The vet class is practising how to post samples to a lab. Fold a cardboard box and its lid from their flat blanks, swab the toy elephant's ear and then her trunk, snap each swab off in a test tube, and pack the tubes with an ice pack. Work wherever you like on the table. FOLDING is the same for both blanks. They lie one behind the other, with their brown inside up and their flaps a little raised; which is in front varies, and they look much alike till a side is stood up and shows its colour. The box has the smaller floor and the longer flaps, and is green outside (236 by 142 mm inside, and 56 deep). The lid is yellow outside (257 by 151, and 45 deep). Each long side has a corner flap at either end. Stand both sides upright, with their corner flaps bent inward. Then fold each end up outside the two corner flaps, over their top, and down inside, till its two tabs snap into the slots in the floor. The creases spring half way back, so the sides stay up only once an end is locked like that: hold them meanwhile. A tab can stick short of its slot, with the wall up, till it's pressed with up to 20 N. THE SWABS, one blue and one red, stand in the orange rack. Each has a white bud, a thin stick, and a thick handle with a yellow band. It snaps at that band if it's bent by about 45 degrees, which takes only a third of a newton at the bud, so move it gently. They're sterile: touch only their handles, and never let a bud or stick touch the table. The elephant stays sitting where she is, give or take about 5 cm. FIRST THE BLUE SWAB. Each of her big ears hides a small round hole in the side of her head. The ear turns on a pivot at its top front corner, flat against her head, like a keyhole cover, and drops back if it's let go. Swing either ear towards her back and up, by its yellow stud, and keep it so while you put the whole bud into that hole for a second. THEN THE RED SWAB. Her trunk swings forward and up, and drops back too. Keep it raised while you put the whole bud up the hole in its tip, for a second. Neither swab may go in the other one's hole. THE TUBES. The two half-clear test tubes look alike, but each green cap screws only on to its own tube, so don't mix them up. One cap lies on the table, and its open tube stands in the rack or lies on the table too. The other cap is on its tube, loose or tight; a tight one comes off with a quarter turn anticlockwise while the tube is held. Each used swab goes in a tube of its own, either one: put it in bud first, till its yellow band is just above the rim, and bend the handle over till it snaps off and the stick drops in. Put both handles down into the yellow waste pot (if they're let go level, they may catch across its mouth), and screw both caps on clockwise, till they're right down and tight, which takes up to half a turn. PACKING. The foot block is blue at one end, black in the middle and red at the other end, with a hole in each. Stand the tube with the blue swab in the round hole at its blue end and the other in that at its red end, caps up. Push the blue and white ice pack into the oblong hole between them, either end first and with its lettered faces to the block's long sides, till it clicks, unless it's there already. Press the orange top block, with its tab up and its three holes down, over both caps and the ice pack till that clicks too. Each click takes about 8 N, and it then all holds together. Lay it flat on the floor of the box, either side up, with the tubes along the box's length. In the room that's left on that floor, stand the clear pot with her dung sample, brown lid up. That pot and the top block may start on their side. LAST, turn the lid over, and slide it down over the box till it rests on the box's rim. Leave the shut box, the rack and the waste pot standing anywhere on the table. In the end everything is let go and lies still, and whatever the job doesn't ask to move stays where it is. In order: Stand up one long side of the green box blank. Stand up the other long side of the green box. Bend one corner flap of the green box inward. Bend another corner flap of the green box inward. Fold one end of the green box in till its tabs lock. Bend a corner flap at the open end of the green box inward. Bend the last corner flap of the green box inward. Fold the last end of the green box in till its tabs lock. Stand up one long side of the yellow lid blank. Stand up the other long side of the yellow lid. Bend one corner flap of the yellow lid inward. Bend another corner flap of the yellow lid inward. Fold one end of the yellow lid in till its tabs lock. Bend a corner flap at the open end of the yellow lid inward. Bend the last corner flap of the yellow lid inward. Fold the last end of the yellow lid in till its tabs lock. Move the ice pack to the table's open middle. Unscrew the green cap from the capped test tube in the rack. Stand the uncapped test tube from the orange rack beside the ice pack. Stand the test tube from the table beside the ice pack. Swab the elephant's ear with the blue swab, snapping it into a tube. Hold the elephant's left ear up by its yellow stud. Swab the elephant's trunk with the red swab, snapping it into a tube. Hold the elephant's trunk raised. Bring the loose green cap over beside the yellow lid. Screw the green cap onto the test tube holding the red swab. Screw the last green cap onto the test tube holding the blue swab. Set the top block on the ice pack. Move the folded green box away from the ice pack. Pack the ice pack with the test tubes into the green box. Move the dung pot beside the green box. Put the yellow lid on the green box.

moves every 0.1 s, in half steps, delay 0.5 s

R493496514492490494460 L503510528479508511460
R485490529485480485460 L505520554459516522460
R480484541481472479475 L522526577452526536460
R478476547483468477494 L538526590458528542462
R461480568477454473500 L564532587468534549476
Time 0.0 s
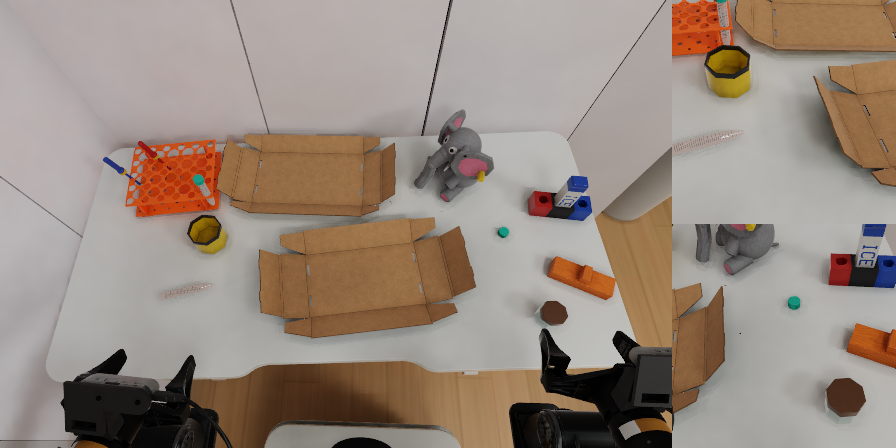C563 R582656284499552585600504498093 L431653276511554584599495490093

R450486590470444467500 L582538584477534553492
R437500603470436465500 L599544573487536553500
R429514607472436467500 L609550561494540552500
R425536605476436467500 L620558542498544548500
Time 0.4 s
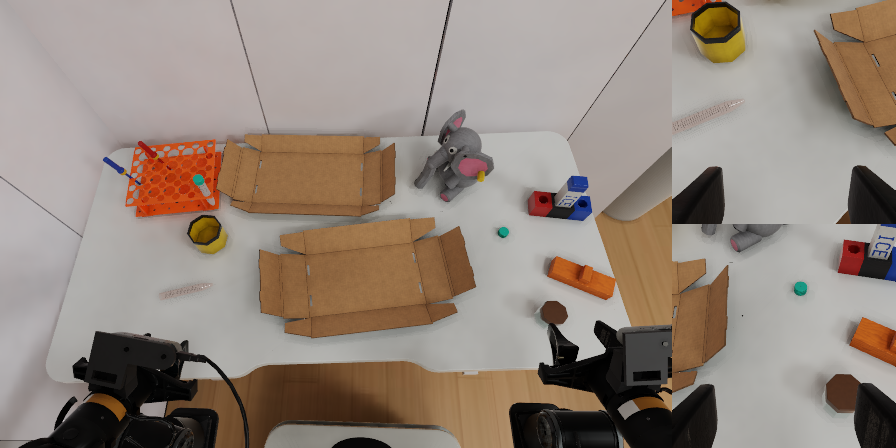C563 R580656289493564577599494513061 L435659287509577563596510474033

R419548600475436469500 L625564530502546546500
R411566594477436471500 L624570512504546542500
R410578588477436475500 L622576498506548540500
R410594574477438477500 L615576485508546534500
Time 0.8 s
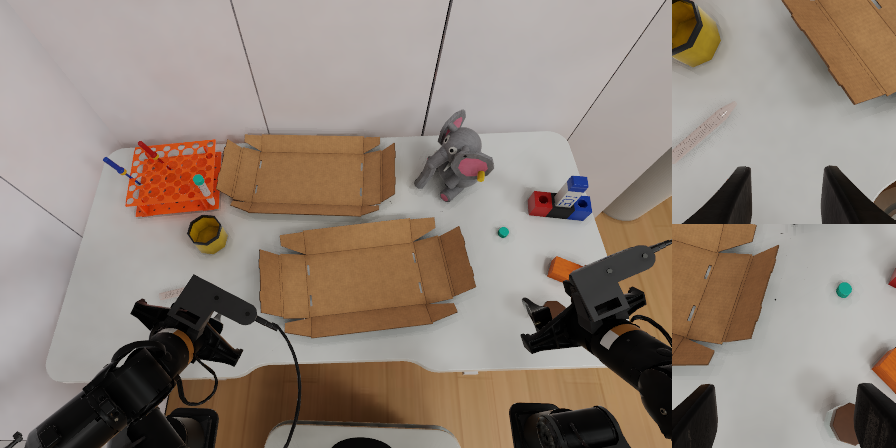C563 R571657303484579560588484544061 L447666297496584554583533454029

R411598564479440479500 L607576475511546531500
R418598550483446483500 L594574468511542527500
R424596538485452485500 L584572464509540524500
R433590529487456487500 L574568461509538522500
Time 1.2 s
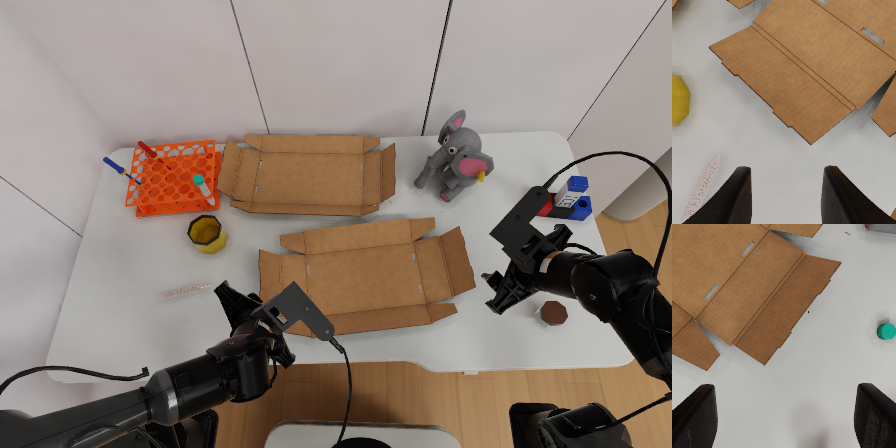C563 R558669318481591537563482576061 L467679300487582555555552435029

R437588525486458489500 L570568459509536520500
R457556518492472494500 L547544472505524512500
R475526511498486500500 L527522485504512504500
R488504507 L510506496
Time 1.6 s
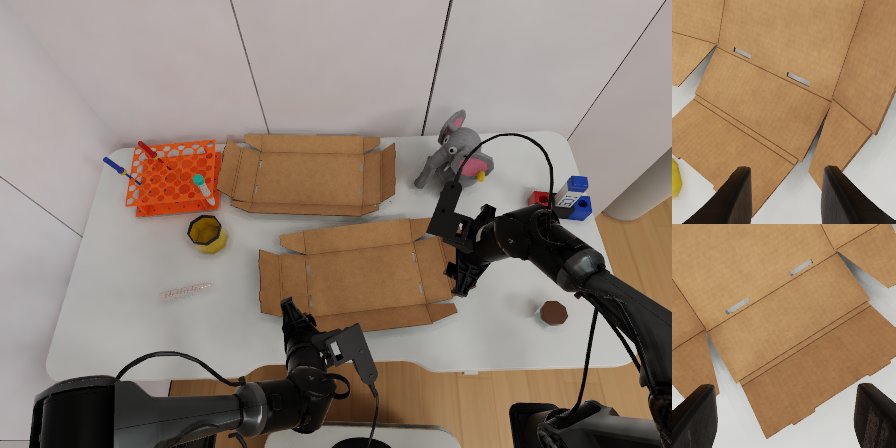C563 R545686326483597518534489593061 L483692295488578562526563427029

R492496508 L506502498
R494498506 L504502498
R494498506 L504502498
R494498506 L504502498
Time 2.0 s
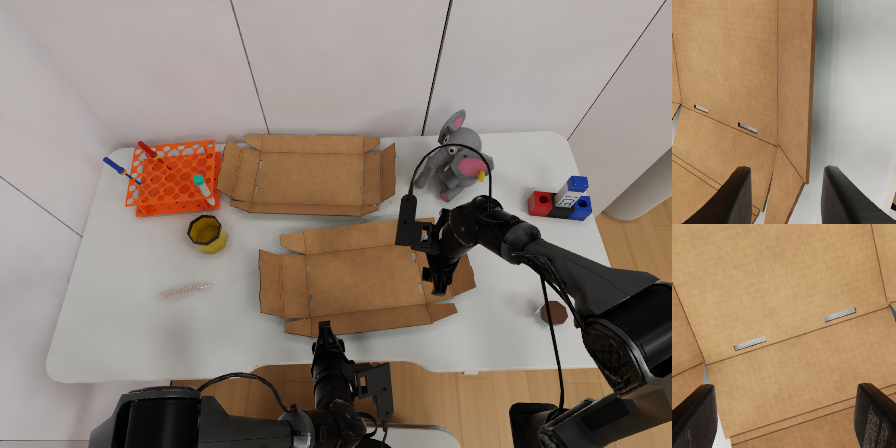C563 R539698328486599508517494598061 L491700290492575566508566426029

R494498506 L504502498
R494498506 L504502498
R494498506 L504502498
R496498506
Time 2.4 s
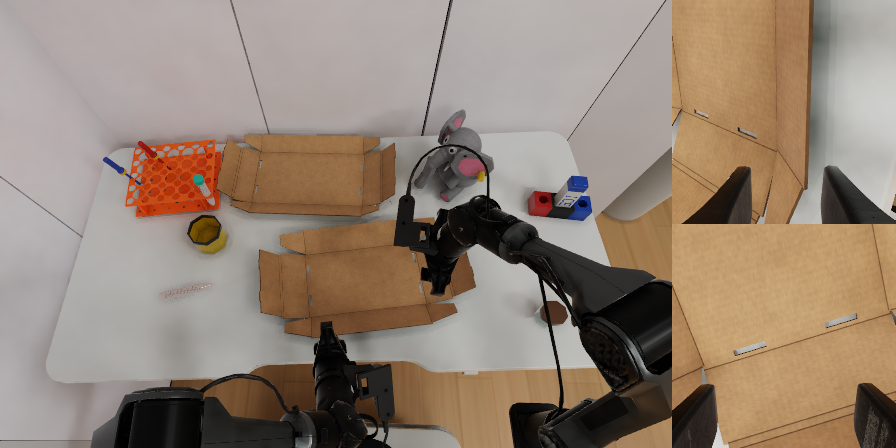C563 R538697328485599509517494598061 L491701290492575566508567426029

R498498504
hold
hold
hold
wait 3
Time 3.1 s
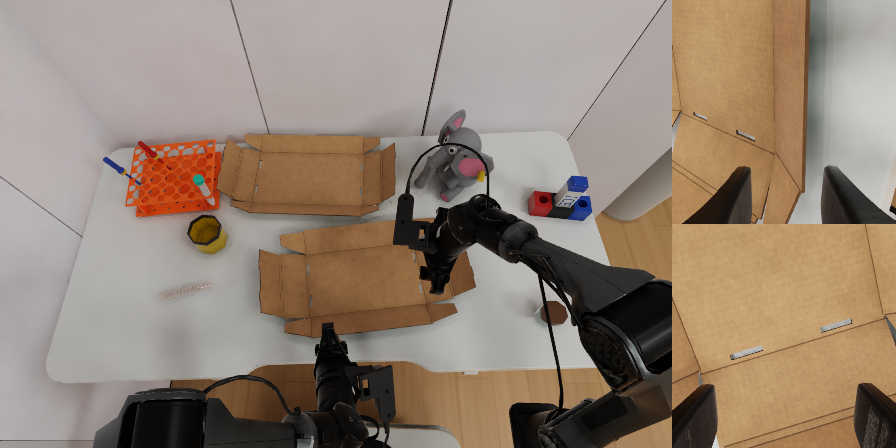C563 R538697329485598509516493598061 L492701290492574566508567426029

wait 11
L499520514
L499540526
L500554534
L498558536
L496552536
L492546534
L493536526
L493528518
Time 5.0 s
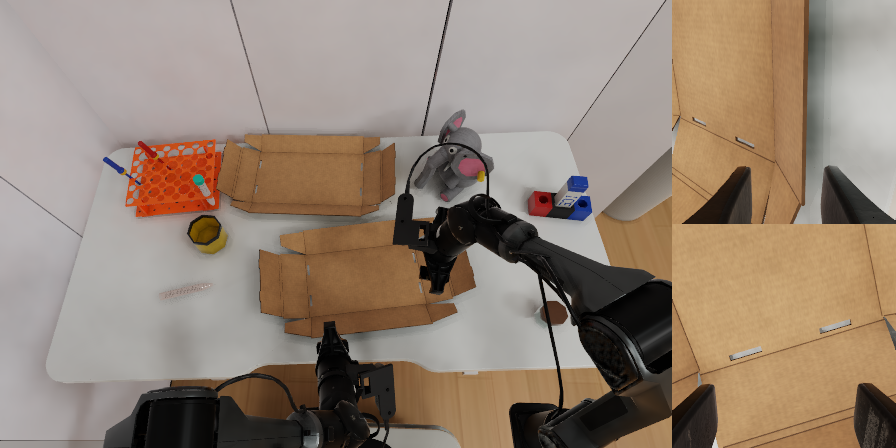C563 R538697329485598509516493598061 L492706293492573568507568427029

L494518508
L494512502
L494508500
L492506500
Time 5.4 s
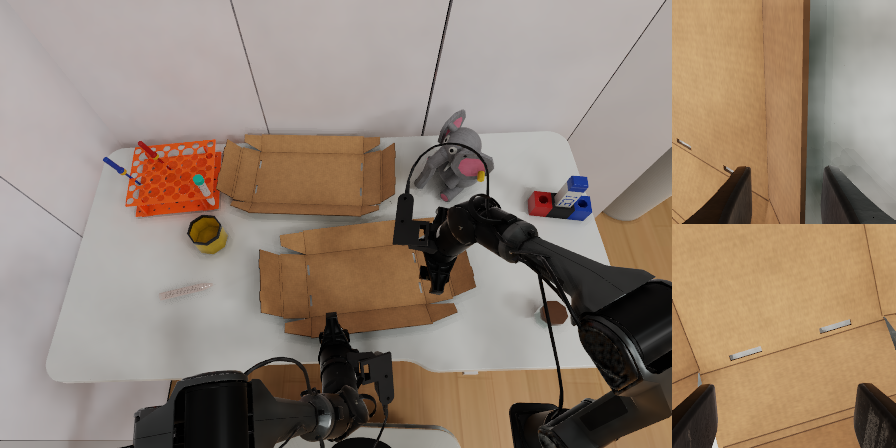C563 R538697329485598509516493598061 L492712299493573568507568427029

L492506500
L492506500
L492506498
L492506498
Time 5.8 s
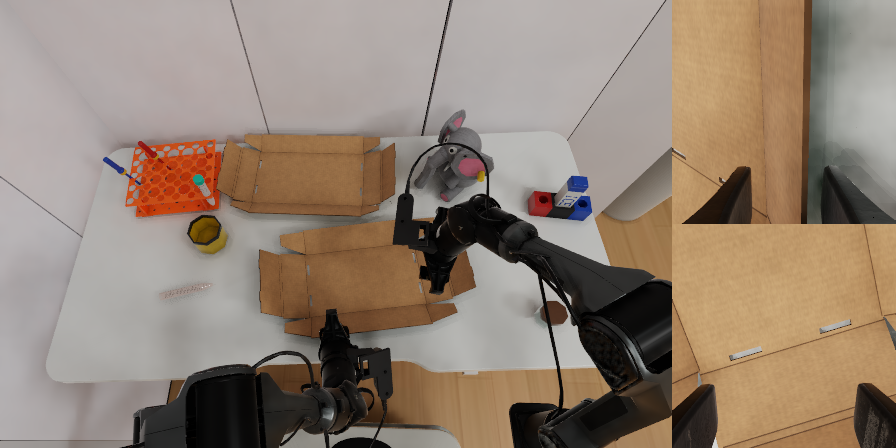C563 R538697329485598509516493598061 L492714300493573568507568427029

L494504500
L496504500
L496504500
L496504498
L496504498
L496504500
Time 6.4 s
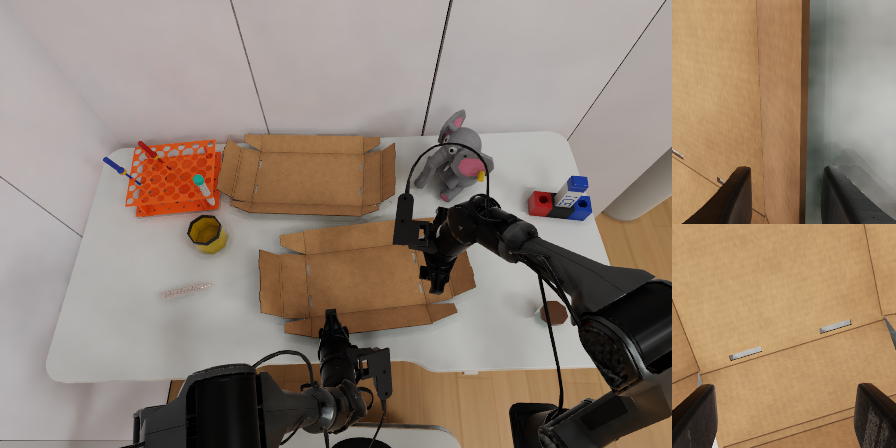C563 R538697329485598509516493598061 L492714300493574567507568427029

L496504498
L496504498
L496504498
L496504498
L496504498498500500471
L496504500500500500471
L496502500500498500486
L498506498498500500495
L498510494
L498512492
L498512492494500500497
L498514492494500500497
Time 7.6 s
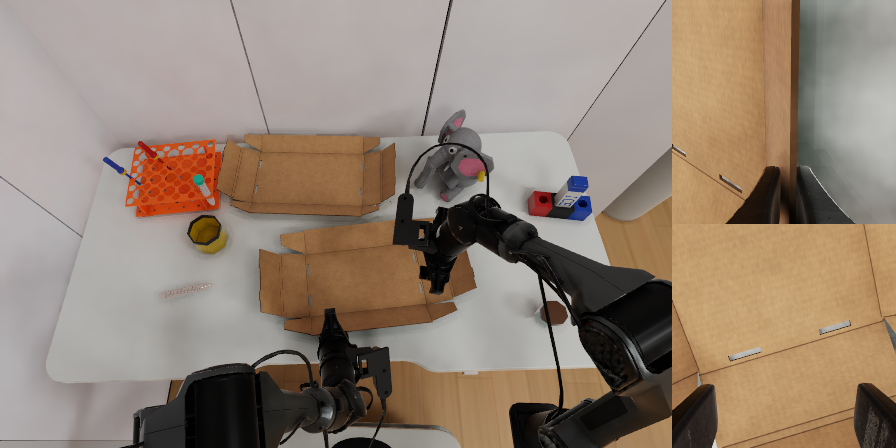C563 R538697329485598509516493598061 L492713300493572569508569428005

L498514490494500500497
L496506496486502499497
L492498500476502499498
L490492502470504499498
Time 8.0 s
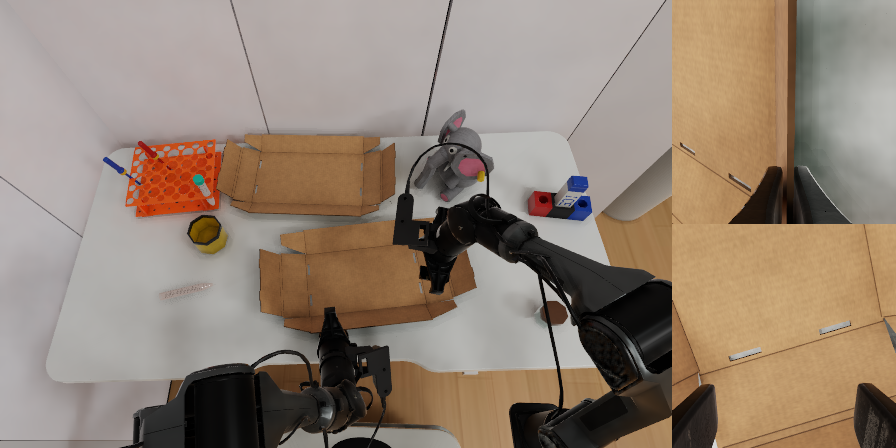C563 R538697329485598509516493598061 L492713301493572569508570429004

L490486502468504498498
L486486501466508498498
L484484503462510498498
L480488503454516498498
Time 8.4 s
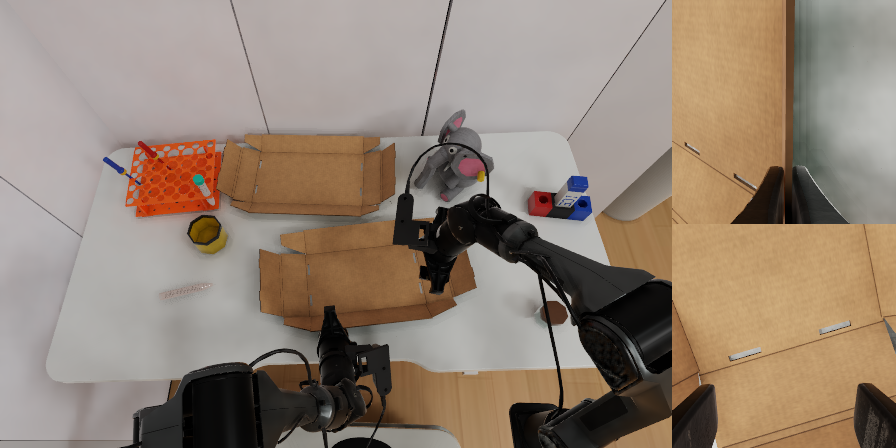C563 R538697329485598509516493598061 L491712302493574567508567427003

L478490501448520498498
L476492499446526497498
L472492497446530499498
L470492493450534500498
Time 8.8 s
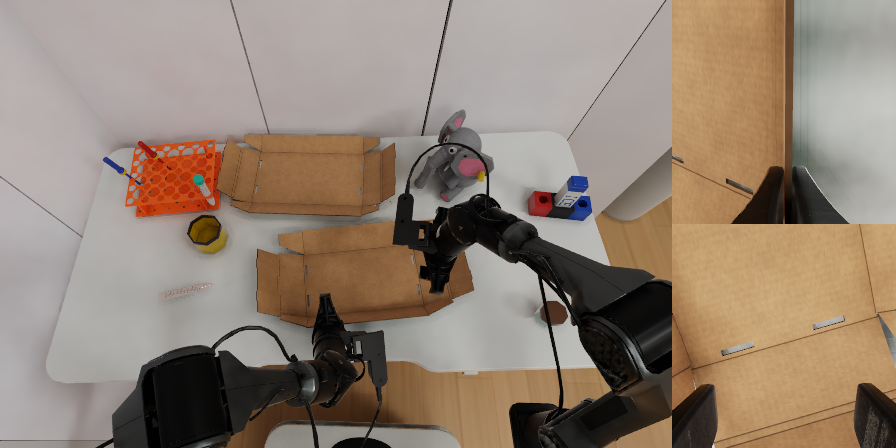C563 R538697329485598509516493598061 L488710303495587549506549413003

L467490488452534502498
L475490487466528502498
L483492487476520503498
L492498490486512501498
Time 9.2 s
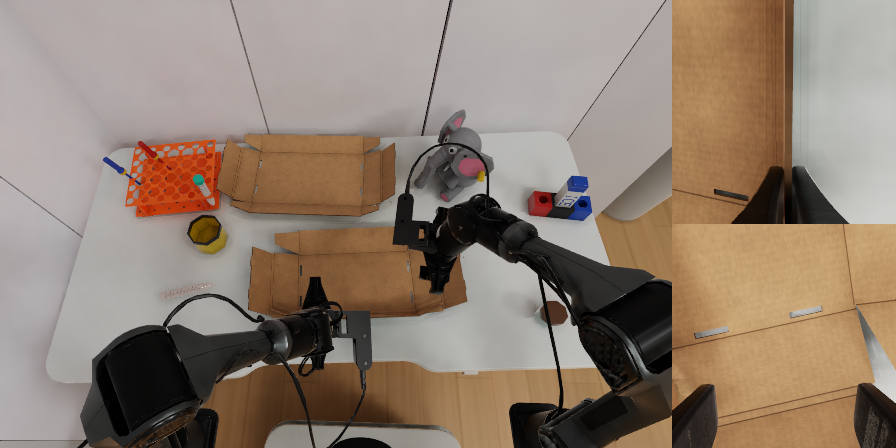C563 R538697329485598509516493598061 L483709304500598521498521402003

L496500492492508502498
L498502494496506500498
L500502496
L500502496
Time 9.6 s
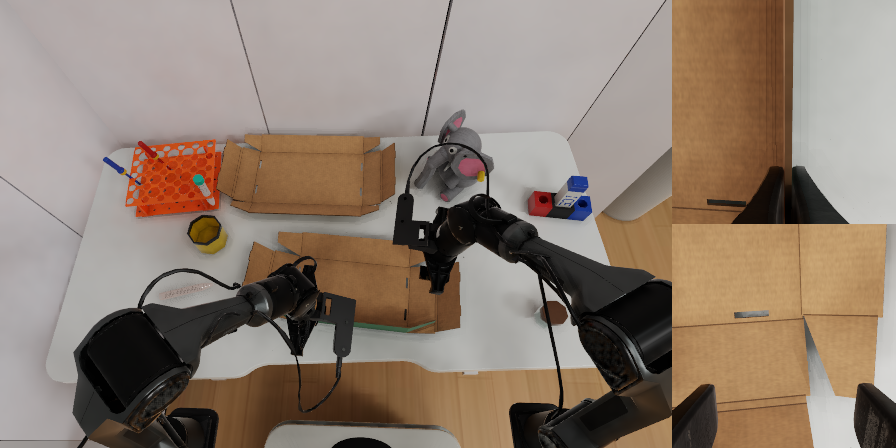C563 R538697329485598509516493598061 L479708304500600505485505401003

L500504494
L500510494
L500516494
L500514496
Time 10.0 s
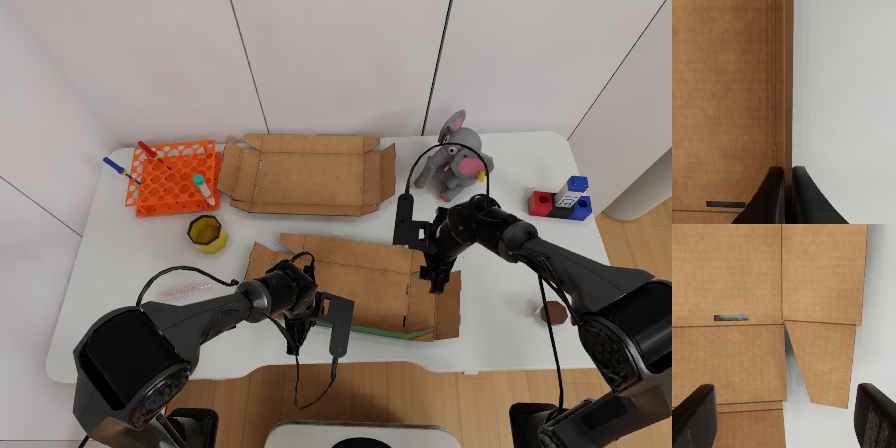C563 R538697329485598509516493598061 L479708303500600503483503401003

L498510494
L500506494
L500506494
L498504494
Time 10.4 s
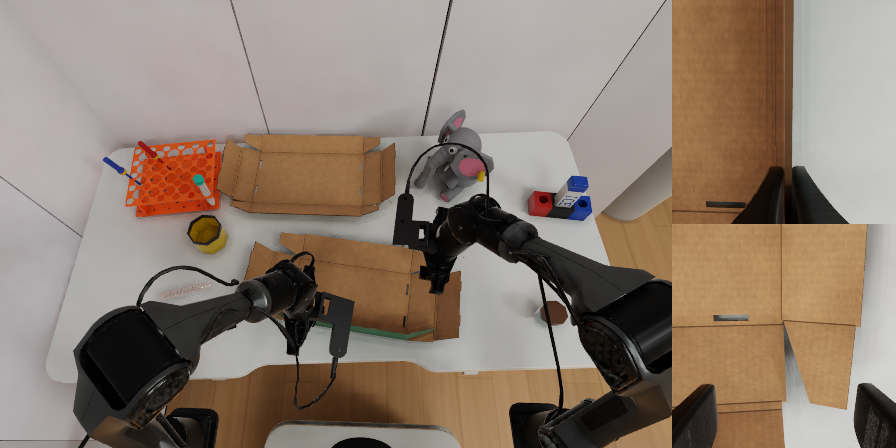C563 R538697329485598509516493598061 L479708303500600503483503401003

L498504494
L498504494
L500504494
L500506494
L498504494
L498504494
L498504494
L498504494
R487516521492500500500 L498504494
R476534543484500499500 L498506494
R474538545480500499500 L498504494
R476546545476500499500 L498504494
R476550545472500499500 L498504494
R480540535476500499500 L498504494
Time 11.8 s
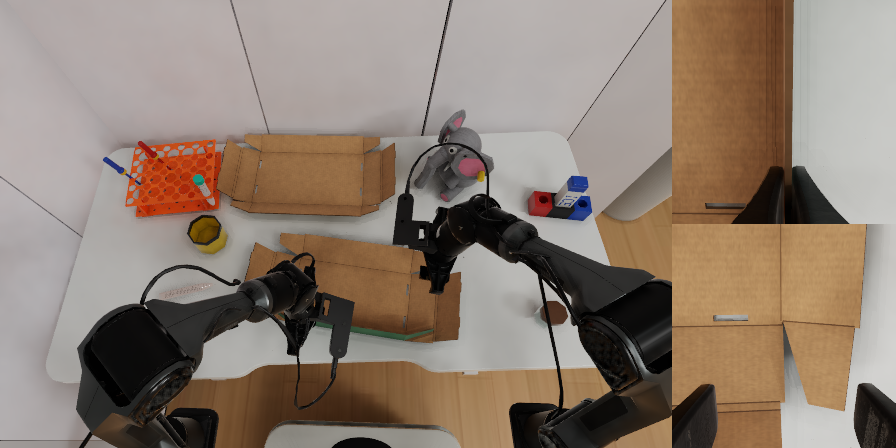C563 R536699331485599507516495599061 L479709303500600503483503401003

R491550512472498497500 L498504494
R498560494464496494500 L498504496
R499546476472498495500 L498504494
R498524462484498497500 L498504496
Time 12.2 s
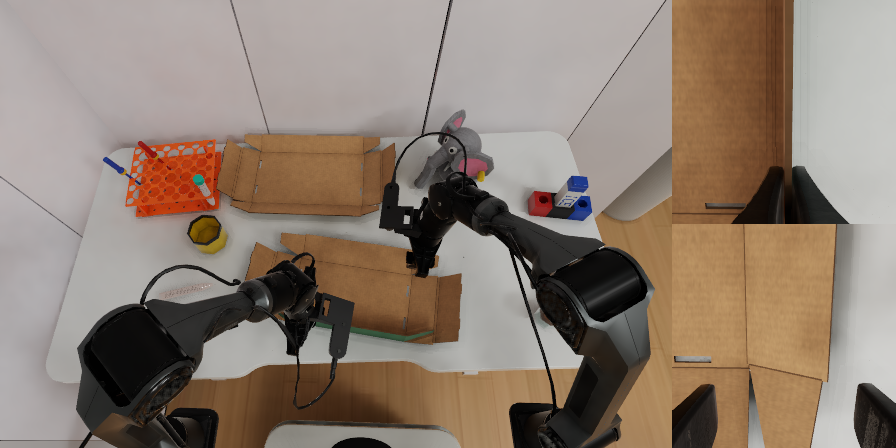C563 R531706339485599497516506599061 L479709303500600503482503402003

R496488460 L498504496
R496464460 L498504496
R490454457 L498504496
R488456451 L498504496
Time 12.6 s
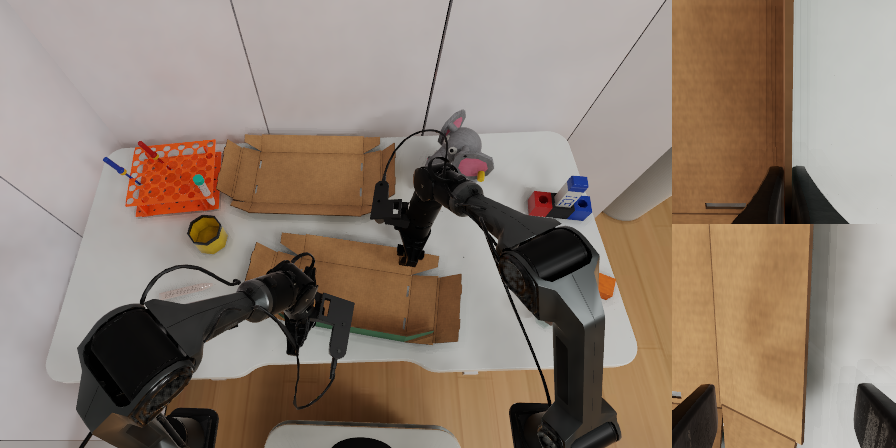C563 R530715339488597479516522596061 L479709303500600503482503402003

R492472462 L498504496
R493486474 L498504496
R496500494 L498504496
R498508506 L498504496
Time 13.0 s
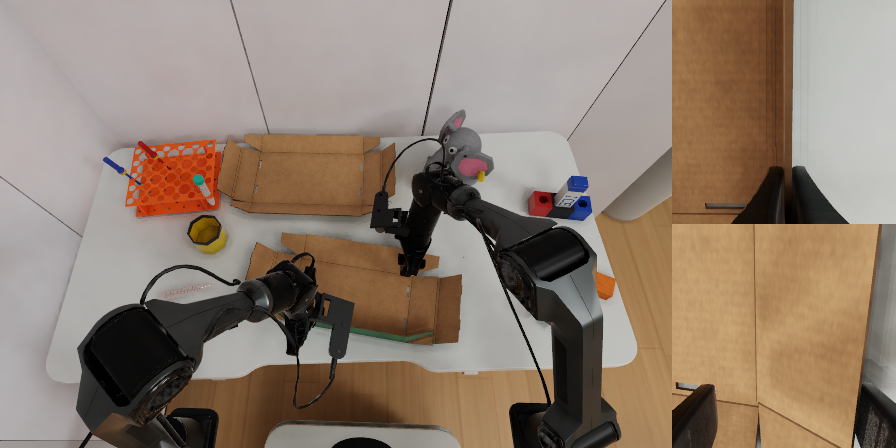C563 R530711334488597479516523596061 L479709303500600502481502402003

R505510520498500502500 L498504496
R513508531498502504500 L498504496
R537506518502502506500 L498504496
R560504503504502508500 L498504498
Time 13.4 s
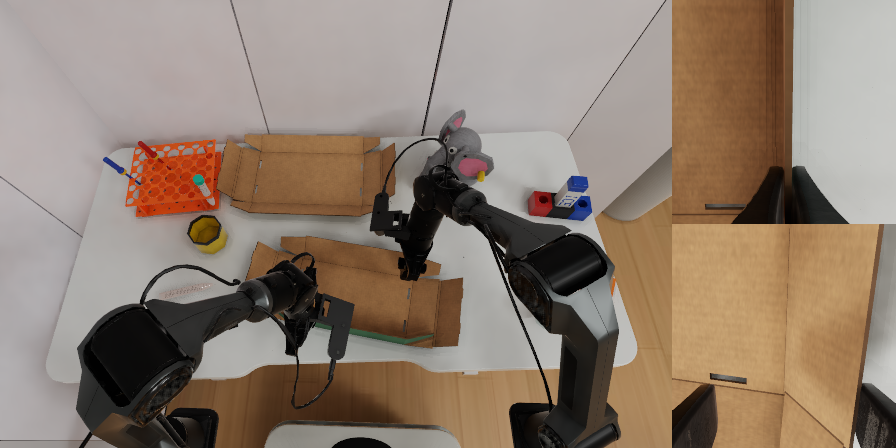C563 R529709331488597479516522596061 L478709303500600502480502402003

R572504491508502510500 L498504498
R573500489510502510500 L498504496
R543494474508502508500 L498504496
R516492459506500504500 L498504498
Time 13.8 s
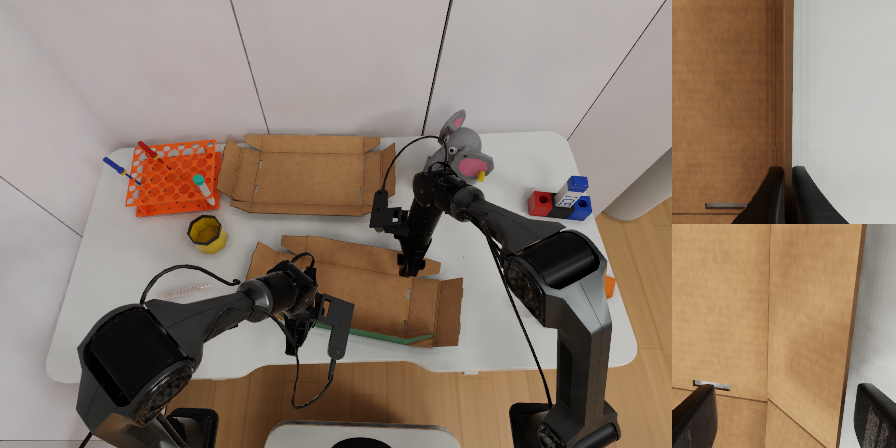C563 R531710335486597479516523596061 L478709303500600502480502402003

R496484450 L498504498
R490478449506498500500 L498504496
R488472451508500500500 L498504496
R490470451508502500500 L498504496
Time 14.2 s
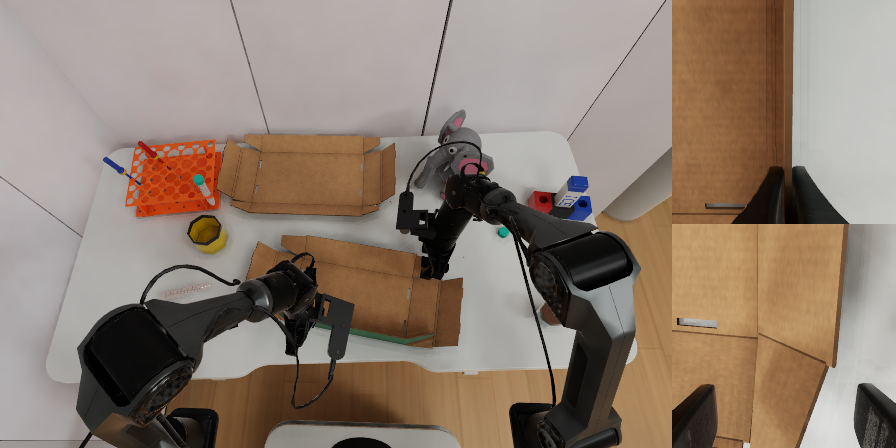C563 R543711331481596482517522596061 L478709303500600502480502402003

R491476441510500494500 L498504496
R489482435515500489500 L498504498
R489478429519498481500 L498504498
R492472426521498477500 L498504496
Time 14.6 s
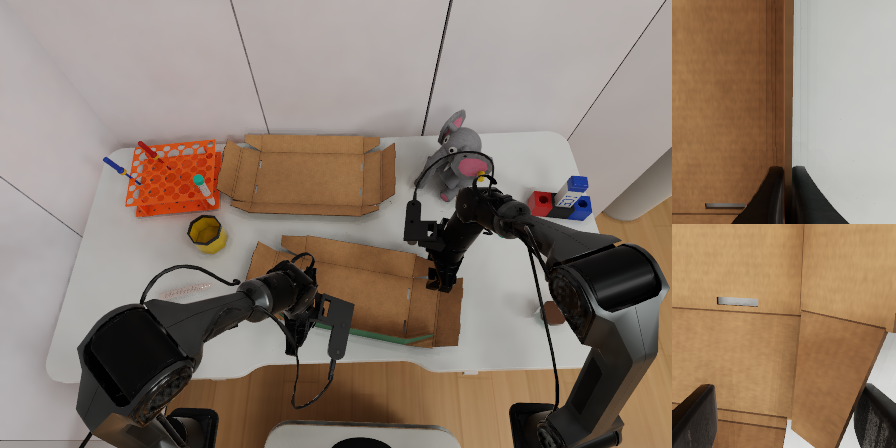C563 R542707324480597486516518597061 L478709303500600502480502402003

R495472444521500479500 L498504496
R497482440515502487500 L498504498
R495490432510502492500 L498504498
R497496440506502494500 L498504496
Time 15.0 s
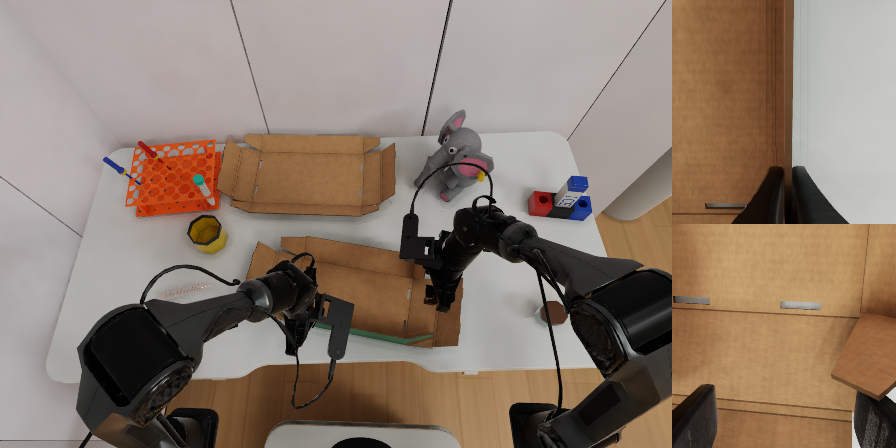C563 R539704314485598490516512598061 L478709303500600502480502402003

R496518460 L498504496
R499538480 L498504496
R500554492 L498504496
R502566498 L498504498
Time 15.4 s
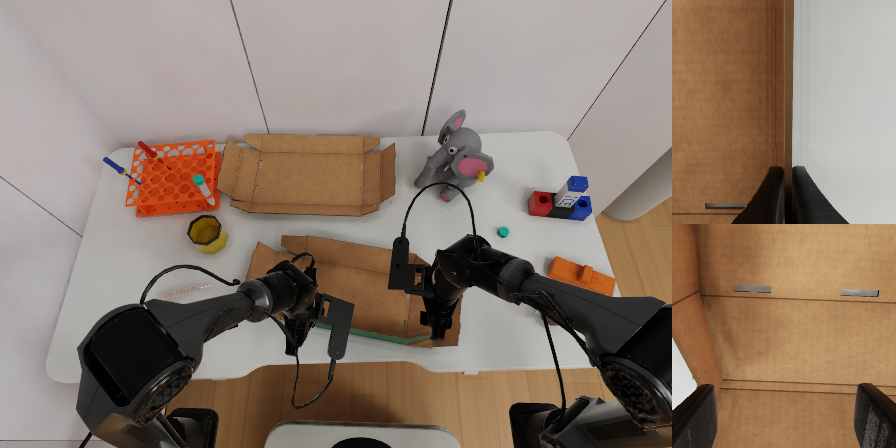C563 R538700303494600498516503599061 L478709303500600502480502402003

R506546510 L498504498
R507524518 L498504498
R510508537 L498504496
R511504555 L498504496
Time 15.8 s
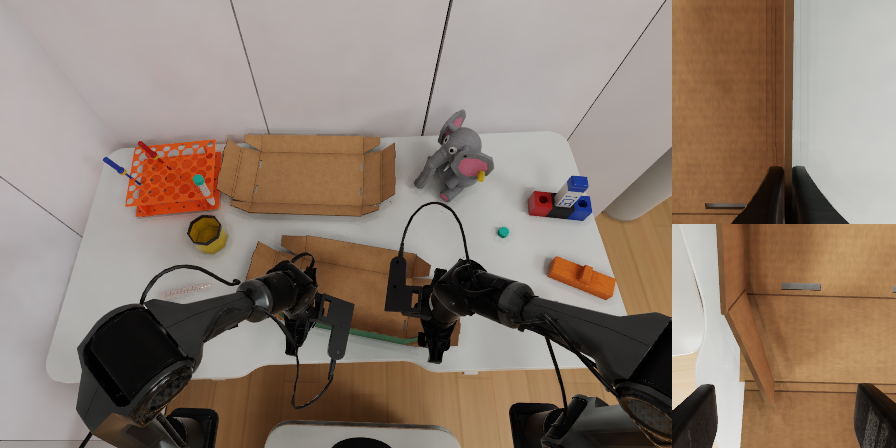C563 R537705297495600500517501599061 L478709303500600502480502402003

R513500567 L498504496
R513500567 L498504496
R515494563 L498504496
R515488561 L498504496
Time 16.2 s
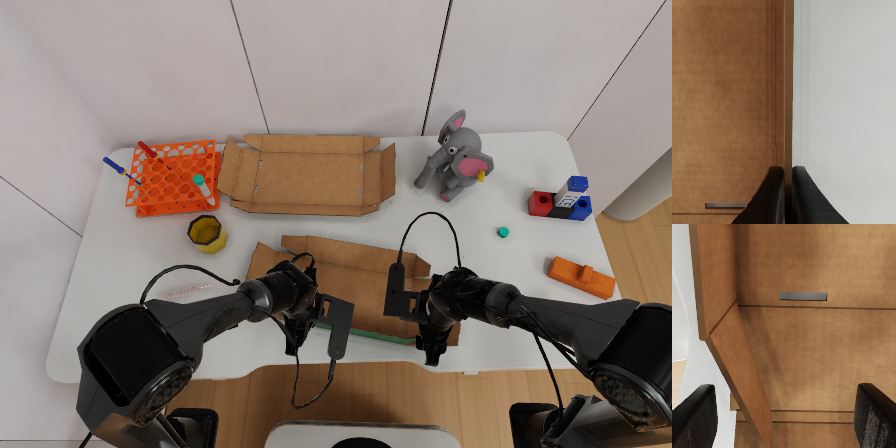C563 R537710299495600499517501598061 L478709303500600502480502402003

R514452547 L498504496
R514418533 L498504496
R537418518500498504500 L498504496
R559432515502498510500 L498504496
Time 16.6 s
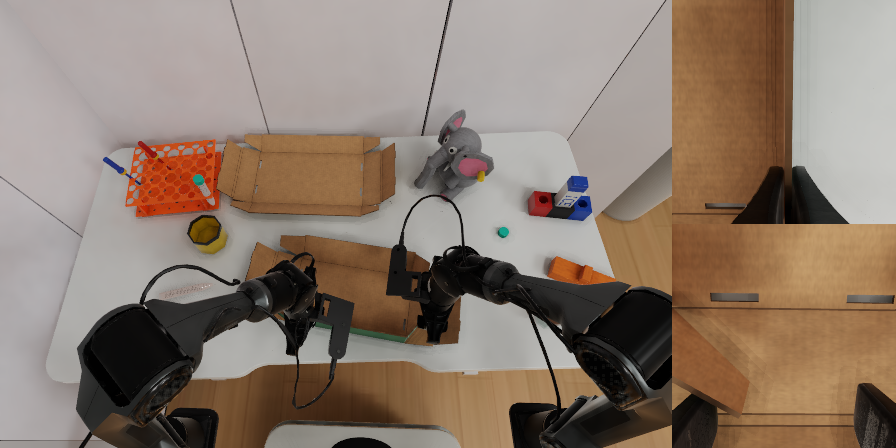C563 R539709312495600501516500599061 L479709303500600502481502402003

R578464512503500514500 L496504498
R584488508503498518500 L498504498
R578502502501498516500 L498504496
R574514507505498518500 L498504496
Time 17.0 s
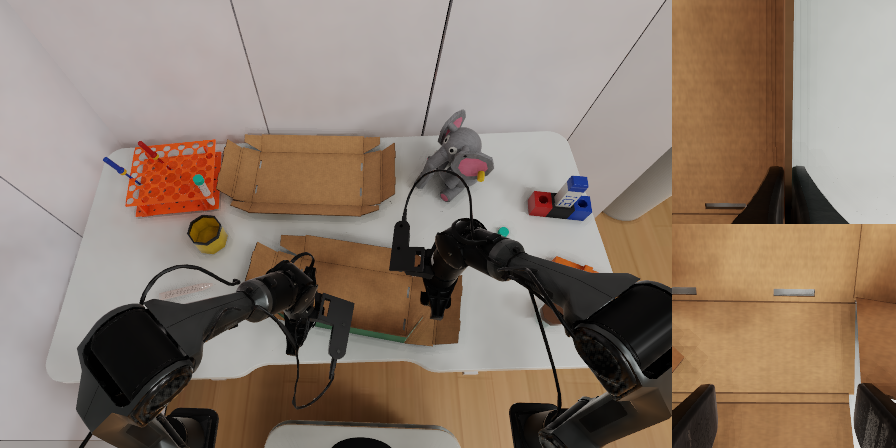C563 R541700318495600501516500599061 L479709303500600502481502402003

R574520511507498520500 L498504496
R552516508507498516500 L498504498
R525536511505498514500 L498504496
R505562514503498514500 L498504496
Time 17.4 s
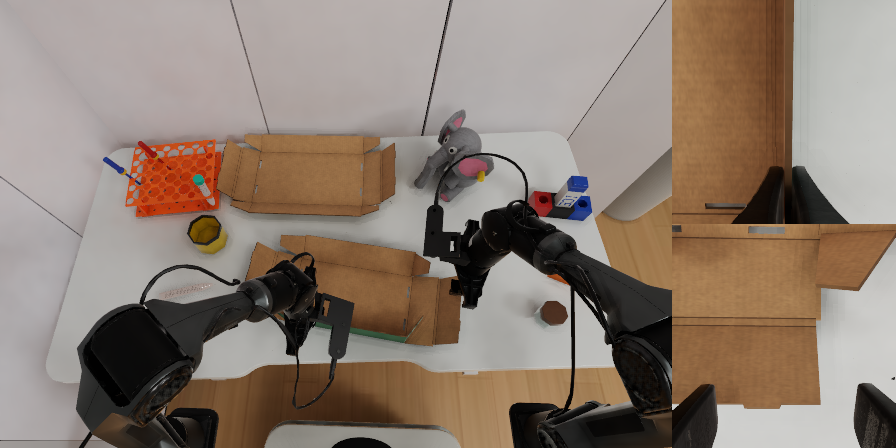C563 R554696320485599501517501599061 L479709303500600502481502402003

R502554508502498508500 L498504498
R502560510502500508500 L498504498
R503570512504500510500 L498504496
R504556508502500508500 L498504496
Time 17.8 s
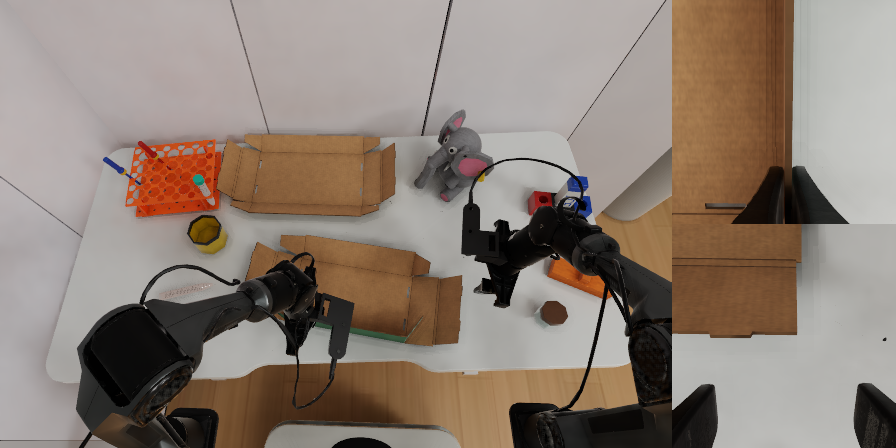C563 R563700322474596504516500599061 L479709303500600502481502402003

R486530505 L498504498
R466508504 L498504498
R460488502 L498504496
R460474504 L498504496
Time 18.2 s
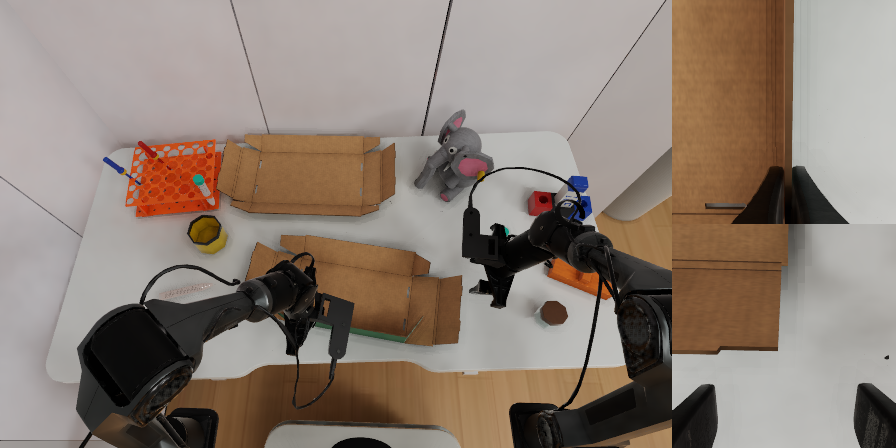C563 R563709324469595504515500599061 L479709303500600502481502402003

R464462506 L498504496
R464452502 L498504498
R464458500 L498504498
R466468500 L498504496
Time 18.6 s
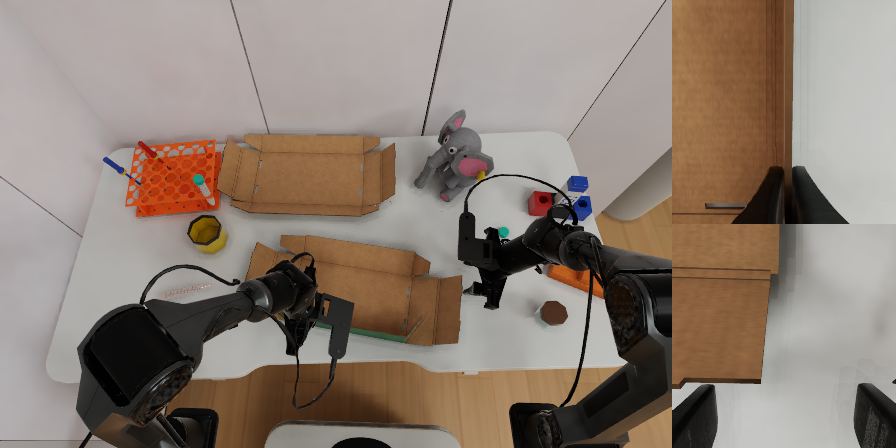C563 R559712325467594505515500599061 L479709303500600502481502402003

R470476501500500500500 L498504496
R482484499 L498504496
R486488497 L498504498
R486488497 L498504498
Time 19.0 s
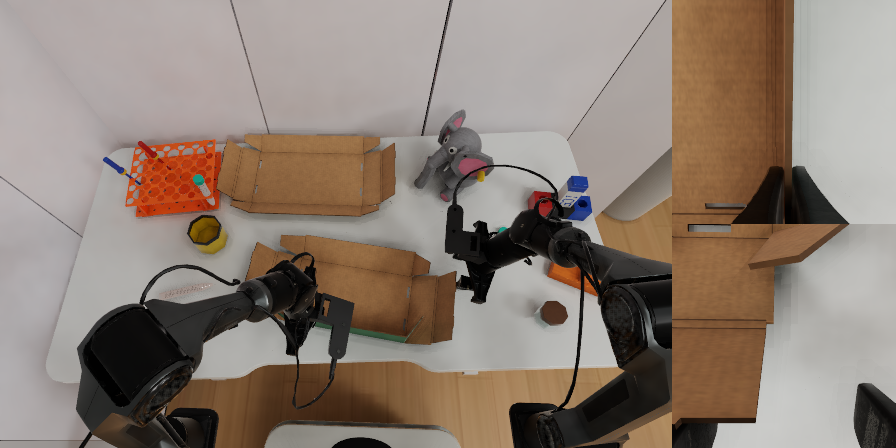C563 R553706327467594506517499599061 L479709303500600502481502402003

R484486499 L498504498
R484486499 L498504496
R484486499 L498504496
R484486499 L498504496
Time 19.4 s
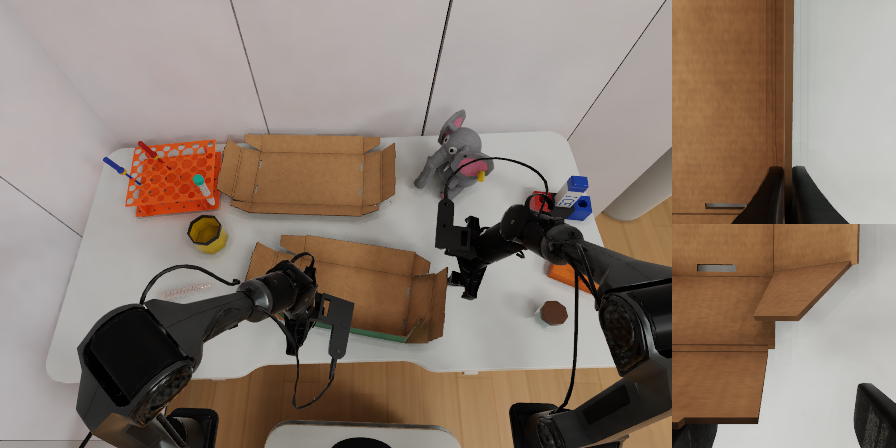C563 R550704328467594506517500599061 L479709303500600502481502402003

R488488499 L498504498
R492492498 L498504498
R496494498 L498504498
R498494498 L498504496
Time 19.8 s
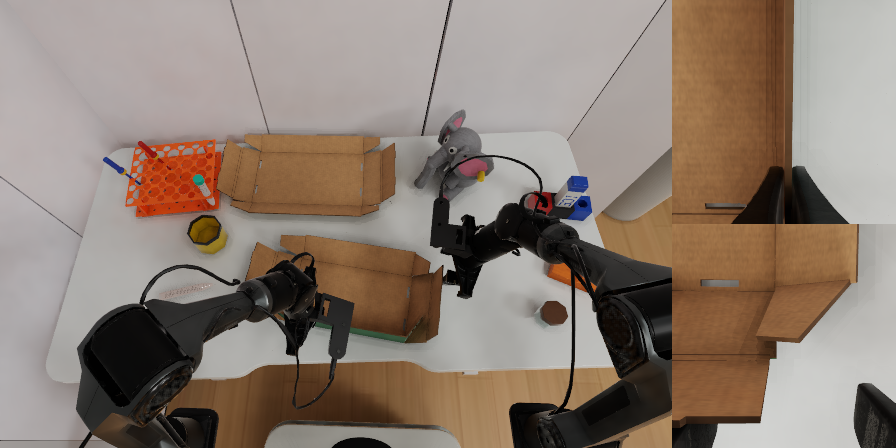C563 R547703328467594506517500599061 L479709303500600502481502402003

R498494498 L498504496
R498494498 L498504496
R498494498 L498504498
R498494498 L498504498
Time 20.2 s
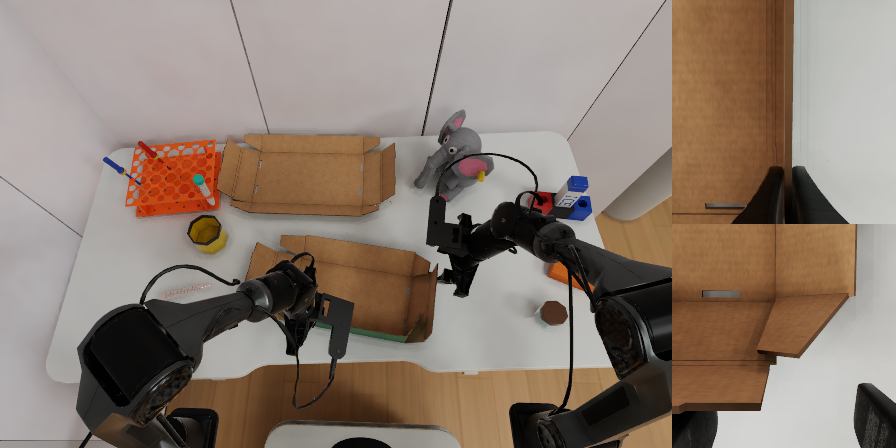C563 R546703328467594506517500599061 L479709303500600502481502402003

R498494498 L498504498
R498496498 L498504496
L498504496
L498504496
L498504498
R500502508500486498539 L498504498
R497504516500474496539 L498504496
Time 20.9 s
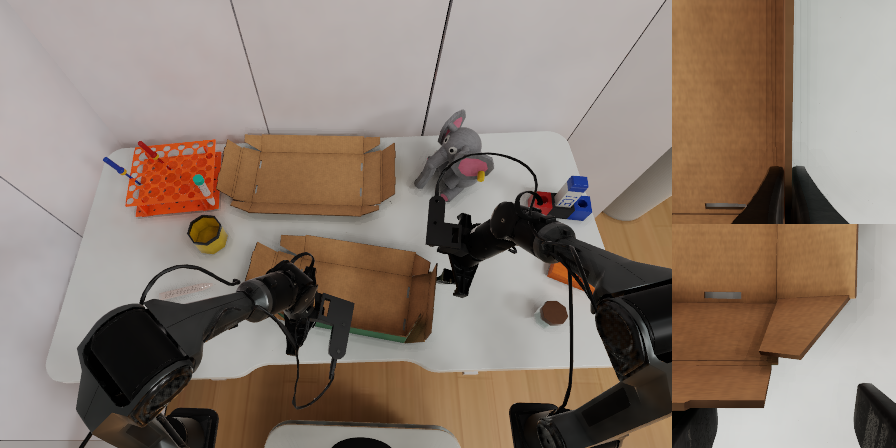C563 R546702328467594506517499599061 L479709303500600502481502402003

R497510520500464494525 L498504496
R499516518498460492506 L498504496
R501518518498458490500 L498504498
R501518518498458490500 L498504498
R501518518498458490500 L498504498
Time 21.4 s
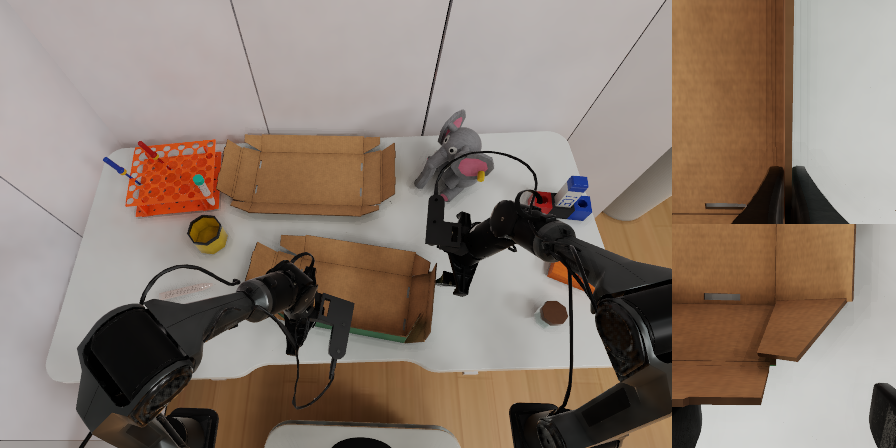C563 R545701330467594505512498599094 L479709303500600502481502402003

R501518518498460490500 L498504496
R500528510492464490500 L498504496
R496538502486468489500 L498504498
R494546498482470489500 L498504498
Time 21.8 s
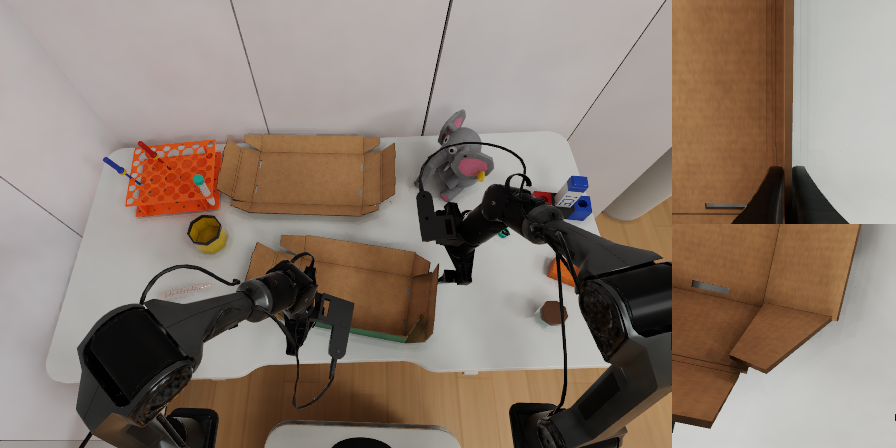C563 R544702334471596499490498599099 L479709303500600502481502402003

R494548496480472489500 L498504496
R494548496480472489500 L498504496
R494546494480474489500 L498504498
R495534478486482491500 L498504498
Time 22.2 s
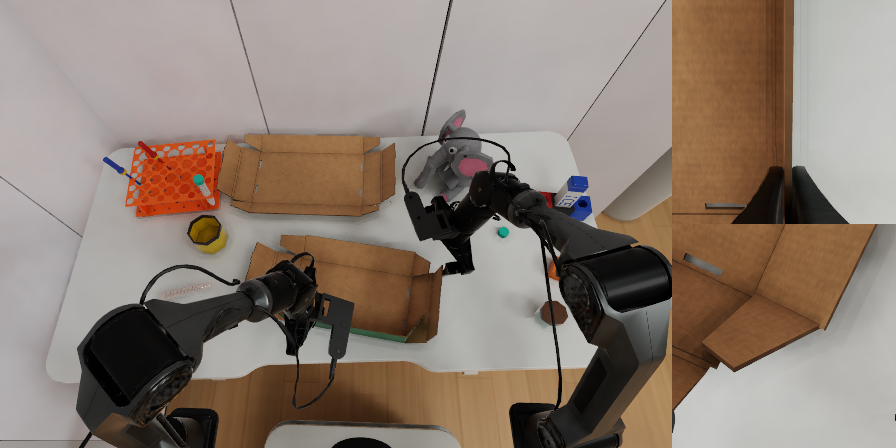C563 R544705337476597491471501596099 L479709303500600502481502402003

R496524462492490496500 L498504498
R494504456502496502500 L498504496
R494488456512500507500 L498504496
R486478457520514511500 L498504496
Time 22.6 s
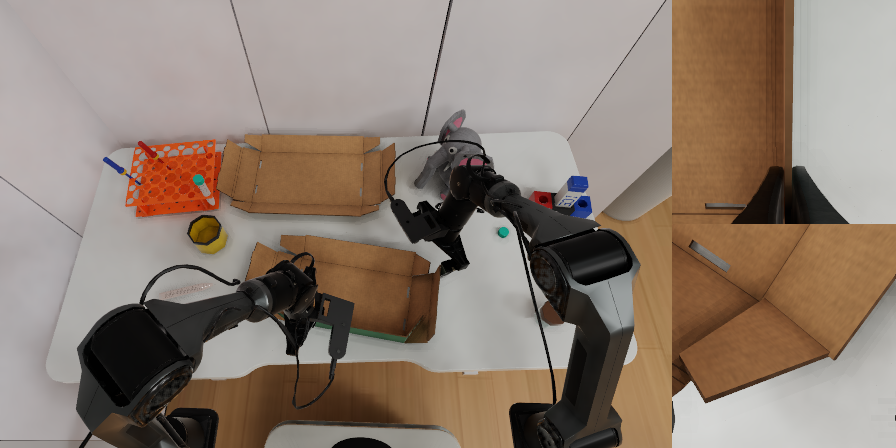C563 R542713337485596478457514589099 L479709303500600502481502402003

R476478453521524515500 L498504498
R476486453513524513500 L498504498
R478494455506518508500 L498504498
R480500459500514506500 L498504496
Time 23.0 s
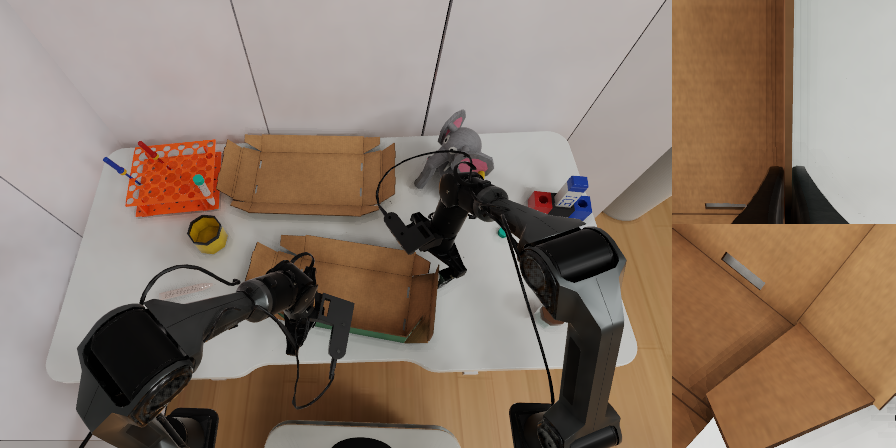C563 R541713331486596477454514588099 L479709303500600502481502402003

R480502457496512504500 L498504498
R480502455496510504500 L498504498
R482500453496510504500 L498504498
R484502461496512504500 L498504496
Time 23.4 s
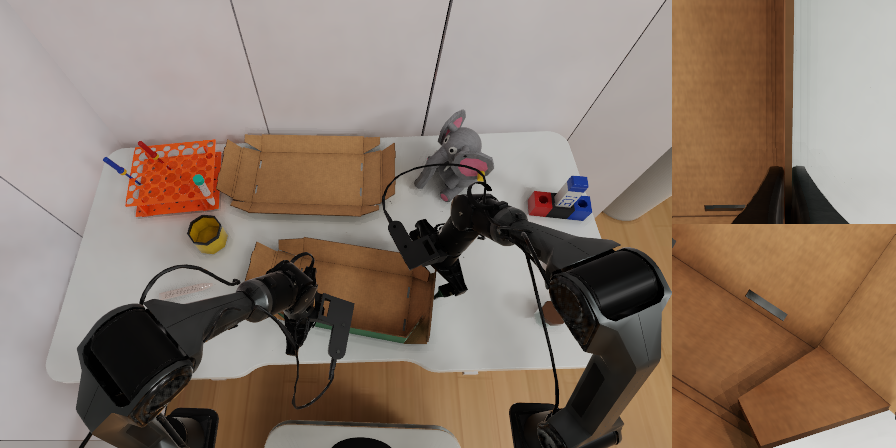C563 R539709325479597491463501593099 L479709303500600502481502402003

R485504469494512504500 L498504498
R485506477492516504500 L498504498
R483506479492520504500 L498504498
R479506481490524504500 L498504498
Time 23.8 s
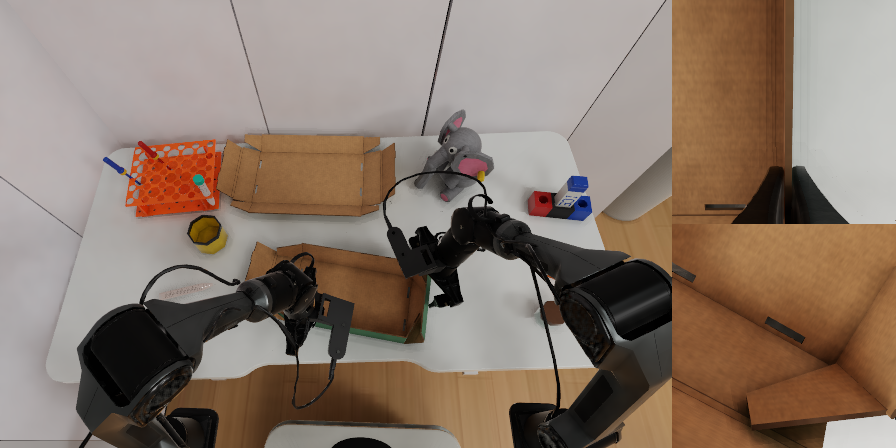C563 R537708320477597494470499595099 L479709303500600502481502402003

R479506481490526506500 L498504496
R479506481490526506500 L498504496
R479506481492526504500 L498504498
R485504483488518503500 L498504498
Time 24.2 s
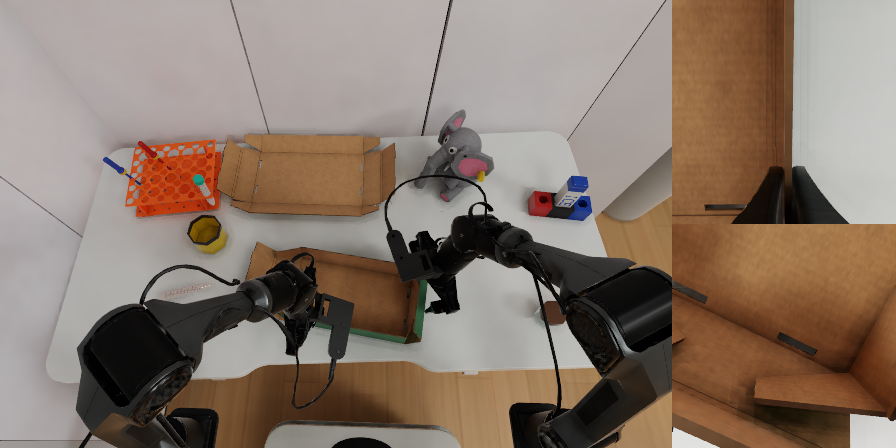C563 R535708319476597495476500597099 L479709303500600502481502402003

R489502485486510501500 L498504498
R491498486480506501500 L498504498
R489496485472506503500 L498504498
R486498489474516501500 L498504498
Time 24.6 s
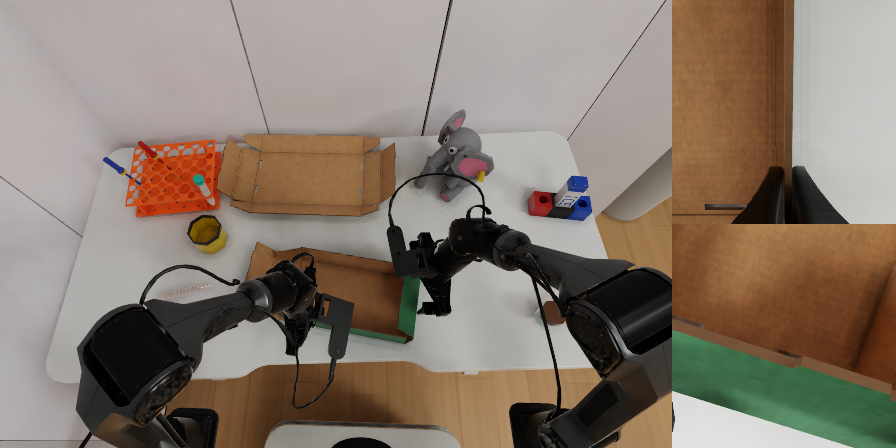C563 R533708318473596496492502600099 L479709303500600502481502402003

R484500491478526499500 L498504496
R480502493486532493500 L498504496
R476506495490536492500 L498504498
R482510497499534486500 L498504498
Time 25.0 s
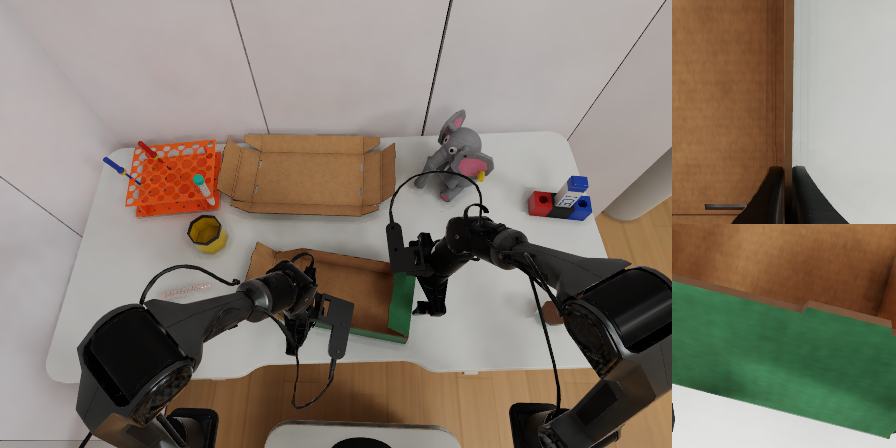C563 R532707318473596490495509600099 L479709303500600502481502402003

R488514501505532482500 L498504498
R496506506521522481500 L498504498
R502498510533514482500 L498504498
R503492514541506482500 L498504498
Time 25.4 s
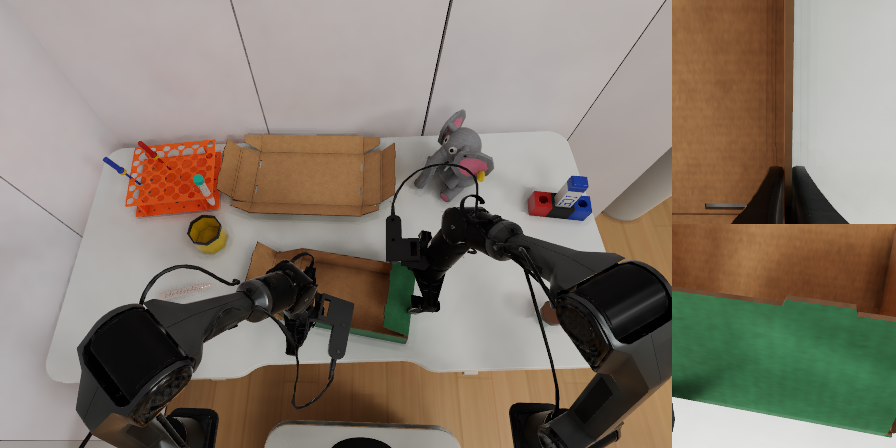C563 R530705318474596487511516598099 L479709303500600502481502402003

R505488520545504482500 L498504496
R505494518533502488500 L498504498
R505500516518502493500 L498504498
R506506508508500498500 L498504498
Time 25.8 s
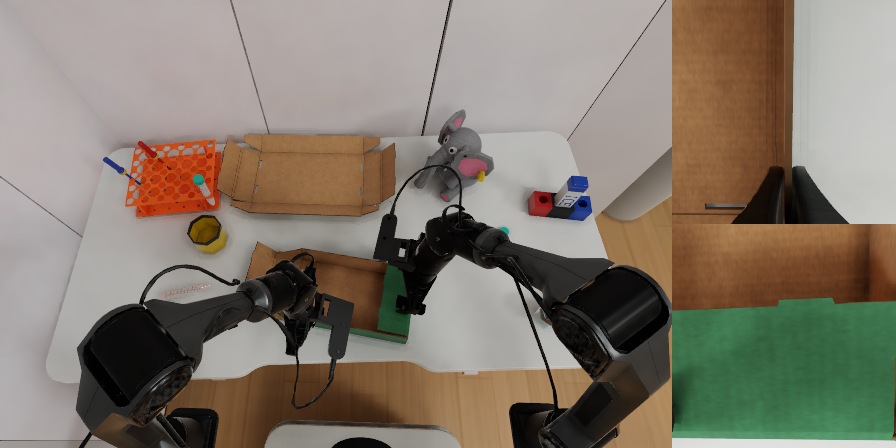C563 R528705318482598498525506597099 L479709303500600502481502402003

R506508504 L498504496
R506508504 L498504496
R504508502 L498504498
R504508502 L498504498
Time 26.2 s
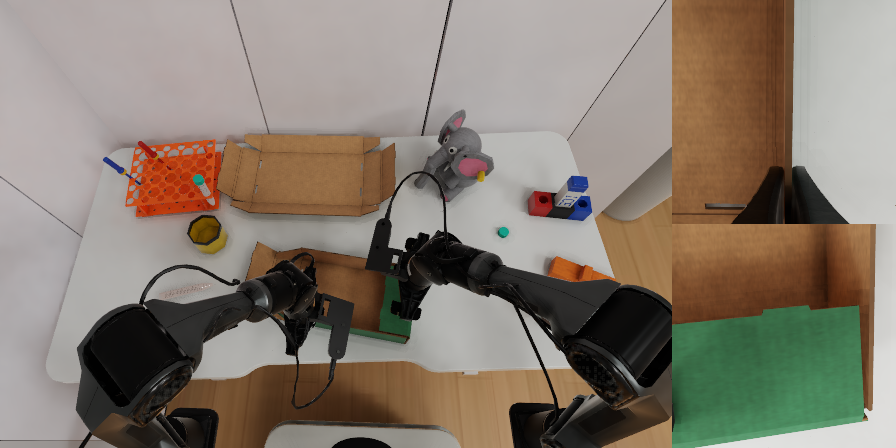C563 R528703320491598517526486595099 L479709303500600502481502402003

R506508502 L498504498
R506508504 L498504498
R506508504 L498504498
R504508502 L498504498
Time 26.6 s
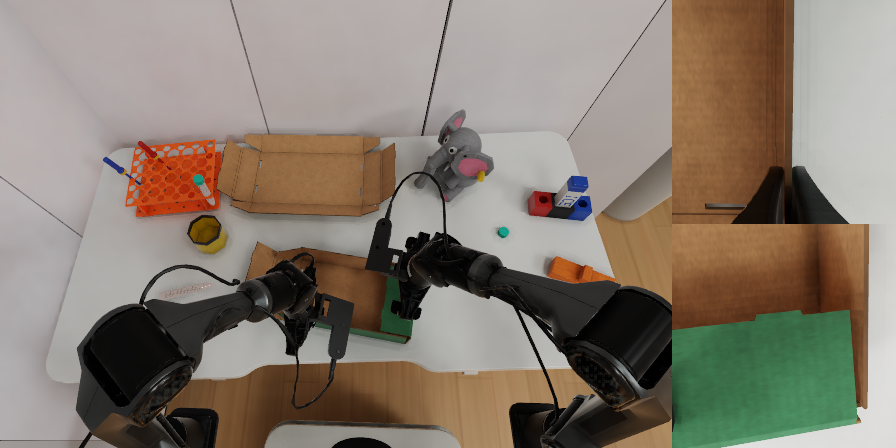C563 R528703320491598518526485595099 L479709303500600502481502402003

R504508502 L498504498
R504508502 L498504498
R504508496512514491460 L498504498
R505508488527530483460 L498504496
R505506484527546481460 L498504496
R509504486523554485471 L498504498
R515506489509562488484 L498504498
R518508491498566490495 L498504498
R518506491492568492500 L498504498
R519506487490568494500 L498504498
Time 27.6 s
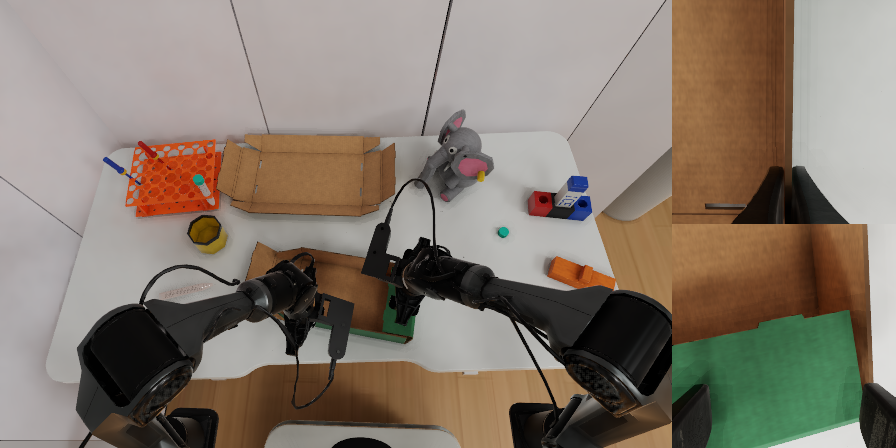C563 R527703318500596529537473589053 L479709303500600502481502402003

R517508483488570495500 L498504498
R517508481488570495500 L498504498
R515510481488568499500 L498504498
R515510481488568503500 L498504496
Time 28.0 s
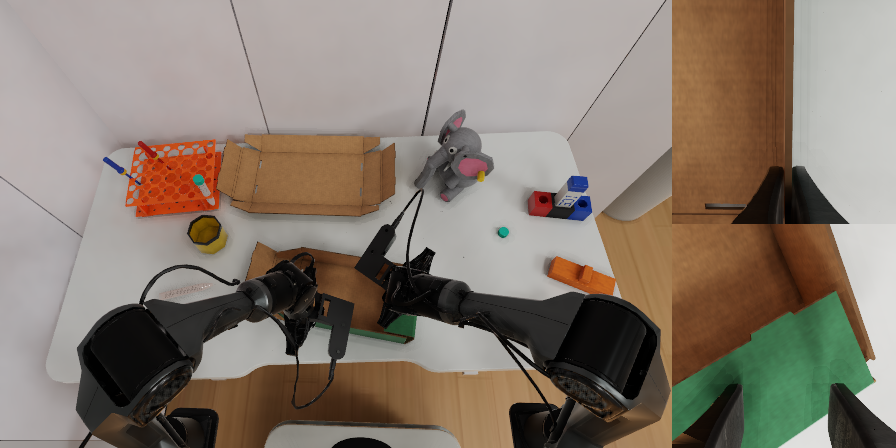C563 R528703318515594531563467570037 L479709303500600502481502402003

R513512481487566513500 L498504496
R511512480487564519500 L498504498
R509512480487562525500 L498504498
R507512482489560529500 L498504498
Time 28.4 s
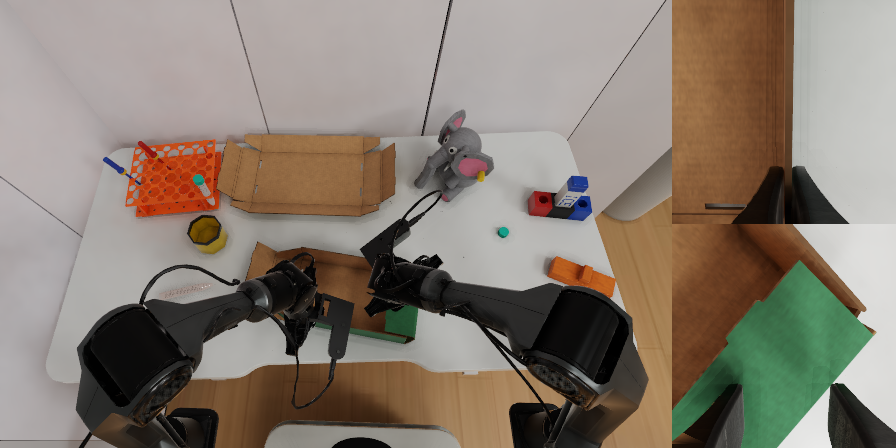C563 R529703315525595518586469540037 L479709303500600502481502402003

R505514484492548538500 L498504498
R503514488496538546500 L498504498
R500516492499526556500 L498504496
R498516494505516560500 L498504498
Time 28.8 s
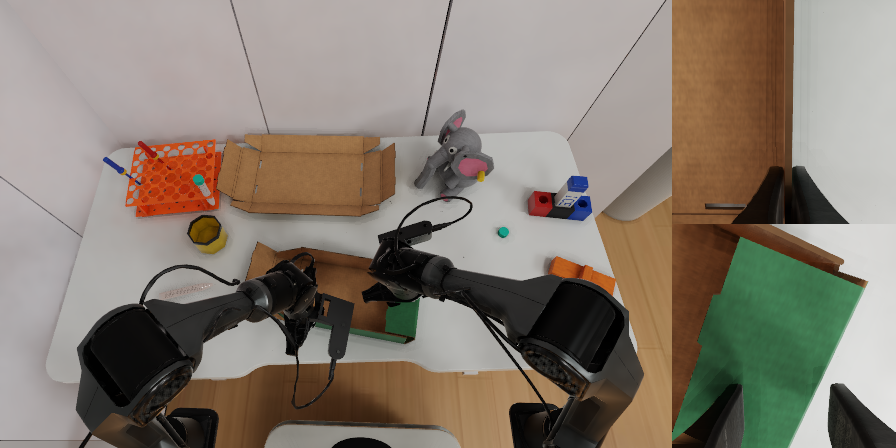C563 R530703313520598506597479512037 L479709303500600502481502402003

R496516498507510558500 L498504498
R492514500507506554500 L498504498
R480512503504504536500 L498504496
R466508504503502520500 L498504498
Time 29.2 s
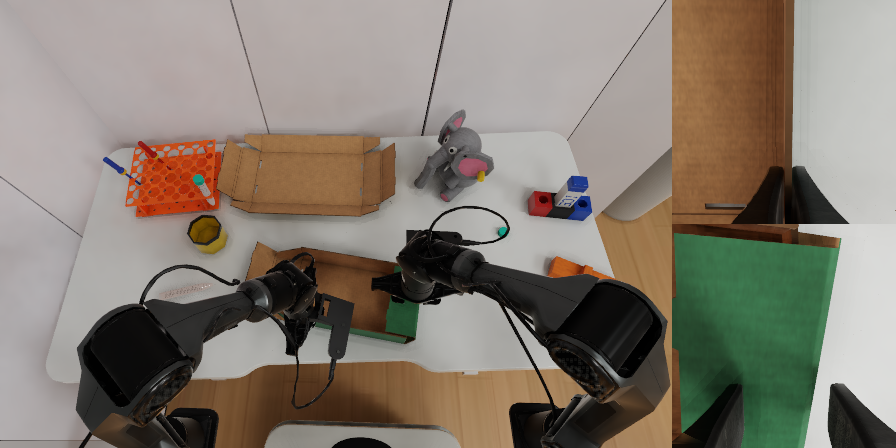C563 R531705311493600502599508487037 L479709303500600502481502402003

R472510505500500494500 L498504498
R484516503497500476500 L498504498
R492518504498502466500 L498504498
R498520502502502460500 L498504498
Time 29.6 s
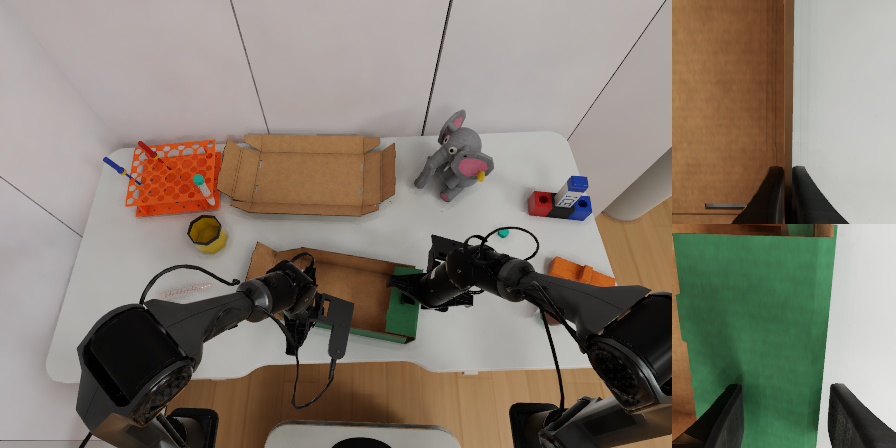C563 R529706311466594505592534483037 L479709303500600502481502402003

R500520500514504463500 L498504498
R502520500524504463500 L498504498
R502520500530506465500 L498504498
R502520500534506466500 L498504498
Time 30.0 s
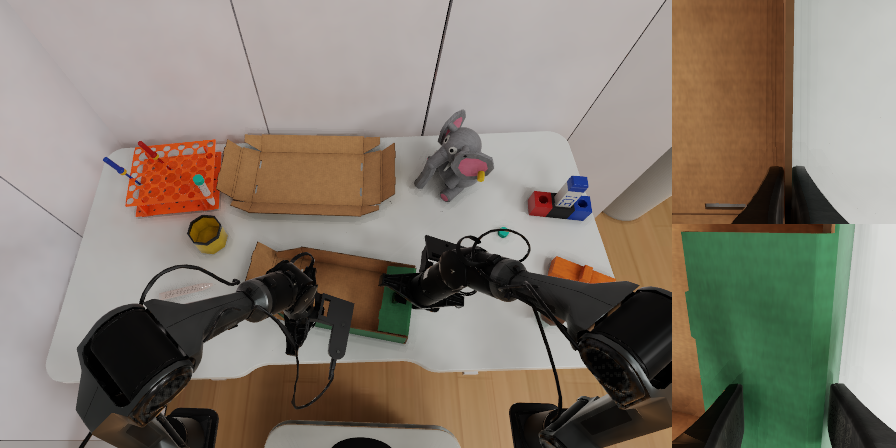C563 R526707312474596505595527482037 L478709303500600502481502402003

R504516500523504477500 L498504496
R504512500513502487500 L498504496
R504510500502500494500 L498504498
R504510500 L498504498
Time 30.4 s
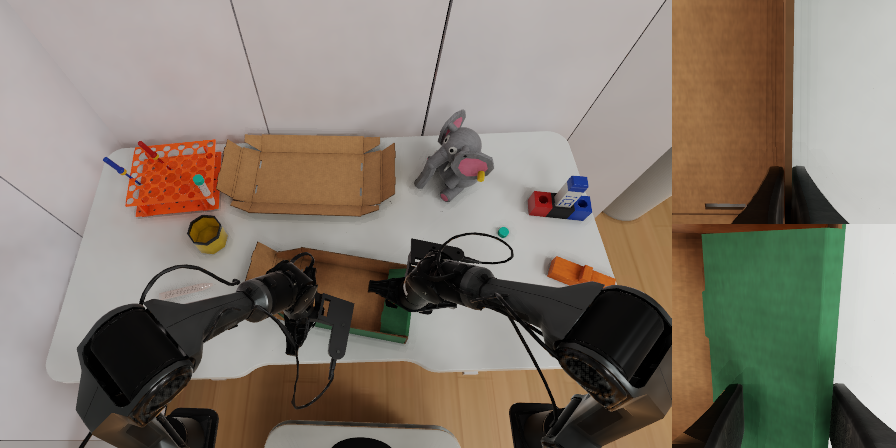C563 R526710312497598519598506483037 L478709303500600502481502402003

R504510500 L498504498
R502510500 L498504498
R502510500 L498504498
R502510500 L498504498
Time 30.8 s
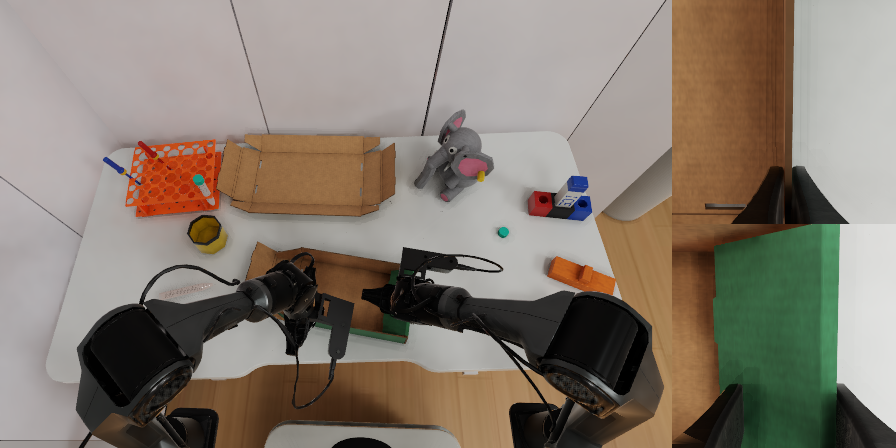C563 R526710312504596527598501481037 L478709303500600502481502402003

R502510500 L498504498
R502508500 L498504498
R502504500 L498504498
L498504498
L498504498
L498504496
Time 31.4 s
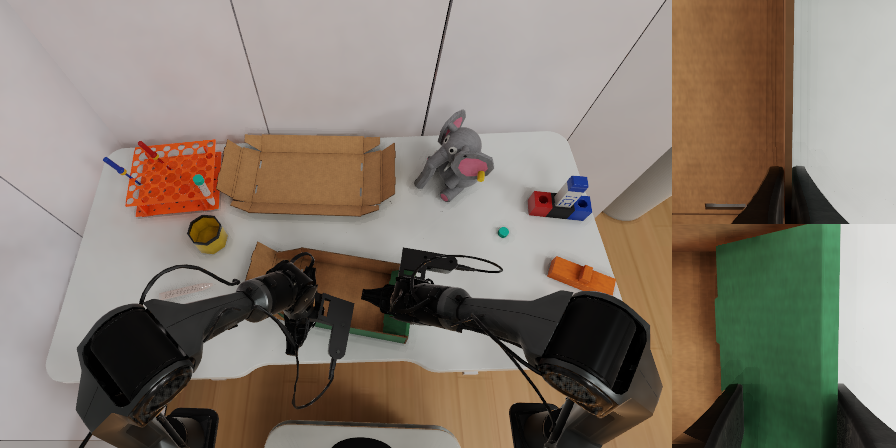C563 R526711312505596527598500481037 L478709303500600502481502402003

R500502500500498500483 L498504498
R500502500500498500483 L498504498
R498500500502498502491 L498504498
R492500502 L498504498
R490500502 L498504498
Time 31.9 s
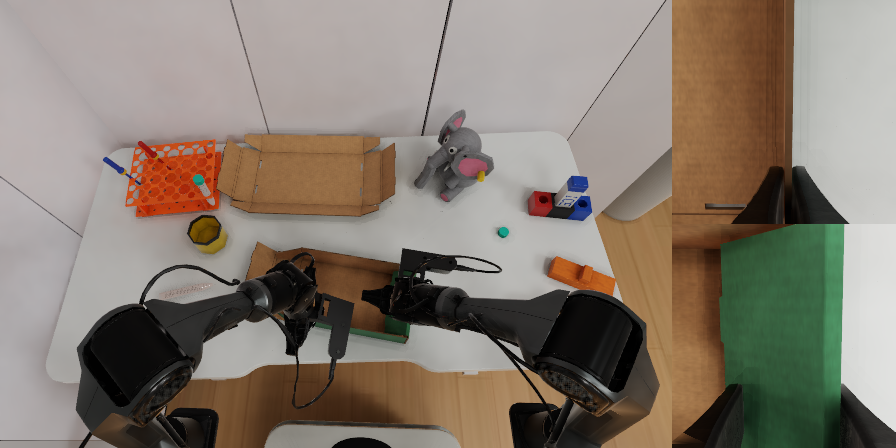C563 R526711312505596526598500481037 L478709303500600502481502402003

R490498502 L498504498
R494506500 L498504498
R496514500 L498504498
R500520500 L498504498
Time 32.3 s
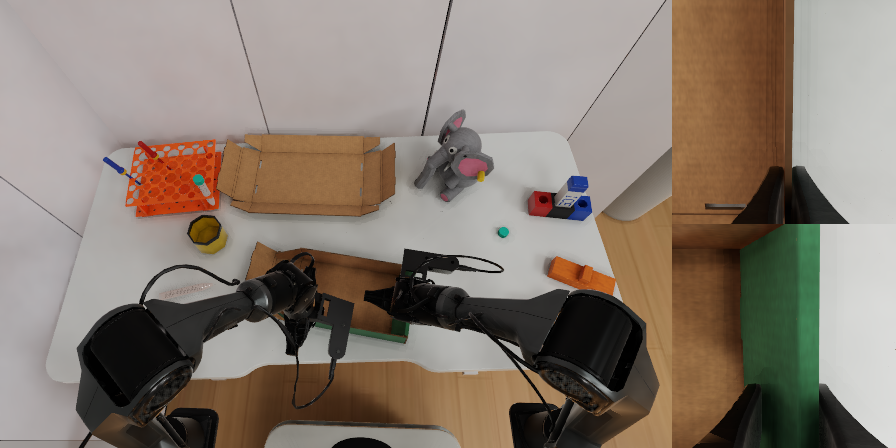C563 R528712312507596526598498481021 L478709303500600502481502402003

R502524498 L498504498
R504526496 L498504498
R506526496 L498504498
R504518496 L498504498
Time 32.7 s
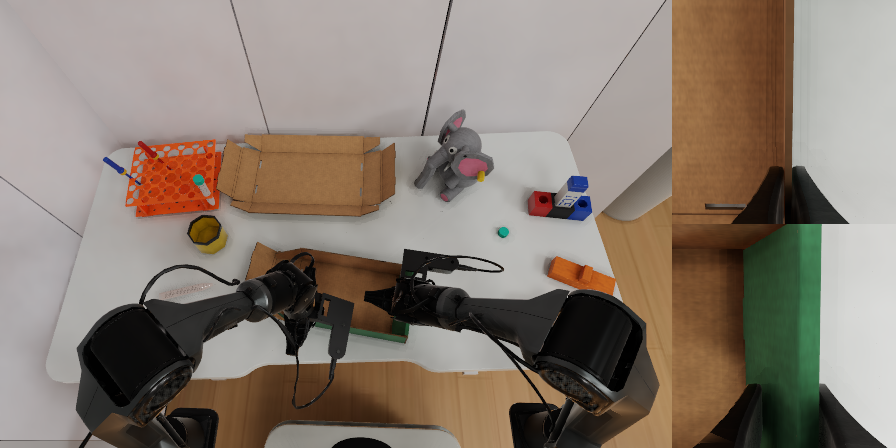C563 R528712312507596527598498482021 L478709303501600502481502402003

R504510496 L498504498
R504506498 L498504498
R504504496 L498504498
R504504496 L498504498
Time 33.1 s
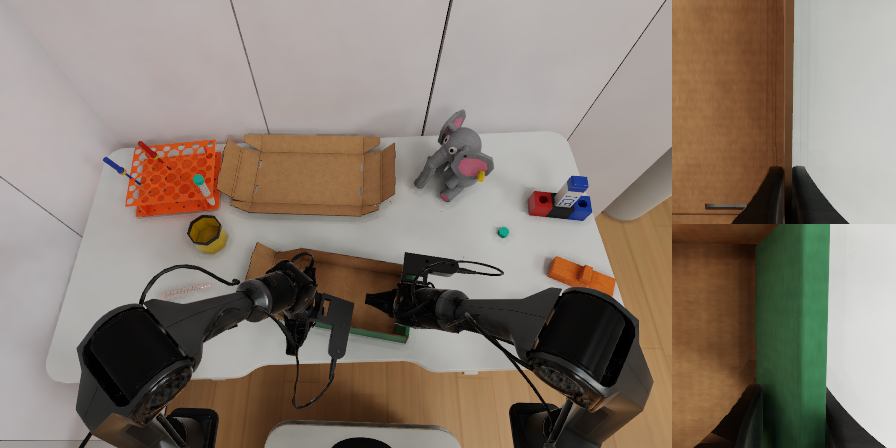C563 R528716312505596527598500483021 L478709303501600502481502402003

R504504496 L498504498
R504502496 L498504498
R504502496 L498504498
R504504496 L498504498
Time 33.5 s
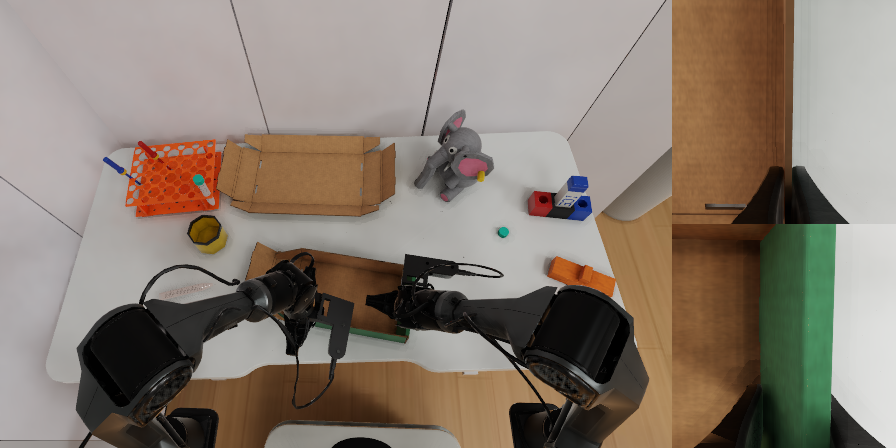C563 R528717312504596528598501483021 L478709303501600502481502402003

R504504496 L498504498
R504502496 L498504498
R504502496 L498504498
R504504496 L498502498
R508504496498502498480 L498504498
R510502496498502498480 L498504498
R504502498498500502492 L498504498
R500502498500500502493 L498502498
R500502496500500502493 L498504498
R500502496500500502493 L498504498
L496504498
L496502498
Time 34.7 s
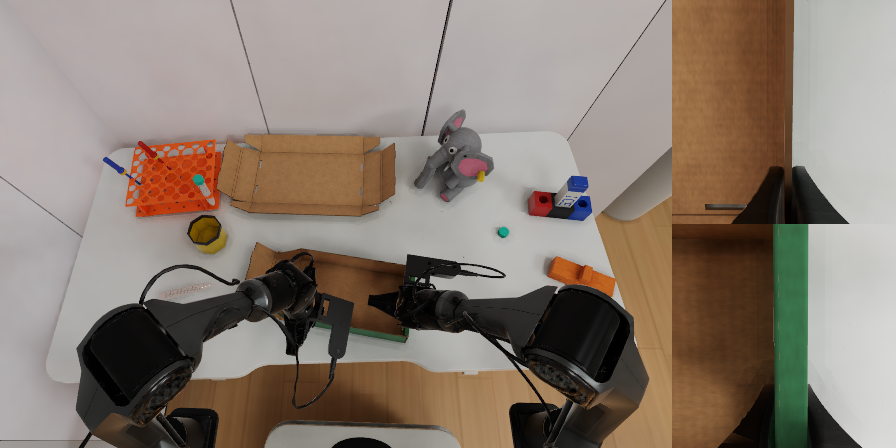C563 R530717312506596527598499482008 L478709303501600502482502402003

L498502498
L498504498
L496504498
L498504498
L498502498
L498504498
L498504498
L498502498498498502532
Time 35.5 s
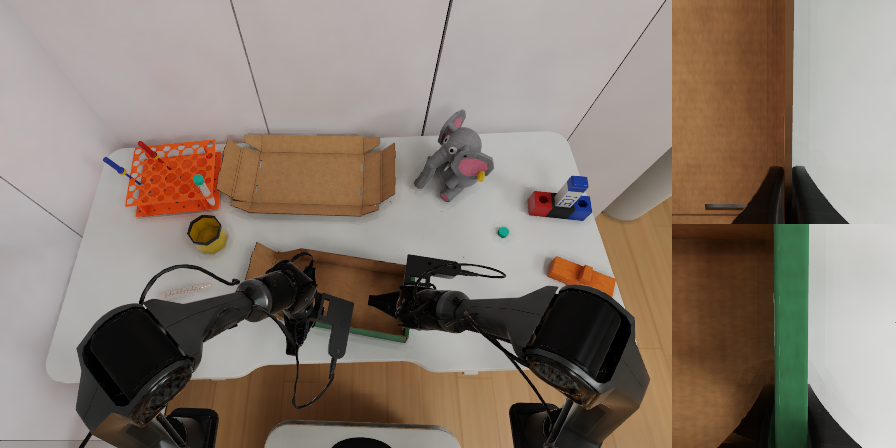C563 R530717312505596527598500482008 L478709303501600502482502402003

L498502498498498502532
L494470504500502500522
L497432516504504498500
L481424525504506496500
L468430535504506496500
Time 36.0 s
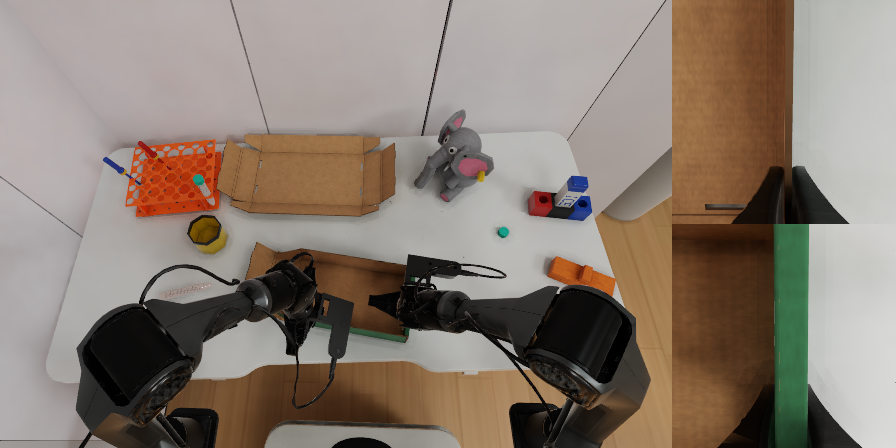C563 R530717312505596527598500482008 L478710302500600501482501402012

L448450542506506496500
L436464545508506496500
L428474547508506496500
L422480546508508498500
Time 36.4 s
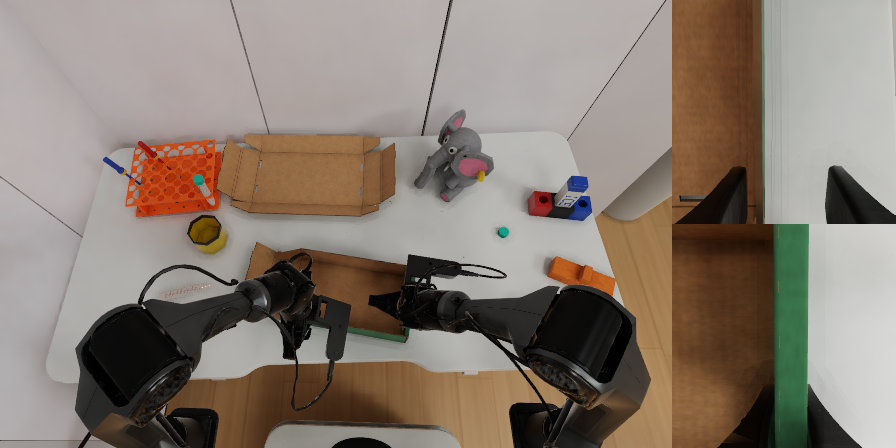C563 R530717312505596527598500482008 L474706301498600498484497401033

L450480538508508498500
L479478529510508498500
L497476524510508498500
L501476520510506498500
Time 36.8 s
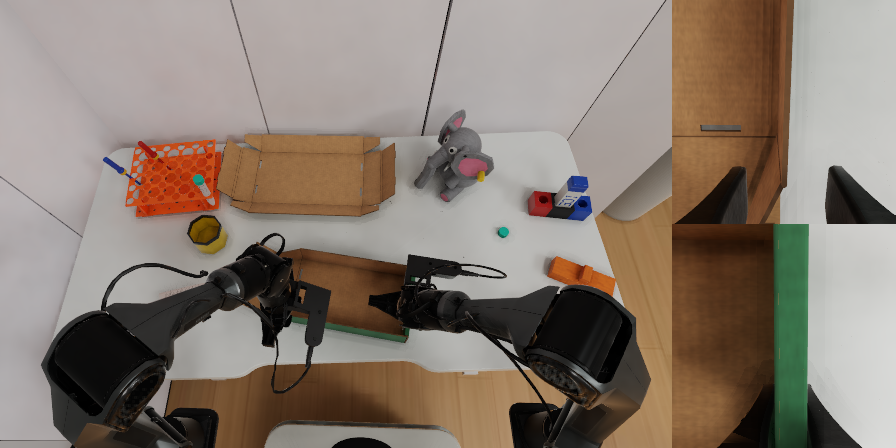C563 R530717312505596527598500482008 L465703306499600497484497401033

L503476520510506498500
L503476520510506498500
L503478520510506498500
L503478520510506498500
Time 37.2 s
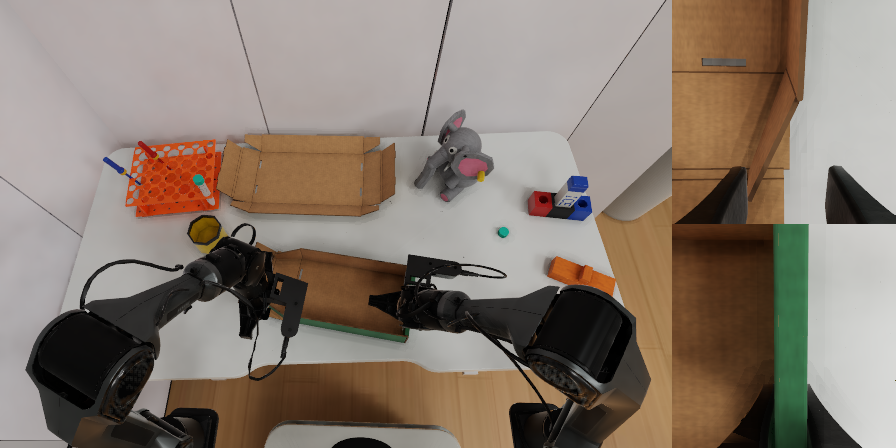C563 R530717312505596527598500482008 L458704308499600496484496401033

L503476520510506498500
L503476520510506498500
L503478520510506498500
L503476520510506498500
L503476520510506498500
L503478520510506498500
L503478520510506498500
L503476520510506498500
L503476520510506498500
L503478520510506498500
L503476520510506498500
L503476520510506498500
L503476520510506498500
L503476520510506498500
L503476520510506498500
L503482518508506498500
L503488512506504498500
L502492506
L500494504
L500496504
L500498504
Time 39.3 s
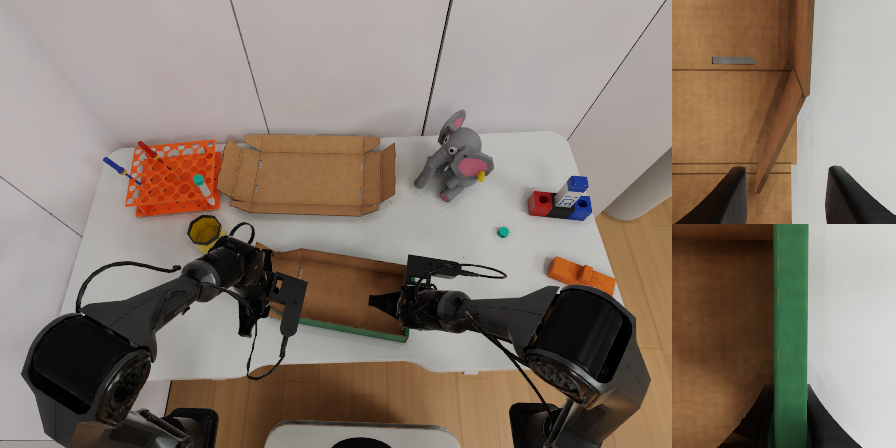C563 R530717312505596527598500482008 L458702310499600499482499402033

L500498504
L500498504
L500498504
L500498504
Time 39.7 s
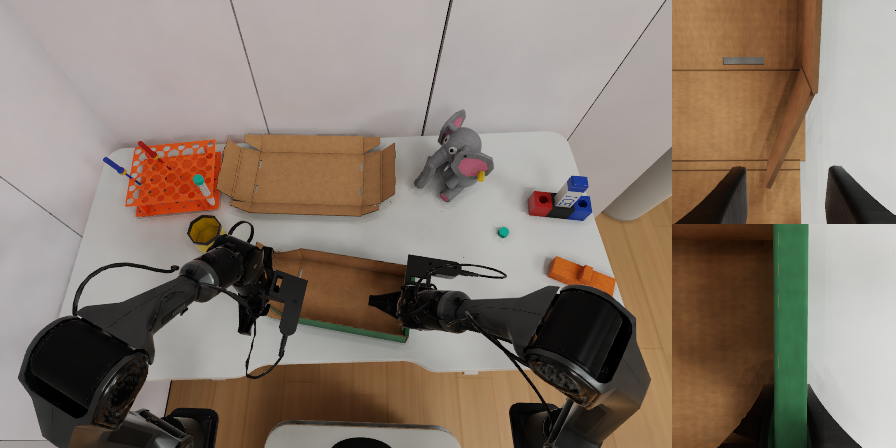C563 R530717311505596527598500482008 L458701310500600500481500402033

L500498504
L500498504
L500498504
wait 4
L502516500
L502534500
L502550498
L500562492
L500546496
L500528502
L503514518
L508510532
L510508545
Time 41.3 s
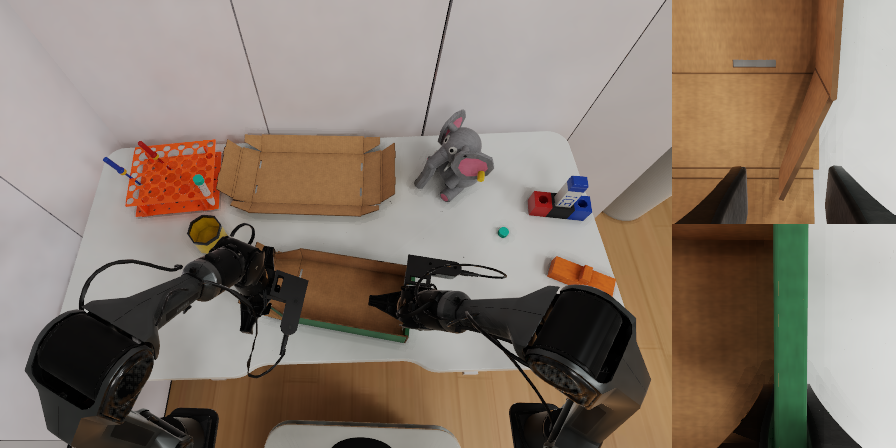C563 R530717311505596527598500482008 L459707311500600502481502402033

L508506546
L508504546
L508502544
L505480528
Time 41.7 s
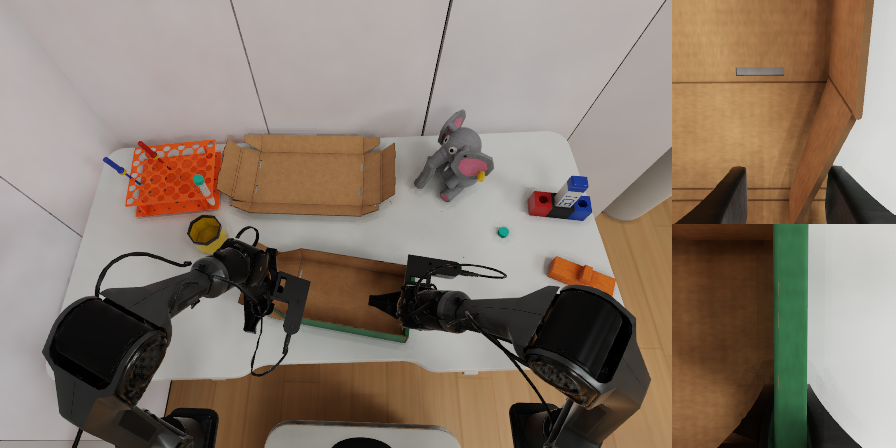C563 R530717312505596527598500482008 L460708315501600502481502402033

L499456512494500502500
L499452514494500504500
L503452526
L507472554
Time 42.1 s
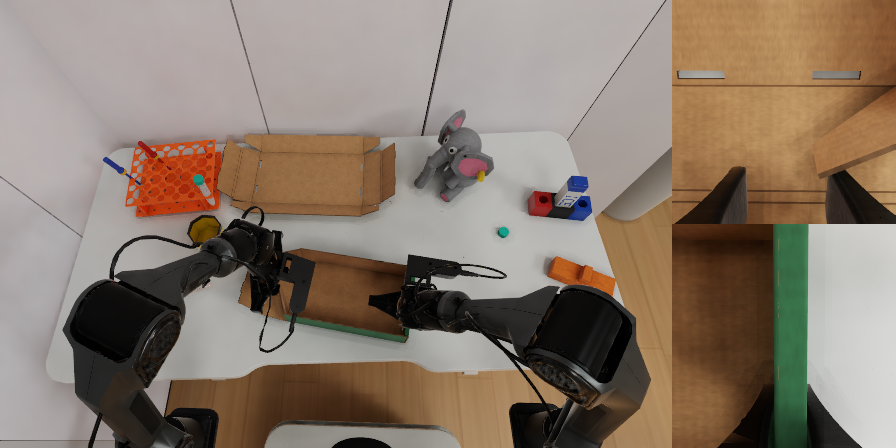C563 R530717312505596527598500482008 L462708325501600503481503402033

L510494575
L506520550494500502500
L499536516492500502500
L496546494492500504500
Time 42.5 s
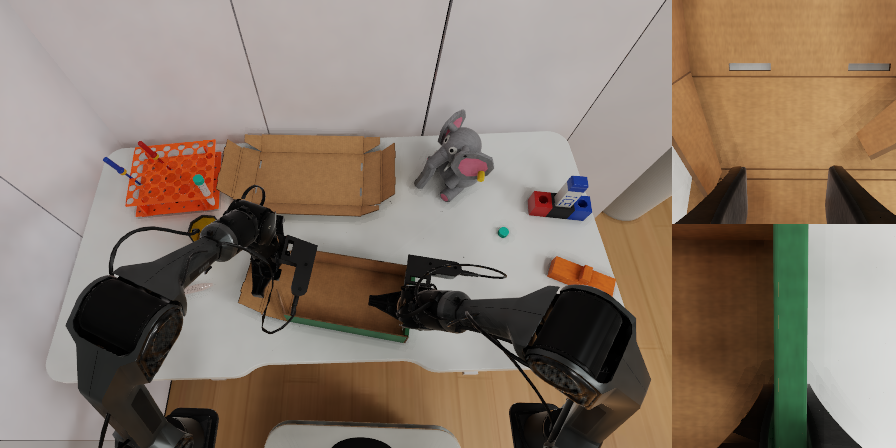C563 R530717312505596527598500482008 L463699331501600503481504402033

L498548492
L500552492
L500556492
L499542484
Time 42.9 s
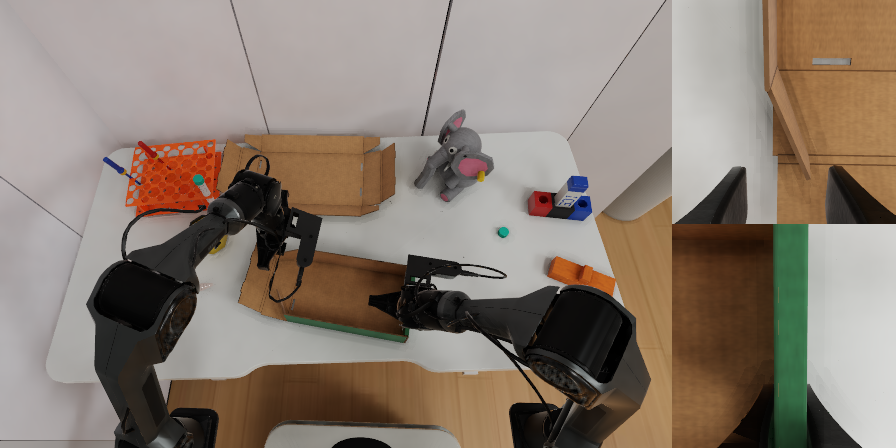C563 R530717312505596527598500482008 L464700340501600503481503402033

L497528478
L494518462
L490512447
L491508438
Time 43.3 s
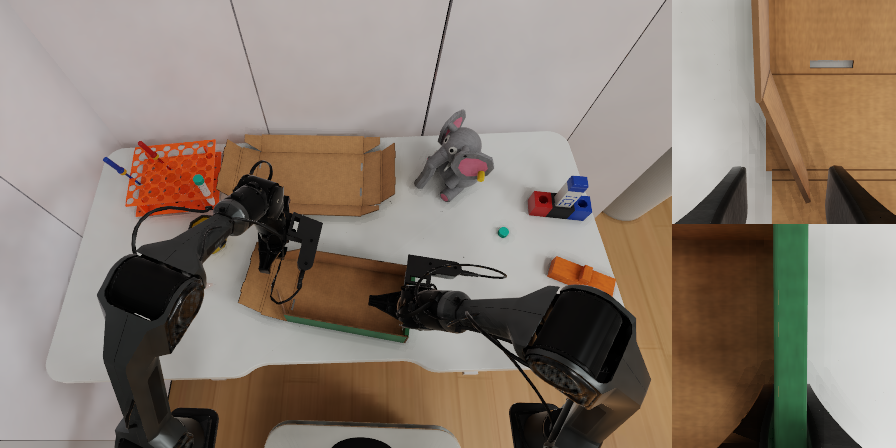C563 R530717312505596527598500482008 L464706340500600502481501402033

L493506436
L495496438498494500500
L495486442498490500500
L496450464498472500500
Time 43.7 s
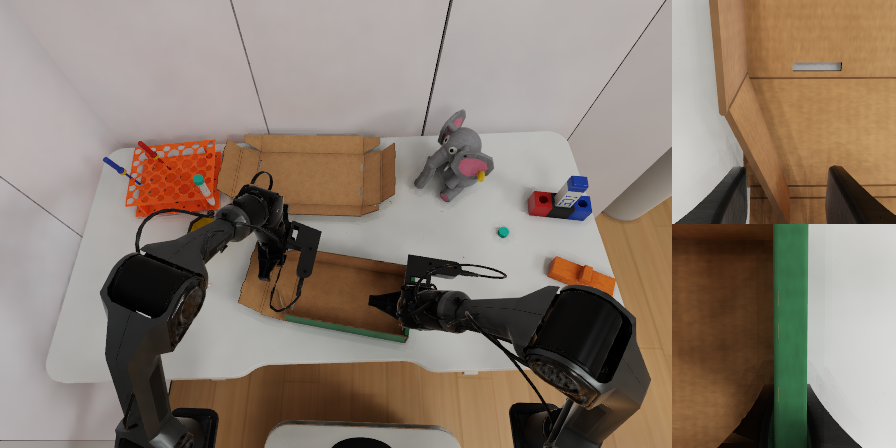C563 R530717312505596527598500482008 L462709334499600501481500402033

L497420482498456498500
L482426491490440496500
L470446497484432491500
L454476498479426485500
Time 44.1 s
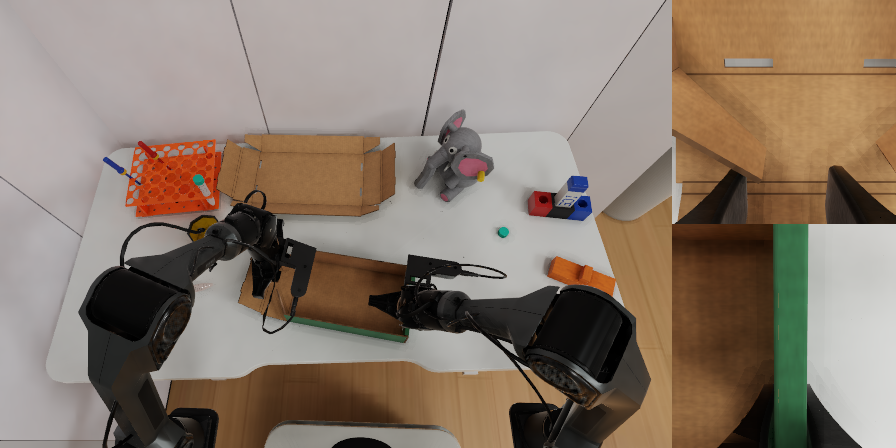C563 R530717312505596527598500482008 L461706327500600502484502401033

L448494500477424481500
L446500501477422479500
L446504503477422477500
L448508504475422477500
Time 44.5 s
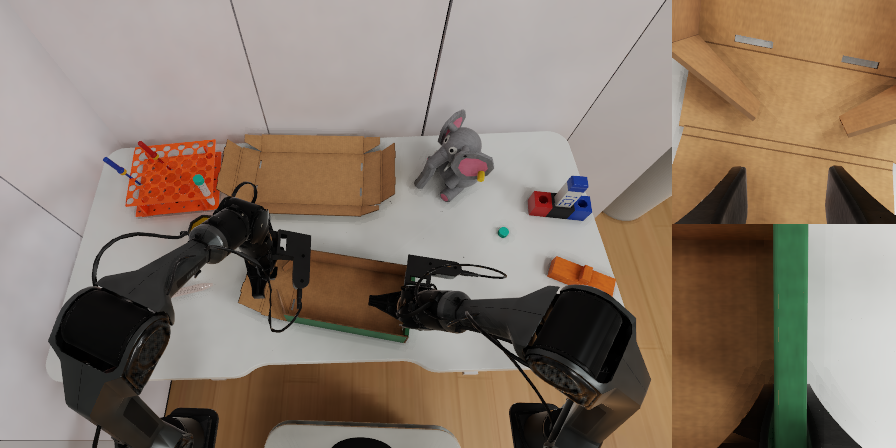C563 R530717312505596527598500482008 L457695327503600500515499401033

L448510504475422477500
L450510504475422477500
L452510504475424475500
L466522500475434475500
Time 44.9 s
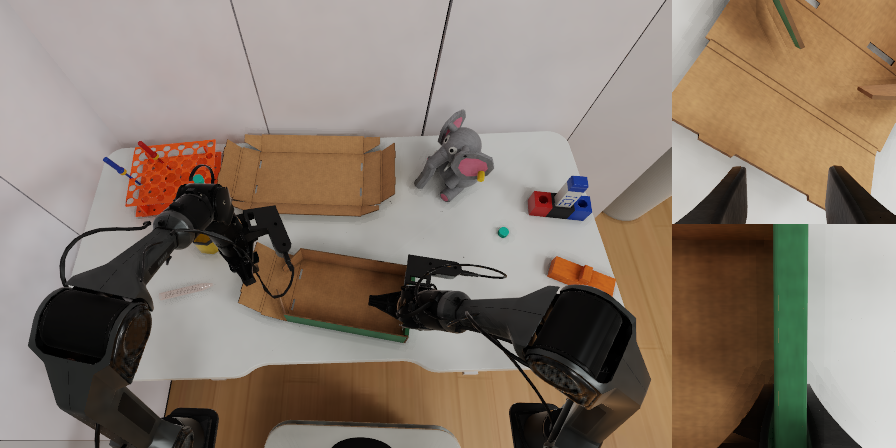C563 R530717312505596527598500482008 L447694329515599494554487417033

L480536497475444477500
L500556492477458477500
L515572489479468479500
L521582487481474479500
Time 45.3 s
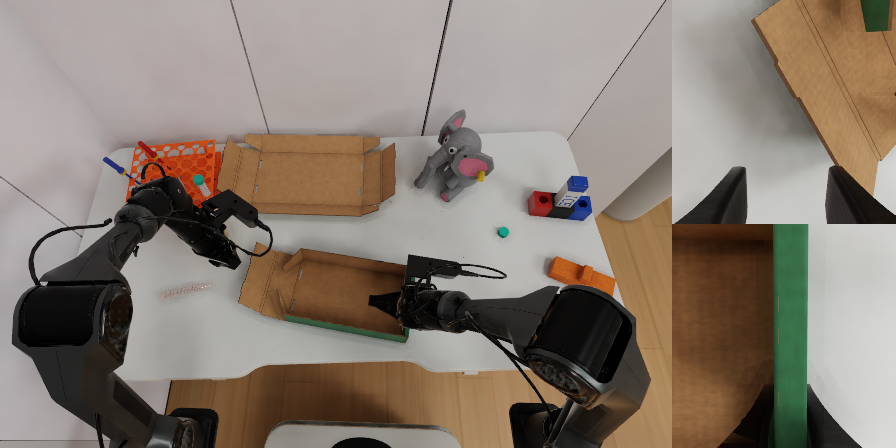C563 R530717312505596527598500482008 L438695331528596494579474445033

L523586487481476479500
L517558489487484485500
L510532492492492492500
L508514494496496496500
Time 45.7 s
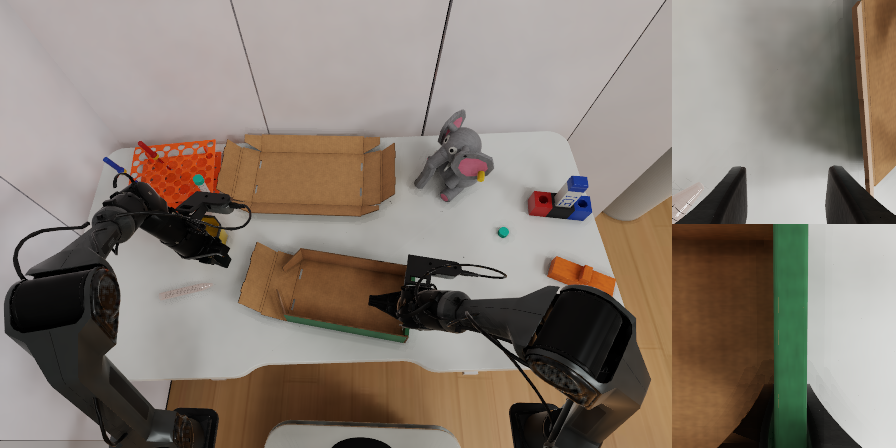C563 R530717312505596527598500482008 L435703331542591492587458473033

L506508494
L506510492
L506510492
L506508492
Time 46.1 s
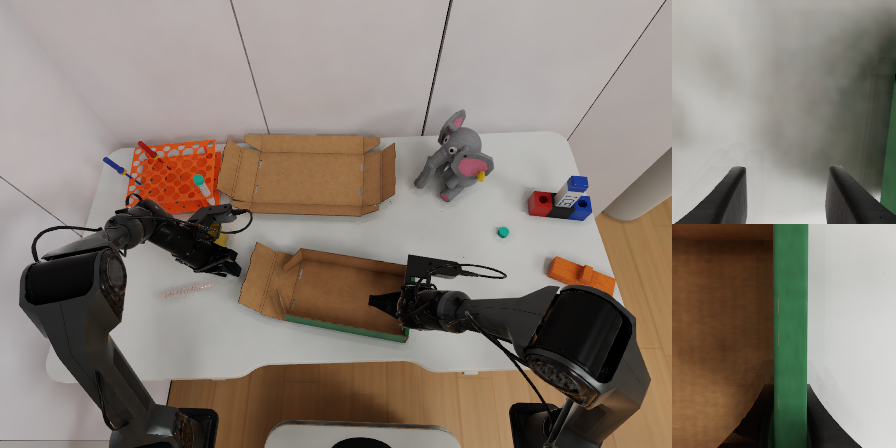C563 R530717312505596527598500482008 L437711330548587491585451482033

L506508490
L506508490
L506510490
L506508492
L506508492
L506508492
L525508489
L543508484
L553506482
L561502485
L559494489
L555490489
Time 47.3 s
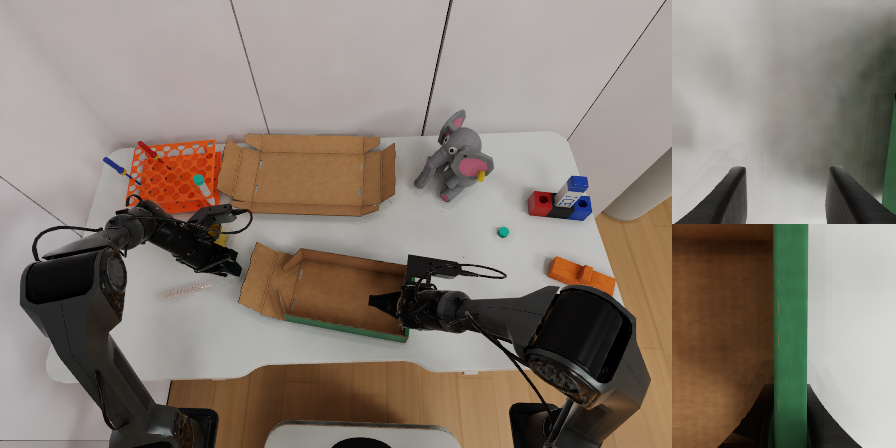C563 R530717312505596527598500482008 L437712330548587491585451483033

L551486488
L549484486
L547482488
L547480486
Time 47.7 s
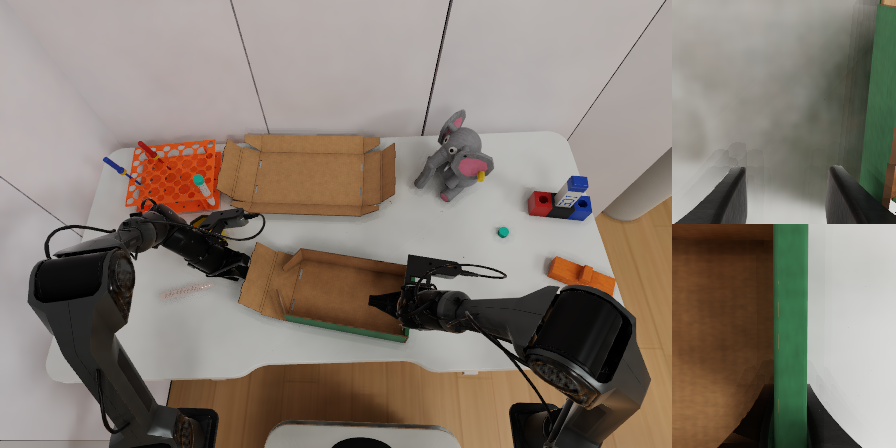C563 R530717312505596527598500482008 L446712328548587491585451482033

L547480486
L551482484
L551486484
L553490482
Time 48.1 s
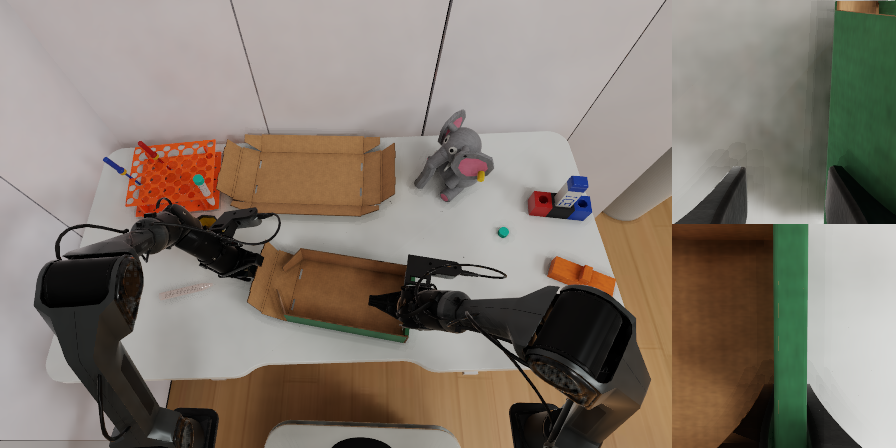C563 R530717312505596527598500482008 L451710327548587491585451483033

L555494483
L555498483
L555502483
L553504482
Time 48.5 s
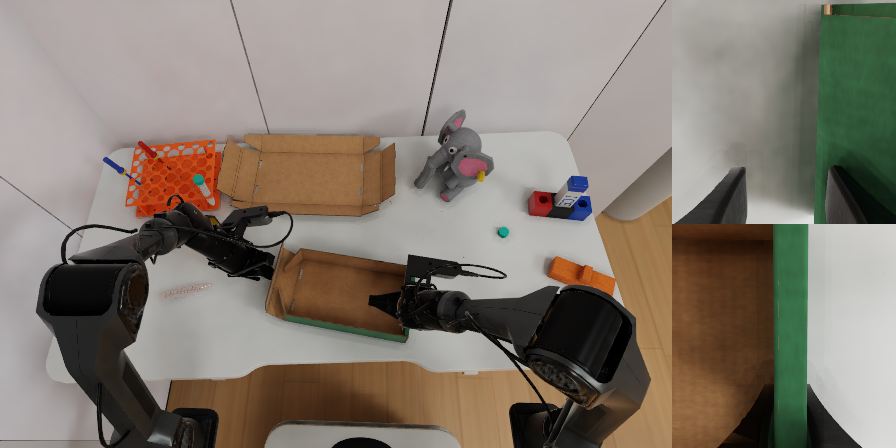C563 R530717311505596527598500482008 L458707326548587492586451483033

L551504484
L549504484
L537506486500498510500
L525510487501498522500
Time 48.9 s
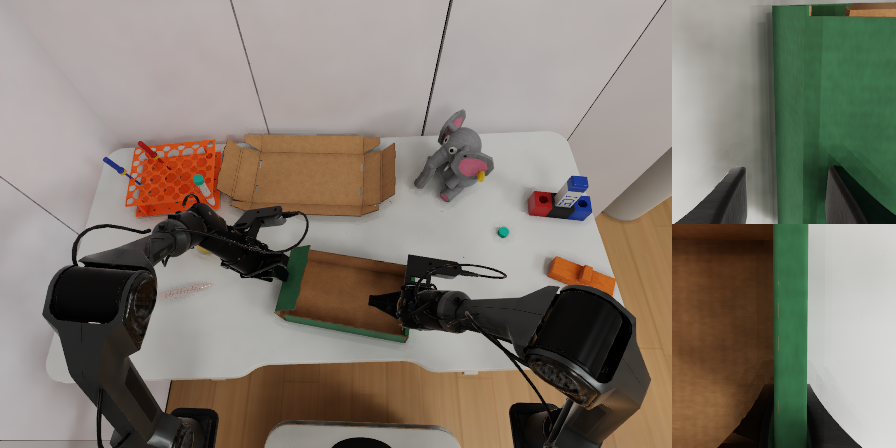C563 R530717311505596527598500482008 L466706324549587491585451482033

L512512491503498530500
L506512494504498534500
L506512494506500536500
L506512494506498536500
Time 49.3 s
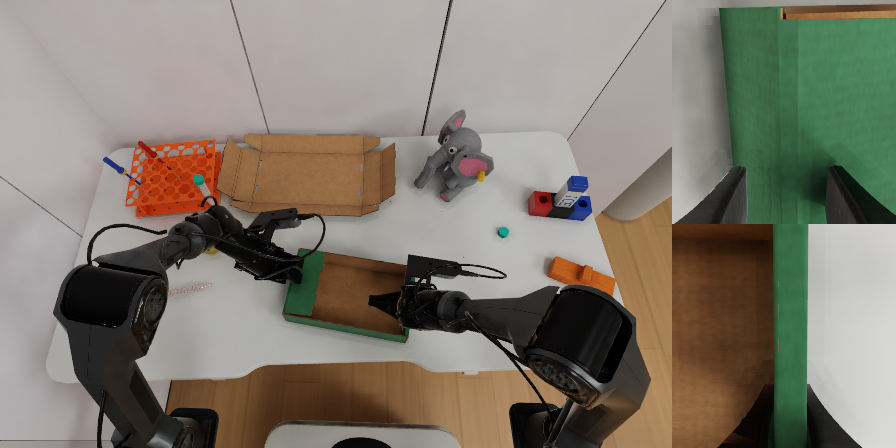C563 R530717311505596527598500482008 L472706323548588492586452482033

L504512494514498533500
L504512494519496527500
L504512494529496521500
L502512494535496518500
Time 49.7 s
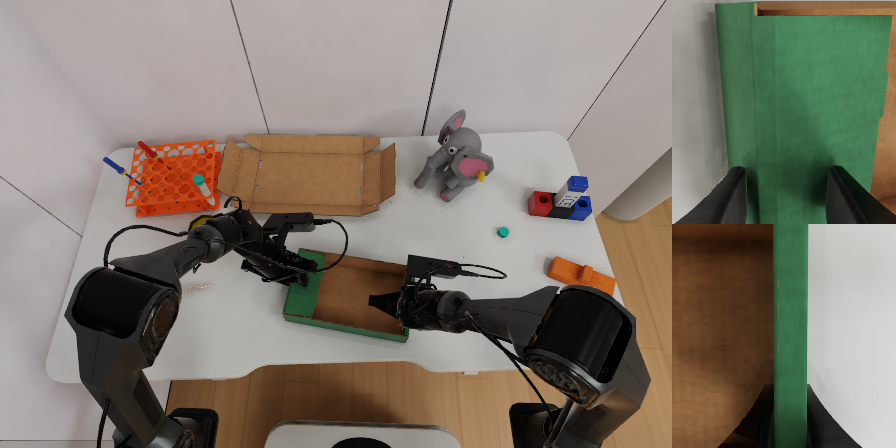C563 R530717311505596527598500482008 L473708323531595494593468482033

L502512494537496516500
L502512496537496516500
L502510496526496509500
L502506496514498505500
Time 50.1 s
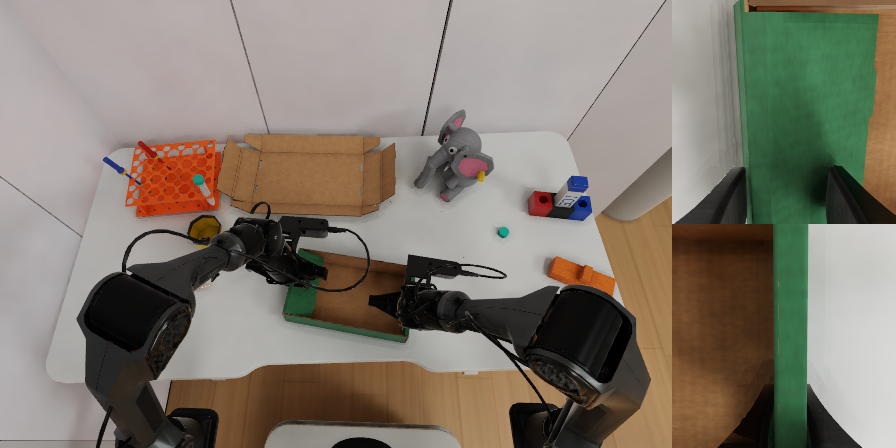C563 R530717311505596527598500482008 L473709323515599505597486480033

L502502496
L502502496
L504502496
L504500496
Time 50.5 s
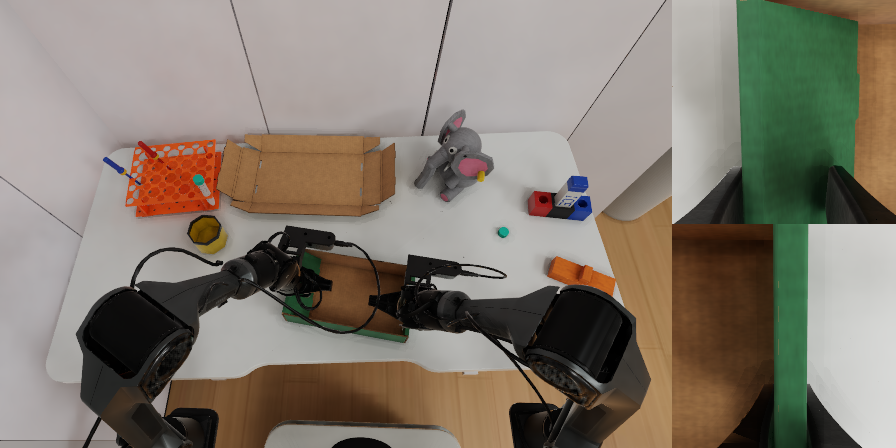C563 R530717311505596527598500482008 L473710323505597526598500481034

L504500494
L504502494
L504502496
L504502496
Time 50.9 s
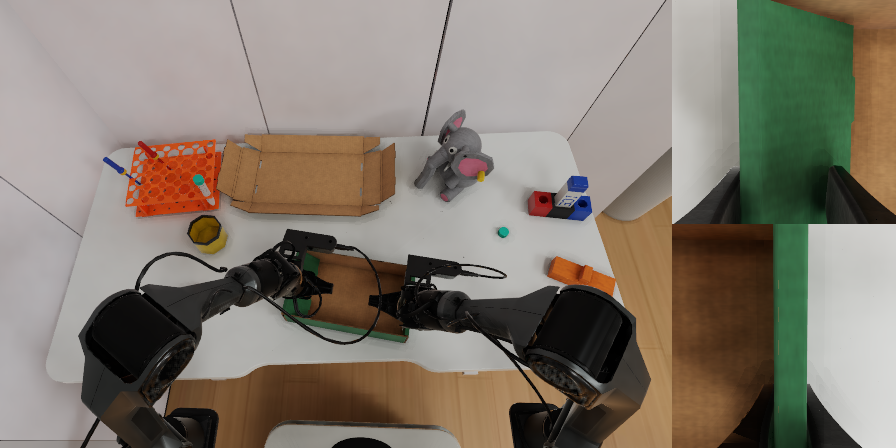C563 R530717311505596527598500482008 L472711323504596527598501482034

L504500494
L504500494
L504502496
L504502496500500498486
L504500494500500498486
L504502496500500498493
L510500494
L510500494
L510500494
L506508494
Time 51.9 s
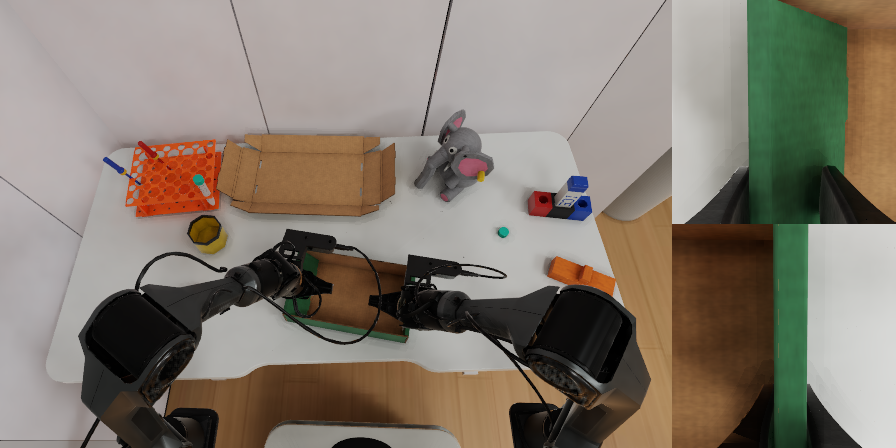C563 R530717311505596527598500482008 L472711323504596527598501482022

L504516496
L500524496
L498530498
L496536498
L492538498
L494528496
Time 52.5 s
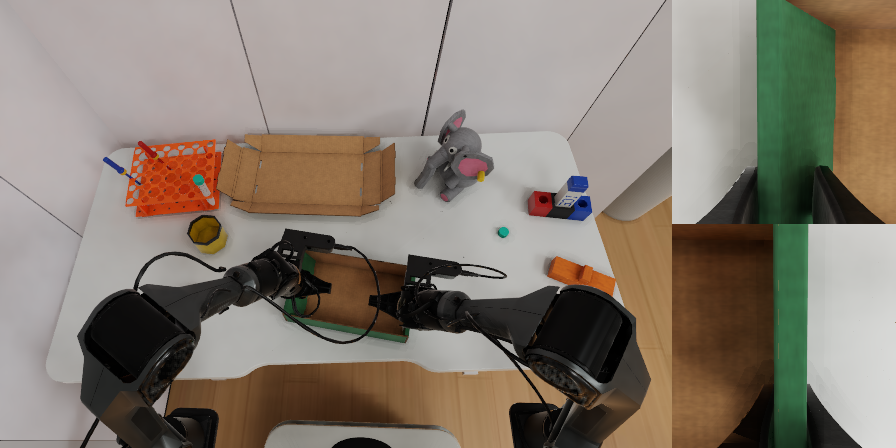C563 R530717311505596527598500482008 L472711323504596527598501482022

L494520496
L494514496
L494512496
L494512494
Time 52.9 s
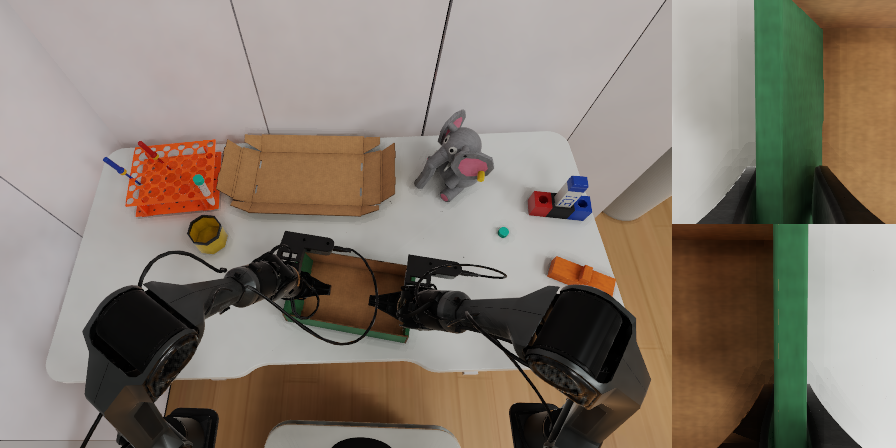C563 R530717311505596527598500482008 L472714323506596528598500481022

L494512494
L494512494
L494512496
L494512496
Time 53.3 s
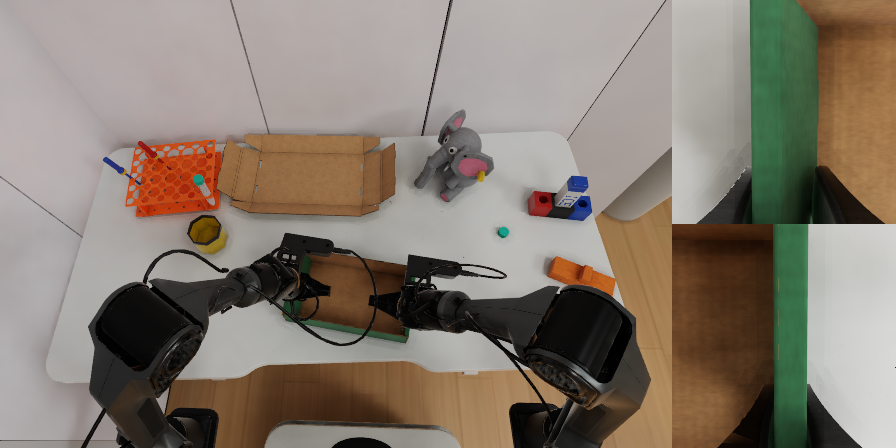C563 R530717311505596527598500482008 L471715323506596528598499481022

L494512494
L494512494
L494512494
L494512496
L492512496498500502479
L488510495498500502479
L496510496498502502491
L500510494498500500493
L500508494498500500493
L500508494498500500493
L500510494
L500508494
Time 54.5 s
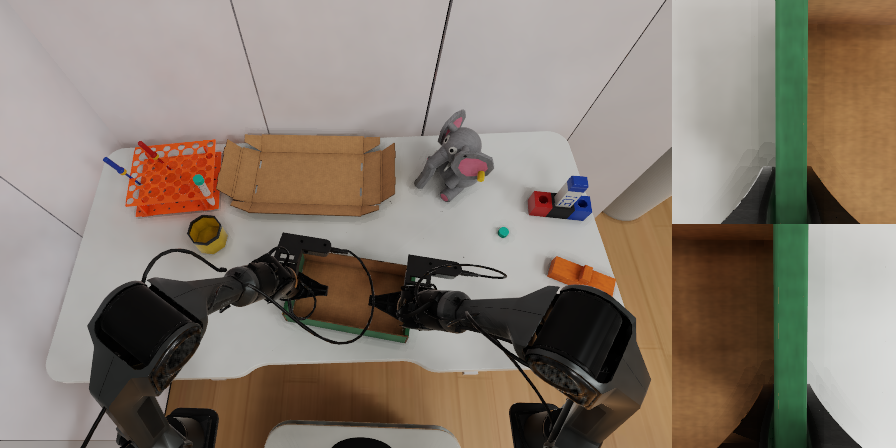C563 R530717311505596527598500482008 L470715323505596528598500481008

L500508494
L500510494
L500508494
L500508494
L500510494
L500508494
L500508494
L500508494498500500521
L500508494498500500521
L500508494498500500514
L500504496
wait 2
L500472492
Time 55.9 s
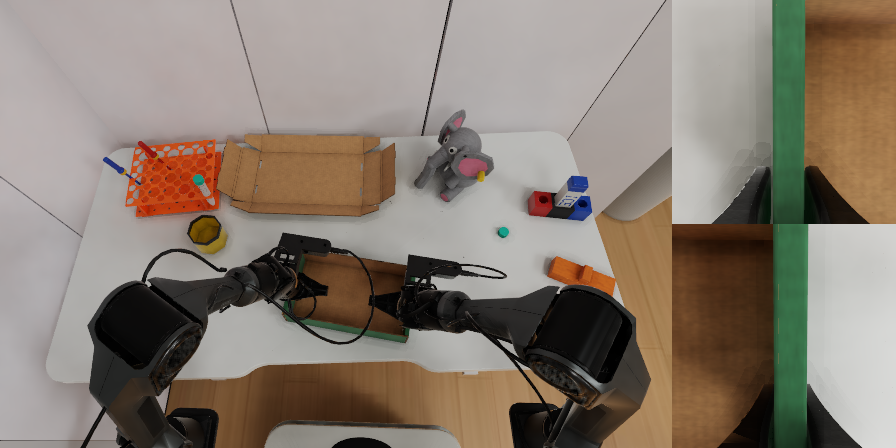C563 R530717311505596527598500482008 L470716323505596527598500482027

L499442484
L495418476
L493410474
L491410470
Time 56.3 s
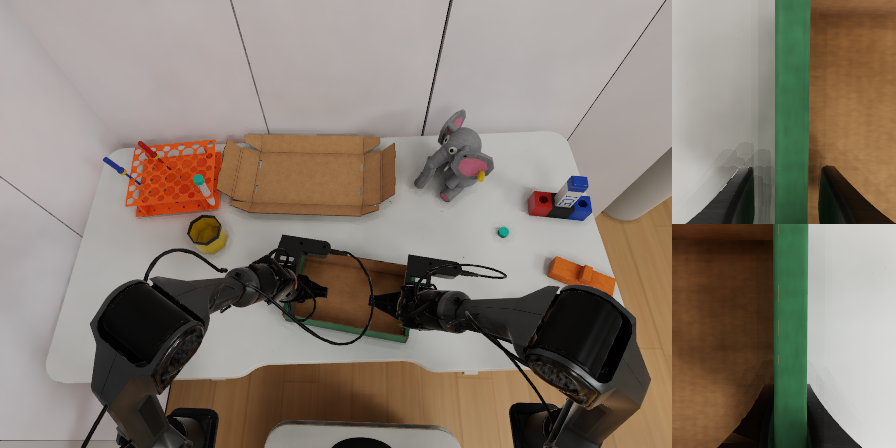C563 R530717311505596527598500482008 L470716323505596527598500482027

L491412470
R524494495 L498444508508528504500
R551488490 L504476548516556507500
R573482489 L502498576525574511500
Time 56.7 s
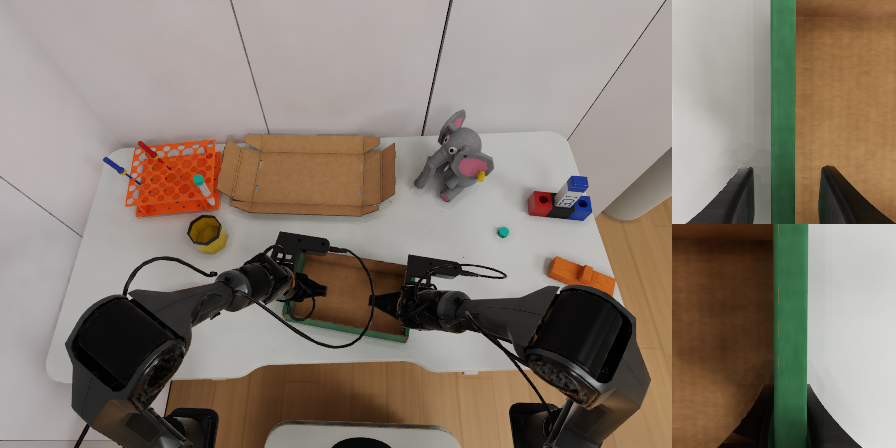C563 R530717311505596527598500482008 L469705320506596527598499482027

R584474496 L498504592531578513500
R589454520500500496493 L491504598537578518500
R592436542500498498493 L487502600539576522500
R602428553496498498493 L477498599543574526500
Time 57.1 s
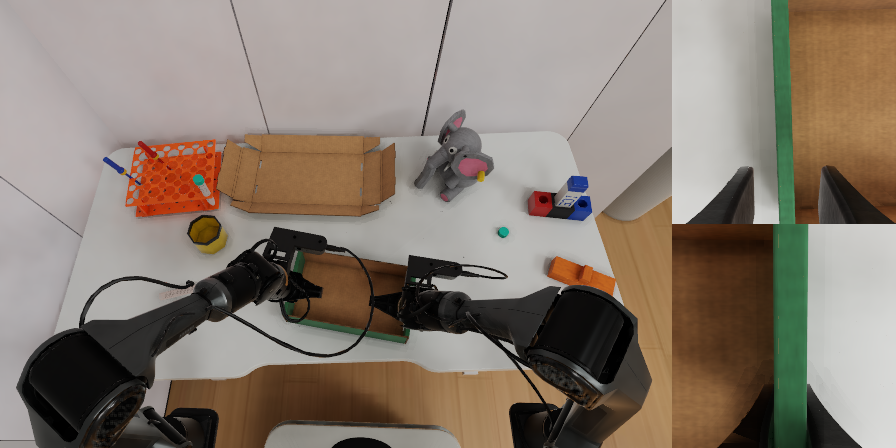C563 R533717309504596526598501482008 L469698320508595529593503464027

R610430549494498496493 L471496599545570530500
R616432548494496498493 L461494598546566536500
R618430548496494500493 L455494598546564542500
R620428544498492500493 L452492588542556544500
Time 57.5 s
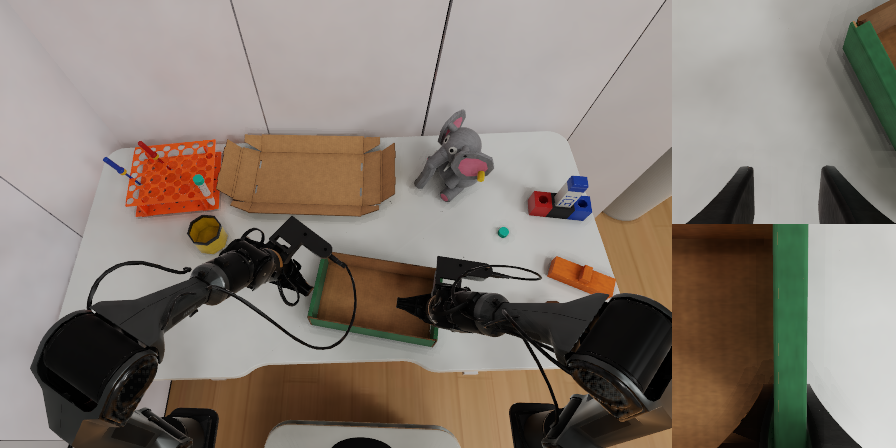C563 R547712311506597525598499482008 L468700333514591539571518432027

R622428538500490502493 L450490580540550544500
R625424528504486502493 L455490566534540540500
R625418518508486502493 L457490558530534537500
R612416509512484503493 L472488539519518523500
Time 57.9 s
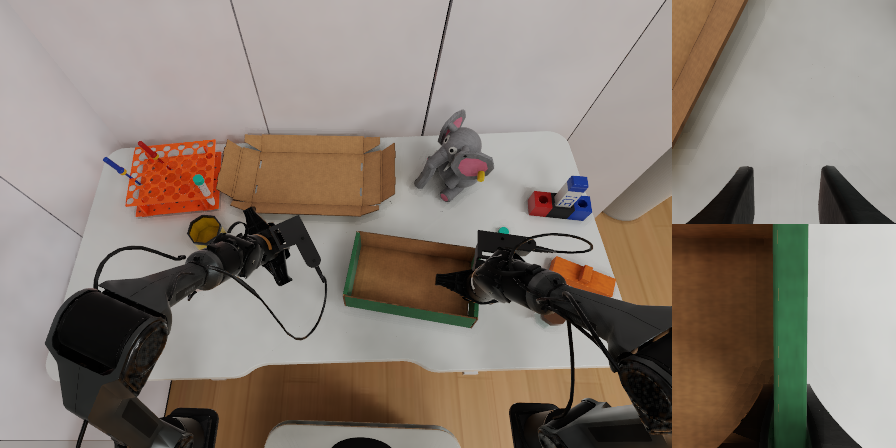C563 R566704318508598519598496481008 L462702347516584553535545418027

R598418503514484501493 L485488525512506511500
R578424500516484501493 L493488516506500502500
R564428497516486499493 L495490514
R538446500514490499493 L497490512
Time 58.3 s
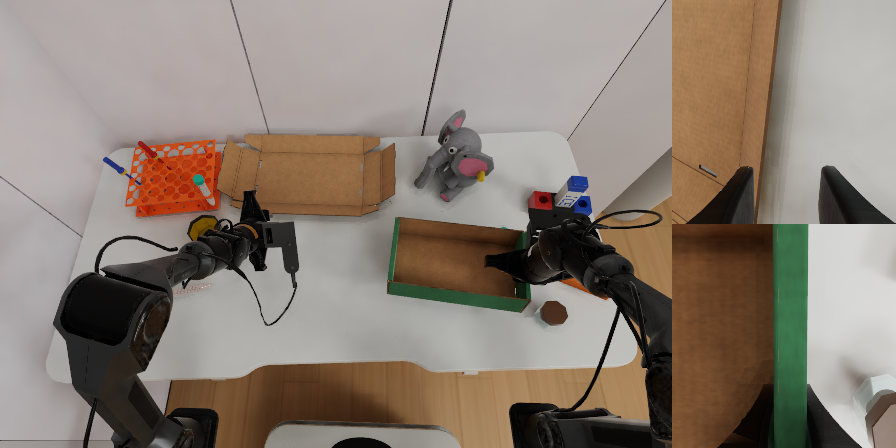C563 R590693322505598518599498486008 L454702357514576564498564423027

R518462503510494498493 L499490512
R508474504508496498493 L497490512
R506478504506498498493 L497490512
R506478506506500498493 L498490510
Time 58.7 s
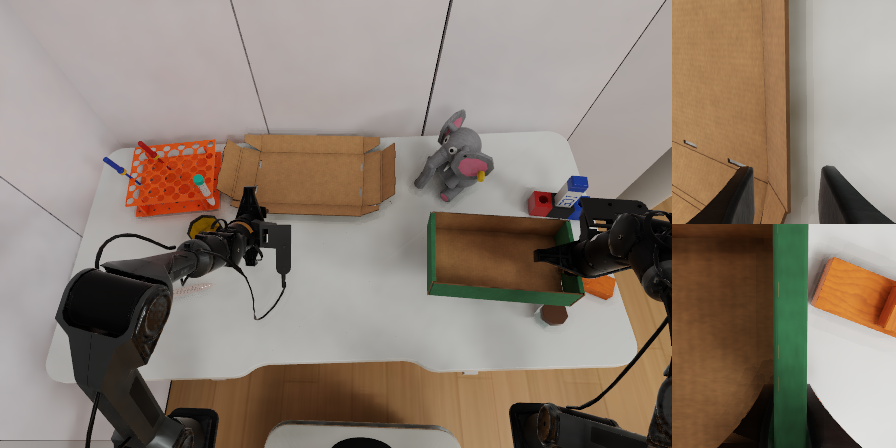C563 R602684321502597523600500493008 L453702359513575565494566425027

R504478506506500498493 L498490510
R504478506506500498493 L498490510
R504478506506500498493 L500490510
R504478506506500498493 L498490510
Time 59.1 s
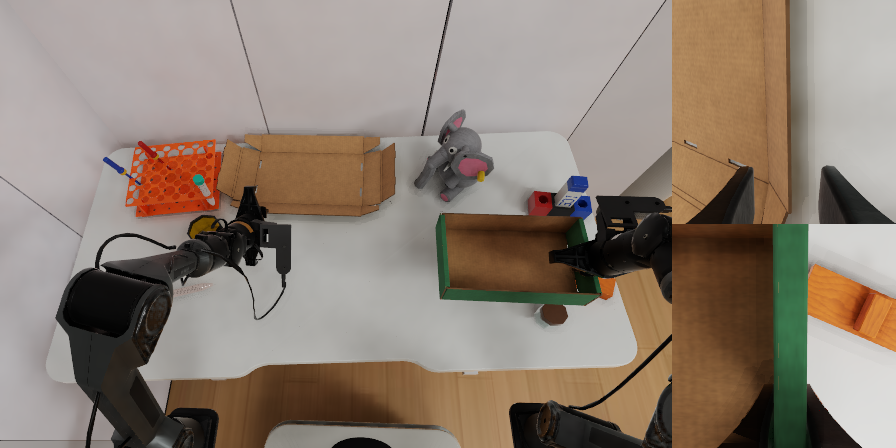C563 R603683321501597524600500495008 L453702359513575565494566425027

R504478506506500498493 L498490510
R504482504 L498490508
R502488502 L498492508
R502494500 L498492508
L498492508
L498492508
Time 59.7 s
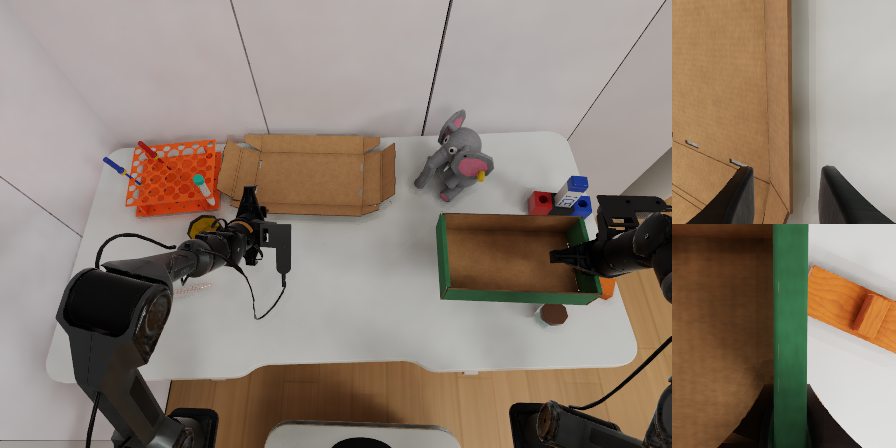C563 R604681321501597526600500496008 L453702359513575565494566425027

L498492508
L498492508
L498492508
L498492508
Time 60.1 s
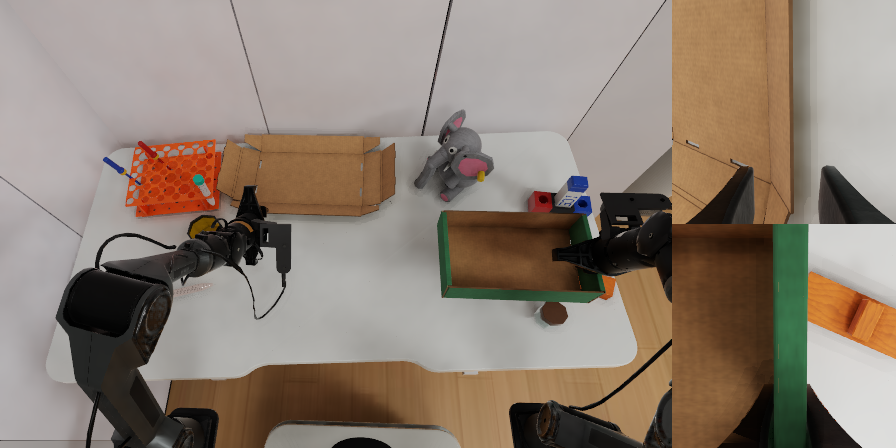C563 R604680321501596527600500496008 L453702359513575565494566425027

L498492506
L500496504
L500496502
hold
L501518514
L503538528
L504550536
L506552536
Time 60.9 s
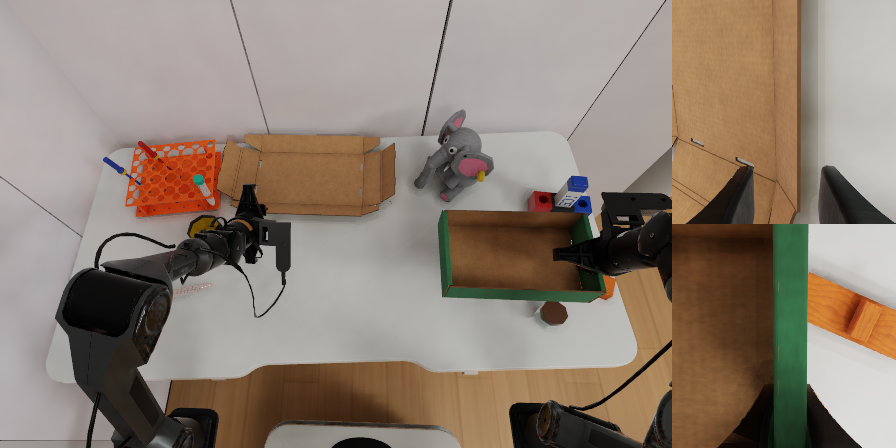C563 R604680321501596527600500496008 L453701360513574566495567426027

L506546536
L506538536
L505528528
L503520520
L502510510
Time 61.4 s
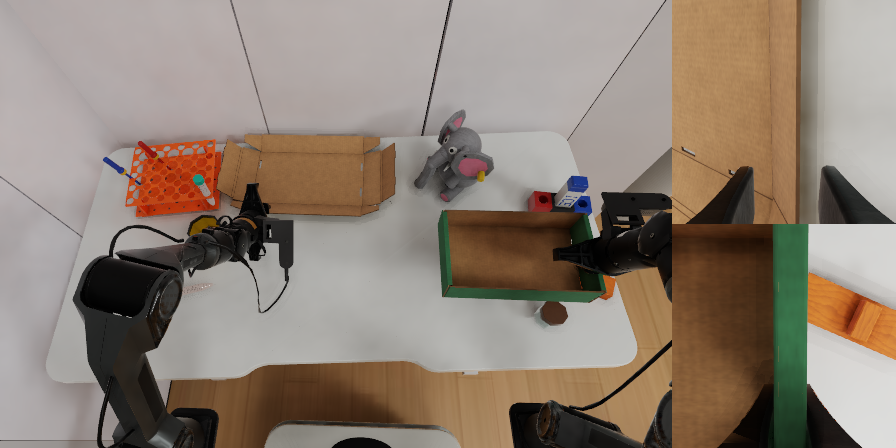C563 R604680321501596527600500496008 L454709366512574566495567426027

L502504504
hold
hold
L500502502502500500473
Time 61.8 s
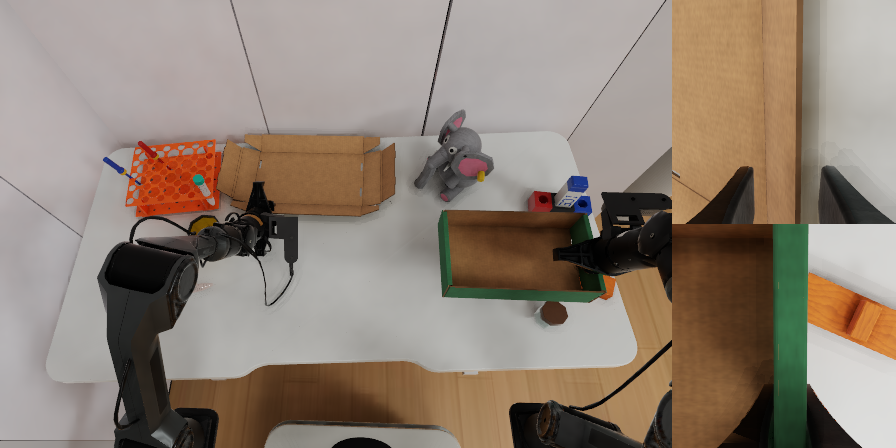C563 R604680321501596527600500496008 L455714370512574566495567426027

L500502500500500500473
L500500500500502500487
L500504496
L505500488490500500500
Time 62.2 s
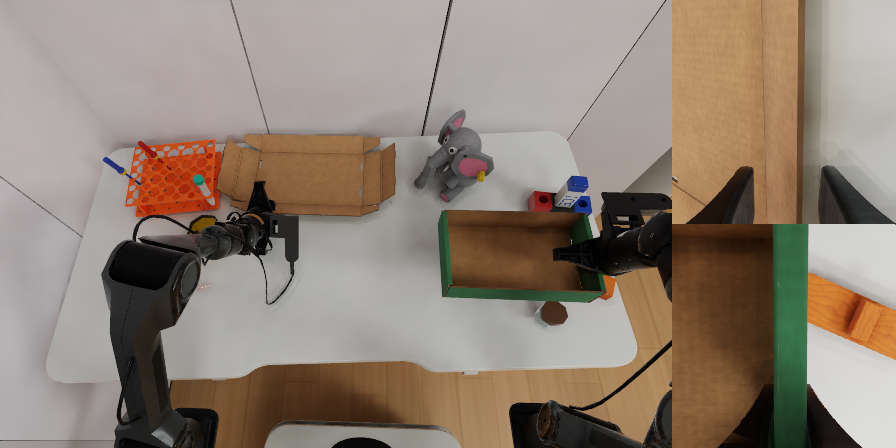C563 R604680321501596527600500496008 L455715370512574566495567426027

L509494480480500501500
L511490475474502503497
L512486469470502503498
L518488455468502502498
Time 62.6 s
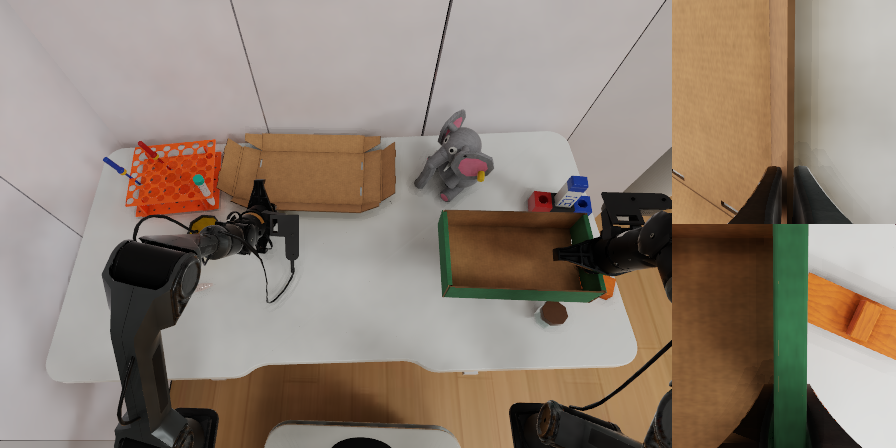C563 R604680321501596527600500496008 L455714372513573567495568427004

L525488445468504502498
L534492420464506504498
L539496402462506504498
R459484524498492502493 L539498388460506504498
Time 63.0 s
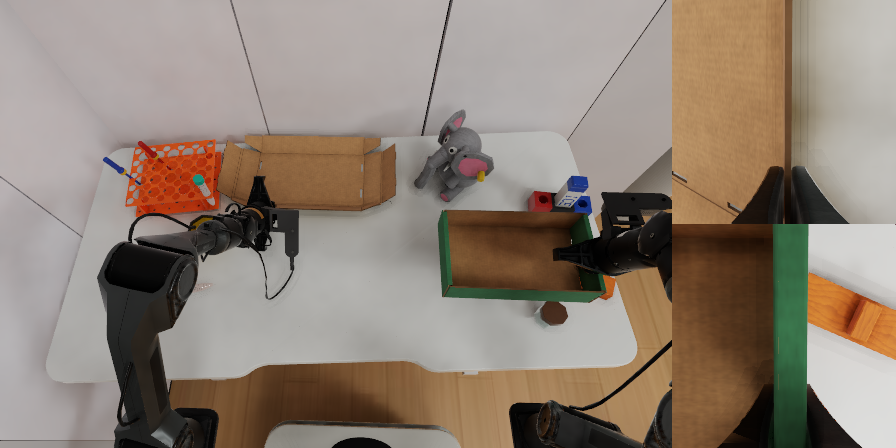C563 R604680321501596527600500496008 L455711370512580559496560420003

R418470548494484504493 L538502380458506504498
R391460569494482504493 L536504378458506504498
R388462573494484502493 L536504376458506506498
R394466575498490500493 L534504375462506504498
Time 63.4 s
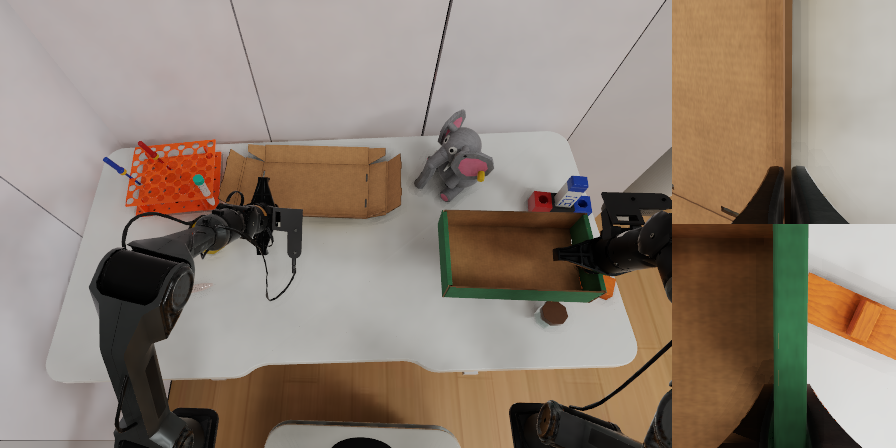C563 R603679322501596527600500496008 L460709360512588545493546411003

R398468579502494500493 L532506373466506504498
R398472583504498500493 L530506373472506505498
R400476587506502500493 L530506373474504505498
R398484591508506500493 L530506375474504505498
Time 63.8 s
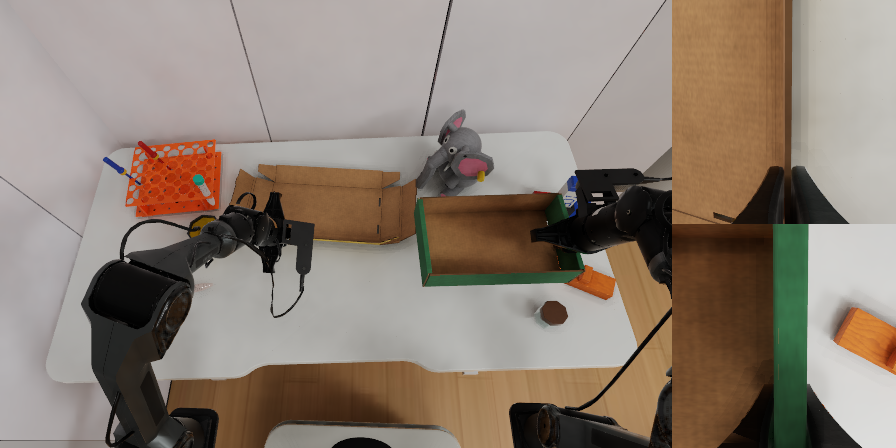C563 R586672334496596526600503507008 L466708344512595528490529405003

R398490591510508502493 L528506375474504505498
R396502589510510504493 L524504379476504505498
R394512589510512504493 L522504383476504505498
R392528583510512504493 L514502409482502503498
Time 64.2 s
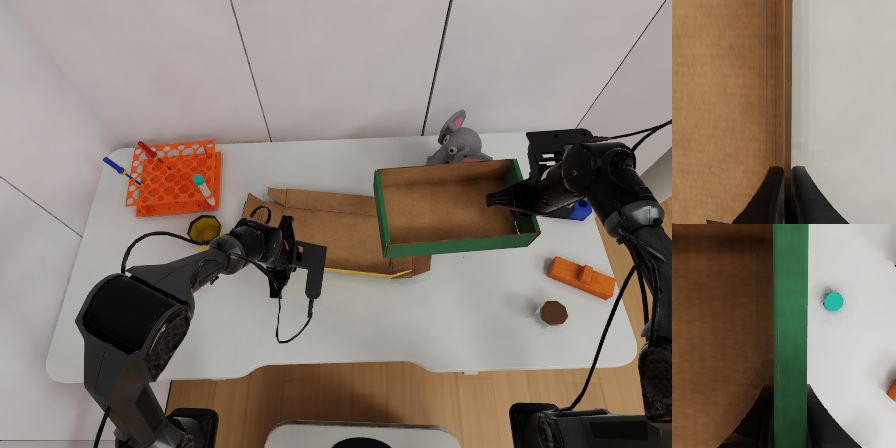C563 R568666349494595530600504509008 L472708327511598516486517402003

R390540579508512504493 L509502430486502503498
R391556569506514504493 L505502446490500504498
R391566565506514504493 L502502452490500504498
R396582549502514504493 L498502462492500504498
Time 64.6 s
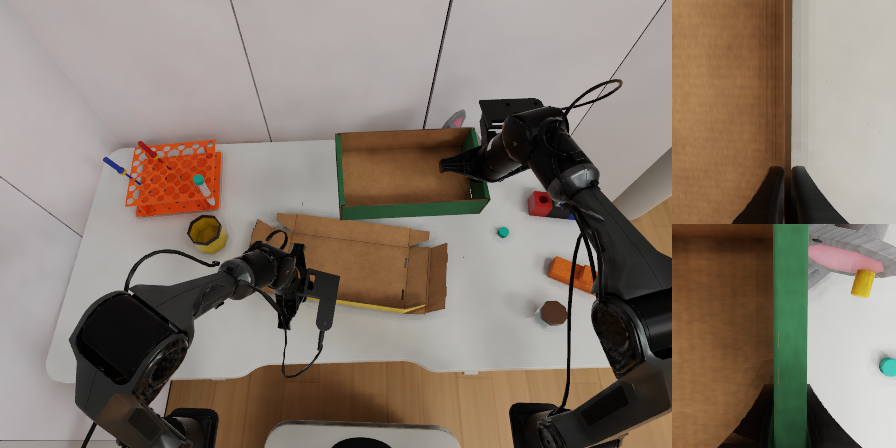C563 R552665362492593535600506505008 L477709312510599507484508402003

R398590539500512502493 L495502470492500502498
R415596526498510500493 L493502476492500502498
R429598517496510496493 L493502478492502502498
R460590508494508494493 L493502480494502504498
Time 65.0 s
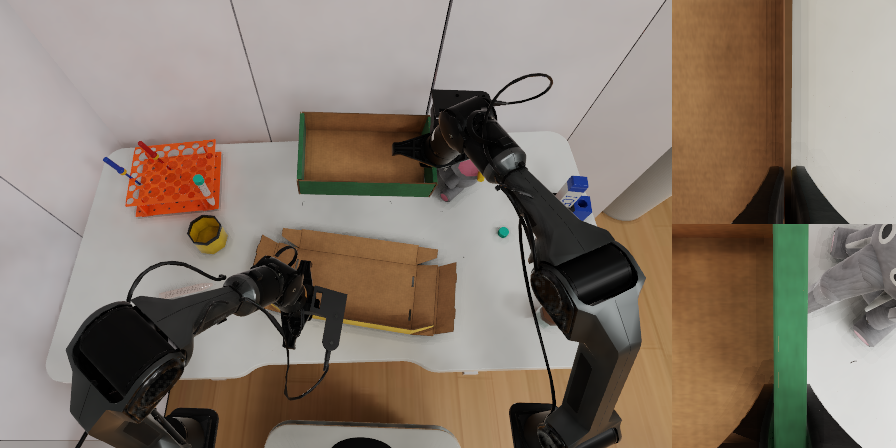C563 R531676375492592538600509498008 L479709305510599503483505402003

R482580505492506492493 L493502480494502504498
R498574504492504490493 L493502480494502504498
R502570504492504490493 L493502480494502504498
R504572504493504488493 L493502480494502504498
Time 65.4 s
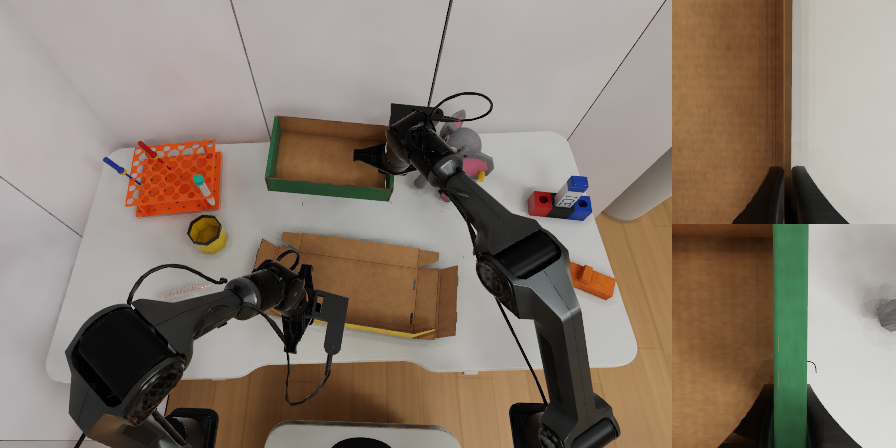C563 R517692379494593535599510492008 L479709304510599503484504401003

R504574502493504488493 L493502480494502504498
R504562500494502490493 L493502480494502504498
R502550500496502492493 L493502480494502504498
R500534500 L493500482494502504498
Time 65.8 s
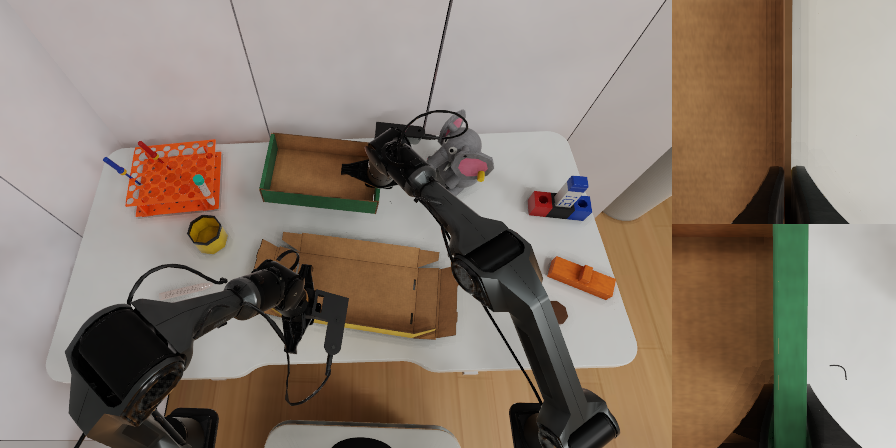C563 R515705379498595530599505489008 L479709304510599503484504401003

R500524502 L493500486
R500514502 L496500494
R500508504 L496500494
R498506504 L498500496
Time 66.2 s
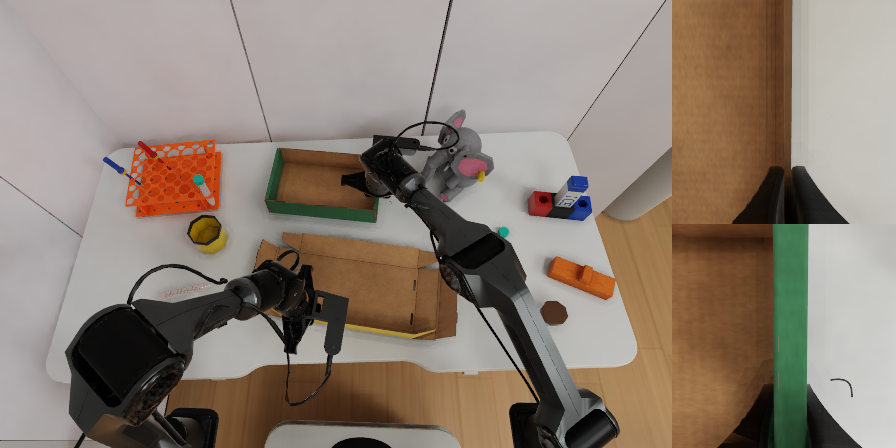C563 R516714379502596526599501488008 L479709303510600502483503401003

R498506504 L498500494
R498504504 L498500496
R498504504 L498500496
R498506504 L498500496
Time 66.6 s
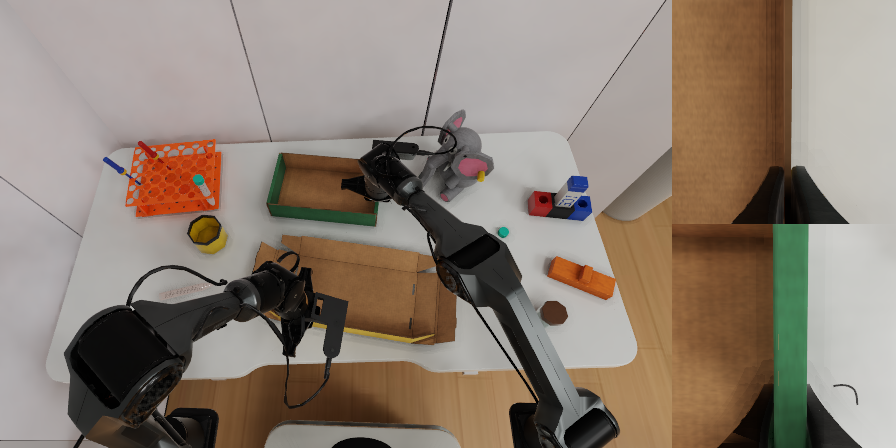C563 R516717378503597525599500487008 L479709302509600501483502401003

R500504502 L498500496
R500504502 L498500496
R500506502 L498500496
R500504502
R500504500
R500504500
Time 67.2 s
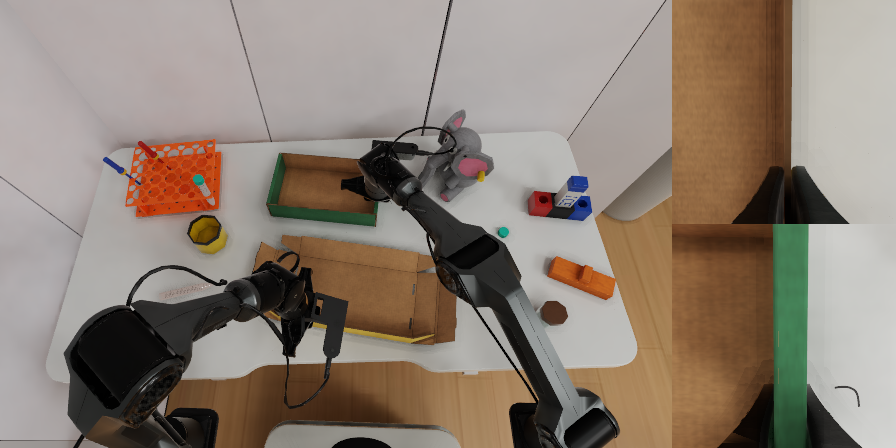C563 R516717379503597526599500487008 L479709302509600501483502401003

R500504500
R500504500500498498540
R500504500500498498540
R500504500502500498540
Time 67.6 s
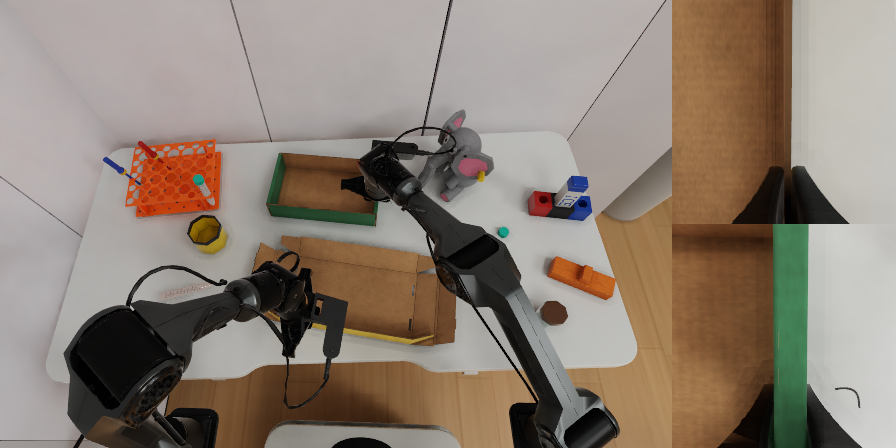C563 R516717379503596526599500487013 L478709302509600500483501401003

R500506500500500498522
R502506500500500498508
R502506498
R502506498
R502506498
R502506498
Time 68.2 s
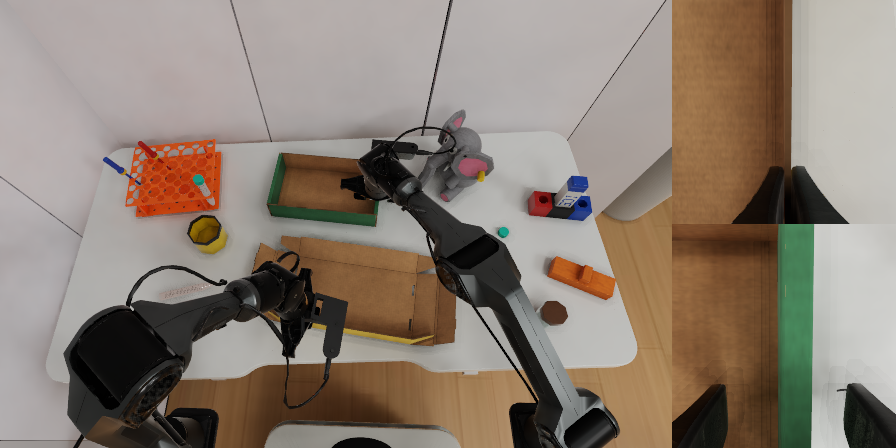C563 R516716379503596527599501487058 L478709302509600500483501401003

R502486492
R501464486502498500500
R501448480
R497438478504498502500
R495436480
R497440480504498502500
R512438465502472496500 L500502500
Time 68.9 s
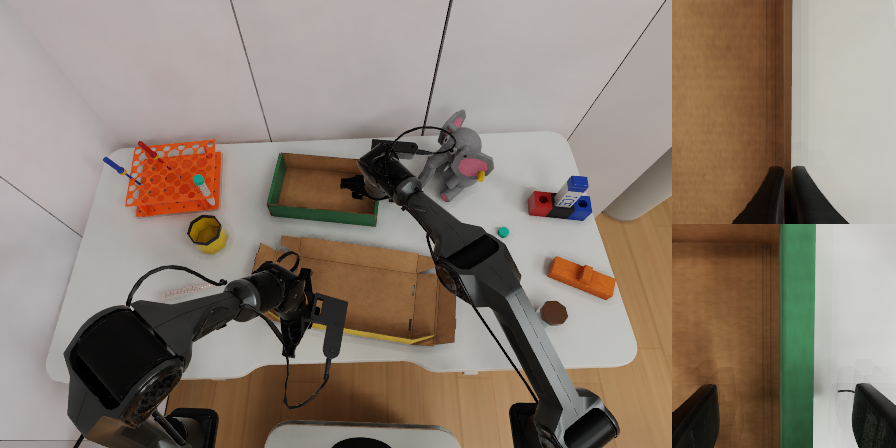C563 R516714378503596527599500488059 L478709302509600500483501401003

R527434447498444490500
R535452436495422488500 L500504500
R537474432493416488500 L500504500
R544506426491416486500 L500510500
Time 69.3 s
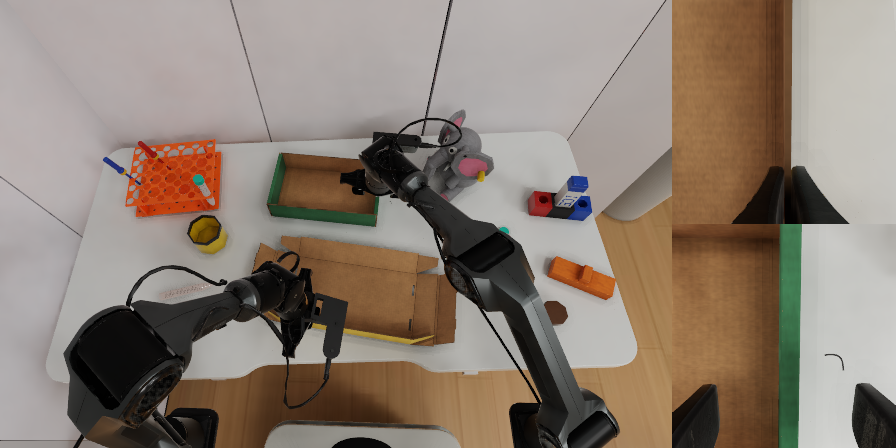C563 R516702375501596529599502490059 L478709302509600500483501401003

R546530422489416485500 L500516500
R544542416489414487500 L500514502
R544546412488414489500 L500512504
R546540408492414492500 L500510506
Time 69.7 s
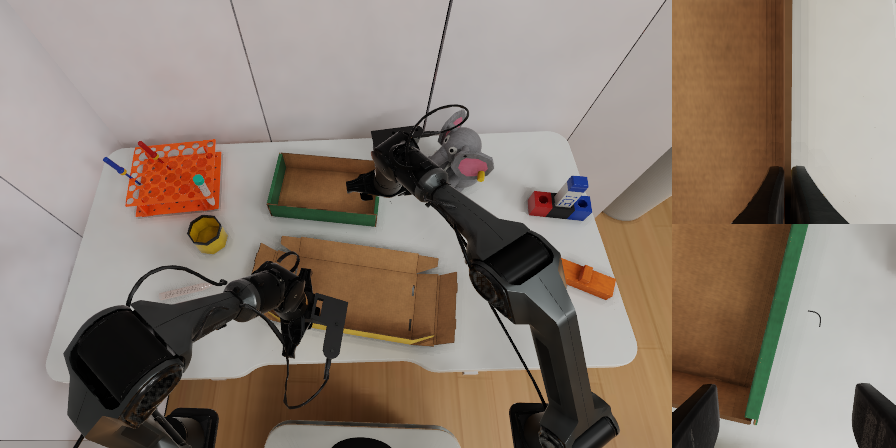C563 R521694364495597524595497530059 L478709301508600500483501401003

R546532406496414494500 L500510506
R542516414502422498500 L500508506
R538502422506430502500 L500508506
R531490433508442502500 L500508506
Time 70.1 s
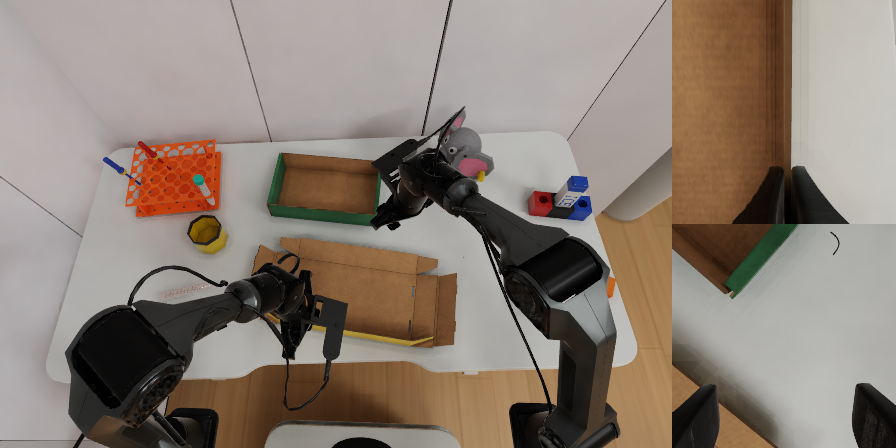C563 R529700349493599513570496571059 L478710301509600499483501401003

R529484443510450502500 L500508506
R518490465508468502500 L500508506
R509498482504484502500 L502506504
R502504494 L500504504
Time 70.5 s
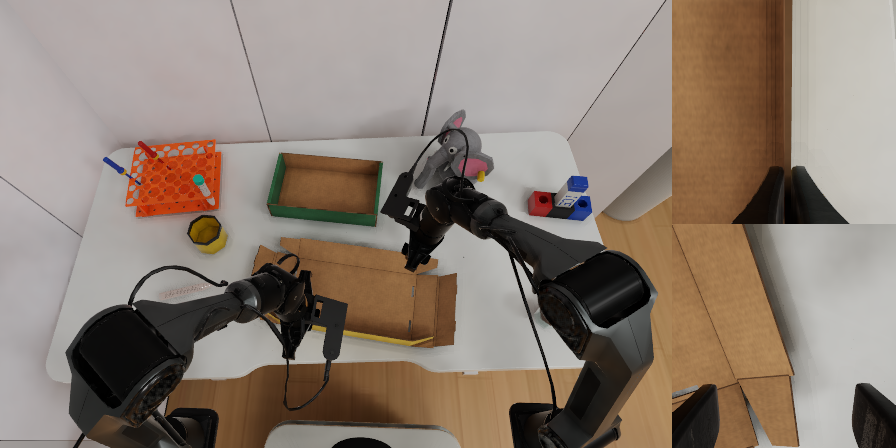C563 R536702336489599508537496593059 L478710301508600499483501401003

R502504496 L500504502
R502506494 L500504502
R502506494 L498504502
R502506494 L498504502
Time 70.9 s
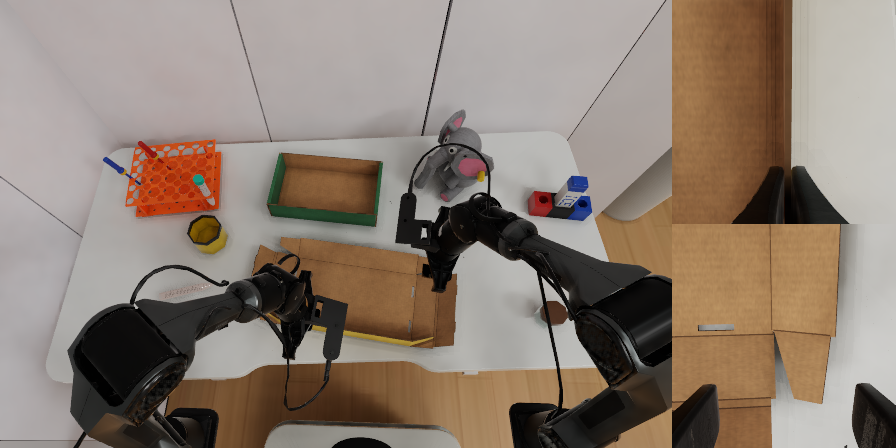C563 R539699330485598510515492599059 L478710301508600499483501401003

R502504494 L498504502
R502504494
R502504496
R502504496
R502504496
R502502496
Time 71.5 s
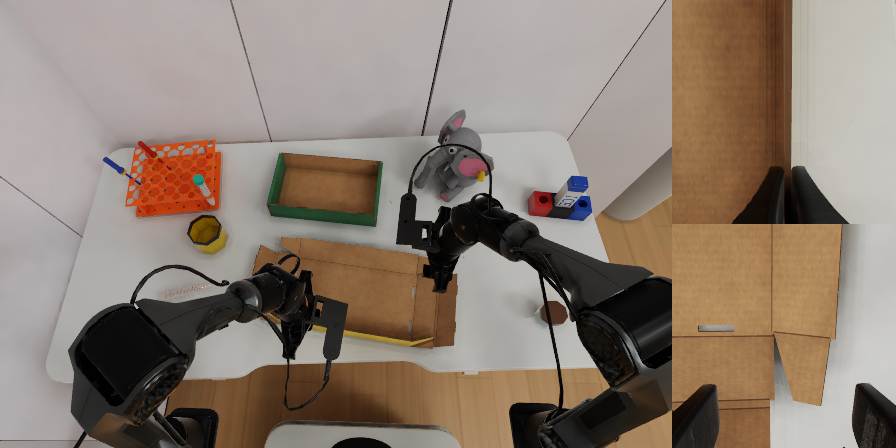C563 R539699330485598510515492599059 L478710301509600499483501401003

R502502496
R502502496
R502504496
R502504496
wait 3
R487518519488500499500
R472534539476502499500
R470536537476502499500
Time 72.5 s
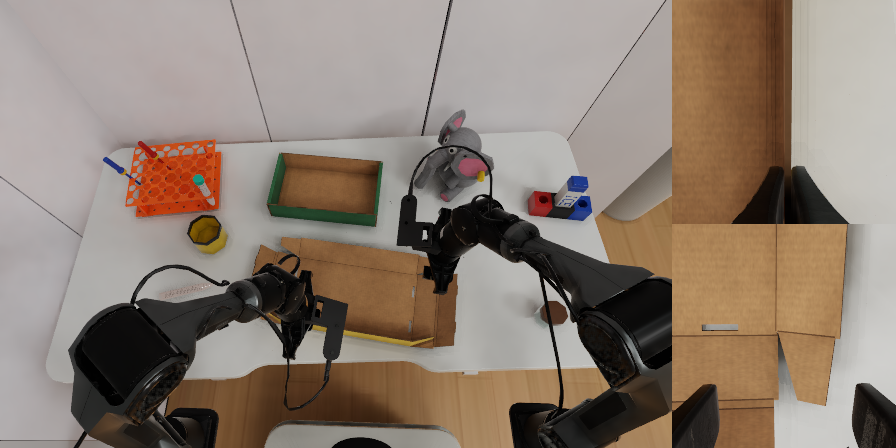C563 R540699329485598510515493599059 L478711301509600499483501401003

R475548527470500499500
R477556519466500498500
R484566507462498496500
R492572492460498494500
R495550476472496495500
R496526464484498497500
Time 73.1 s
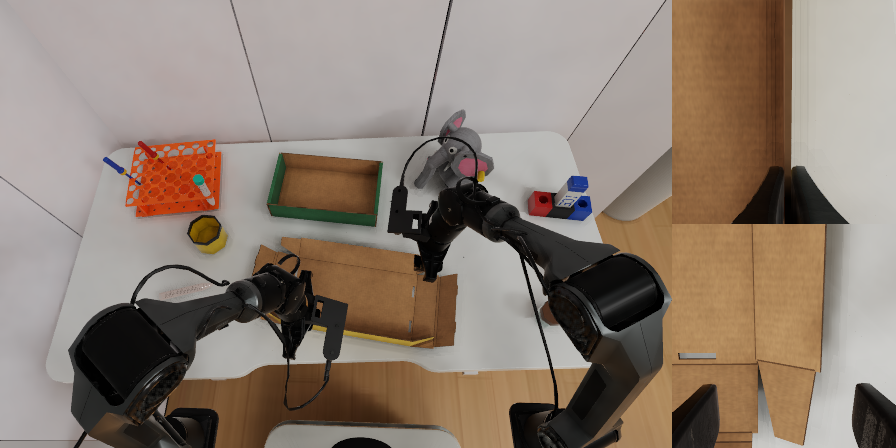C563 R535706337485599498517505598059 L478711301509600499483501401003

R496494464492498498500
R496476464
R490466461
R490466453
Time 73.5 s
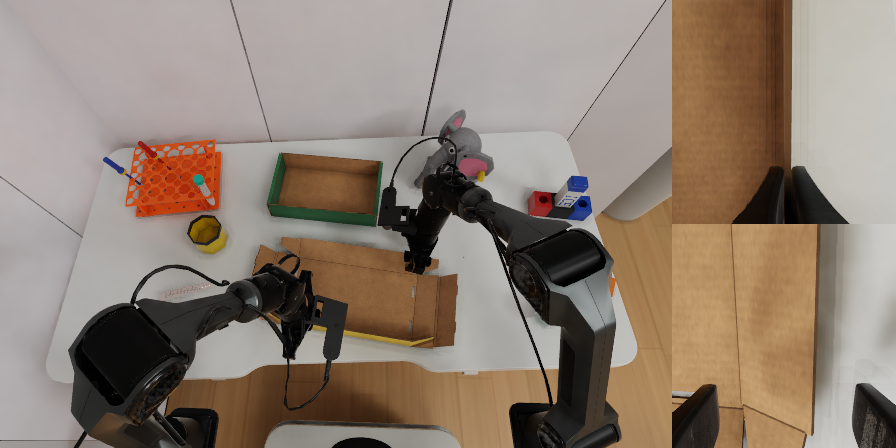C563 R533716337487597481517521596059 L478711301509600499483501401003

R492478462
R494492468494498498500
R497504484494498498500
R498510494494498498500
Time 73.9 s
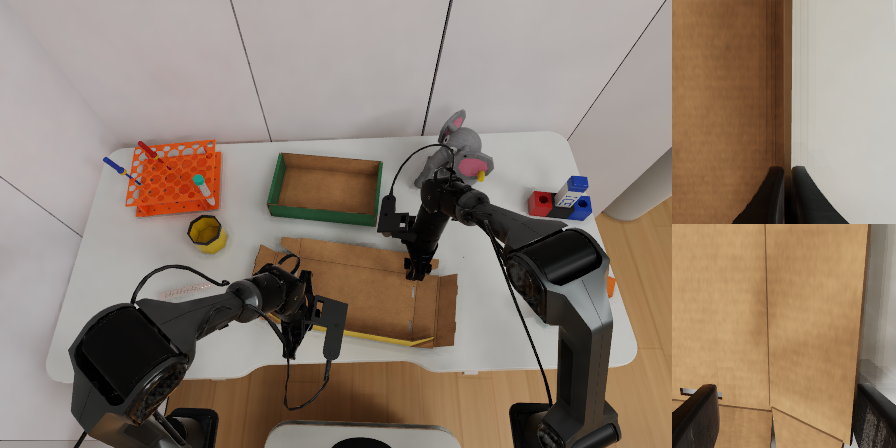C563 R533713333487597480517522596059 L478711301509600499483501401003

R506512508494498500500
R511512521494498502500
R532508510498498506500
R552506498502500508500
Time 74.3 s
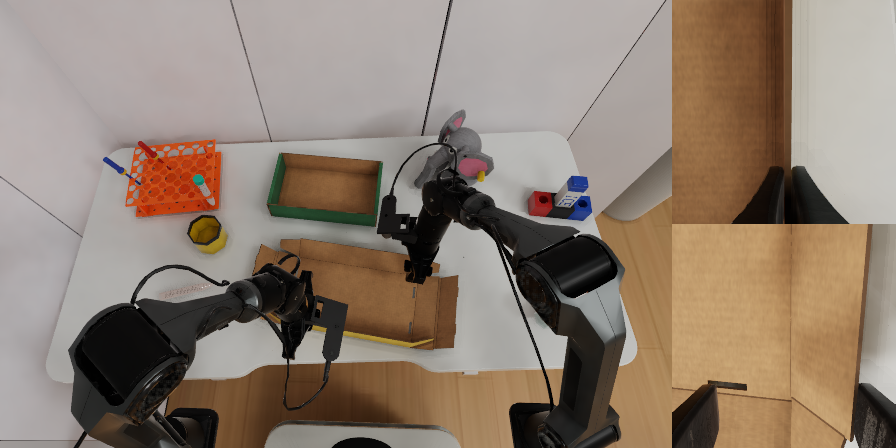C563 R533710331487597481518521596059 L478711301509600499482501402003

R563506489504502508500
R565504489508502510500
R537498476506500508500
R512494461
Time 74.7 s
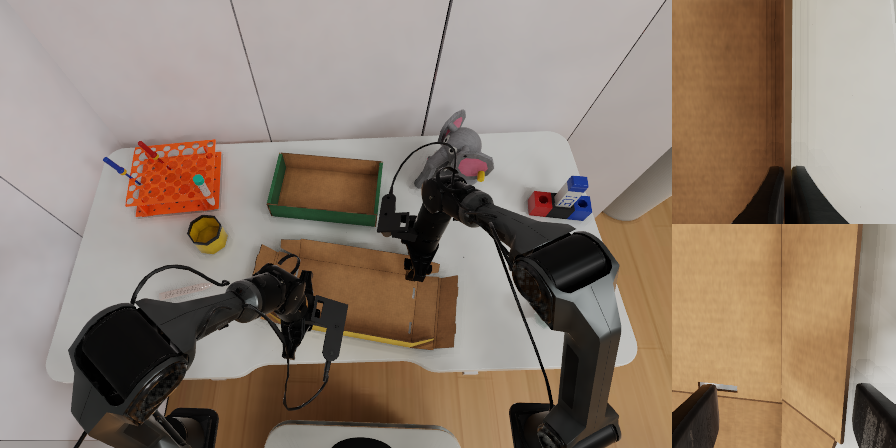C563 R534712333485597480517522596059 L478711301509600499482501402003

R494486452502498500500
R486480447502498500500
R486478447504500498500
R489478445506500498500
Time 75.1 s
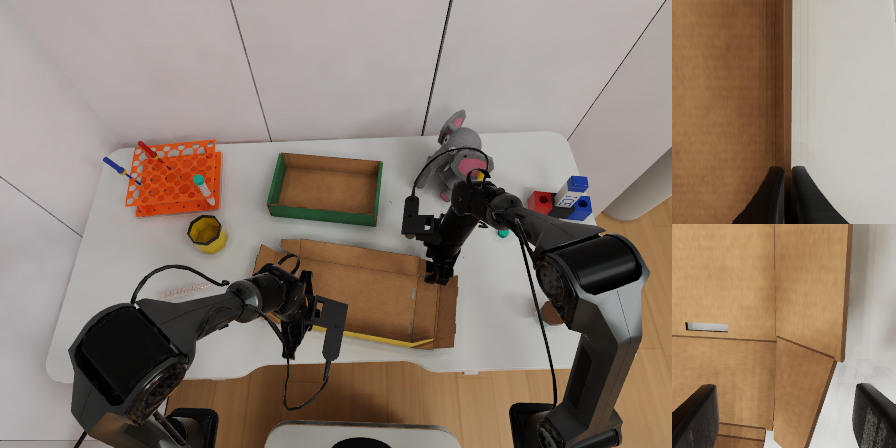C563 R545713330480596483518521596059 L478711301509600499482501402003

R487484437508500492500
R487490431513498487500
R485482427517498479500
R487472429521498475500
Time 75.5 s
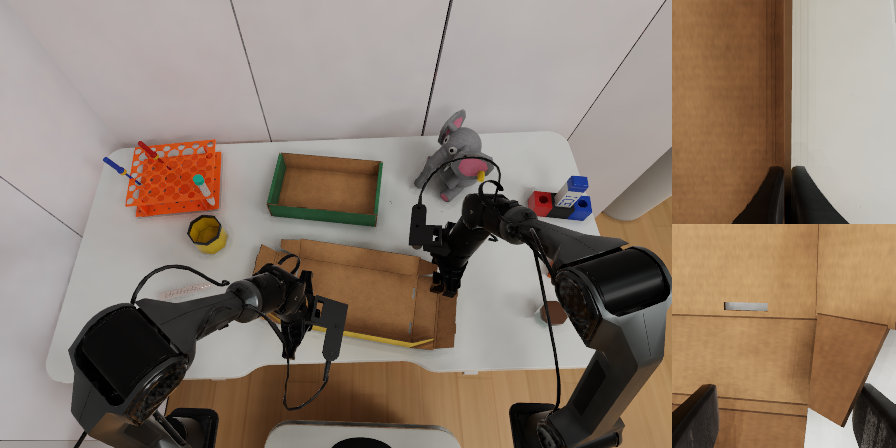C563 R544709323479597487517517597059 L478711301509600499482501402003

R493472442517500479500
R493484438511502486500
R493494430506500492500
R493500436502500494500
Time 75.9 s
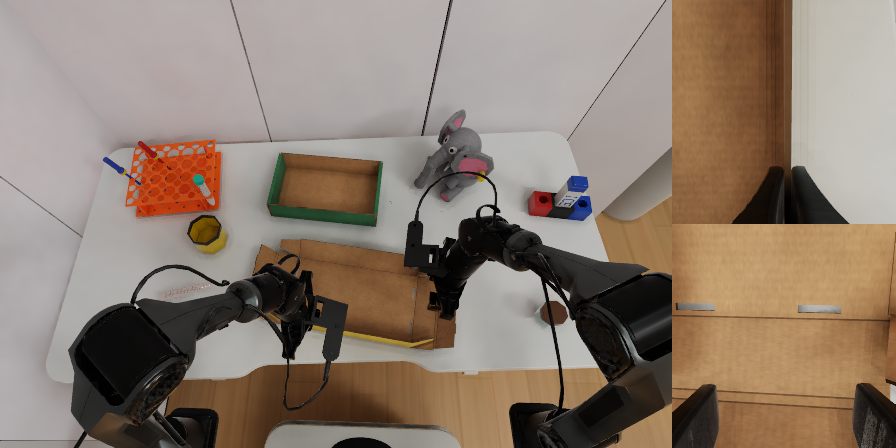C563 R541705310487599494517509598059 L478711301509600499482501402003

R496520458
R497540478
R498556492
R500566496
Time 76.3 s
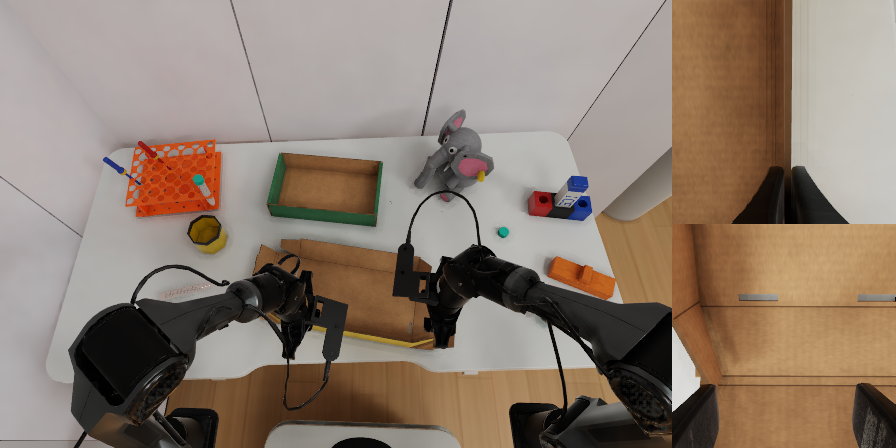C563 R539702299494600500517501599059 L478711301509600499482501402003

R504548506
R505526516
R506510532
R510506547
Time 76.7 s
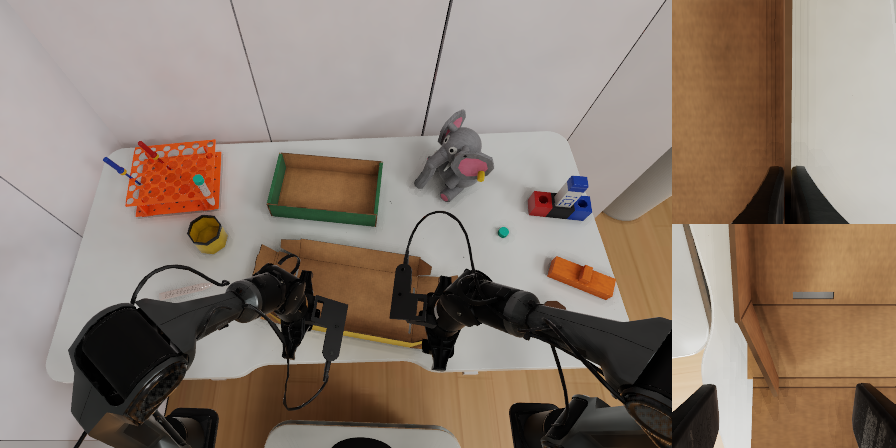C563 R538706295494600500518501598059 L478711301509600499482501402003

R509502559
R511502559
R513490557
R513478557
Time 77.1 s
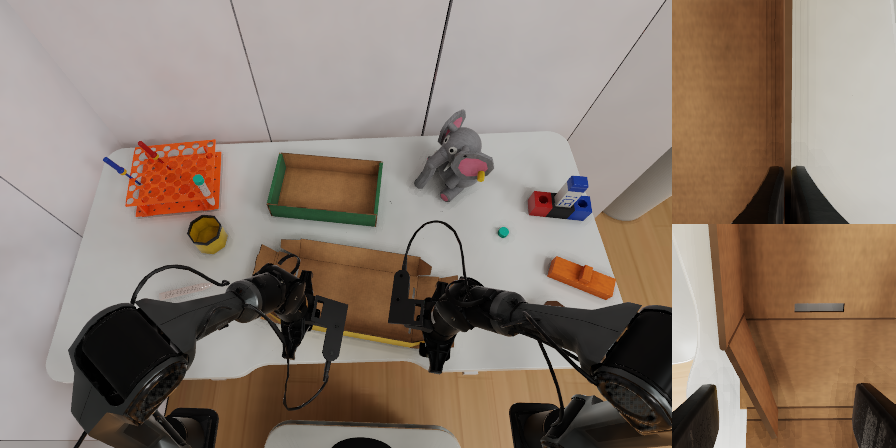C563 R539712298494600501518500598059 L478711301509600499482501402003

R516448551
R516426547
R538434534498498502500
R557448529502498510500
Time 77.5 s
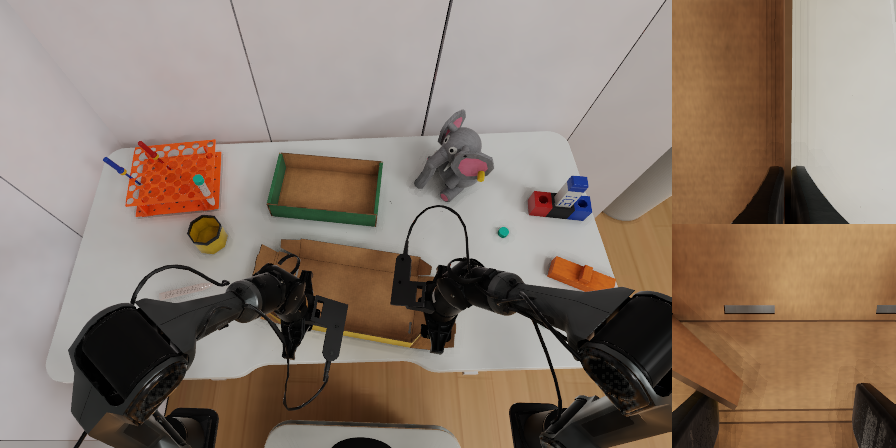C563 R540712306494600502517499599059 L478711301509600499482501402003

R575476520501498516500
R581494514501498518500
R570504505501498516500
R558518509503496518500
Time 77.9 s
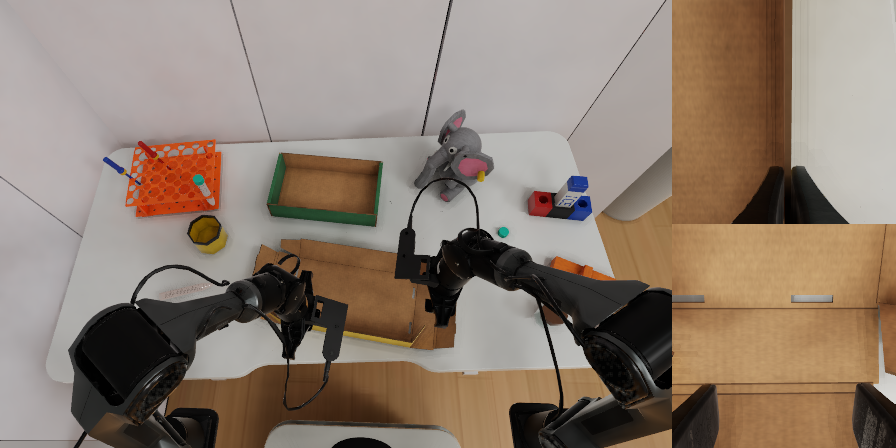C563 R543702315494600502517499599059 L478711301509600499482501402003

R551530512505496520500
R533552516503496518500
R513570517501498516500
R503582516501498514500
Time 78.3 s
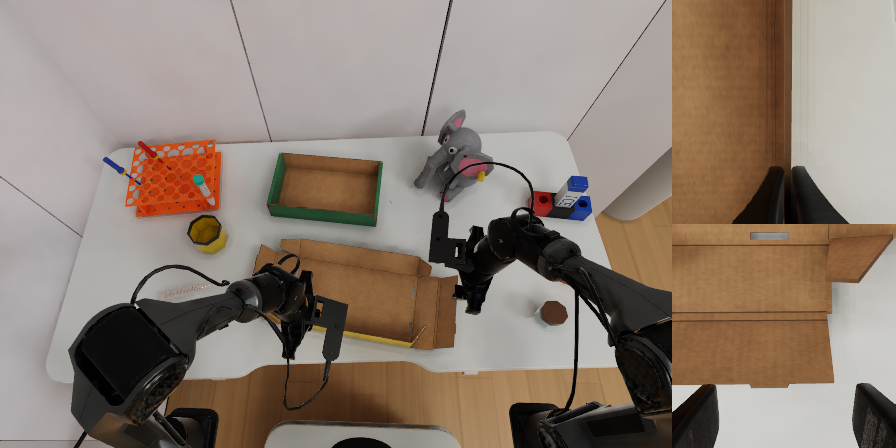C563 R556699319484599503518500598059 L478711301509600499482501402003

R499584516501498514500
R481556513500498510500
R459528510
R452492506
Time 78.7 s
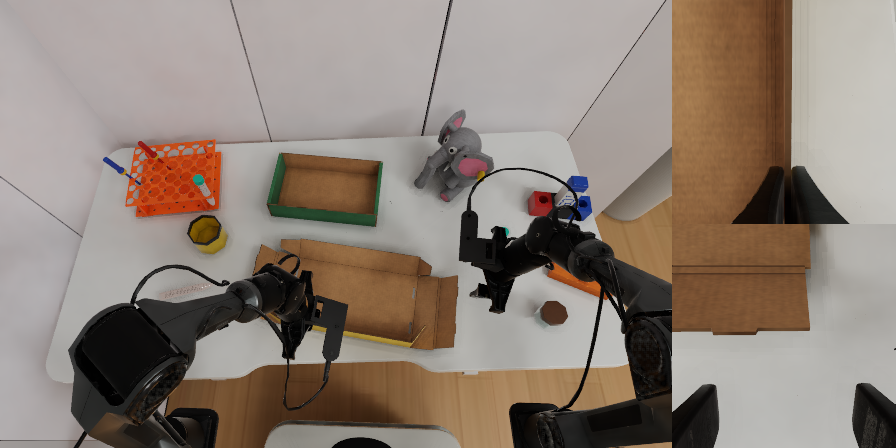C563 R563706322473596506517499598059 L478711301509600499482501402003

R452470506
R456460506
R456456504
R462466500
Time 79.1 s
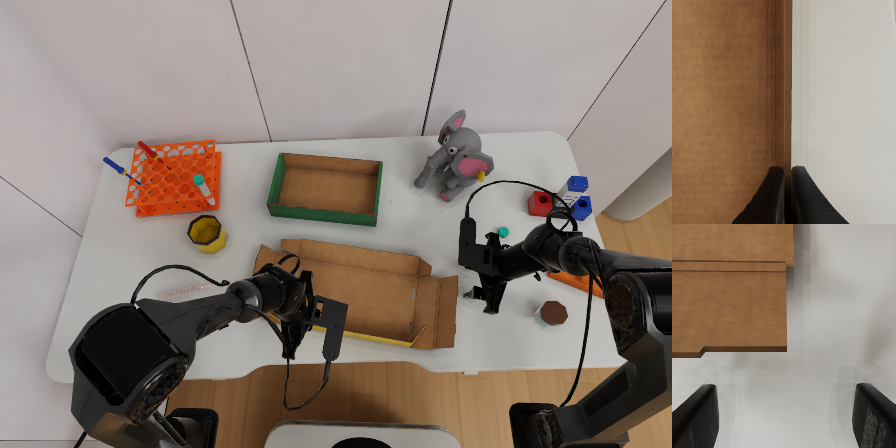C563 R560716324467594507517498599059 L478711301509600499482501402003

R468478498
R476486497
R478490499
R478490499
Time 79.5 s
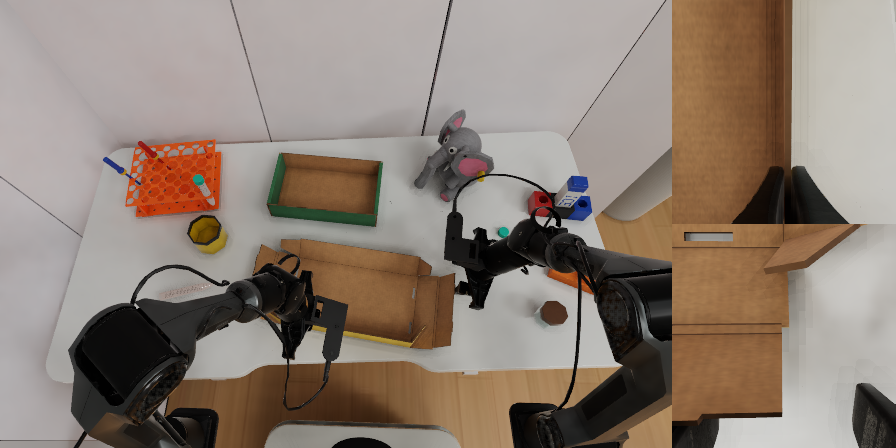C563 R554711326467594508518498598059 L478711301509600499482501402003

R478490499
R484492497
R488494497
R492494498
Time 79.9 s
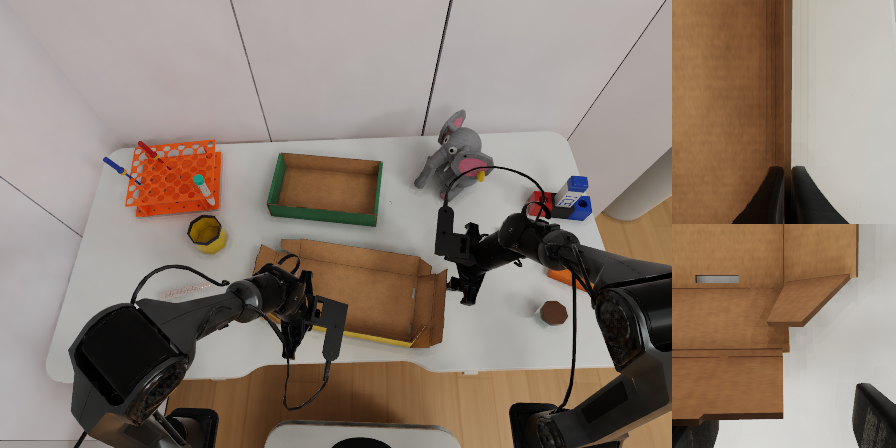C563 R549708327467594507518499598059 L478711301509600499482501402003

R492494498
R492496496
R492496496
R492496496
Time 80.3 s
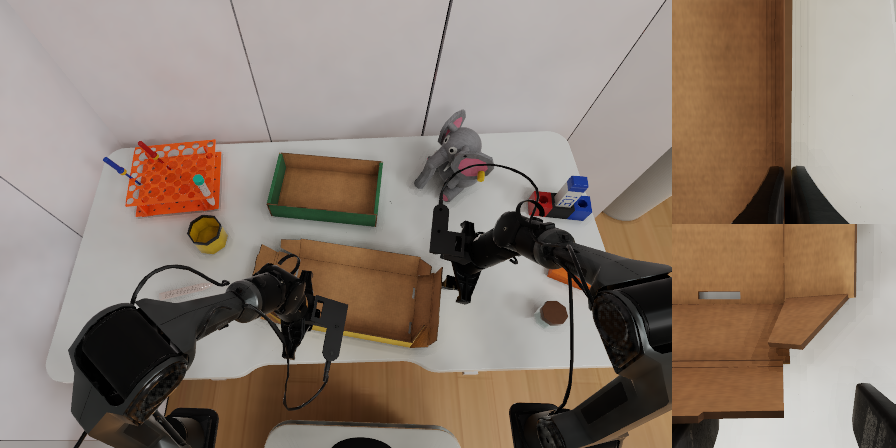C563 R548708327468594507518499598059 L478711301509600499482501402003

R492496498
R492496498
R494496496
R494498496
R494498496
R496498496
R496498496
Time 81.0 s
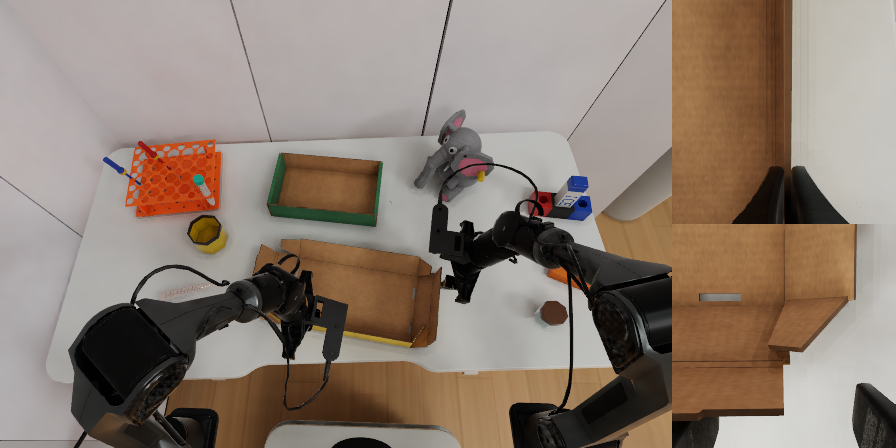C563 R548707327467594507518499598059 L478711301509600499482501402003

R496498496
R494498496
R494498496
R496498498
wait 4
R496500508500486498540
R495500518500472494540
R495504522500462492525
R497510520498458490506
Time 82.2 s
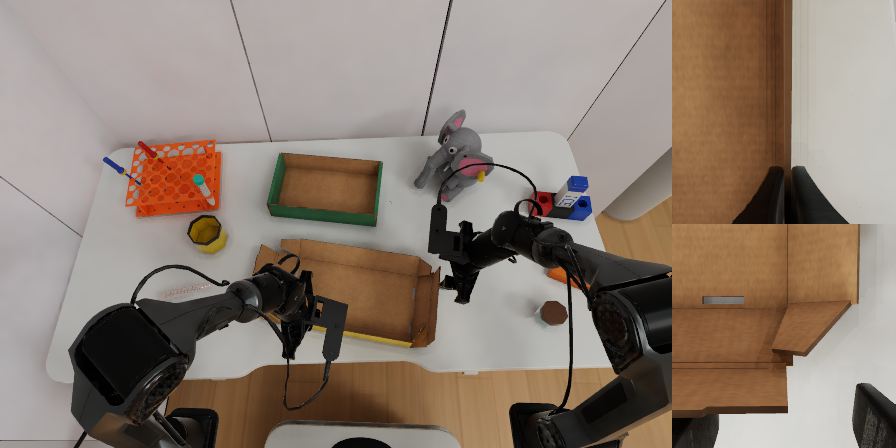C563 R547707327467594506517499599059 L478711301509600499482501402003

R499512518498456490500
R499512520498456490500
R495526512490458490500
R490540504480462489500
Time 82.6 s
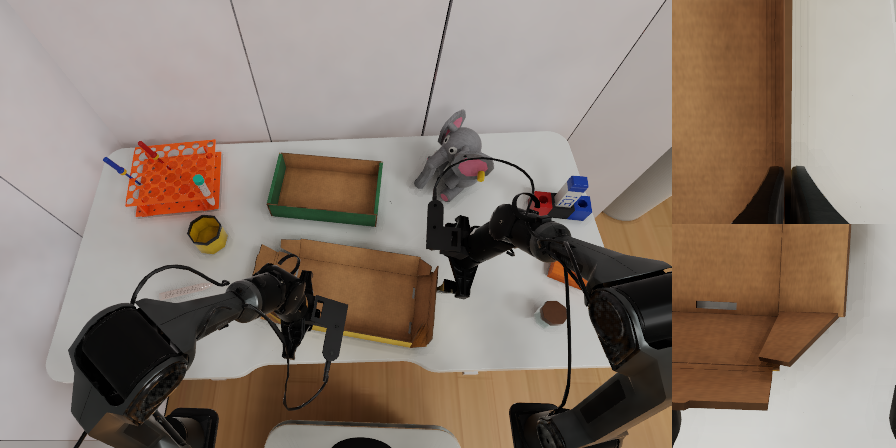C563 R546706330469595503504498600099 L478711301509600499482501402003

R488550495473464489500
R486554493471464487500
R491540478478474491500
R494526464488486495500
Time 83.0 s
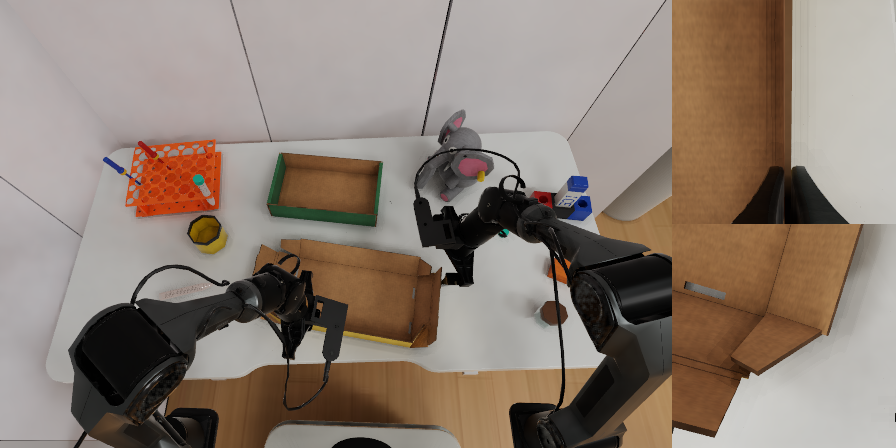C563 R545708334474596494481501598099 L478711301509600499482501402003

R496506460502496500500
R496494462514500505500
R488486463522510509500
R482484463524518511500
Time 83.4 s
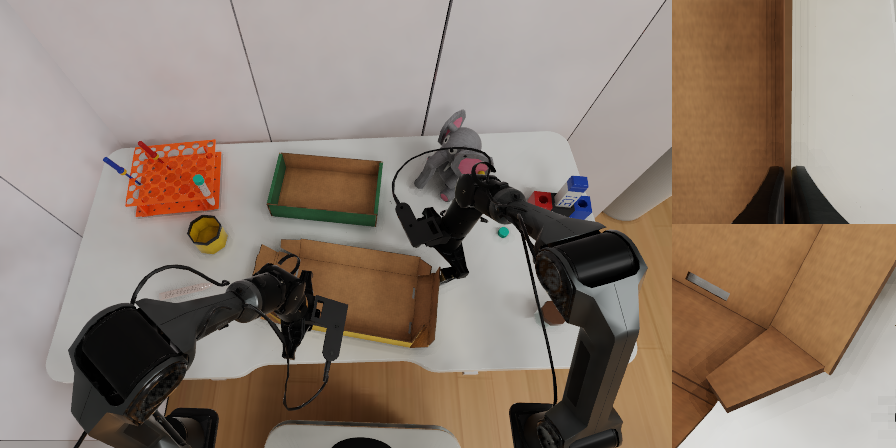C563 R542714334481596478466515593099 L478711301509600499482501402003

R482490465516516509500
R482498463506512506500
R482500461500510504500
R482502459498508504500
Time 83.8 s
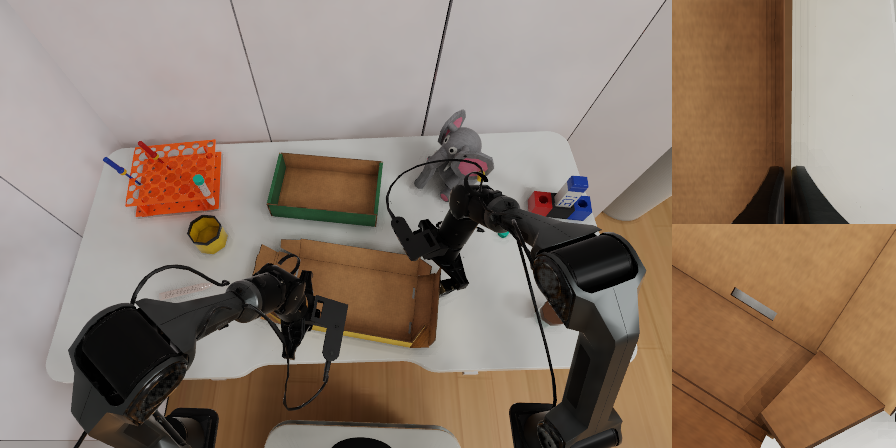C563 R542713327481596482465510593099 L478711301509600499482501402003

R482502455496508504500
R484504453496506504500
R486504461494508502500
R486506467492510502500
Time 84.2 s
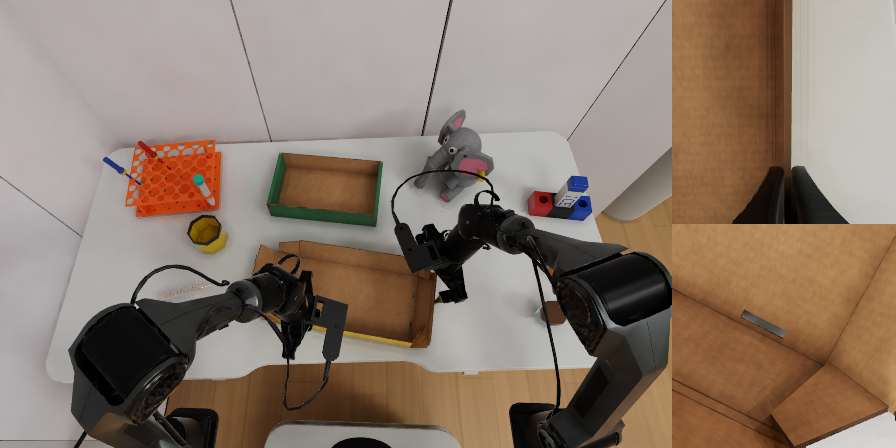C563 R540711324477597493472500596099 L478711301509600499482501402003

R483506471490516504500
R481506473490520504500
R477506475488524503500
R477506477486526503500
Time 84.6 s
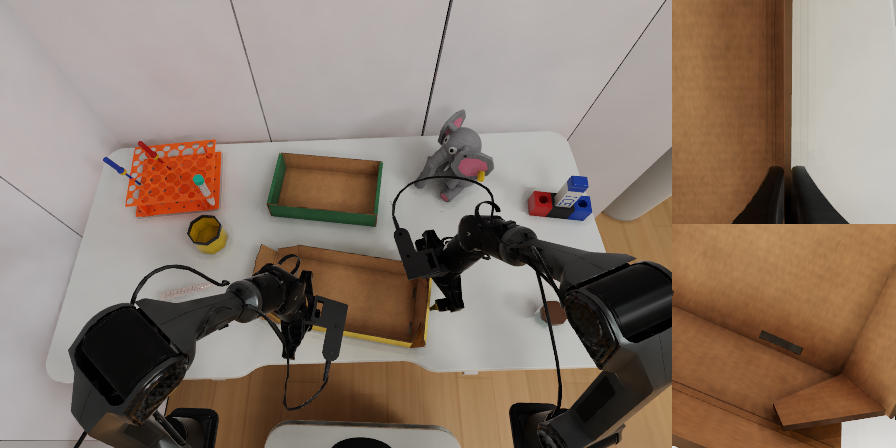C563 R539710321475597496476498597099 L478711301508600499482501402003

R481504477486518503500
R487502479484510503500
R487500481478506503500
R487496483470506503500
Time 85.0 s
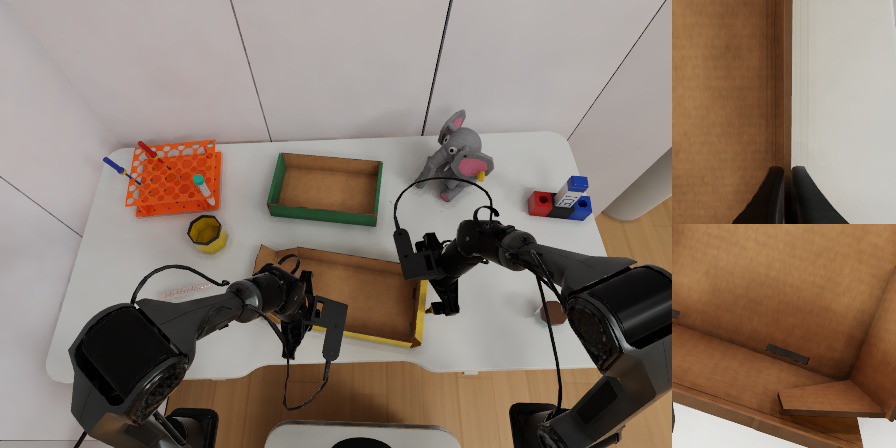C563 R537710319474597497486499599099 L478711301508600499482501402003

R483496487472516501500
R482498489478526499500
R478502489486532493500
R476506493492536492500
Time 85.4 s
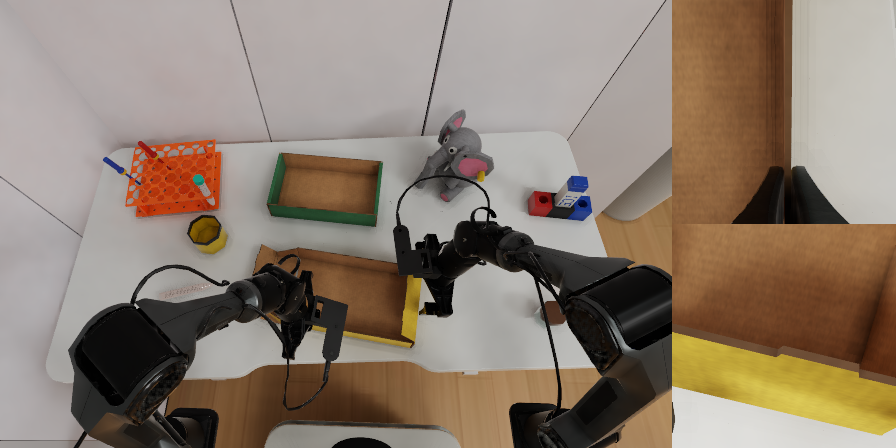C563 R535709319473596492494506600099 L478711301508600499482501402003

R482510495499534486500
R488512499505532482500
R496504506521522481500
R499496512533514482500
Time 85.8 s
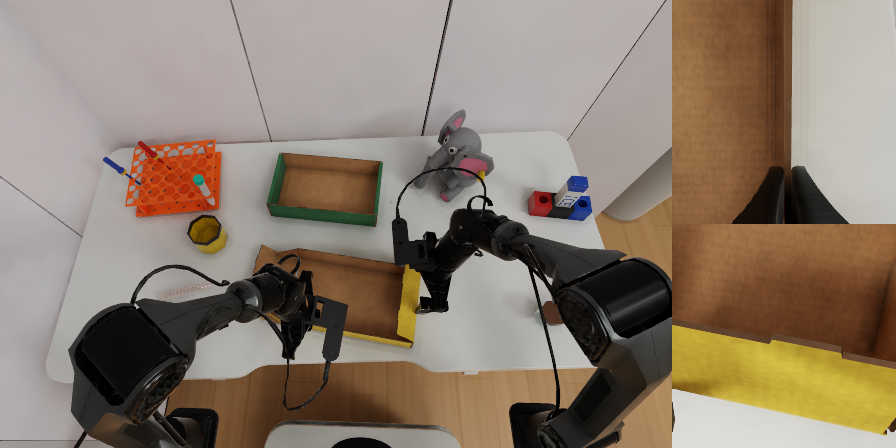C563 R533708318473595487505515599099 L478711301508600499482501402003

R503490514541506482500
R505488520545504482500
R505494518533502488500
R505500514520502495500
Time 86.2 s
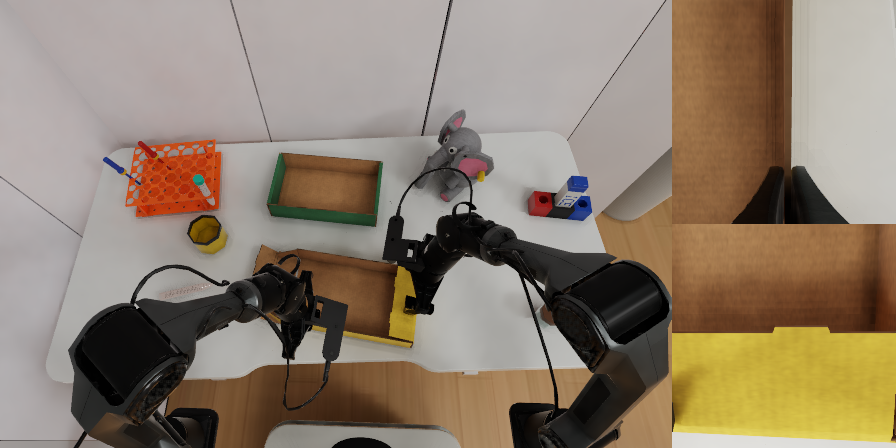C563 R531708318480598493524511597099 L478711301508600499482501402003

R506504508508498498500
R504506504
R504506504
R504506502
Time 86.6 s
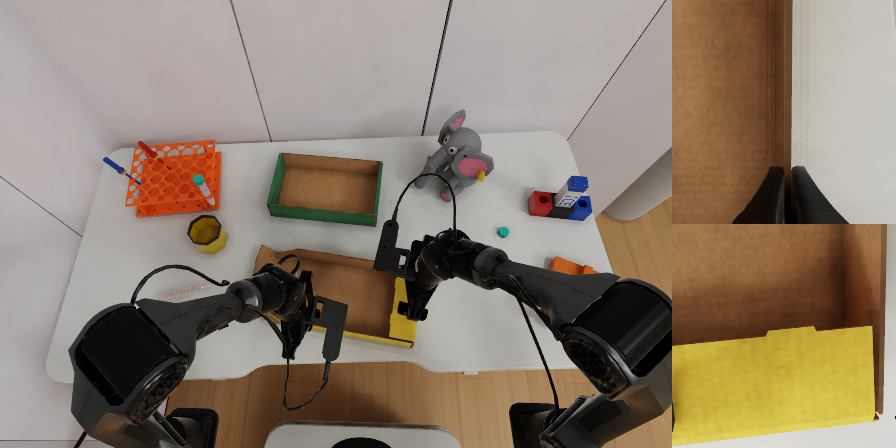C563 R531706320491598515526488596099 L478711301508600499482501402003

R504506502
R504506504
R504506504
R504506504
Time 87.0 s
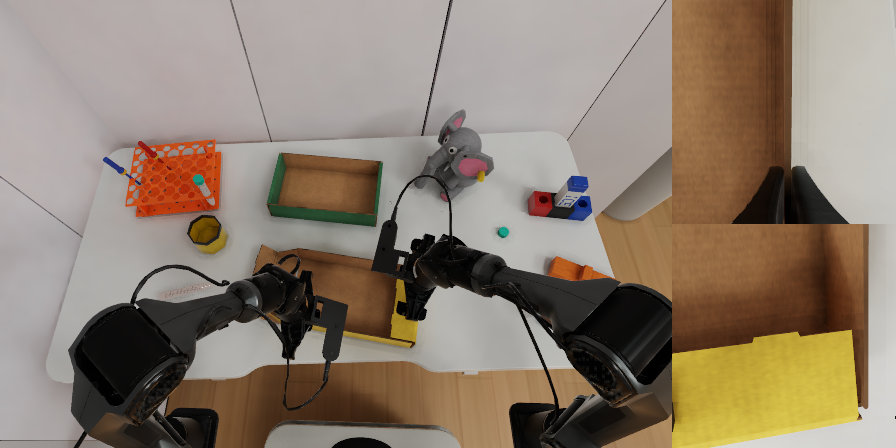C563 R531706320491598518526485595099 L478711301508600499482501402003

R504506504
R504506502
R504506502
R504504502
R504504502
R504504502
R502506490514516493460
R501506478527532485460
R501504474527548483460
R505502480523556485471
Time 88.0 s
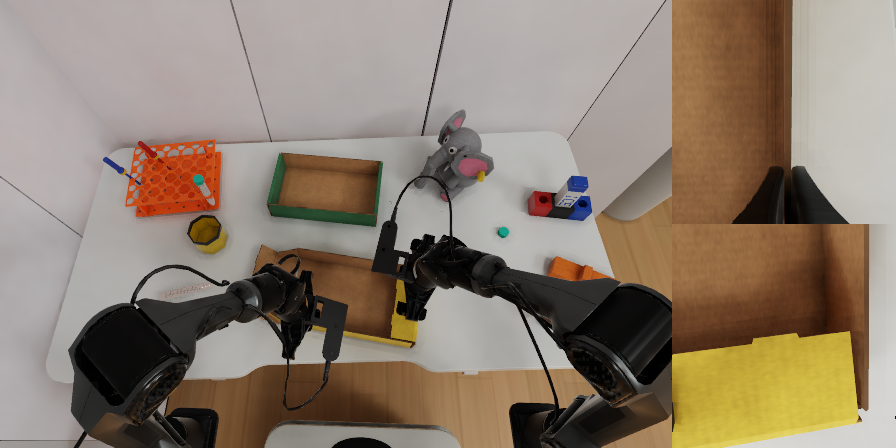C563 R531706320491598518526485595099 L478711301508600499482501402003

R513502487509564488484
R519504489498568490500
R519504489492568492500
R517504485490570494500
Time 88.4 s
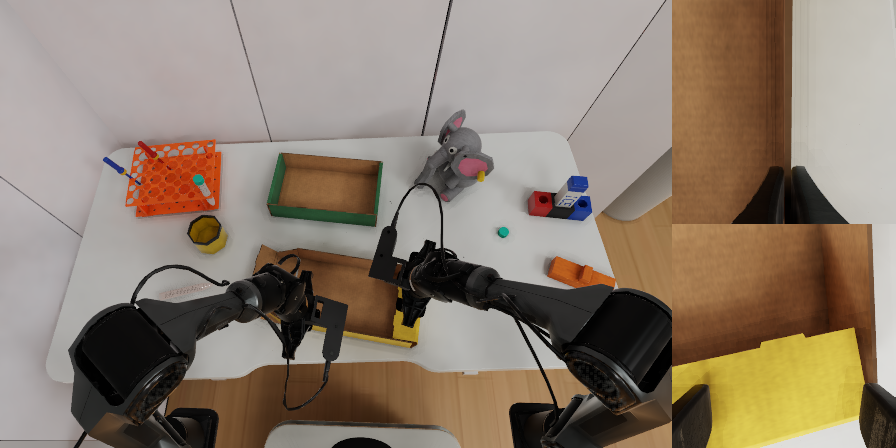C563 R530706318499596529536473589053 L478711301508600499482501402003

R517506483490572496500
R515506481490572496500
R515506481488570499500
R513506479488568503500
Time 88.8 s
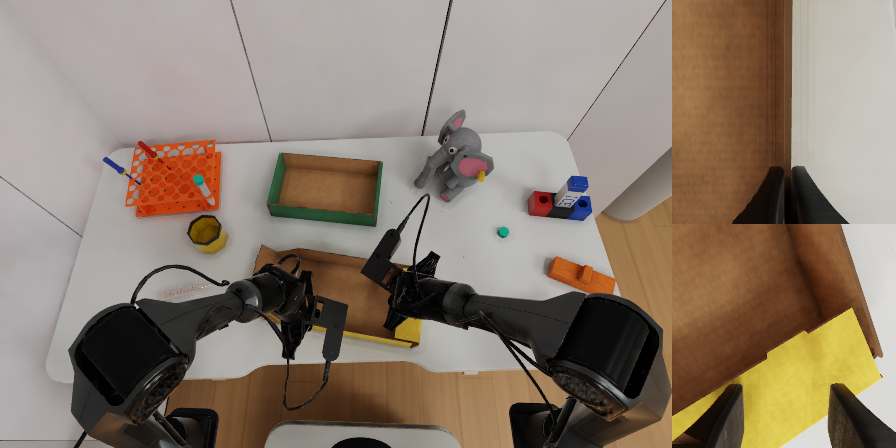C563 R531706317514594531562467571037 L478711301508600499482501402003

R513508479487566513500
R511510478487566519500
R509510478487564525500
R505510480489562529500
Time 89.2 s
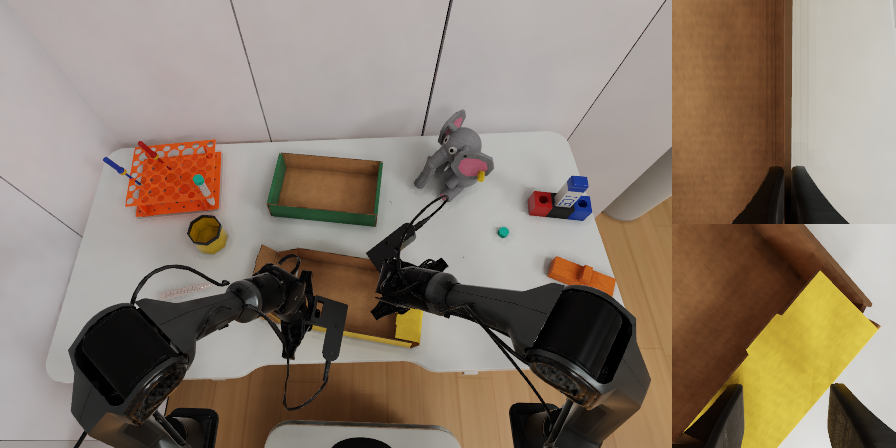C563 R532706315525595518586469541037 L478711301508600499482501402003

R503512482492550538500
R501512486496540546500
R500514490499526556500
R500514494503516560500
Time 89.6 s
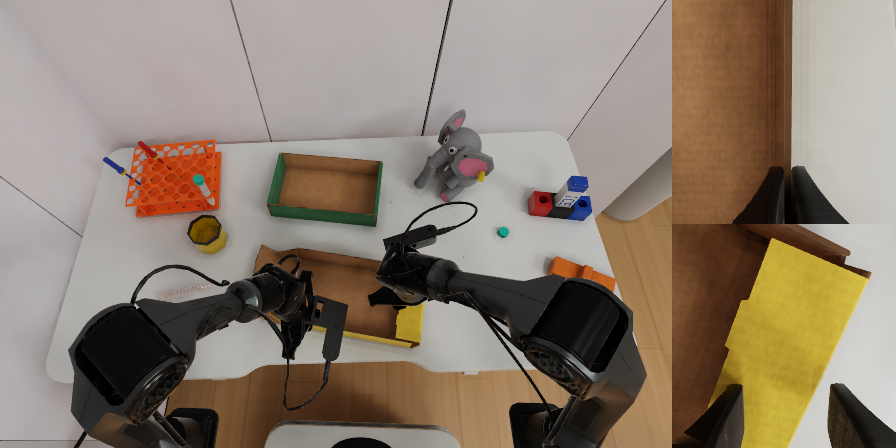C563 R533706313520598506597479513037 L478711301508600499482501402003

R496514496507510558500
R492512496507508554500
R478508499504504536500
R466506502503502520500
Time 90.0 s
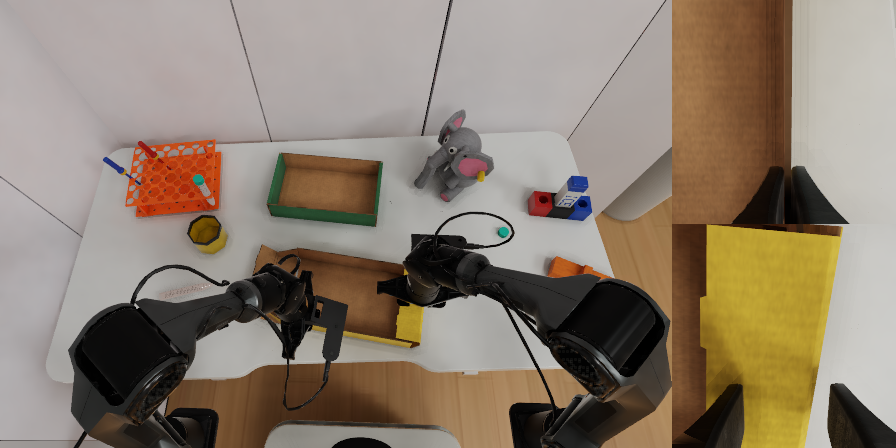C563 R534707311497600502599503489037 L478711301508600499482501402003

R472508503498502494500
R482514501495500476500
R488516501498502466500
R494516500502502462500
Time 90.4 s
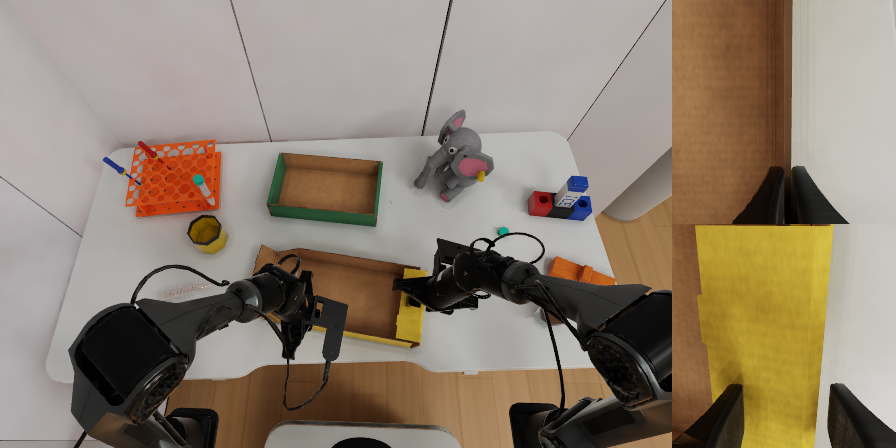C563 R532709311465593506592536484037 L478711301508600499482501402003

R496514498514504463500
R498512498524506463500
R500510498530506465500
R502510498534508466500
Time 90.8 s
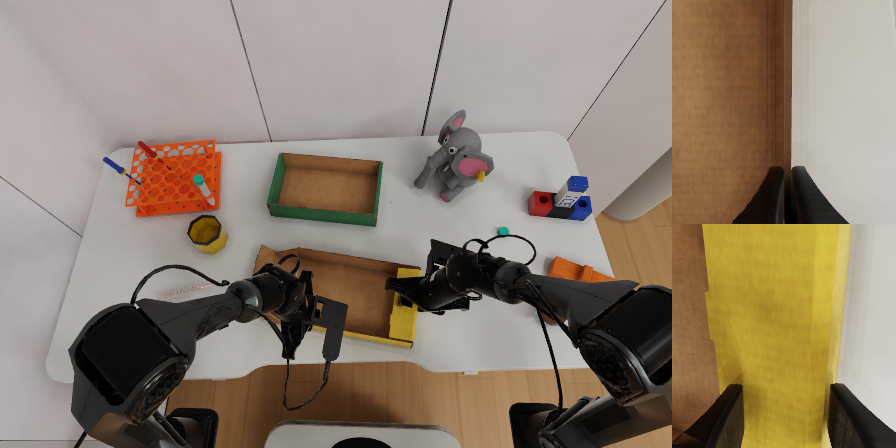C563 R529710311476597506596524483037 L478711301508600499482501402003

R502508498523506477500
R502506500513504489500
R502504500
R502504498
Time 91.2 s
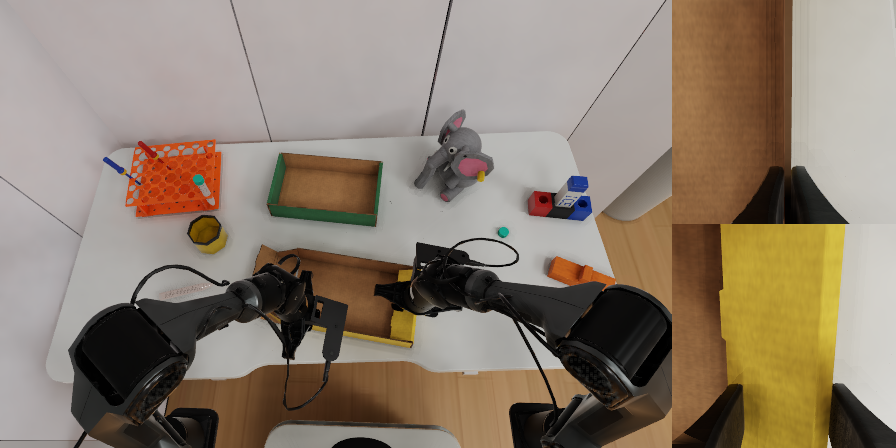C563 R529712311497598519598506483037 L478711301508600499482501402003

R502506498
R502506498
R500504498
R502506498
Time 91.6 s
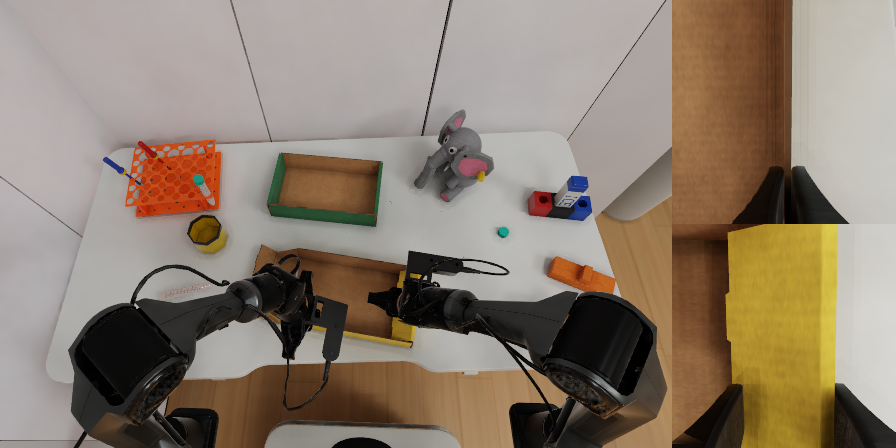C563 R529712311504596527598501482037 L478711301508600499482501402003

R502506498
R500504498
R502504498
R502506498
R500506500
R500504500498498498483
R502504498498498498483
R498504500500498500491
R490504502
R490504502
R490504502
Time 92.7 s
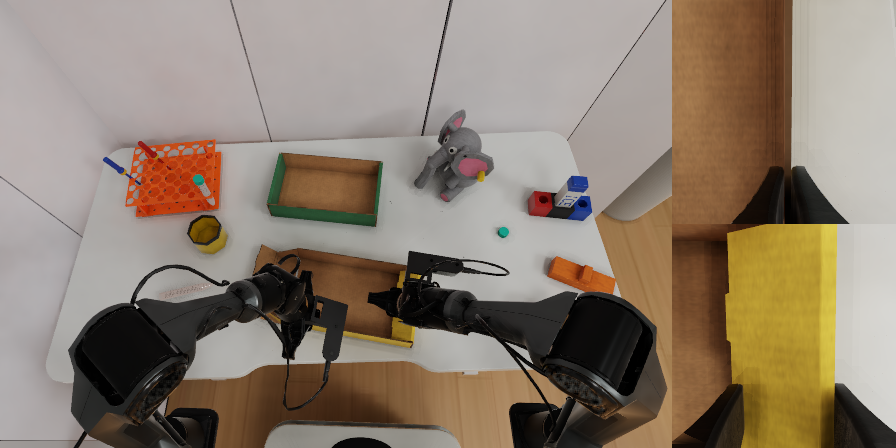C563 R530712311506596527598499481026 L478711301508600499482501402003

R494512500
R498522500
R502530498
R506536496
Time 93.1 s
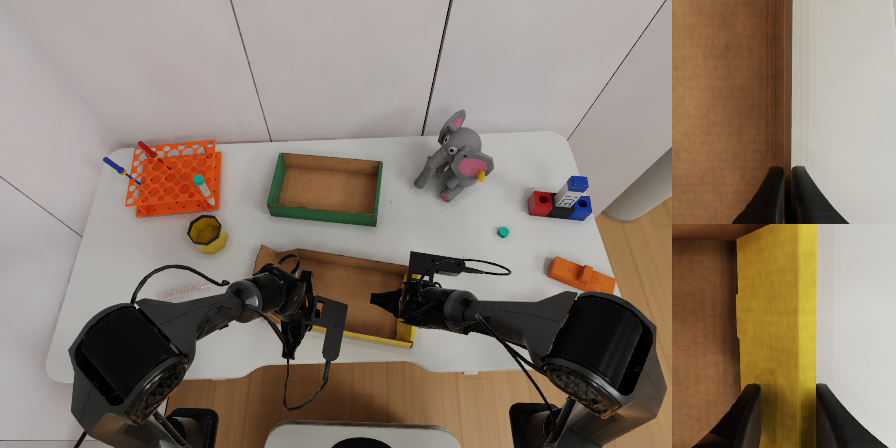C563 R531712311507596527598498482022 L478711301508600499482501402003

R504528496
R502520496
R502514496
R502512496
R502512496
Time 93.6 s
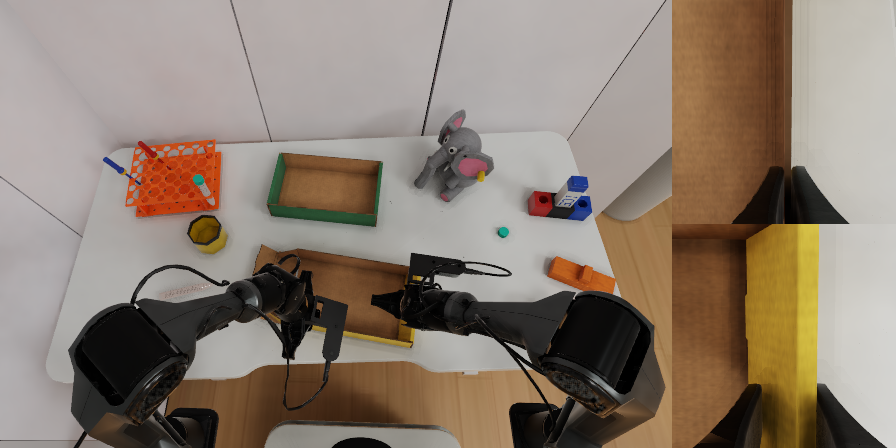C563 R531714311505596528598500483021 L478711301508600499482501402003

R502510496
R502510496
R502512496
R502510496
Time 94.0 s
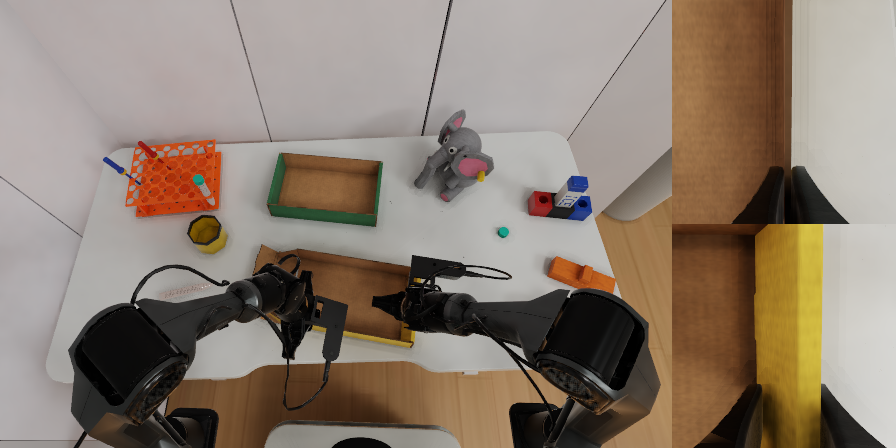C563 R531716311504596528598501482021 L478711301508600499482501402003

R502510496
R502510496
R502510496
R502510496
R502510496
R506508496498500498480
R508504498498500498480
R502500500500500500492
R498500500500500502493
R498500500500500502493
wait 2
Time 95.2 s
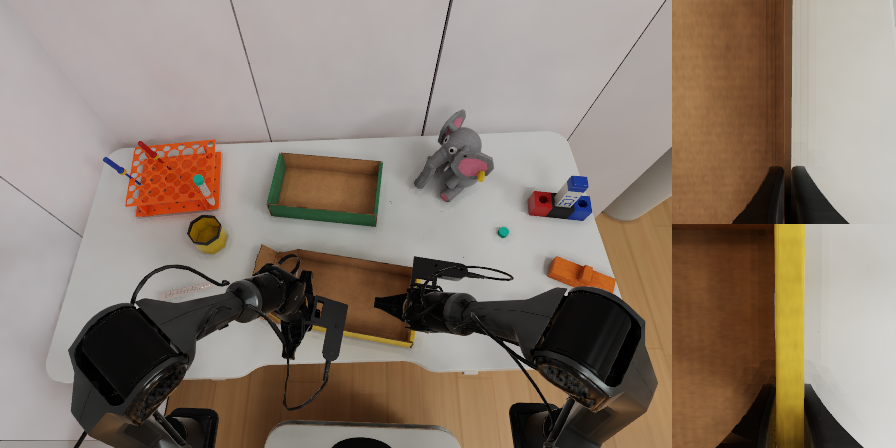C563 R533717310506596527598499482008 L478711301508600499482501402003

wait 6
L500502500500498500532
L500502500500498500532
L502498502502498498522
L506490506
L508488508504498496500
L508486508
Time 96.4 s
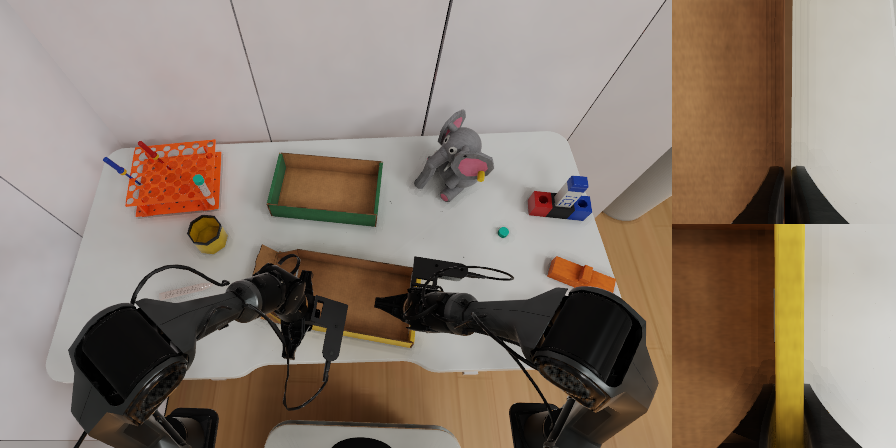C563 R533717310505596527598499482008 L478711301508600499482500402012

L508486508
L500460508504500504500
L494432510505502512500
L471430521505500512500
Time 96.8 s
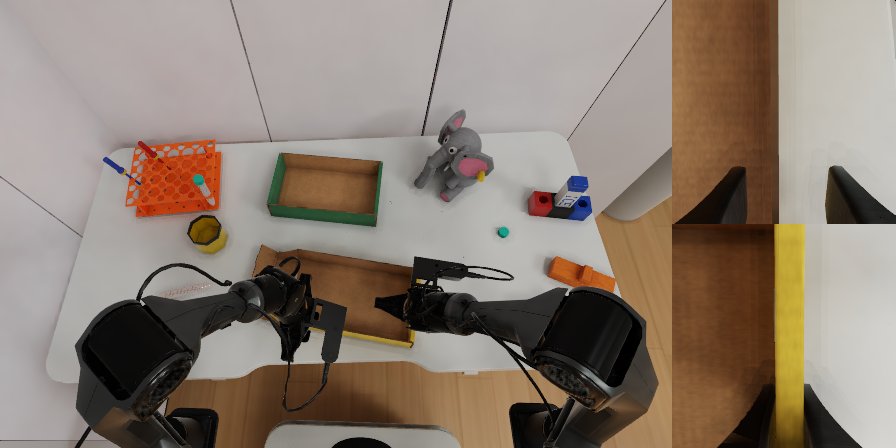C563 R533717310505596527598500482008 L477713300507600498482499402033

L453442526506500508500
L436462531506500504500
L426474537
L418482534
L416484534
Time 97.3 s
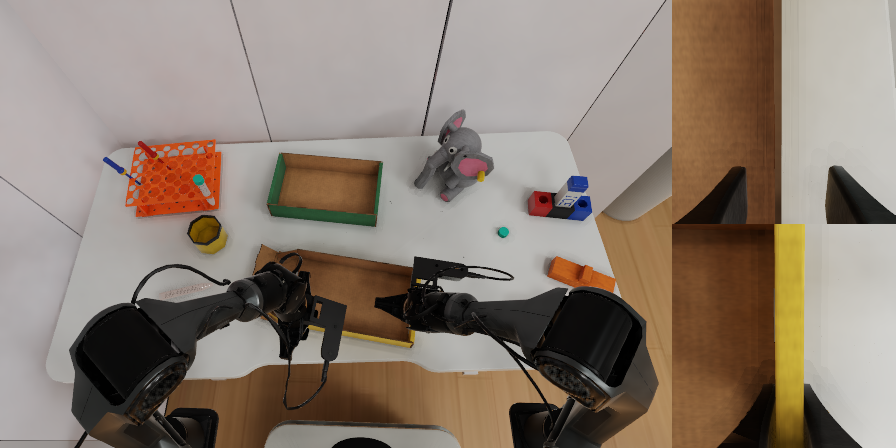C563 R533717310505596527598500482008 L474707301501600498481498402033

L447482528
L477482519506502496500
L497482512506502496500
L504482510506500496500
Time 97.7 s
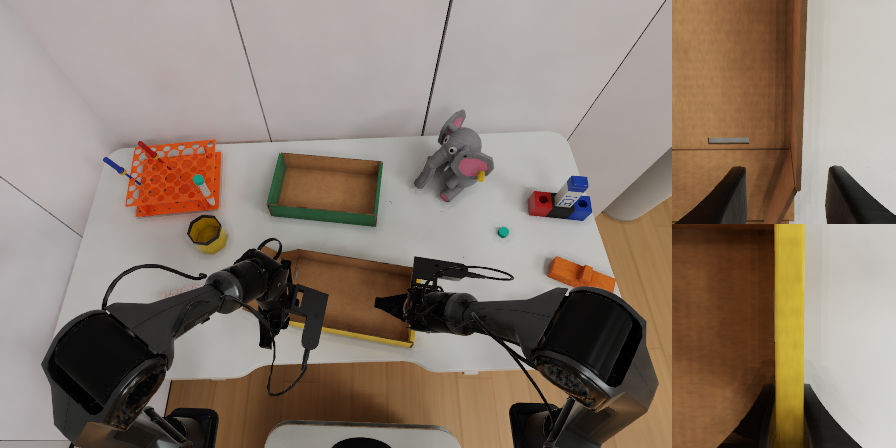C563 R533717310505596527598500482008 L461706306499600498482498402033

L506482508506500496500
L506482508506500496500
L504482508506500496500
L506482508506498496500
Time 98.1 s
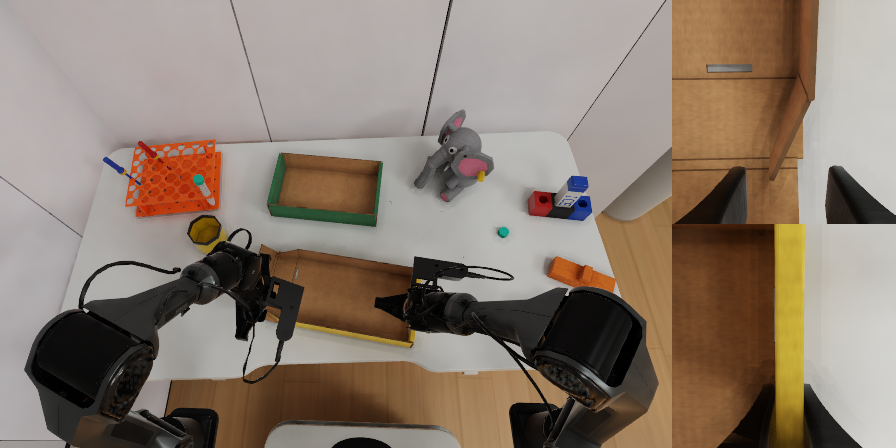C563 R533717310505596527598500482008 L456706308499600498481497402033

L506482508506498496500
L506482510506498496500
L506482510506498496500
L506482510506498496500
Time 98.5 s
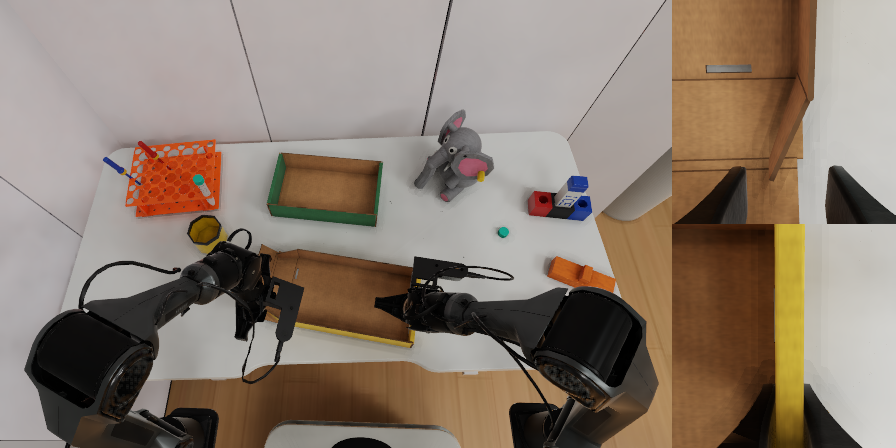C563 R533717310505596527598500482008 L456706308499600498480497402033

L506482510506498496500
L506482508506498496500
L504484508506498498500
L502488506
L502492504
L502492504
L502492504
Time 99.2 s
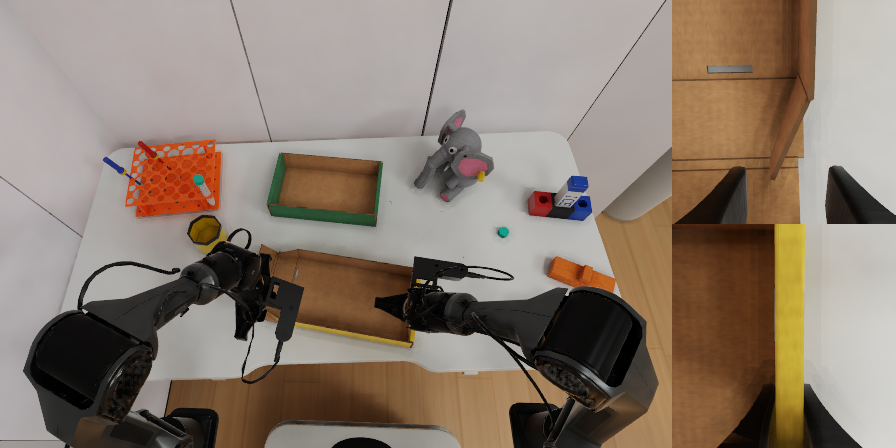C563 R533717310505596527598500482008 L456705308499600499480499402033

L502492504
L502492504
L502492504
L500494504
L500496504
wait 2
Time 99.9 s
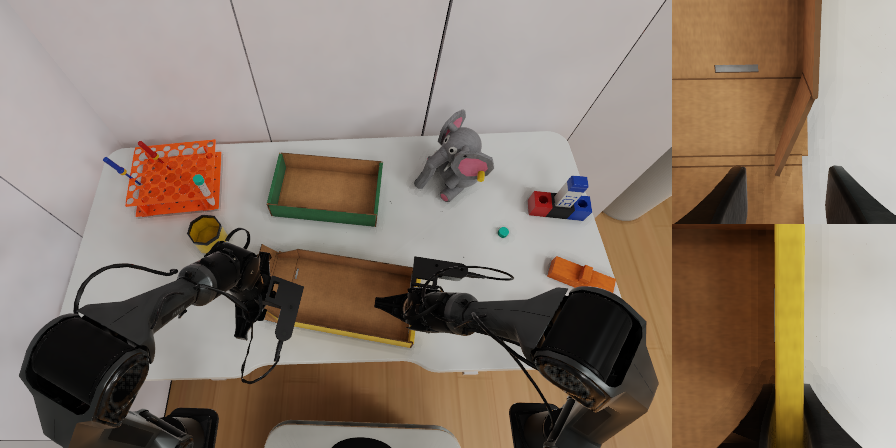C563 R533717310505596527598500482008 L456704308500600500481500402033

hold
L500516502
L500534502
L502550500
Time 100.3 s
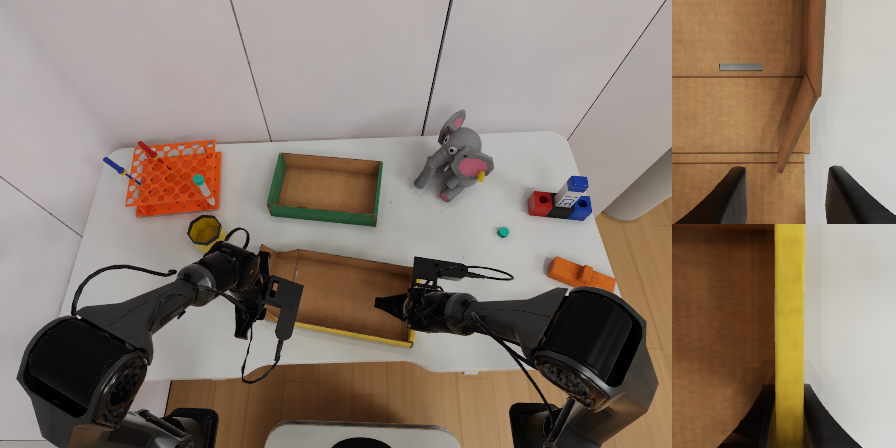C563 R533717310505596527598500482008 L456703309500600501481500402033

L500560498
L502544502
L504526508
L507512528
L512506549
L511504559
L509502559
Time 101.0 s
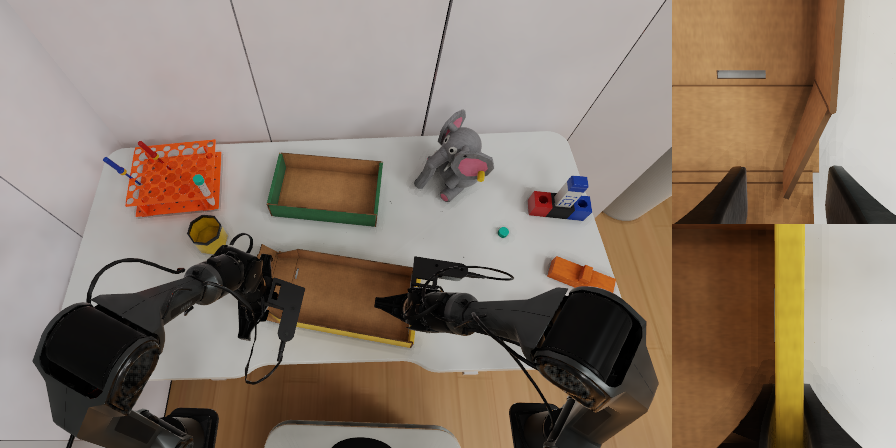C563 R533717310505596527598500482008 L457711310499600501482501402033

L508478550
L504456540
L504448544
L506452550
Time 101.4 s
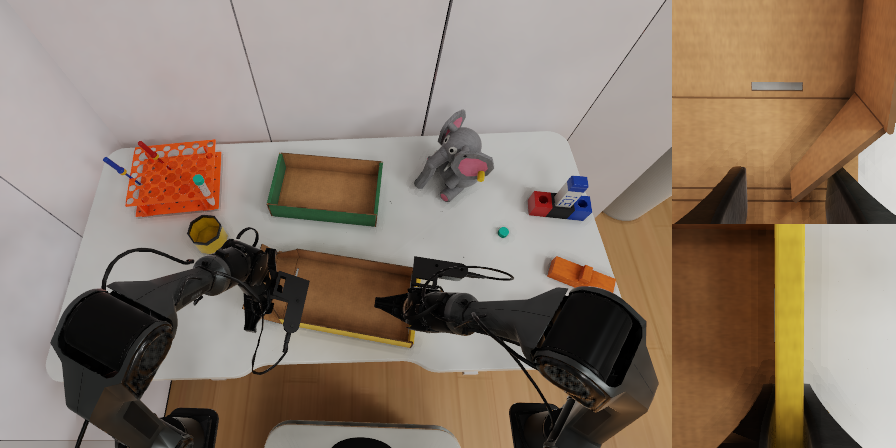C563 R532717310505596527598500482008 L459711318500600502482502402033

L510472575
L514494591
L507520562
L499534526
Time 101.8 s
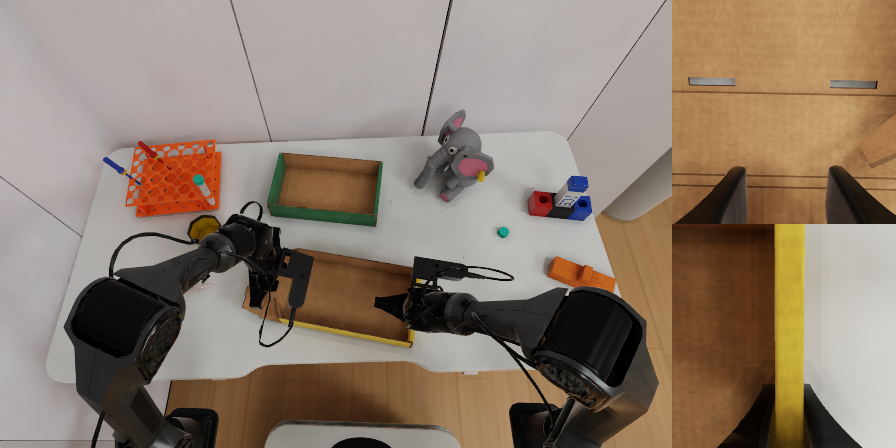C563 R532717310505596527598500482008 L461704327501600502482503402033

L496544500
L496548498
L496550498
L498554498
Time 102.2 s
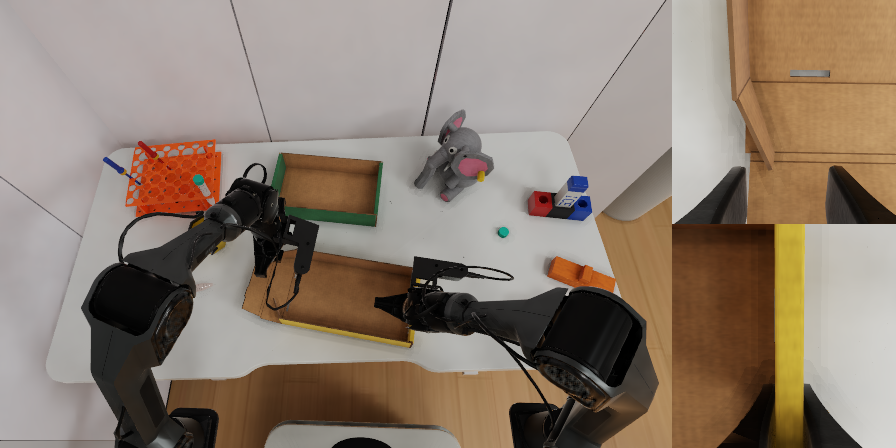C563 R532717310505596527599500483008 L464702340500600502483502402033

L496540492
L495526484
L494516468
L492510454
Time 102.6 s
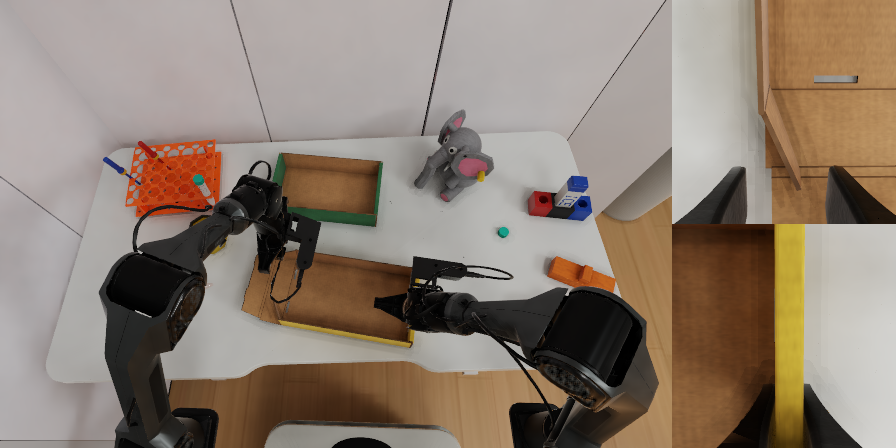C563 R532717310505596527599500483008 L463707340500600500482500402033

L491506445
L491504440
L493474446500486498500
L492444456500470498500
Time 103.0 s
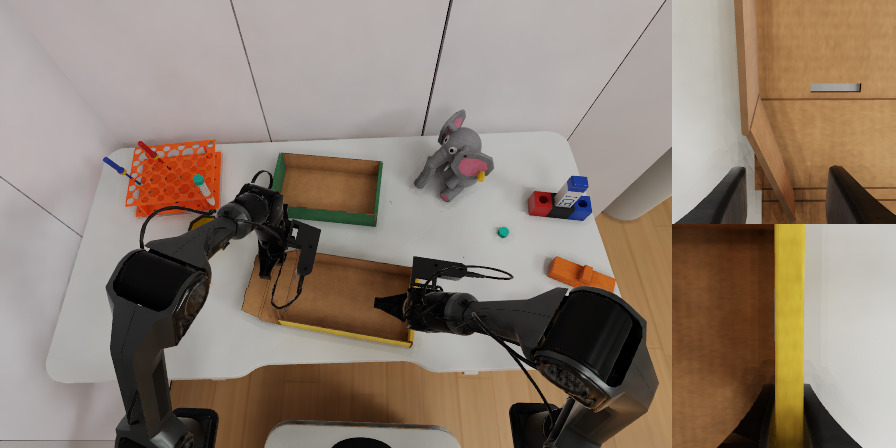C563 R532717310505596527599500483008 L462711337499600499483499402033

L489426469498452496500
L481424473494440494500
L467456482484432489500
L456480494481426483500
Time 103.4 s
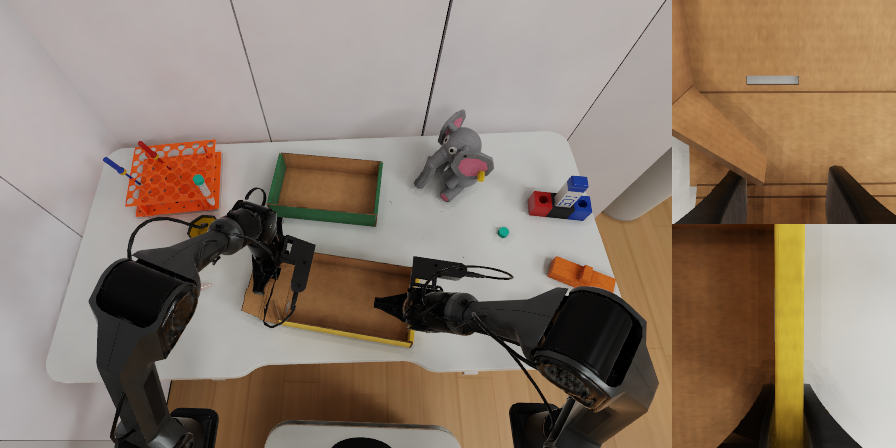C563 R532717310505596527599500483008 L460711329499600500484500401033

L452498504479424479500
L452502506479424477500
L452506508477424477500
L452508508477424477500
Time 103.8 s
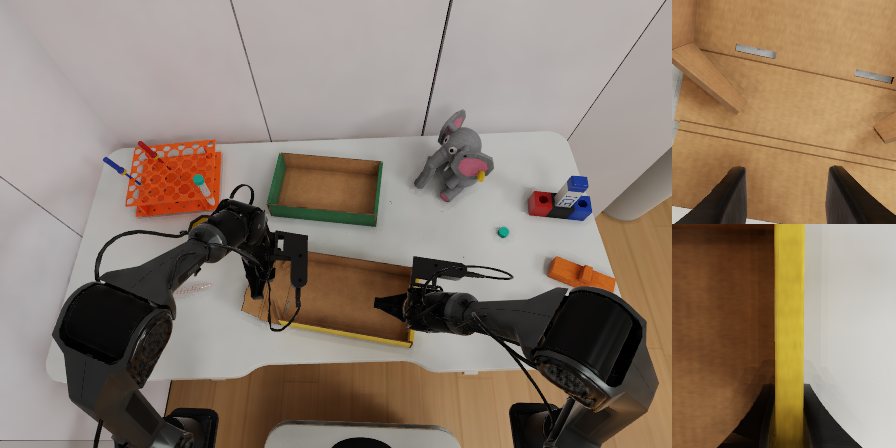C563 R532717310505596527599500483008 L456698326503600498518498402033

L454508508477424477500
L454508508477424477500
L460514508477428477500
L466518506479430475500
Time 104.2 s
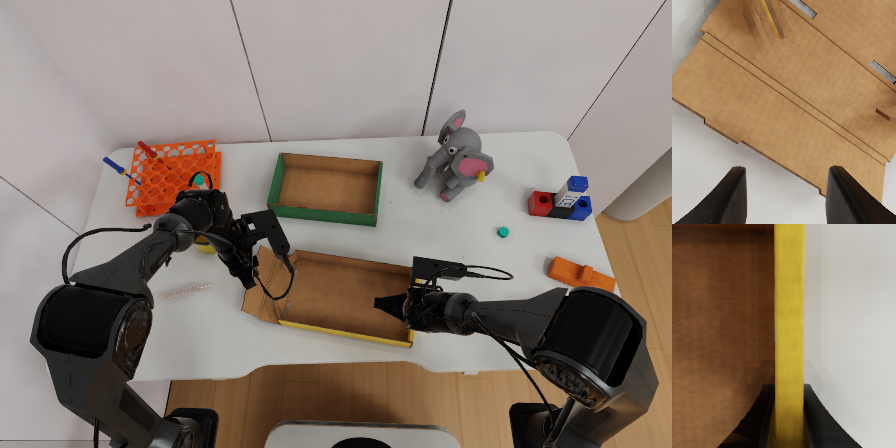C563 R532717310504596527599500483008 L447698328515599493553486416033

L488542499479448477500
L506562494479462477500
L519580489481472477500
L521586489483474477500
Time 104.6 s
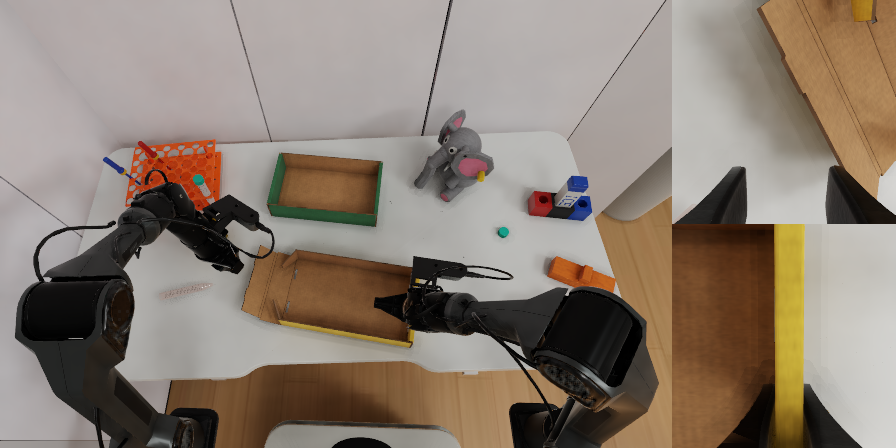C563 R532717310504596527598500483008 L438698330529595492580471448033

L514560493489482485500
L506532496494490492500
L504512498
L502508498
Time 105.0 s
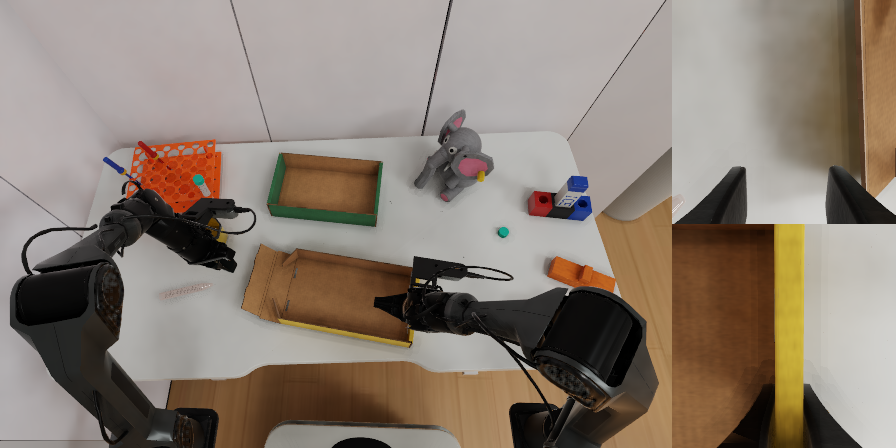C563 R532717310504596527598501482008 L438708329544589491586455477033

L502508498
L502508498
L502508496
L502508498
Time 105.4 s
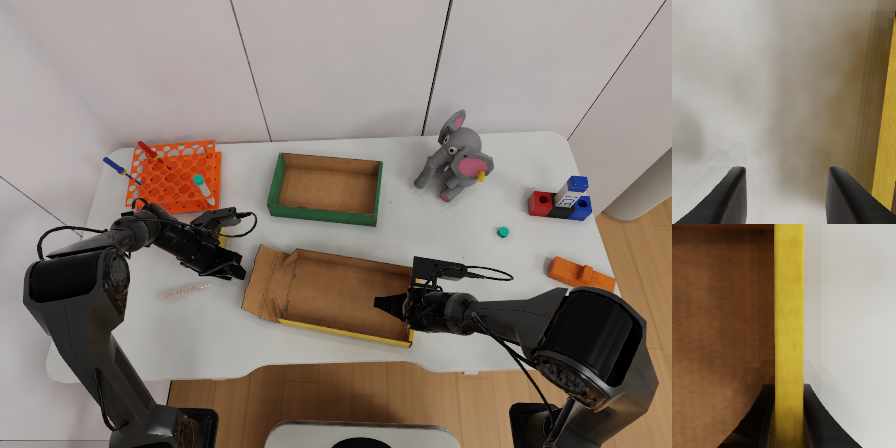C563 R532717310504596527598501482008 L439712329548587490585451483033

L502508496
L502508498
L502508496
L502508496
L500508498
L520508493
L541508490
L553508486
L561502487
L557494489
L553490490
L551486490
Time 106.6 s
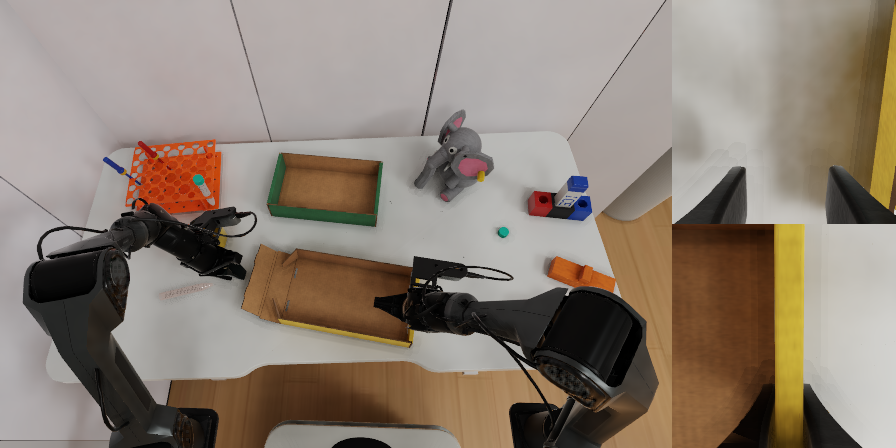C563 R532717310504596527598501482008 L441713328549587490585450484033

L551484488
L551484488
L553484486
L555490485
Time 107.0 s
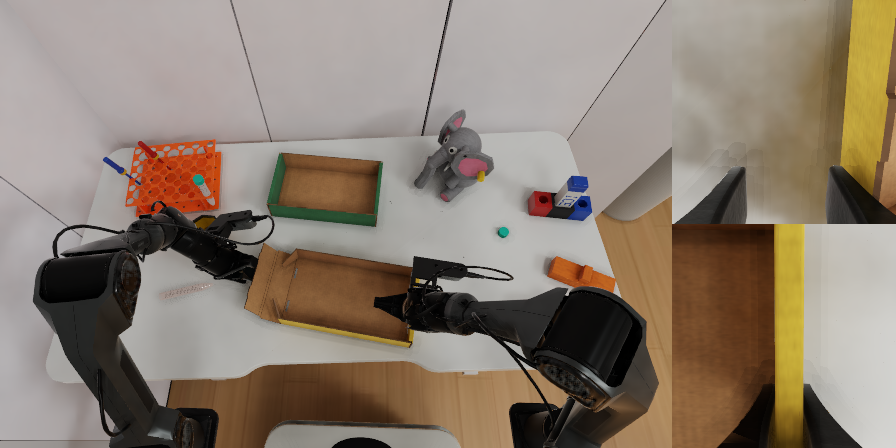C563 R532717310504596527598501482008 L449712327549587490585450483033

L557496485
L557502485
L555504485
L555506485
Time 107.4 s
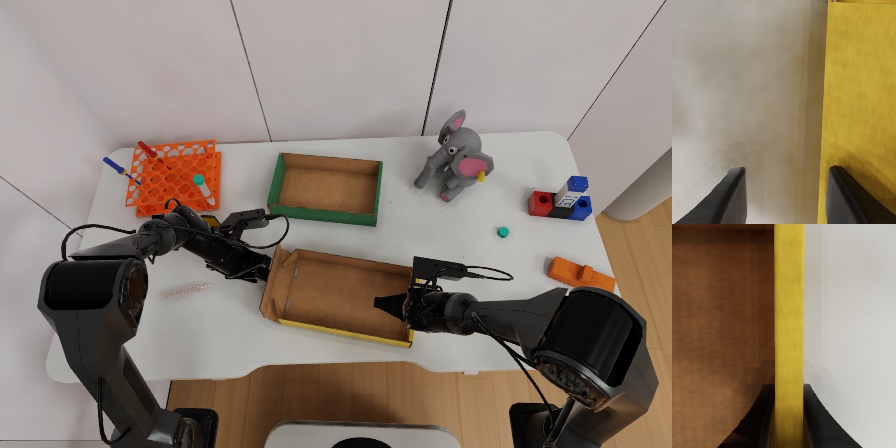C563 R532717310504596527598501482008 L455709326548587491586451483033

L553506484
L541508486502498510500
L525512487503498522500
L510514492505498530500
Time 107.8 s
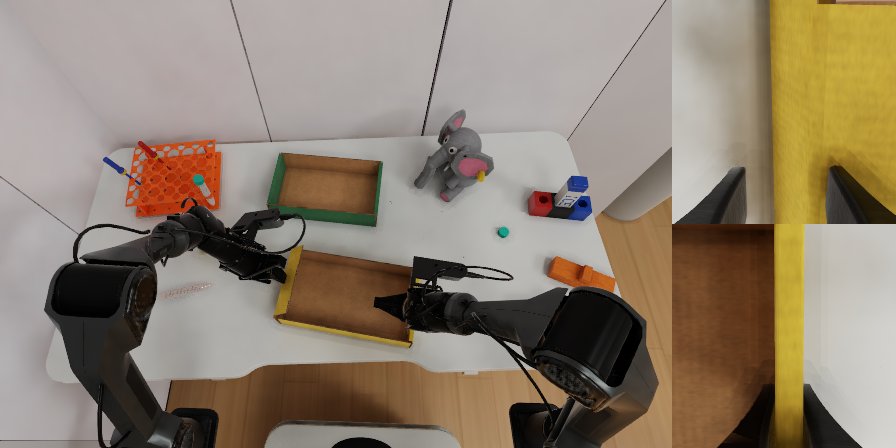C563 R532717310504596527598501482008 L464708324549587491585451483033

L504516492504498534500
L504516494506500536500
L504516494506500536500
L504514494515498531500
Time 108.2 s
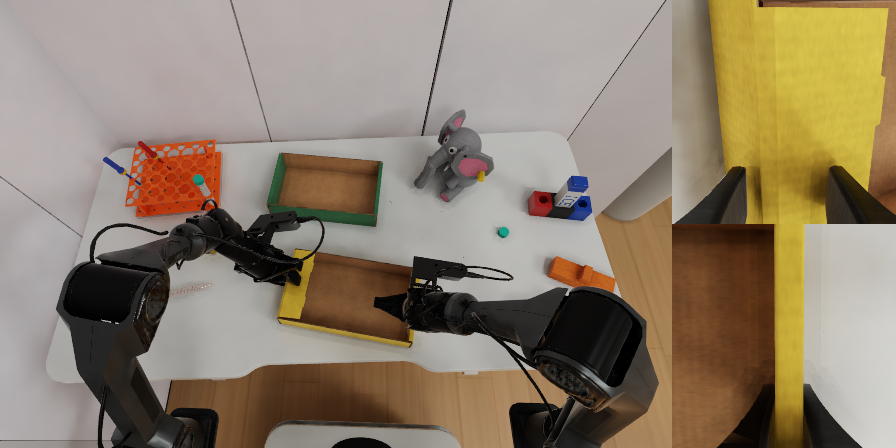C563 R532717310504596527598500482008 L470708323543590493589457483034

L504512496521498527500
L502512494529496521500
L502510494533496518500
L502510494537496516500
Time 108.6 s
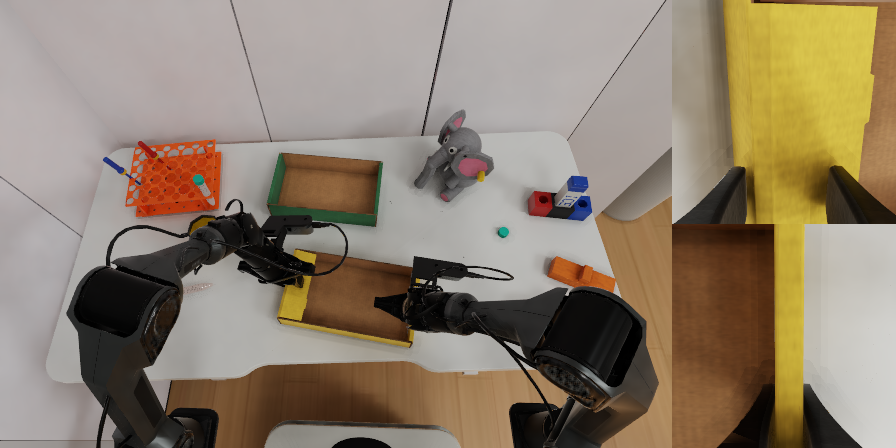C563 R532717310504596527598500482008 L470710323524597497595476482034

L500510494537496516500
L502508496526498509500
L502506496514500505500
L502504496
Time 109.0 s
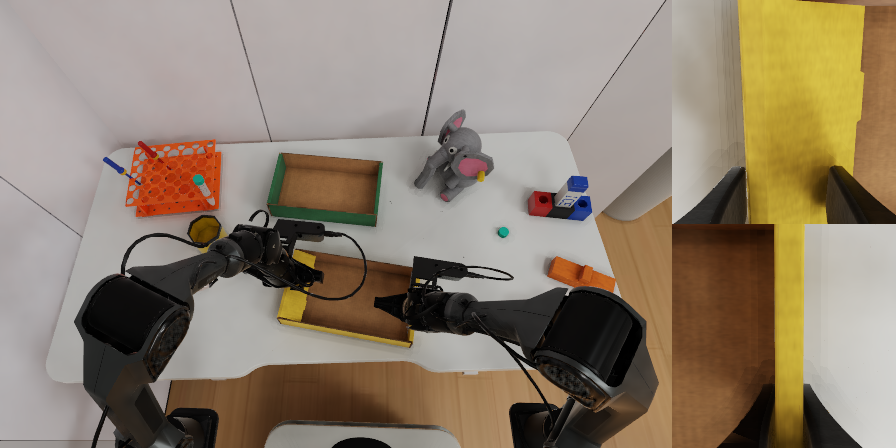C563 R532717310504596527598500482008 L470711323512599510598490481034

L502504496
L502504496
L502504496
L502504496
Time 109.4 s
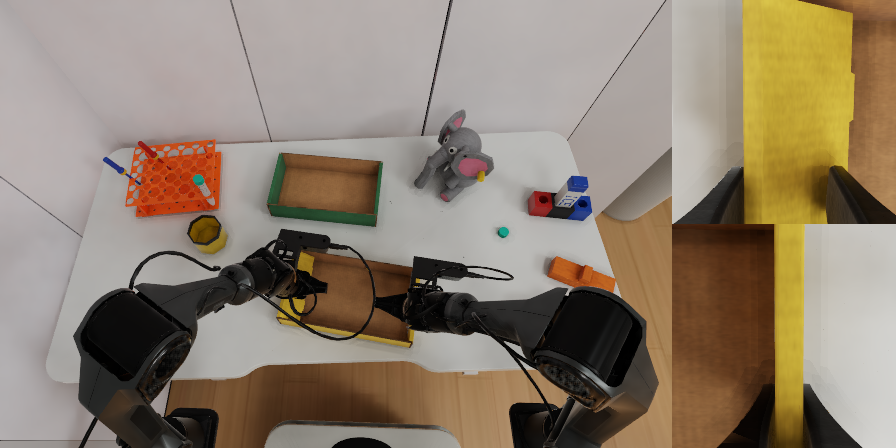C563 R532717310504596527598500482008 L470711323505596526599500483034

L502504496
L502504496
L502504496
L502504496
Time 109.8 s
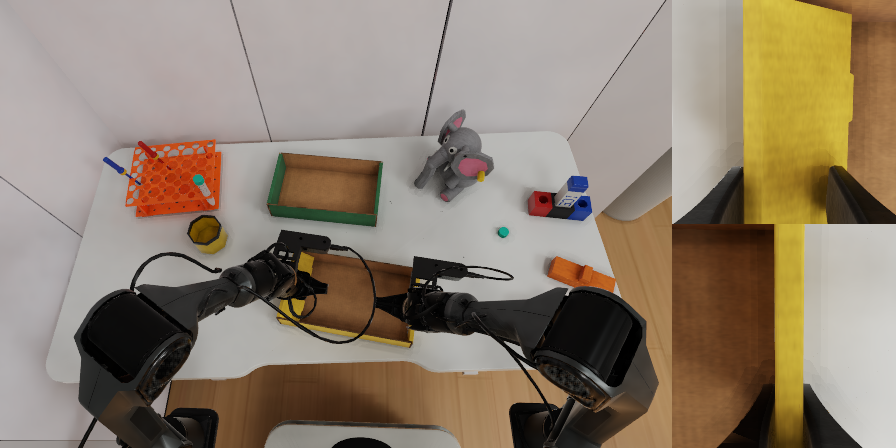C563 R532717310504596527598500482008 L470711323504596527598501483034

L502504496
L500502496
L500502496498500500486
L500502496498500500486
L502502498498500500492
L506502496
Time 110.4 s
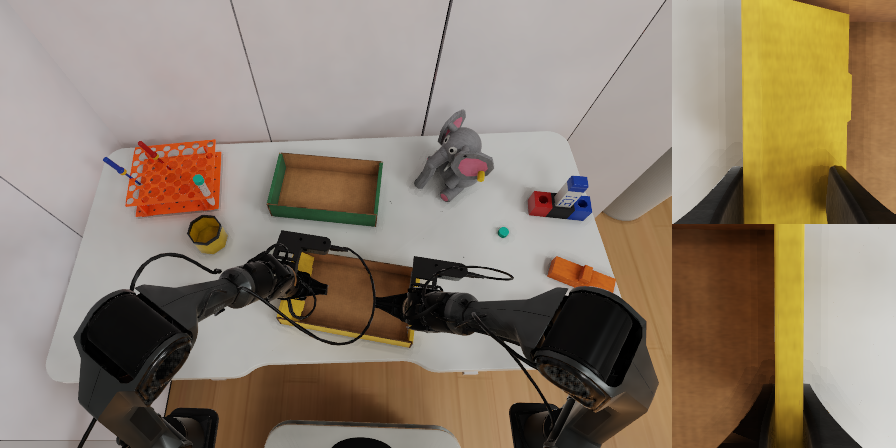C563 R532717310504596527598500482008 L470711323505596528598500482034

L506502496
L508502496
L502512498
L498520498
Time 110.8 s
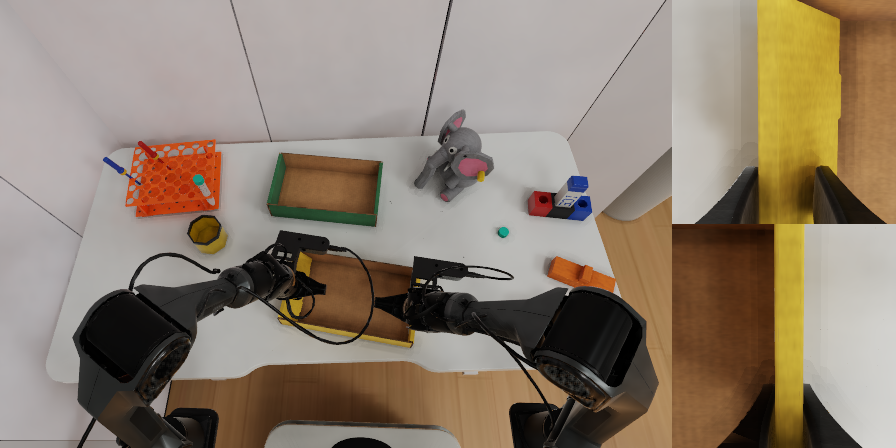C563 R532717310505596527598500482008 L469711323504596527598501482022

L494530500
L490538500
L492530500
L492520500
L494512500
L494512498
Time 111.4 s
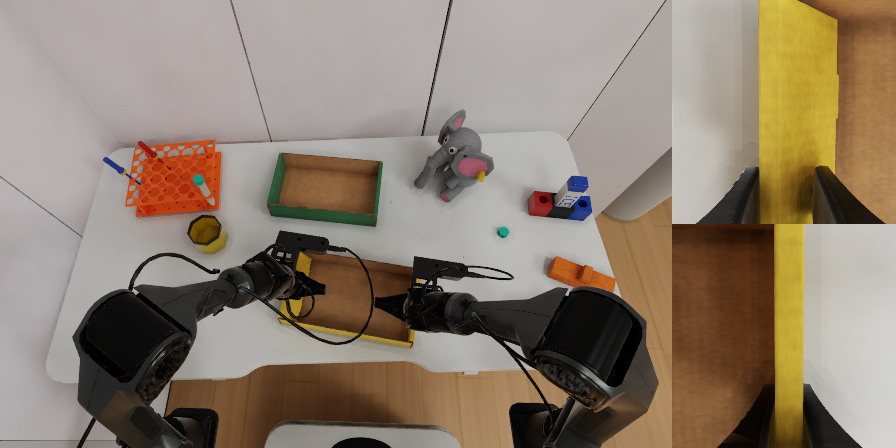C563 R532717310505596527598500482008 L469712323505596528598500482021

L494512498
L494512498
L494512498
L494510498
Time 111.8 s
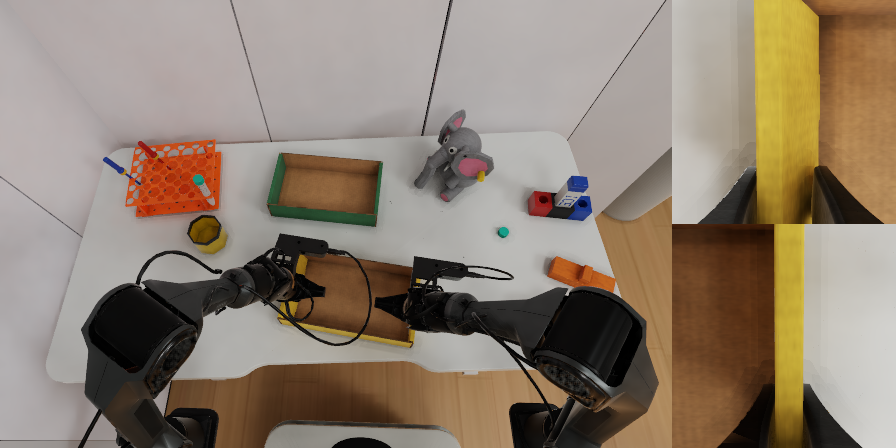C563 R532717310505596527598500482008 L469715323506596528598500481021

L494508498
L496504498
L496504498
L496504498
L496504498
L496504498
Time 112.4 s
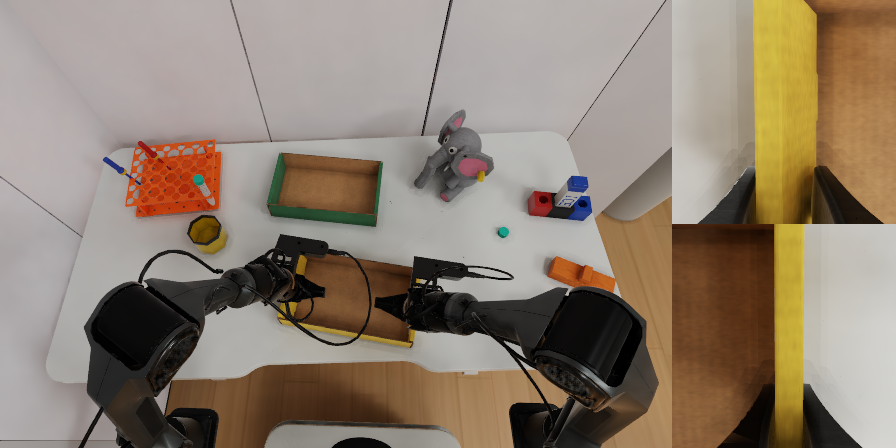C563 R532717310505596527598500482008 L469716323506596528598500481021

L496504498
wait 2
L494500500500500500479
L492500500500500500479
L498500500500502500491
L500500500500502500493
L500500500500502500493
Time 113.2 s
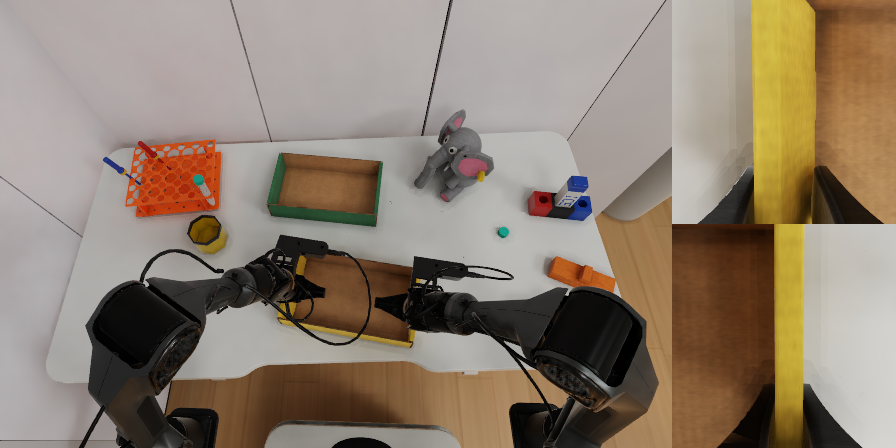C563 R532717310505596527598500482008 L469716323505596527598500481021

L502500498500502500493
L502500498500502500521
L500500498500500500521
L500498500500500500514
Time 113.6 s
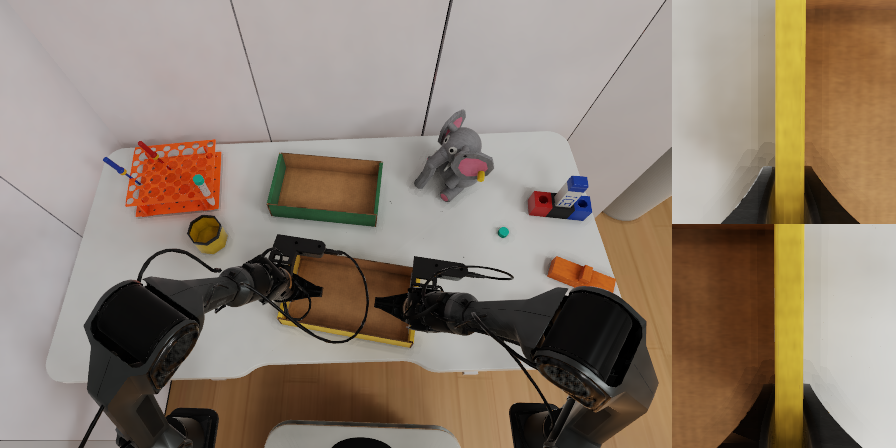C563 R532717310505596527598500482008 L467716323505596527598500482008

L504496502
L504494504
L504494504
L502468496
L500442490
L499422482
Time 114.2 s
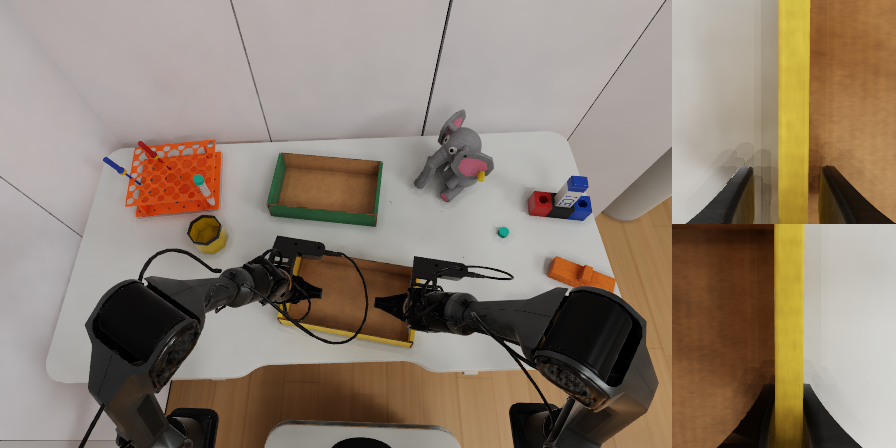C563 R532717310505596527598500482008 L467717322504596526598500482027

L501414478
L499414476
L499414476
R515494515 L503440484
R531488529 L506462494
R544488542500502500493 L508478500
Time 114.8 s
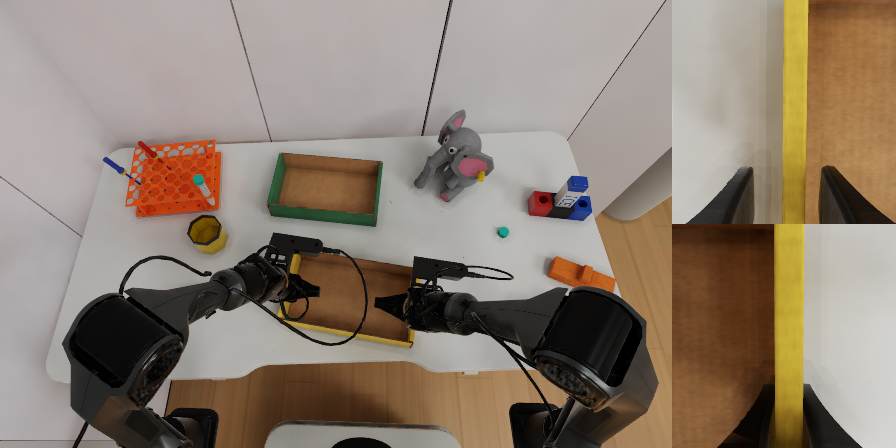C563 R532717310505596527598500482008 L466706320504596527598501483027

R550490548 L508482502
R552492550502504500493 L510482504
R552490552 L510482504
R548492550 L510482504
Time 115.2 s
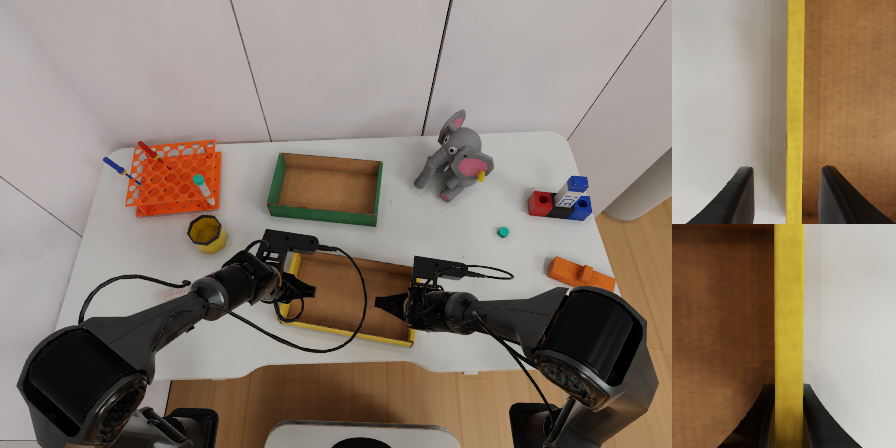C563 R534717312504596527598500483008 L465700317503597526598501483027

R544492548502502500493 L510482504
R526496535 L510482504
R513502523 L508484504
R503502512 L504490502
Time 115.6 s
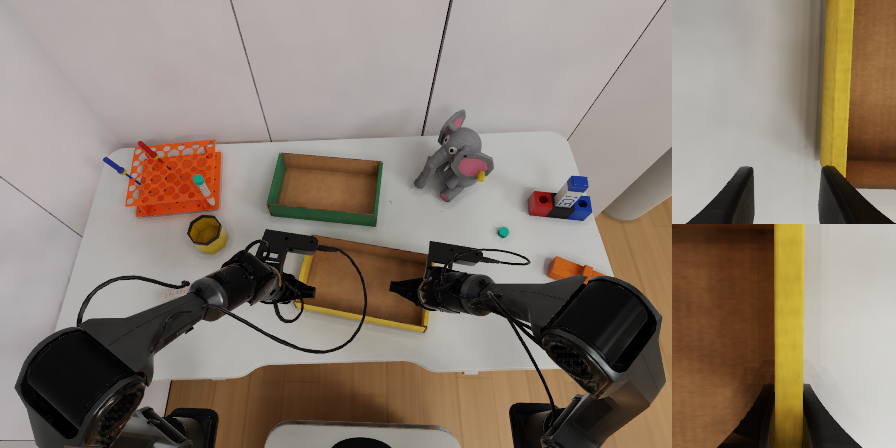C563 R542717320506596526598500480008 L465700317503597525598501483027

R500500510 L502496500
R500500508
R500500508
R500500506
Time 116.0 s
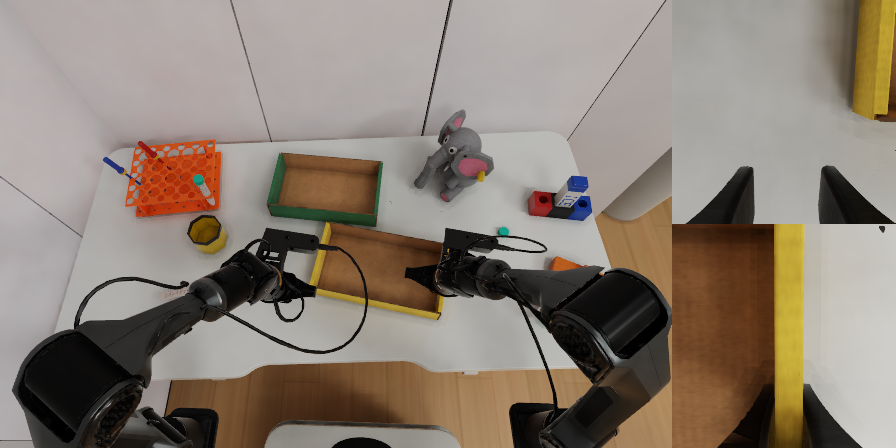C563 R548717325506596526598499478008 L466698317504596527598500482027

R500500506
R500500506
R500500506
R500500506
R500500506
R500500506
R500500504
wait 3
R500500502502498500521 L458476504502490500500
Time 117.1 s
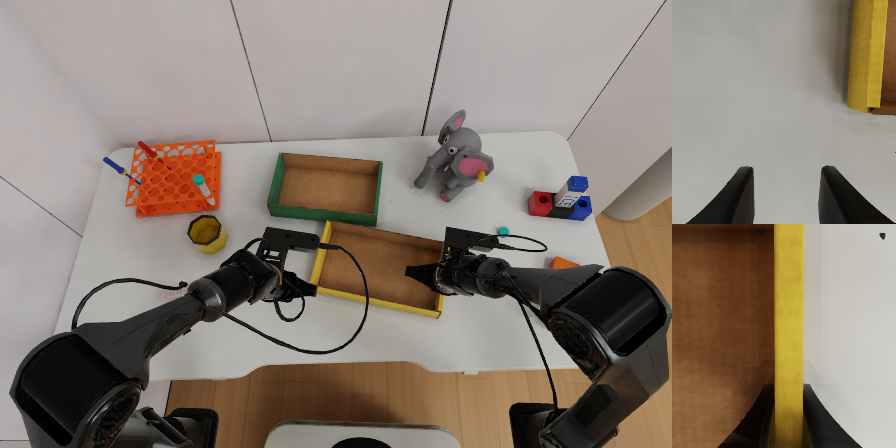C563 R548717326506596526598500478008 L466697317505596527598500482027

R500500502502498500521 L414452506502482500500
R498474492500500500514 L380436500504474500500
R499444482 L366436492504470502500
R497422476 L367438482508470502500
R497414470 L369438476510470500500
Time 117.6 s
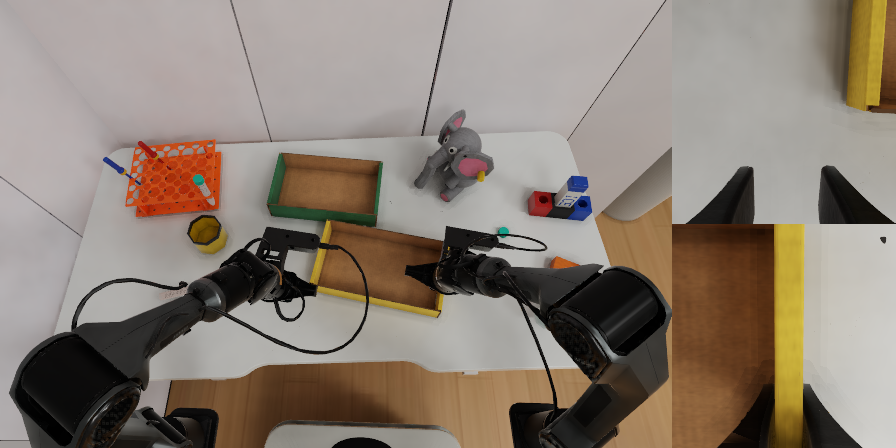C563 R548717326506596527598500479020 L464695318505596528599500484027

R534420498500506504500 L373436468516470501500
R571428525500510506500 L376434464520470501500
R602438543502512508500 L380432460528468503500
R614444545504512510500 L382430458532468506500
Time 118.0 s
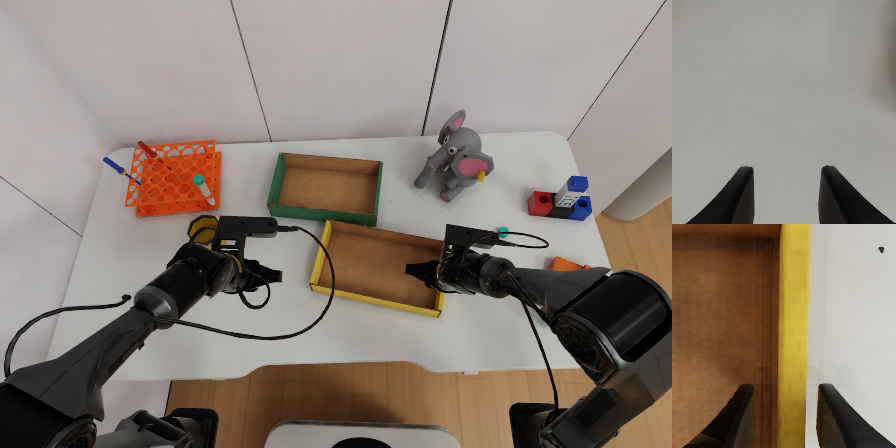C563 R548712325505596527598501479027 L446683318501594533600500499027

R616452546508506510500 L392430457534468510500
R616458546512502511500 L402432457535470514500
R614464549516496507500 L420442460531474515500
R612464555522494505500 L433450467529478515500
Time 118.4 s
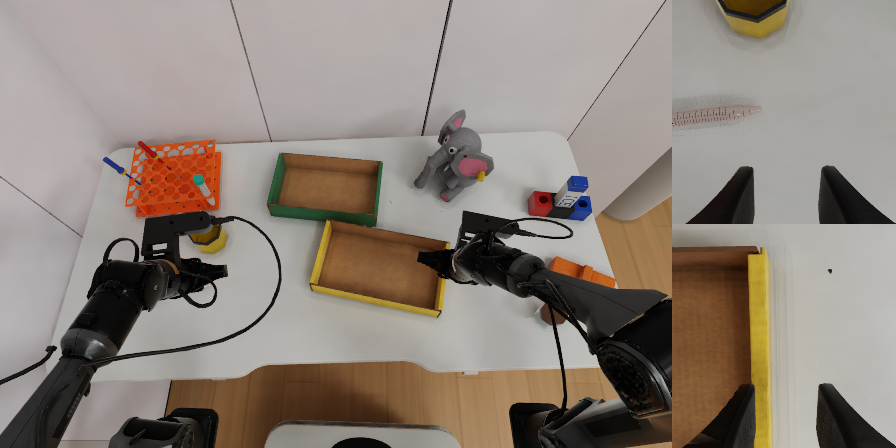C563 R557701329504596528597503475027 L425670314494589545598498517027

R609464561526490499500 L459470484520488511500
R609466563530490493500 L478488495510494506500
R607468565531488487500 L492500502
R607466567531488483500 L494502504
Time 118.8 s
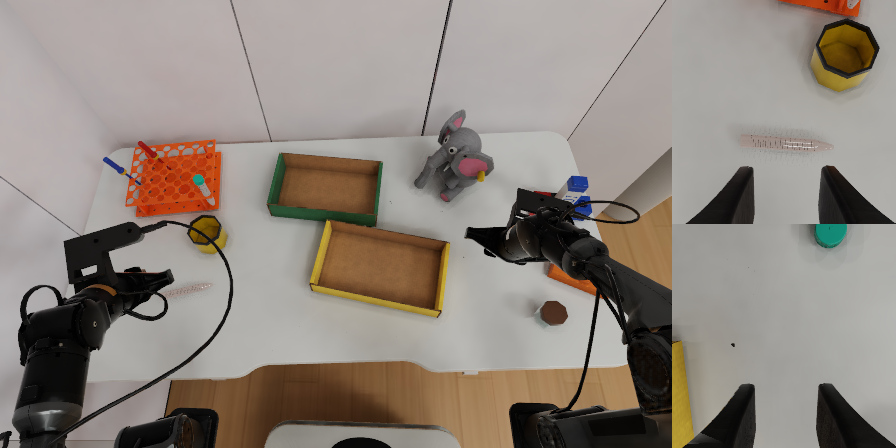C563 R581695338501595532595509471027 L407657306478576561593499536027

R595462565527488481500 L494502504
R583458560525488481500 L494502504
R566460551521490483500 L494502504
R556460547519492485500 L494502504
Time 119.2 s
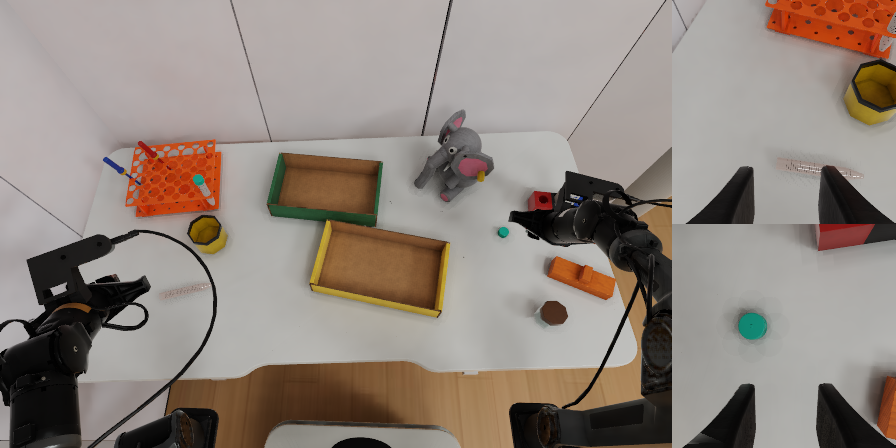C563 R601692348502589546597509478027 L404654304473572564592500539027

R531470531512496493500 L494502504
R511478517508498496500 L494502504
R498486508 L494502504
R496488504 L494502504
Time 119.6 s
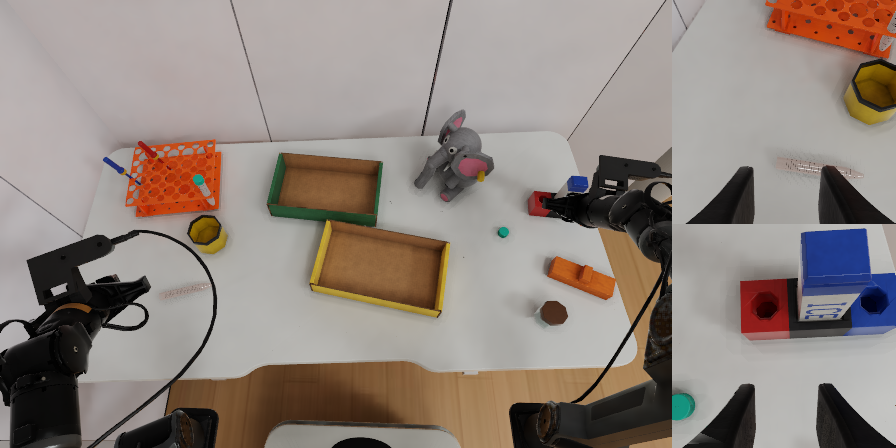C563 R615688357508582556599501485027 L404654304473572564592500539027

R496488504 L494502504
R494488504 L496502504
R494488504 L496502502
R496488504 L496502502
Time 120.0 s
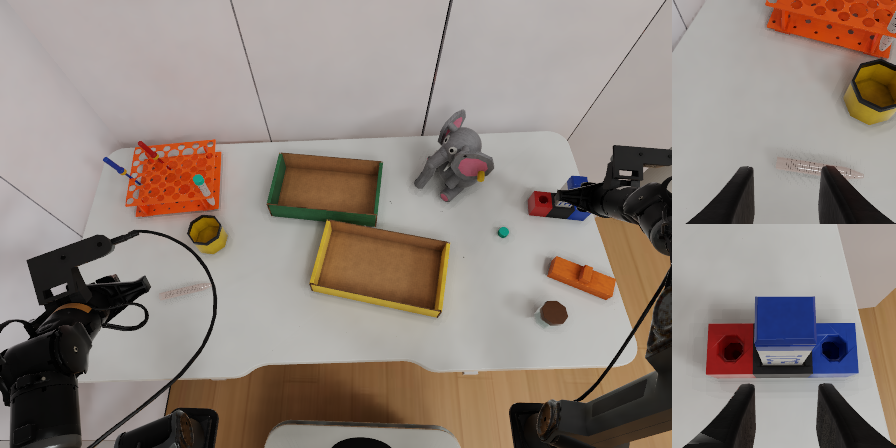C563 R618686360509581559599499486027 L404654304473572564592500539027

R494488504 L496502502
R494488504 L496502502
R494488504 L496502502
R494488504 L496502502
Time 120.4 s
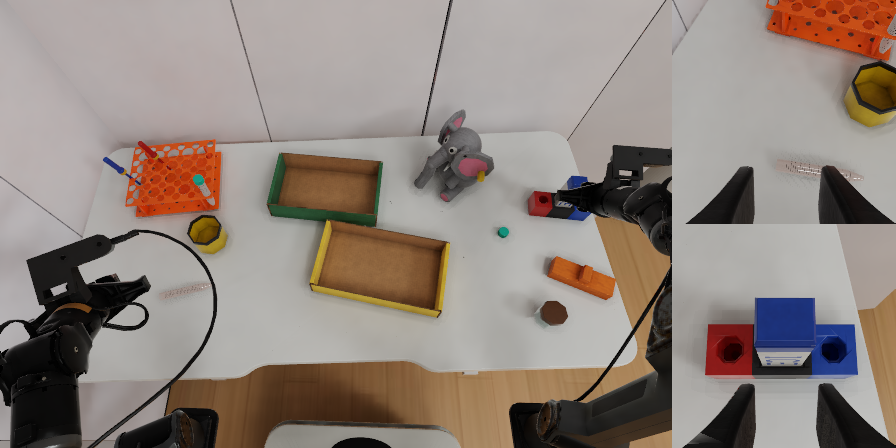C563 R618686360509580559599499486027 L404654304473571565592500539027

R494488504 L496502502
R494488504 L496502502
R494488504 L496502502
R499508520504502502531 L496502502
R504526534504502500531 L496502502
R508542542502502500517 L496502502
R508548544 L496502502
R504544540 L496502502
R504540538
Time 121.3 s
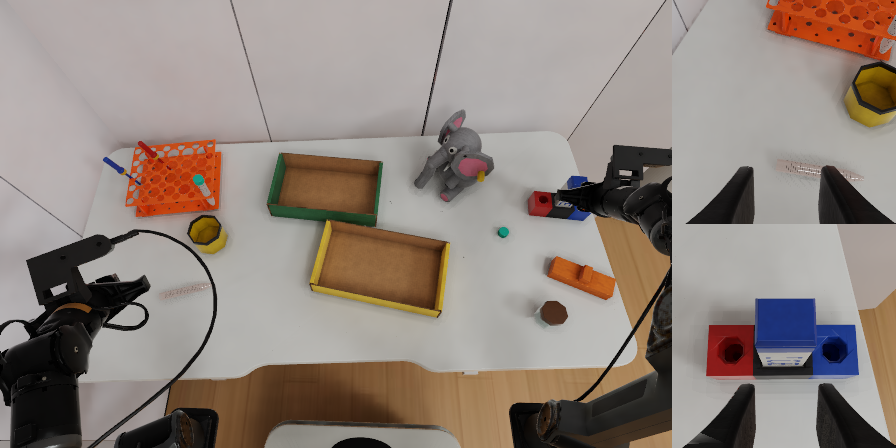C563 R618686361509580559599499485041 L404654304473571565592500539027

R501528530
R499520522
R497508514
R498502508
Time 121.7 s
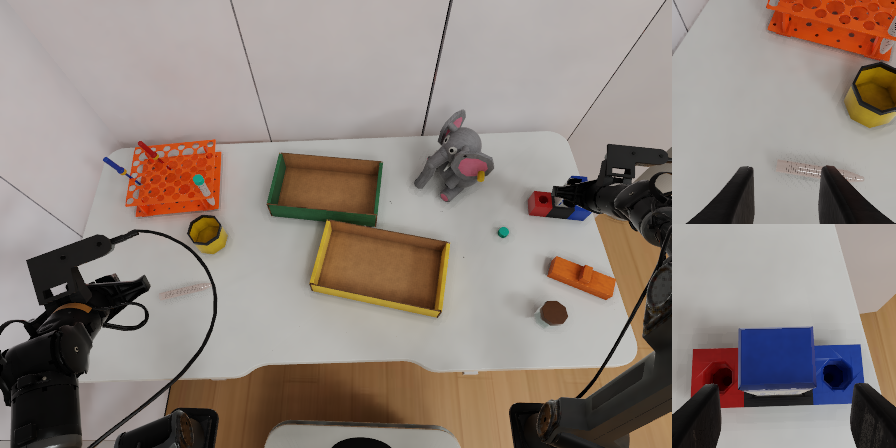C563 R621694367510580559599500484058 L403654304473571565592500539027

R498498506
R496498504
R496498504
R496500504
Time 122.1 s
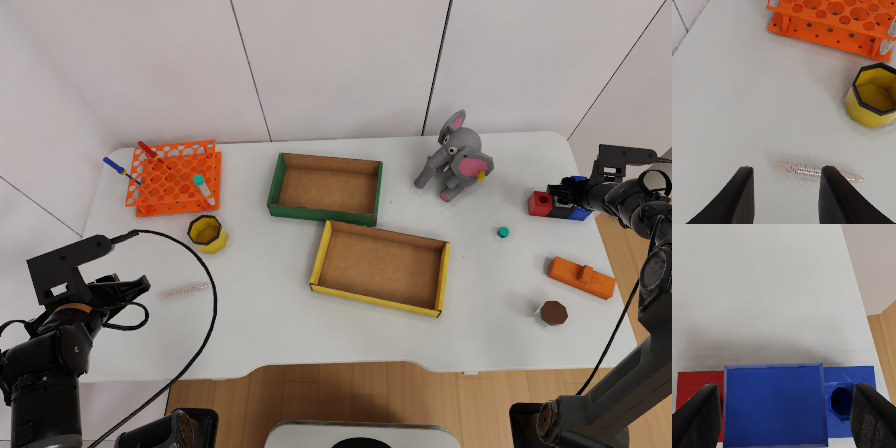C563 R621699371510580559599500484058 L403654304473571565592500539027

R496500504
R496500504
R496498504
R496498504
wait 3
R498500500500500500460
R500500500500500500460
R500500500500500500460
R500500500500500500469
R502500498500500500469
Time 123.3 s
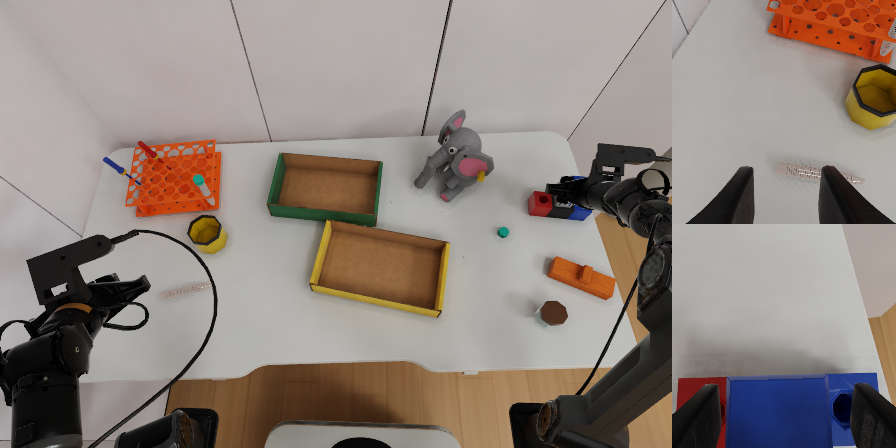C563 R621698371510580560599500484058 L403654304472571565592500539027

R502500498500500500469
hold
hold
R500472498
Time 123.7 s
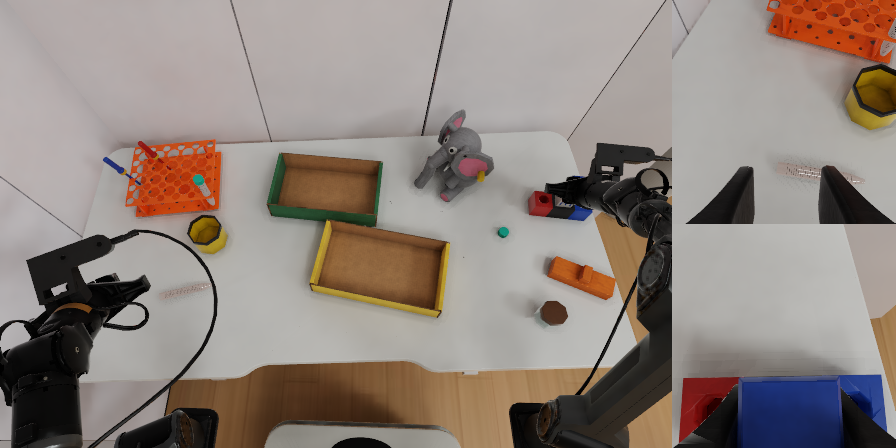C563 R620698371510580560599500485032 L403654304472571565592500539027

R500444500
R471408523508494498490
R448376550520486493490
R423356570529480489490
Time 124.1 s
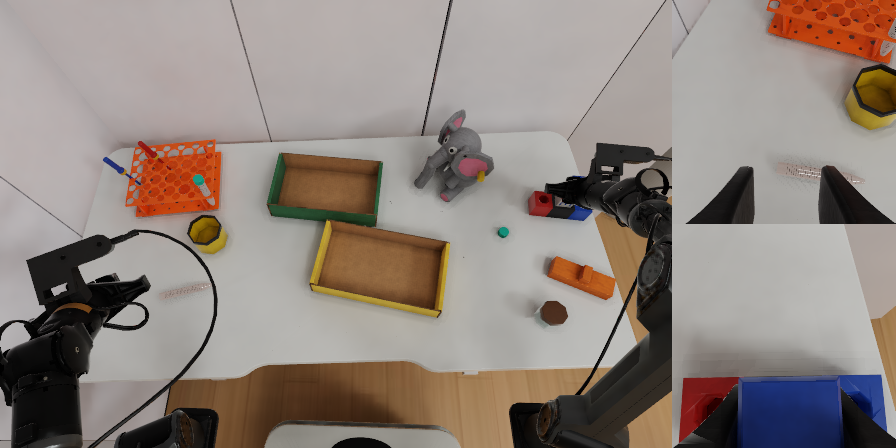C563 R620698371509580560599500485032 L403654304472571565592500539027

R410350574533478490490
R403352565532478492490
R399354557532478492490
R396354547530478493490
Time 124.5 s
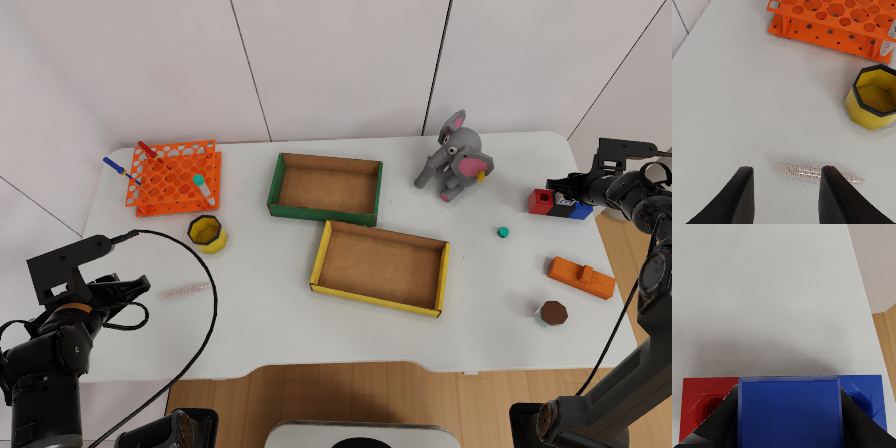C563 R615688375507578562599500489032 L403654304472571565592500539027

R390352541530480493490
R386354531530480495490
R383354524530478497490
R379358516530478499490
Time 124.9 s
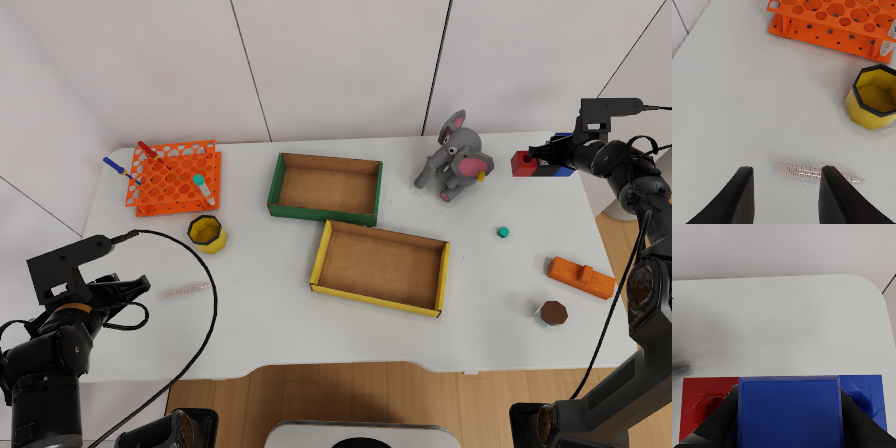C563 R601671386501569573600498500032 L403654304472571565592500539027

R373362508530478501490
R368368500528478501490
R364374494526476503490
R360386487524476505490
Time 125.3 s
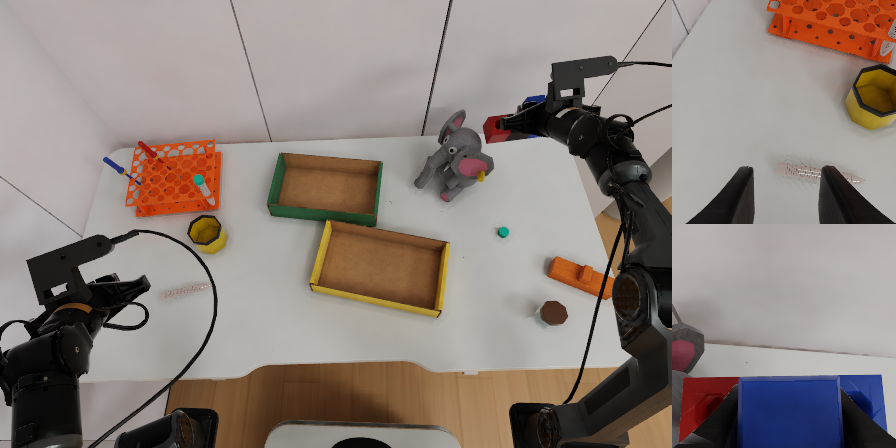C563 R579651393491558581599495515032 L403654304472571565592500539027

R357398483522474505490
R351424479516474505490
R345444477510474504490
R345472473506474502490
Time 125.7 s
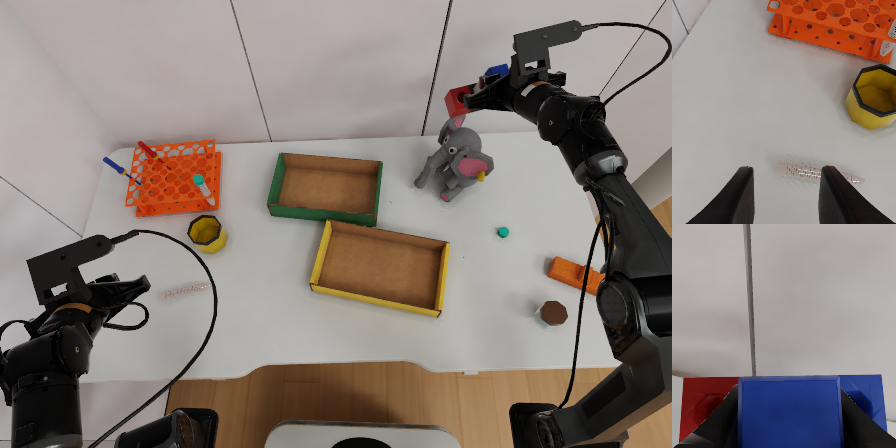C563 R558636394480550585596494526032 L403654304472571565592500539027

R347488469502474502490
R351508467498476500490
R355522465496476500490
R364536460494478498490
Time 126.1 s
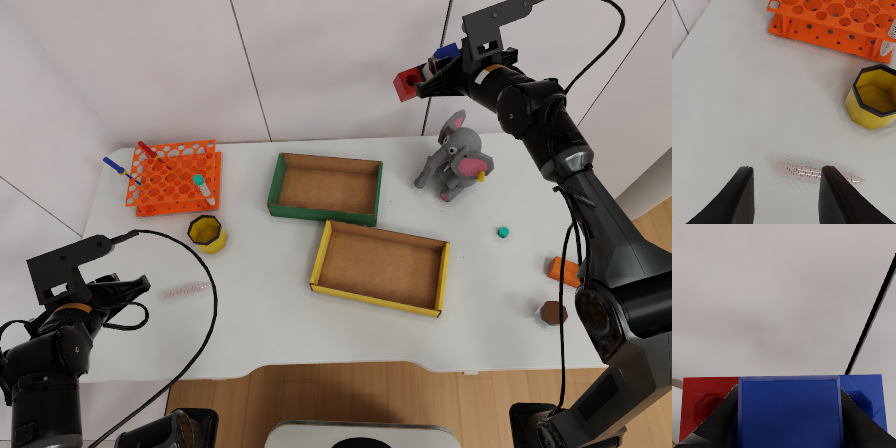C563 R529626391463543582590495543032 L403654304472571565592500539027

R370544456494478496490
R376550450492478496490
R378552446492478494490
R385554440492480494490
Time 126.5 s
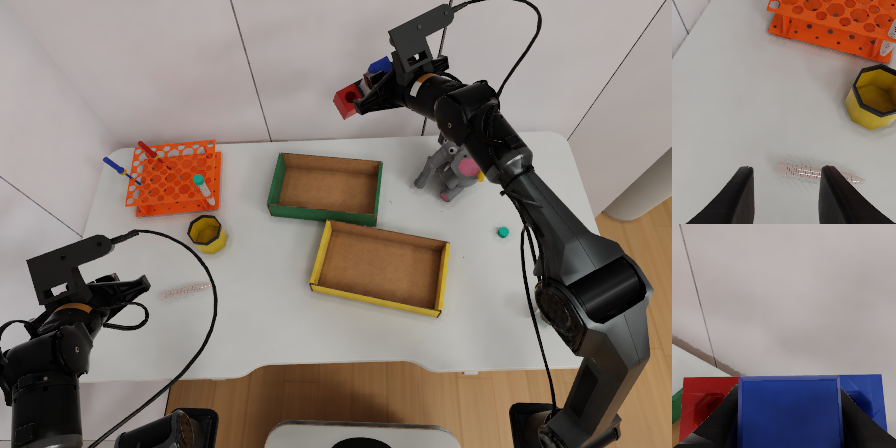C563 R505632386453548574583496555032 L403654304472571565592500539027

R387558435490480494490
R393560427490480494490
R398558423492480492490
R402556415492480492490
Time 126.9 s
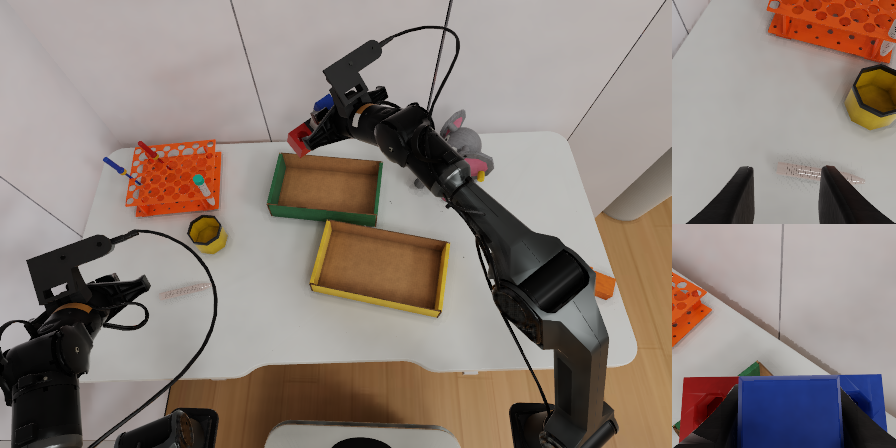C563 R483646377446556562574498567032 L403654304472571565592500539027

R404556409492480492490
R409552402494480492490
R413550398494480492490
R417544390496480490490
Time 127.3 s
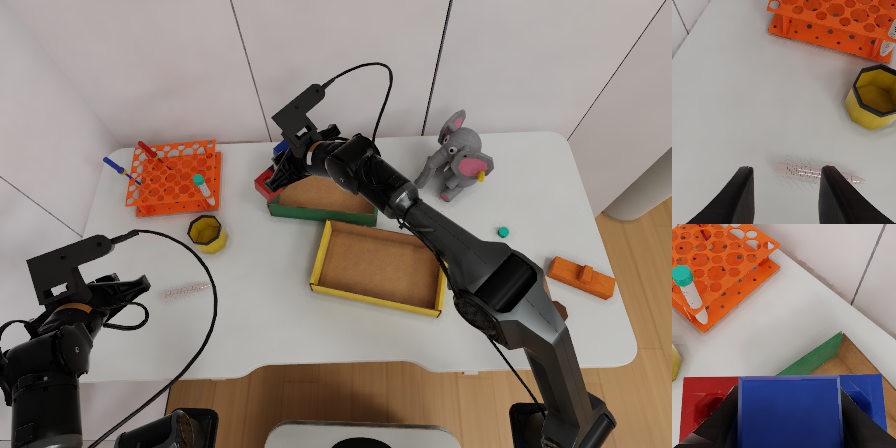C563 R464663364443566549565500576032 L403654304472571565592500539027

R421538384496480490490
R426532376498480492490
R428528372498480492490
R447528403500486496490
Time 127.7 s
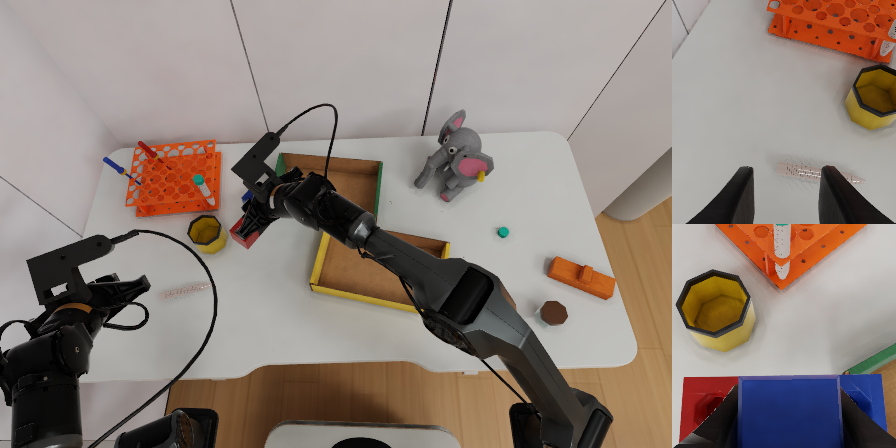C563 R447680344443575535553501585032 L403654304472571565592500539027

R465532436502490498490
R481526477504496502490
R492522506506502506490
R495510518506504506490
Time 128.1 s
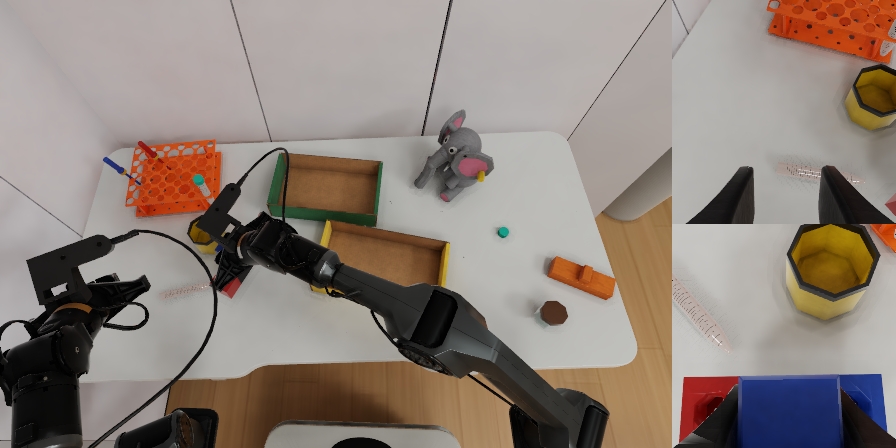C563 R435691322445580524542501591032 L403654304472571565592500539027

R497504518506504506490
R501504516504502504490
R501502514
R503502512
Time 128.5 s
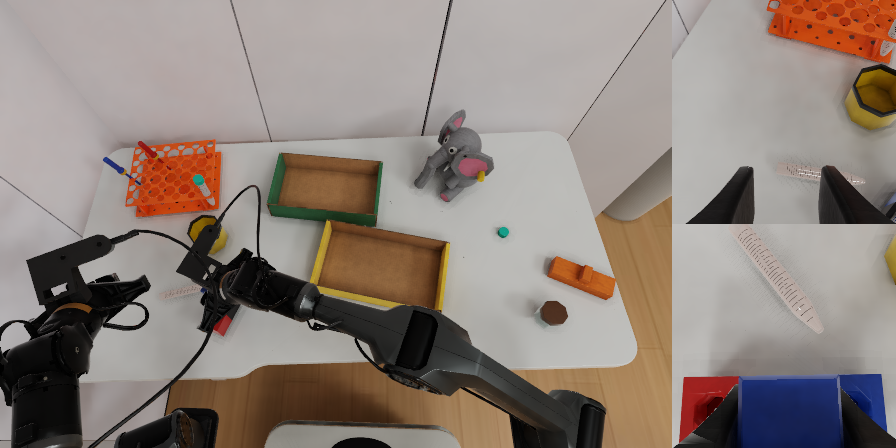C563 R432698314446582521538501593032 L403654304472571565592500539027

R505502512
R505502512
R505502512
R505502512
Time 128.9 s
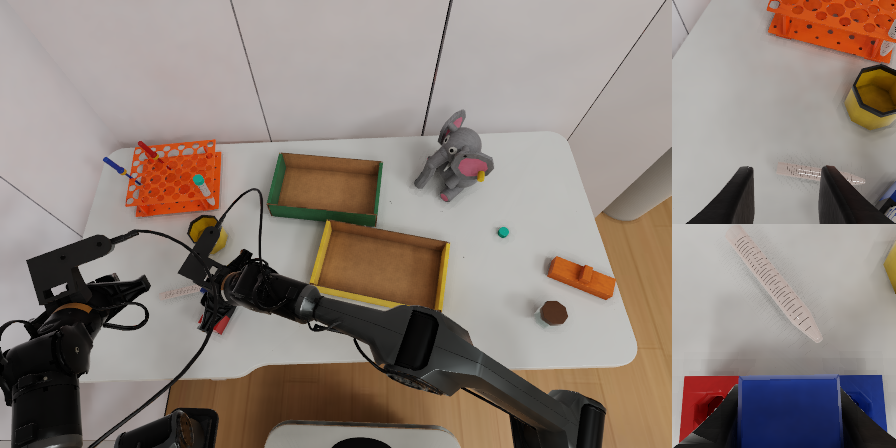C563 R431698314444580522538501593032 L403654304472571565592500539027

R505502512
R506502510
R506502510
R506502510
R504502510
R504502510
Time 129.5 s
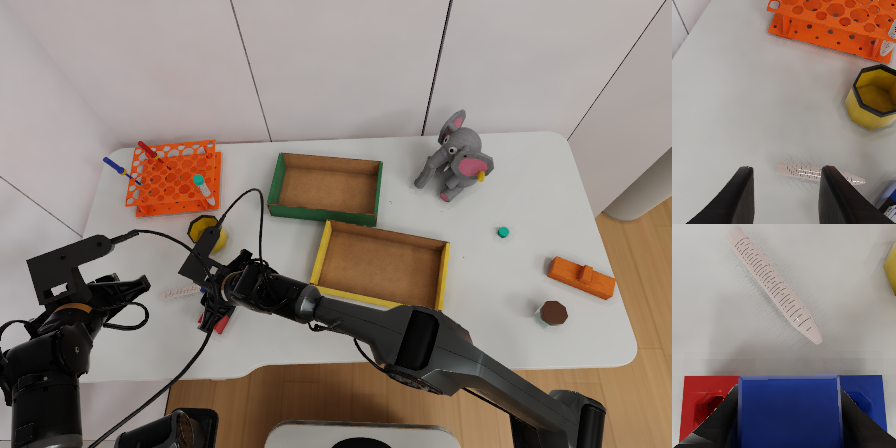C563 R431698314444579522538501593032 L403654304472571565592500539027

R506502510502504498515 L500500500500500500516
R506502510502504498515 L500500500500500500516
R504502510502502498512 L500500500500500500507
R504500508
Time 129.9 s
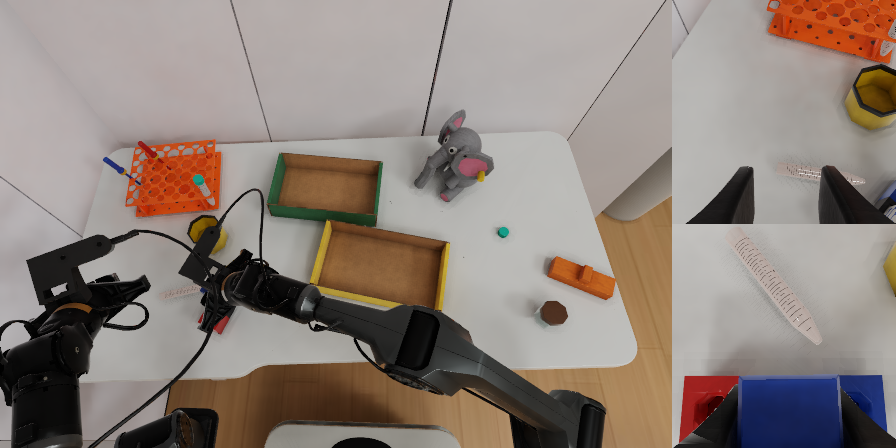C563 R431698314443579522538501593032 L403654304472571565592500539027

R504498508
R502496506
R502496506
R520474497
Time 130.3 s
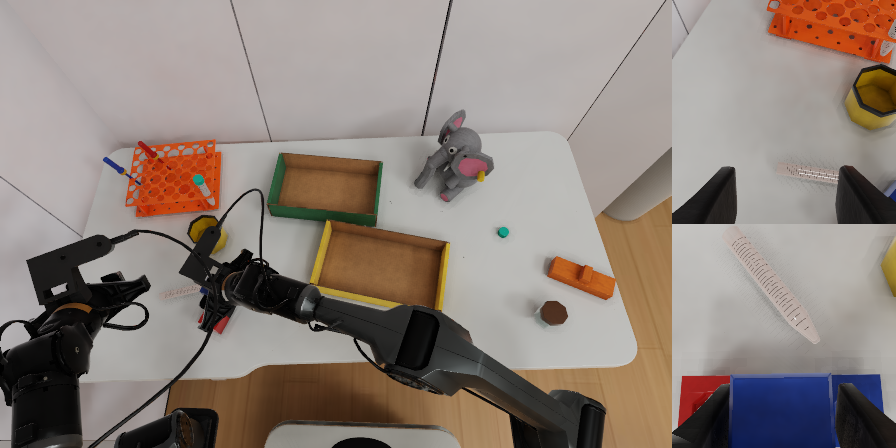C563 R431699315444580523539501592045 L403654304472571565592500539042

R539452490
R549432484
R549416484
R582434504500506496500 L514512551486512495500
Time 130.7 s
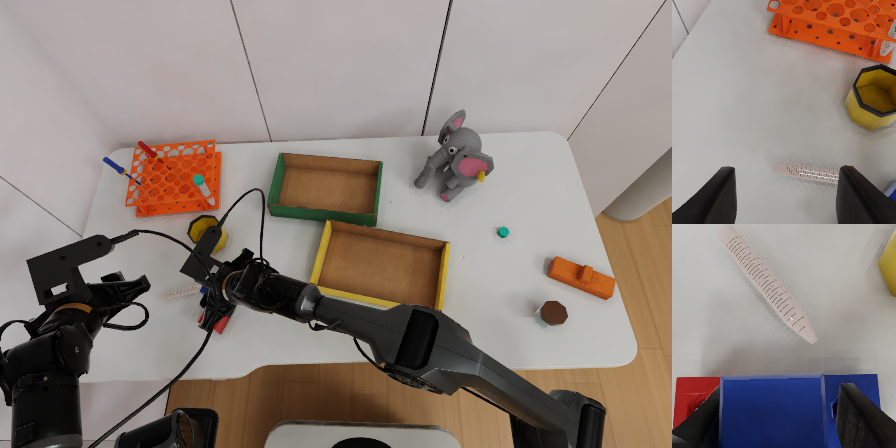C563 R431699315444579523539501592045 L403654304472571565592500539042

R619460524495514488500 L529524603473522489500
R644478537493518482500 L535538640465524486500
R654482543493522482500 L535550648465522486500
R656480537491522482500 L531564642467516488500
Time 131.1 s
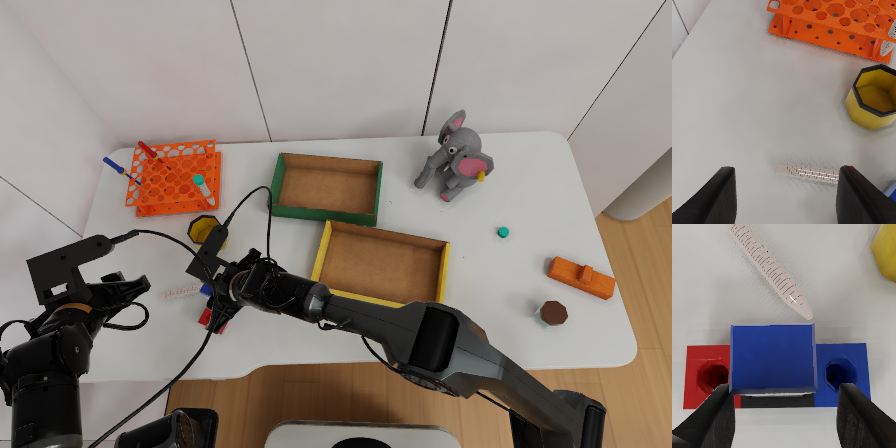C563 R438691313445580523539501592045 L403654304472571565592500539042

R657476531491524484500 L528568637468512490500
R659476528491524484500 L524572637472506493500
R659476524493526486500 L522576635476504495500
R659476518493526488500 L524572631484502495500
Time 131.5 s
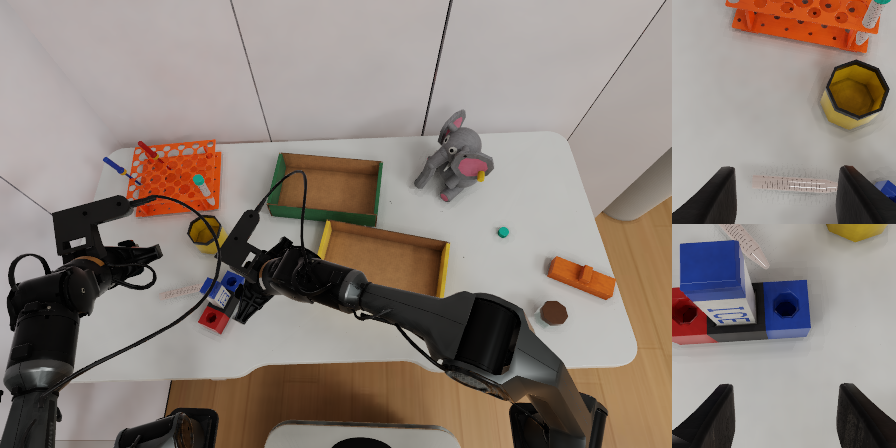C563 R459685317453585524547501589045 L407660324484582554596500527042

R660476514492528490500 L528564625488504497500
R662476510492530490500 L533546606494504498500
R662478506492532492500 L538532588496506498500
R662480498494534492500 L528516549
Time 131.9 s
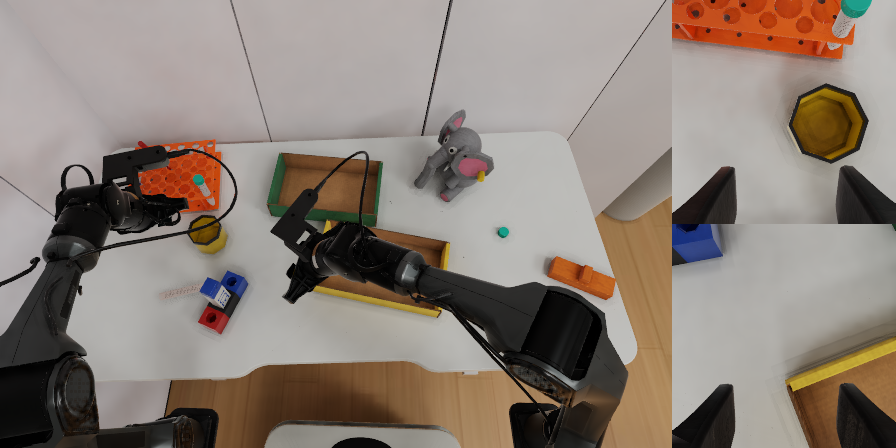C563 R484681322463589526558501581045 L410672349491590542598500522042

R660480494494534494500 L517508519
R661480488494538496500 L510502500
R661482486496540496500 L506500498
R659482477498542498500 L506502498
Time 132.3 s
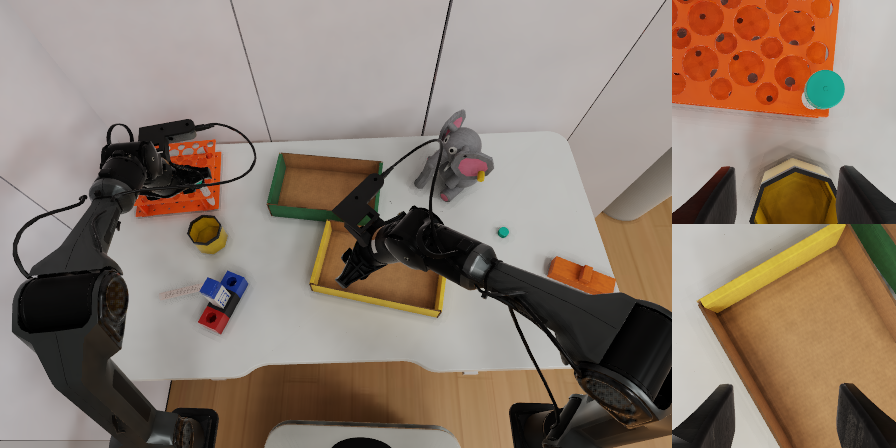C563 R510676325471591529571500570045 L414681369493592539598500519042

R658484471500546500500 L508502496
R656484465504550502500 L506502496
R654484461506552502500 L506502496
R652482459512556503500 L506502496
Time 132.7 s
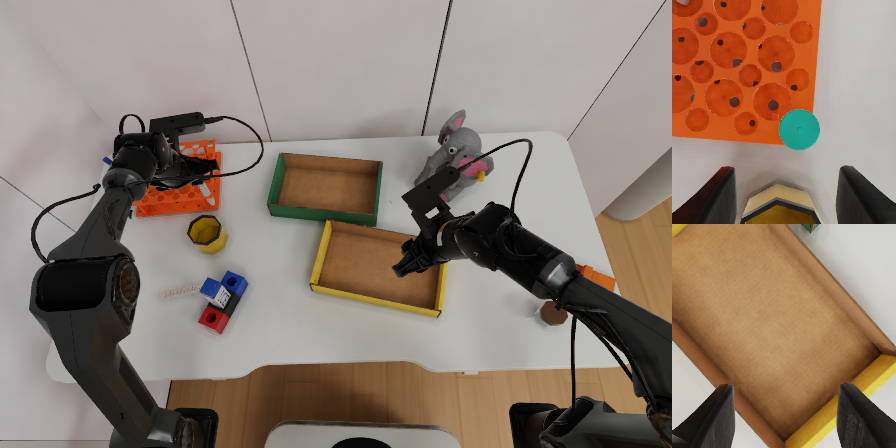C563 R540671325480592534586500551045 L416682371493592539598500518042

R652480455516560503500 L508502496
R650474453520564501500 L506502496
R646468453526566499500 L506502498
R634462454530562497500 L506502498
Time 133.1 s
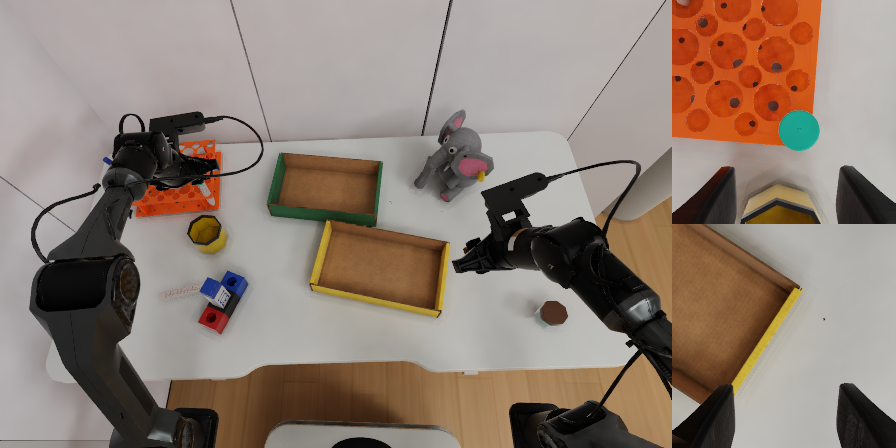C563 R566667321490589544597500524045 L416682371493592539598500518042

R624460456532560494500 L506502498
R600462461528550491500 L506502498
R584466466524542491500 L506502498
R551478478514526495500 L506502498
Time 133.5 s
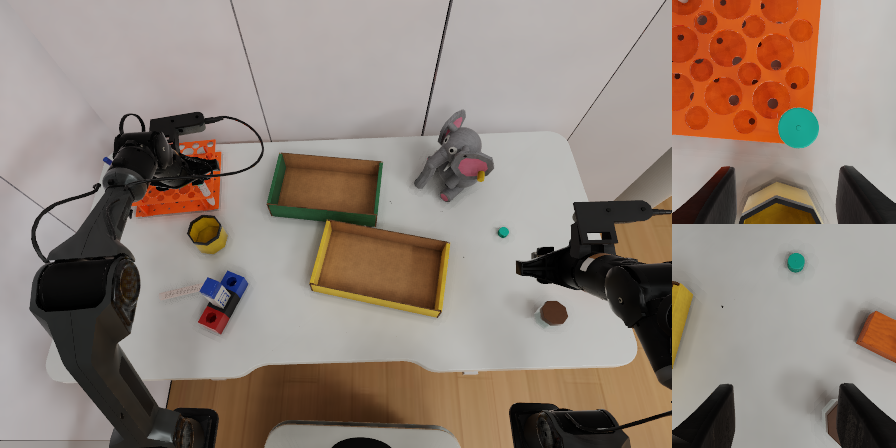C563 R591662314508583556599499486045 L416682371493592538598500518042

R523490489506512498500 L504502498
R504500496
hold
hold
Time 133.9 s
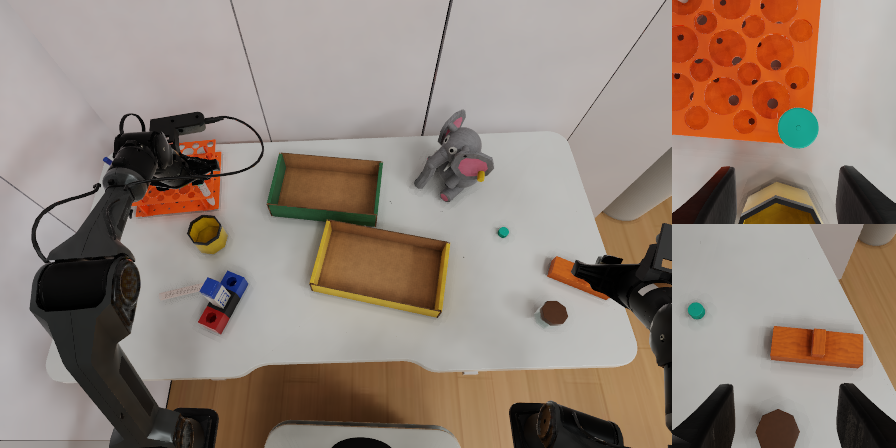C563 R608655308529572563591500458045 L416682371493592538598500518042

hold
L501522512
L501544522
L503558528
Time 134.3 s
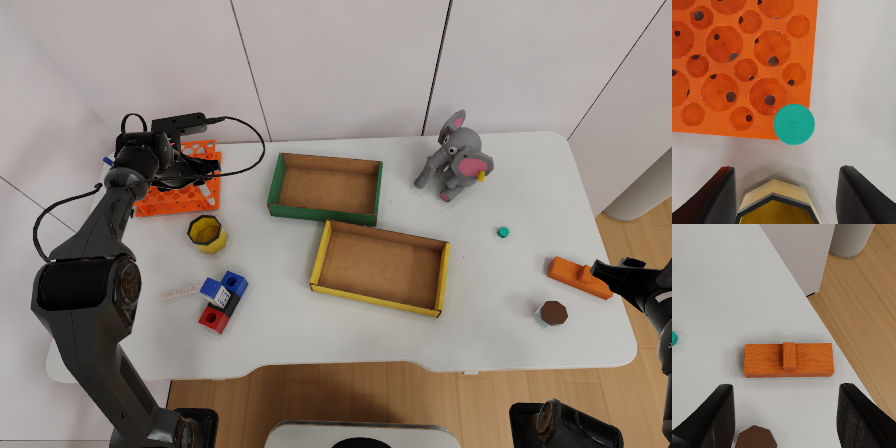C563 R610655308531571563590500456045 L416682371493593537598500518042

L500558532
L498550532506500500500
L496542532508500500500
L497530528506500502500
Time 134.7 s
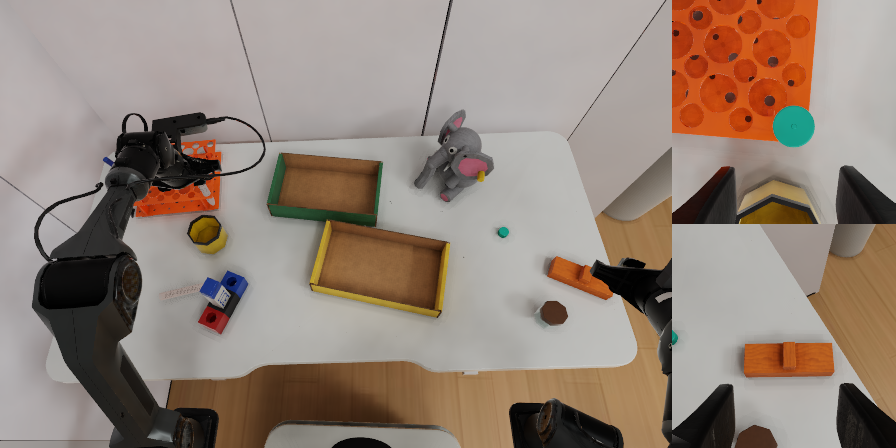C563 R610655307531571563590500456045 L417687372494593536598500518042

L497520522506500502500
L497508516
L499500512
L500496510
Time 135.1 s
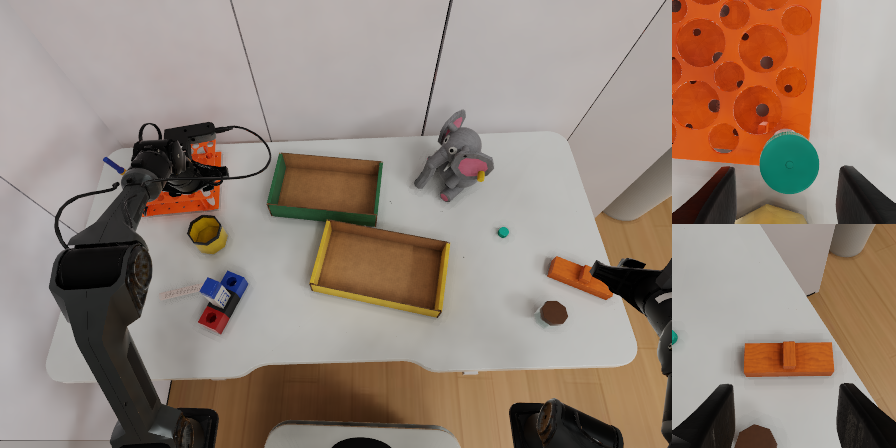C563 R610655307531571563590500456045 L417696375494593535598500519042

L500494510
L500494510
L500496508
L500496508
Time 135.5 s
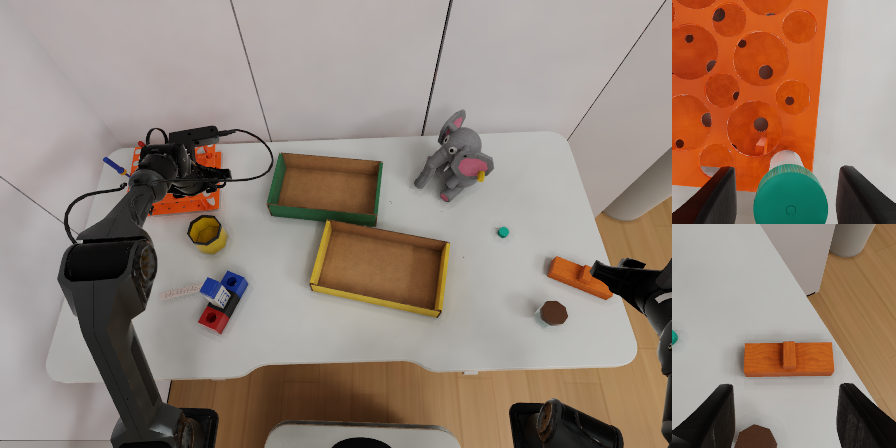C563 R610655307531571563590500456045 L416699377493593536598500519042

L500496508
L500496508
L500496506
L500498506
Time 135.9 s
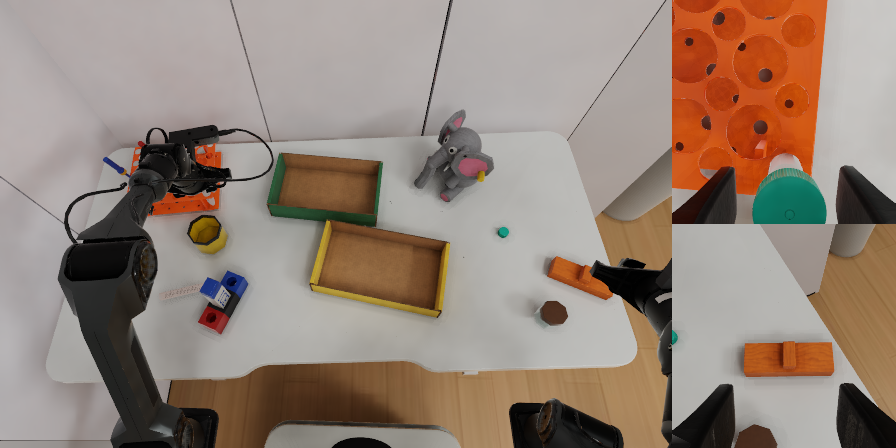C563 R610655307531571563590500456045 L417698377493593536598500519042

L500498506
L500498504
L500498504
L500498504
L500498504
L500498504
L500498504
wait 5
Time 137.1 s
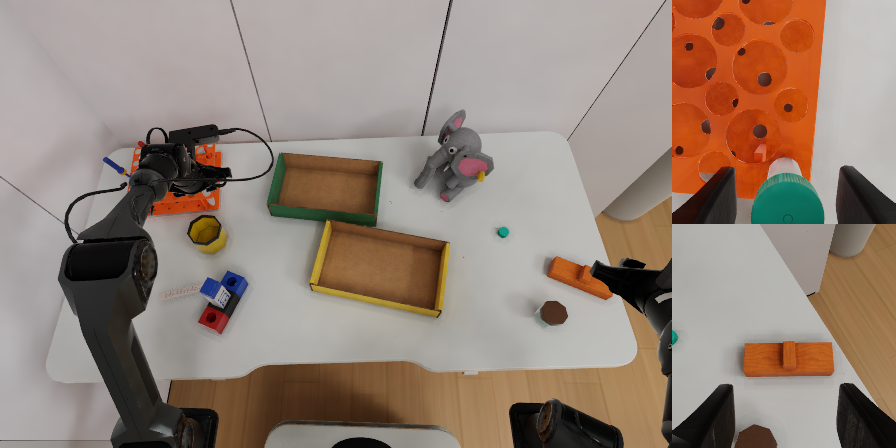C563 R610655307531571563590500456045 L417698378493593537598500519042

L500500498500500500460
L498500498500500500460
L498500498500500500473
L500502498500500500482
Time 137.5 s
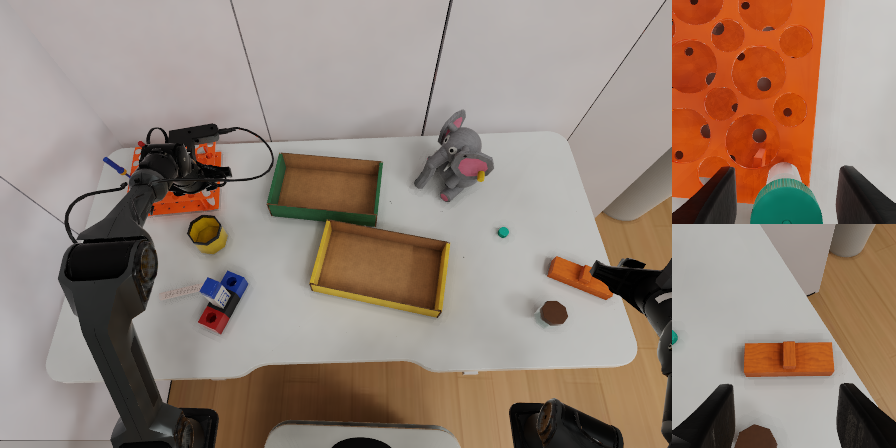C563 R610655307531571563590500456045 L417698378493592538598500519042

L498502498500500500483
L500500498498500500483
L500502496
L500502496
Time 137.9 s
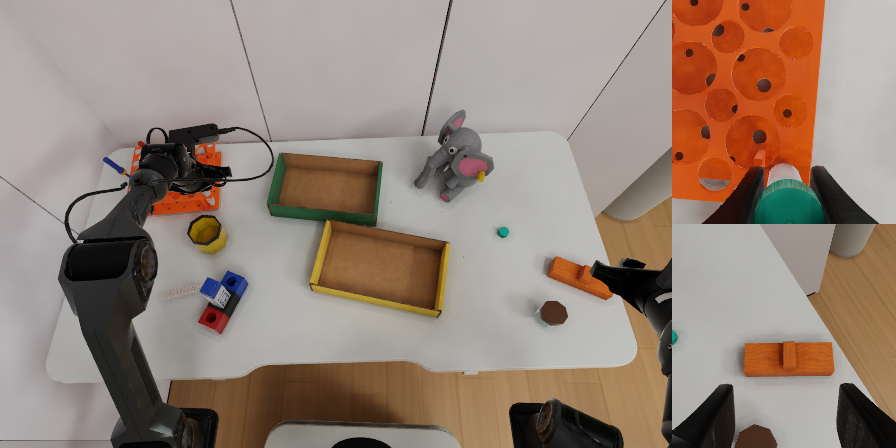C563 R610655307531571563590500456045 L417698378493592538598500519018

L498476496
L500448494
L500426494
L500412496
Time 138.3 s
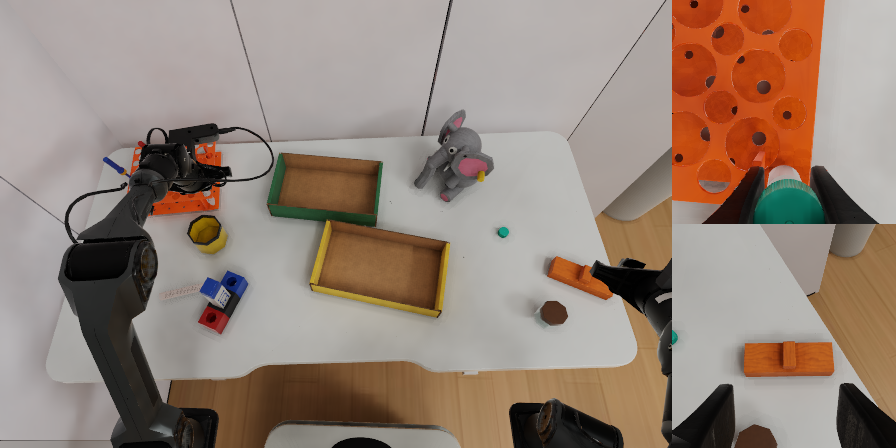C563 R610655307531571563590500456045 L416698378493592539598500518018

L503412484498502498490
L507418470496506500490
L524432425486516497490
L539444388480526497490
L557462363480538495490
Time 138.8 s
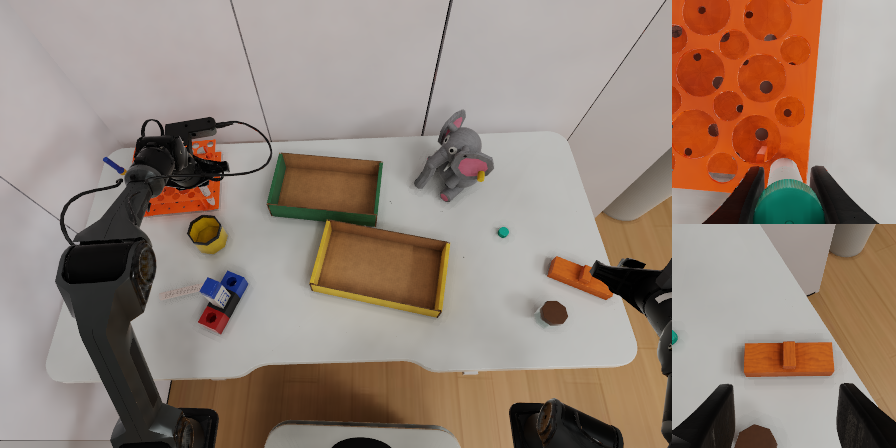C563 R610655307531571563590500456045 L416688378492592538598500519018

L565478353484546493490
L569500355498552494490
L569516359510556494490
L560530377516550497490
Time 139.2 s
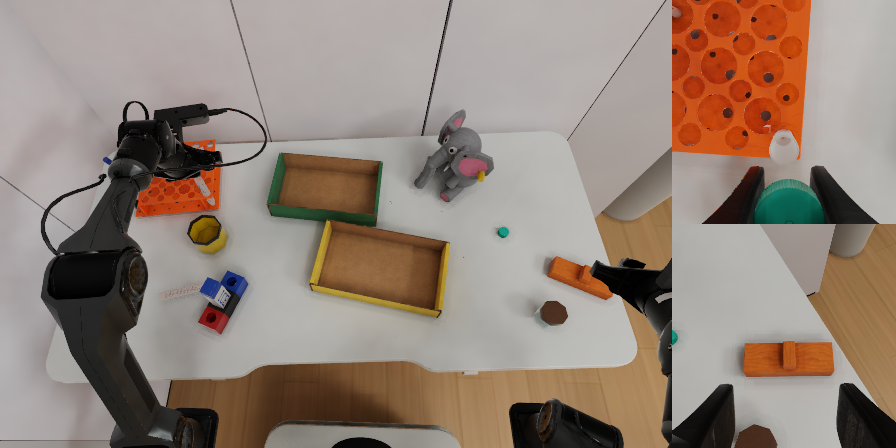C563 R610655307531571563590500456045 L420677367496594533599501511018

L549536390518544501490
L534534410514534501490
L524530423510526500490
L514514457506516500490
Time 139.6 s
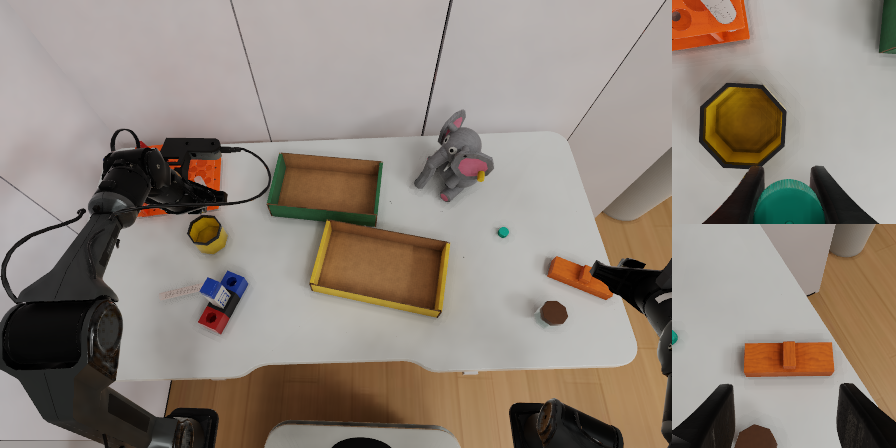C563 R610655307531571563590500456045 L429677345506595530599498486018

L509504480504508498490
L506498496
L504496498
L502498498
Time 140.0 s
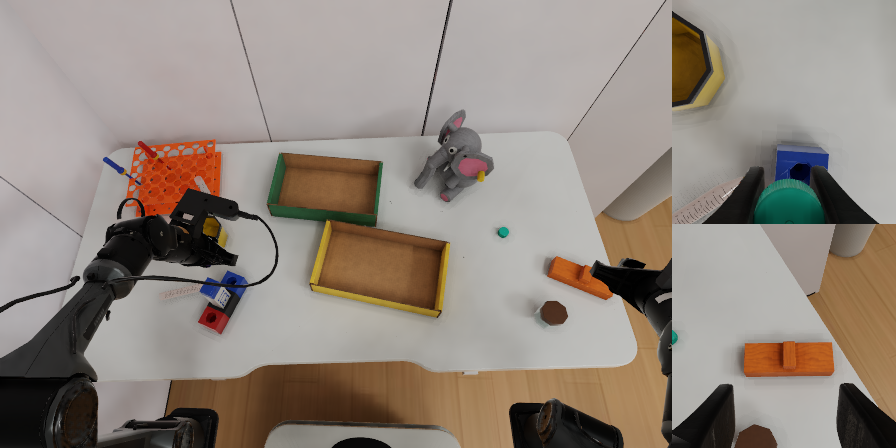C563 R610655307531571563590500456045 L436684326513593534593500464018

hold
hold
hold
hold
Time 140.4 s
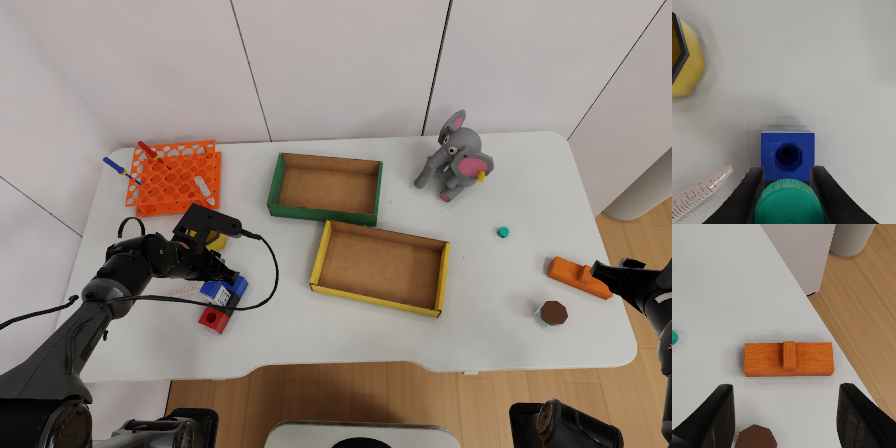C563 R610655307531571563590500456045 L436684325514593535593500462018

hold
hold
hold
hold
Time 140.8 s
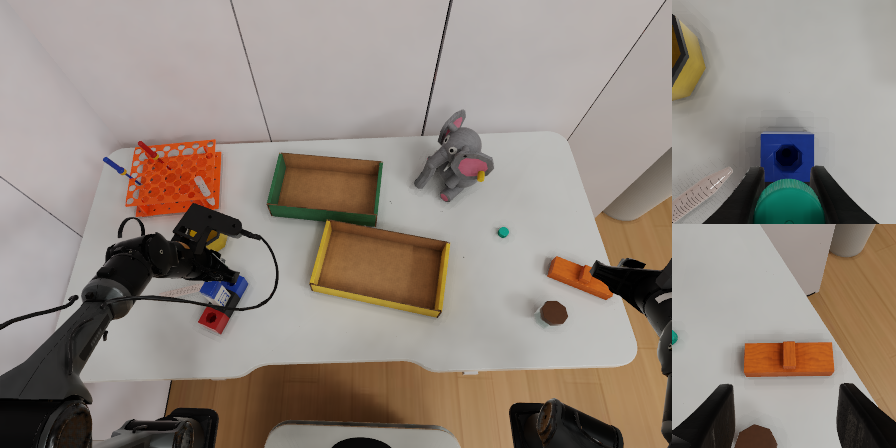C563 R610655307531571563590500456045 L436684325514593535592500462018

hold
L500514500
L500528500
L500536502
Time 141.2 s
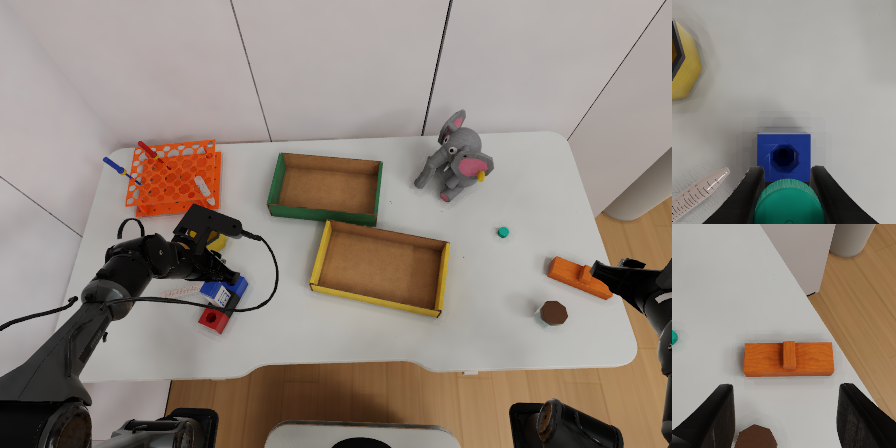C563 R610655307531571563590500456045 L437684325515592535592500462018

L500540502
L500540502
L500538502
L500538502
L500538500
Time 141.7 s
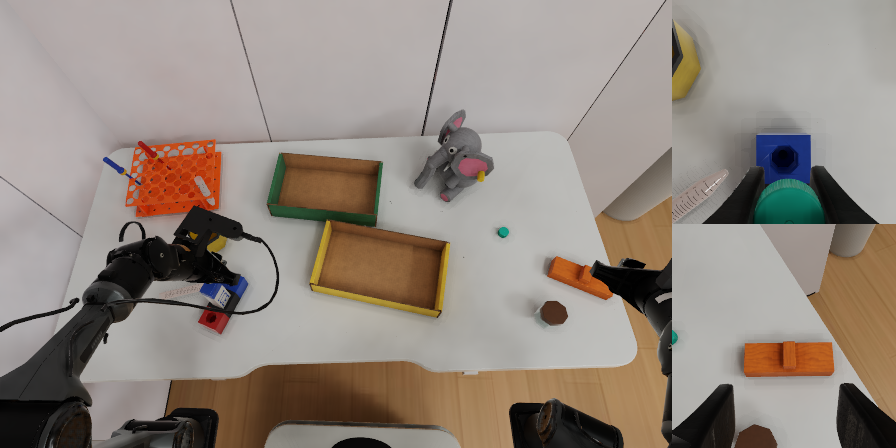C563 R610655307531571563590500456045 L437686325515592536592500462018

L500532500
L500528500
L500520500
L500514498
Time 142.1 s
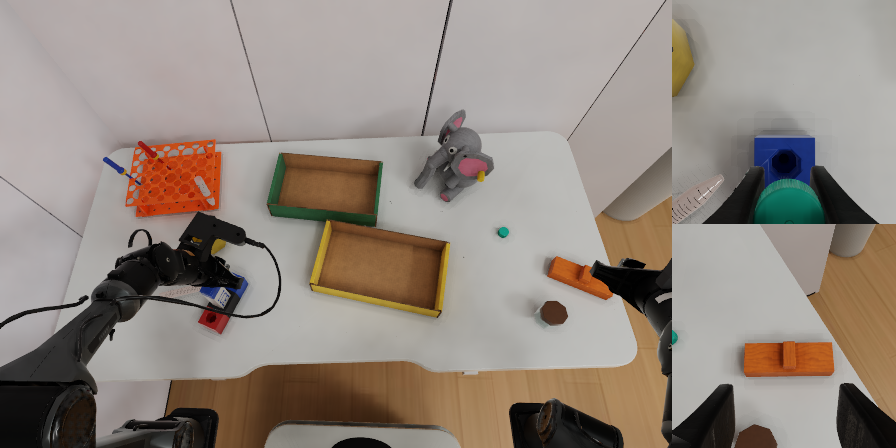C563 R610655307531571563590500456045 L437692325515592536592500462018

L500512496
L500512496
L500512496
L500510496
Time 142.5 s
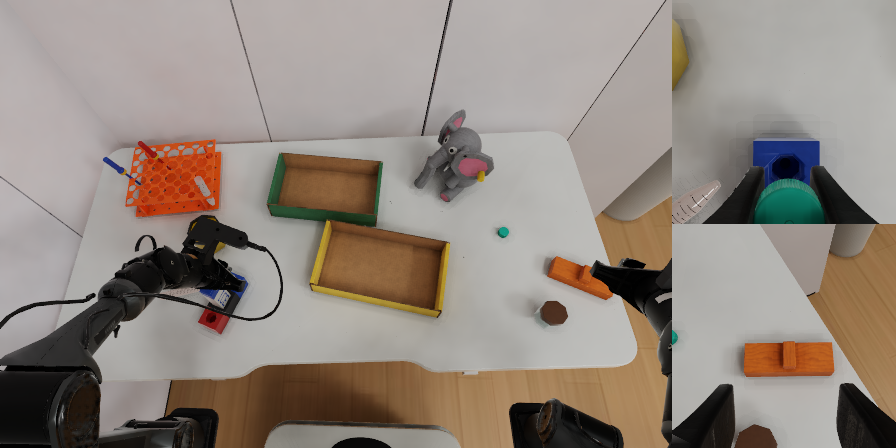C563 R610655307531571563590500456045 L437695326515592537593500462018

L500510494
L500510494
L500510494
L500510494
L500510494
L500510494
L500510496
L500508494
L500508494
L500508494
L454478496508478500490
L408448498522456499490
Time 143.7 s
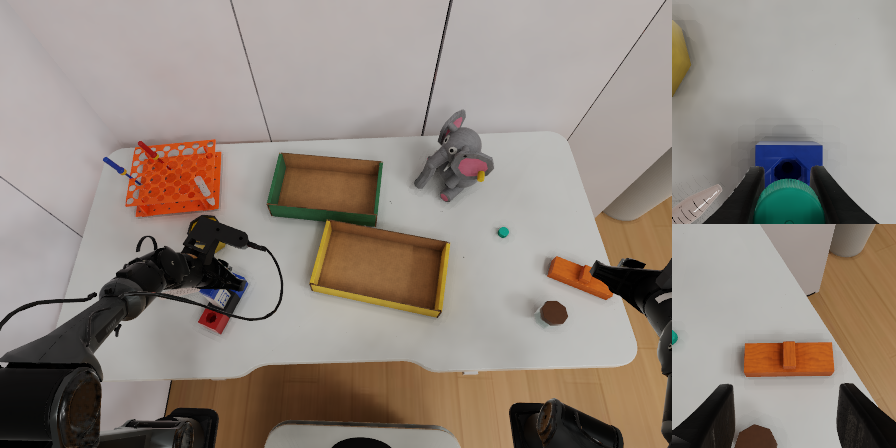C563 R610655307531571563590500456045 L437695326515592537593500462018

L369450482524436499490
L353466469520428499490
L364510446504426496490
L379544430494428494490
L412578416484432489490
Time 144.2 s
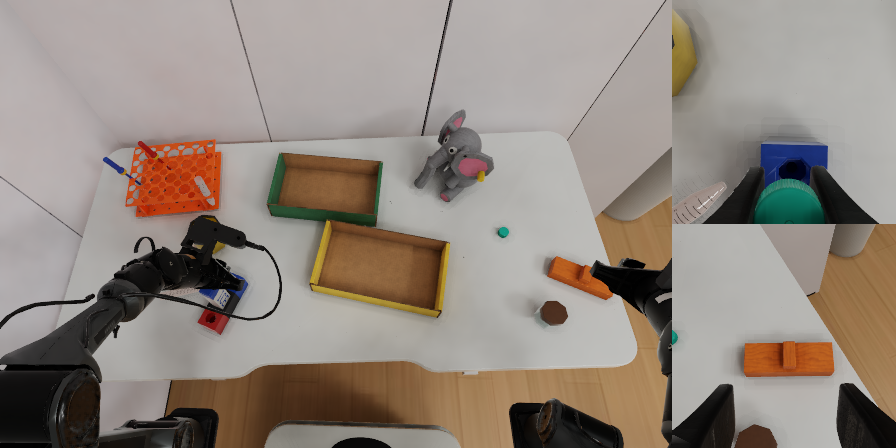C563 R610655307531571563590500456045 L428692325510589544597501476018

L438600409479436487490
L467600430484448493490
L482590453494460504490
L487566483502476508490
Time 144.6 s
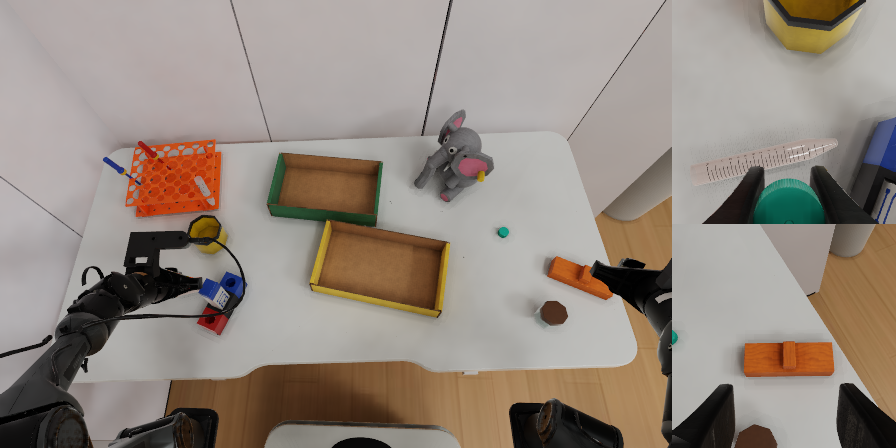C563 R610655307531571563590500456045 L407695315493589545599499517018

L490550500506490506490
L496534510506498502490
L499526512
L500514508
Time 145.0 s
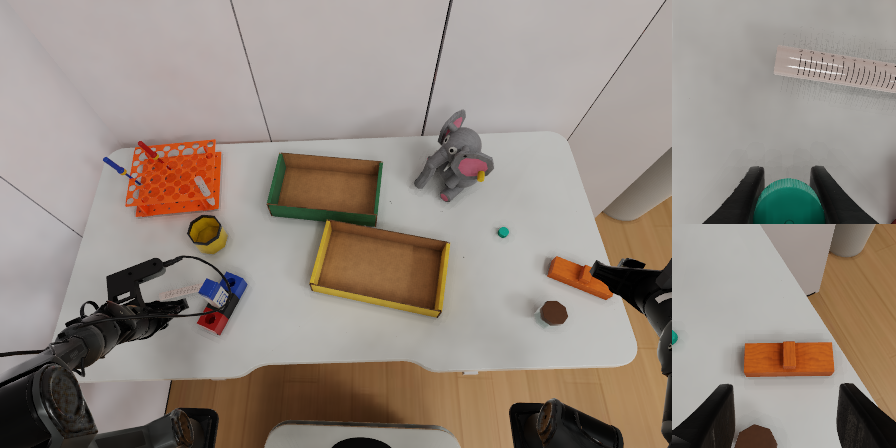C563 R610655307531571563590500456045 L401712302485594532589499545018

L500504506
L500500504
L500498504
L500498504
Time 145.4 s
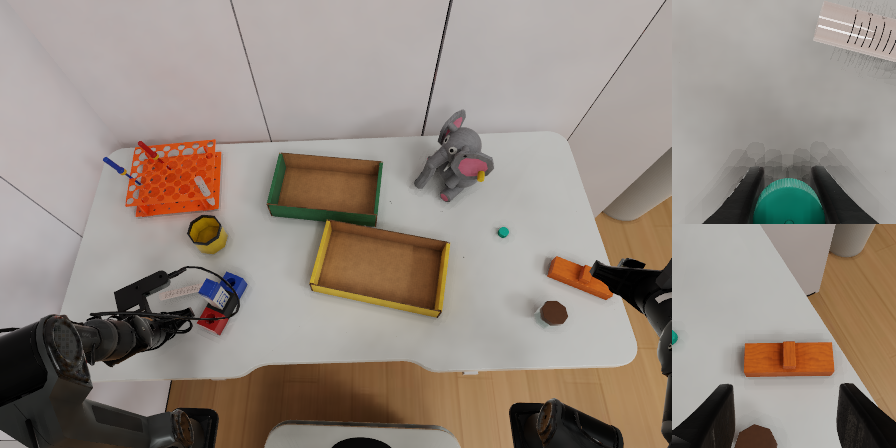C563 R610655307531571563590500456045 L401718302483593532588500547018

L500500504
L500498504
L500498504
L500498504
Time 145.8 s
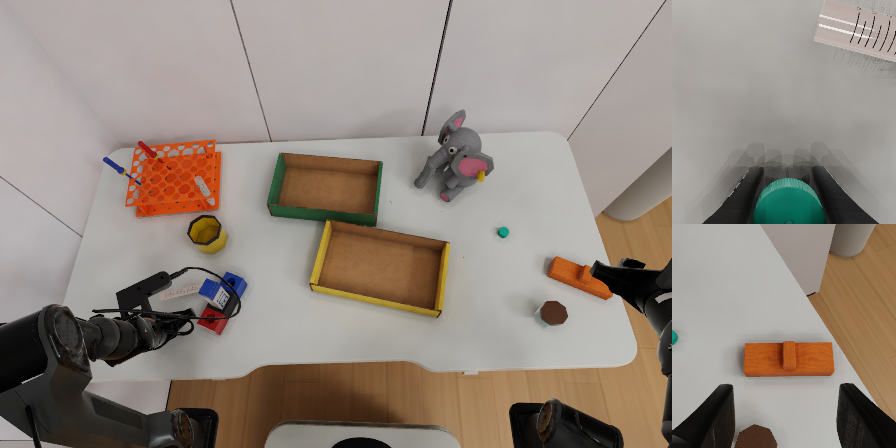C563 R610655307531571563590500456045 L401719302482593532588500548019

L500498504
L500498504
L500498504
L500498504
L500498504502500500514
L500498504502500500505
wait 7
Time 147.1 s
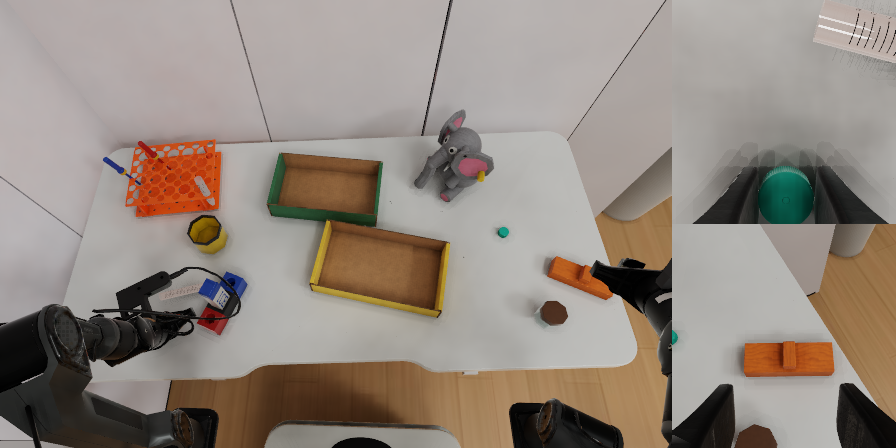C563 R610655307531571563590500456045 L401719302483593533588500548023

hold
hold
L500500502500500502520
L500500500500500502520
L500500500500502500510
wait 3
L498476498
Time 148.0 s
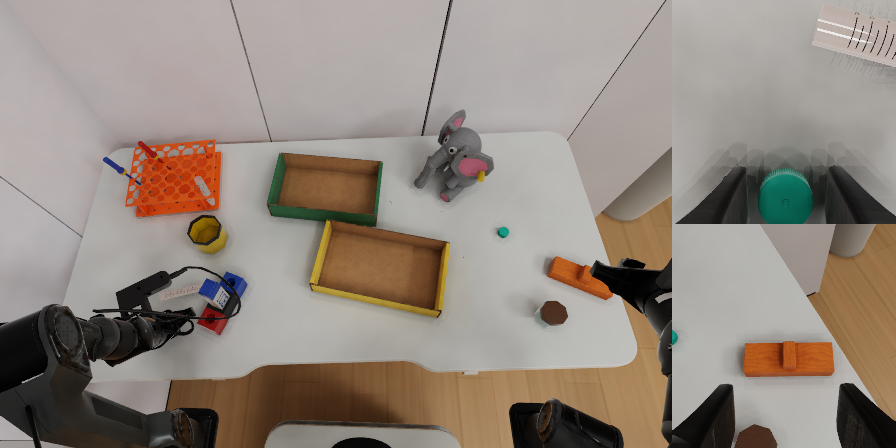C563 R610655307531571563590500456045 L401719303482593533588500548042

L498450500
L495444522496494494500
L490448546493492488500
L488456584489490481500
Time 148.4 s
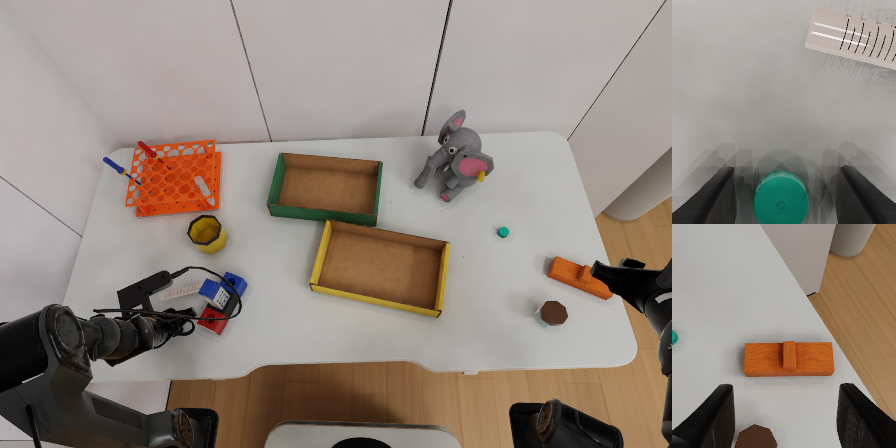C563 R610655307531571563590500456045 L401718303483592534589500546042

L491458608487492477500
L506458618485498475500
L524458621485508475500
L543452616485516479500
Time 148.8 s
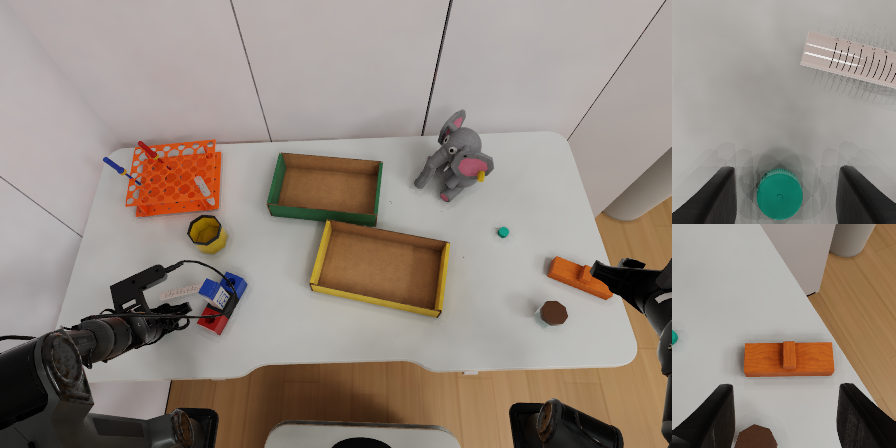C563 R610655307531571563590500456045 L399710308485594532588498548042

L551448613485522483500
L559444607486528489500
L565442603488530493500
L565442603490532500500
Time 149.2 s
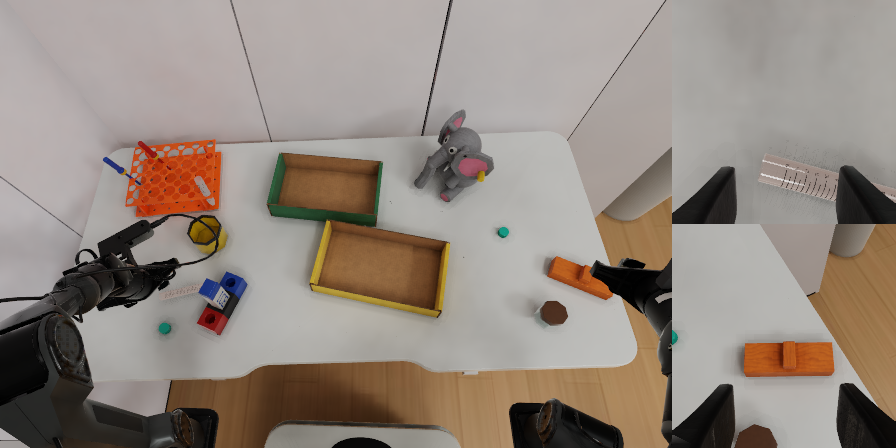C563 R610655307531571563590500456045 L398703326494596527586492550042

L565440601494532506500
L556446595499530512500
L546452588503526516500
L534462576505522516500
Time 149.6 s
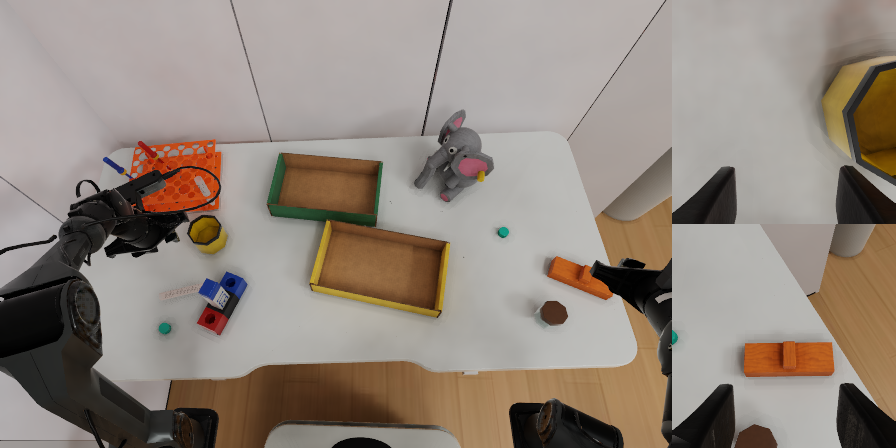C563 R610655307531571563590500456045 L405694347503597522592489538042

L525470565507516514500
L514482539504510510500
L509492516500506504500
L506496500
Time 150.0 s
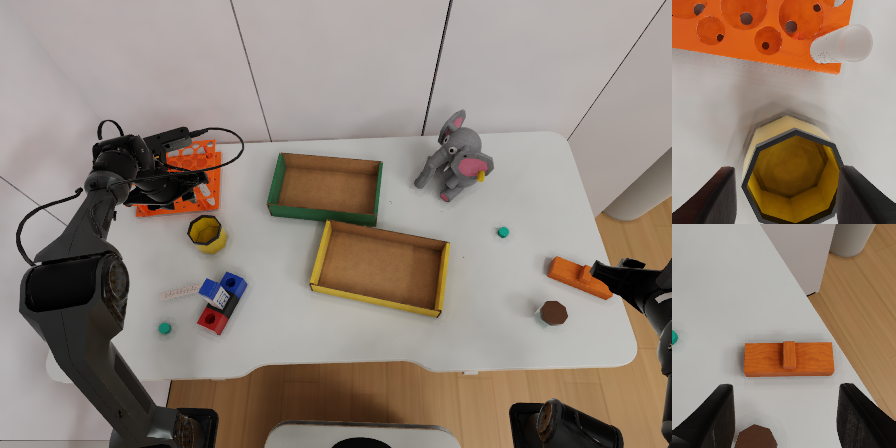C563 R610655307531571563590500456045 L414685365501597523597494522042

L506498496
L506496498
L506496498
L506496498
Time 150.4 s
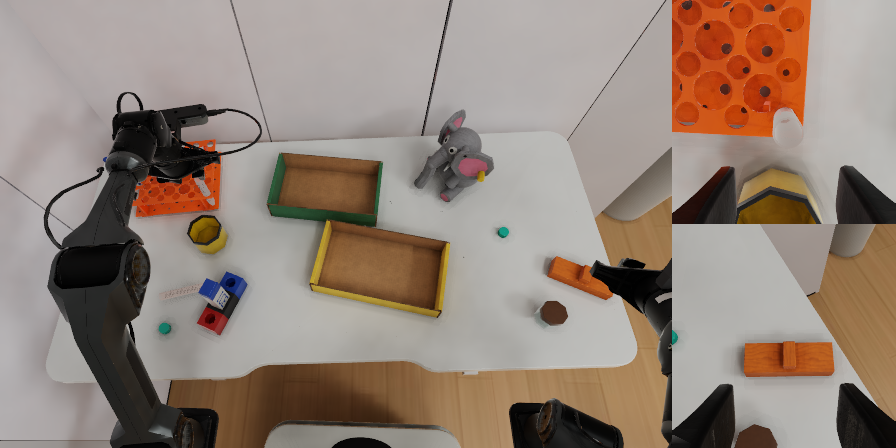C563 R610655307531571563590500456045 L417682373496596527599499515042

L506496498
L506496498
L506496498
L504498500
L504500500
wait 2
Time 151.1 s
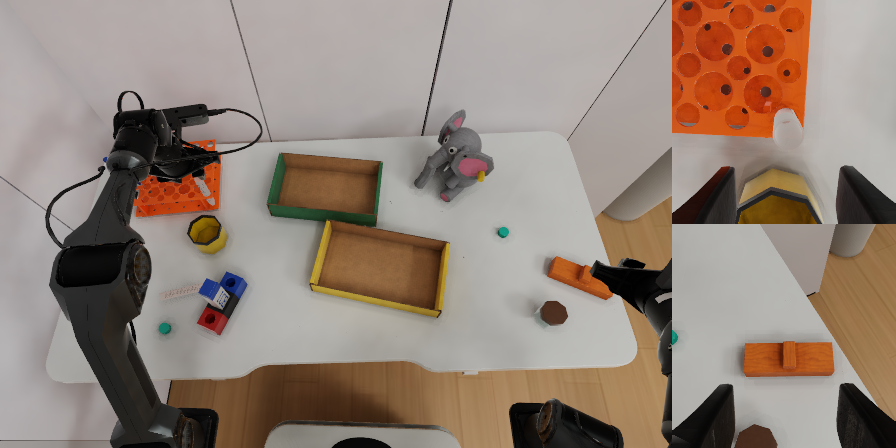C563 R610655307531571563590500456045 L417682373497597526599499515042

L502524508
L499546514
L499562520
L497566524
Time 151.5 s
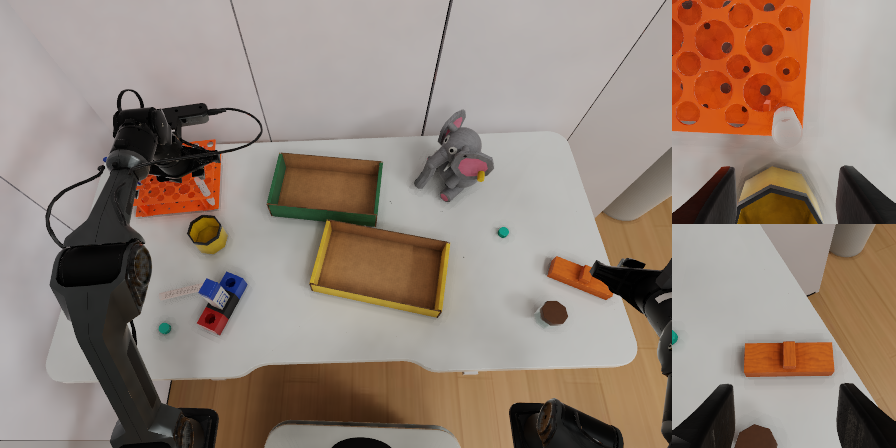C563 R610655307531571563590500456045 L417682373497597525599500515042

L497560522
L497554520
L499542516
L499530512
L500518508
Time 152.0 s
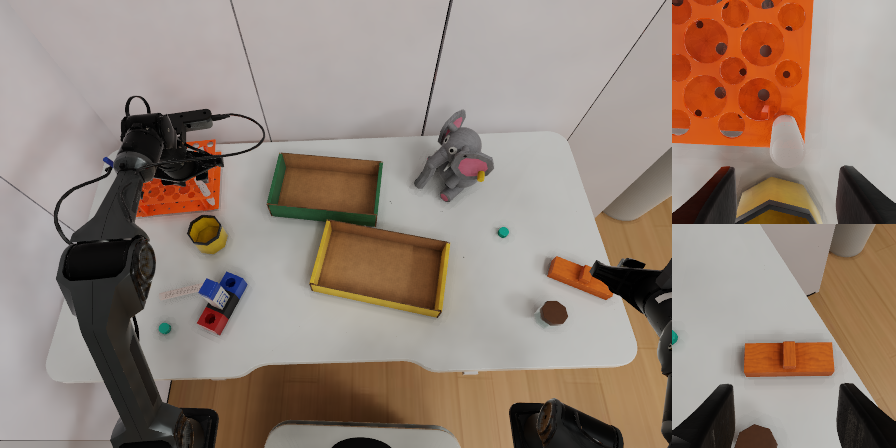C563 R610655307531571563590500456045 L417691375497597524599500515042

L500508506
L500504504
L500504504
L500504504
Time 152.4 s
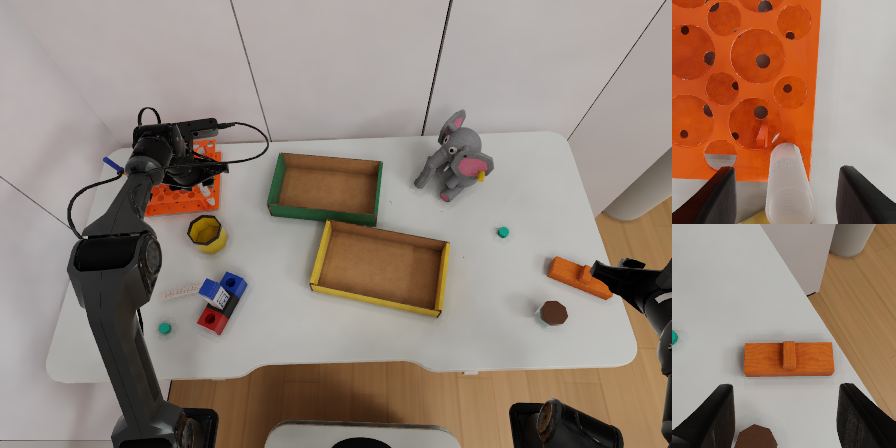C563 R610655307531571563590500456045 L416698377497597524599500515042

L500504504
L500502504
L500502504
hold
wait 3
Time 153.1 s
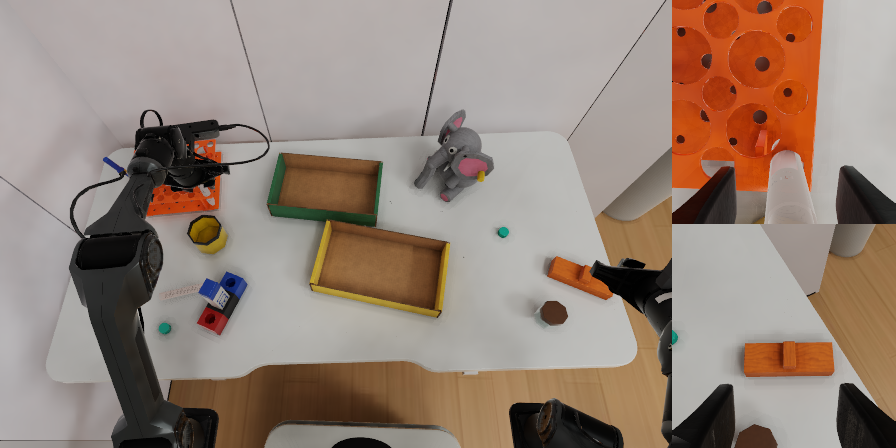C563 R610655307531571563590500456045 L416698378497597525599500515042

hold
hold
hold
hold
L500500500502500500460
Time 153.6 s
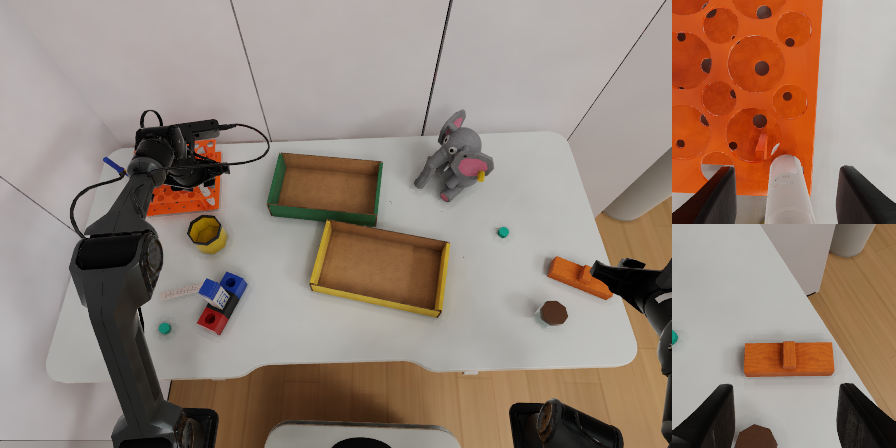C563 R610655307531571563590500456045 L416698378497597525599500514042

L500500500502500500460
L500498500500498500473
L500496500500498500485
L500494500500500500485
L500494500500500500485
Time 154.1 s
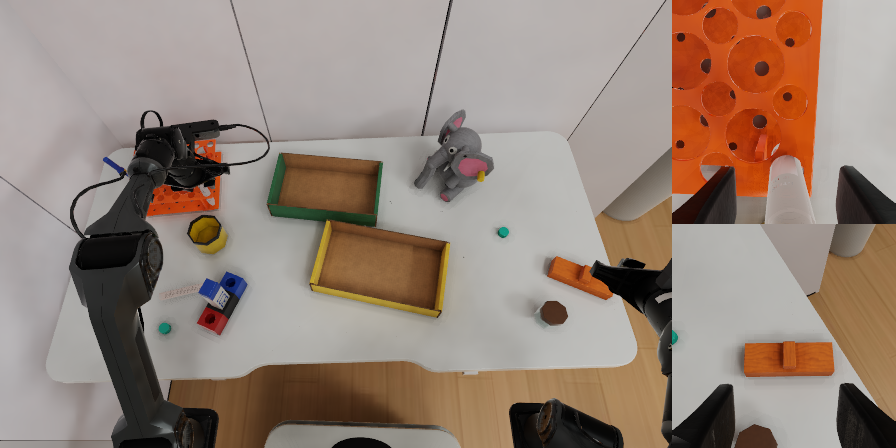C563 R610655307531571563590500456045 L416699378497597525599500514022

L500496500
L500496500
L500468500
L500440500
L500418498
L500402496
L507404476500506506490
L514412457497514512490
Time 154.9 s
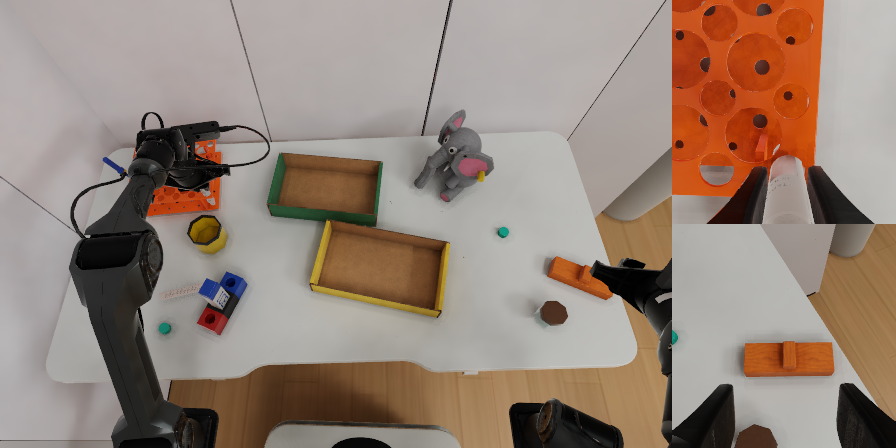C563 R610655307531571563590500456045 L416698378497597525599500514016

L532430413493532522490
L544444378489546529490
L549452358495554524490
L549448358507554516490
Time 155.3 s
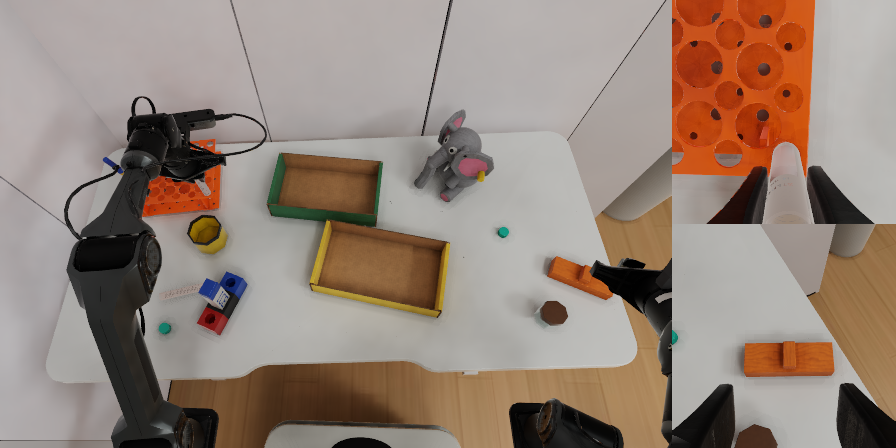C563 R610655307531571563590500456045 L417685377496597525599501513016

L550466364514548499490
L556488369517542485490
L551522388509530478490
L546542408501520480490
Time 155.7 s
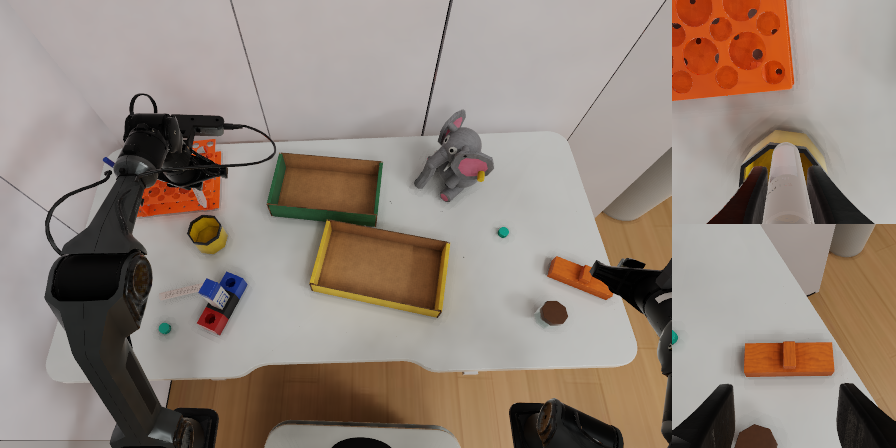C563 R610655307531571563590500456045 L424677356490597522598512488016

L533548429495514486490
L527548441492510490490
L518526465496506494490
L511508486
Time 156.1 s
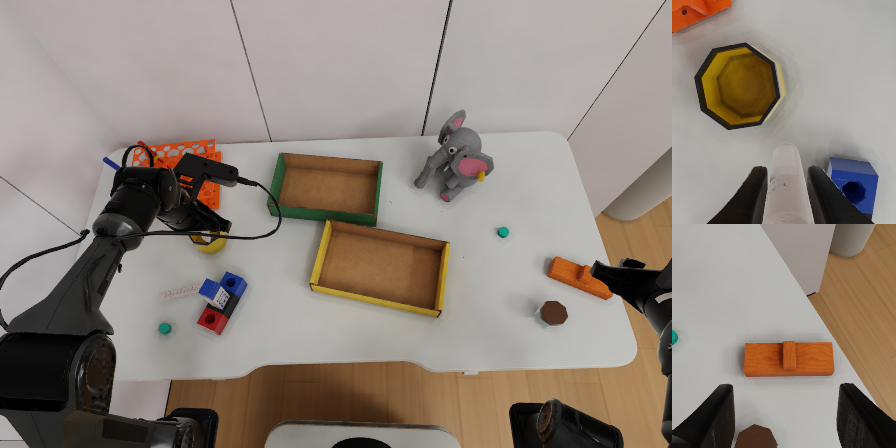C563 R610655307531571563590500456045 L431676336501596528594508467016

L506494500
L504492502
L504492500
L504494500
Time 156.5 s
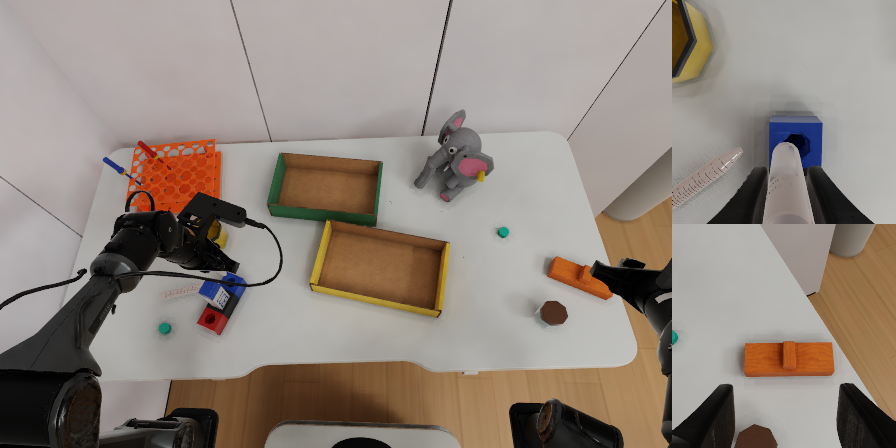C563 R610655307531571563590500456045 L436685324509597522592500461016

L504494500
L502494500
L504494500
L504494500
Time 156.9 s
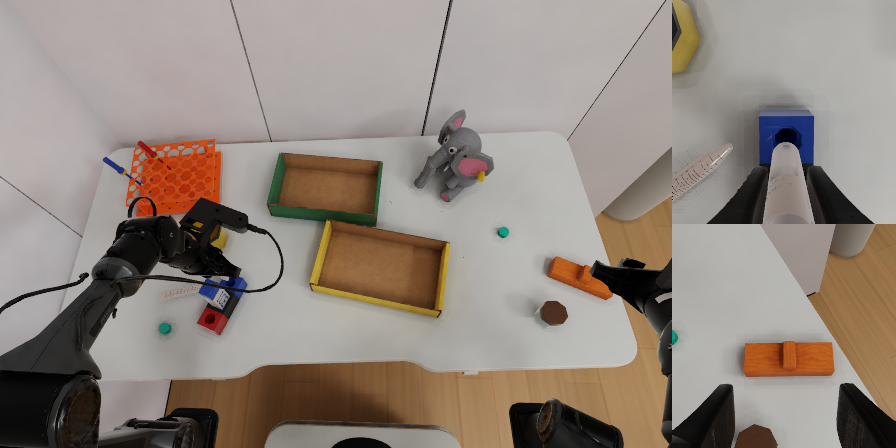C563 R610655307531571563590500456045 L436685325509597523592500461016

L504494500
L502494500
L502494500
L502494500
L502496500
L502496500
L502496500
L502510498
L502524496
L500532496
L500534498
L500536500
L500536502
L502536502
L502536500
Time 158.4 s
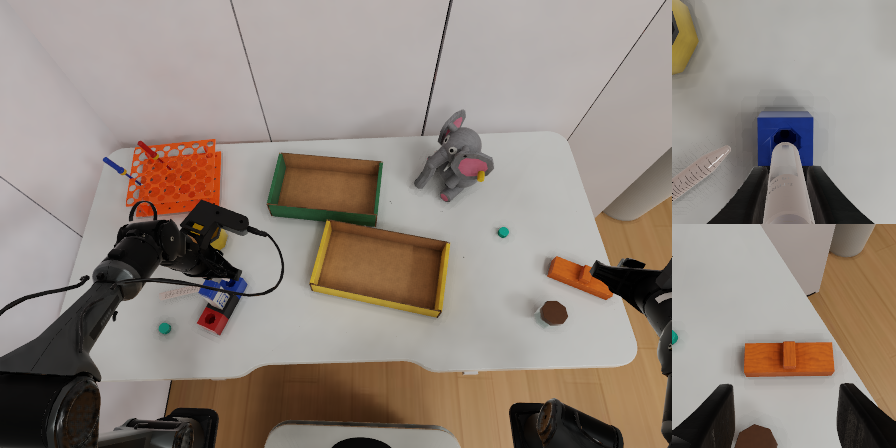C563 R610655307531571563590500456045 L436687324510597524592500461016

L500530500
L500526500
L500518500
L500512498
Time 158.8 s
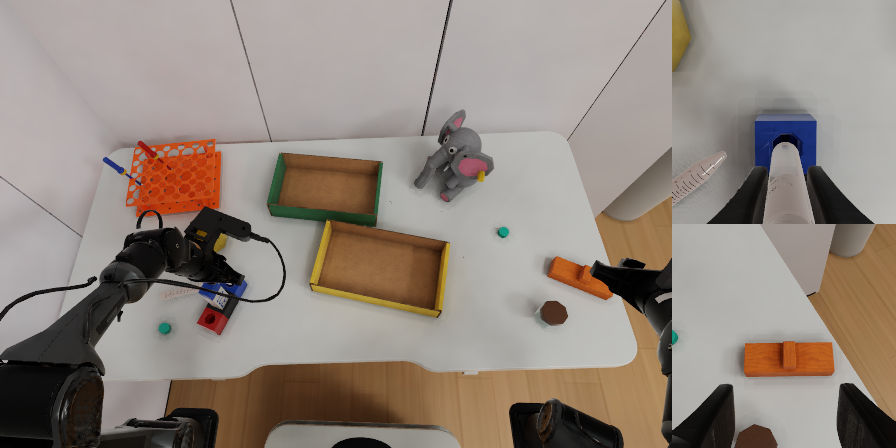C563 R610655307531571563590500456045 L436693324510597524592500461016

L500508498
L500506498
L500506498
L500506498
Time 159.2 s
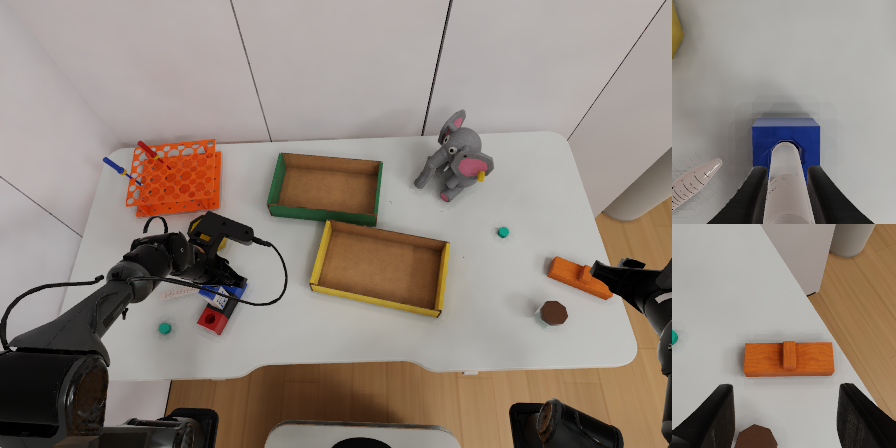C563 R610655307531571563590500456045 L436696324510596524592500461016

L500504498
hold
hold
hold
R484524539509504516500 L500502500500500500514
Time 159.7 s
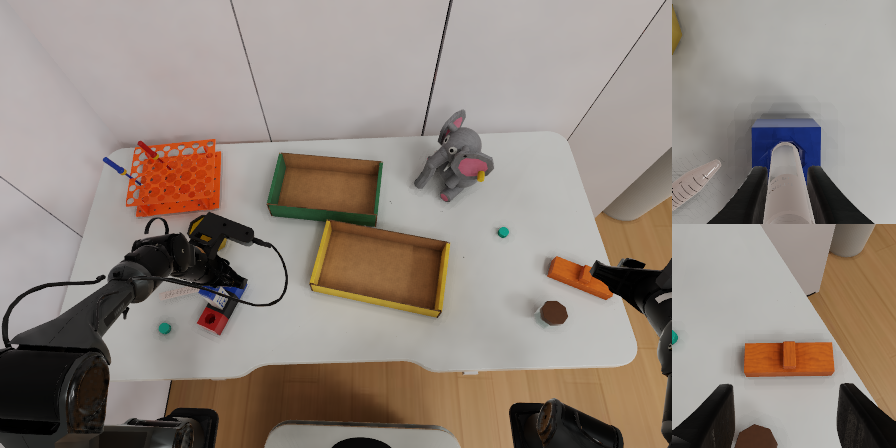C563 R610655307531571563590500456045 L436696324510597524592500461016

R468550579520506533500 L500502500500500500514
R451564608530512547500 L498478494500500500511
R444570618531516556500 L497456488
R436564619531520560500 L495438484
R434562617531522560500 L491428484
R427564615531524564500 L468442492496470490500
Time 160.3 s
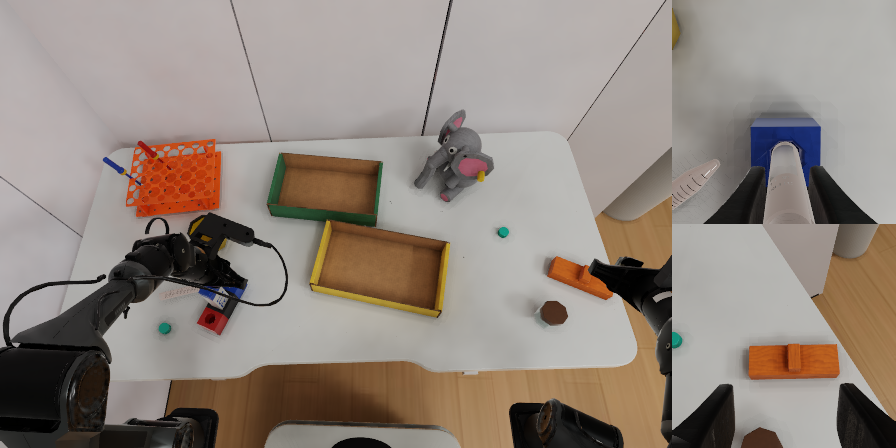C563 R607659314526570567588512454045 L436697324510597524592500461028

R423560610533526564500 L448456504493442482500
R417558604533528566500 L434470509489422473500
R411558598533528566500 L434476509487416469500
R410556584533526564500 L436486503484418467500
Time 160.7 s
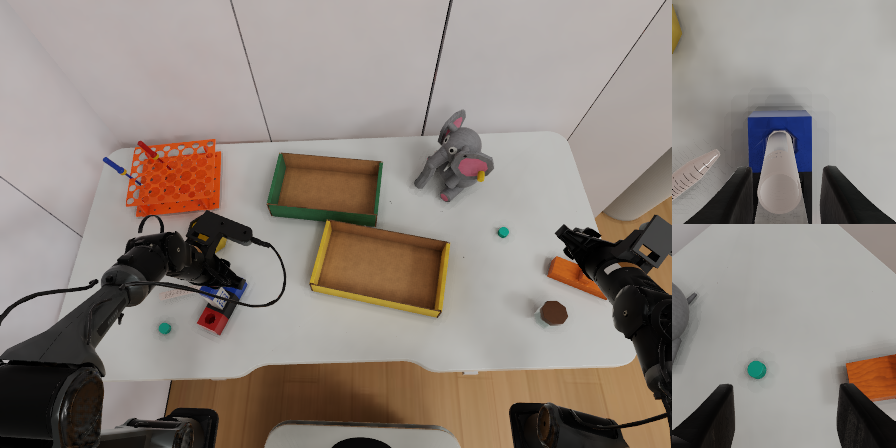C563 R596672333511565575573546450045 L436689322511597523592499461029

R412552574535526564500 L438494499480418465500
R423538556532520554500 L440502497476420463500
R432524543530516545500 L442506495476420461500
R459508528521508527500 L442512493474420461500
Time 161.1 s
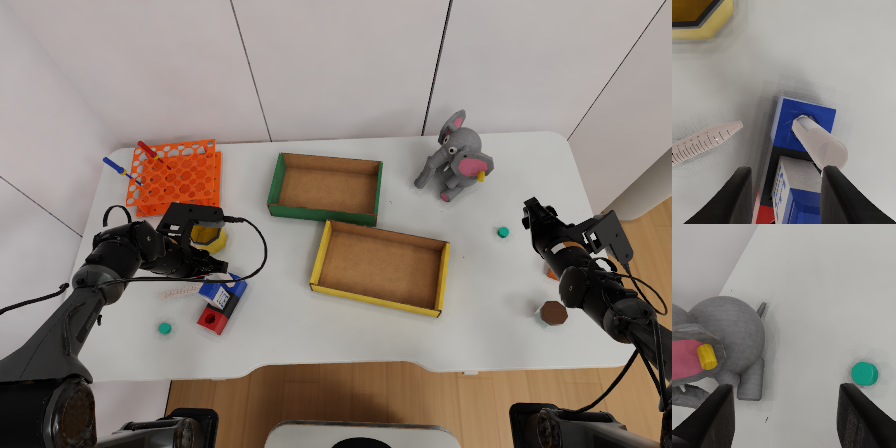C563 R584682349503556583547573450045 L427684323513596524599488494029

R479498517513504515500 L442514491474422459500
R492494510506502506500 L444520491472424459500
R496494506 L444524491472424457500
R498496506 L444532489470424457500
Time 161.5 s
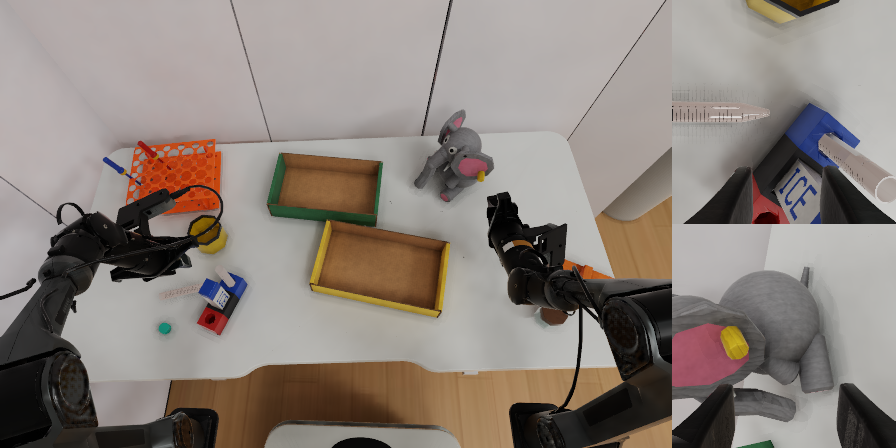C563 R570692358499541591514590459045 L415685324522595521584470546029

R496498506 L444534489470426455500
R496498504 L445540487470428455500
R496498504 L445544485472430455500
R496498504 L451542484474436457500
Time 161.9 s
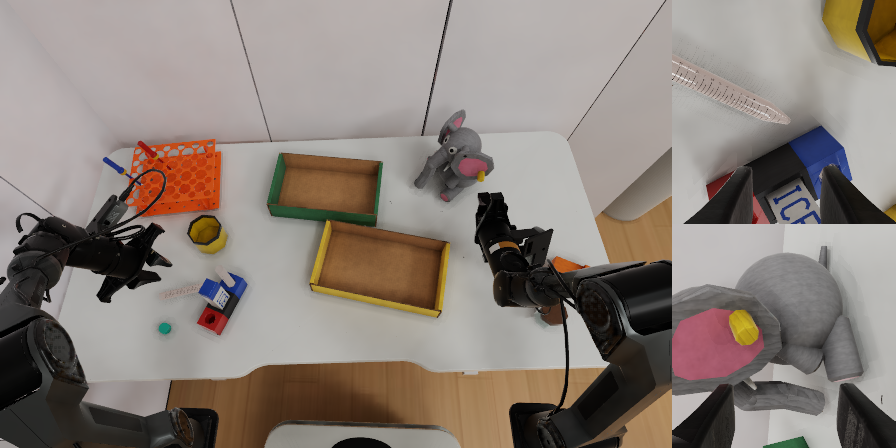C563 R568691359498538592509592462045 L405690322535592519547465581029

R496498504 L459540484476442461500
R496498504 L467534486480452465500
R496498504 L471530489483458469500
L482514493491474480500
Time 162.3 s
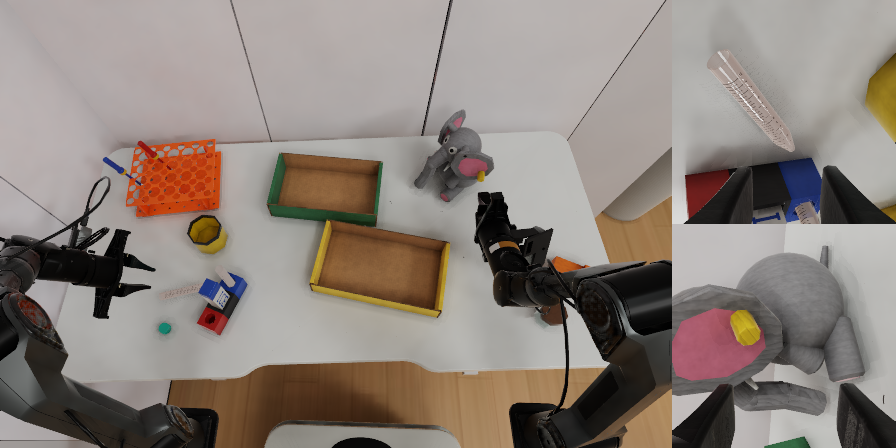C563 R568691360499538592509592462045 L395699320548585521502474597029

L492502496495488488500
L500492498498496494500
L502490500
L502490498
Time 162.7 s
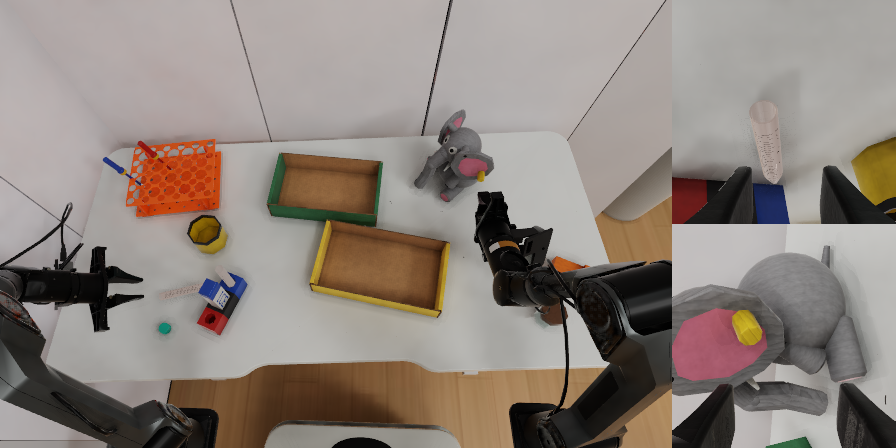C563 R568691360498538593509592463045 L389707318555579527472487595029

L502490498
L502490498
L502490498
L502490498
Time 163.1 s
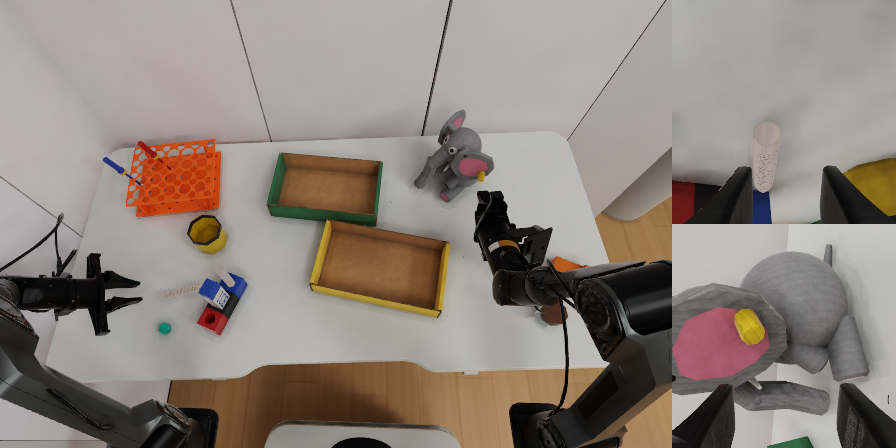C563 R568691360498538593509592463045 L388707317556578527469489594029

L502492500
L500494500
L500496500
L498496500
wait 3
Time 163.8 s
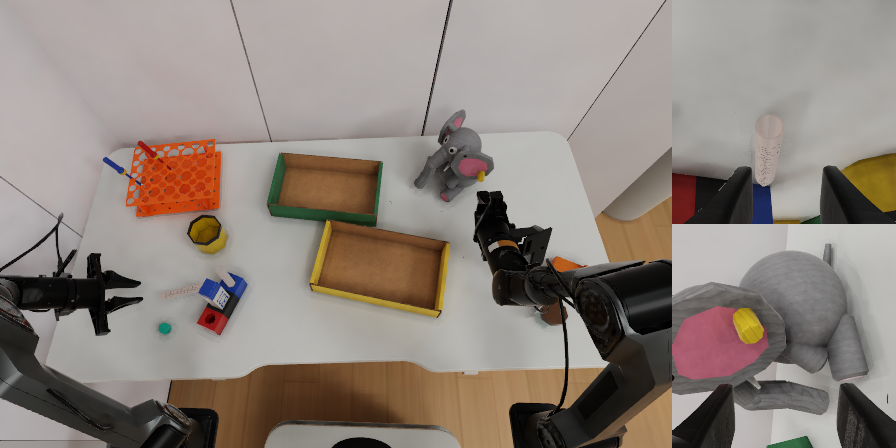C563 R568691360498538593509592463045 L389707317557577527469490594029

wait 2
L518514503498506490514
L538530506495510480514
L550542506493512474507
L558546507493514474500
L556542509495514480500
L550538510499510486500
L538530508500508492500
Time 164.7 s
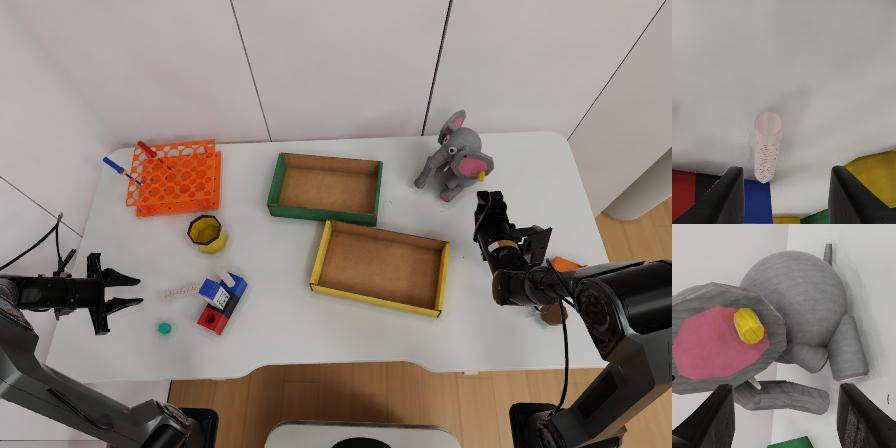C563 R568691360498538593509592463045 L391709318562574525469494595042

L530524505500506496500
L520518501
L514516499
L510514496
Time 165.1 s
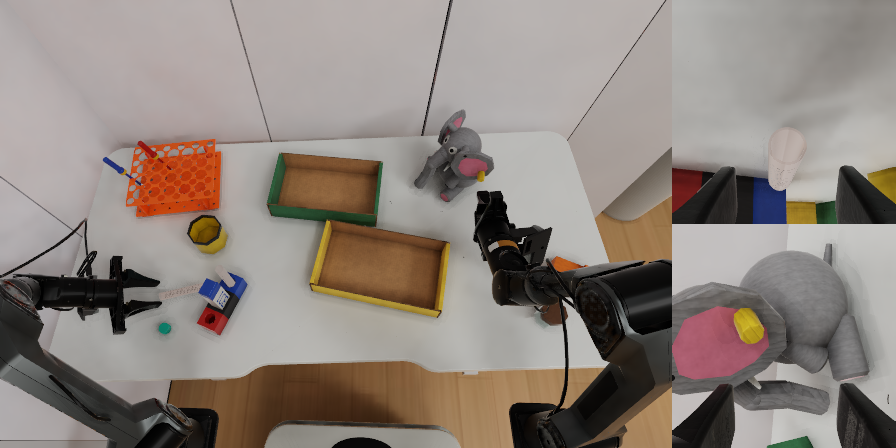C563 R568691360498538593509592463045 L399715319571567520474500596042

L508512496
L508512496
L508512496
L510512496
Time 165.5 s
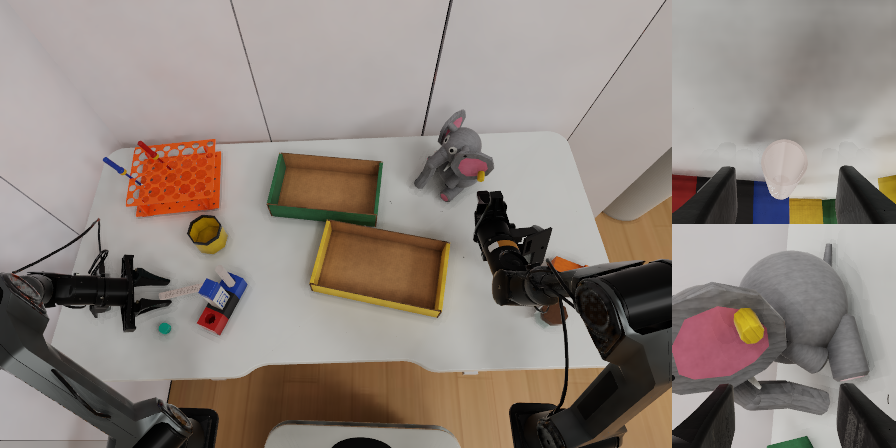C563 R568691360498538593509592463045 L401716320572566519475500597042

L510512496
L508510496
L506508498
L506508498
L504506498
L504504498
L504504498
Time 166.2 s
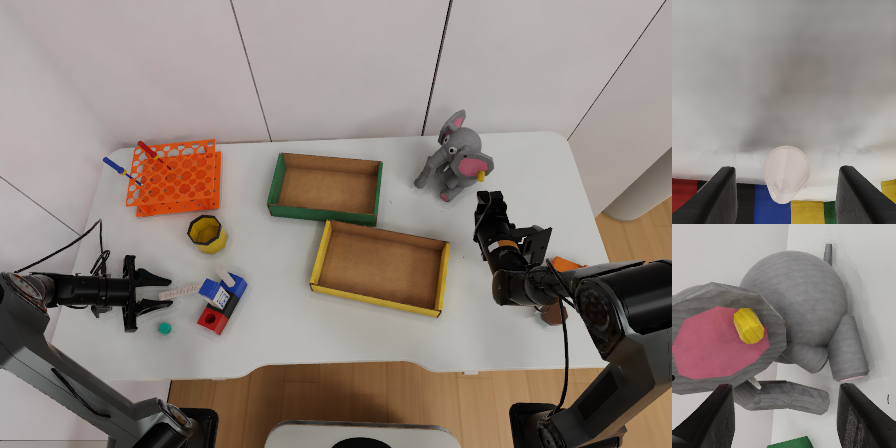C563 R568691360498538593509592463045 L401717320572566519475500597042

L504504498
L504504498
L504504498
L502504498
L502502500
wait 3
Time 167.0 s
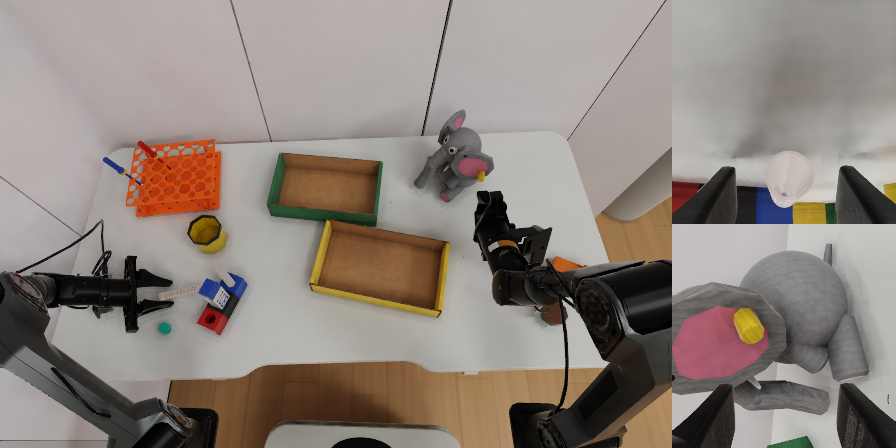C563 R568691360498538593509592463045 L402717320572566518476500597042

L500500500500500500460
L500500500500500500460
L500500500500500500473
L500500500500500500485
L500500500500500500485
L500500500500500500485
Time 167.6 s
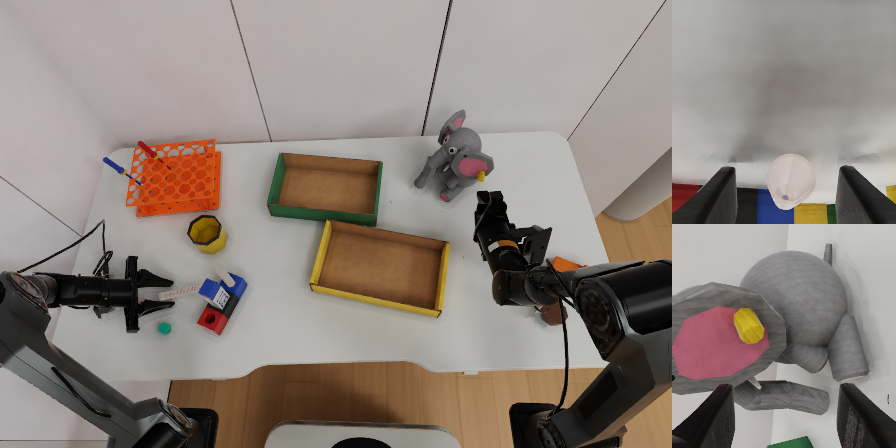C563 R568691360498538593509592463045 L402717320572566518476500597027

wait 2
L500474498
L500446498
L486410489513512519490
L473384477522526537490
L474382467530540553490
L482392461529548559490
L500410460527552563490
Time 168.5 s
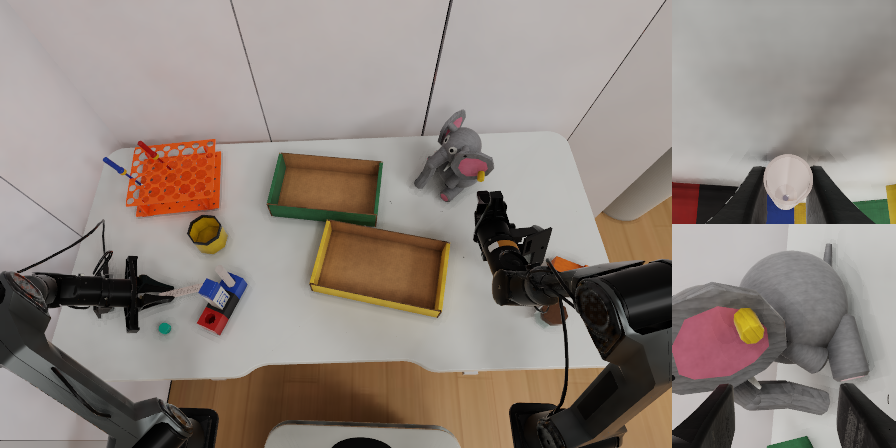C563 R568691360498538593509592463045 L402714320571568519476498597016

L506426464527552565490
L511440471527554567490
L515448475527556567490
L521458479529556565490
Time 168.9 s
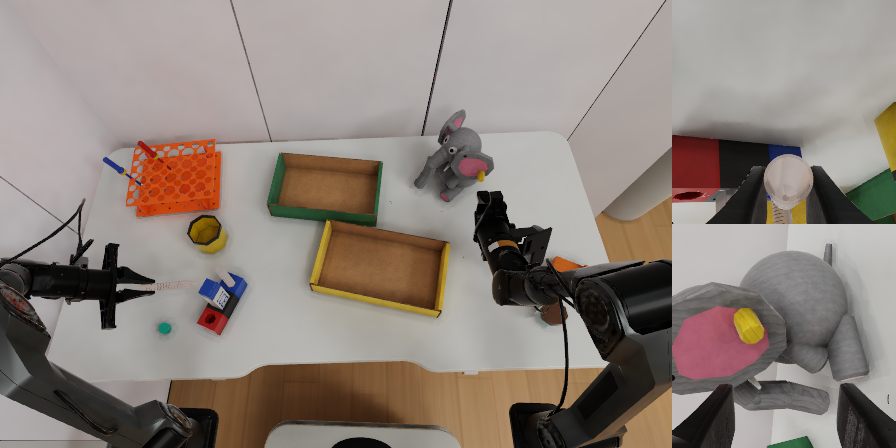C563 R568691360498538593509592463045 L398697316557580519495481598016

L525464483531556564490
L529470489533558562490
L532474494535558560490
L538480498537560558490
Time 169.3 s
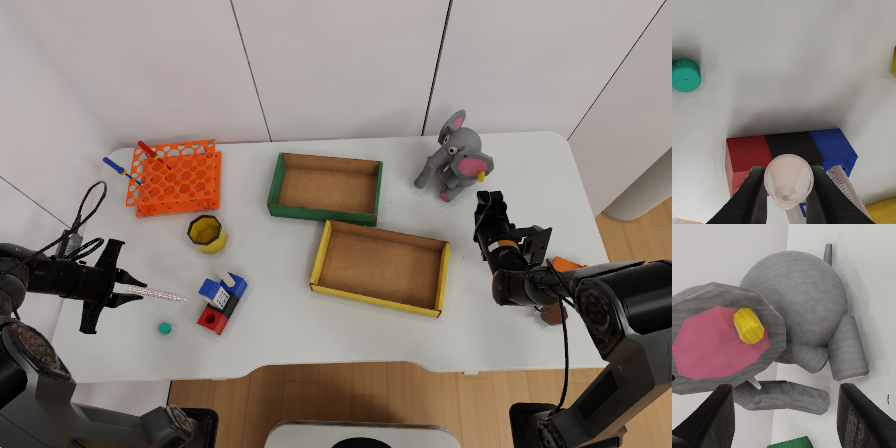C563 R568691360498538593509592463045 L403685310528594518538472588016

L542486502539562554490
L546490502542562550490
L552494504544562546490
L550496504542556538490
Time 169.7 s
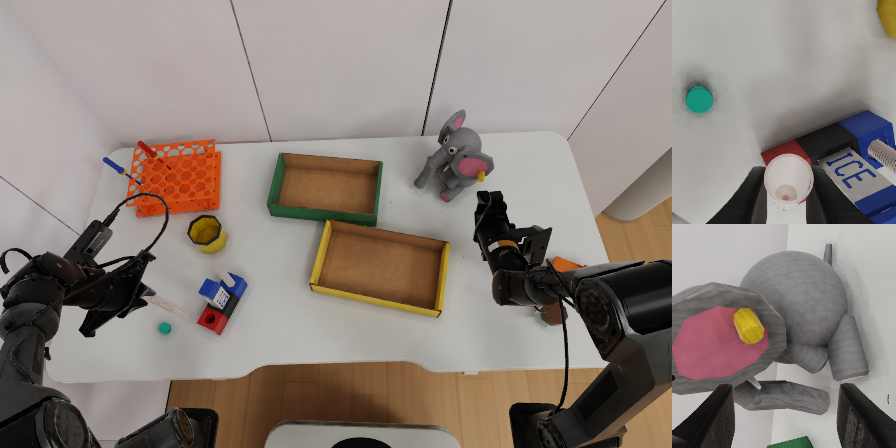C563 R568691360498538593509592463045 L409681307508596527569475568016

L548496504541552532490
L544494504537544524490
L542494504533540520490
L524490507523524513490
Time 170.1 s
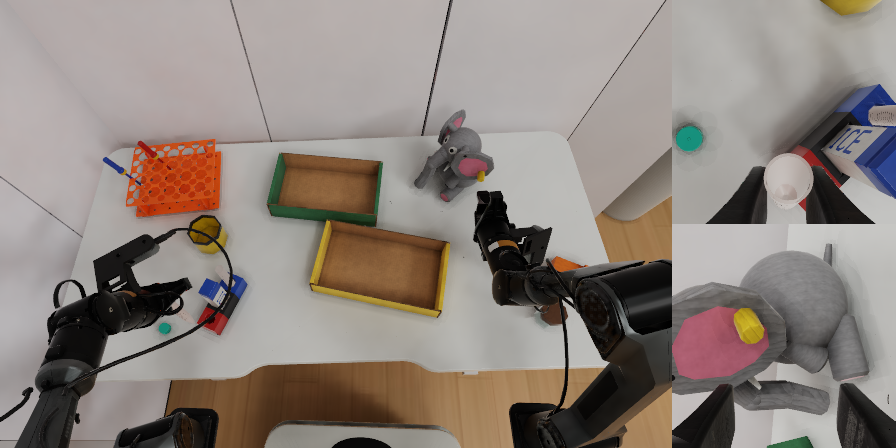C563 R568691360498538593509592463045 L419682305496587548595488529016

L510486510516512509490
L499484512512504505490
L497484512510500502490
L500484510508500500490
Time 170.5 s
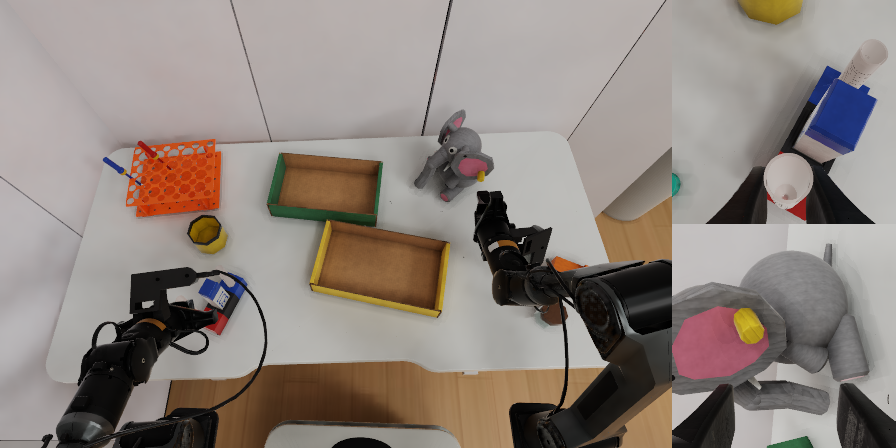C563 R568691360498538593509592463045 L427684303500579561600496505016

L500484510508500500490
L498486510508500500490
L498486510508500500490
L498486510508500500490
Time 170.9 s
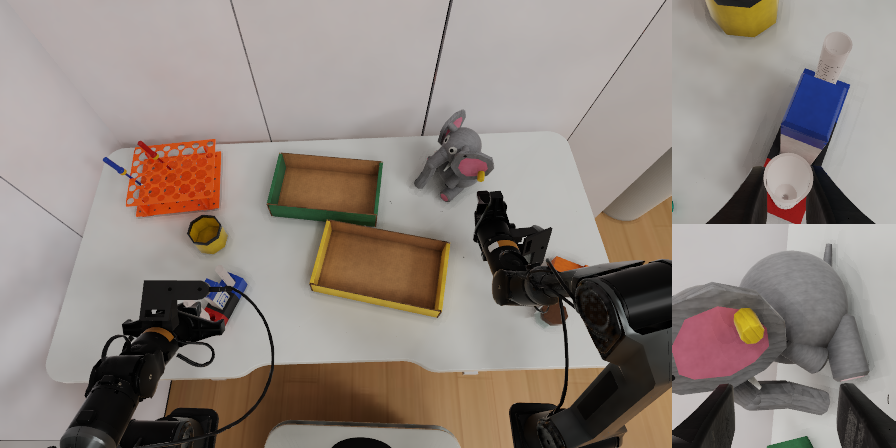C563 R568691360498538593509592463045 L428684303501577564600500499016

L498486510508498500490
L498484510508498500490
L496484510508496500490
L498486510508498500490
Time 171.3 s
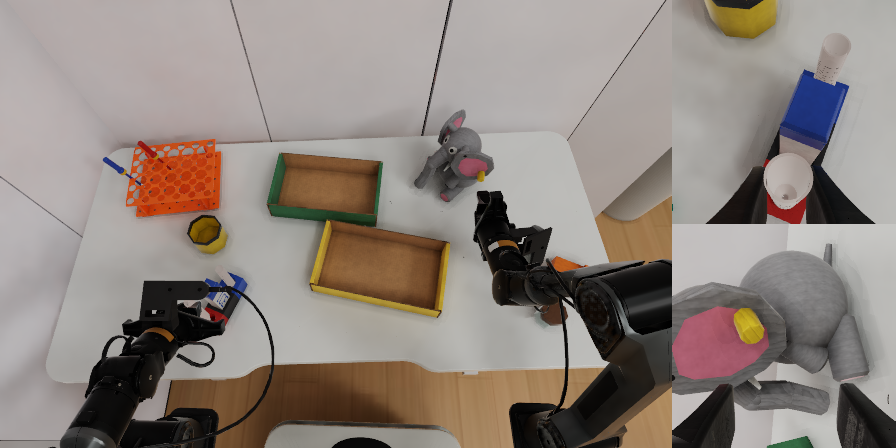C563 R568691360498538593509592463045 L428684303501577564600500498016

L498486510506500500490
L498486510506500500490
L498486510506500500490
L498486510506498500490
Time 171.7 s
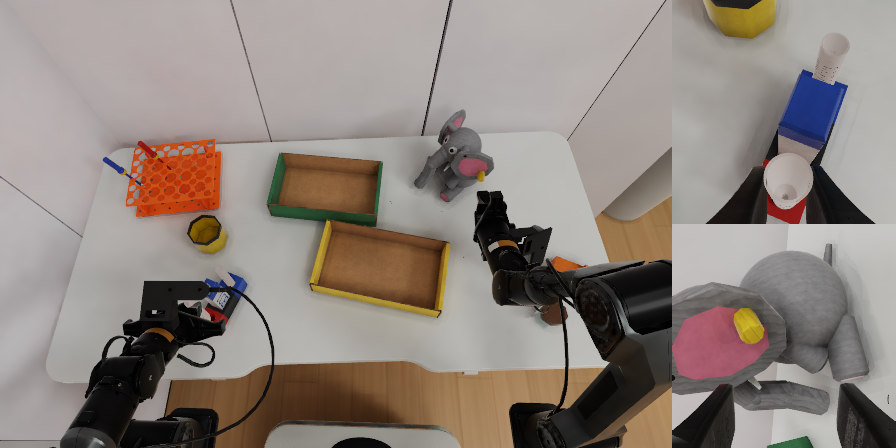C563 R568691360498538593509592463045 L428684303501576564600500499016

L496486510506498500490
L496486510506498500490
L496486510506498500490
L496486510506498500490
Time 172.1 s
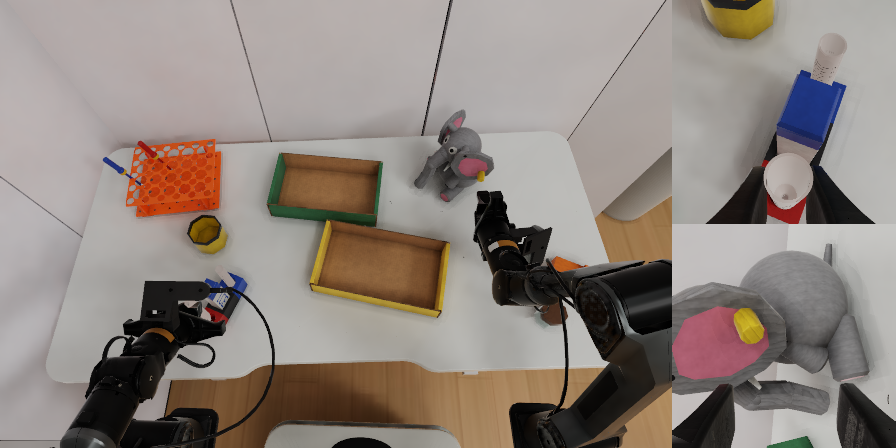C563 R568691360498538593509592463045 L429684303502576564600500498016

L496486510506498500490
L496486510506498500490
L496486510506498500490
L496486510506498500490
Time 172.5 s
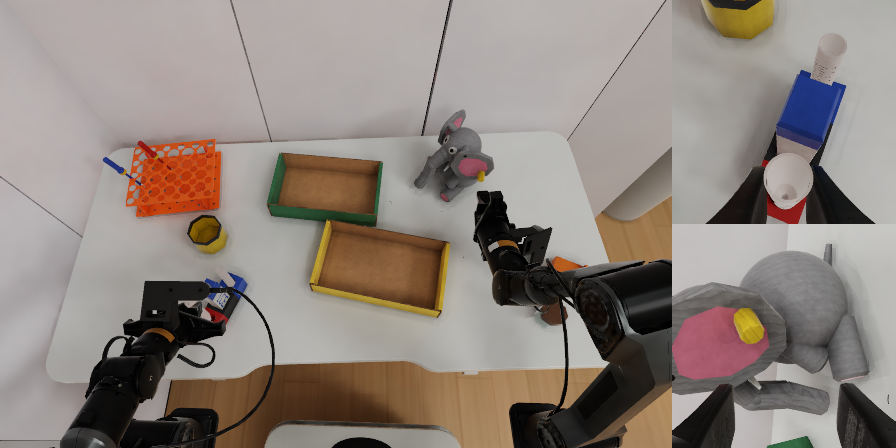C563 R568691360498538593509592463045 L428684303501576564600500498016

L498486510506498500490
L498486510506500500490
L500490508
L500492506
L500492506
L500492504
L500492504
L500494504
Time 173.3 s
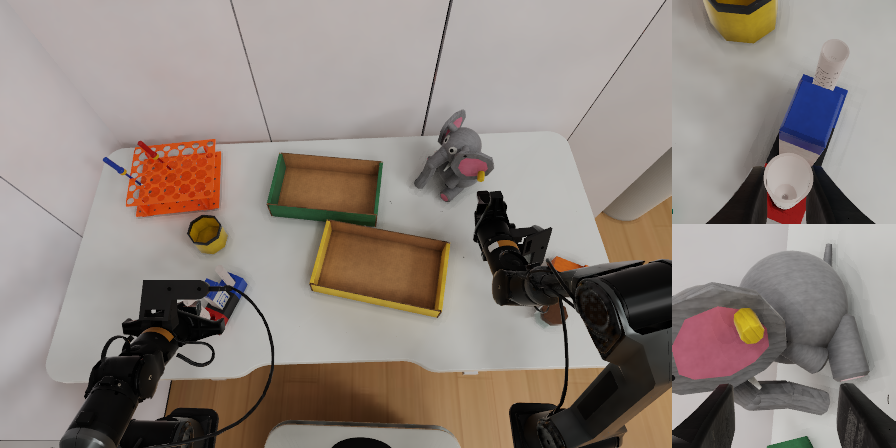C563 R568691360498538593509592463045 L428683304501576565600500499016

L500494504
L500494504
L500494504
L500494504
L500494504
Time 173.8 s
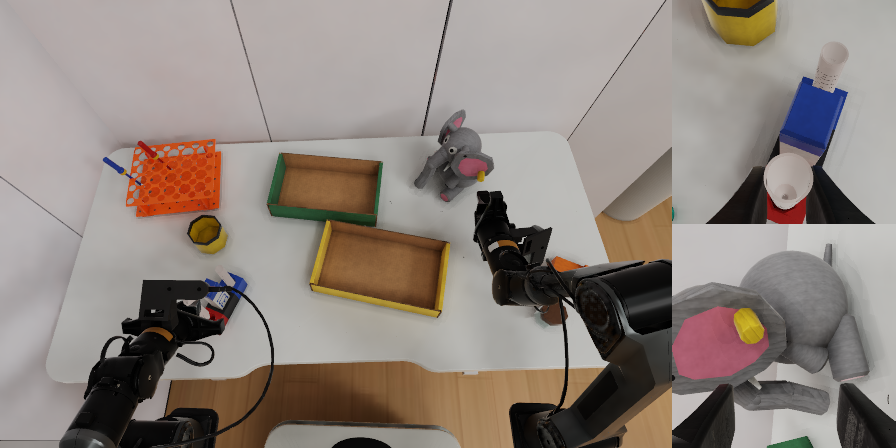C563 R568691360498538593509592463045 L428683304501575566600500498017

L500494504
L500494504
L500496504
L500498504
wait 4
L498514498
L498528498500498500490
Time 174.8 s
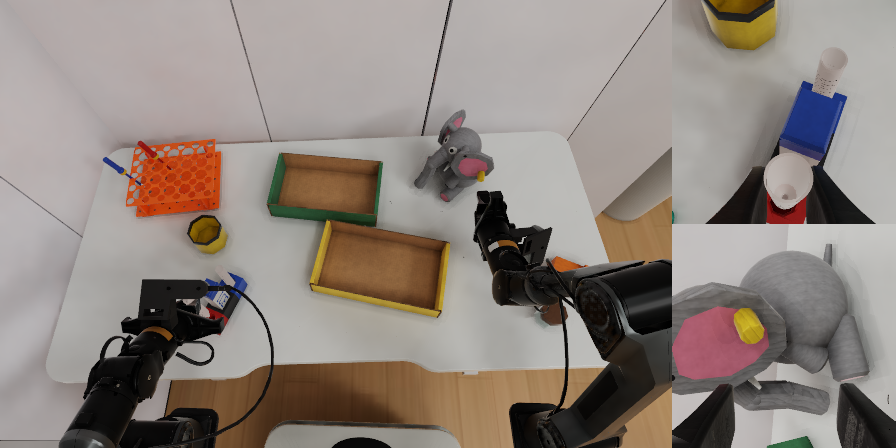C563 R568691360498538593509592463045 L428683305501575566600500499017

L498538496
L500544494
L500544494
L502542494
L502542494
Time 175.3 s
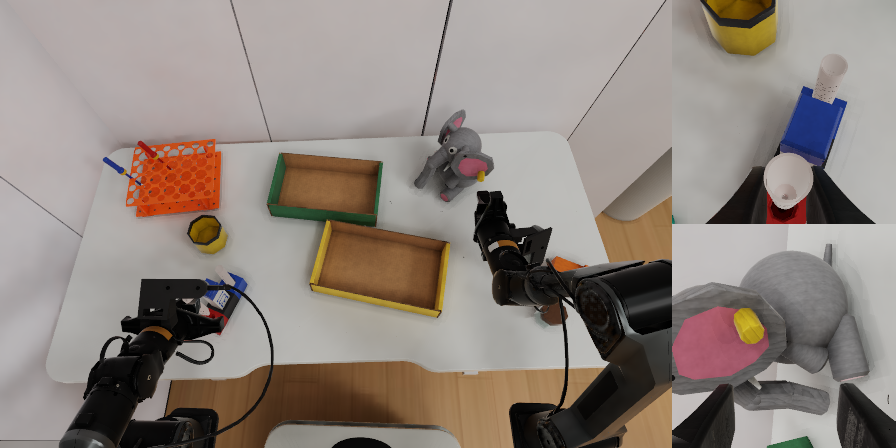C563 R568691360498538593509592463045 L428683305501573568600500499017

L503550486494502500490
L503554478488502499490
L503558470484502499490
L504558464480502501490
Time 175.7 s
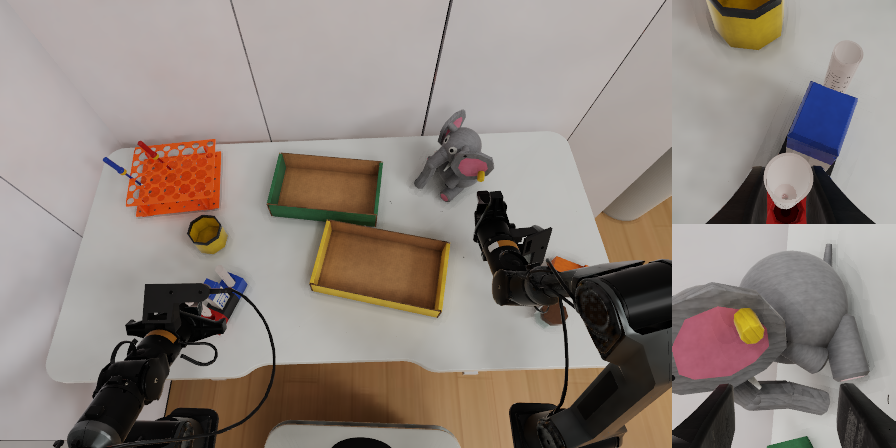C563 R568691360498538593509592463045 L427687307500571571600500501017

L502554460478502501490
L503528476488502501490
L503524480490502500490
L503524480490502500490
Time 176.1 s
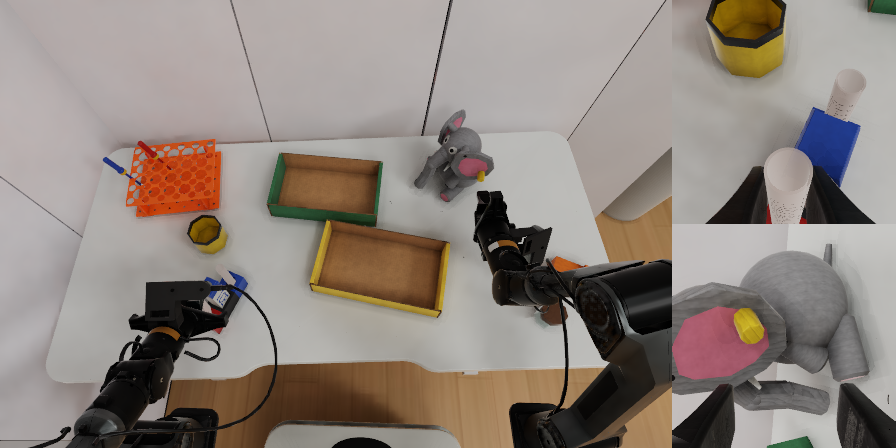C563 R568691360498538593509592463045 L427687310499567575600499501017

L503522480490502500490
L503522480490502500490
L503522480490502500490
L501522480490500500490
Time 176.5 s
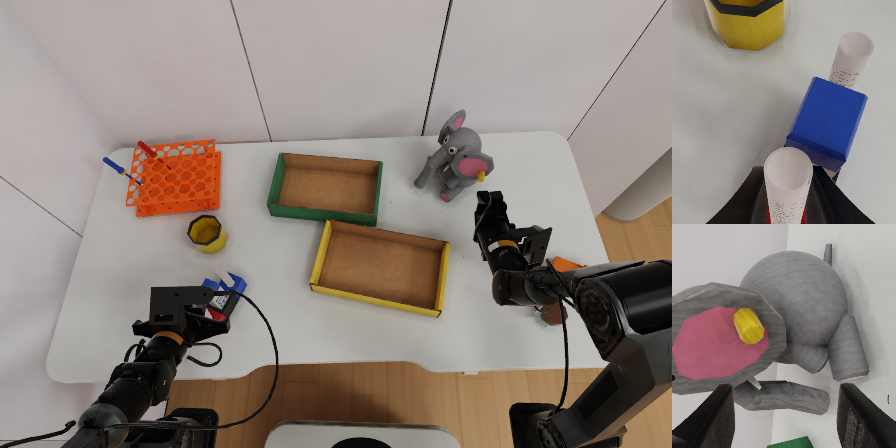C563 R568691360498538593509592463045 L427692307499570571600500501016

L501522480490500500490
L501522480490500500490
L501522480490500500490
L501522480490500500490
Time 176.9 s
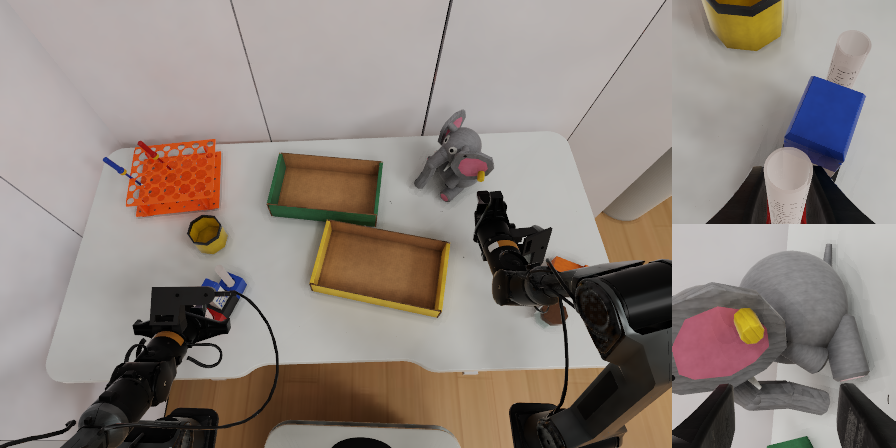C563 R568691360498538593509592463045 L428692307500570571600500500017

L501516486492500500490
L500506494496500500490
L502498502500500500490
L502492506
L502492506
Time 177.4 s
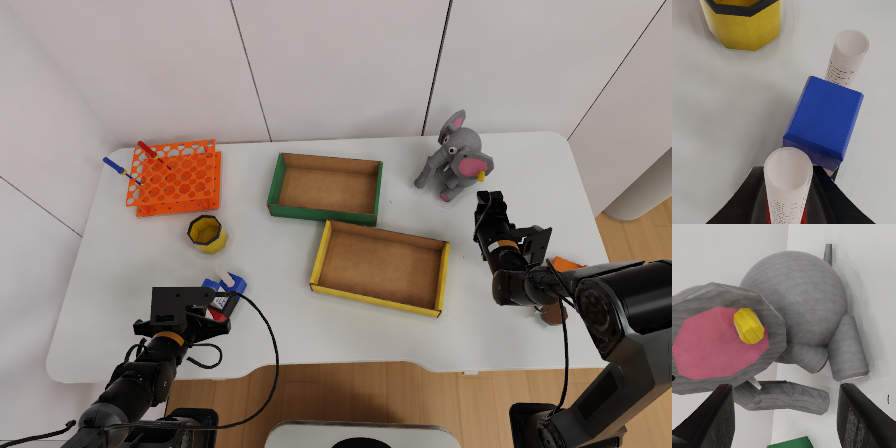C563 R568691360498538593509592463045 L428692307500571571600500500017

L502494506
L504496504
L504496504
L504500504
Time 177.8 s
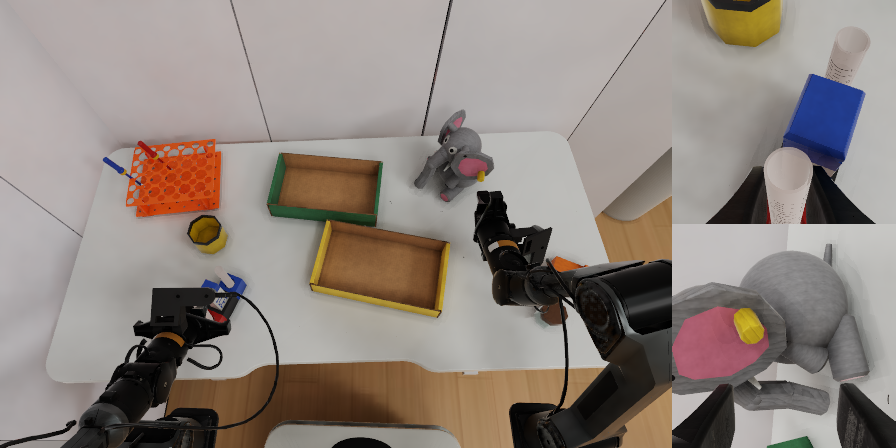C563 R568691360498538593509592463045 L428692307500571570600500500017

L504504504
L504504504
L504506502
L502508502
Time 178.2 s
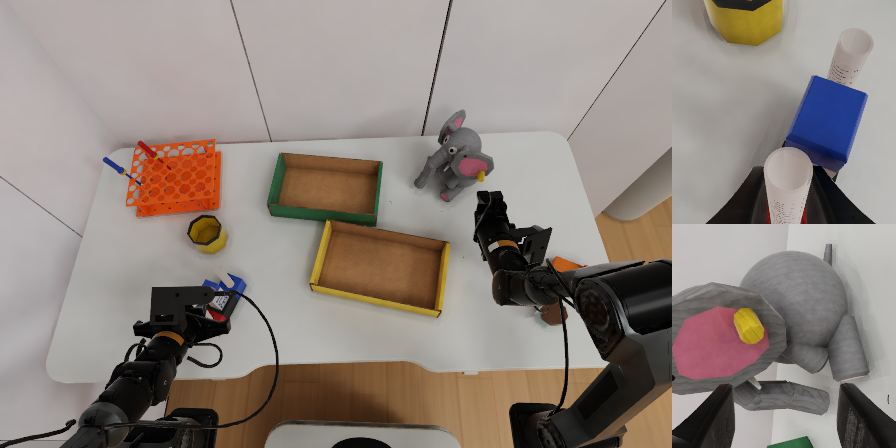C563 R568691360498538593509592463045 L427692307500571570600499501017

L502510502
L504510500
L502510500
L504506500
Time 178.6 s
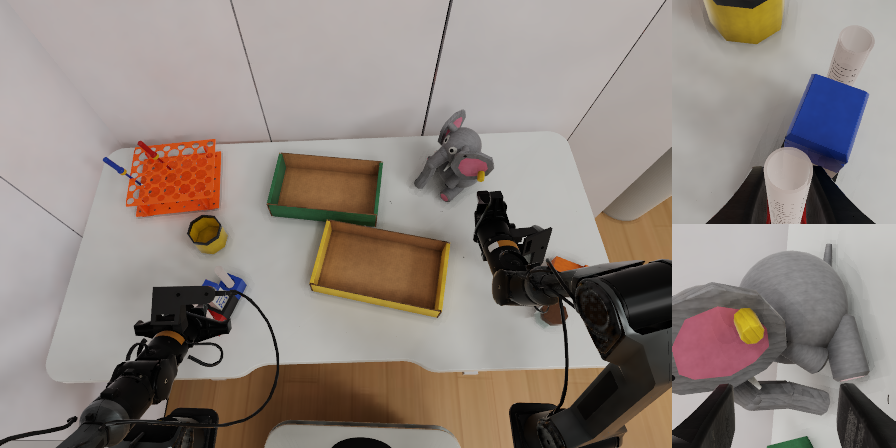C563 R568691360498538593509592463045 L428693307500572570600499501017

L502504498
L502504498
L504504498
L502504498
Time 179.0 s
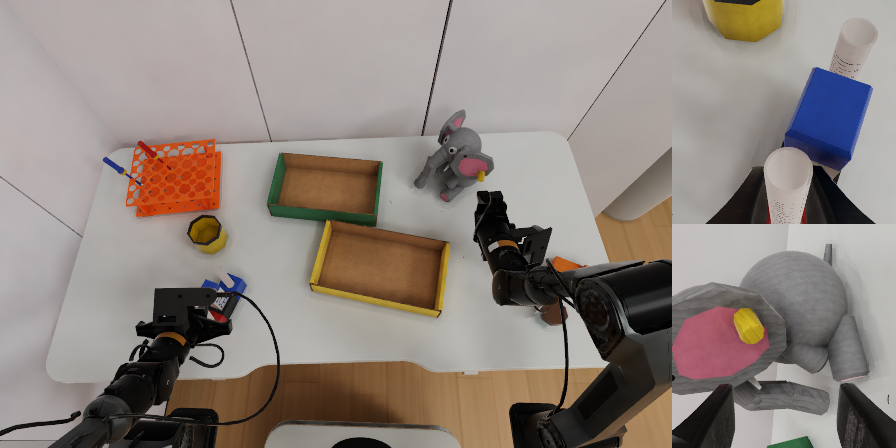C563 R568691360498538593509592463045 L428695307500571570600500501017

L502504498
L502504498
L502504498
L502504498
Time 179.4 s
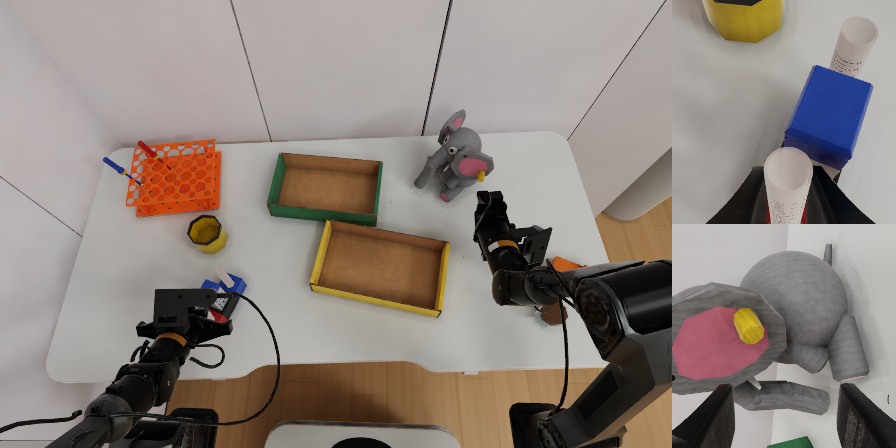C563 R568691360498538593509592463045 L428695307500571571600500501017

L502504498
L502504498
L502504498
L502504498
R500500500500500500460 L502502496500502500514
R500500500500500500460 L502502496500502500513
R500500500500500500470 L502496490500500500509
R500500500500500500490 L501486488
L501470486
L501454488
L502438492
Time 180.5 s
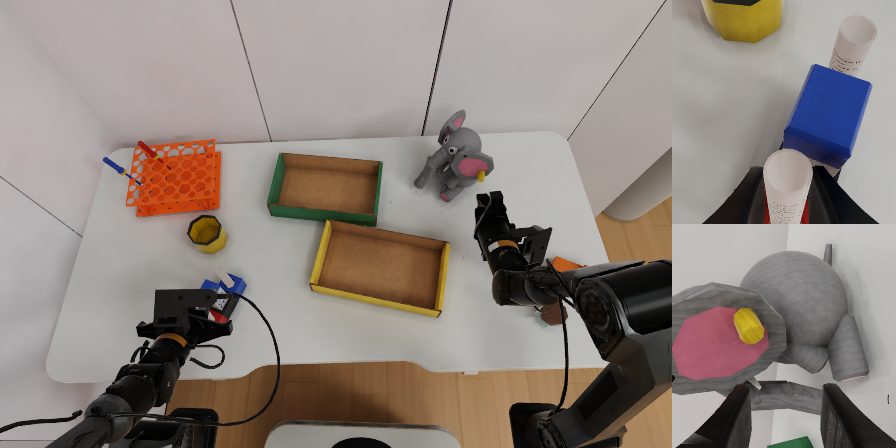C563 R568691360498538593509592463011 L428695307500571570600500500028

L502426496
L468422535490484498500
L432422573480466495500
L411428604478460491500
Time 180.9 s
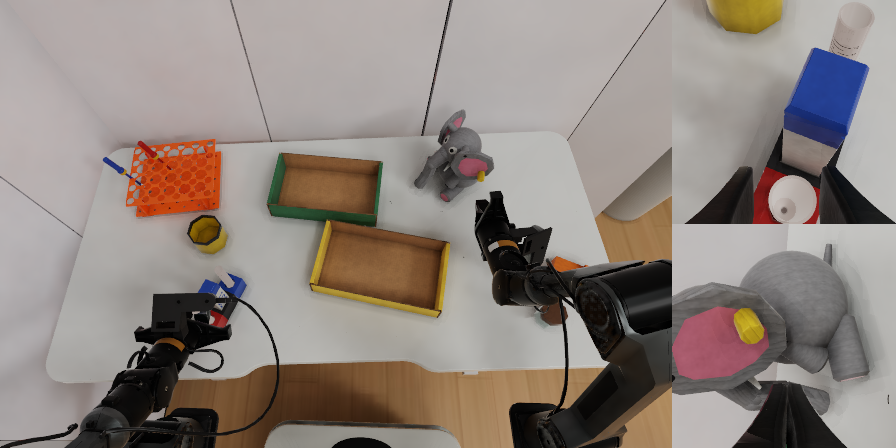C563 R568691360498538593509592463000 L428691304501572570600499500028

L405442614478460489500
L402458616483464487500
L402470618487468487500
L402478620493472488500
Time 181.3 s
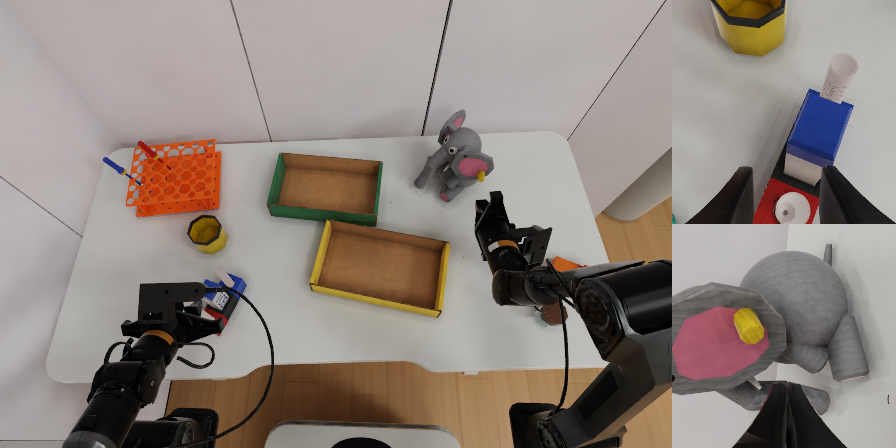C563 R568691360498538593509592463000 L422679311494575565599499511028

L404484622495474488500
L404492622499478488500
L404494622501480488500
L404498622504484490500
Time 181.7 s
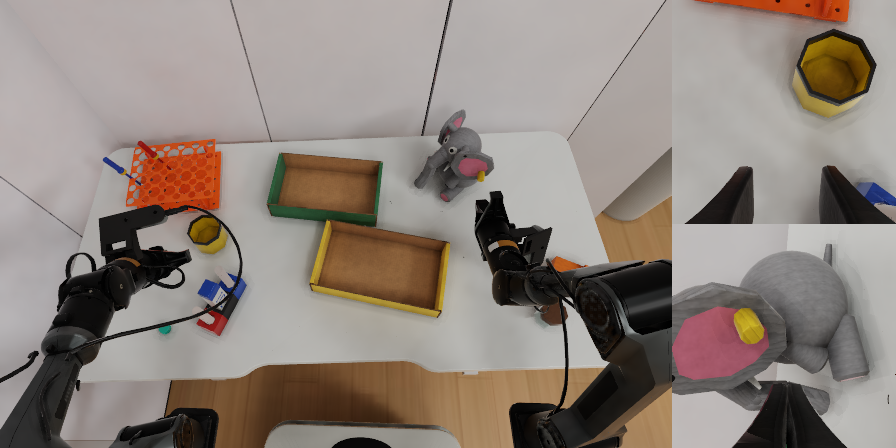C563 R568691360498538593509592463000 L407673329487583555596495529028

L406498624508486492500
L410496616510490494500
L417494606512490497500
L430490589512494497500
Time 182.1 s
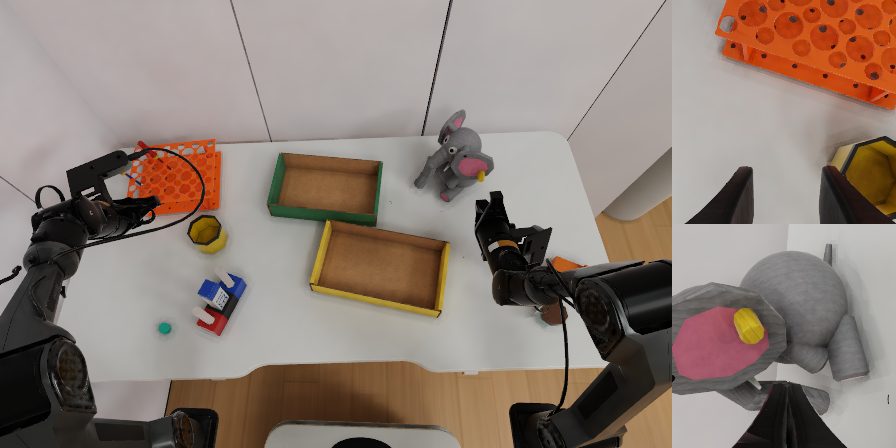C563 R568691360498538593509592463000 L389674353485585551590490543028

L440486573512494499500
L464484544508498498500
L485482519
L496482506
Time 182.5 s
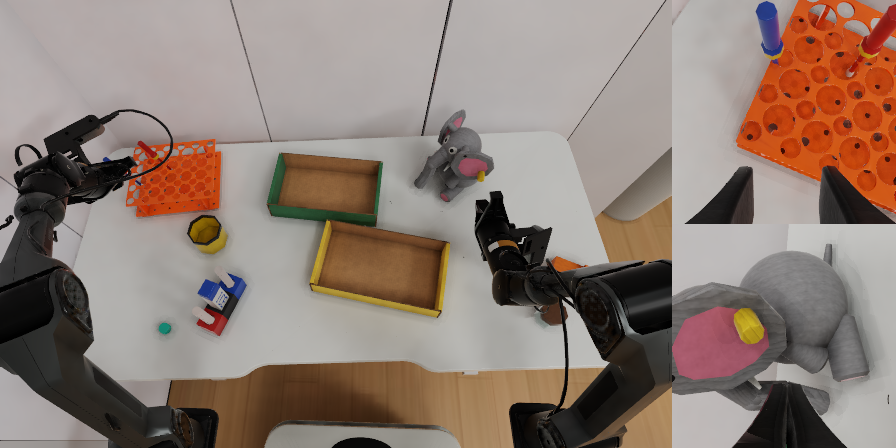C563 R568691360498538593509592463000 L375676370484583553586486548028

L500482502
L500482502
L498484502
L500484502
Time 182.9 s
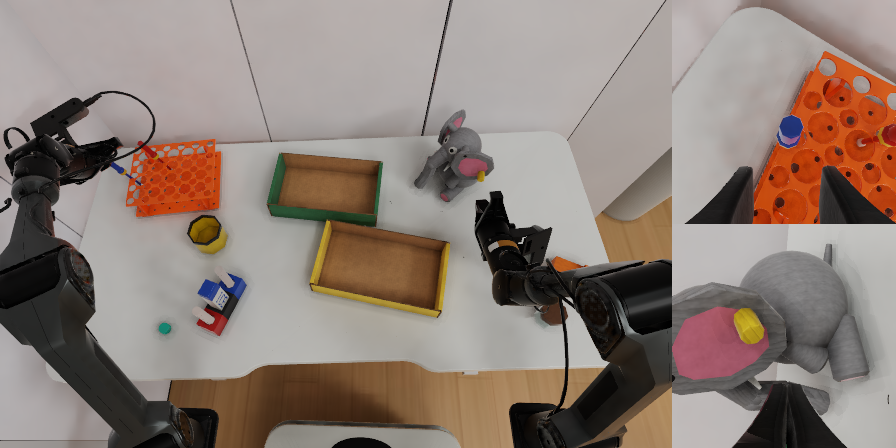C563 R568691360498538593509592463000 L367677379484581556585483550028

L498484502
L500482502
L500482502
L500482502
L498482502
L498482502
L498484502
L500486502
L500488500
L500488500
L500488500
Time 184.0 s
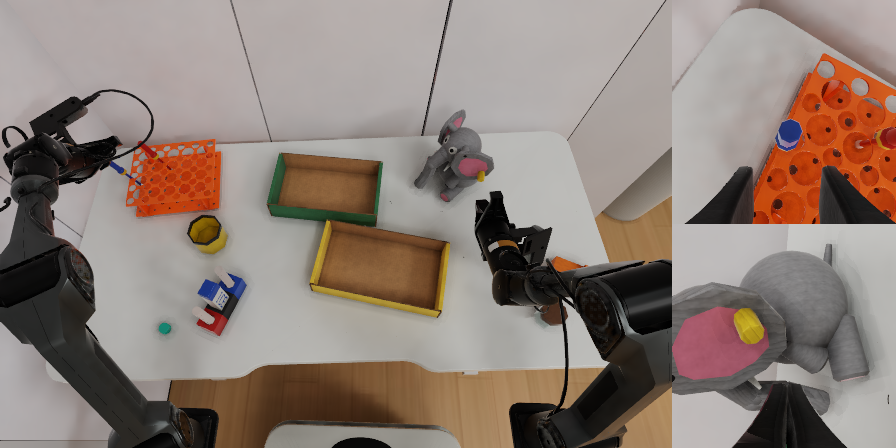C563 R568691360498538593509592463000 L368676380484581556585482550028

L500488500
L500488500
L500488500
L498488500
L498490500
L500488500
L500488502
L500488502
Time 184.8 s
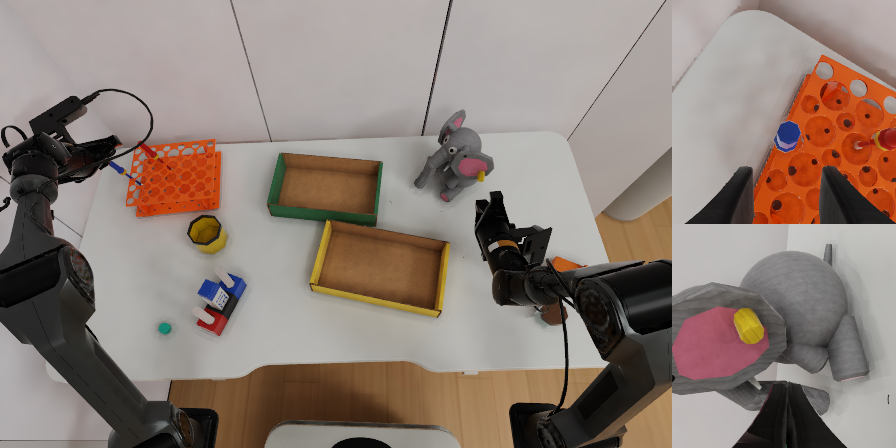C563 R568691360498538593509592463000 L368676380484581556585482550028

L499510512502500502510
L499530522504498504510
L494544532504498504505
L492554536504498504500
L496552536
L494540538
L494524534
L497514528
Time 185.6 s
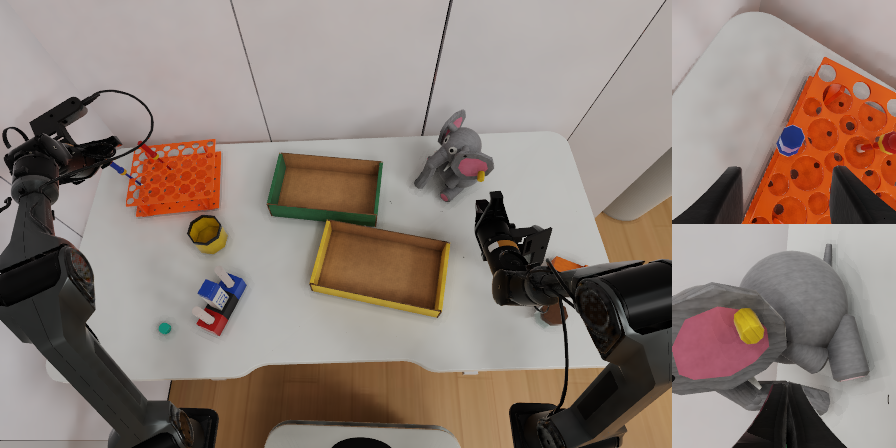C563 R568691360498538593509592463000 L366679381483580557585483550037

L499506518
L501500514
L501498512
L503496512
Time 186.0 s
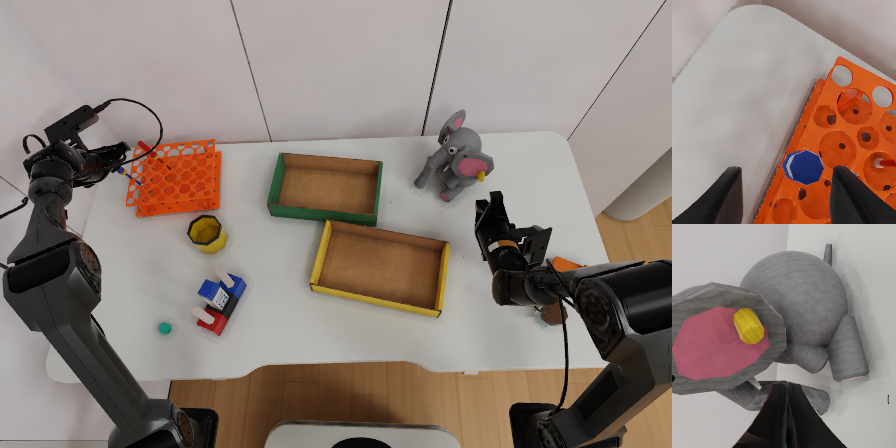C563 R568691360498538593509592463000 L365688386483581556585483551037

L504496510
L504496510
L504498510
L502498510
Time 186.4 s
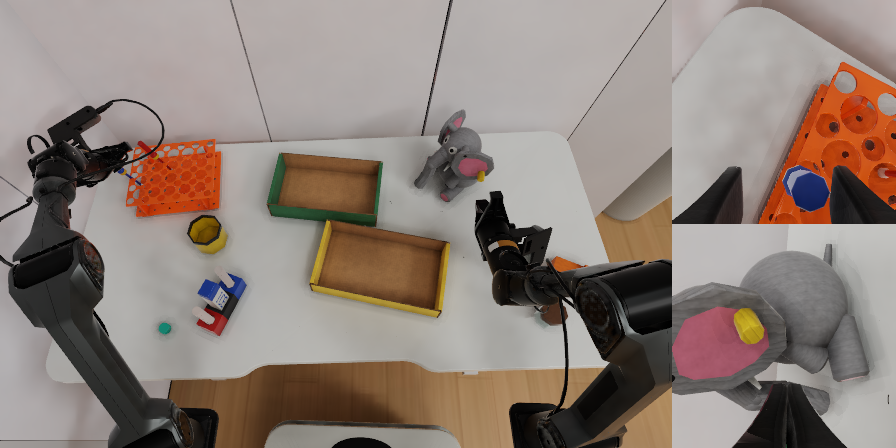C563 R568691360498538593509592463000 L365689386483581556585483551037

L504498510
L504498510
L502498510
L502498508
L502498508
L502498508
L504498508
L504498508
L504498508
L502500506
L502500506
L502500506
L502498506
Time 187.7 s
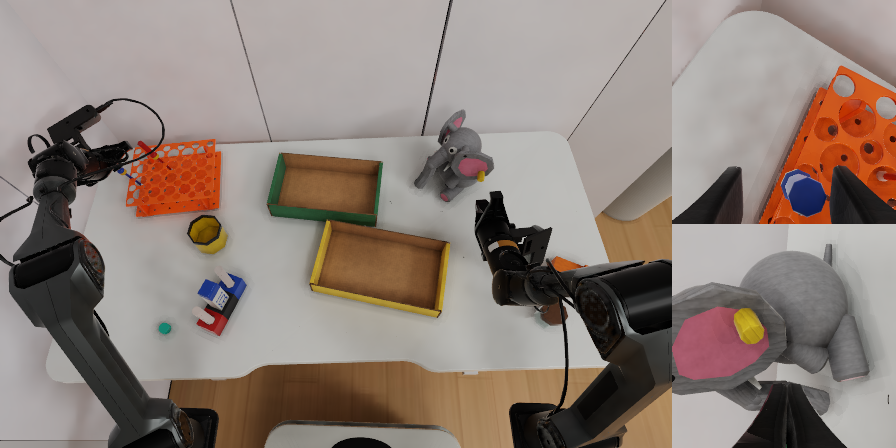C563 R568691360498538593509592463000 L365689387482580557585483550037

L502500506
L502500506
L502498506
L502498506
L502498506
L502500504
L502500504
L502500504
L502500504
L502500504
L502500504
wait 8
R501508520500502500500 L502500500500500500463
R502516540500506500500 L504500502500500500463
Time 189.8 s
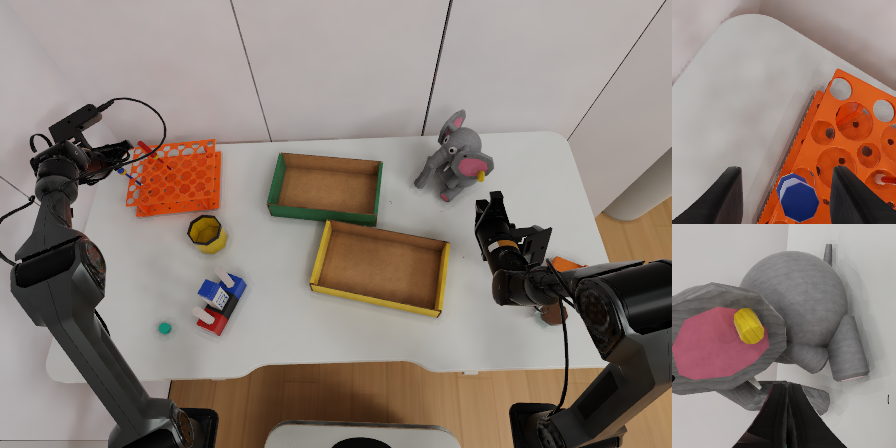C563 R568691360498538593509592463000 L365689388482580557585483550037

R504520552500508500500 L504500502500500500478
R506522552500508498500 L504500500500500500489
R506522546 L502500500500500500489
R504522538 L502500500500500500489
R502522534 L502480500
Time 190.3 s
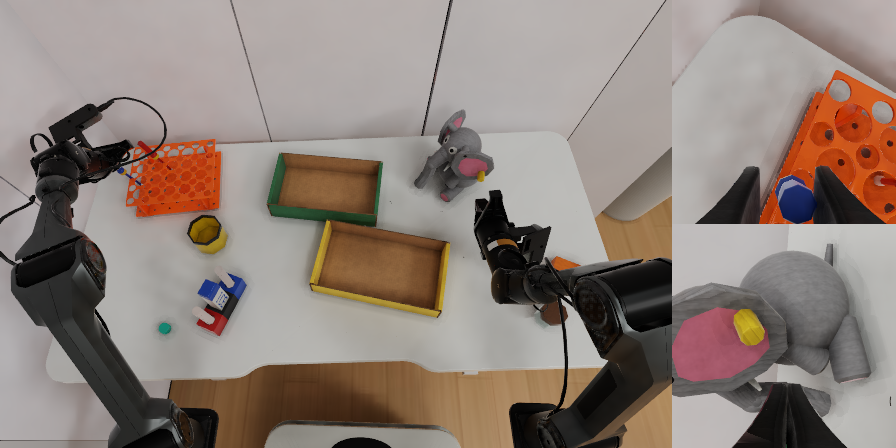C563 R568692363499537593508593463000 L365689388482580558585483550012

R506520532 L502462498
R515504519 L504448498
R524488503 L504440494
R528474495 L504434492
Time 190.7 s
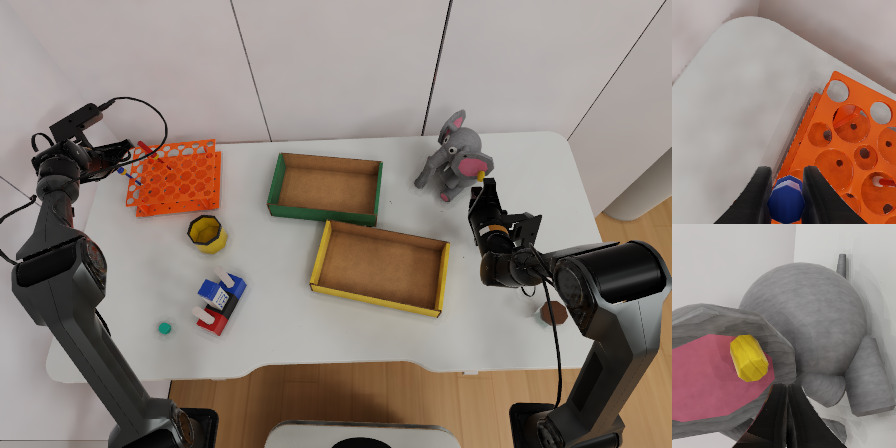C563 R568695372502536593507593464000 L365689388481580558585483550012

R528464493 L504430492
R522460491 L504432492
R518456491 L504432490
R510452492 L514400499509514518490
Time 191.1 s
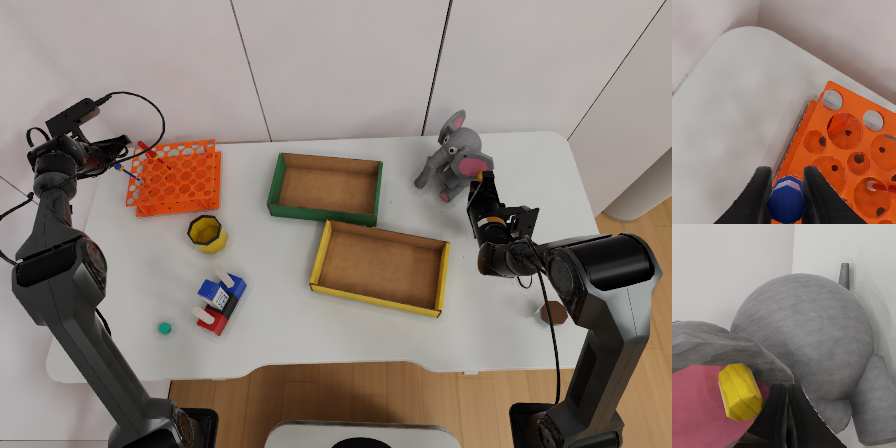C563 R570696375504537593506593463000 L365684389481579558585483550012

R506450494 L522366507518526539490
R500452494 L555358521523542557490
R498452496 L585366528523550565490
R494450500 L621408532515556563490
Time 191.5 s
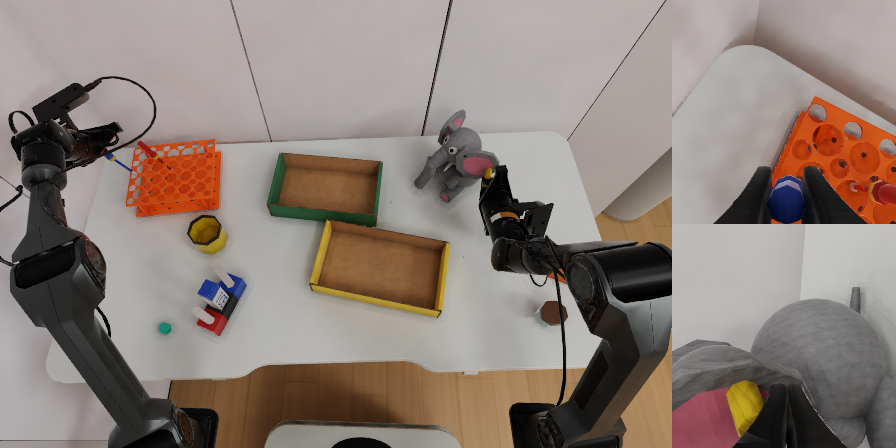C563 R575689375504537593506593463000 L365672389481579558585484550012

R490448504 L641442531509558559490
R484450503 L651474527504556552490
R476452503 L653490521502554548490
R482466501 L653504515502552542490
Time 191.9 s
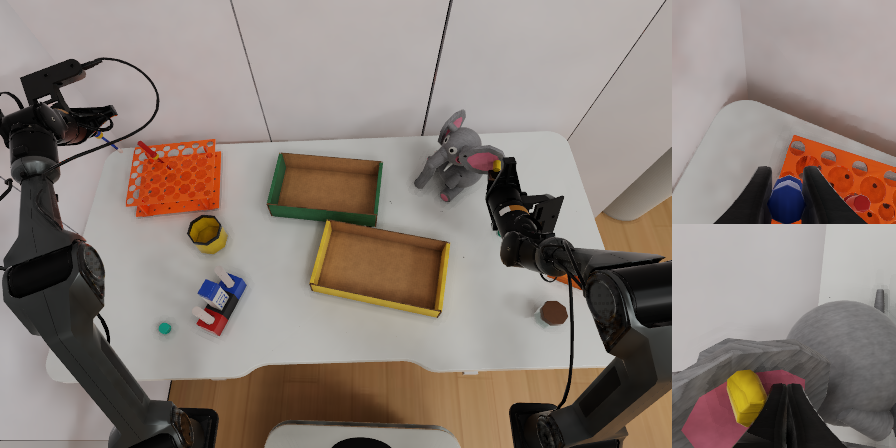C563 R575682374503537593507592463000 L375652393475565572596505529012

R490482500 L652510509502550540490
R496490500 L650518503502550538490
R498492500 L650522499502550536490
R496492500 L649526491504548536490
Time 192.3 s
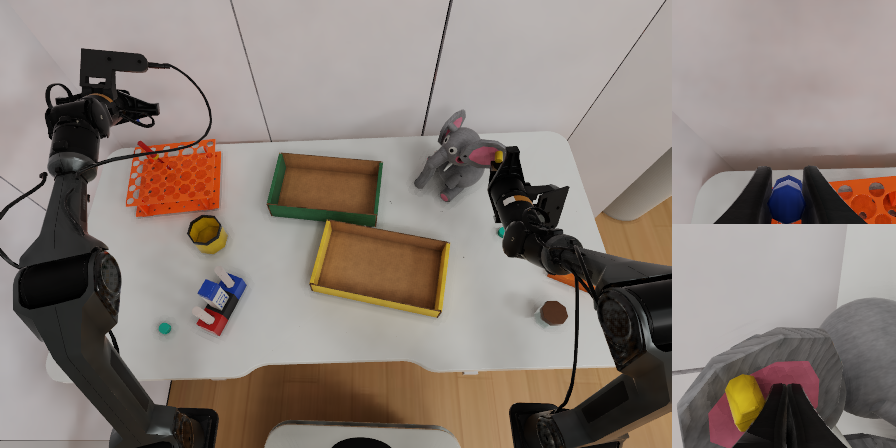C563 R573675375503537593507592463000 L397648398482558580596529501012

R496492500 L649528485504548534490
R496492500 L649532479506548532490
R496492500 L647532475506548532490
R498492500 L646534469509548530490
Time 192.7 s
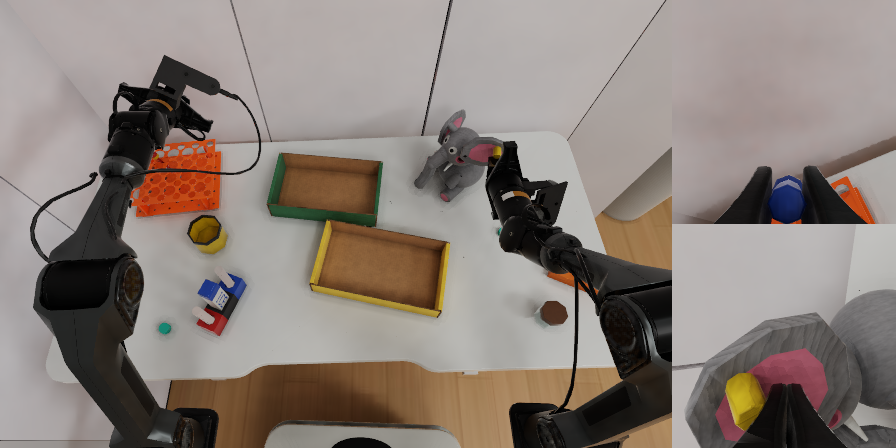C563 R572674375503538593507592462000 L427653399496555583582550471012

R498492500 L646536465511548531490
R498494500 L644540459511548529490
R500496500 L642546453511548527490
R500496500 L639550446513550527490
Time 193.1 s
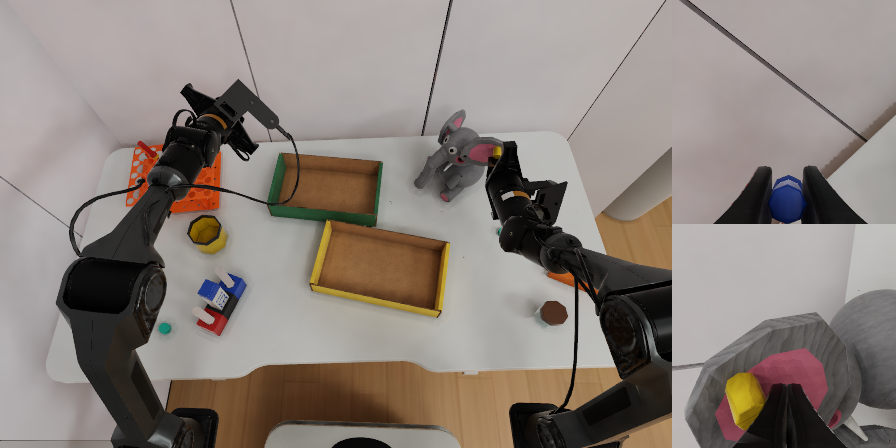C563 R572674375503538593507592462000 L453660396511554584560563452012

R500496500 L639550442515550527490
R500496500 L637548438517550525490
R500496500 L637544434519550523490
R500496500 L636540426523550521490
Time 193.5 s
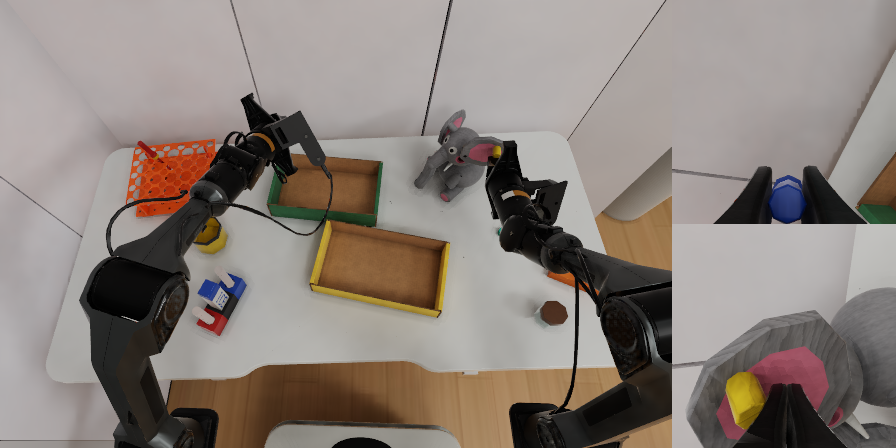C563 R572674375503538593507592462000 L478666389526551582535574443012

R500496500 L634536422527550517490
L632528418531550513490
L630522416534552510490
L618512419536548506490
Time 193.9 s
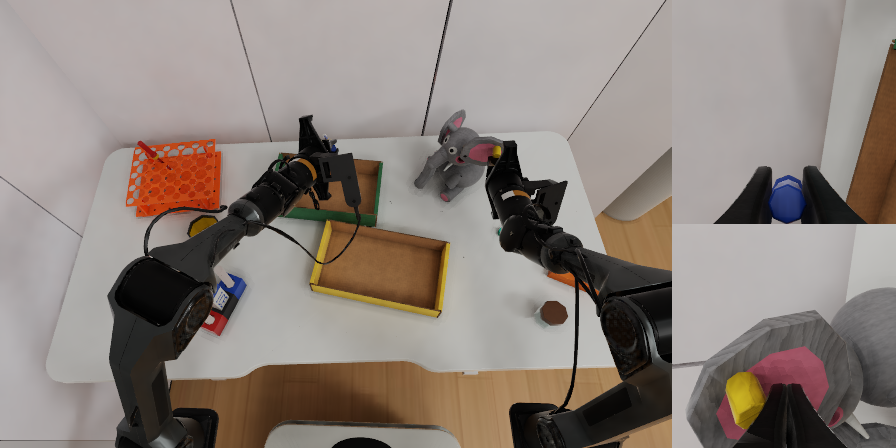C563 R572673375503538593507592462000 L502673379543548576506583444012

L610504421538546504490
L591496432536540500490
L575490441532534496490
L542494464520520497490
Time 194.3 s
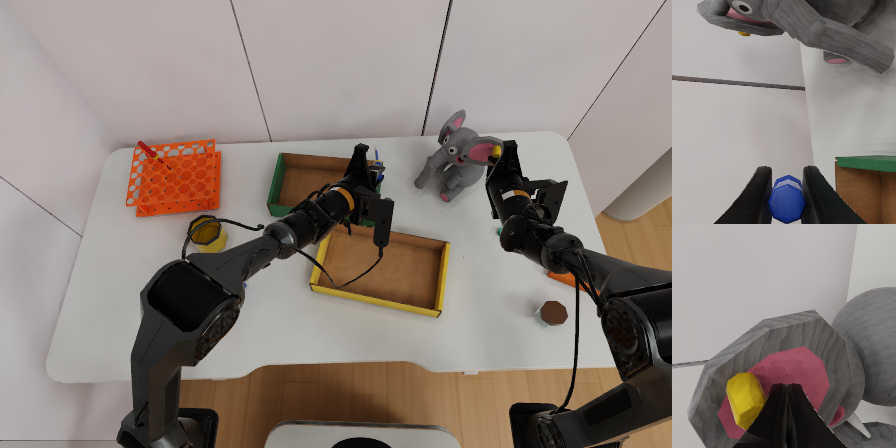C563 R572673375503538593507592462000 L525677365562539568486591461012

L517496483510510498490
hold
hold
L496502502
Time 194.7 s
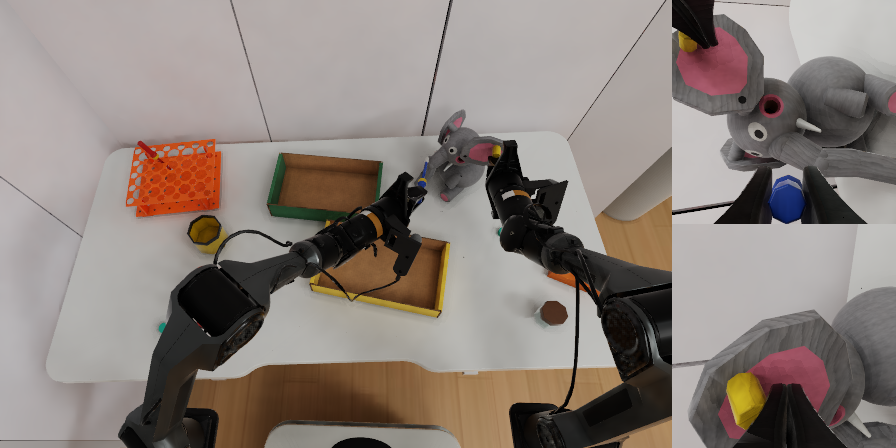C563 R572673375503538593507592462000 L540677355576528559480596481012

L496502504
L496502502
L496502502
L496502502
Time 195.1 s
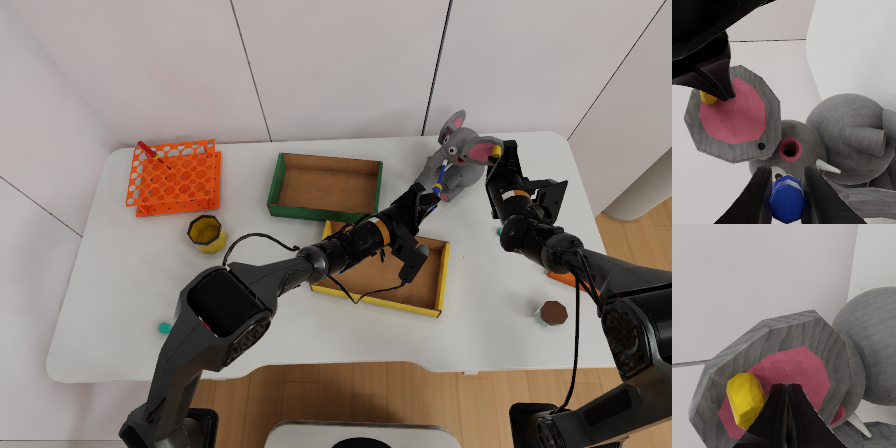C563 R572673375503537593507592462000 L543676353579524556480597486012

L496502504
L496502504
L496502502
hold
L510504494
L523508489500498500490
L533510486
L537510482
L530508493
L522508505500496502490
L511508517
L507508522
L503508516
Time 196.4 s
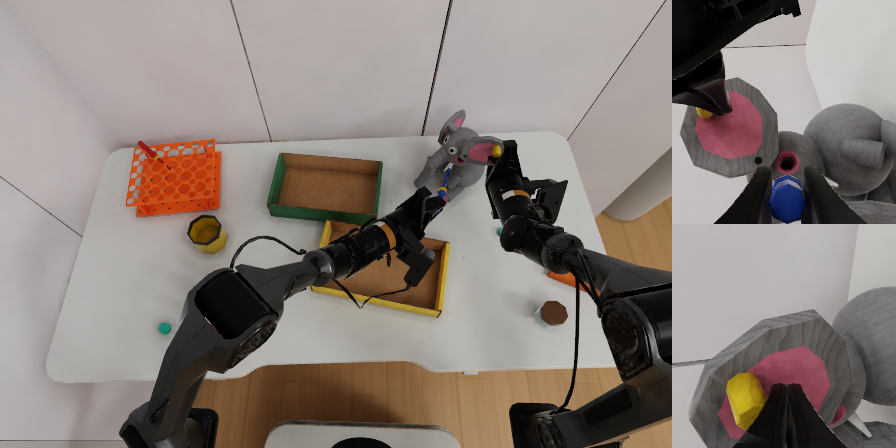C563 R572673375503537593507592462000 L548678350579523556481597487012

L500506510
L498504504
L498502504
L498502504
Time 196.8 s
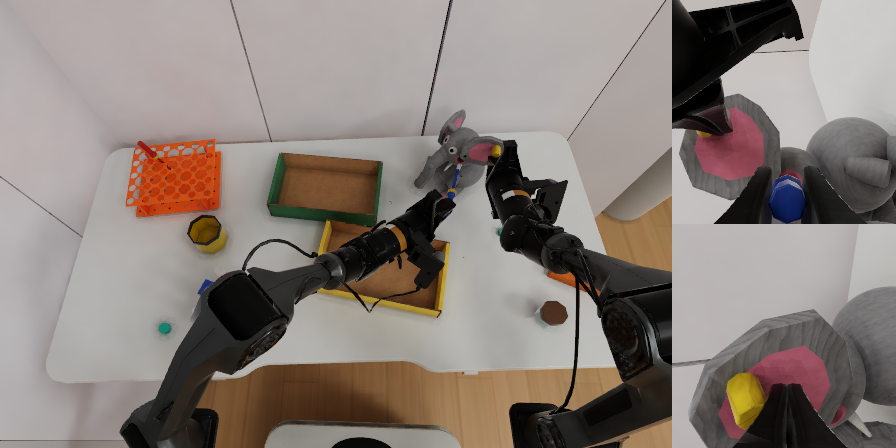C563 R572673375503537593507592462000 L551679351579523557481597488012

L498502504
L498502504
L498502504
L498502504
L498502502
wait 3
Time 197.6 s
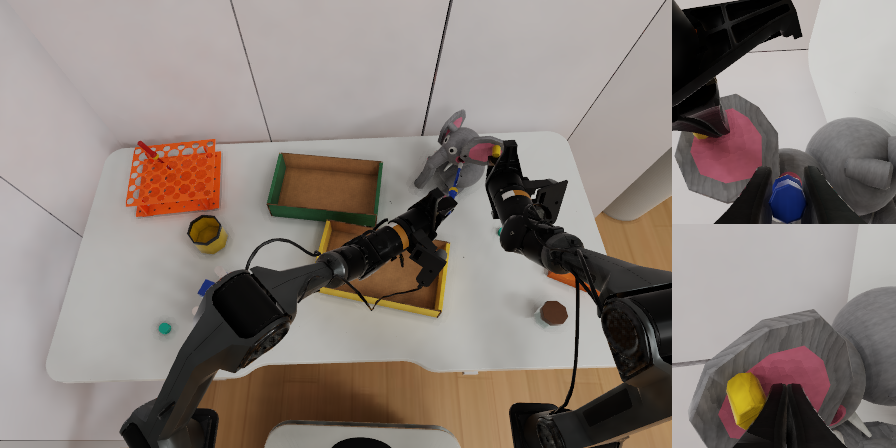C563 R572673375503537593507592462000 L551679352578524557480597487012

hold
L500500504
L500500506
L503500512
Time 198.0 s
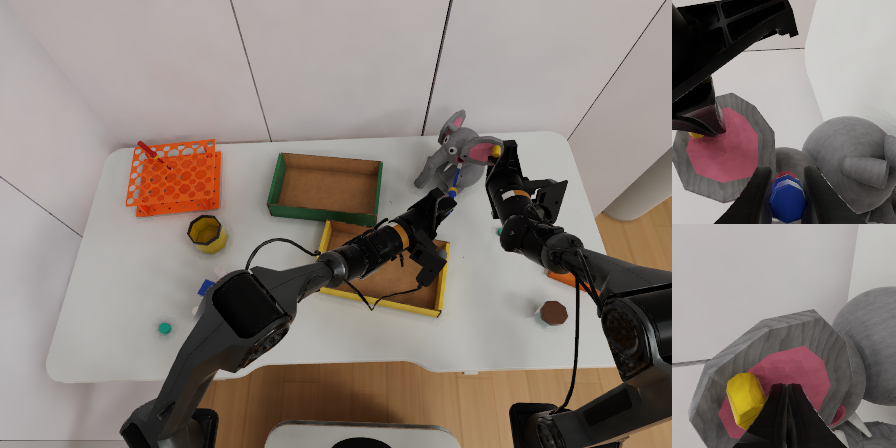C563 R572673375503537593507592462000 L551679352578524557480597486012

L503504516
L503506520
L501508522
L503508522
L503506522
L503506522
L503506522
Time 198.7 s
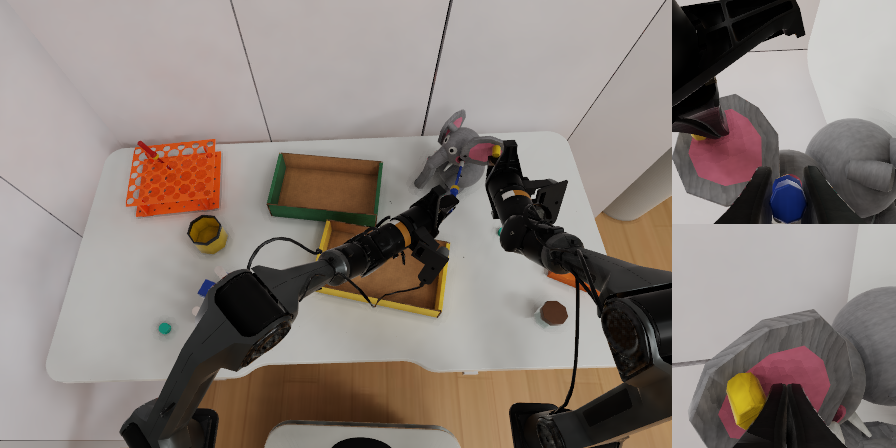C563 R572673375503537593507592462000 L552679354578524557480597487012

L503506522
L503506520
L501504514
L500504508
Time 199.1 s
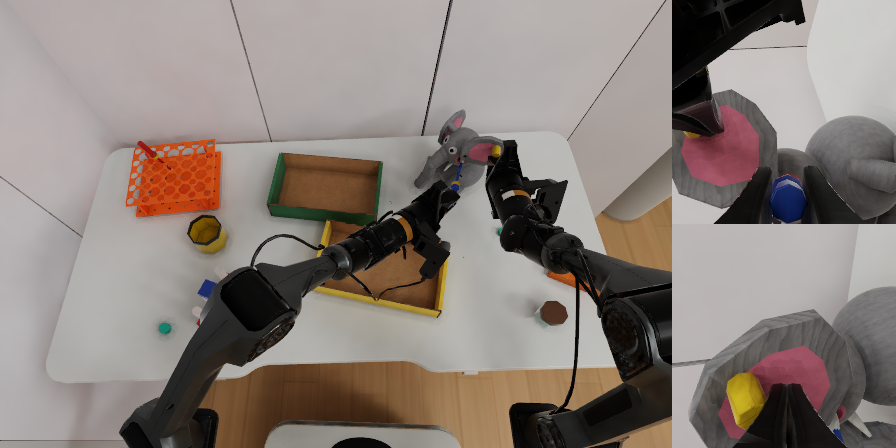C563 R572673375503537593507592462000 L553680357578524557480597486012

L498502504
L498502504
hold
hold
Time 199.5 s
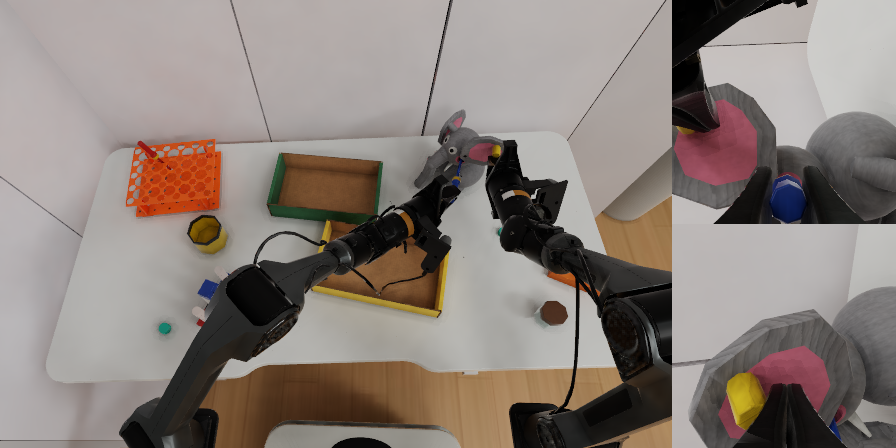C563 R572673375503537593507592462000 L554681360578524557480597486012

hold
hold
hold
hold
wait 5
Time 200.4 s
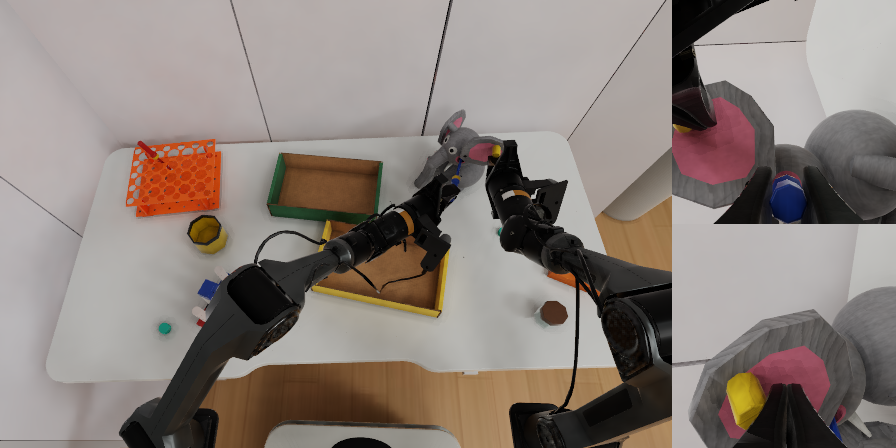C563 R571673375503537593507592462000 L554681360578525557480597486012

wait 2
L496498490
L493496480
L489494469
L490486465
L492482464
L494482460
L490480449
L487478441
L471472445494496496490
L456464452488492495490
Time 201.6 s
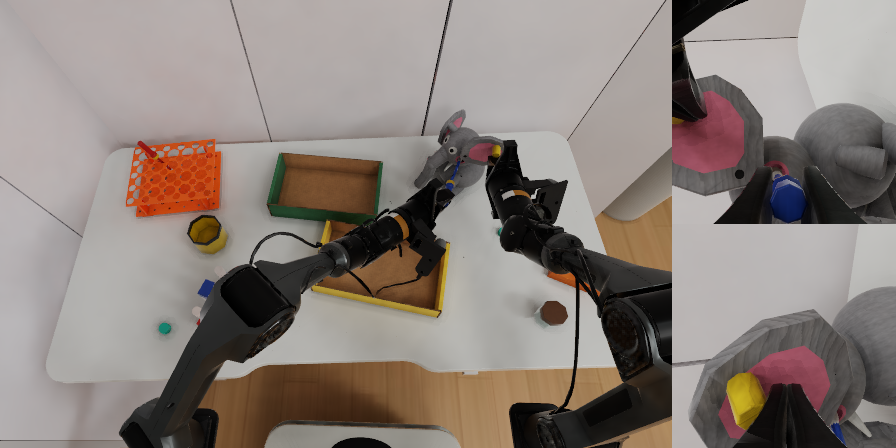C563 R571673375503537593507592462000 L551682357577526558479597485012

R510518498 L417454478466476492490
R520536497 L386450497448462490490
R522554495 L362452505437452485490
R524568493 L347458509435446483490
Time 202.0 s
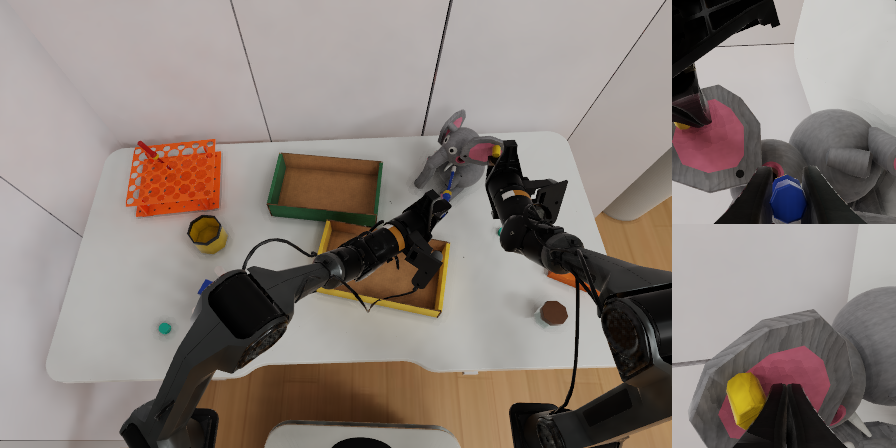C563 R571673375503537593507592462000 L547681349577527558478596483012

R514570495 L344466501437444481490
R508570496 L344470491437442479490
R496568498 L347472481441440477490
R490566500 L347474475443438475490
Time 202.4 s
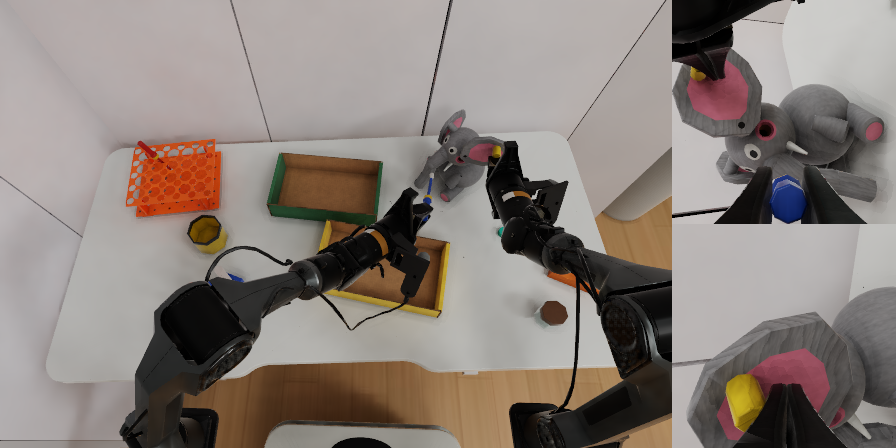C563 R573677375502537593507593463000 L529671347566539564490589455012

R482558501 L349476467447436473490
R476550501 L350478461449432472490
R476542501 L352482453453432474490
R478534505 L352486447455432474490
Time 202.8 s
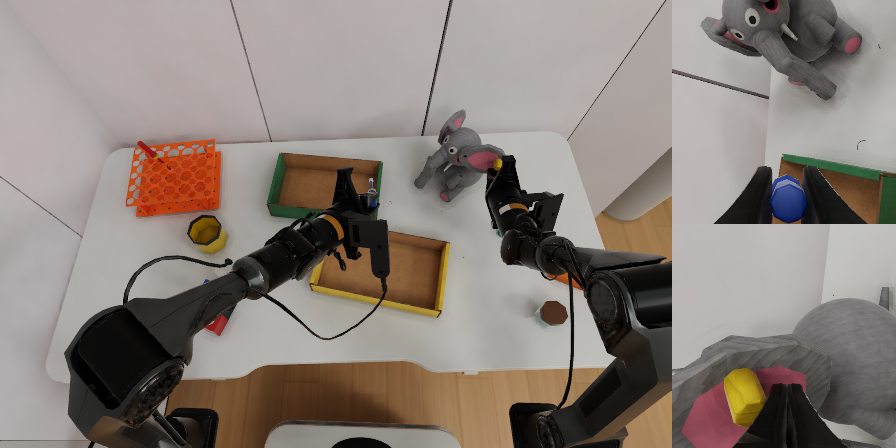C563 R574686375502537593507593463000 L506665348551553568515572432012

R487514479 L355490437459432472490
R494496454 L359494429461430472490
R501488434 L370500420463428470490
R503482426 L376504414465428472490
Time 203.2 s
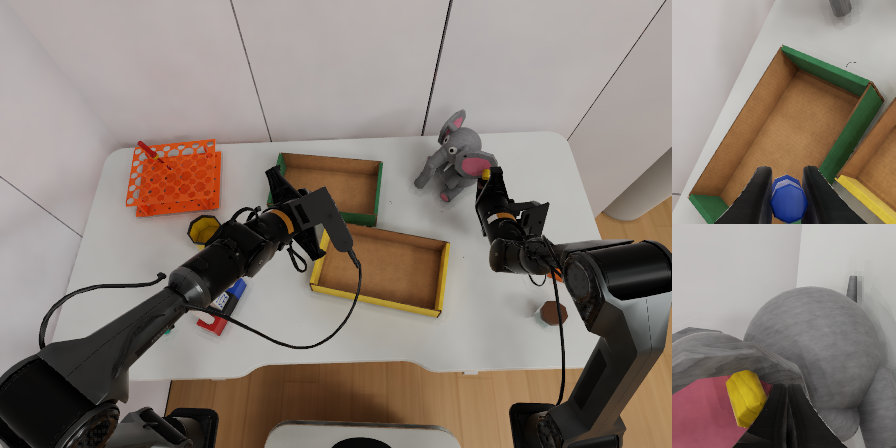C563 R570695375501538593509592462000 L478658342532566568557543430012

R488482447493496478500 L394508417469436475490
R473484469486490455500 L408510420473442477490
R459494480481482437500 L427512426477452481490
R451504482477478433500 L441514433481458483490
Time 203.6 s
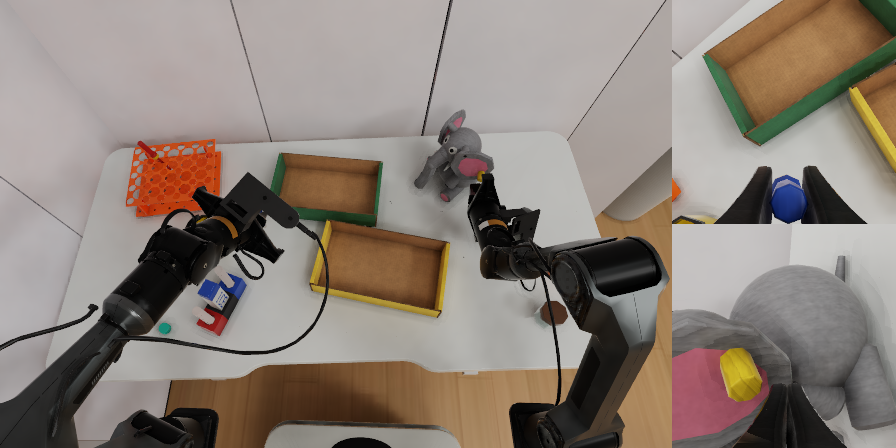C563 R568695370501537593508592463000 L457655334518574564584523450012

R444514489479476431500 L466512454486474489490
R438518497481474431500 L485510473492488494490
R435528515485478431500 L499508486494496498490
R435544529487482429500 L502508490
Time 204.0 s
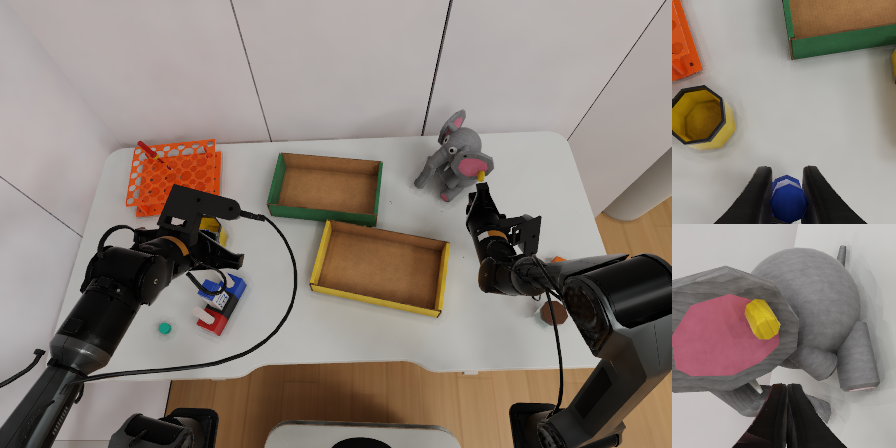C563 R562690364503541591532586460000 L439655321505582557599504484012

R444556535491490434500 L502508490
R456556538497496438500 L502506492
R470556535501502446500 L502506492
R476554533502504450500 L502506492
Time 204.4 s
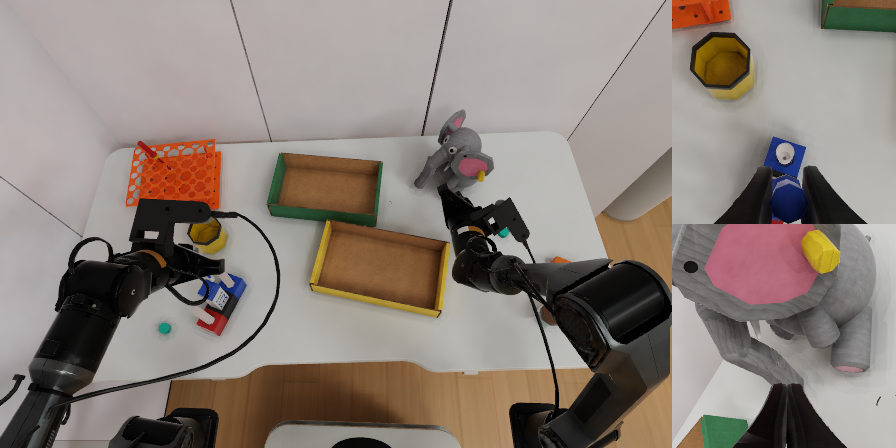C563 R550692366506546589567564462000 L435656317503584555600501493012

R491538518500504466500 L502506494
R502524506499504482500 L502506494
R508512498498504492500 L502506494
R508508496 L502506494
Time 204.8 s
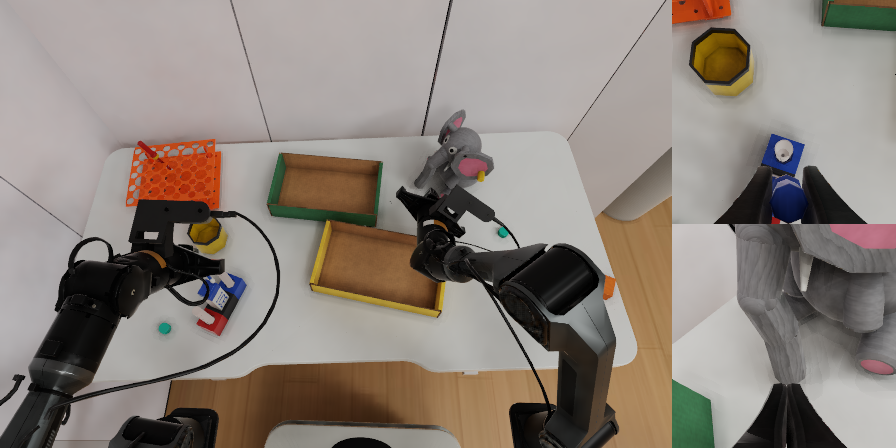C563 R541700373516543589586538466000 L435656317503584554600500494012

R508510494 L502506494
R508512494 L502506494
R506512494 L502506494
R506512494 L502504494
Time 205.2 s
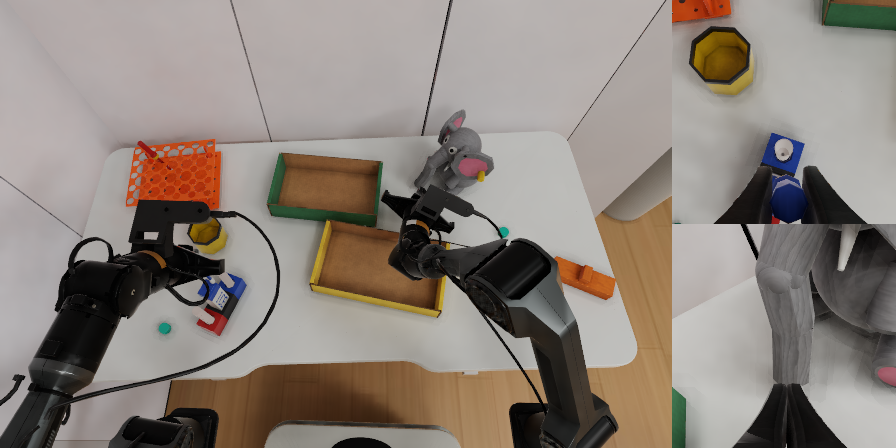C563 R540703375520541589589530466000 L435656317503584554600500494012

R506510494 L500502496
R506510494
R506510494
R506510494
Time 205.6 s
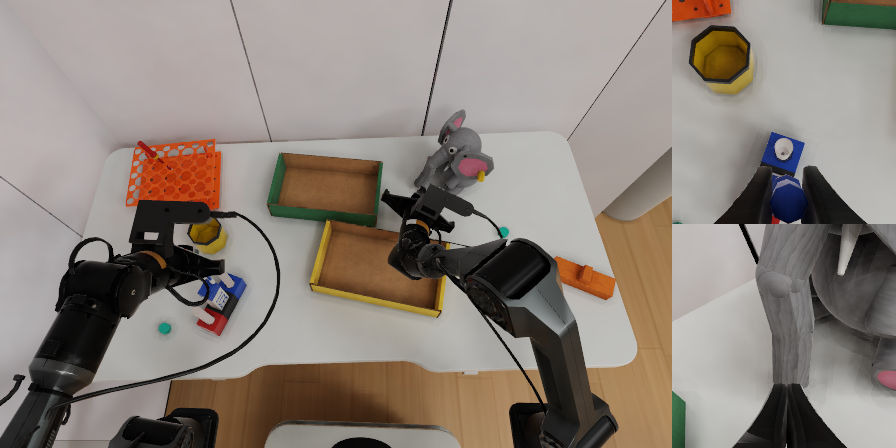C563 R540703375521541589589530466000 L435656316503584553600500494012

R506510494
R506510494
R504506496
R502504498
R502504498
R502504498
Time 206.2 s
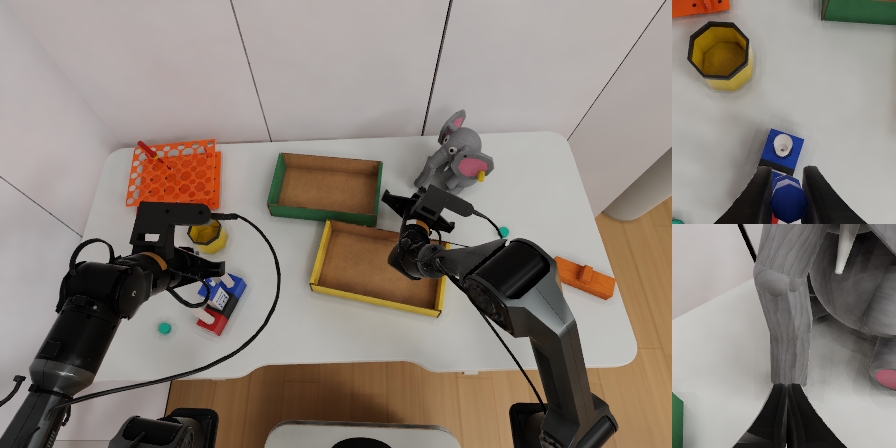C563 R540703375522541589589529465000 L435656316503585553600500494012

R502504498
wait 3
L502494510
L501488520
L501482530
L502480536
L500480538
L500480536
L501490530
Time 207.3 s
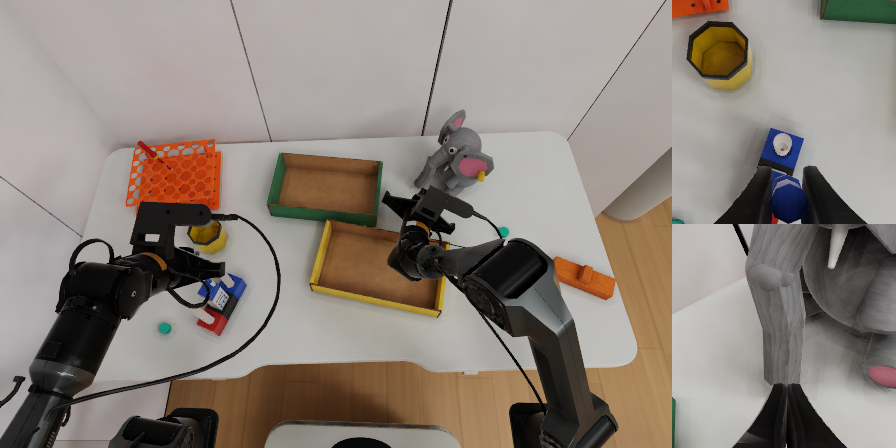C563 R541704375522541589589528465000 L436655317503585553600500493012

L501500522
L499512514
L499518512
L499522512
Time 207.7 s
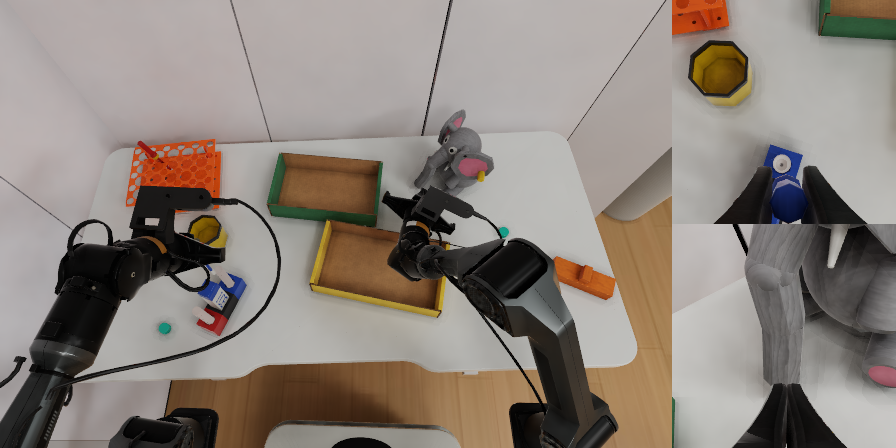C563 R541704375522541589589528465000 L436652322504584553600500493012

L499526512
L500518510
L500510510
L502504510
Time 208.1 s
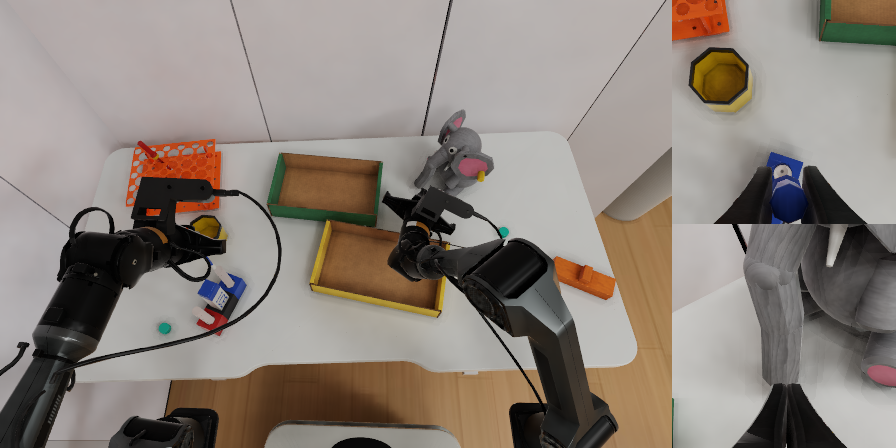C563 R541704375522541589589528465000 L436653323503585553600500493012

L501502512
L502502510
L500502510
L500502510
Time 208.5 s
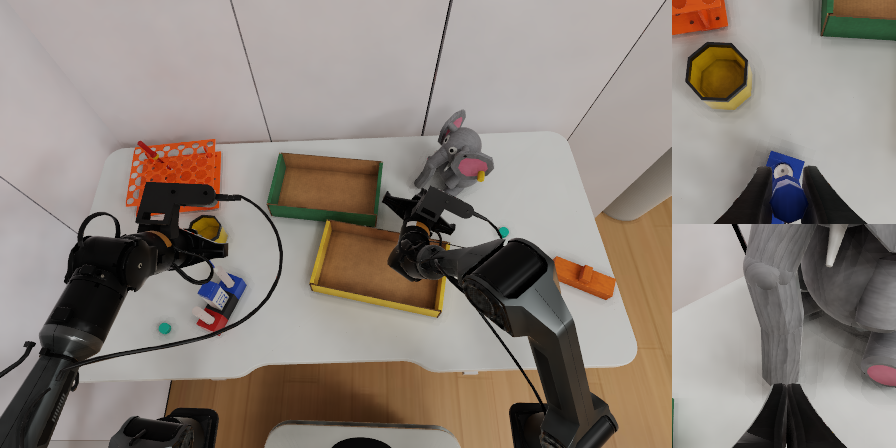C563 R541704375522541589589528465000 L436656323503585552600500493012

L502502510
L502502510
L500502510
L500502510
L502502510
L502502510
L502502510
L500502510
L500502510
L500502508
L500502508
L500502506
L500502506
L500500504
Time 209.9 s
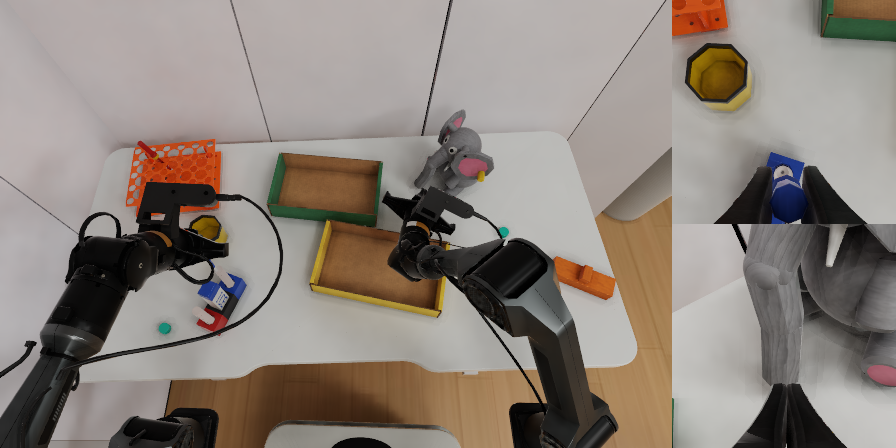C563 R541704375522541589589528465000 L436656324503585553600500493012

L500500504
hold
hold
L500500504
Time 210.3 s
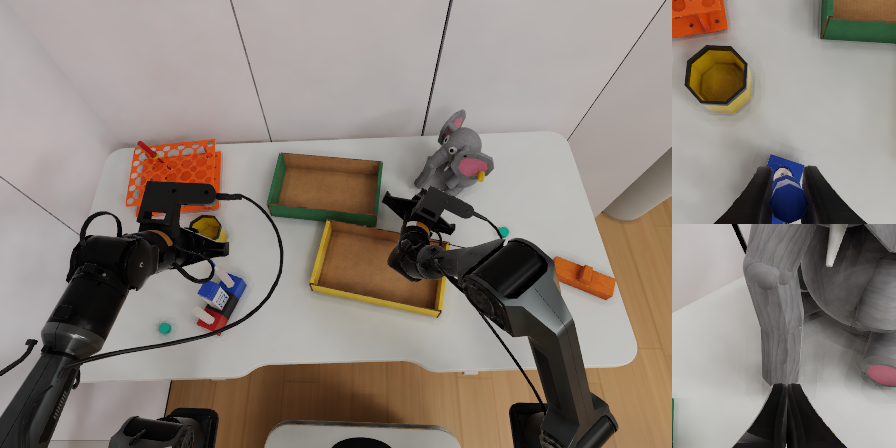C563 R541704375522541589589528465000 L436656324504585553600500493012

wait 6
L498498502
L498508502
L500518502
L500528500
L500534498
L502538498
L502538500
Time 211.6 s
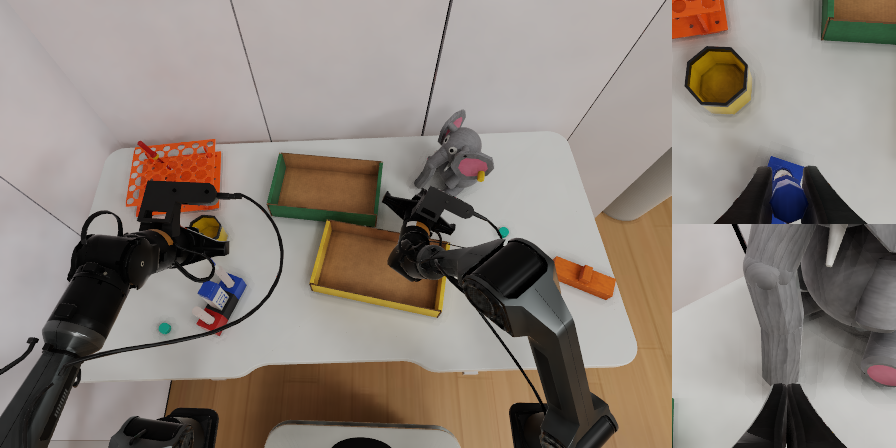C563 R541704375522541589589528465000 L436657325503585553600500493012

L500544500
L500548498
L500552498
L502554498
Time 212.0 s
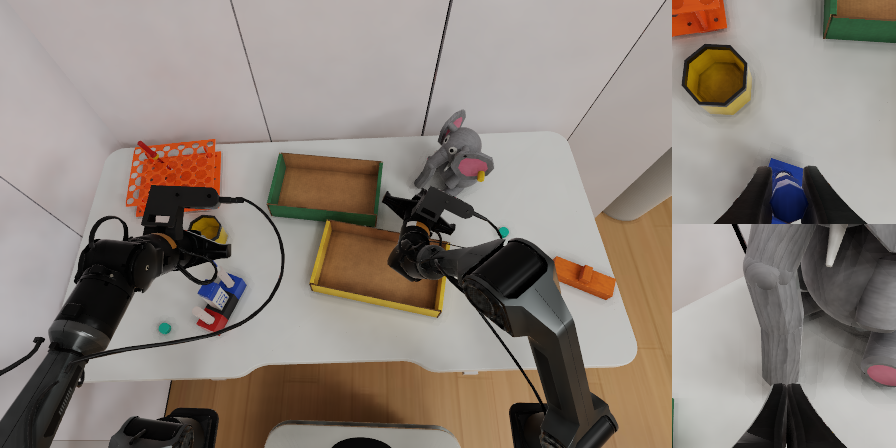C563 R541704375522541589589528465000 L436661325503585553600500493012

L500554500
L502554500
L506538498503508514490
L512520497507516530490
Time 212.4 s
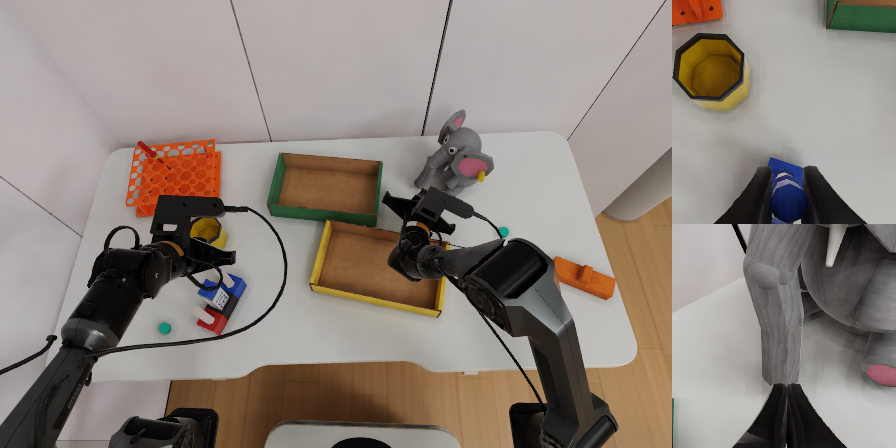C563 R541704375522541589589528465000 L436670325504585553600500493012

L516508495508520542490
L514504495506520546490
L508506494504518548490
L502508490502516552490
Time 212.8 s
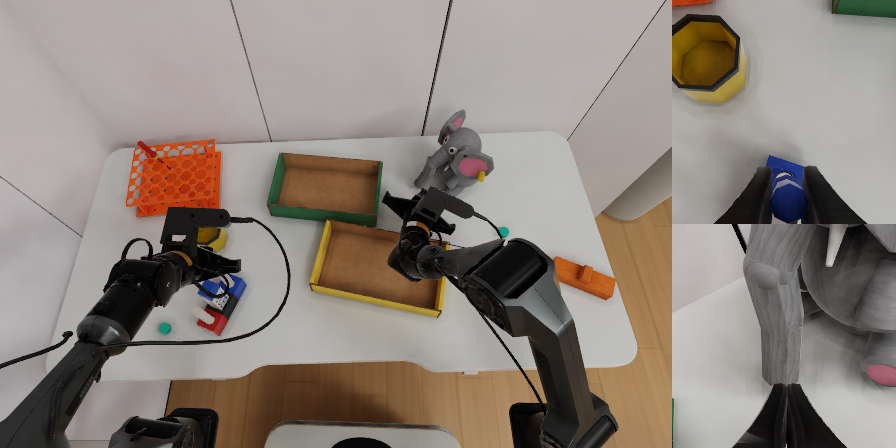C563 R541704375522541589589528465000 L436678325501584554600504491012

L500510490502514552490
L498510490499514554490
L498508492499514554490
L496506492499514554490
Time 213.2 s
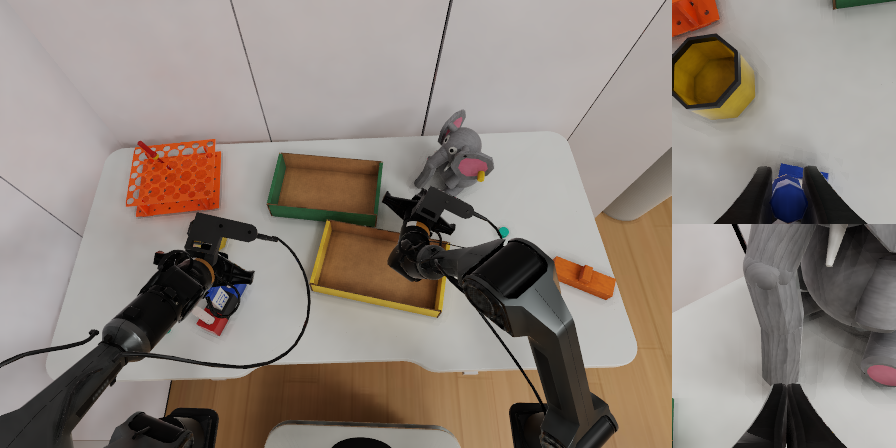C563 R541704375522541589589528465000 L439678325490581558595525480012

L496504494499512554490
L496504494499510554490
L496502496497510556490
L496504496497510554490
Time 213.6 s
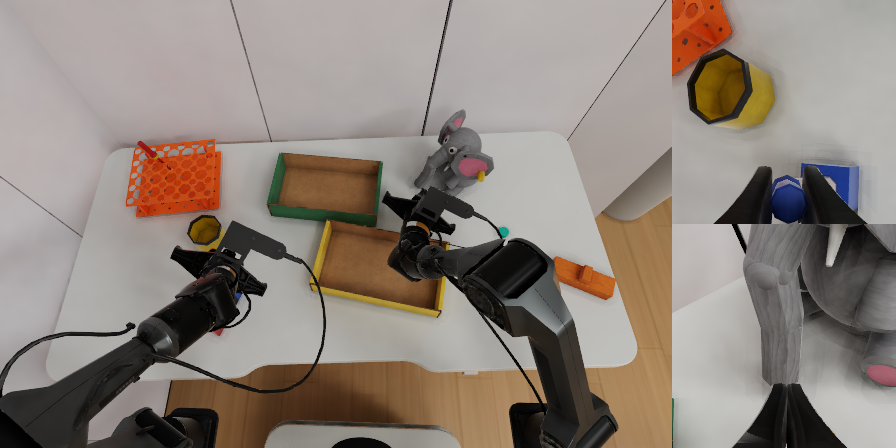C563 R541704375522541589589528465000 L443680324474575560579552469012

L494500496498506538490
L494498496501502522490
L492496498502498510490
L492494498502498506490
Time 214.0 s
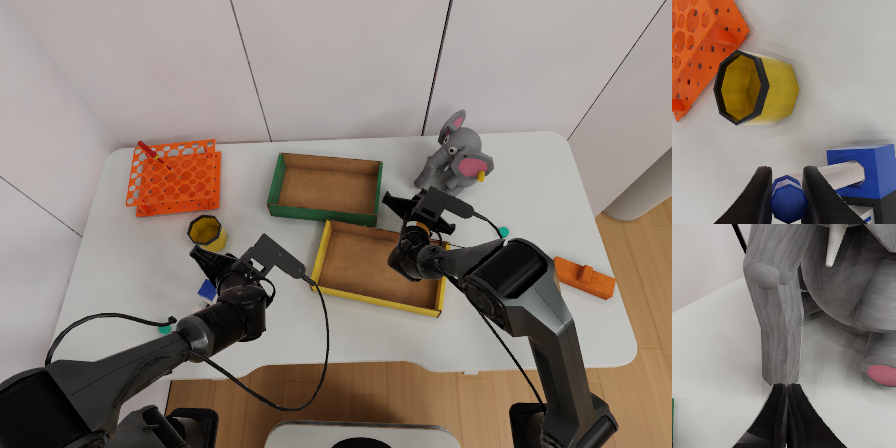C563 R541704375522541589589528465000 L444682324459567562558571461012

L492494498502496506490
L492494498502496506490
L492494498502498506490
L492494498502498504490
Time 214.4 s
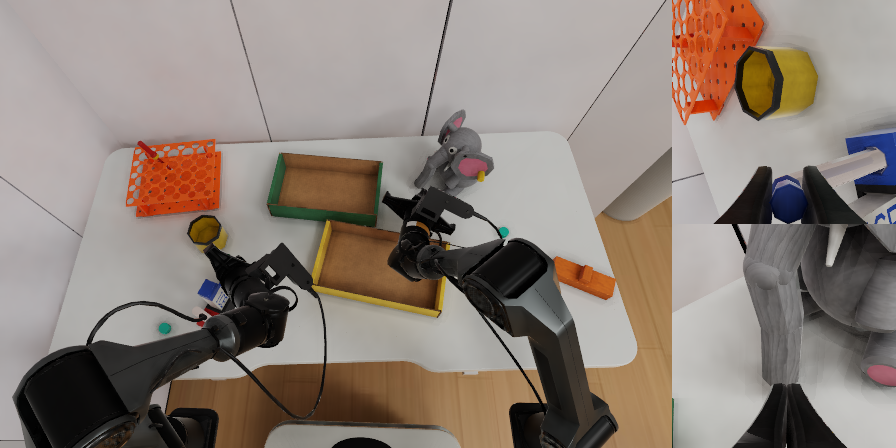C563 R541704375522541589589528465000 L444682323454563563549577459012

L492494498502498504490
L492494498502498504490
L492494496502498504490
L492494498502498504490
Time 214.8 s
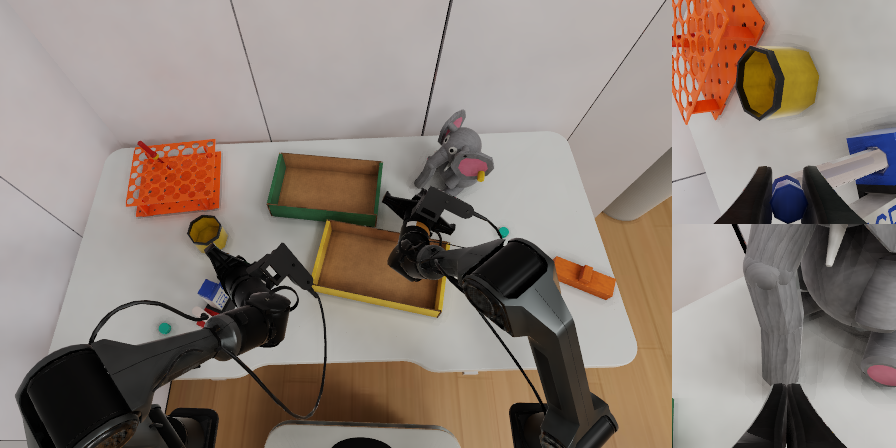C563 R541704375522541589589528465000 L444682324454563562549577459012

L492494498
L500478494
L508462492
L506452502511482486490
L497450514519468469490
L487456523526452455490
L479462529529444447490
L476470535531440443490
L476476537531440443490
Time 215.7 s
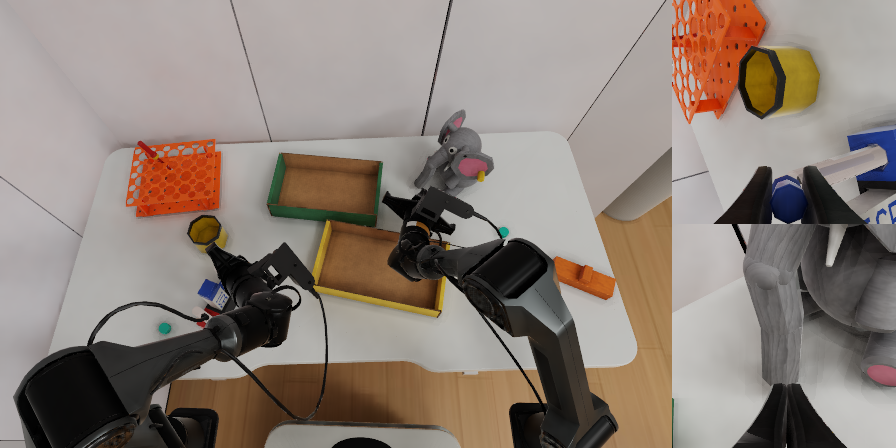C563 R541704375522541589589528465000 L446679323453563562550577460012

L478486541529438443490
L476494543527436445490
L474512547525434447490
L470524549522432449490
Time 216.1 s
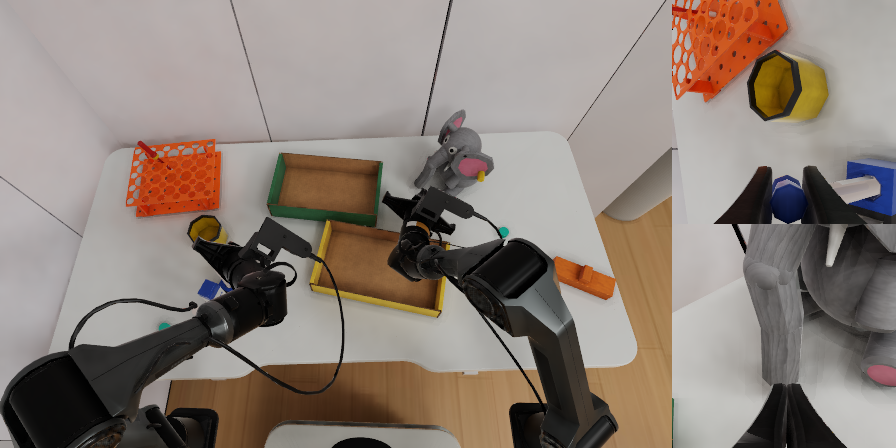C563 R541704375522541589589528465000 L443674329454568558579561492012

L466540548520430453490
L462552550518428455490
L460564544514432461490
L460570540510436466490
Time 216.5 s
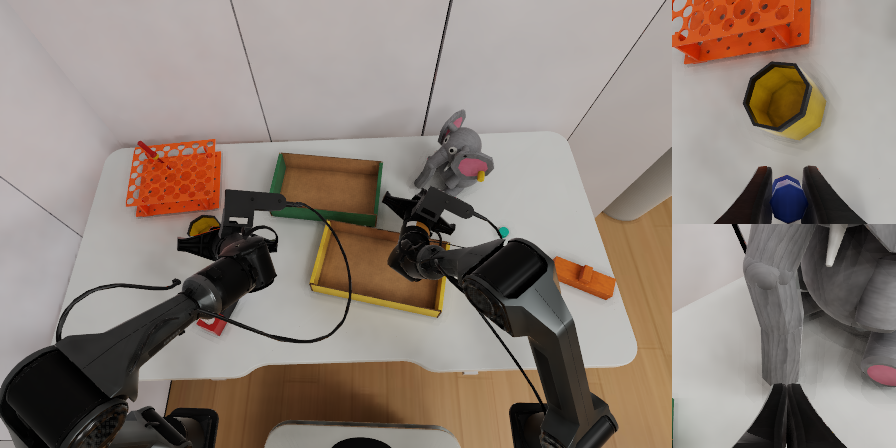C563 R541704375522541589589528465000 L439674336455573551589533530012

L464568532507444472490
L469564525505452478490
L481538515505468486490
L492516508502484492490
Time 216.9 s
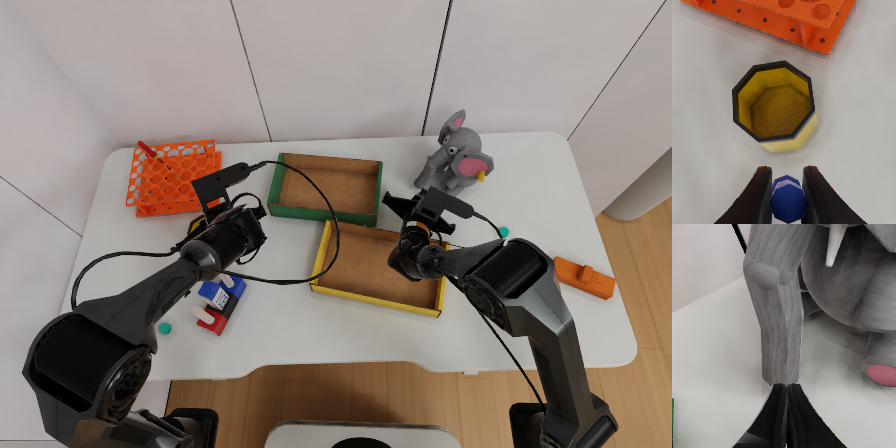C563 R541704375522541589589528465000 L432684344455580539575510566012

L498500504502494496490
L500496504
L500496502
L498496502
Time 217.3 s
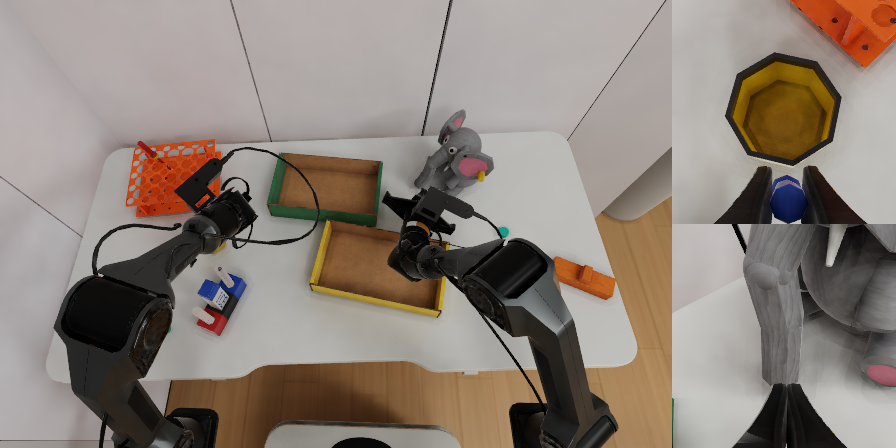C563 R541704375522541589589528465000 L427693347455584530558502581012

L498496502
L498496502
L498496502
L500496502
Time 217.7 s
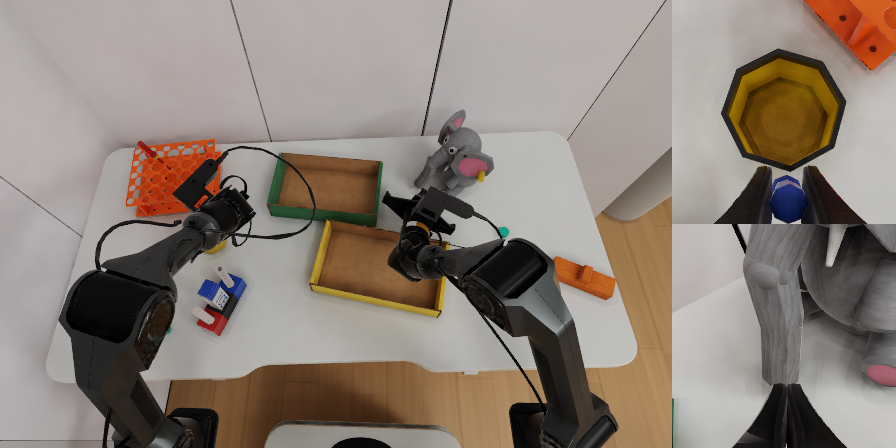C563 R541704375522541589589528465000 L427694348456585530556500583012

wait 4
L477494513500490500490
L457490524500480500490
L437490529500474502490
L429490525498472504490
L439504519496476504490
L451514514494480502490
L470536505494488502490
L484552497496494502490
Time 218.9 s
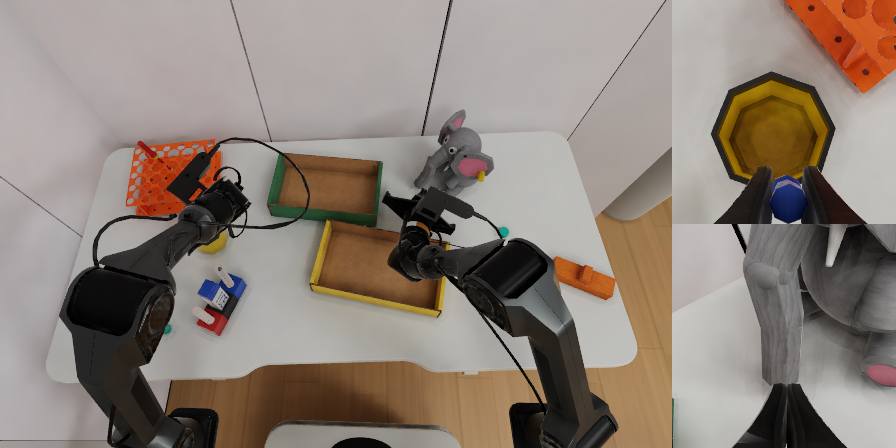C563 R541704375522541589589528465000 L422692353455585529549497587012

L494558496
L498558498
L498550498
L498542498
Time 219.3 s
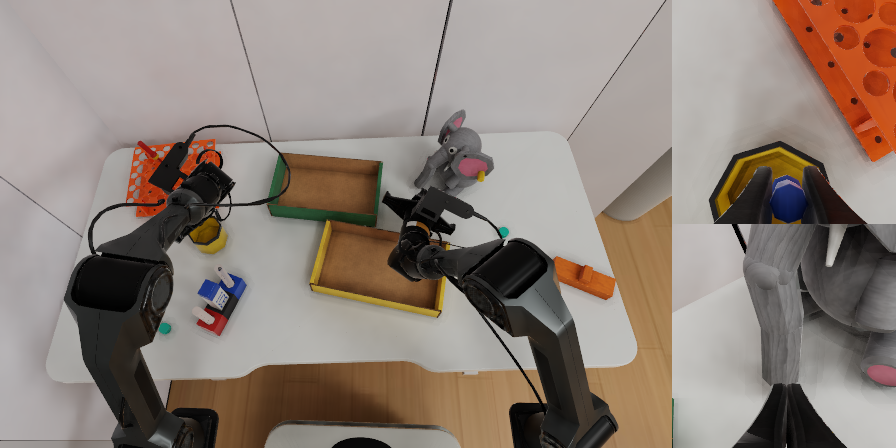C563 R541704375522541589589528465000 L414694356452585522539498592012

L498526496
L498514496
L498506496
L496504494
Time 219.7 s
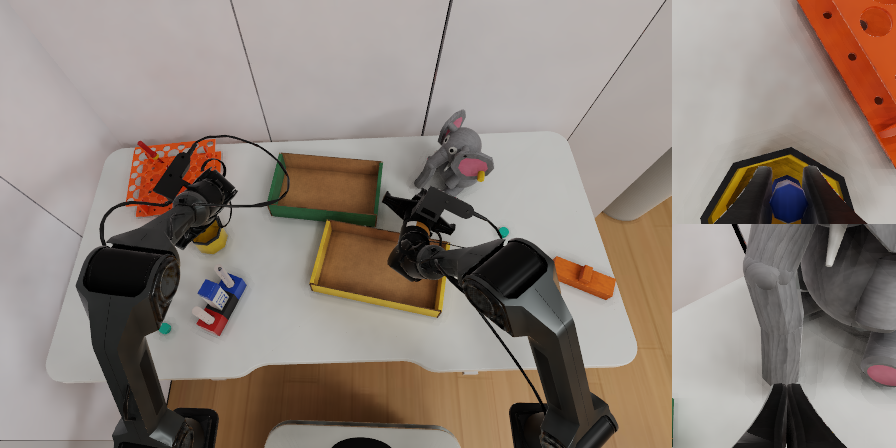C563 R541704375522541589589528465000 L414703356451585521537498593012

L498504494
L498504494
L498504494
L498504494
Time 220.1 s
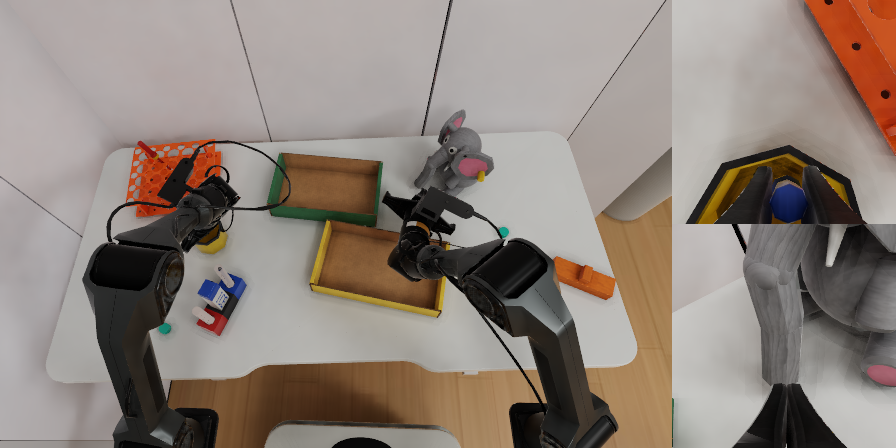C563 R541704375522541589589528465000 L414706357451585521537498593012

L498504494
L498504494
L496504494
L498502496
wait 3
R500500500500500500540 L498502498498500502514
R500500500500500500540 L498502498498500502513
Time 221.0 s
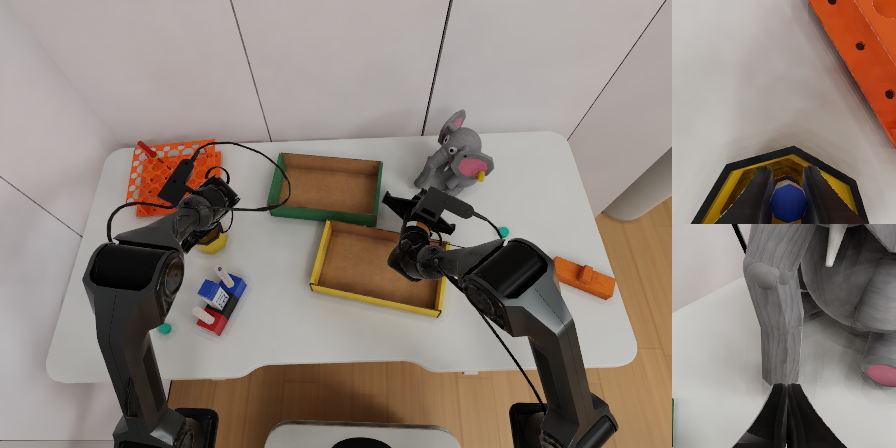C563 R541704375522541589589528465000 L413706356451585521537499593012

R500500500500500500530 L498500498498500500509
R500500500500500500511
hold
hold
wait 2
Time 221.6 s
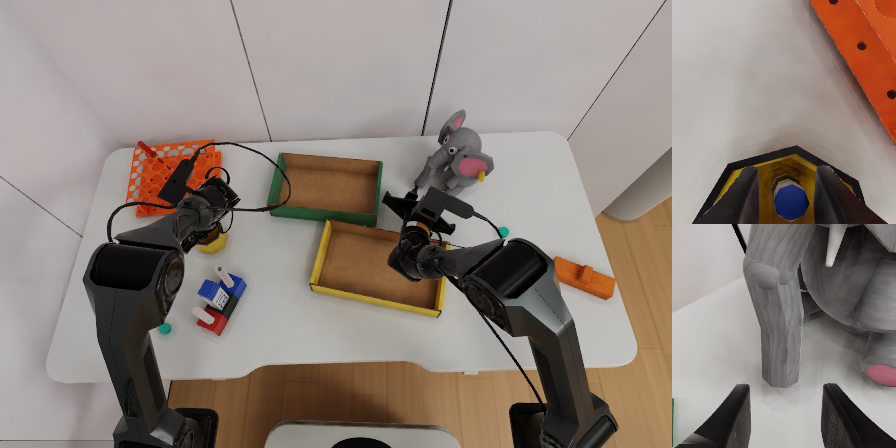C563 R541704375522541589589528465040 L413706356451584521537499593023

hold
hold
L500482500
L498464500
L498448500
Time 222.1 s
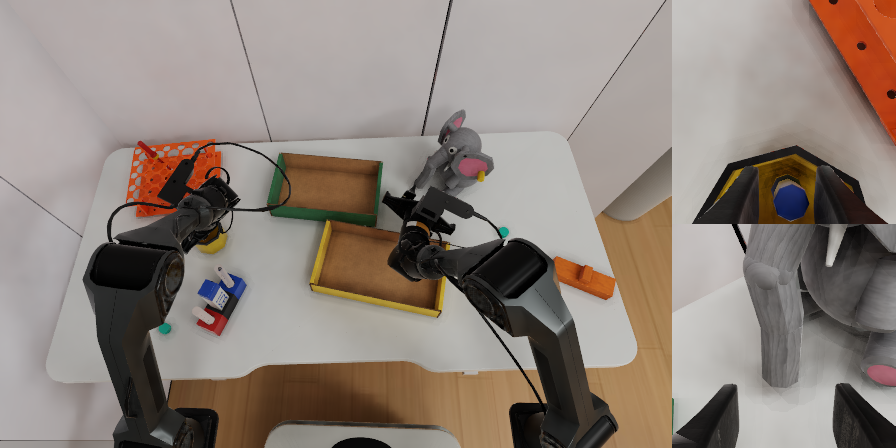C563 R541704375522541589589528465042 L413706356451585521538499593023

L498438502
L479444529500516500500
L457452556496534498500
L444456573496544492500
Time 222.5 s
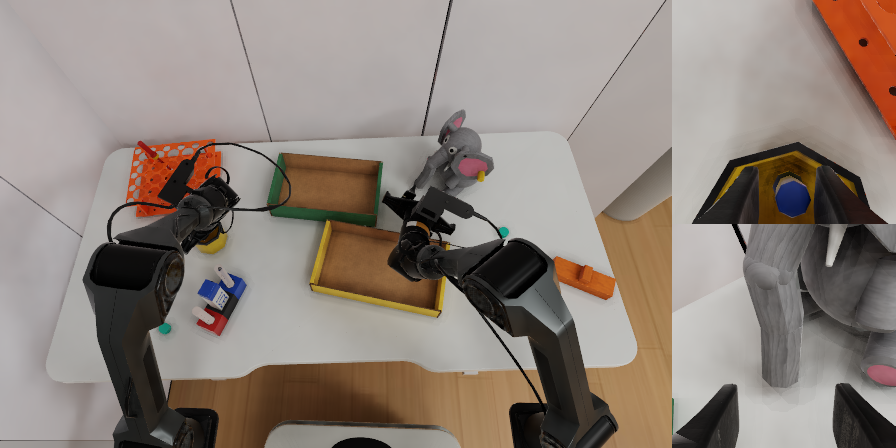C563 R541704375522541589589528465042 L413704355451585520538500593023

L444458581501548488500
L450460584507550486500
L454460584511550486500
L450450586519548489500
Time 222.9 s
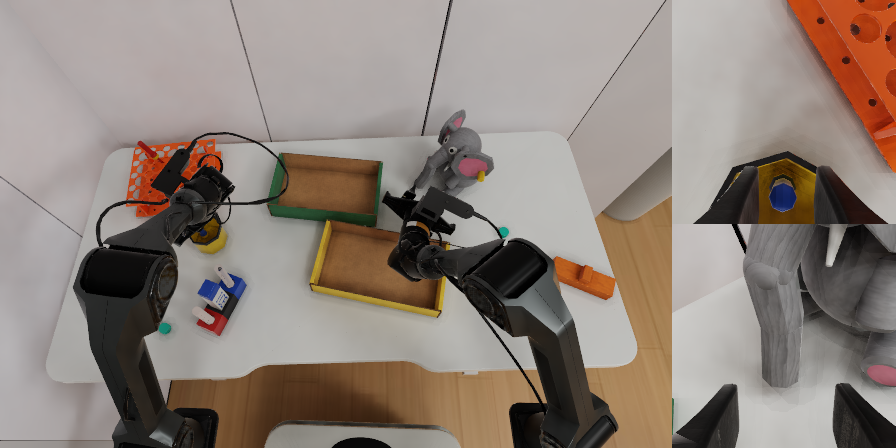C563 R541704375522541589589528465042 L409696360454586522547502589023

L446442586524546493500
L444438575528540499500
L445436567528536503500
L449440556526528507500
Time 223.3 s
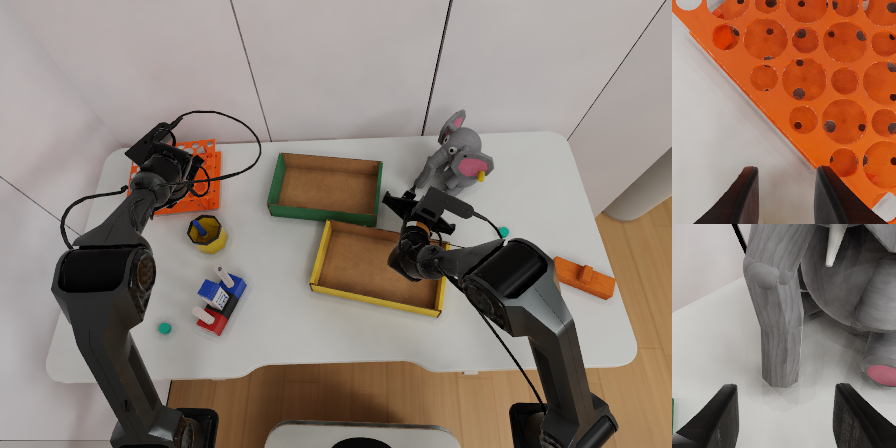C563 R541704375522541589589528465042 L400690373469589534568495574023

L452444548524524509500
L468462533518516507500
L485478521512508505500
L493488514508502502500
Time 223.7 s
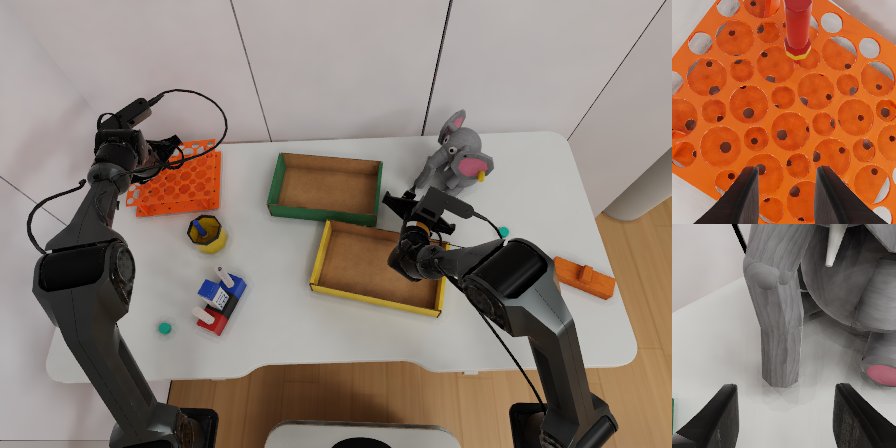C563 R541704375522541589589528465042 L392682383479585548581487558023

L497490512506500500500
L497488512506500500500
L498488510506500500500
L498490508506500502500
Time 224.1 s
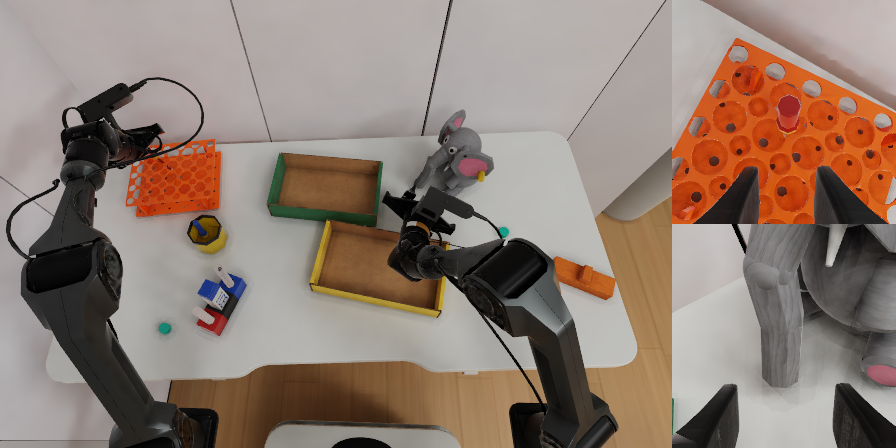C563 R541704375522541589589528465042 L386676387483581557587485548023

L498492508
L498492508
L496492508
L496492508
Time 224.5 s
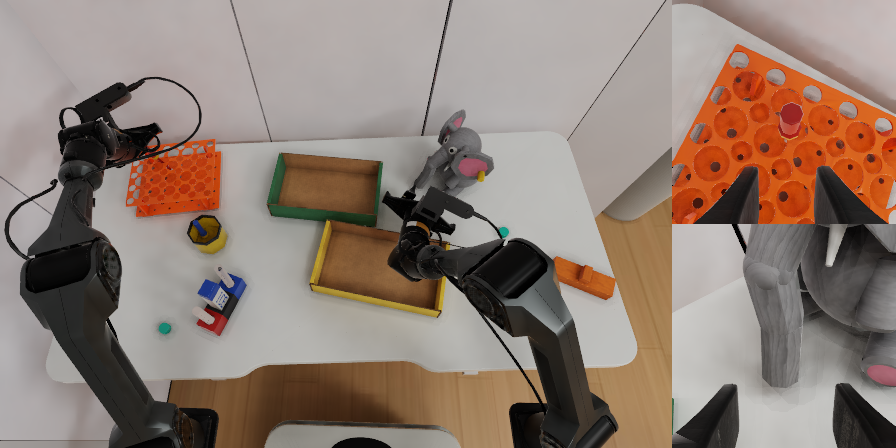C563 R541704375522541589589528465042 L386676388483580557587484548023

L496492508
L496492508
L496492508
L496492508
L498494506
L498496504
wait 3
L497518514500500500515
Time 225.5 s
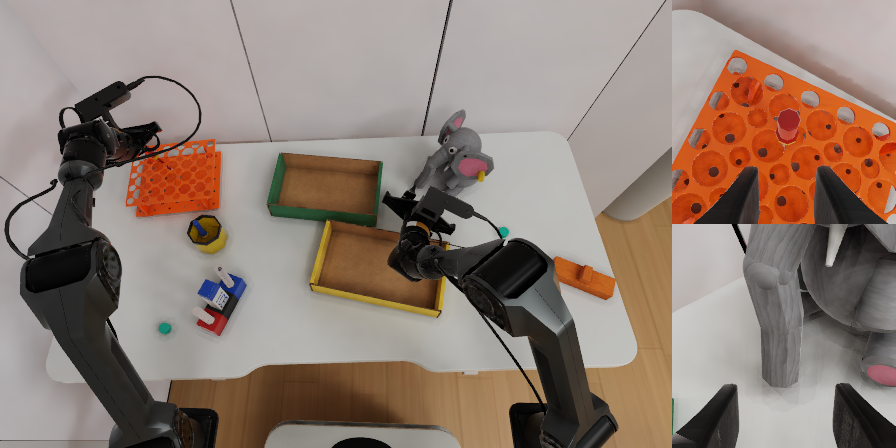C563 R541704375522541589589528465042 L385676389483579559587484547023

L495538526502500500515
L492550536502500500507
L492550538
L492542538
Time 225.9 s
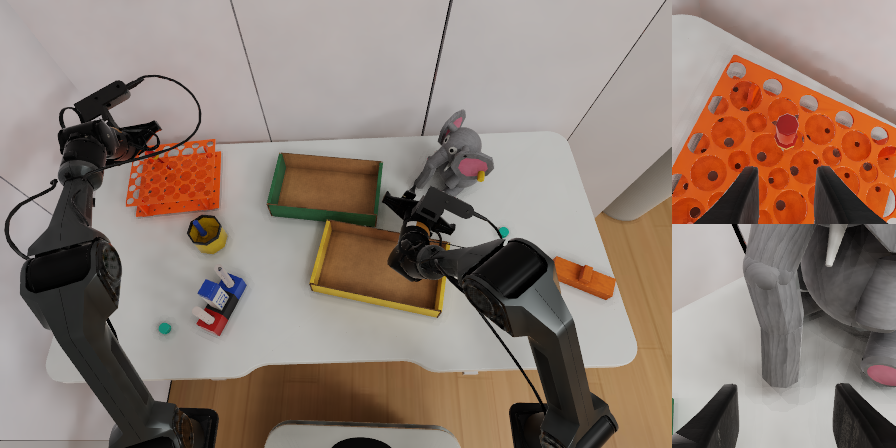C563 R541704375522541589589528465042 L385676389482579559587484547027

L494532536
L495522528
L497514522
L501504514
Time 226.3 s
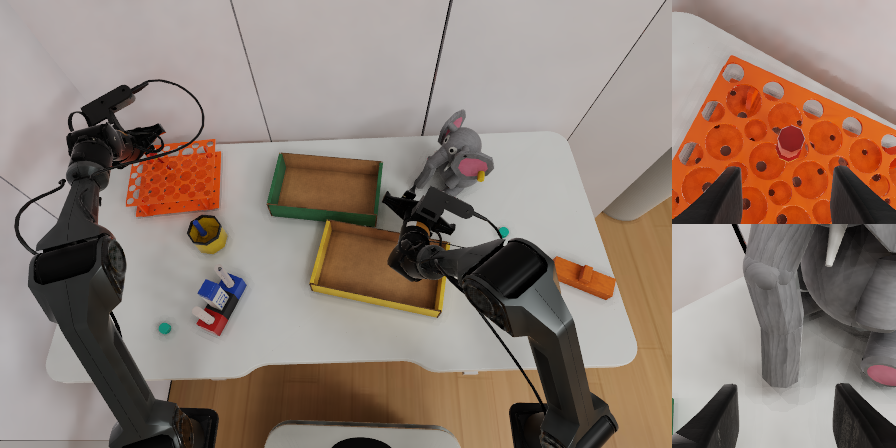C563 R541704375522541589589528465042 L384683393482579559587484547037

L502498508
L504496504
L504496502
L504496502
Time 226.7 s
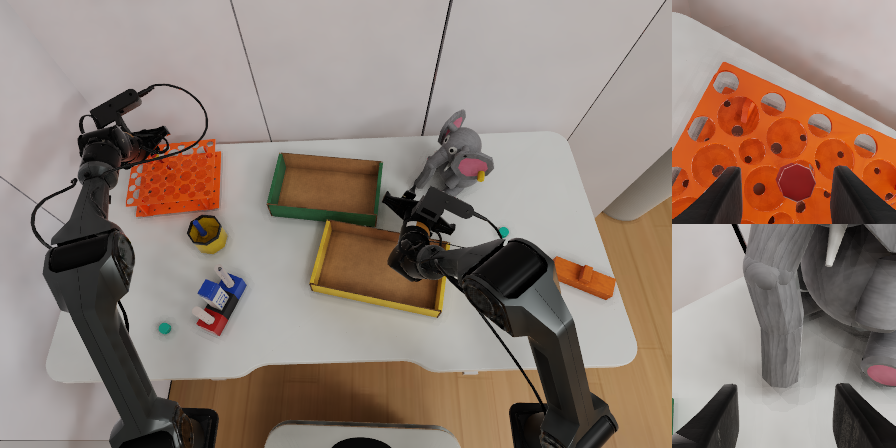C563 R541704375522541589589528465042 L383689398482579559587484547037

L504498502
L504496502
L504496502
L504496502
L504496502
L504496502
L504498502
L504498502
L504496502
L504498502
L504498502
L504498502
L504498502
hold
hold
L504500500
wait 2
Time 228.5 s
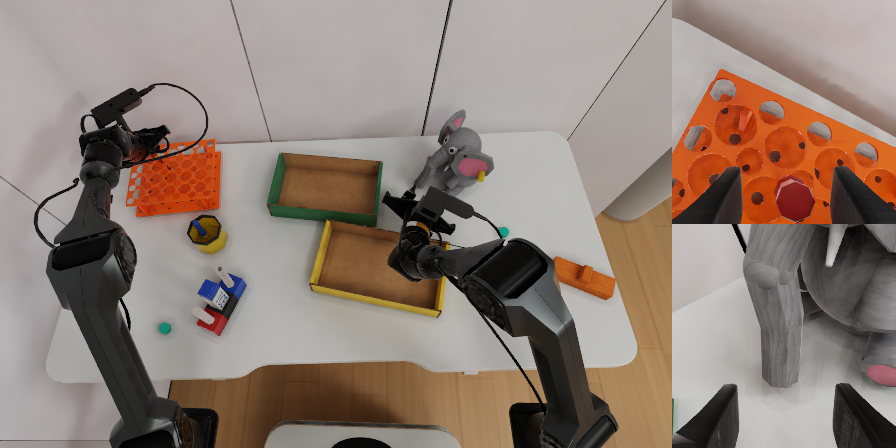C563 R541704375522541589589528465042 L383689399482578560587484547037

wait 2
R503508522 L502502500500498500462
R508516544 L500502500500498500462
R507522560 L500502500500500500478
R509524568 L500502498500500500489
R505522562 L500502498500500500489
R503518554 L500502500500500500489
R502514546 L500484498
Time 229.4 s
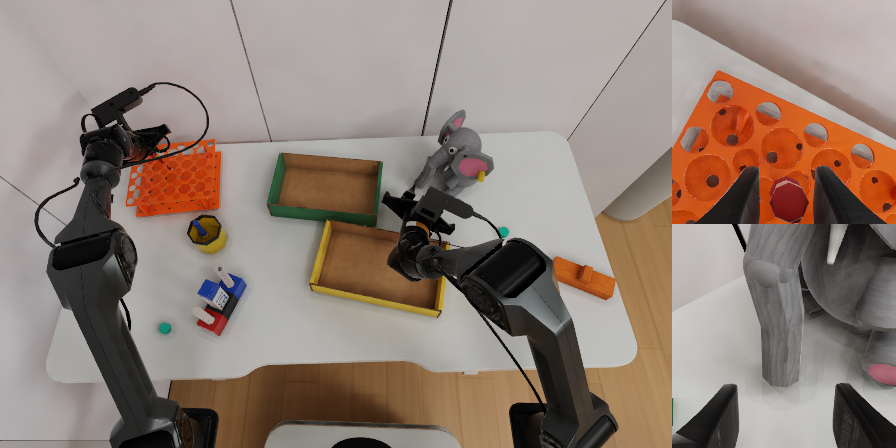C563 R541705377523541588589529464042 L383689399482578560586483548012

R502512544 L500464498
R485496527507500516500 L500448498
R467482512514504533500 L500436496
R458468504520506547500 L500430496
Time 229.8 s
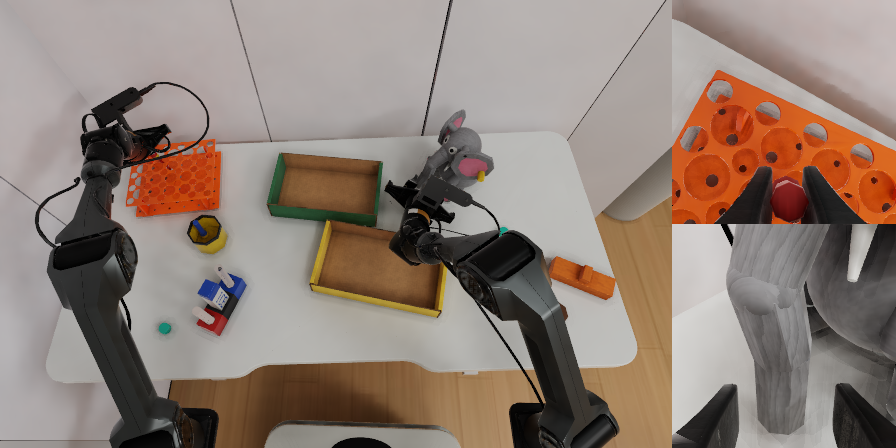C563 R543710387523541588588529463042 L383689399482578560586483548012

R452458500523508555500 L498428496
R454446500525508557500 L498430496
R458440500525508559500 L500432494
R464436500525506559500 L552442502516492495490
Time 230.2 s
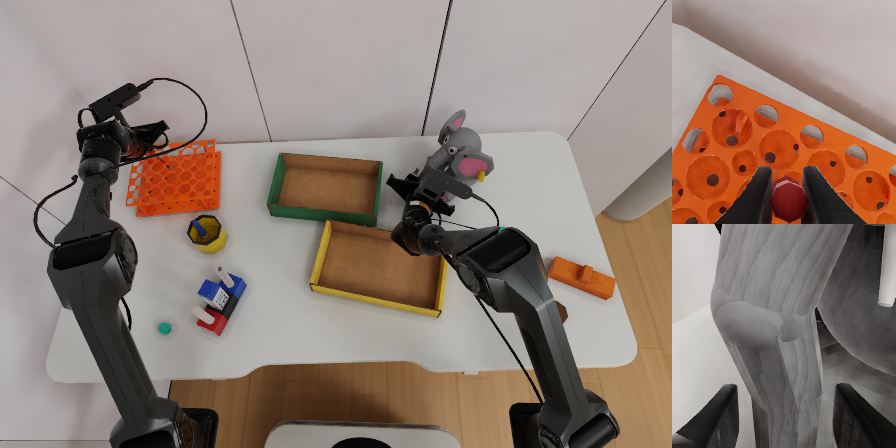C563 R543711391522540589584538462042 L383683399482579559586484548012

R470434501525506561500 L604454511531484487490
R474432501523506563500 L645470515547484476490
R478430503523504565500 L663482516555490471490
R482428503521504567500 L660490506556498465490
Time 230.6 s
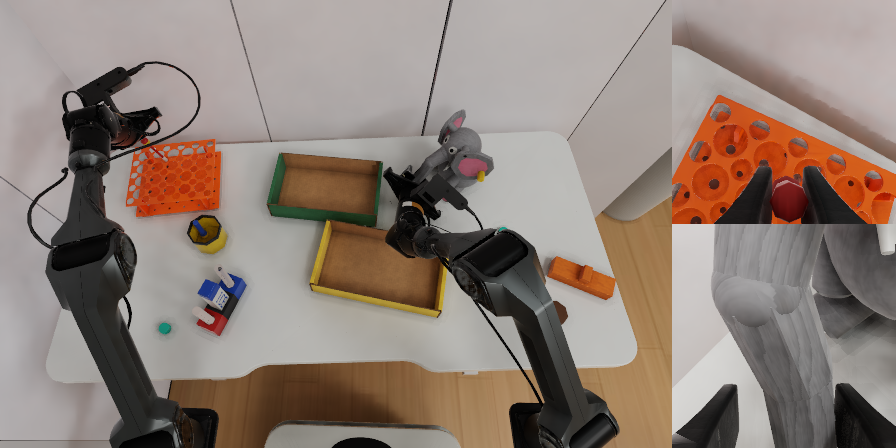C563 R536706390516536592564567463042 L384673399482578560586483548012

R488428501521502569500 L654494497552504460490
R494428504519502569500 L653496487546512456490
R498432504519502571500 L653496479540518454490
R506434506517502571500 L656494467532524453490
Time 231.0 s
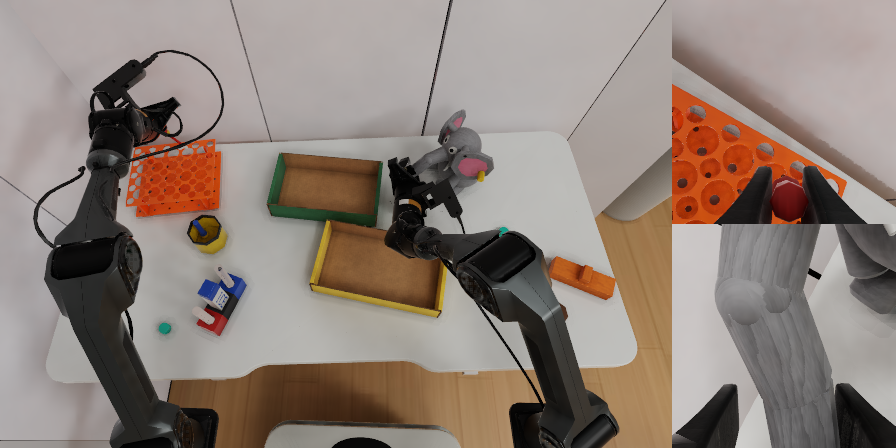C563 R533699390511530595539587468042 L404671400484568572580466550012

R510434506515500571500 L656492459528526453490
R508450506510498549500 L654488451522530455490
R504468504507498524500 L653488443518532457490
R500482502504498508500 L647486435514532457490
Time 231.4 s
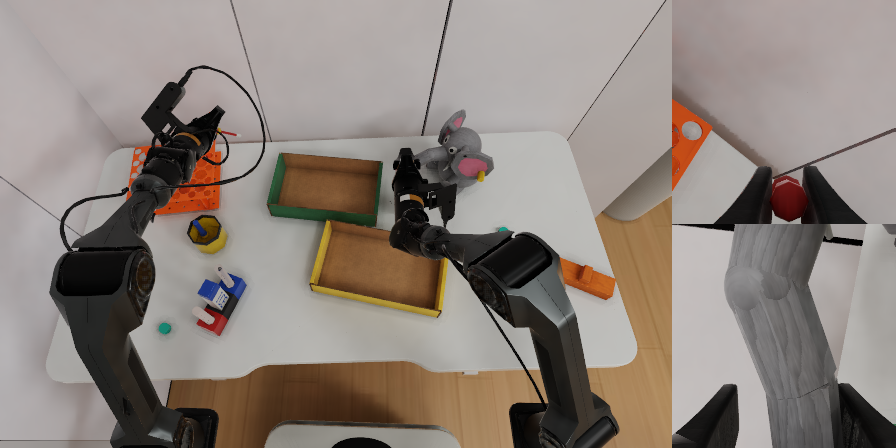C563 R531689390503523597501597477042 L430674398501551586570438536012

R500490502 L646486429512534457490
R500488502 L634484426508534460490
R500488502 L622482426506532462490
R500488502 L601482431504528468490
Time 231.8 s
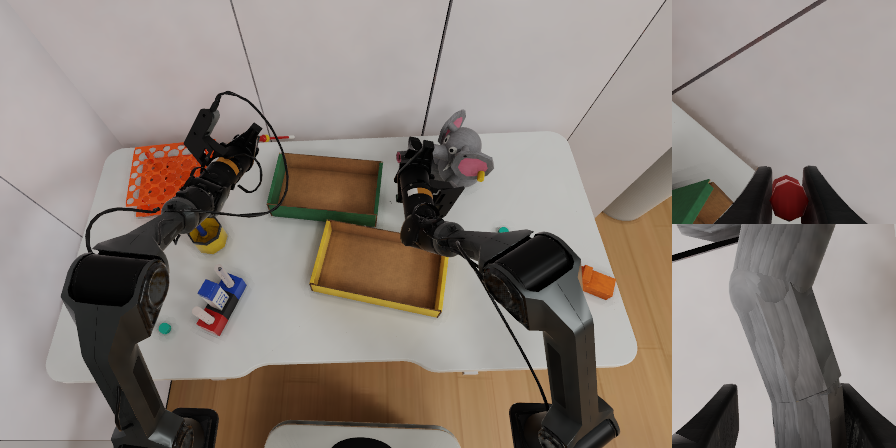C563 R533682391498518598472594482042 L459675389528536589553417517012

R500488502 L587482436501526474490
R500488502 L575482441501522476490
R500490502 L567482445501520478490
R500492502 L542484462501514486490
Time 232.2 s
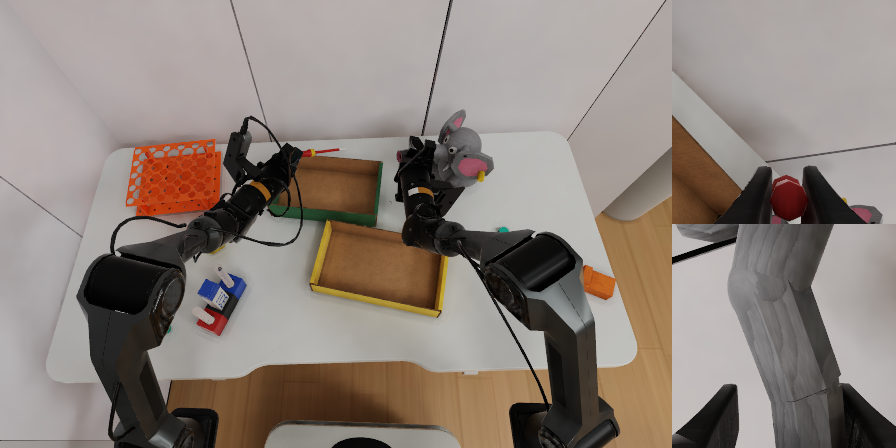C563 R532682391498518598471594482042 L481675377551526582536407507012

L521486479502508492490
L504488492
L500488494
L500490494
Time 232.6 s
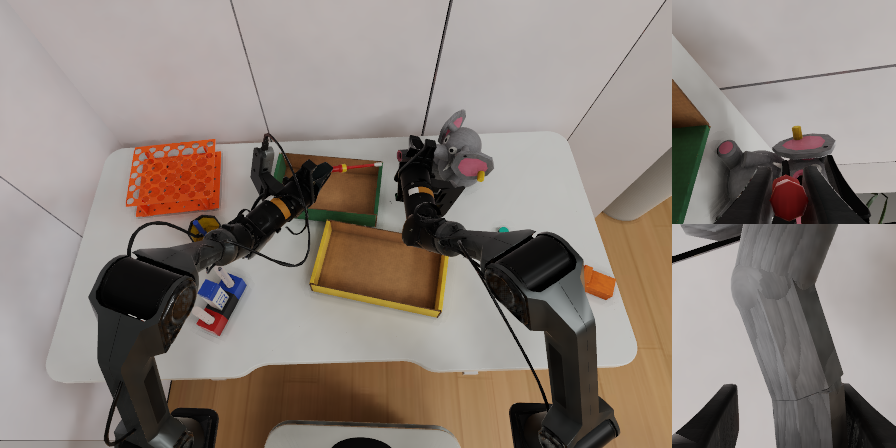C563 R532681391498517599471594483042 L494674369563519575525403504012

L498490496
L498490496
L500490496
L498490496
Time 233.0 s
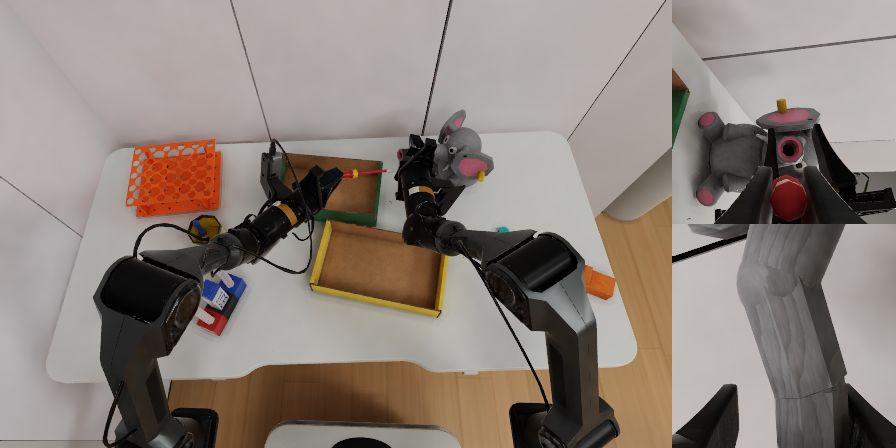C563 R533681391498517599471594483042 L495674367565518574523403504012

L498490496
L498490496
L498490496
L498490496
L498490496
L498494498
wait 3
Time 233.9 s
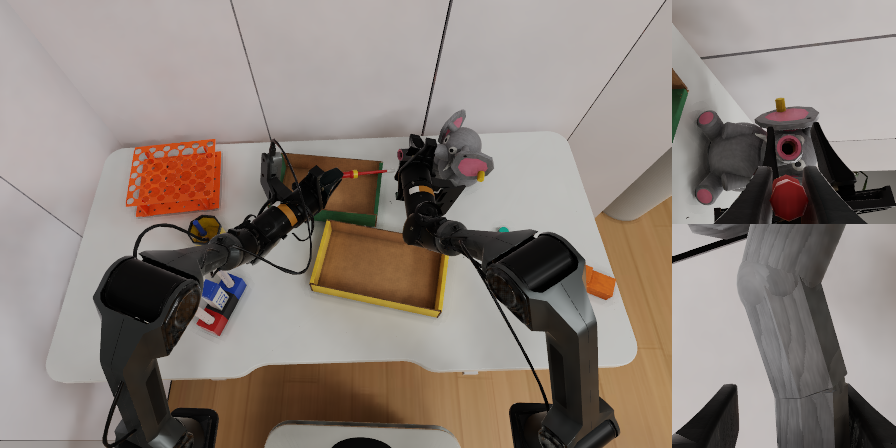C563 R533681391498517598471594483042 L495673367565518574523403504012

L493498514
L491498528502498500490
L490496538502496500490
L484502545
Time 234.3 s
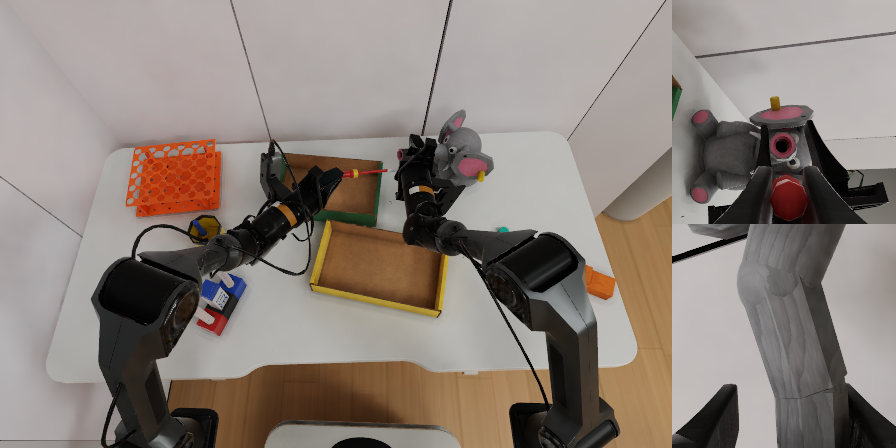C563 R533681391498517598471594483042 L495673367565517574522402503012

L490510538496494502490
L499516530496496502490
L509520520496496502490
L515520517
L509516512
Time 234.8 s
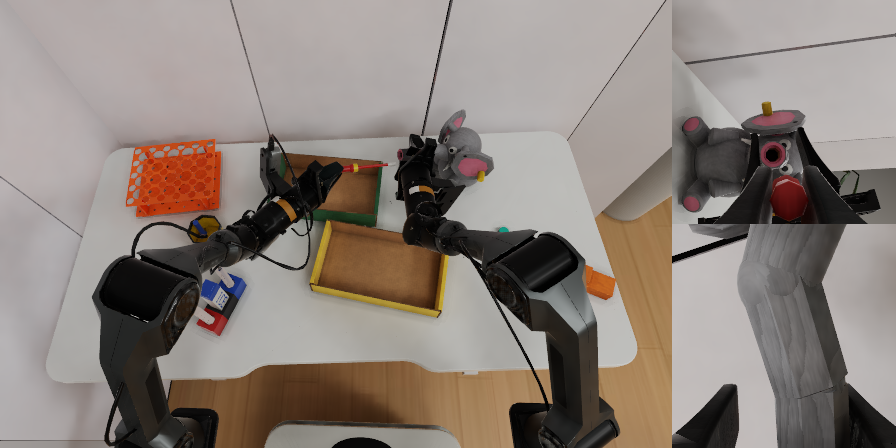C563 R532681391498517598471594483042 L495670371565514574521402500012

L508514508
L504512506
L502512508
L500514506
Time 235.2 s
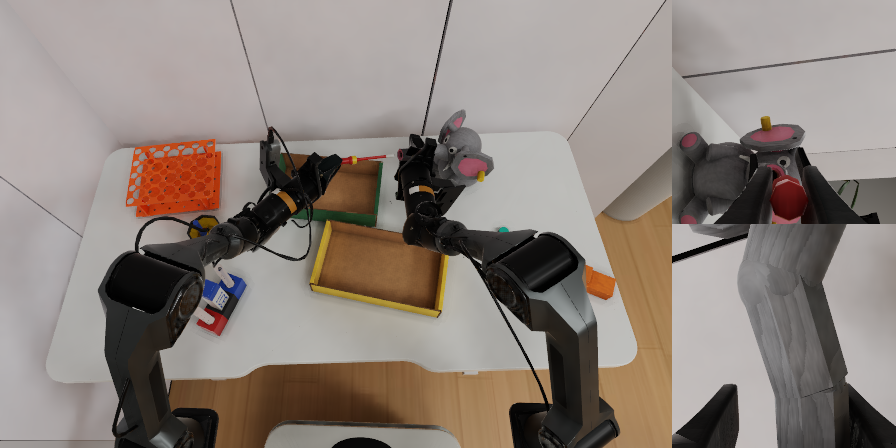C563 R532681391498517598471594483042 L495671374564514575521402501012

L500512506
L500512506
L500514506
L500514506
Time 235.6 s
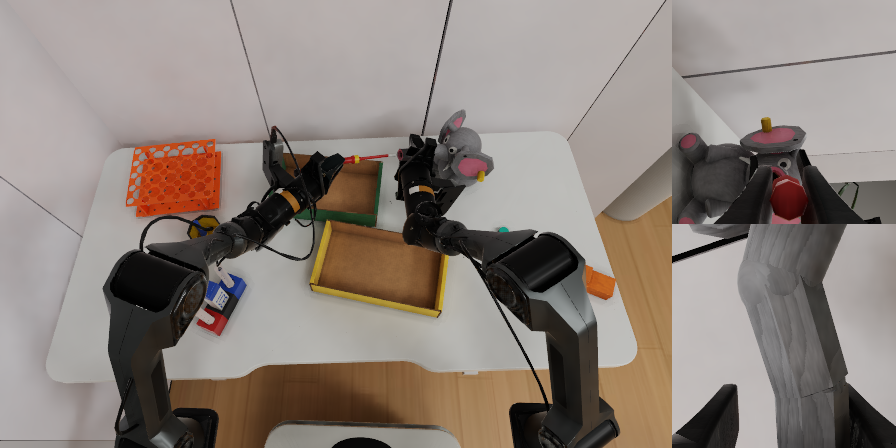C563 R532681391498517598471594483042 L496671374564515575521402501012

L500514506
L500512506
L500512506
L500510504
L502508504
L502508504
L502508504
L502506504
L500506504
L500506502
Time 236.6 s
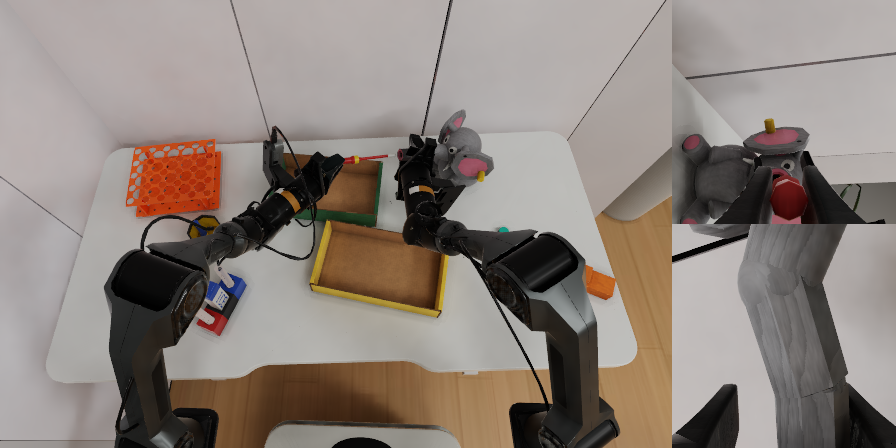C563 R532681391498517598471594483042 L496672375564515575521402502012

L500504502
L500504502
L500506502
L500506502
L500504502
L500504502
L500504502
L500504502
L500504502
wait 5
L502500500
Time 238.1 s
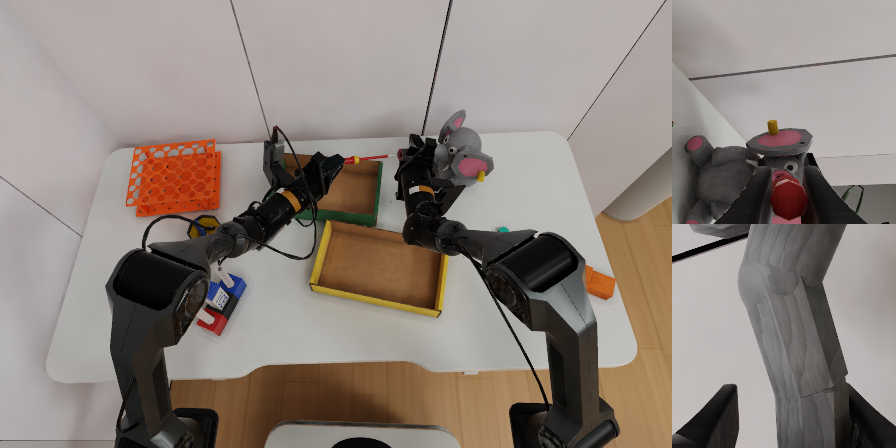C563 R532681391498517598471594483042 L496673375563516576522402502012

L504500500
L510502502
L516504505
L518504505
L518504505
L518504505
L518504505
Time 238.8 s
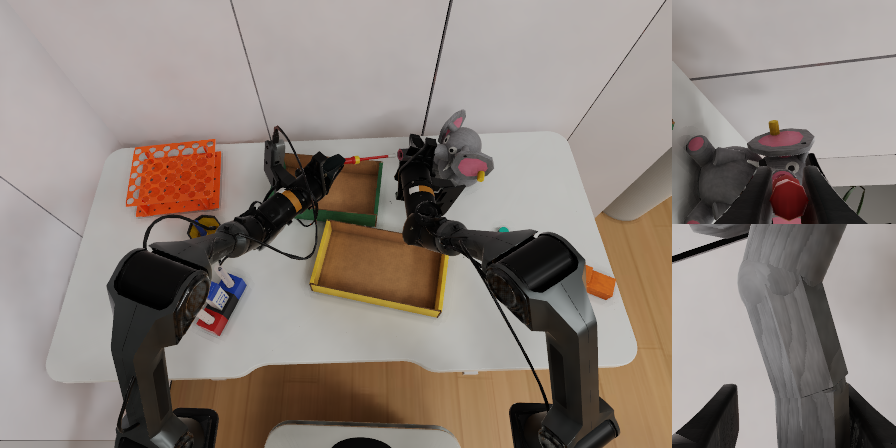C563 R532681391498517598471594483042 L497673375563516576522402502012

L518504505
L518504505
L518504507
L518504507
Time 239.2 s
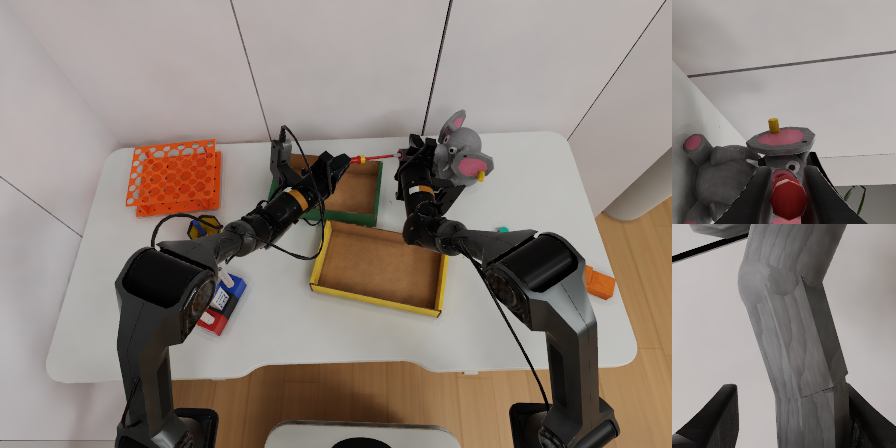C563 R532681391498517598471594483042 L500674376563516576522402502012

L512502505
L506502500
hold
hold
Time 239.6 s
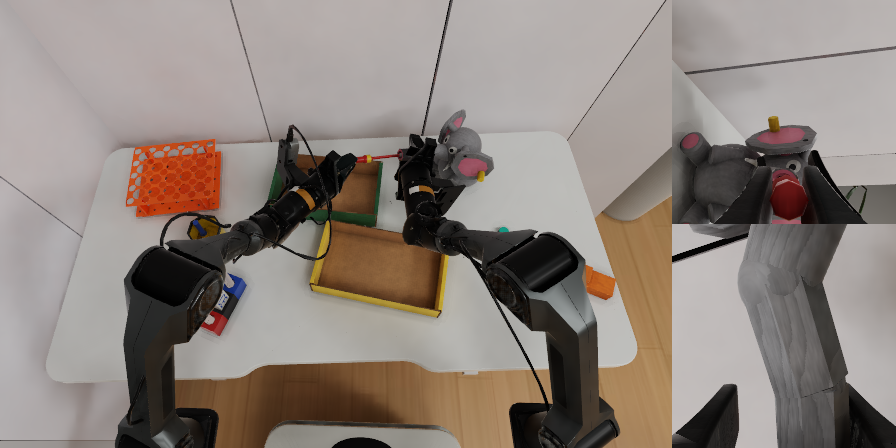C563 R532681391498517598471594483042 L503674377563516576522403502012

hold
hold
hold
hold
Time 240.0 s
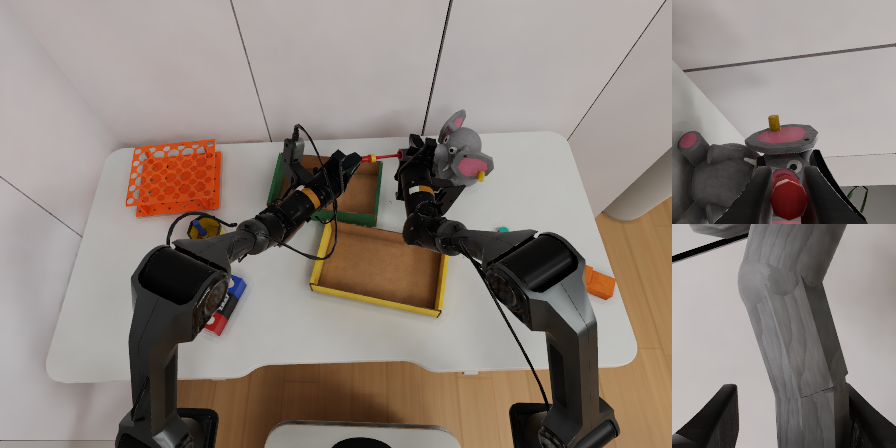C563 R532681391498517598471594483042 L505675377563516576522403502012

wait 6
L488498497
L478494495
L468492490
L462484490
L460482490
L460482490
L453480488
L443476485
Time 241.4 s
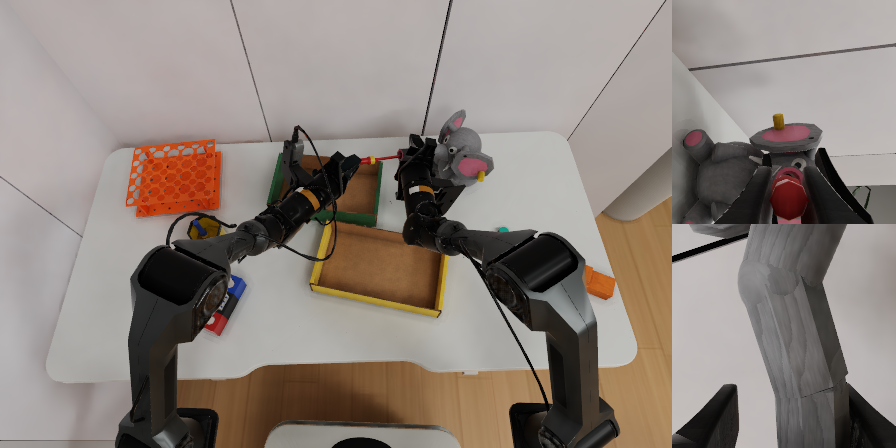C563 R532681391498517598471594483042 L502676376563518576523403504012

L425474474502494510490
L414472466501488520490
R494520498495500472500 L396462447502480544490
R490540496491500445500 L381456434501474564490
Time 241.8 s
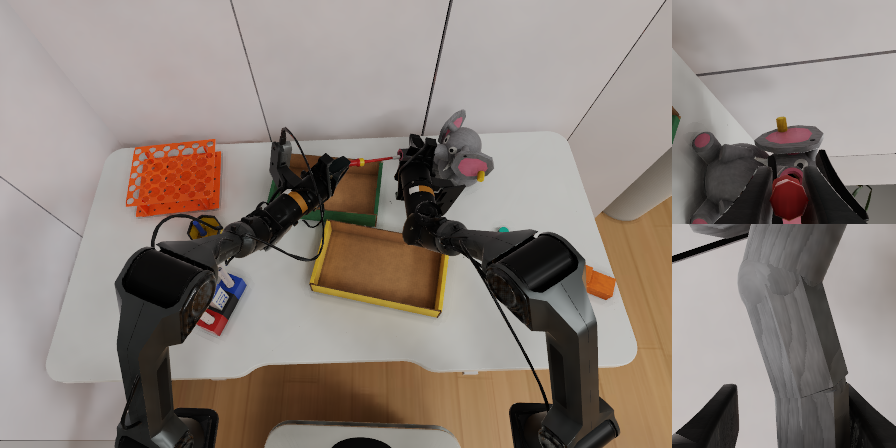C563 R532681391498517598471594483042 L497675375563518575524403504012

R492560498486500425500 L371442424505476572490
R492576494482500417500 L370434422507478572490
R500580494480498415500 L374428418507482570490
R508578496478498415500 L378428416507486568490
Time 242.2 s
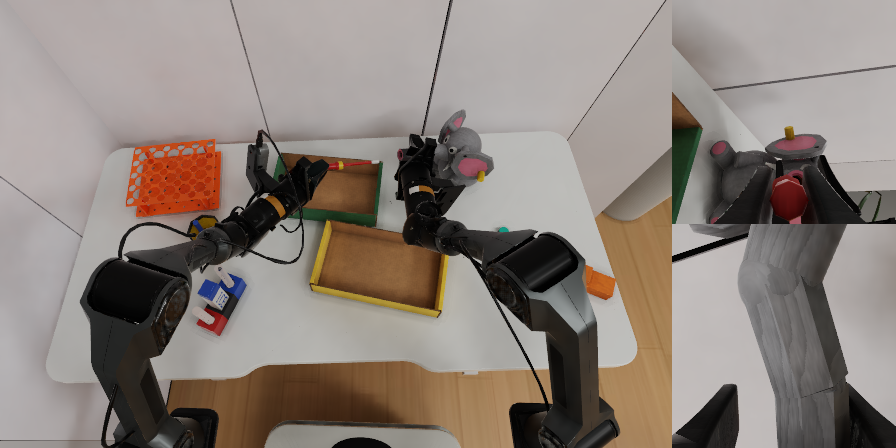C563 R533680391498517599474595483042 L484671369557524579533406505012

R518574499478496417500 L380430410505488566490
R522572499476494419500 L382432406503488564490
R530570499474492421500 L383444398497488564490
R536570500474492423500 L383452392493488564490
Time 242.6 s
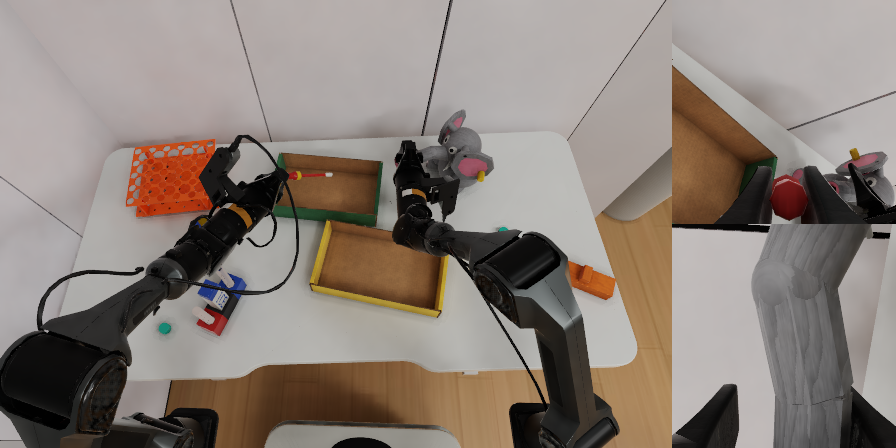C563 R531691391505525597523594474042 L462657354532540586571430506012

R540564502473492431500 L390476381483492559490
R544560502473492437500 L398496371473492555490
R544550502475492445500 L422532364460500546490
R542544502476492451500 L440558361448504538490
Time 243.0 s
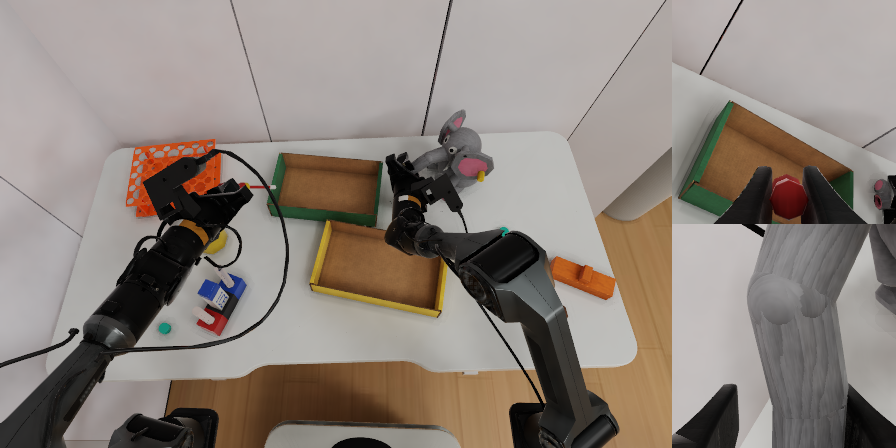C563 R534701391513532594564570467042 L444643339511545589591459509012

R521524477483494469500 L470574376445510523490
R502506452491498486500 L491580391445514511490
R491494434494500496500 L508574412452514504490
R485482427 L516566425458514498490
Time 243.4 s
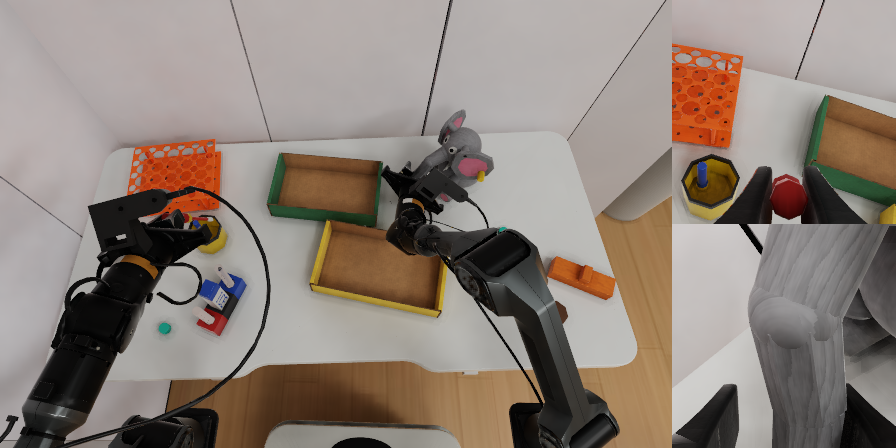C563 R540708392519537591584542465042 L430641321496555584598487514012

R490450421487486511500 L510542450472508497490
R496424418477470523500 L505522474486504497490
R516428415463456524500 L500508490
R534446414457450518500 L496504494
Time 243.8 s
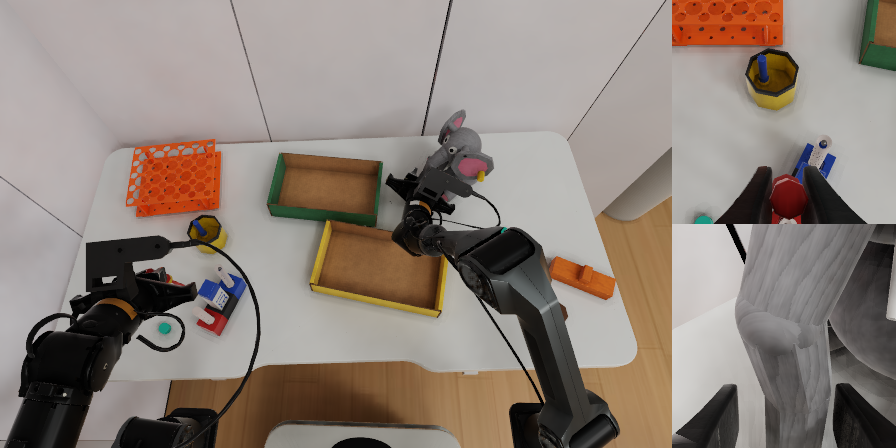C563 R542708386521541589590528466042 L427653301495578562600501507012

R562488417450450506500 L496504496
R578518422444452497500 L496504496
R597540431441458487500 L496504496
R609552435437460479500 L494504496
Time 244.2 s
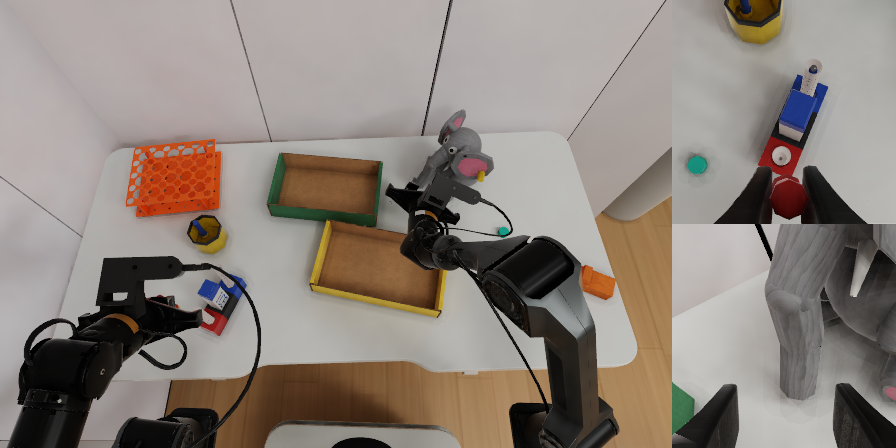C563 R541696374505550586591534476042 L429656297499582557600500502012

R619554442435470475500 L494504496
R623546450435476471500 L496504496
R612538459441484471500 L496504496
R598536465443490471500 L496504496
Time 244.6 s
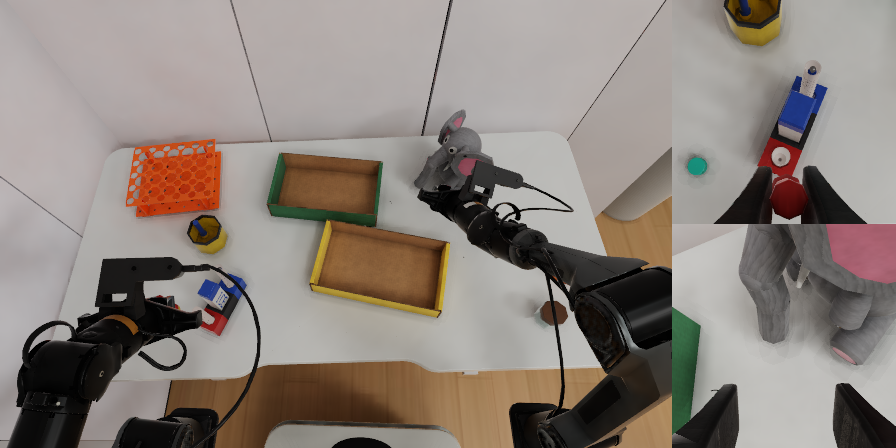C563 R556694362482575564595530492042 L429656297499582557600500502012

R577528472451496476500 L496504496
R565522477457500476500 L496504496
R539516482471502485500 L494504496
R517514485482504493500 L494504496
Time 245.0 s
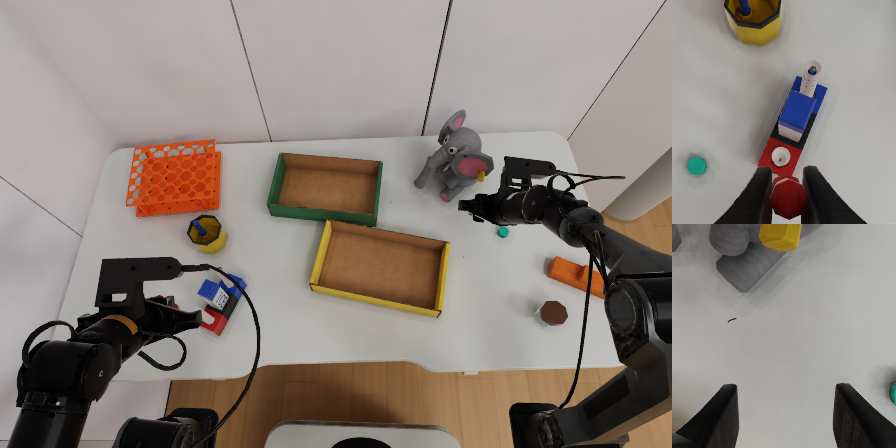C563 R576699356488593535599513499042 L429656297499582557600500502012

R505514488490504500500 L494504496
R498514490494504502500 L496504496
R498514492494504502500 L496504496
R498512492494504502500 L496504496
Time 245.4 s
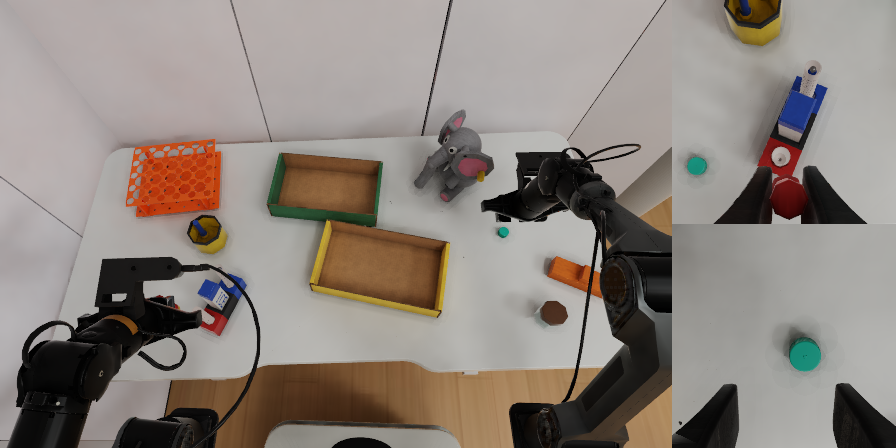C563 R586700354500599516600500501042 L429656297499582557600500502012

R498512492494504502500 L496504496
R498512492494502502500 L496504496
R498514492494504502500 L494504496
R498514492494504502500 L494504496
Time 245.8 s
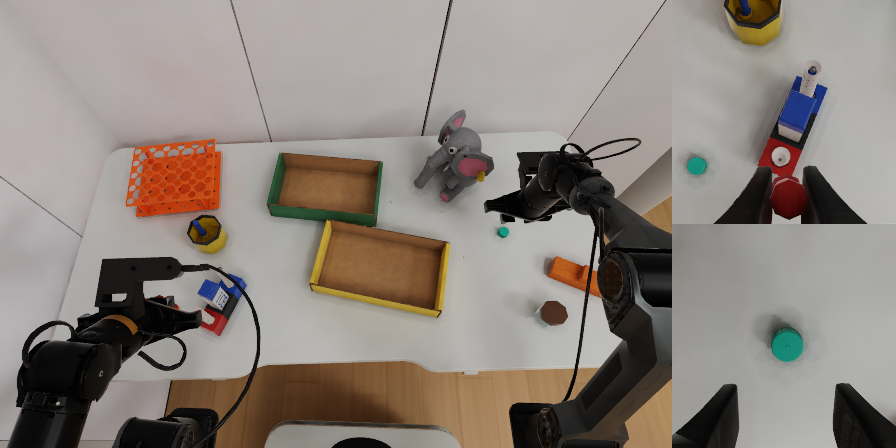C563 R586700354500599515600499501042 L429656297499582557600500502012

R498512492494504502500 L494504496
R498512492494502502500 L496504496
R498512492 L496504496
R498512492 L496504496
R498512492496504502500 L496496506
R498512492496504502500 L495488516
R498512494 L495480526
R498512494 L495476530
R498512494 L497482526
R498510494 L497490522
R498510494 L495506512
R498508494 L496516508
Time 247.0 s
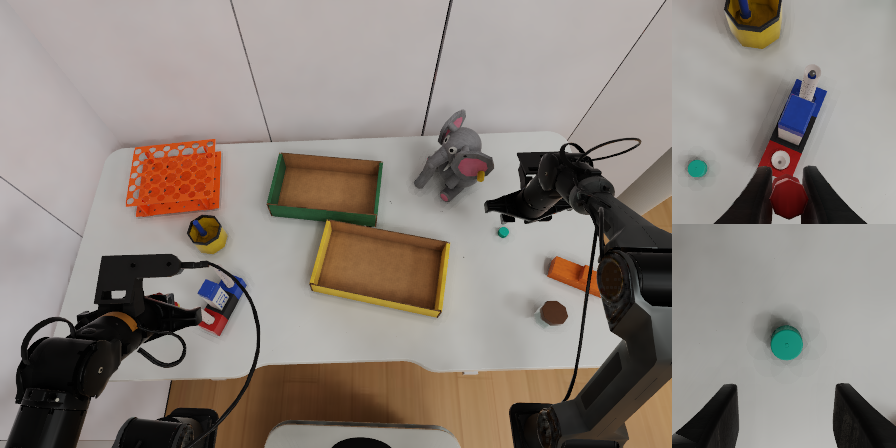C563 R586700354500599515600499501042 L429653300499582557600500502012

R498508494 L496524506
R498508494 L496530506
R498508494 L496522504
R498508494 L496512504
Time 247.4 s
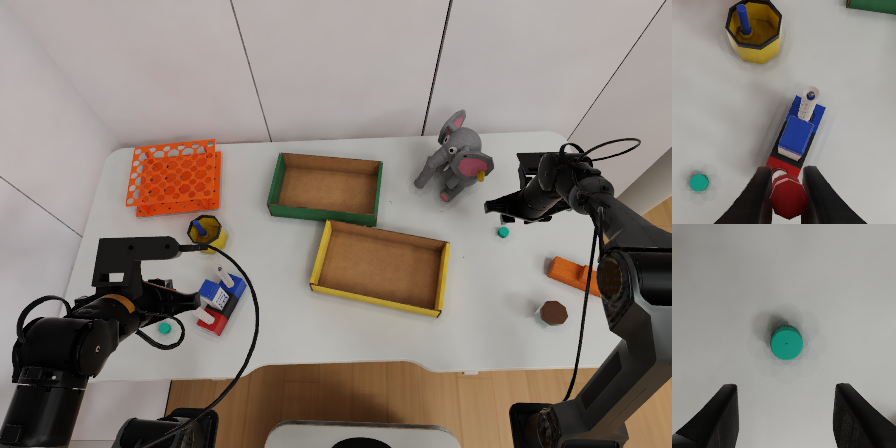C563 R586700354500599514600500501042 L429652302499583556600500502012

R496508494 L496506506
R498506496 L496504506
R498506498 L496504504
R498504498 L496504504
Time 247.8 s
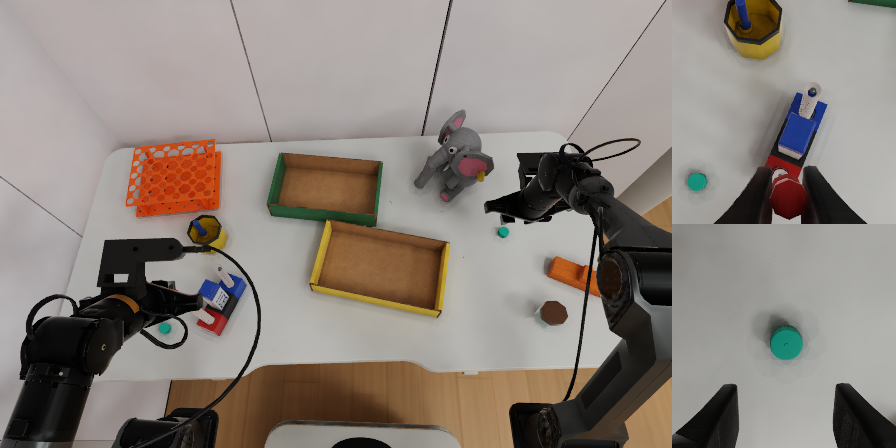C563 R587700354500599514600500501042 L429655302499583556600500502012

R498502498 L496504504
L496504504
L496504504
L496504504
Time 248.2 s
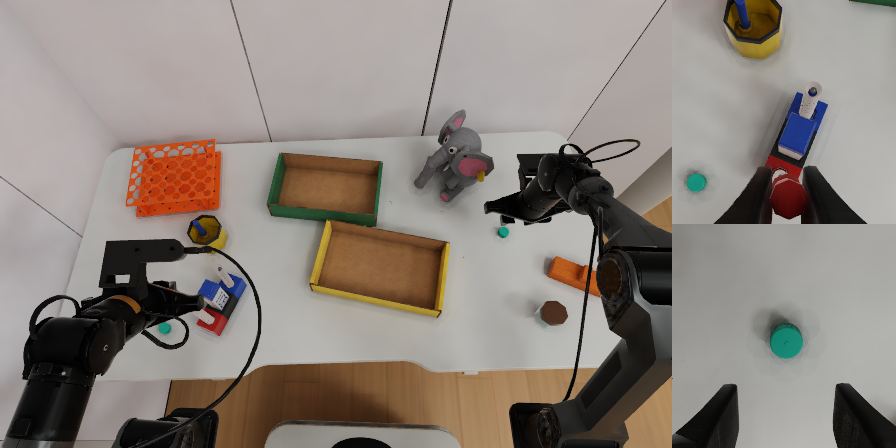C563 R587701353500599514600500500042 L429655303499583556600500502012

L498504502
L498504502
hold
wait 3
L500512500
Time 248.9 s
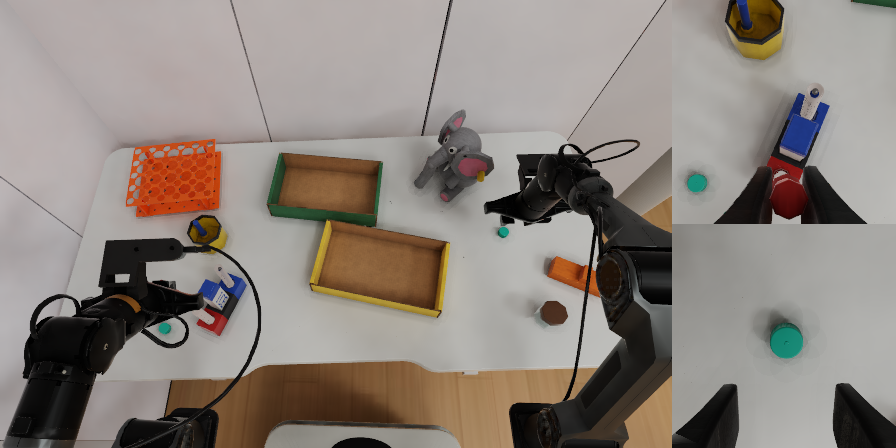C563 R586701353500599513600500500042 L428656303498583556600500503012

L502522500
L502528500
L500530502
L500530502
L500530502
L500536502
L500544502
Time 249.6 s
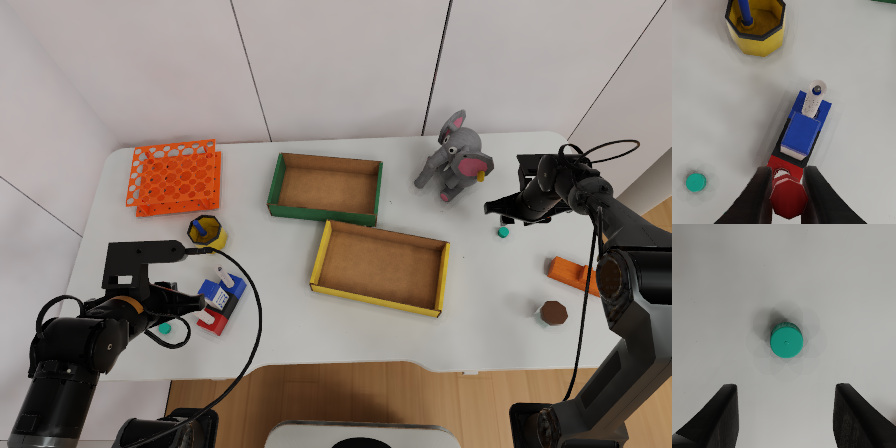C563 R586701353500599513600500500042 L428660303498583556600500503012

L500548502
L500550502
L500550502
L500550502
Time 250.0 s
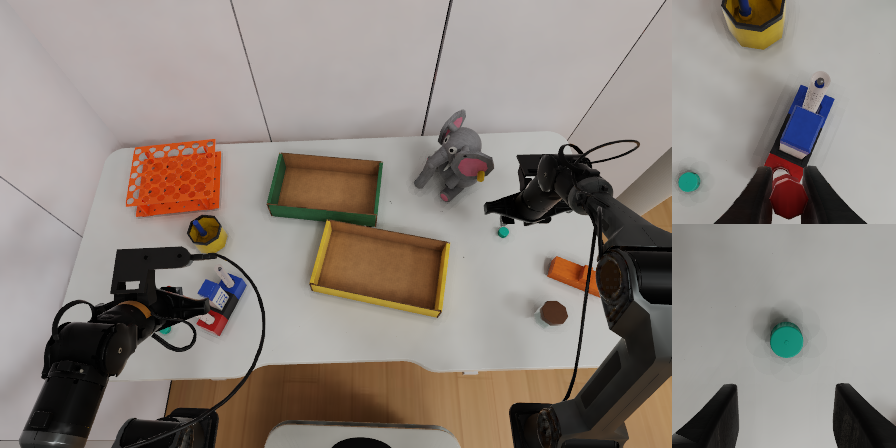C563 R586701353500599513600500500042 L428666303498583556600499504012

L506532500501516512490
L510514500503530524490
L512504501502540532490
L510502498502544534490
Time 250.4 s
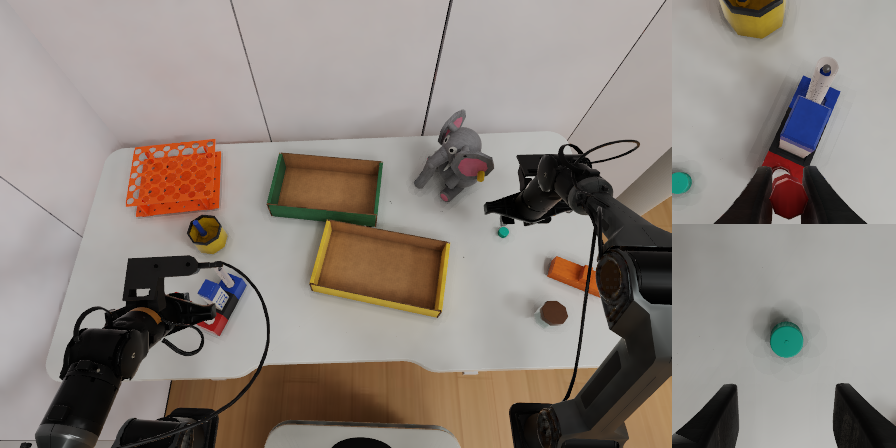C563 R586701353500599513600500500042 L428674303498583556600499504012

L508500498500546536490
L510500496498548538490
L510500496496548538490
L506504494492546540490
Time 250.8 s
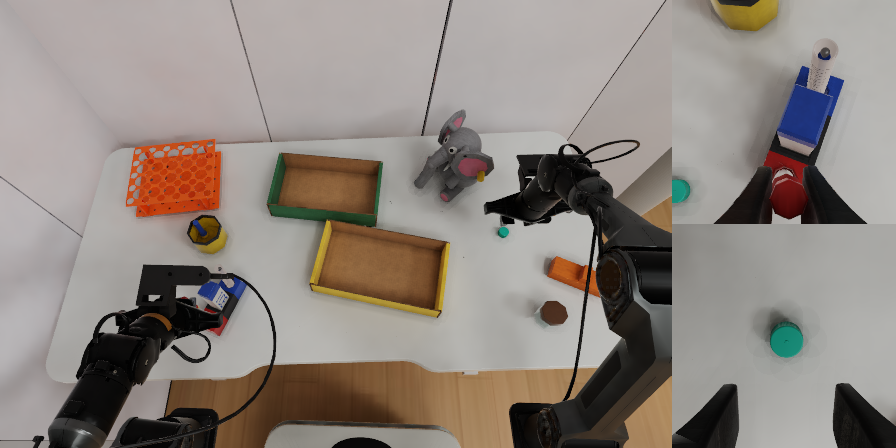C563 R586701353500599513600500500042 L429678303497582557599510490012

L504506492490544542490
L504506492488544541490
L504502494486542541490
L504502496484540541490
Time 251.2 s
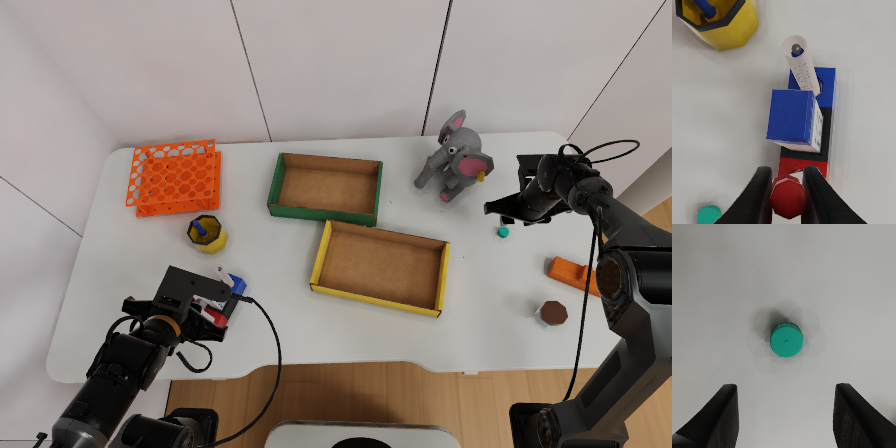C563 R586701353500599513600500500042 L432678304497582558591526468012

L502502496482538543490
L502502498482538543490
L500502498480536543490
L500502496480536543490
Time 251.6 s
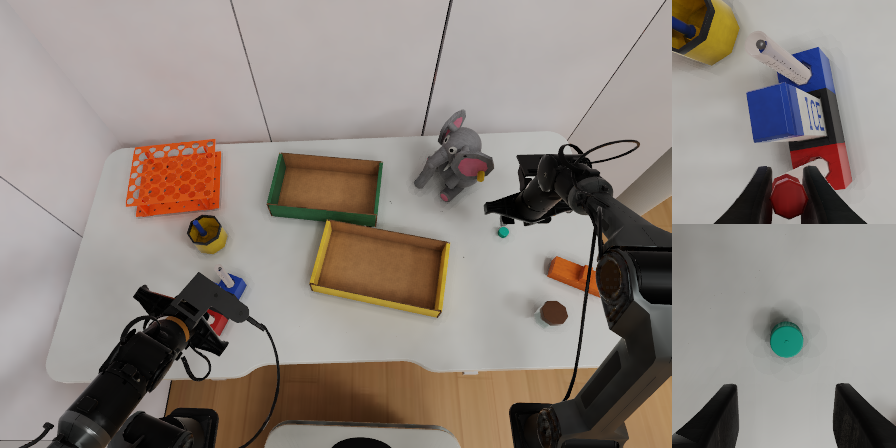C563 R586701353500599513600500500042 L434679302493584553571542443012

L500500496478534543490
L500500496476532545490
L498500498474530545490
L498502498474530545490
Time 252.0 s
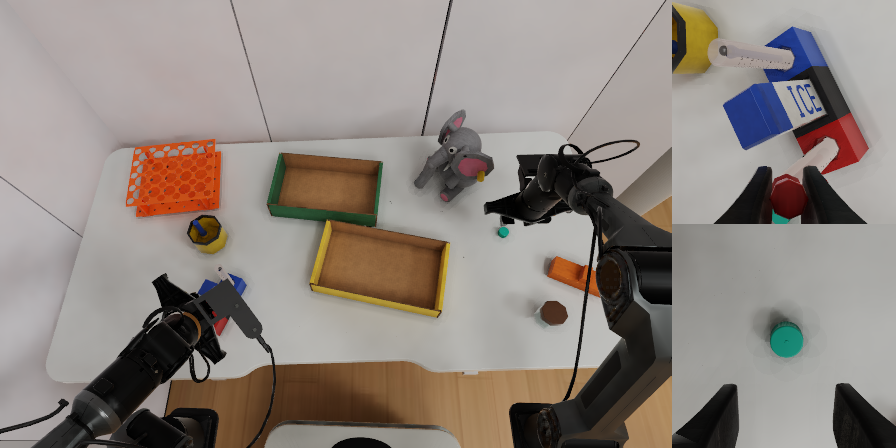C563 R586701353500599513600500500042 L435681302486587547549548427012

L494500496483520531490
L492496496491510520490
L492494496498504510490
L494494498498502508490
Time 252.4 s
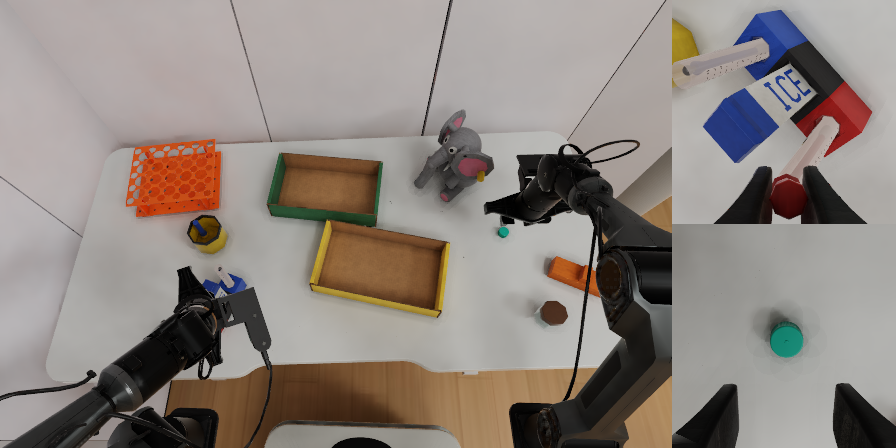C563 R586701353500599513600500500042 L437682302473589538520544412012

L494494500500500506490
L494494500500500506490
L494494498
L494494498
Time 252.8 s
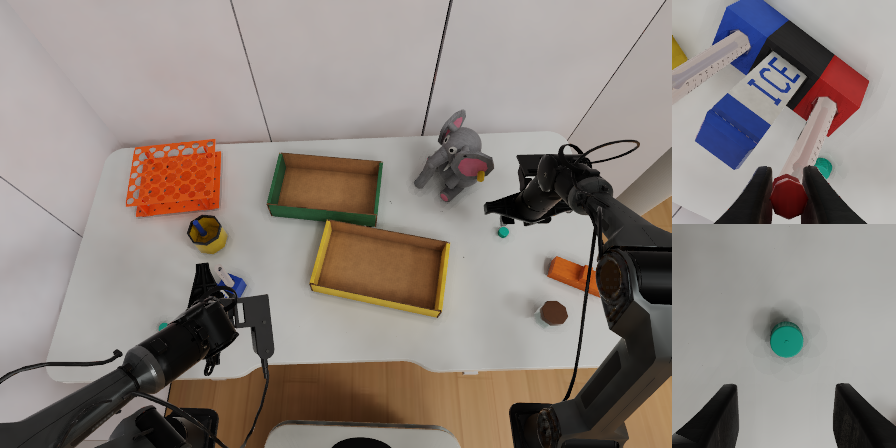C563 R586701353500599513600500500042 L437683302468588535511540409012

L494494498
L492494500
L492494500
L494494500
L496494500
L496494500
L504478498
L512462497
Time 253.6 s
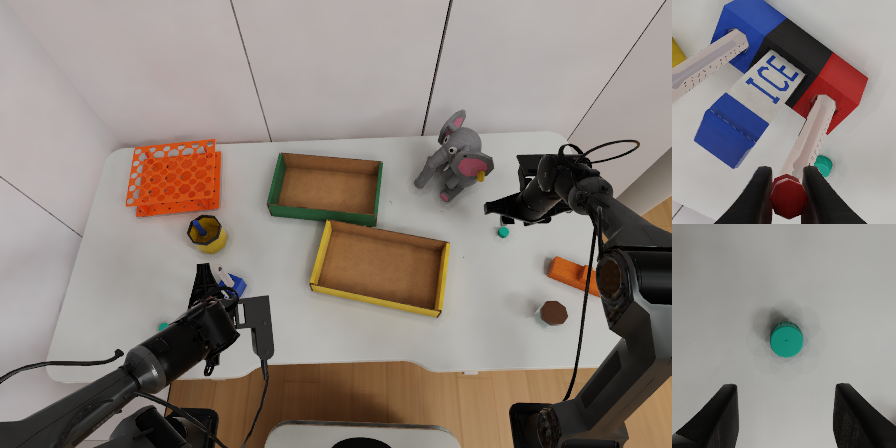C563 R586701353500599513600500500042 L437683302467588535510540409012

L514454511510480492490
L511454523521462483490
L504456536531444473490
L500460544533434470490
L494464548535428470490
L492468552535428470490
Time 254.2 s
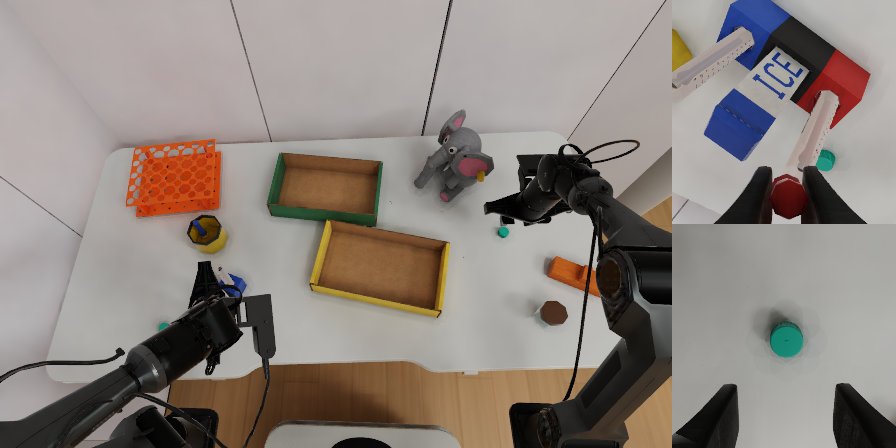C563 R586701353500599513600500500042 L439678303467587536514542410012

L489472554535426470490
L489474554533426472490
L489480556533426472490
L489484558535426472490
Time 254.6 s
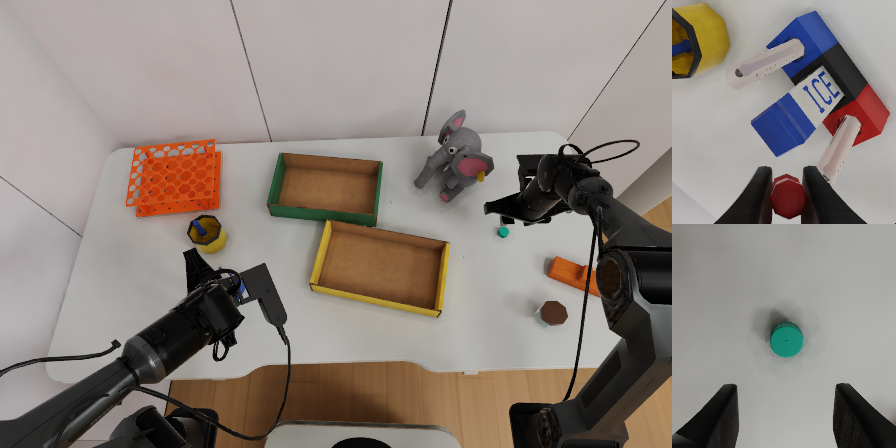C563 R586701353500599513600500500042 L439673309468586539551551431012

L485490559535426472490
L485496561535426472490
L483504563533424472490
L481510565533424474490
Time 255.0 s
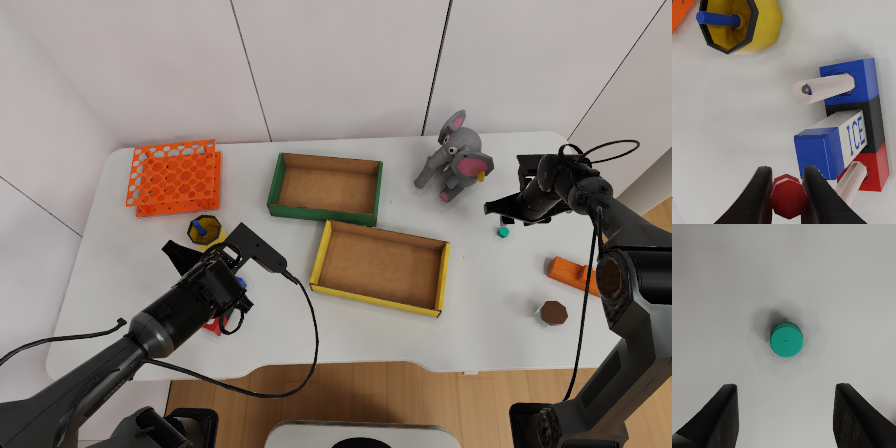C563 R586701353500599513600500500042 L438670318464584540581550468012

L481522567533424474490
L479530569533424476490
L477544569533424478490
L473552571533424478490
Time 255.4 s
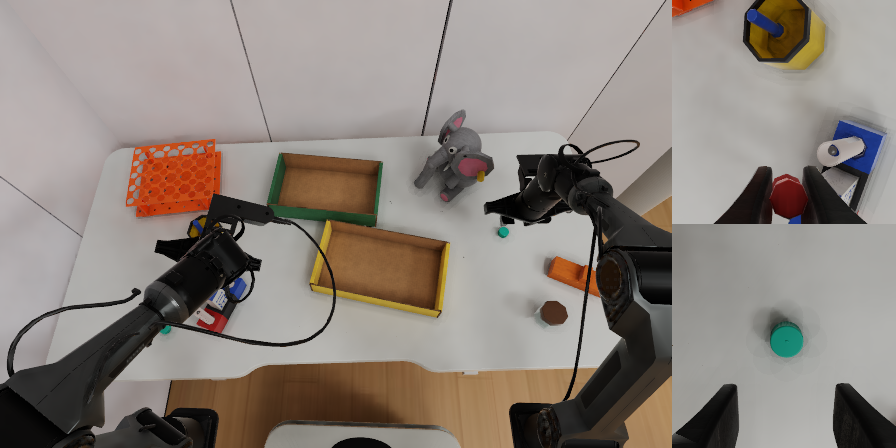C563 R586701353500599513600500500042 L435671327460583538591538513012

L473560565531428479490
L473564561529432481490
L478562551525444485490
L478556545521452487490
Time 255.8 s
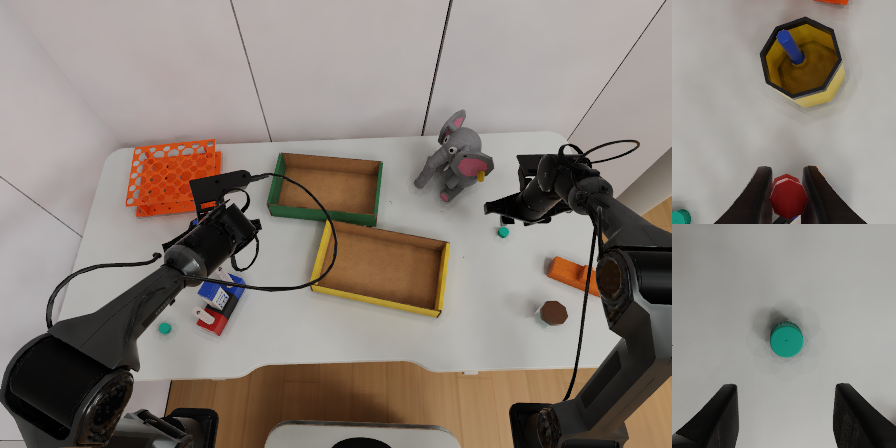C563 R586701353500599513600500500042 L433677336455583533582524552012

L485530529514470493490
L491508518510484496490
L496494510506496500490
L496490510
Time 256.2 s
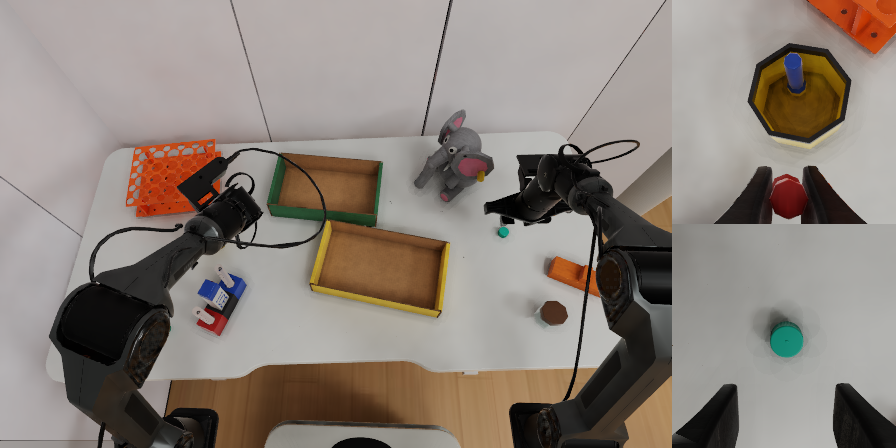C563 R586701353500599513600500500042 L429691346452584526555505583012

L496490508
L496490508
L496490508
L496490508
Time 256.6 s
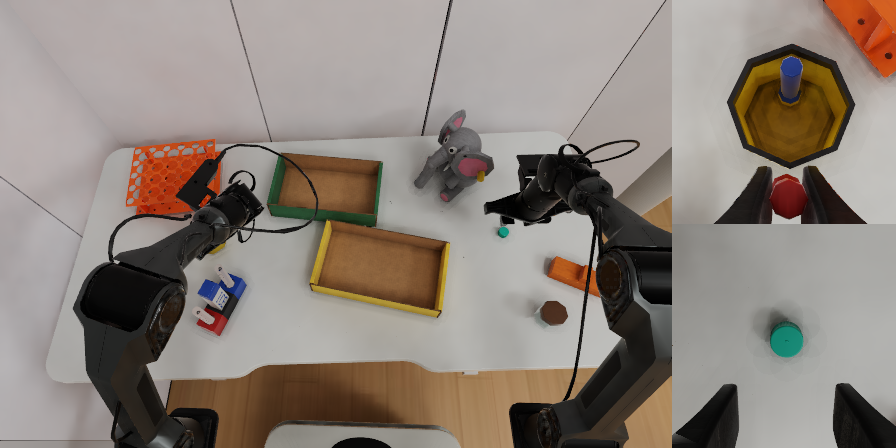C563 R586701353500599513600500500042 L428695348452584525547501588012

L496490508
L496492508
L496492506
L498494502
L498496502
L498496502
L498496500
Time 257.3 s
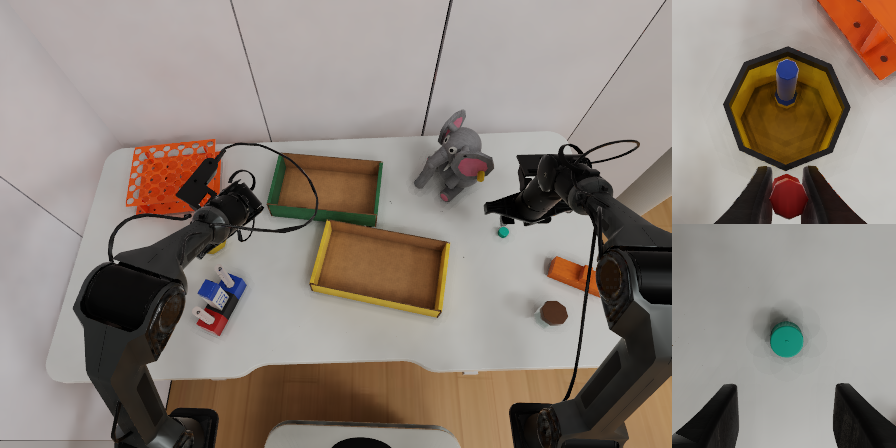C563 R586701353500599513600500500042 L428694349452584526547500588012

L498496500
hold
L498496502
L498496502
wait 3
L476486503
L454478506
L448484508
L456494508
L478520505
L492542502
L500558498
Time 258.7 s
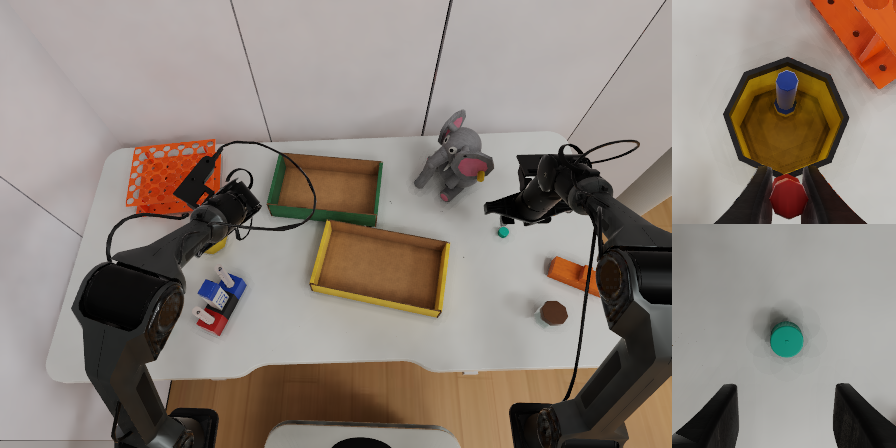C563 R586701353500599513600500500042 L423693349451584525546500589012

L502566496
L502556496
L502546496
L502530494
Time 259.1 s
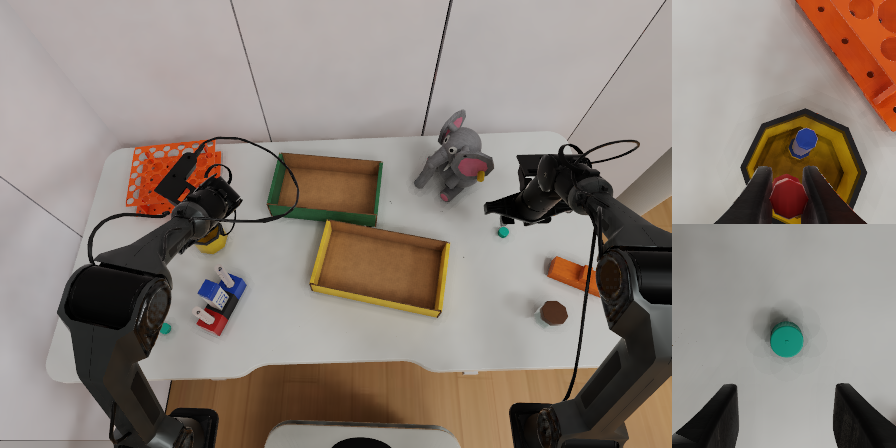C563 R586701353500599513600500500042 L418694351451583526546499589012

L502518494
L502510492
L502508492
L502508492
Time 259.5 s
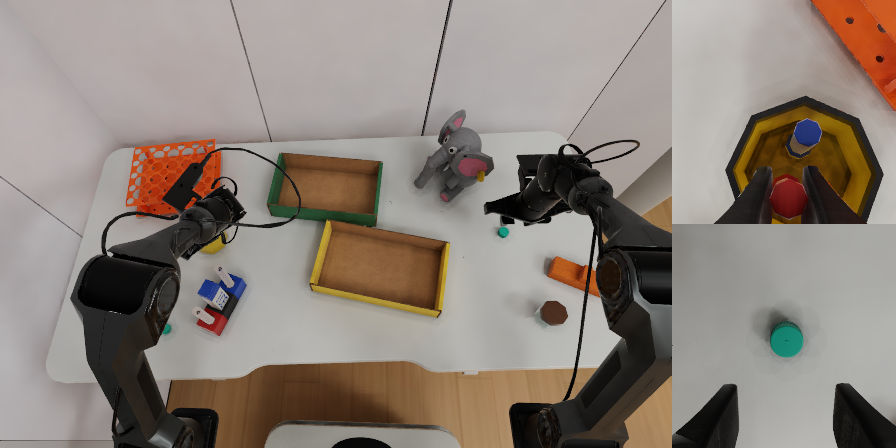C563 R586701353500599513600500500042 L418703351451583527547499588012

L502508492
L500508492
L500506494
L500504498
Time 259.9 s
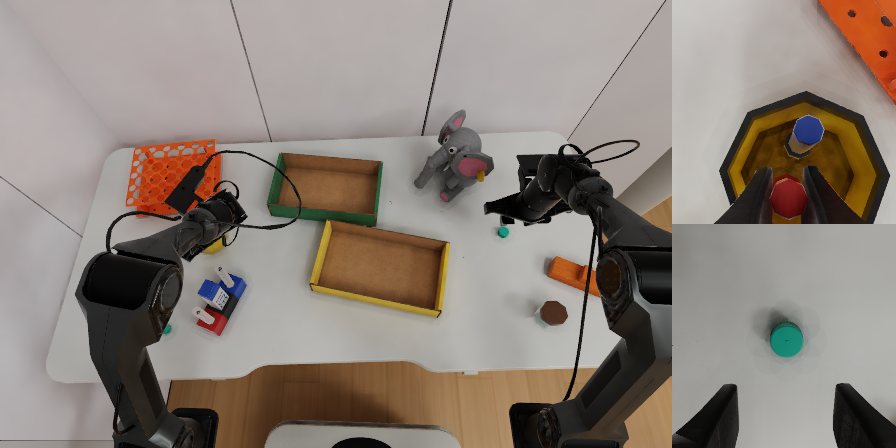C563 R586701353500599513600500500042 L418704351451583527547499588012

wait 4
R500500500500500500506 L502502498500500500514
R500500500500500500506 L500502498500500500513
L500502498500500500509
hold
hold
hold
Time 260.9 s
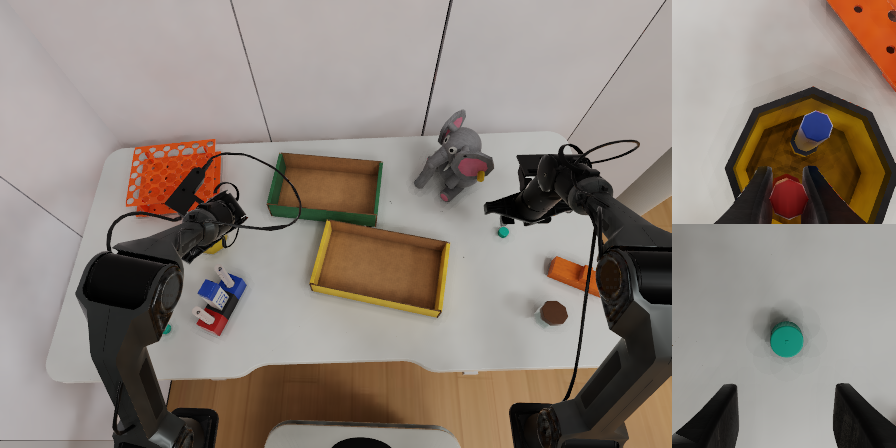C563 R586701353500599513600500500045 L418705350451583526547499588014

hold
hold
L500482500
L500464500
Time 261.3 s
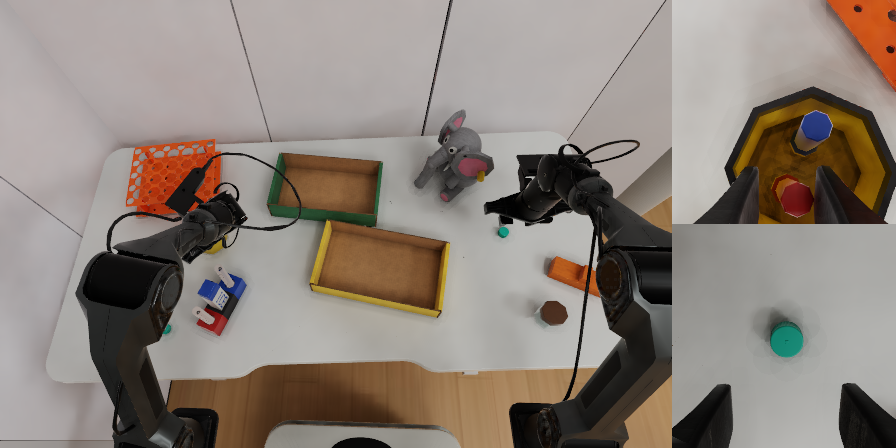C563 R586701353500599513600500500047 L418705350451583526547499588023

L500448500
L498436500
L498450500
L498468500
L498482500
L498486500
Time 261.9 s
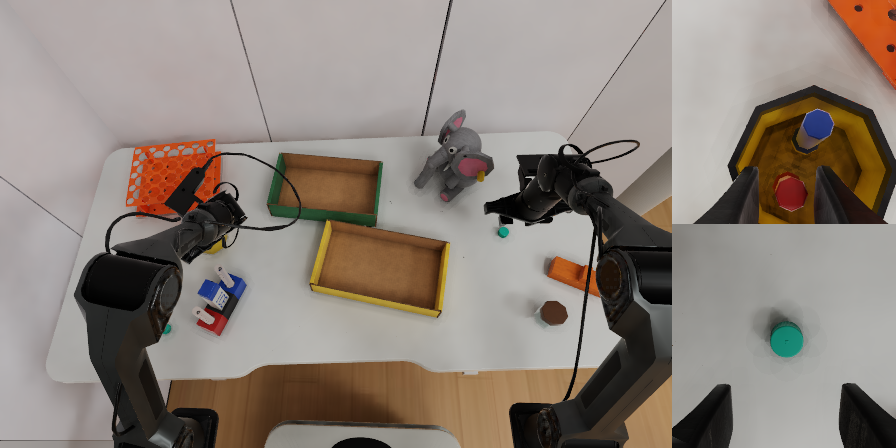C563 R586701353500599513600500500047 L418702350452584526547499588023

L498486500
L498486500
L498486500
L498486500
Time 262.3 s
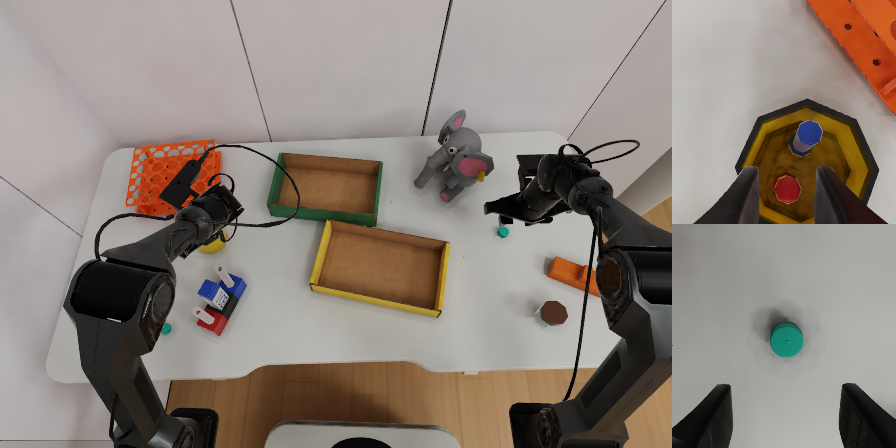C563 R586701353500599513600500500047 L418698350452584526547500588023

L498486500
L500488502
L500492502
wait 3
R502524504
R504548506
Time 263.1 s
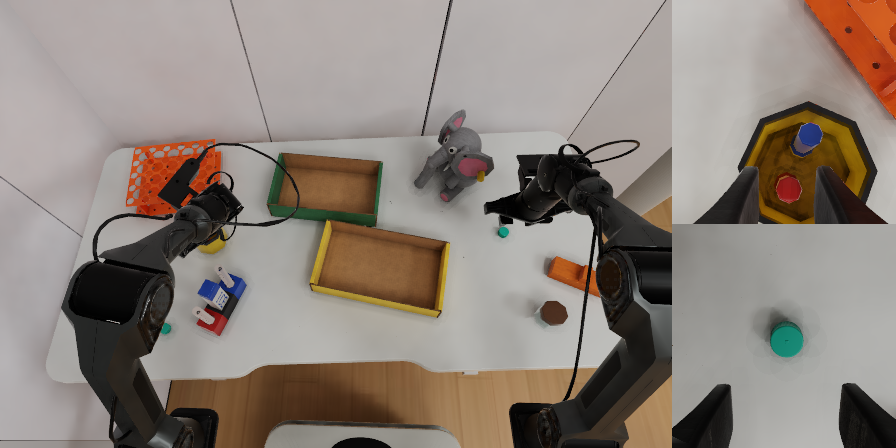C563 R586701353500599513600500500047 L418696350451583526547499588023

R504564510
R505566512
R505558514
R503552516
R503538514
R503528512
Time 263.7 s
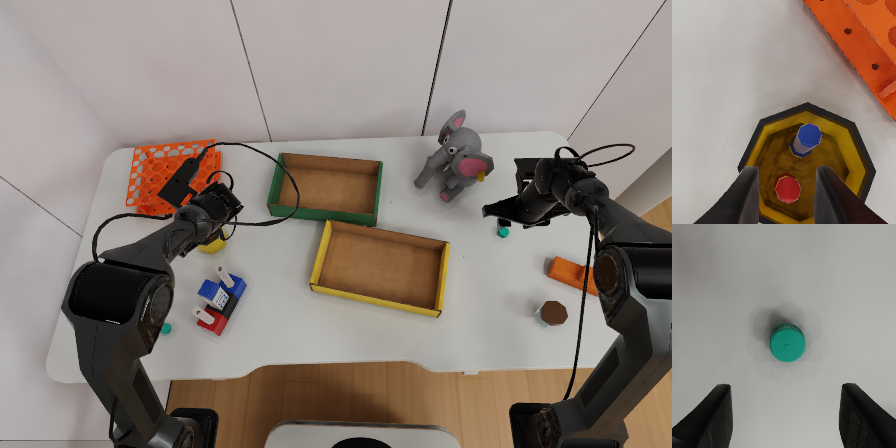C563 R586709353500599511600500500047 L418696350451583526547499588023

R504514508
R504506508
R504502506
R502500506
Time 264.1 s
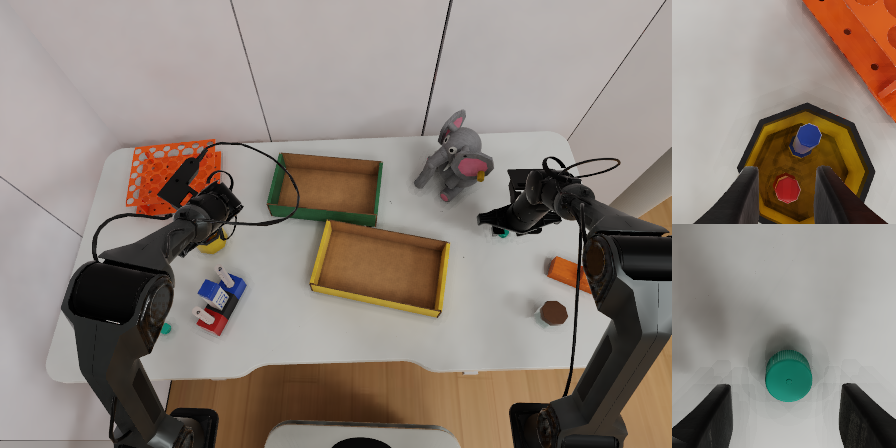C563 R587717354500599511600500500047 L418696350451583526547499588023

R502500506
R502500506
R502500506
R502500506
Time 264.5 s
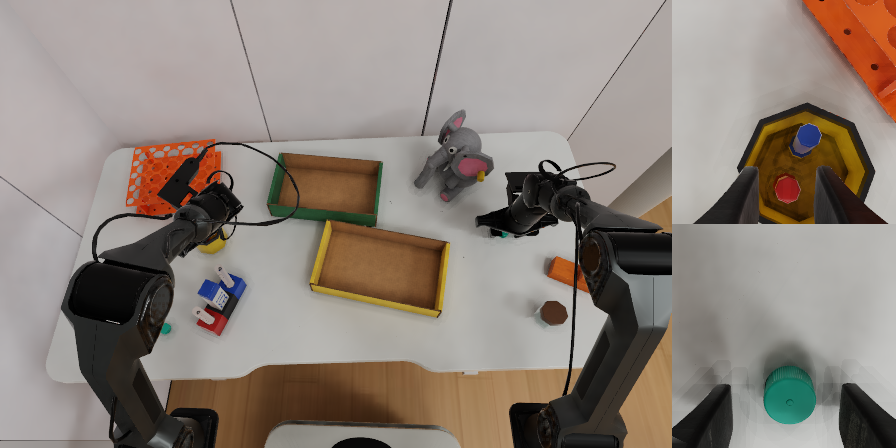C563 R587718355500599512600500500047 L418696350451583526547499588023

R502500506
R502500504
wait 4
R502500500500500500460
R502500500500500500460
R500500500500500500468
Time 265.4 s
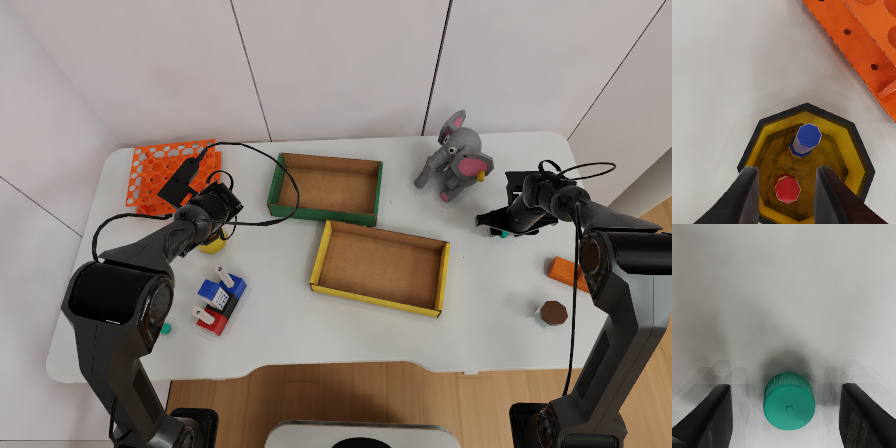C563 R587718355500599513600500500047 L418696350451583526547499588023

R500500500500500500480
R500500500500500500480
R500500500500500500480
hold
hold
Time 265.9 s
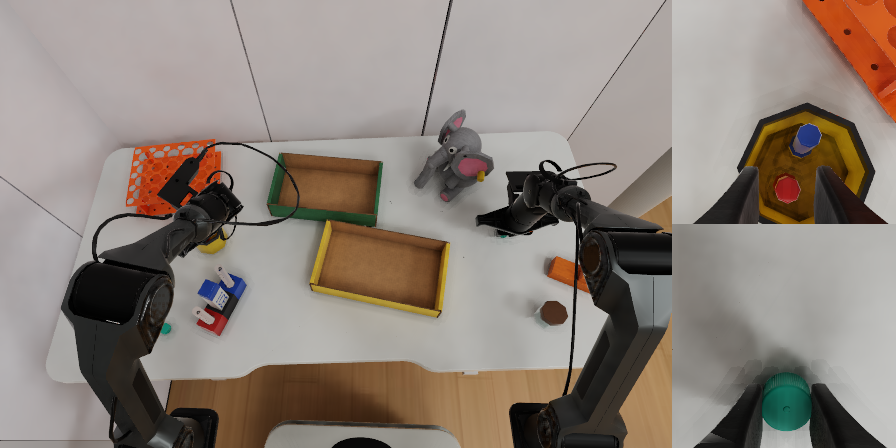C563 R587718355500599513600500499021 L418696350451583526547499588023

R494474490500498500490
R489450477500494500490
R452426456500480500490
R417414438502466498490
R383412440504454498490
R368414450504448500490
R362418457504446500490
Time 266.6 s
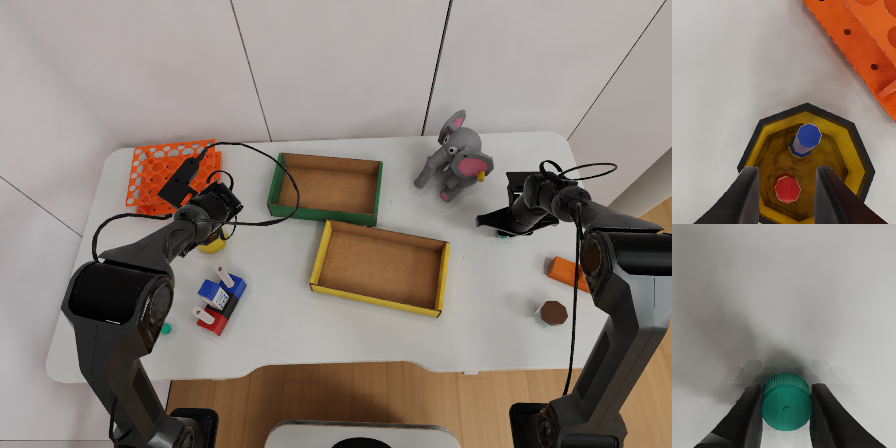C563 R587716354500599513600500500021 L418696350451583526547499588023

R362422459504446500490
R358428459504446500490
R356430459506446502490
R352438455506446502490
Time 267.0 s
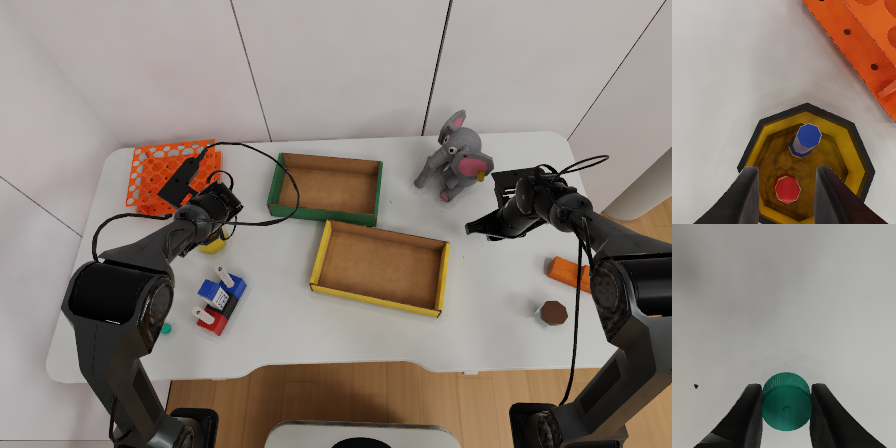C563 R571702346498599516598499521021 L418696350451583526547499588023

R352444451504446502490
R350456445502446500490
R353468439502448500490
R355490433500448498490
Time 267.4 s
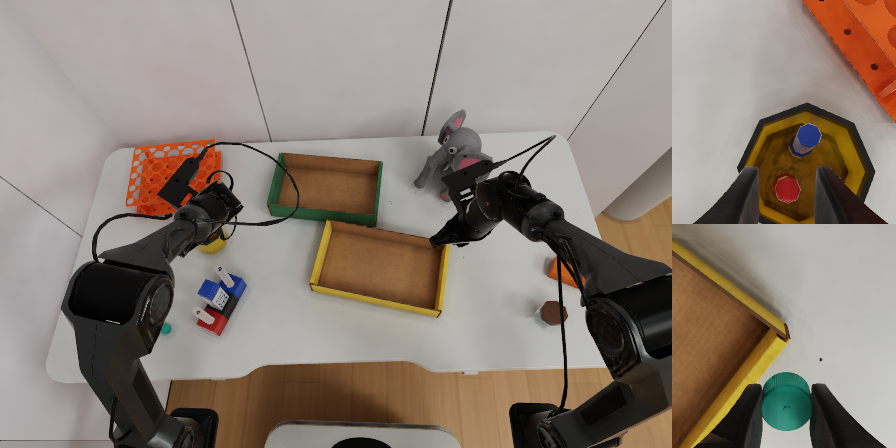C563 R545691338492598516585499552021 L418696350451583526547499588023

R357506429498450498490
R363524427498452496490
R367536426496454496490
R376556422496456494490
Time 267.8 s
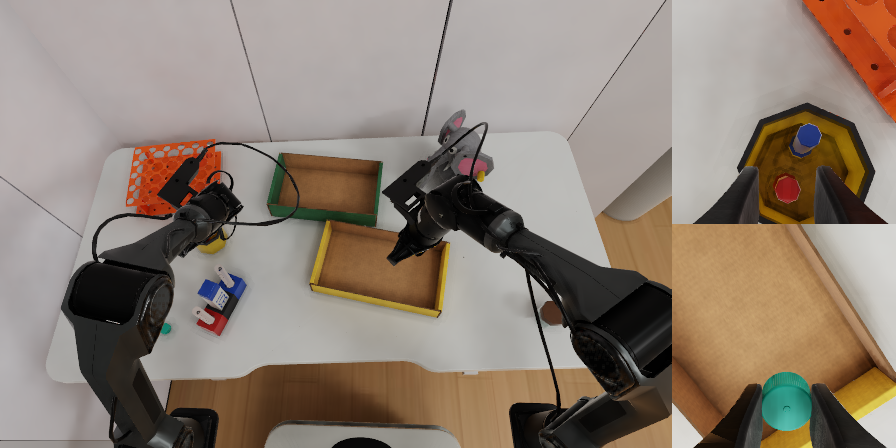C563 R520684330486598515566498575021 L418696350451583526547499588023

R384568422496460494490
R396584423496464494490
R401594427498466496490
R428588451498476498490
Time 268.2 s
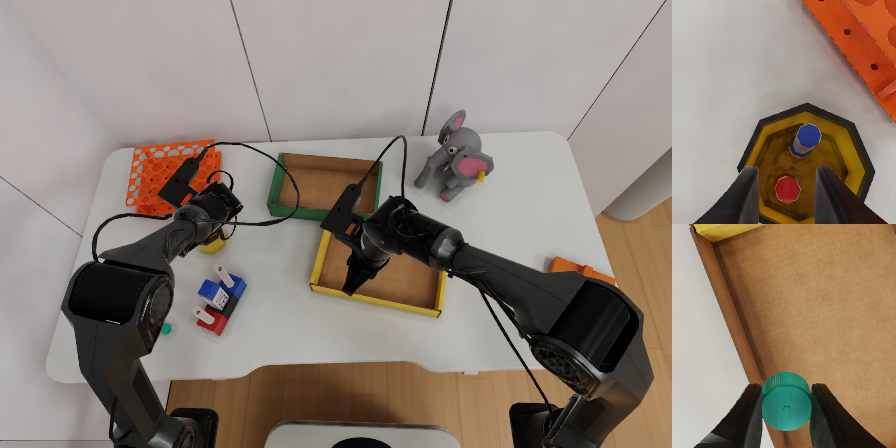C563 R500689320484598510546498589021 L418696350451583526547499588023

R453580470500484500490
R475556489502492502490
R484540499
R490526502
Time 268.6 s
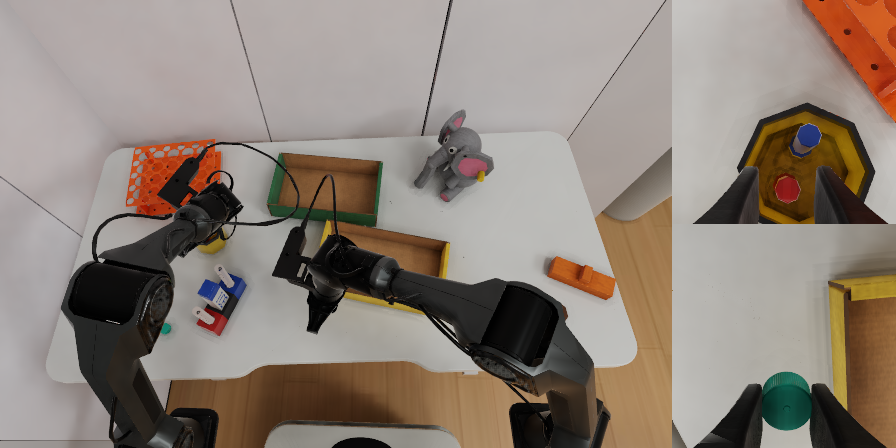C563 R483704307488599504526499596021 L418696350451583526547499588023

R494522502
R496514500
R498506500
hold
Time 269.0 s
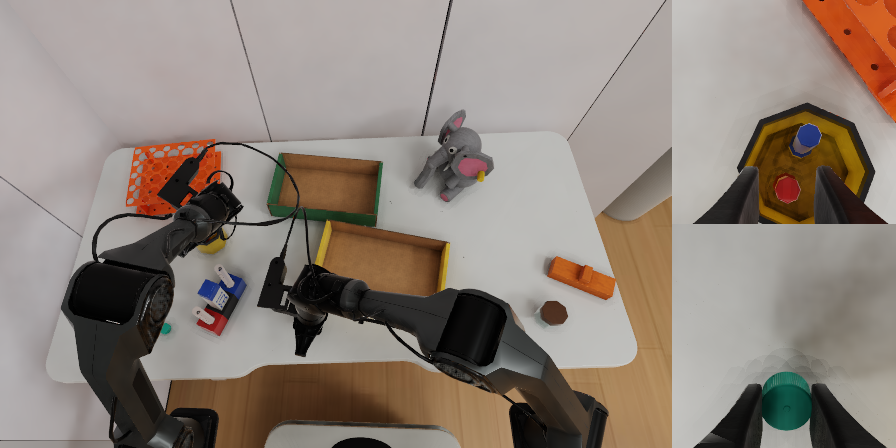C563 R478716303488599503521500598021 L418696350451583526547499588023

hold
R498502498500498500516 L500500500500500500523
R498502498500498500516 L500500500500500500523
R498500500500498500512 L500500500500500500511
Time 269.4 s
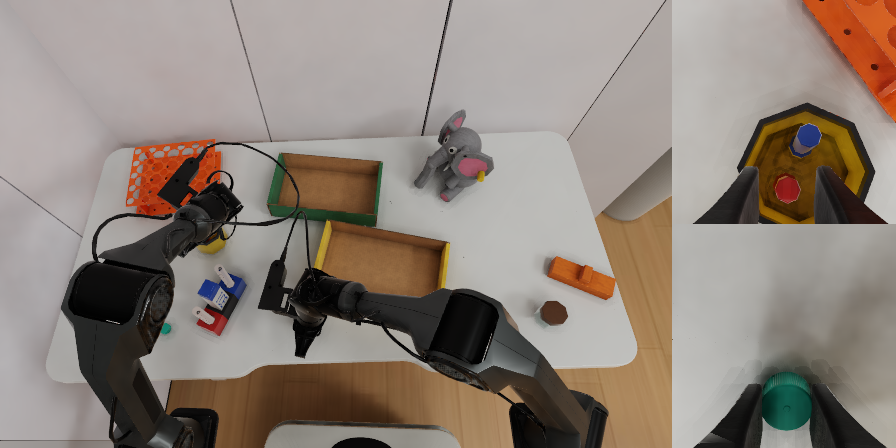C563 R478719303488599503521500598021 L418696350451583526547499588023

hold
hold
hold
R502472498
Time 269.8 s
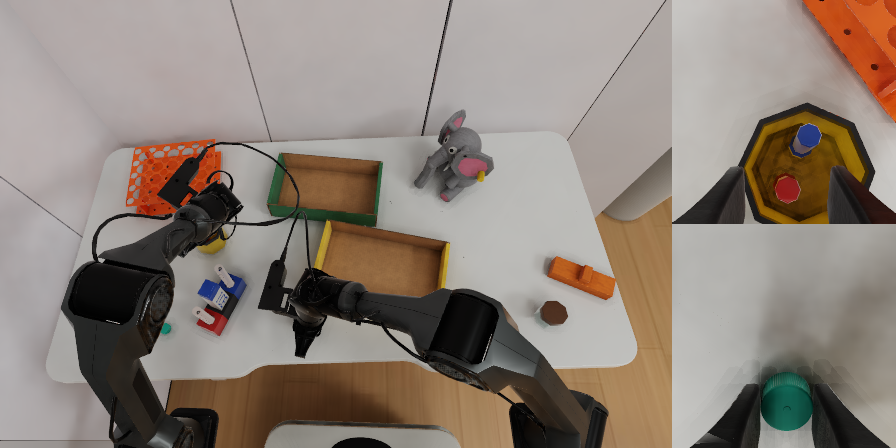C563 R478719303488599503520500598035 L418696350451583526547499588045

R506448496
R490436490505508526500 L547478486500512490500
R475430483508516552500 L593454472499526482500
R461438478513522569500 L630450454495538476500
R453444474515526573500 L643460441491544474500
R457446470517526571500 L642484425483548475500
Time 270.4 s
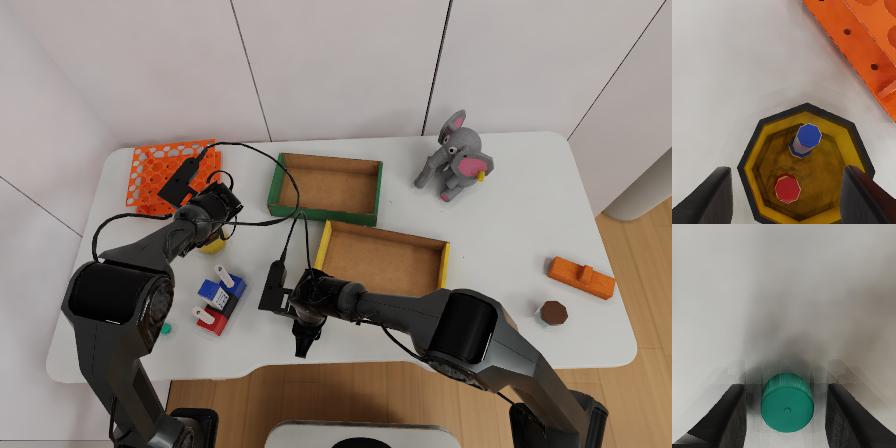C563 R478716303487599503520500598035 L419696350452584526547499588046

R462444466519524571500 L638498414479550477500
R472436461523522569500 L633518404475550479500
R478430457525520567500 L627530398471550481500
R492418452529518563500 L615544391467548484500
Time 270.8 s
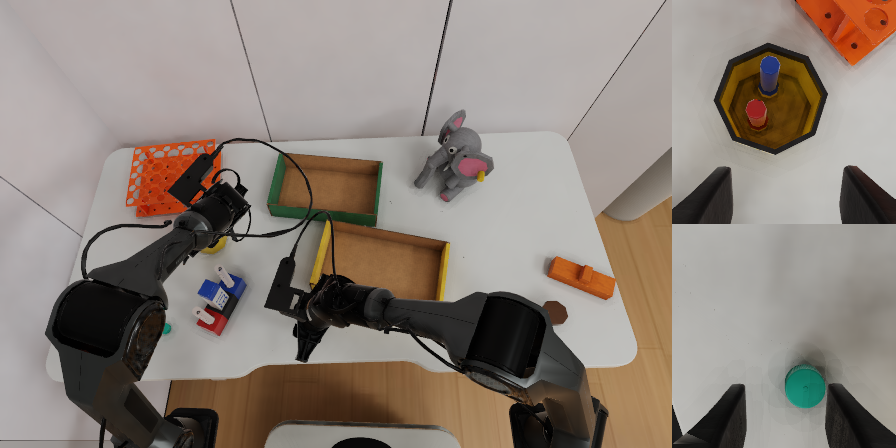C563 R475709300460591511529501596035 L435687345467588533560493580046

R502408448531516564500 L608552385465548486500
R513402445531510558500 L587556390466542490500
R517398445530506553500 L571558397468538492500
R520406451526504547500 L552556410470530497500
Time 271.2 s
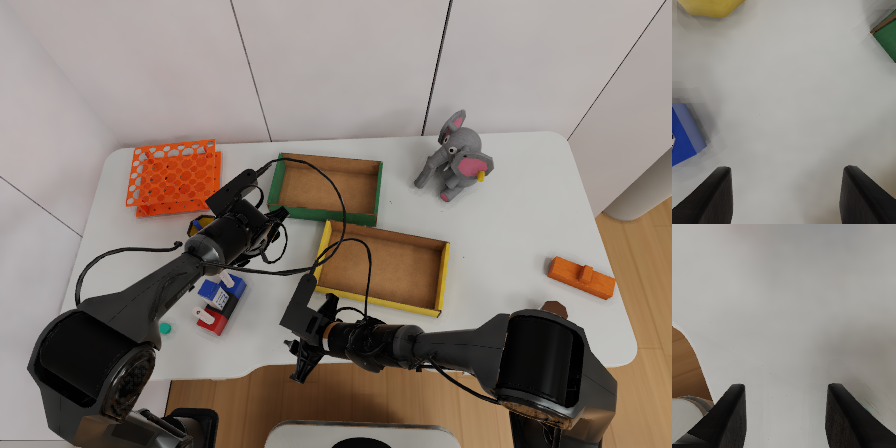C563 R470701292430566529541504591035 L460688329489596526581493559046

R522414455522502541500 L540554420472526499500
R515440473513502529500 L523540447482516499500
R509464488505502516500 L509526470490508502500
R502480496500502508500 L503516488
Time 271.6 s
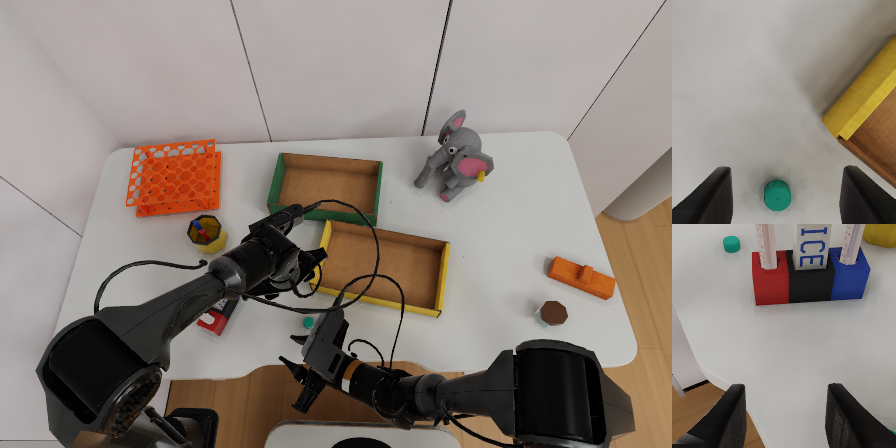C563 R472690283418540540544501590035 L473694313499599512591496541046

R502488498 L500514492
R500490496 L500512494
R500490496 L500512496
R500490496 L500512494
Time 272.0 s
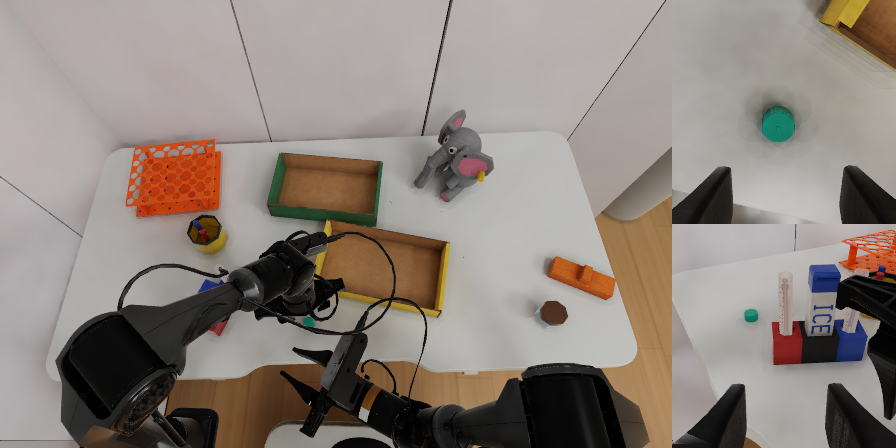C563 R474680278413522544545499589035 L478699304501600501595499531046

R500490498 L500512494
R500490498 L500512496
R500490498 L500512496
R500490498 L500512494
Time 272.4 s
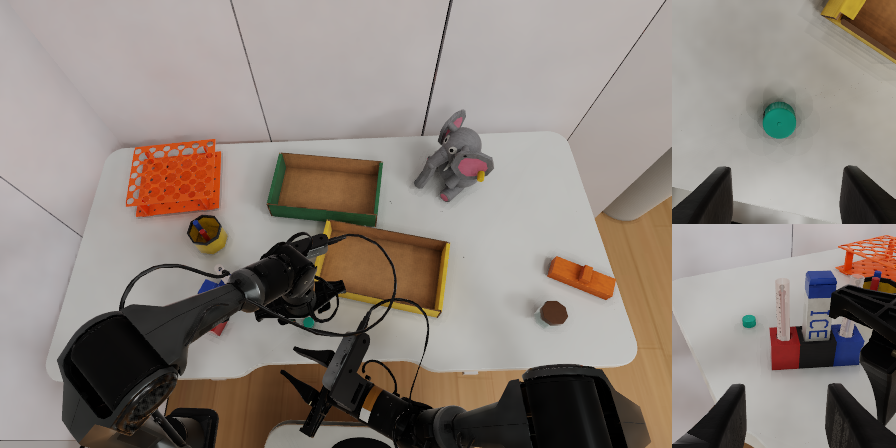C563 R474680278413522544545500589035 L478700304501600501595499531046

R500490498 L500512494
R500492498 L500512496
R500494498 L500512494
L500512494
L500512496
L500512494
L500512494
L500536496
L498560496
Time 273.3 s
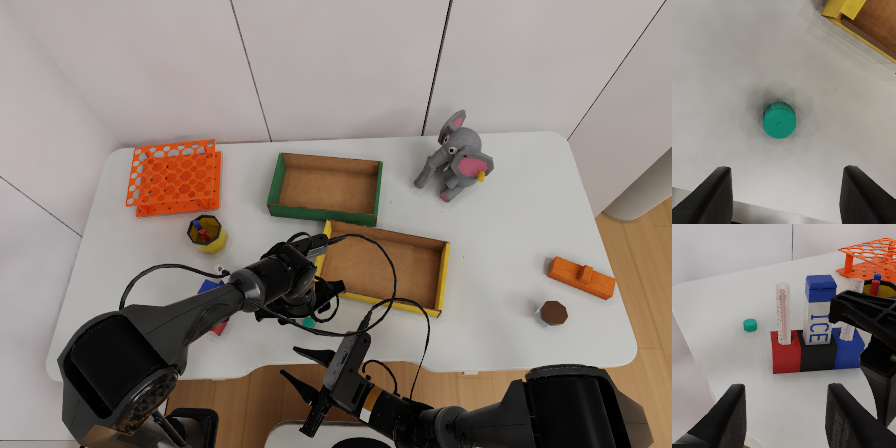C563 R474679278413521544545500589035 L478700304501600501595499531046

L498578496
L500580496
L502572498
L502566498
L502552498
L502542496
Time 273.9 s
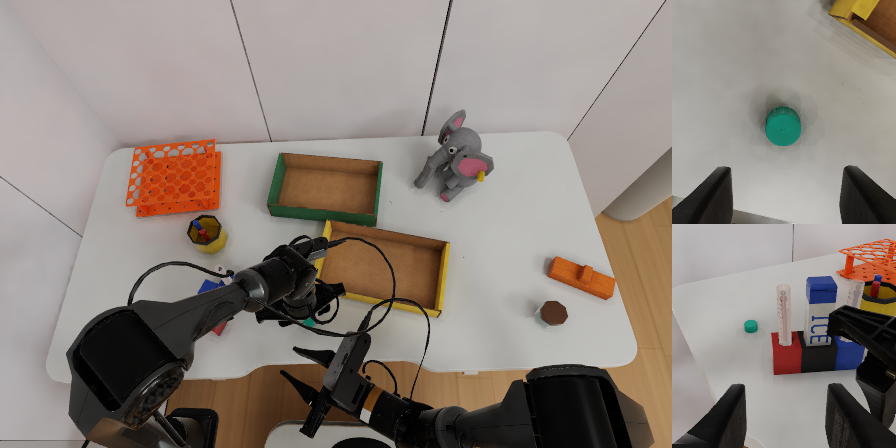C563 R474679278413521544545500589035 L478706304499600500595501531046

L502528496
L500520494
L500514494
L500514494
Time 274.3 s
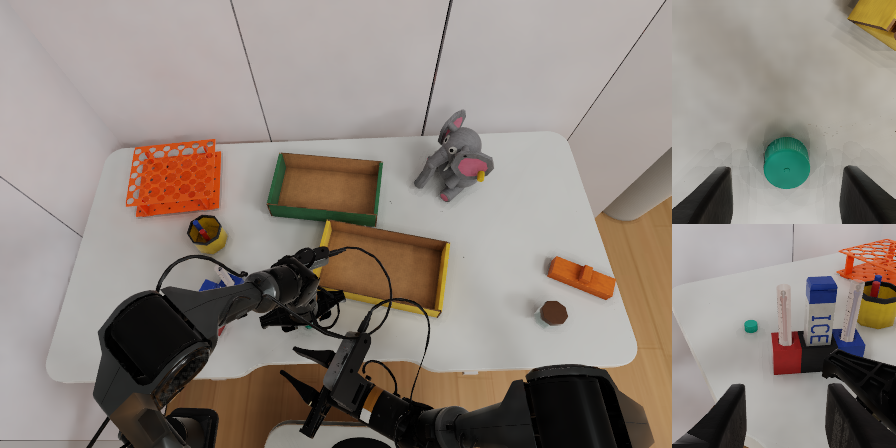C563 R474679278413521544545500589035 L478716304500600500595500531046

L500514492
L500512494
L500512494
L500512494
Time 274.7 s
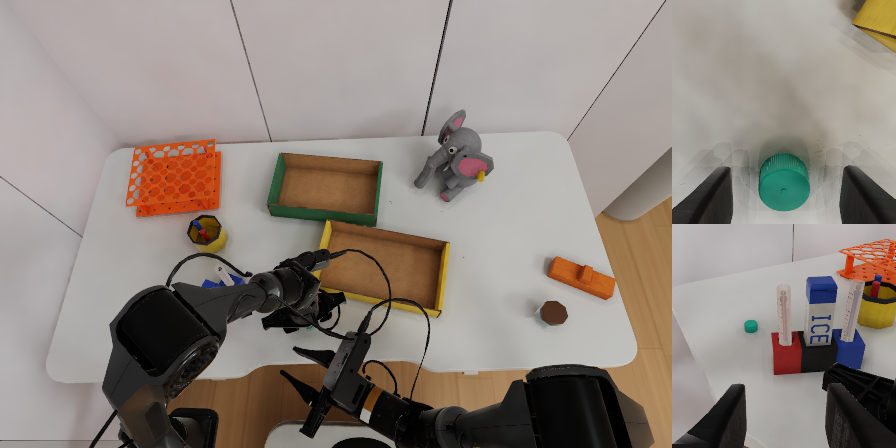C563 R474679278413521544545500589035 L478717304500600500595500531046

L500512494
L500512494
L498510494
L498508496
L498504498
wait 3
R500500500500500500491 L500502500500500500460
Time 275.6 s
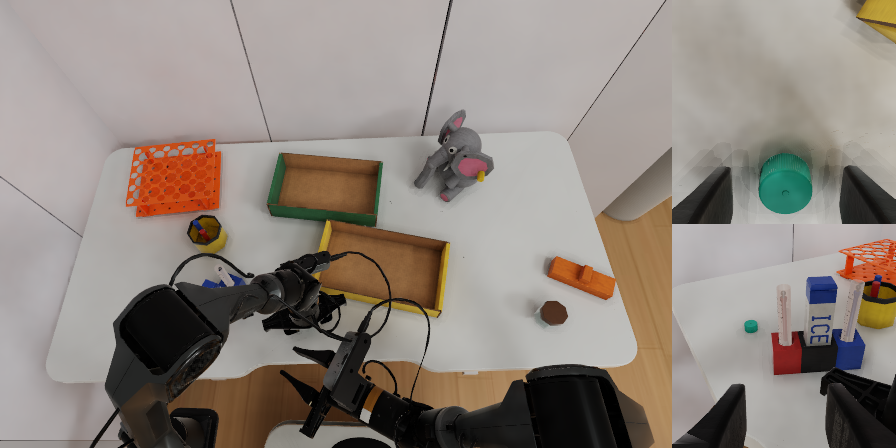C563 R474679278413521544545500589035 L478718304500600500595500531046

R500500500500500500491 L500502500500500500460
R500500500500500500495 L500502500500500500469
L500500500500500500480
L500500500500500500480
L500500500500500500480
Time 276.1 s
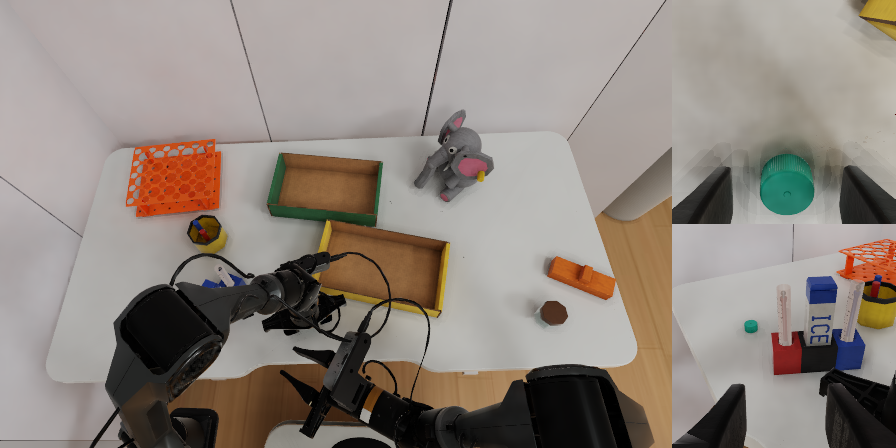C563 R474679278413521544545500589032 L478719304500600500595500531031

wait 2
L500474500
L500448498
L480426505500476498490
L461414512498454496490
L448408508496430494490
L442406495492418494490
L445408475488414493490
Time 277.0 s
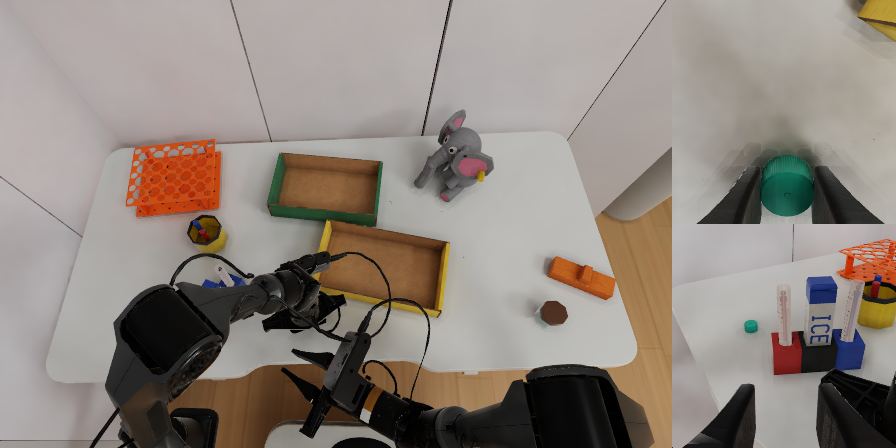C563 R474679278413521544545500589027 L478717304500600500595500531021

L446412461484414493490
L442422459484414495490
L438428463484414497490
R459516512502500502500 L425444476488414499490
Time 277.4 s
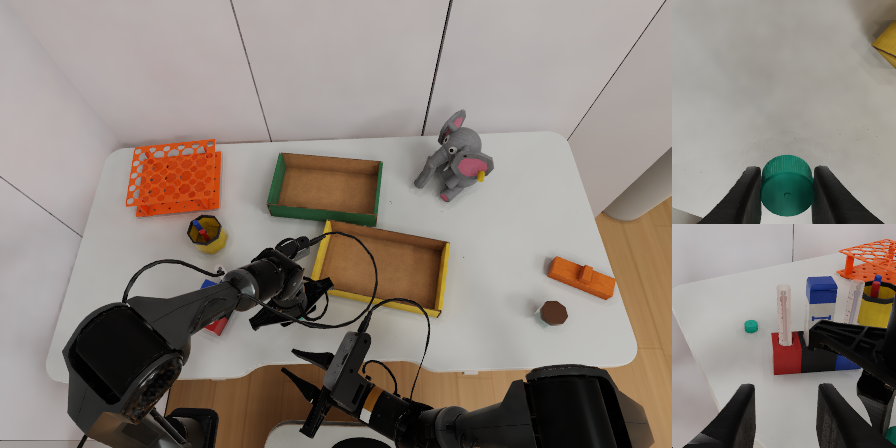C563 R474679278413521544545500589027 L472702305504600500582497557021

R419530526 L416456488490414502490
R392546537502500504500 L408472500494418506490
R388556545502500504500 L402480507496422510490
R394570549502500502500 L403490511499434512490
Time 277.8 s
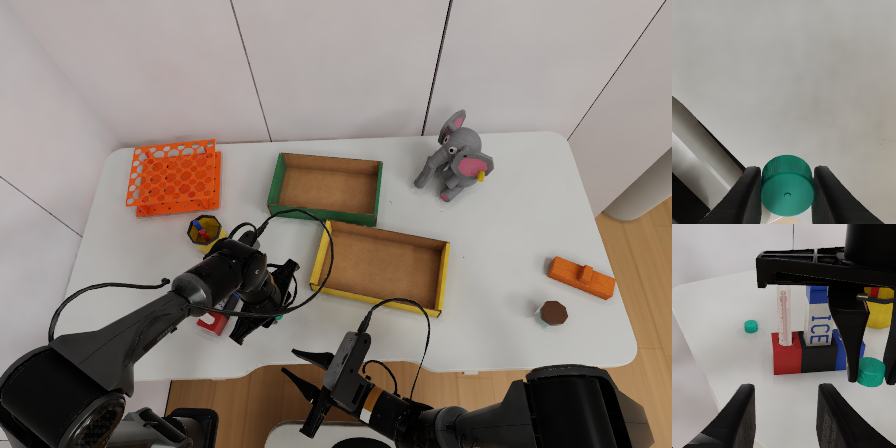C563 R474679278413521544545501589027 L462688300508600496541500591021

R399578553504500502500 L405494512501442512490
R415578552 L411498510501450512490
R430576549502500500500 L415500512501454512490
R446566541 L441498509502470510490
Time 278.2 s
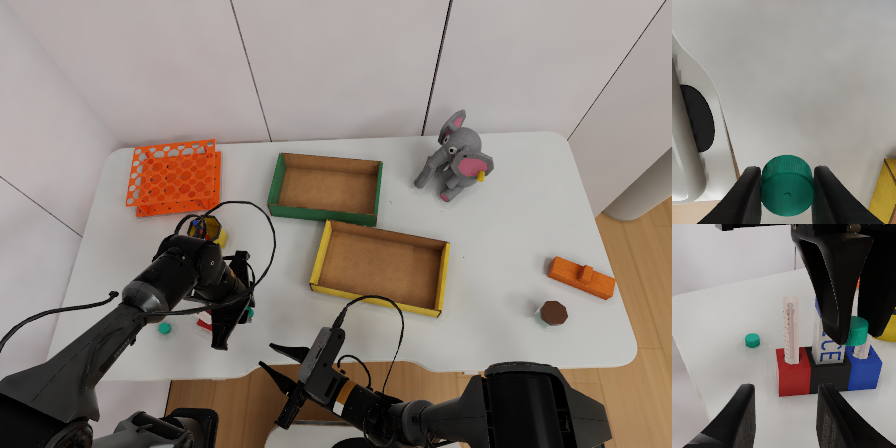C563 R457686284413517546546501589027 L448684301508600498497502600021

R456560538502500500500 L468498504502484506490
R473540523 L486498501500494504490
R485524511 L492498500
R494512506 L492498500
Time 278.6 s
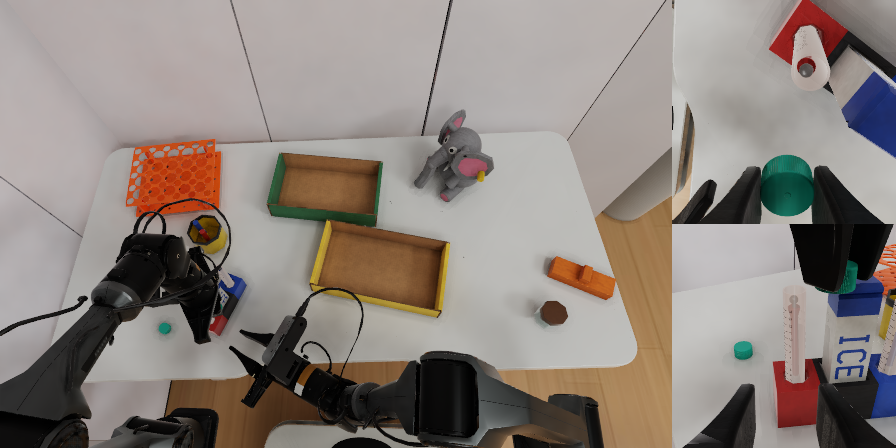C563 R445696291413514547547500588027 L436684303503600499472502596021

R496506504 L492498500
R496506502 L492498500
R496508502 L492498500
R496508502 L492498500
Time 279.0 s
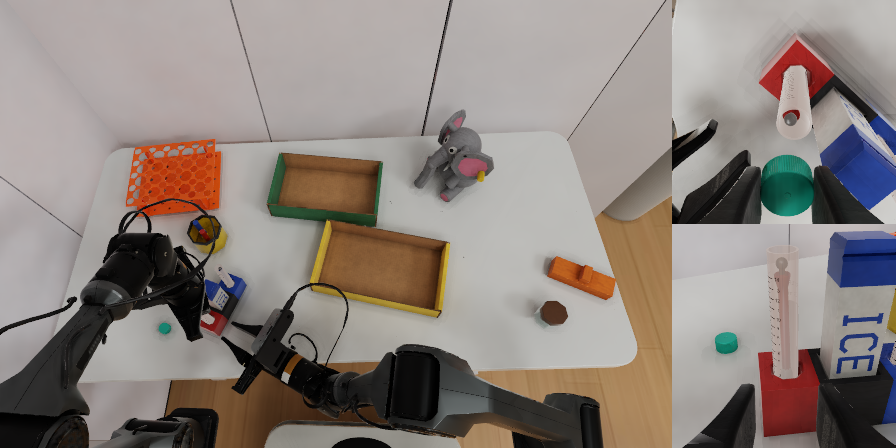C563 R440703296413514548548500588027 L433684303502600500466501594021

R496508500 L494498500
R496508500 L496498502
R496508502 L498498502
R496508502
R496508502
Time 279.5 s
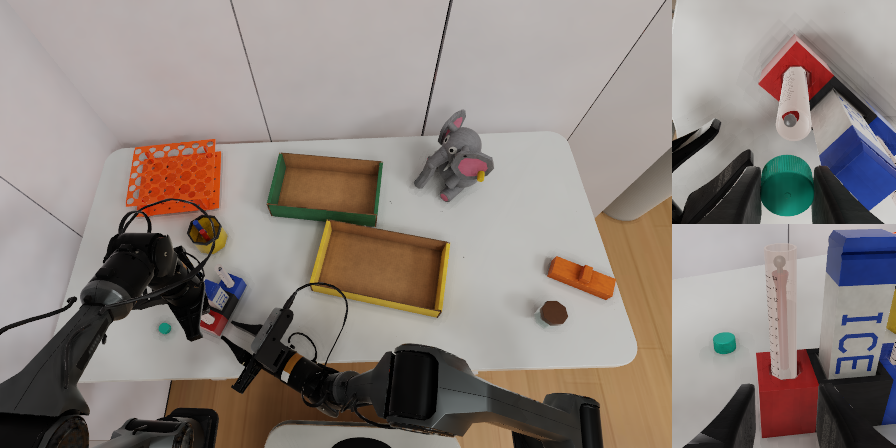C563 R440703296413513548548500588027 L432684303501600500466501594021

R496508502
R498508502
R477510513
R459512522
R449512528
R451514528
R457514526
R461514522
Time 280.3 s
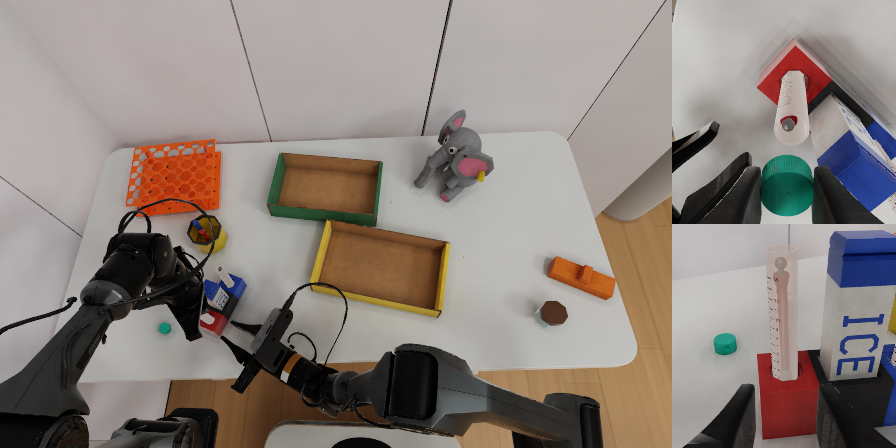C563 R439703296413513547548500588027 L432684303501600500466500594021

R471512519
R477510513
R488508507
R494508506
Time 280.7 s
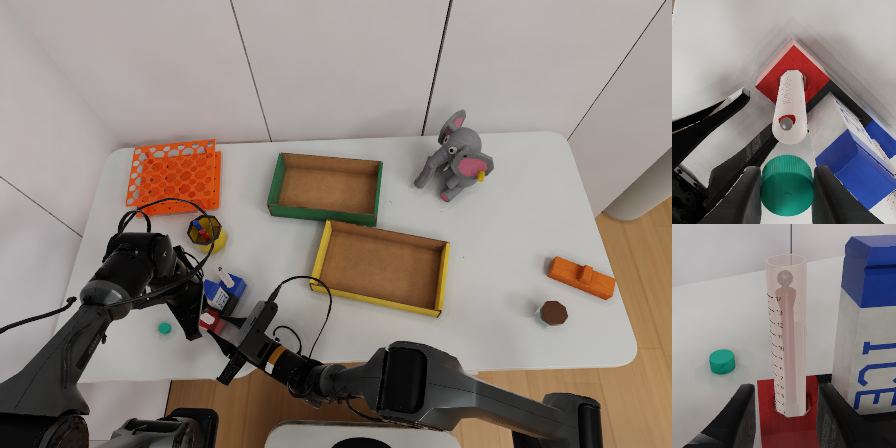C563 R429705301413513547548501588027 L432684303501600500465500594021

R498508504
R500508504
R500506504
R500506504
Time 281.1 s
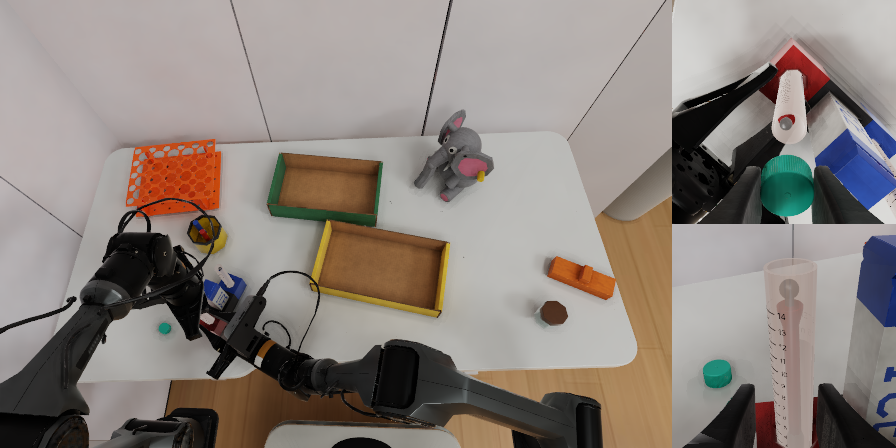C563 R426705302413514547547501588027 L432684303501600500465500594021

R500506504
R500504504
R500504504
hold
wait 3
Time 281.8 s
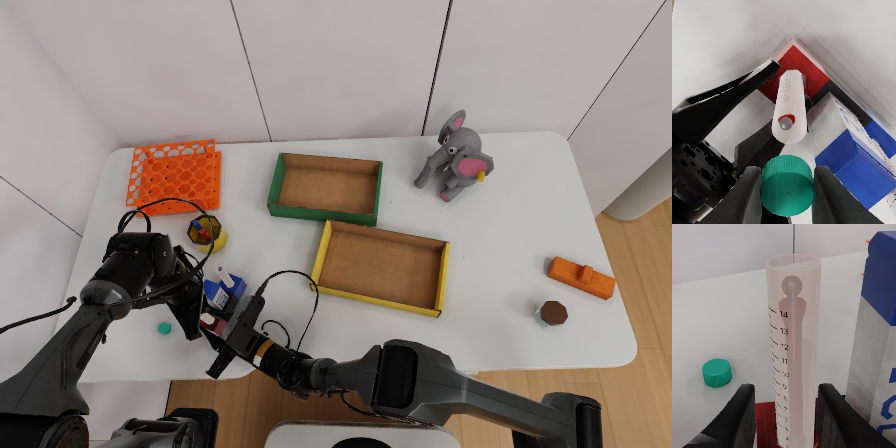C563 R426706303413514547547500588027 L432684303501600500465500594021

R498500500500498500473
R498500500500500500473
R498500498500500500485
R500500498500500500486
R500500500500500500486
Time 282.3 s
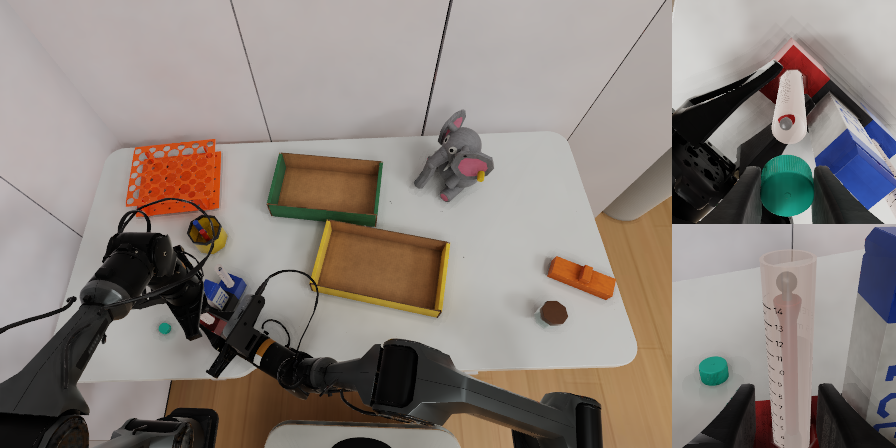C563 R426706303413514547547500588021 L432684303501600500465500594021

hold
hold
hold
hold
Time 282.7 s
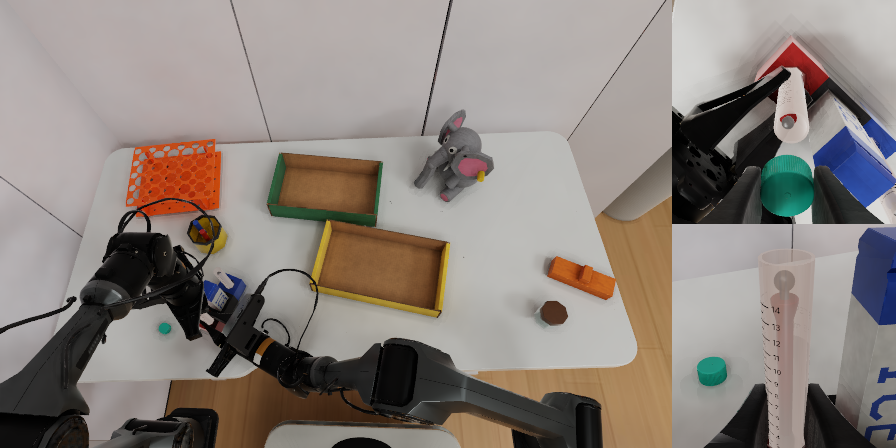C563 R426706303413514547547500588015 L432684303501600500465500594021

L492506498502500498490
L486514497
L482520495
L484524495504502498490
L490520498
L498514500
L502508502
L502506500
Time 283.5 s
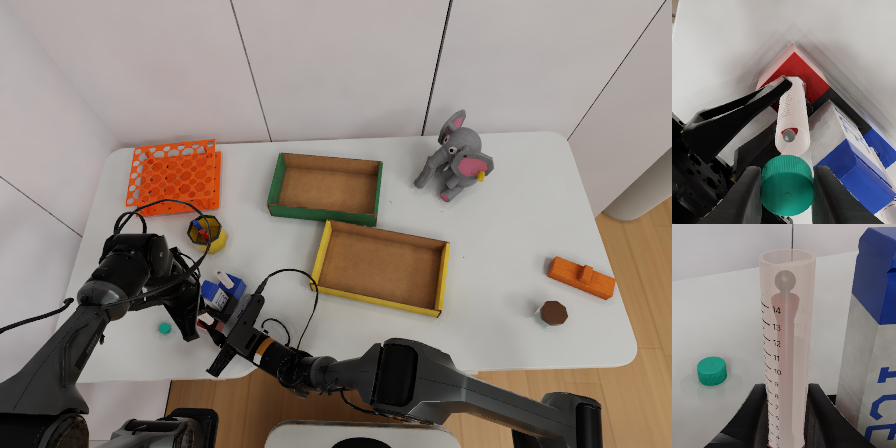C563 R426706303413514547547500588015 L429685302501600500464501593021

L502506500
L502506498
L502506498
L504506500
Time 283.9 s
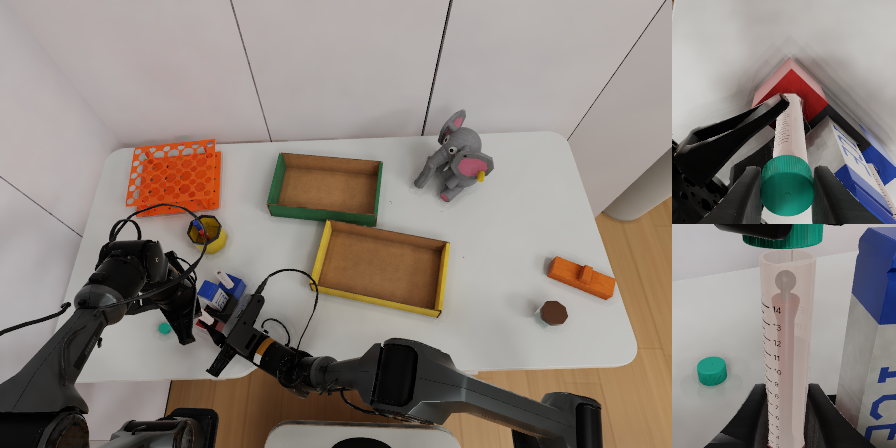C563 R426706303413514547547500588015 L428687302501600501464499593021

L504506500
L504506500
L504506500
L504506500
L504506498
L502506498
L502504498
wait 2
L502508500
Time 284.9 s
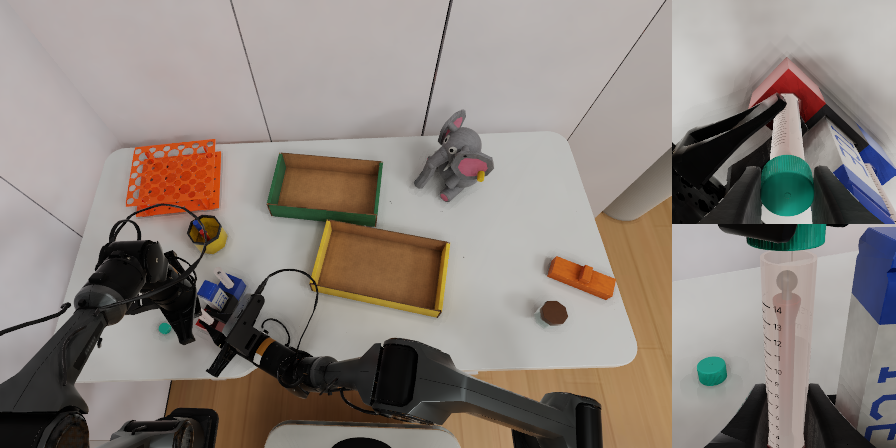C563 R426706303413514547547500588015 L428687302501600501465499594021

L502516500
L502520500
L502524500
L502524500
L502528500
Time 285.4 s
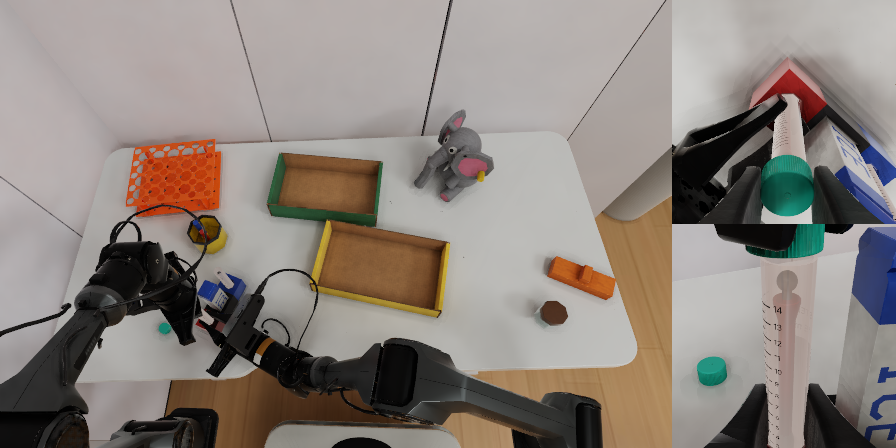C563 R426706303413514547547500588015 L428688302501600502465499594021

L502526498498522500490
L500526496498546502490
L500524496500562502490
L500524496500570502490
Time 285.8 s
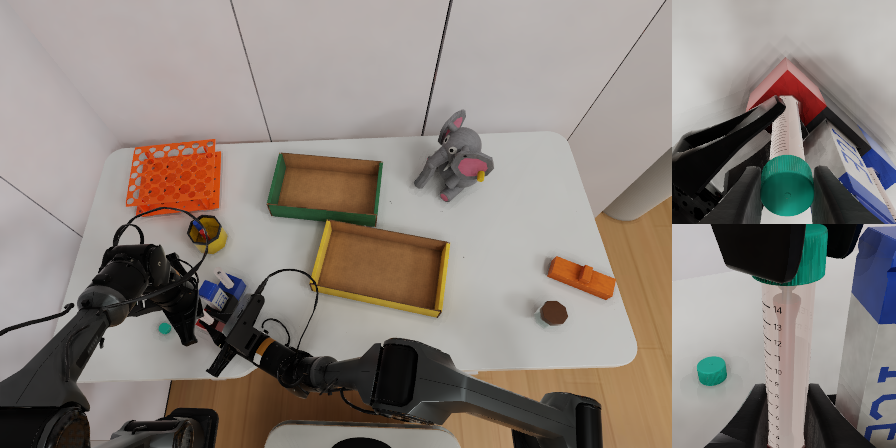C563 R426706303413514547547500588015 L428689303501600502465498594021

L502524494498572502490
L500526494498572502490
L500526492498572502490
L500526492498572504490
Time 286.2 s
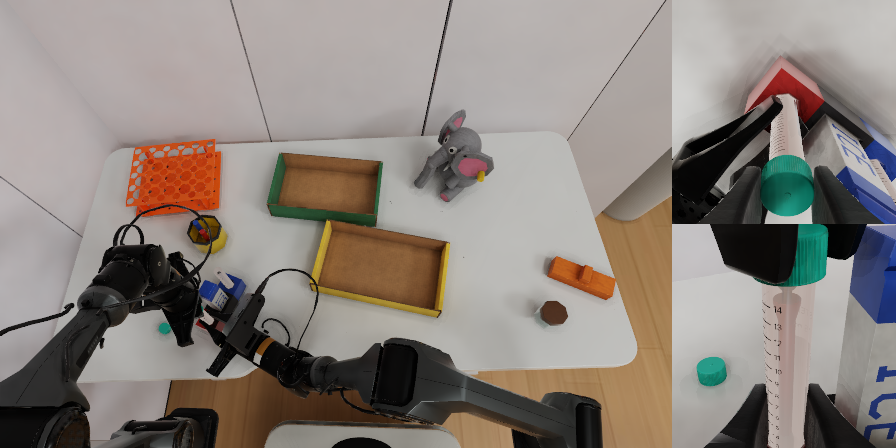C563 R426706303413514547547501588015 L428689303501600503482498598021

L500524492498572504490
L500524492498572504490
L500526490498572502490
L500524490498572502490
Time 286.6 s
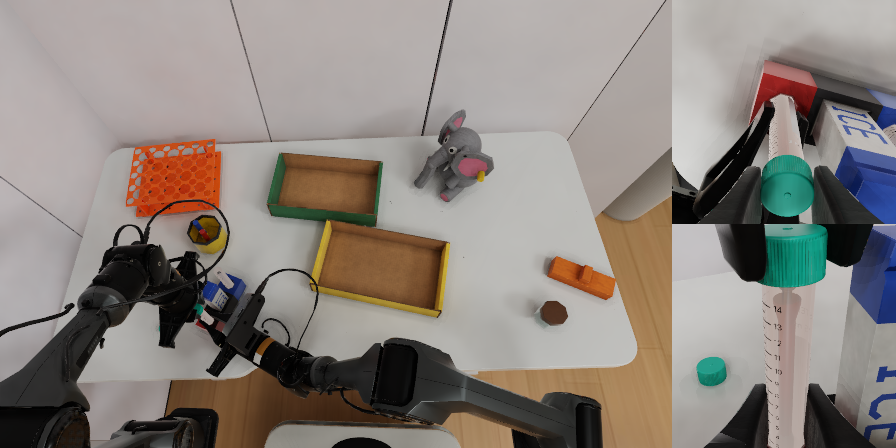C563 R426706303413514547547500588015 L428690303502600503526497597021

L500524490498572502490
L498524490498572504490
L498526490496572504490
L499524488496570504490
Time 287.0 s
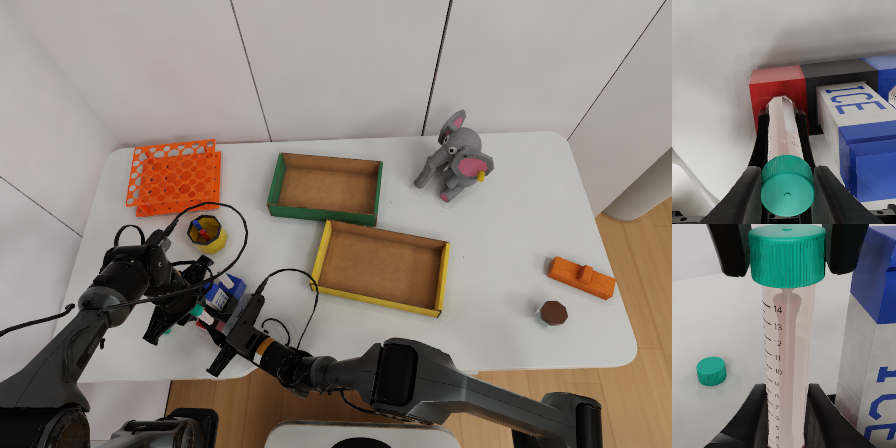C563 R426706303413515547547500588015 L428690303501600503556497583021

L499522488496570504490
L499522488496570504490
L497520488496570504490
L496520490496570504490
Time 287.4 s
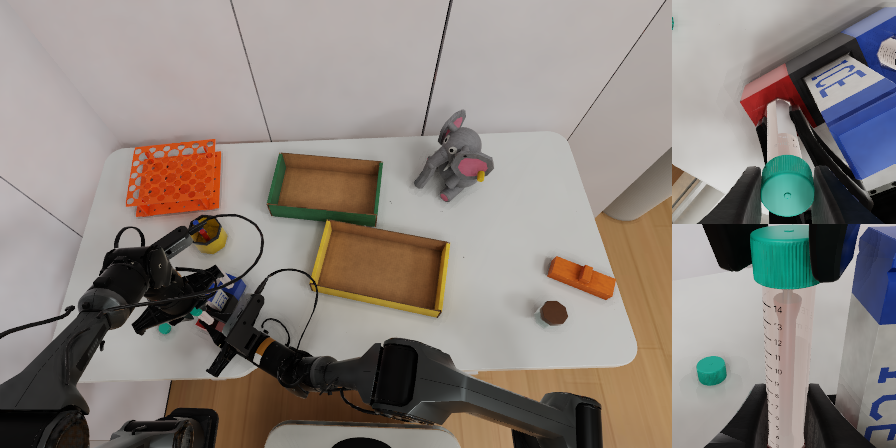C563 R426706303413515547547499588015 L428690303501600503584497554021

L496518490496570502490
L496518490496570504490
L497518488496572504490
L495518488496572504490
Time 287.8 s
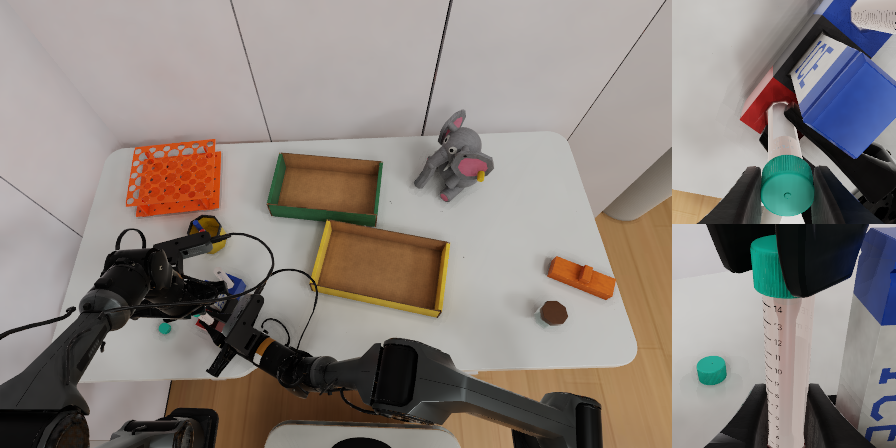C563 R426706303413515547547499588015 L428691303501600503599498517021

L497518488494542502490
L497518488494510502490
L497518488494486500490
L497516488494476500490
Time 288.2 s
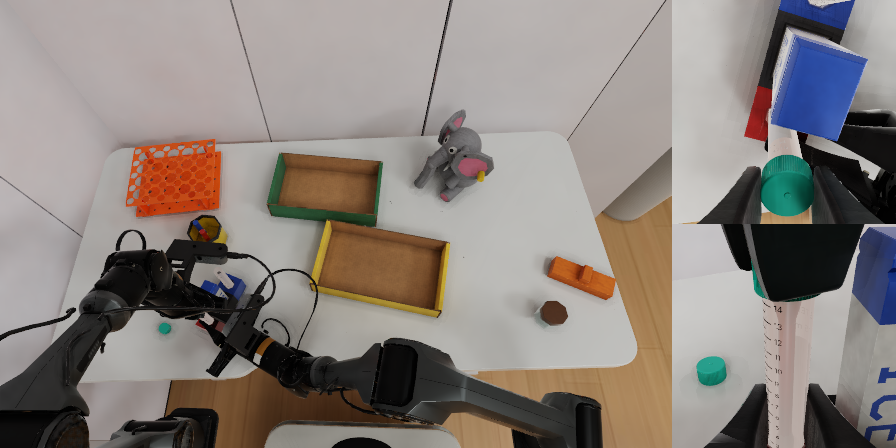C563 R426706303413514547547500588015 L428691303501600504597500475021

L497518488494506502490
L495518488494538502490
L495518488494566504490
L493518488494584506490
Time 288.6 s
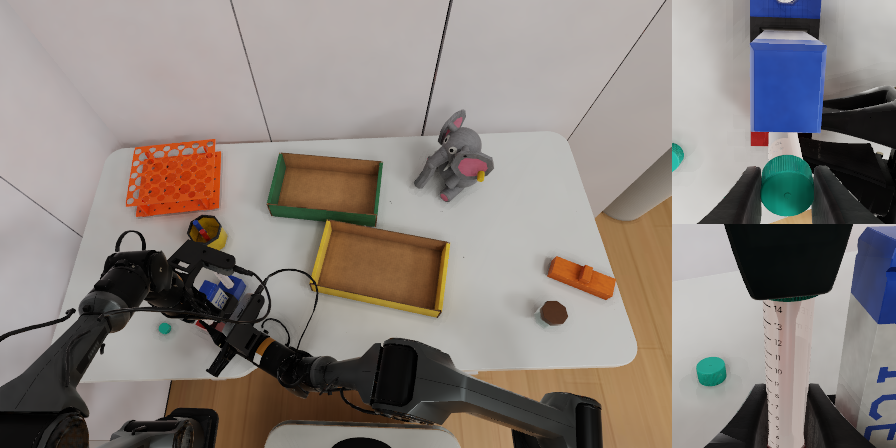C563 R426706303413514547547500588015 L428691303501600504594500465021

L495518488494592506490
L492518490496596506490
L492516490496596506490
L492516490496598506490
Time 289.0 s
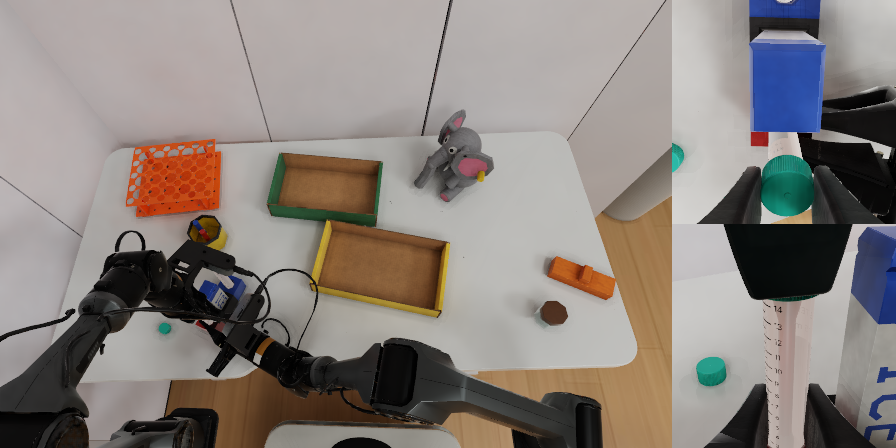C563 R426706303413514547547500588015 L428691303502600504590500455021

L492518490494598506490
L492516490496596506490
L492516492496596508490
L492516492496600508490
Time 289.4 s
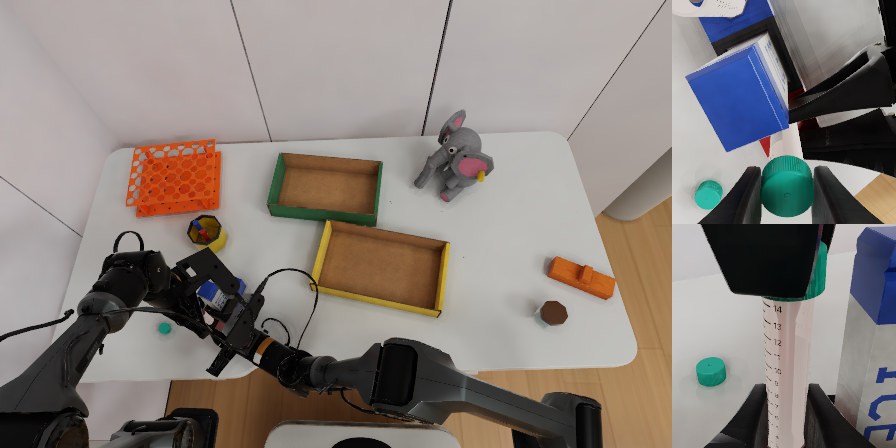C563 R426706304413514547547500588015 L428691303502600505555503417021

L492516492496604508490
L490516494496606510490
L490516492496566508490
L490516492494524506490
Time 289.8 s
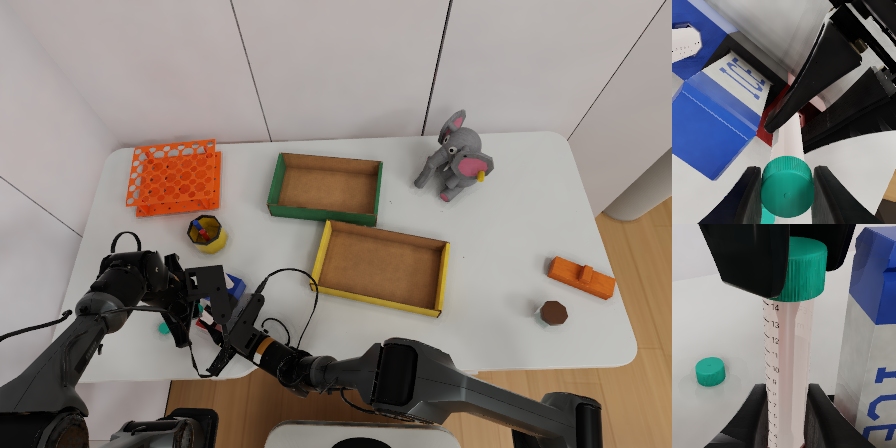C563 R426706304413514547547500588016 L428691304503600505519504402021

L490508492494506506490
L490498492494504506490
L490492492494504506490
L490484496496504504490
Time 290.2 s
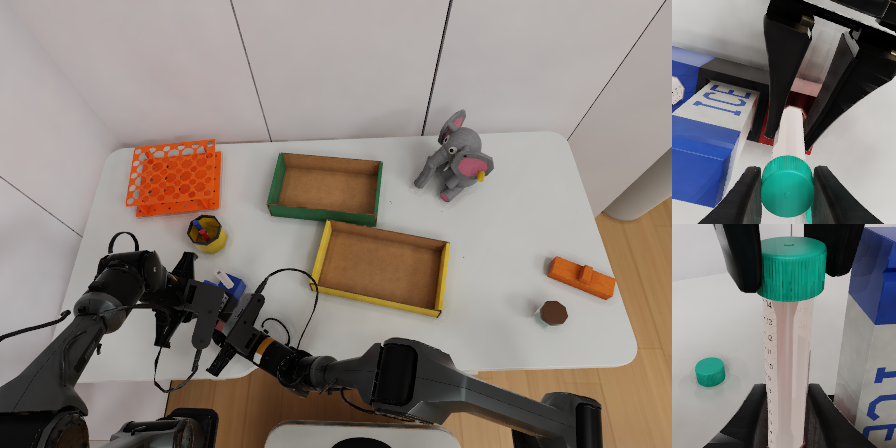C563 R426706304413514547547500588016 L428691304504600505476505403021

L492484496496504504490
L492488498498506504490
R500506498 L492492498498506504490
R500508498 L492492498498506504490
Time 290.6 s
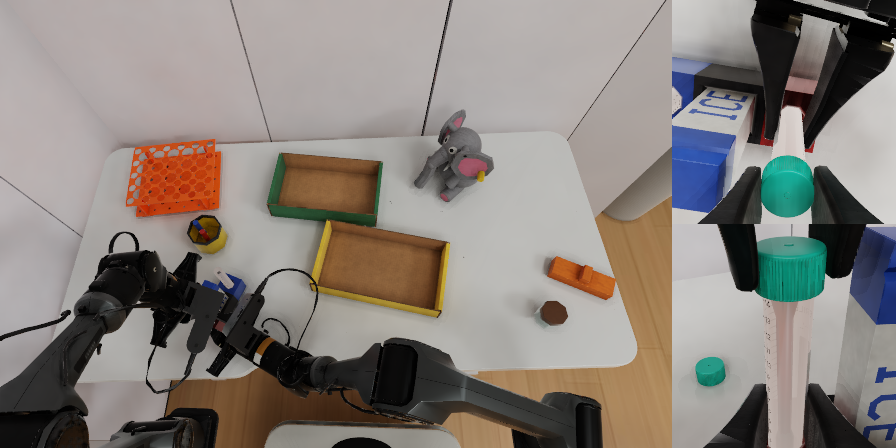C563 R426706303413514547547499588016 L428691303503600504476505403021

R500506498 L492492498498506504490
R500506500 L494492498500506504490
R502506500 L494492498500506504490
R500506500 L492492498498506504490
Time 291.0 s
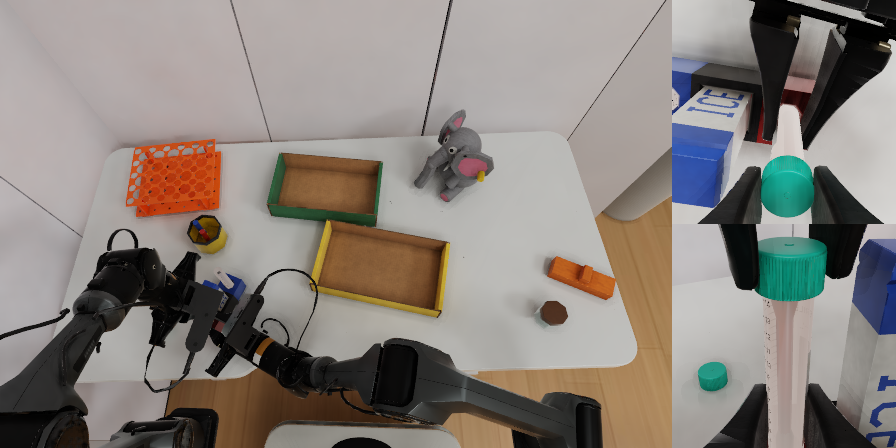C563 R426705303413513547547499588016 L428690303503600503476503403021

R500508500 L492492498498506504490
R500508498 L492492498500506504490
R500508498 L494492498500506504490
R500508498 L494492498500506504490
R500508500 L492492498500506504490
R502508500498500500514 L492492498500506504514
R502506500498500500512 L492492498500506504510
R500506500498500500508 L492492498500506504507
L496494498
L498494498
L498494498
R525496485 L498482498
R551494470 L500472498
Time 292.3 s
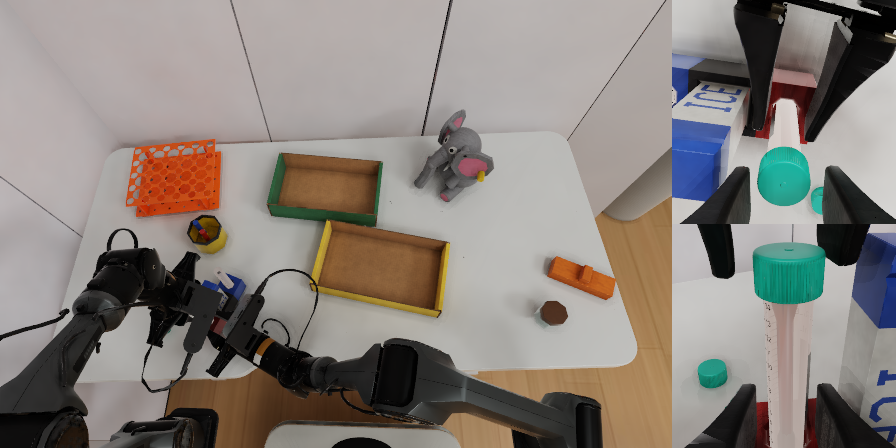C563 R426706303413514547547499588026 L427690303501600503474503404030

R574486509498494504500 L500464498
R578474548496486508500 L498460496
R565470567498482510500 L490466502502470500500
R556470577502484508500 L482474505508442500500
R545476562506486504500 L474480509510420498500
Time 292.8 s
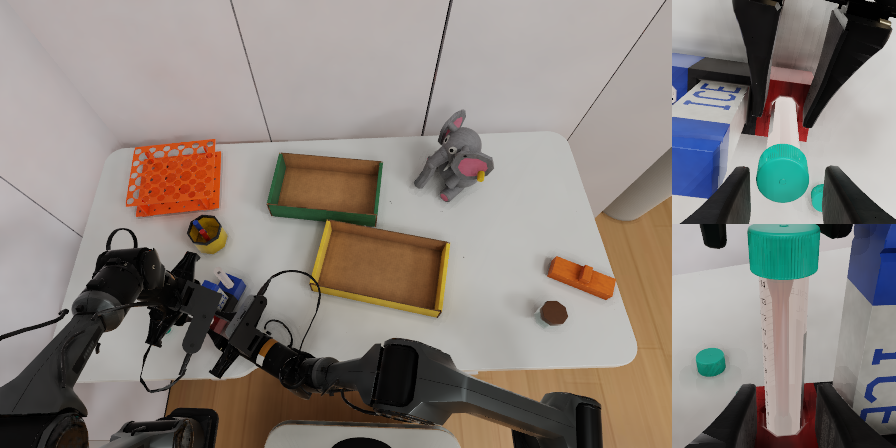C563 R432708302413517547547499588026 L427687303501600503473503404030

R540482550508484502500 L471482513512412497500
R523482527508488502500 L469484515514410495500
R510482510506492502500 L471486515514408495500
R500482500 L471490515514408495500
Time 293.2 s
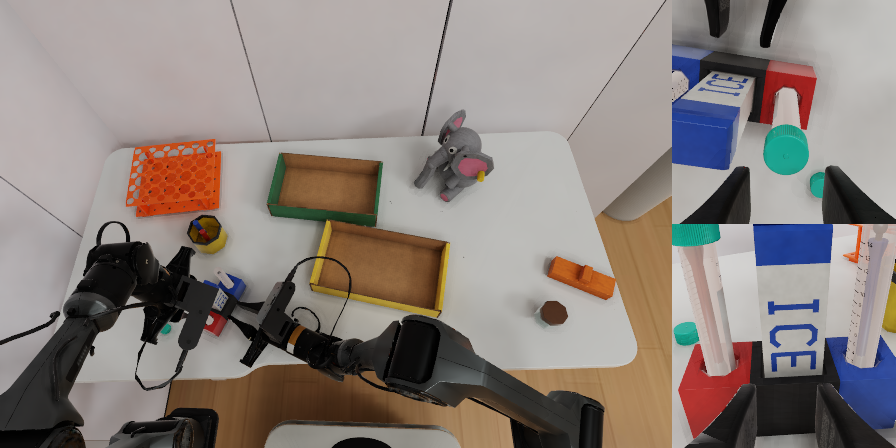C563 R443707312410516541542503591026 L426684304501600504484504401030

R496482496 L471492511512408493500
R496484496 L470496509510410492500
R496484498 L470498507510410490500
R496484498 L470502505508410490500
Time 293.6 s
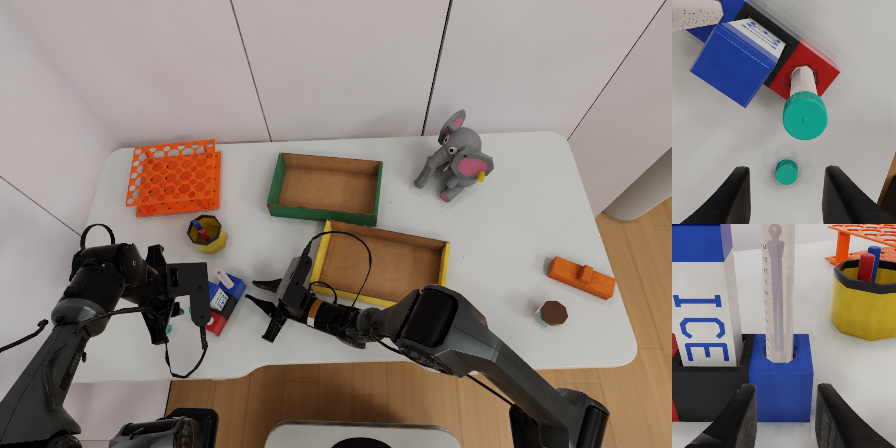C563 R448707319408517536537500593026 L421682305500600510533509406030

R496484498 L470506505509410488500
R496484498 L472510505507410488500
R496484498 L472514503505410488500
R498484498 L474518501503408486500
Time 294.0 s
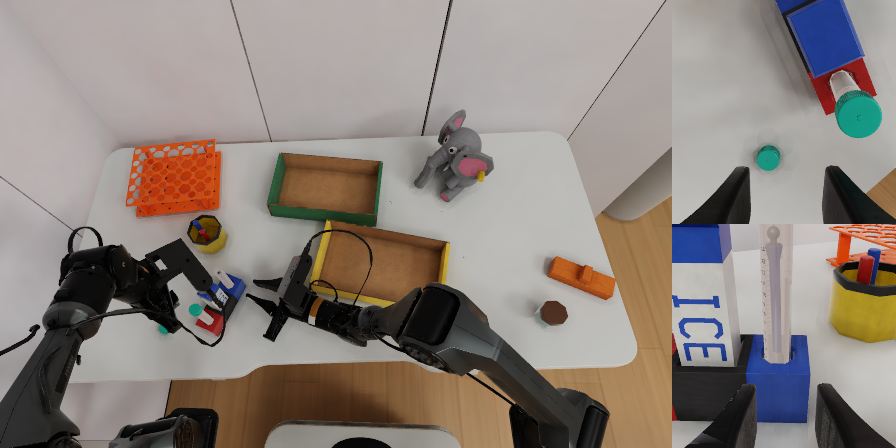C563 R448707318408516535536500593026 L416681306497599514579511440030

R498488498 L472522501503408486500
R498494498 L474526499501410488500
L474528499501410488500
L474530497499410488500
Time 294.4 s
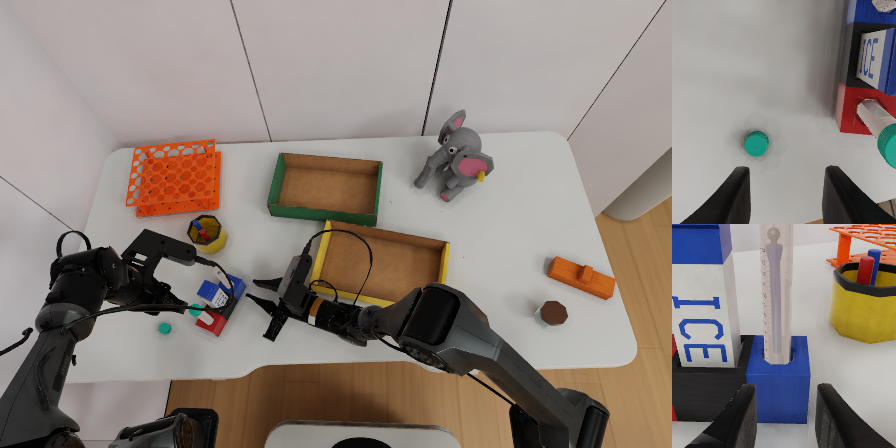C563 R448706318408516535536500593026 L412682307496599516599506487030

L474532495499410488500
L476534493497410488500
L476536493495410488500
L478540491494412490500
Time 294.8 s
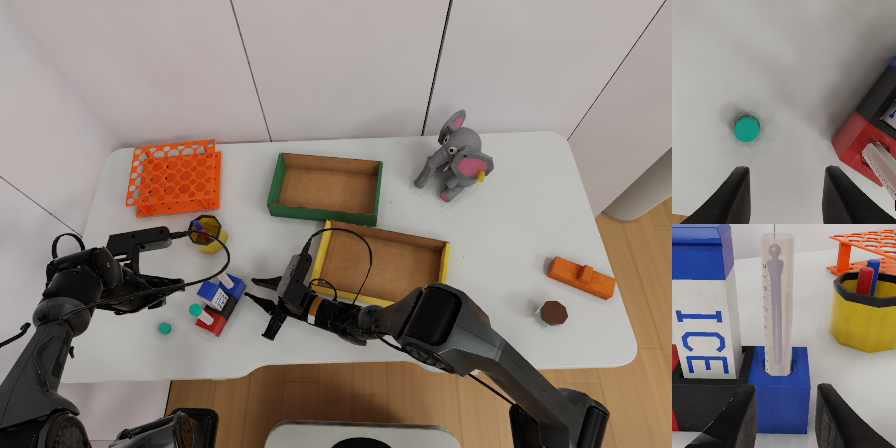C563 R448705318408515535535499594026 L408686306496599514595500531030

L480542489492412490500
L484538489492422492500
L486536489492430494500
L488532489492442494500
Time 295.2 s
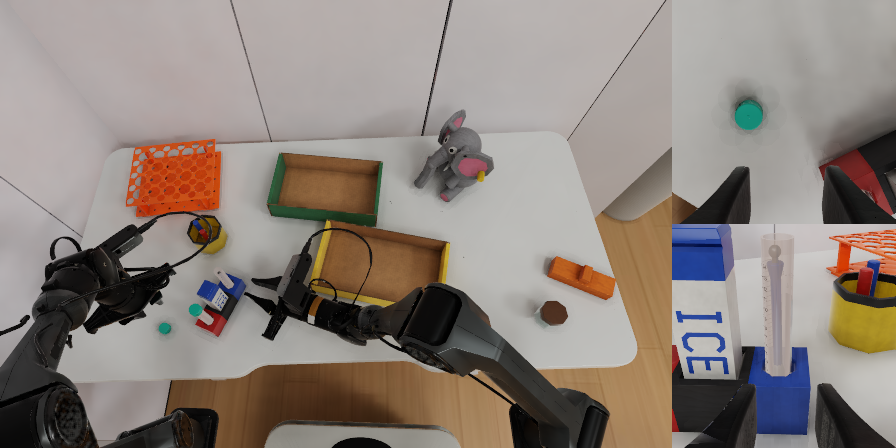C563 R448704318408515535535500594026 L404692305497600508563496578030

L488530489494448496500
L492520494496466498500
L496510498498482500500
L498504498498494500500
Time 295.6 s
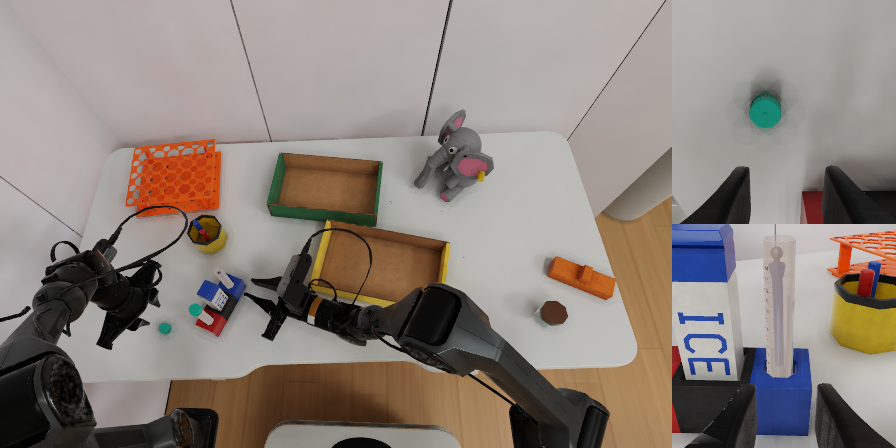C563 R448704318407515535535500594026 L402697303499600503528497596030

L498504498
hold
hold
hold
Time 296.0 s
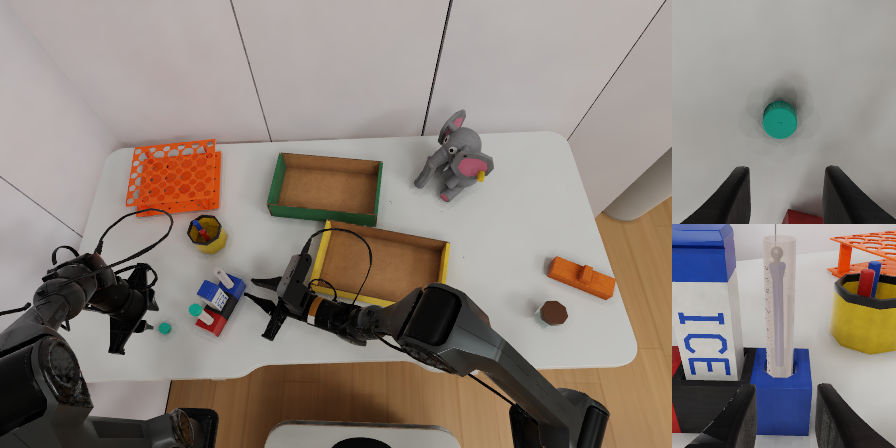C563 R448704318407515535535500594026 L401701302501600500507500600030

hold
hold
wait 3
L500524500500500500516
L502548498500500500516
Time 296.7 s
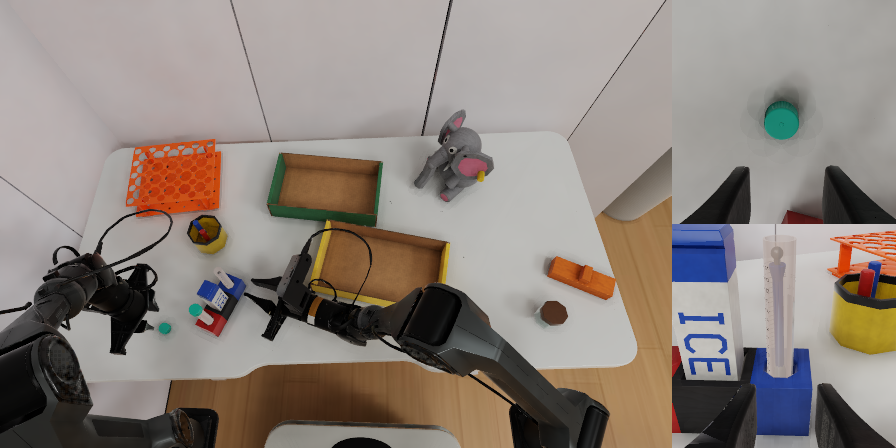C563 R448704318407515535535500594026 L401701301501600500506500600030

L502564496500500500508
L502566496
L502560500
L500554502
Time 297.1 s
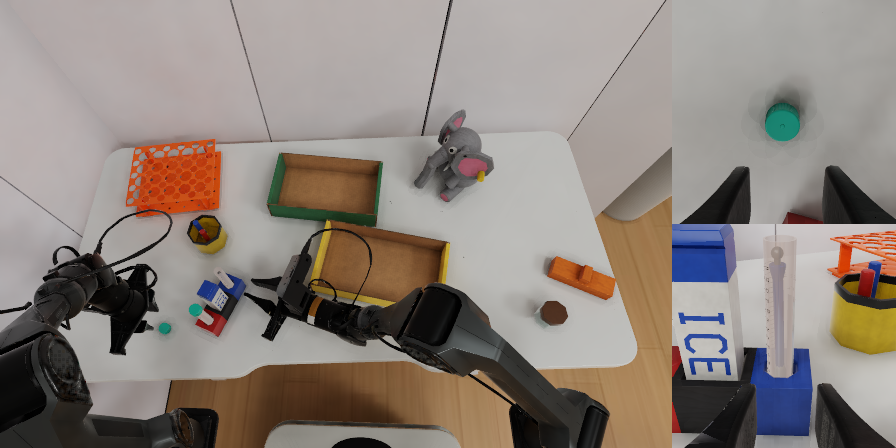C563 R448704318407515535535500594026 L401702302501600500506500600038

L500540502
L502528502
L502514502
L502506500
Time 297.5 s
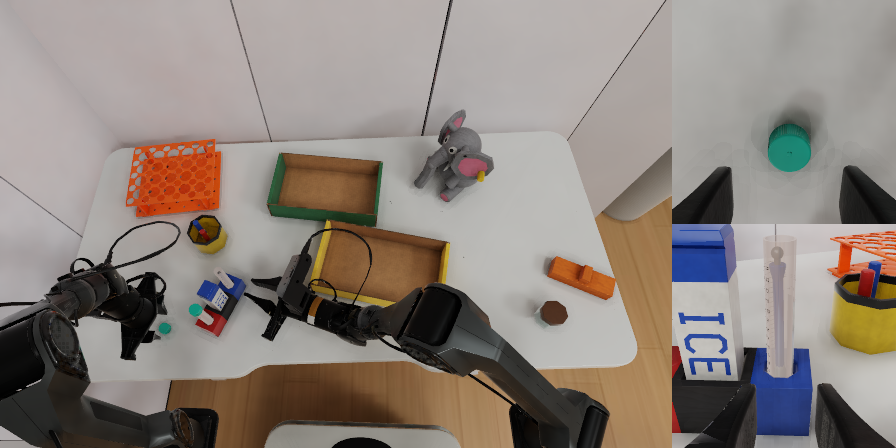C563 R448704318407515535535500594026 L401713301501600499506501600045

hold
hold
hold
hold
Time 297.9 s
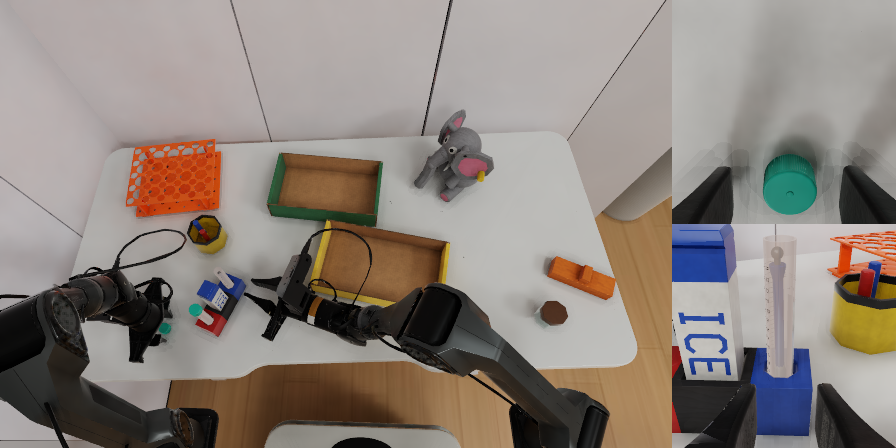C563 R448704318407515535535500594026 L401719301500600499506501600045

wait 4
R480502505 L500500500500500500460
R457504512500496502500 L500500500500500500460
R445506515 L500500500502500500470
R445512515498496498500 L500500500500500500480
R451514514 L500476502500500500480
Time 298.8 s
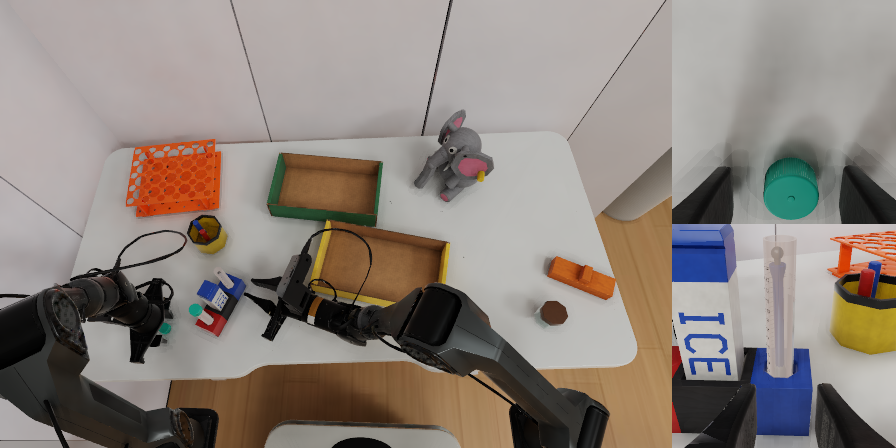C563 R448704318407515535535500594026 L401719301500600499506501600045

R453514514 L500452502500500500480
R463512510 L509426526506506502490
R474510509 L520410549510512504490
R486508505 L535398570518510505490
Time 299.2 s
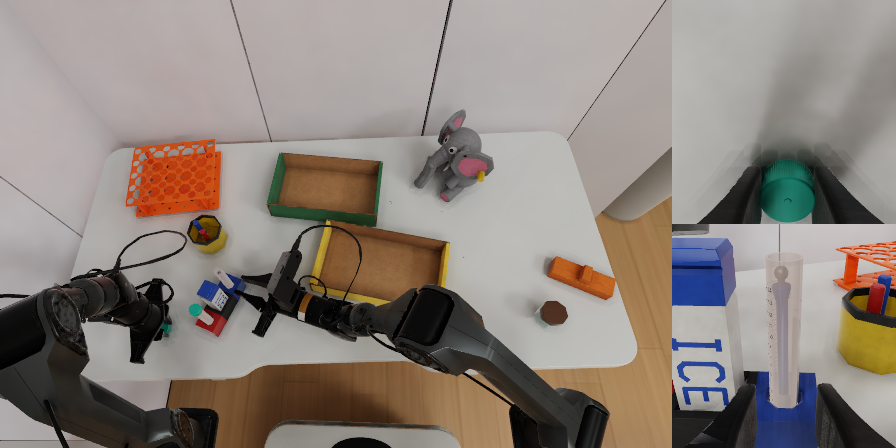C563 R440704320407512533534500594026 L401719300500600499506501600021

R492508504 L546392578520506505490
R496506502 L559388573522494503490
R496506502 L567384565522486499490
R496506502 L578388554520476495490
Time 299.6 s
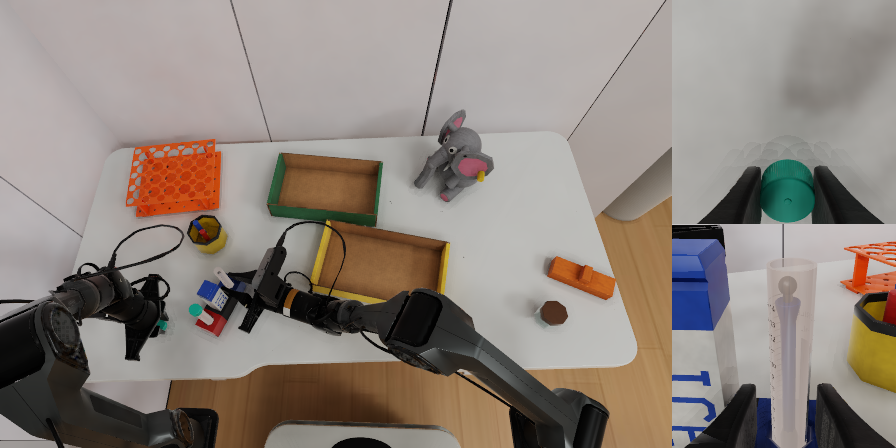C563 R434705322406513533533500594026 L403708305499600504510497599021

R498506502 L584392544516470491490
R498506502 L591416530507466486490
R498504502 L593436520497462486490
R498504502 L588472510485466487490
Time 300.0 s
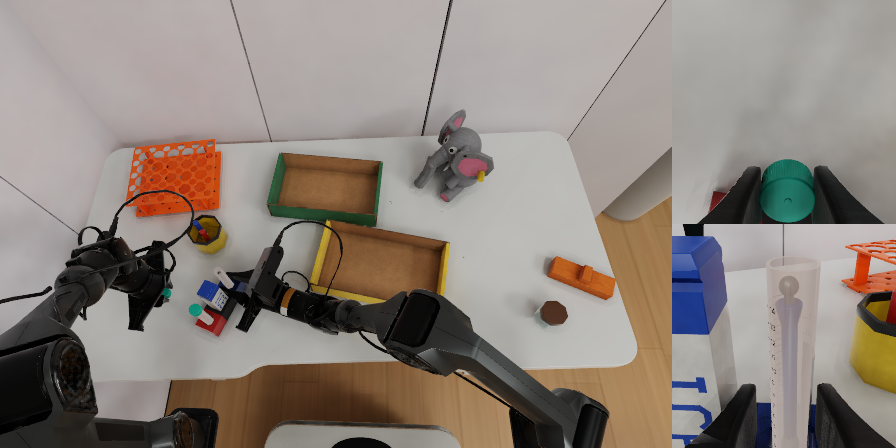C563 R434706322406513533533500594026 L412691318497599516508484598021

R498506502 L578498502476470491490
R498506502 L566524495470476497490
R498504502 L559536491468480498490
R498504502 L536524494478488501490
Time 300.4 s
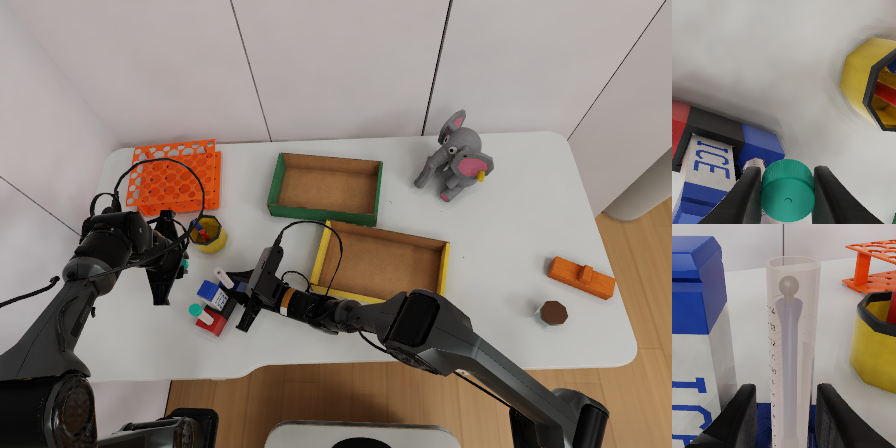C563 R433706322406513533533500594026 L426679324500598519489481597021

R498506502 L518508495488494501490
R498506502 L508496498
R498506502 L504492498
R498506502 L504492498
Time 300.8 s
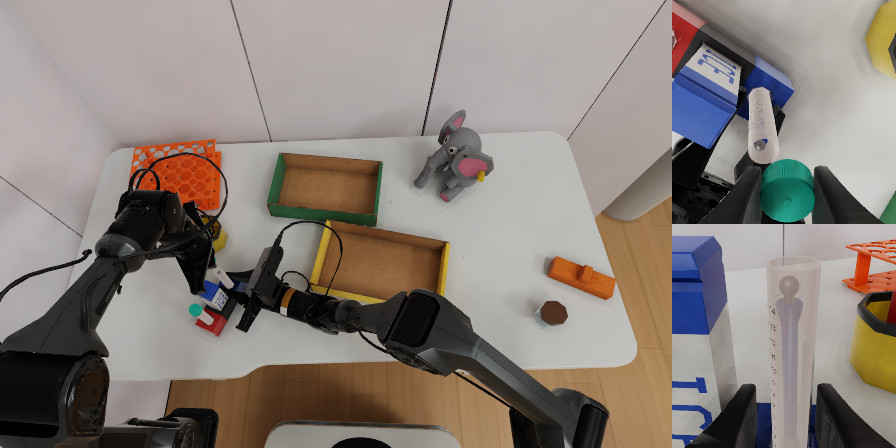C563 R433706322406513533533500594026 L437683324501600504476496597021

R498504502 L504494498
R498504502 L504494498
L504494498
L502494498
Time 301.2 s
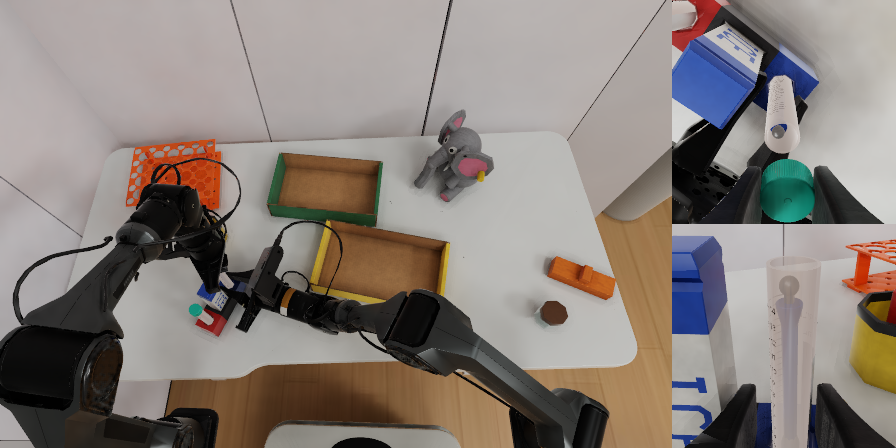C563 R433706322406513533533500594026 L438684323501600502474499597021

L502494498
L502494498
L502494498
L502494498
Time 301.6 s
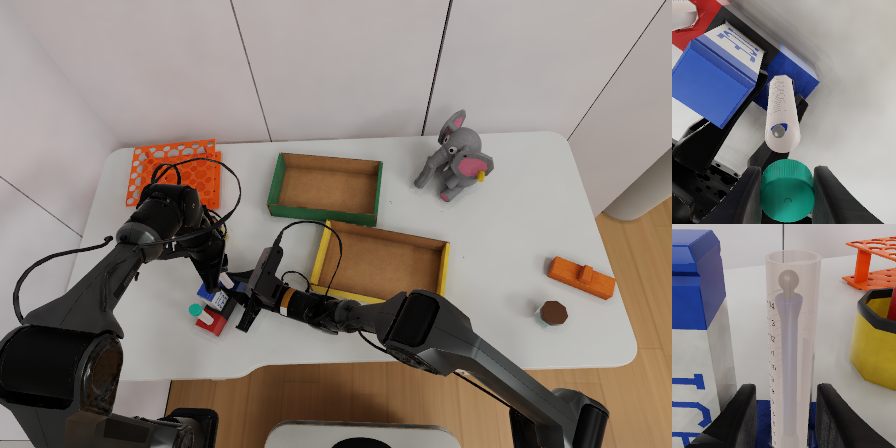C563 R433706322407514533533500594026 L438684323501600501474499597021

L502496500
L502496500
L502496500
hold
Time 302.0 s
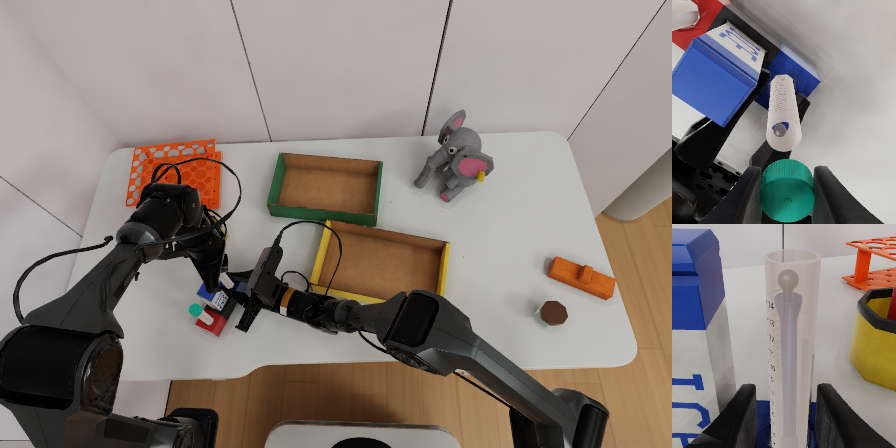C563 R433706322407514533533500594026 L439684323501600501474499597021

hold
R500500500500500500474
R500500500500500500474
R500500500500500500485
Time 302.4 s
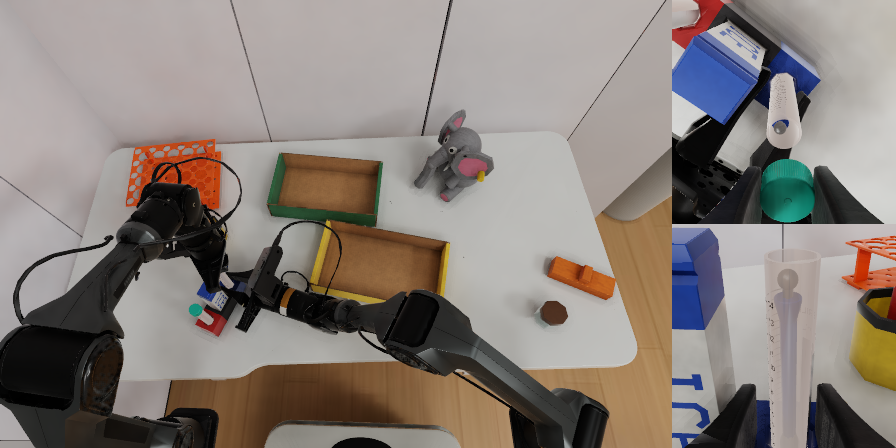C563 R433706322407514533533500594026 L439684323501600501474499597021

R500500500500500500486
R500500500500500500486
hold
hold
hold
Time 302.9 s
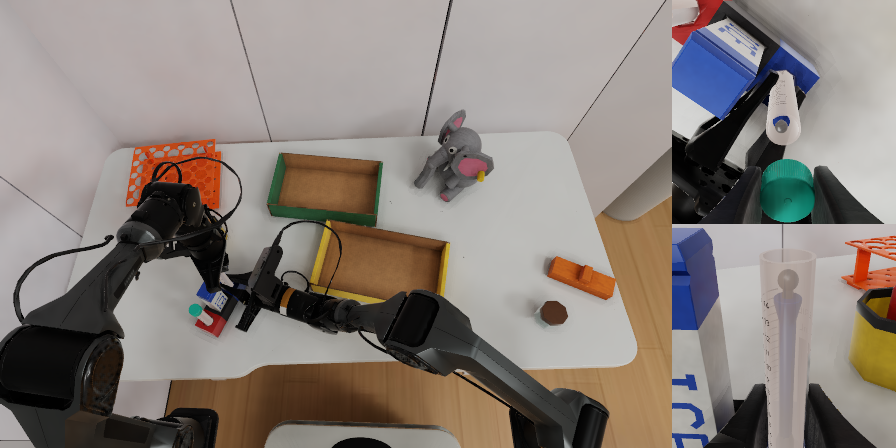C563 R433706322407514533533500594016 L439684323501600501474499597021

hold
L490510498
L482518495500500498490
L474526493
L470530493502500496490
L480524497
L490516502
L498510504
L500506502
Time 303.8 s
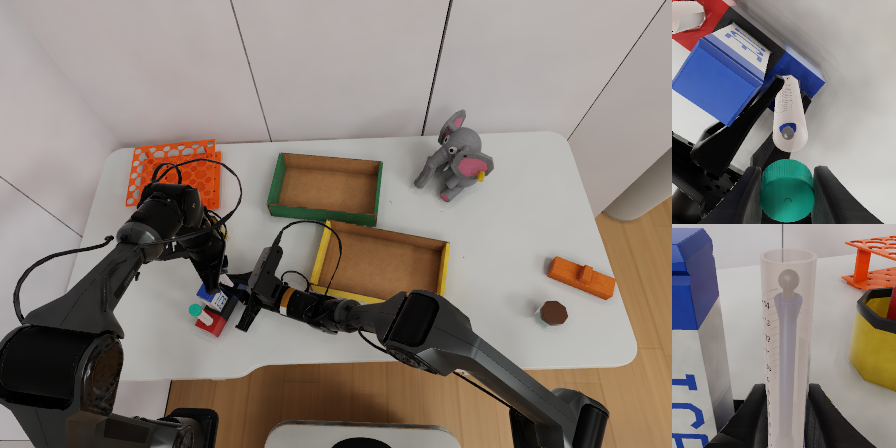C563 R433706322407514533533500594016 L437685322500600499474501597021

L500506500
L500506500
L500504502
L500504502
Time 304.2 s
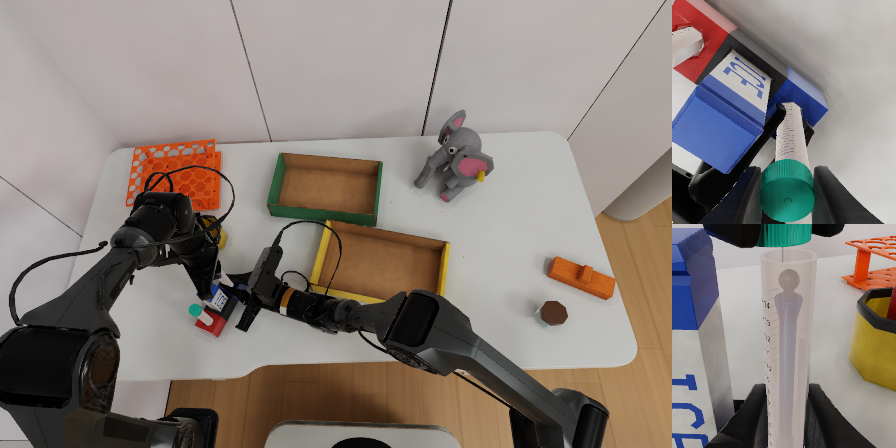C563 R433706322407514533533500594016 L435688321501600500474500597021

hold
L498504500
hold
hold
hold
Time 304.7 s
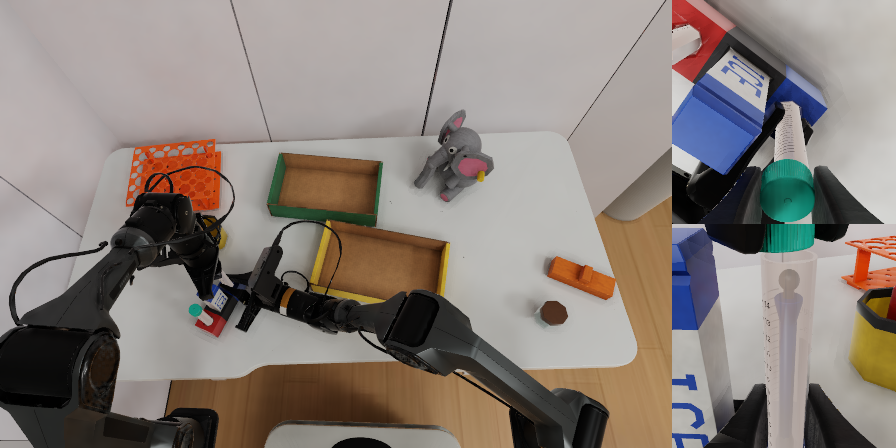C563 R433706322407514533533500594016 L435688321501600500474500597021

hold
L498502500
L496502500
L496508500
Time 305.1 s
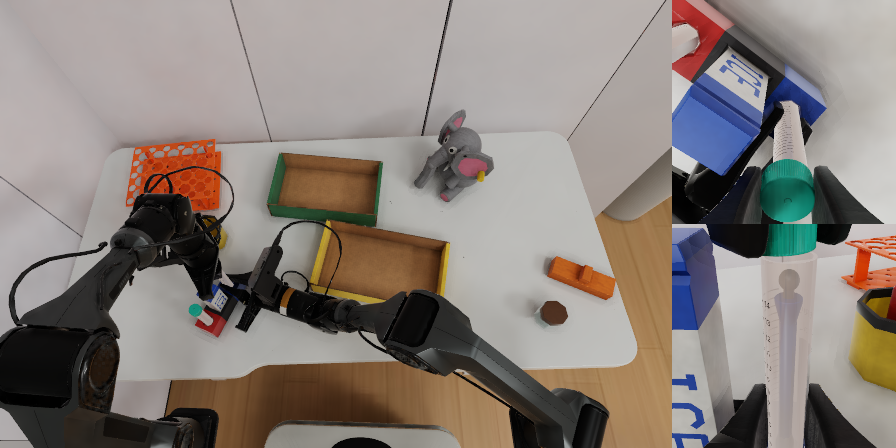C563 R433706322407514533533500594016 L435688321502600501474500597021

L498516500
L498522498
L496526498
L496524498
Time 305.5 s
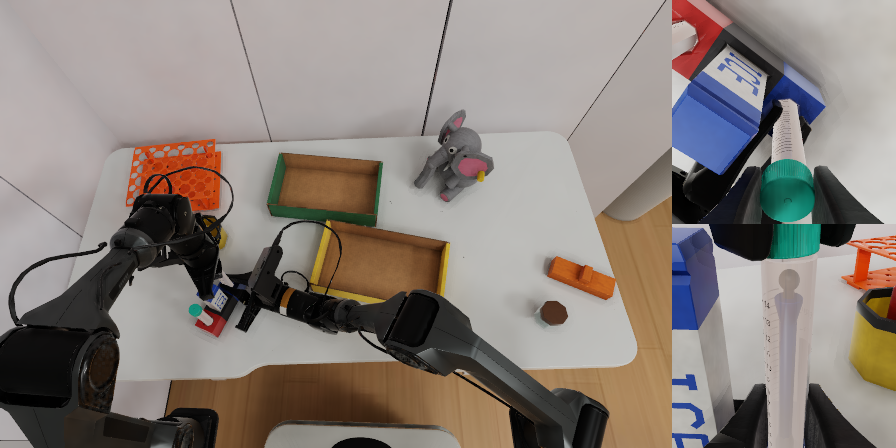C563 R433706322407514533533500594016 L435688322502600501474500597021

L496526498
L496526498498524502490
L496526496498546502490
L496526494498562504490
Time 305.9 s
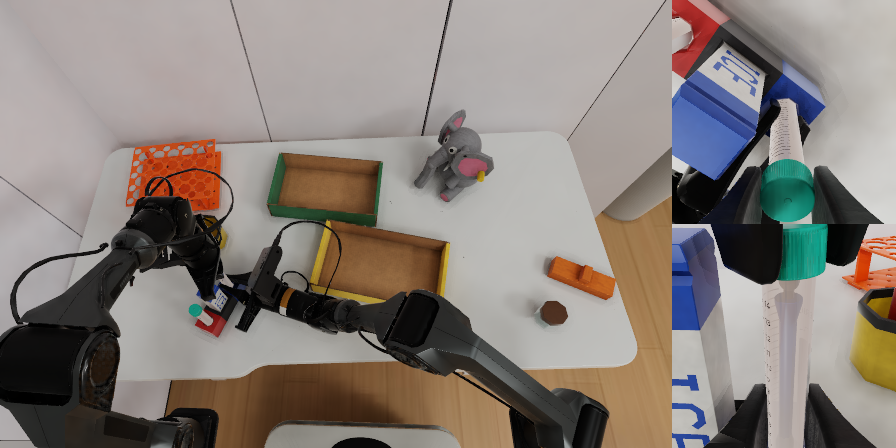C563 R433706322407514533533500594016 L435690322503600502473499596021

L496524494498568504490
L496524494498570504490
L496526492498572504490
L496524492498572504490
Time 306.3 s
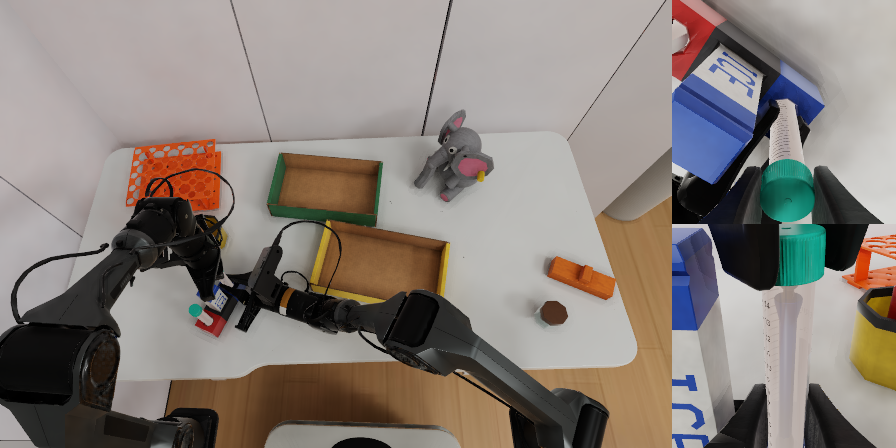C563 R433706322407515533533501594016 L435690322503600502483498599021

L494526490498572504490
L494526490498572504490
L495524488498570506490
L495524488496570506490
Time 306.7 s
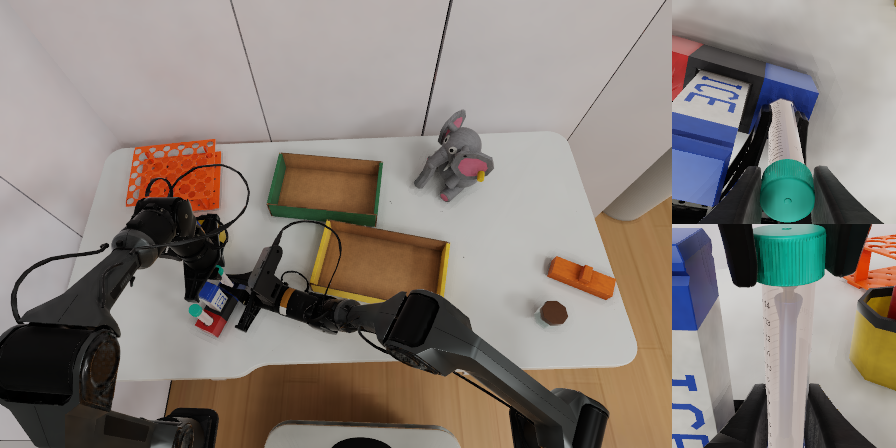C563 R433706322407515533533501594016 L435690322504600502520497598021

L495522488496570506490
L494520490496570506490
L492520490496570506490
L493518488496572504490
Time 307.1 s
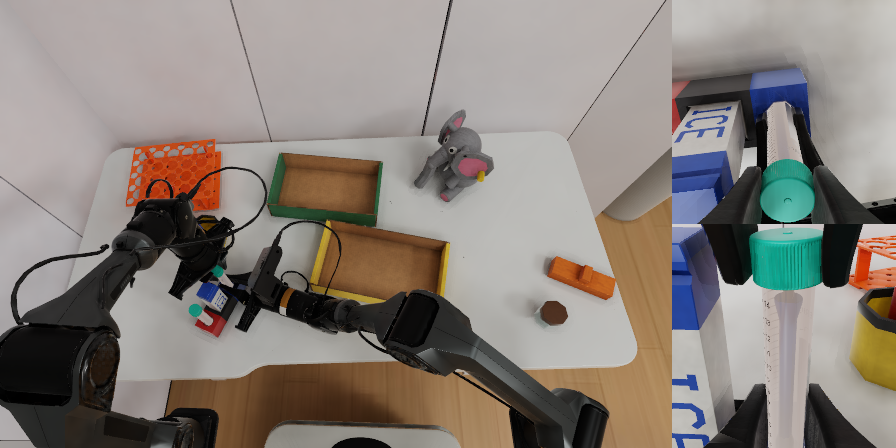C563 R433706322407515533533500594016 L435691322504600503557496582021

L493518488496572504490
L491518488496574506490
L491518488496572506490
L489518487496572506490
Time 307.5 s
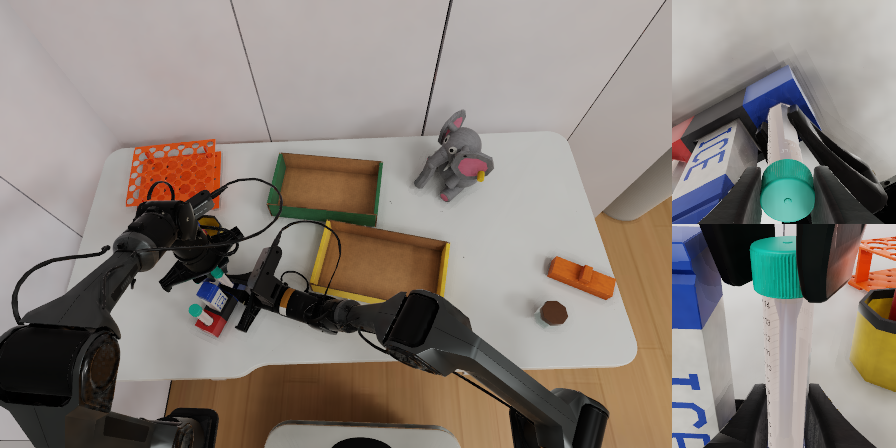C563 R433706322407515533533499594016 L435691322503600503584496555021

L489518487496572506490
L489518487496574506490
L487518487496576506490
L487518487496582508490
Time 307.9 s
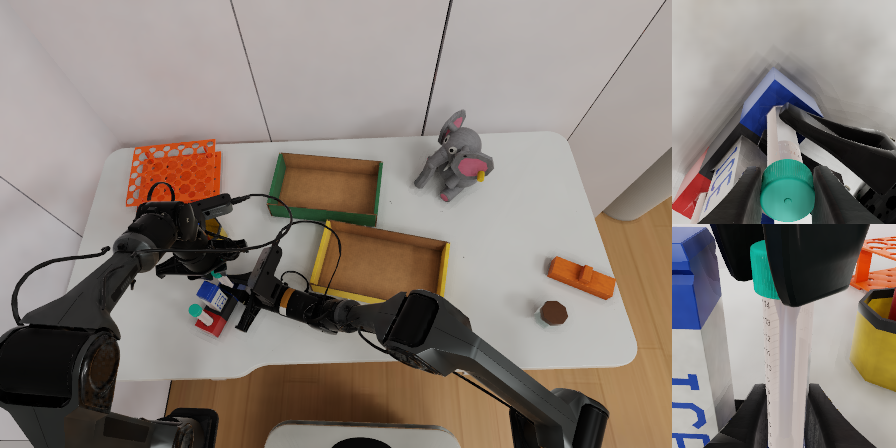C563 R433706322407514533533500594016 L435691322504600503599496514021

L489518487496582508490
L489518485494550506490
L491518486494518506490
L491518486494494504490
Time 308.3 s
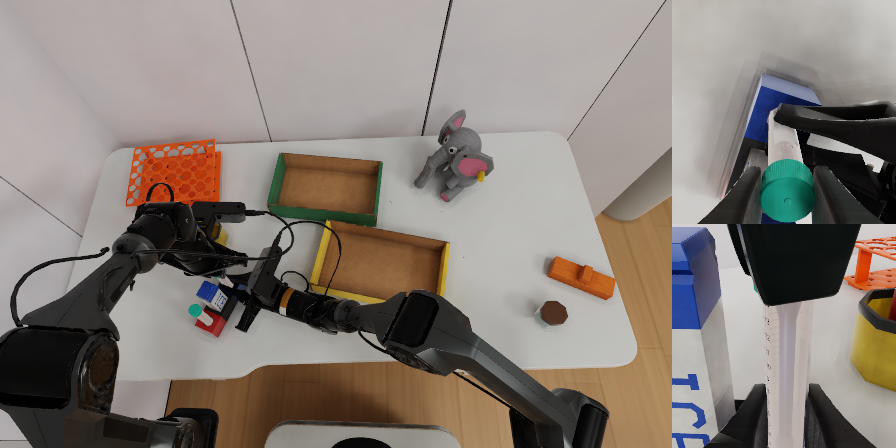C563 R433706322407514533533499594016 L435691322504600504599497484021

L491518486492482504490
L491518488494512506490
L489518487494542506490
L489518487496570506490
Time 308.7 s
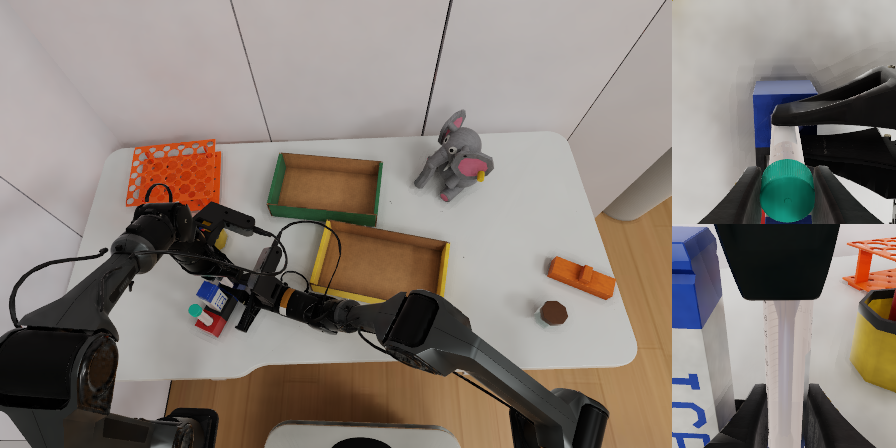C563 R433706322407514533533499594015 L434691322504600504591498459021

L487518487496588508490
L486518489496596508490
L486518489496598508490
L486518489496598508490
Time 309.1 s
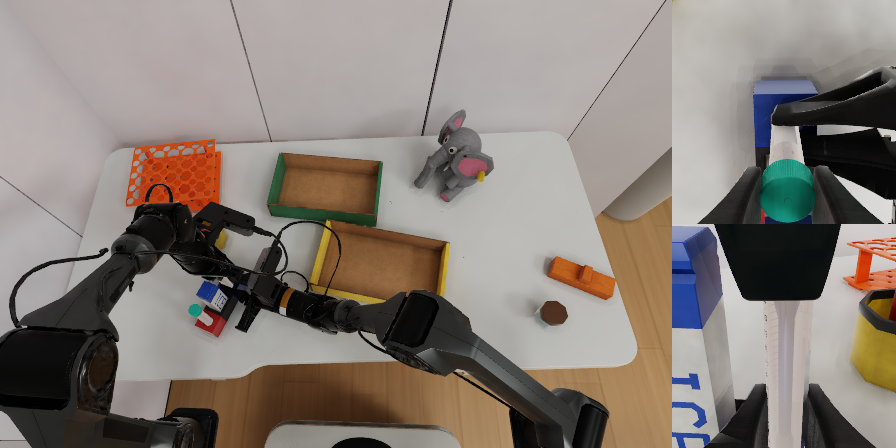C563 R433706322407514533533499594015 L434691322504600504590498457021

L486518491496598508490
L486518491496602510490
L486518491496604510490
L486518493498604510490
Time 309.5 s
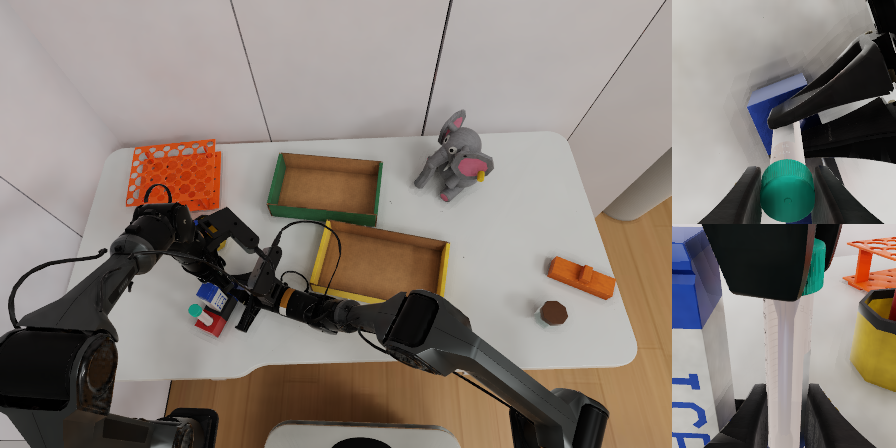C563 R433706322407514533533499594015 L434691322504600504563500422021

L486518493498604510490
L484518495498604510490
L484518495498604510490
L484518495496560510490
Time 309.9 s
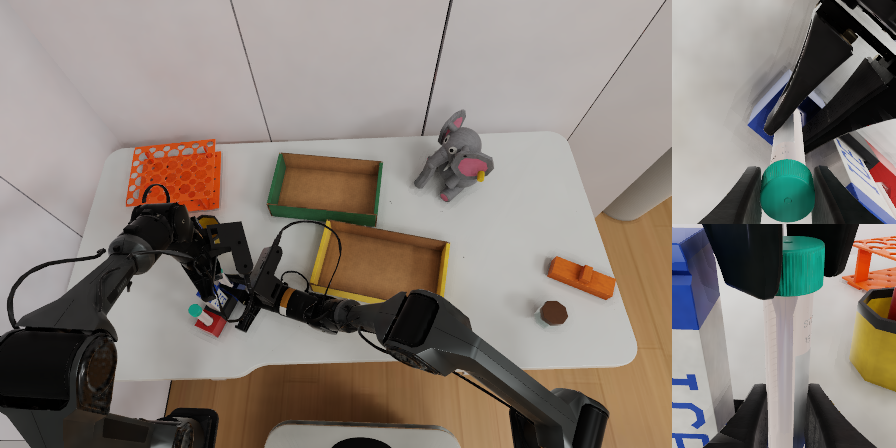C563 R433706322407514533533500594016 L435691323505600504516503401021

L484518495496520508490
L484508495496504508490
L484500495496502508490
L484492495496504508490
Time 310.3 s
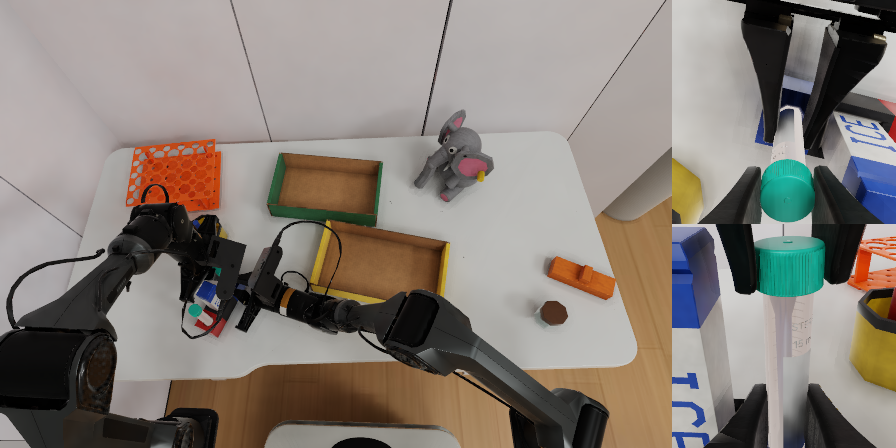C563 R433706322407514533533500594016 L435691322505600503470505405021

L484484497496502506490
L484486499496504506490
L484488499498504506490
L486492499498504506490
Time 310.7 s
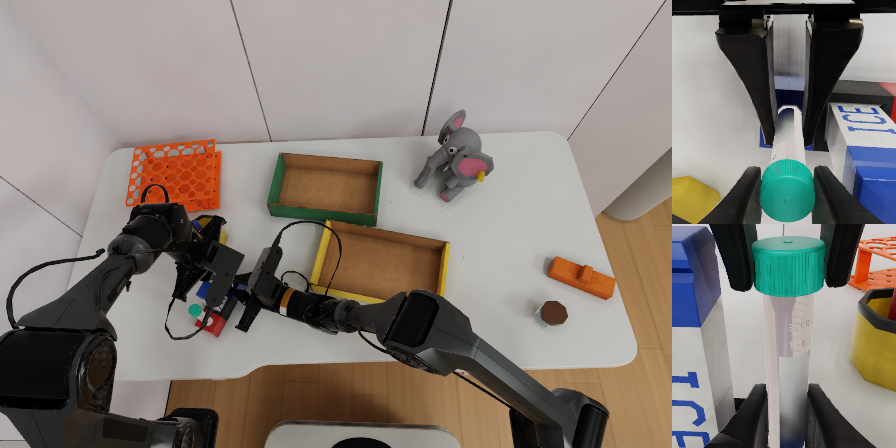C563 R433706322407514533533499594015 L435691322505600503466505406021

R500504498 L486492501500504506490
L486492501500504506490
L486492501500504506490
R502504500 L486492501500504506490
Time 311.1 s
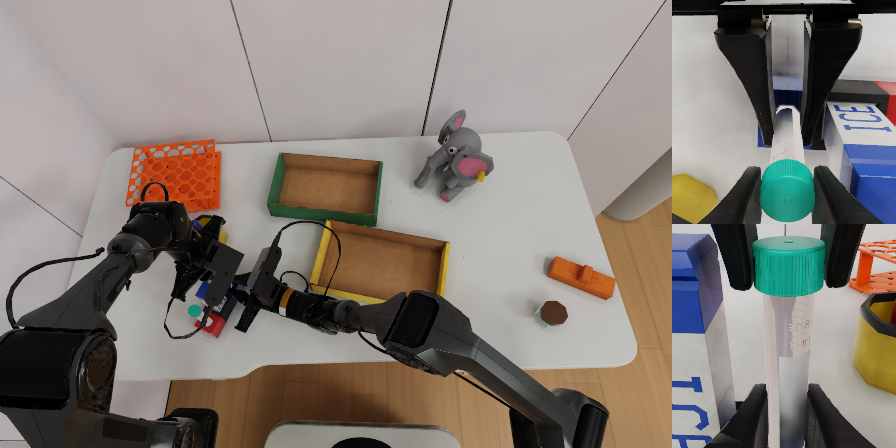C563 R433706322406514532533499595016 L435691322505600502466503406021

R502504500 L486492501500504506490
R502504502 L488492501500504504490
R502504500 L490494504
R502506500 L490496504
R502508500 L492496504
R502506500 L492496504
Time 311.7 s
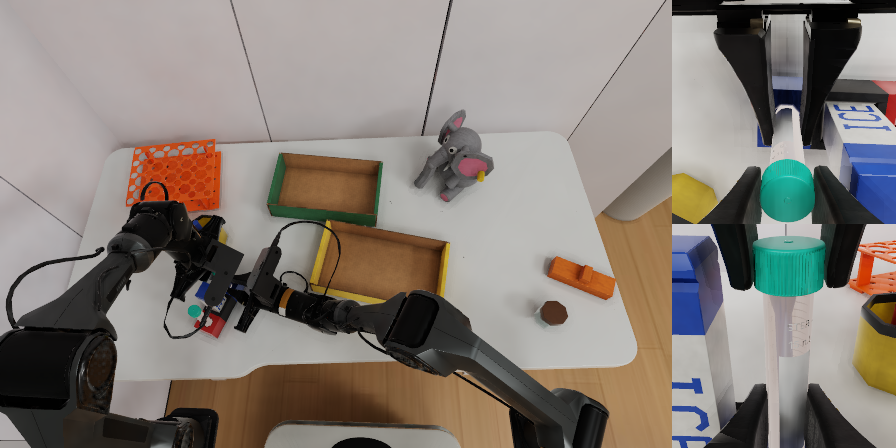C563 R433705322406514532532499595016 L434690322504600501466502406021

R502506500 L492496504
R502506500 L492496504
R502506500 L492496504
R502508500 L492496504
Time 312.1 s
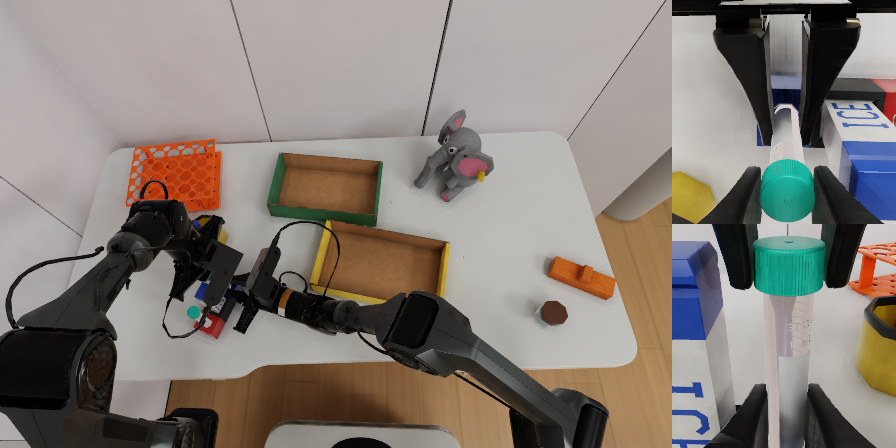C563 R432705321406513532532500595016 L434690321504600500466501406021

R504508502 L492496504
R504508500 L494498504
R504508500 L494498504
R504508502 L494498504
R504508502 L494498504
R504508502 L494498504
R504508502 L494498504
R504508502 L496498504
R504506502 L496498504
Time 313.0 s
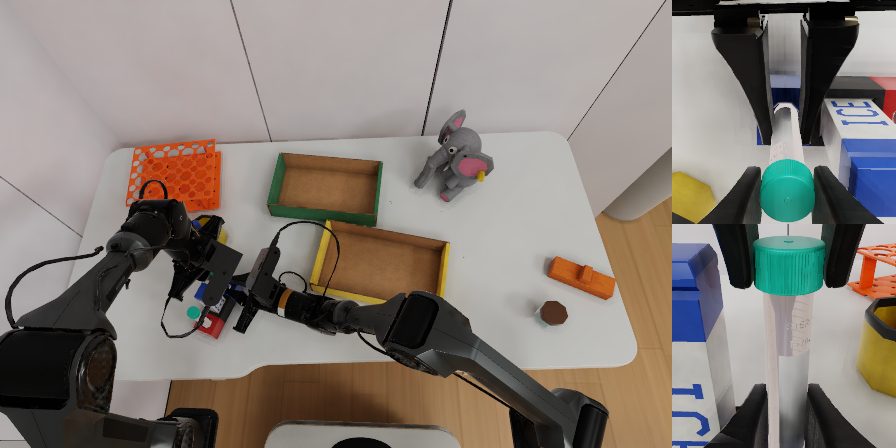C563 R432705321406513532532500595016 L434690321504600500465501406021

R504508502 L496498504
R504508502 L496498504
R504506502 L496498504
R504506502500500498514 L496498504502500502514
R504506502500500498512 L496498504502500502510
R504506502500500498508 L498498502502498502507
L518502499500494494500
R496494498 L526504497498492492500
R496492498 L528504497498490490500
R512492493 L530492497498490490500
R529490487 L530482495498490490500
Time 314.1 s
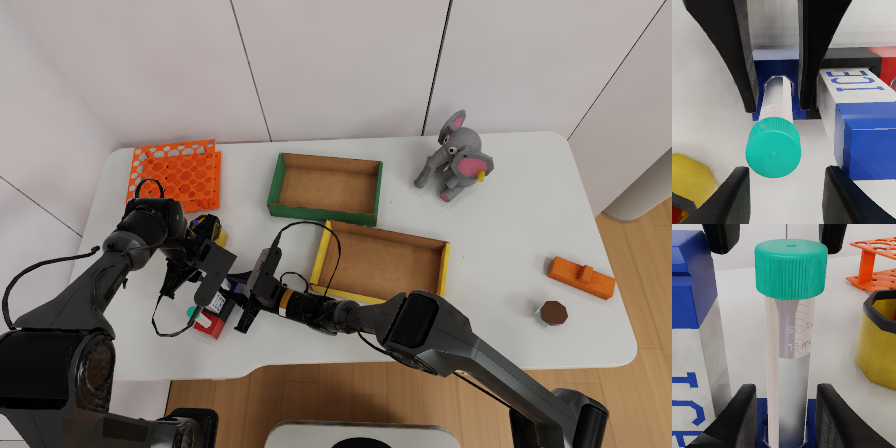C563 R433707322407515532533501594026 L429689322498600501461500408031

R541486484 L530474493498490490500
R545482484 L530472491496490492500
R570452505508500498500 L516468491506462490500
R595424529512498493500 L501462488517434487500
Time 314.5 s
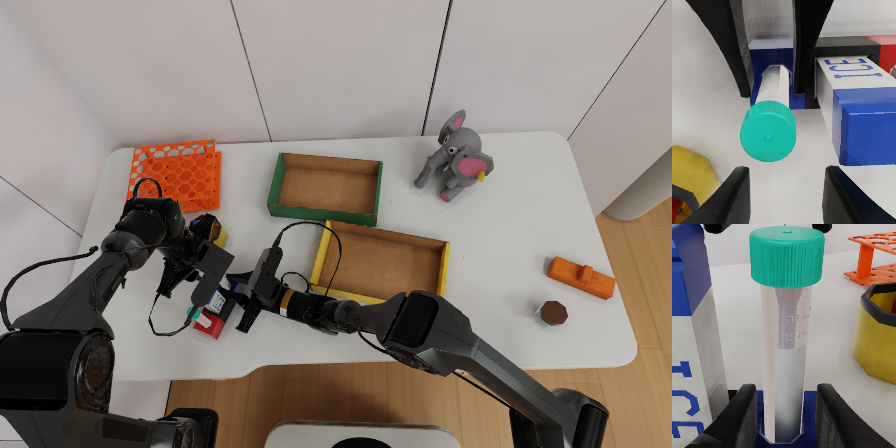C563 R434707321407516532533501594026 L429689323498600502460501408031

R616412548515502489500 L489460485523414485500
R625414556513508489500 L487464485527406481500
R632436552509514486500 L487466487529406479500
R636454548505516484500 L487468487531406477500
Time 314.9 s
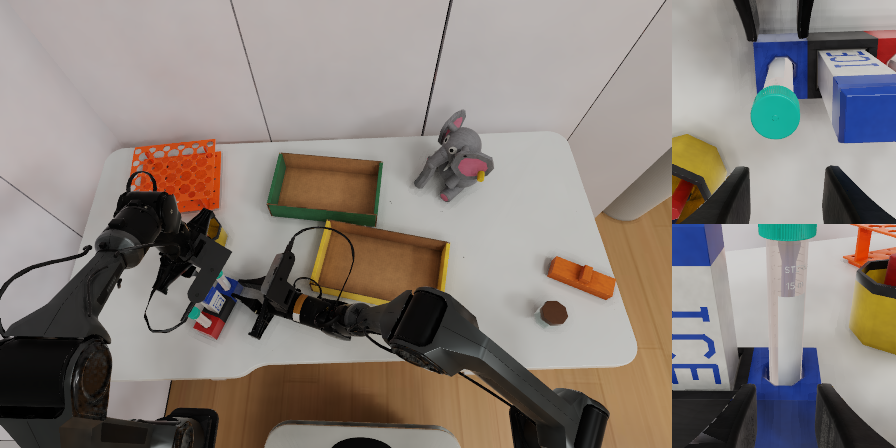C563 R445707319407520532533500595026 L428682323497600505467504406031

R640466545501520484500 L487468485531406473500
R644470543501522486500 L487470485533406472500
R646476539499526488500 L489470483534408468500
R647482535499528488500 L489470483536410466500
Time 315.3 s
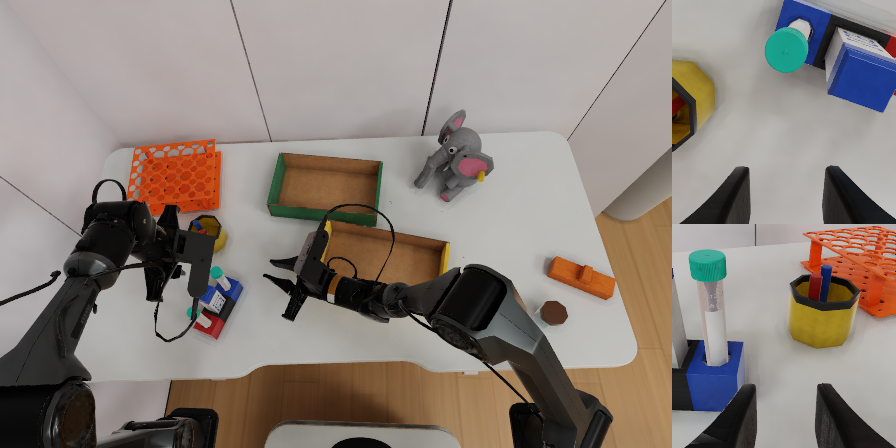C563 R467694329411525538538494592026 L420674320495598519513520403031

R649488529496530490500 L491470482538412464500
R649492525494532490500 L491472482540412462500
R651496519494534490500 L493474480542414458500
R652498513492536492500 L493474480544416456500
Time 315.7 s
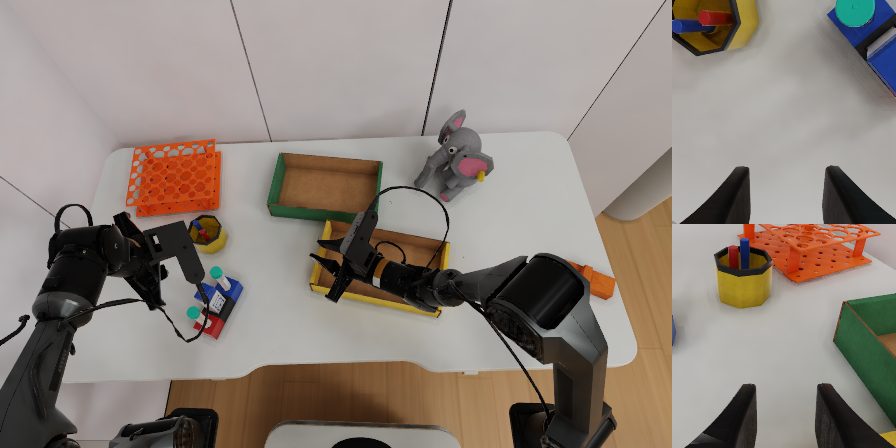C563 R492690336420533550550492586026 L414667317490593534557533425031

R652502507492540492500 L493474480546418454500
R652506503492542494500 L495474480546420452500
R654508497492546496500 L497478482546426452500
R656510493490548496500 L501482484544434454500
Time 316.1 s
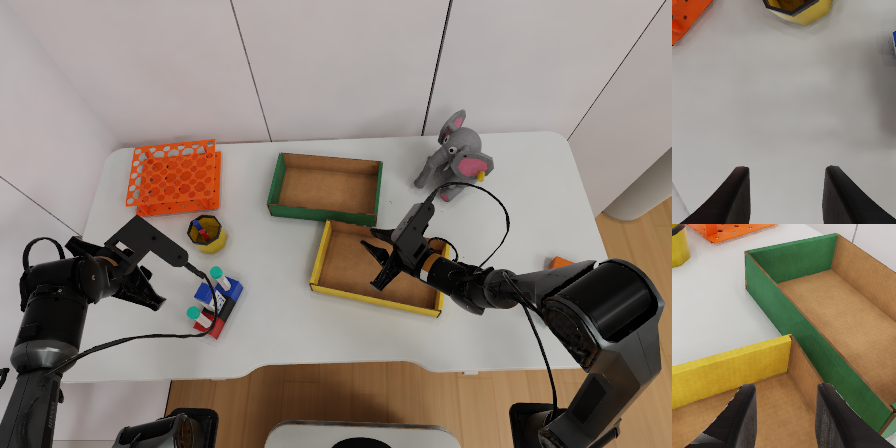C563 R515690340431539561564493576026 L408662312484587546585536461031

R657512487490552498500 L505486488540444458500
R657514481490554498500 L506488492538452462500
R655516473490556500500 L512496501527470471500
R656516467490558500500 L516502509517484479500
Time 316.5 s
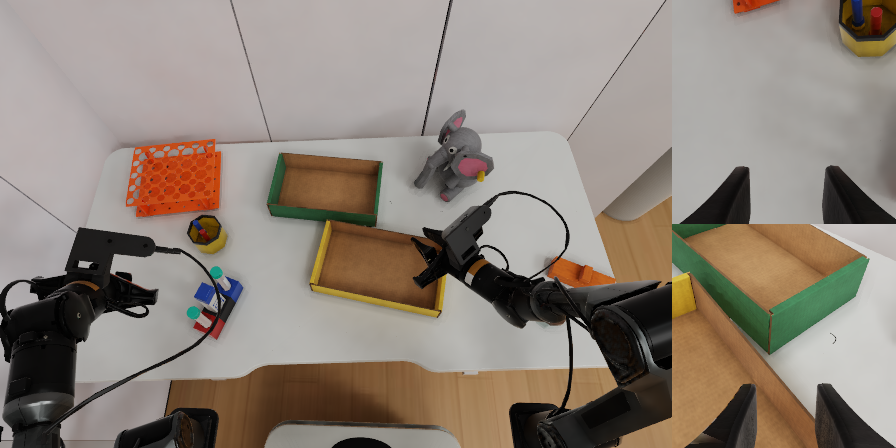C563 R544692340452546574582494557026 L403656306474578558597523513031

R654516459490560502500 L519504513511494482500
R652518453492562502500 L519506513509496482500
R647518447492564502500 L521506513509496484500
R641516443492564502500 L521506513509498484500
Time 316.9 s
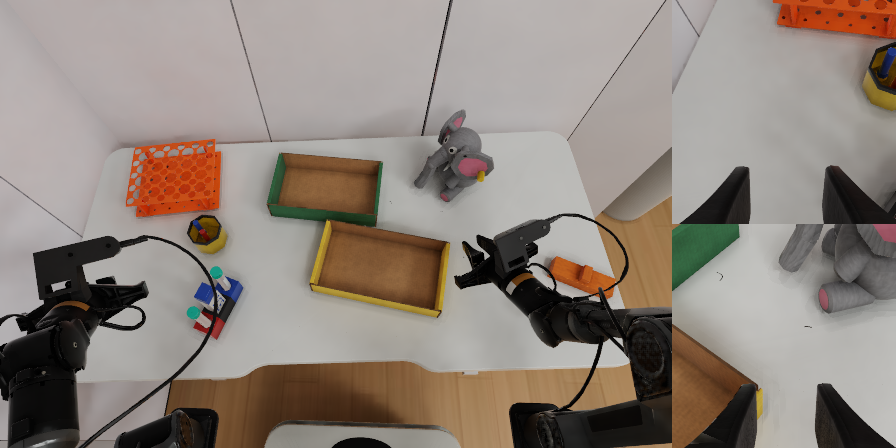C563 R567694337473552581594496533026 L401654303469572563593509536031

R625512446496558502500 L521506513509496484500
R611512445496552502500 L523506515509498484500
R590510450496544502500 L521506515509498484500
R578508456498540502500 L523506515509498484500
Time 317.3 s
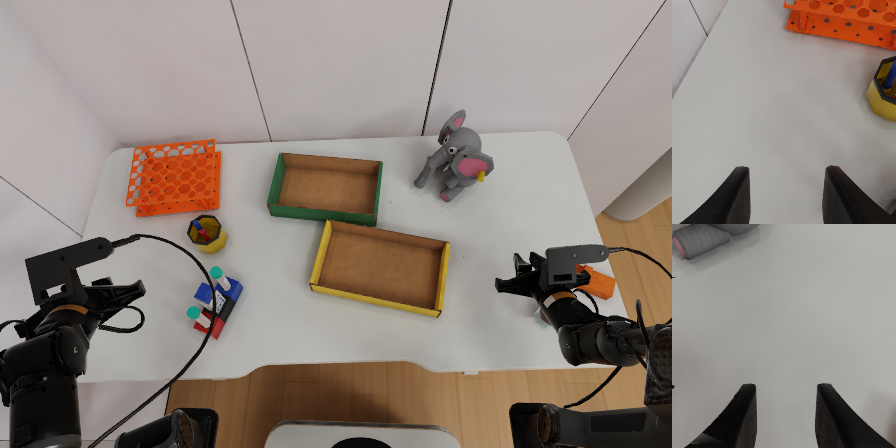C563 R592698329502558582600499499026 L401654303468571562592508538031

R549506470498524500500 L523506515509498484500
R525504485498512500500 L521506513509498484500
R510500494 L523506515509498484500
R504500498 L523506515509498484500
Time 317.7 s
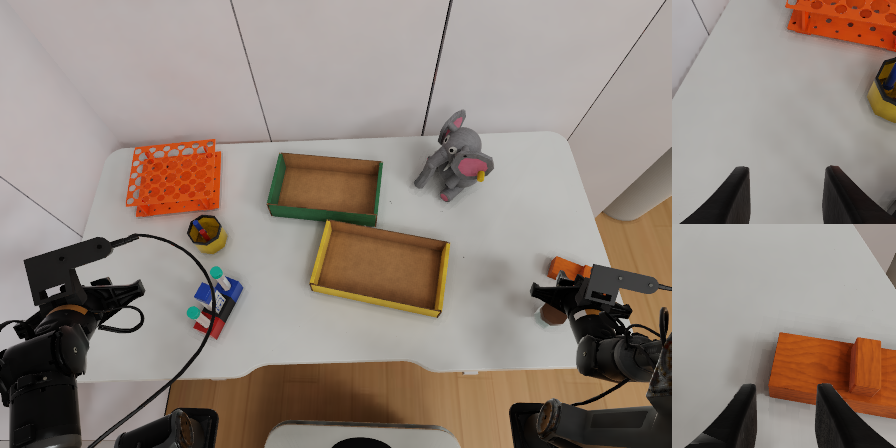C563 R611700320526561575595500468026 L400653303468571562592508539031

L521506513509498484500
L523506515509498484500
L523506515509498484500
L521506513509498484500
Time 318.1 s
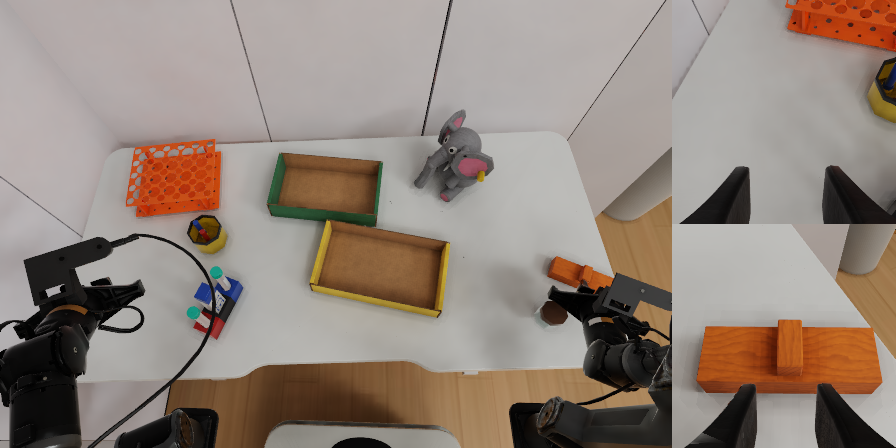C563 R617701316533562572591500458026 L400653303468571562592508539031

L523506515509498484500
L523506515509498484500
L521506513509498484500
L523506515509498484500
L523506515509500484500
R511514519502502498514 L521506515509498484500
R520528537502502500514 L521506513509498486500
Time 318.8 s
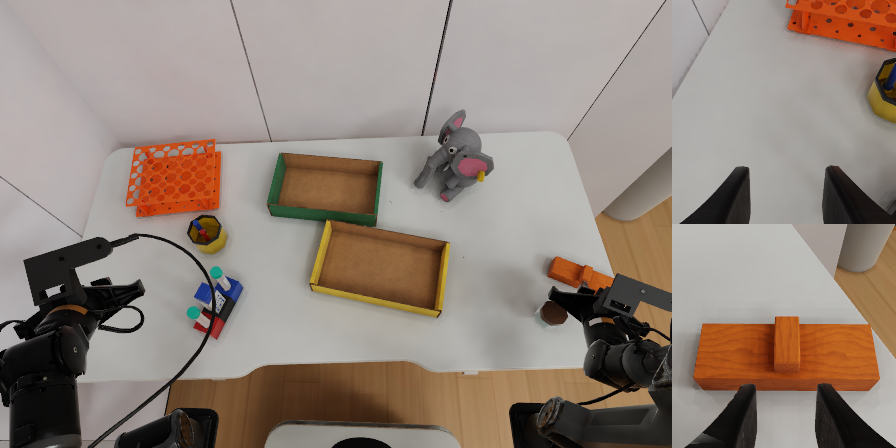C563 R617701316533562571591500458026 L400654303468571562592507539031

R528532549502504498507 L523506515509498484500
R527530555 L521506513509498484500
R526530549 L523506515509498484500
R524528545 L521504515509498484500
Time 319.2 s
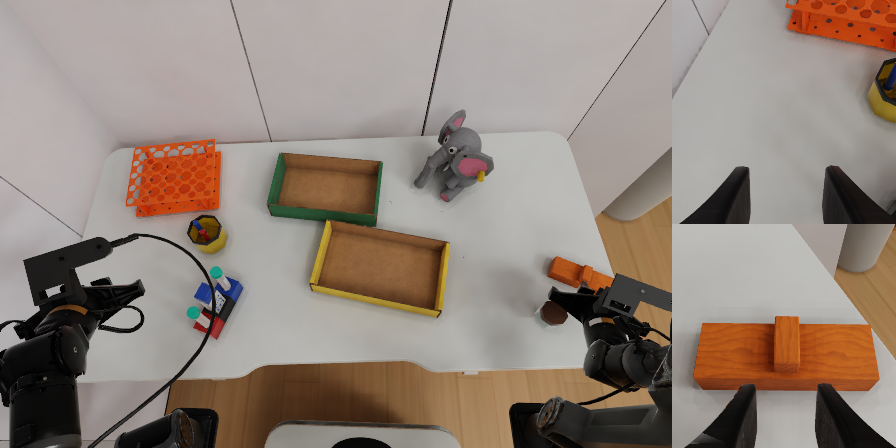C563 R617702316533562571590500457033 L401654303468571562592507538031

R516522535 L521504515509498484500
R511514527 L523506515509498484500
R507506516 L523506515509498484500
R504502510 L521504515509498484500
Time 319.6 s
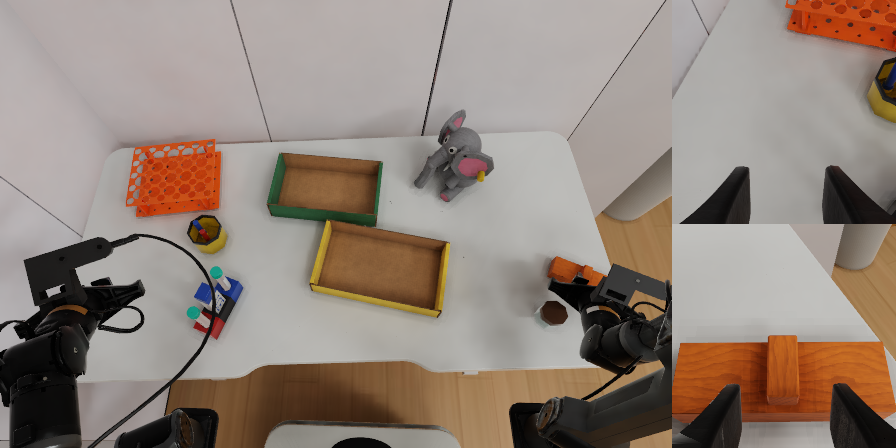C563 R621708324535563570590500456039 L400654303468571562592508539031

R502500508 L523506515509498484500
R502500506 L523506515509498484500
R502498506 L521504515509498484500
R502498506 L523506515509498484500
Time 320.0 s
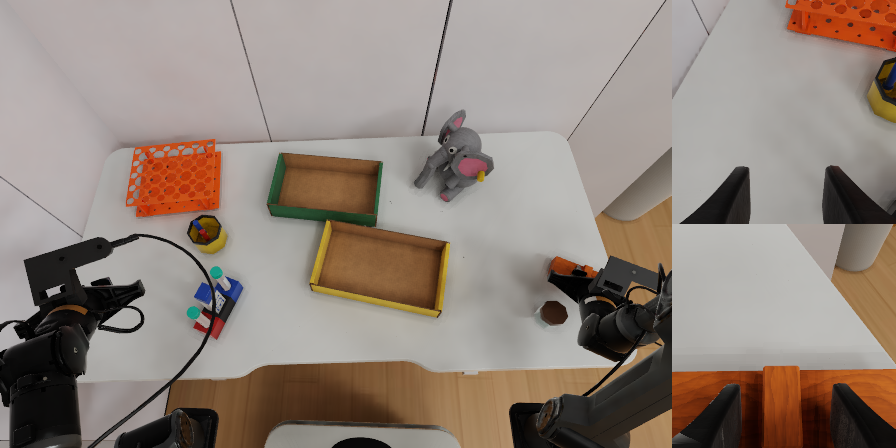C563 R623712328535563570590500456039 L400654303468571562592508539031

R502498506 L523506515509498484500
R502498506 L521506515509498484500
R502498504 L523506515509498484500
R502498504 L523506515509498484500
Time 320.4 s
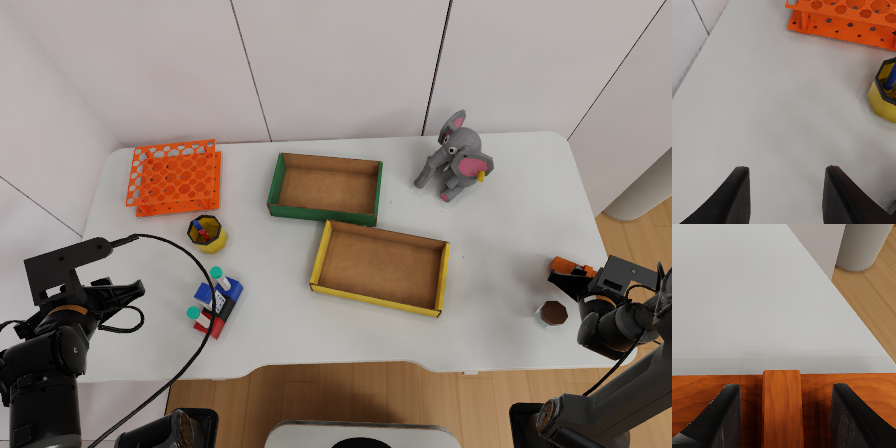C563 R623712328535562570590500456039 L400654303468571562592507539031

R502498504 L521506515509498484500
L523506515509498484500
L523506515509498484500
L521506515509498484500
L523504515509498484500
L523506515509500484500
L521506515509500484500
R500500500502500500461 L523504515509498486500
R500500500502500500461 L523504515509498484500
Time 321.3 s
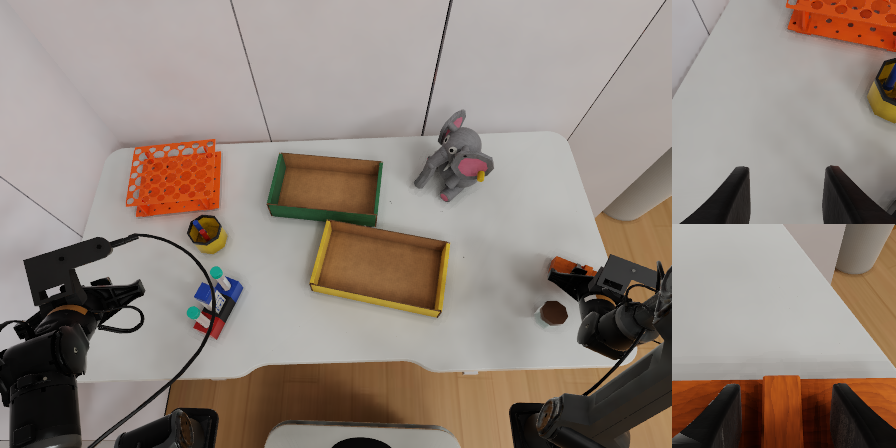C563 R624712329535562570590500456039 L400654303468571562592507539031

R498500500500500500476 L523506515509498484500
R498500500500500500485 L521506515509498484500
R498500498500500502485 L523506515509498484500
R498500498500500502485 L523506515509498484500
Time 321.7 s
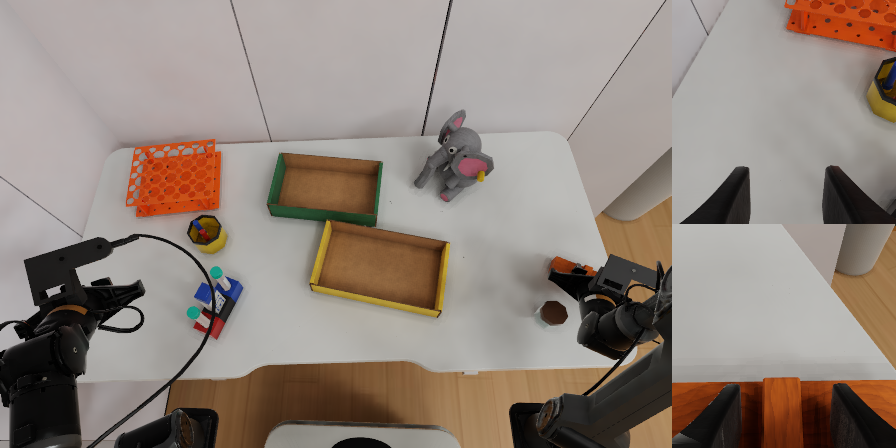C563 R624712329535561571590500456025 L401654303468571562592508538031

L523506515509498484500
L523506515509498484500
R498474500 L523506515509498484500
R498446500 L523506515509498484500
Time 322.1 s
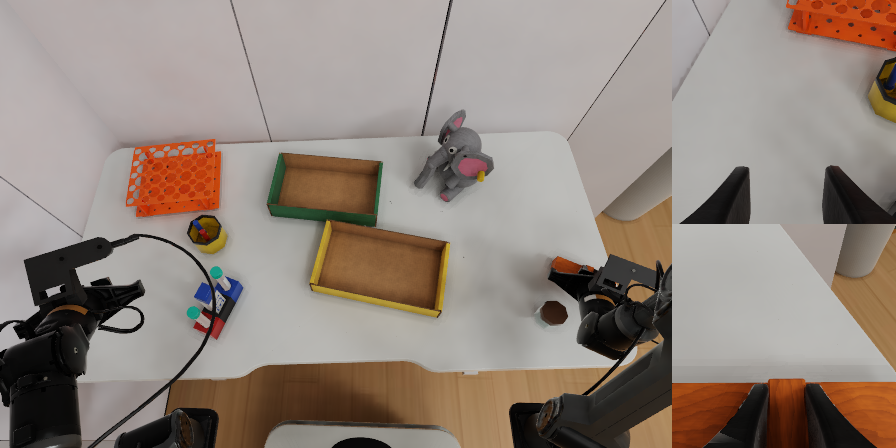C563 R624711329535561571590500456016 L400654303468571562592508539031

R461440528502488502490 L523506515509498484500
R421448558504478504490 L523506515509498484500
R386458579504468506490 L520504511507498486500
R374460580506468508490 L520504511507500486500
R366460572506468510490 L518506511507500486500
R361460565504466510490 L518504511507500488500
R355460555504466510490 L516504509504500490500
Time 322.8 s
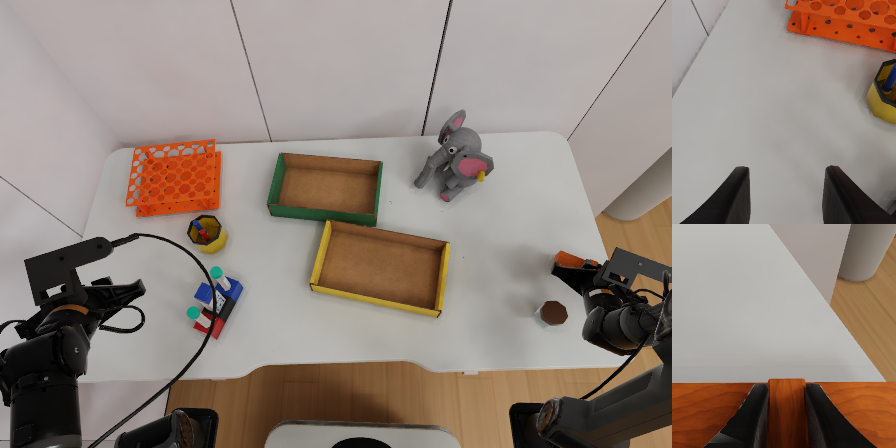C563 R616703335528561574593501464016 L401654303468571563592507539031

R352460547502464508490 L514504509504498490500
R350460537502464508490 L512504509504498490500
R348460529502464508490 L514504509504498490500
R345458519502462506490 L514504509504498490500
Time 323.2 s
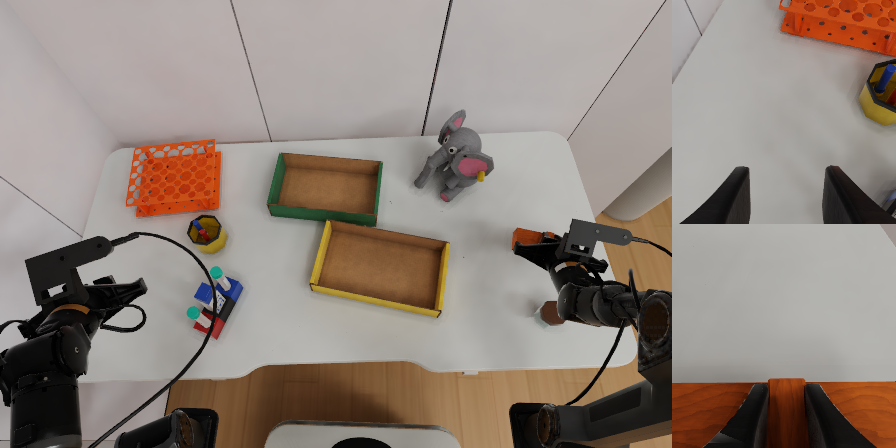C563 R593698347509560579599505485016 L402654303470571563592505538031

R343458513500462506490 L514504509506498490500
R344456503500462504490 L514504509506500490500
R344458497500462502490 L514504509504500490500
R344460487500460502490 L514504509504500490500
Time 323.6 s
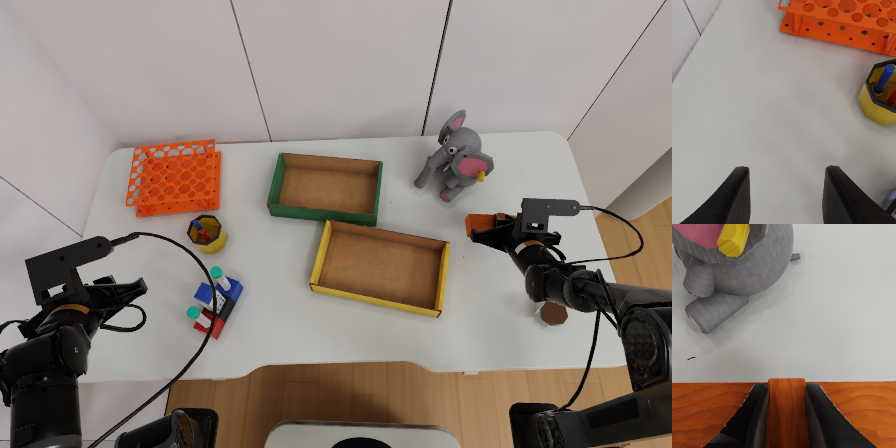C563 R567692353489560579599509507016 L402654303470571563592505539031

R345462479500460500490 L514504509504498490500
R347466469498460498490 L514504509504498490500
R346466463500458496490 L514504509504498490500
R348466457500458494490 L514504509504498490500
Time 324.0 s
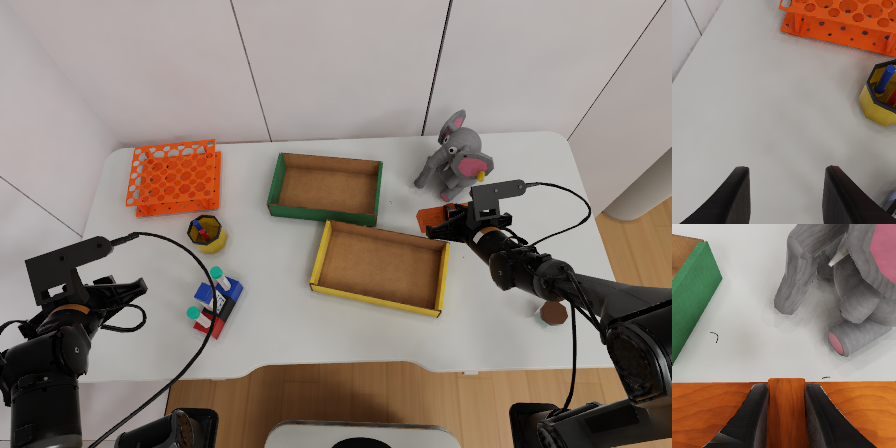C563 R544687354472559576596511527016 L402654303470571564592505539031

R350466453500460494490 L514502509504498490500
R352468447500460492490 L514502509504500490500
R355470441500460492490 L516502509504500490500
R357472435502462492490 L514502509504500492500
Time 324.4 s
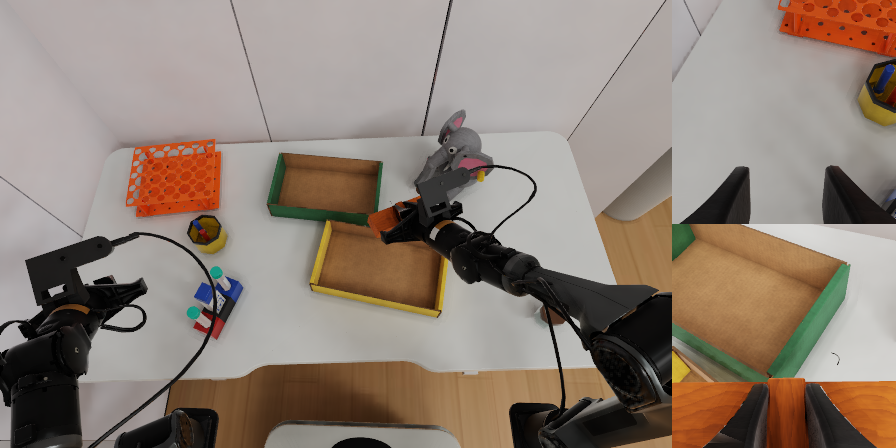C563 R518681350455559567587510549016 L402654303470571564592504539031

R357474431502462492490 L514502509504500490500
R359476429504462490490 L514502509504500490500
R361480427505464488490 L514502509504500490500
R363488423505464488490 L516502509506500490500
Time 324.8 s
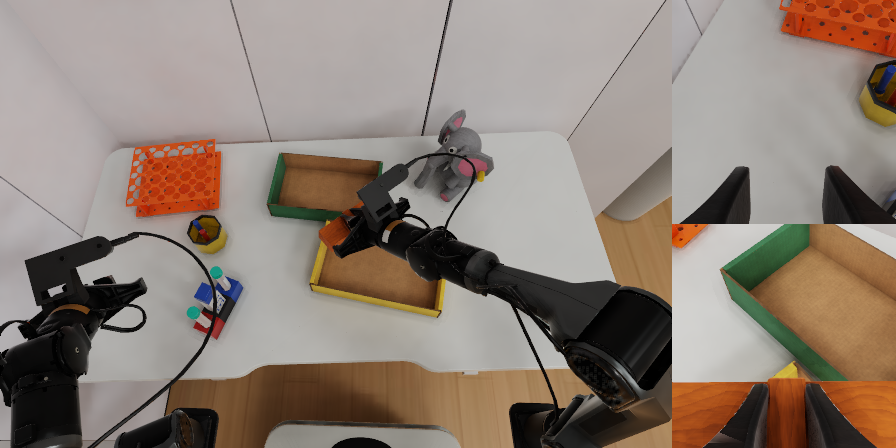C563 R489676341441561553571508570016 L401654303469571563592505539031

R363494423503466488490 L514502509506498490500
R379502428501472488490 L514504509504498490500
R393508433500476490490 L514504509504498490500
R432506447500486492490 L512504507504498490500
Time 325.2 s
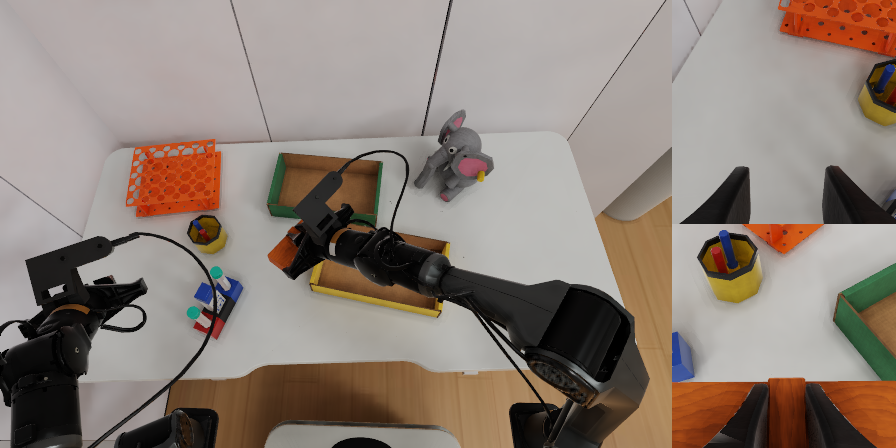C563 R465673330434563540554504584016 L402654303470571564592505538031

R464500462500494496490 L514502509504498490500
R485494473 L514504509504498490500
R491488480 L514504509504498490500
R493486484 L514504509504500490500
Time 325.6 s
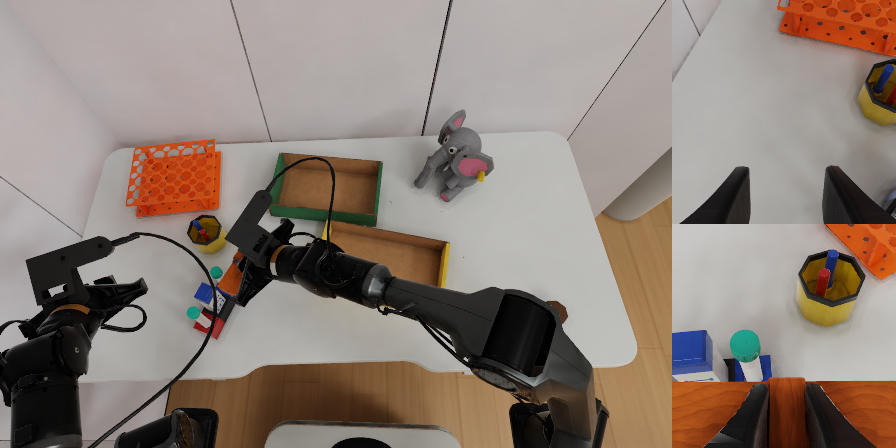C563 R446675319432567530541501591016 L402654303470571564592504539031

R495486488 L514502509504500490500
R496488492 L514502509504500492500
R496488494 L514502509504500490500
R498488496 L514502509504498490500
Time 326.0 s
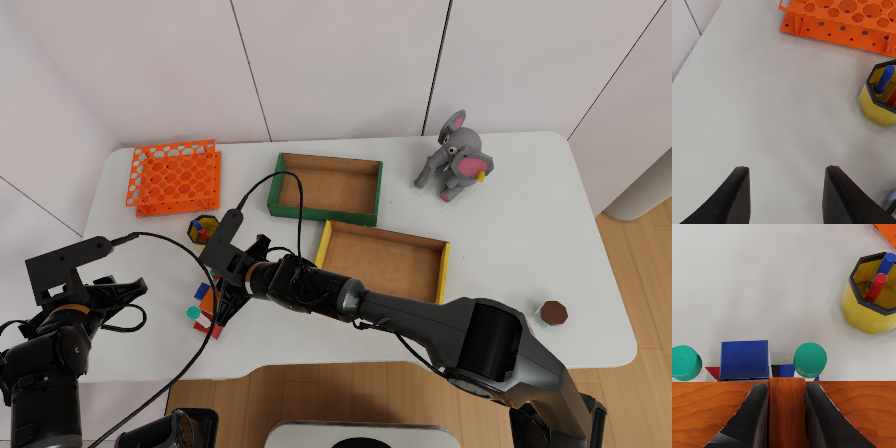C563 R441677313432568528539501592016 L402654303470571563592504539031

R498488498 L514502509504500490500
R500488500 L514502507504498490500
R500488498 L512502507504500492500
R500488498 L514502507504498490500
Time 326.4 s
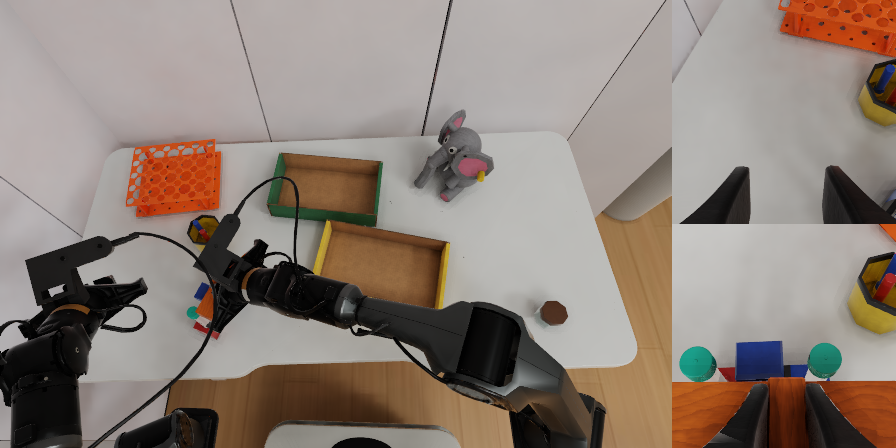C563 R440676311432568528539501592016 L402654303470571564592505539031

R500488500 L514504509504498490500
R500488500 L514504509504498490500
R500488500 L514504509504500490500
R500488500 L514504509504500490500
R500488500 L514504509504500492500
R500488500 L514502509504500490500
R500488500 L514502509504498490500
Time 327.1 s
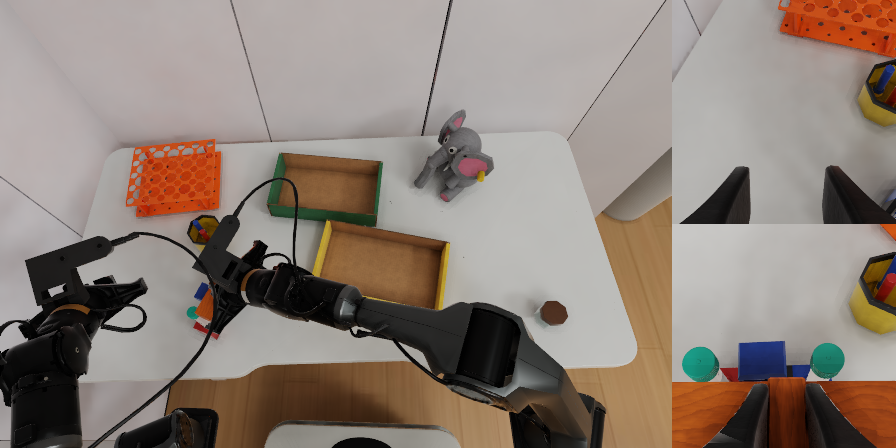C563 R440676311432568528539501592016 L402654303470571563592504539031

R500488500 L514502509504500490500
R500490500 L514502507504498490500
R500492498 L512502507504498492500
R500492498 L514502509504498490500
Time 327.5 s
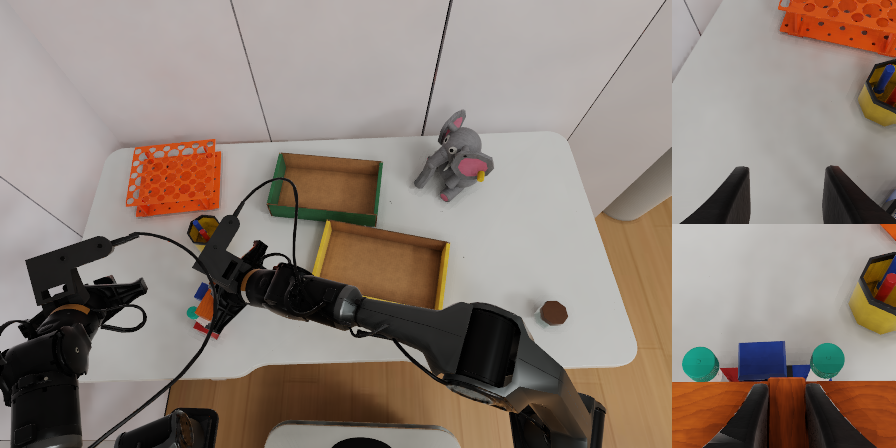C563 R440676311433568528539501592016 L402654303470571564592505539031

R500492500 L514504509504500490500
R500492500 L514504509504500490500
R500492500 L514502509504500492500
R500492500 L514502509504500490500
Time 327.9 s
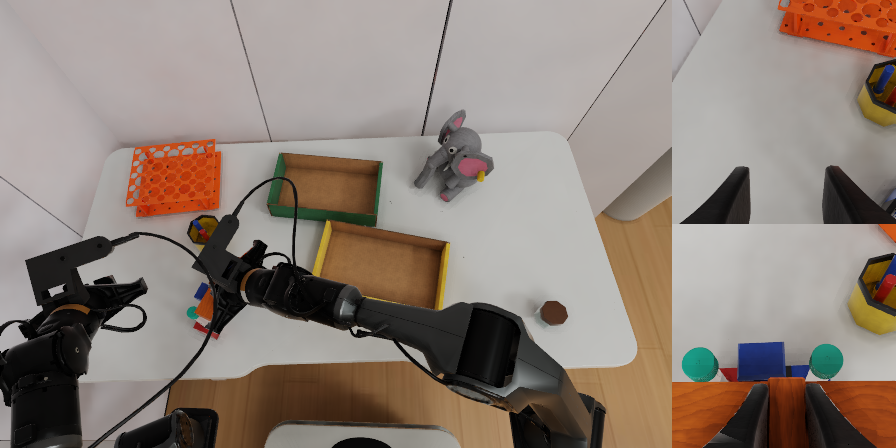C563 R440676311433568528539500592016 L402654303470571563592504539031

R500492500 L514504509504498490500
R500492500 L514504509504500490500
R500492500 L514502509504498490500
R500492500 L514502509504500490500
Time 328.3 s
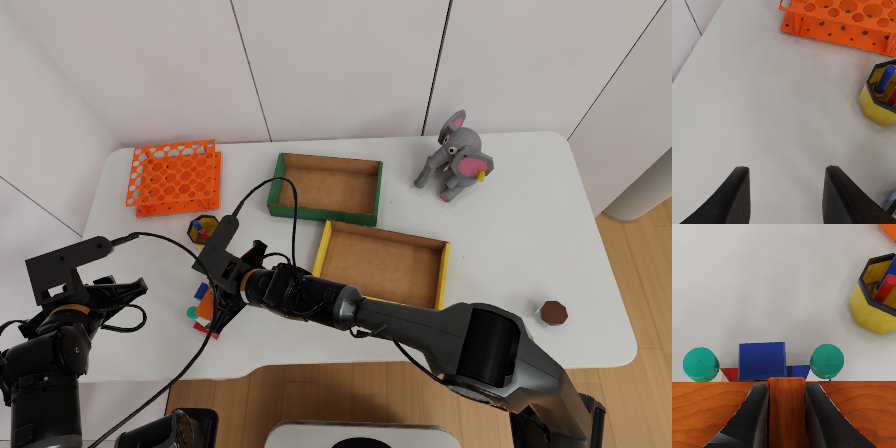C563 R440676311433568528539500592016 L402654303470571563592505539031

R484494503500498500490 L512502507504498490500
R468496506500498498490 L514502509504500490500
R456502508498496496490 L514502509504500490500
R454512504496496492490 L514502509504500490500
R454520502494496490490 L514502509506498490500
R456520500494496492490 L514502509506498490500
R468522496496496494490 L514502509504498490500
R480522493496496496490 L514504509504498490500
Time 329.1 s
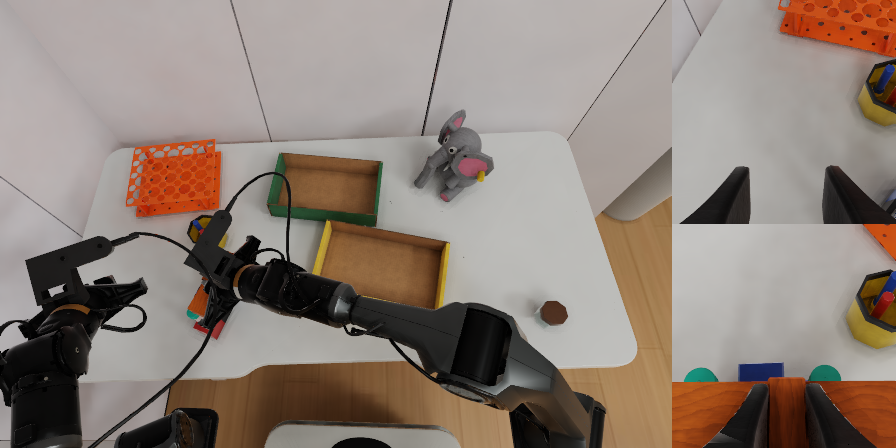C563 R434673313432568529538499592016 L402654303470571564592505538031

R488524489 L514504509504498490500
R491522488 L514502509504498490500
R492518490 L514502509504500490500
R494512492 L514502509504500490500
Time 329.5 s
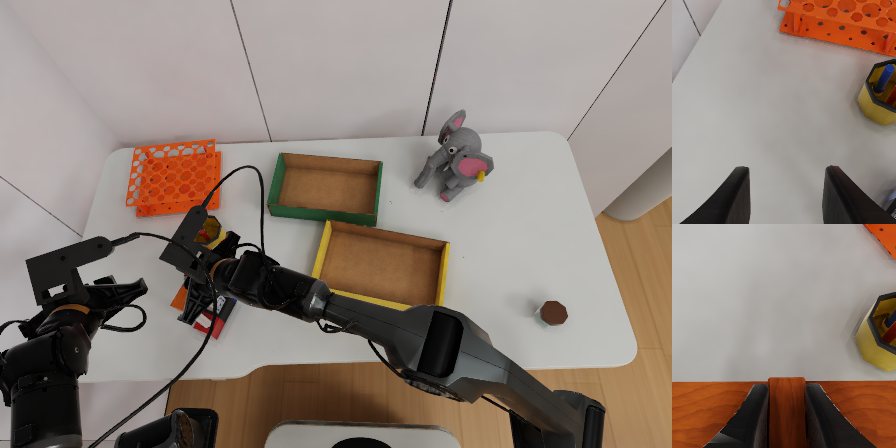C563 R428675314434570527537499593016 L402654303470571564592505539031

R496508496 L514502509504500490500
R496506496 L516502509504500490500
R496506496 L516502509506498490500
R496506496 L514502509506498490500
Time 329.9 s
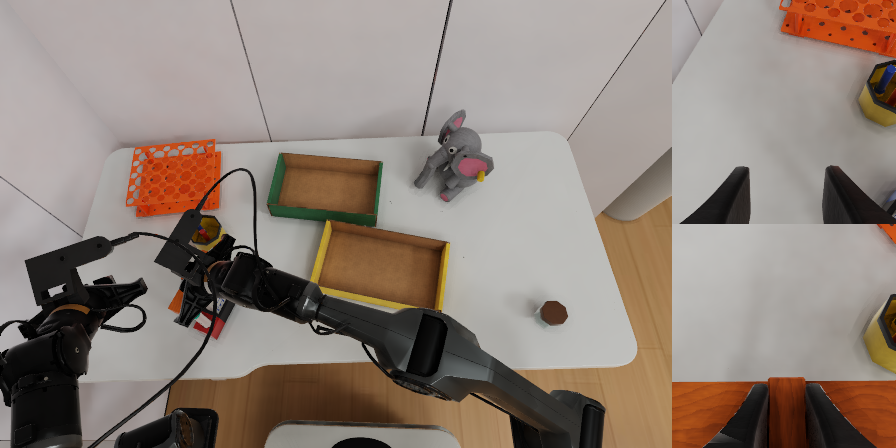C563 R426678313435571526536499593016 L402654303470571563592505539031

R496506496 L512504509504498490500
R498508496 L514504509504500490500
R498508496 L514504509504500490500
R498510496 L514502509504500492500
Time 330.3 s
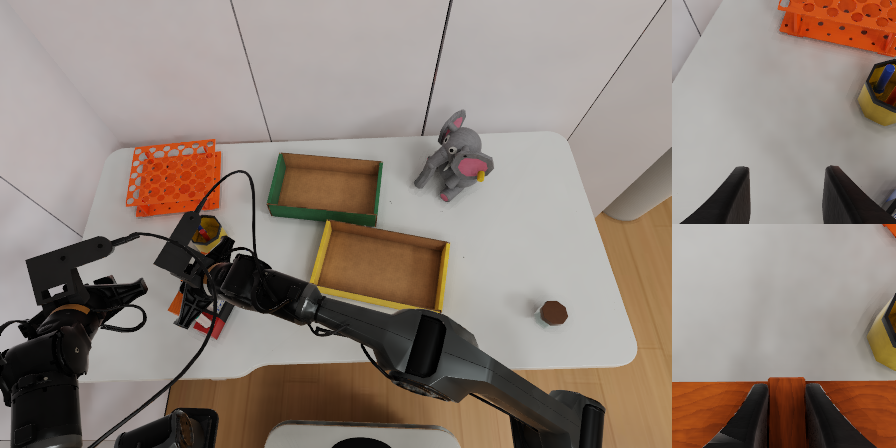C563 R426678313435571526536499593016 L402654303470571564592504539031

R498508496 L514502509504498490500
R498508496 L512504507504498490500
R498508496 L514504509504498490500
R498508496 L514504509504498490500
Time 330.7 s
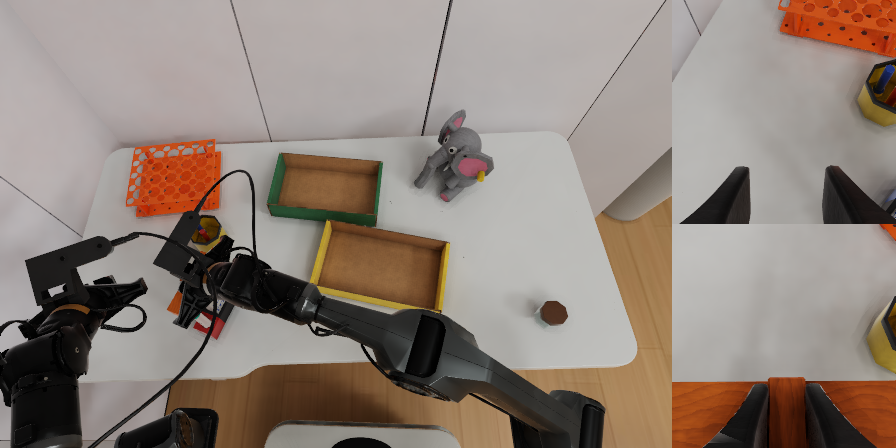C563 R426677313435571526536499593016 L402654303470571564592505539031

R498508496 L512504507504498490500
R498510496 L514502509504500490500
R498508496 L514504509504500490500
R500506498 L514504509504500490500
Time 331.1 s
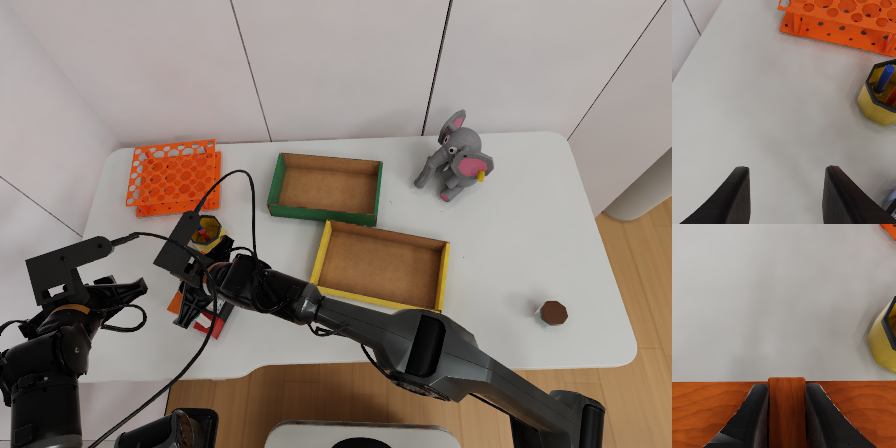C563 R426677313435571526536499593016 L402654303470571564592504539031

R500504498 L514502509504500490500
L514502509504498490500
L514502509504498490500
L514502507504498490500
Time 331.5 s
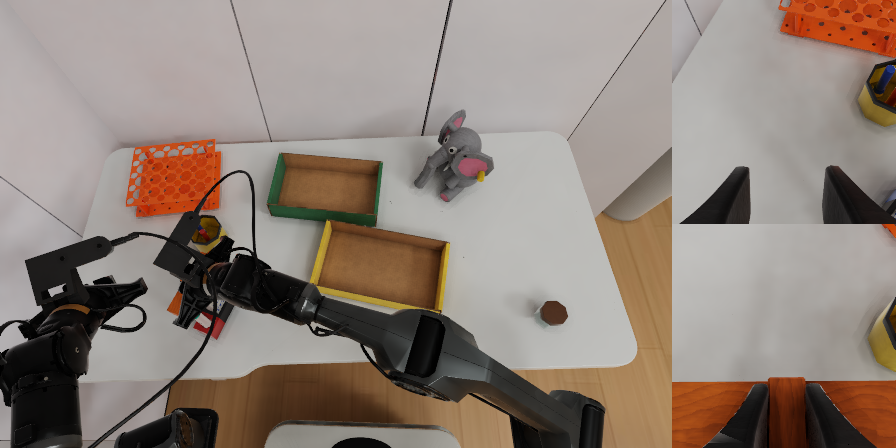C563 R426678313435571526536499593016 L402654303470571564592505539031

L514502507506498490500
L514502509504498490500
L514504509504498490500
L514504509504498490500
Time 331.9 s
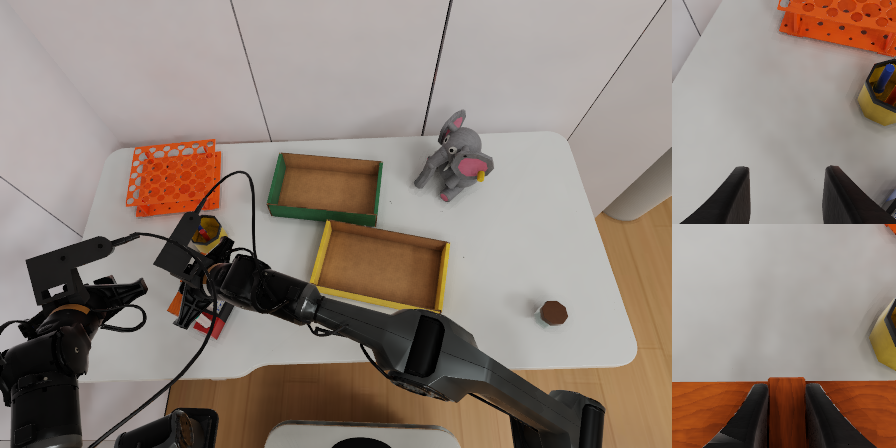C563 R426678313435571526536499593016 L402654303470571564592504539031

L514502509504500490500
L516504509504500490500
L514502509504500492500
L514502509504500490500
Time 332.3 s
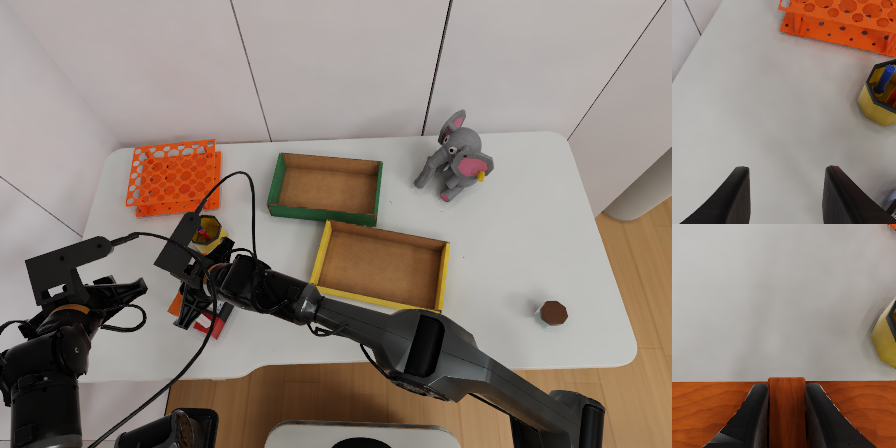C563 R426679313435572525536500593016 L401654303469571563592504539031

R498502502 L514504509504500490500
R498506502 L514502509504500490500
R498508502 L516502509504500490500
R498512502 L514502509504498490500
R502512502 L514502509504498490500
R504510500 L512502507504498490500
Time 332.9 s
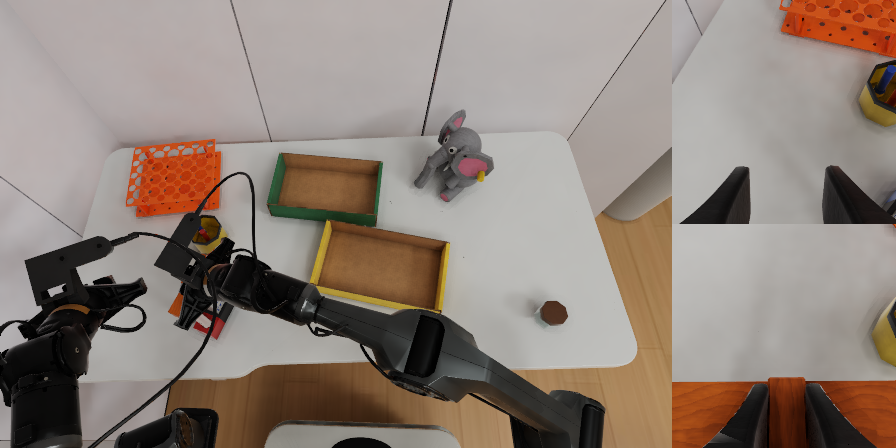C563 R426679313435571525536500593016 L402654303470571564592505539031

R506508498 L514502507504498490500
R508498498 L514502509504498490500
R510500498504502508490 L514504509504498490500
R510502498507502518490 L514504509504500490500
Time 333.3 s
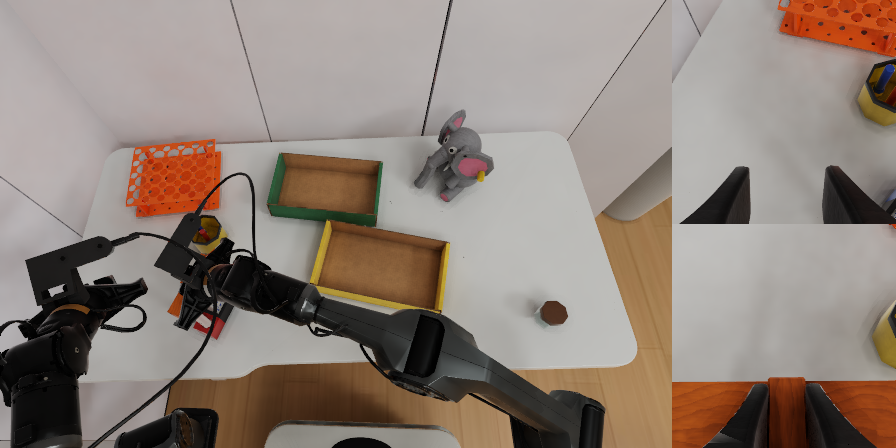C563 R426680312435571525536500593016 L402654303470571564592504539031

R506506498507502518490 L514502509504500490500
R502508500505500516490 L514502507504500492500
R502512500504500510490 L514502509504500490500
R502516500502500508490 L514504509504500490500
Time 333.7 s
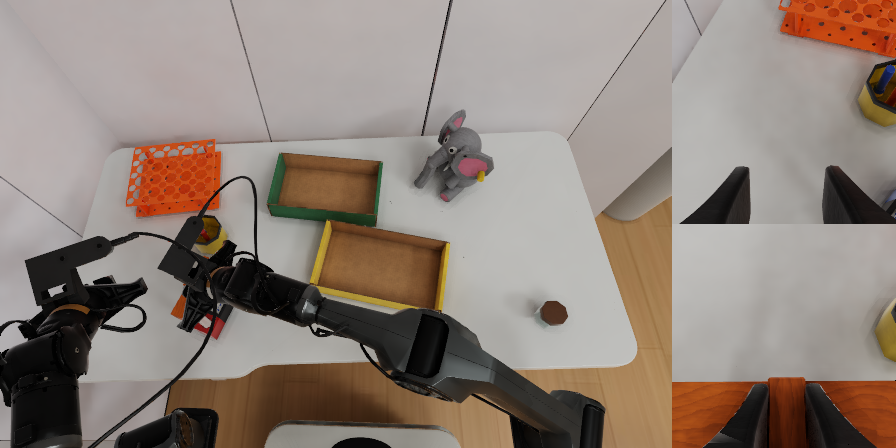C563 R427681312434571525535500594016 L402654303470571563592504539031

R502512500 L514504509504498490500
L514502509504498490500
L514502507504498490500
L514502509504500490500
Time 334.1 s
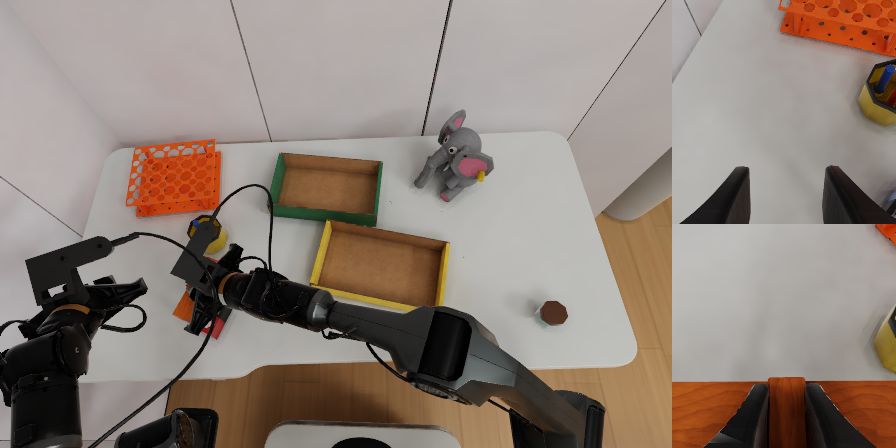C563 R428682312427563528536500593016 L402654303470571564592505539031

L514504509504500490500
L512502507504500492500
L514502509504498490500
L514504509504498490500
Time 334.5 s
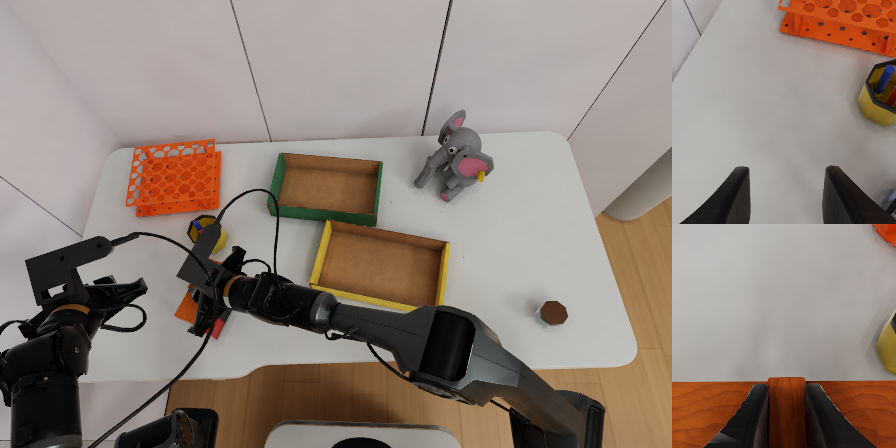C563 R428683312426561528535500594016 L402654303470571564592504539031

L514504509504498490500
L514502509504498490500
L514502509504498490500
L514502509504500490500
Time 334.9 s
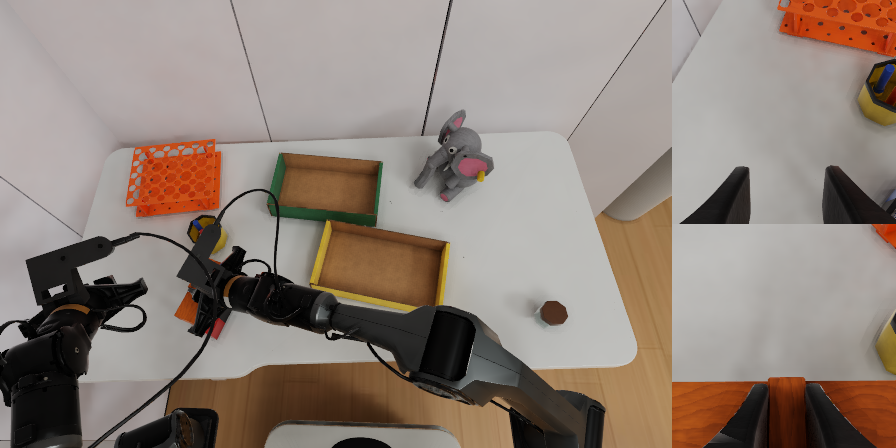C563 R428683312426561528535500594016 L402654303470571564592505539031

L516502509506500490500
R500502500500500498514 L514502509504500492500
R500502500500500498513 L514504509504500490500
R500500500500500498510 L514504509504500490500
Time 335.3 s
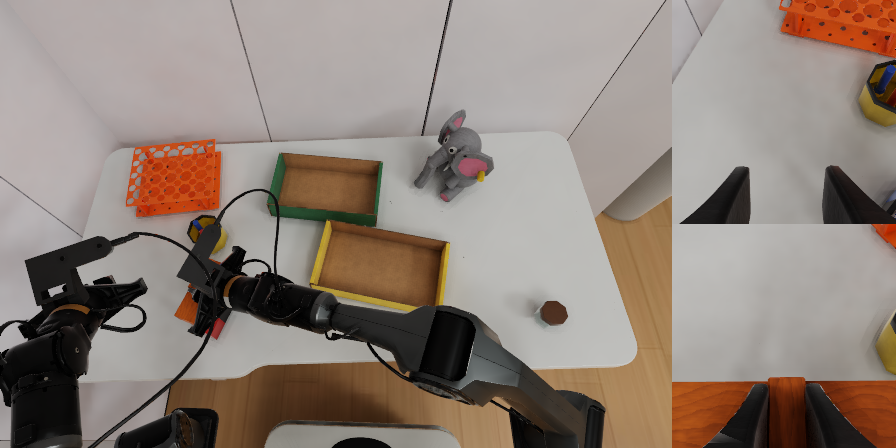C563 R428683312426561528535500594016 L401654303469571563592504539031

L514504509504500490500
L514502509504498490500
L514502509504498490500
R514488495 L514502507504498490500
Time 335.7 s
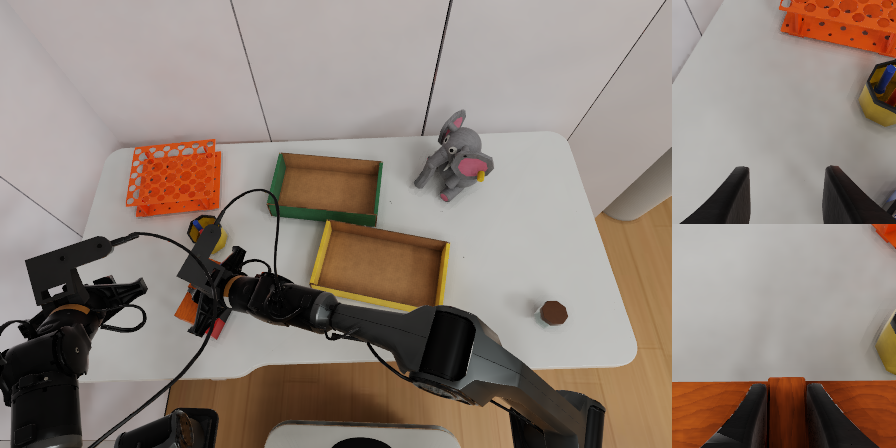C563 R428683312426561528536501593027 L402654303469571563592505539031

R529478487 L514502507504498490500
R541468484 L514504509504498490500
R543460482 L514504509504498490500
R565470523494516494500 L514504509504500490500
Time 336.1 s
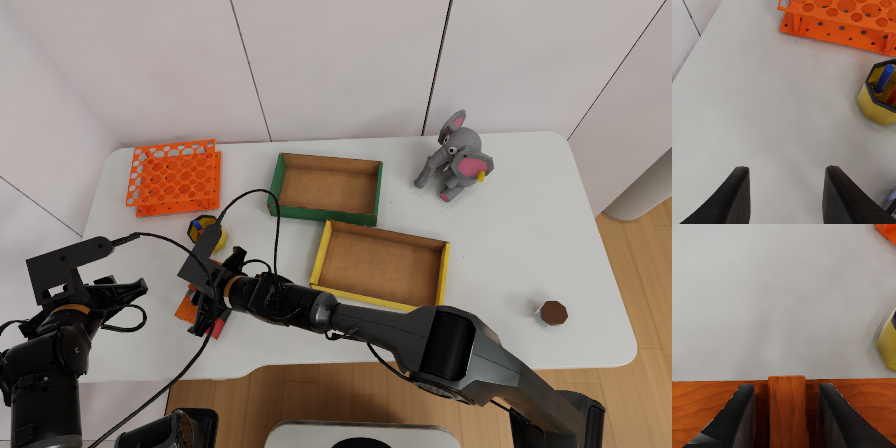C563 R428683312426561528536501593027 L402654303470571564592504539031

R589486564485530481500 L514504509504500490500
R610504593475544475500 L514502509504500490500
R627518612471554471500 L516502509504500490500
R625526616471560475500 L516502509504500490500
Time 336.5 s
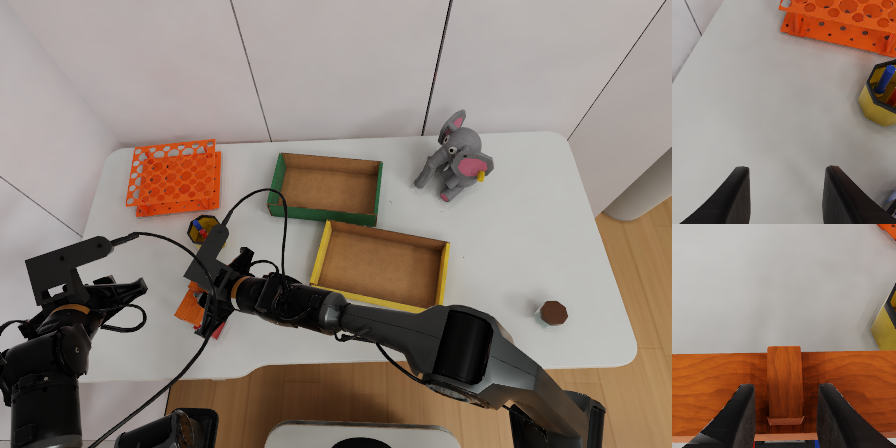C563 R434680310427563528536501593027 L402654303469571563592504539031

R619530612473562479500 L514502509504498490500
R613536611477562483500 L514504507504498490500
R611546611479562483500 L512502507504498490500
R611556609481562485500 L514504509504498490500
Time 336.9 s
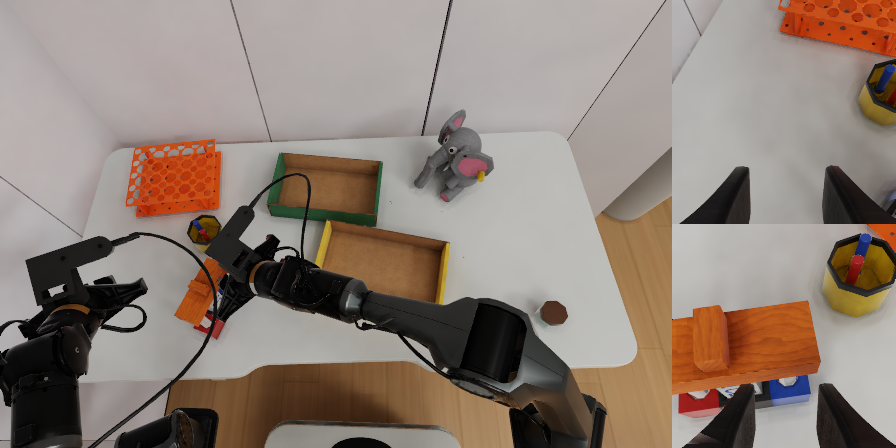C563 R449678321441574534555506584027 L402654303470571564592505539031

R615558608483560485500 L514504509504498490500
R621554604485558487500 L512502507504498490500
R626550598487558487500 L514504509504500490500
R626544588488554489500 L514504509504500490500
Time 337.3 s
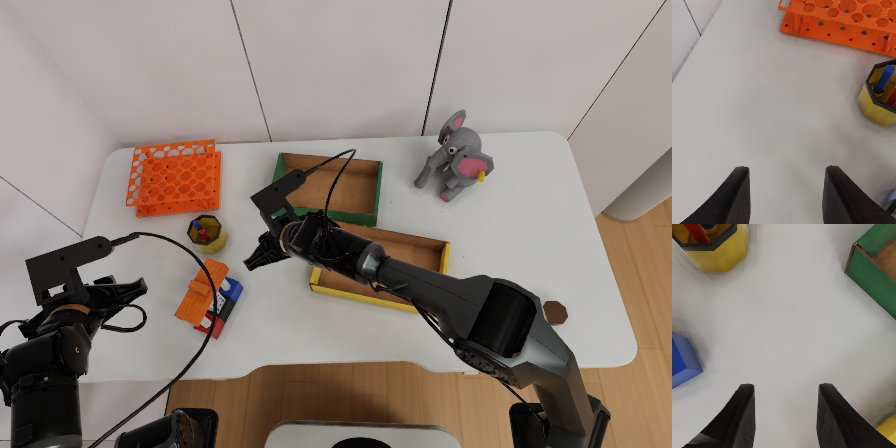C563 R470683341465584540584509554027 L402654303470571564592504539031

R624540578490550490500 L514504509504500490500
R613532563490542490500 L514502509504500490500
R602526551492538490500 L514502509504498490500
R590522540492532492500 L514502509504498490500
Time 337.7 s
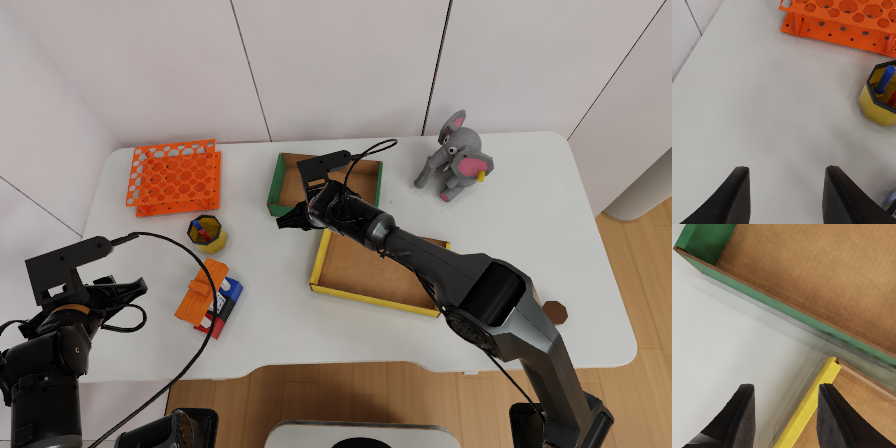C563 R489691358484589542597507522027 L402654303470571564592505539031

R584520534494528492500 L514502509504498490500
R555516521496518494500 L514502509506498490500
R532512510496510494500 L514502509504500490500
R514508505498504496500 L514502509504500490500
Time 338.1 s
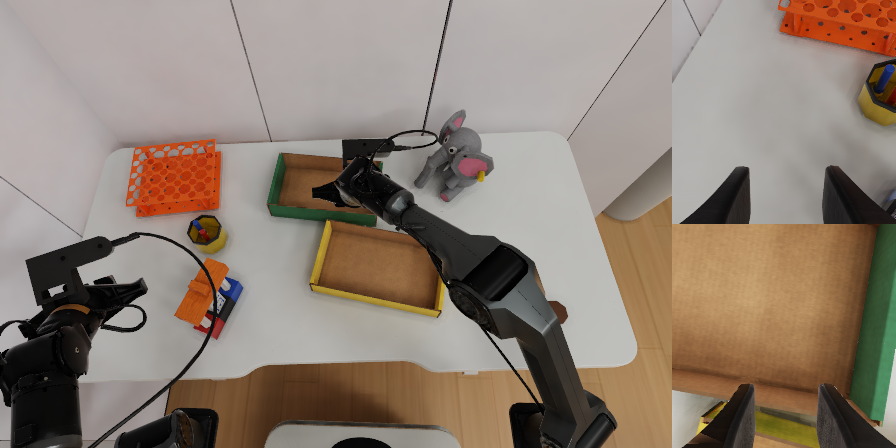C563 R505695368497592540600504499027 L402654303470571564592505539031

R508506500 L514504509504500492500
R506506500 L514502509504500490500
R508506500 L514502509504498490500
R508506500 L514504509504498490500
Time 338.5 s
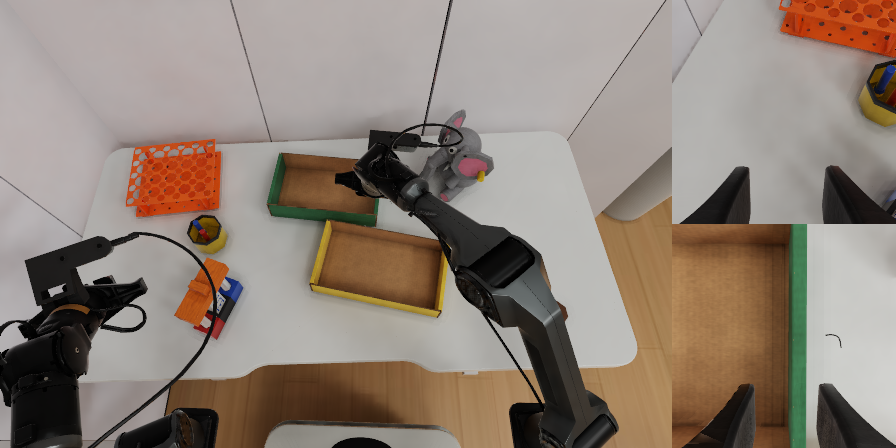C563 R514697372503592538599502487027 L402654303470571564592505539031

R508506500 L514502507504498490500
R506506500 L514502509504500490500
R506506500 L514502509504500490500
R506506500 L514504507504500492500
R506506500 L514502509504500490500
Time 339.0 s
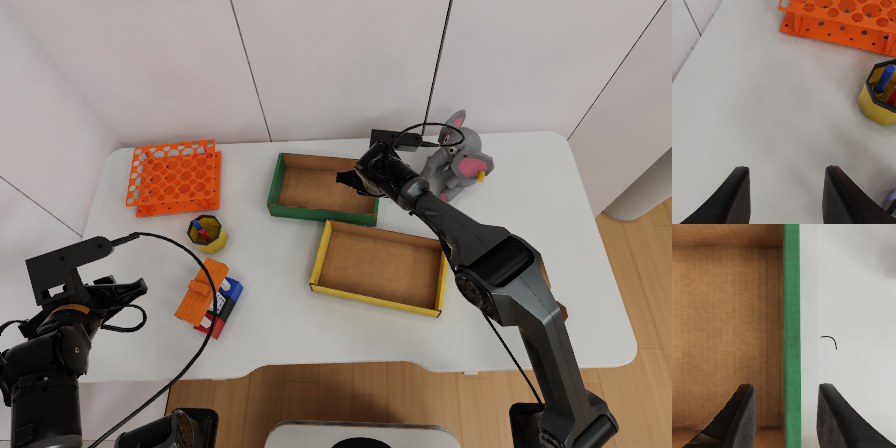C563 R514697372503592538599502487027 L402654303470571564592504539031

R506506500 L514504509504498490500
R506504500 L514504509504498490500
R504502500 L514502509504498490500
L514504509504500490500
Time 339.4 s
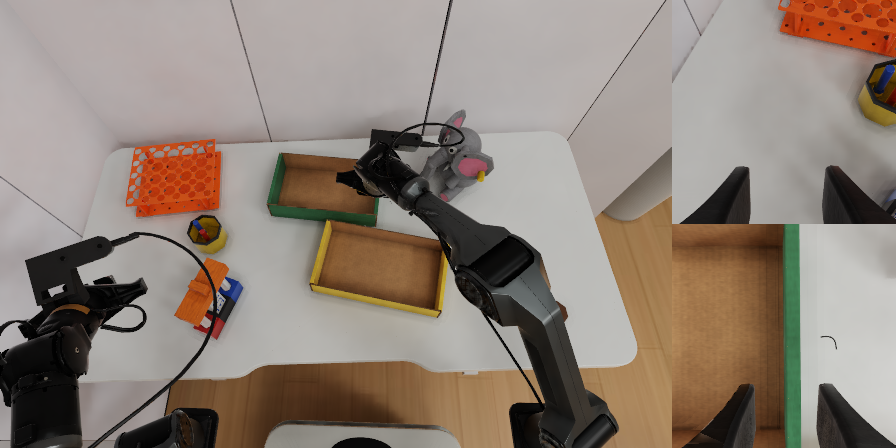C563 R514697372503592538599502487027 L402654303470571564592505539031

L514502509504500490500
R506522510500500498507 L514502507504500492500
R507544522500500498507 L514502509504500490500
R507558528 L514504509504498490500
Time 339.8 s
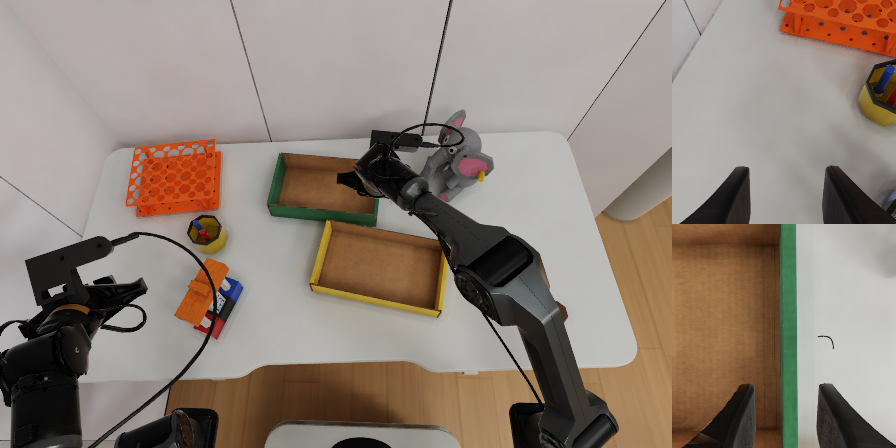C563 R515697372504593538599501487027 L402654303470571564592504539031

R506562532 L514504509504498490500
R504554532 L514502509504498490500
R500546532 L514502509504500490500
R499532526 L514502509504500490500
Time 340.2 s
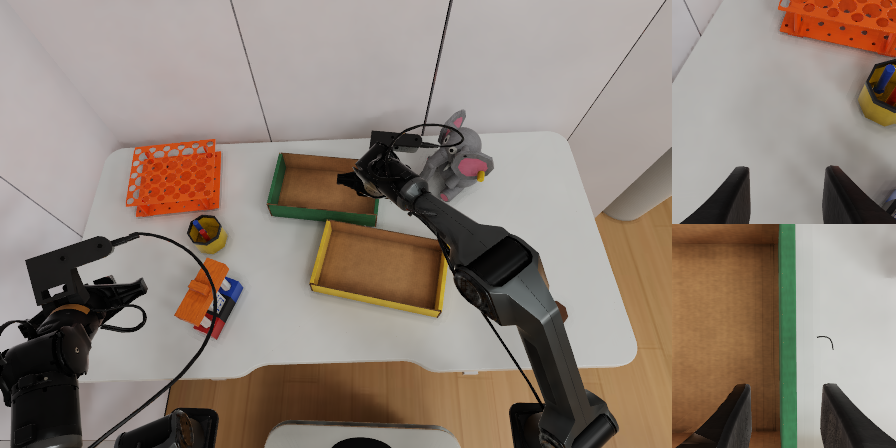C563 R515702373505593537599499487033 L402654303470571564592505539031

R497522520 L514502507504500492500
R497510514 L514502509504500490500
R498500510 L514504509504498490500
R498496508 L514504509504498490500
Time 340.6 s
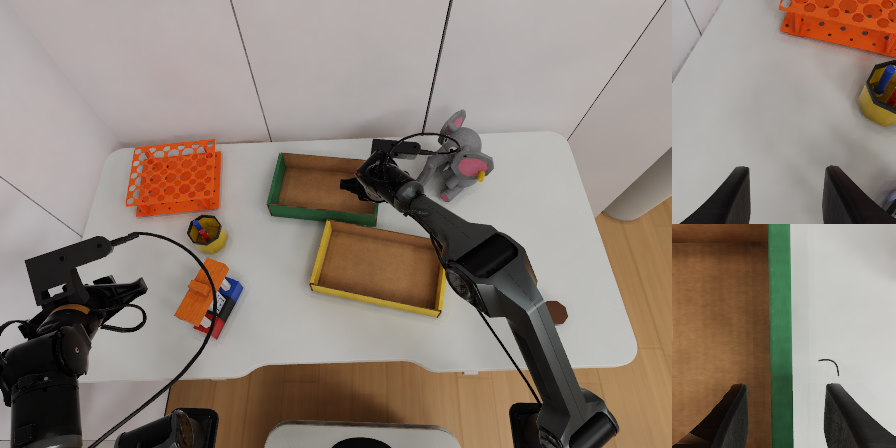C563 R516711377506593536599499486034 L402654303470571564592504539031

R498496508 L514502507504498490500
R498496508 L514502509504500490500
R498496508 L514504509504500490500
R498496508 L514504507504500492500
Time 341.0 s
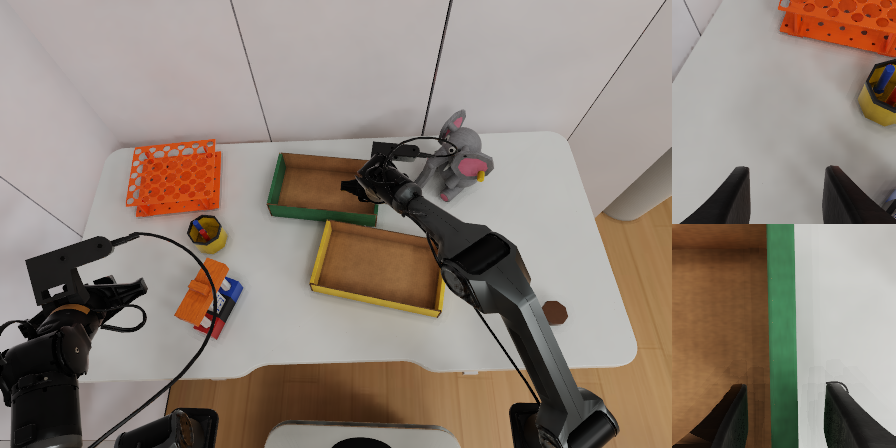C563 R516714378506593536599499486034 L402654303470571564592504539031

R498498506 L514502509504500490500
R498498506 L514504509504498490500
R498498506 L514504509504498490500
R498498506 L514504507504498490500
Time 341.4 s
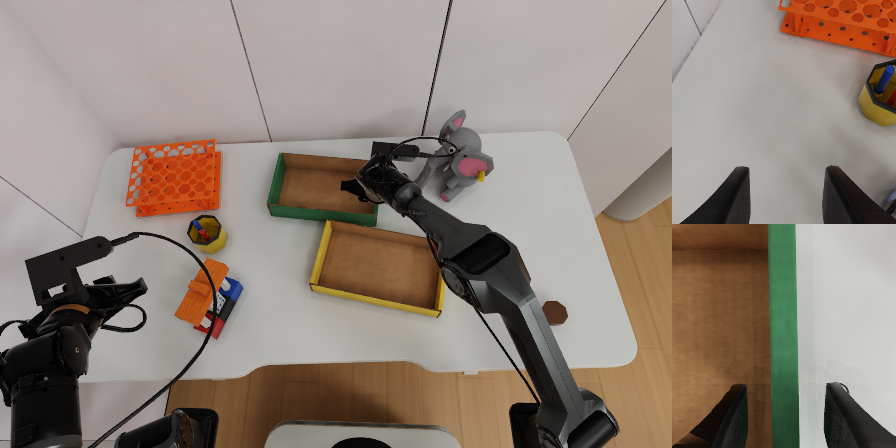C563 R516714378506593536599499486034 L402654303470571564592505539031

R498498506 L514504509504500490500
R498498506 L514504509504500490500
R500498506 L514504507504500492500
R500498504 L514502509504500490500
L514504509504498490500
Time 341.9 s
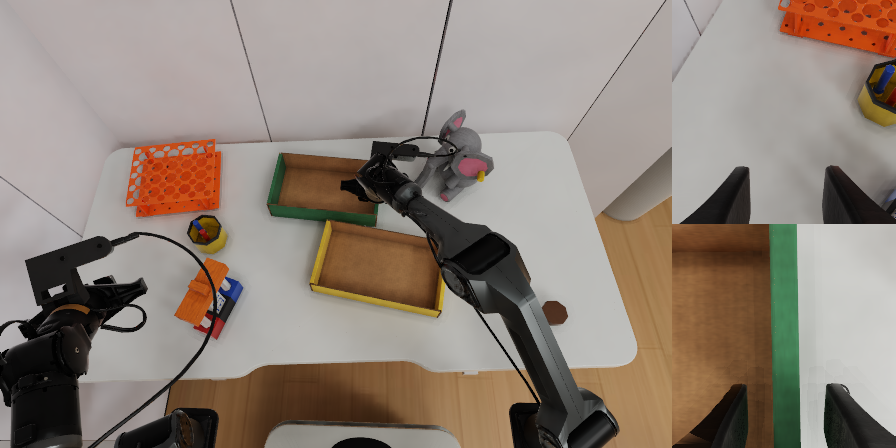C563 R516714378506593536599500486034 L402654303470571564592504539031

L514504509504498490500
L514502509504498490500
R500500500500498500466 L514502509504500490500
R500500500500498500466 L514502509504500490500
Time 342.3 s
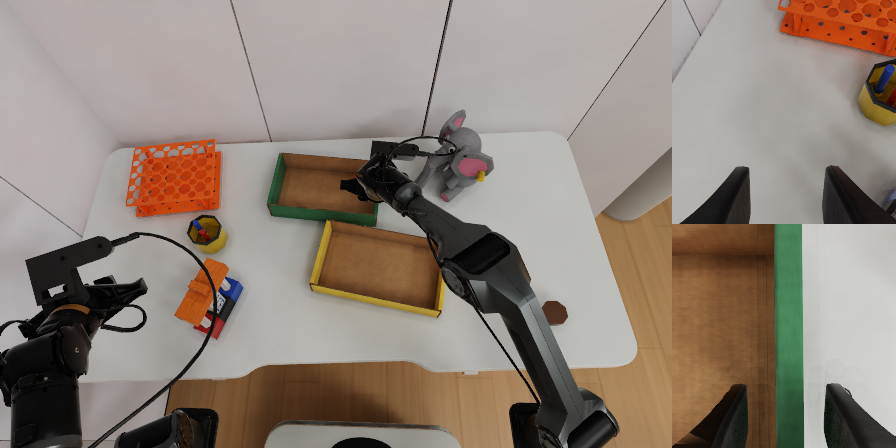C563 R516714379505593537599500487034 L402654303470571564592505539031

R500500500500500500481 L514502507504500492500
R500500500500500500493 L514502509504500490500
R500500500500500500493 L514504509504498490500
R500500500500500500493 L514504509504498490500
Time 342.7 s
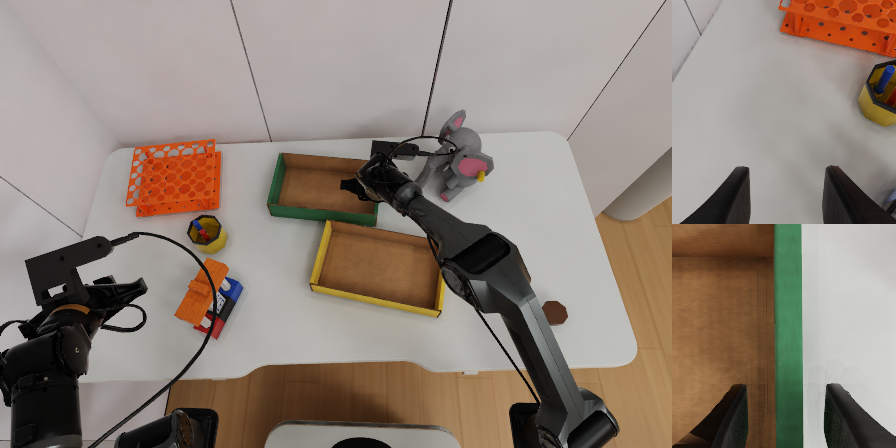C563 R516714379505593537599500487014 L402654303470571564592504539031

L514502507504498490500
L514502509504500490500
R508466498 L514504509504500490500
R514432497500498504493 L514504507504500492500
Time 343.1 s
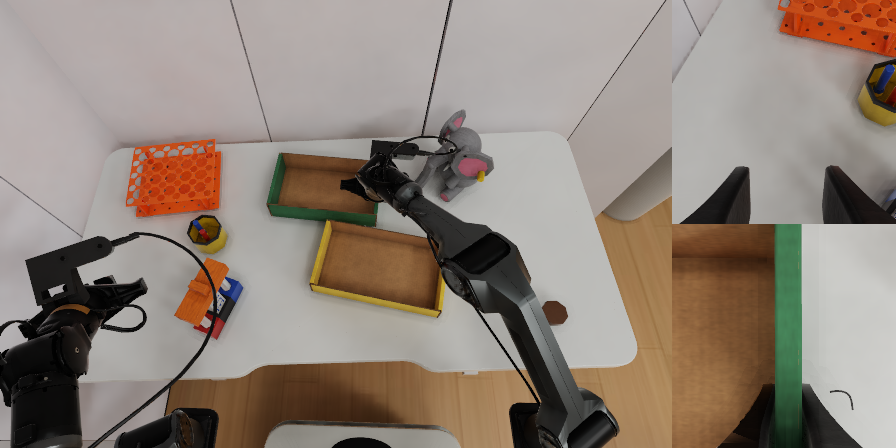C563 R516714379505593537599500487008 L402654303470571564592504539031

R538390494500494508493 L514502509504500490500
R559360491501494514493 L514504509504498490500
R577352482501492516493 L514504509504498490500
R585358472501490514493 L514504507504498490500
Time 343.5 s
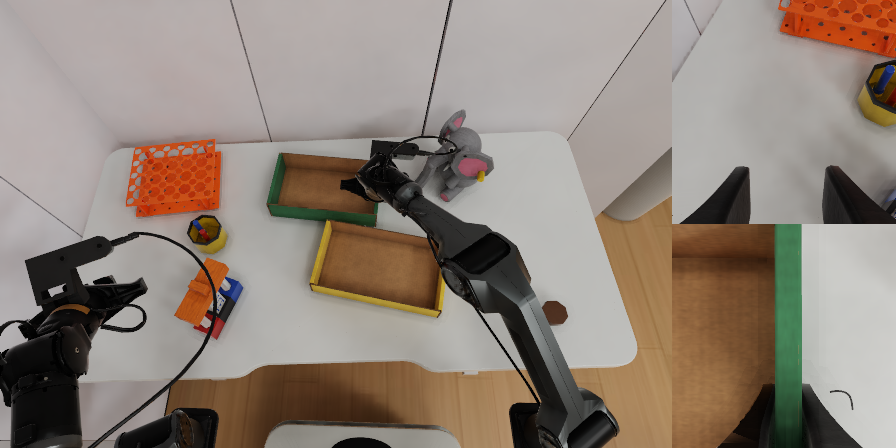C563 R517712379505593538599499488008 L402654303470571564592504539031

R590370456501486512493 L514504509504500490500
R593380444502484510493 L514504509504500490500
R597394433502482508493 L512504509504500492500
R600402425502482506493 L514504509504500490500
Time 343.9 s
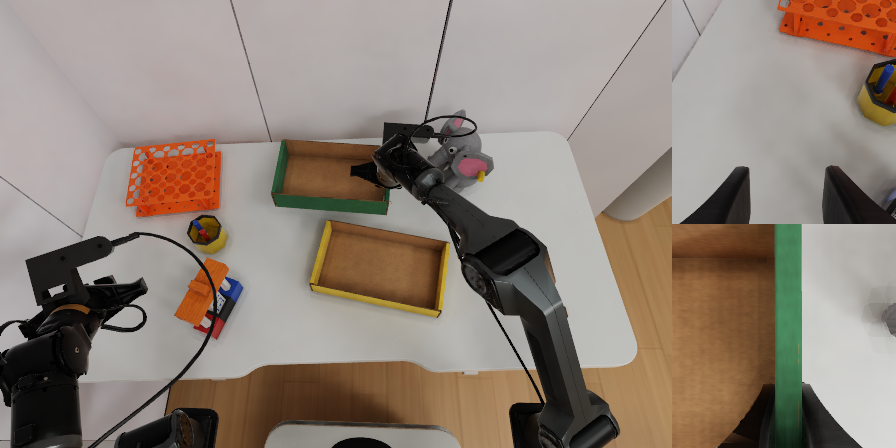C563 R527690379498592539600506492008 L402654303470571564592504539031

R604420411500478502493 L514504509504498490500
R607432403500476500493 L514504509504498490500
R611458397500472498493 L514502507504498490500
R611476393498468496493 L514502507504498490500
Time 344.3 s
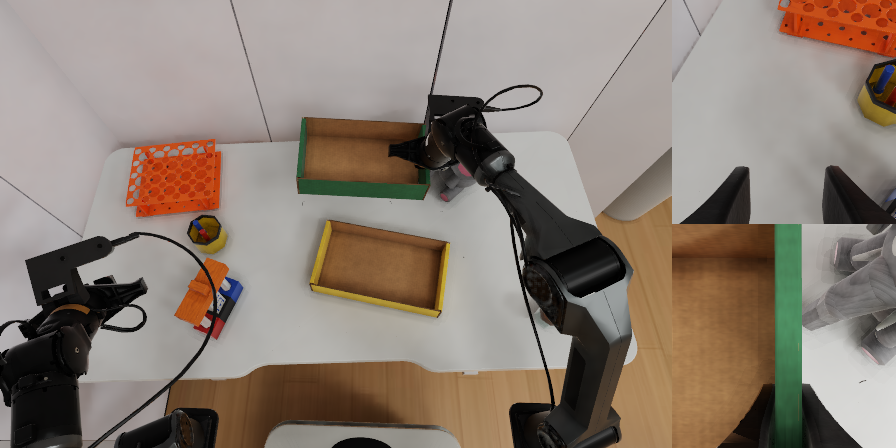C563 R544670372490591541599510501008 L402654303470571564592505539031

R615510405496464492493 L514504509504498490500
R618534417496460490493 L514504509504500490500
R618564456496460490493 L514504509504500490500
R617580487496464492493 L514504509504500492500
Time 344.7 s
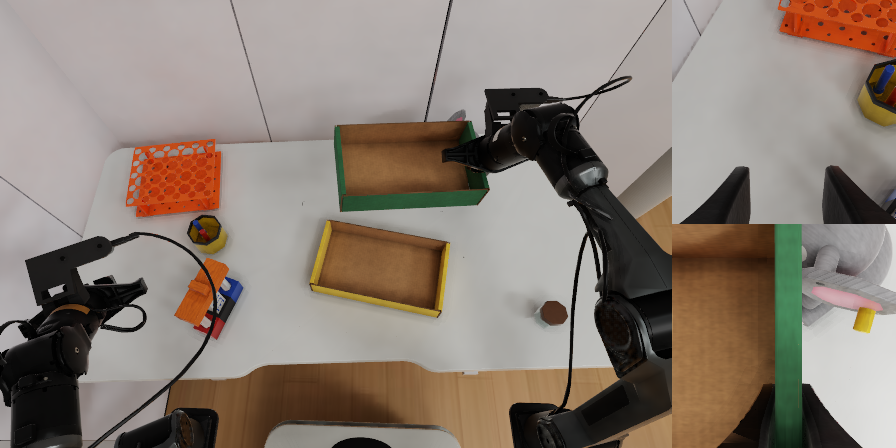C563 R562659359487590541599509513008 L402654303470571564592504539031

R609592521498470496493 L514504509504500490500
R606600541498478498493 L514504509504498490500
R600606551500484500493 L514504509504498490500
R599604557504488500493 L514502509504498490500
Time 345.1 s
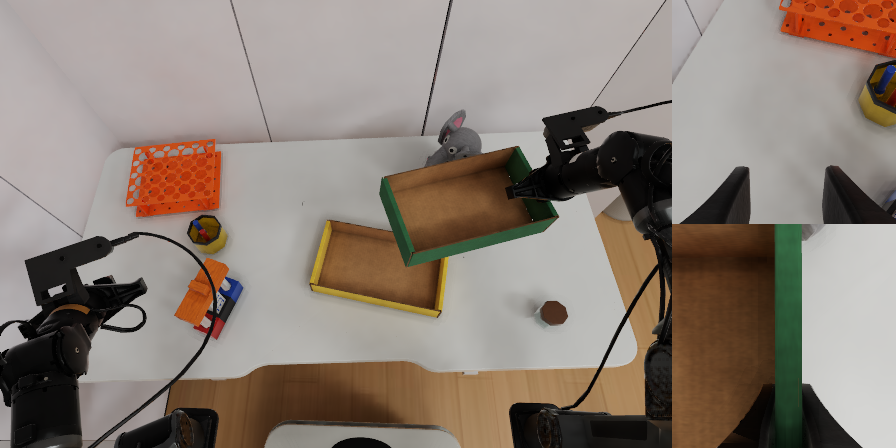C563 R587665346485592535594502535008 L402654303470571564592505539031

R597606557506492500493 L514502509504500490500
R596608553506496500493 L514502509504500490500
R582606544506498502493 L514502507504500492500
R568602535506500502493 L514502509504500490500
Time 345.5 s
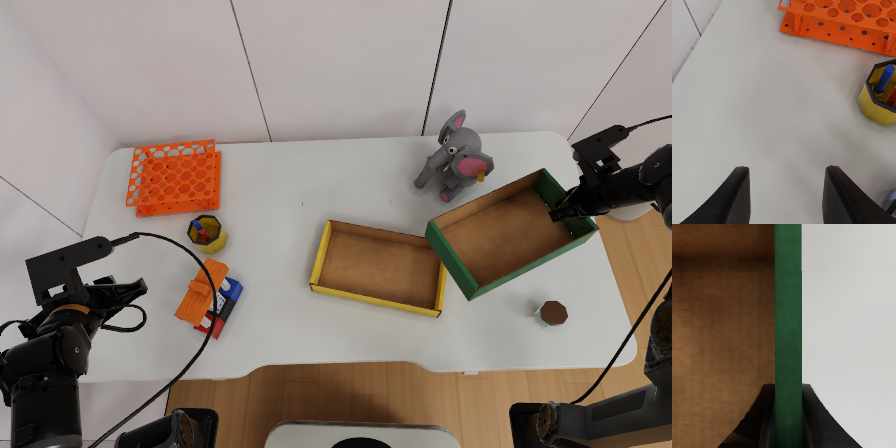C563 R606683351483594530588501547008 L402654303470571564592504539031

R537578524 L514504509504498490500
R513556515 L514504509504498490500
R497532512 L514502509504498490500
R494522508 L514502509504500490500
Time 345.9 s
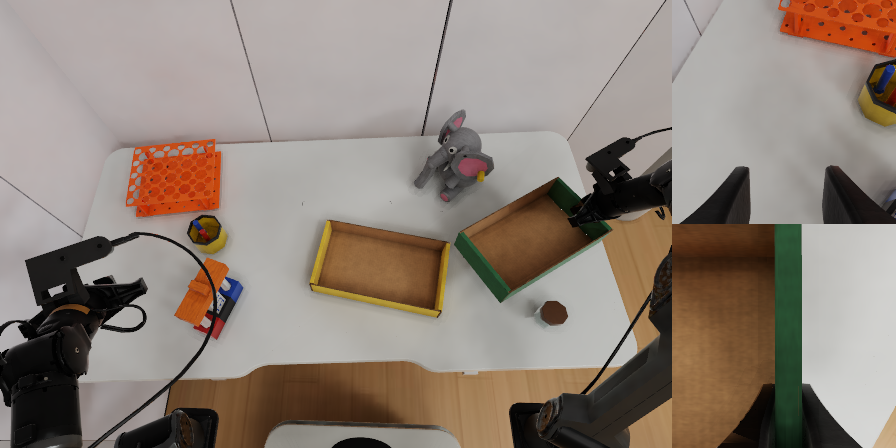C563 R623703358483594531586500550008 L402654303470571564592505539031

R492514506 L514502509504500490500
R492508504 L514502507504500492500
R492506502 L514502509504500490500
R492504502 L514502509504498490500
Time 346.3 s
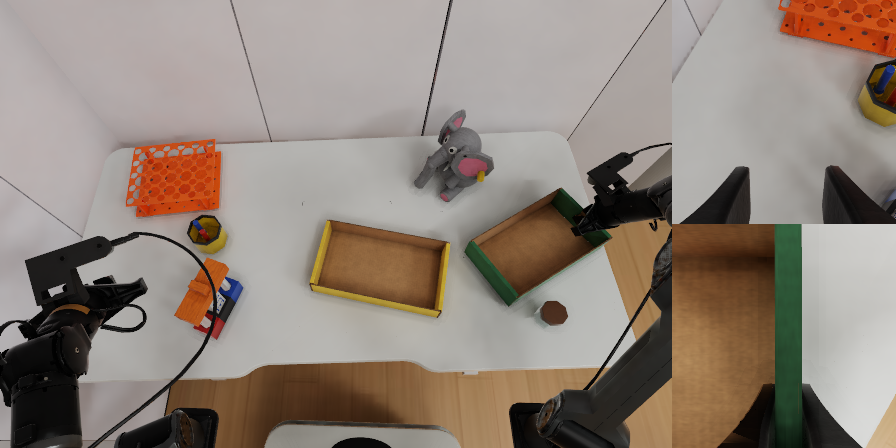C563 R627712360483593532586498551008 L402654303470571564592504539031

R492504502 L514504509504498490500
R492504502 L514502507504498490500
R492504502 L514502509504500490500
R492504500 L514504509504500490500
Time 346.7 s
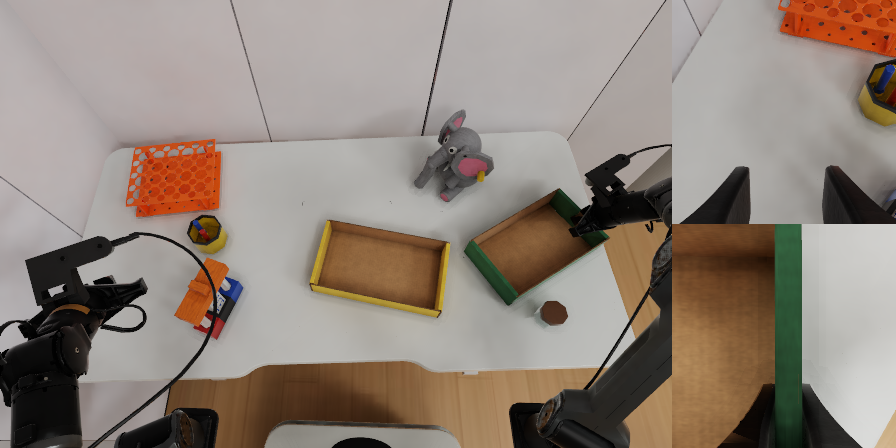C563 R626713360482593532586498551008 L402654303470571564592504539031

R494502500 L514504507504500492500
L514502509504500490500
L514504509504498490500
L514504509504498490500
L514502509504498490500
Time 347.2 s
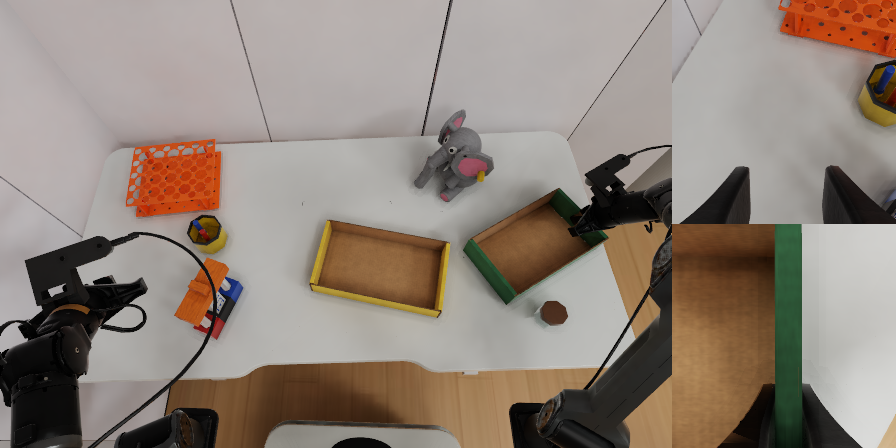C563 R626714360482593533587499550008 L402654303470571564592504539031

L514504509504500490500
R498502500500500502515 L533520520495488470536
R498502498500500502515 L553536531486478447536
R503476488500500500510 L571548533477464433521
R509450478 L577558530467458430500
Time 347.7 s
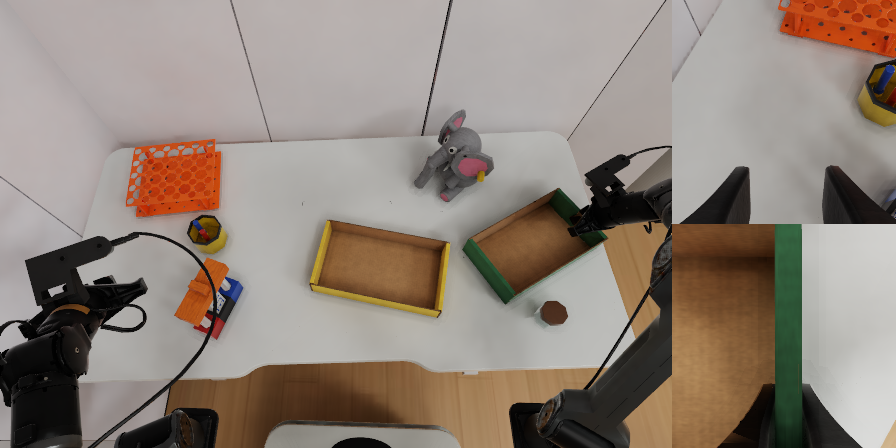C563 R626714360482593533587499550008 L402654303470571564592504539031

R513428473 L585560524463452436500
R518416467 L587560520459450440500
R480410503506494490500 L590558512456446450500
R444404543517488483500 L592556506454446458500
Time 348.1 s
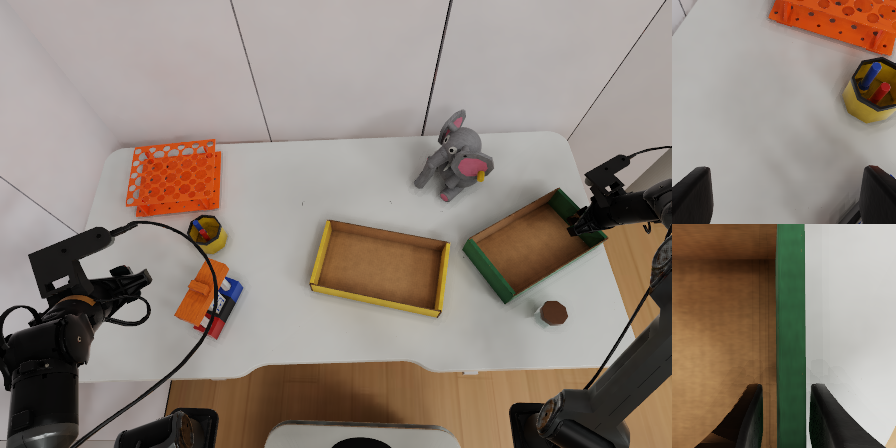C563 R626713360481592534587500549021 L407658307479581555586489550065

R413398568525486479500 L586548500455448468500
R396398575531486477500 L578544496457452474500
R393400567533488480500 L570538491463458480500
R393402563535488484500 L566534491467462484500
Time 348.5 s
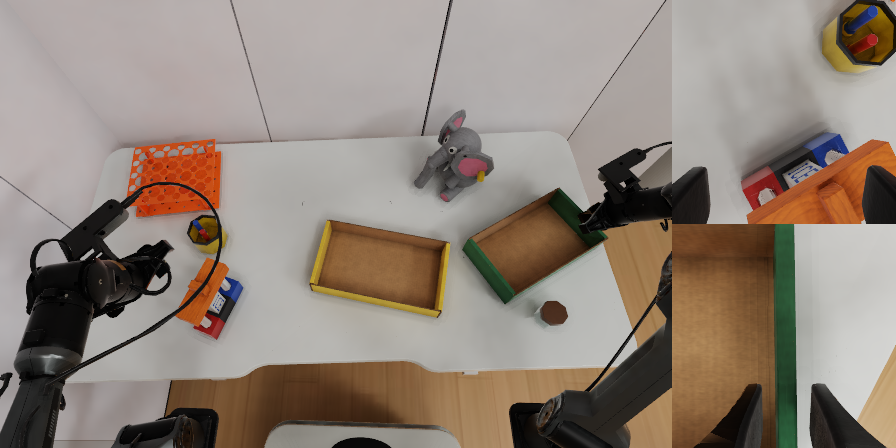C563 R627702358482592535587498549021 L417666311491594533569482570065

R387404553535488488500 L551524490476474489500
R384404549535490490500 L537514490484484491500
R376408538534490494500 L526508491490490492500
R372410532536490496500 L524506493492492492500
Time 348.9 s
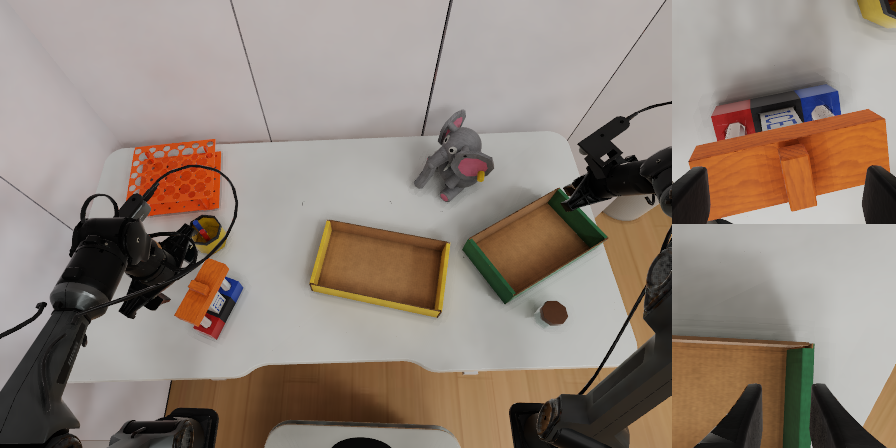C563 R611686370488587548582481554021 L426673311496599510547493588065

R367416524536488500500 L524506493494494492500
R363422520534488504500 L524506491494494492500
R357430511532488508500 L524506491494494494500
R354438505531486512500 L524506491494494494500
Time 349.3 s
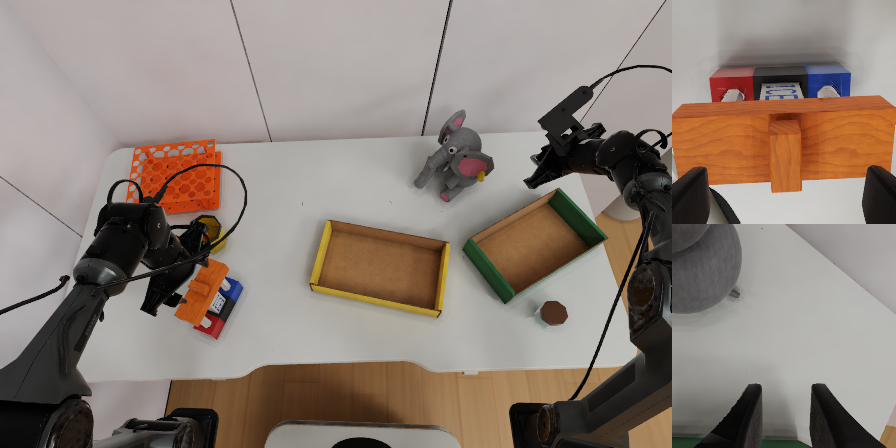C563 R587671379488575564576466555021 L430675311497600503539498592065

R352450497529486513500 L522506493494494494500
R350460491527486515500 L522508491494496492500
R349474483523486521500 L522506491494496492500
R349486479521484521500 L522506493494496492500
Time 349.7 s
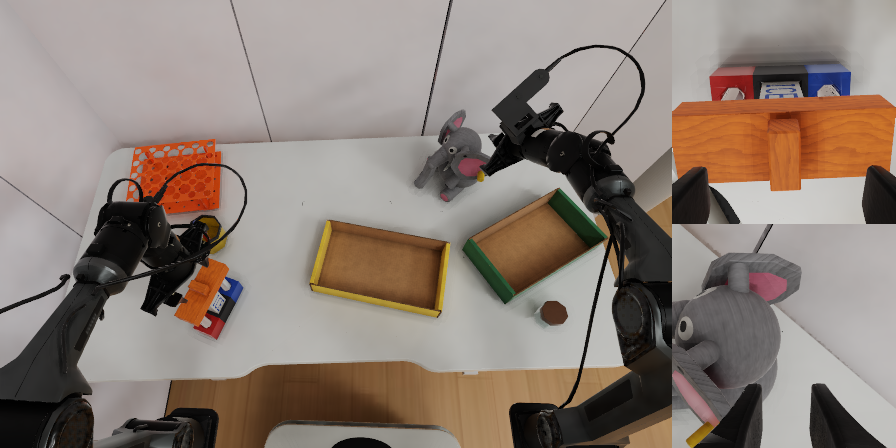C563 R562661382480563575574459554021 L430675312497600503539498592065

R349506473517482521500 L520506493494494494500
R349520469513482521500 L520506491494494494500
R354532459509482522500 L520506491494496494500
R358538453509480522500 L522506493494496492500
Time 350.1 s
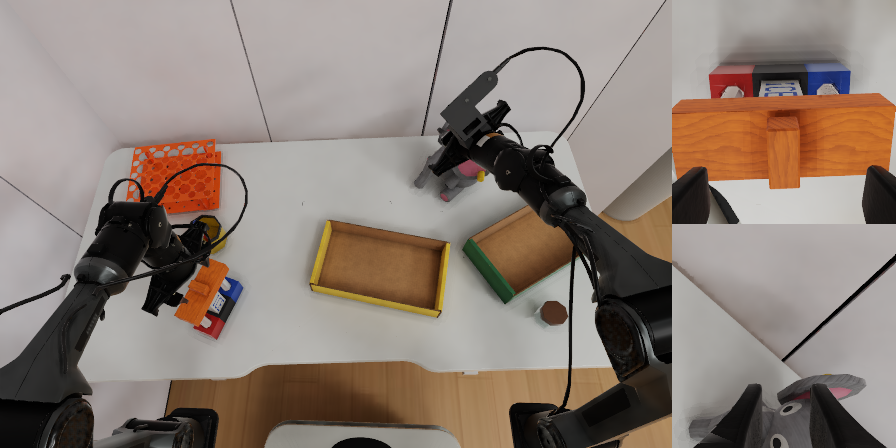C563 R540656381470552580574459554021 L430675311497600503538498592065

R364544446507478520500 L522506493494496492500
R367548440505478520500 L522506493494496492500
R371550430505476520500 L520506493494494494500
R374552422503476522500 L520506493494494494500
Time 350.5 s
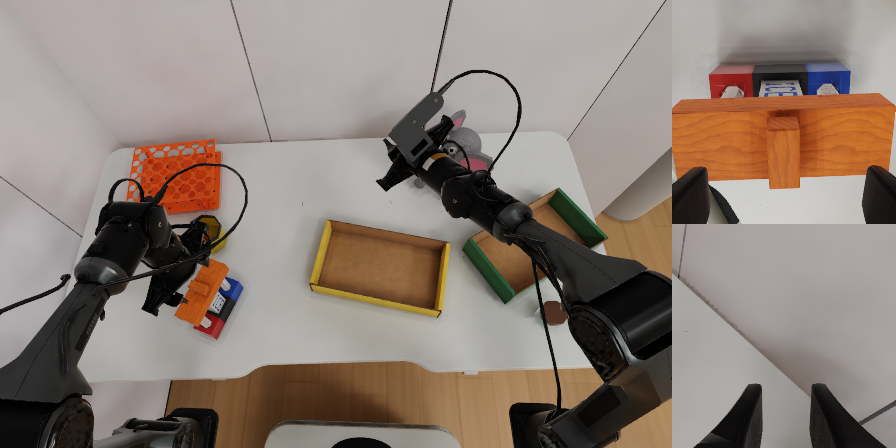C563 R511662374454541579572466560021 L430675311497600503538498592065

R380554412503474522500 L520506491494496494500
R386556407501474522500 L522506491494496492500
R393554399501472522500 L522506493494496492500
R399554391499472522500 L522506493494496492500
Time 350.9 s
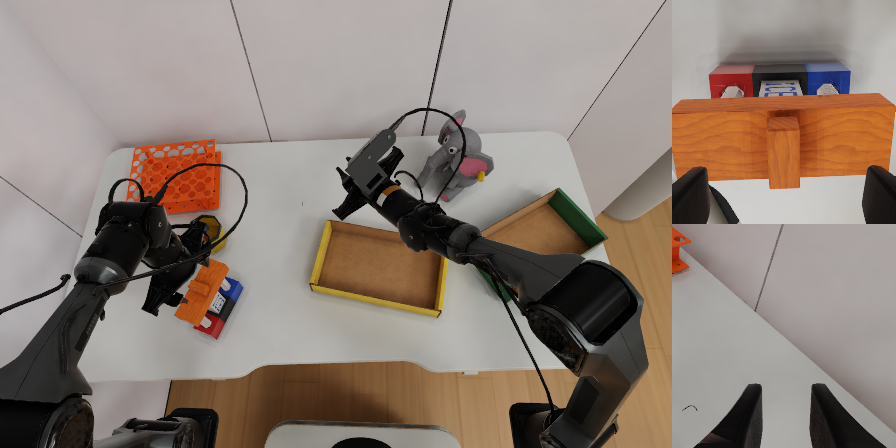C563 R489672363441535573568473568021 L430675311497600503538498592065

R405552381499470522500 L520508491494494494500
R412550376499470522500 L520506493494494494500
R424544376497470522500 L520506493494496494500
R434540379497470522500 L522506493494496492500
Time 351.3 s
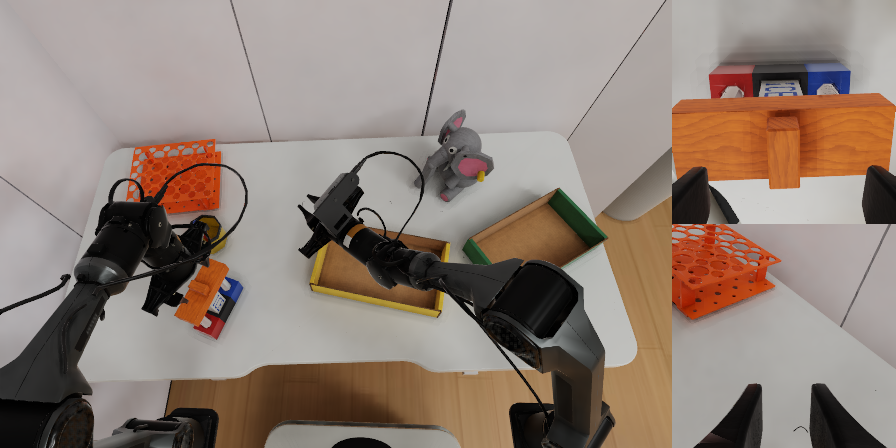C563 R473682350430530565562481576021 L430675311497600503538498592065

R447530389497474520500 L522506491494496492500
R457522400497476520500 L522506493494496492500
R466518410497478518500 L520506493494494494500
R470514416497478516500 L520506491494494494500
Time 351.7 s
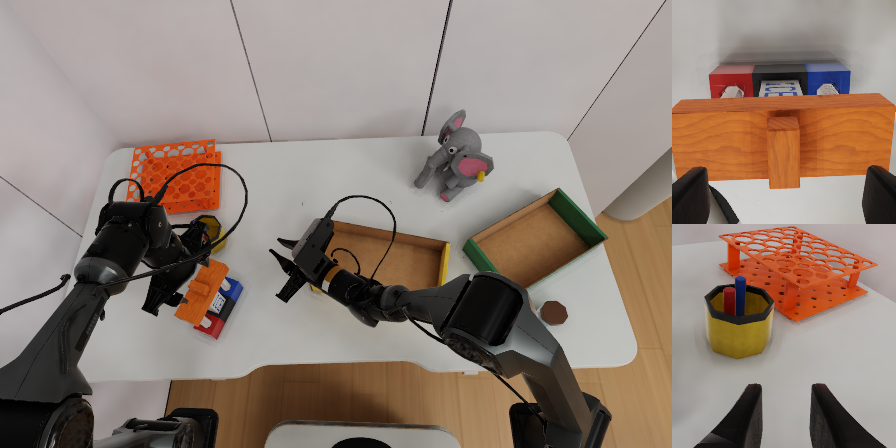C563 R459693330419523553552490585021 L430675311497600503538498592065

R481506443500484510500 L520506493494496494500
R488498467500490506500 L522506493494496492500
R493492484502494504500 L522506491494496492500
R494492490502496504500 L522506493494496492500
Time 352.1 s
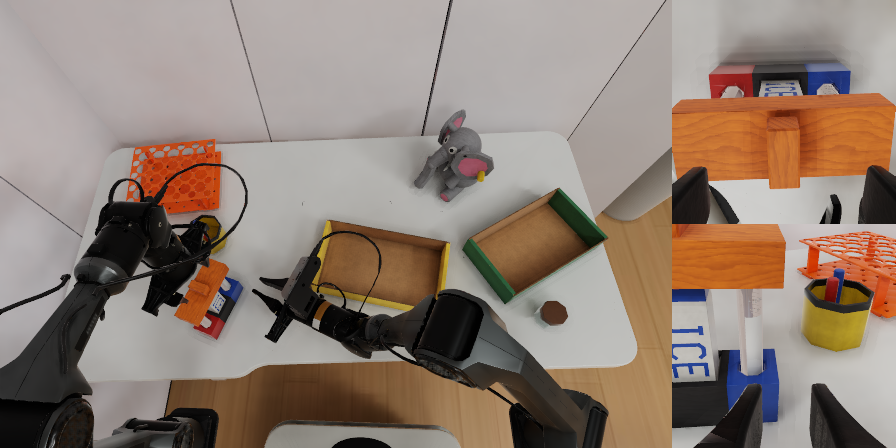C563 R452700313410516541542498591021 L430675311497600503538498592065

R494492490 L520508491494494494500
R494494492 L520506493494494494500
R494494492 L520506493494496494500
R496494492 L522506491494496492500
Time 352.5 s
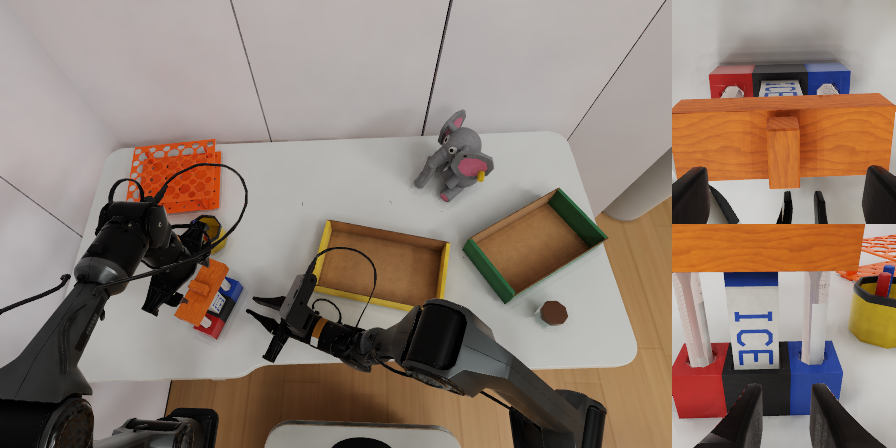C563 R450701308409514538538500592021 L430675311497600503538498592065

R496492492 L522506491494496492500
R496492492 L522506493494496492500
R494492492 L520508493494494494500
R494494492 L520506491494494494500
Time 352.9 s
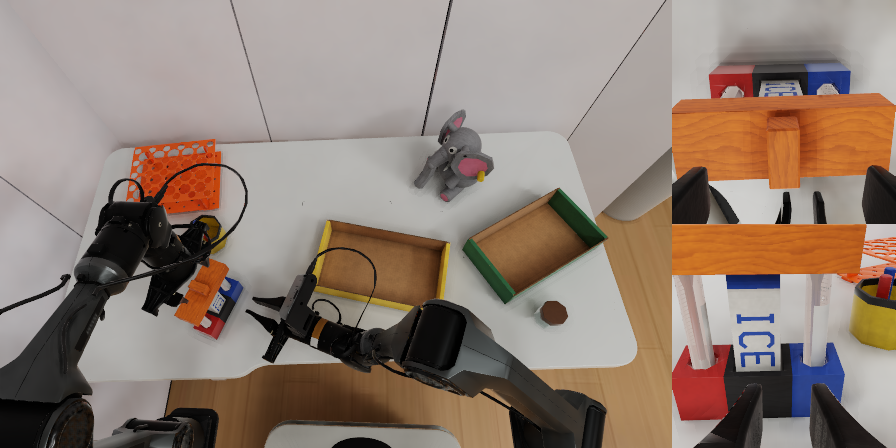C563 R450701308408513538538500592021 L430675311497600503538498592065

R496494494 L520506493494496494500
R496494494 L522508491494496492500
R496494494 L522506491494496492500
R496494494 L522506491494496492500
R496494494 L520506493494494494500
R496494494 L520508493494494494500
R496494494 L520506491494496494500
R496496494 L522506491494496492500
R496496496 L522506493494496492500
R498496498 L522508491494496492500
L520506493494494494500
L520506493494494494500
L520506491494496494500
L522508491494496492500
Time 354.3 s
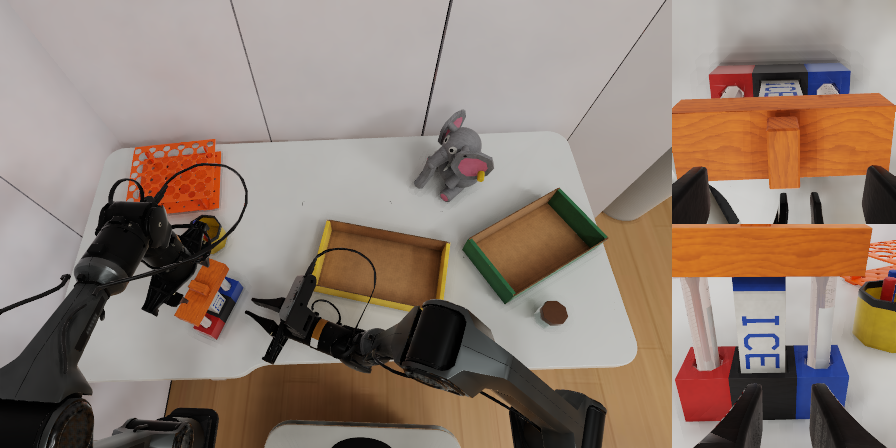C563 R450701307408513537537500593021 L430675311497600503538498592065

L522508491494496492500
L522506491494496492500
L520506493494494494500
L520508493494494494500
L520506493494496494500
L522506493494496492500
L522506491494496492500
L522506491494496492500
L520506493494494494500
L520506493494494494500
L520508491494496494500
L522506491494496492500
L522506493494496492500
L522508493494496492500
L520506491494494494500
L520506493494494494500
L520506493494496494500
L522506491494496492500
L522506491494496492500
L522506493494496492500
L520508493494494494500
L514518493494494494500
L508530494494494494500
L504542494494494492500
L502548496494494492500
L508544498496494492500
L514538499496496494500
L518534497496496494500
L518532497496496494500
L518530495496494492500
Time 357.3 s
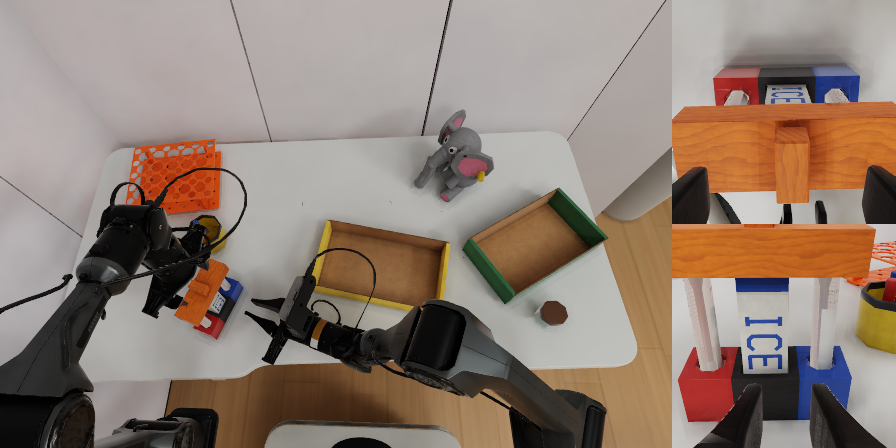C563 R450701307408513536537500593021 L428680311497600501538500593065

L518530495496494492500
L518530495496496494500
L518530495496494494500
L518528493496494494500
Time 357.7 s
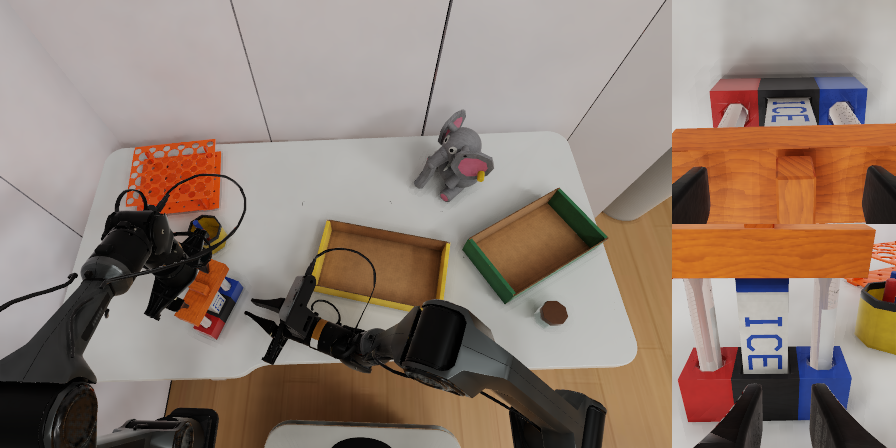C563 R450701307408513536537500593021 L428683311497600501538500593065

L518526493496494494500
L518524493494494494500
L518524493494494492500
L520524493494494492500
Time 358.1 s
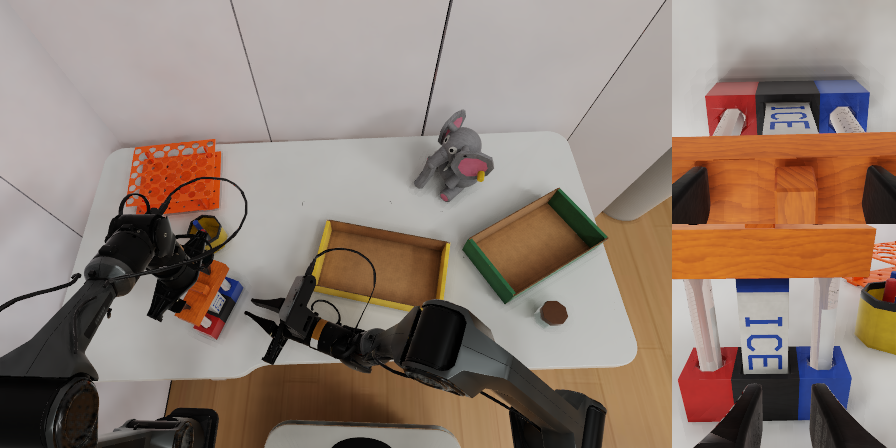C563 R450701307408513536537500593021 L428685312497600502538499593065

L520524493494494494500
L520524493494494494500
L518524493494494494500
L518524493494494492500
L518524493494494492500
L520524493494494494500
L520524493494496494500
L520524493494494492500
L518508493494494494500
L518494493494494494500
L520480491494494494500
L520468493496494492500
L518476491496494492500
L518486491496494494500
L520496491496494492500
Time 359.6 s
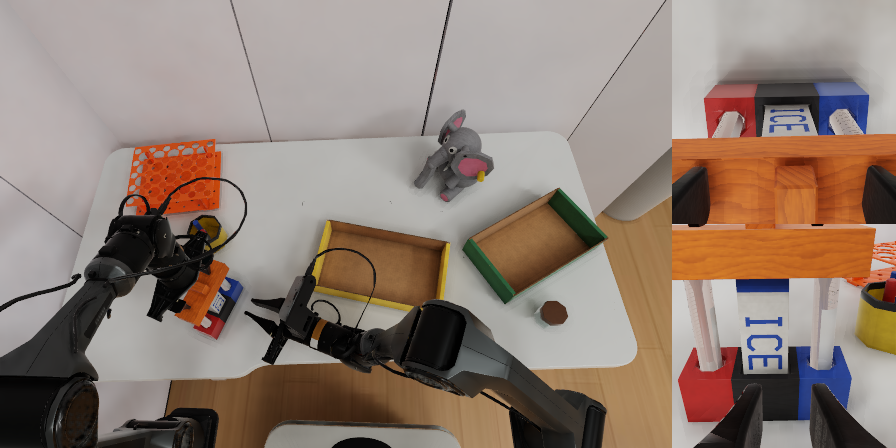C563 R450701307408513536537500593021 L427684312497600502538499593065

L520500493496494492500
L520500495496496494500
L520500495496494494500
L520500493496494492500
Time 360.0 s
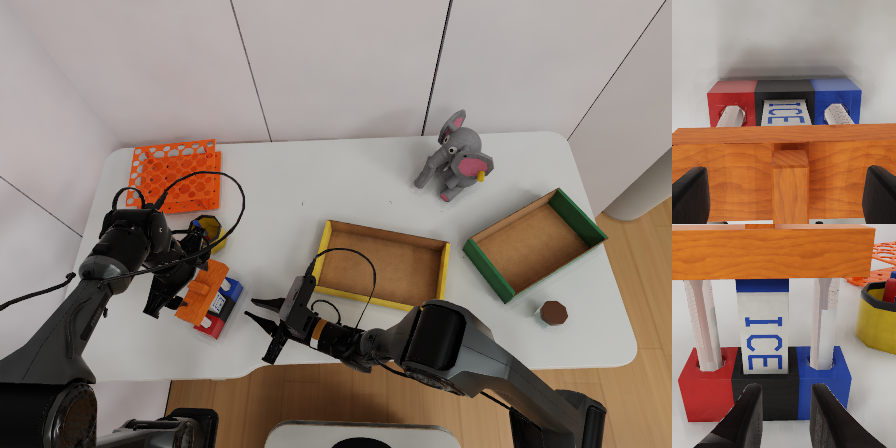C563 R450701307408513536537500593021 L428681312497600502538499593065

L518502493496494492500
L520502493496494492500
L520502493496494494500
L520502493496494494500
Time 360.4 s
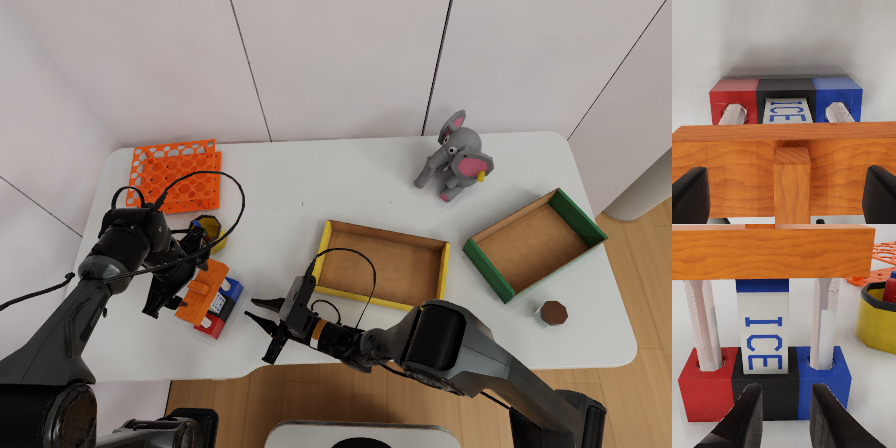C563 R450701307408513536537500593021 L428680312497600502538499593065

L520502493496494492500
L520502493496494492500
L524506491496494492500
L529510489494494490500
L531512489495492488500
L535516488495492486500
L531522487495492488500
L527528489494494490500
L524530493494494492500
L522532495496494492500
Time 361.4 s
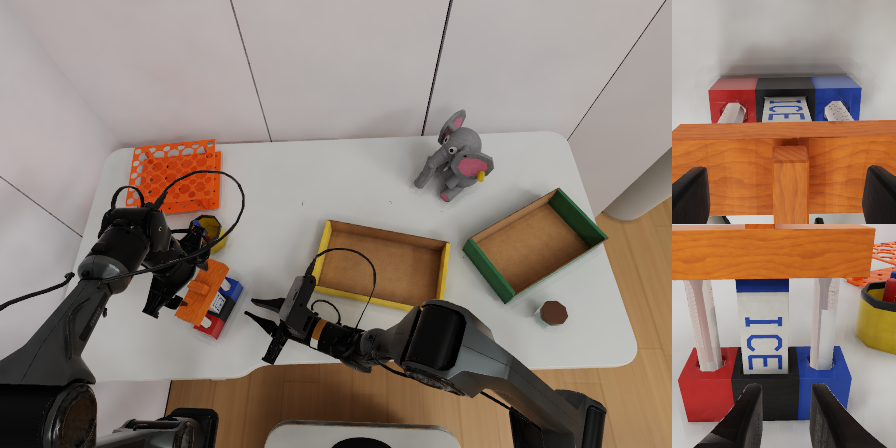C563 R450701307408513536537500593021 L428681312499600501537499593065

L522532495496494494500
L522532495496494494500
L522532495496494494500
L522534493496494494500
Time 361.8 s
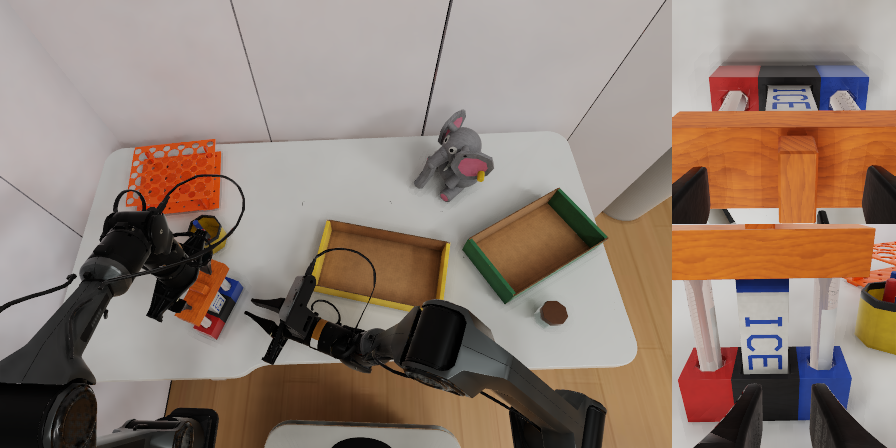C563 R450701307408513536537500593021 L429683311500600500536500593065

L522532493494494494500
L522524493494494494500
L522522493494494494500
L522524493494494494500
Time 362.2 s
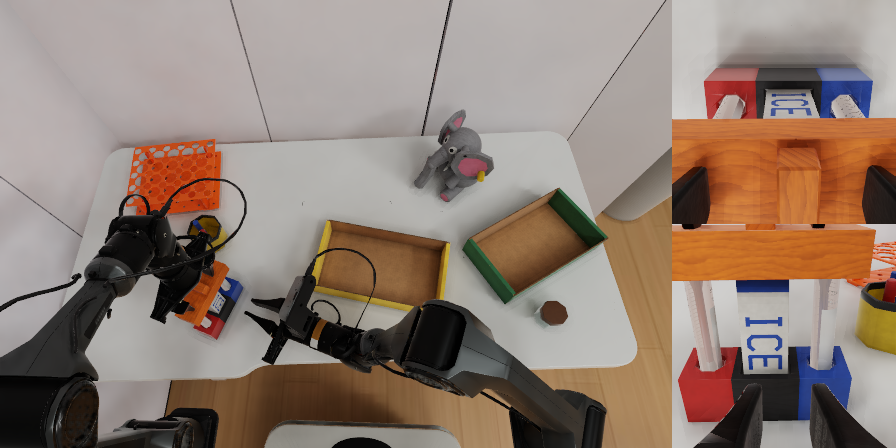C563 R450701307408513536537500593021 L429685311500600501536499593065

L522524493494494494500
L522522493494494494500
L522524493494494494500
L522524493494494494500
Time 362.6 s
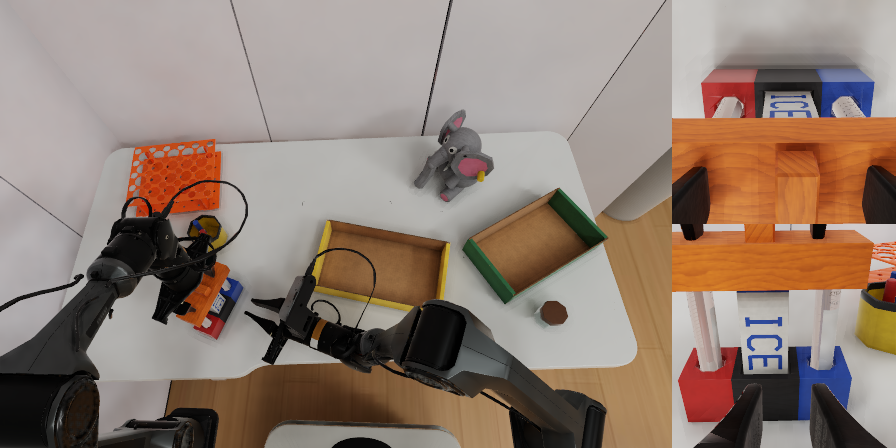C563 R450701307408513536537500593021 L430686311500600501536499593065

L522524493494494494500
L522524493494494494500
L522522493494494494500
L522522493494494494500
L522524493494494494500
R482500501500498502522 L522520493494494494500
R464498504502498504522 L522518493494494494500
R456502504502498504511 L522516493494494494500
R458516502 L522514493494494494500
R468522500 L522514493494494494500
R474522503498498496500 L522514493494494494500
R478522503 L522514493494494494500
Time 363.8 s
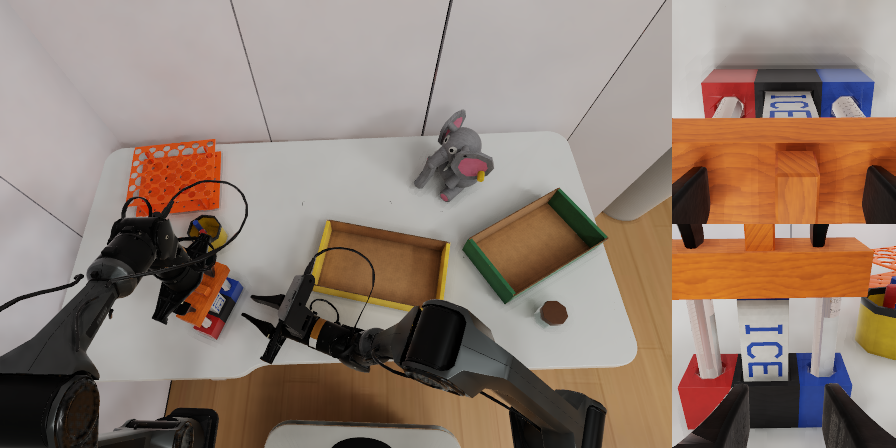C563 R447698308407509536536500593042 L430686311500600501536499593065

R480522505 L522514493494494494500
R488522501498500494500 L520514493494494494500
R496522500496500494500 L520514493494494494500
R500520498498500494500 L518514495496496494500
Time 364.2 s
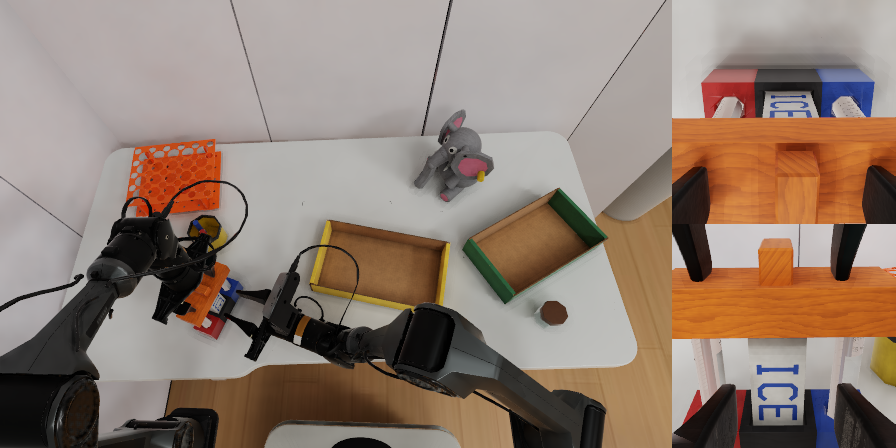C563 R440698308407507535535500594043 L430686311500600501536499593065

R500520498 L518512495496496494500
R500518498 L518512495496496494500
R500518498 L518514495496496494500
R500518498 L518514495496496494500
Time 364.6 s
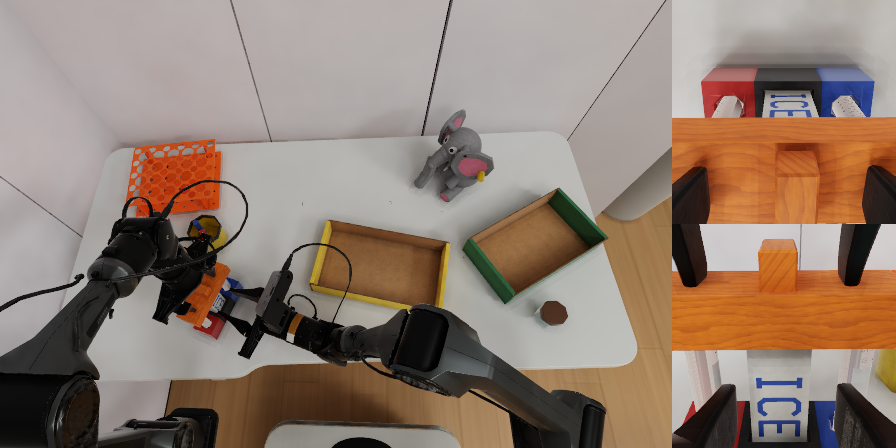C563 R438698309407507535535500594043 L430686311500600501536499593065

R500518498 L518514495494496494500
R500518498 L518514493494496494500
R500516500 L518512495496496494500
R502510500 L518514495496496494500
R502504502 L518514493496496494500
L518512493496496494500
L518512495496496494500
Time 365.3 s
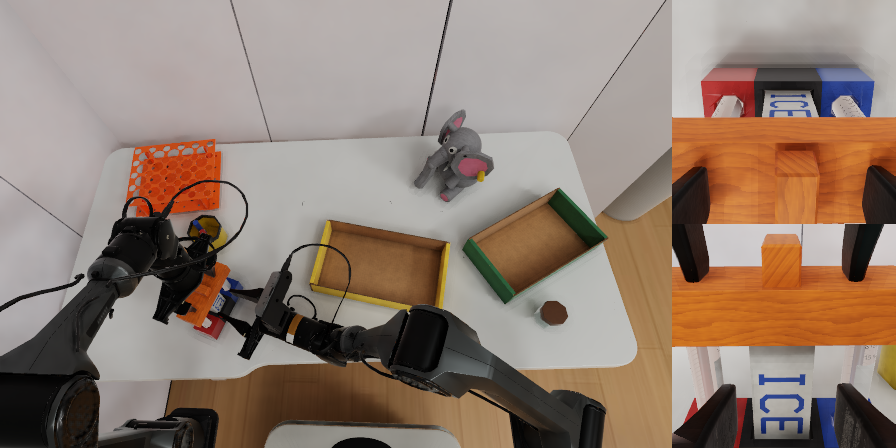C563 R438700308407508535535500594043 L430686311500600501536499593065

R496502502 L518514495496496494500
R492504502 L518514493496496494500
R488504501 L518514495496496494500
R486504501 L518514493496496494500
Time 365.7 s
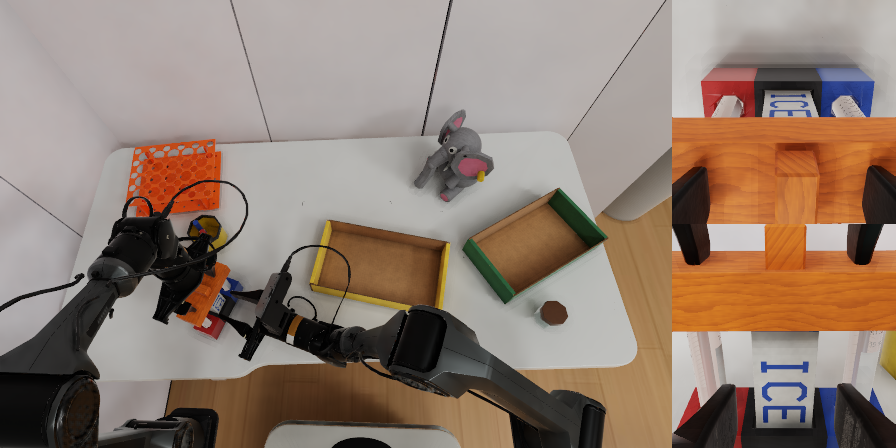C563 R438700308407509535535500594043 L430686311500600501536499593065

R484504505 L518512495496496494500
R482502509 L518512495496496494500
R481504511 L518514495496496494500
R479504511 L518514493496496494500
R479504511 L518512493496496494500
R479504511 L518512495496496494500
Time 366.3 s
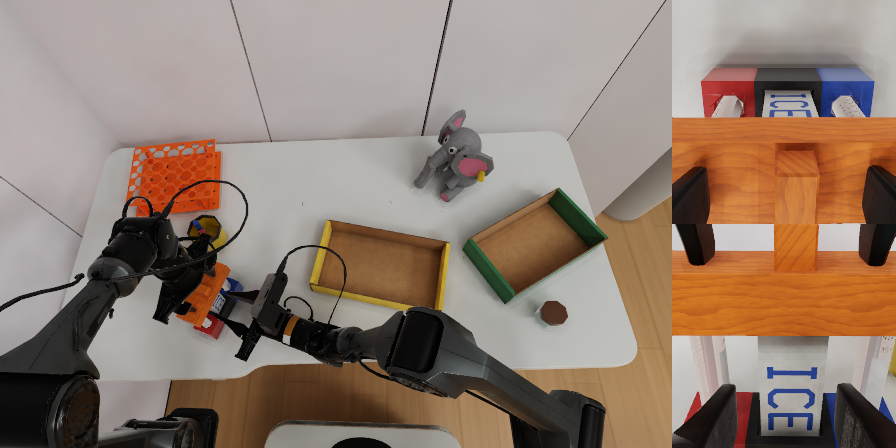C563 R435701308406509534534499594043 L430686311500600501536499593065

R479502511 L518512495496496494500
R479502511 L518514493496496494500
R488502507 L518514493496496494500
R494502504 L518514495496496494500
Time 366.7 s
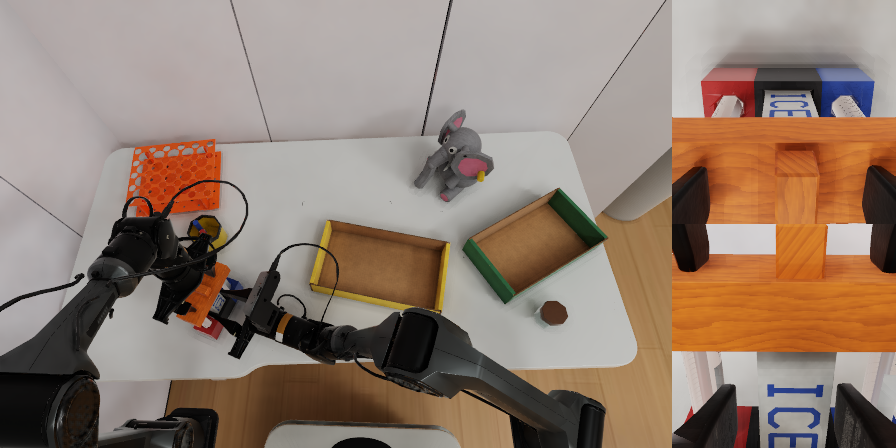C563 R431701310406509534534499594043 L430686311500600501536499593065

L518514493496496494500
L518512493496496494500
L518512495496496494500
L518514495496496494500
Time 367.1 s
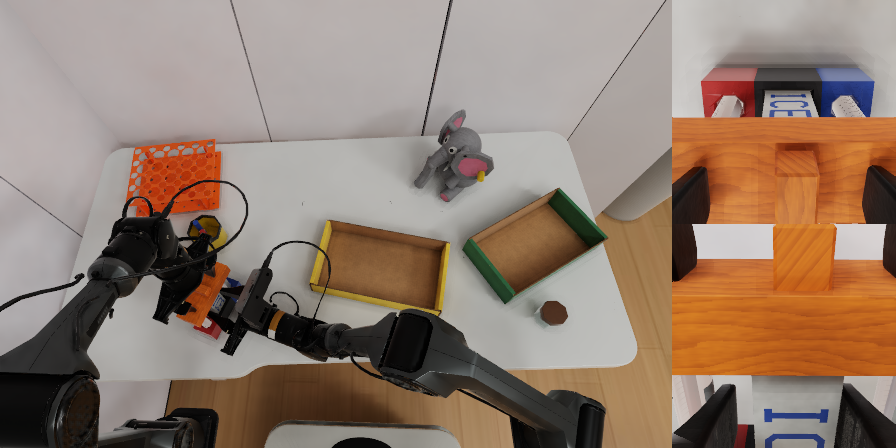C563 R428702311406509534534499594043 L430686311500600501536499593065

L518514493496496494500
L518514493496496494500
L518514495496496494500
L518512495496496494500
L518512495496496494500
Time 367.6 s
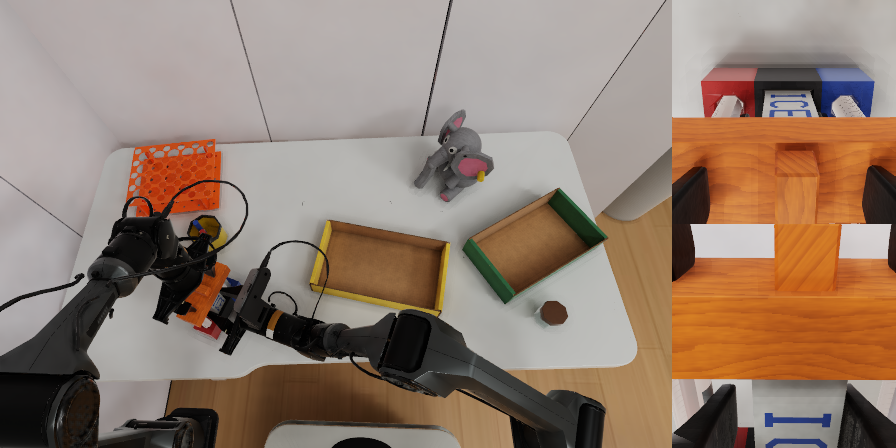C563 R428702311407509534534499594043 L430686311500600501536499593065

L518514495496496494500
L518514493496496494500
R500500500500502502460 L518514493496496494500
R500500500500502502460 L518514495496496494500
R500500496500500500470 L518512495496496494500
R500500498500500500469 L516512493496496494500
R500500496500498500469 L516514493496496494500
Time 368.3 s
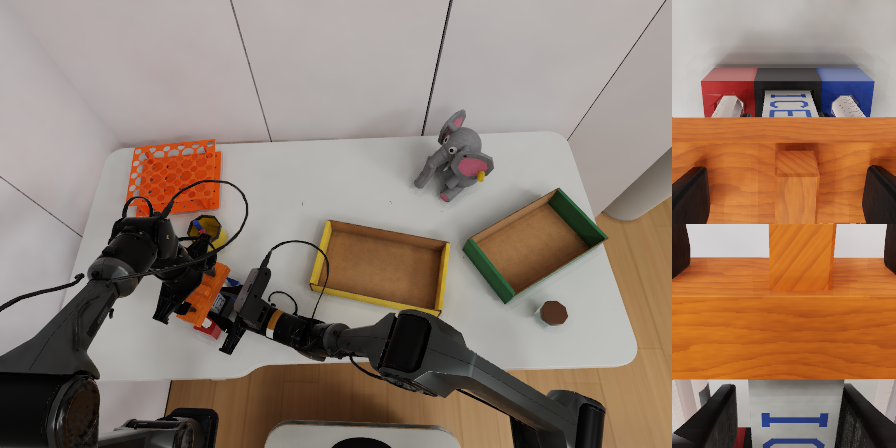C563 R428702311407509535535499594037 L430686311500600501536499593065

R500500496 L516514493494496494500
L516512493496496494500
L516492493496496494500
L514474493496496494500
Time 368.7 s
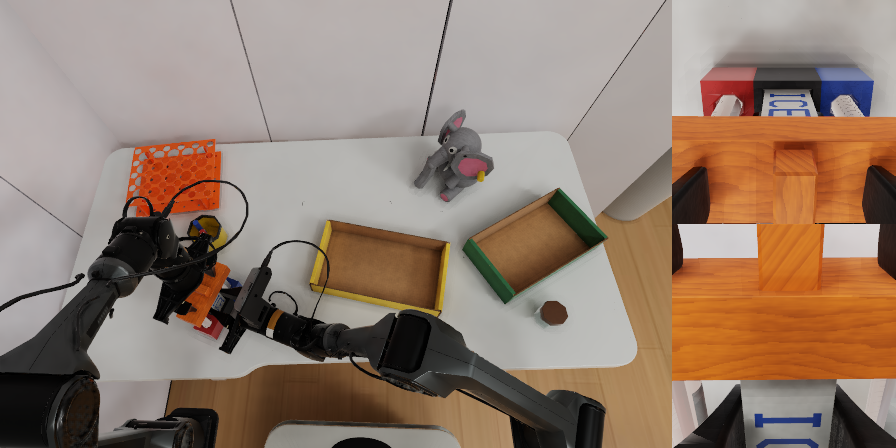C563 R428702312407509536536500593032 L430686311500600501536499593065

L514452493496496494500
L510434494496496496500
L504432498514520499500
L502440498530544501500
R506478496 L500446498542564506500
R514458493 L498452500546570510500
R533436514494504496490 L498452504547570516500
R548416538488510493490 L498450504547568520500
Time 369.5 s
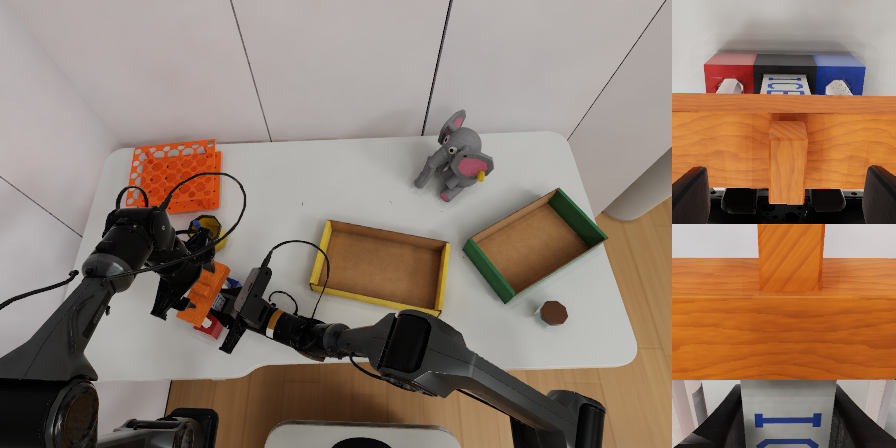C563 R428702312407509536536500593032 L431679311502600501536498593065

R573398570482518493490 L498450504549566524500
R594384597480526493490 L498448502549566528500
R611384607478532495490 L498448500549564532500
R619394604476532495490 L498446500548562536500
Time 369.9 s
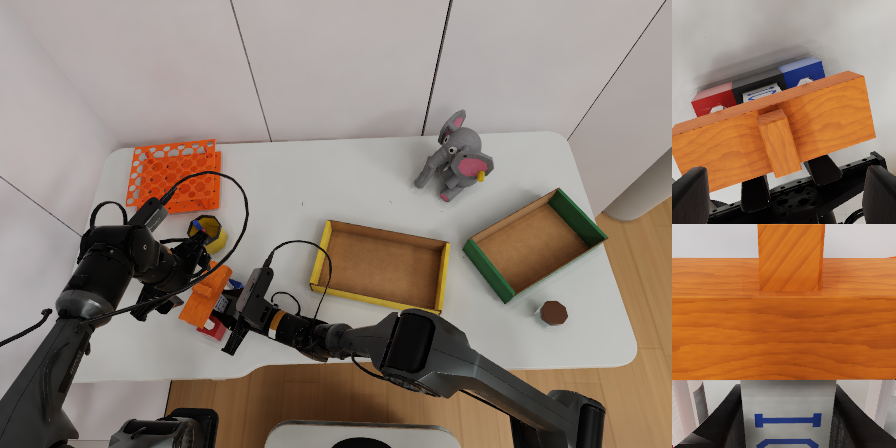C563 R431702310407515535535500594032 L431671310502597522567482572065

R628412594474534495490 L498450498544554536500
R632426586472534493490 L500454498542548534500
R639436577472536493490 L500460498537538532500
R643442571474538495490 L500464498533534528500
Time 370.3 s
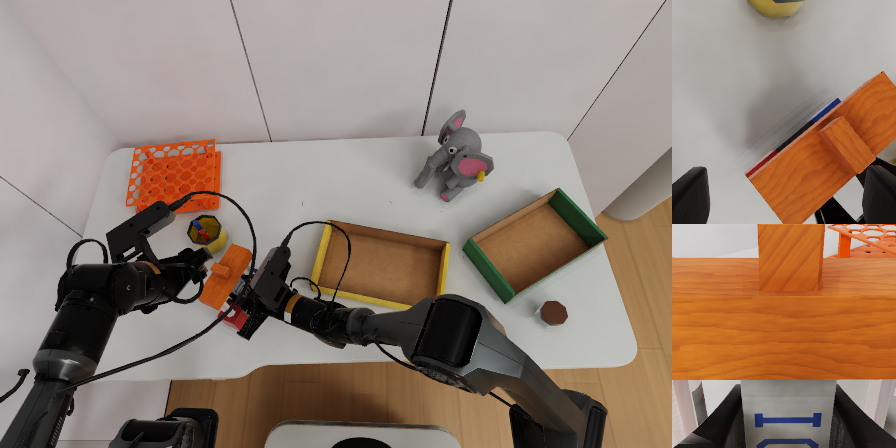C563 R446693321415532541546507589032 L430664310502589546590479537065

R645448563474538495490 L500474500521520517500
R647452559474540495490 L500482500514512511500
R650458553472542497490 L502488502508502500500
R652464545472544497490 L500490502506500498500
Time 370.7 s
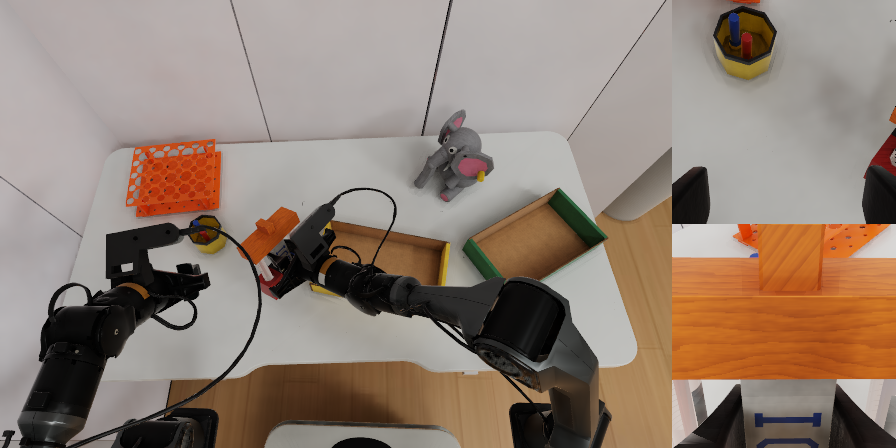C563 R469685334428549550564517575032 L430658309502577564600492506065

R652470537470546499490 L500490502
R655474531470548499490 L500490502
R655478523470550499490 L500490502
R657480517468552500490 L502490500
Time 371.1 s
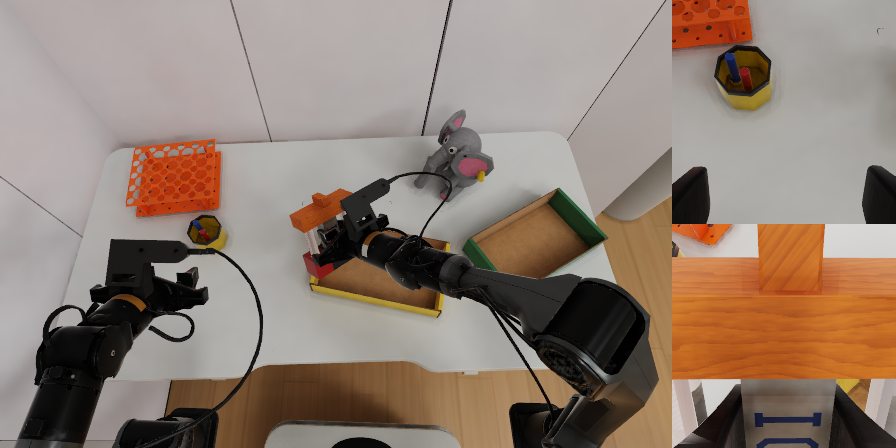C563 R498683343447566554582523553032 L430655309502573569600500496065

R658484511468556500490 L502490500
R658486507466556500490 L502490500
R656486505466560504490 L500490502
R654486505466564504490 L500490502
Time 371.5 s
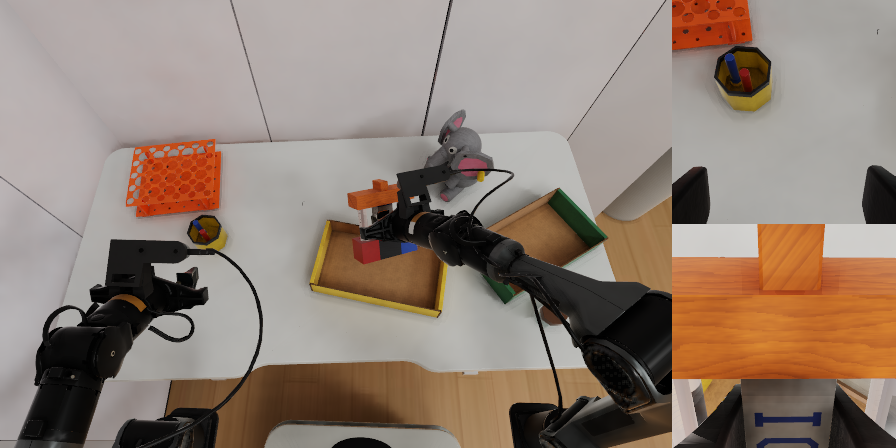C563 R525682347466579551594526522032 L430655309502572569600501496065

R654488505466566506490 L500490500
R654494505464570506490 L500490502
R654508507462570508490 L500490502
R652518507461570510490 L500490500
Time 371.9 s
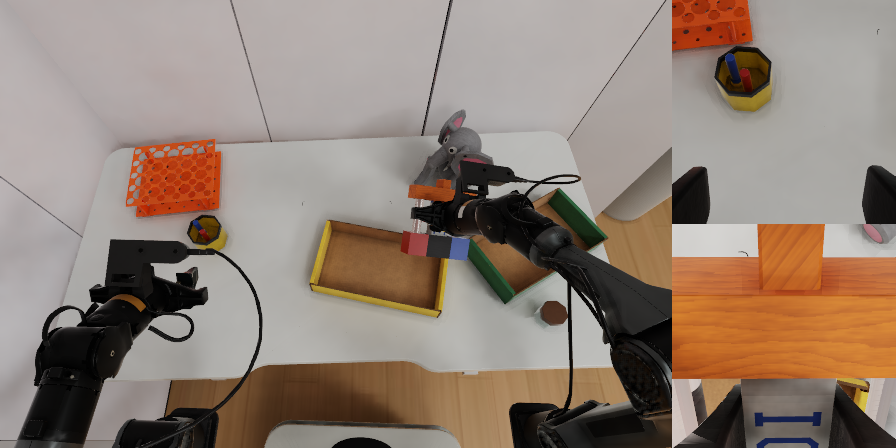C563 R553684346485591539596523484032 L430655309502572569600501496065

R640528509465566510490 L500490500
R628532510469562513490 L502490502
R602532511475550511490 L502490502
R582528510482540509490 L502490500
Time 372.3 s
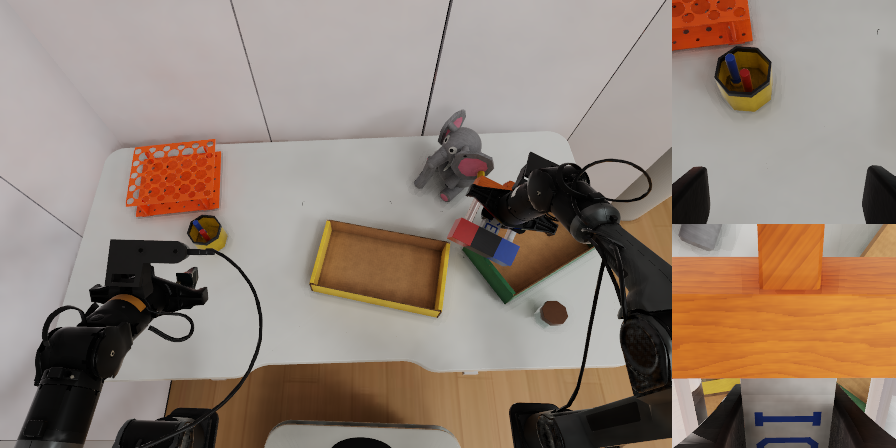C563 R580686347496598521581516443032 L430655309502572569600501496065

R546512506490524508490 L500490500
R518498505496512506490 L500490502
R500488504500504504490 L500490502
R496484506 L500490500
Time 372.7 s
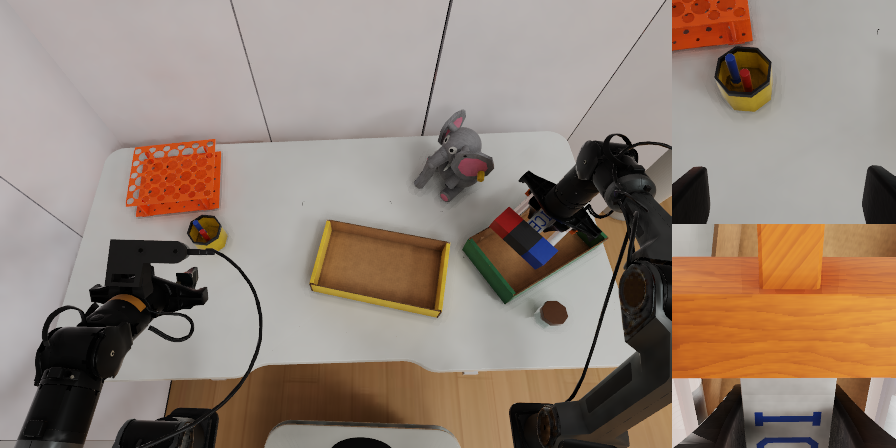C563 R600693348497600506559506420032 L430655309502572569600501496065

R494486506 L500490500
R496486504 L500490502
R496486506 L502490500
R494486506 L502490500
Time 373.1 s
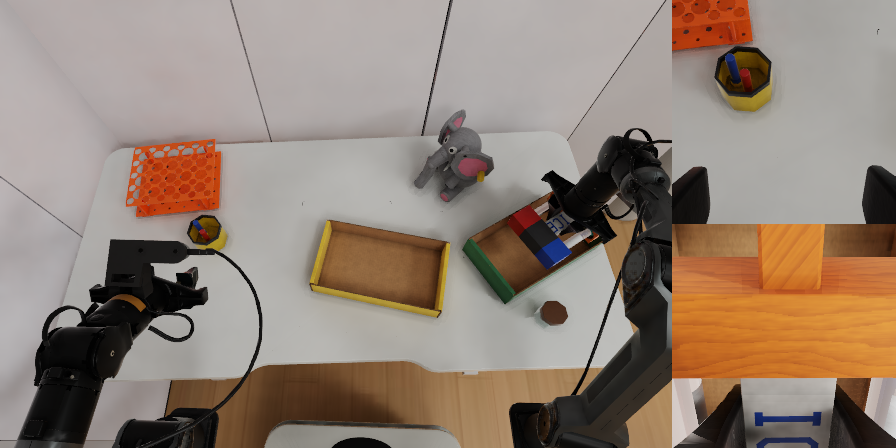C563 R606696348496600501551503414032 L430655309502572569600501496065

R494486506 L502490502
R496486504 L500490502
R496486504 L500490502
R496486506 L500490500
R494486506 L502490500
R494496506500502504490 L502490502
R494508506496502506490 L500490502
R492516506492502508490 L500490502
R492520506490502508490 L500490500
R494524506494502506490 L502490500
R494526506 L502490502
R494530506 L502490502
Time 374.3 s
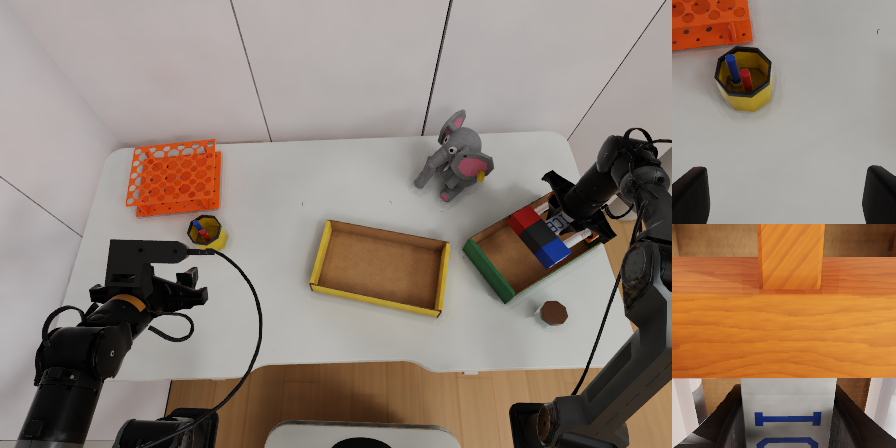C563 R606698349495600499551502414032 L430655309502572569600501496065

R494534508 L500490500
R494542508 L500490502
R494546506 L500490502
R494538506 L500490502
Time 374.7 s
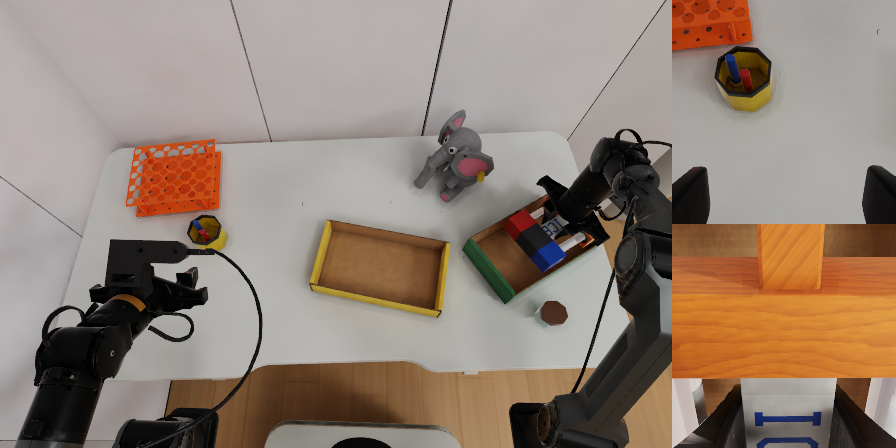C563 R606704348494600494550498414032 L430655309502572569600501496065

R494528506 L500490502
R494518506 L500490502
R494514508 L500492500
R494508506 L500492500
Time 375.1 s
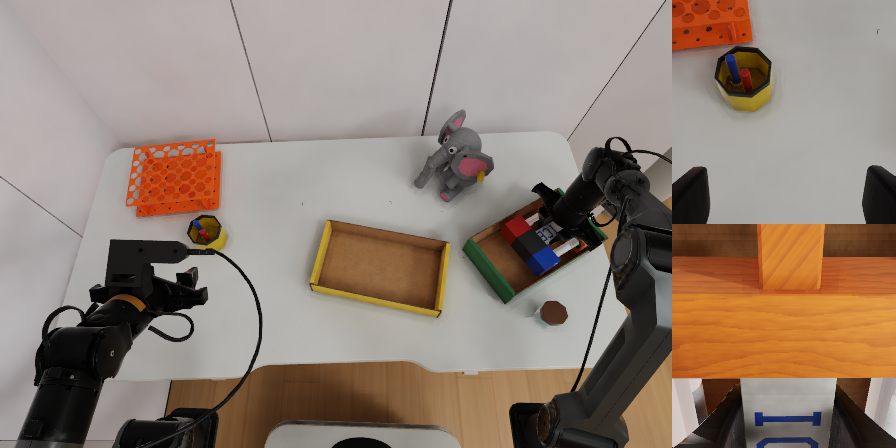C563 R606711349494600495550498413032 L430655309502572569600501496065

R494506504 L502492500
R494506504 L502492502
R494506504 L502494502
R494506504 L500494502
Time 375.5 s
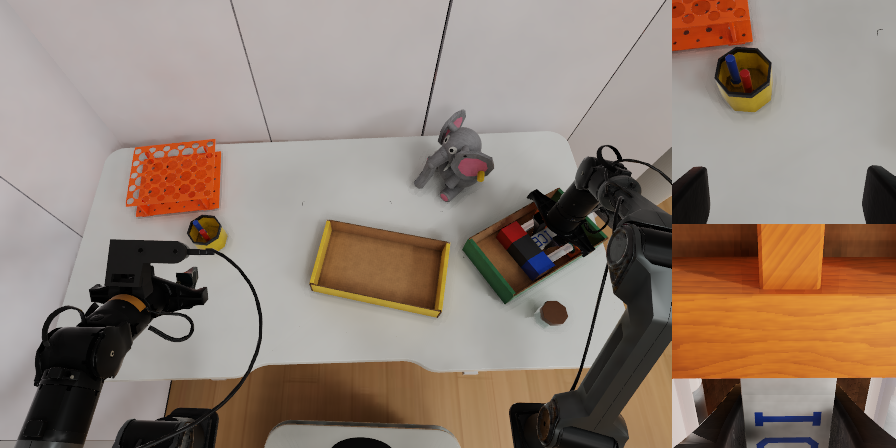C563 R606715349494600494550498413032 L430655309502572569600501496065

R494506504 L500494502
R494506504 L500494500
R496506504 L502494500
R496504502 L502494500
R498504502 L502494500
R498504502 L500494500
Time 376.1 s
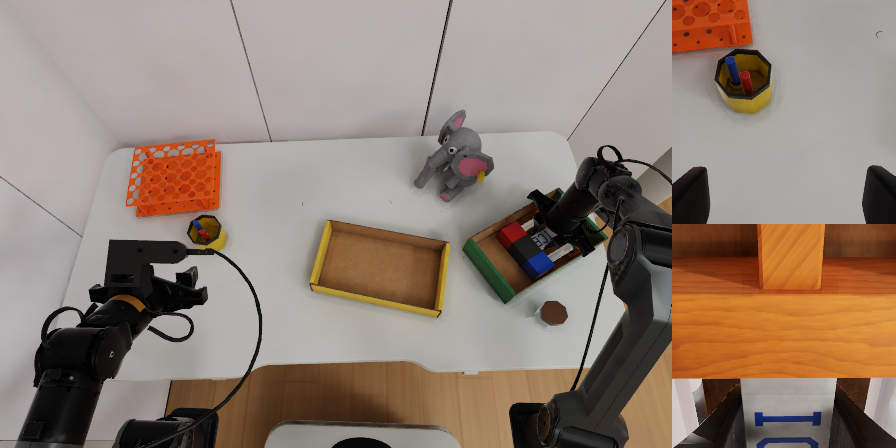C563 R606715349493600495550499414032 L430655309502572569600500496065

R498504502 L500494500
R498504502 L500494500
R498504502 L500494500
R498504502 L500494500
R498504500 L500494500
R498504502 L500494500
R498502502 L502494500
L502494500
R498502500500500500514 L502494500
R498502500500500500509 L500494500
R498504502500500500506 L500494500
R502496494 L500494500
R502490494 L500494500
R504488494 L500494500
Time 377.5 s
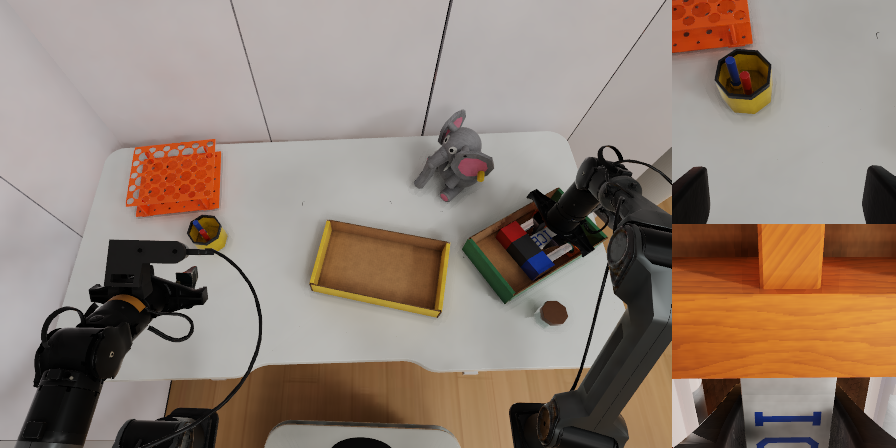C563 R605716349493600496550500413037 L430655309502572569600500496065

R504466494 L500494500
R506444494 L500494500
R508424494 L500494500
R510408496 L500494500
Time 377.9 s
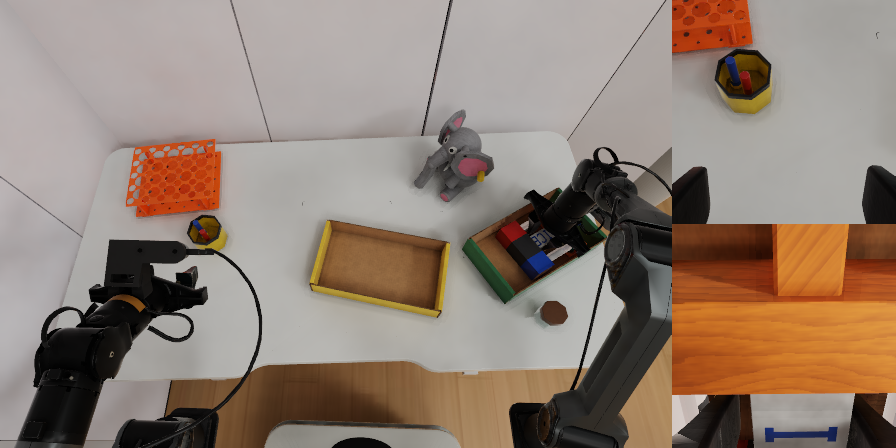C563 R605717350492600496550500413041 L430655309502572569600500496065

R506398456500528496500 L500494500
R504392414500558494500
R498400376500580494500
R493412359498586494500
R495438356498588494500
R495460356498588492500
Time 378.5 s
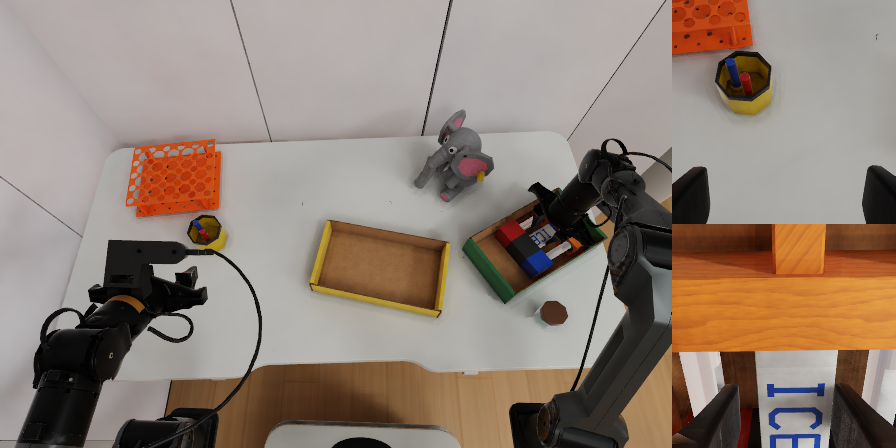C563 R604705348493600498543502410041 L430654309502571570600500496065

R498492372496580492500
R501512388494572494500
R504528412494558494500
R505534428496550494500
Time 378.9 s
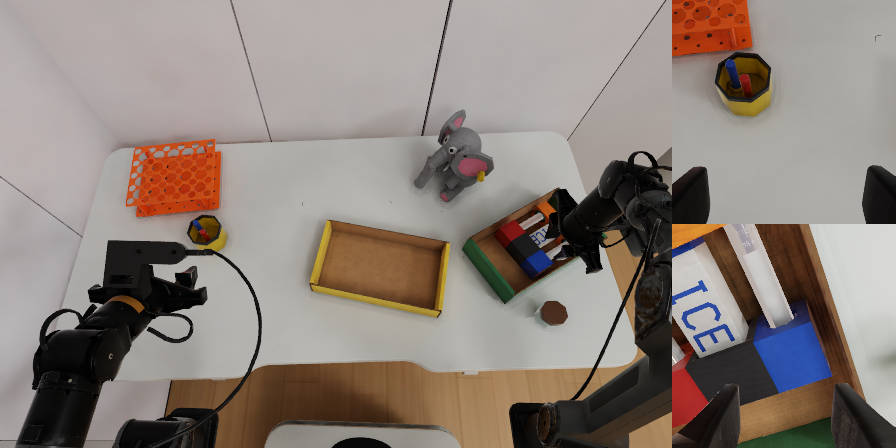C563 R601693330494600501502501400041 L430654309503571570600500496065

R508520452498530494500
R511504473498514496500
R513492483
R513490485
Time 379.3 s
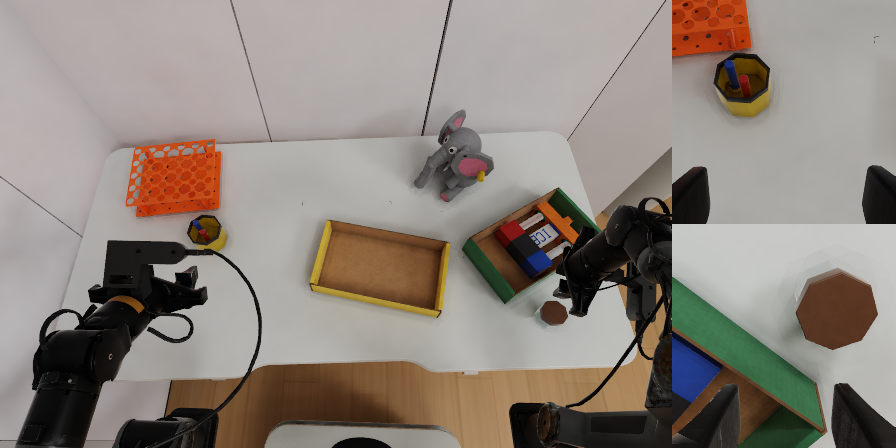C563 R598696311497600501456499410041 L430654309503571570600500496065

R511490484
R511490484
R511490484
R511490484
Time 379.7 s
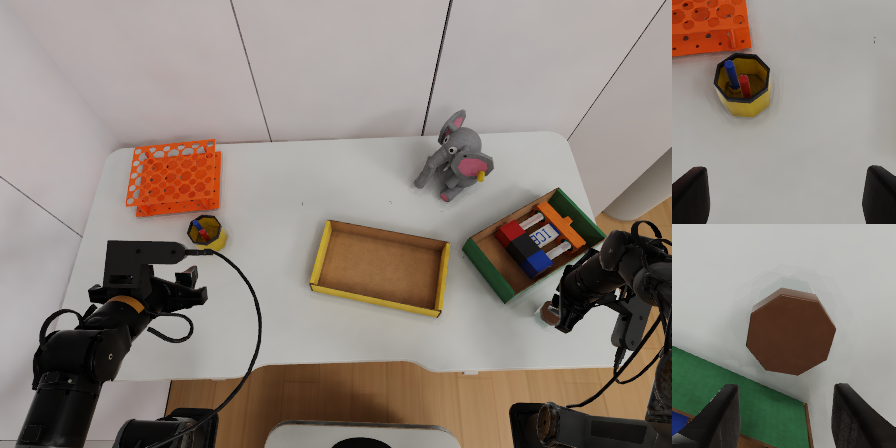C563 R598699309498600502447501415041 L430654309503571570600500496065

R509490484
R509490484
R507494484
R507494484494498498500
R507496484494498498500
R507496484
R505494484
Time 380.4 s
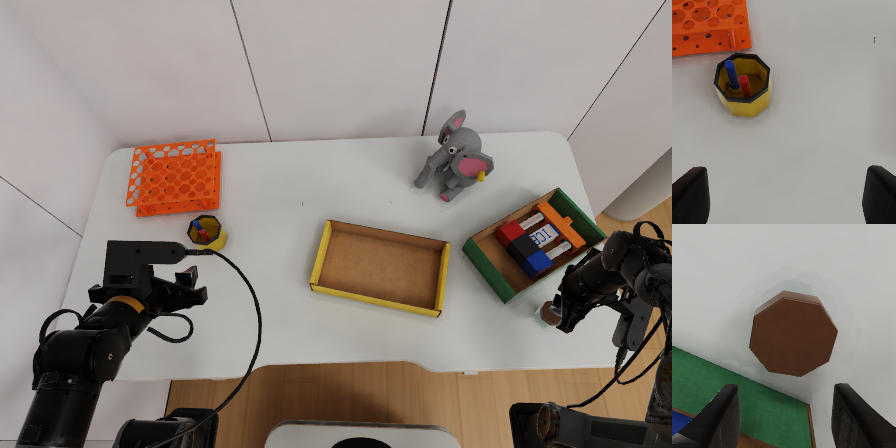C563 R599698309499600503447502415041 L430654309503571570600500496065

R505494486
R505496484
R505496486
R505496486
R505494484
R507520484496498498533
R511544482494498498533
R511560484496498498519
R513566487
R511560488
R508554490
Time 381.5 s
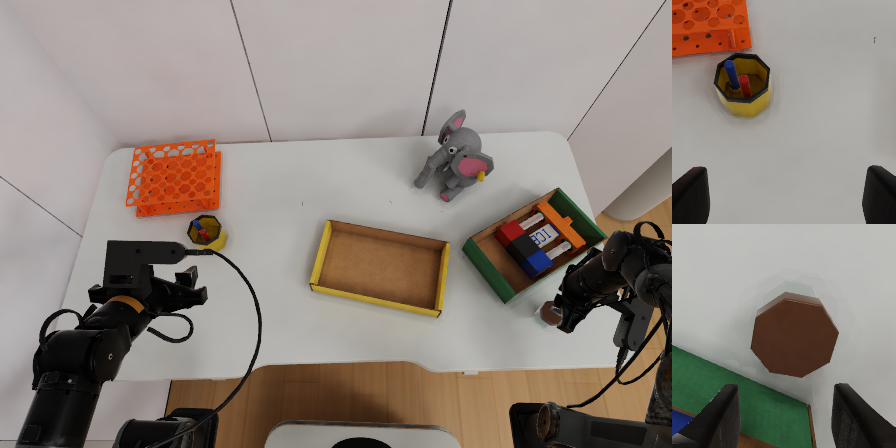C563 R599698308499600503447502415054 L430654309503571570600500496065

R506540490
R504530490
R504516490
R505508488494496500500
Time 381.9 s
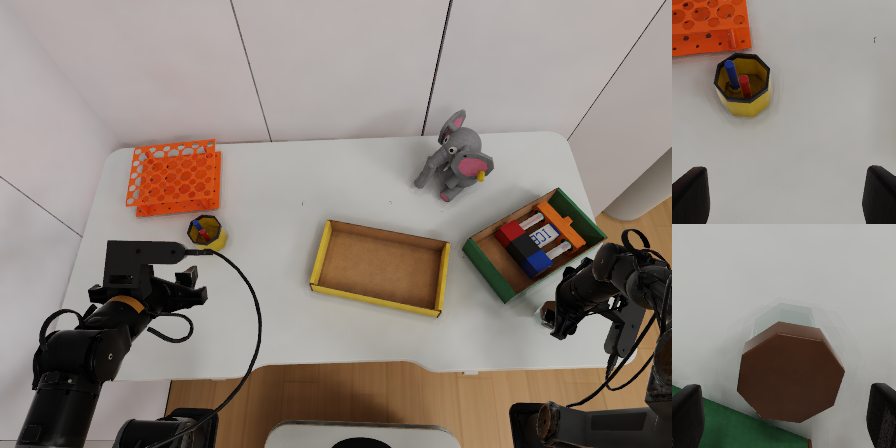C563 R600710308499600503446502416072 L430654309503571570600500496065

R505502488494496500500
R503500488494496500500
R505500488
R505500488
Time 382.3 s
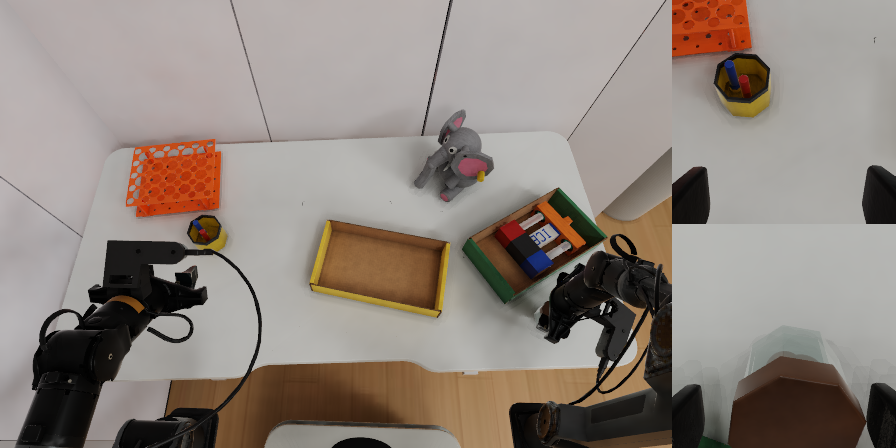C563 R600715308500600503446502416072 L430654309503571570600500496065

R505500488
R504498490
R504498490
R502498490
R502498490
R502498490
R502498490
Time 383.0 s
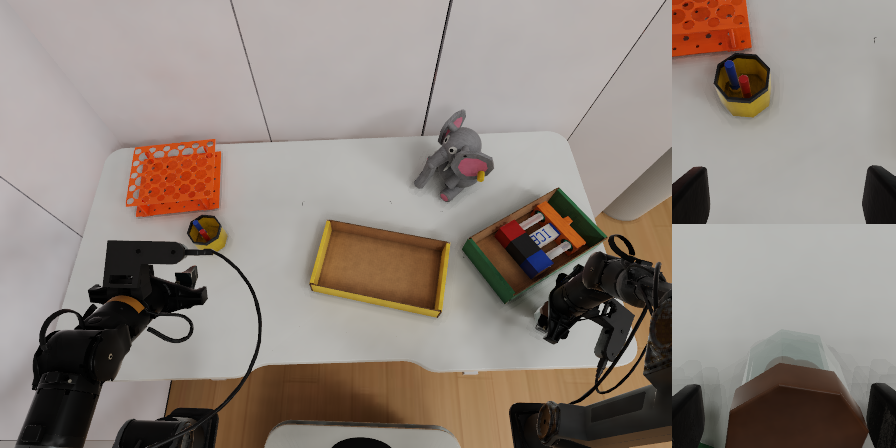C563 R601715308500600503446502416072 L430654309503571570600500496065

R502498492
R500498492
R500498494
R500498496
R500498496
R502498496
hold
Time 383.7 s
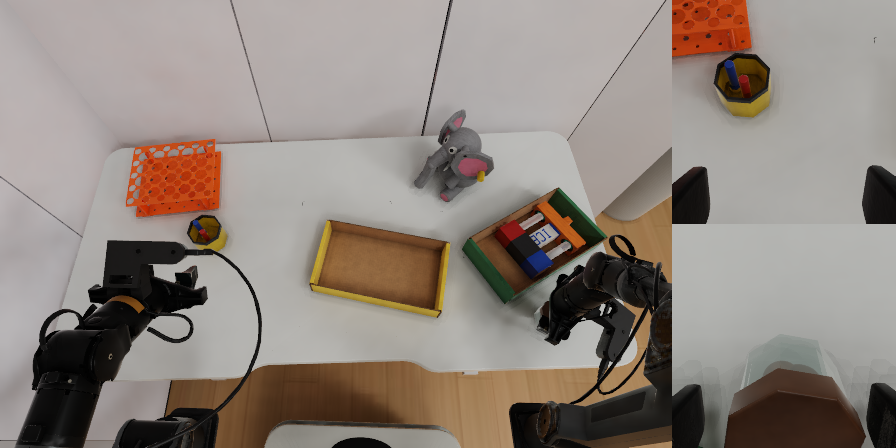C563 R601715307500600501447501415072 L430654309503571570600500496065

hold
hold
R502498498500500500460
R500500500500500500460
R500500500500500500460
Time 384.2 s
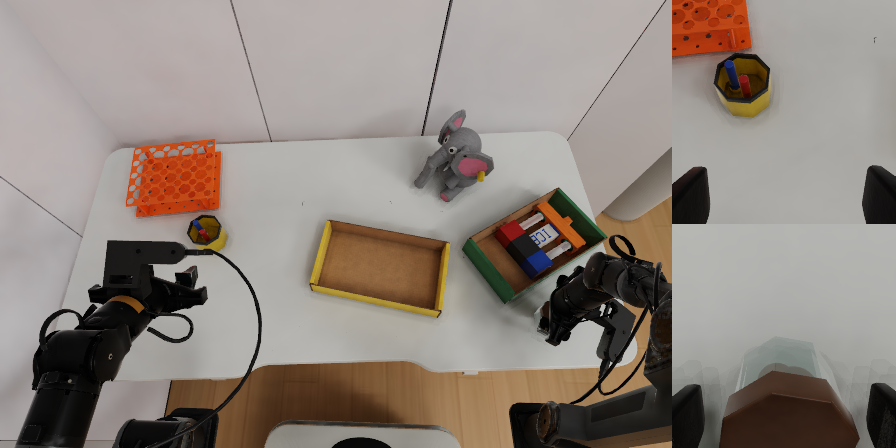C563 R601715306499600501447500415072 L430654309503571570600500496065

R500500500500500500460
R500500500500500500460
R500498500500500500460
hold
hold
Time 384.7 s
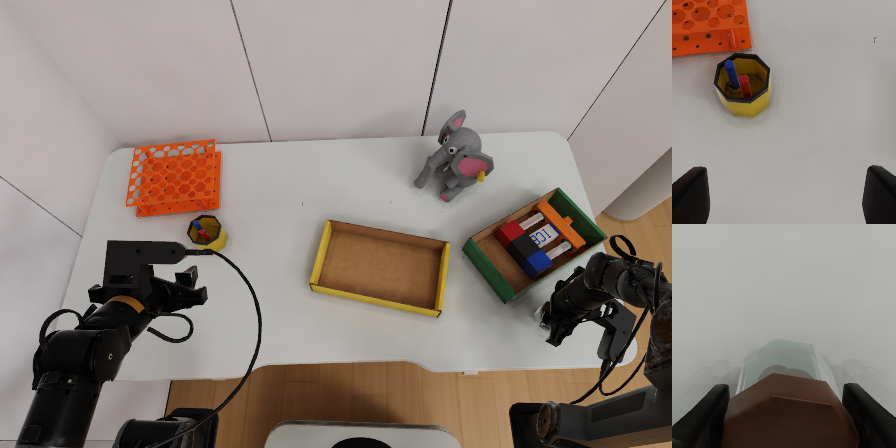C563 R601715306499600501447500415049 L430654309503571570600500496066

R500474500
R500448500
R482416499510480496490
R464396498518458493490
R449384516524438491490
R440382531525430489490
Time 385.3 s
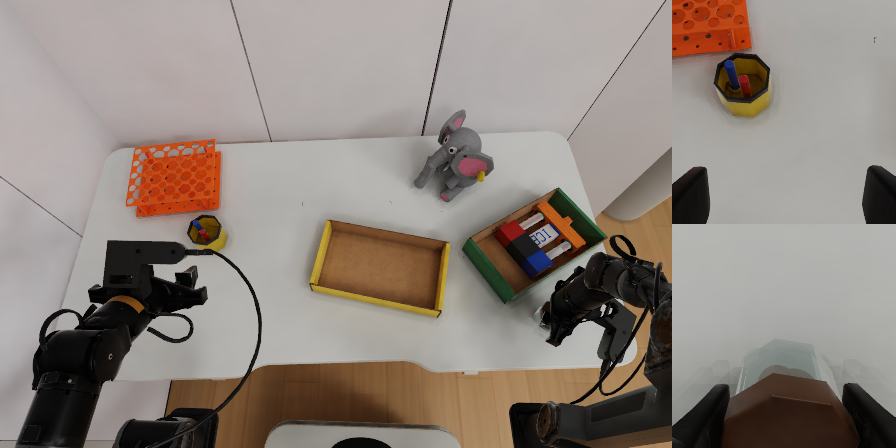C563 R601715306499600500447500415049 L430654309503571570600500496066

R443404563516428491490
R448424590508428492490
R455464596498436494490
R462496588490446496490
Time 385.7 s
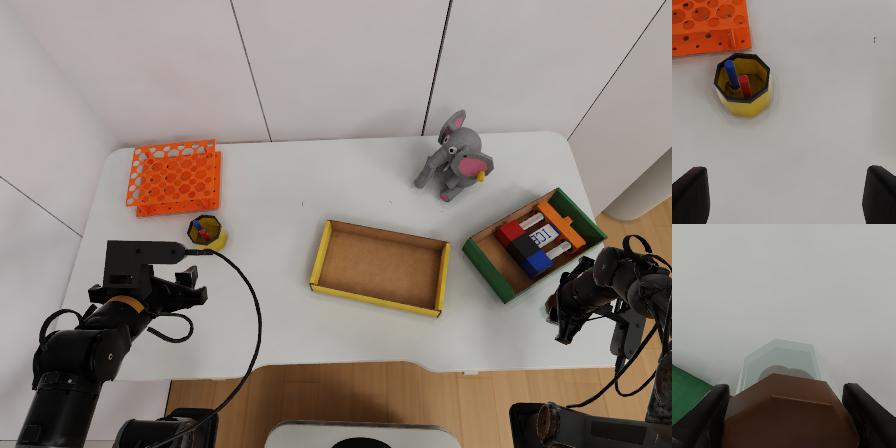C563 R597699307501600509463509407049 L430654309503571570600500496066

R469522573484456495490
R473534563482464497490
R475540559484468497490
R477540557484468497490
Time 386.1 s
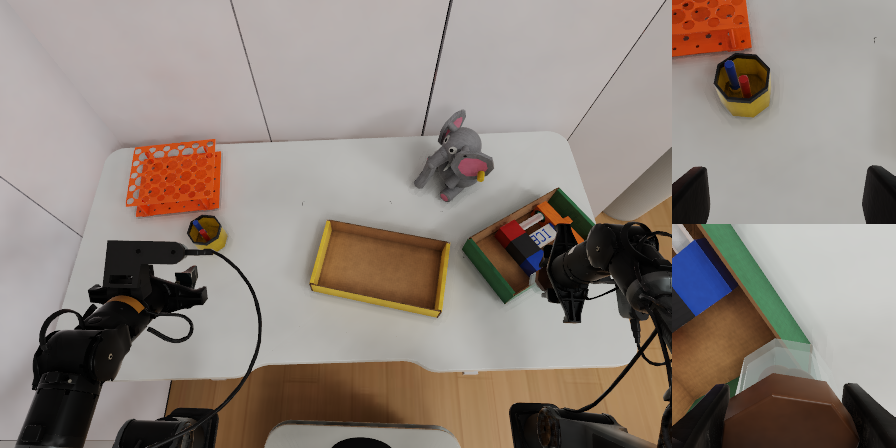C563 R587686321500599514506514401049 L430654309503571570600500496066

R484526539490478498490
R491510520496488500490
R496500506
R496496504
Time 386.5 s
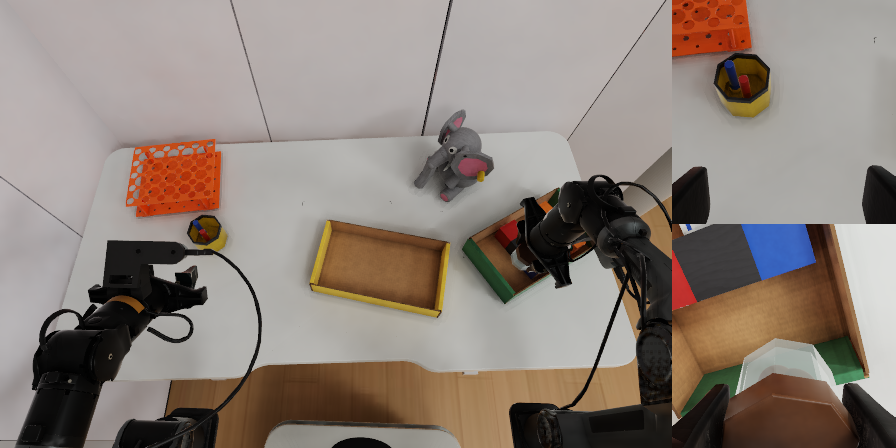C563 R583692332499600503526504404049 L430654309503571570600500496066

R496496504
R496496504
R496496504
R496496504
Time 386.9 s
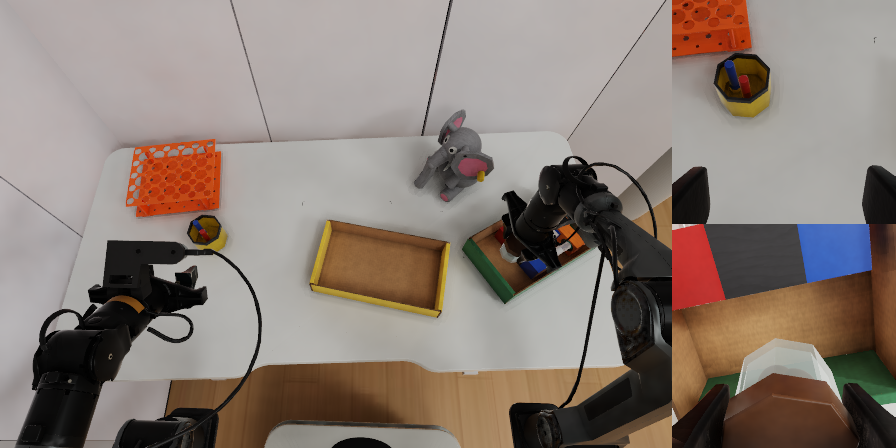C563 R582695335499600500533500406049 L430654309503571570600500496066

R496496504
R496496504
R496496504
R496496504
R496498504
R496512502
R496528500
R494546500
R494558500
R496566502
R496568504
R496560506
R498552506
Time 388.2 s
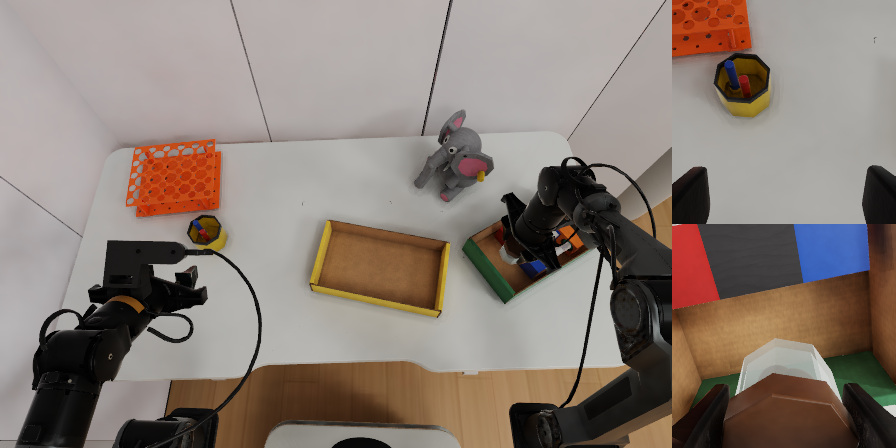C563 R582698334499600499533499406048 L430654309503571570600500496066

R498540504
R498532504
R498518502
R498510502
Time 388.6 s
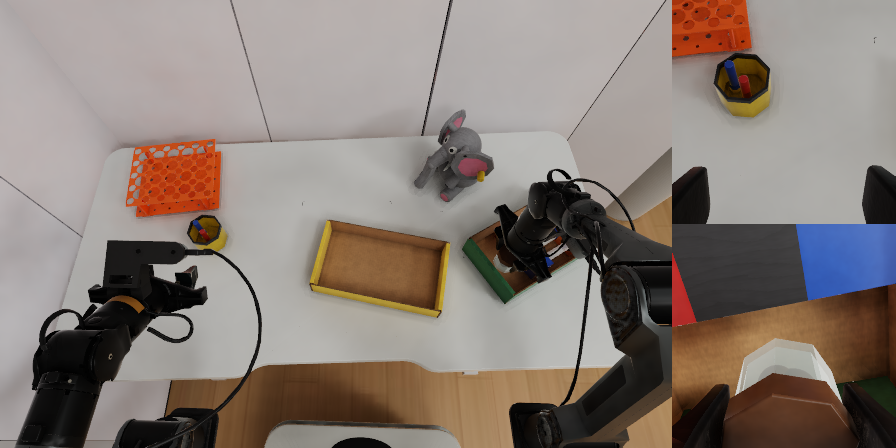C563 R581709334499600499534499406048 L430654309503571570600500496066

R498504502
R498504500
R498504500
R498504500
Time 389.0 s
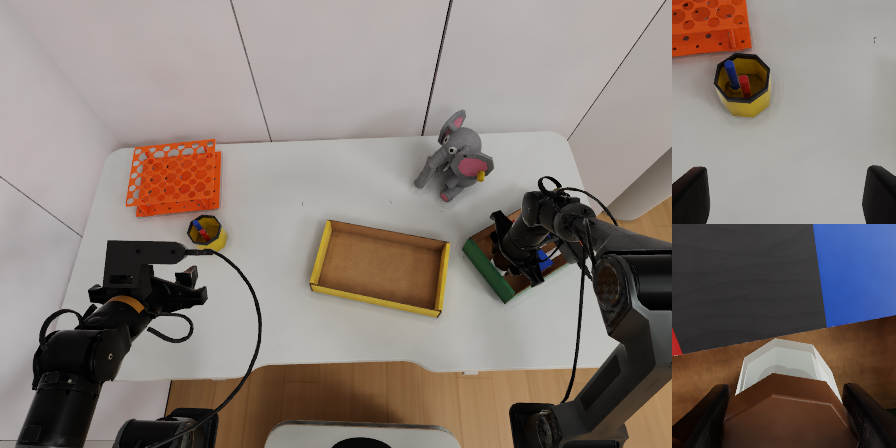C563 R581714335499600499534500406048 L430654309503571570600500496066

R498504498
R498504500
hold
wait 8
R500500498500500500516 L523506523509522516500
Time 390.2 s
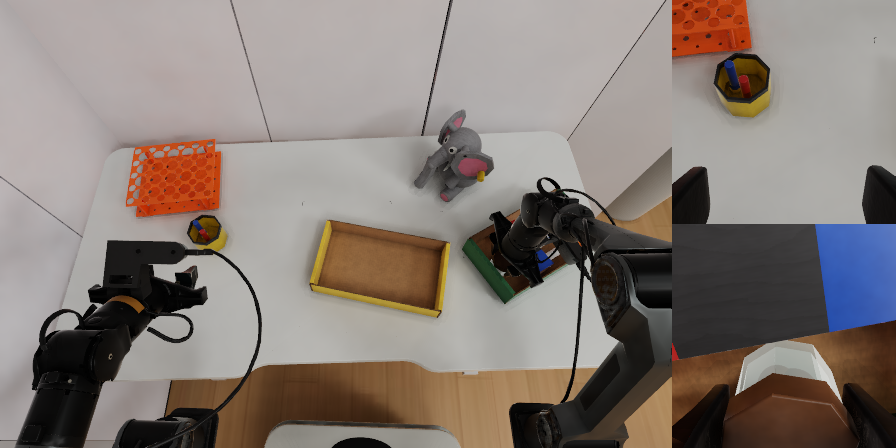C563 R581714335499600500534500406048 L430654309503571570600500496066

R500500498500500500516 L546512544519546531500
R500480500500500500512 L565518555526562543500
R500458500 L573524556530568549500
R500442502 L582524546532568550500
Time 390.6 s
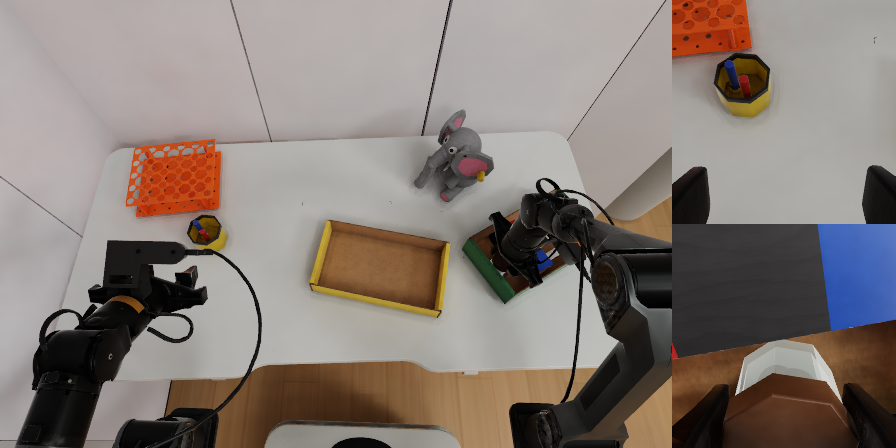C563 R581714335499600500534500406048 L430654309503571570600500496066

R500432500 L586522540534568552500
R472422499514480491500 L591522528536566552500
R442414497529460481500 L595522519538566550500
R417432486533444476500 L598522505542564548500
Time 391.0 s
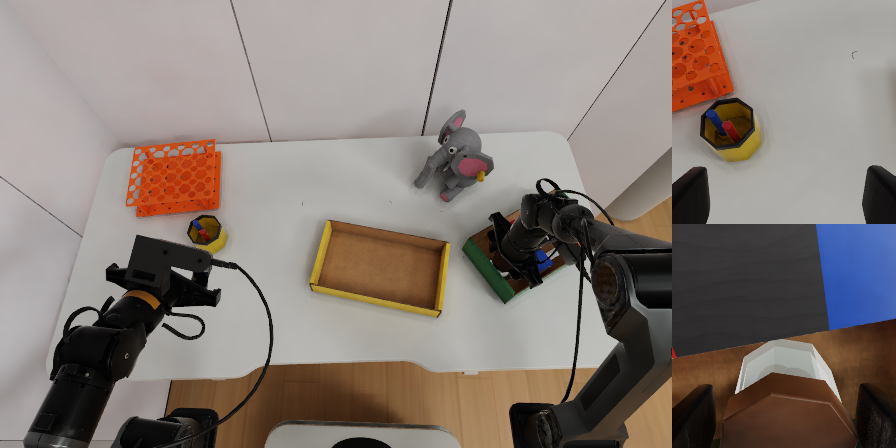C563 R581713334499600500534500406062 L439655317512561578593520470066

R407454476531440473500 L600520497544564548500
R407484468527436475500 L599520485548562548500
R408504462521434477500 L595516476550558544500
R420512462515436481500 L592514464552556541500
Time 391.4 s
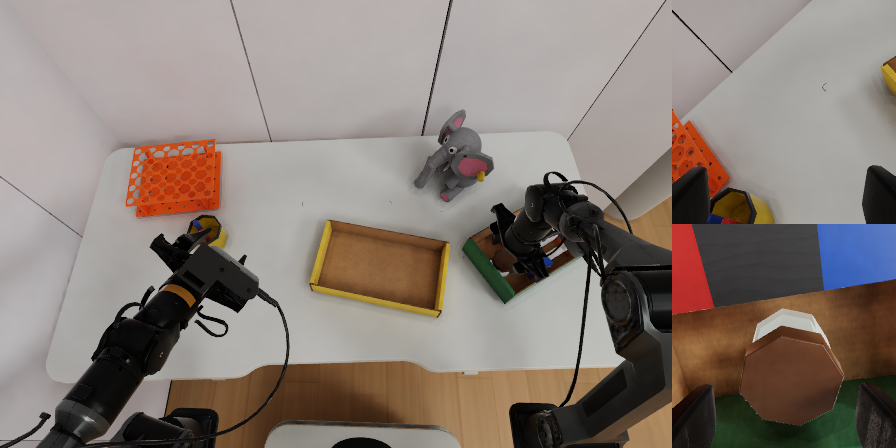C563 R577701334503600506543504410062 L453658322526550582567552447066

R432512465513440483500 L592514454554556539500
R445508471511448486500 L583512448552550535500
R455504476509454488500 L573510443549546532500
R463502480506460490500 L559506447543538526500
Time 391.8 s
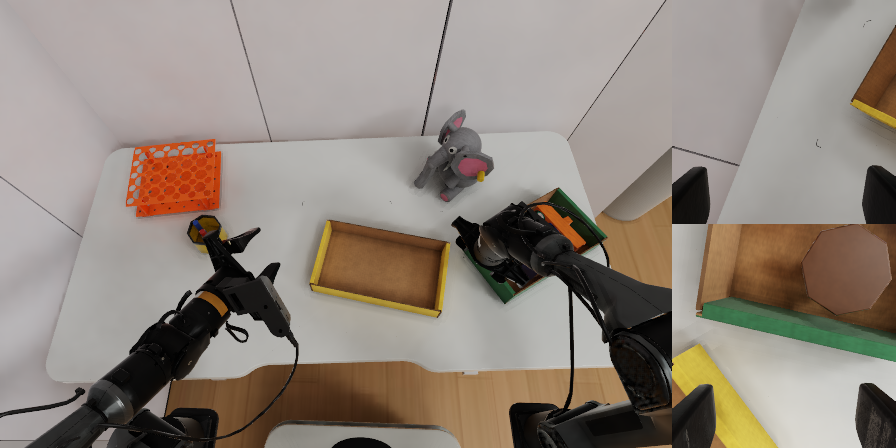C563 R561697328512596524574508434062 L469661321545539581528579446066

R467500480506462492500 L546508452537532522500
R478498489504474494500 L530508467521520513500
R488496495504486496500 L515508481510512506500
R496494502502494498500 L506510490502506504500
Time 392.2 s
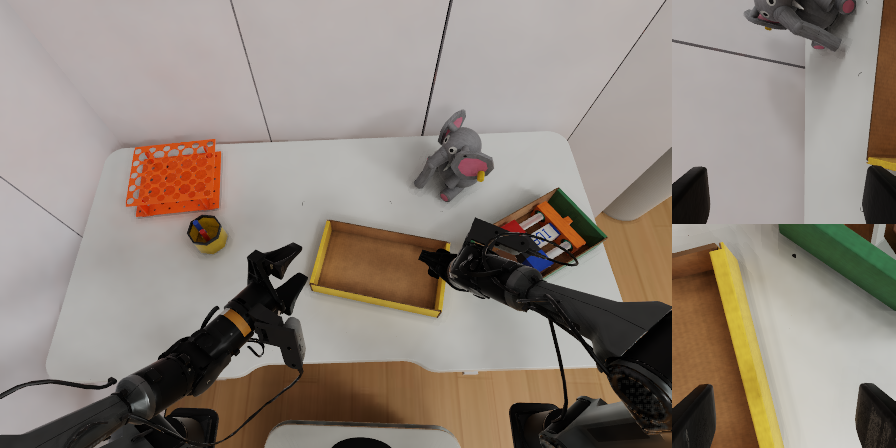C563 R550700322511594533593502464062 L484662312563524574495596472066

R500496502 L504512492
R502496502 L502514494
R500496502 L502514494
R502496500 L502514494
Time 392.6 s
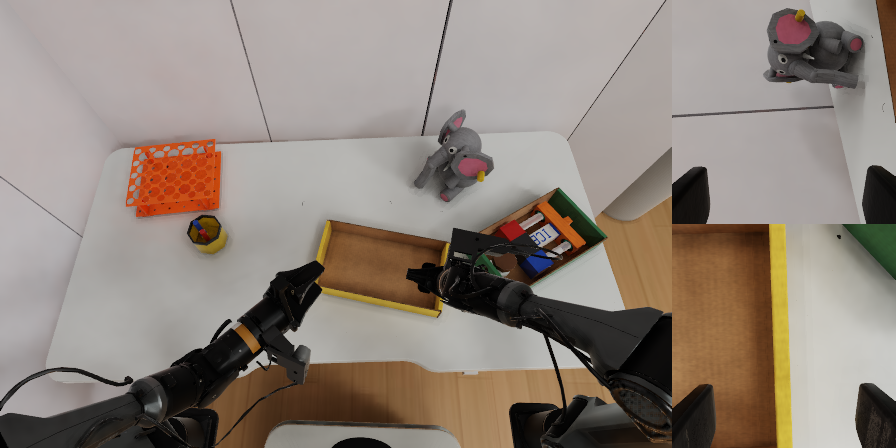C563 R547701320509593536597500477062 L489661308569519570487598486066

R502496502 L502514494
R502496502 L502514494
R502496502 L500514494
R502496502 L502514494
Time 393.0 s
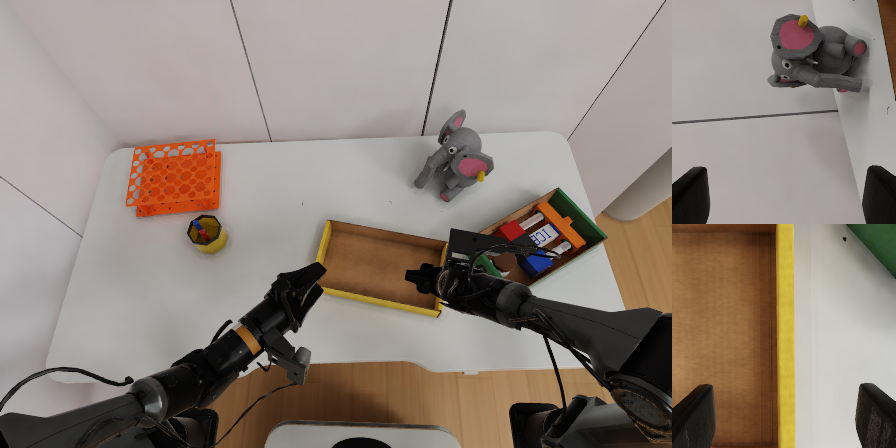C563 R547701320509593536597499478062 L489661308570519569486598487066

R502496500 L500510496
R500496500 L502508496
L500508496
L500508496
L502508496
L502508496
L502508496
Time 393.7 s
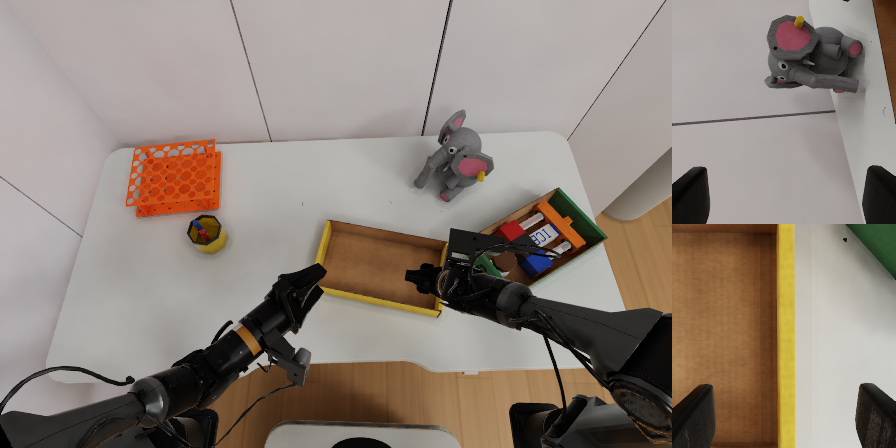C563 R547700320508593537598500478062 L489662307570519569486598487066

L500506498
L500506498
L500508498
L500506498
R505520514500500500472 L500506498
R511542529500500500472 L500508498
R512558535500500500485 L500508498
R514566535 L500506498
R511562529 L500506498
R509558524 L500506498
R507546516 L500506498
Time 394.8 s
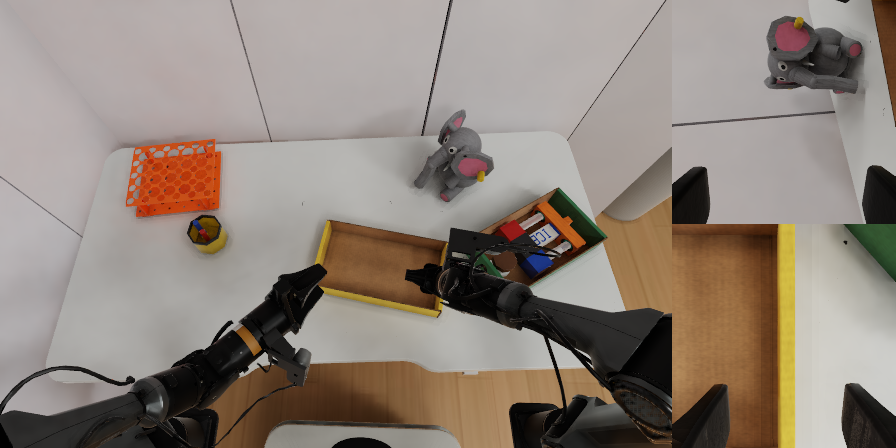C563 R547702321508592537598499479037 L489662307570519569486598487066

R507536512 L500506498
R506522506 L500506498
R504514502 L500506498
R504508500 L500506498
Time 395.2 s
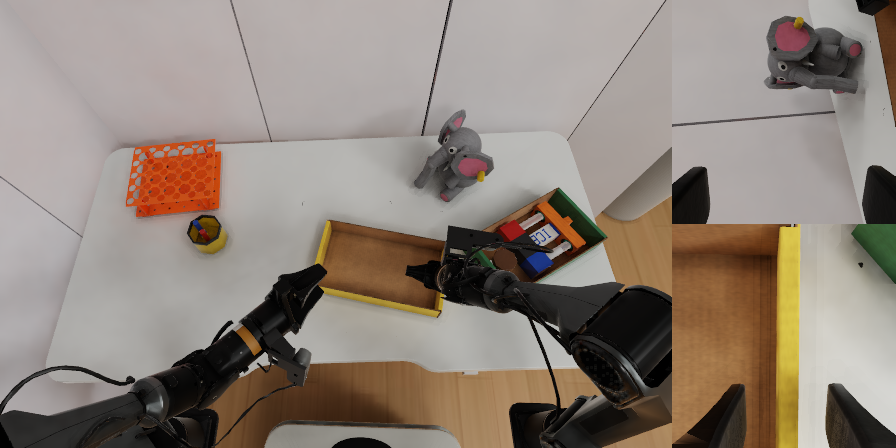C563 R548712327507592537598500480035 L489662307570519569486598487066

R504506500 L500506498
R504508498 L500506500
R504508500 L500504500
R504506500 L500504498
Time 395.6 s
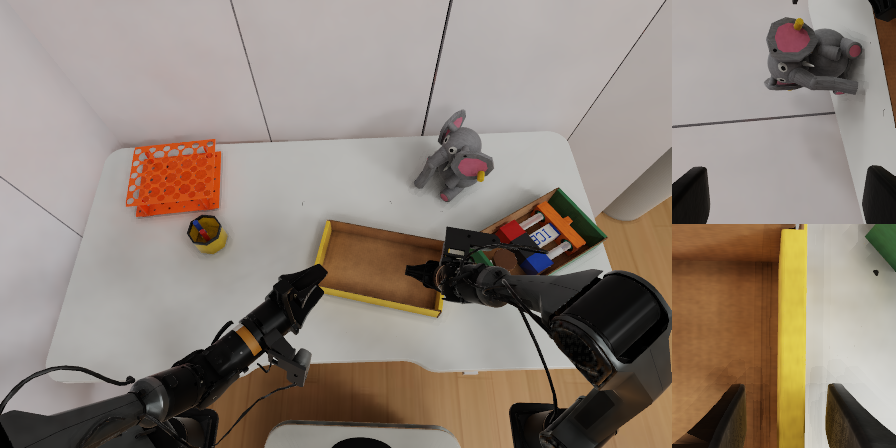C563 R549715328507592538598501480035 L489662307570520569485598487066

R504506498
R504506498
R504506498
R504506500
R504506500
R504506500
R504506500
R502506500
R502504500500502500465 L500500502498500500509
R502504500500502500465 L500500502500500500509
R502504498500502500481 L498500502500500500505
R502504498498502500493
R502506498498502500493
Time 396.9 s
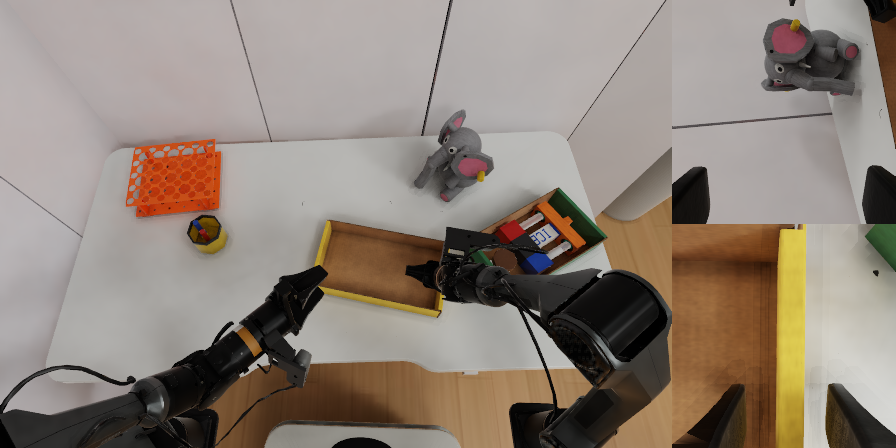C563 R549716328508592537598500480035 L489663307570520568485598487066

R502504498498502500493
R502504498
R502504498
R502478498
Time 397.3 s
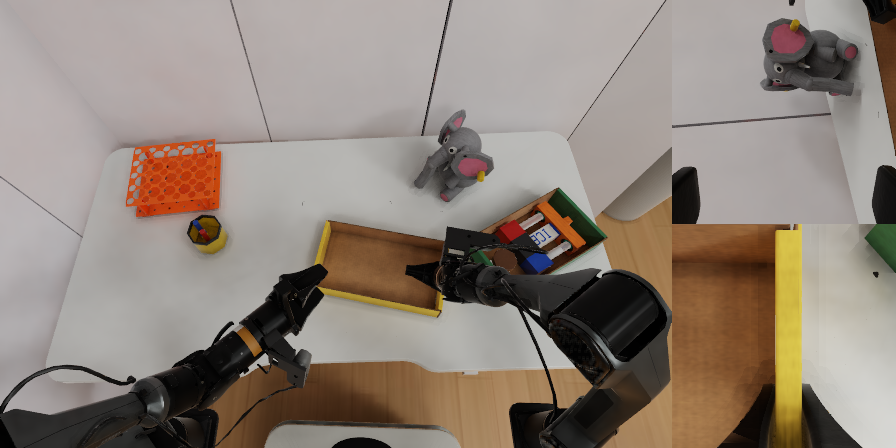C563 R549716328507592538598501479008 L489663307570520568485598486074

R502452498
R497430520502496498493
R490418542504492498493
R480412577504482498493
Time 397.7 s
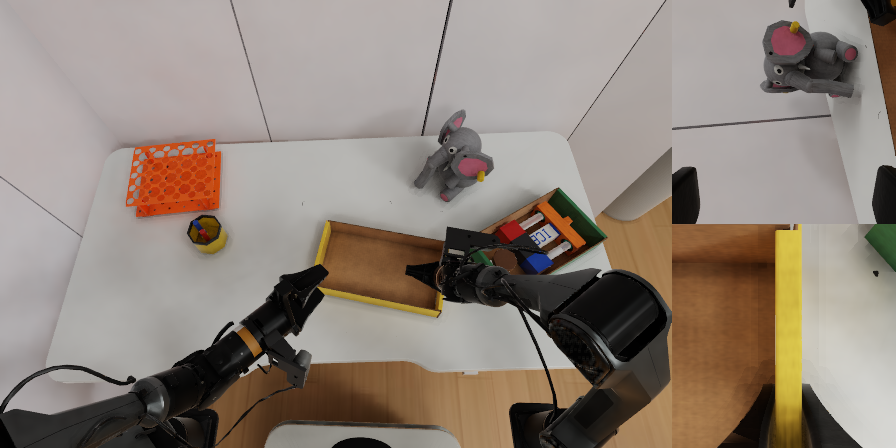C563 R549716328507592538598501479008 L490663307571520568485598486074

R477410603504474496493
R479410609502466496493
R483418601500462498493
R490430584494460500493
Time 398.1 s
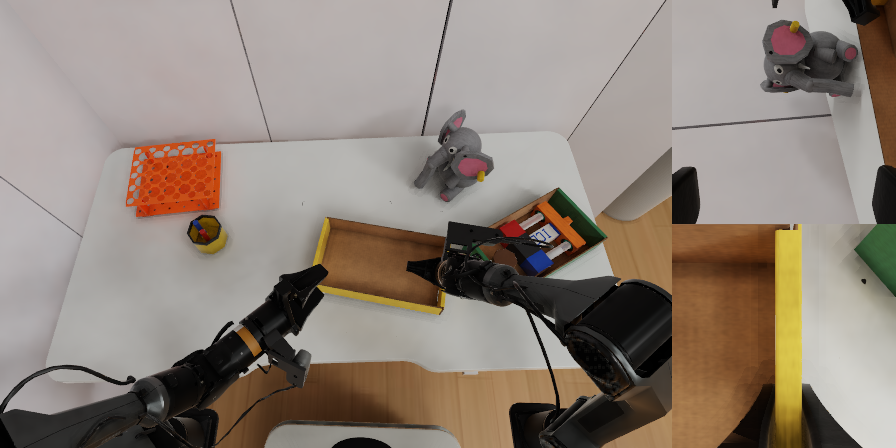C563 R548706332507592539599500483008 L489663307570520568485598486074

R491438574492458502493
R491450558490452506493
R492460546488448507493
R491472530485444513493
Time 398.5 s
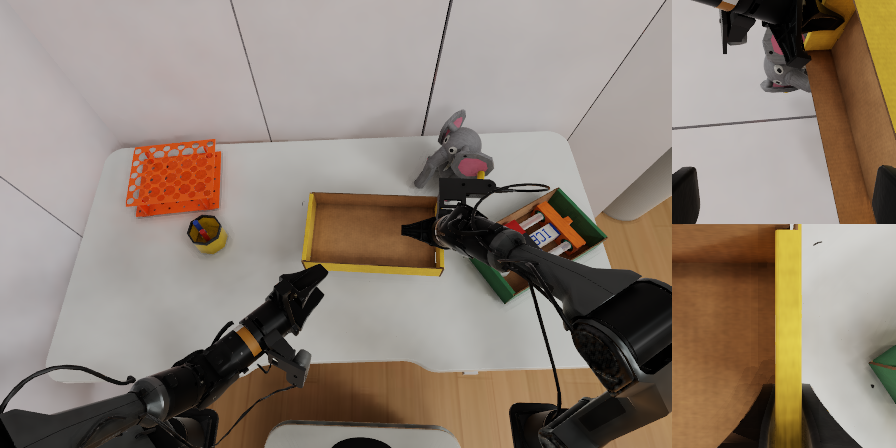C563 R545692348502591541600498499008 L489663307570520568485598486074

R489482518485440517493
R488490503489440520493
R486496495491440522493
R484498491495448520493
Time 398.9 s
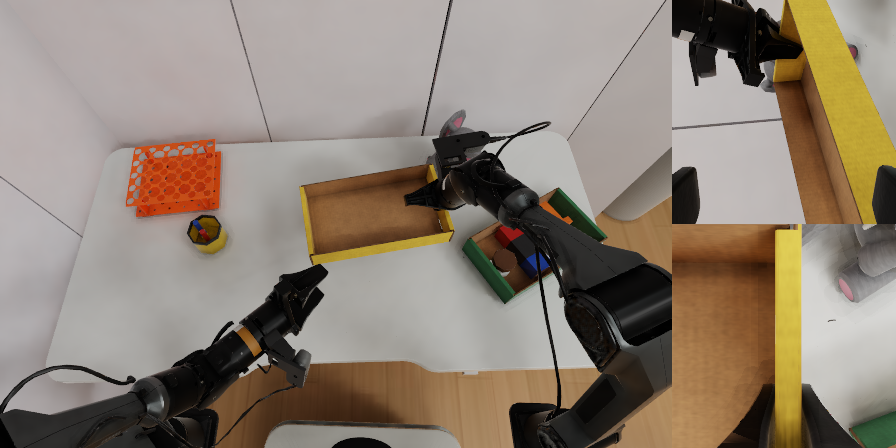C563 R544683361488593534596501529008 L489663307570520568485598486074

R484500491497454520493
R488498493499472514493
R490496498500486510493
R492492502500496506493
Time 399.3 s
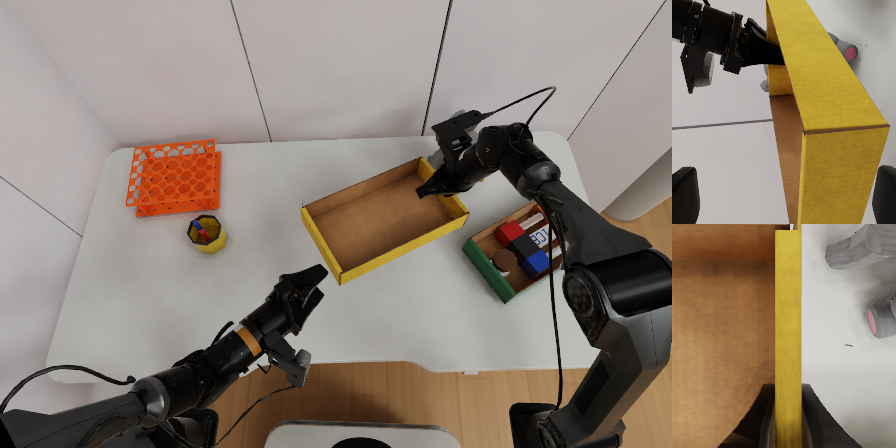C563 R544682362472594522583512554008 L489663307570520568485598486074

R494494502
R494494502
R494494502
R494494502
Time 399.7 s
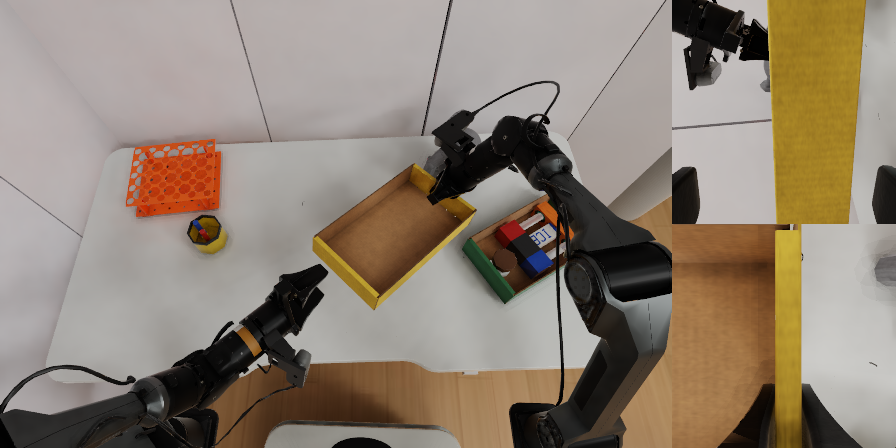C563 R543683360462591514570519569008 L489663307570520568485598486074

R494494502
R494494502
R496496502
R498498502
R498498500
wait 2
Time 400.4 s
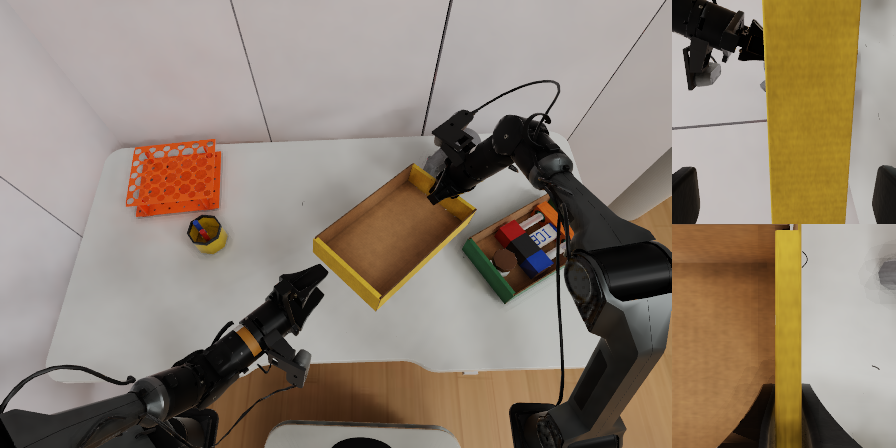C563 R543682360461591514569519569008 L489663307570520568485598486074

L520512509
L541524518500500496500
L551522528
L552510535506498494500
L541502530506498496500
L529498523
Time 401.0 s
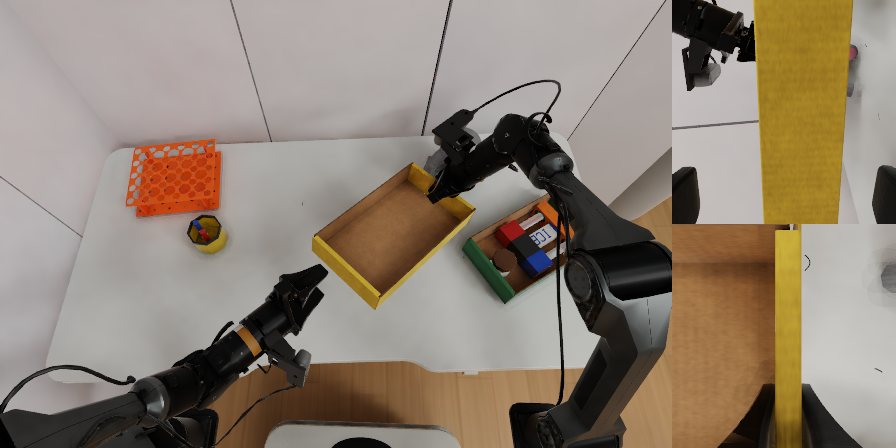C563 R542682361460591514569520569008 L490664307570521568485598486074

L517496513
L512496507
L508496502
L508496502
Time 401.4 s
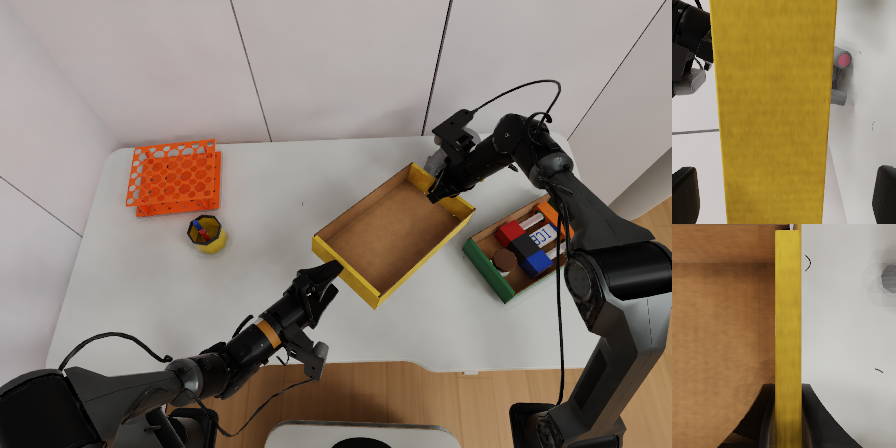C563 R542682361460591514569520569008 L497668312570521568486598485074

L508494502
L508494502
L508494502
L508494502
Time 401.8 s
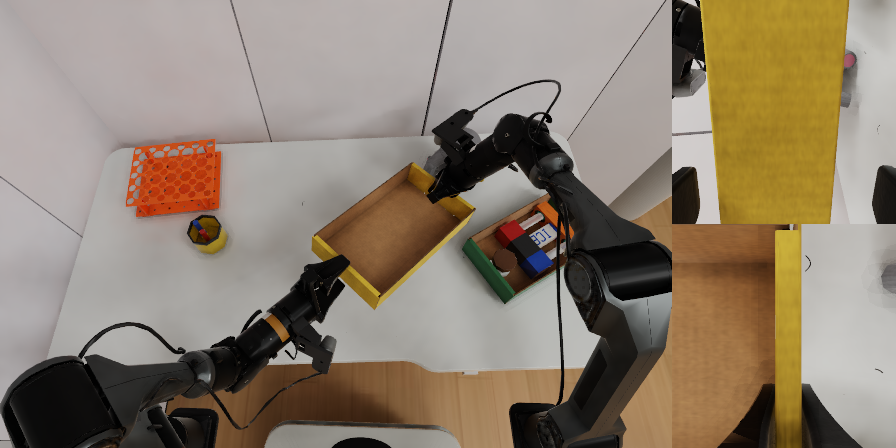C563 R542682361460591514569520569008 L498668313570520569486598485074

L508494502
L506496500
hold
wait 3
L498496500
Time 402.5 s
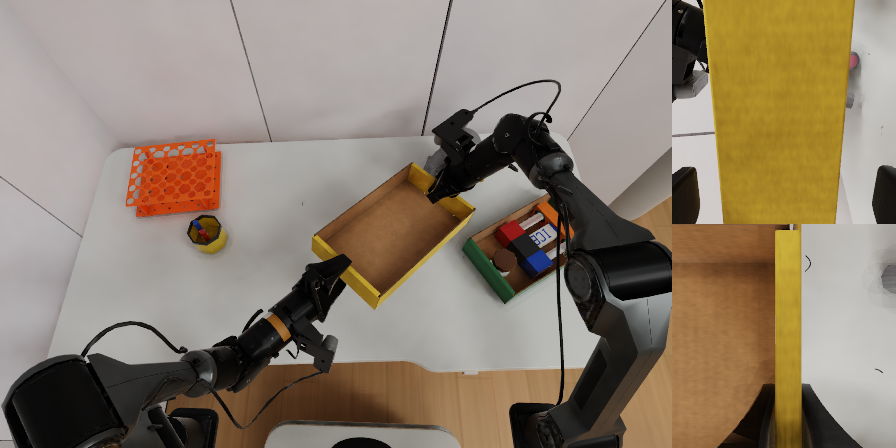C563 R542682361460591514569520569008 L499668313570519569487598486074

L496494498
L496494498
L496496498
L496498498
L496498498
L496498498
L496498498
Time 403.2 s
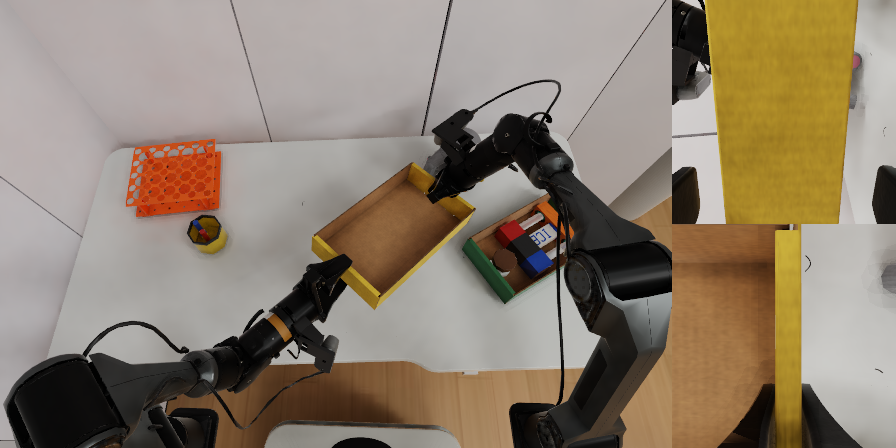C563 R542682361460591514569520569008 L499667313570519569487598487074

L496500498
L496500498
L496500498
L496500498
L496500498
L496500498
L496502498
L496504498
L498504498
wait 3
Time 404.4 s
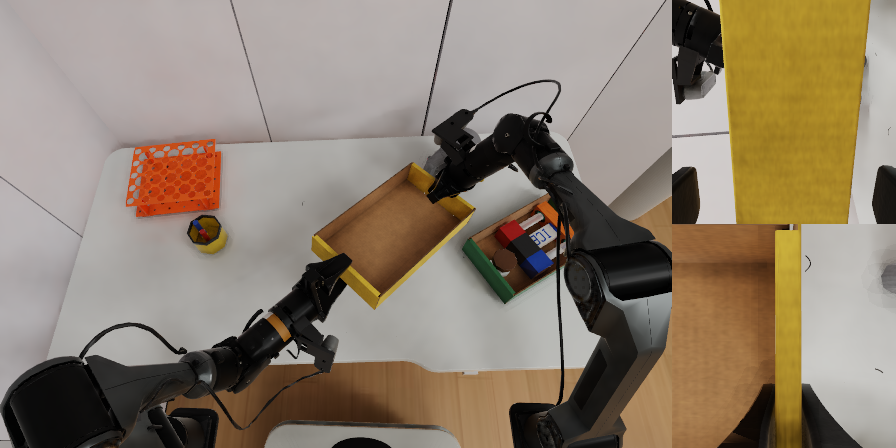C563 R542682361460591514569520569008 L499667313570518569487598487074

hold
L498500500500500500460
L498500500500500500460
L500500500500500500460
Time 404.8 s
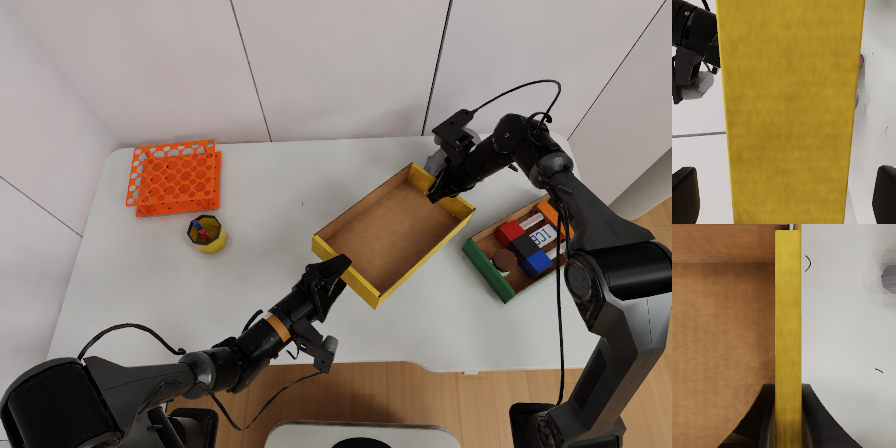C563 R542682361460591514569520569008 L499667313570519569487598487074

L500500502500500500460
L500500502500500500460
L500500500500500500460
hold
hold
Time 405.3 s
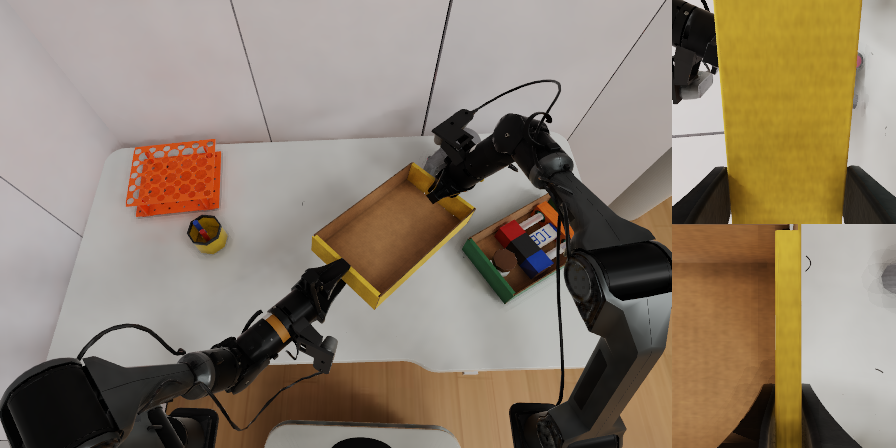C563 R542682361460591514569520569008 L499667313570519569487598487048

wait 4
R500500500500500500526
R500500500500500500526
R500500502500500500518
hold
L500496502
L500496502
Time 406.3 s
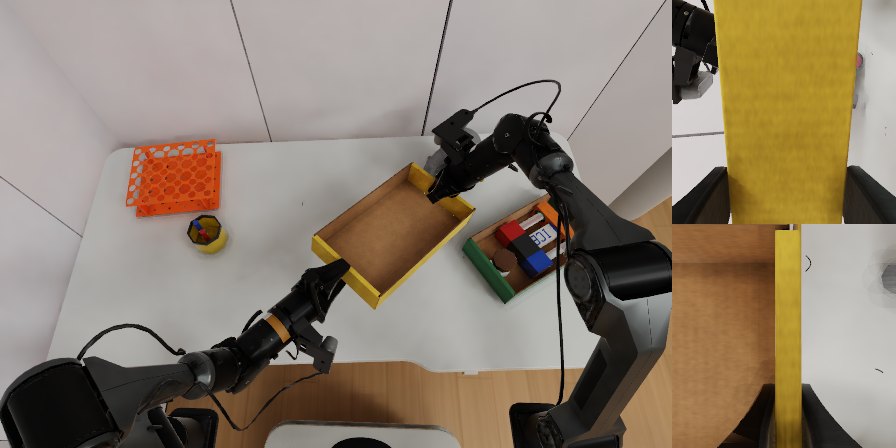C563 R542682360460591513569520569015 L499667313570519569487598486048

R502504498 L502496502
R510482494502500500500 L502496500
R520462491504502500500 L502496500
R529444489506504500500 L502496502
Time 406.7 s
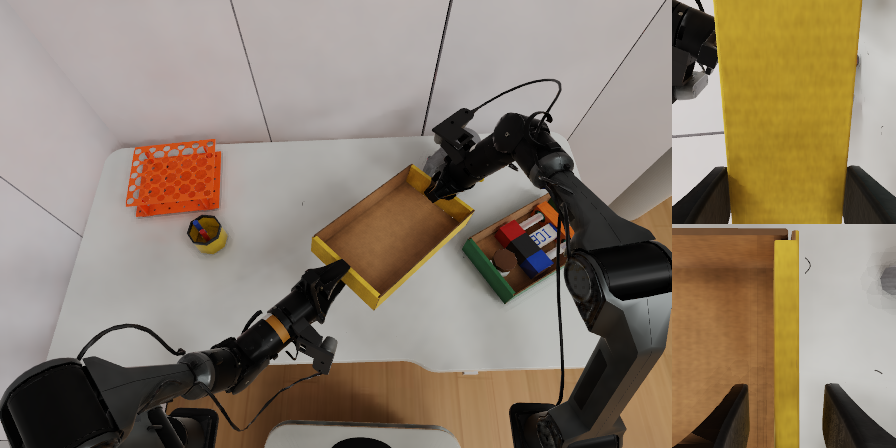C563 R542681361460591514570520569032 L498668313570520569486598486048

R531436487508504500500 L500496502
R533438488508504498500 L502496502
R533438488508502498500 L502496500
R566448461506522494500 L502496500
R601458435504542490500 L502496502
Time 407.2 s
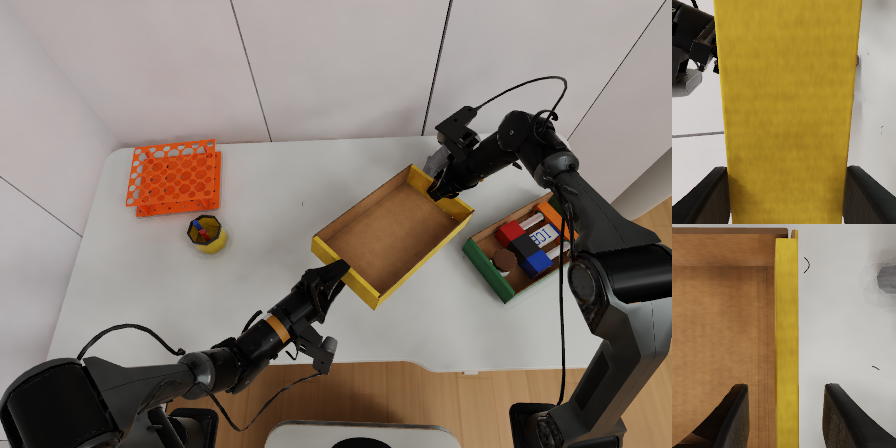C563 R544677360460590516570519569032 L498668313570520569486598486048

R626470416505558486500 L500496502
R636478414509564486500 L500496502
R638484416513568487500 L512484501483498477490
R638486416517568487500 L522472499464496456490
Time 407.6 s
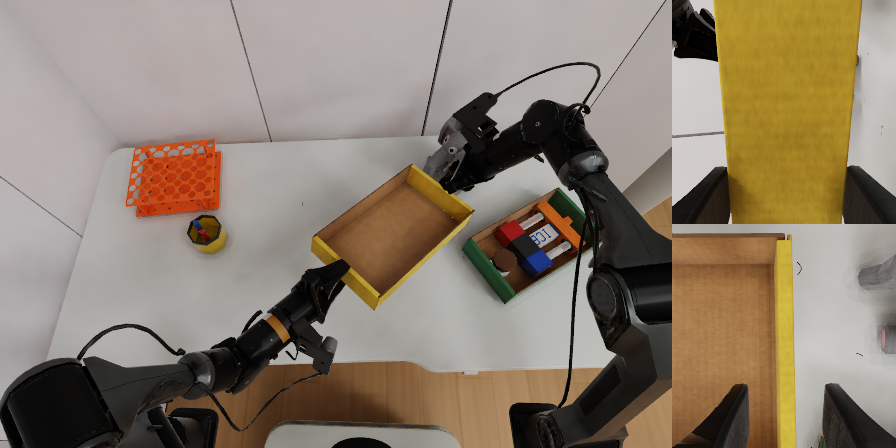C563 R551665355460589522574517565032 L498668313570520569486598486048

R638486416521570489500 L532462504449494440490
R640488415523570489500 L542456506443496433490
R638490412523572487500 L552456510441496433490
R636492410523572487500 L557460513441498433490
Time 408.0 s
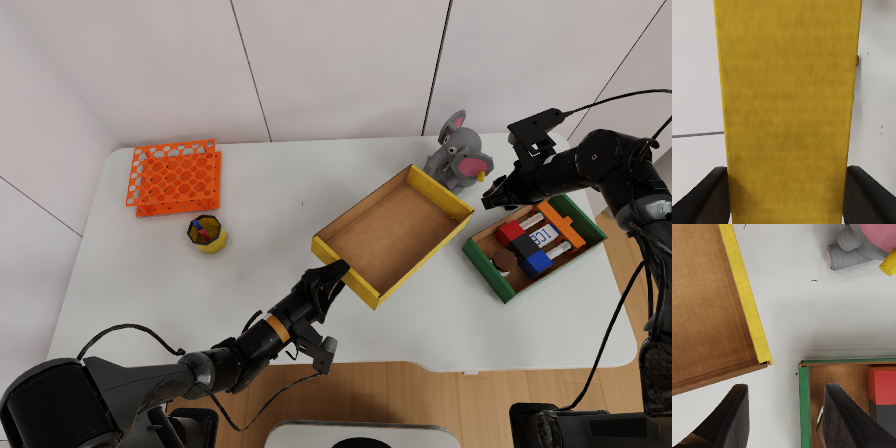C563 R572660340477590537594510534032 L499667313570520569491598481048

R633492406525574485500 L563464515439498435490
R629492402525574485500 L567472519437500437490
R613492407523568485500 L573480521435500441490
R596492412519560485500 L577484522435500443490
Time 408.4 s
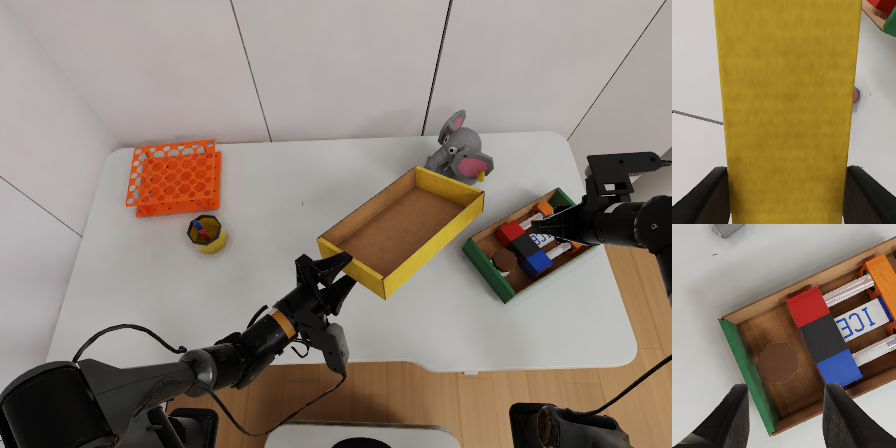C563 R591658327496586551600504500032 L503663314572517567521587456048

R578492424517552487500 L581488524435500443490
R567492431513546487500 L583490526433500443490
R544496456508528490500 L585496528433502445490
R525498477502514492500 L589500526431502445490
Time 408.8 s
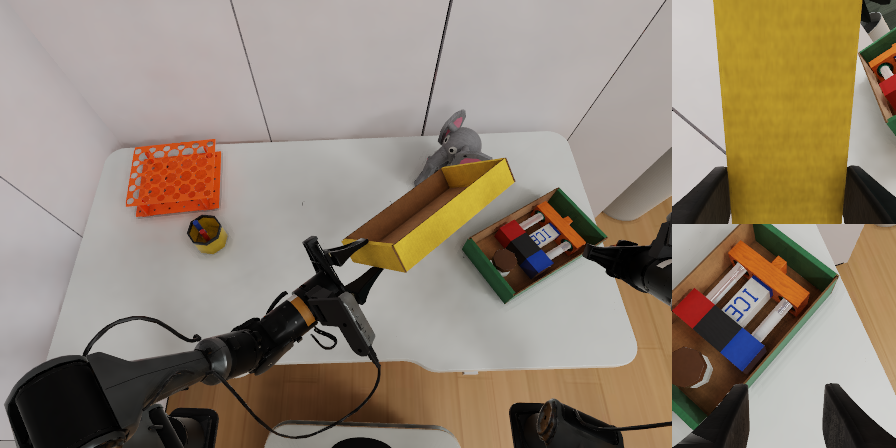C563 R611656311525578557591502458032 L513657318576512564549555432048

R512500493500504494500 L591506524430502447490
R508500498 L593510524430502447490
R508500500 L593516524430502449490
R506500500500498494500 L593520522430502451490
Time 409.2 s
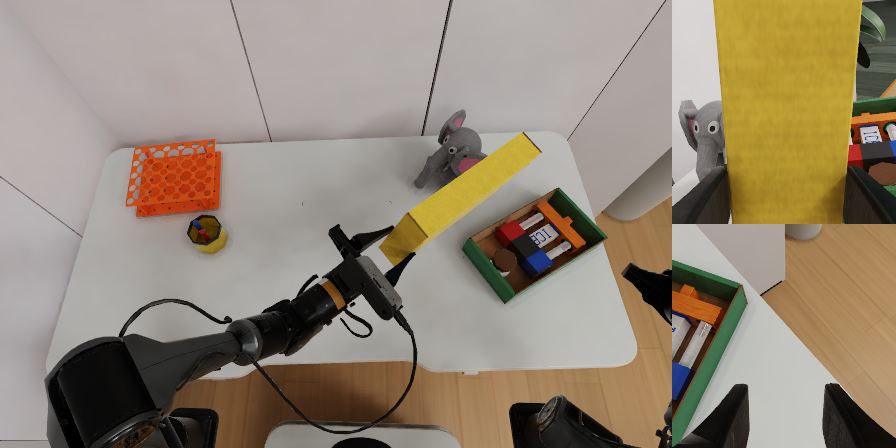C563 R622655299544572554576502435032 L525656323578511562561508421048

R506500500 L591526518428502453490
R506502500 L589530516428502453490
R506502500 L587536514428502453490
R506502500 L586540512428502455490
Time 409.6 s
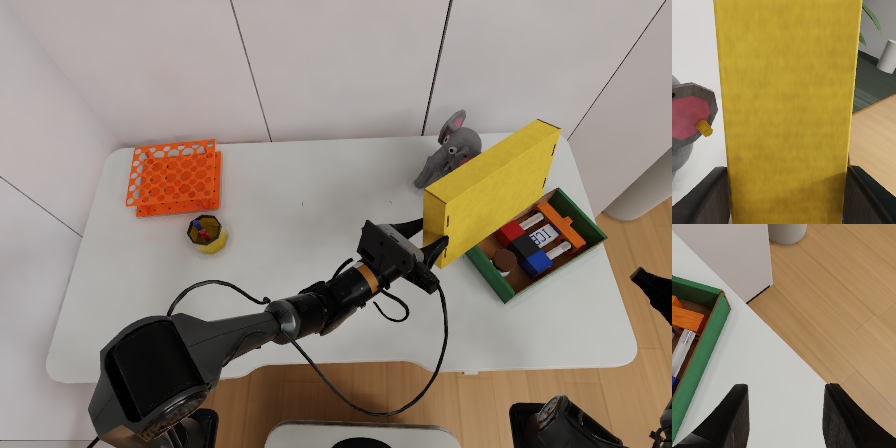C563 R623655298545572553575502434032 L542659329581511558556454431048

R506500500 L582542510428500457490
R506500500 L578544506428500459490
R504500500 L568540501434500463490
R504500502 L558538499439500467490
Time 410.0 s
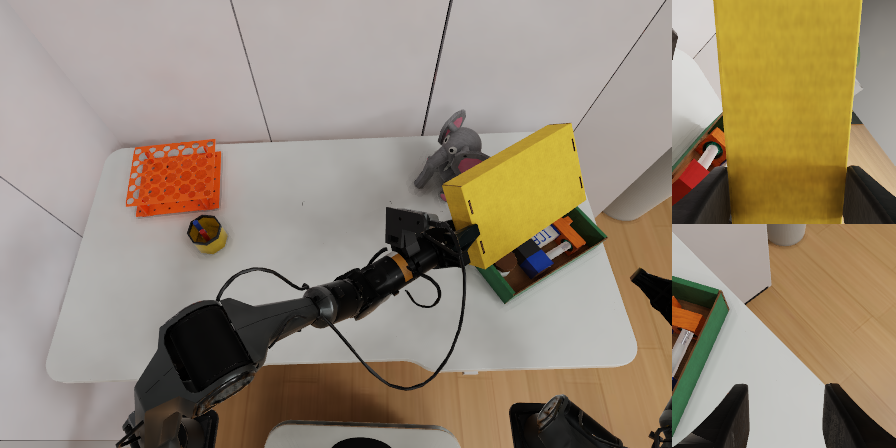C563 R623655298545572553575501434032 L556665332583512554539417459048

R504500502 L548530496451500472490
R504500502 L542524496457500476490
R506500500 L528512495475502485490
R506500500 L518500495488502491490
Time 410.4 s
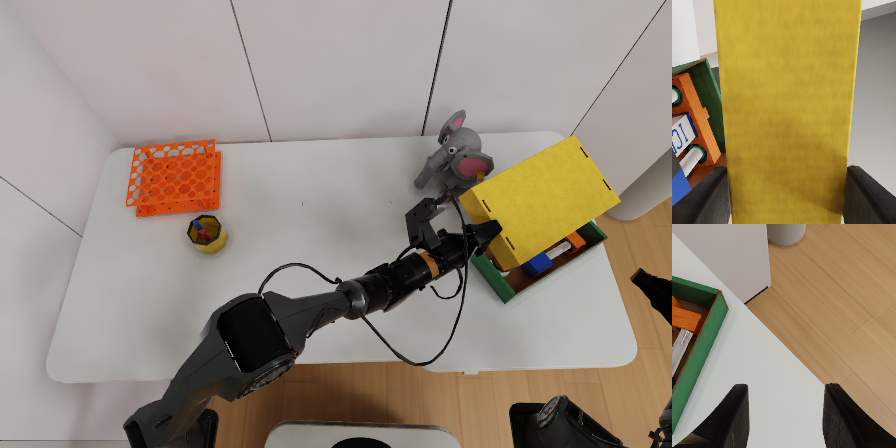C563 R623655298545572553575501434032 L566673334585514551521402493048

R504502502 L510494494
R504502502 L508490496
R506500500 L508490496
R506500500 L508490496
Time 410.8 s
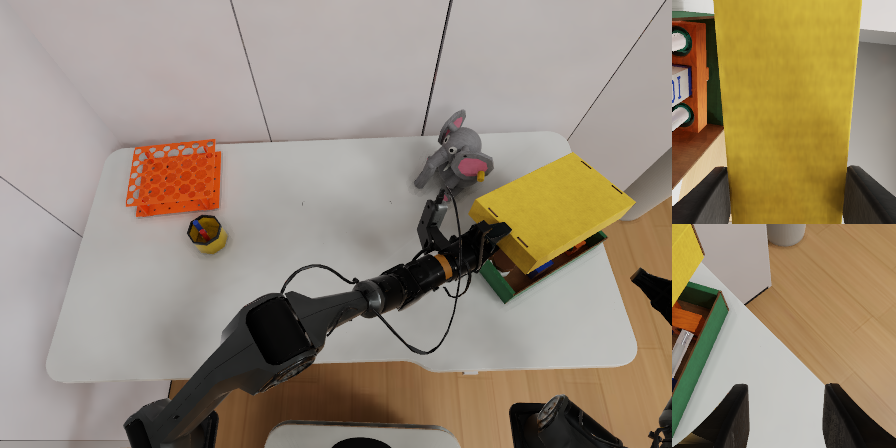C563 R623655298545572553575501434032 L572679334586517549507402520048

R504500502 L508490496
R504500500 L508490496
R506500500 L508492496
R506500500 L506496496
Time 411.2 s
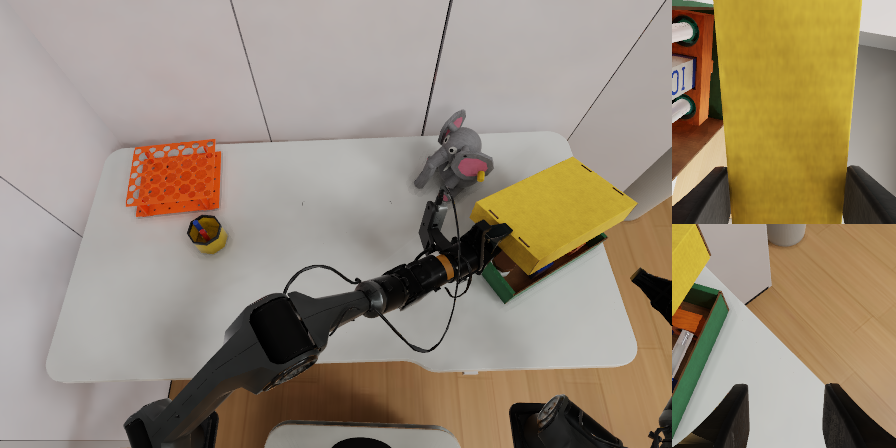C563 R623655298545572553575501434032 L572679334586517549507403521048

R504502502 L502498498
R504500502
R504500502
R506500500
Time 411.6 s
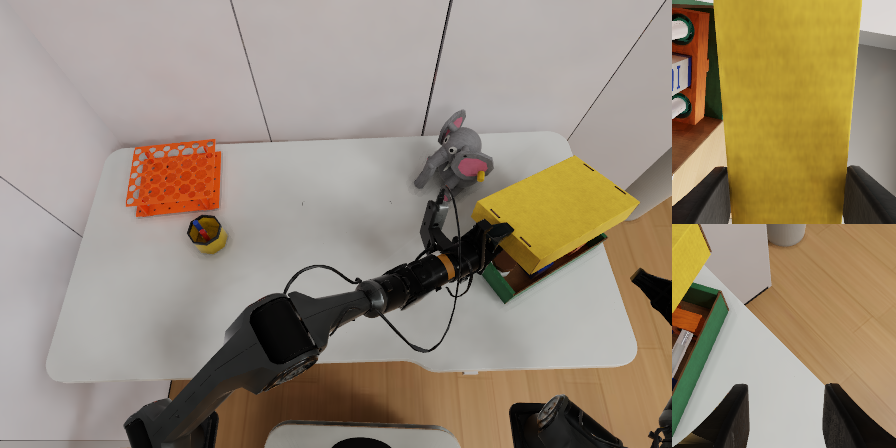C563 R623655298545572553575501434032 L573678334586516548506402521048

R506500500 L500512498
R504500502 L500522500
R504500502 L500530500
R504502500 L500532498
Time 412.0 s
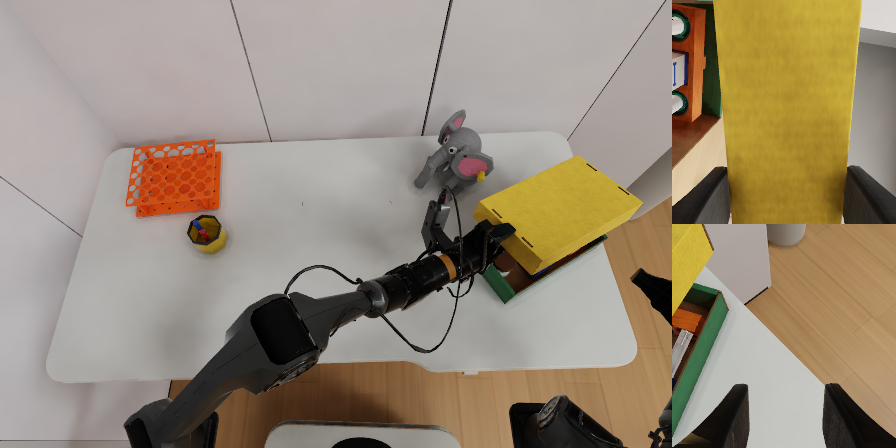C563 R623655298545572553575501434032 L573678334586515548506402520048

R506500500 L500530498
R506500500 L500530500
R504502502 L500530500
R504500502 L500530500
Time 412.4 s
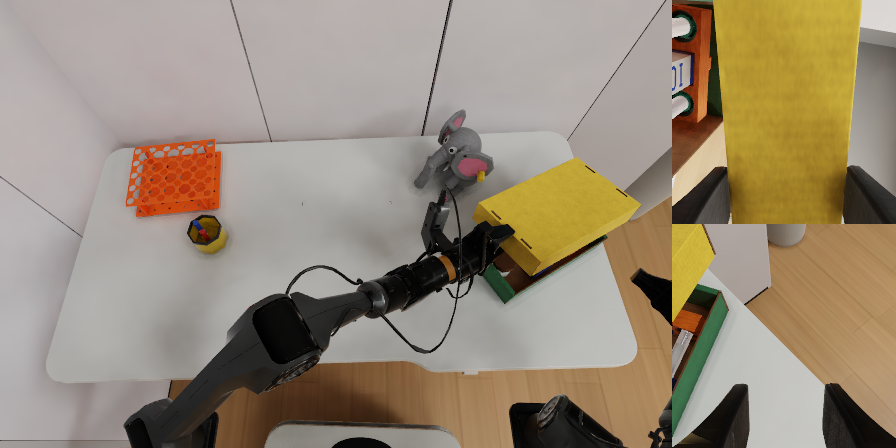C563 R623655298545572553575502434032 L573682333586516548507402521048

R504500502 L498518492
R504500502 L497504486
R506500500 L495498480
R506500500 L493496480
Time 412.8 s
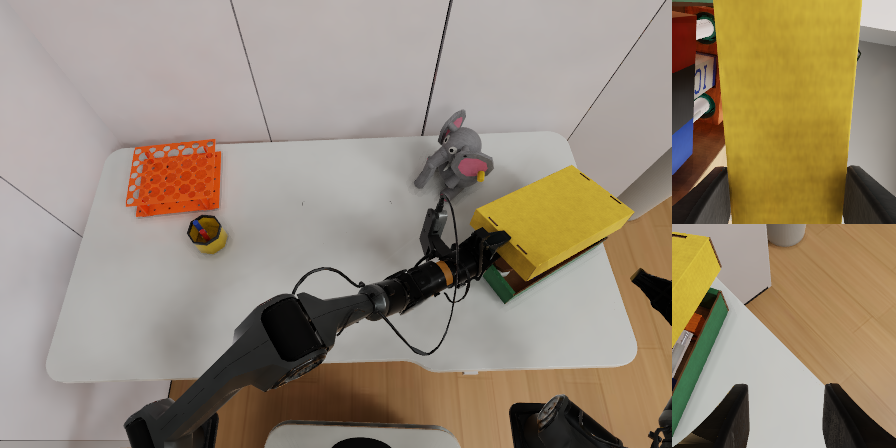C563 R623655298545572553575501434032 L573687333586516548507402521048

R506500500 L491490480
R506500500 L493486478
R506502500 L497484482
R504502502 L501484486
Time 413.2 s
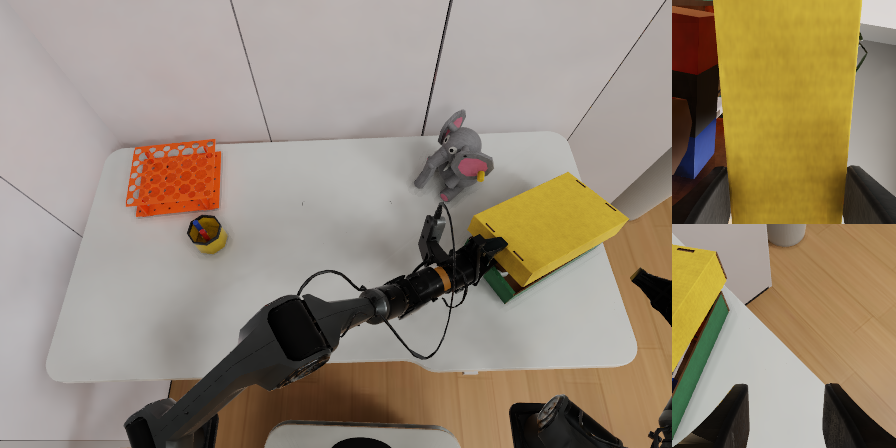C563 R623655298545572553575502434032 L573691331586517547508403521048

R504500502 L500490490506502500490
R504500502 L503496488510502500490
R506500500 L502500490514502503490
R506502500 L502504492516502503490
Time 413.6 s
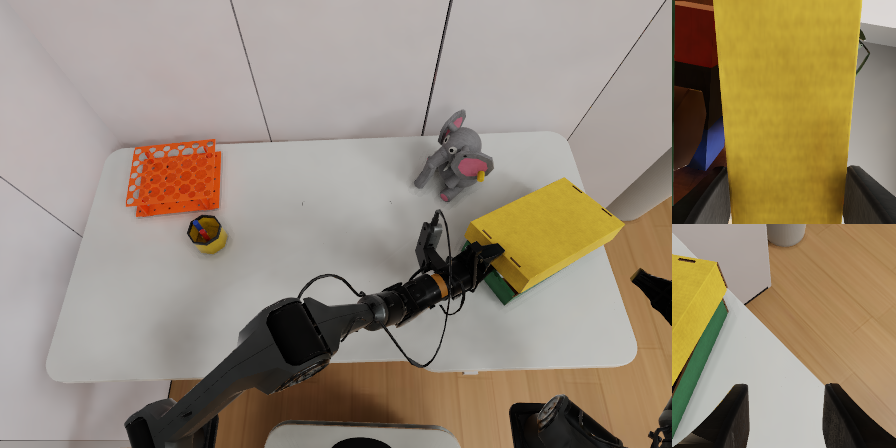C563 R623655298545572553575501434032 L571692329586517548507403521048

R504502500 L504508492516502505490
R504502502 L502514494514502505490
R504500502 L500518494512502505490
R506500500 L500520494512502503490
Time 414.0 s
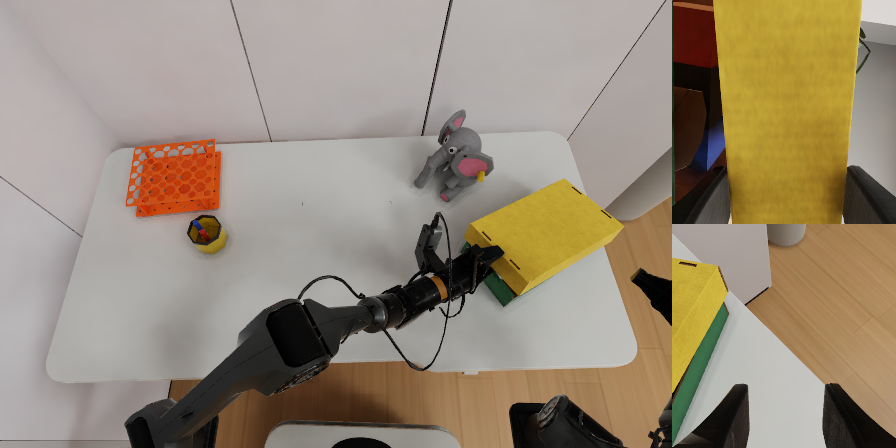C563 R623655298545572553575502434032 L571692328586516548509402517048

R506500500 L498524496510502498490
R506502500 L496526496506500496490
R506500500 L496526496504500494490
R504500502 L496526496504500496490
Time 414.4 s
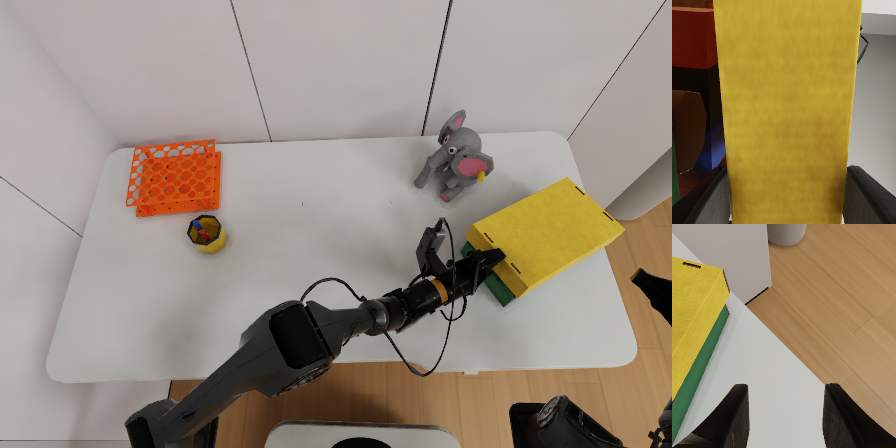C563 R623655298545572553575502434032 L571693328586515548511401511048

R504502502 L496526496
R506502500 L498526496
R506500500 L498528496502500500490
R506500500 L498528498
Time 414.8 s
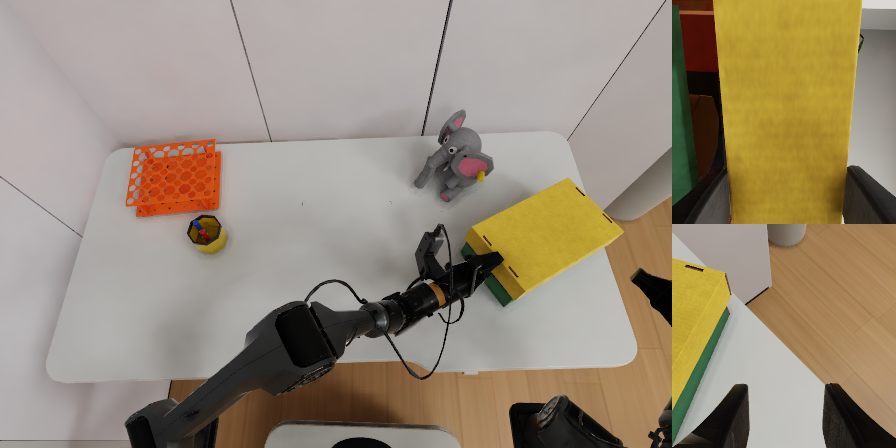C563 R623655298545572553575501434032 L571696327587511549509401506048

R506502500 L500518498
R504500502 L500510500
R504500502 L502504500
R506500500 L502504500
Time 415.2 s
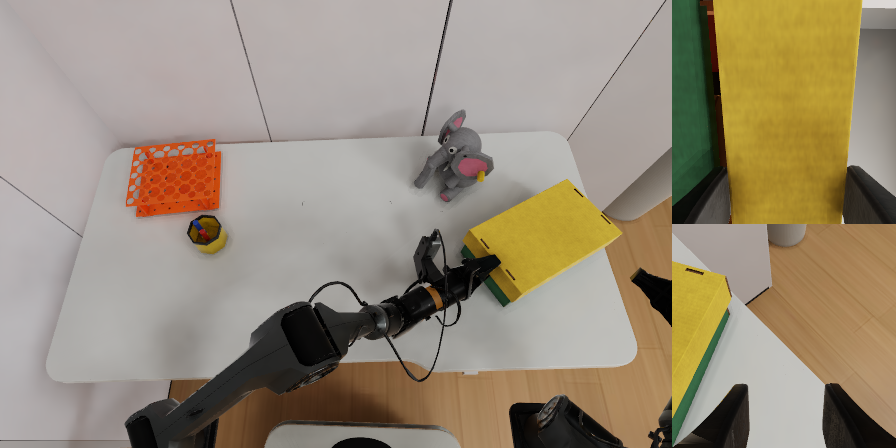C563 R623655298545572553575501434032 L571699327587510549508400505048

R506500500 L502504500
R506500500 L500504500
R506500500 L500504500
R506502500
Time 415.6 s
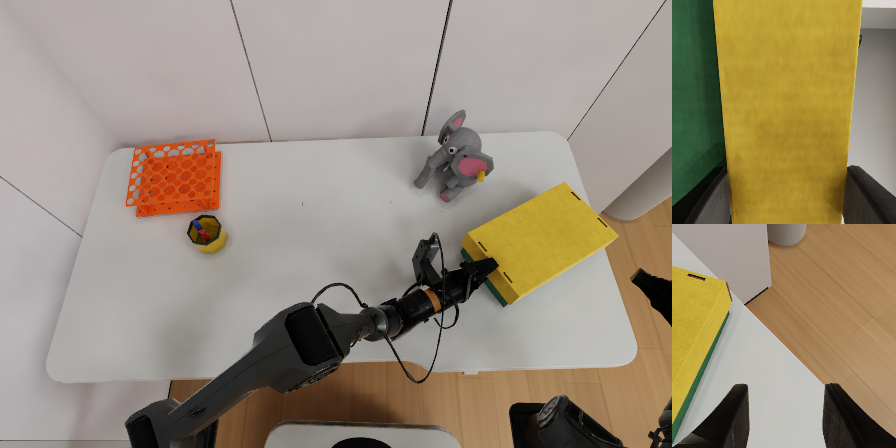C563 R623655298545572553575502434032 L570700327587510549508400505048

R504500502
R504500502
R504500502
R506500500
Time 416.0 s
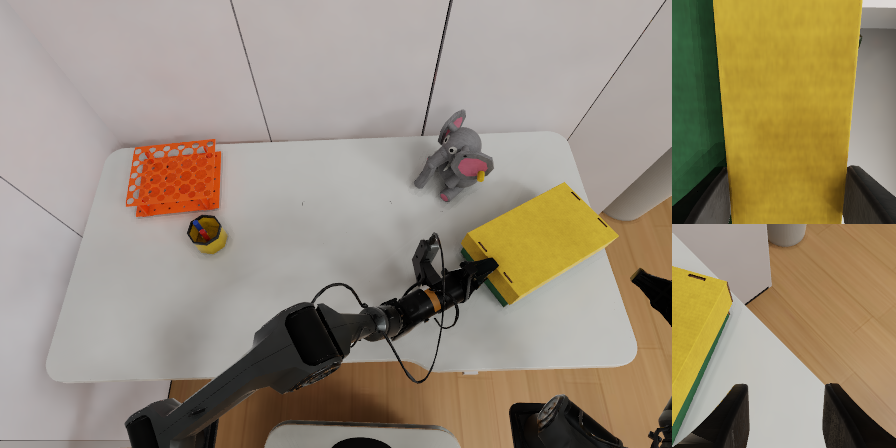C563 R623655298545572553575501434032 L571700327587510549508400505048

R506500500
R506500500
R504500502 L500500500500500498537
R504500502 L500500500500500498537
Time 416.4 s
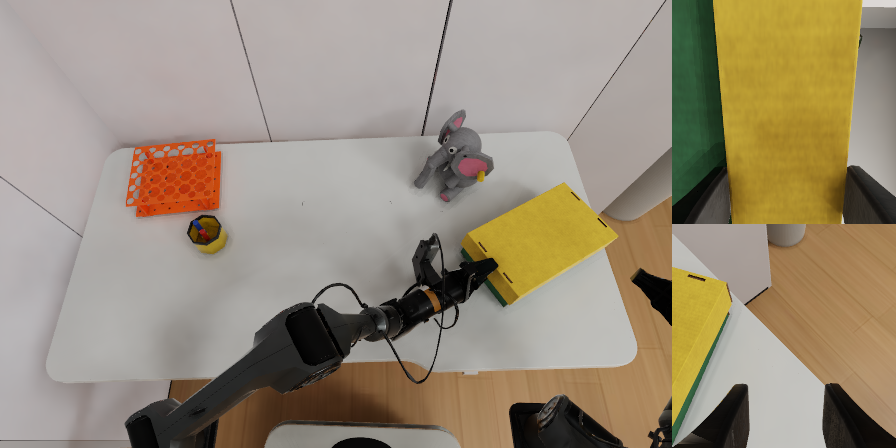C563 R623655298545572553575502434032 L570701327587509549508400505048

R506500500 L500500500500500498531
R506500500 L498502502498500500511
R506500500 L498506502
R506502500 L498506504
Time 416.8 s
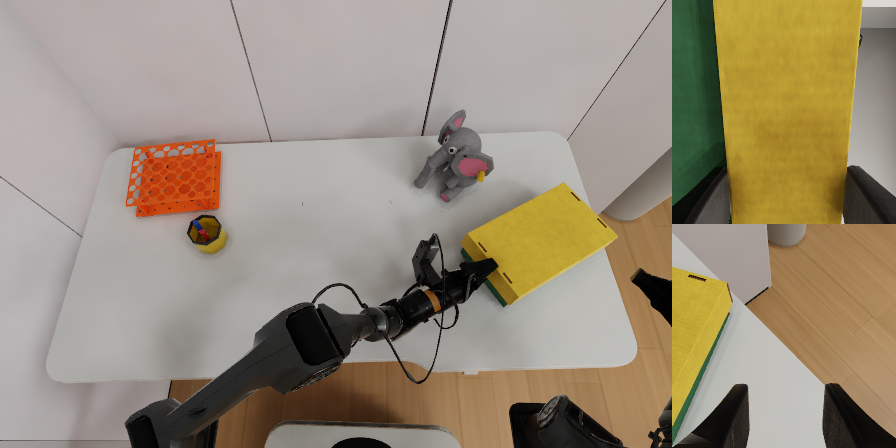C563 R623655298545572553575501434032 L571701327587509549508400505053

R504500502 L498506504
R506500500 L498506504
R506500500 L496506504
R506500502 L496506504
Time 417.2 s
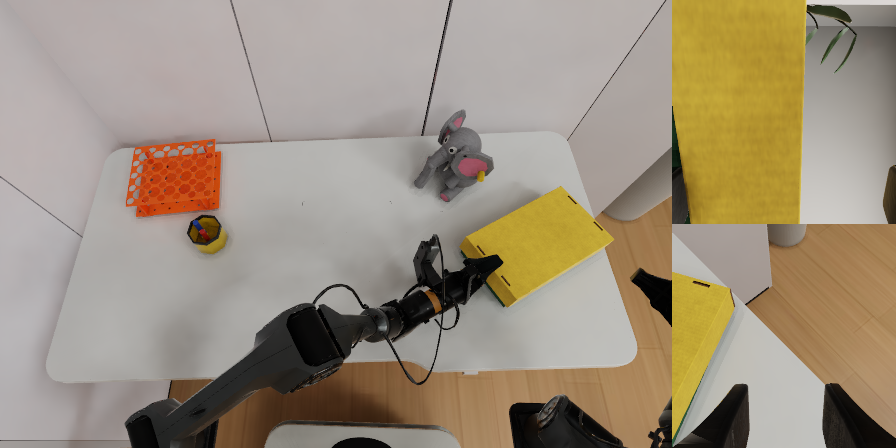C563 R623655298545572553575502434032 L571700326587508548507400504084

R506500500 L496506504
R506500500 L490506500
R504500502 L484506497
R504500502 L478504493
R504502502 L478498493
R506502500 L469482488
R506500500 L461468482
R506500500 L455454480
R504500502 L453448478
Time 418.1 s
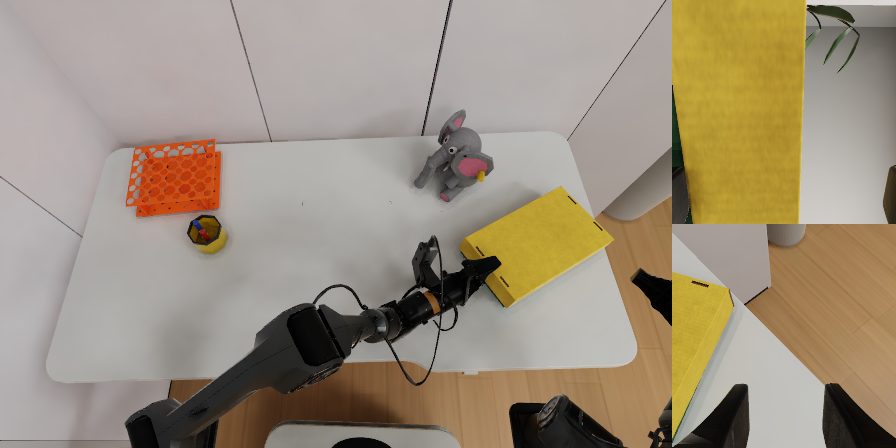C563 R623655298545572553575502434032 L569701325587508548507400505084

R504500502 L447440475
R506502500 L441436473
R506502500 L435428469
R506500500 L433422467
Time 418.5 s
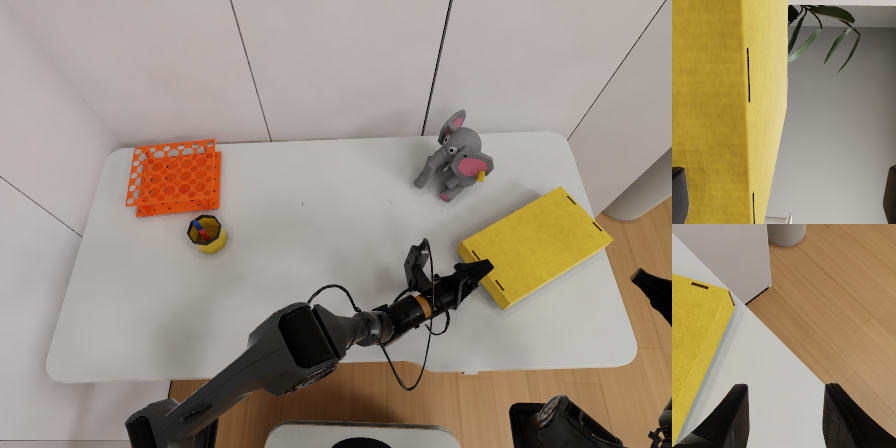C563 R623655298545572553575501434032 L564698323587509548508400505084

R504500502 L432420465
R504500502 L430420465
R506500500 L451448478
R506502500 L474478491
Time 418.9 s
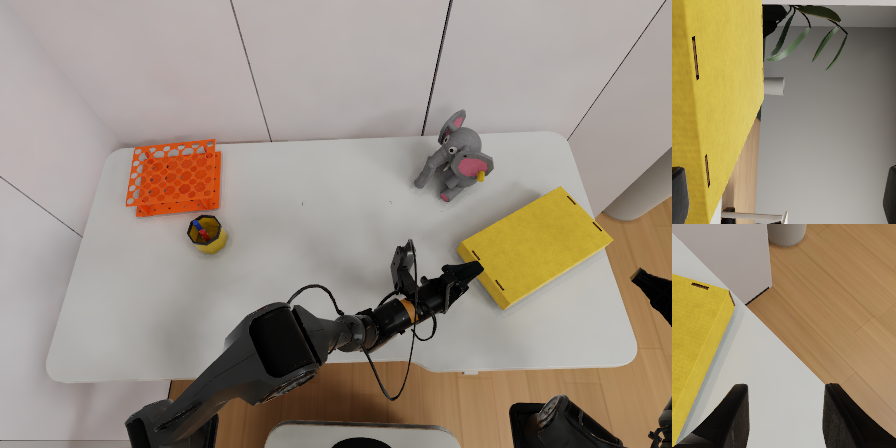C563 R623655298545572553575502434032 L556687318587509548507400505084

R506500500 L488502497
R504500502 L490510500498500506500
R504500502 L492510500498500506500
R506500500 L492508500498500506500
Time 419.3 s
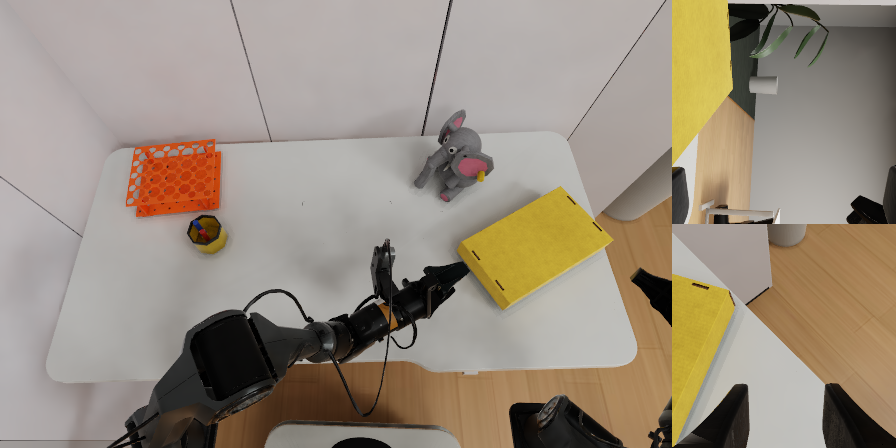C563 R623655298545572553575502434032 L546673312587506548505400504084

R506500500 L492508500498500506500
R506502500 L492508500
R506500500 L492508500
R504500502 L492510500
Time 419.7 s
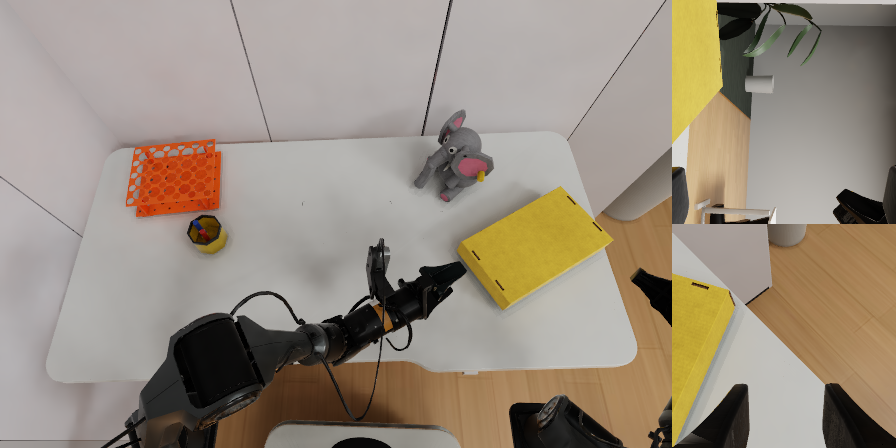C563 R623655298545572553575502434032 L546673312587506548505400504084

R506502500 L494508502
R506502500 L496504502
R504500502 L496502504
R504500502 L496502504
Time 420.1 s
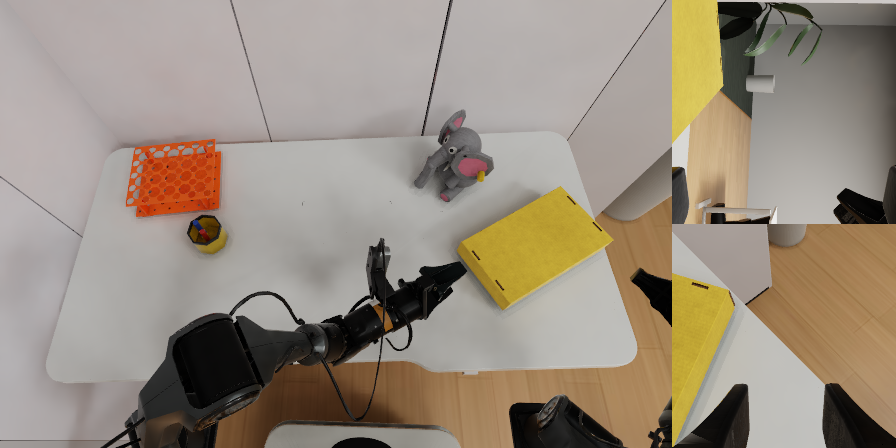C563 R623655298545572553575501434032 L545673311588507548506400504084

R506500500 L496502504
R506500500 L496502504
R506500500 L496502504
R506500500 L496502504
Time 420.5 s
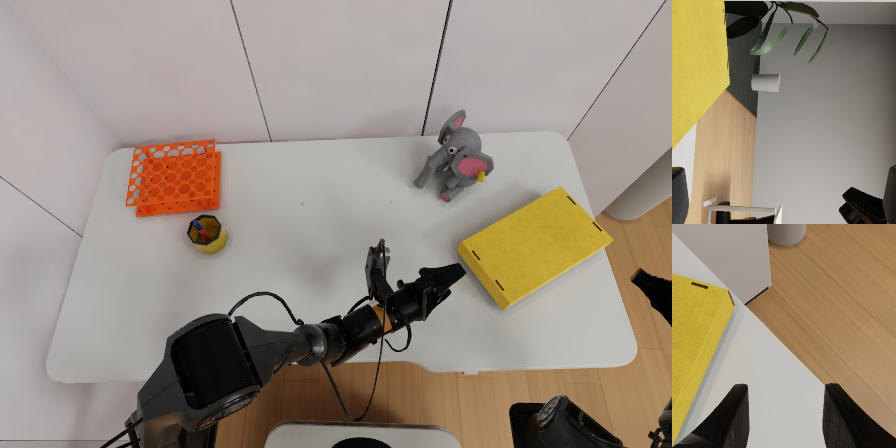C563 R623655298545572553575502434032 L545673311588508548507400504084

R504500502 L496502502
R506500500
R506502500
R504500502
R504500502
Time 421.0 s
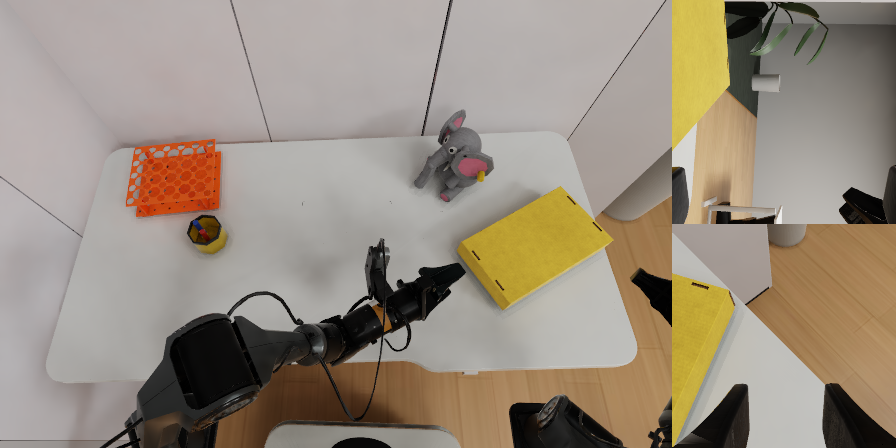C563 R623655298545572553575501434032 L545673312587509548507400504084

R506500500
R506500500
R506502500
R506500500
R504500502
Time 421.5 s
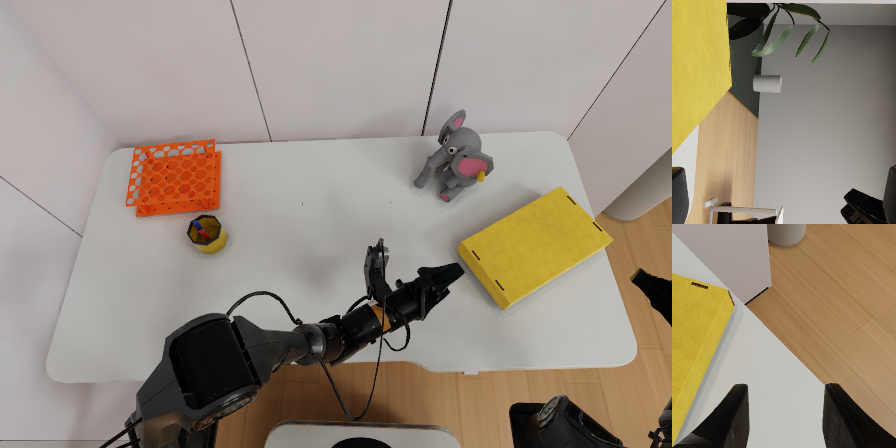C563 R623655298545572553575502434032 L545674312587509548508400505084

R504502502
R504500502
R506500500
R506500500
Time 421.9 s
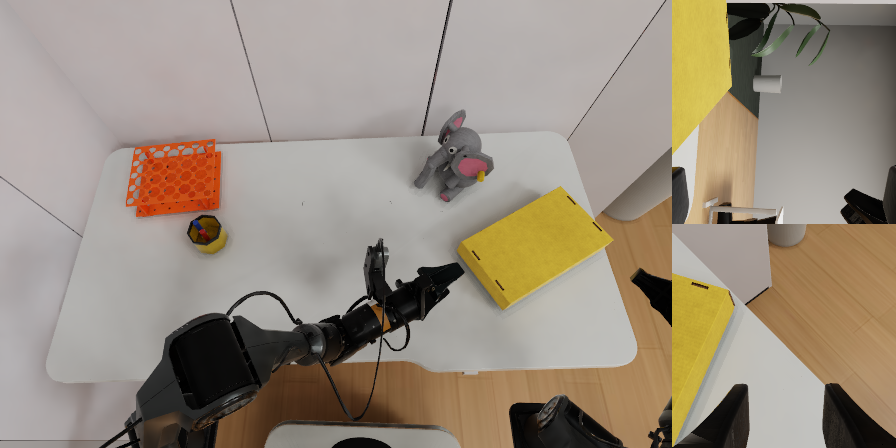C563 R623655298545572553575501434032 L545674312587509548508400505084

R506500500
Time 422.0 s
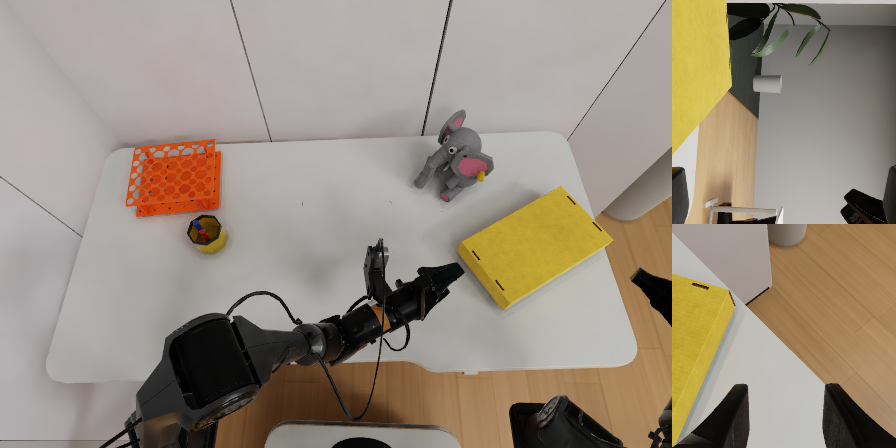C563 R623655298545572553575502434032 L545674312587509548508400505084

done
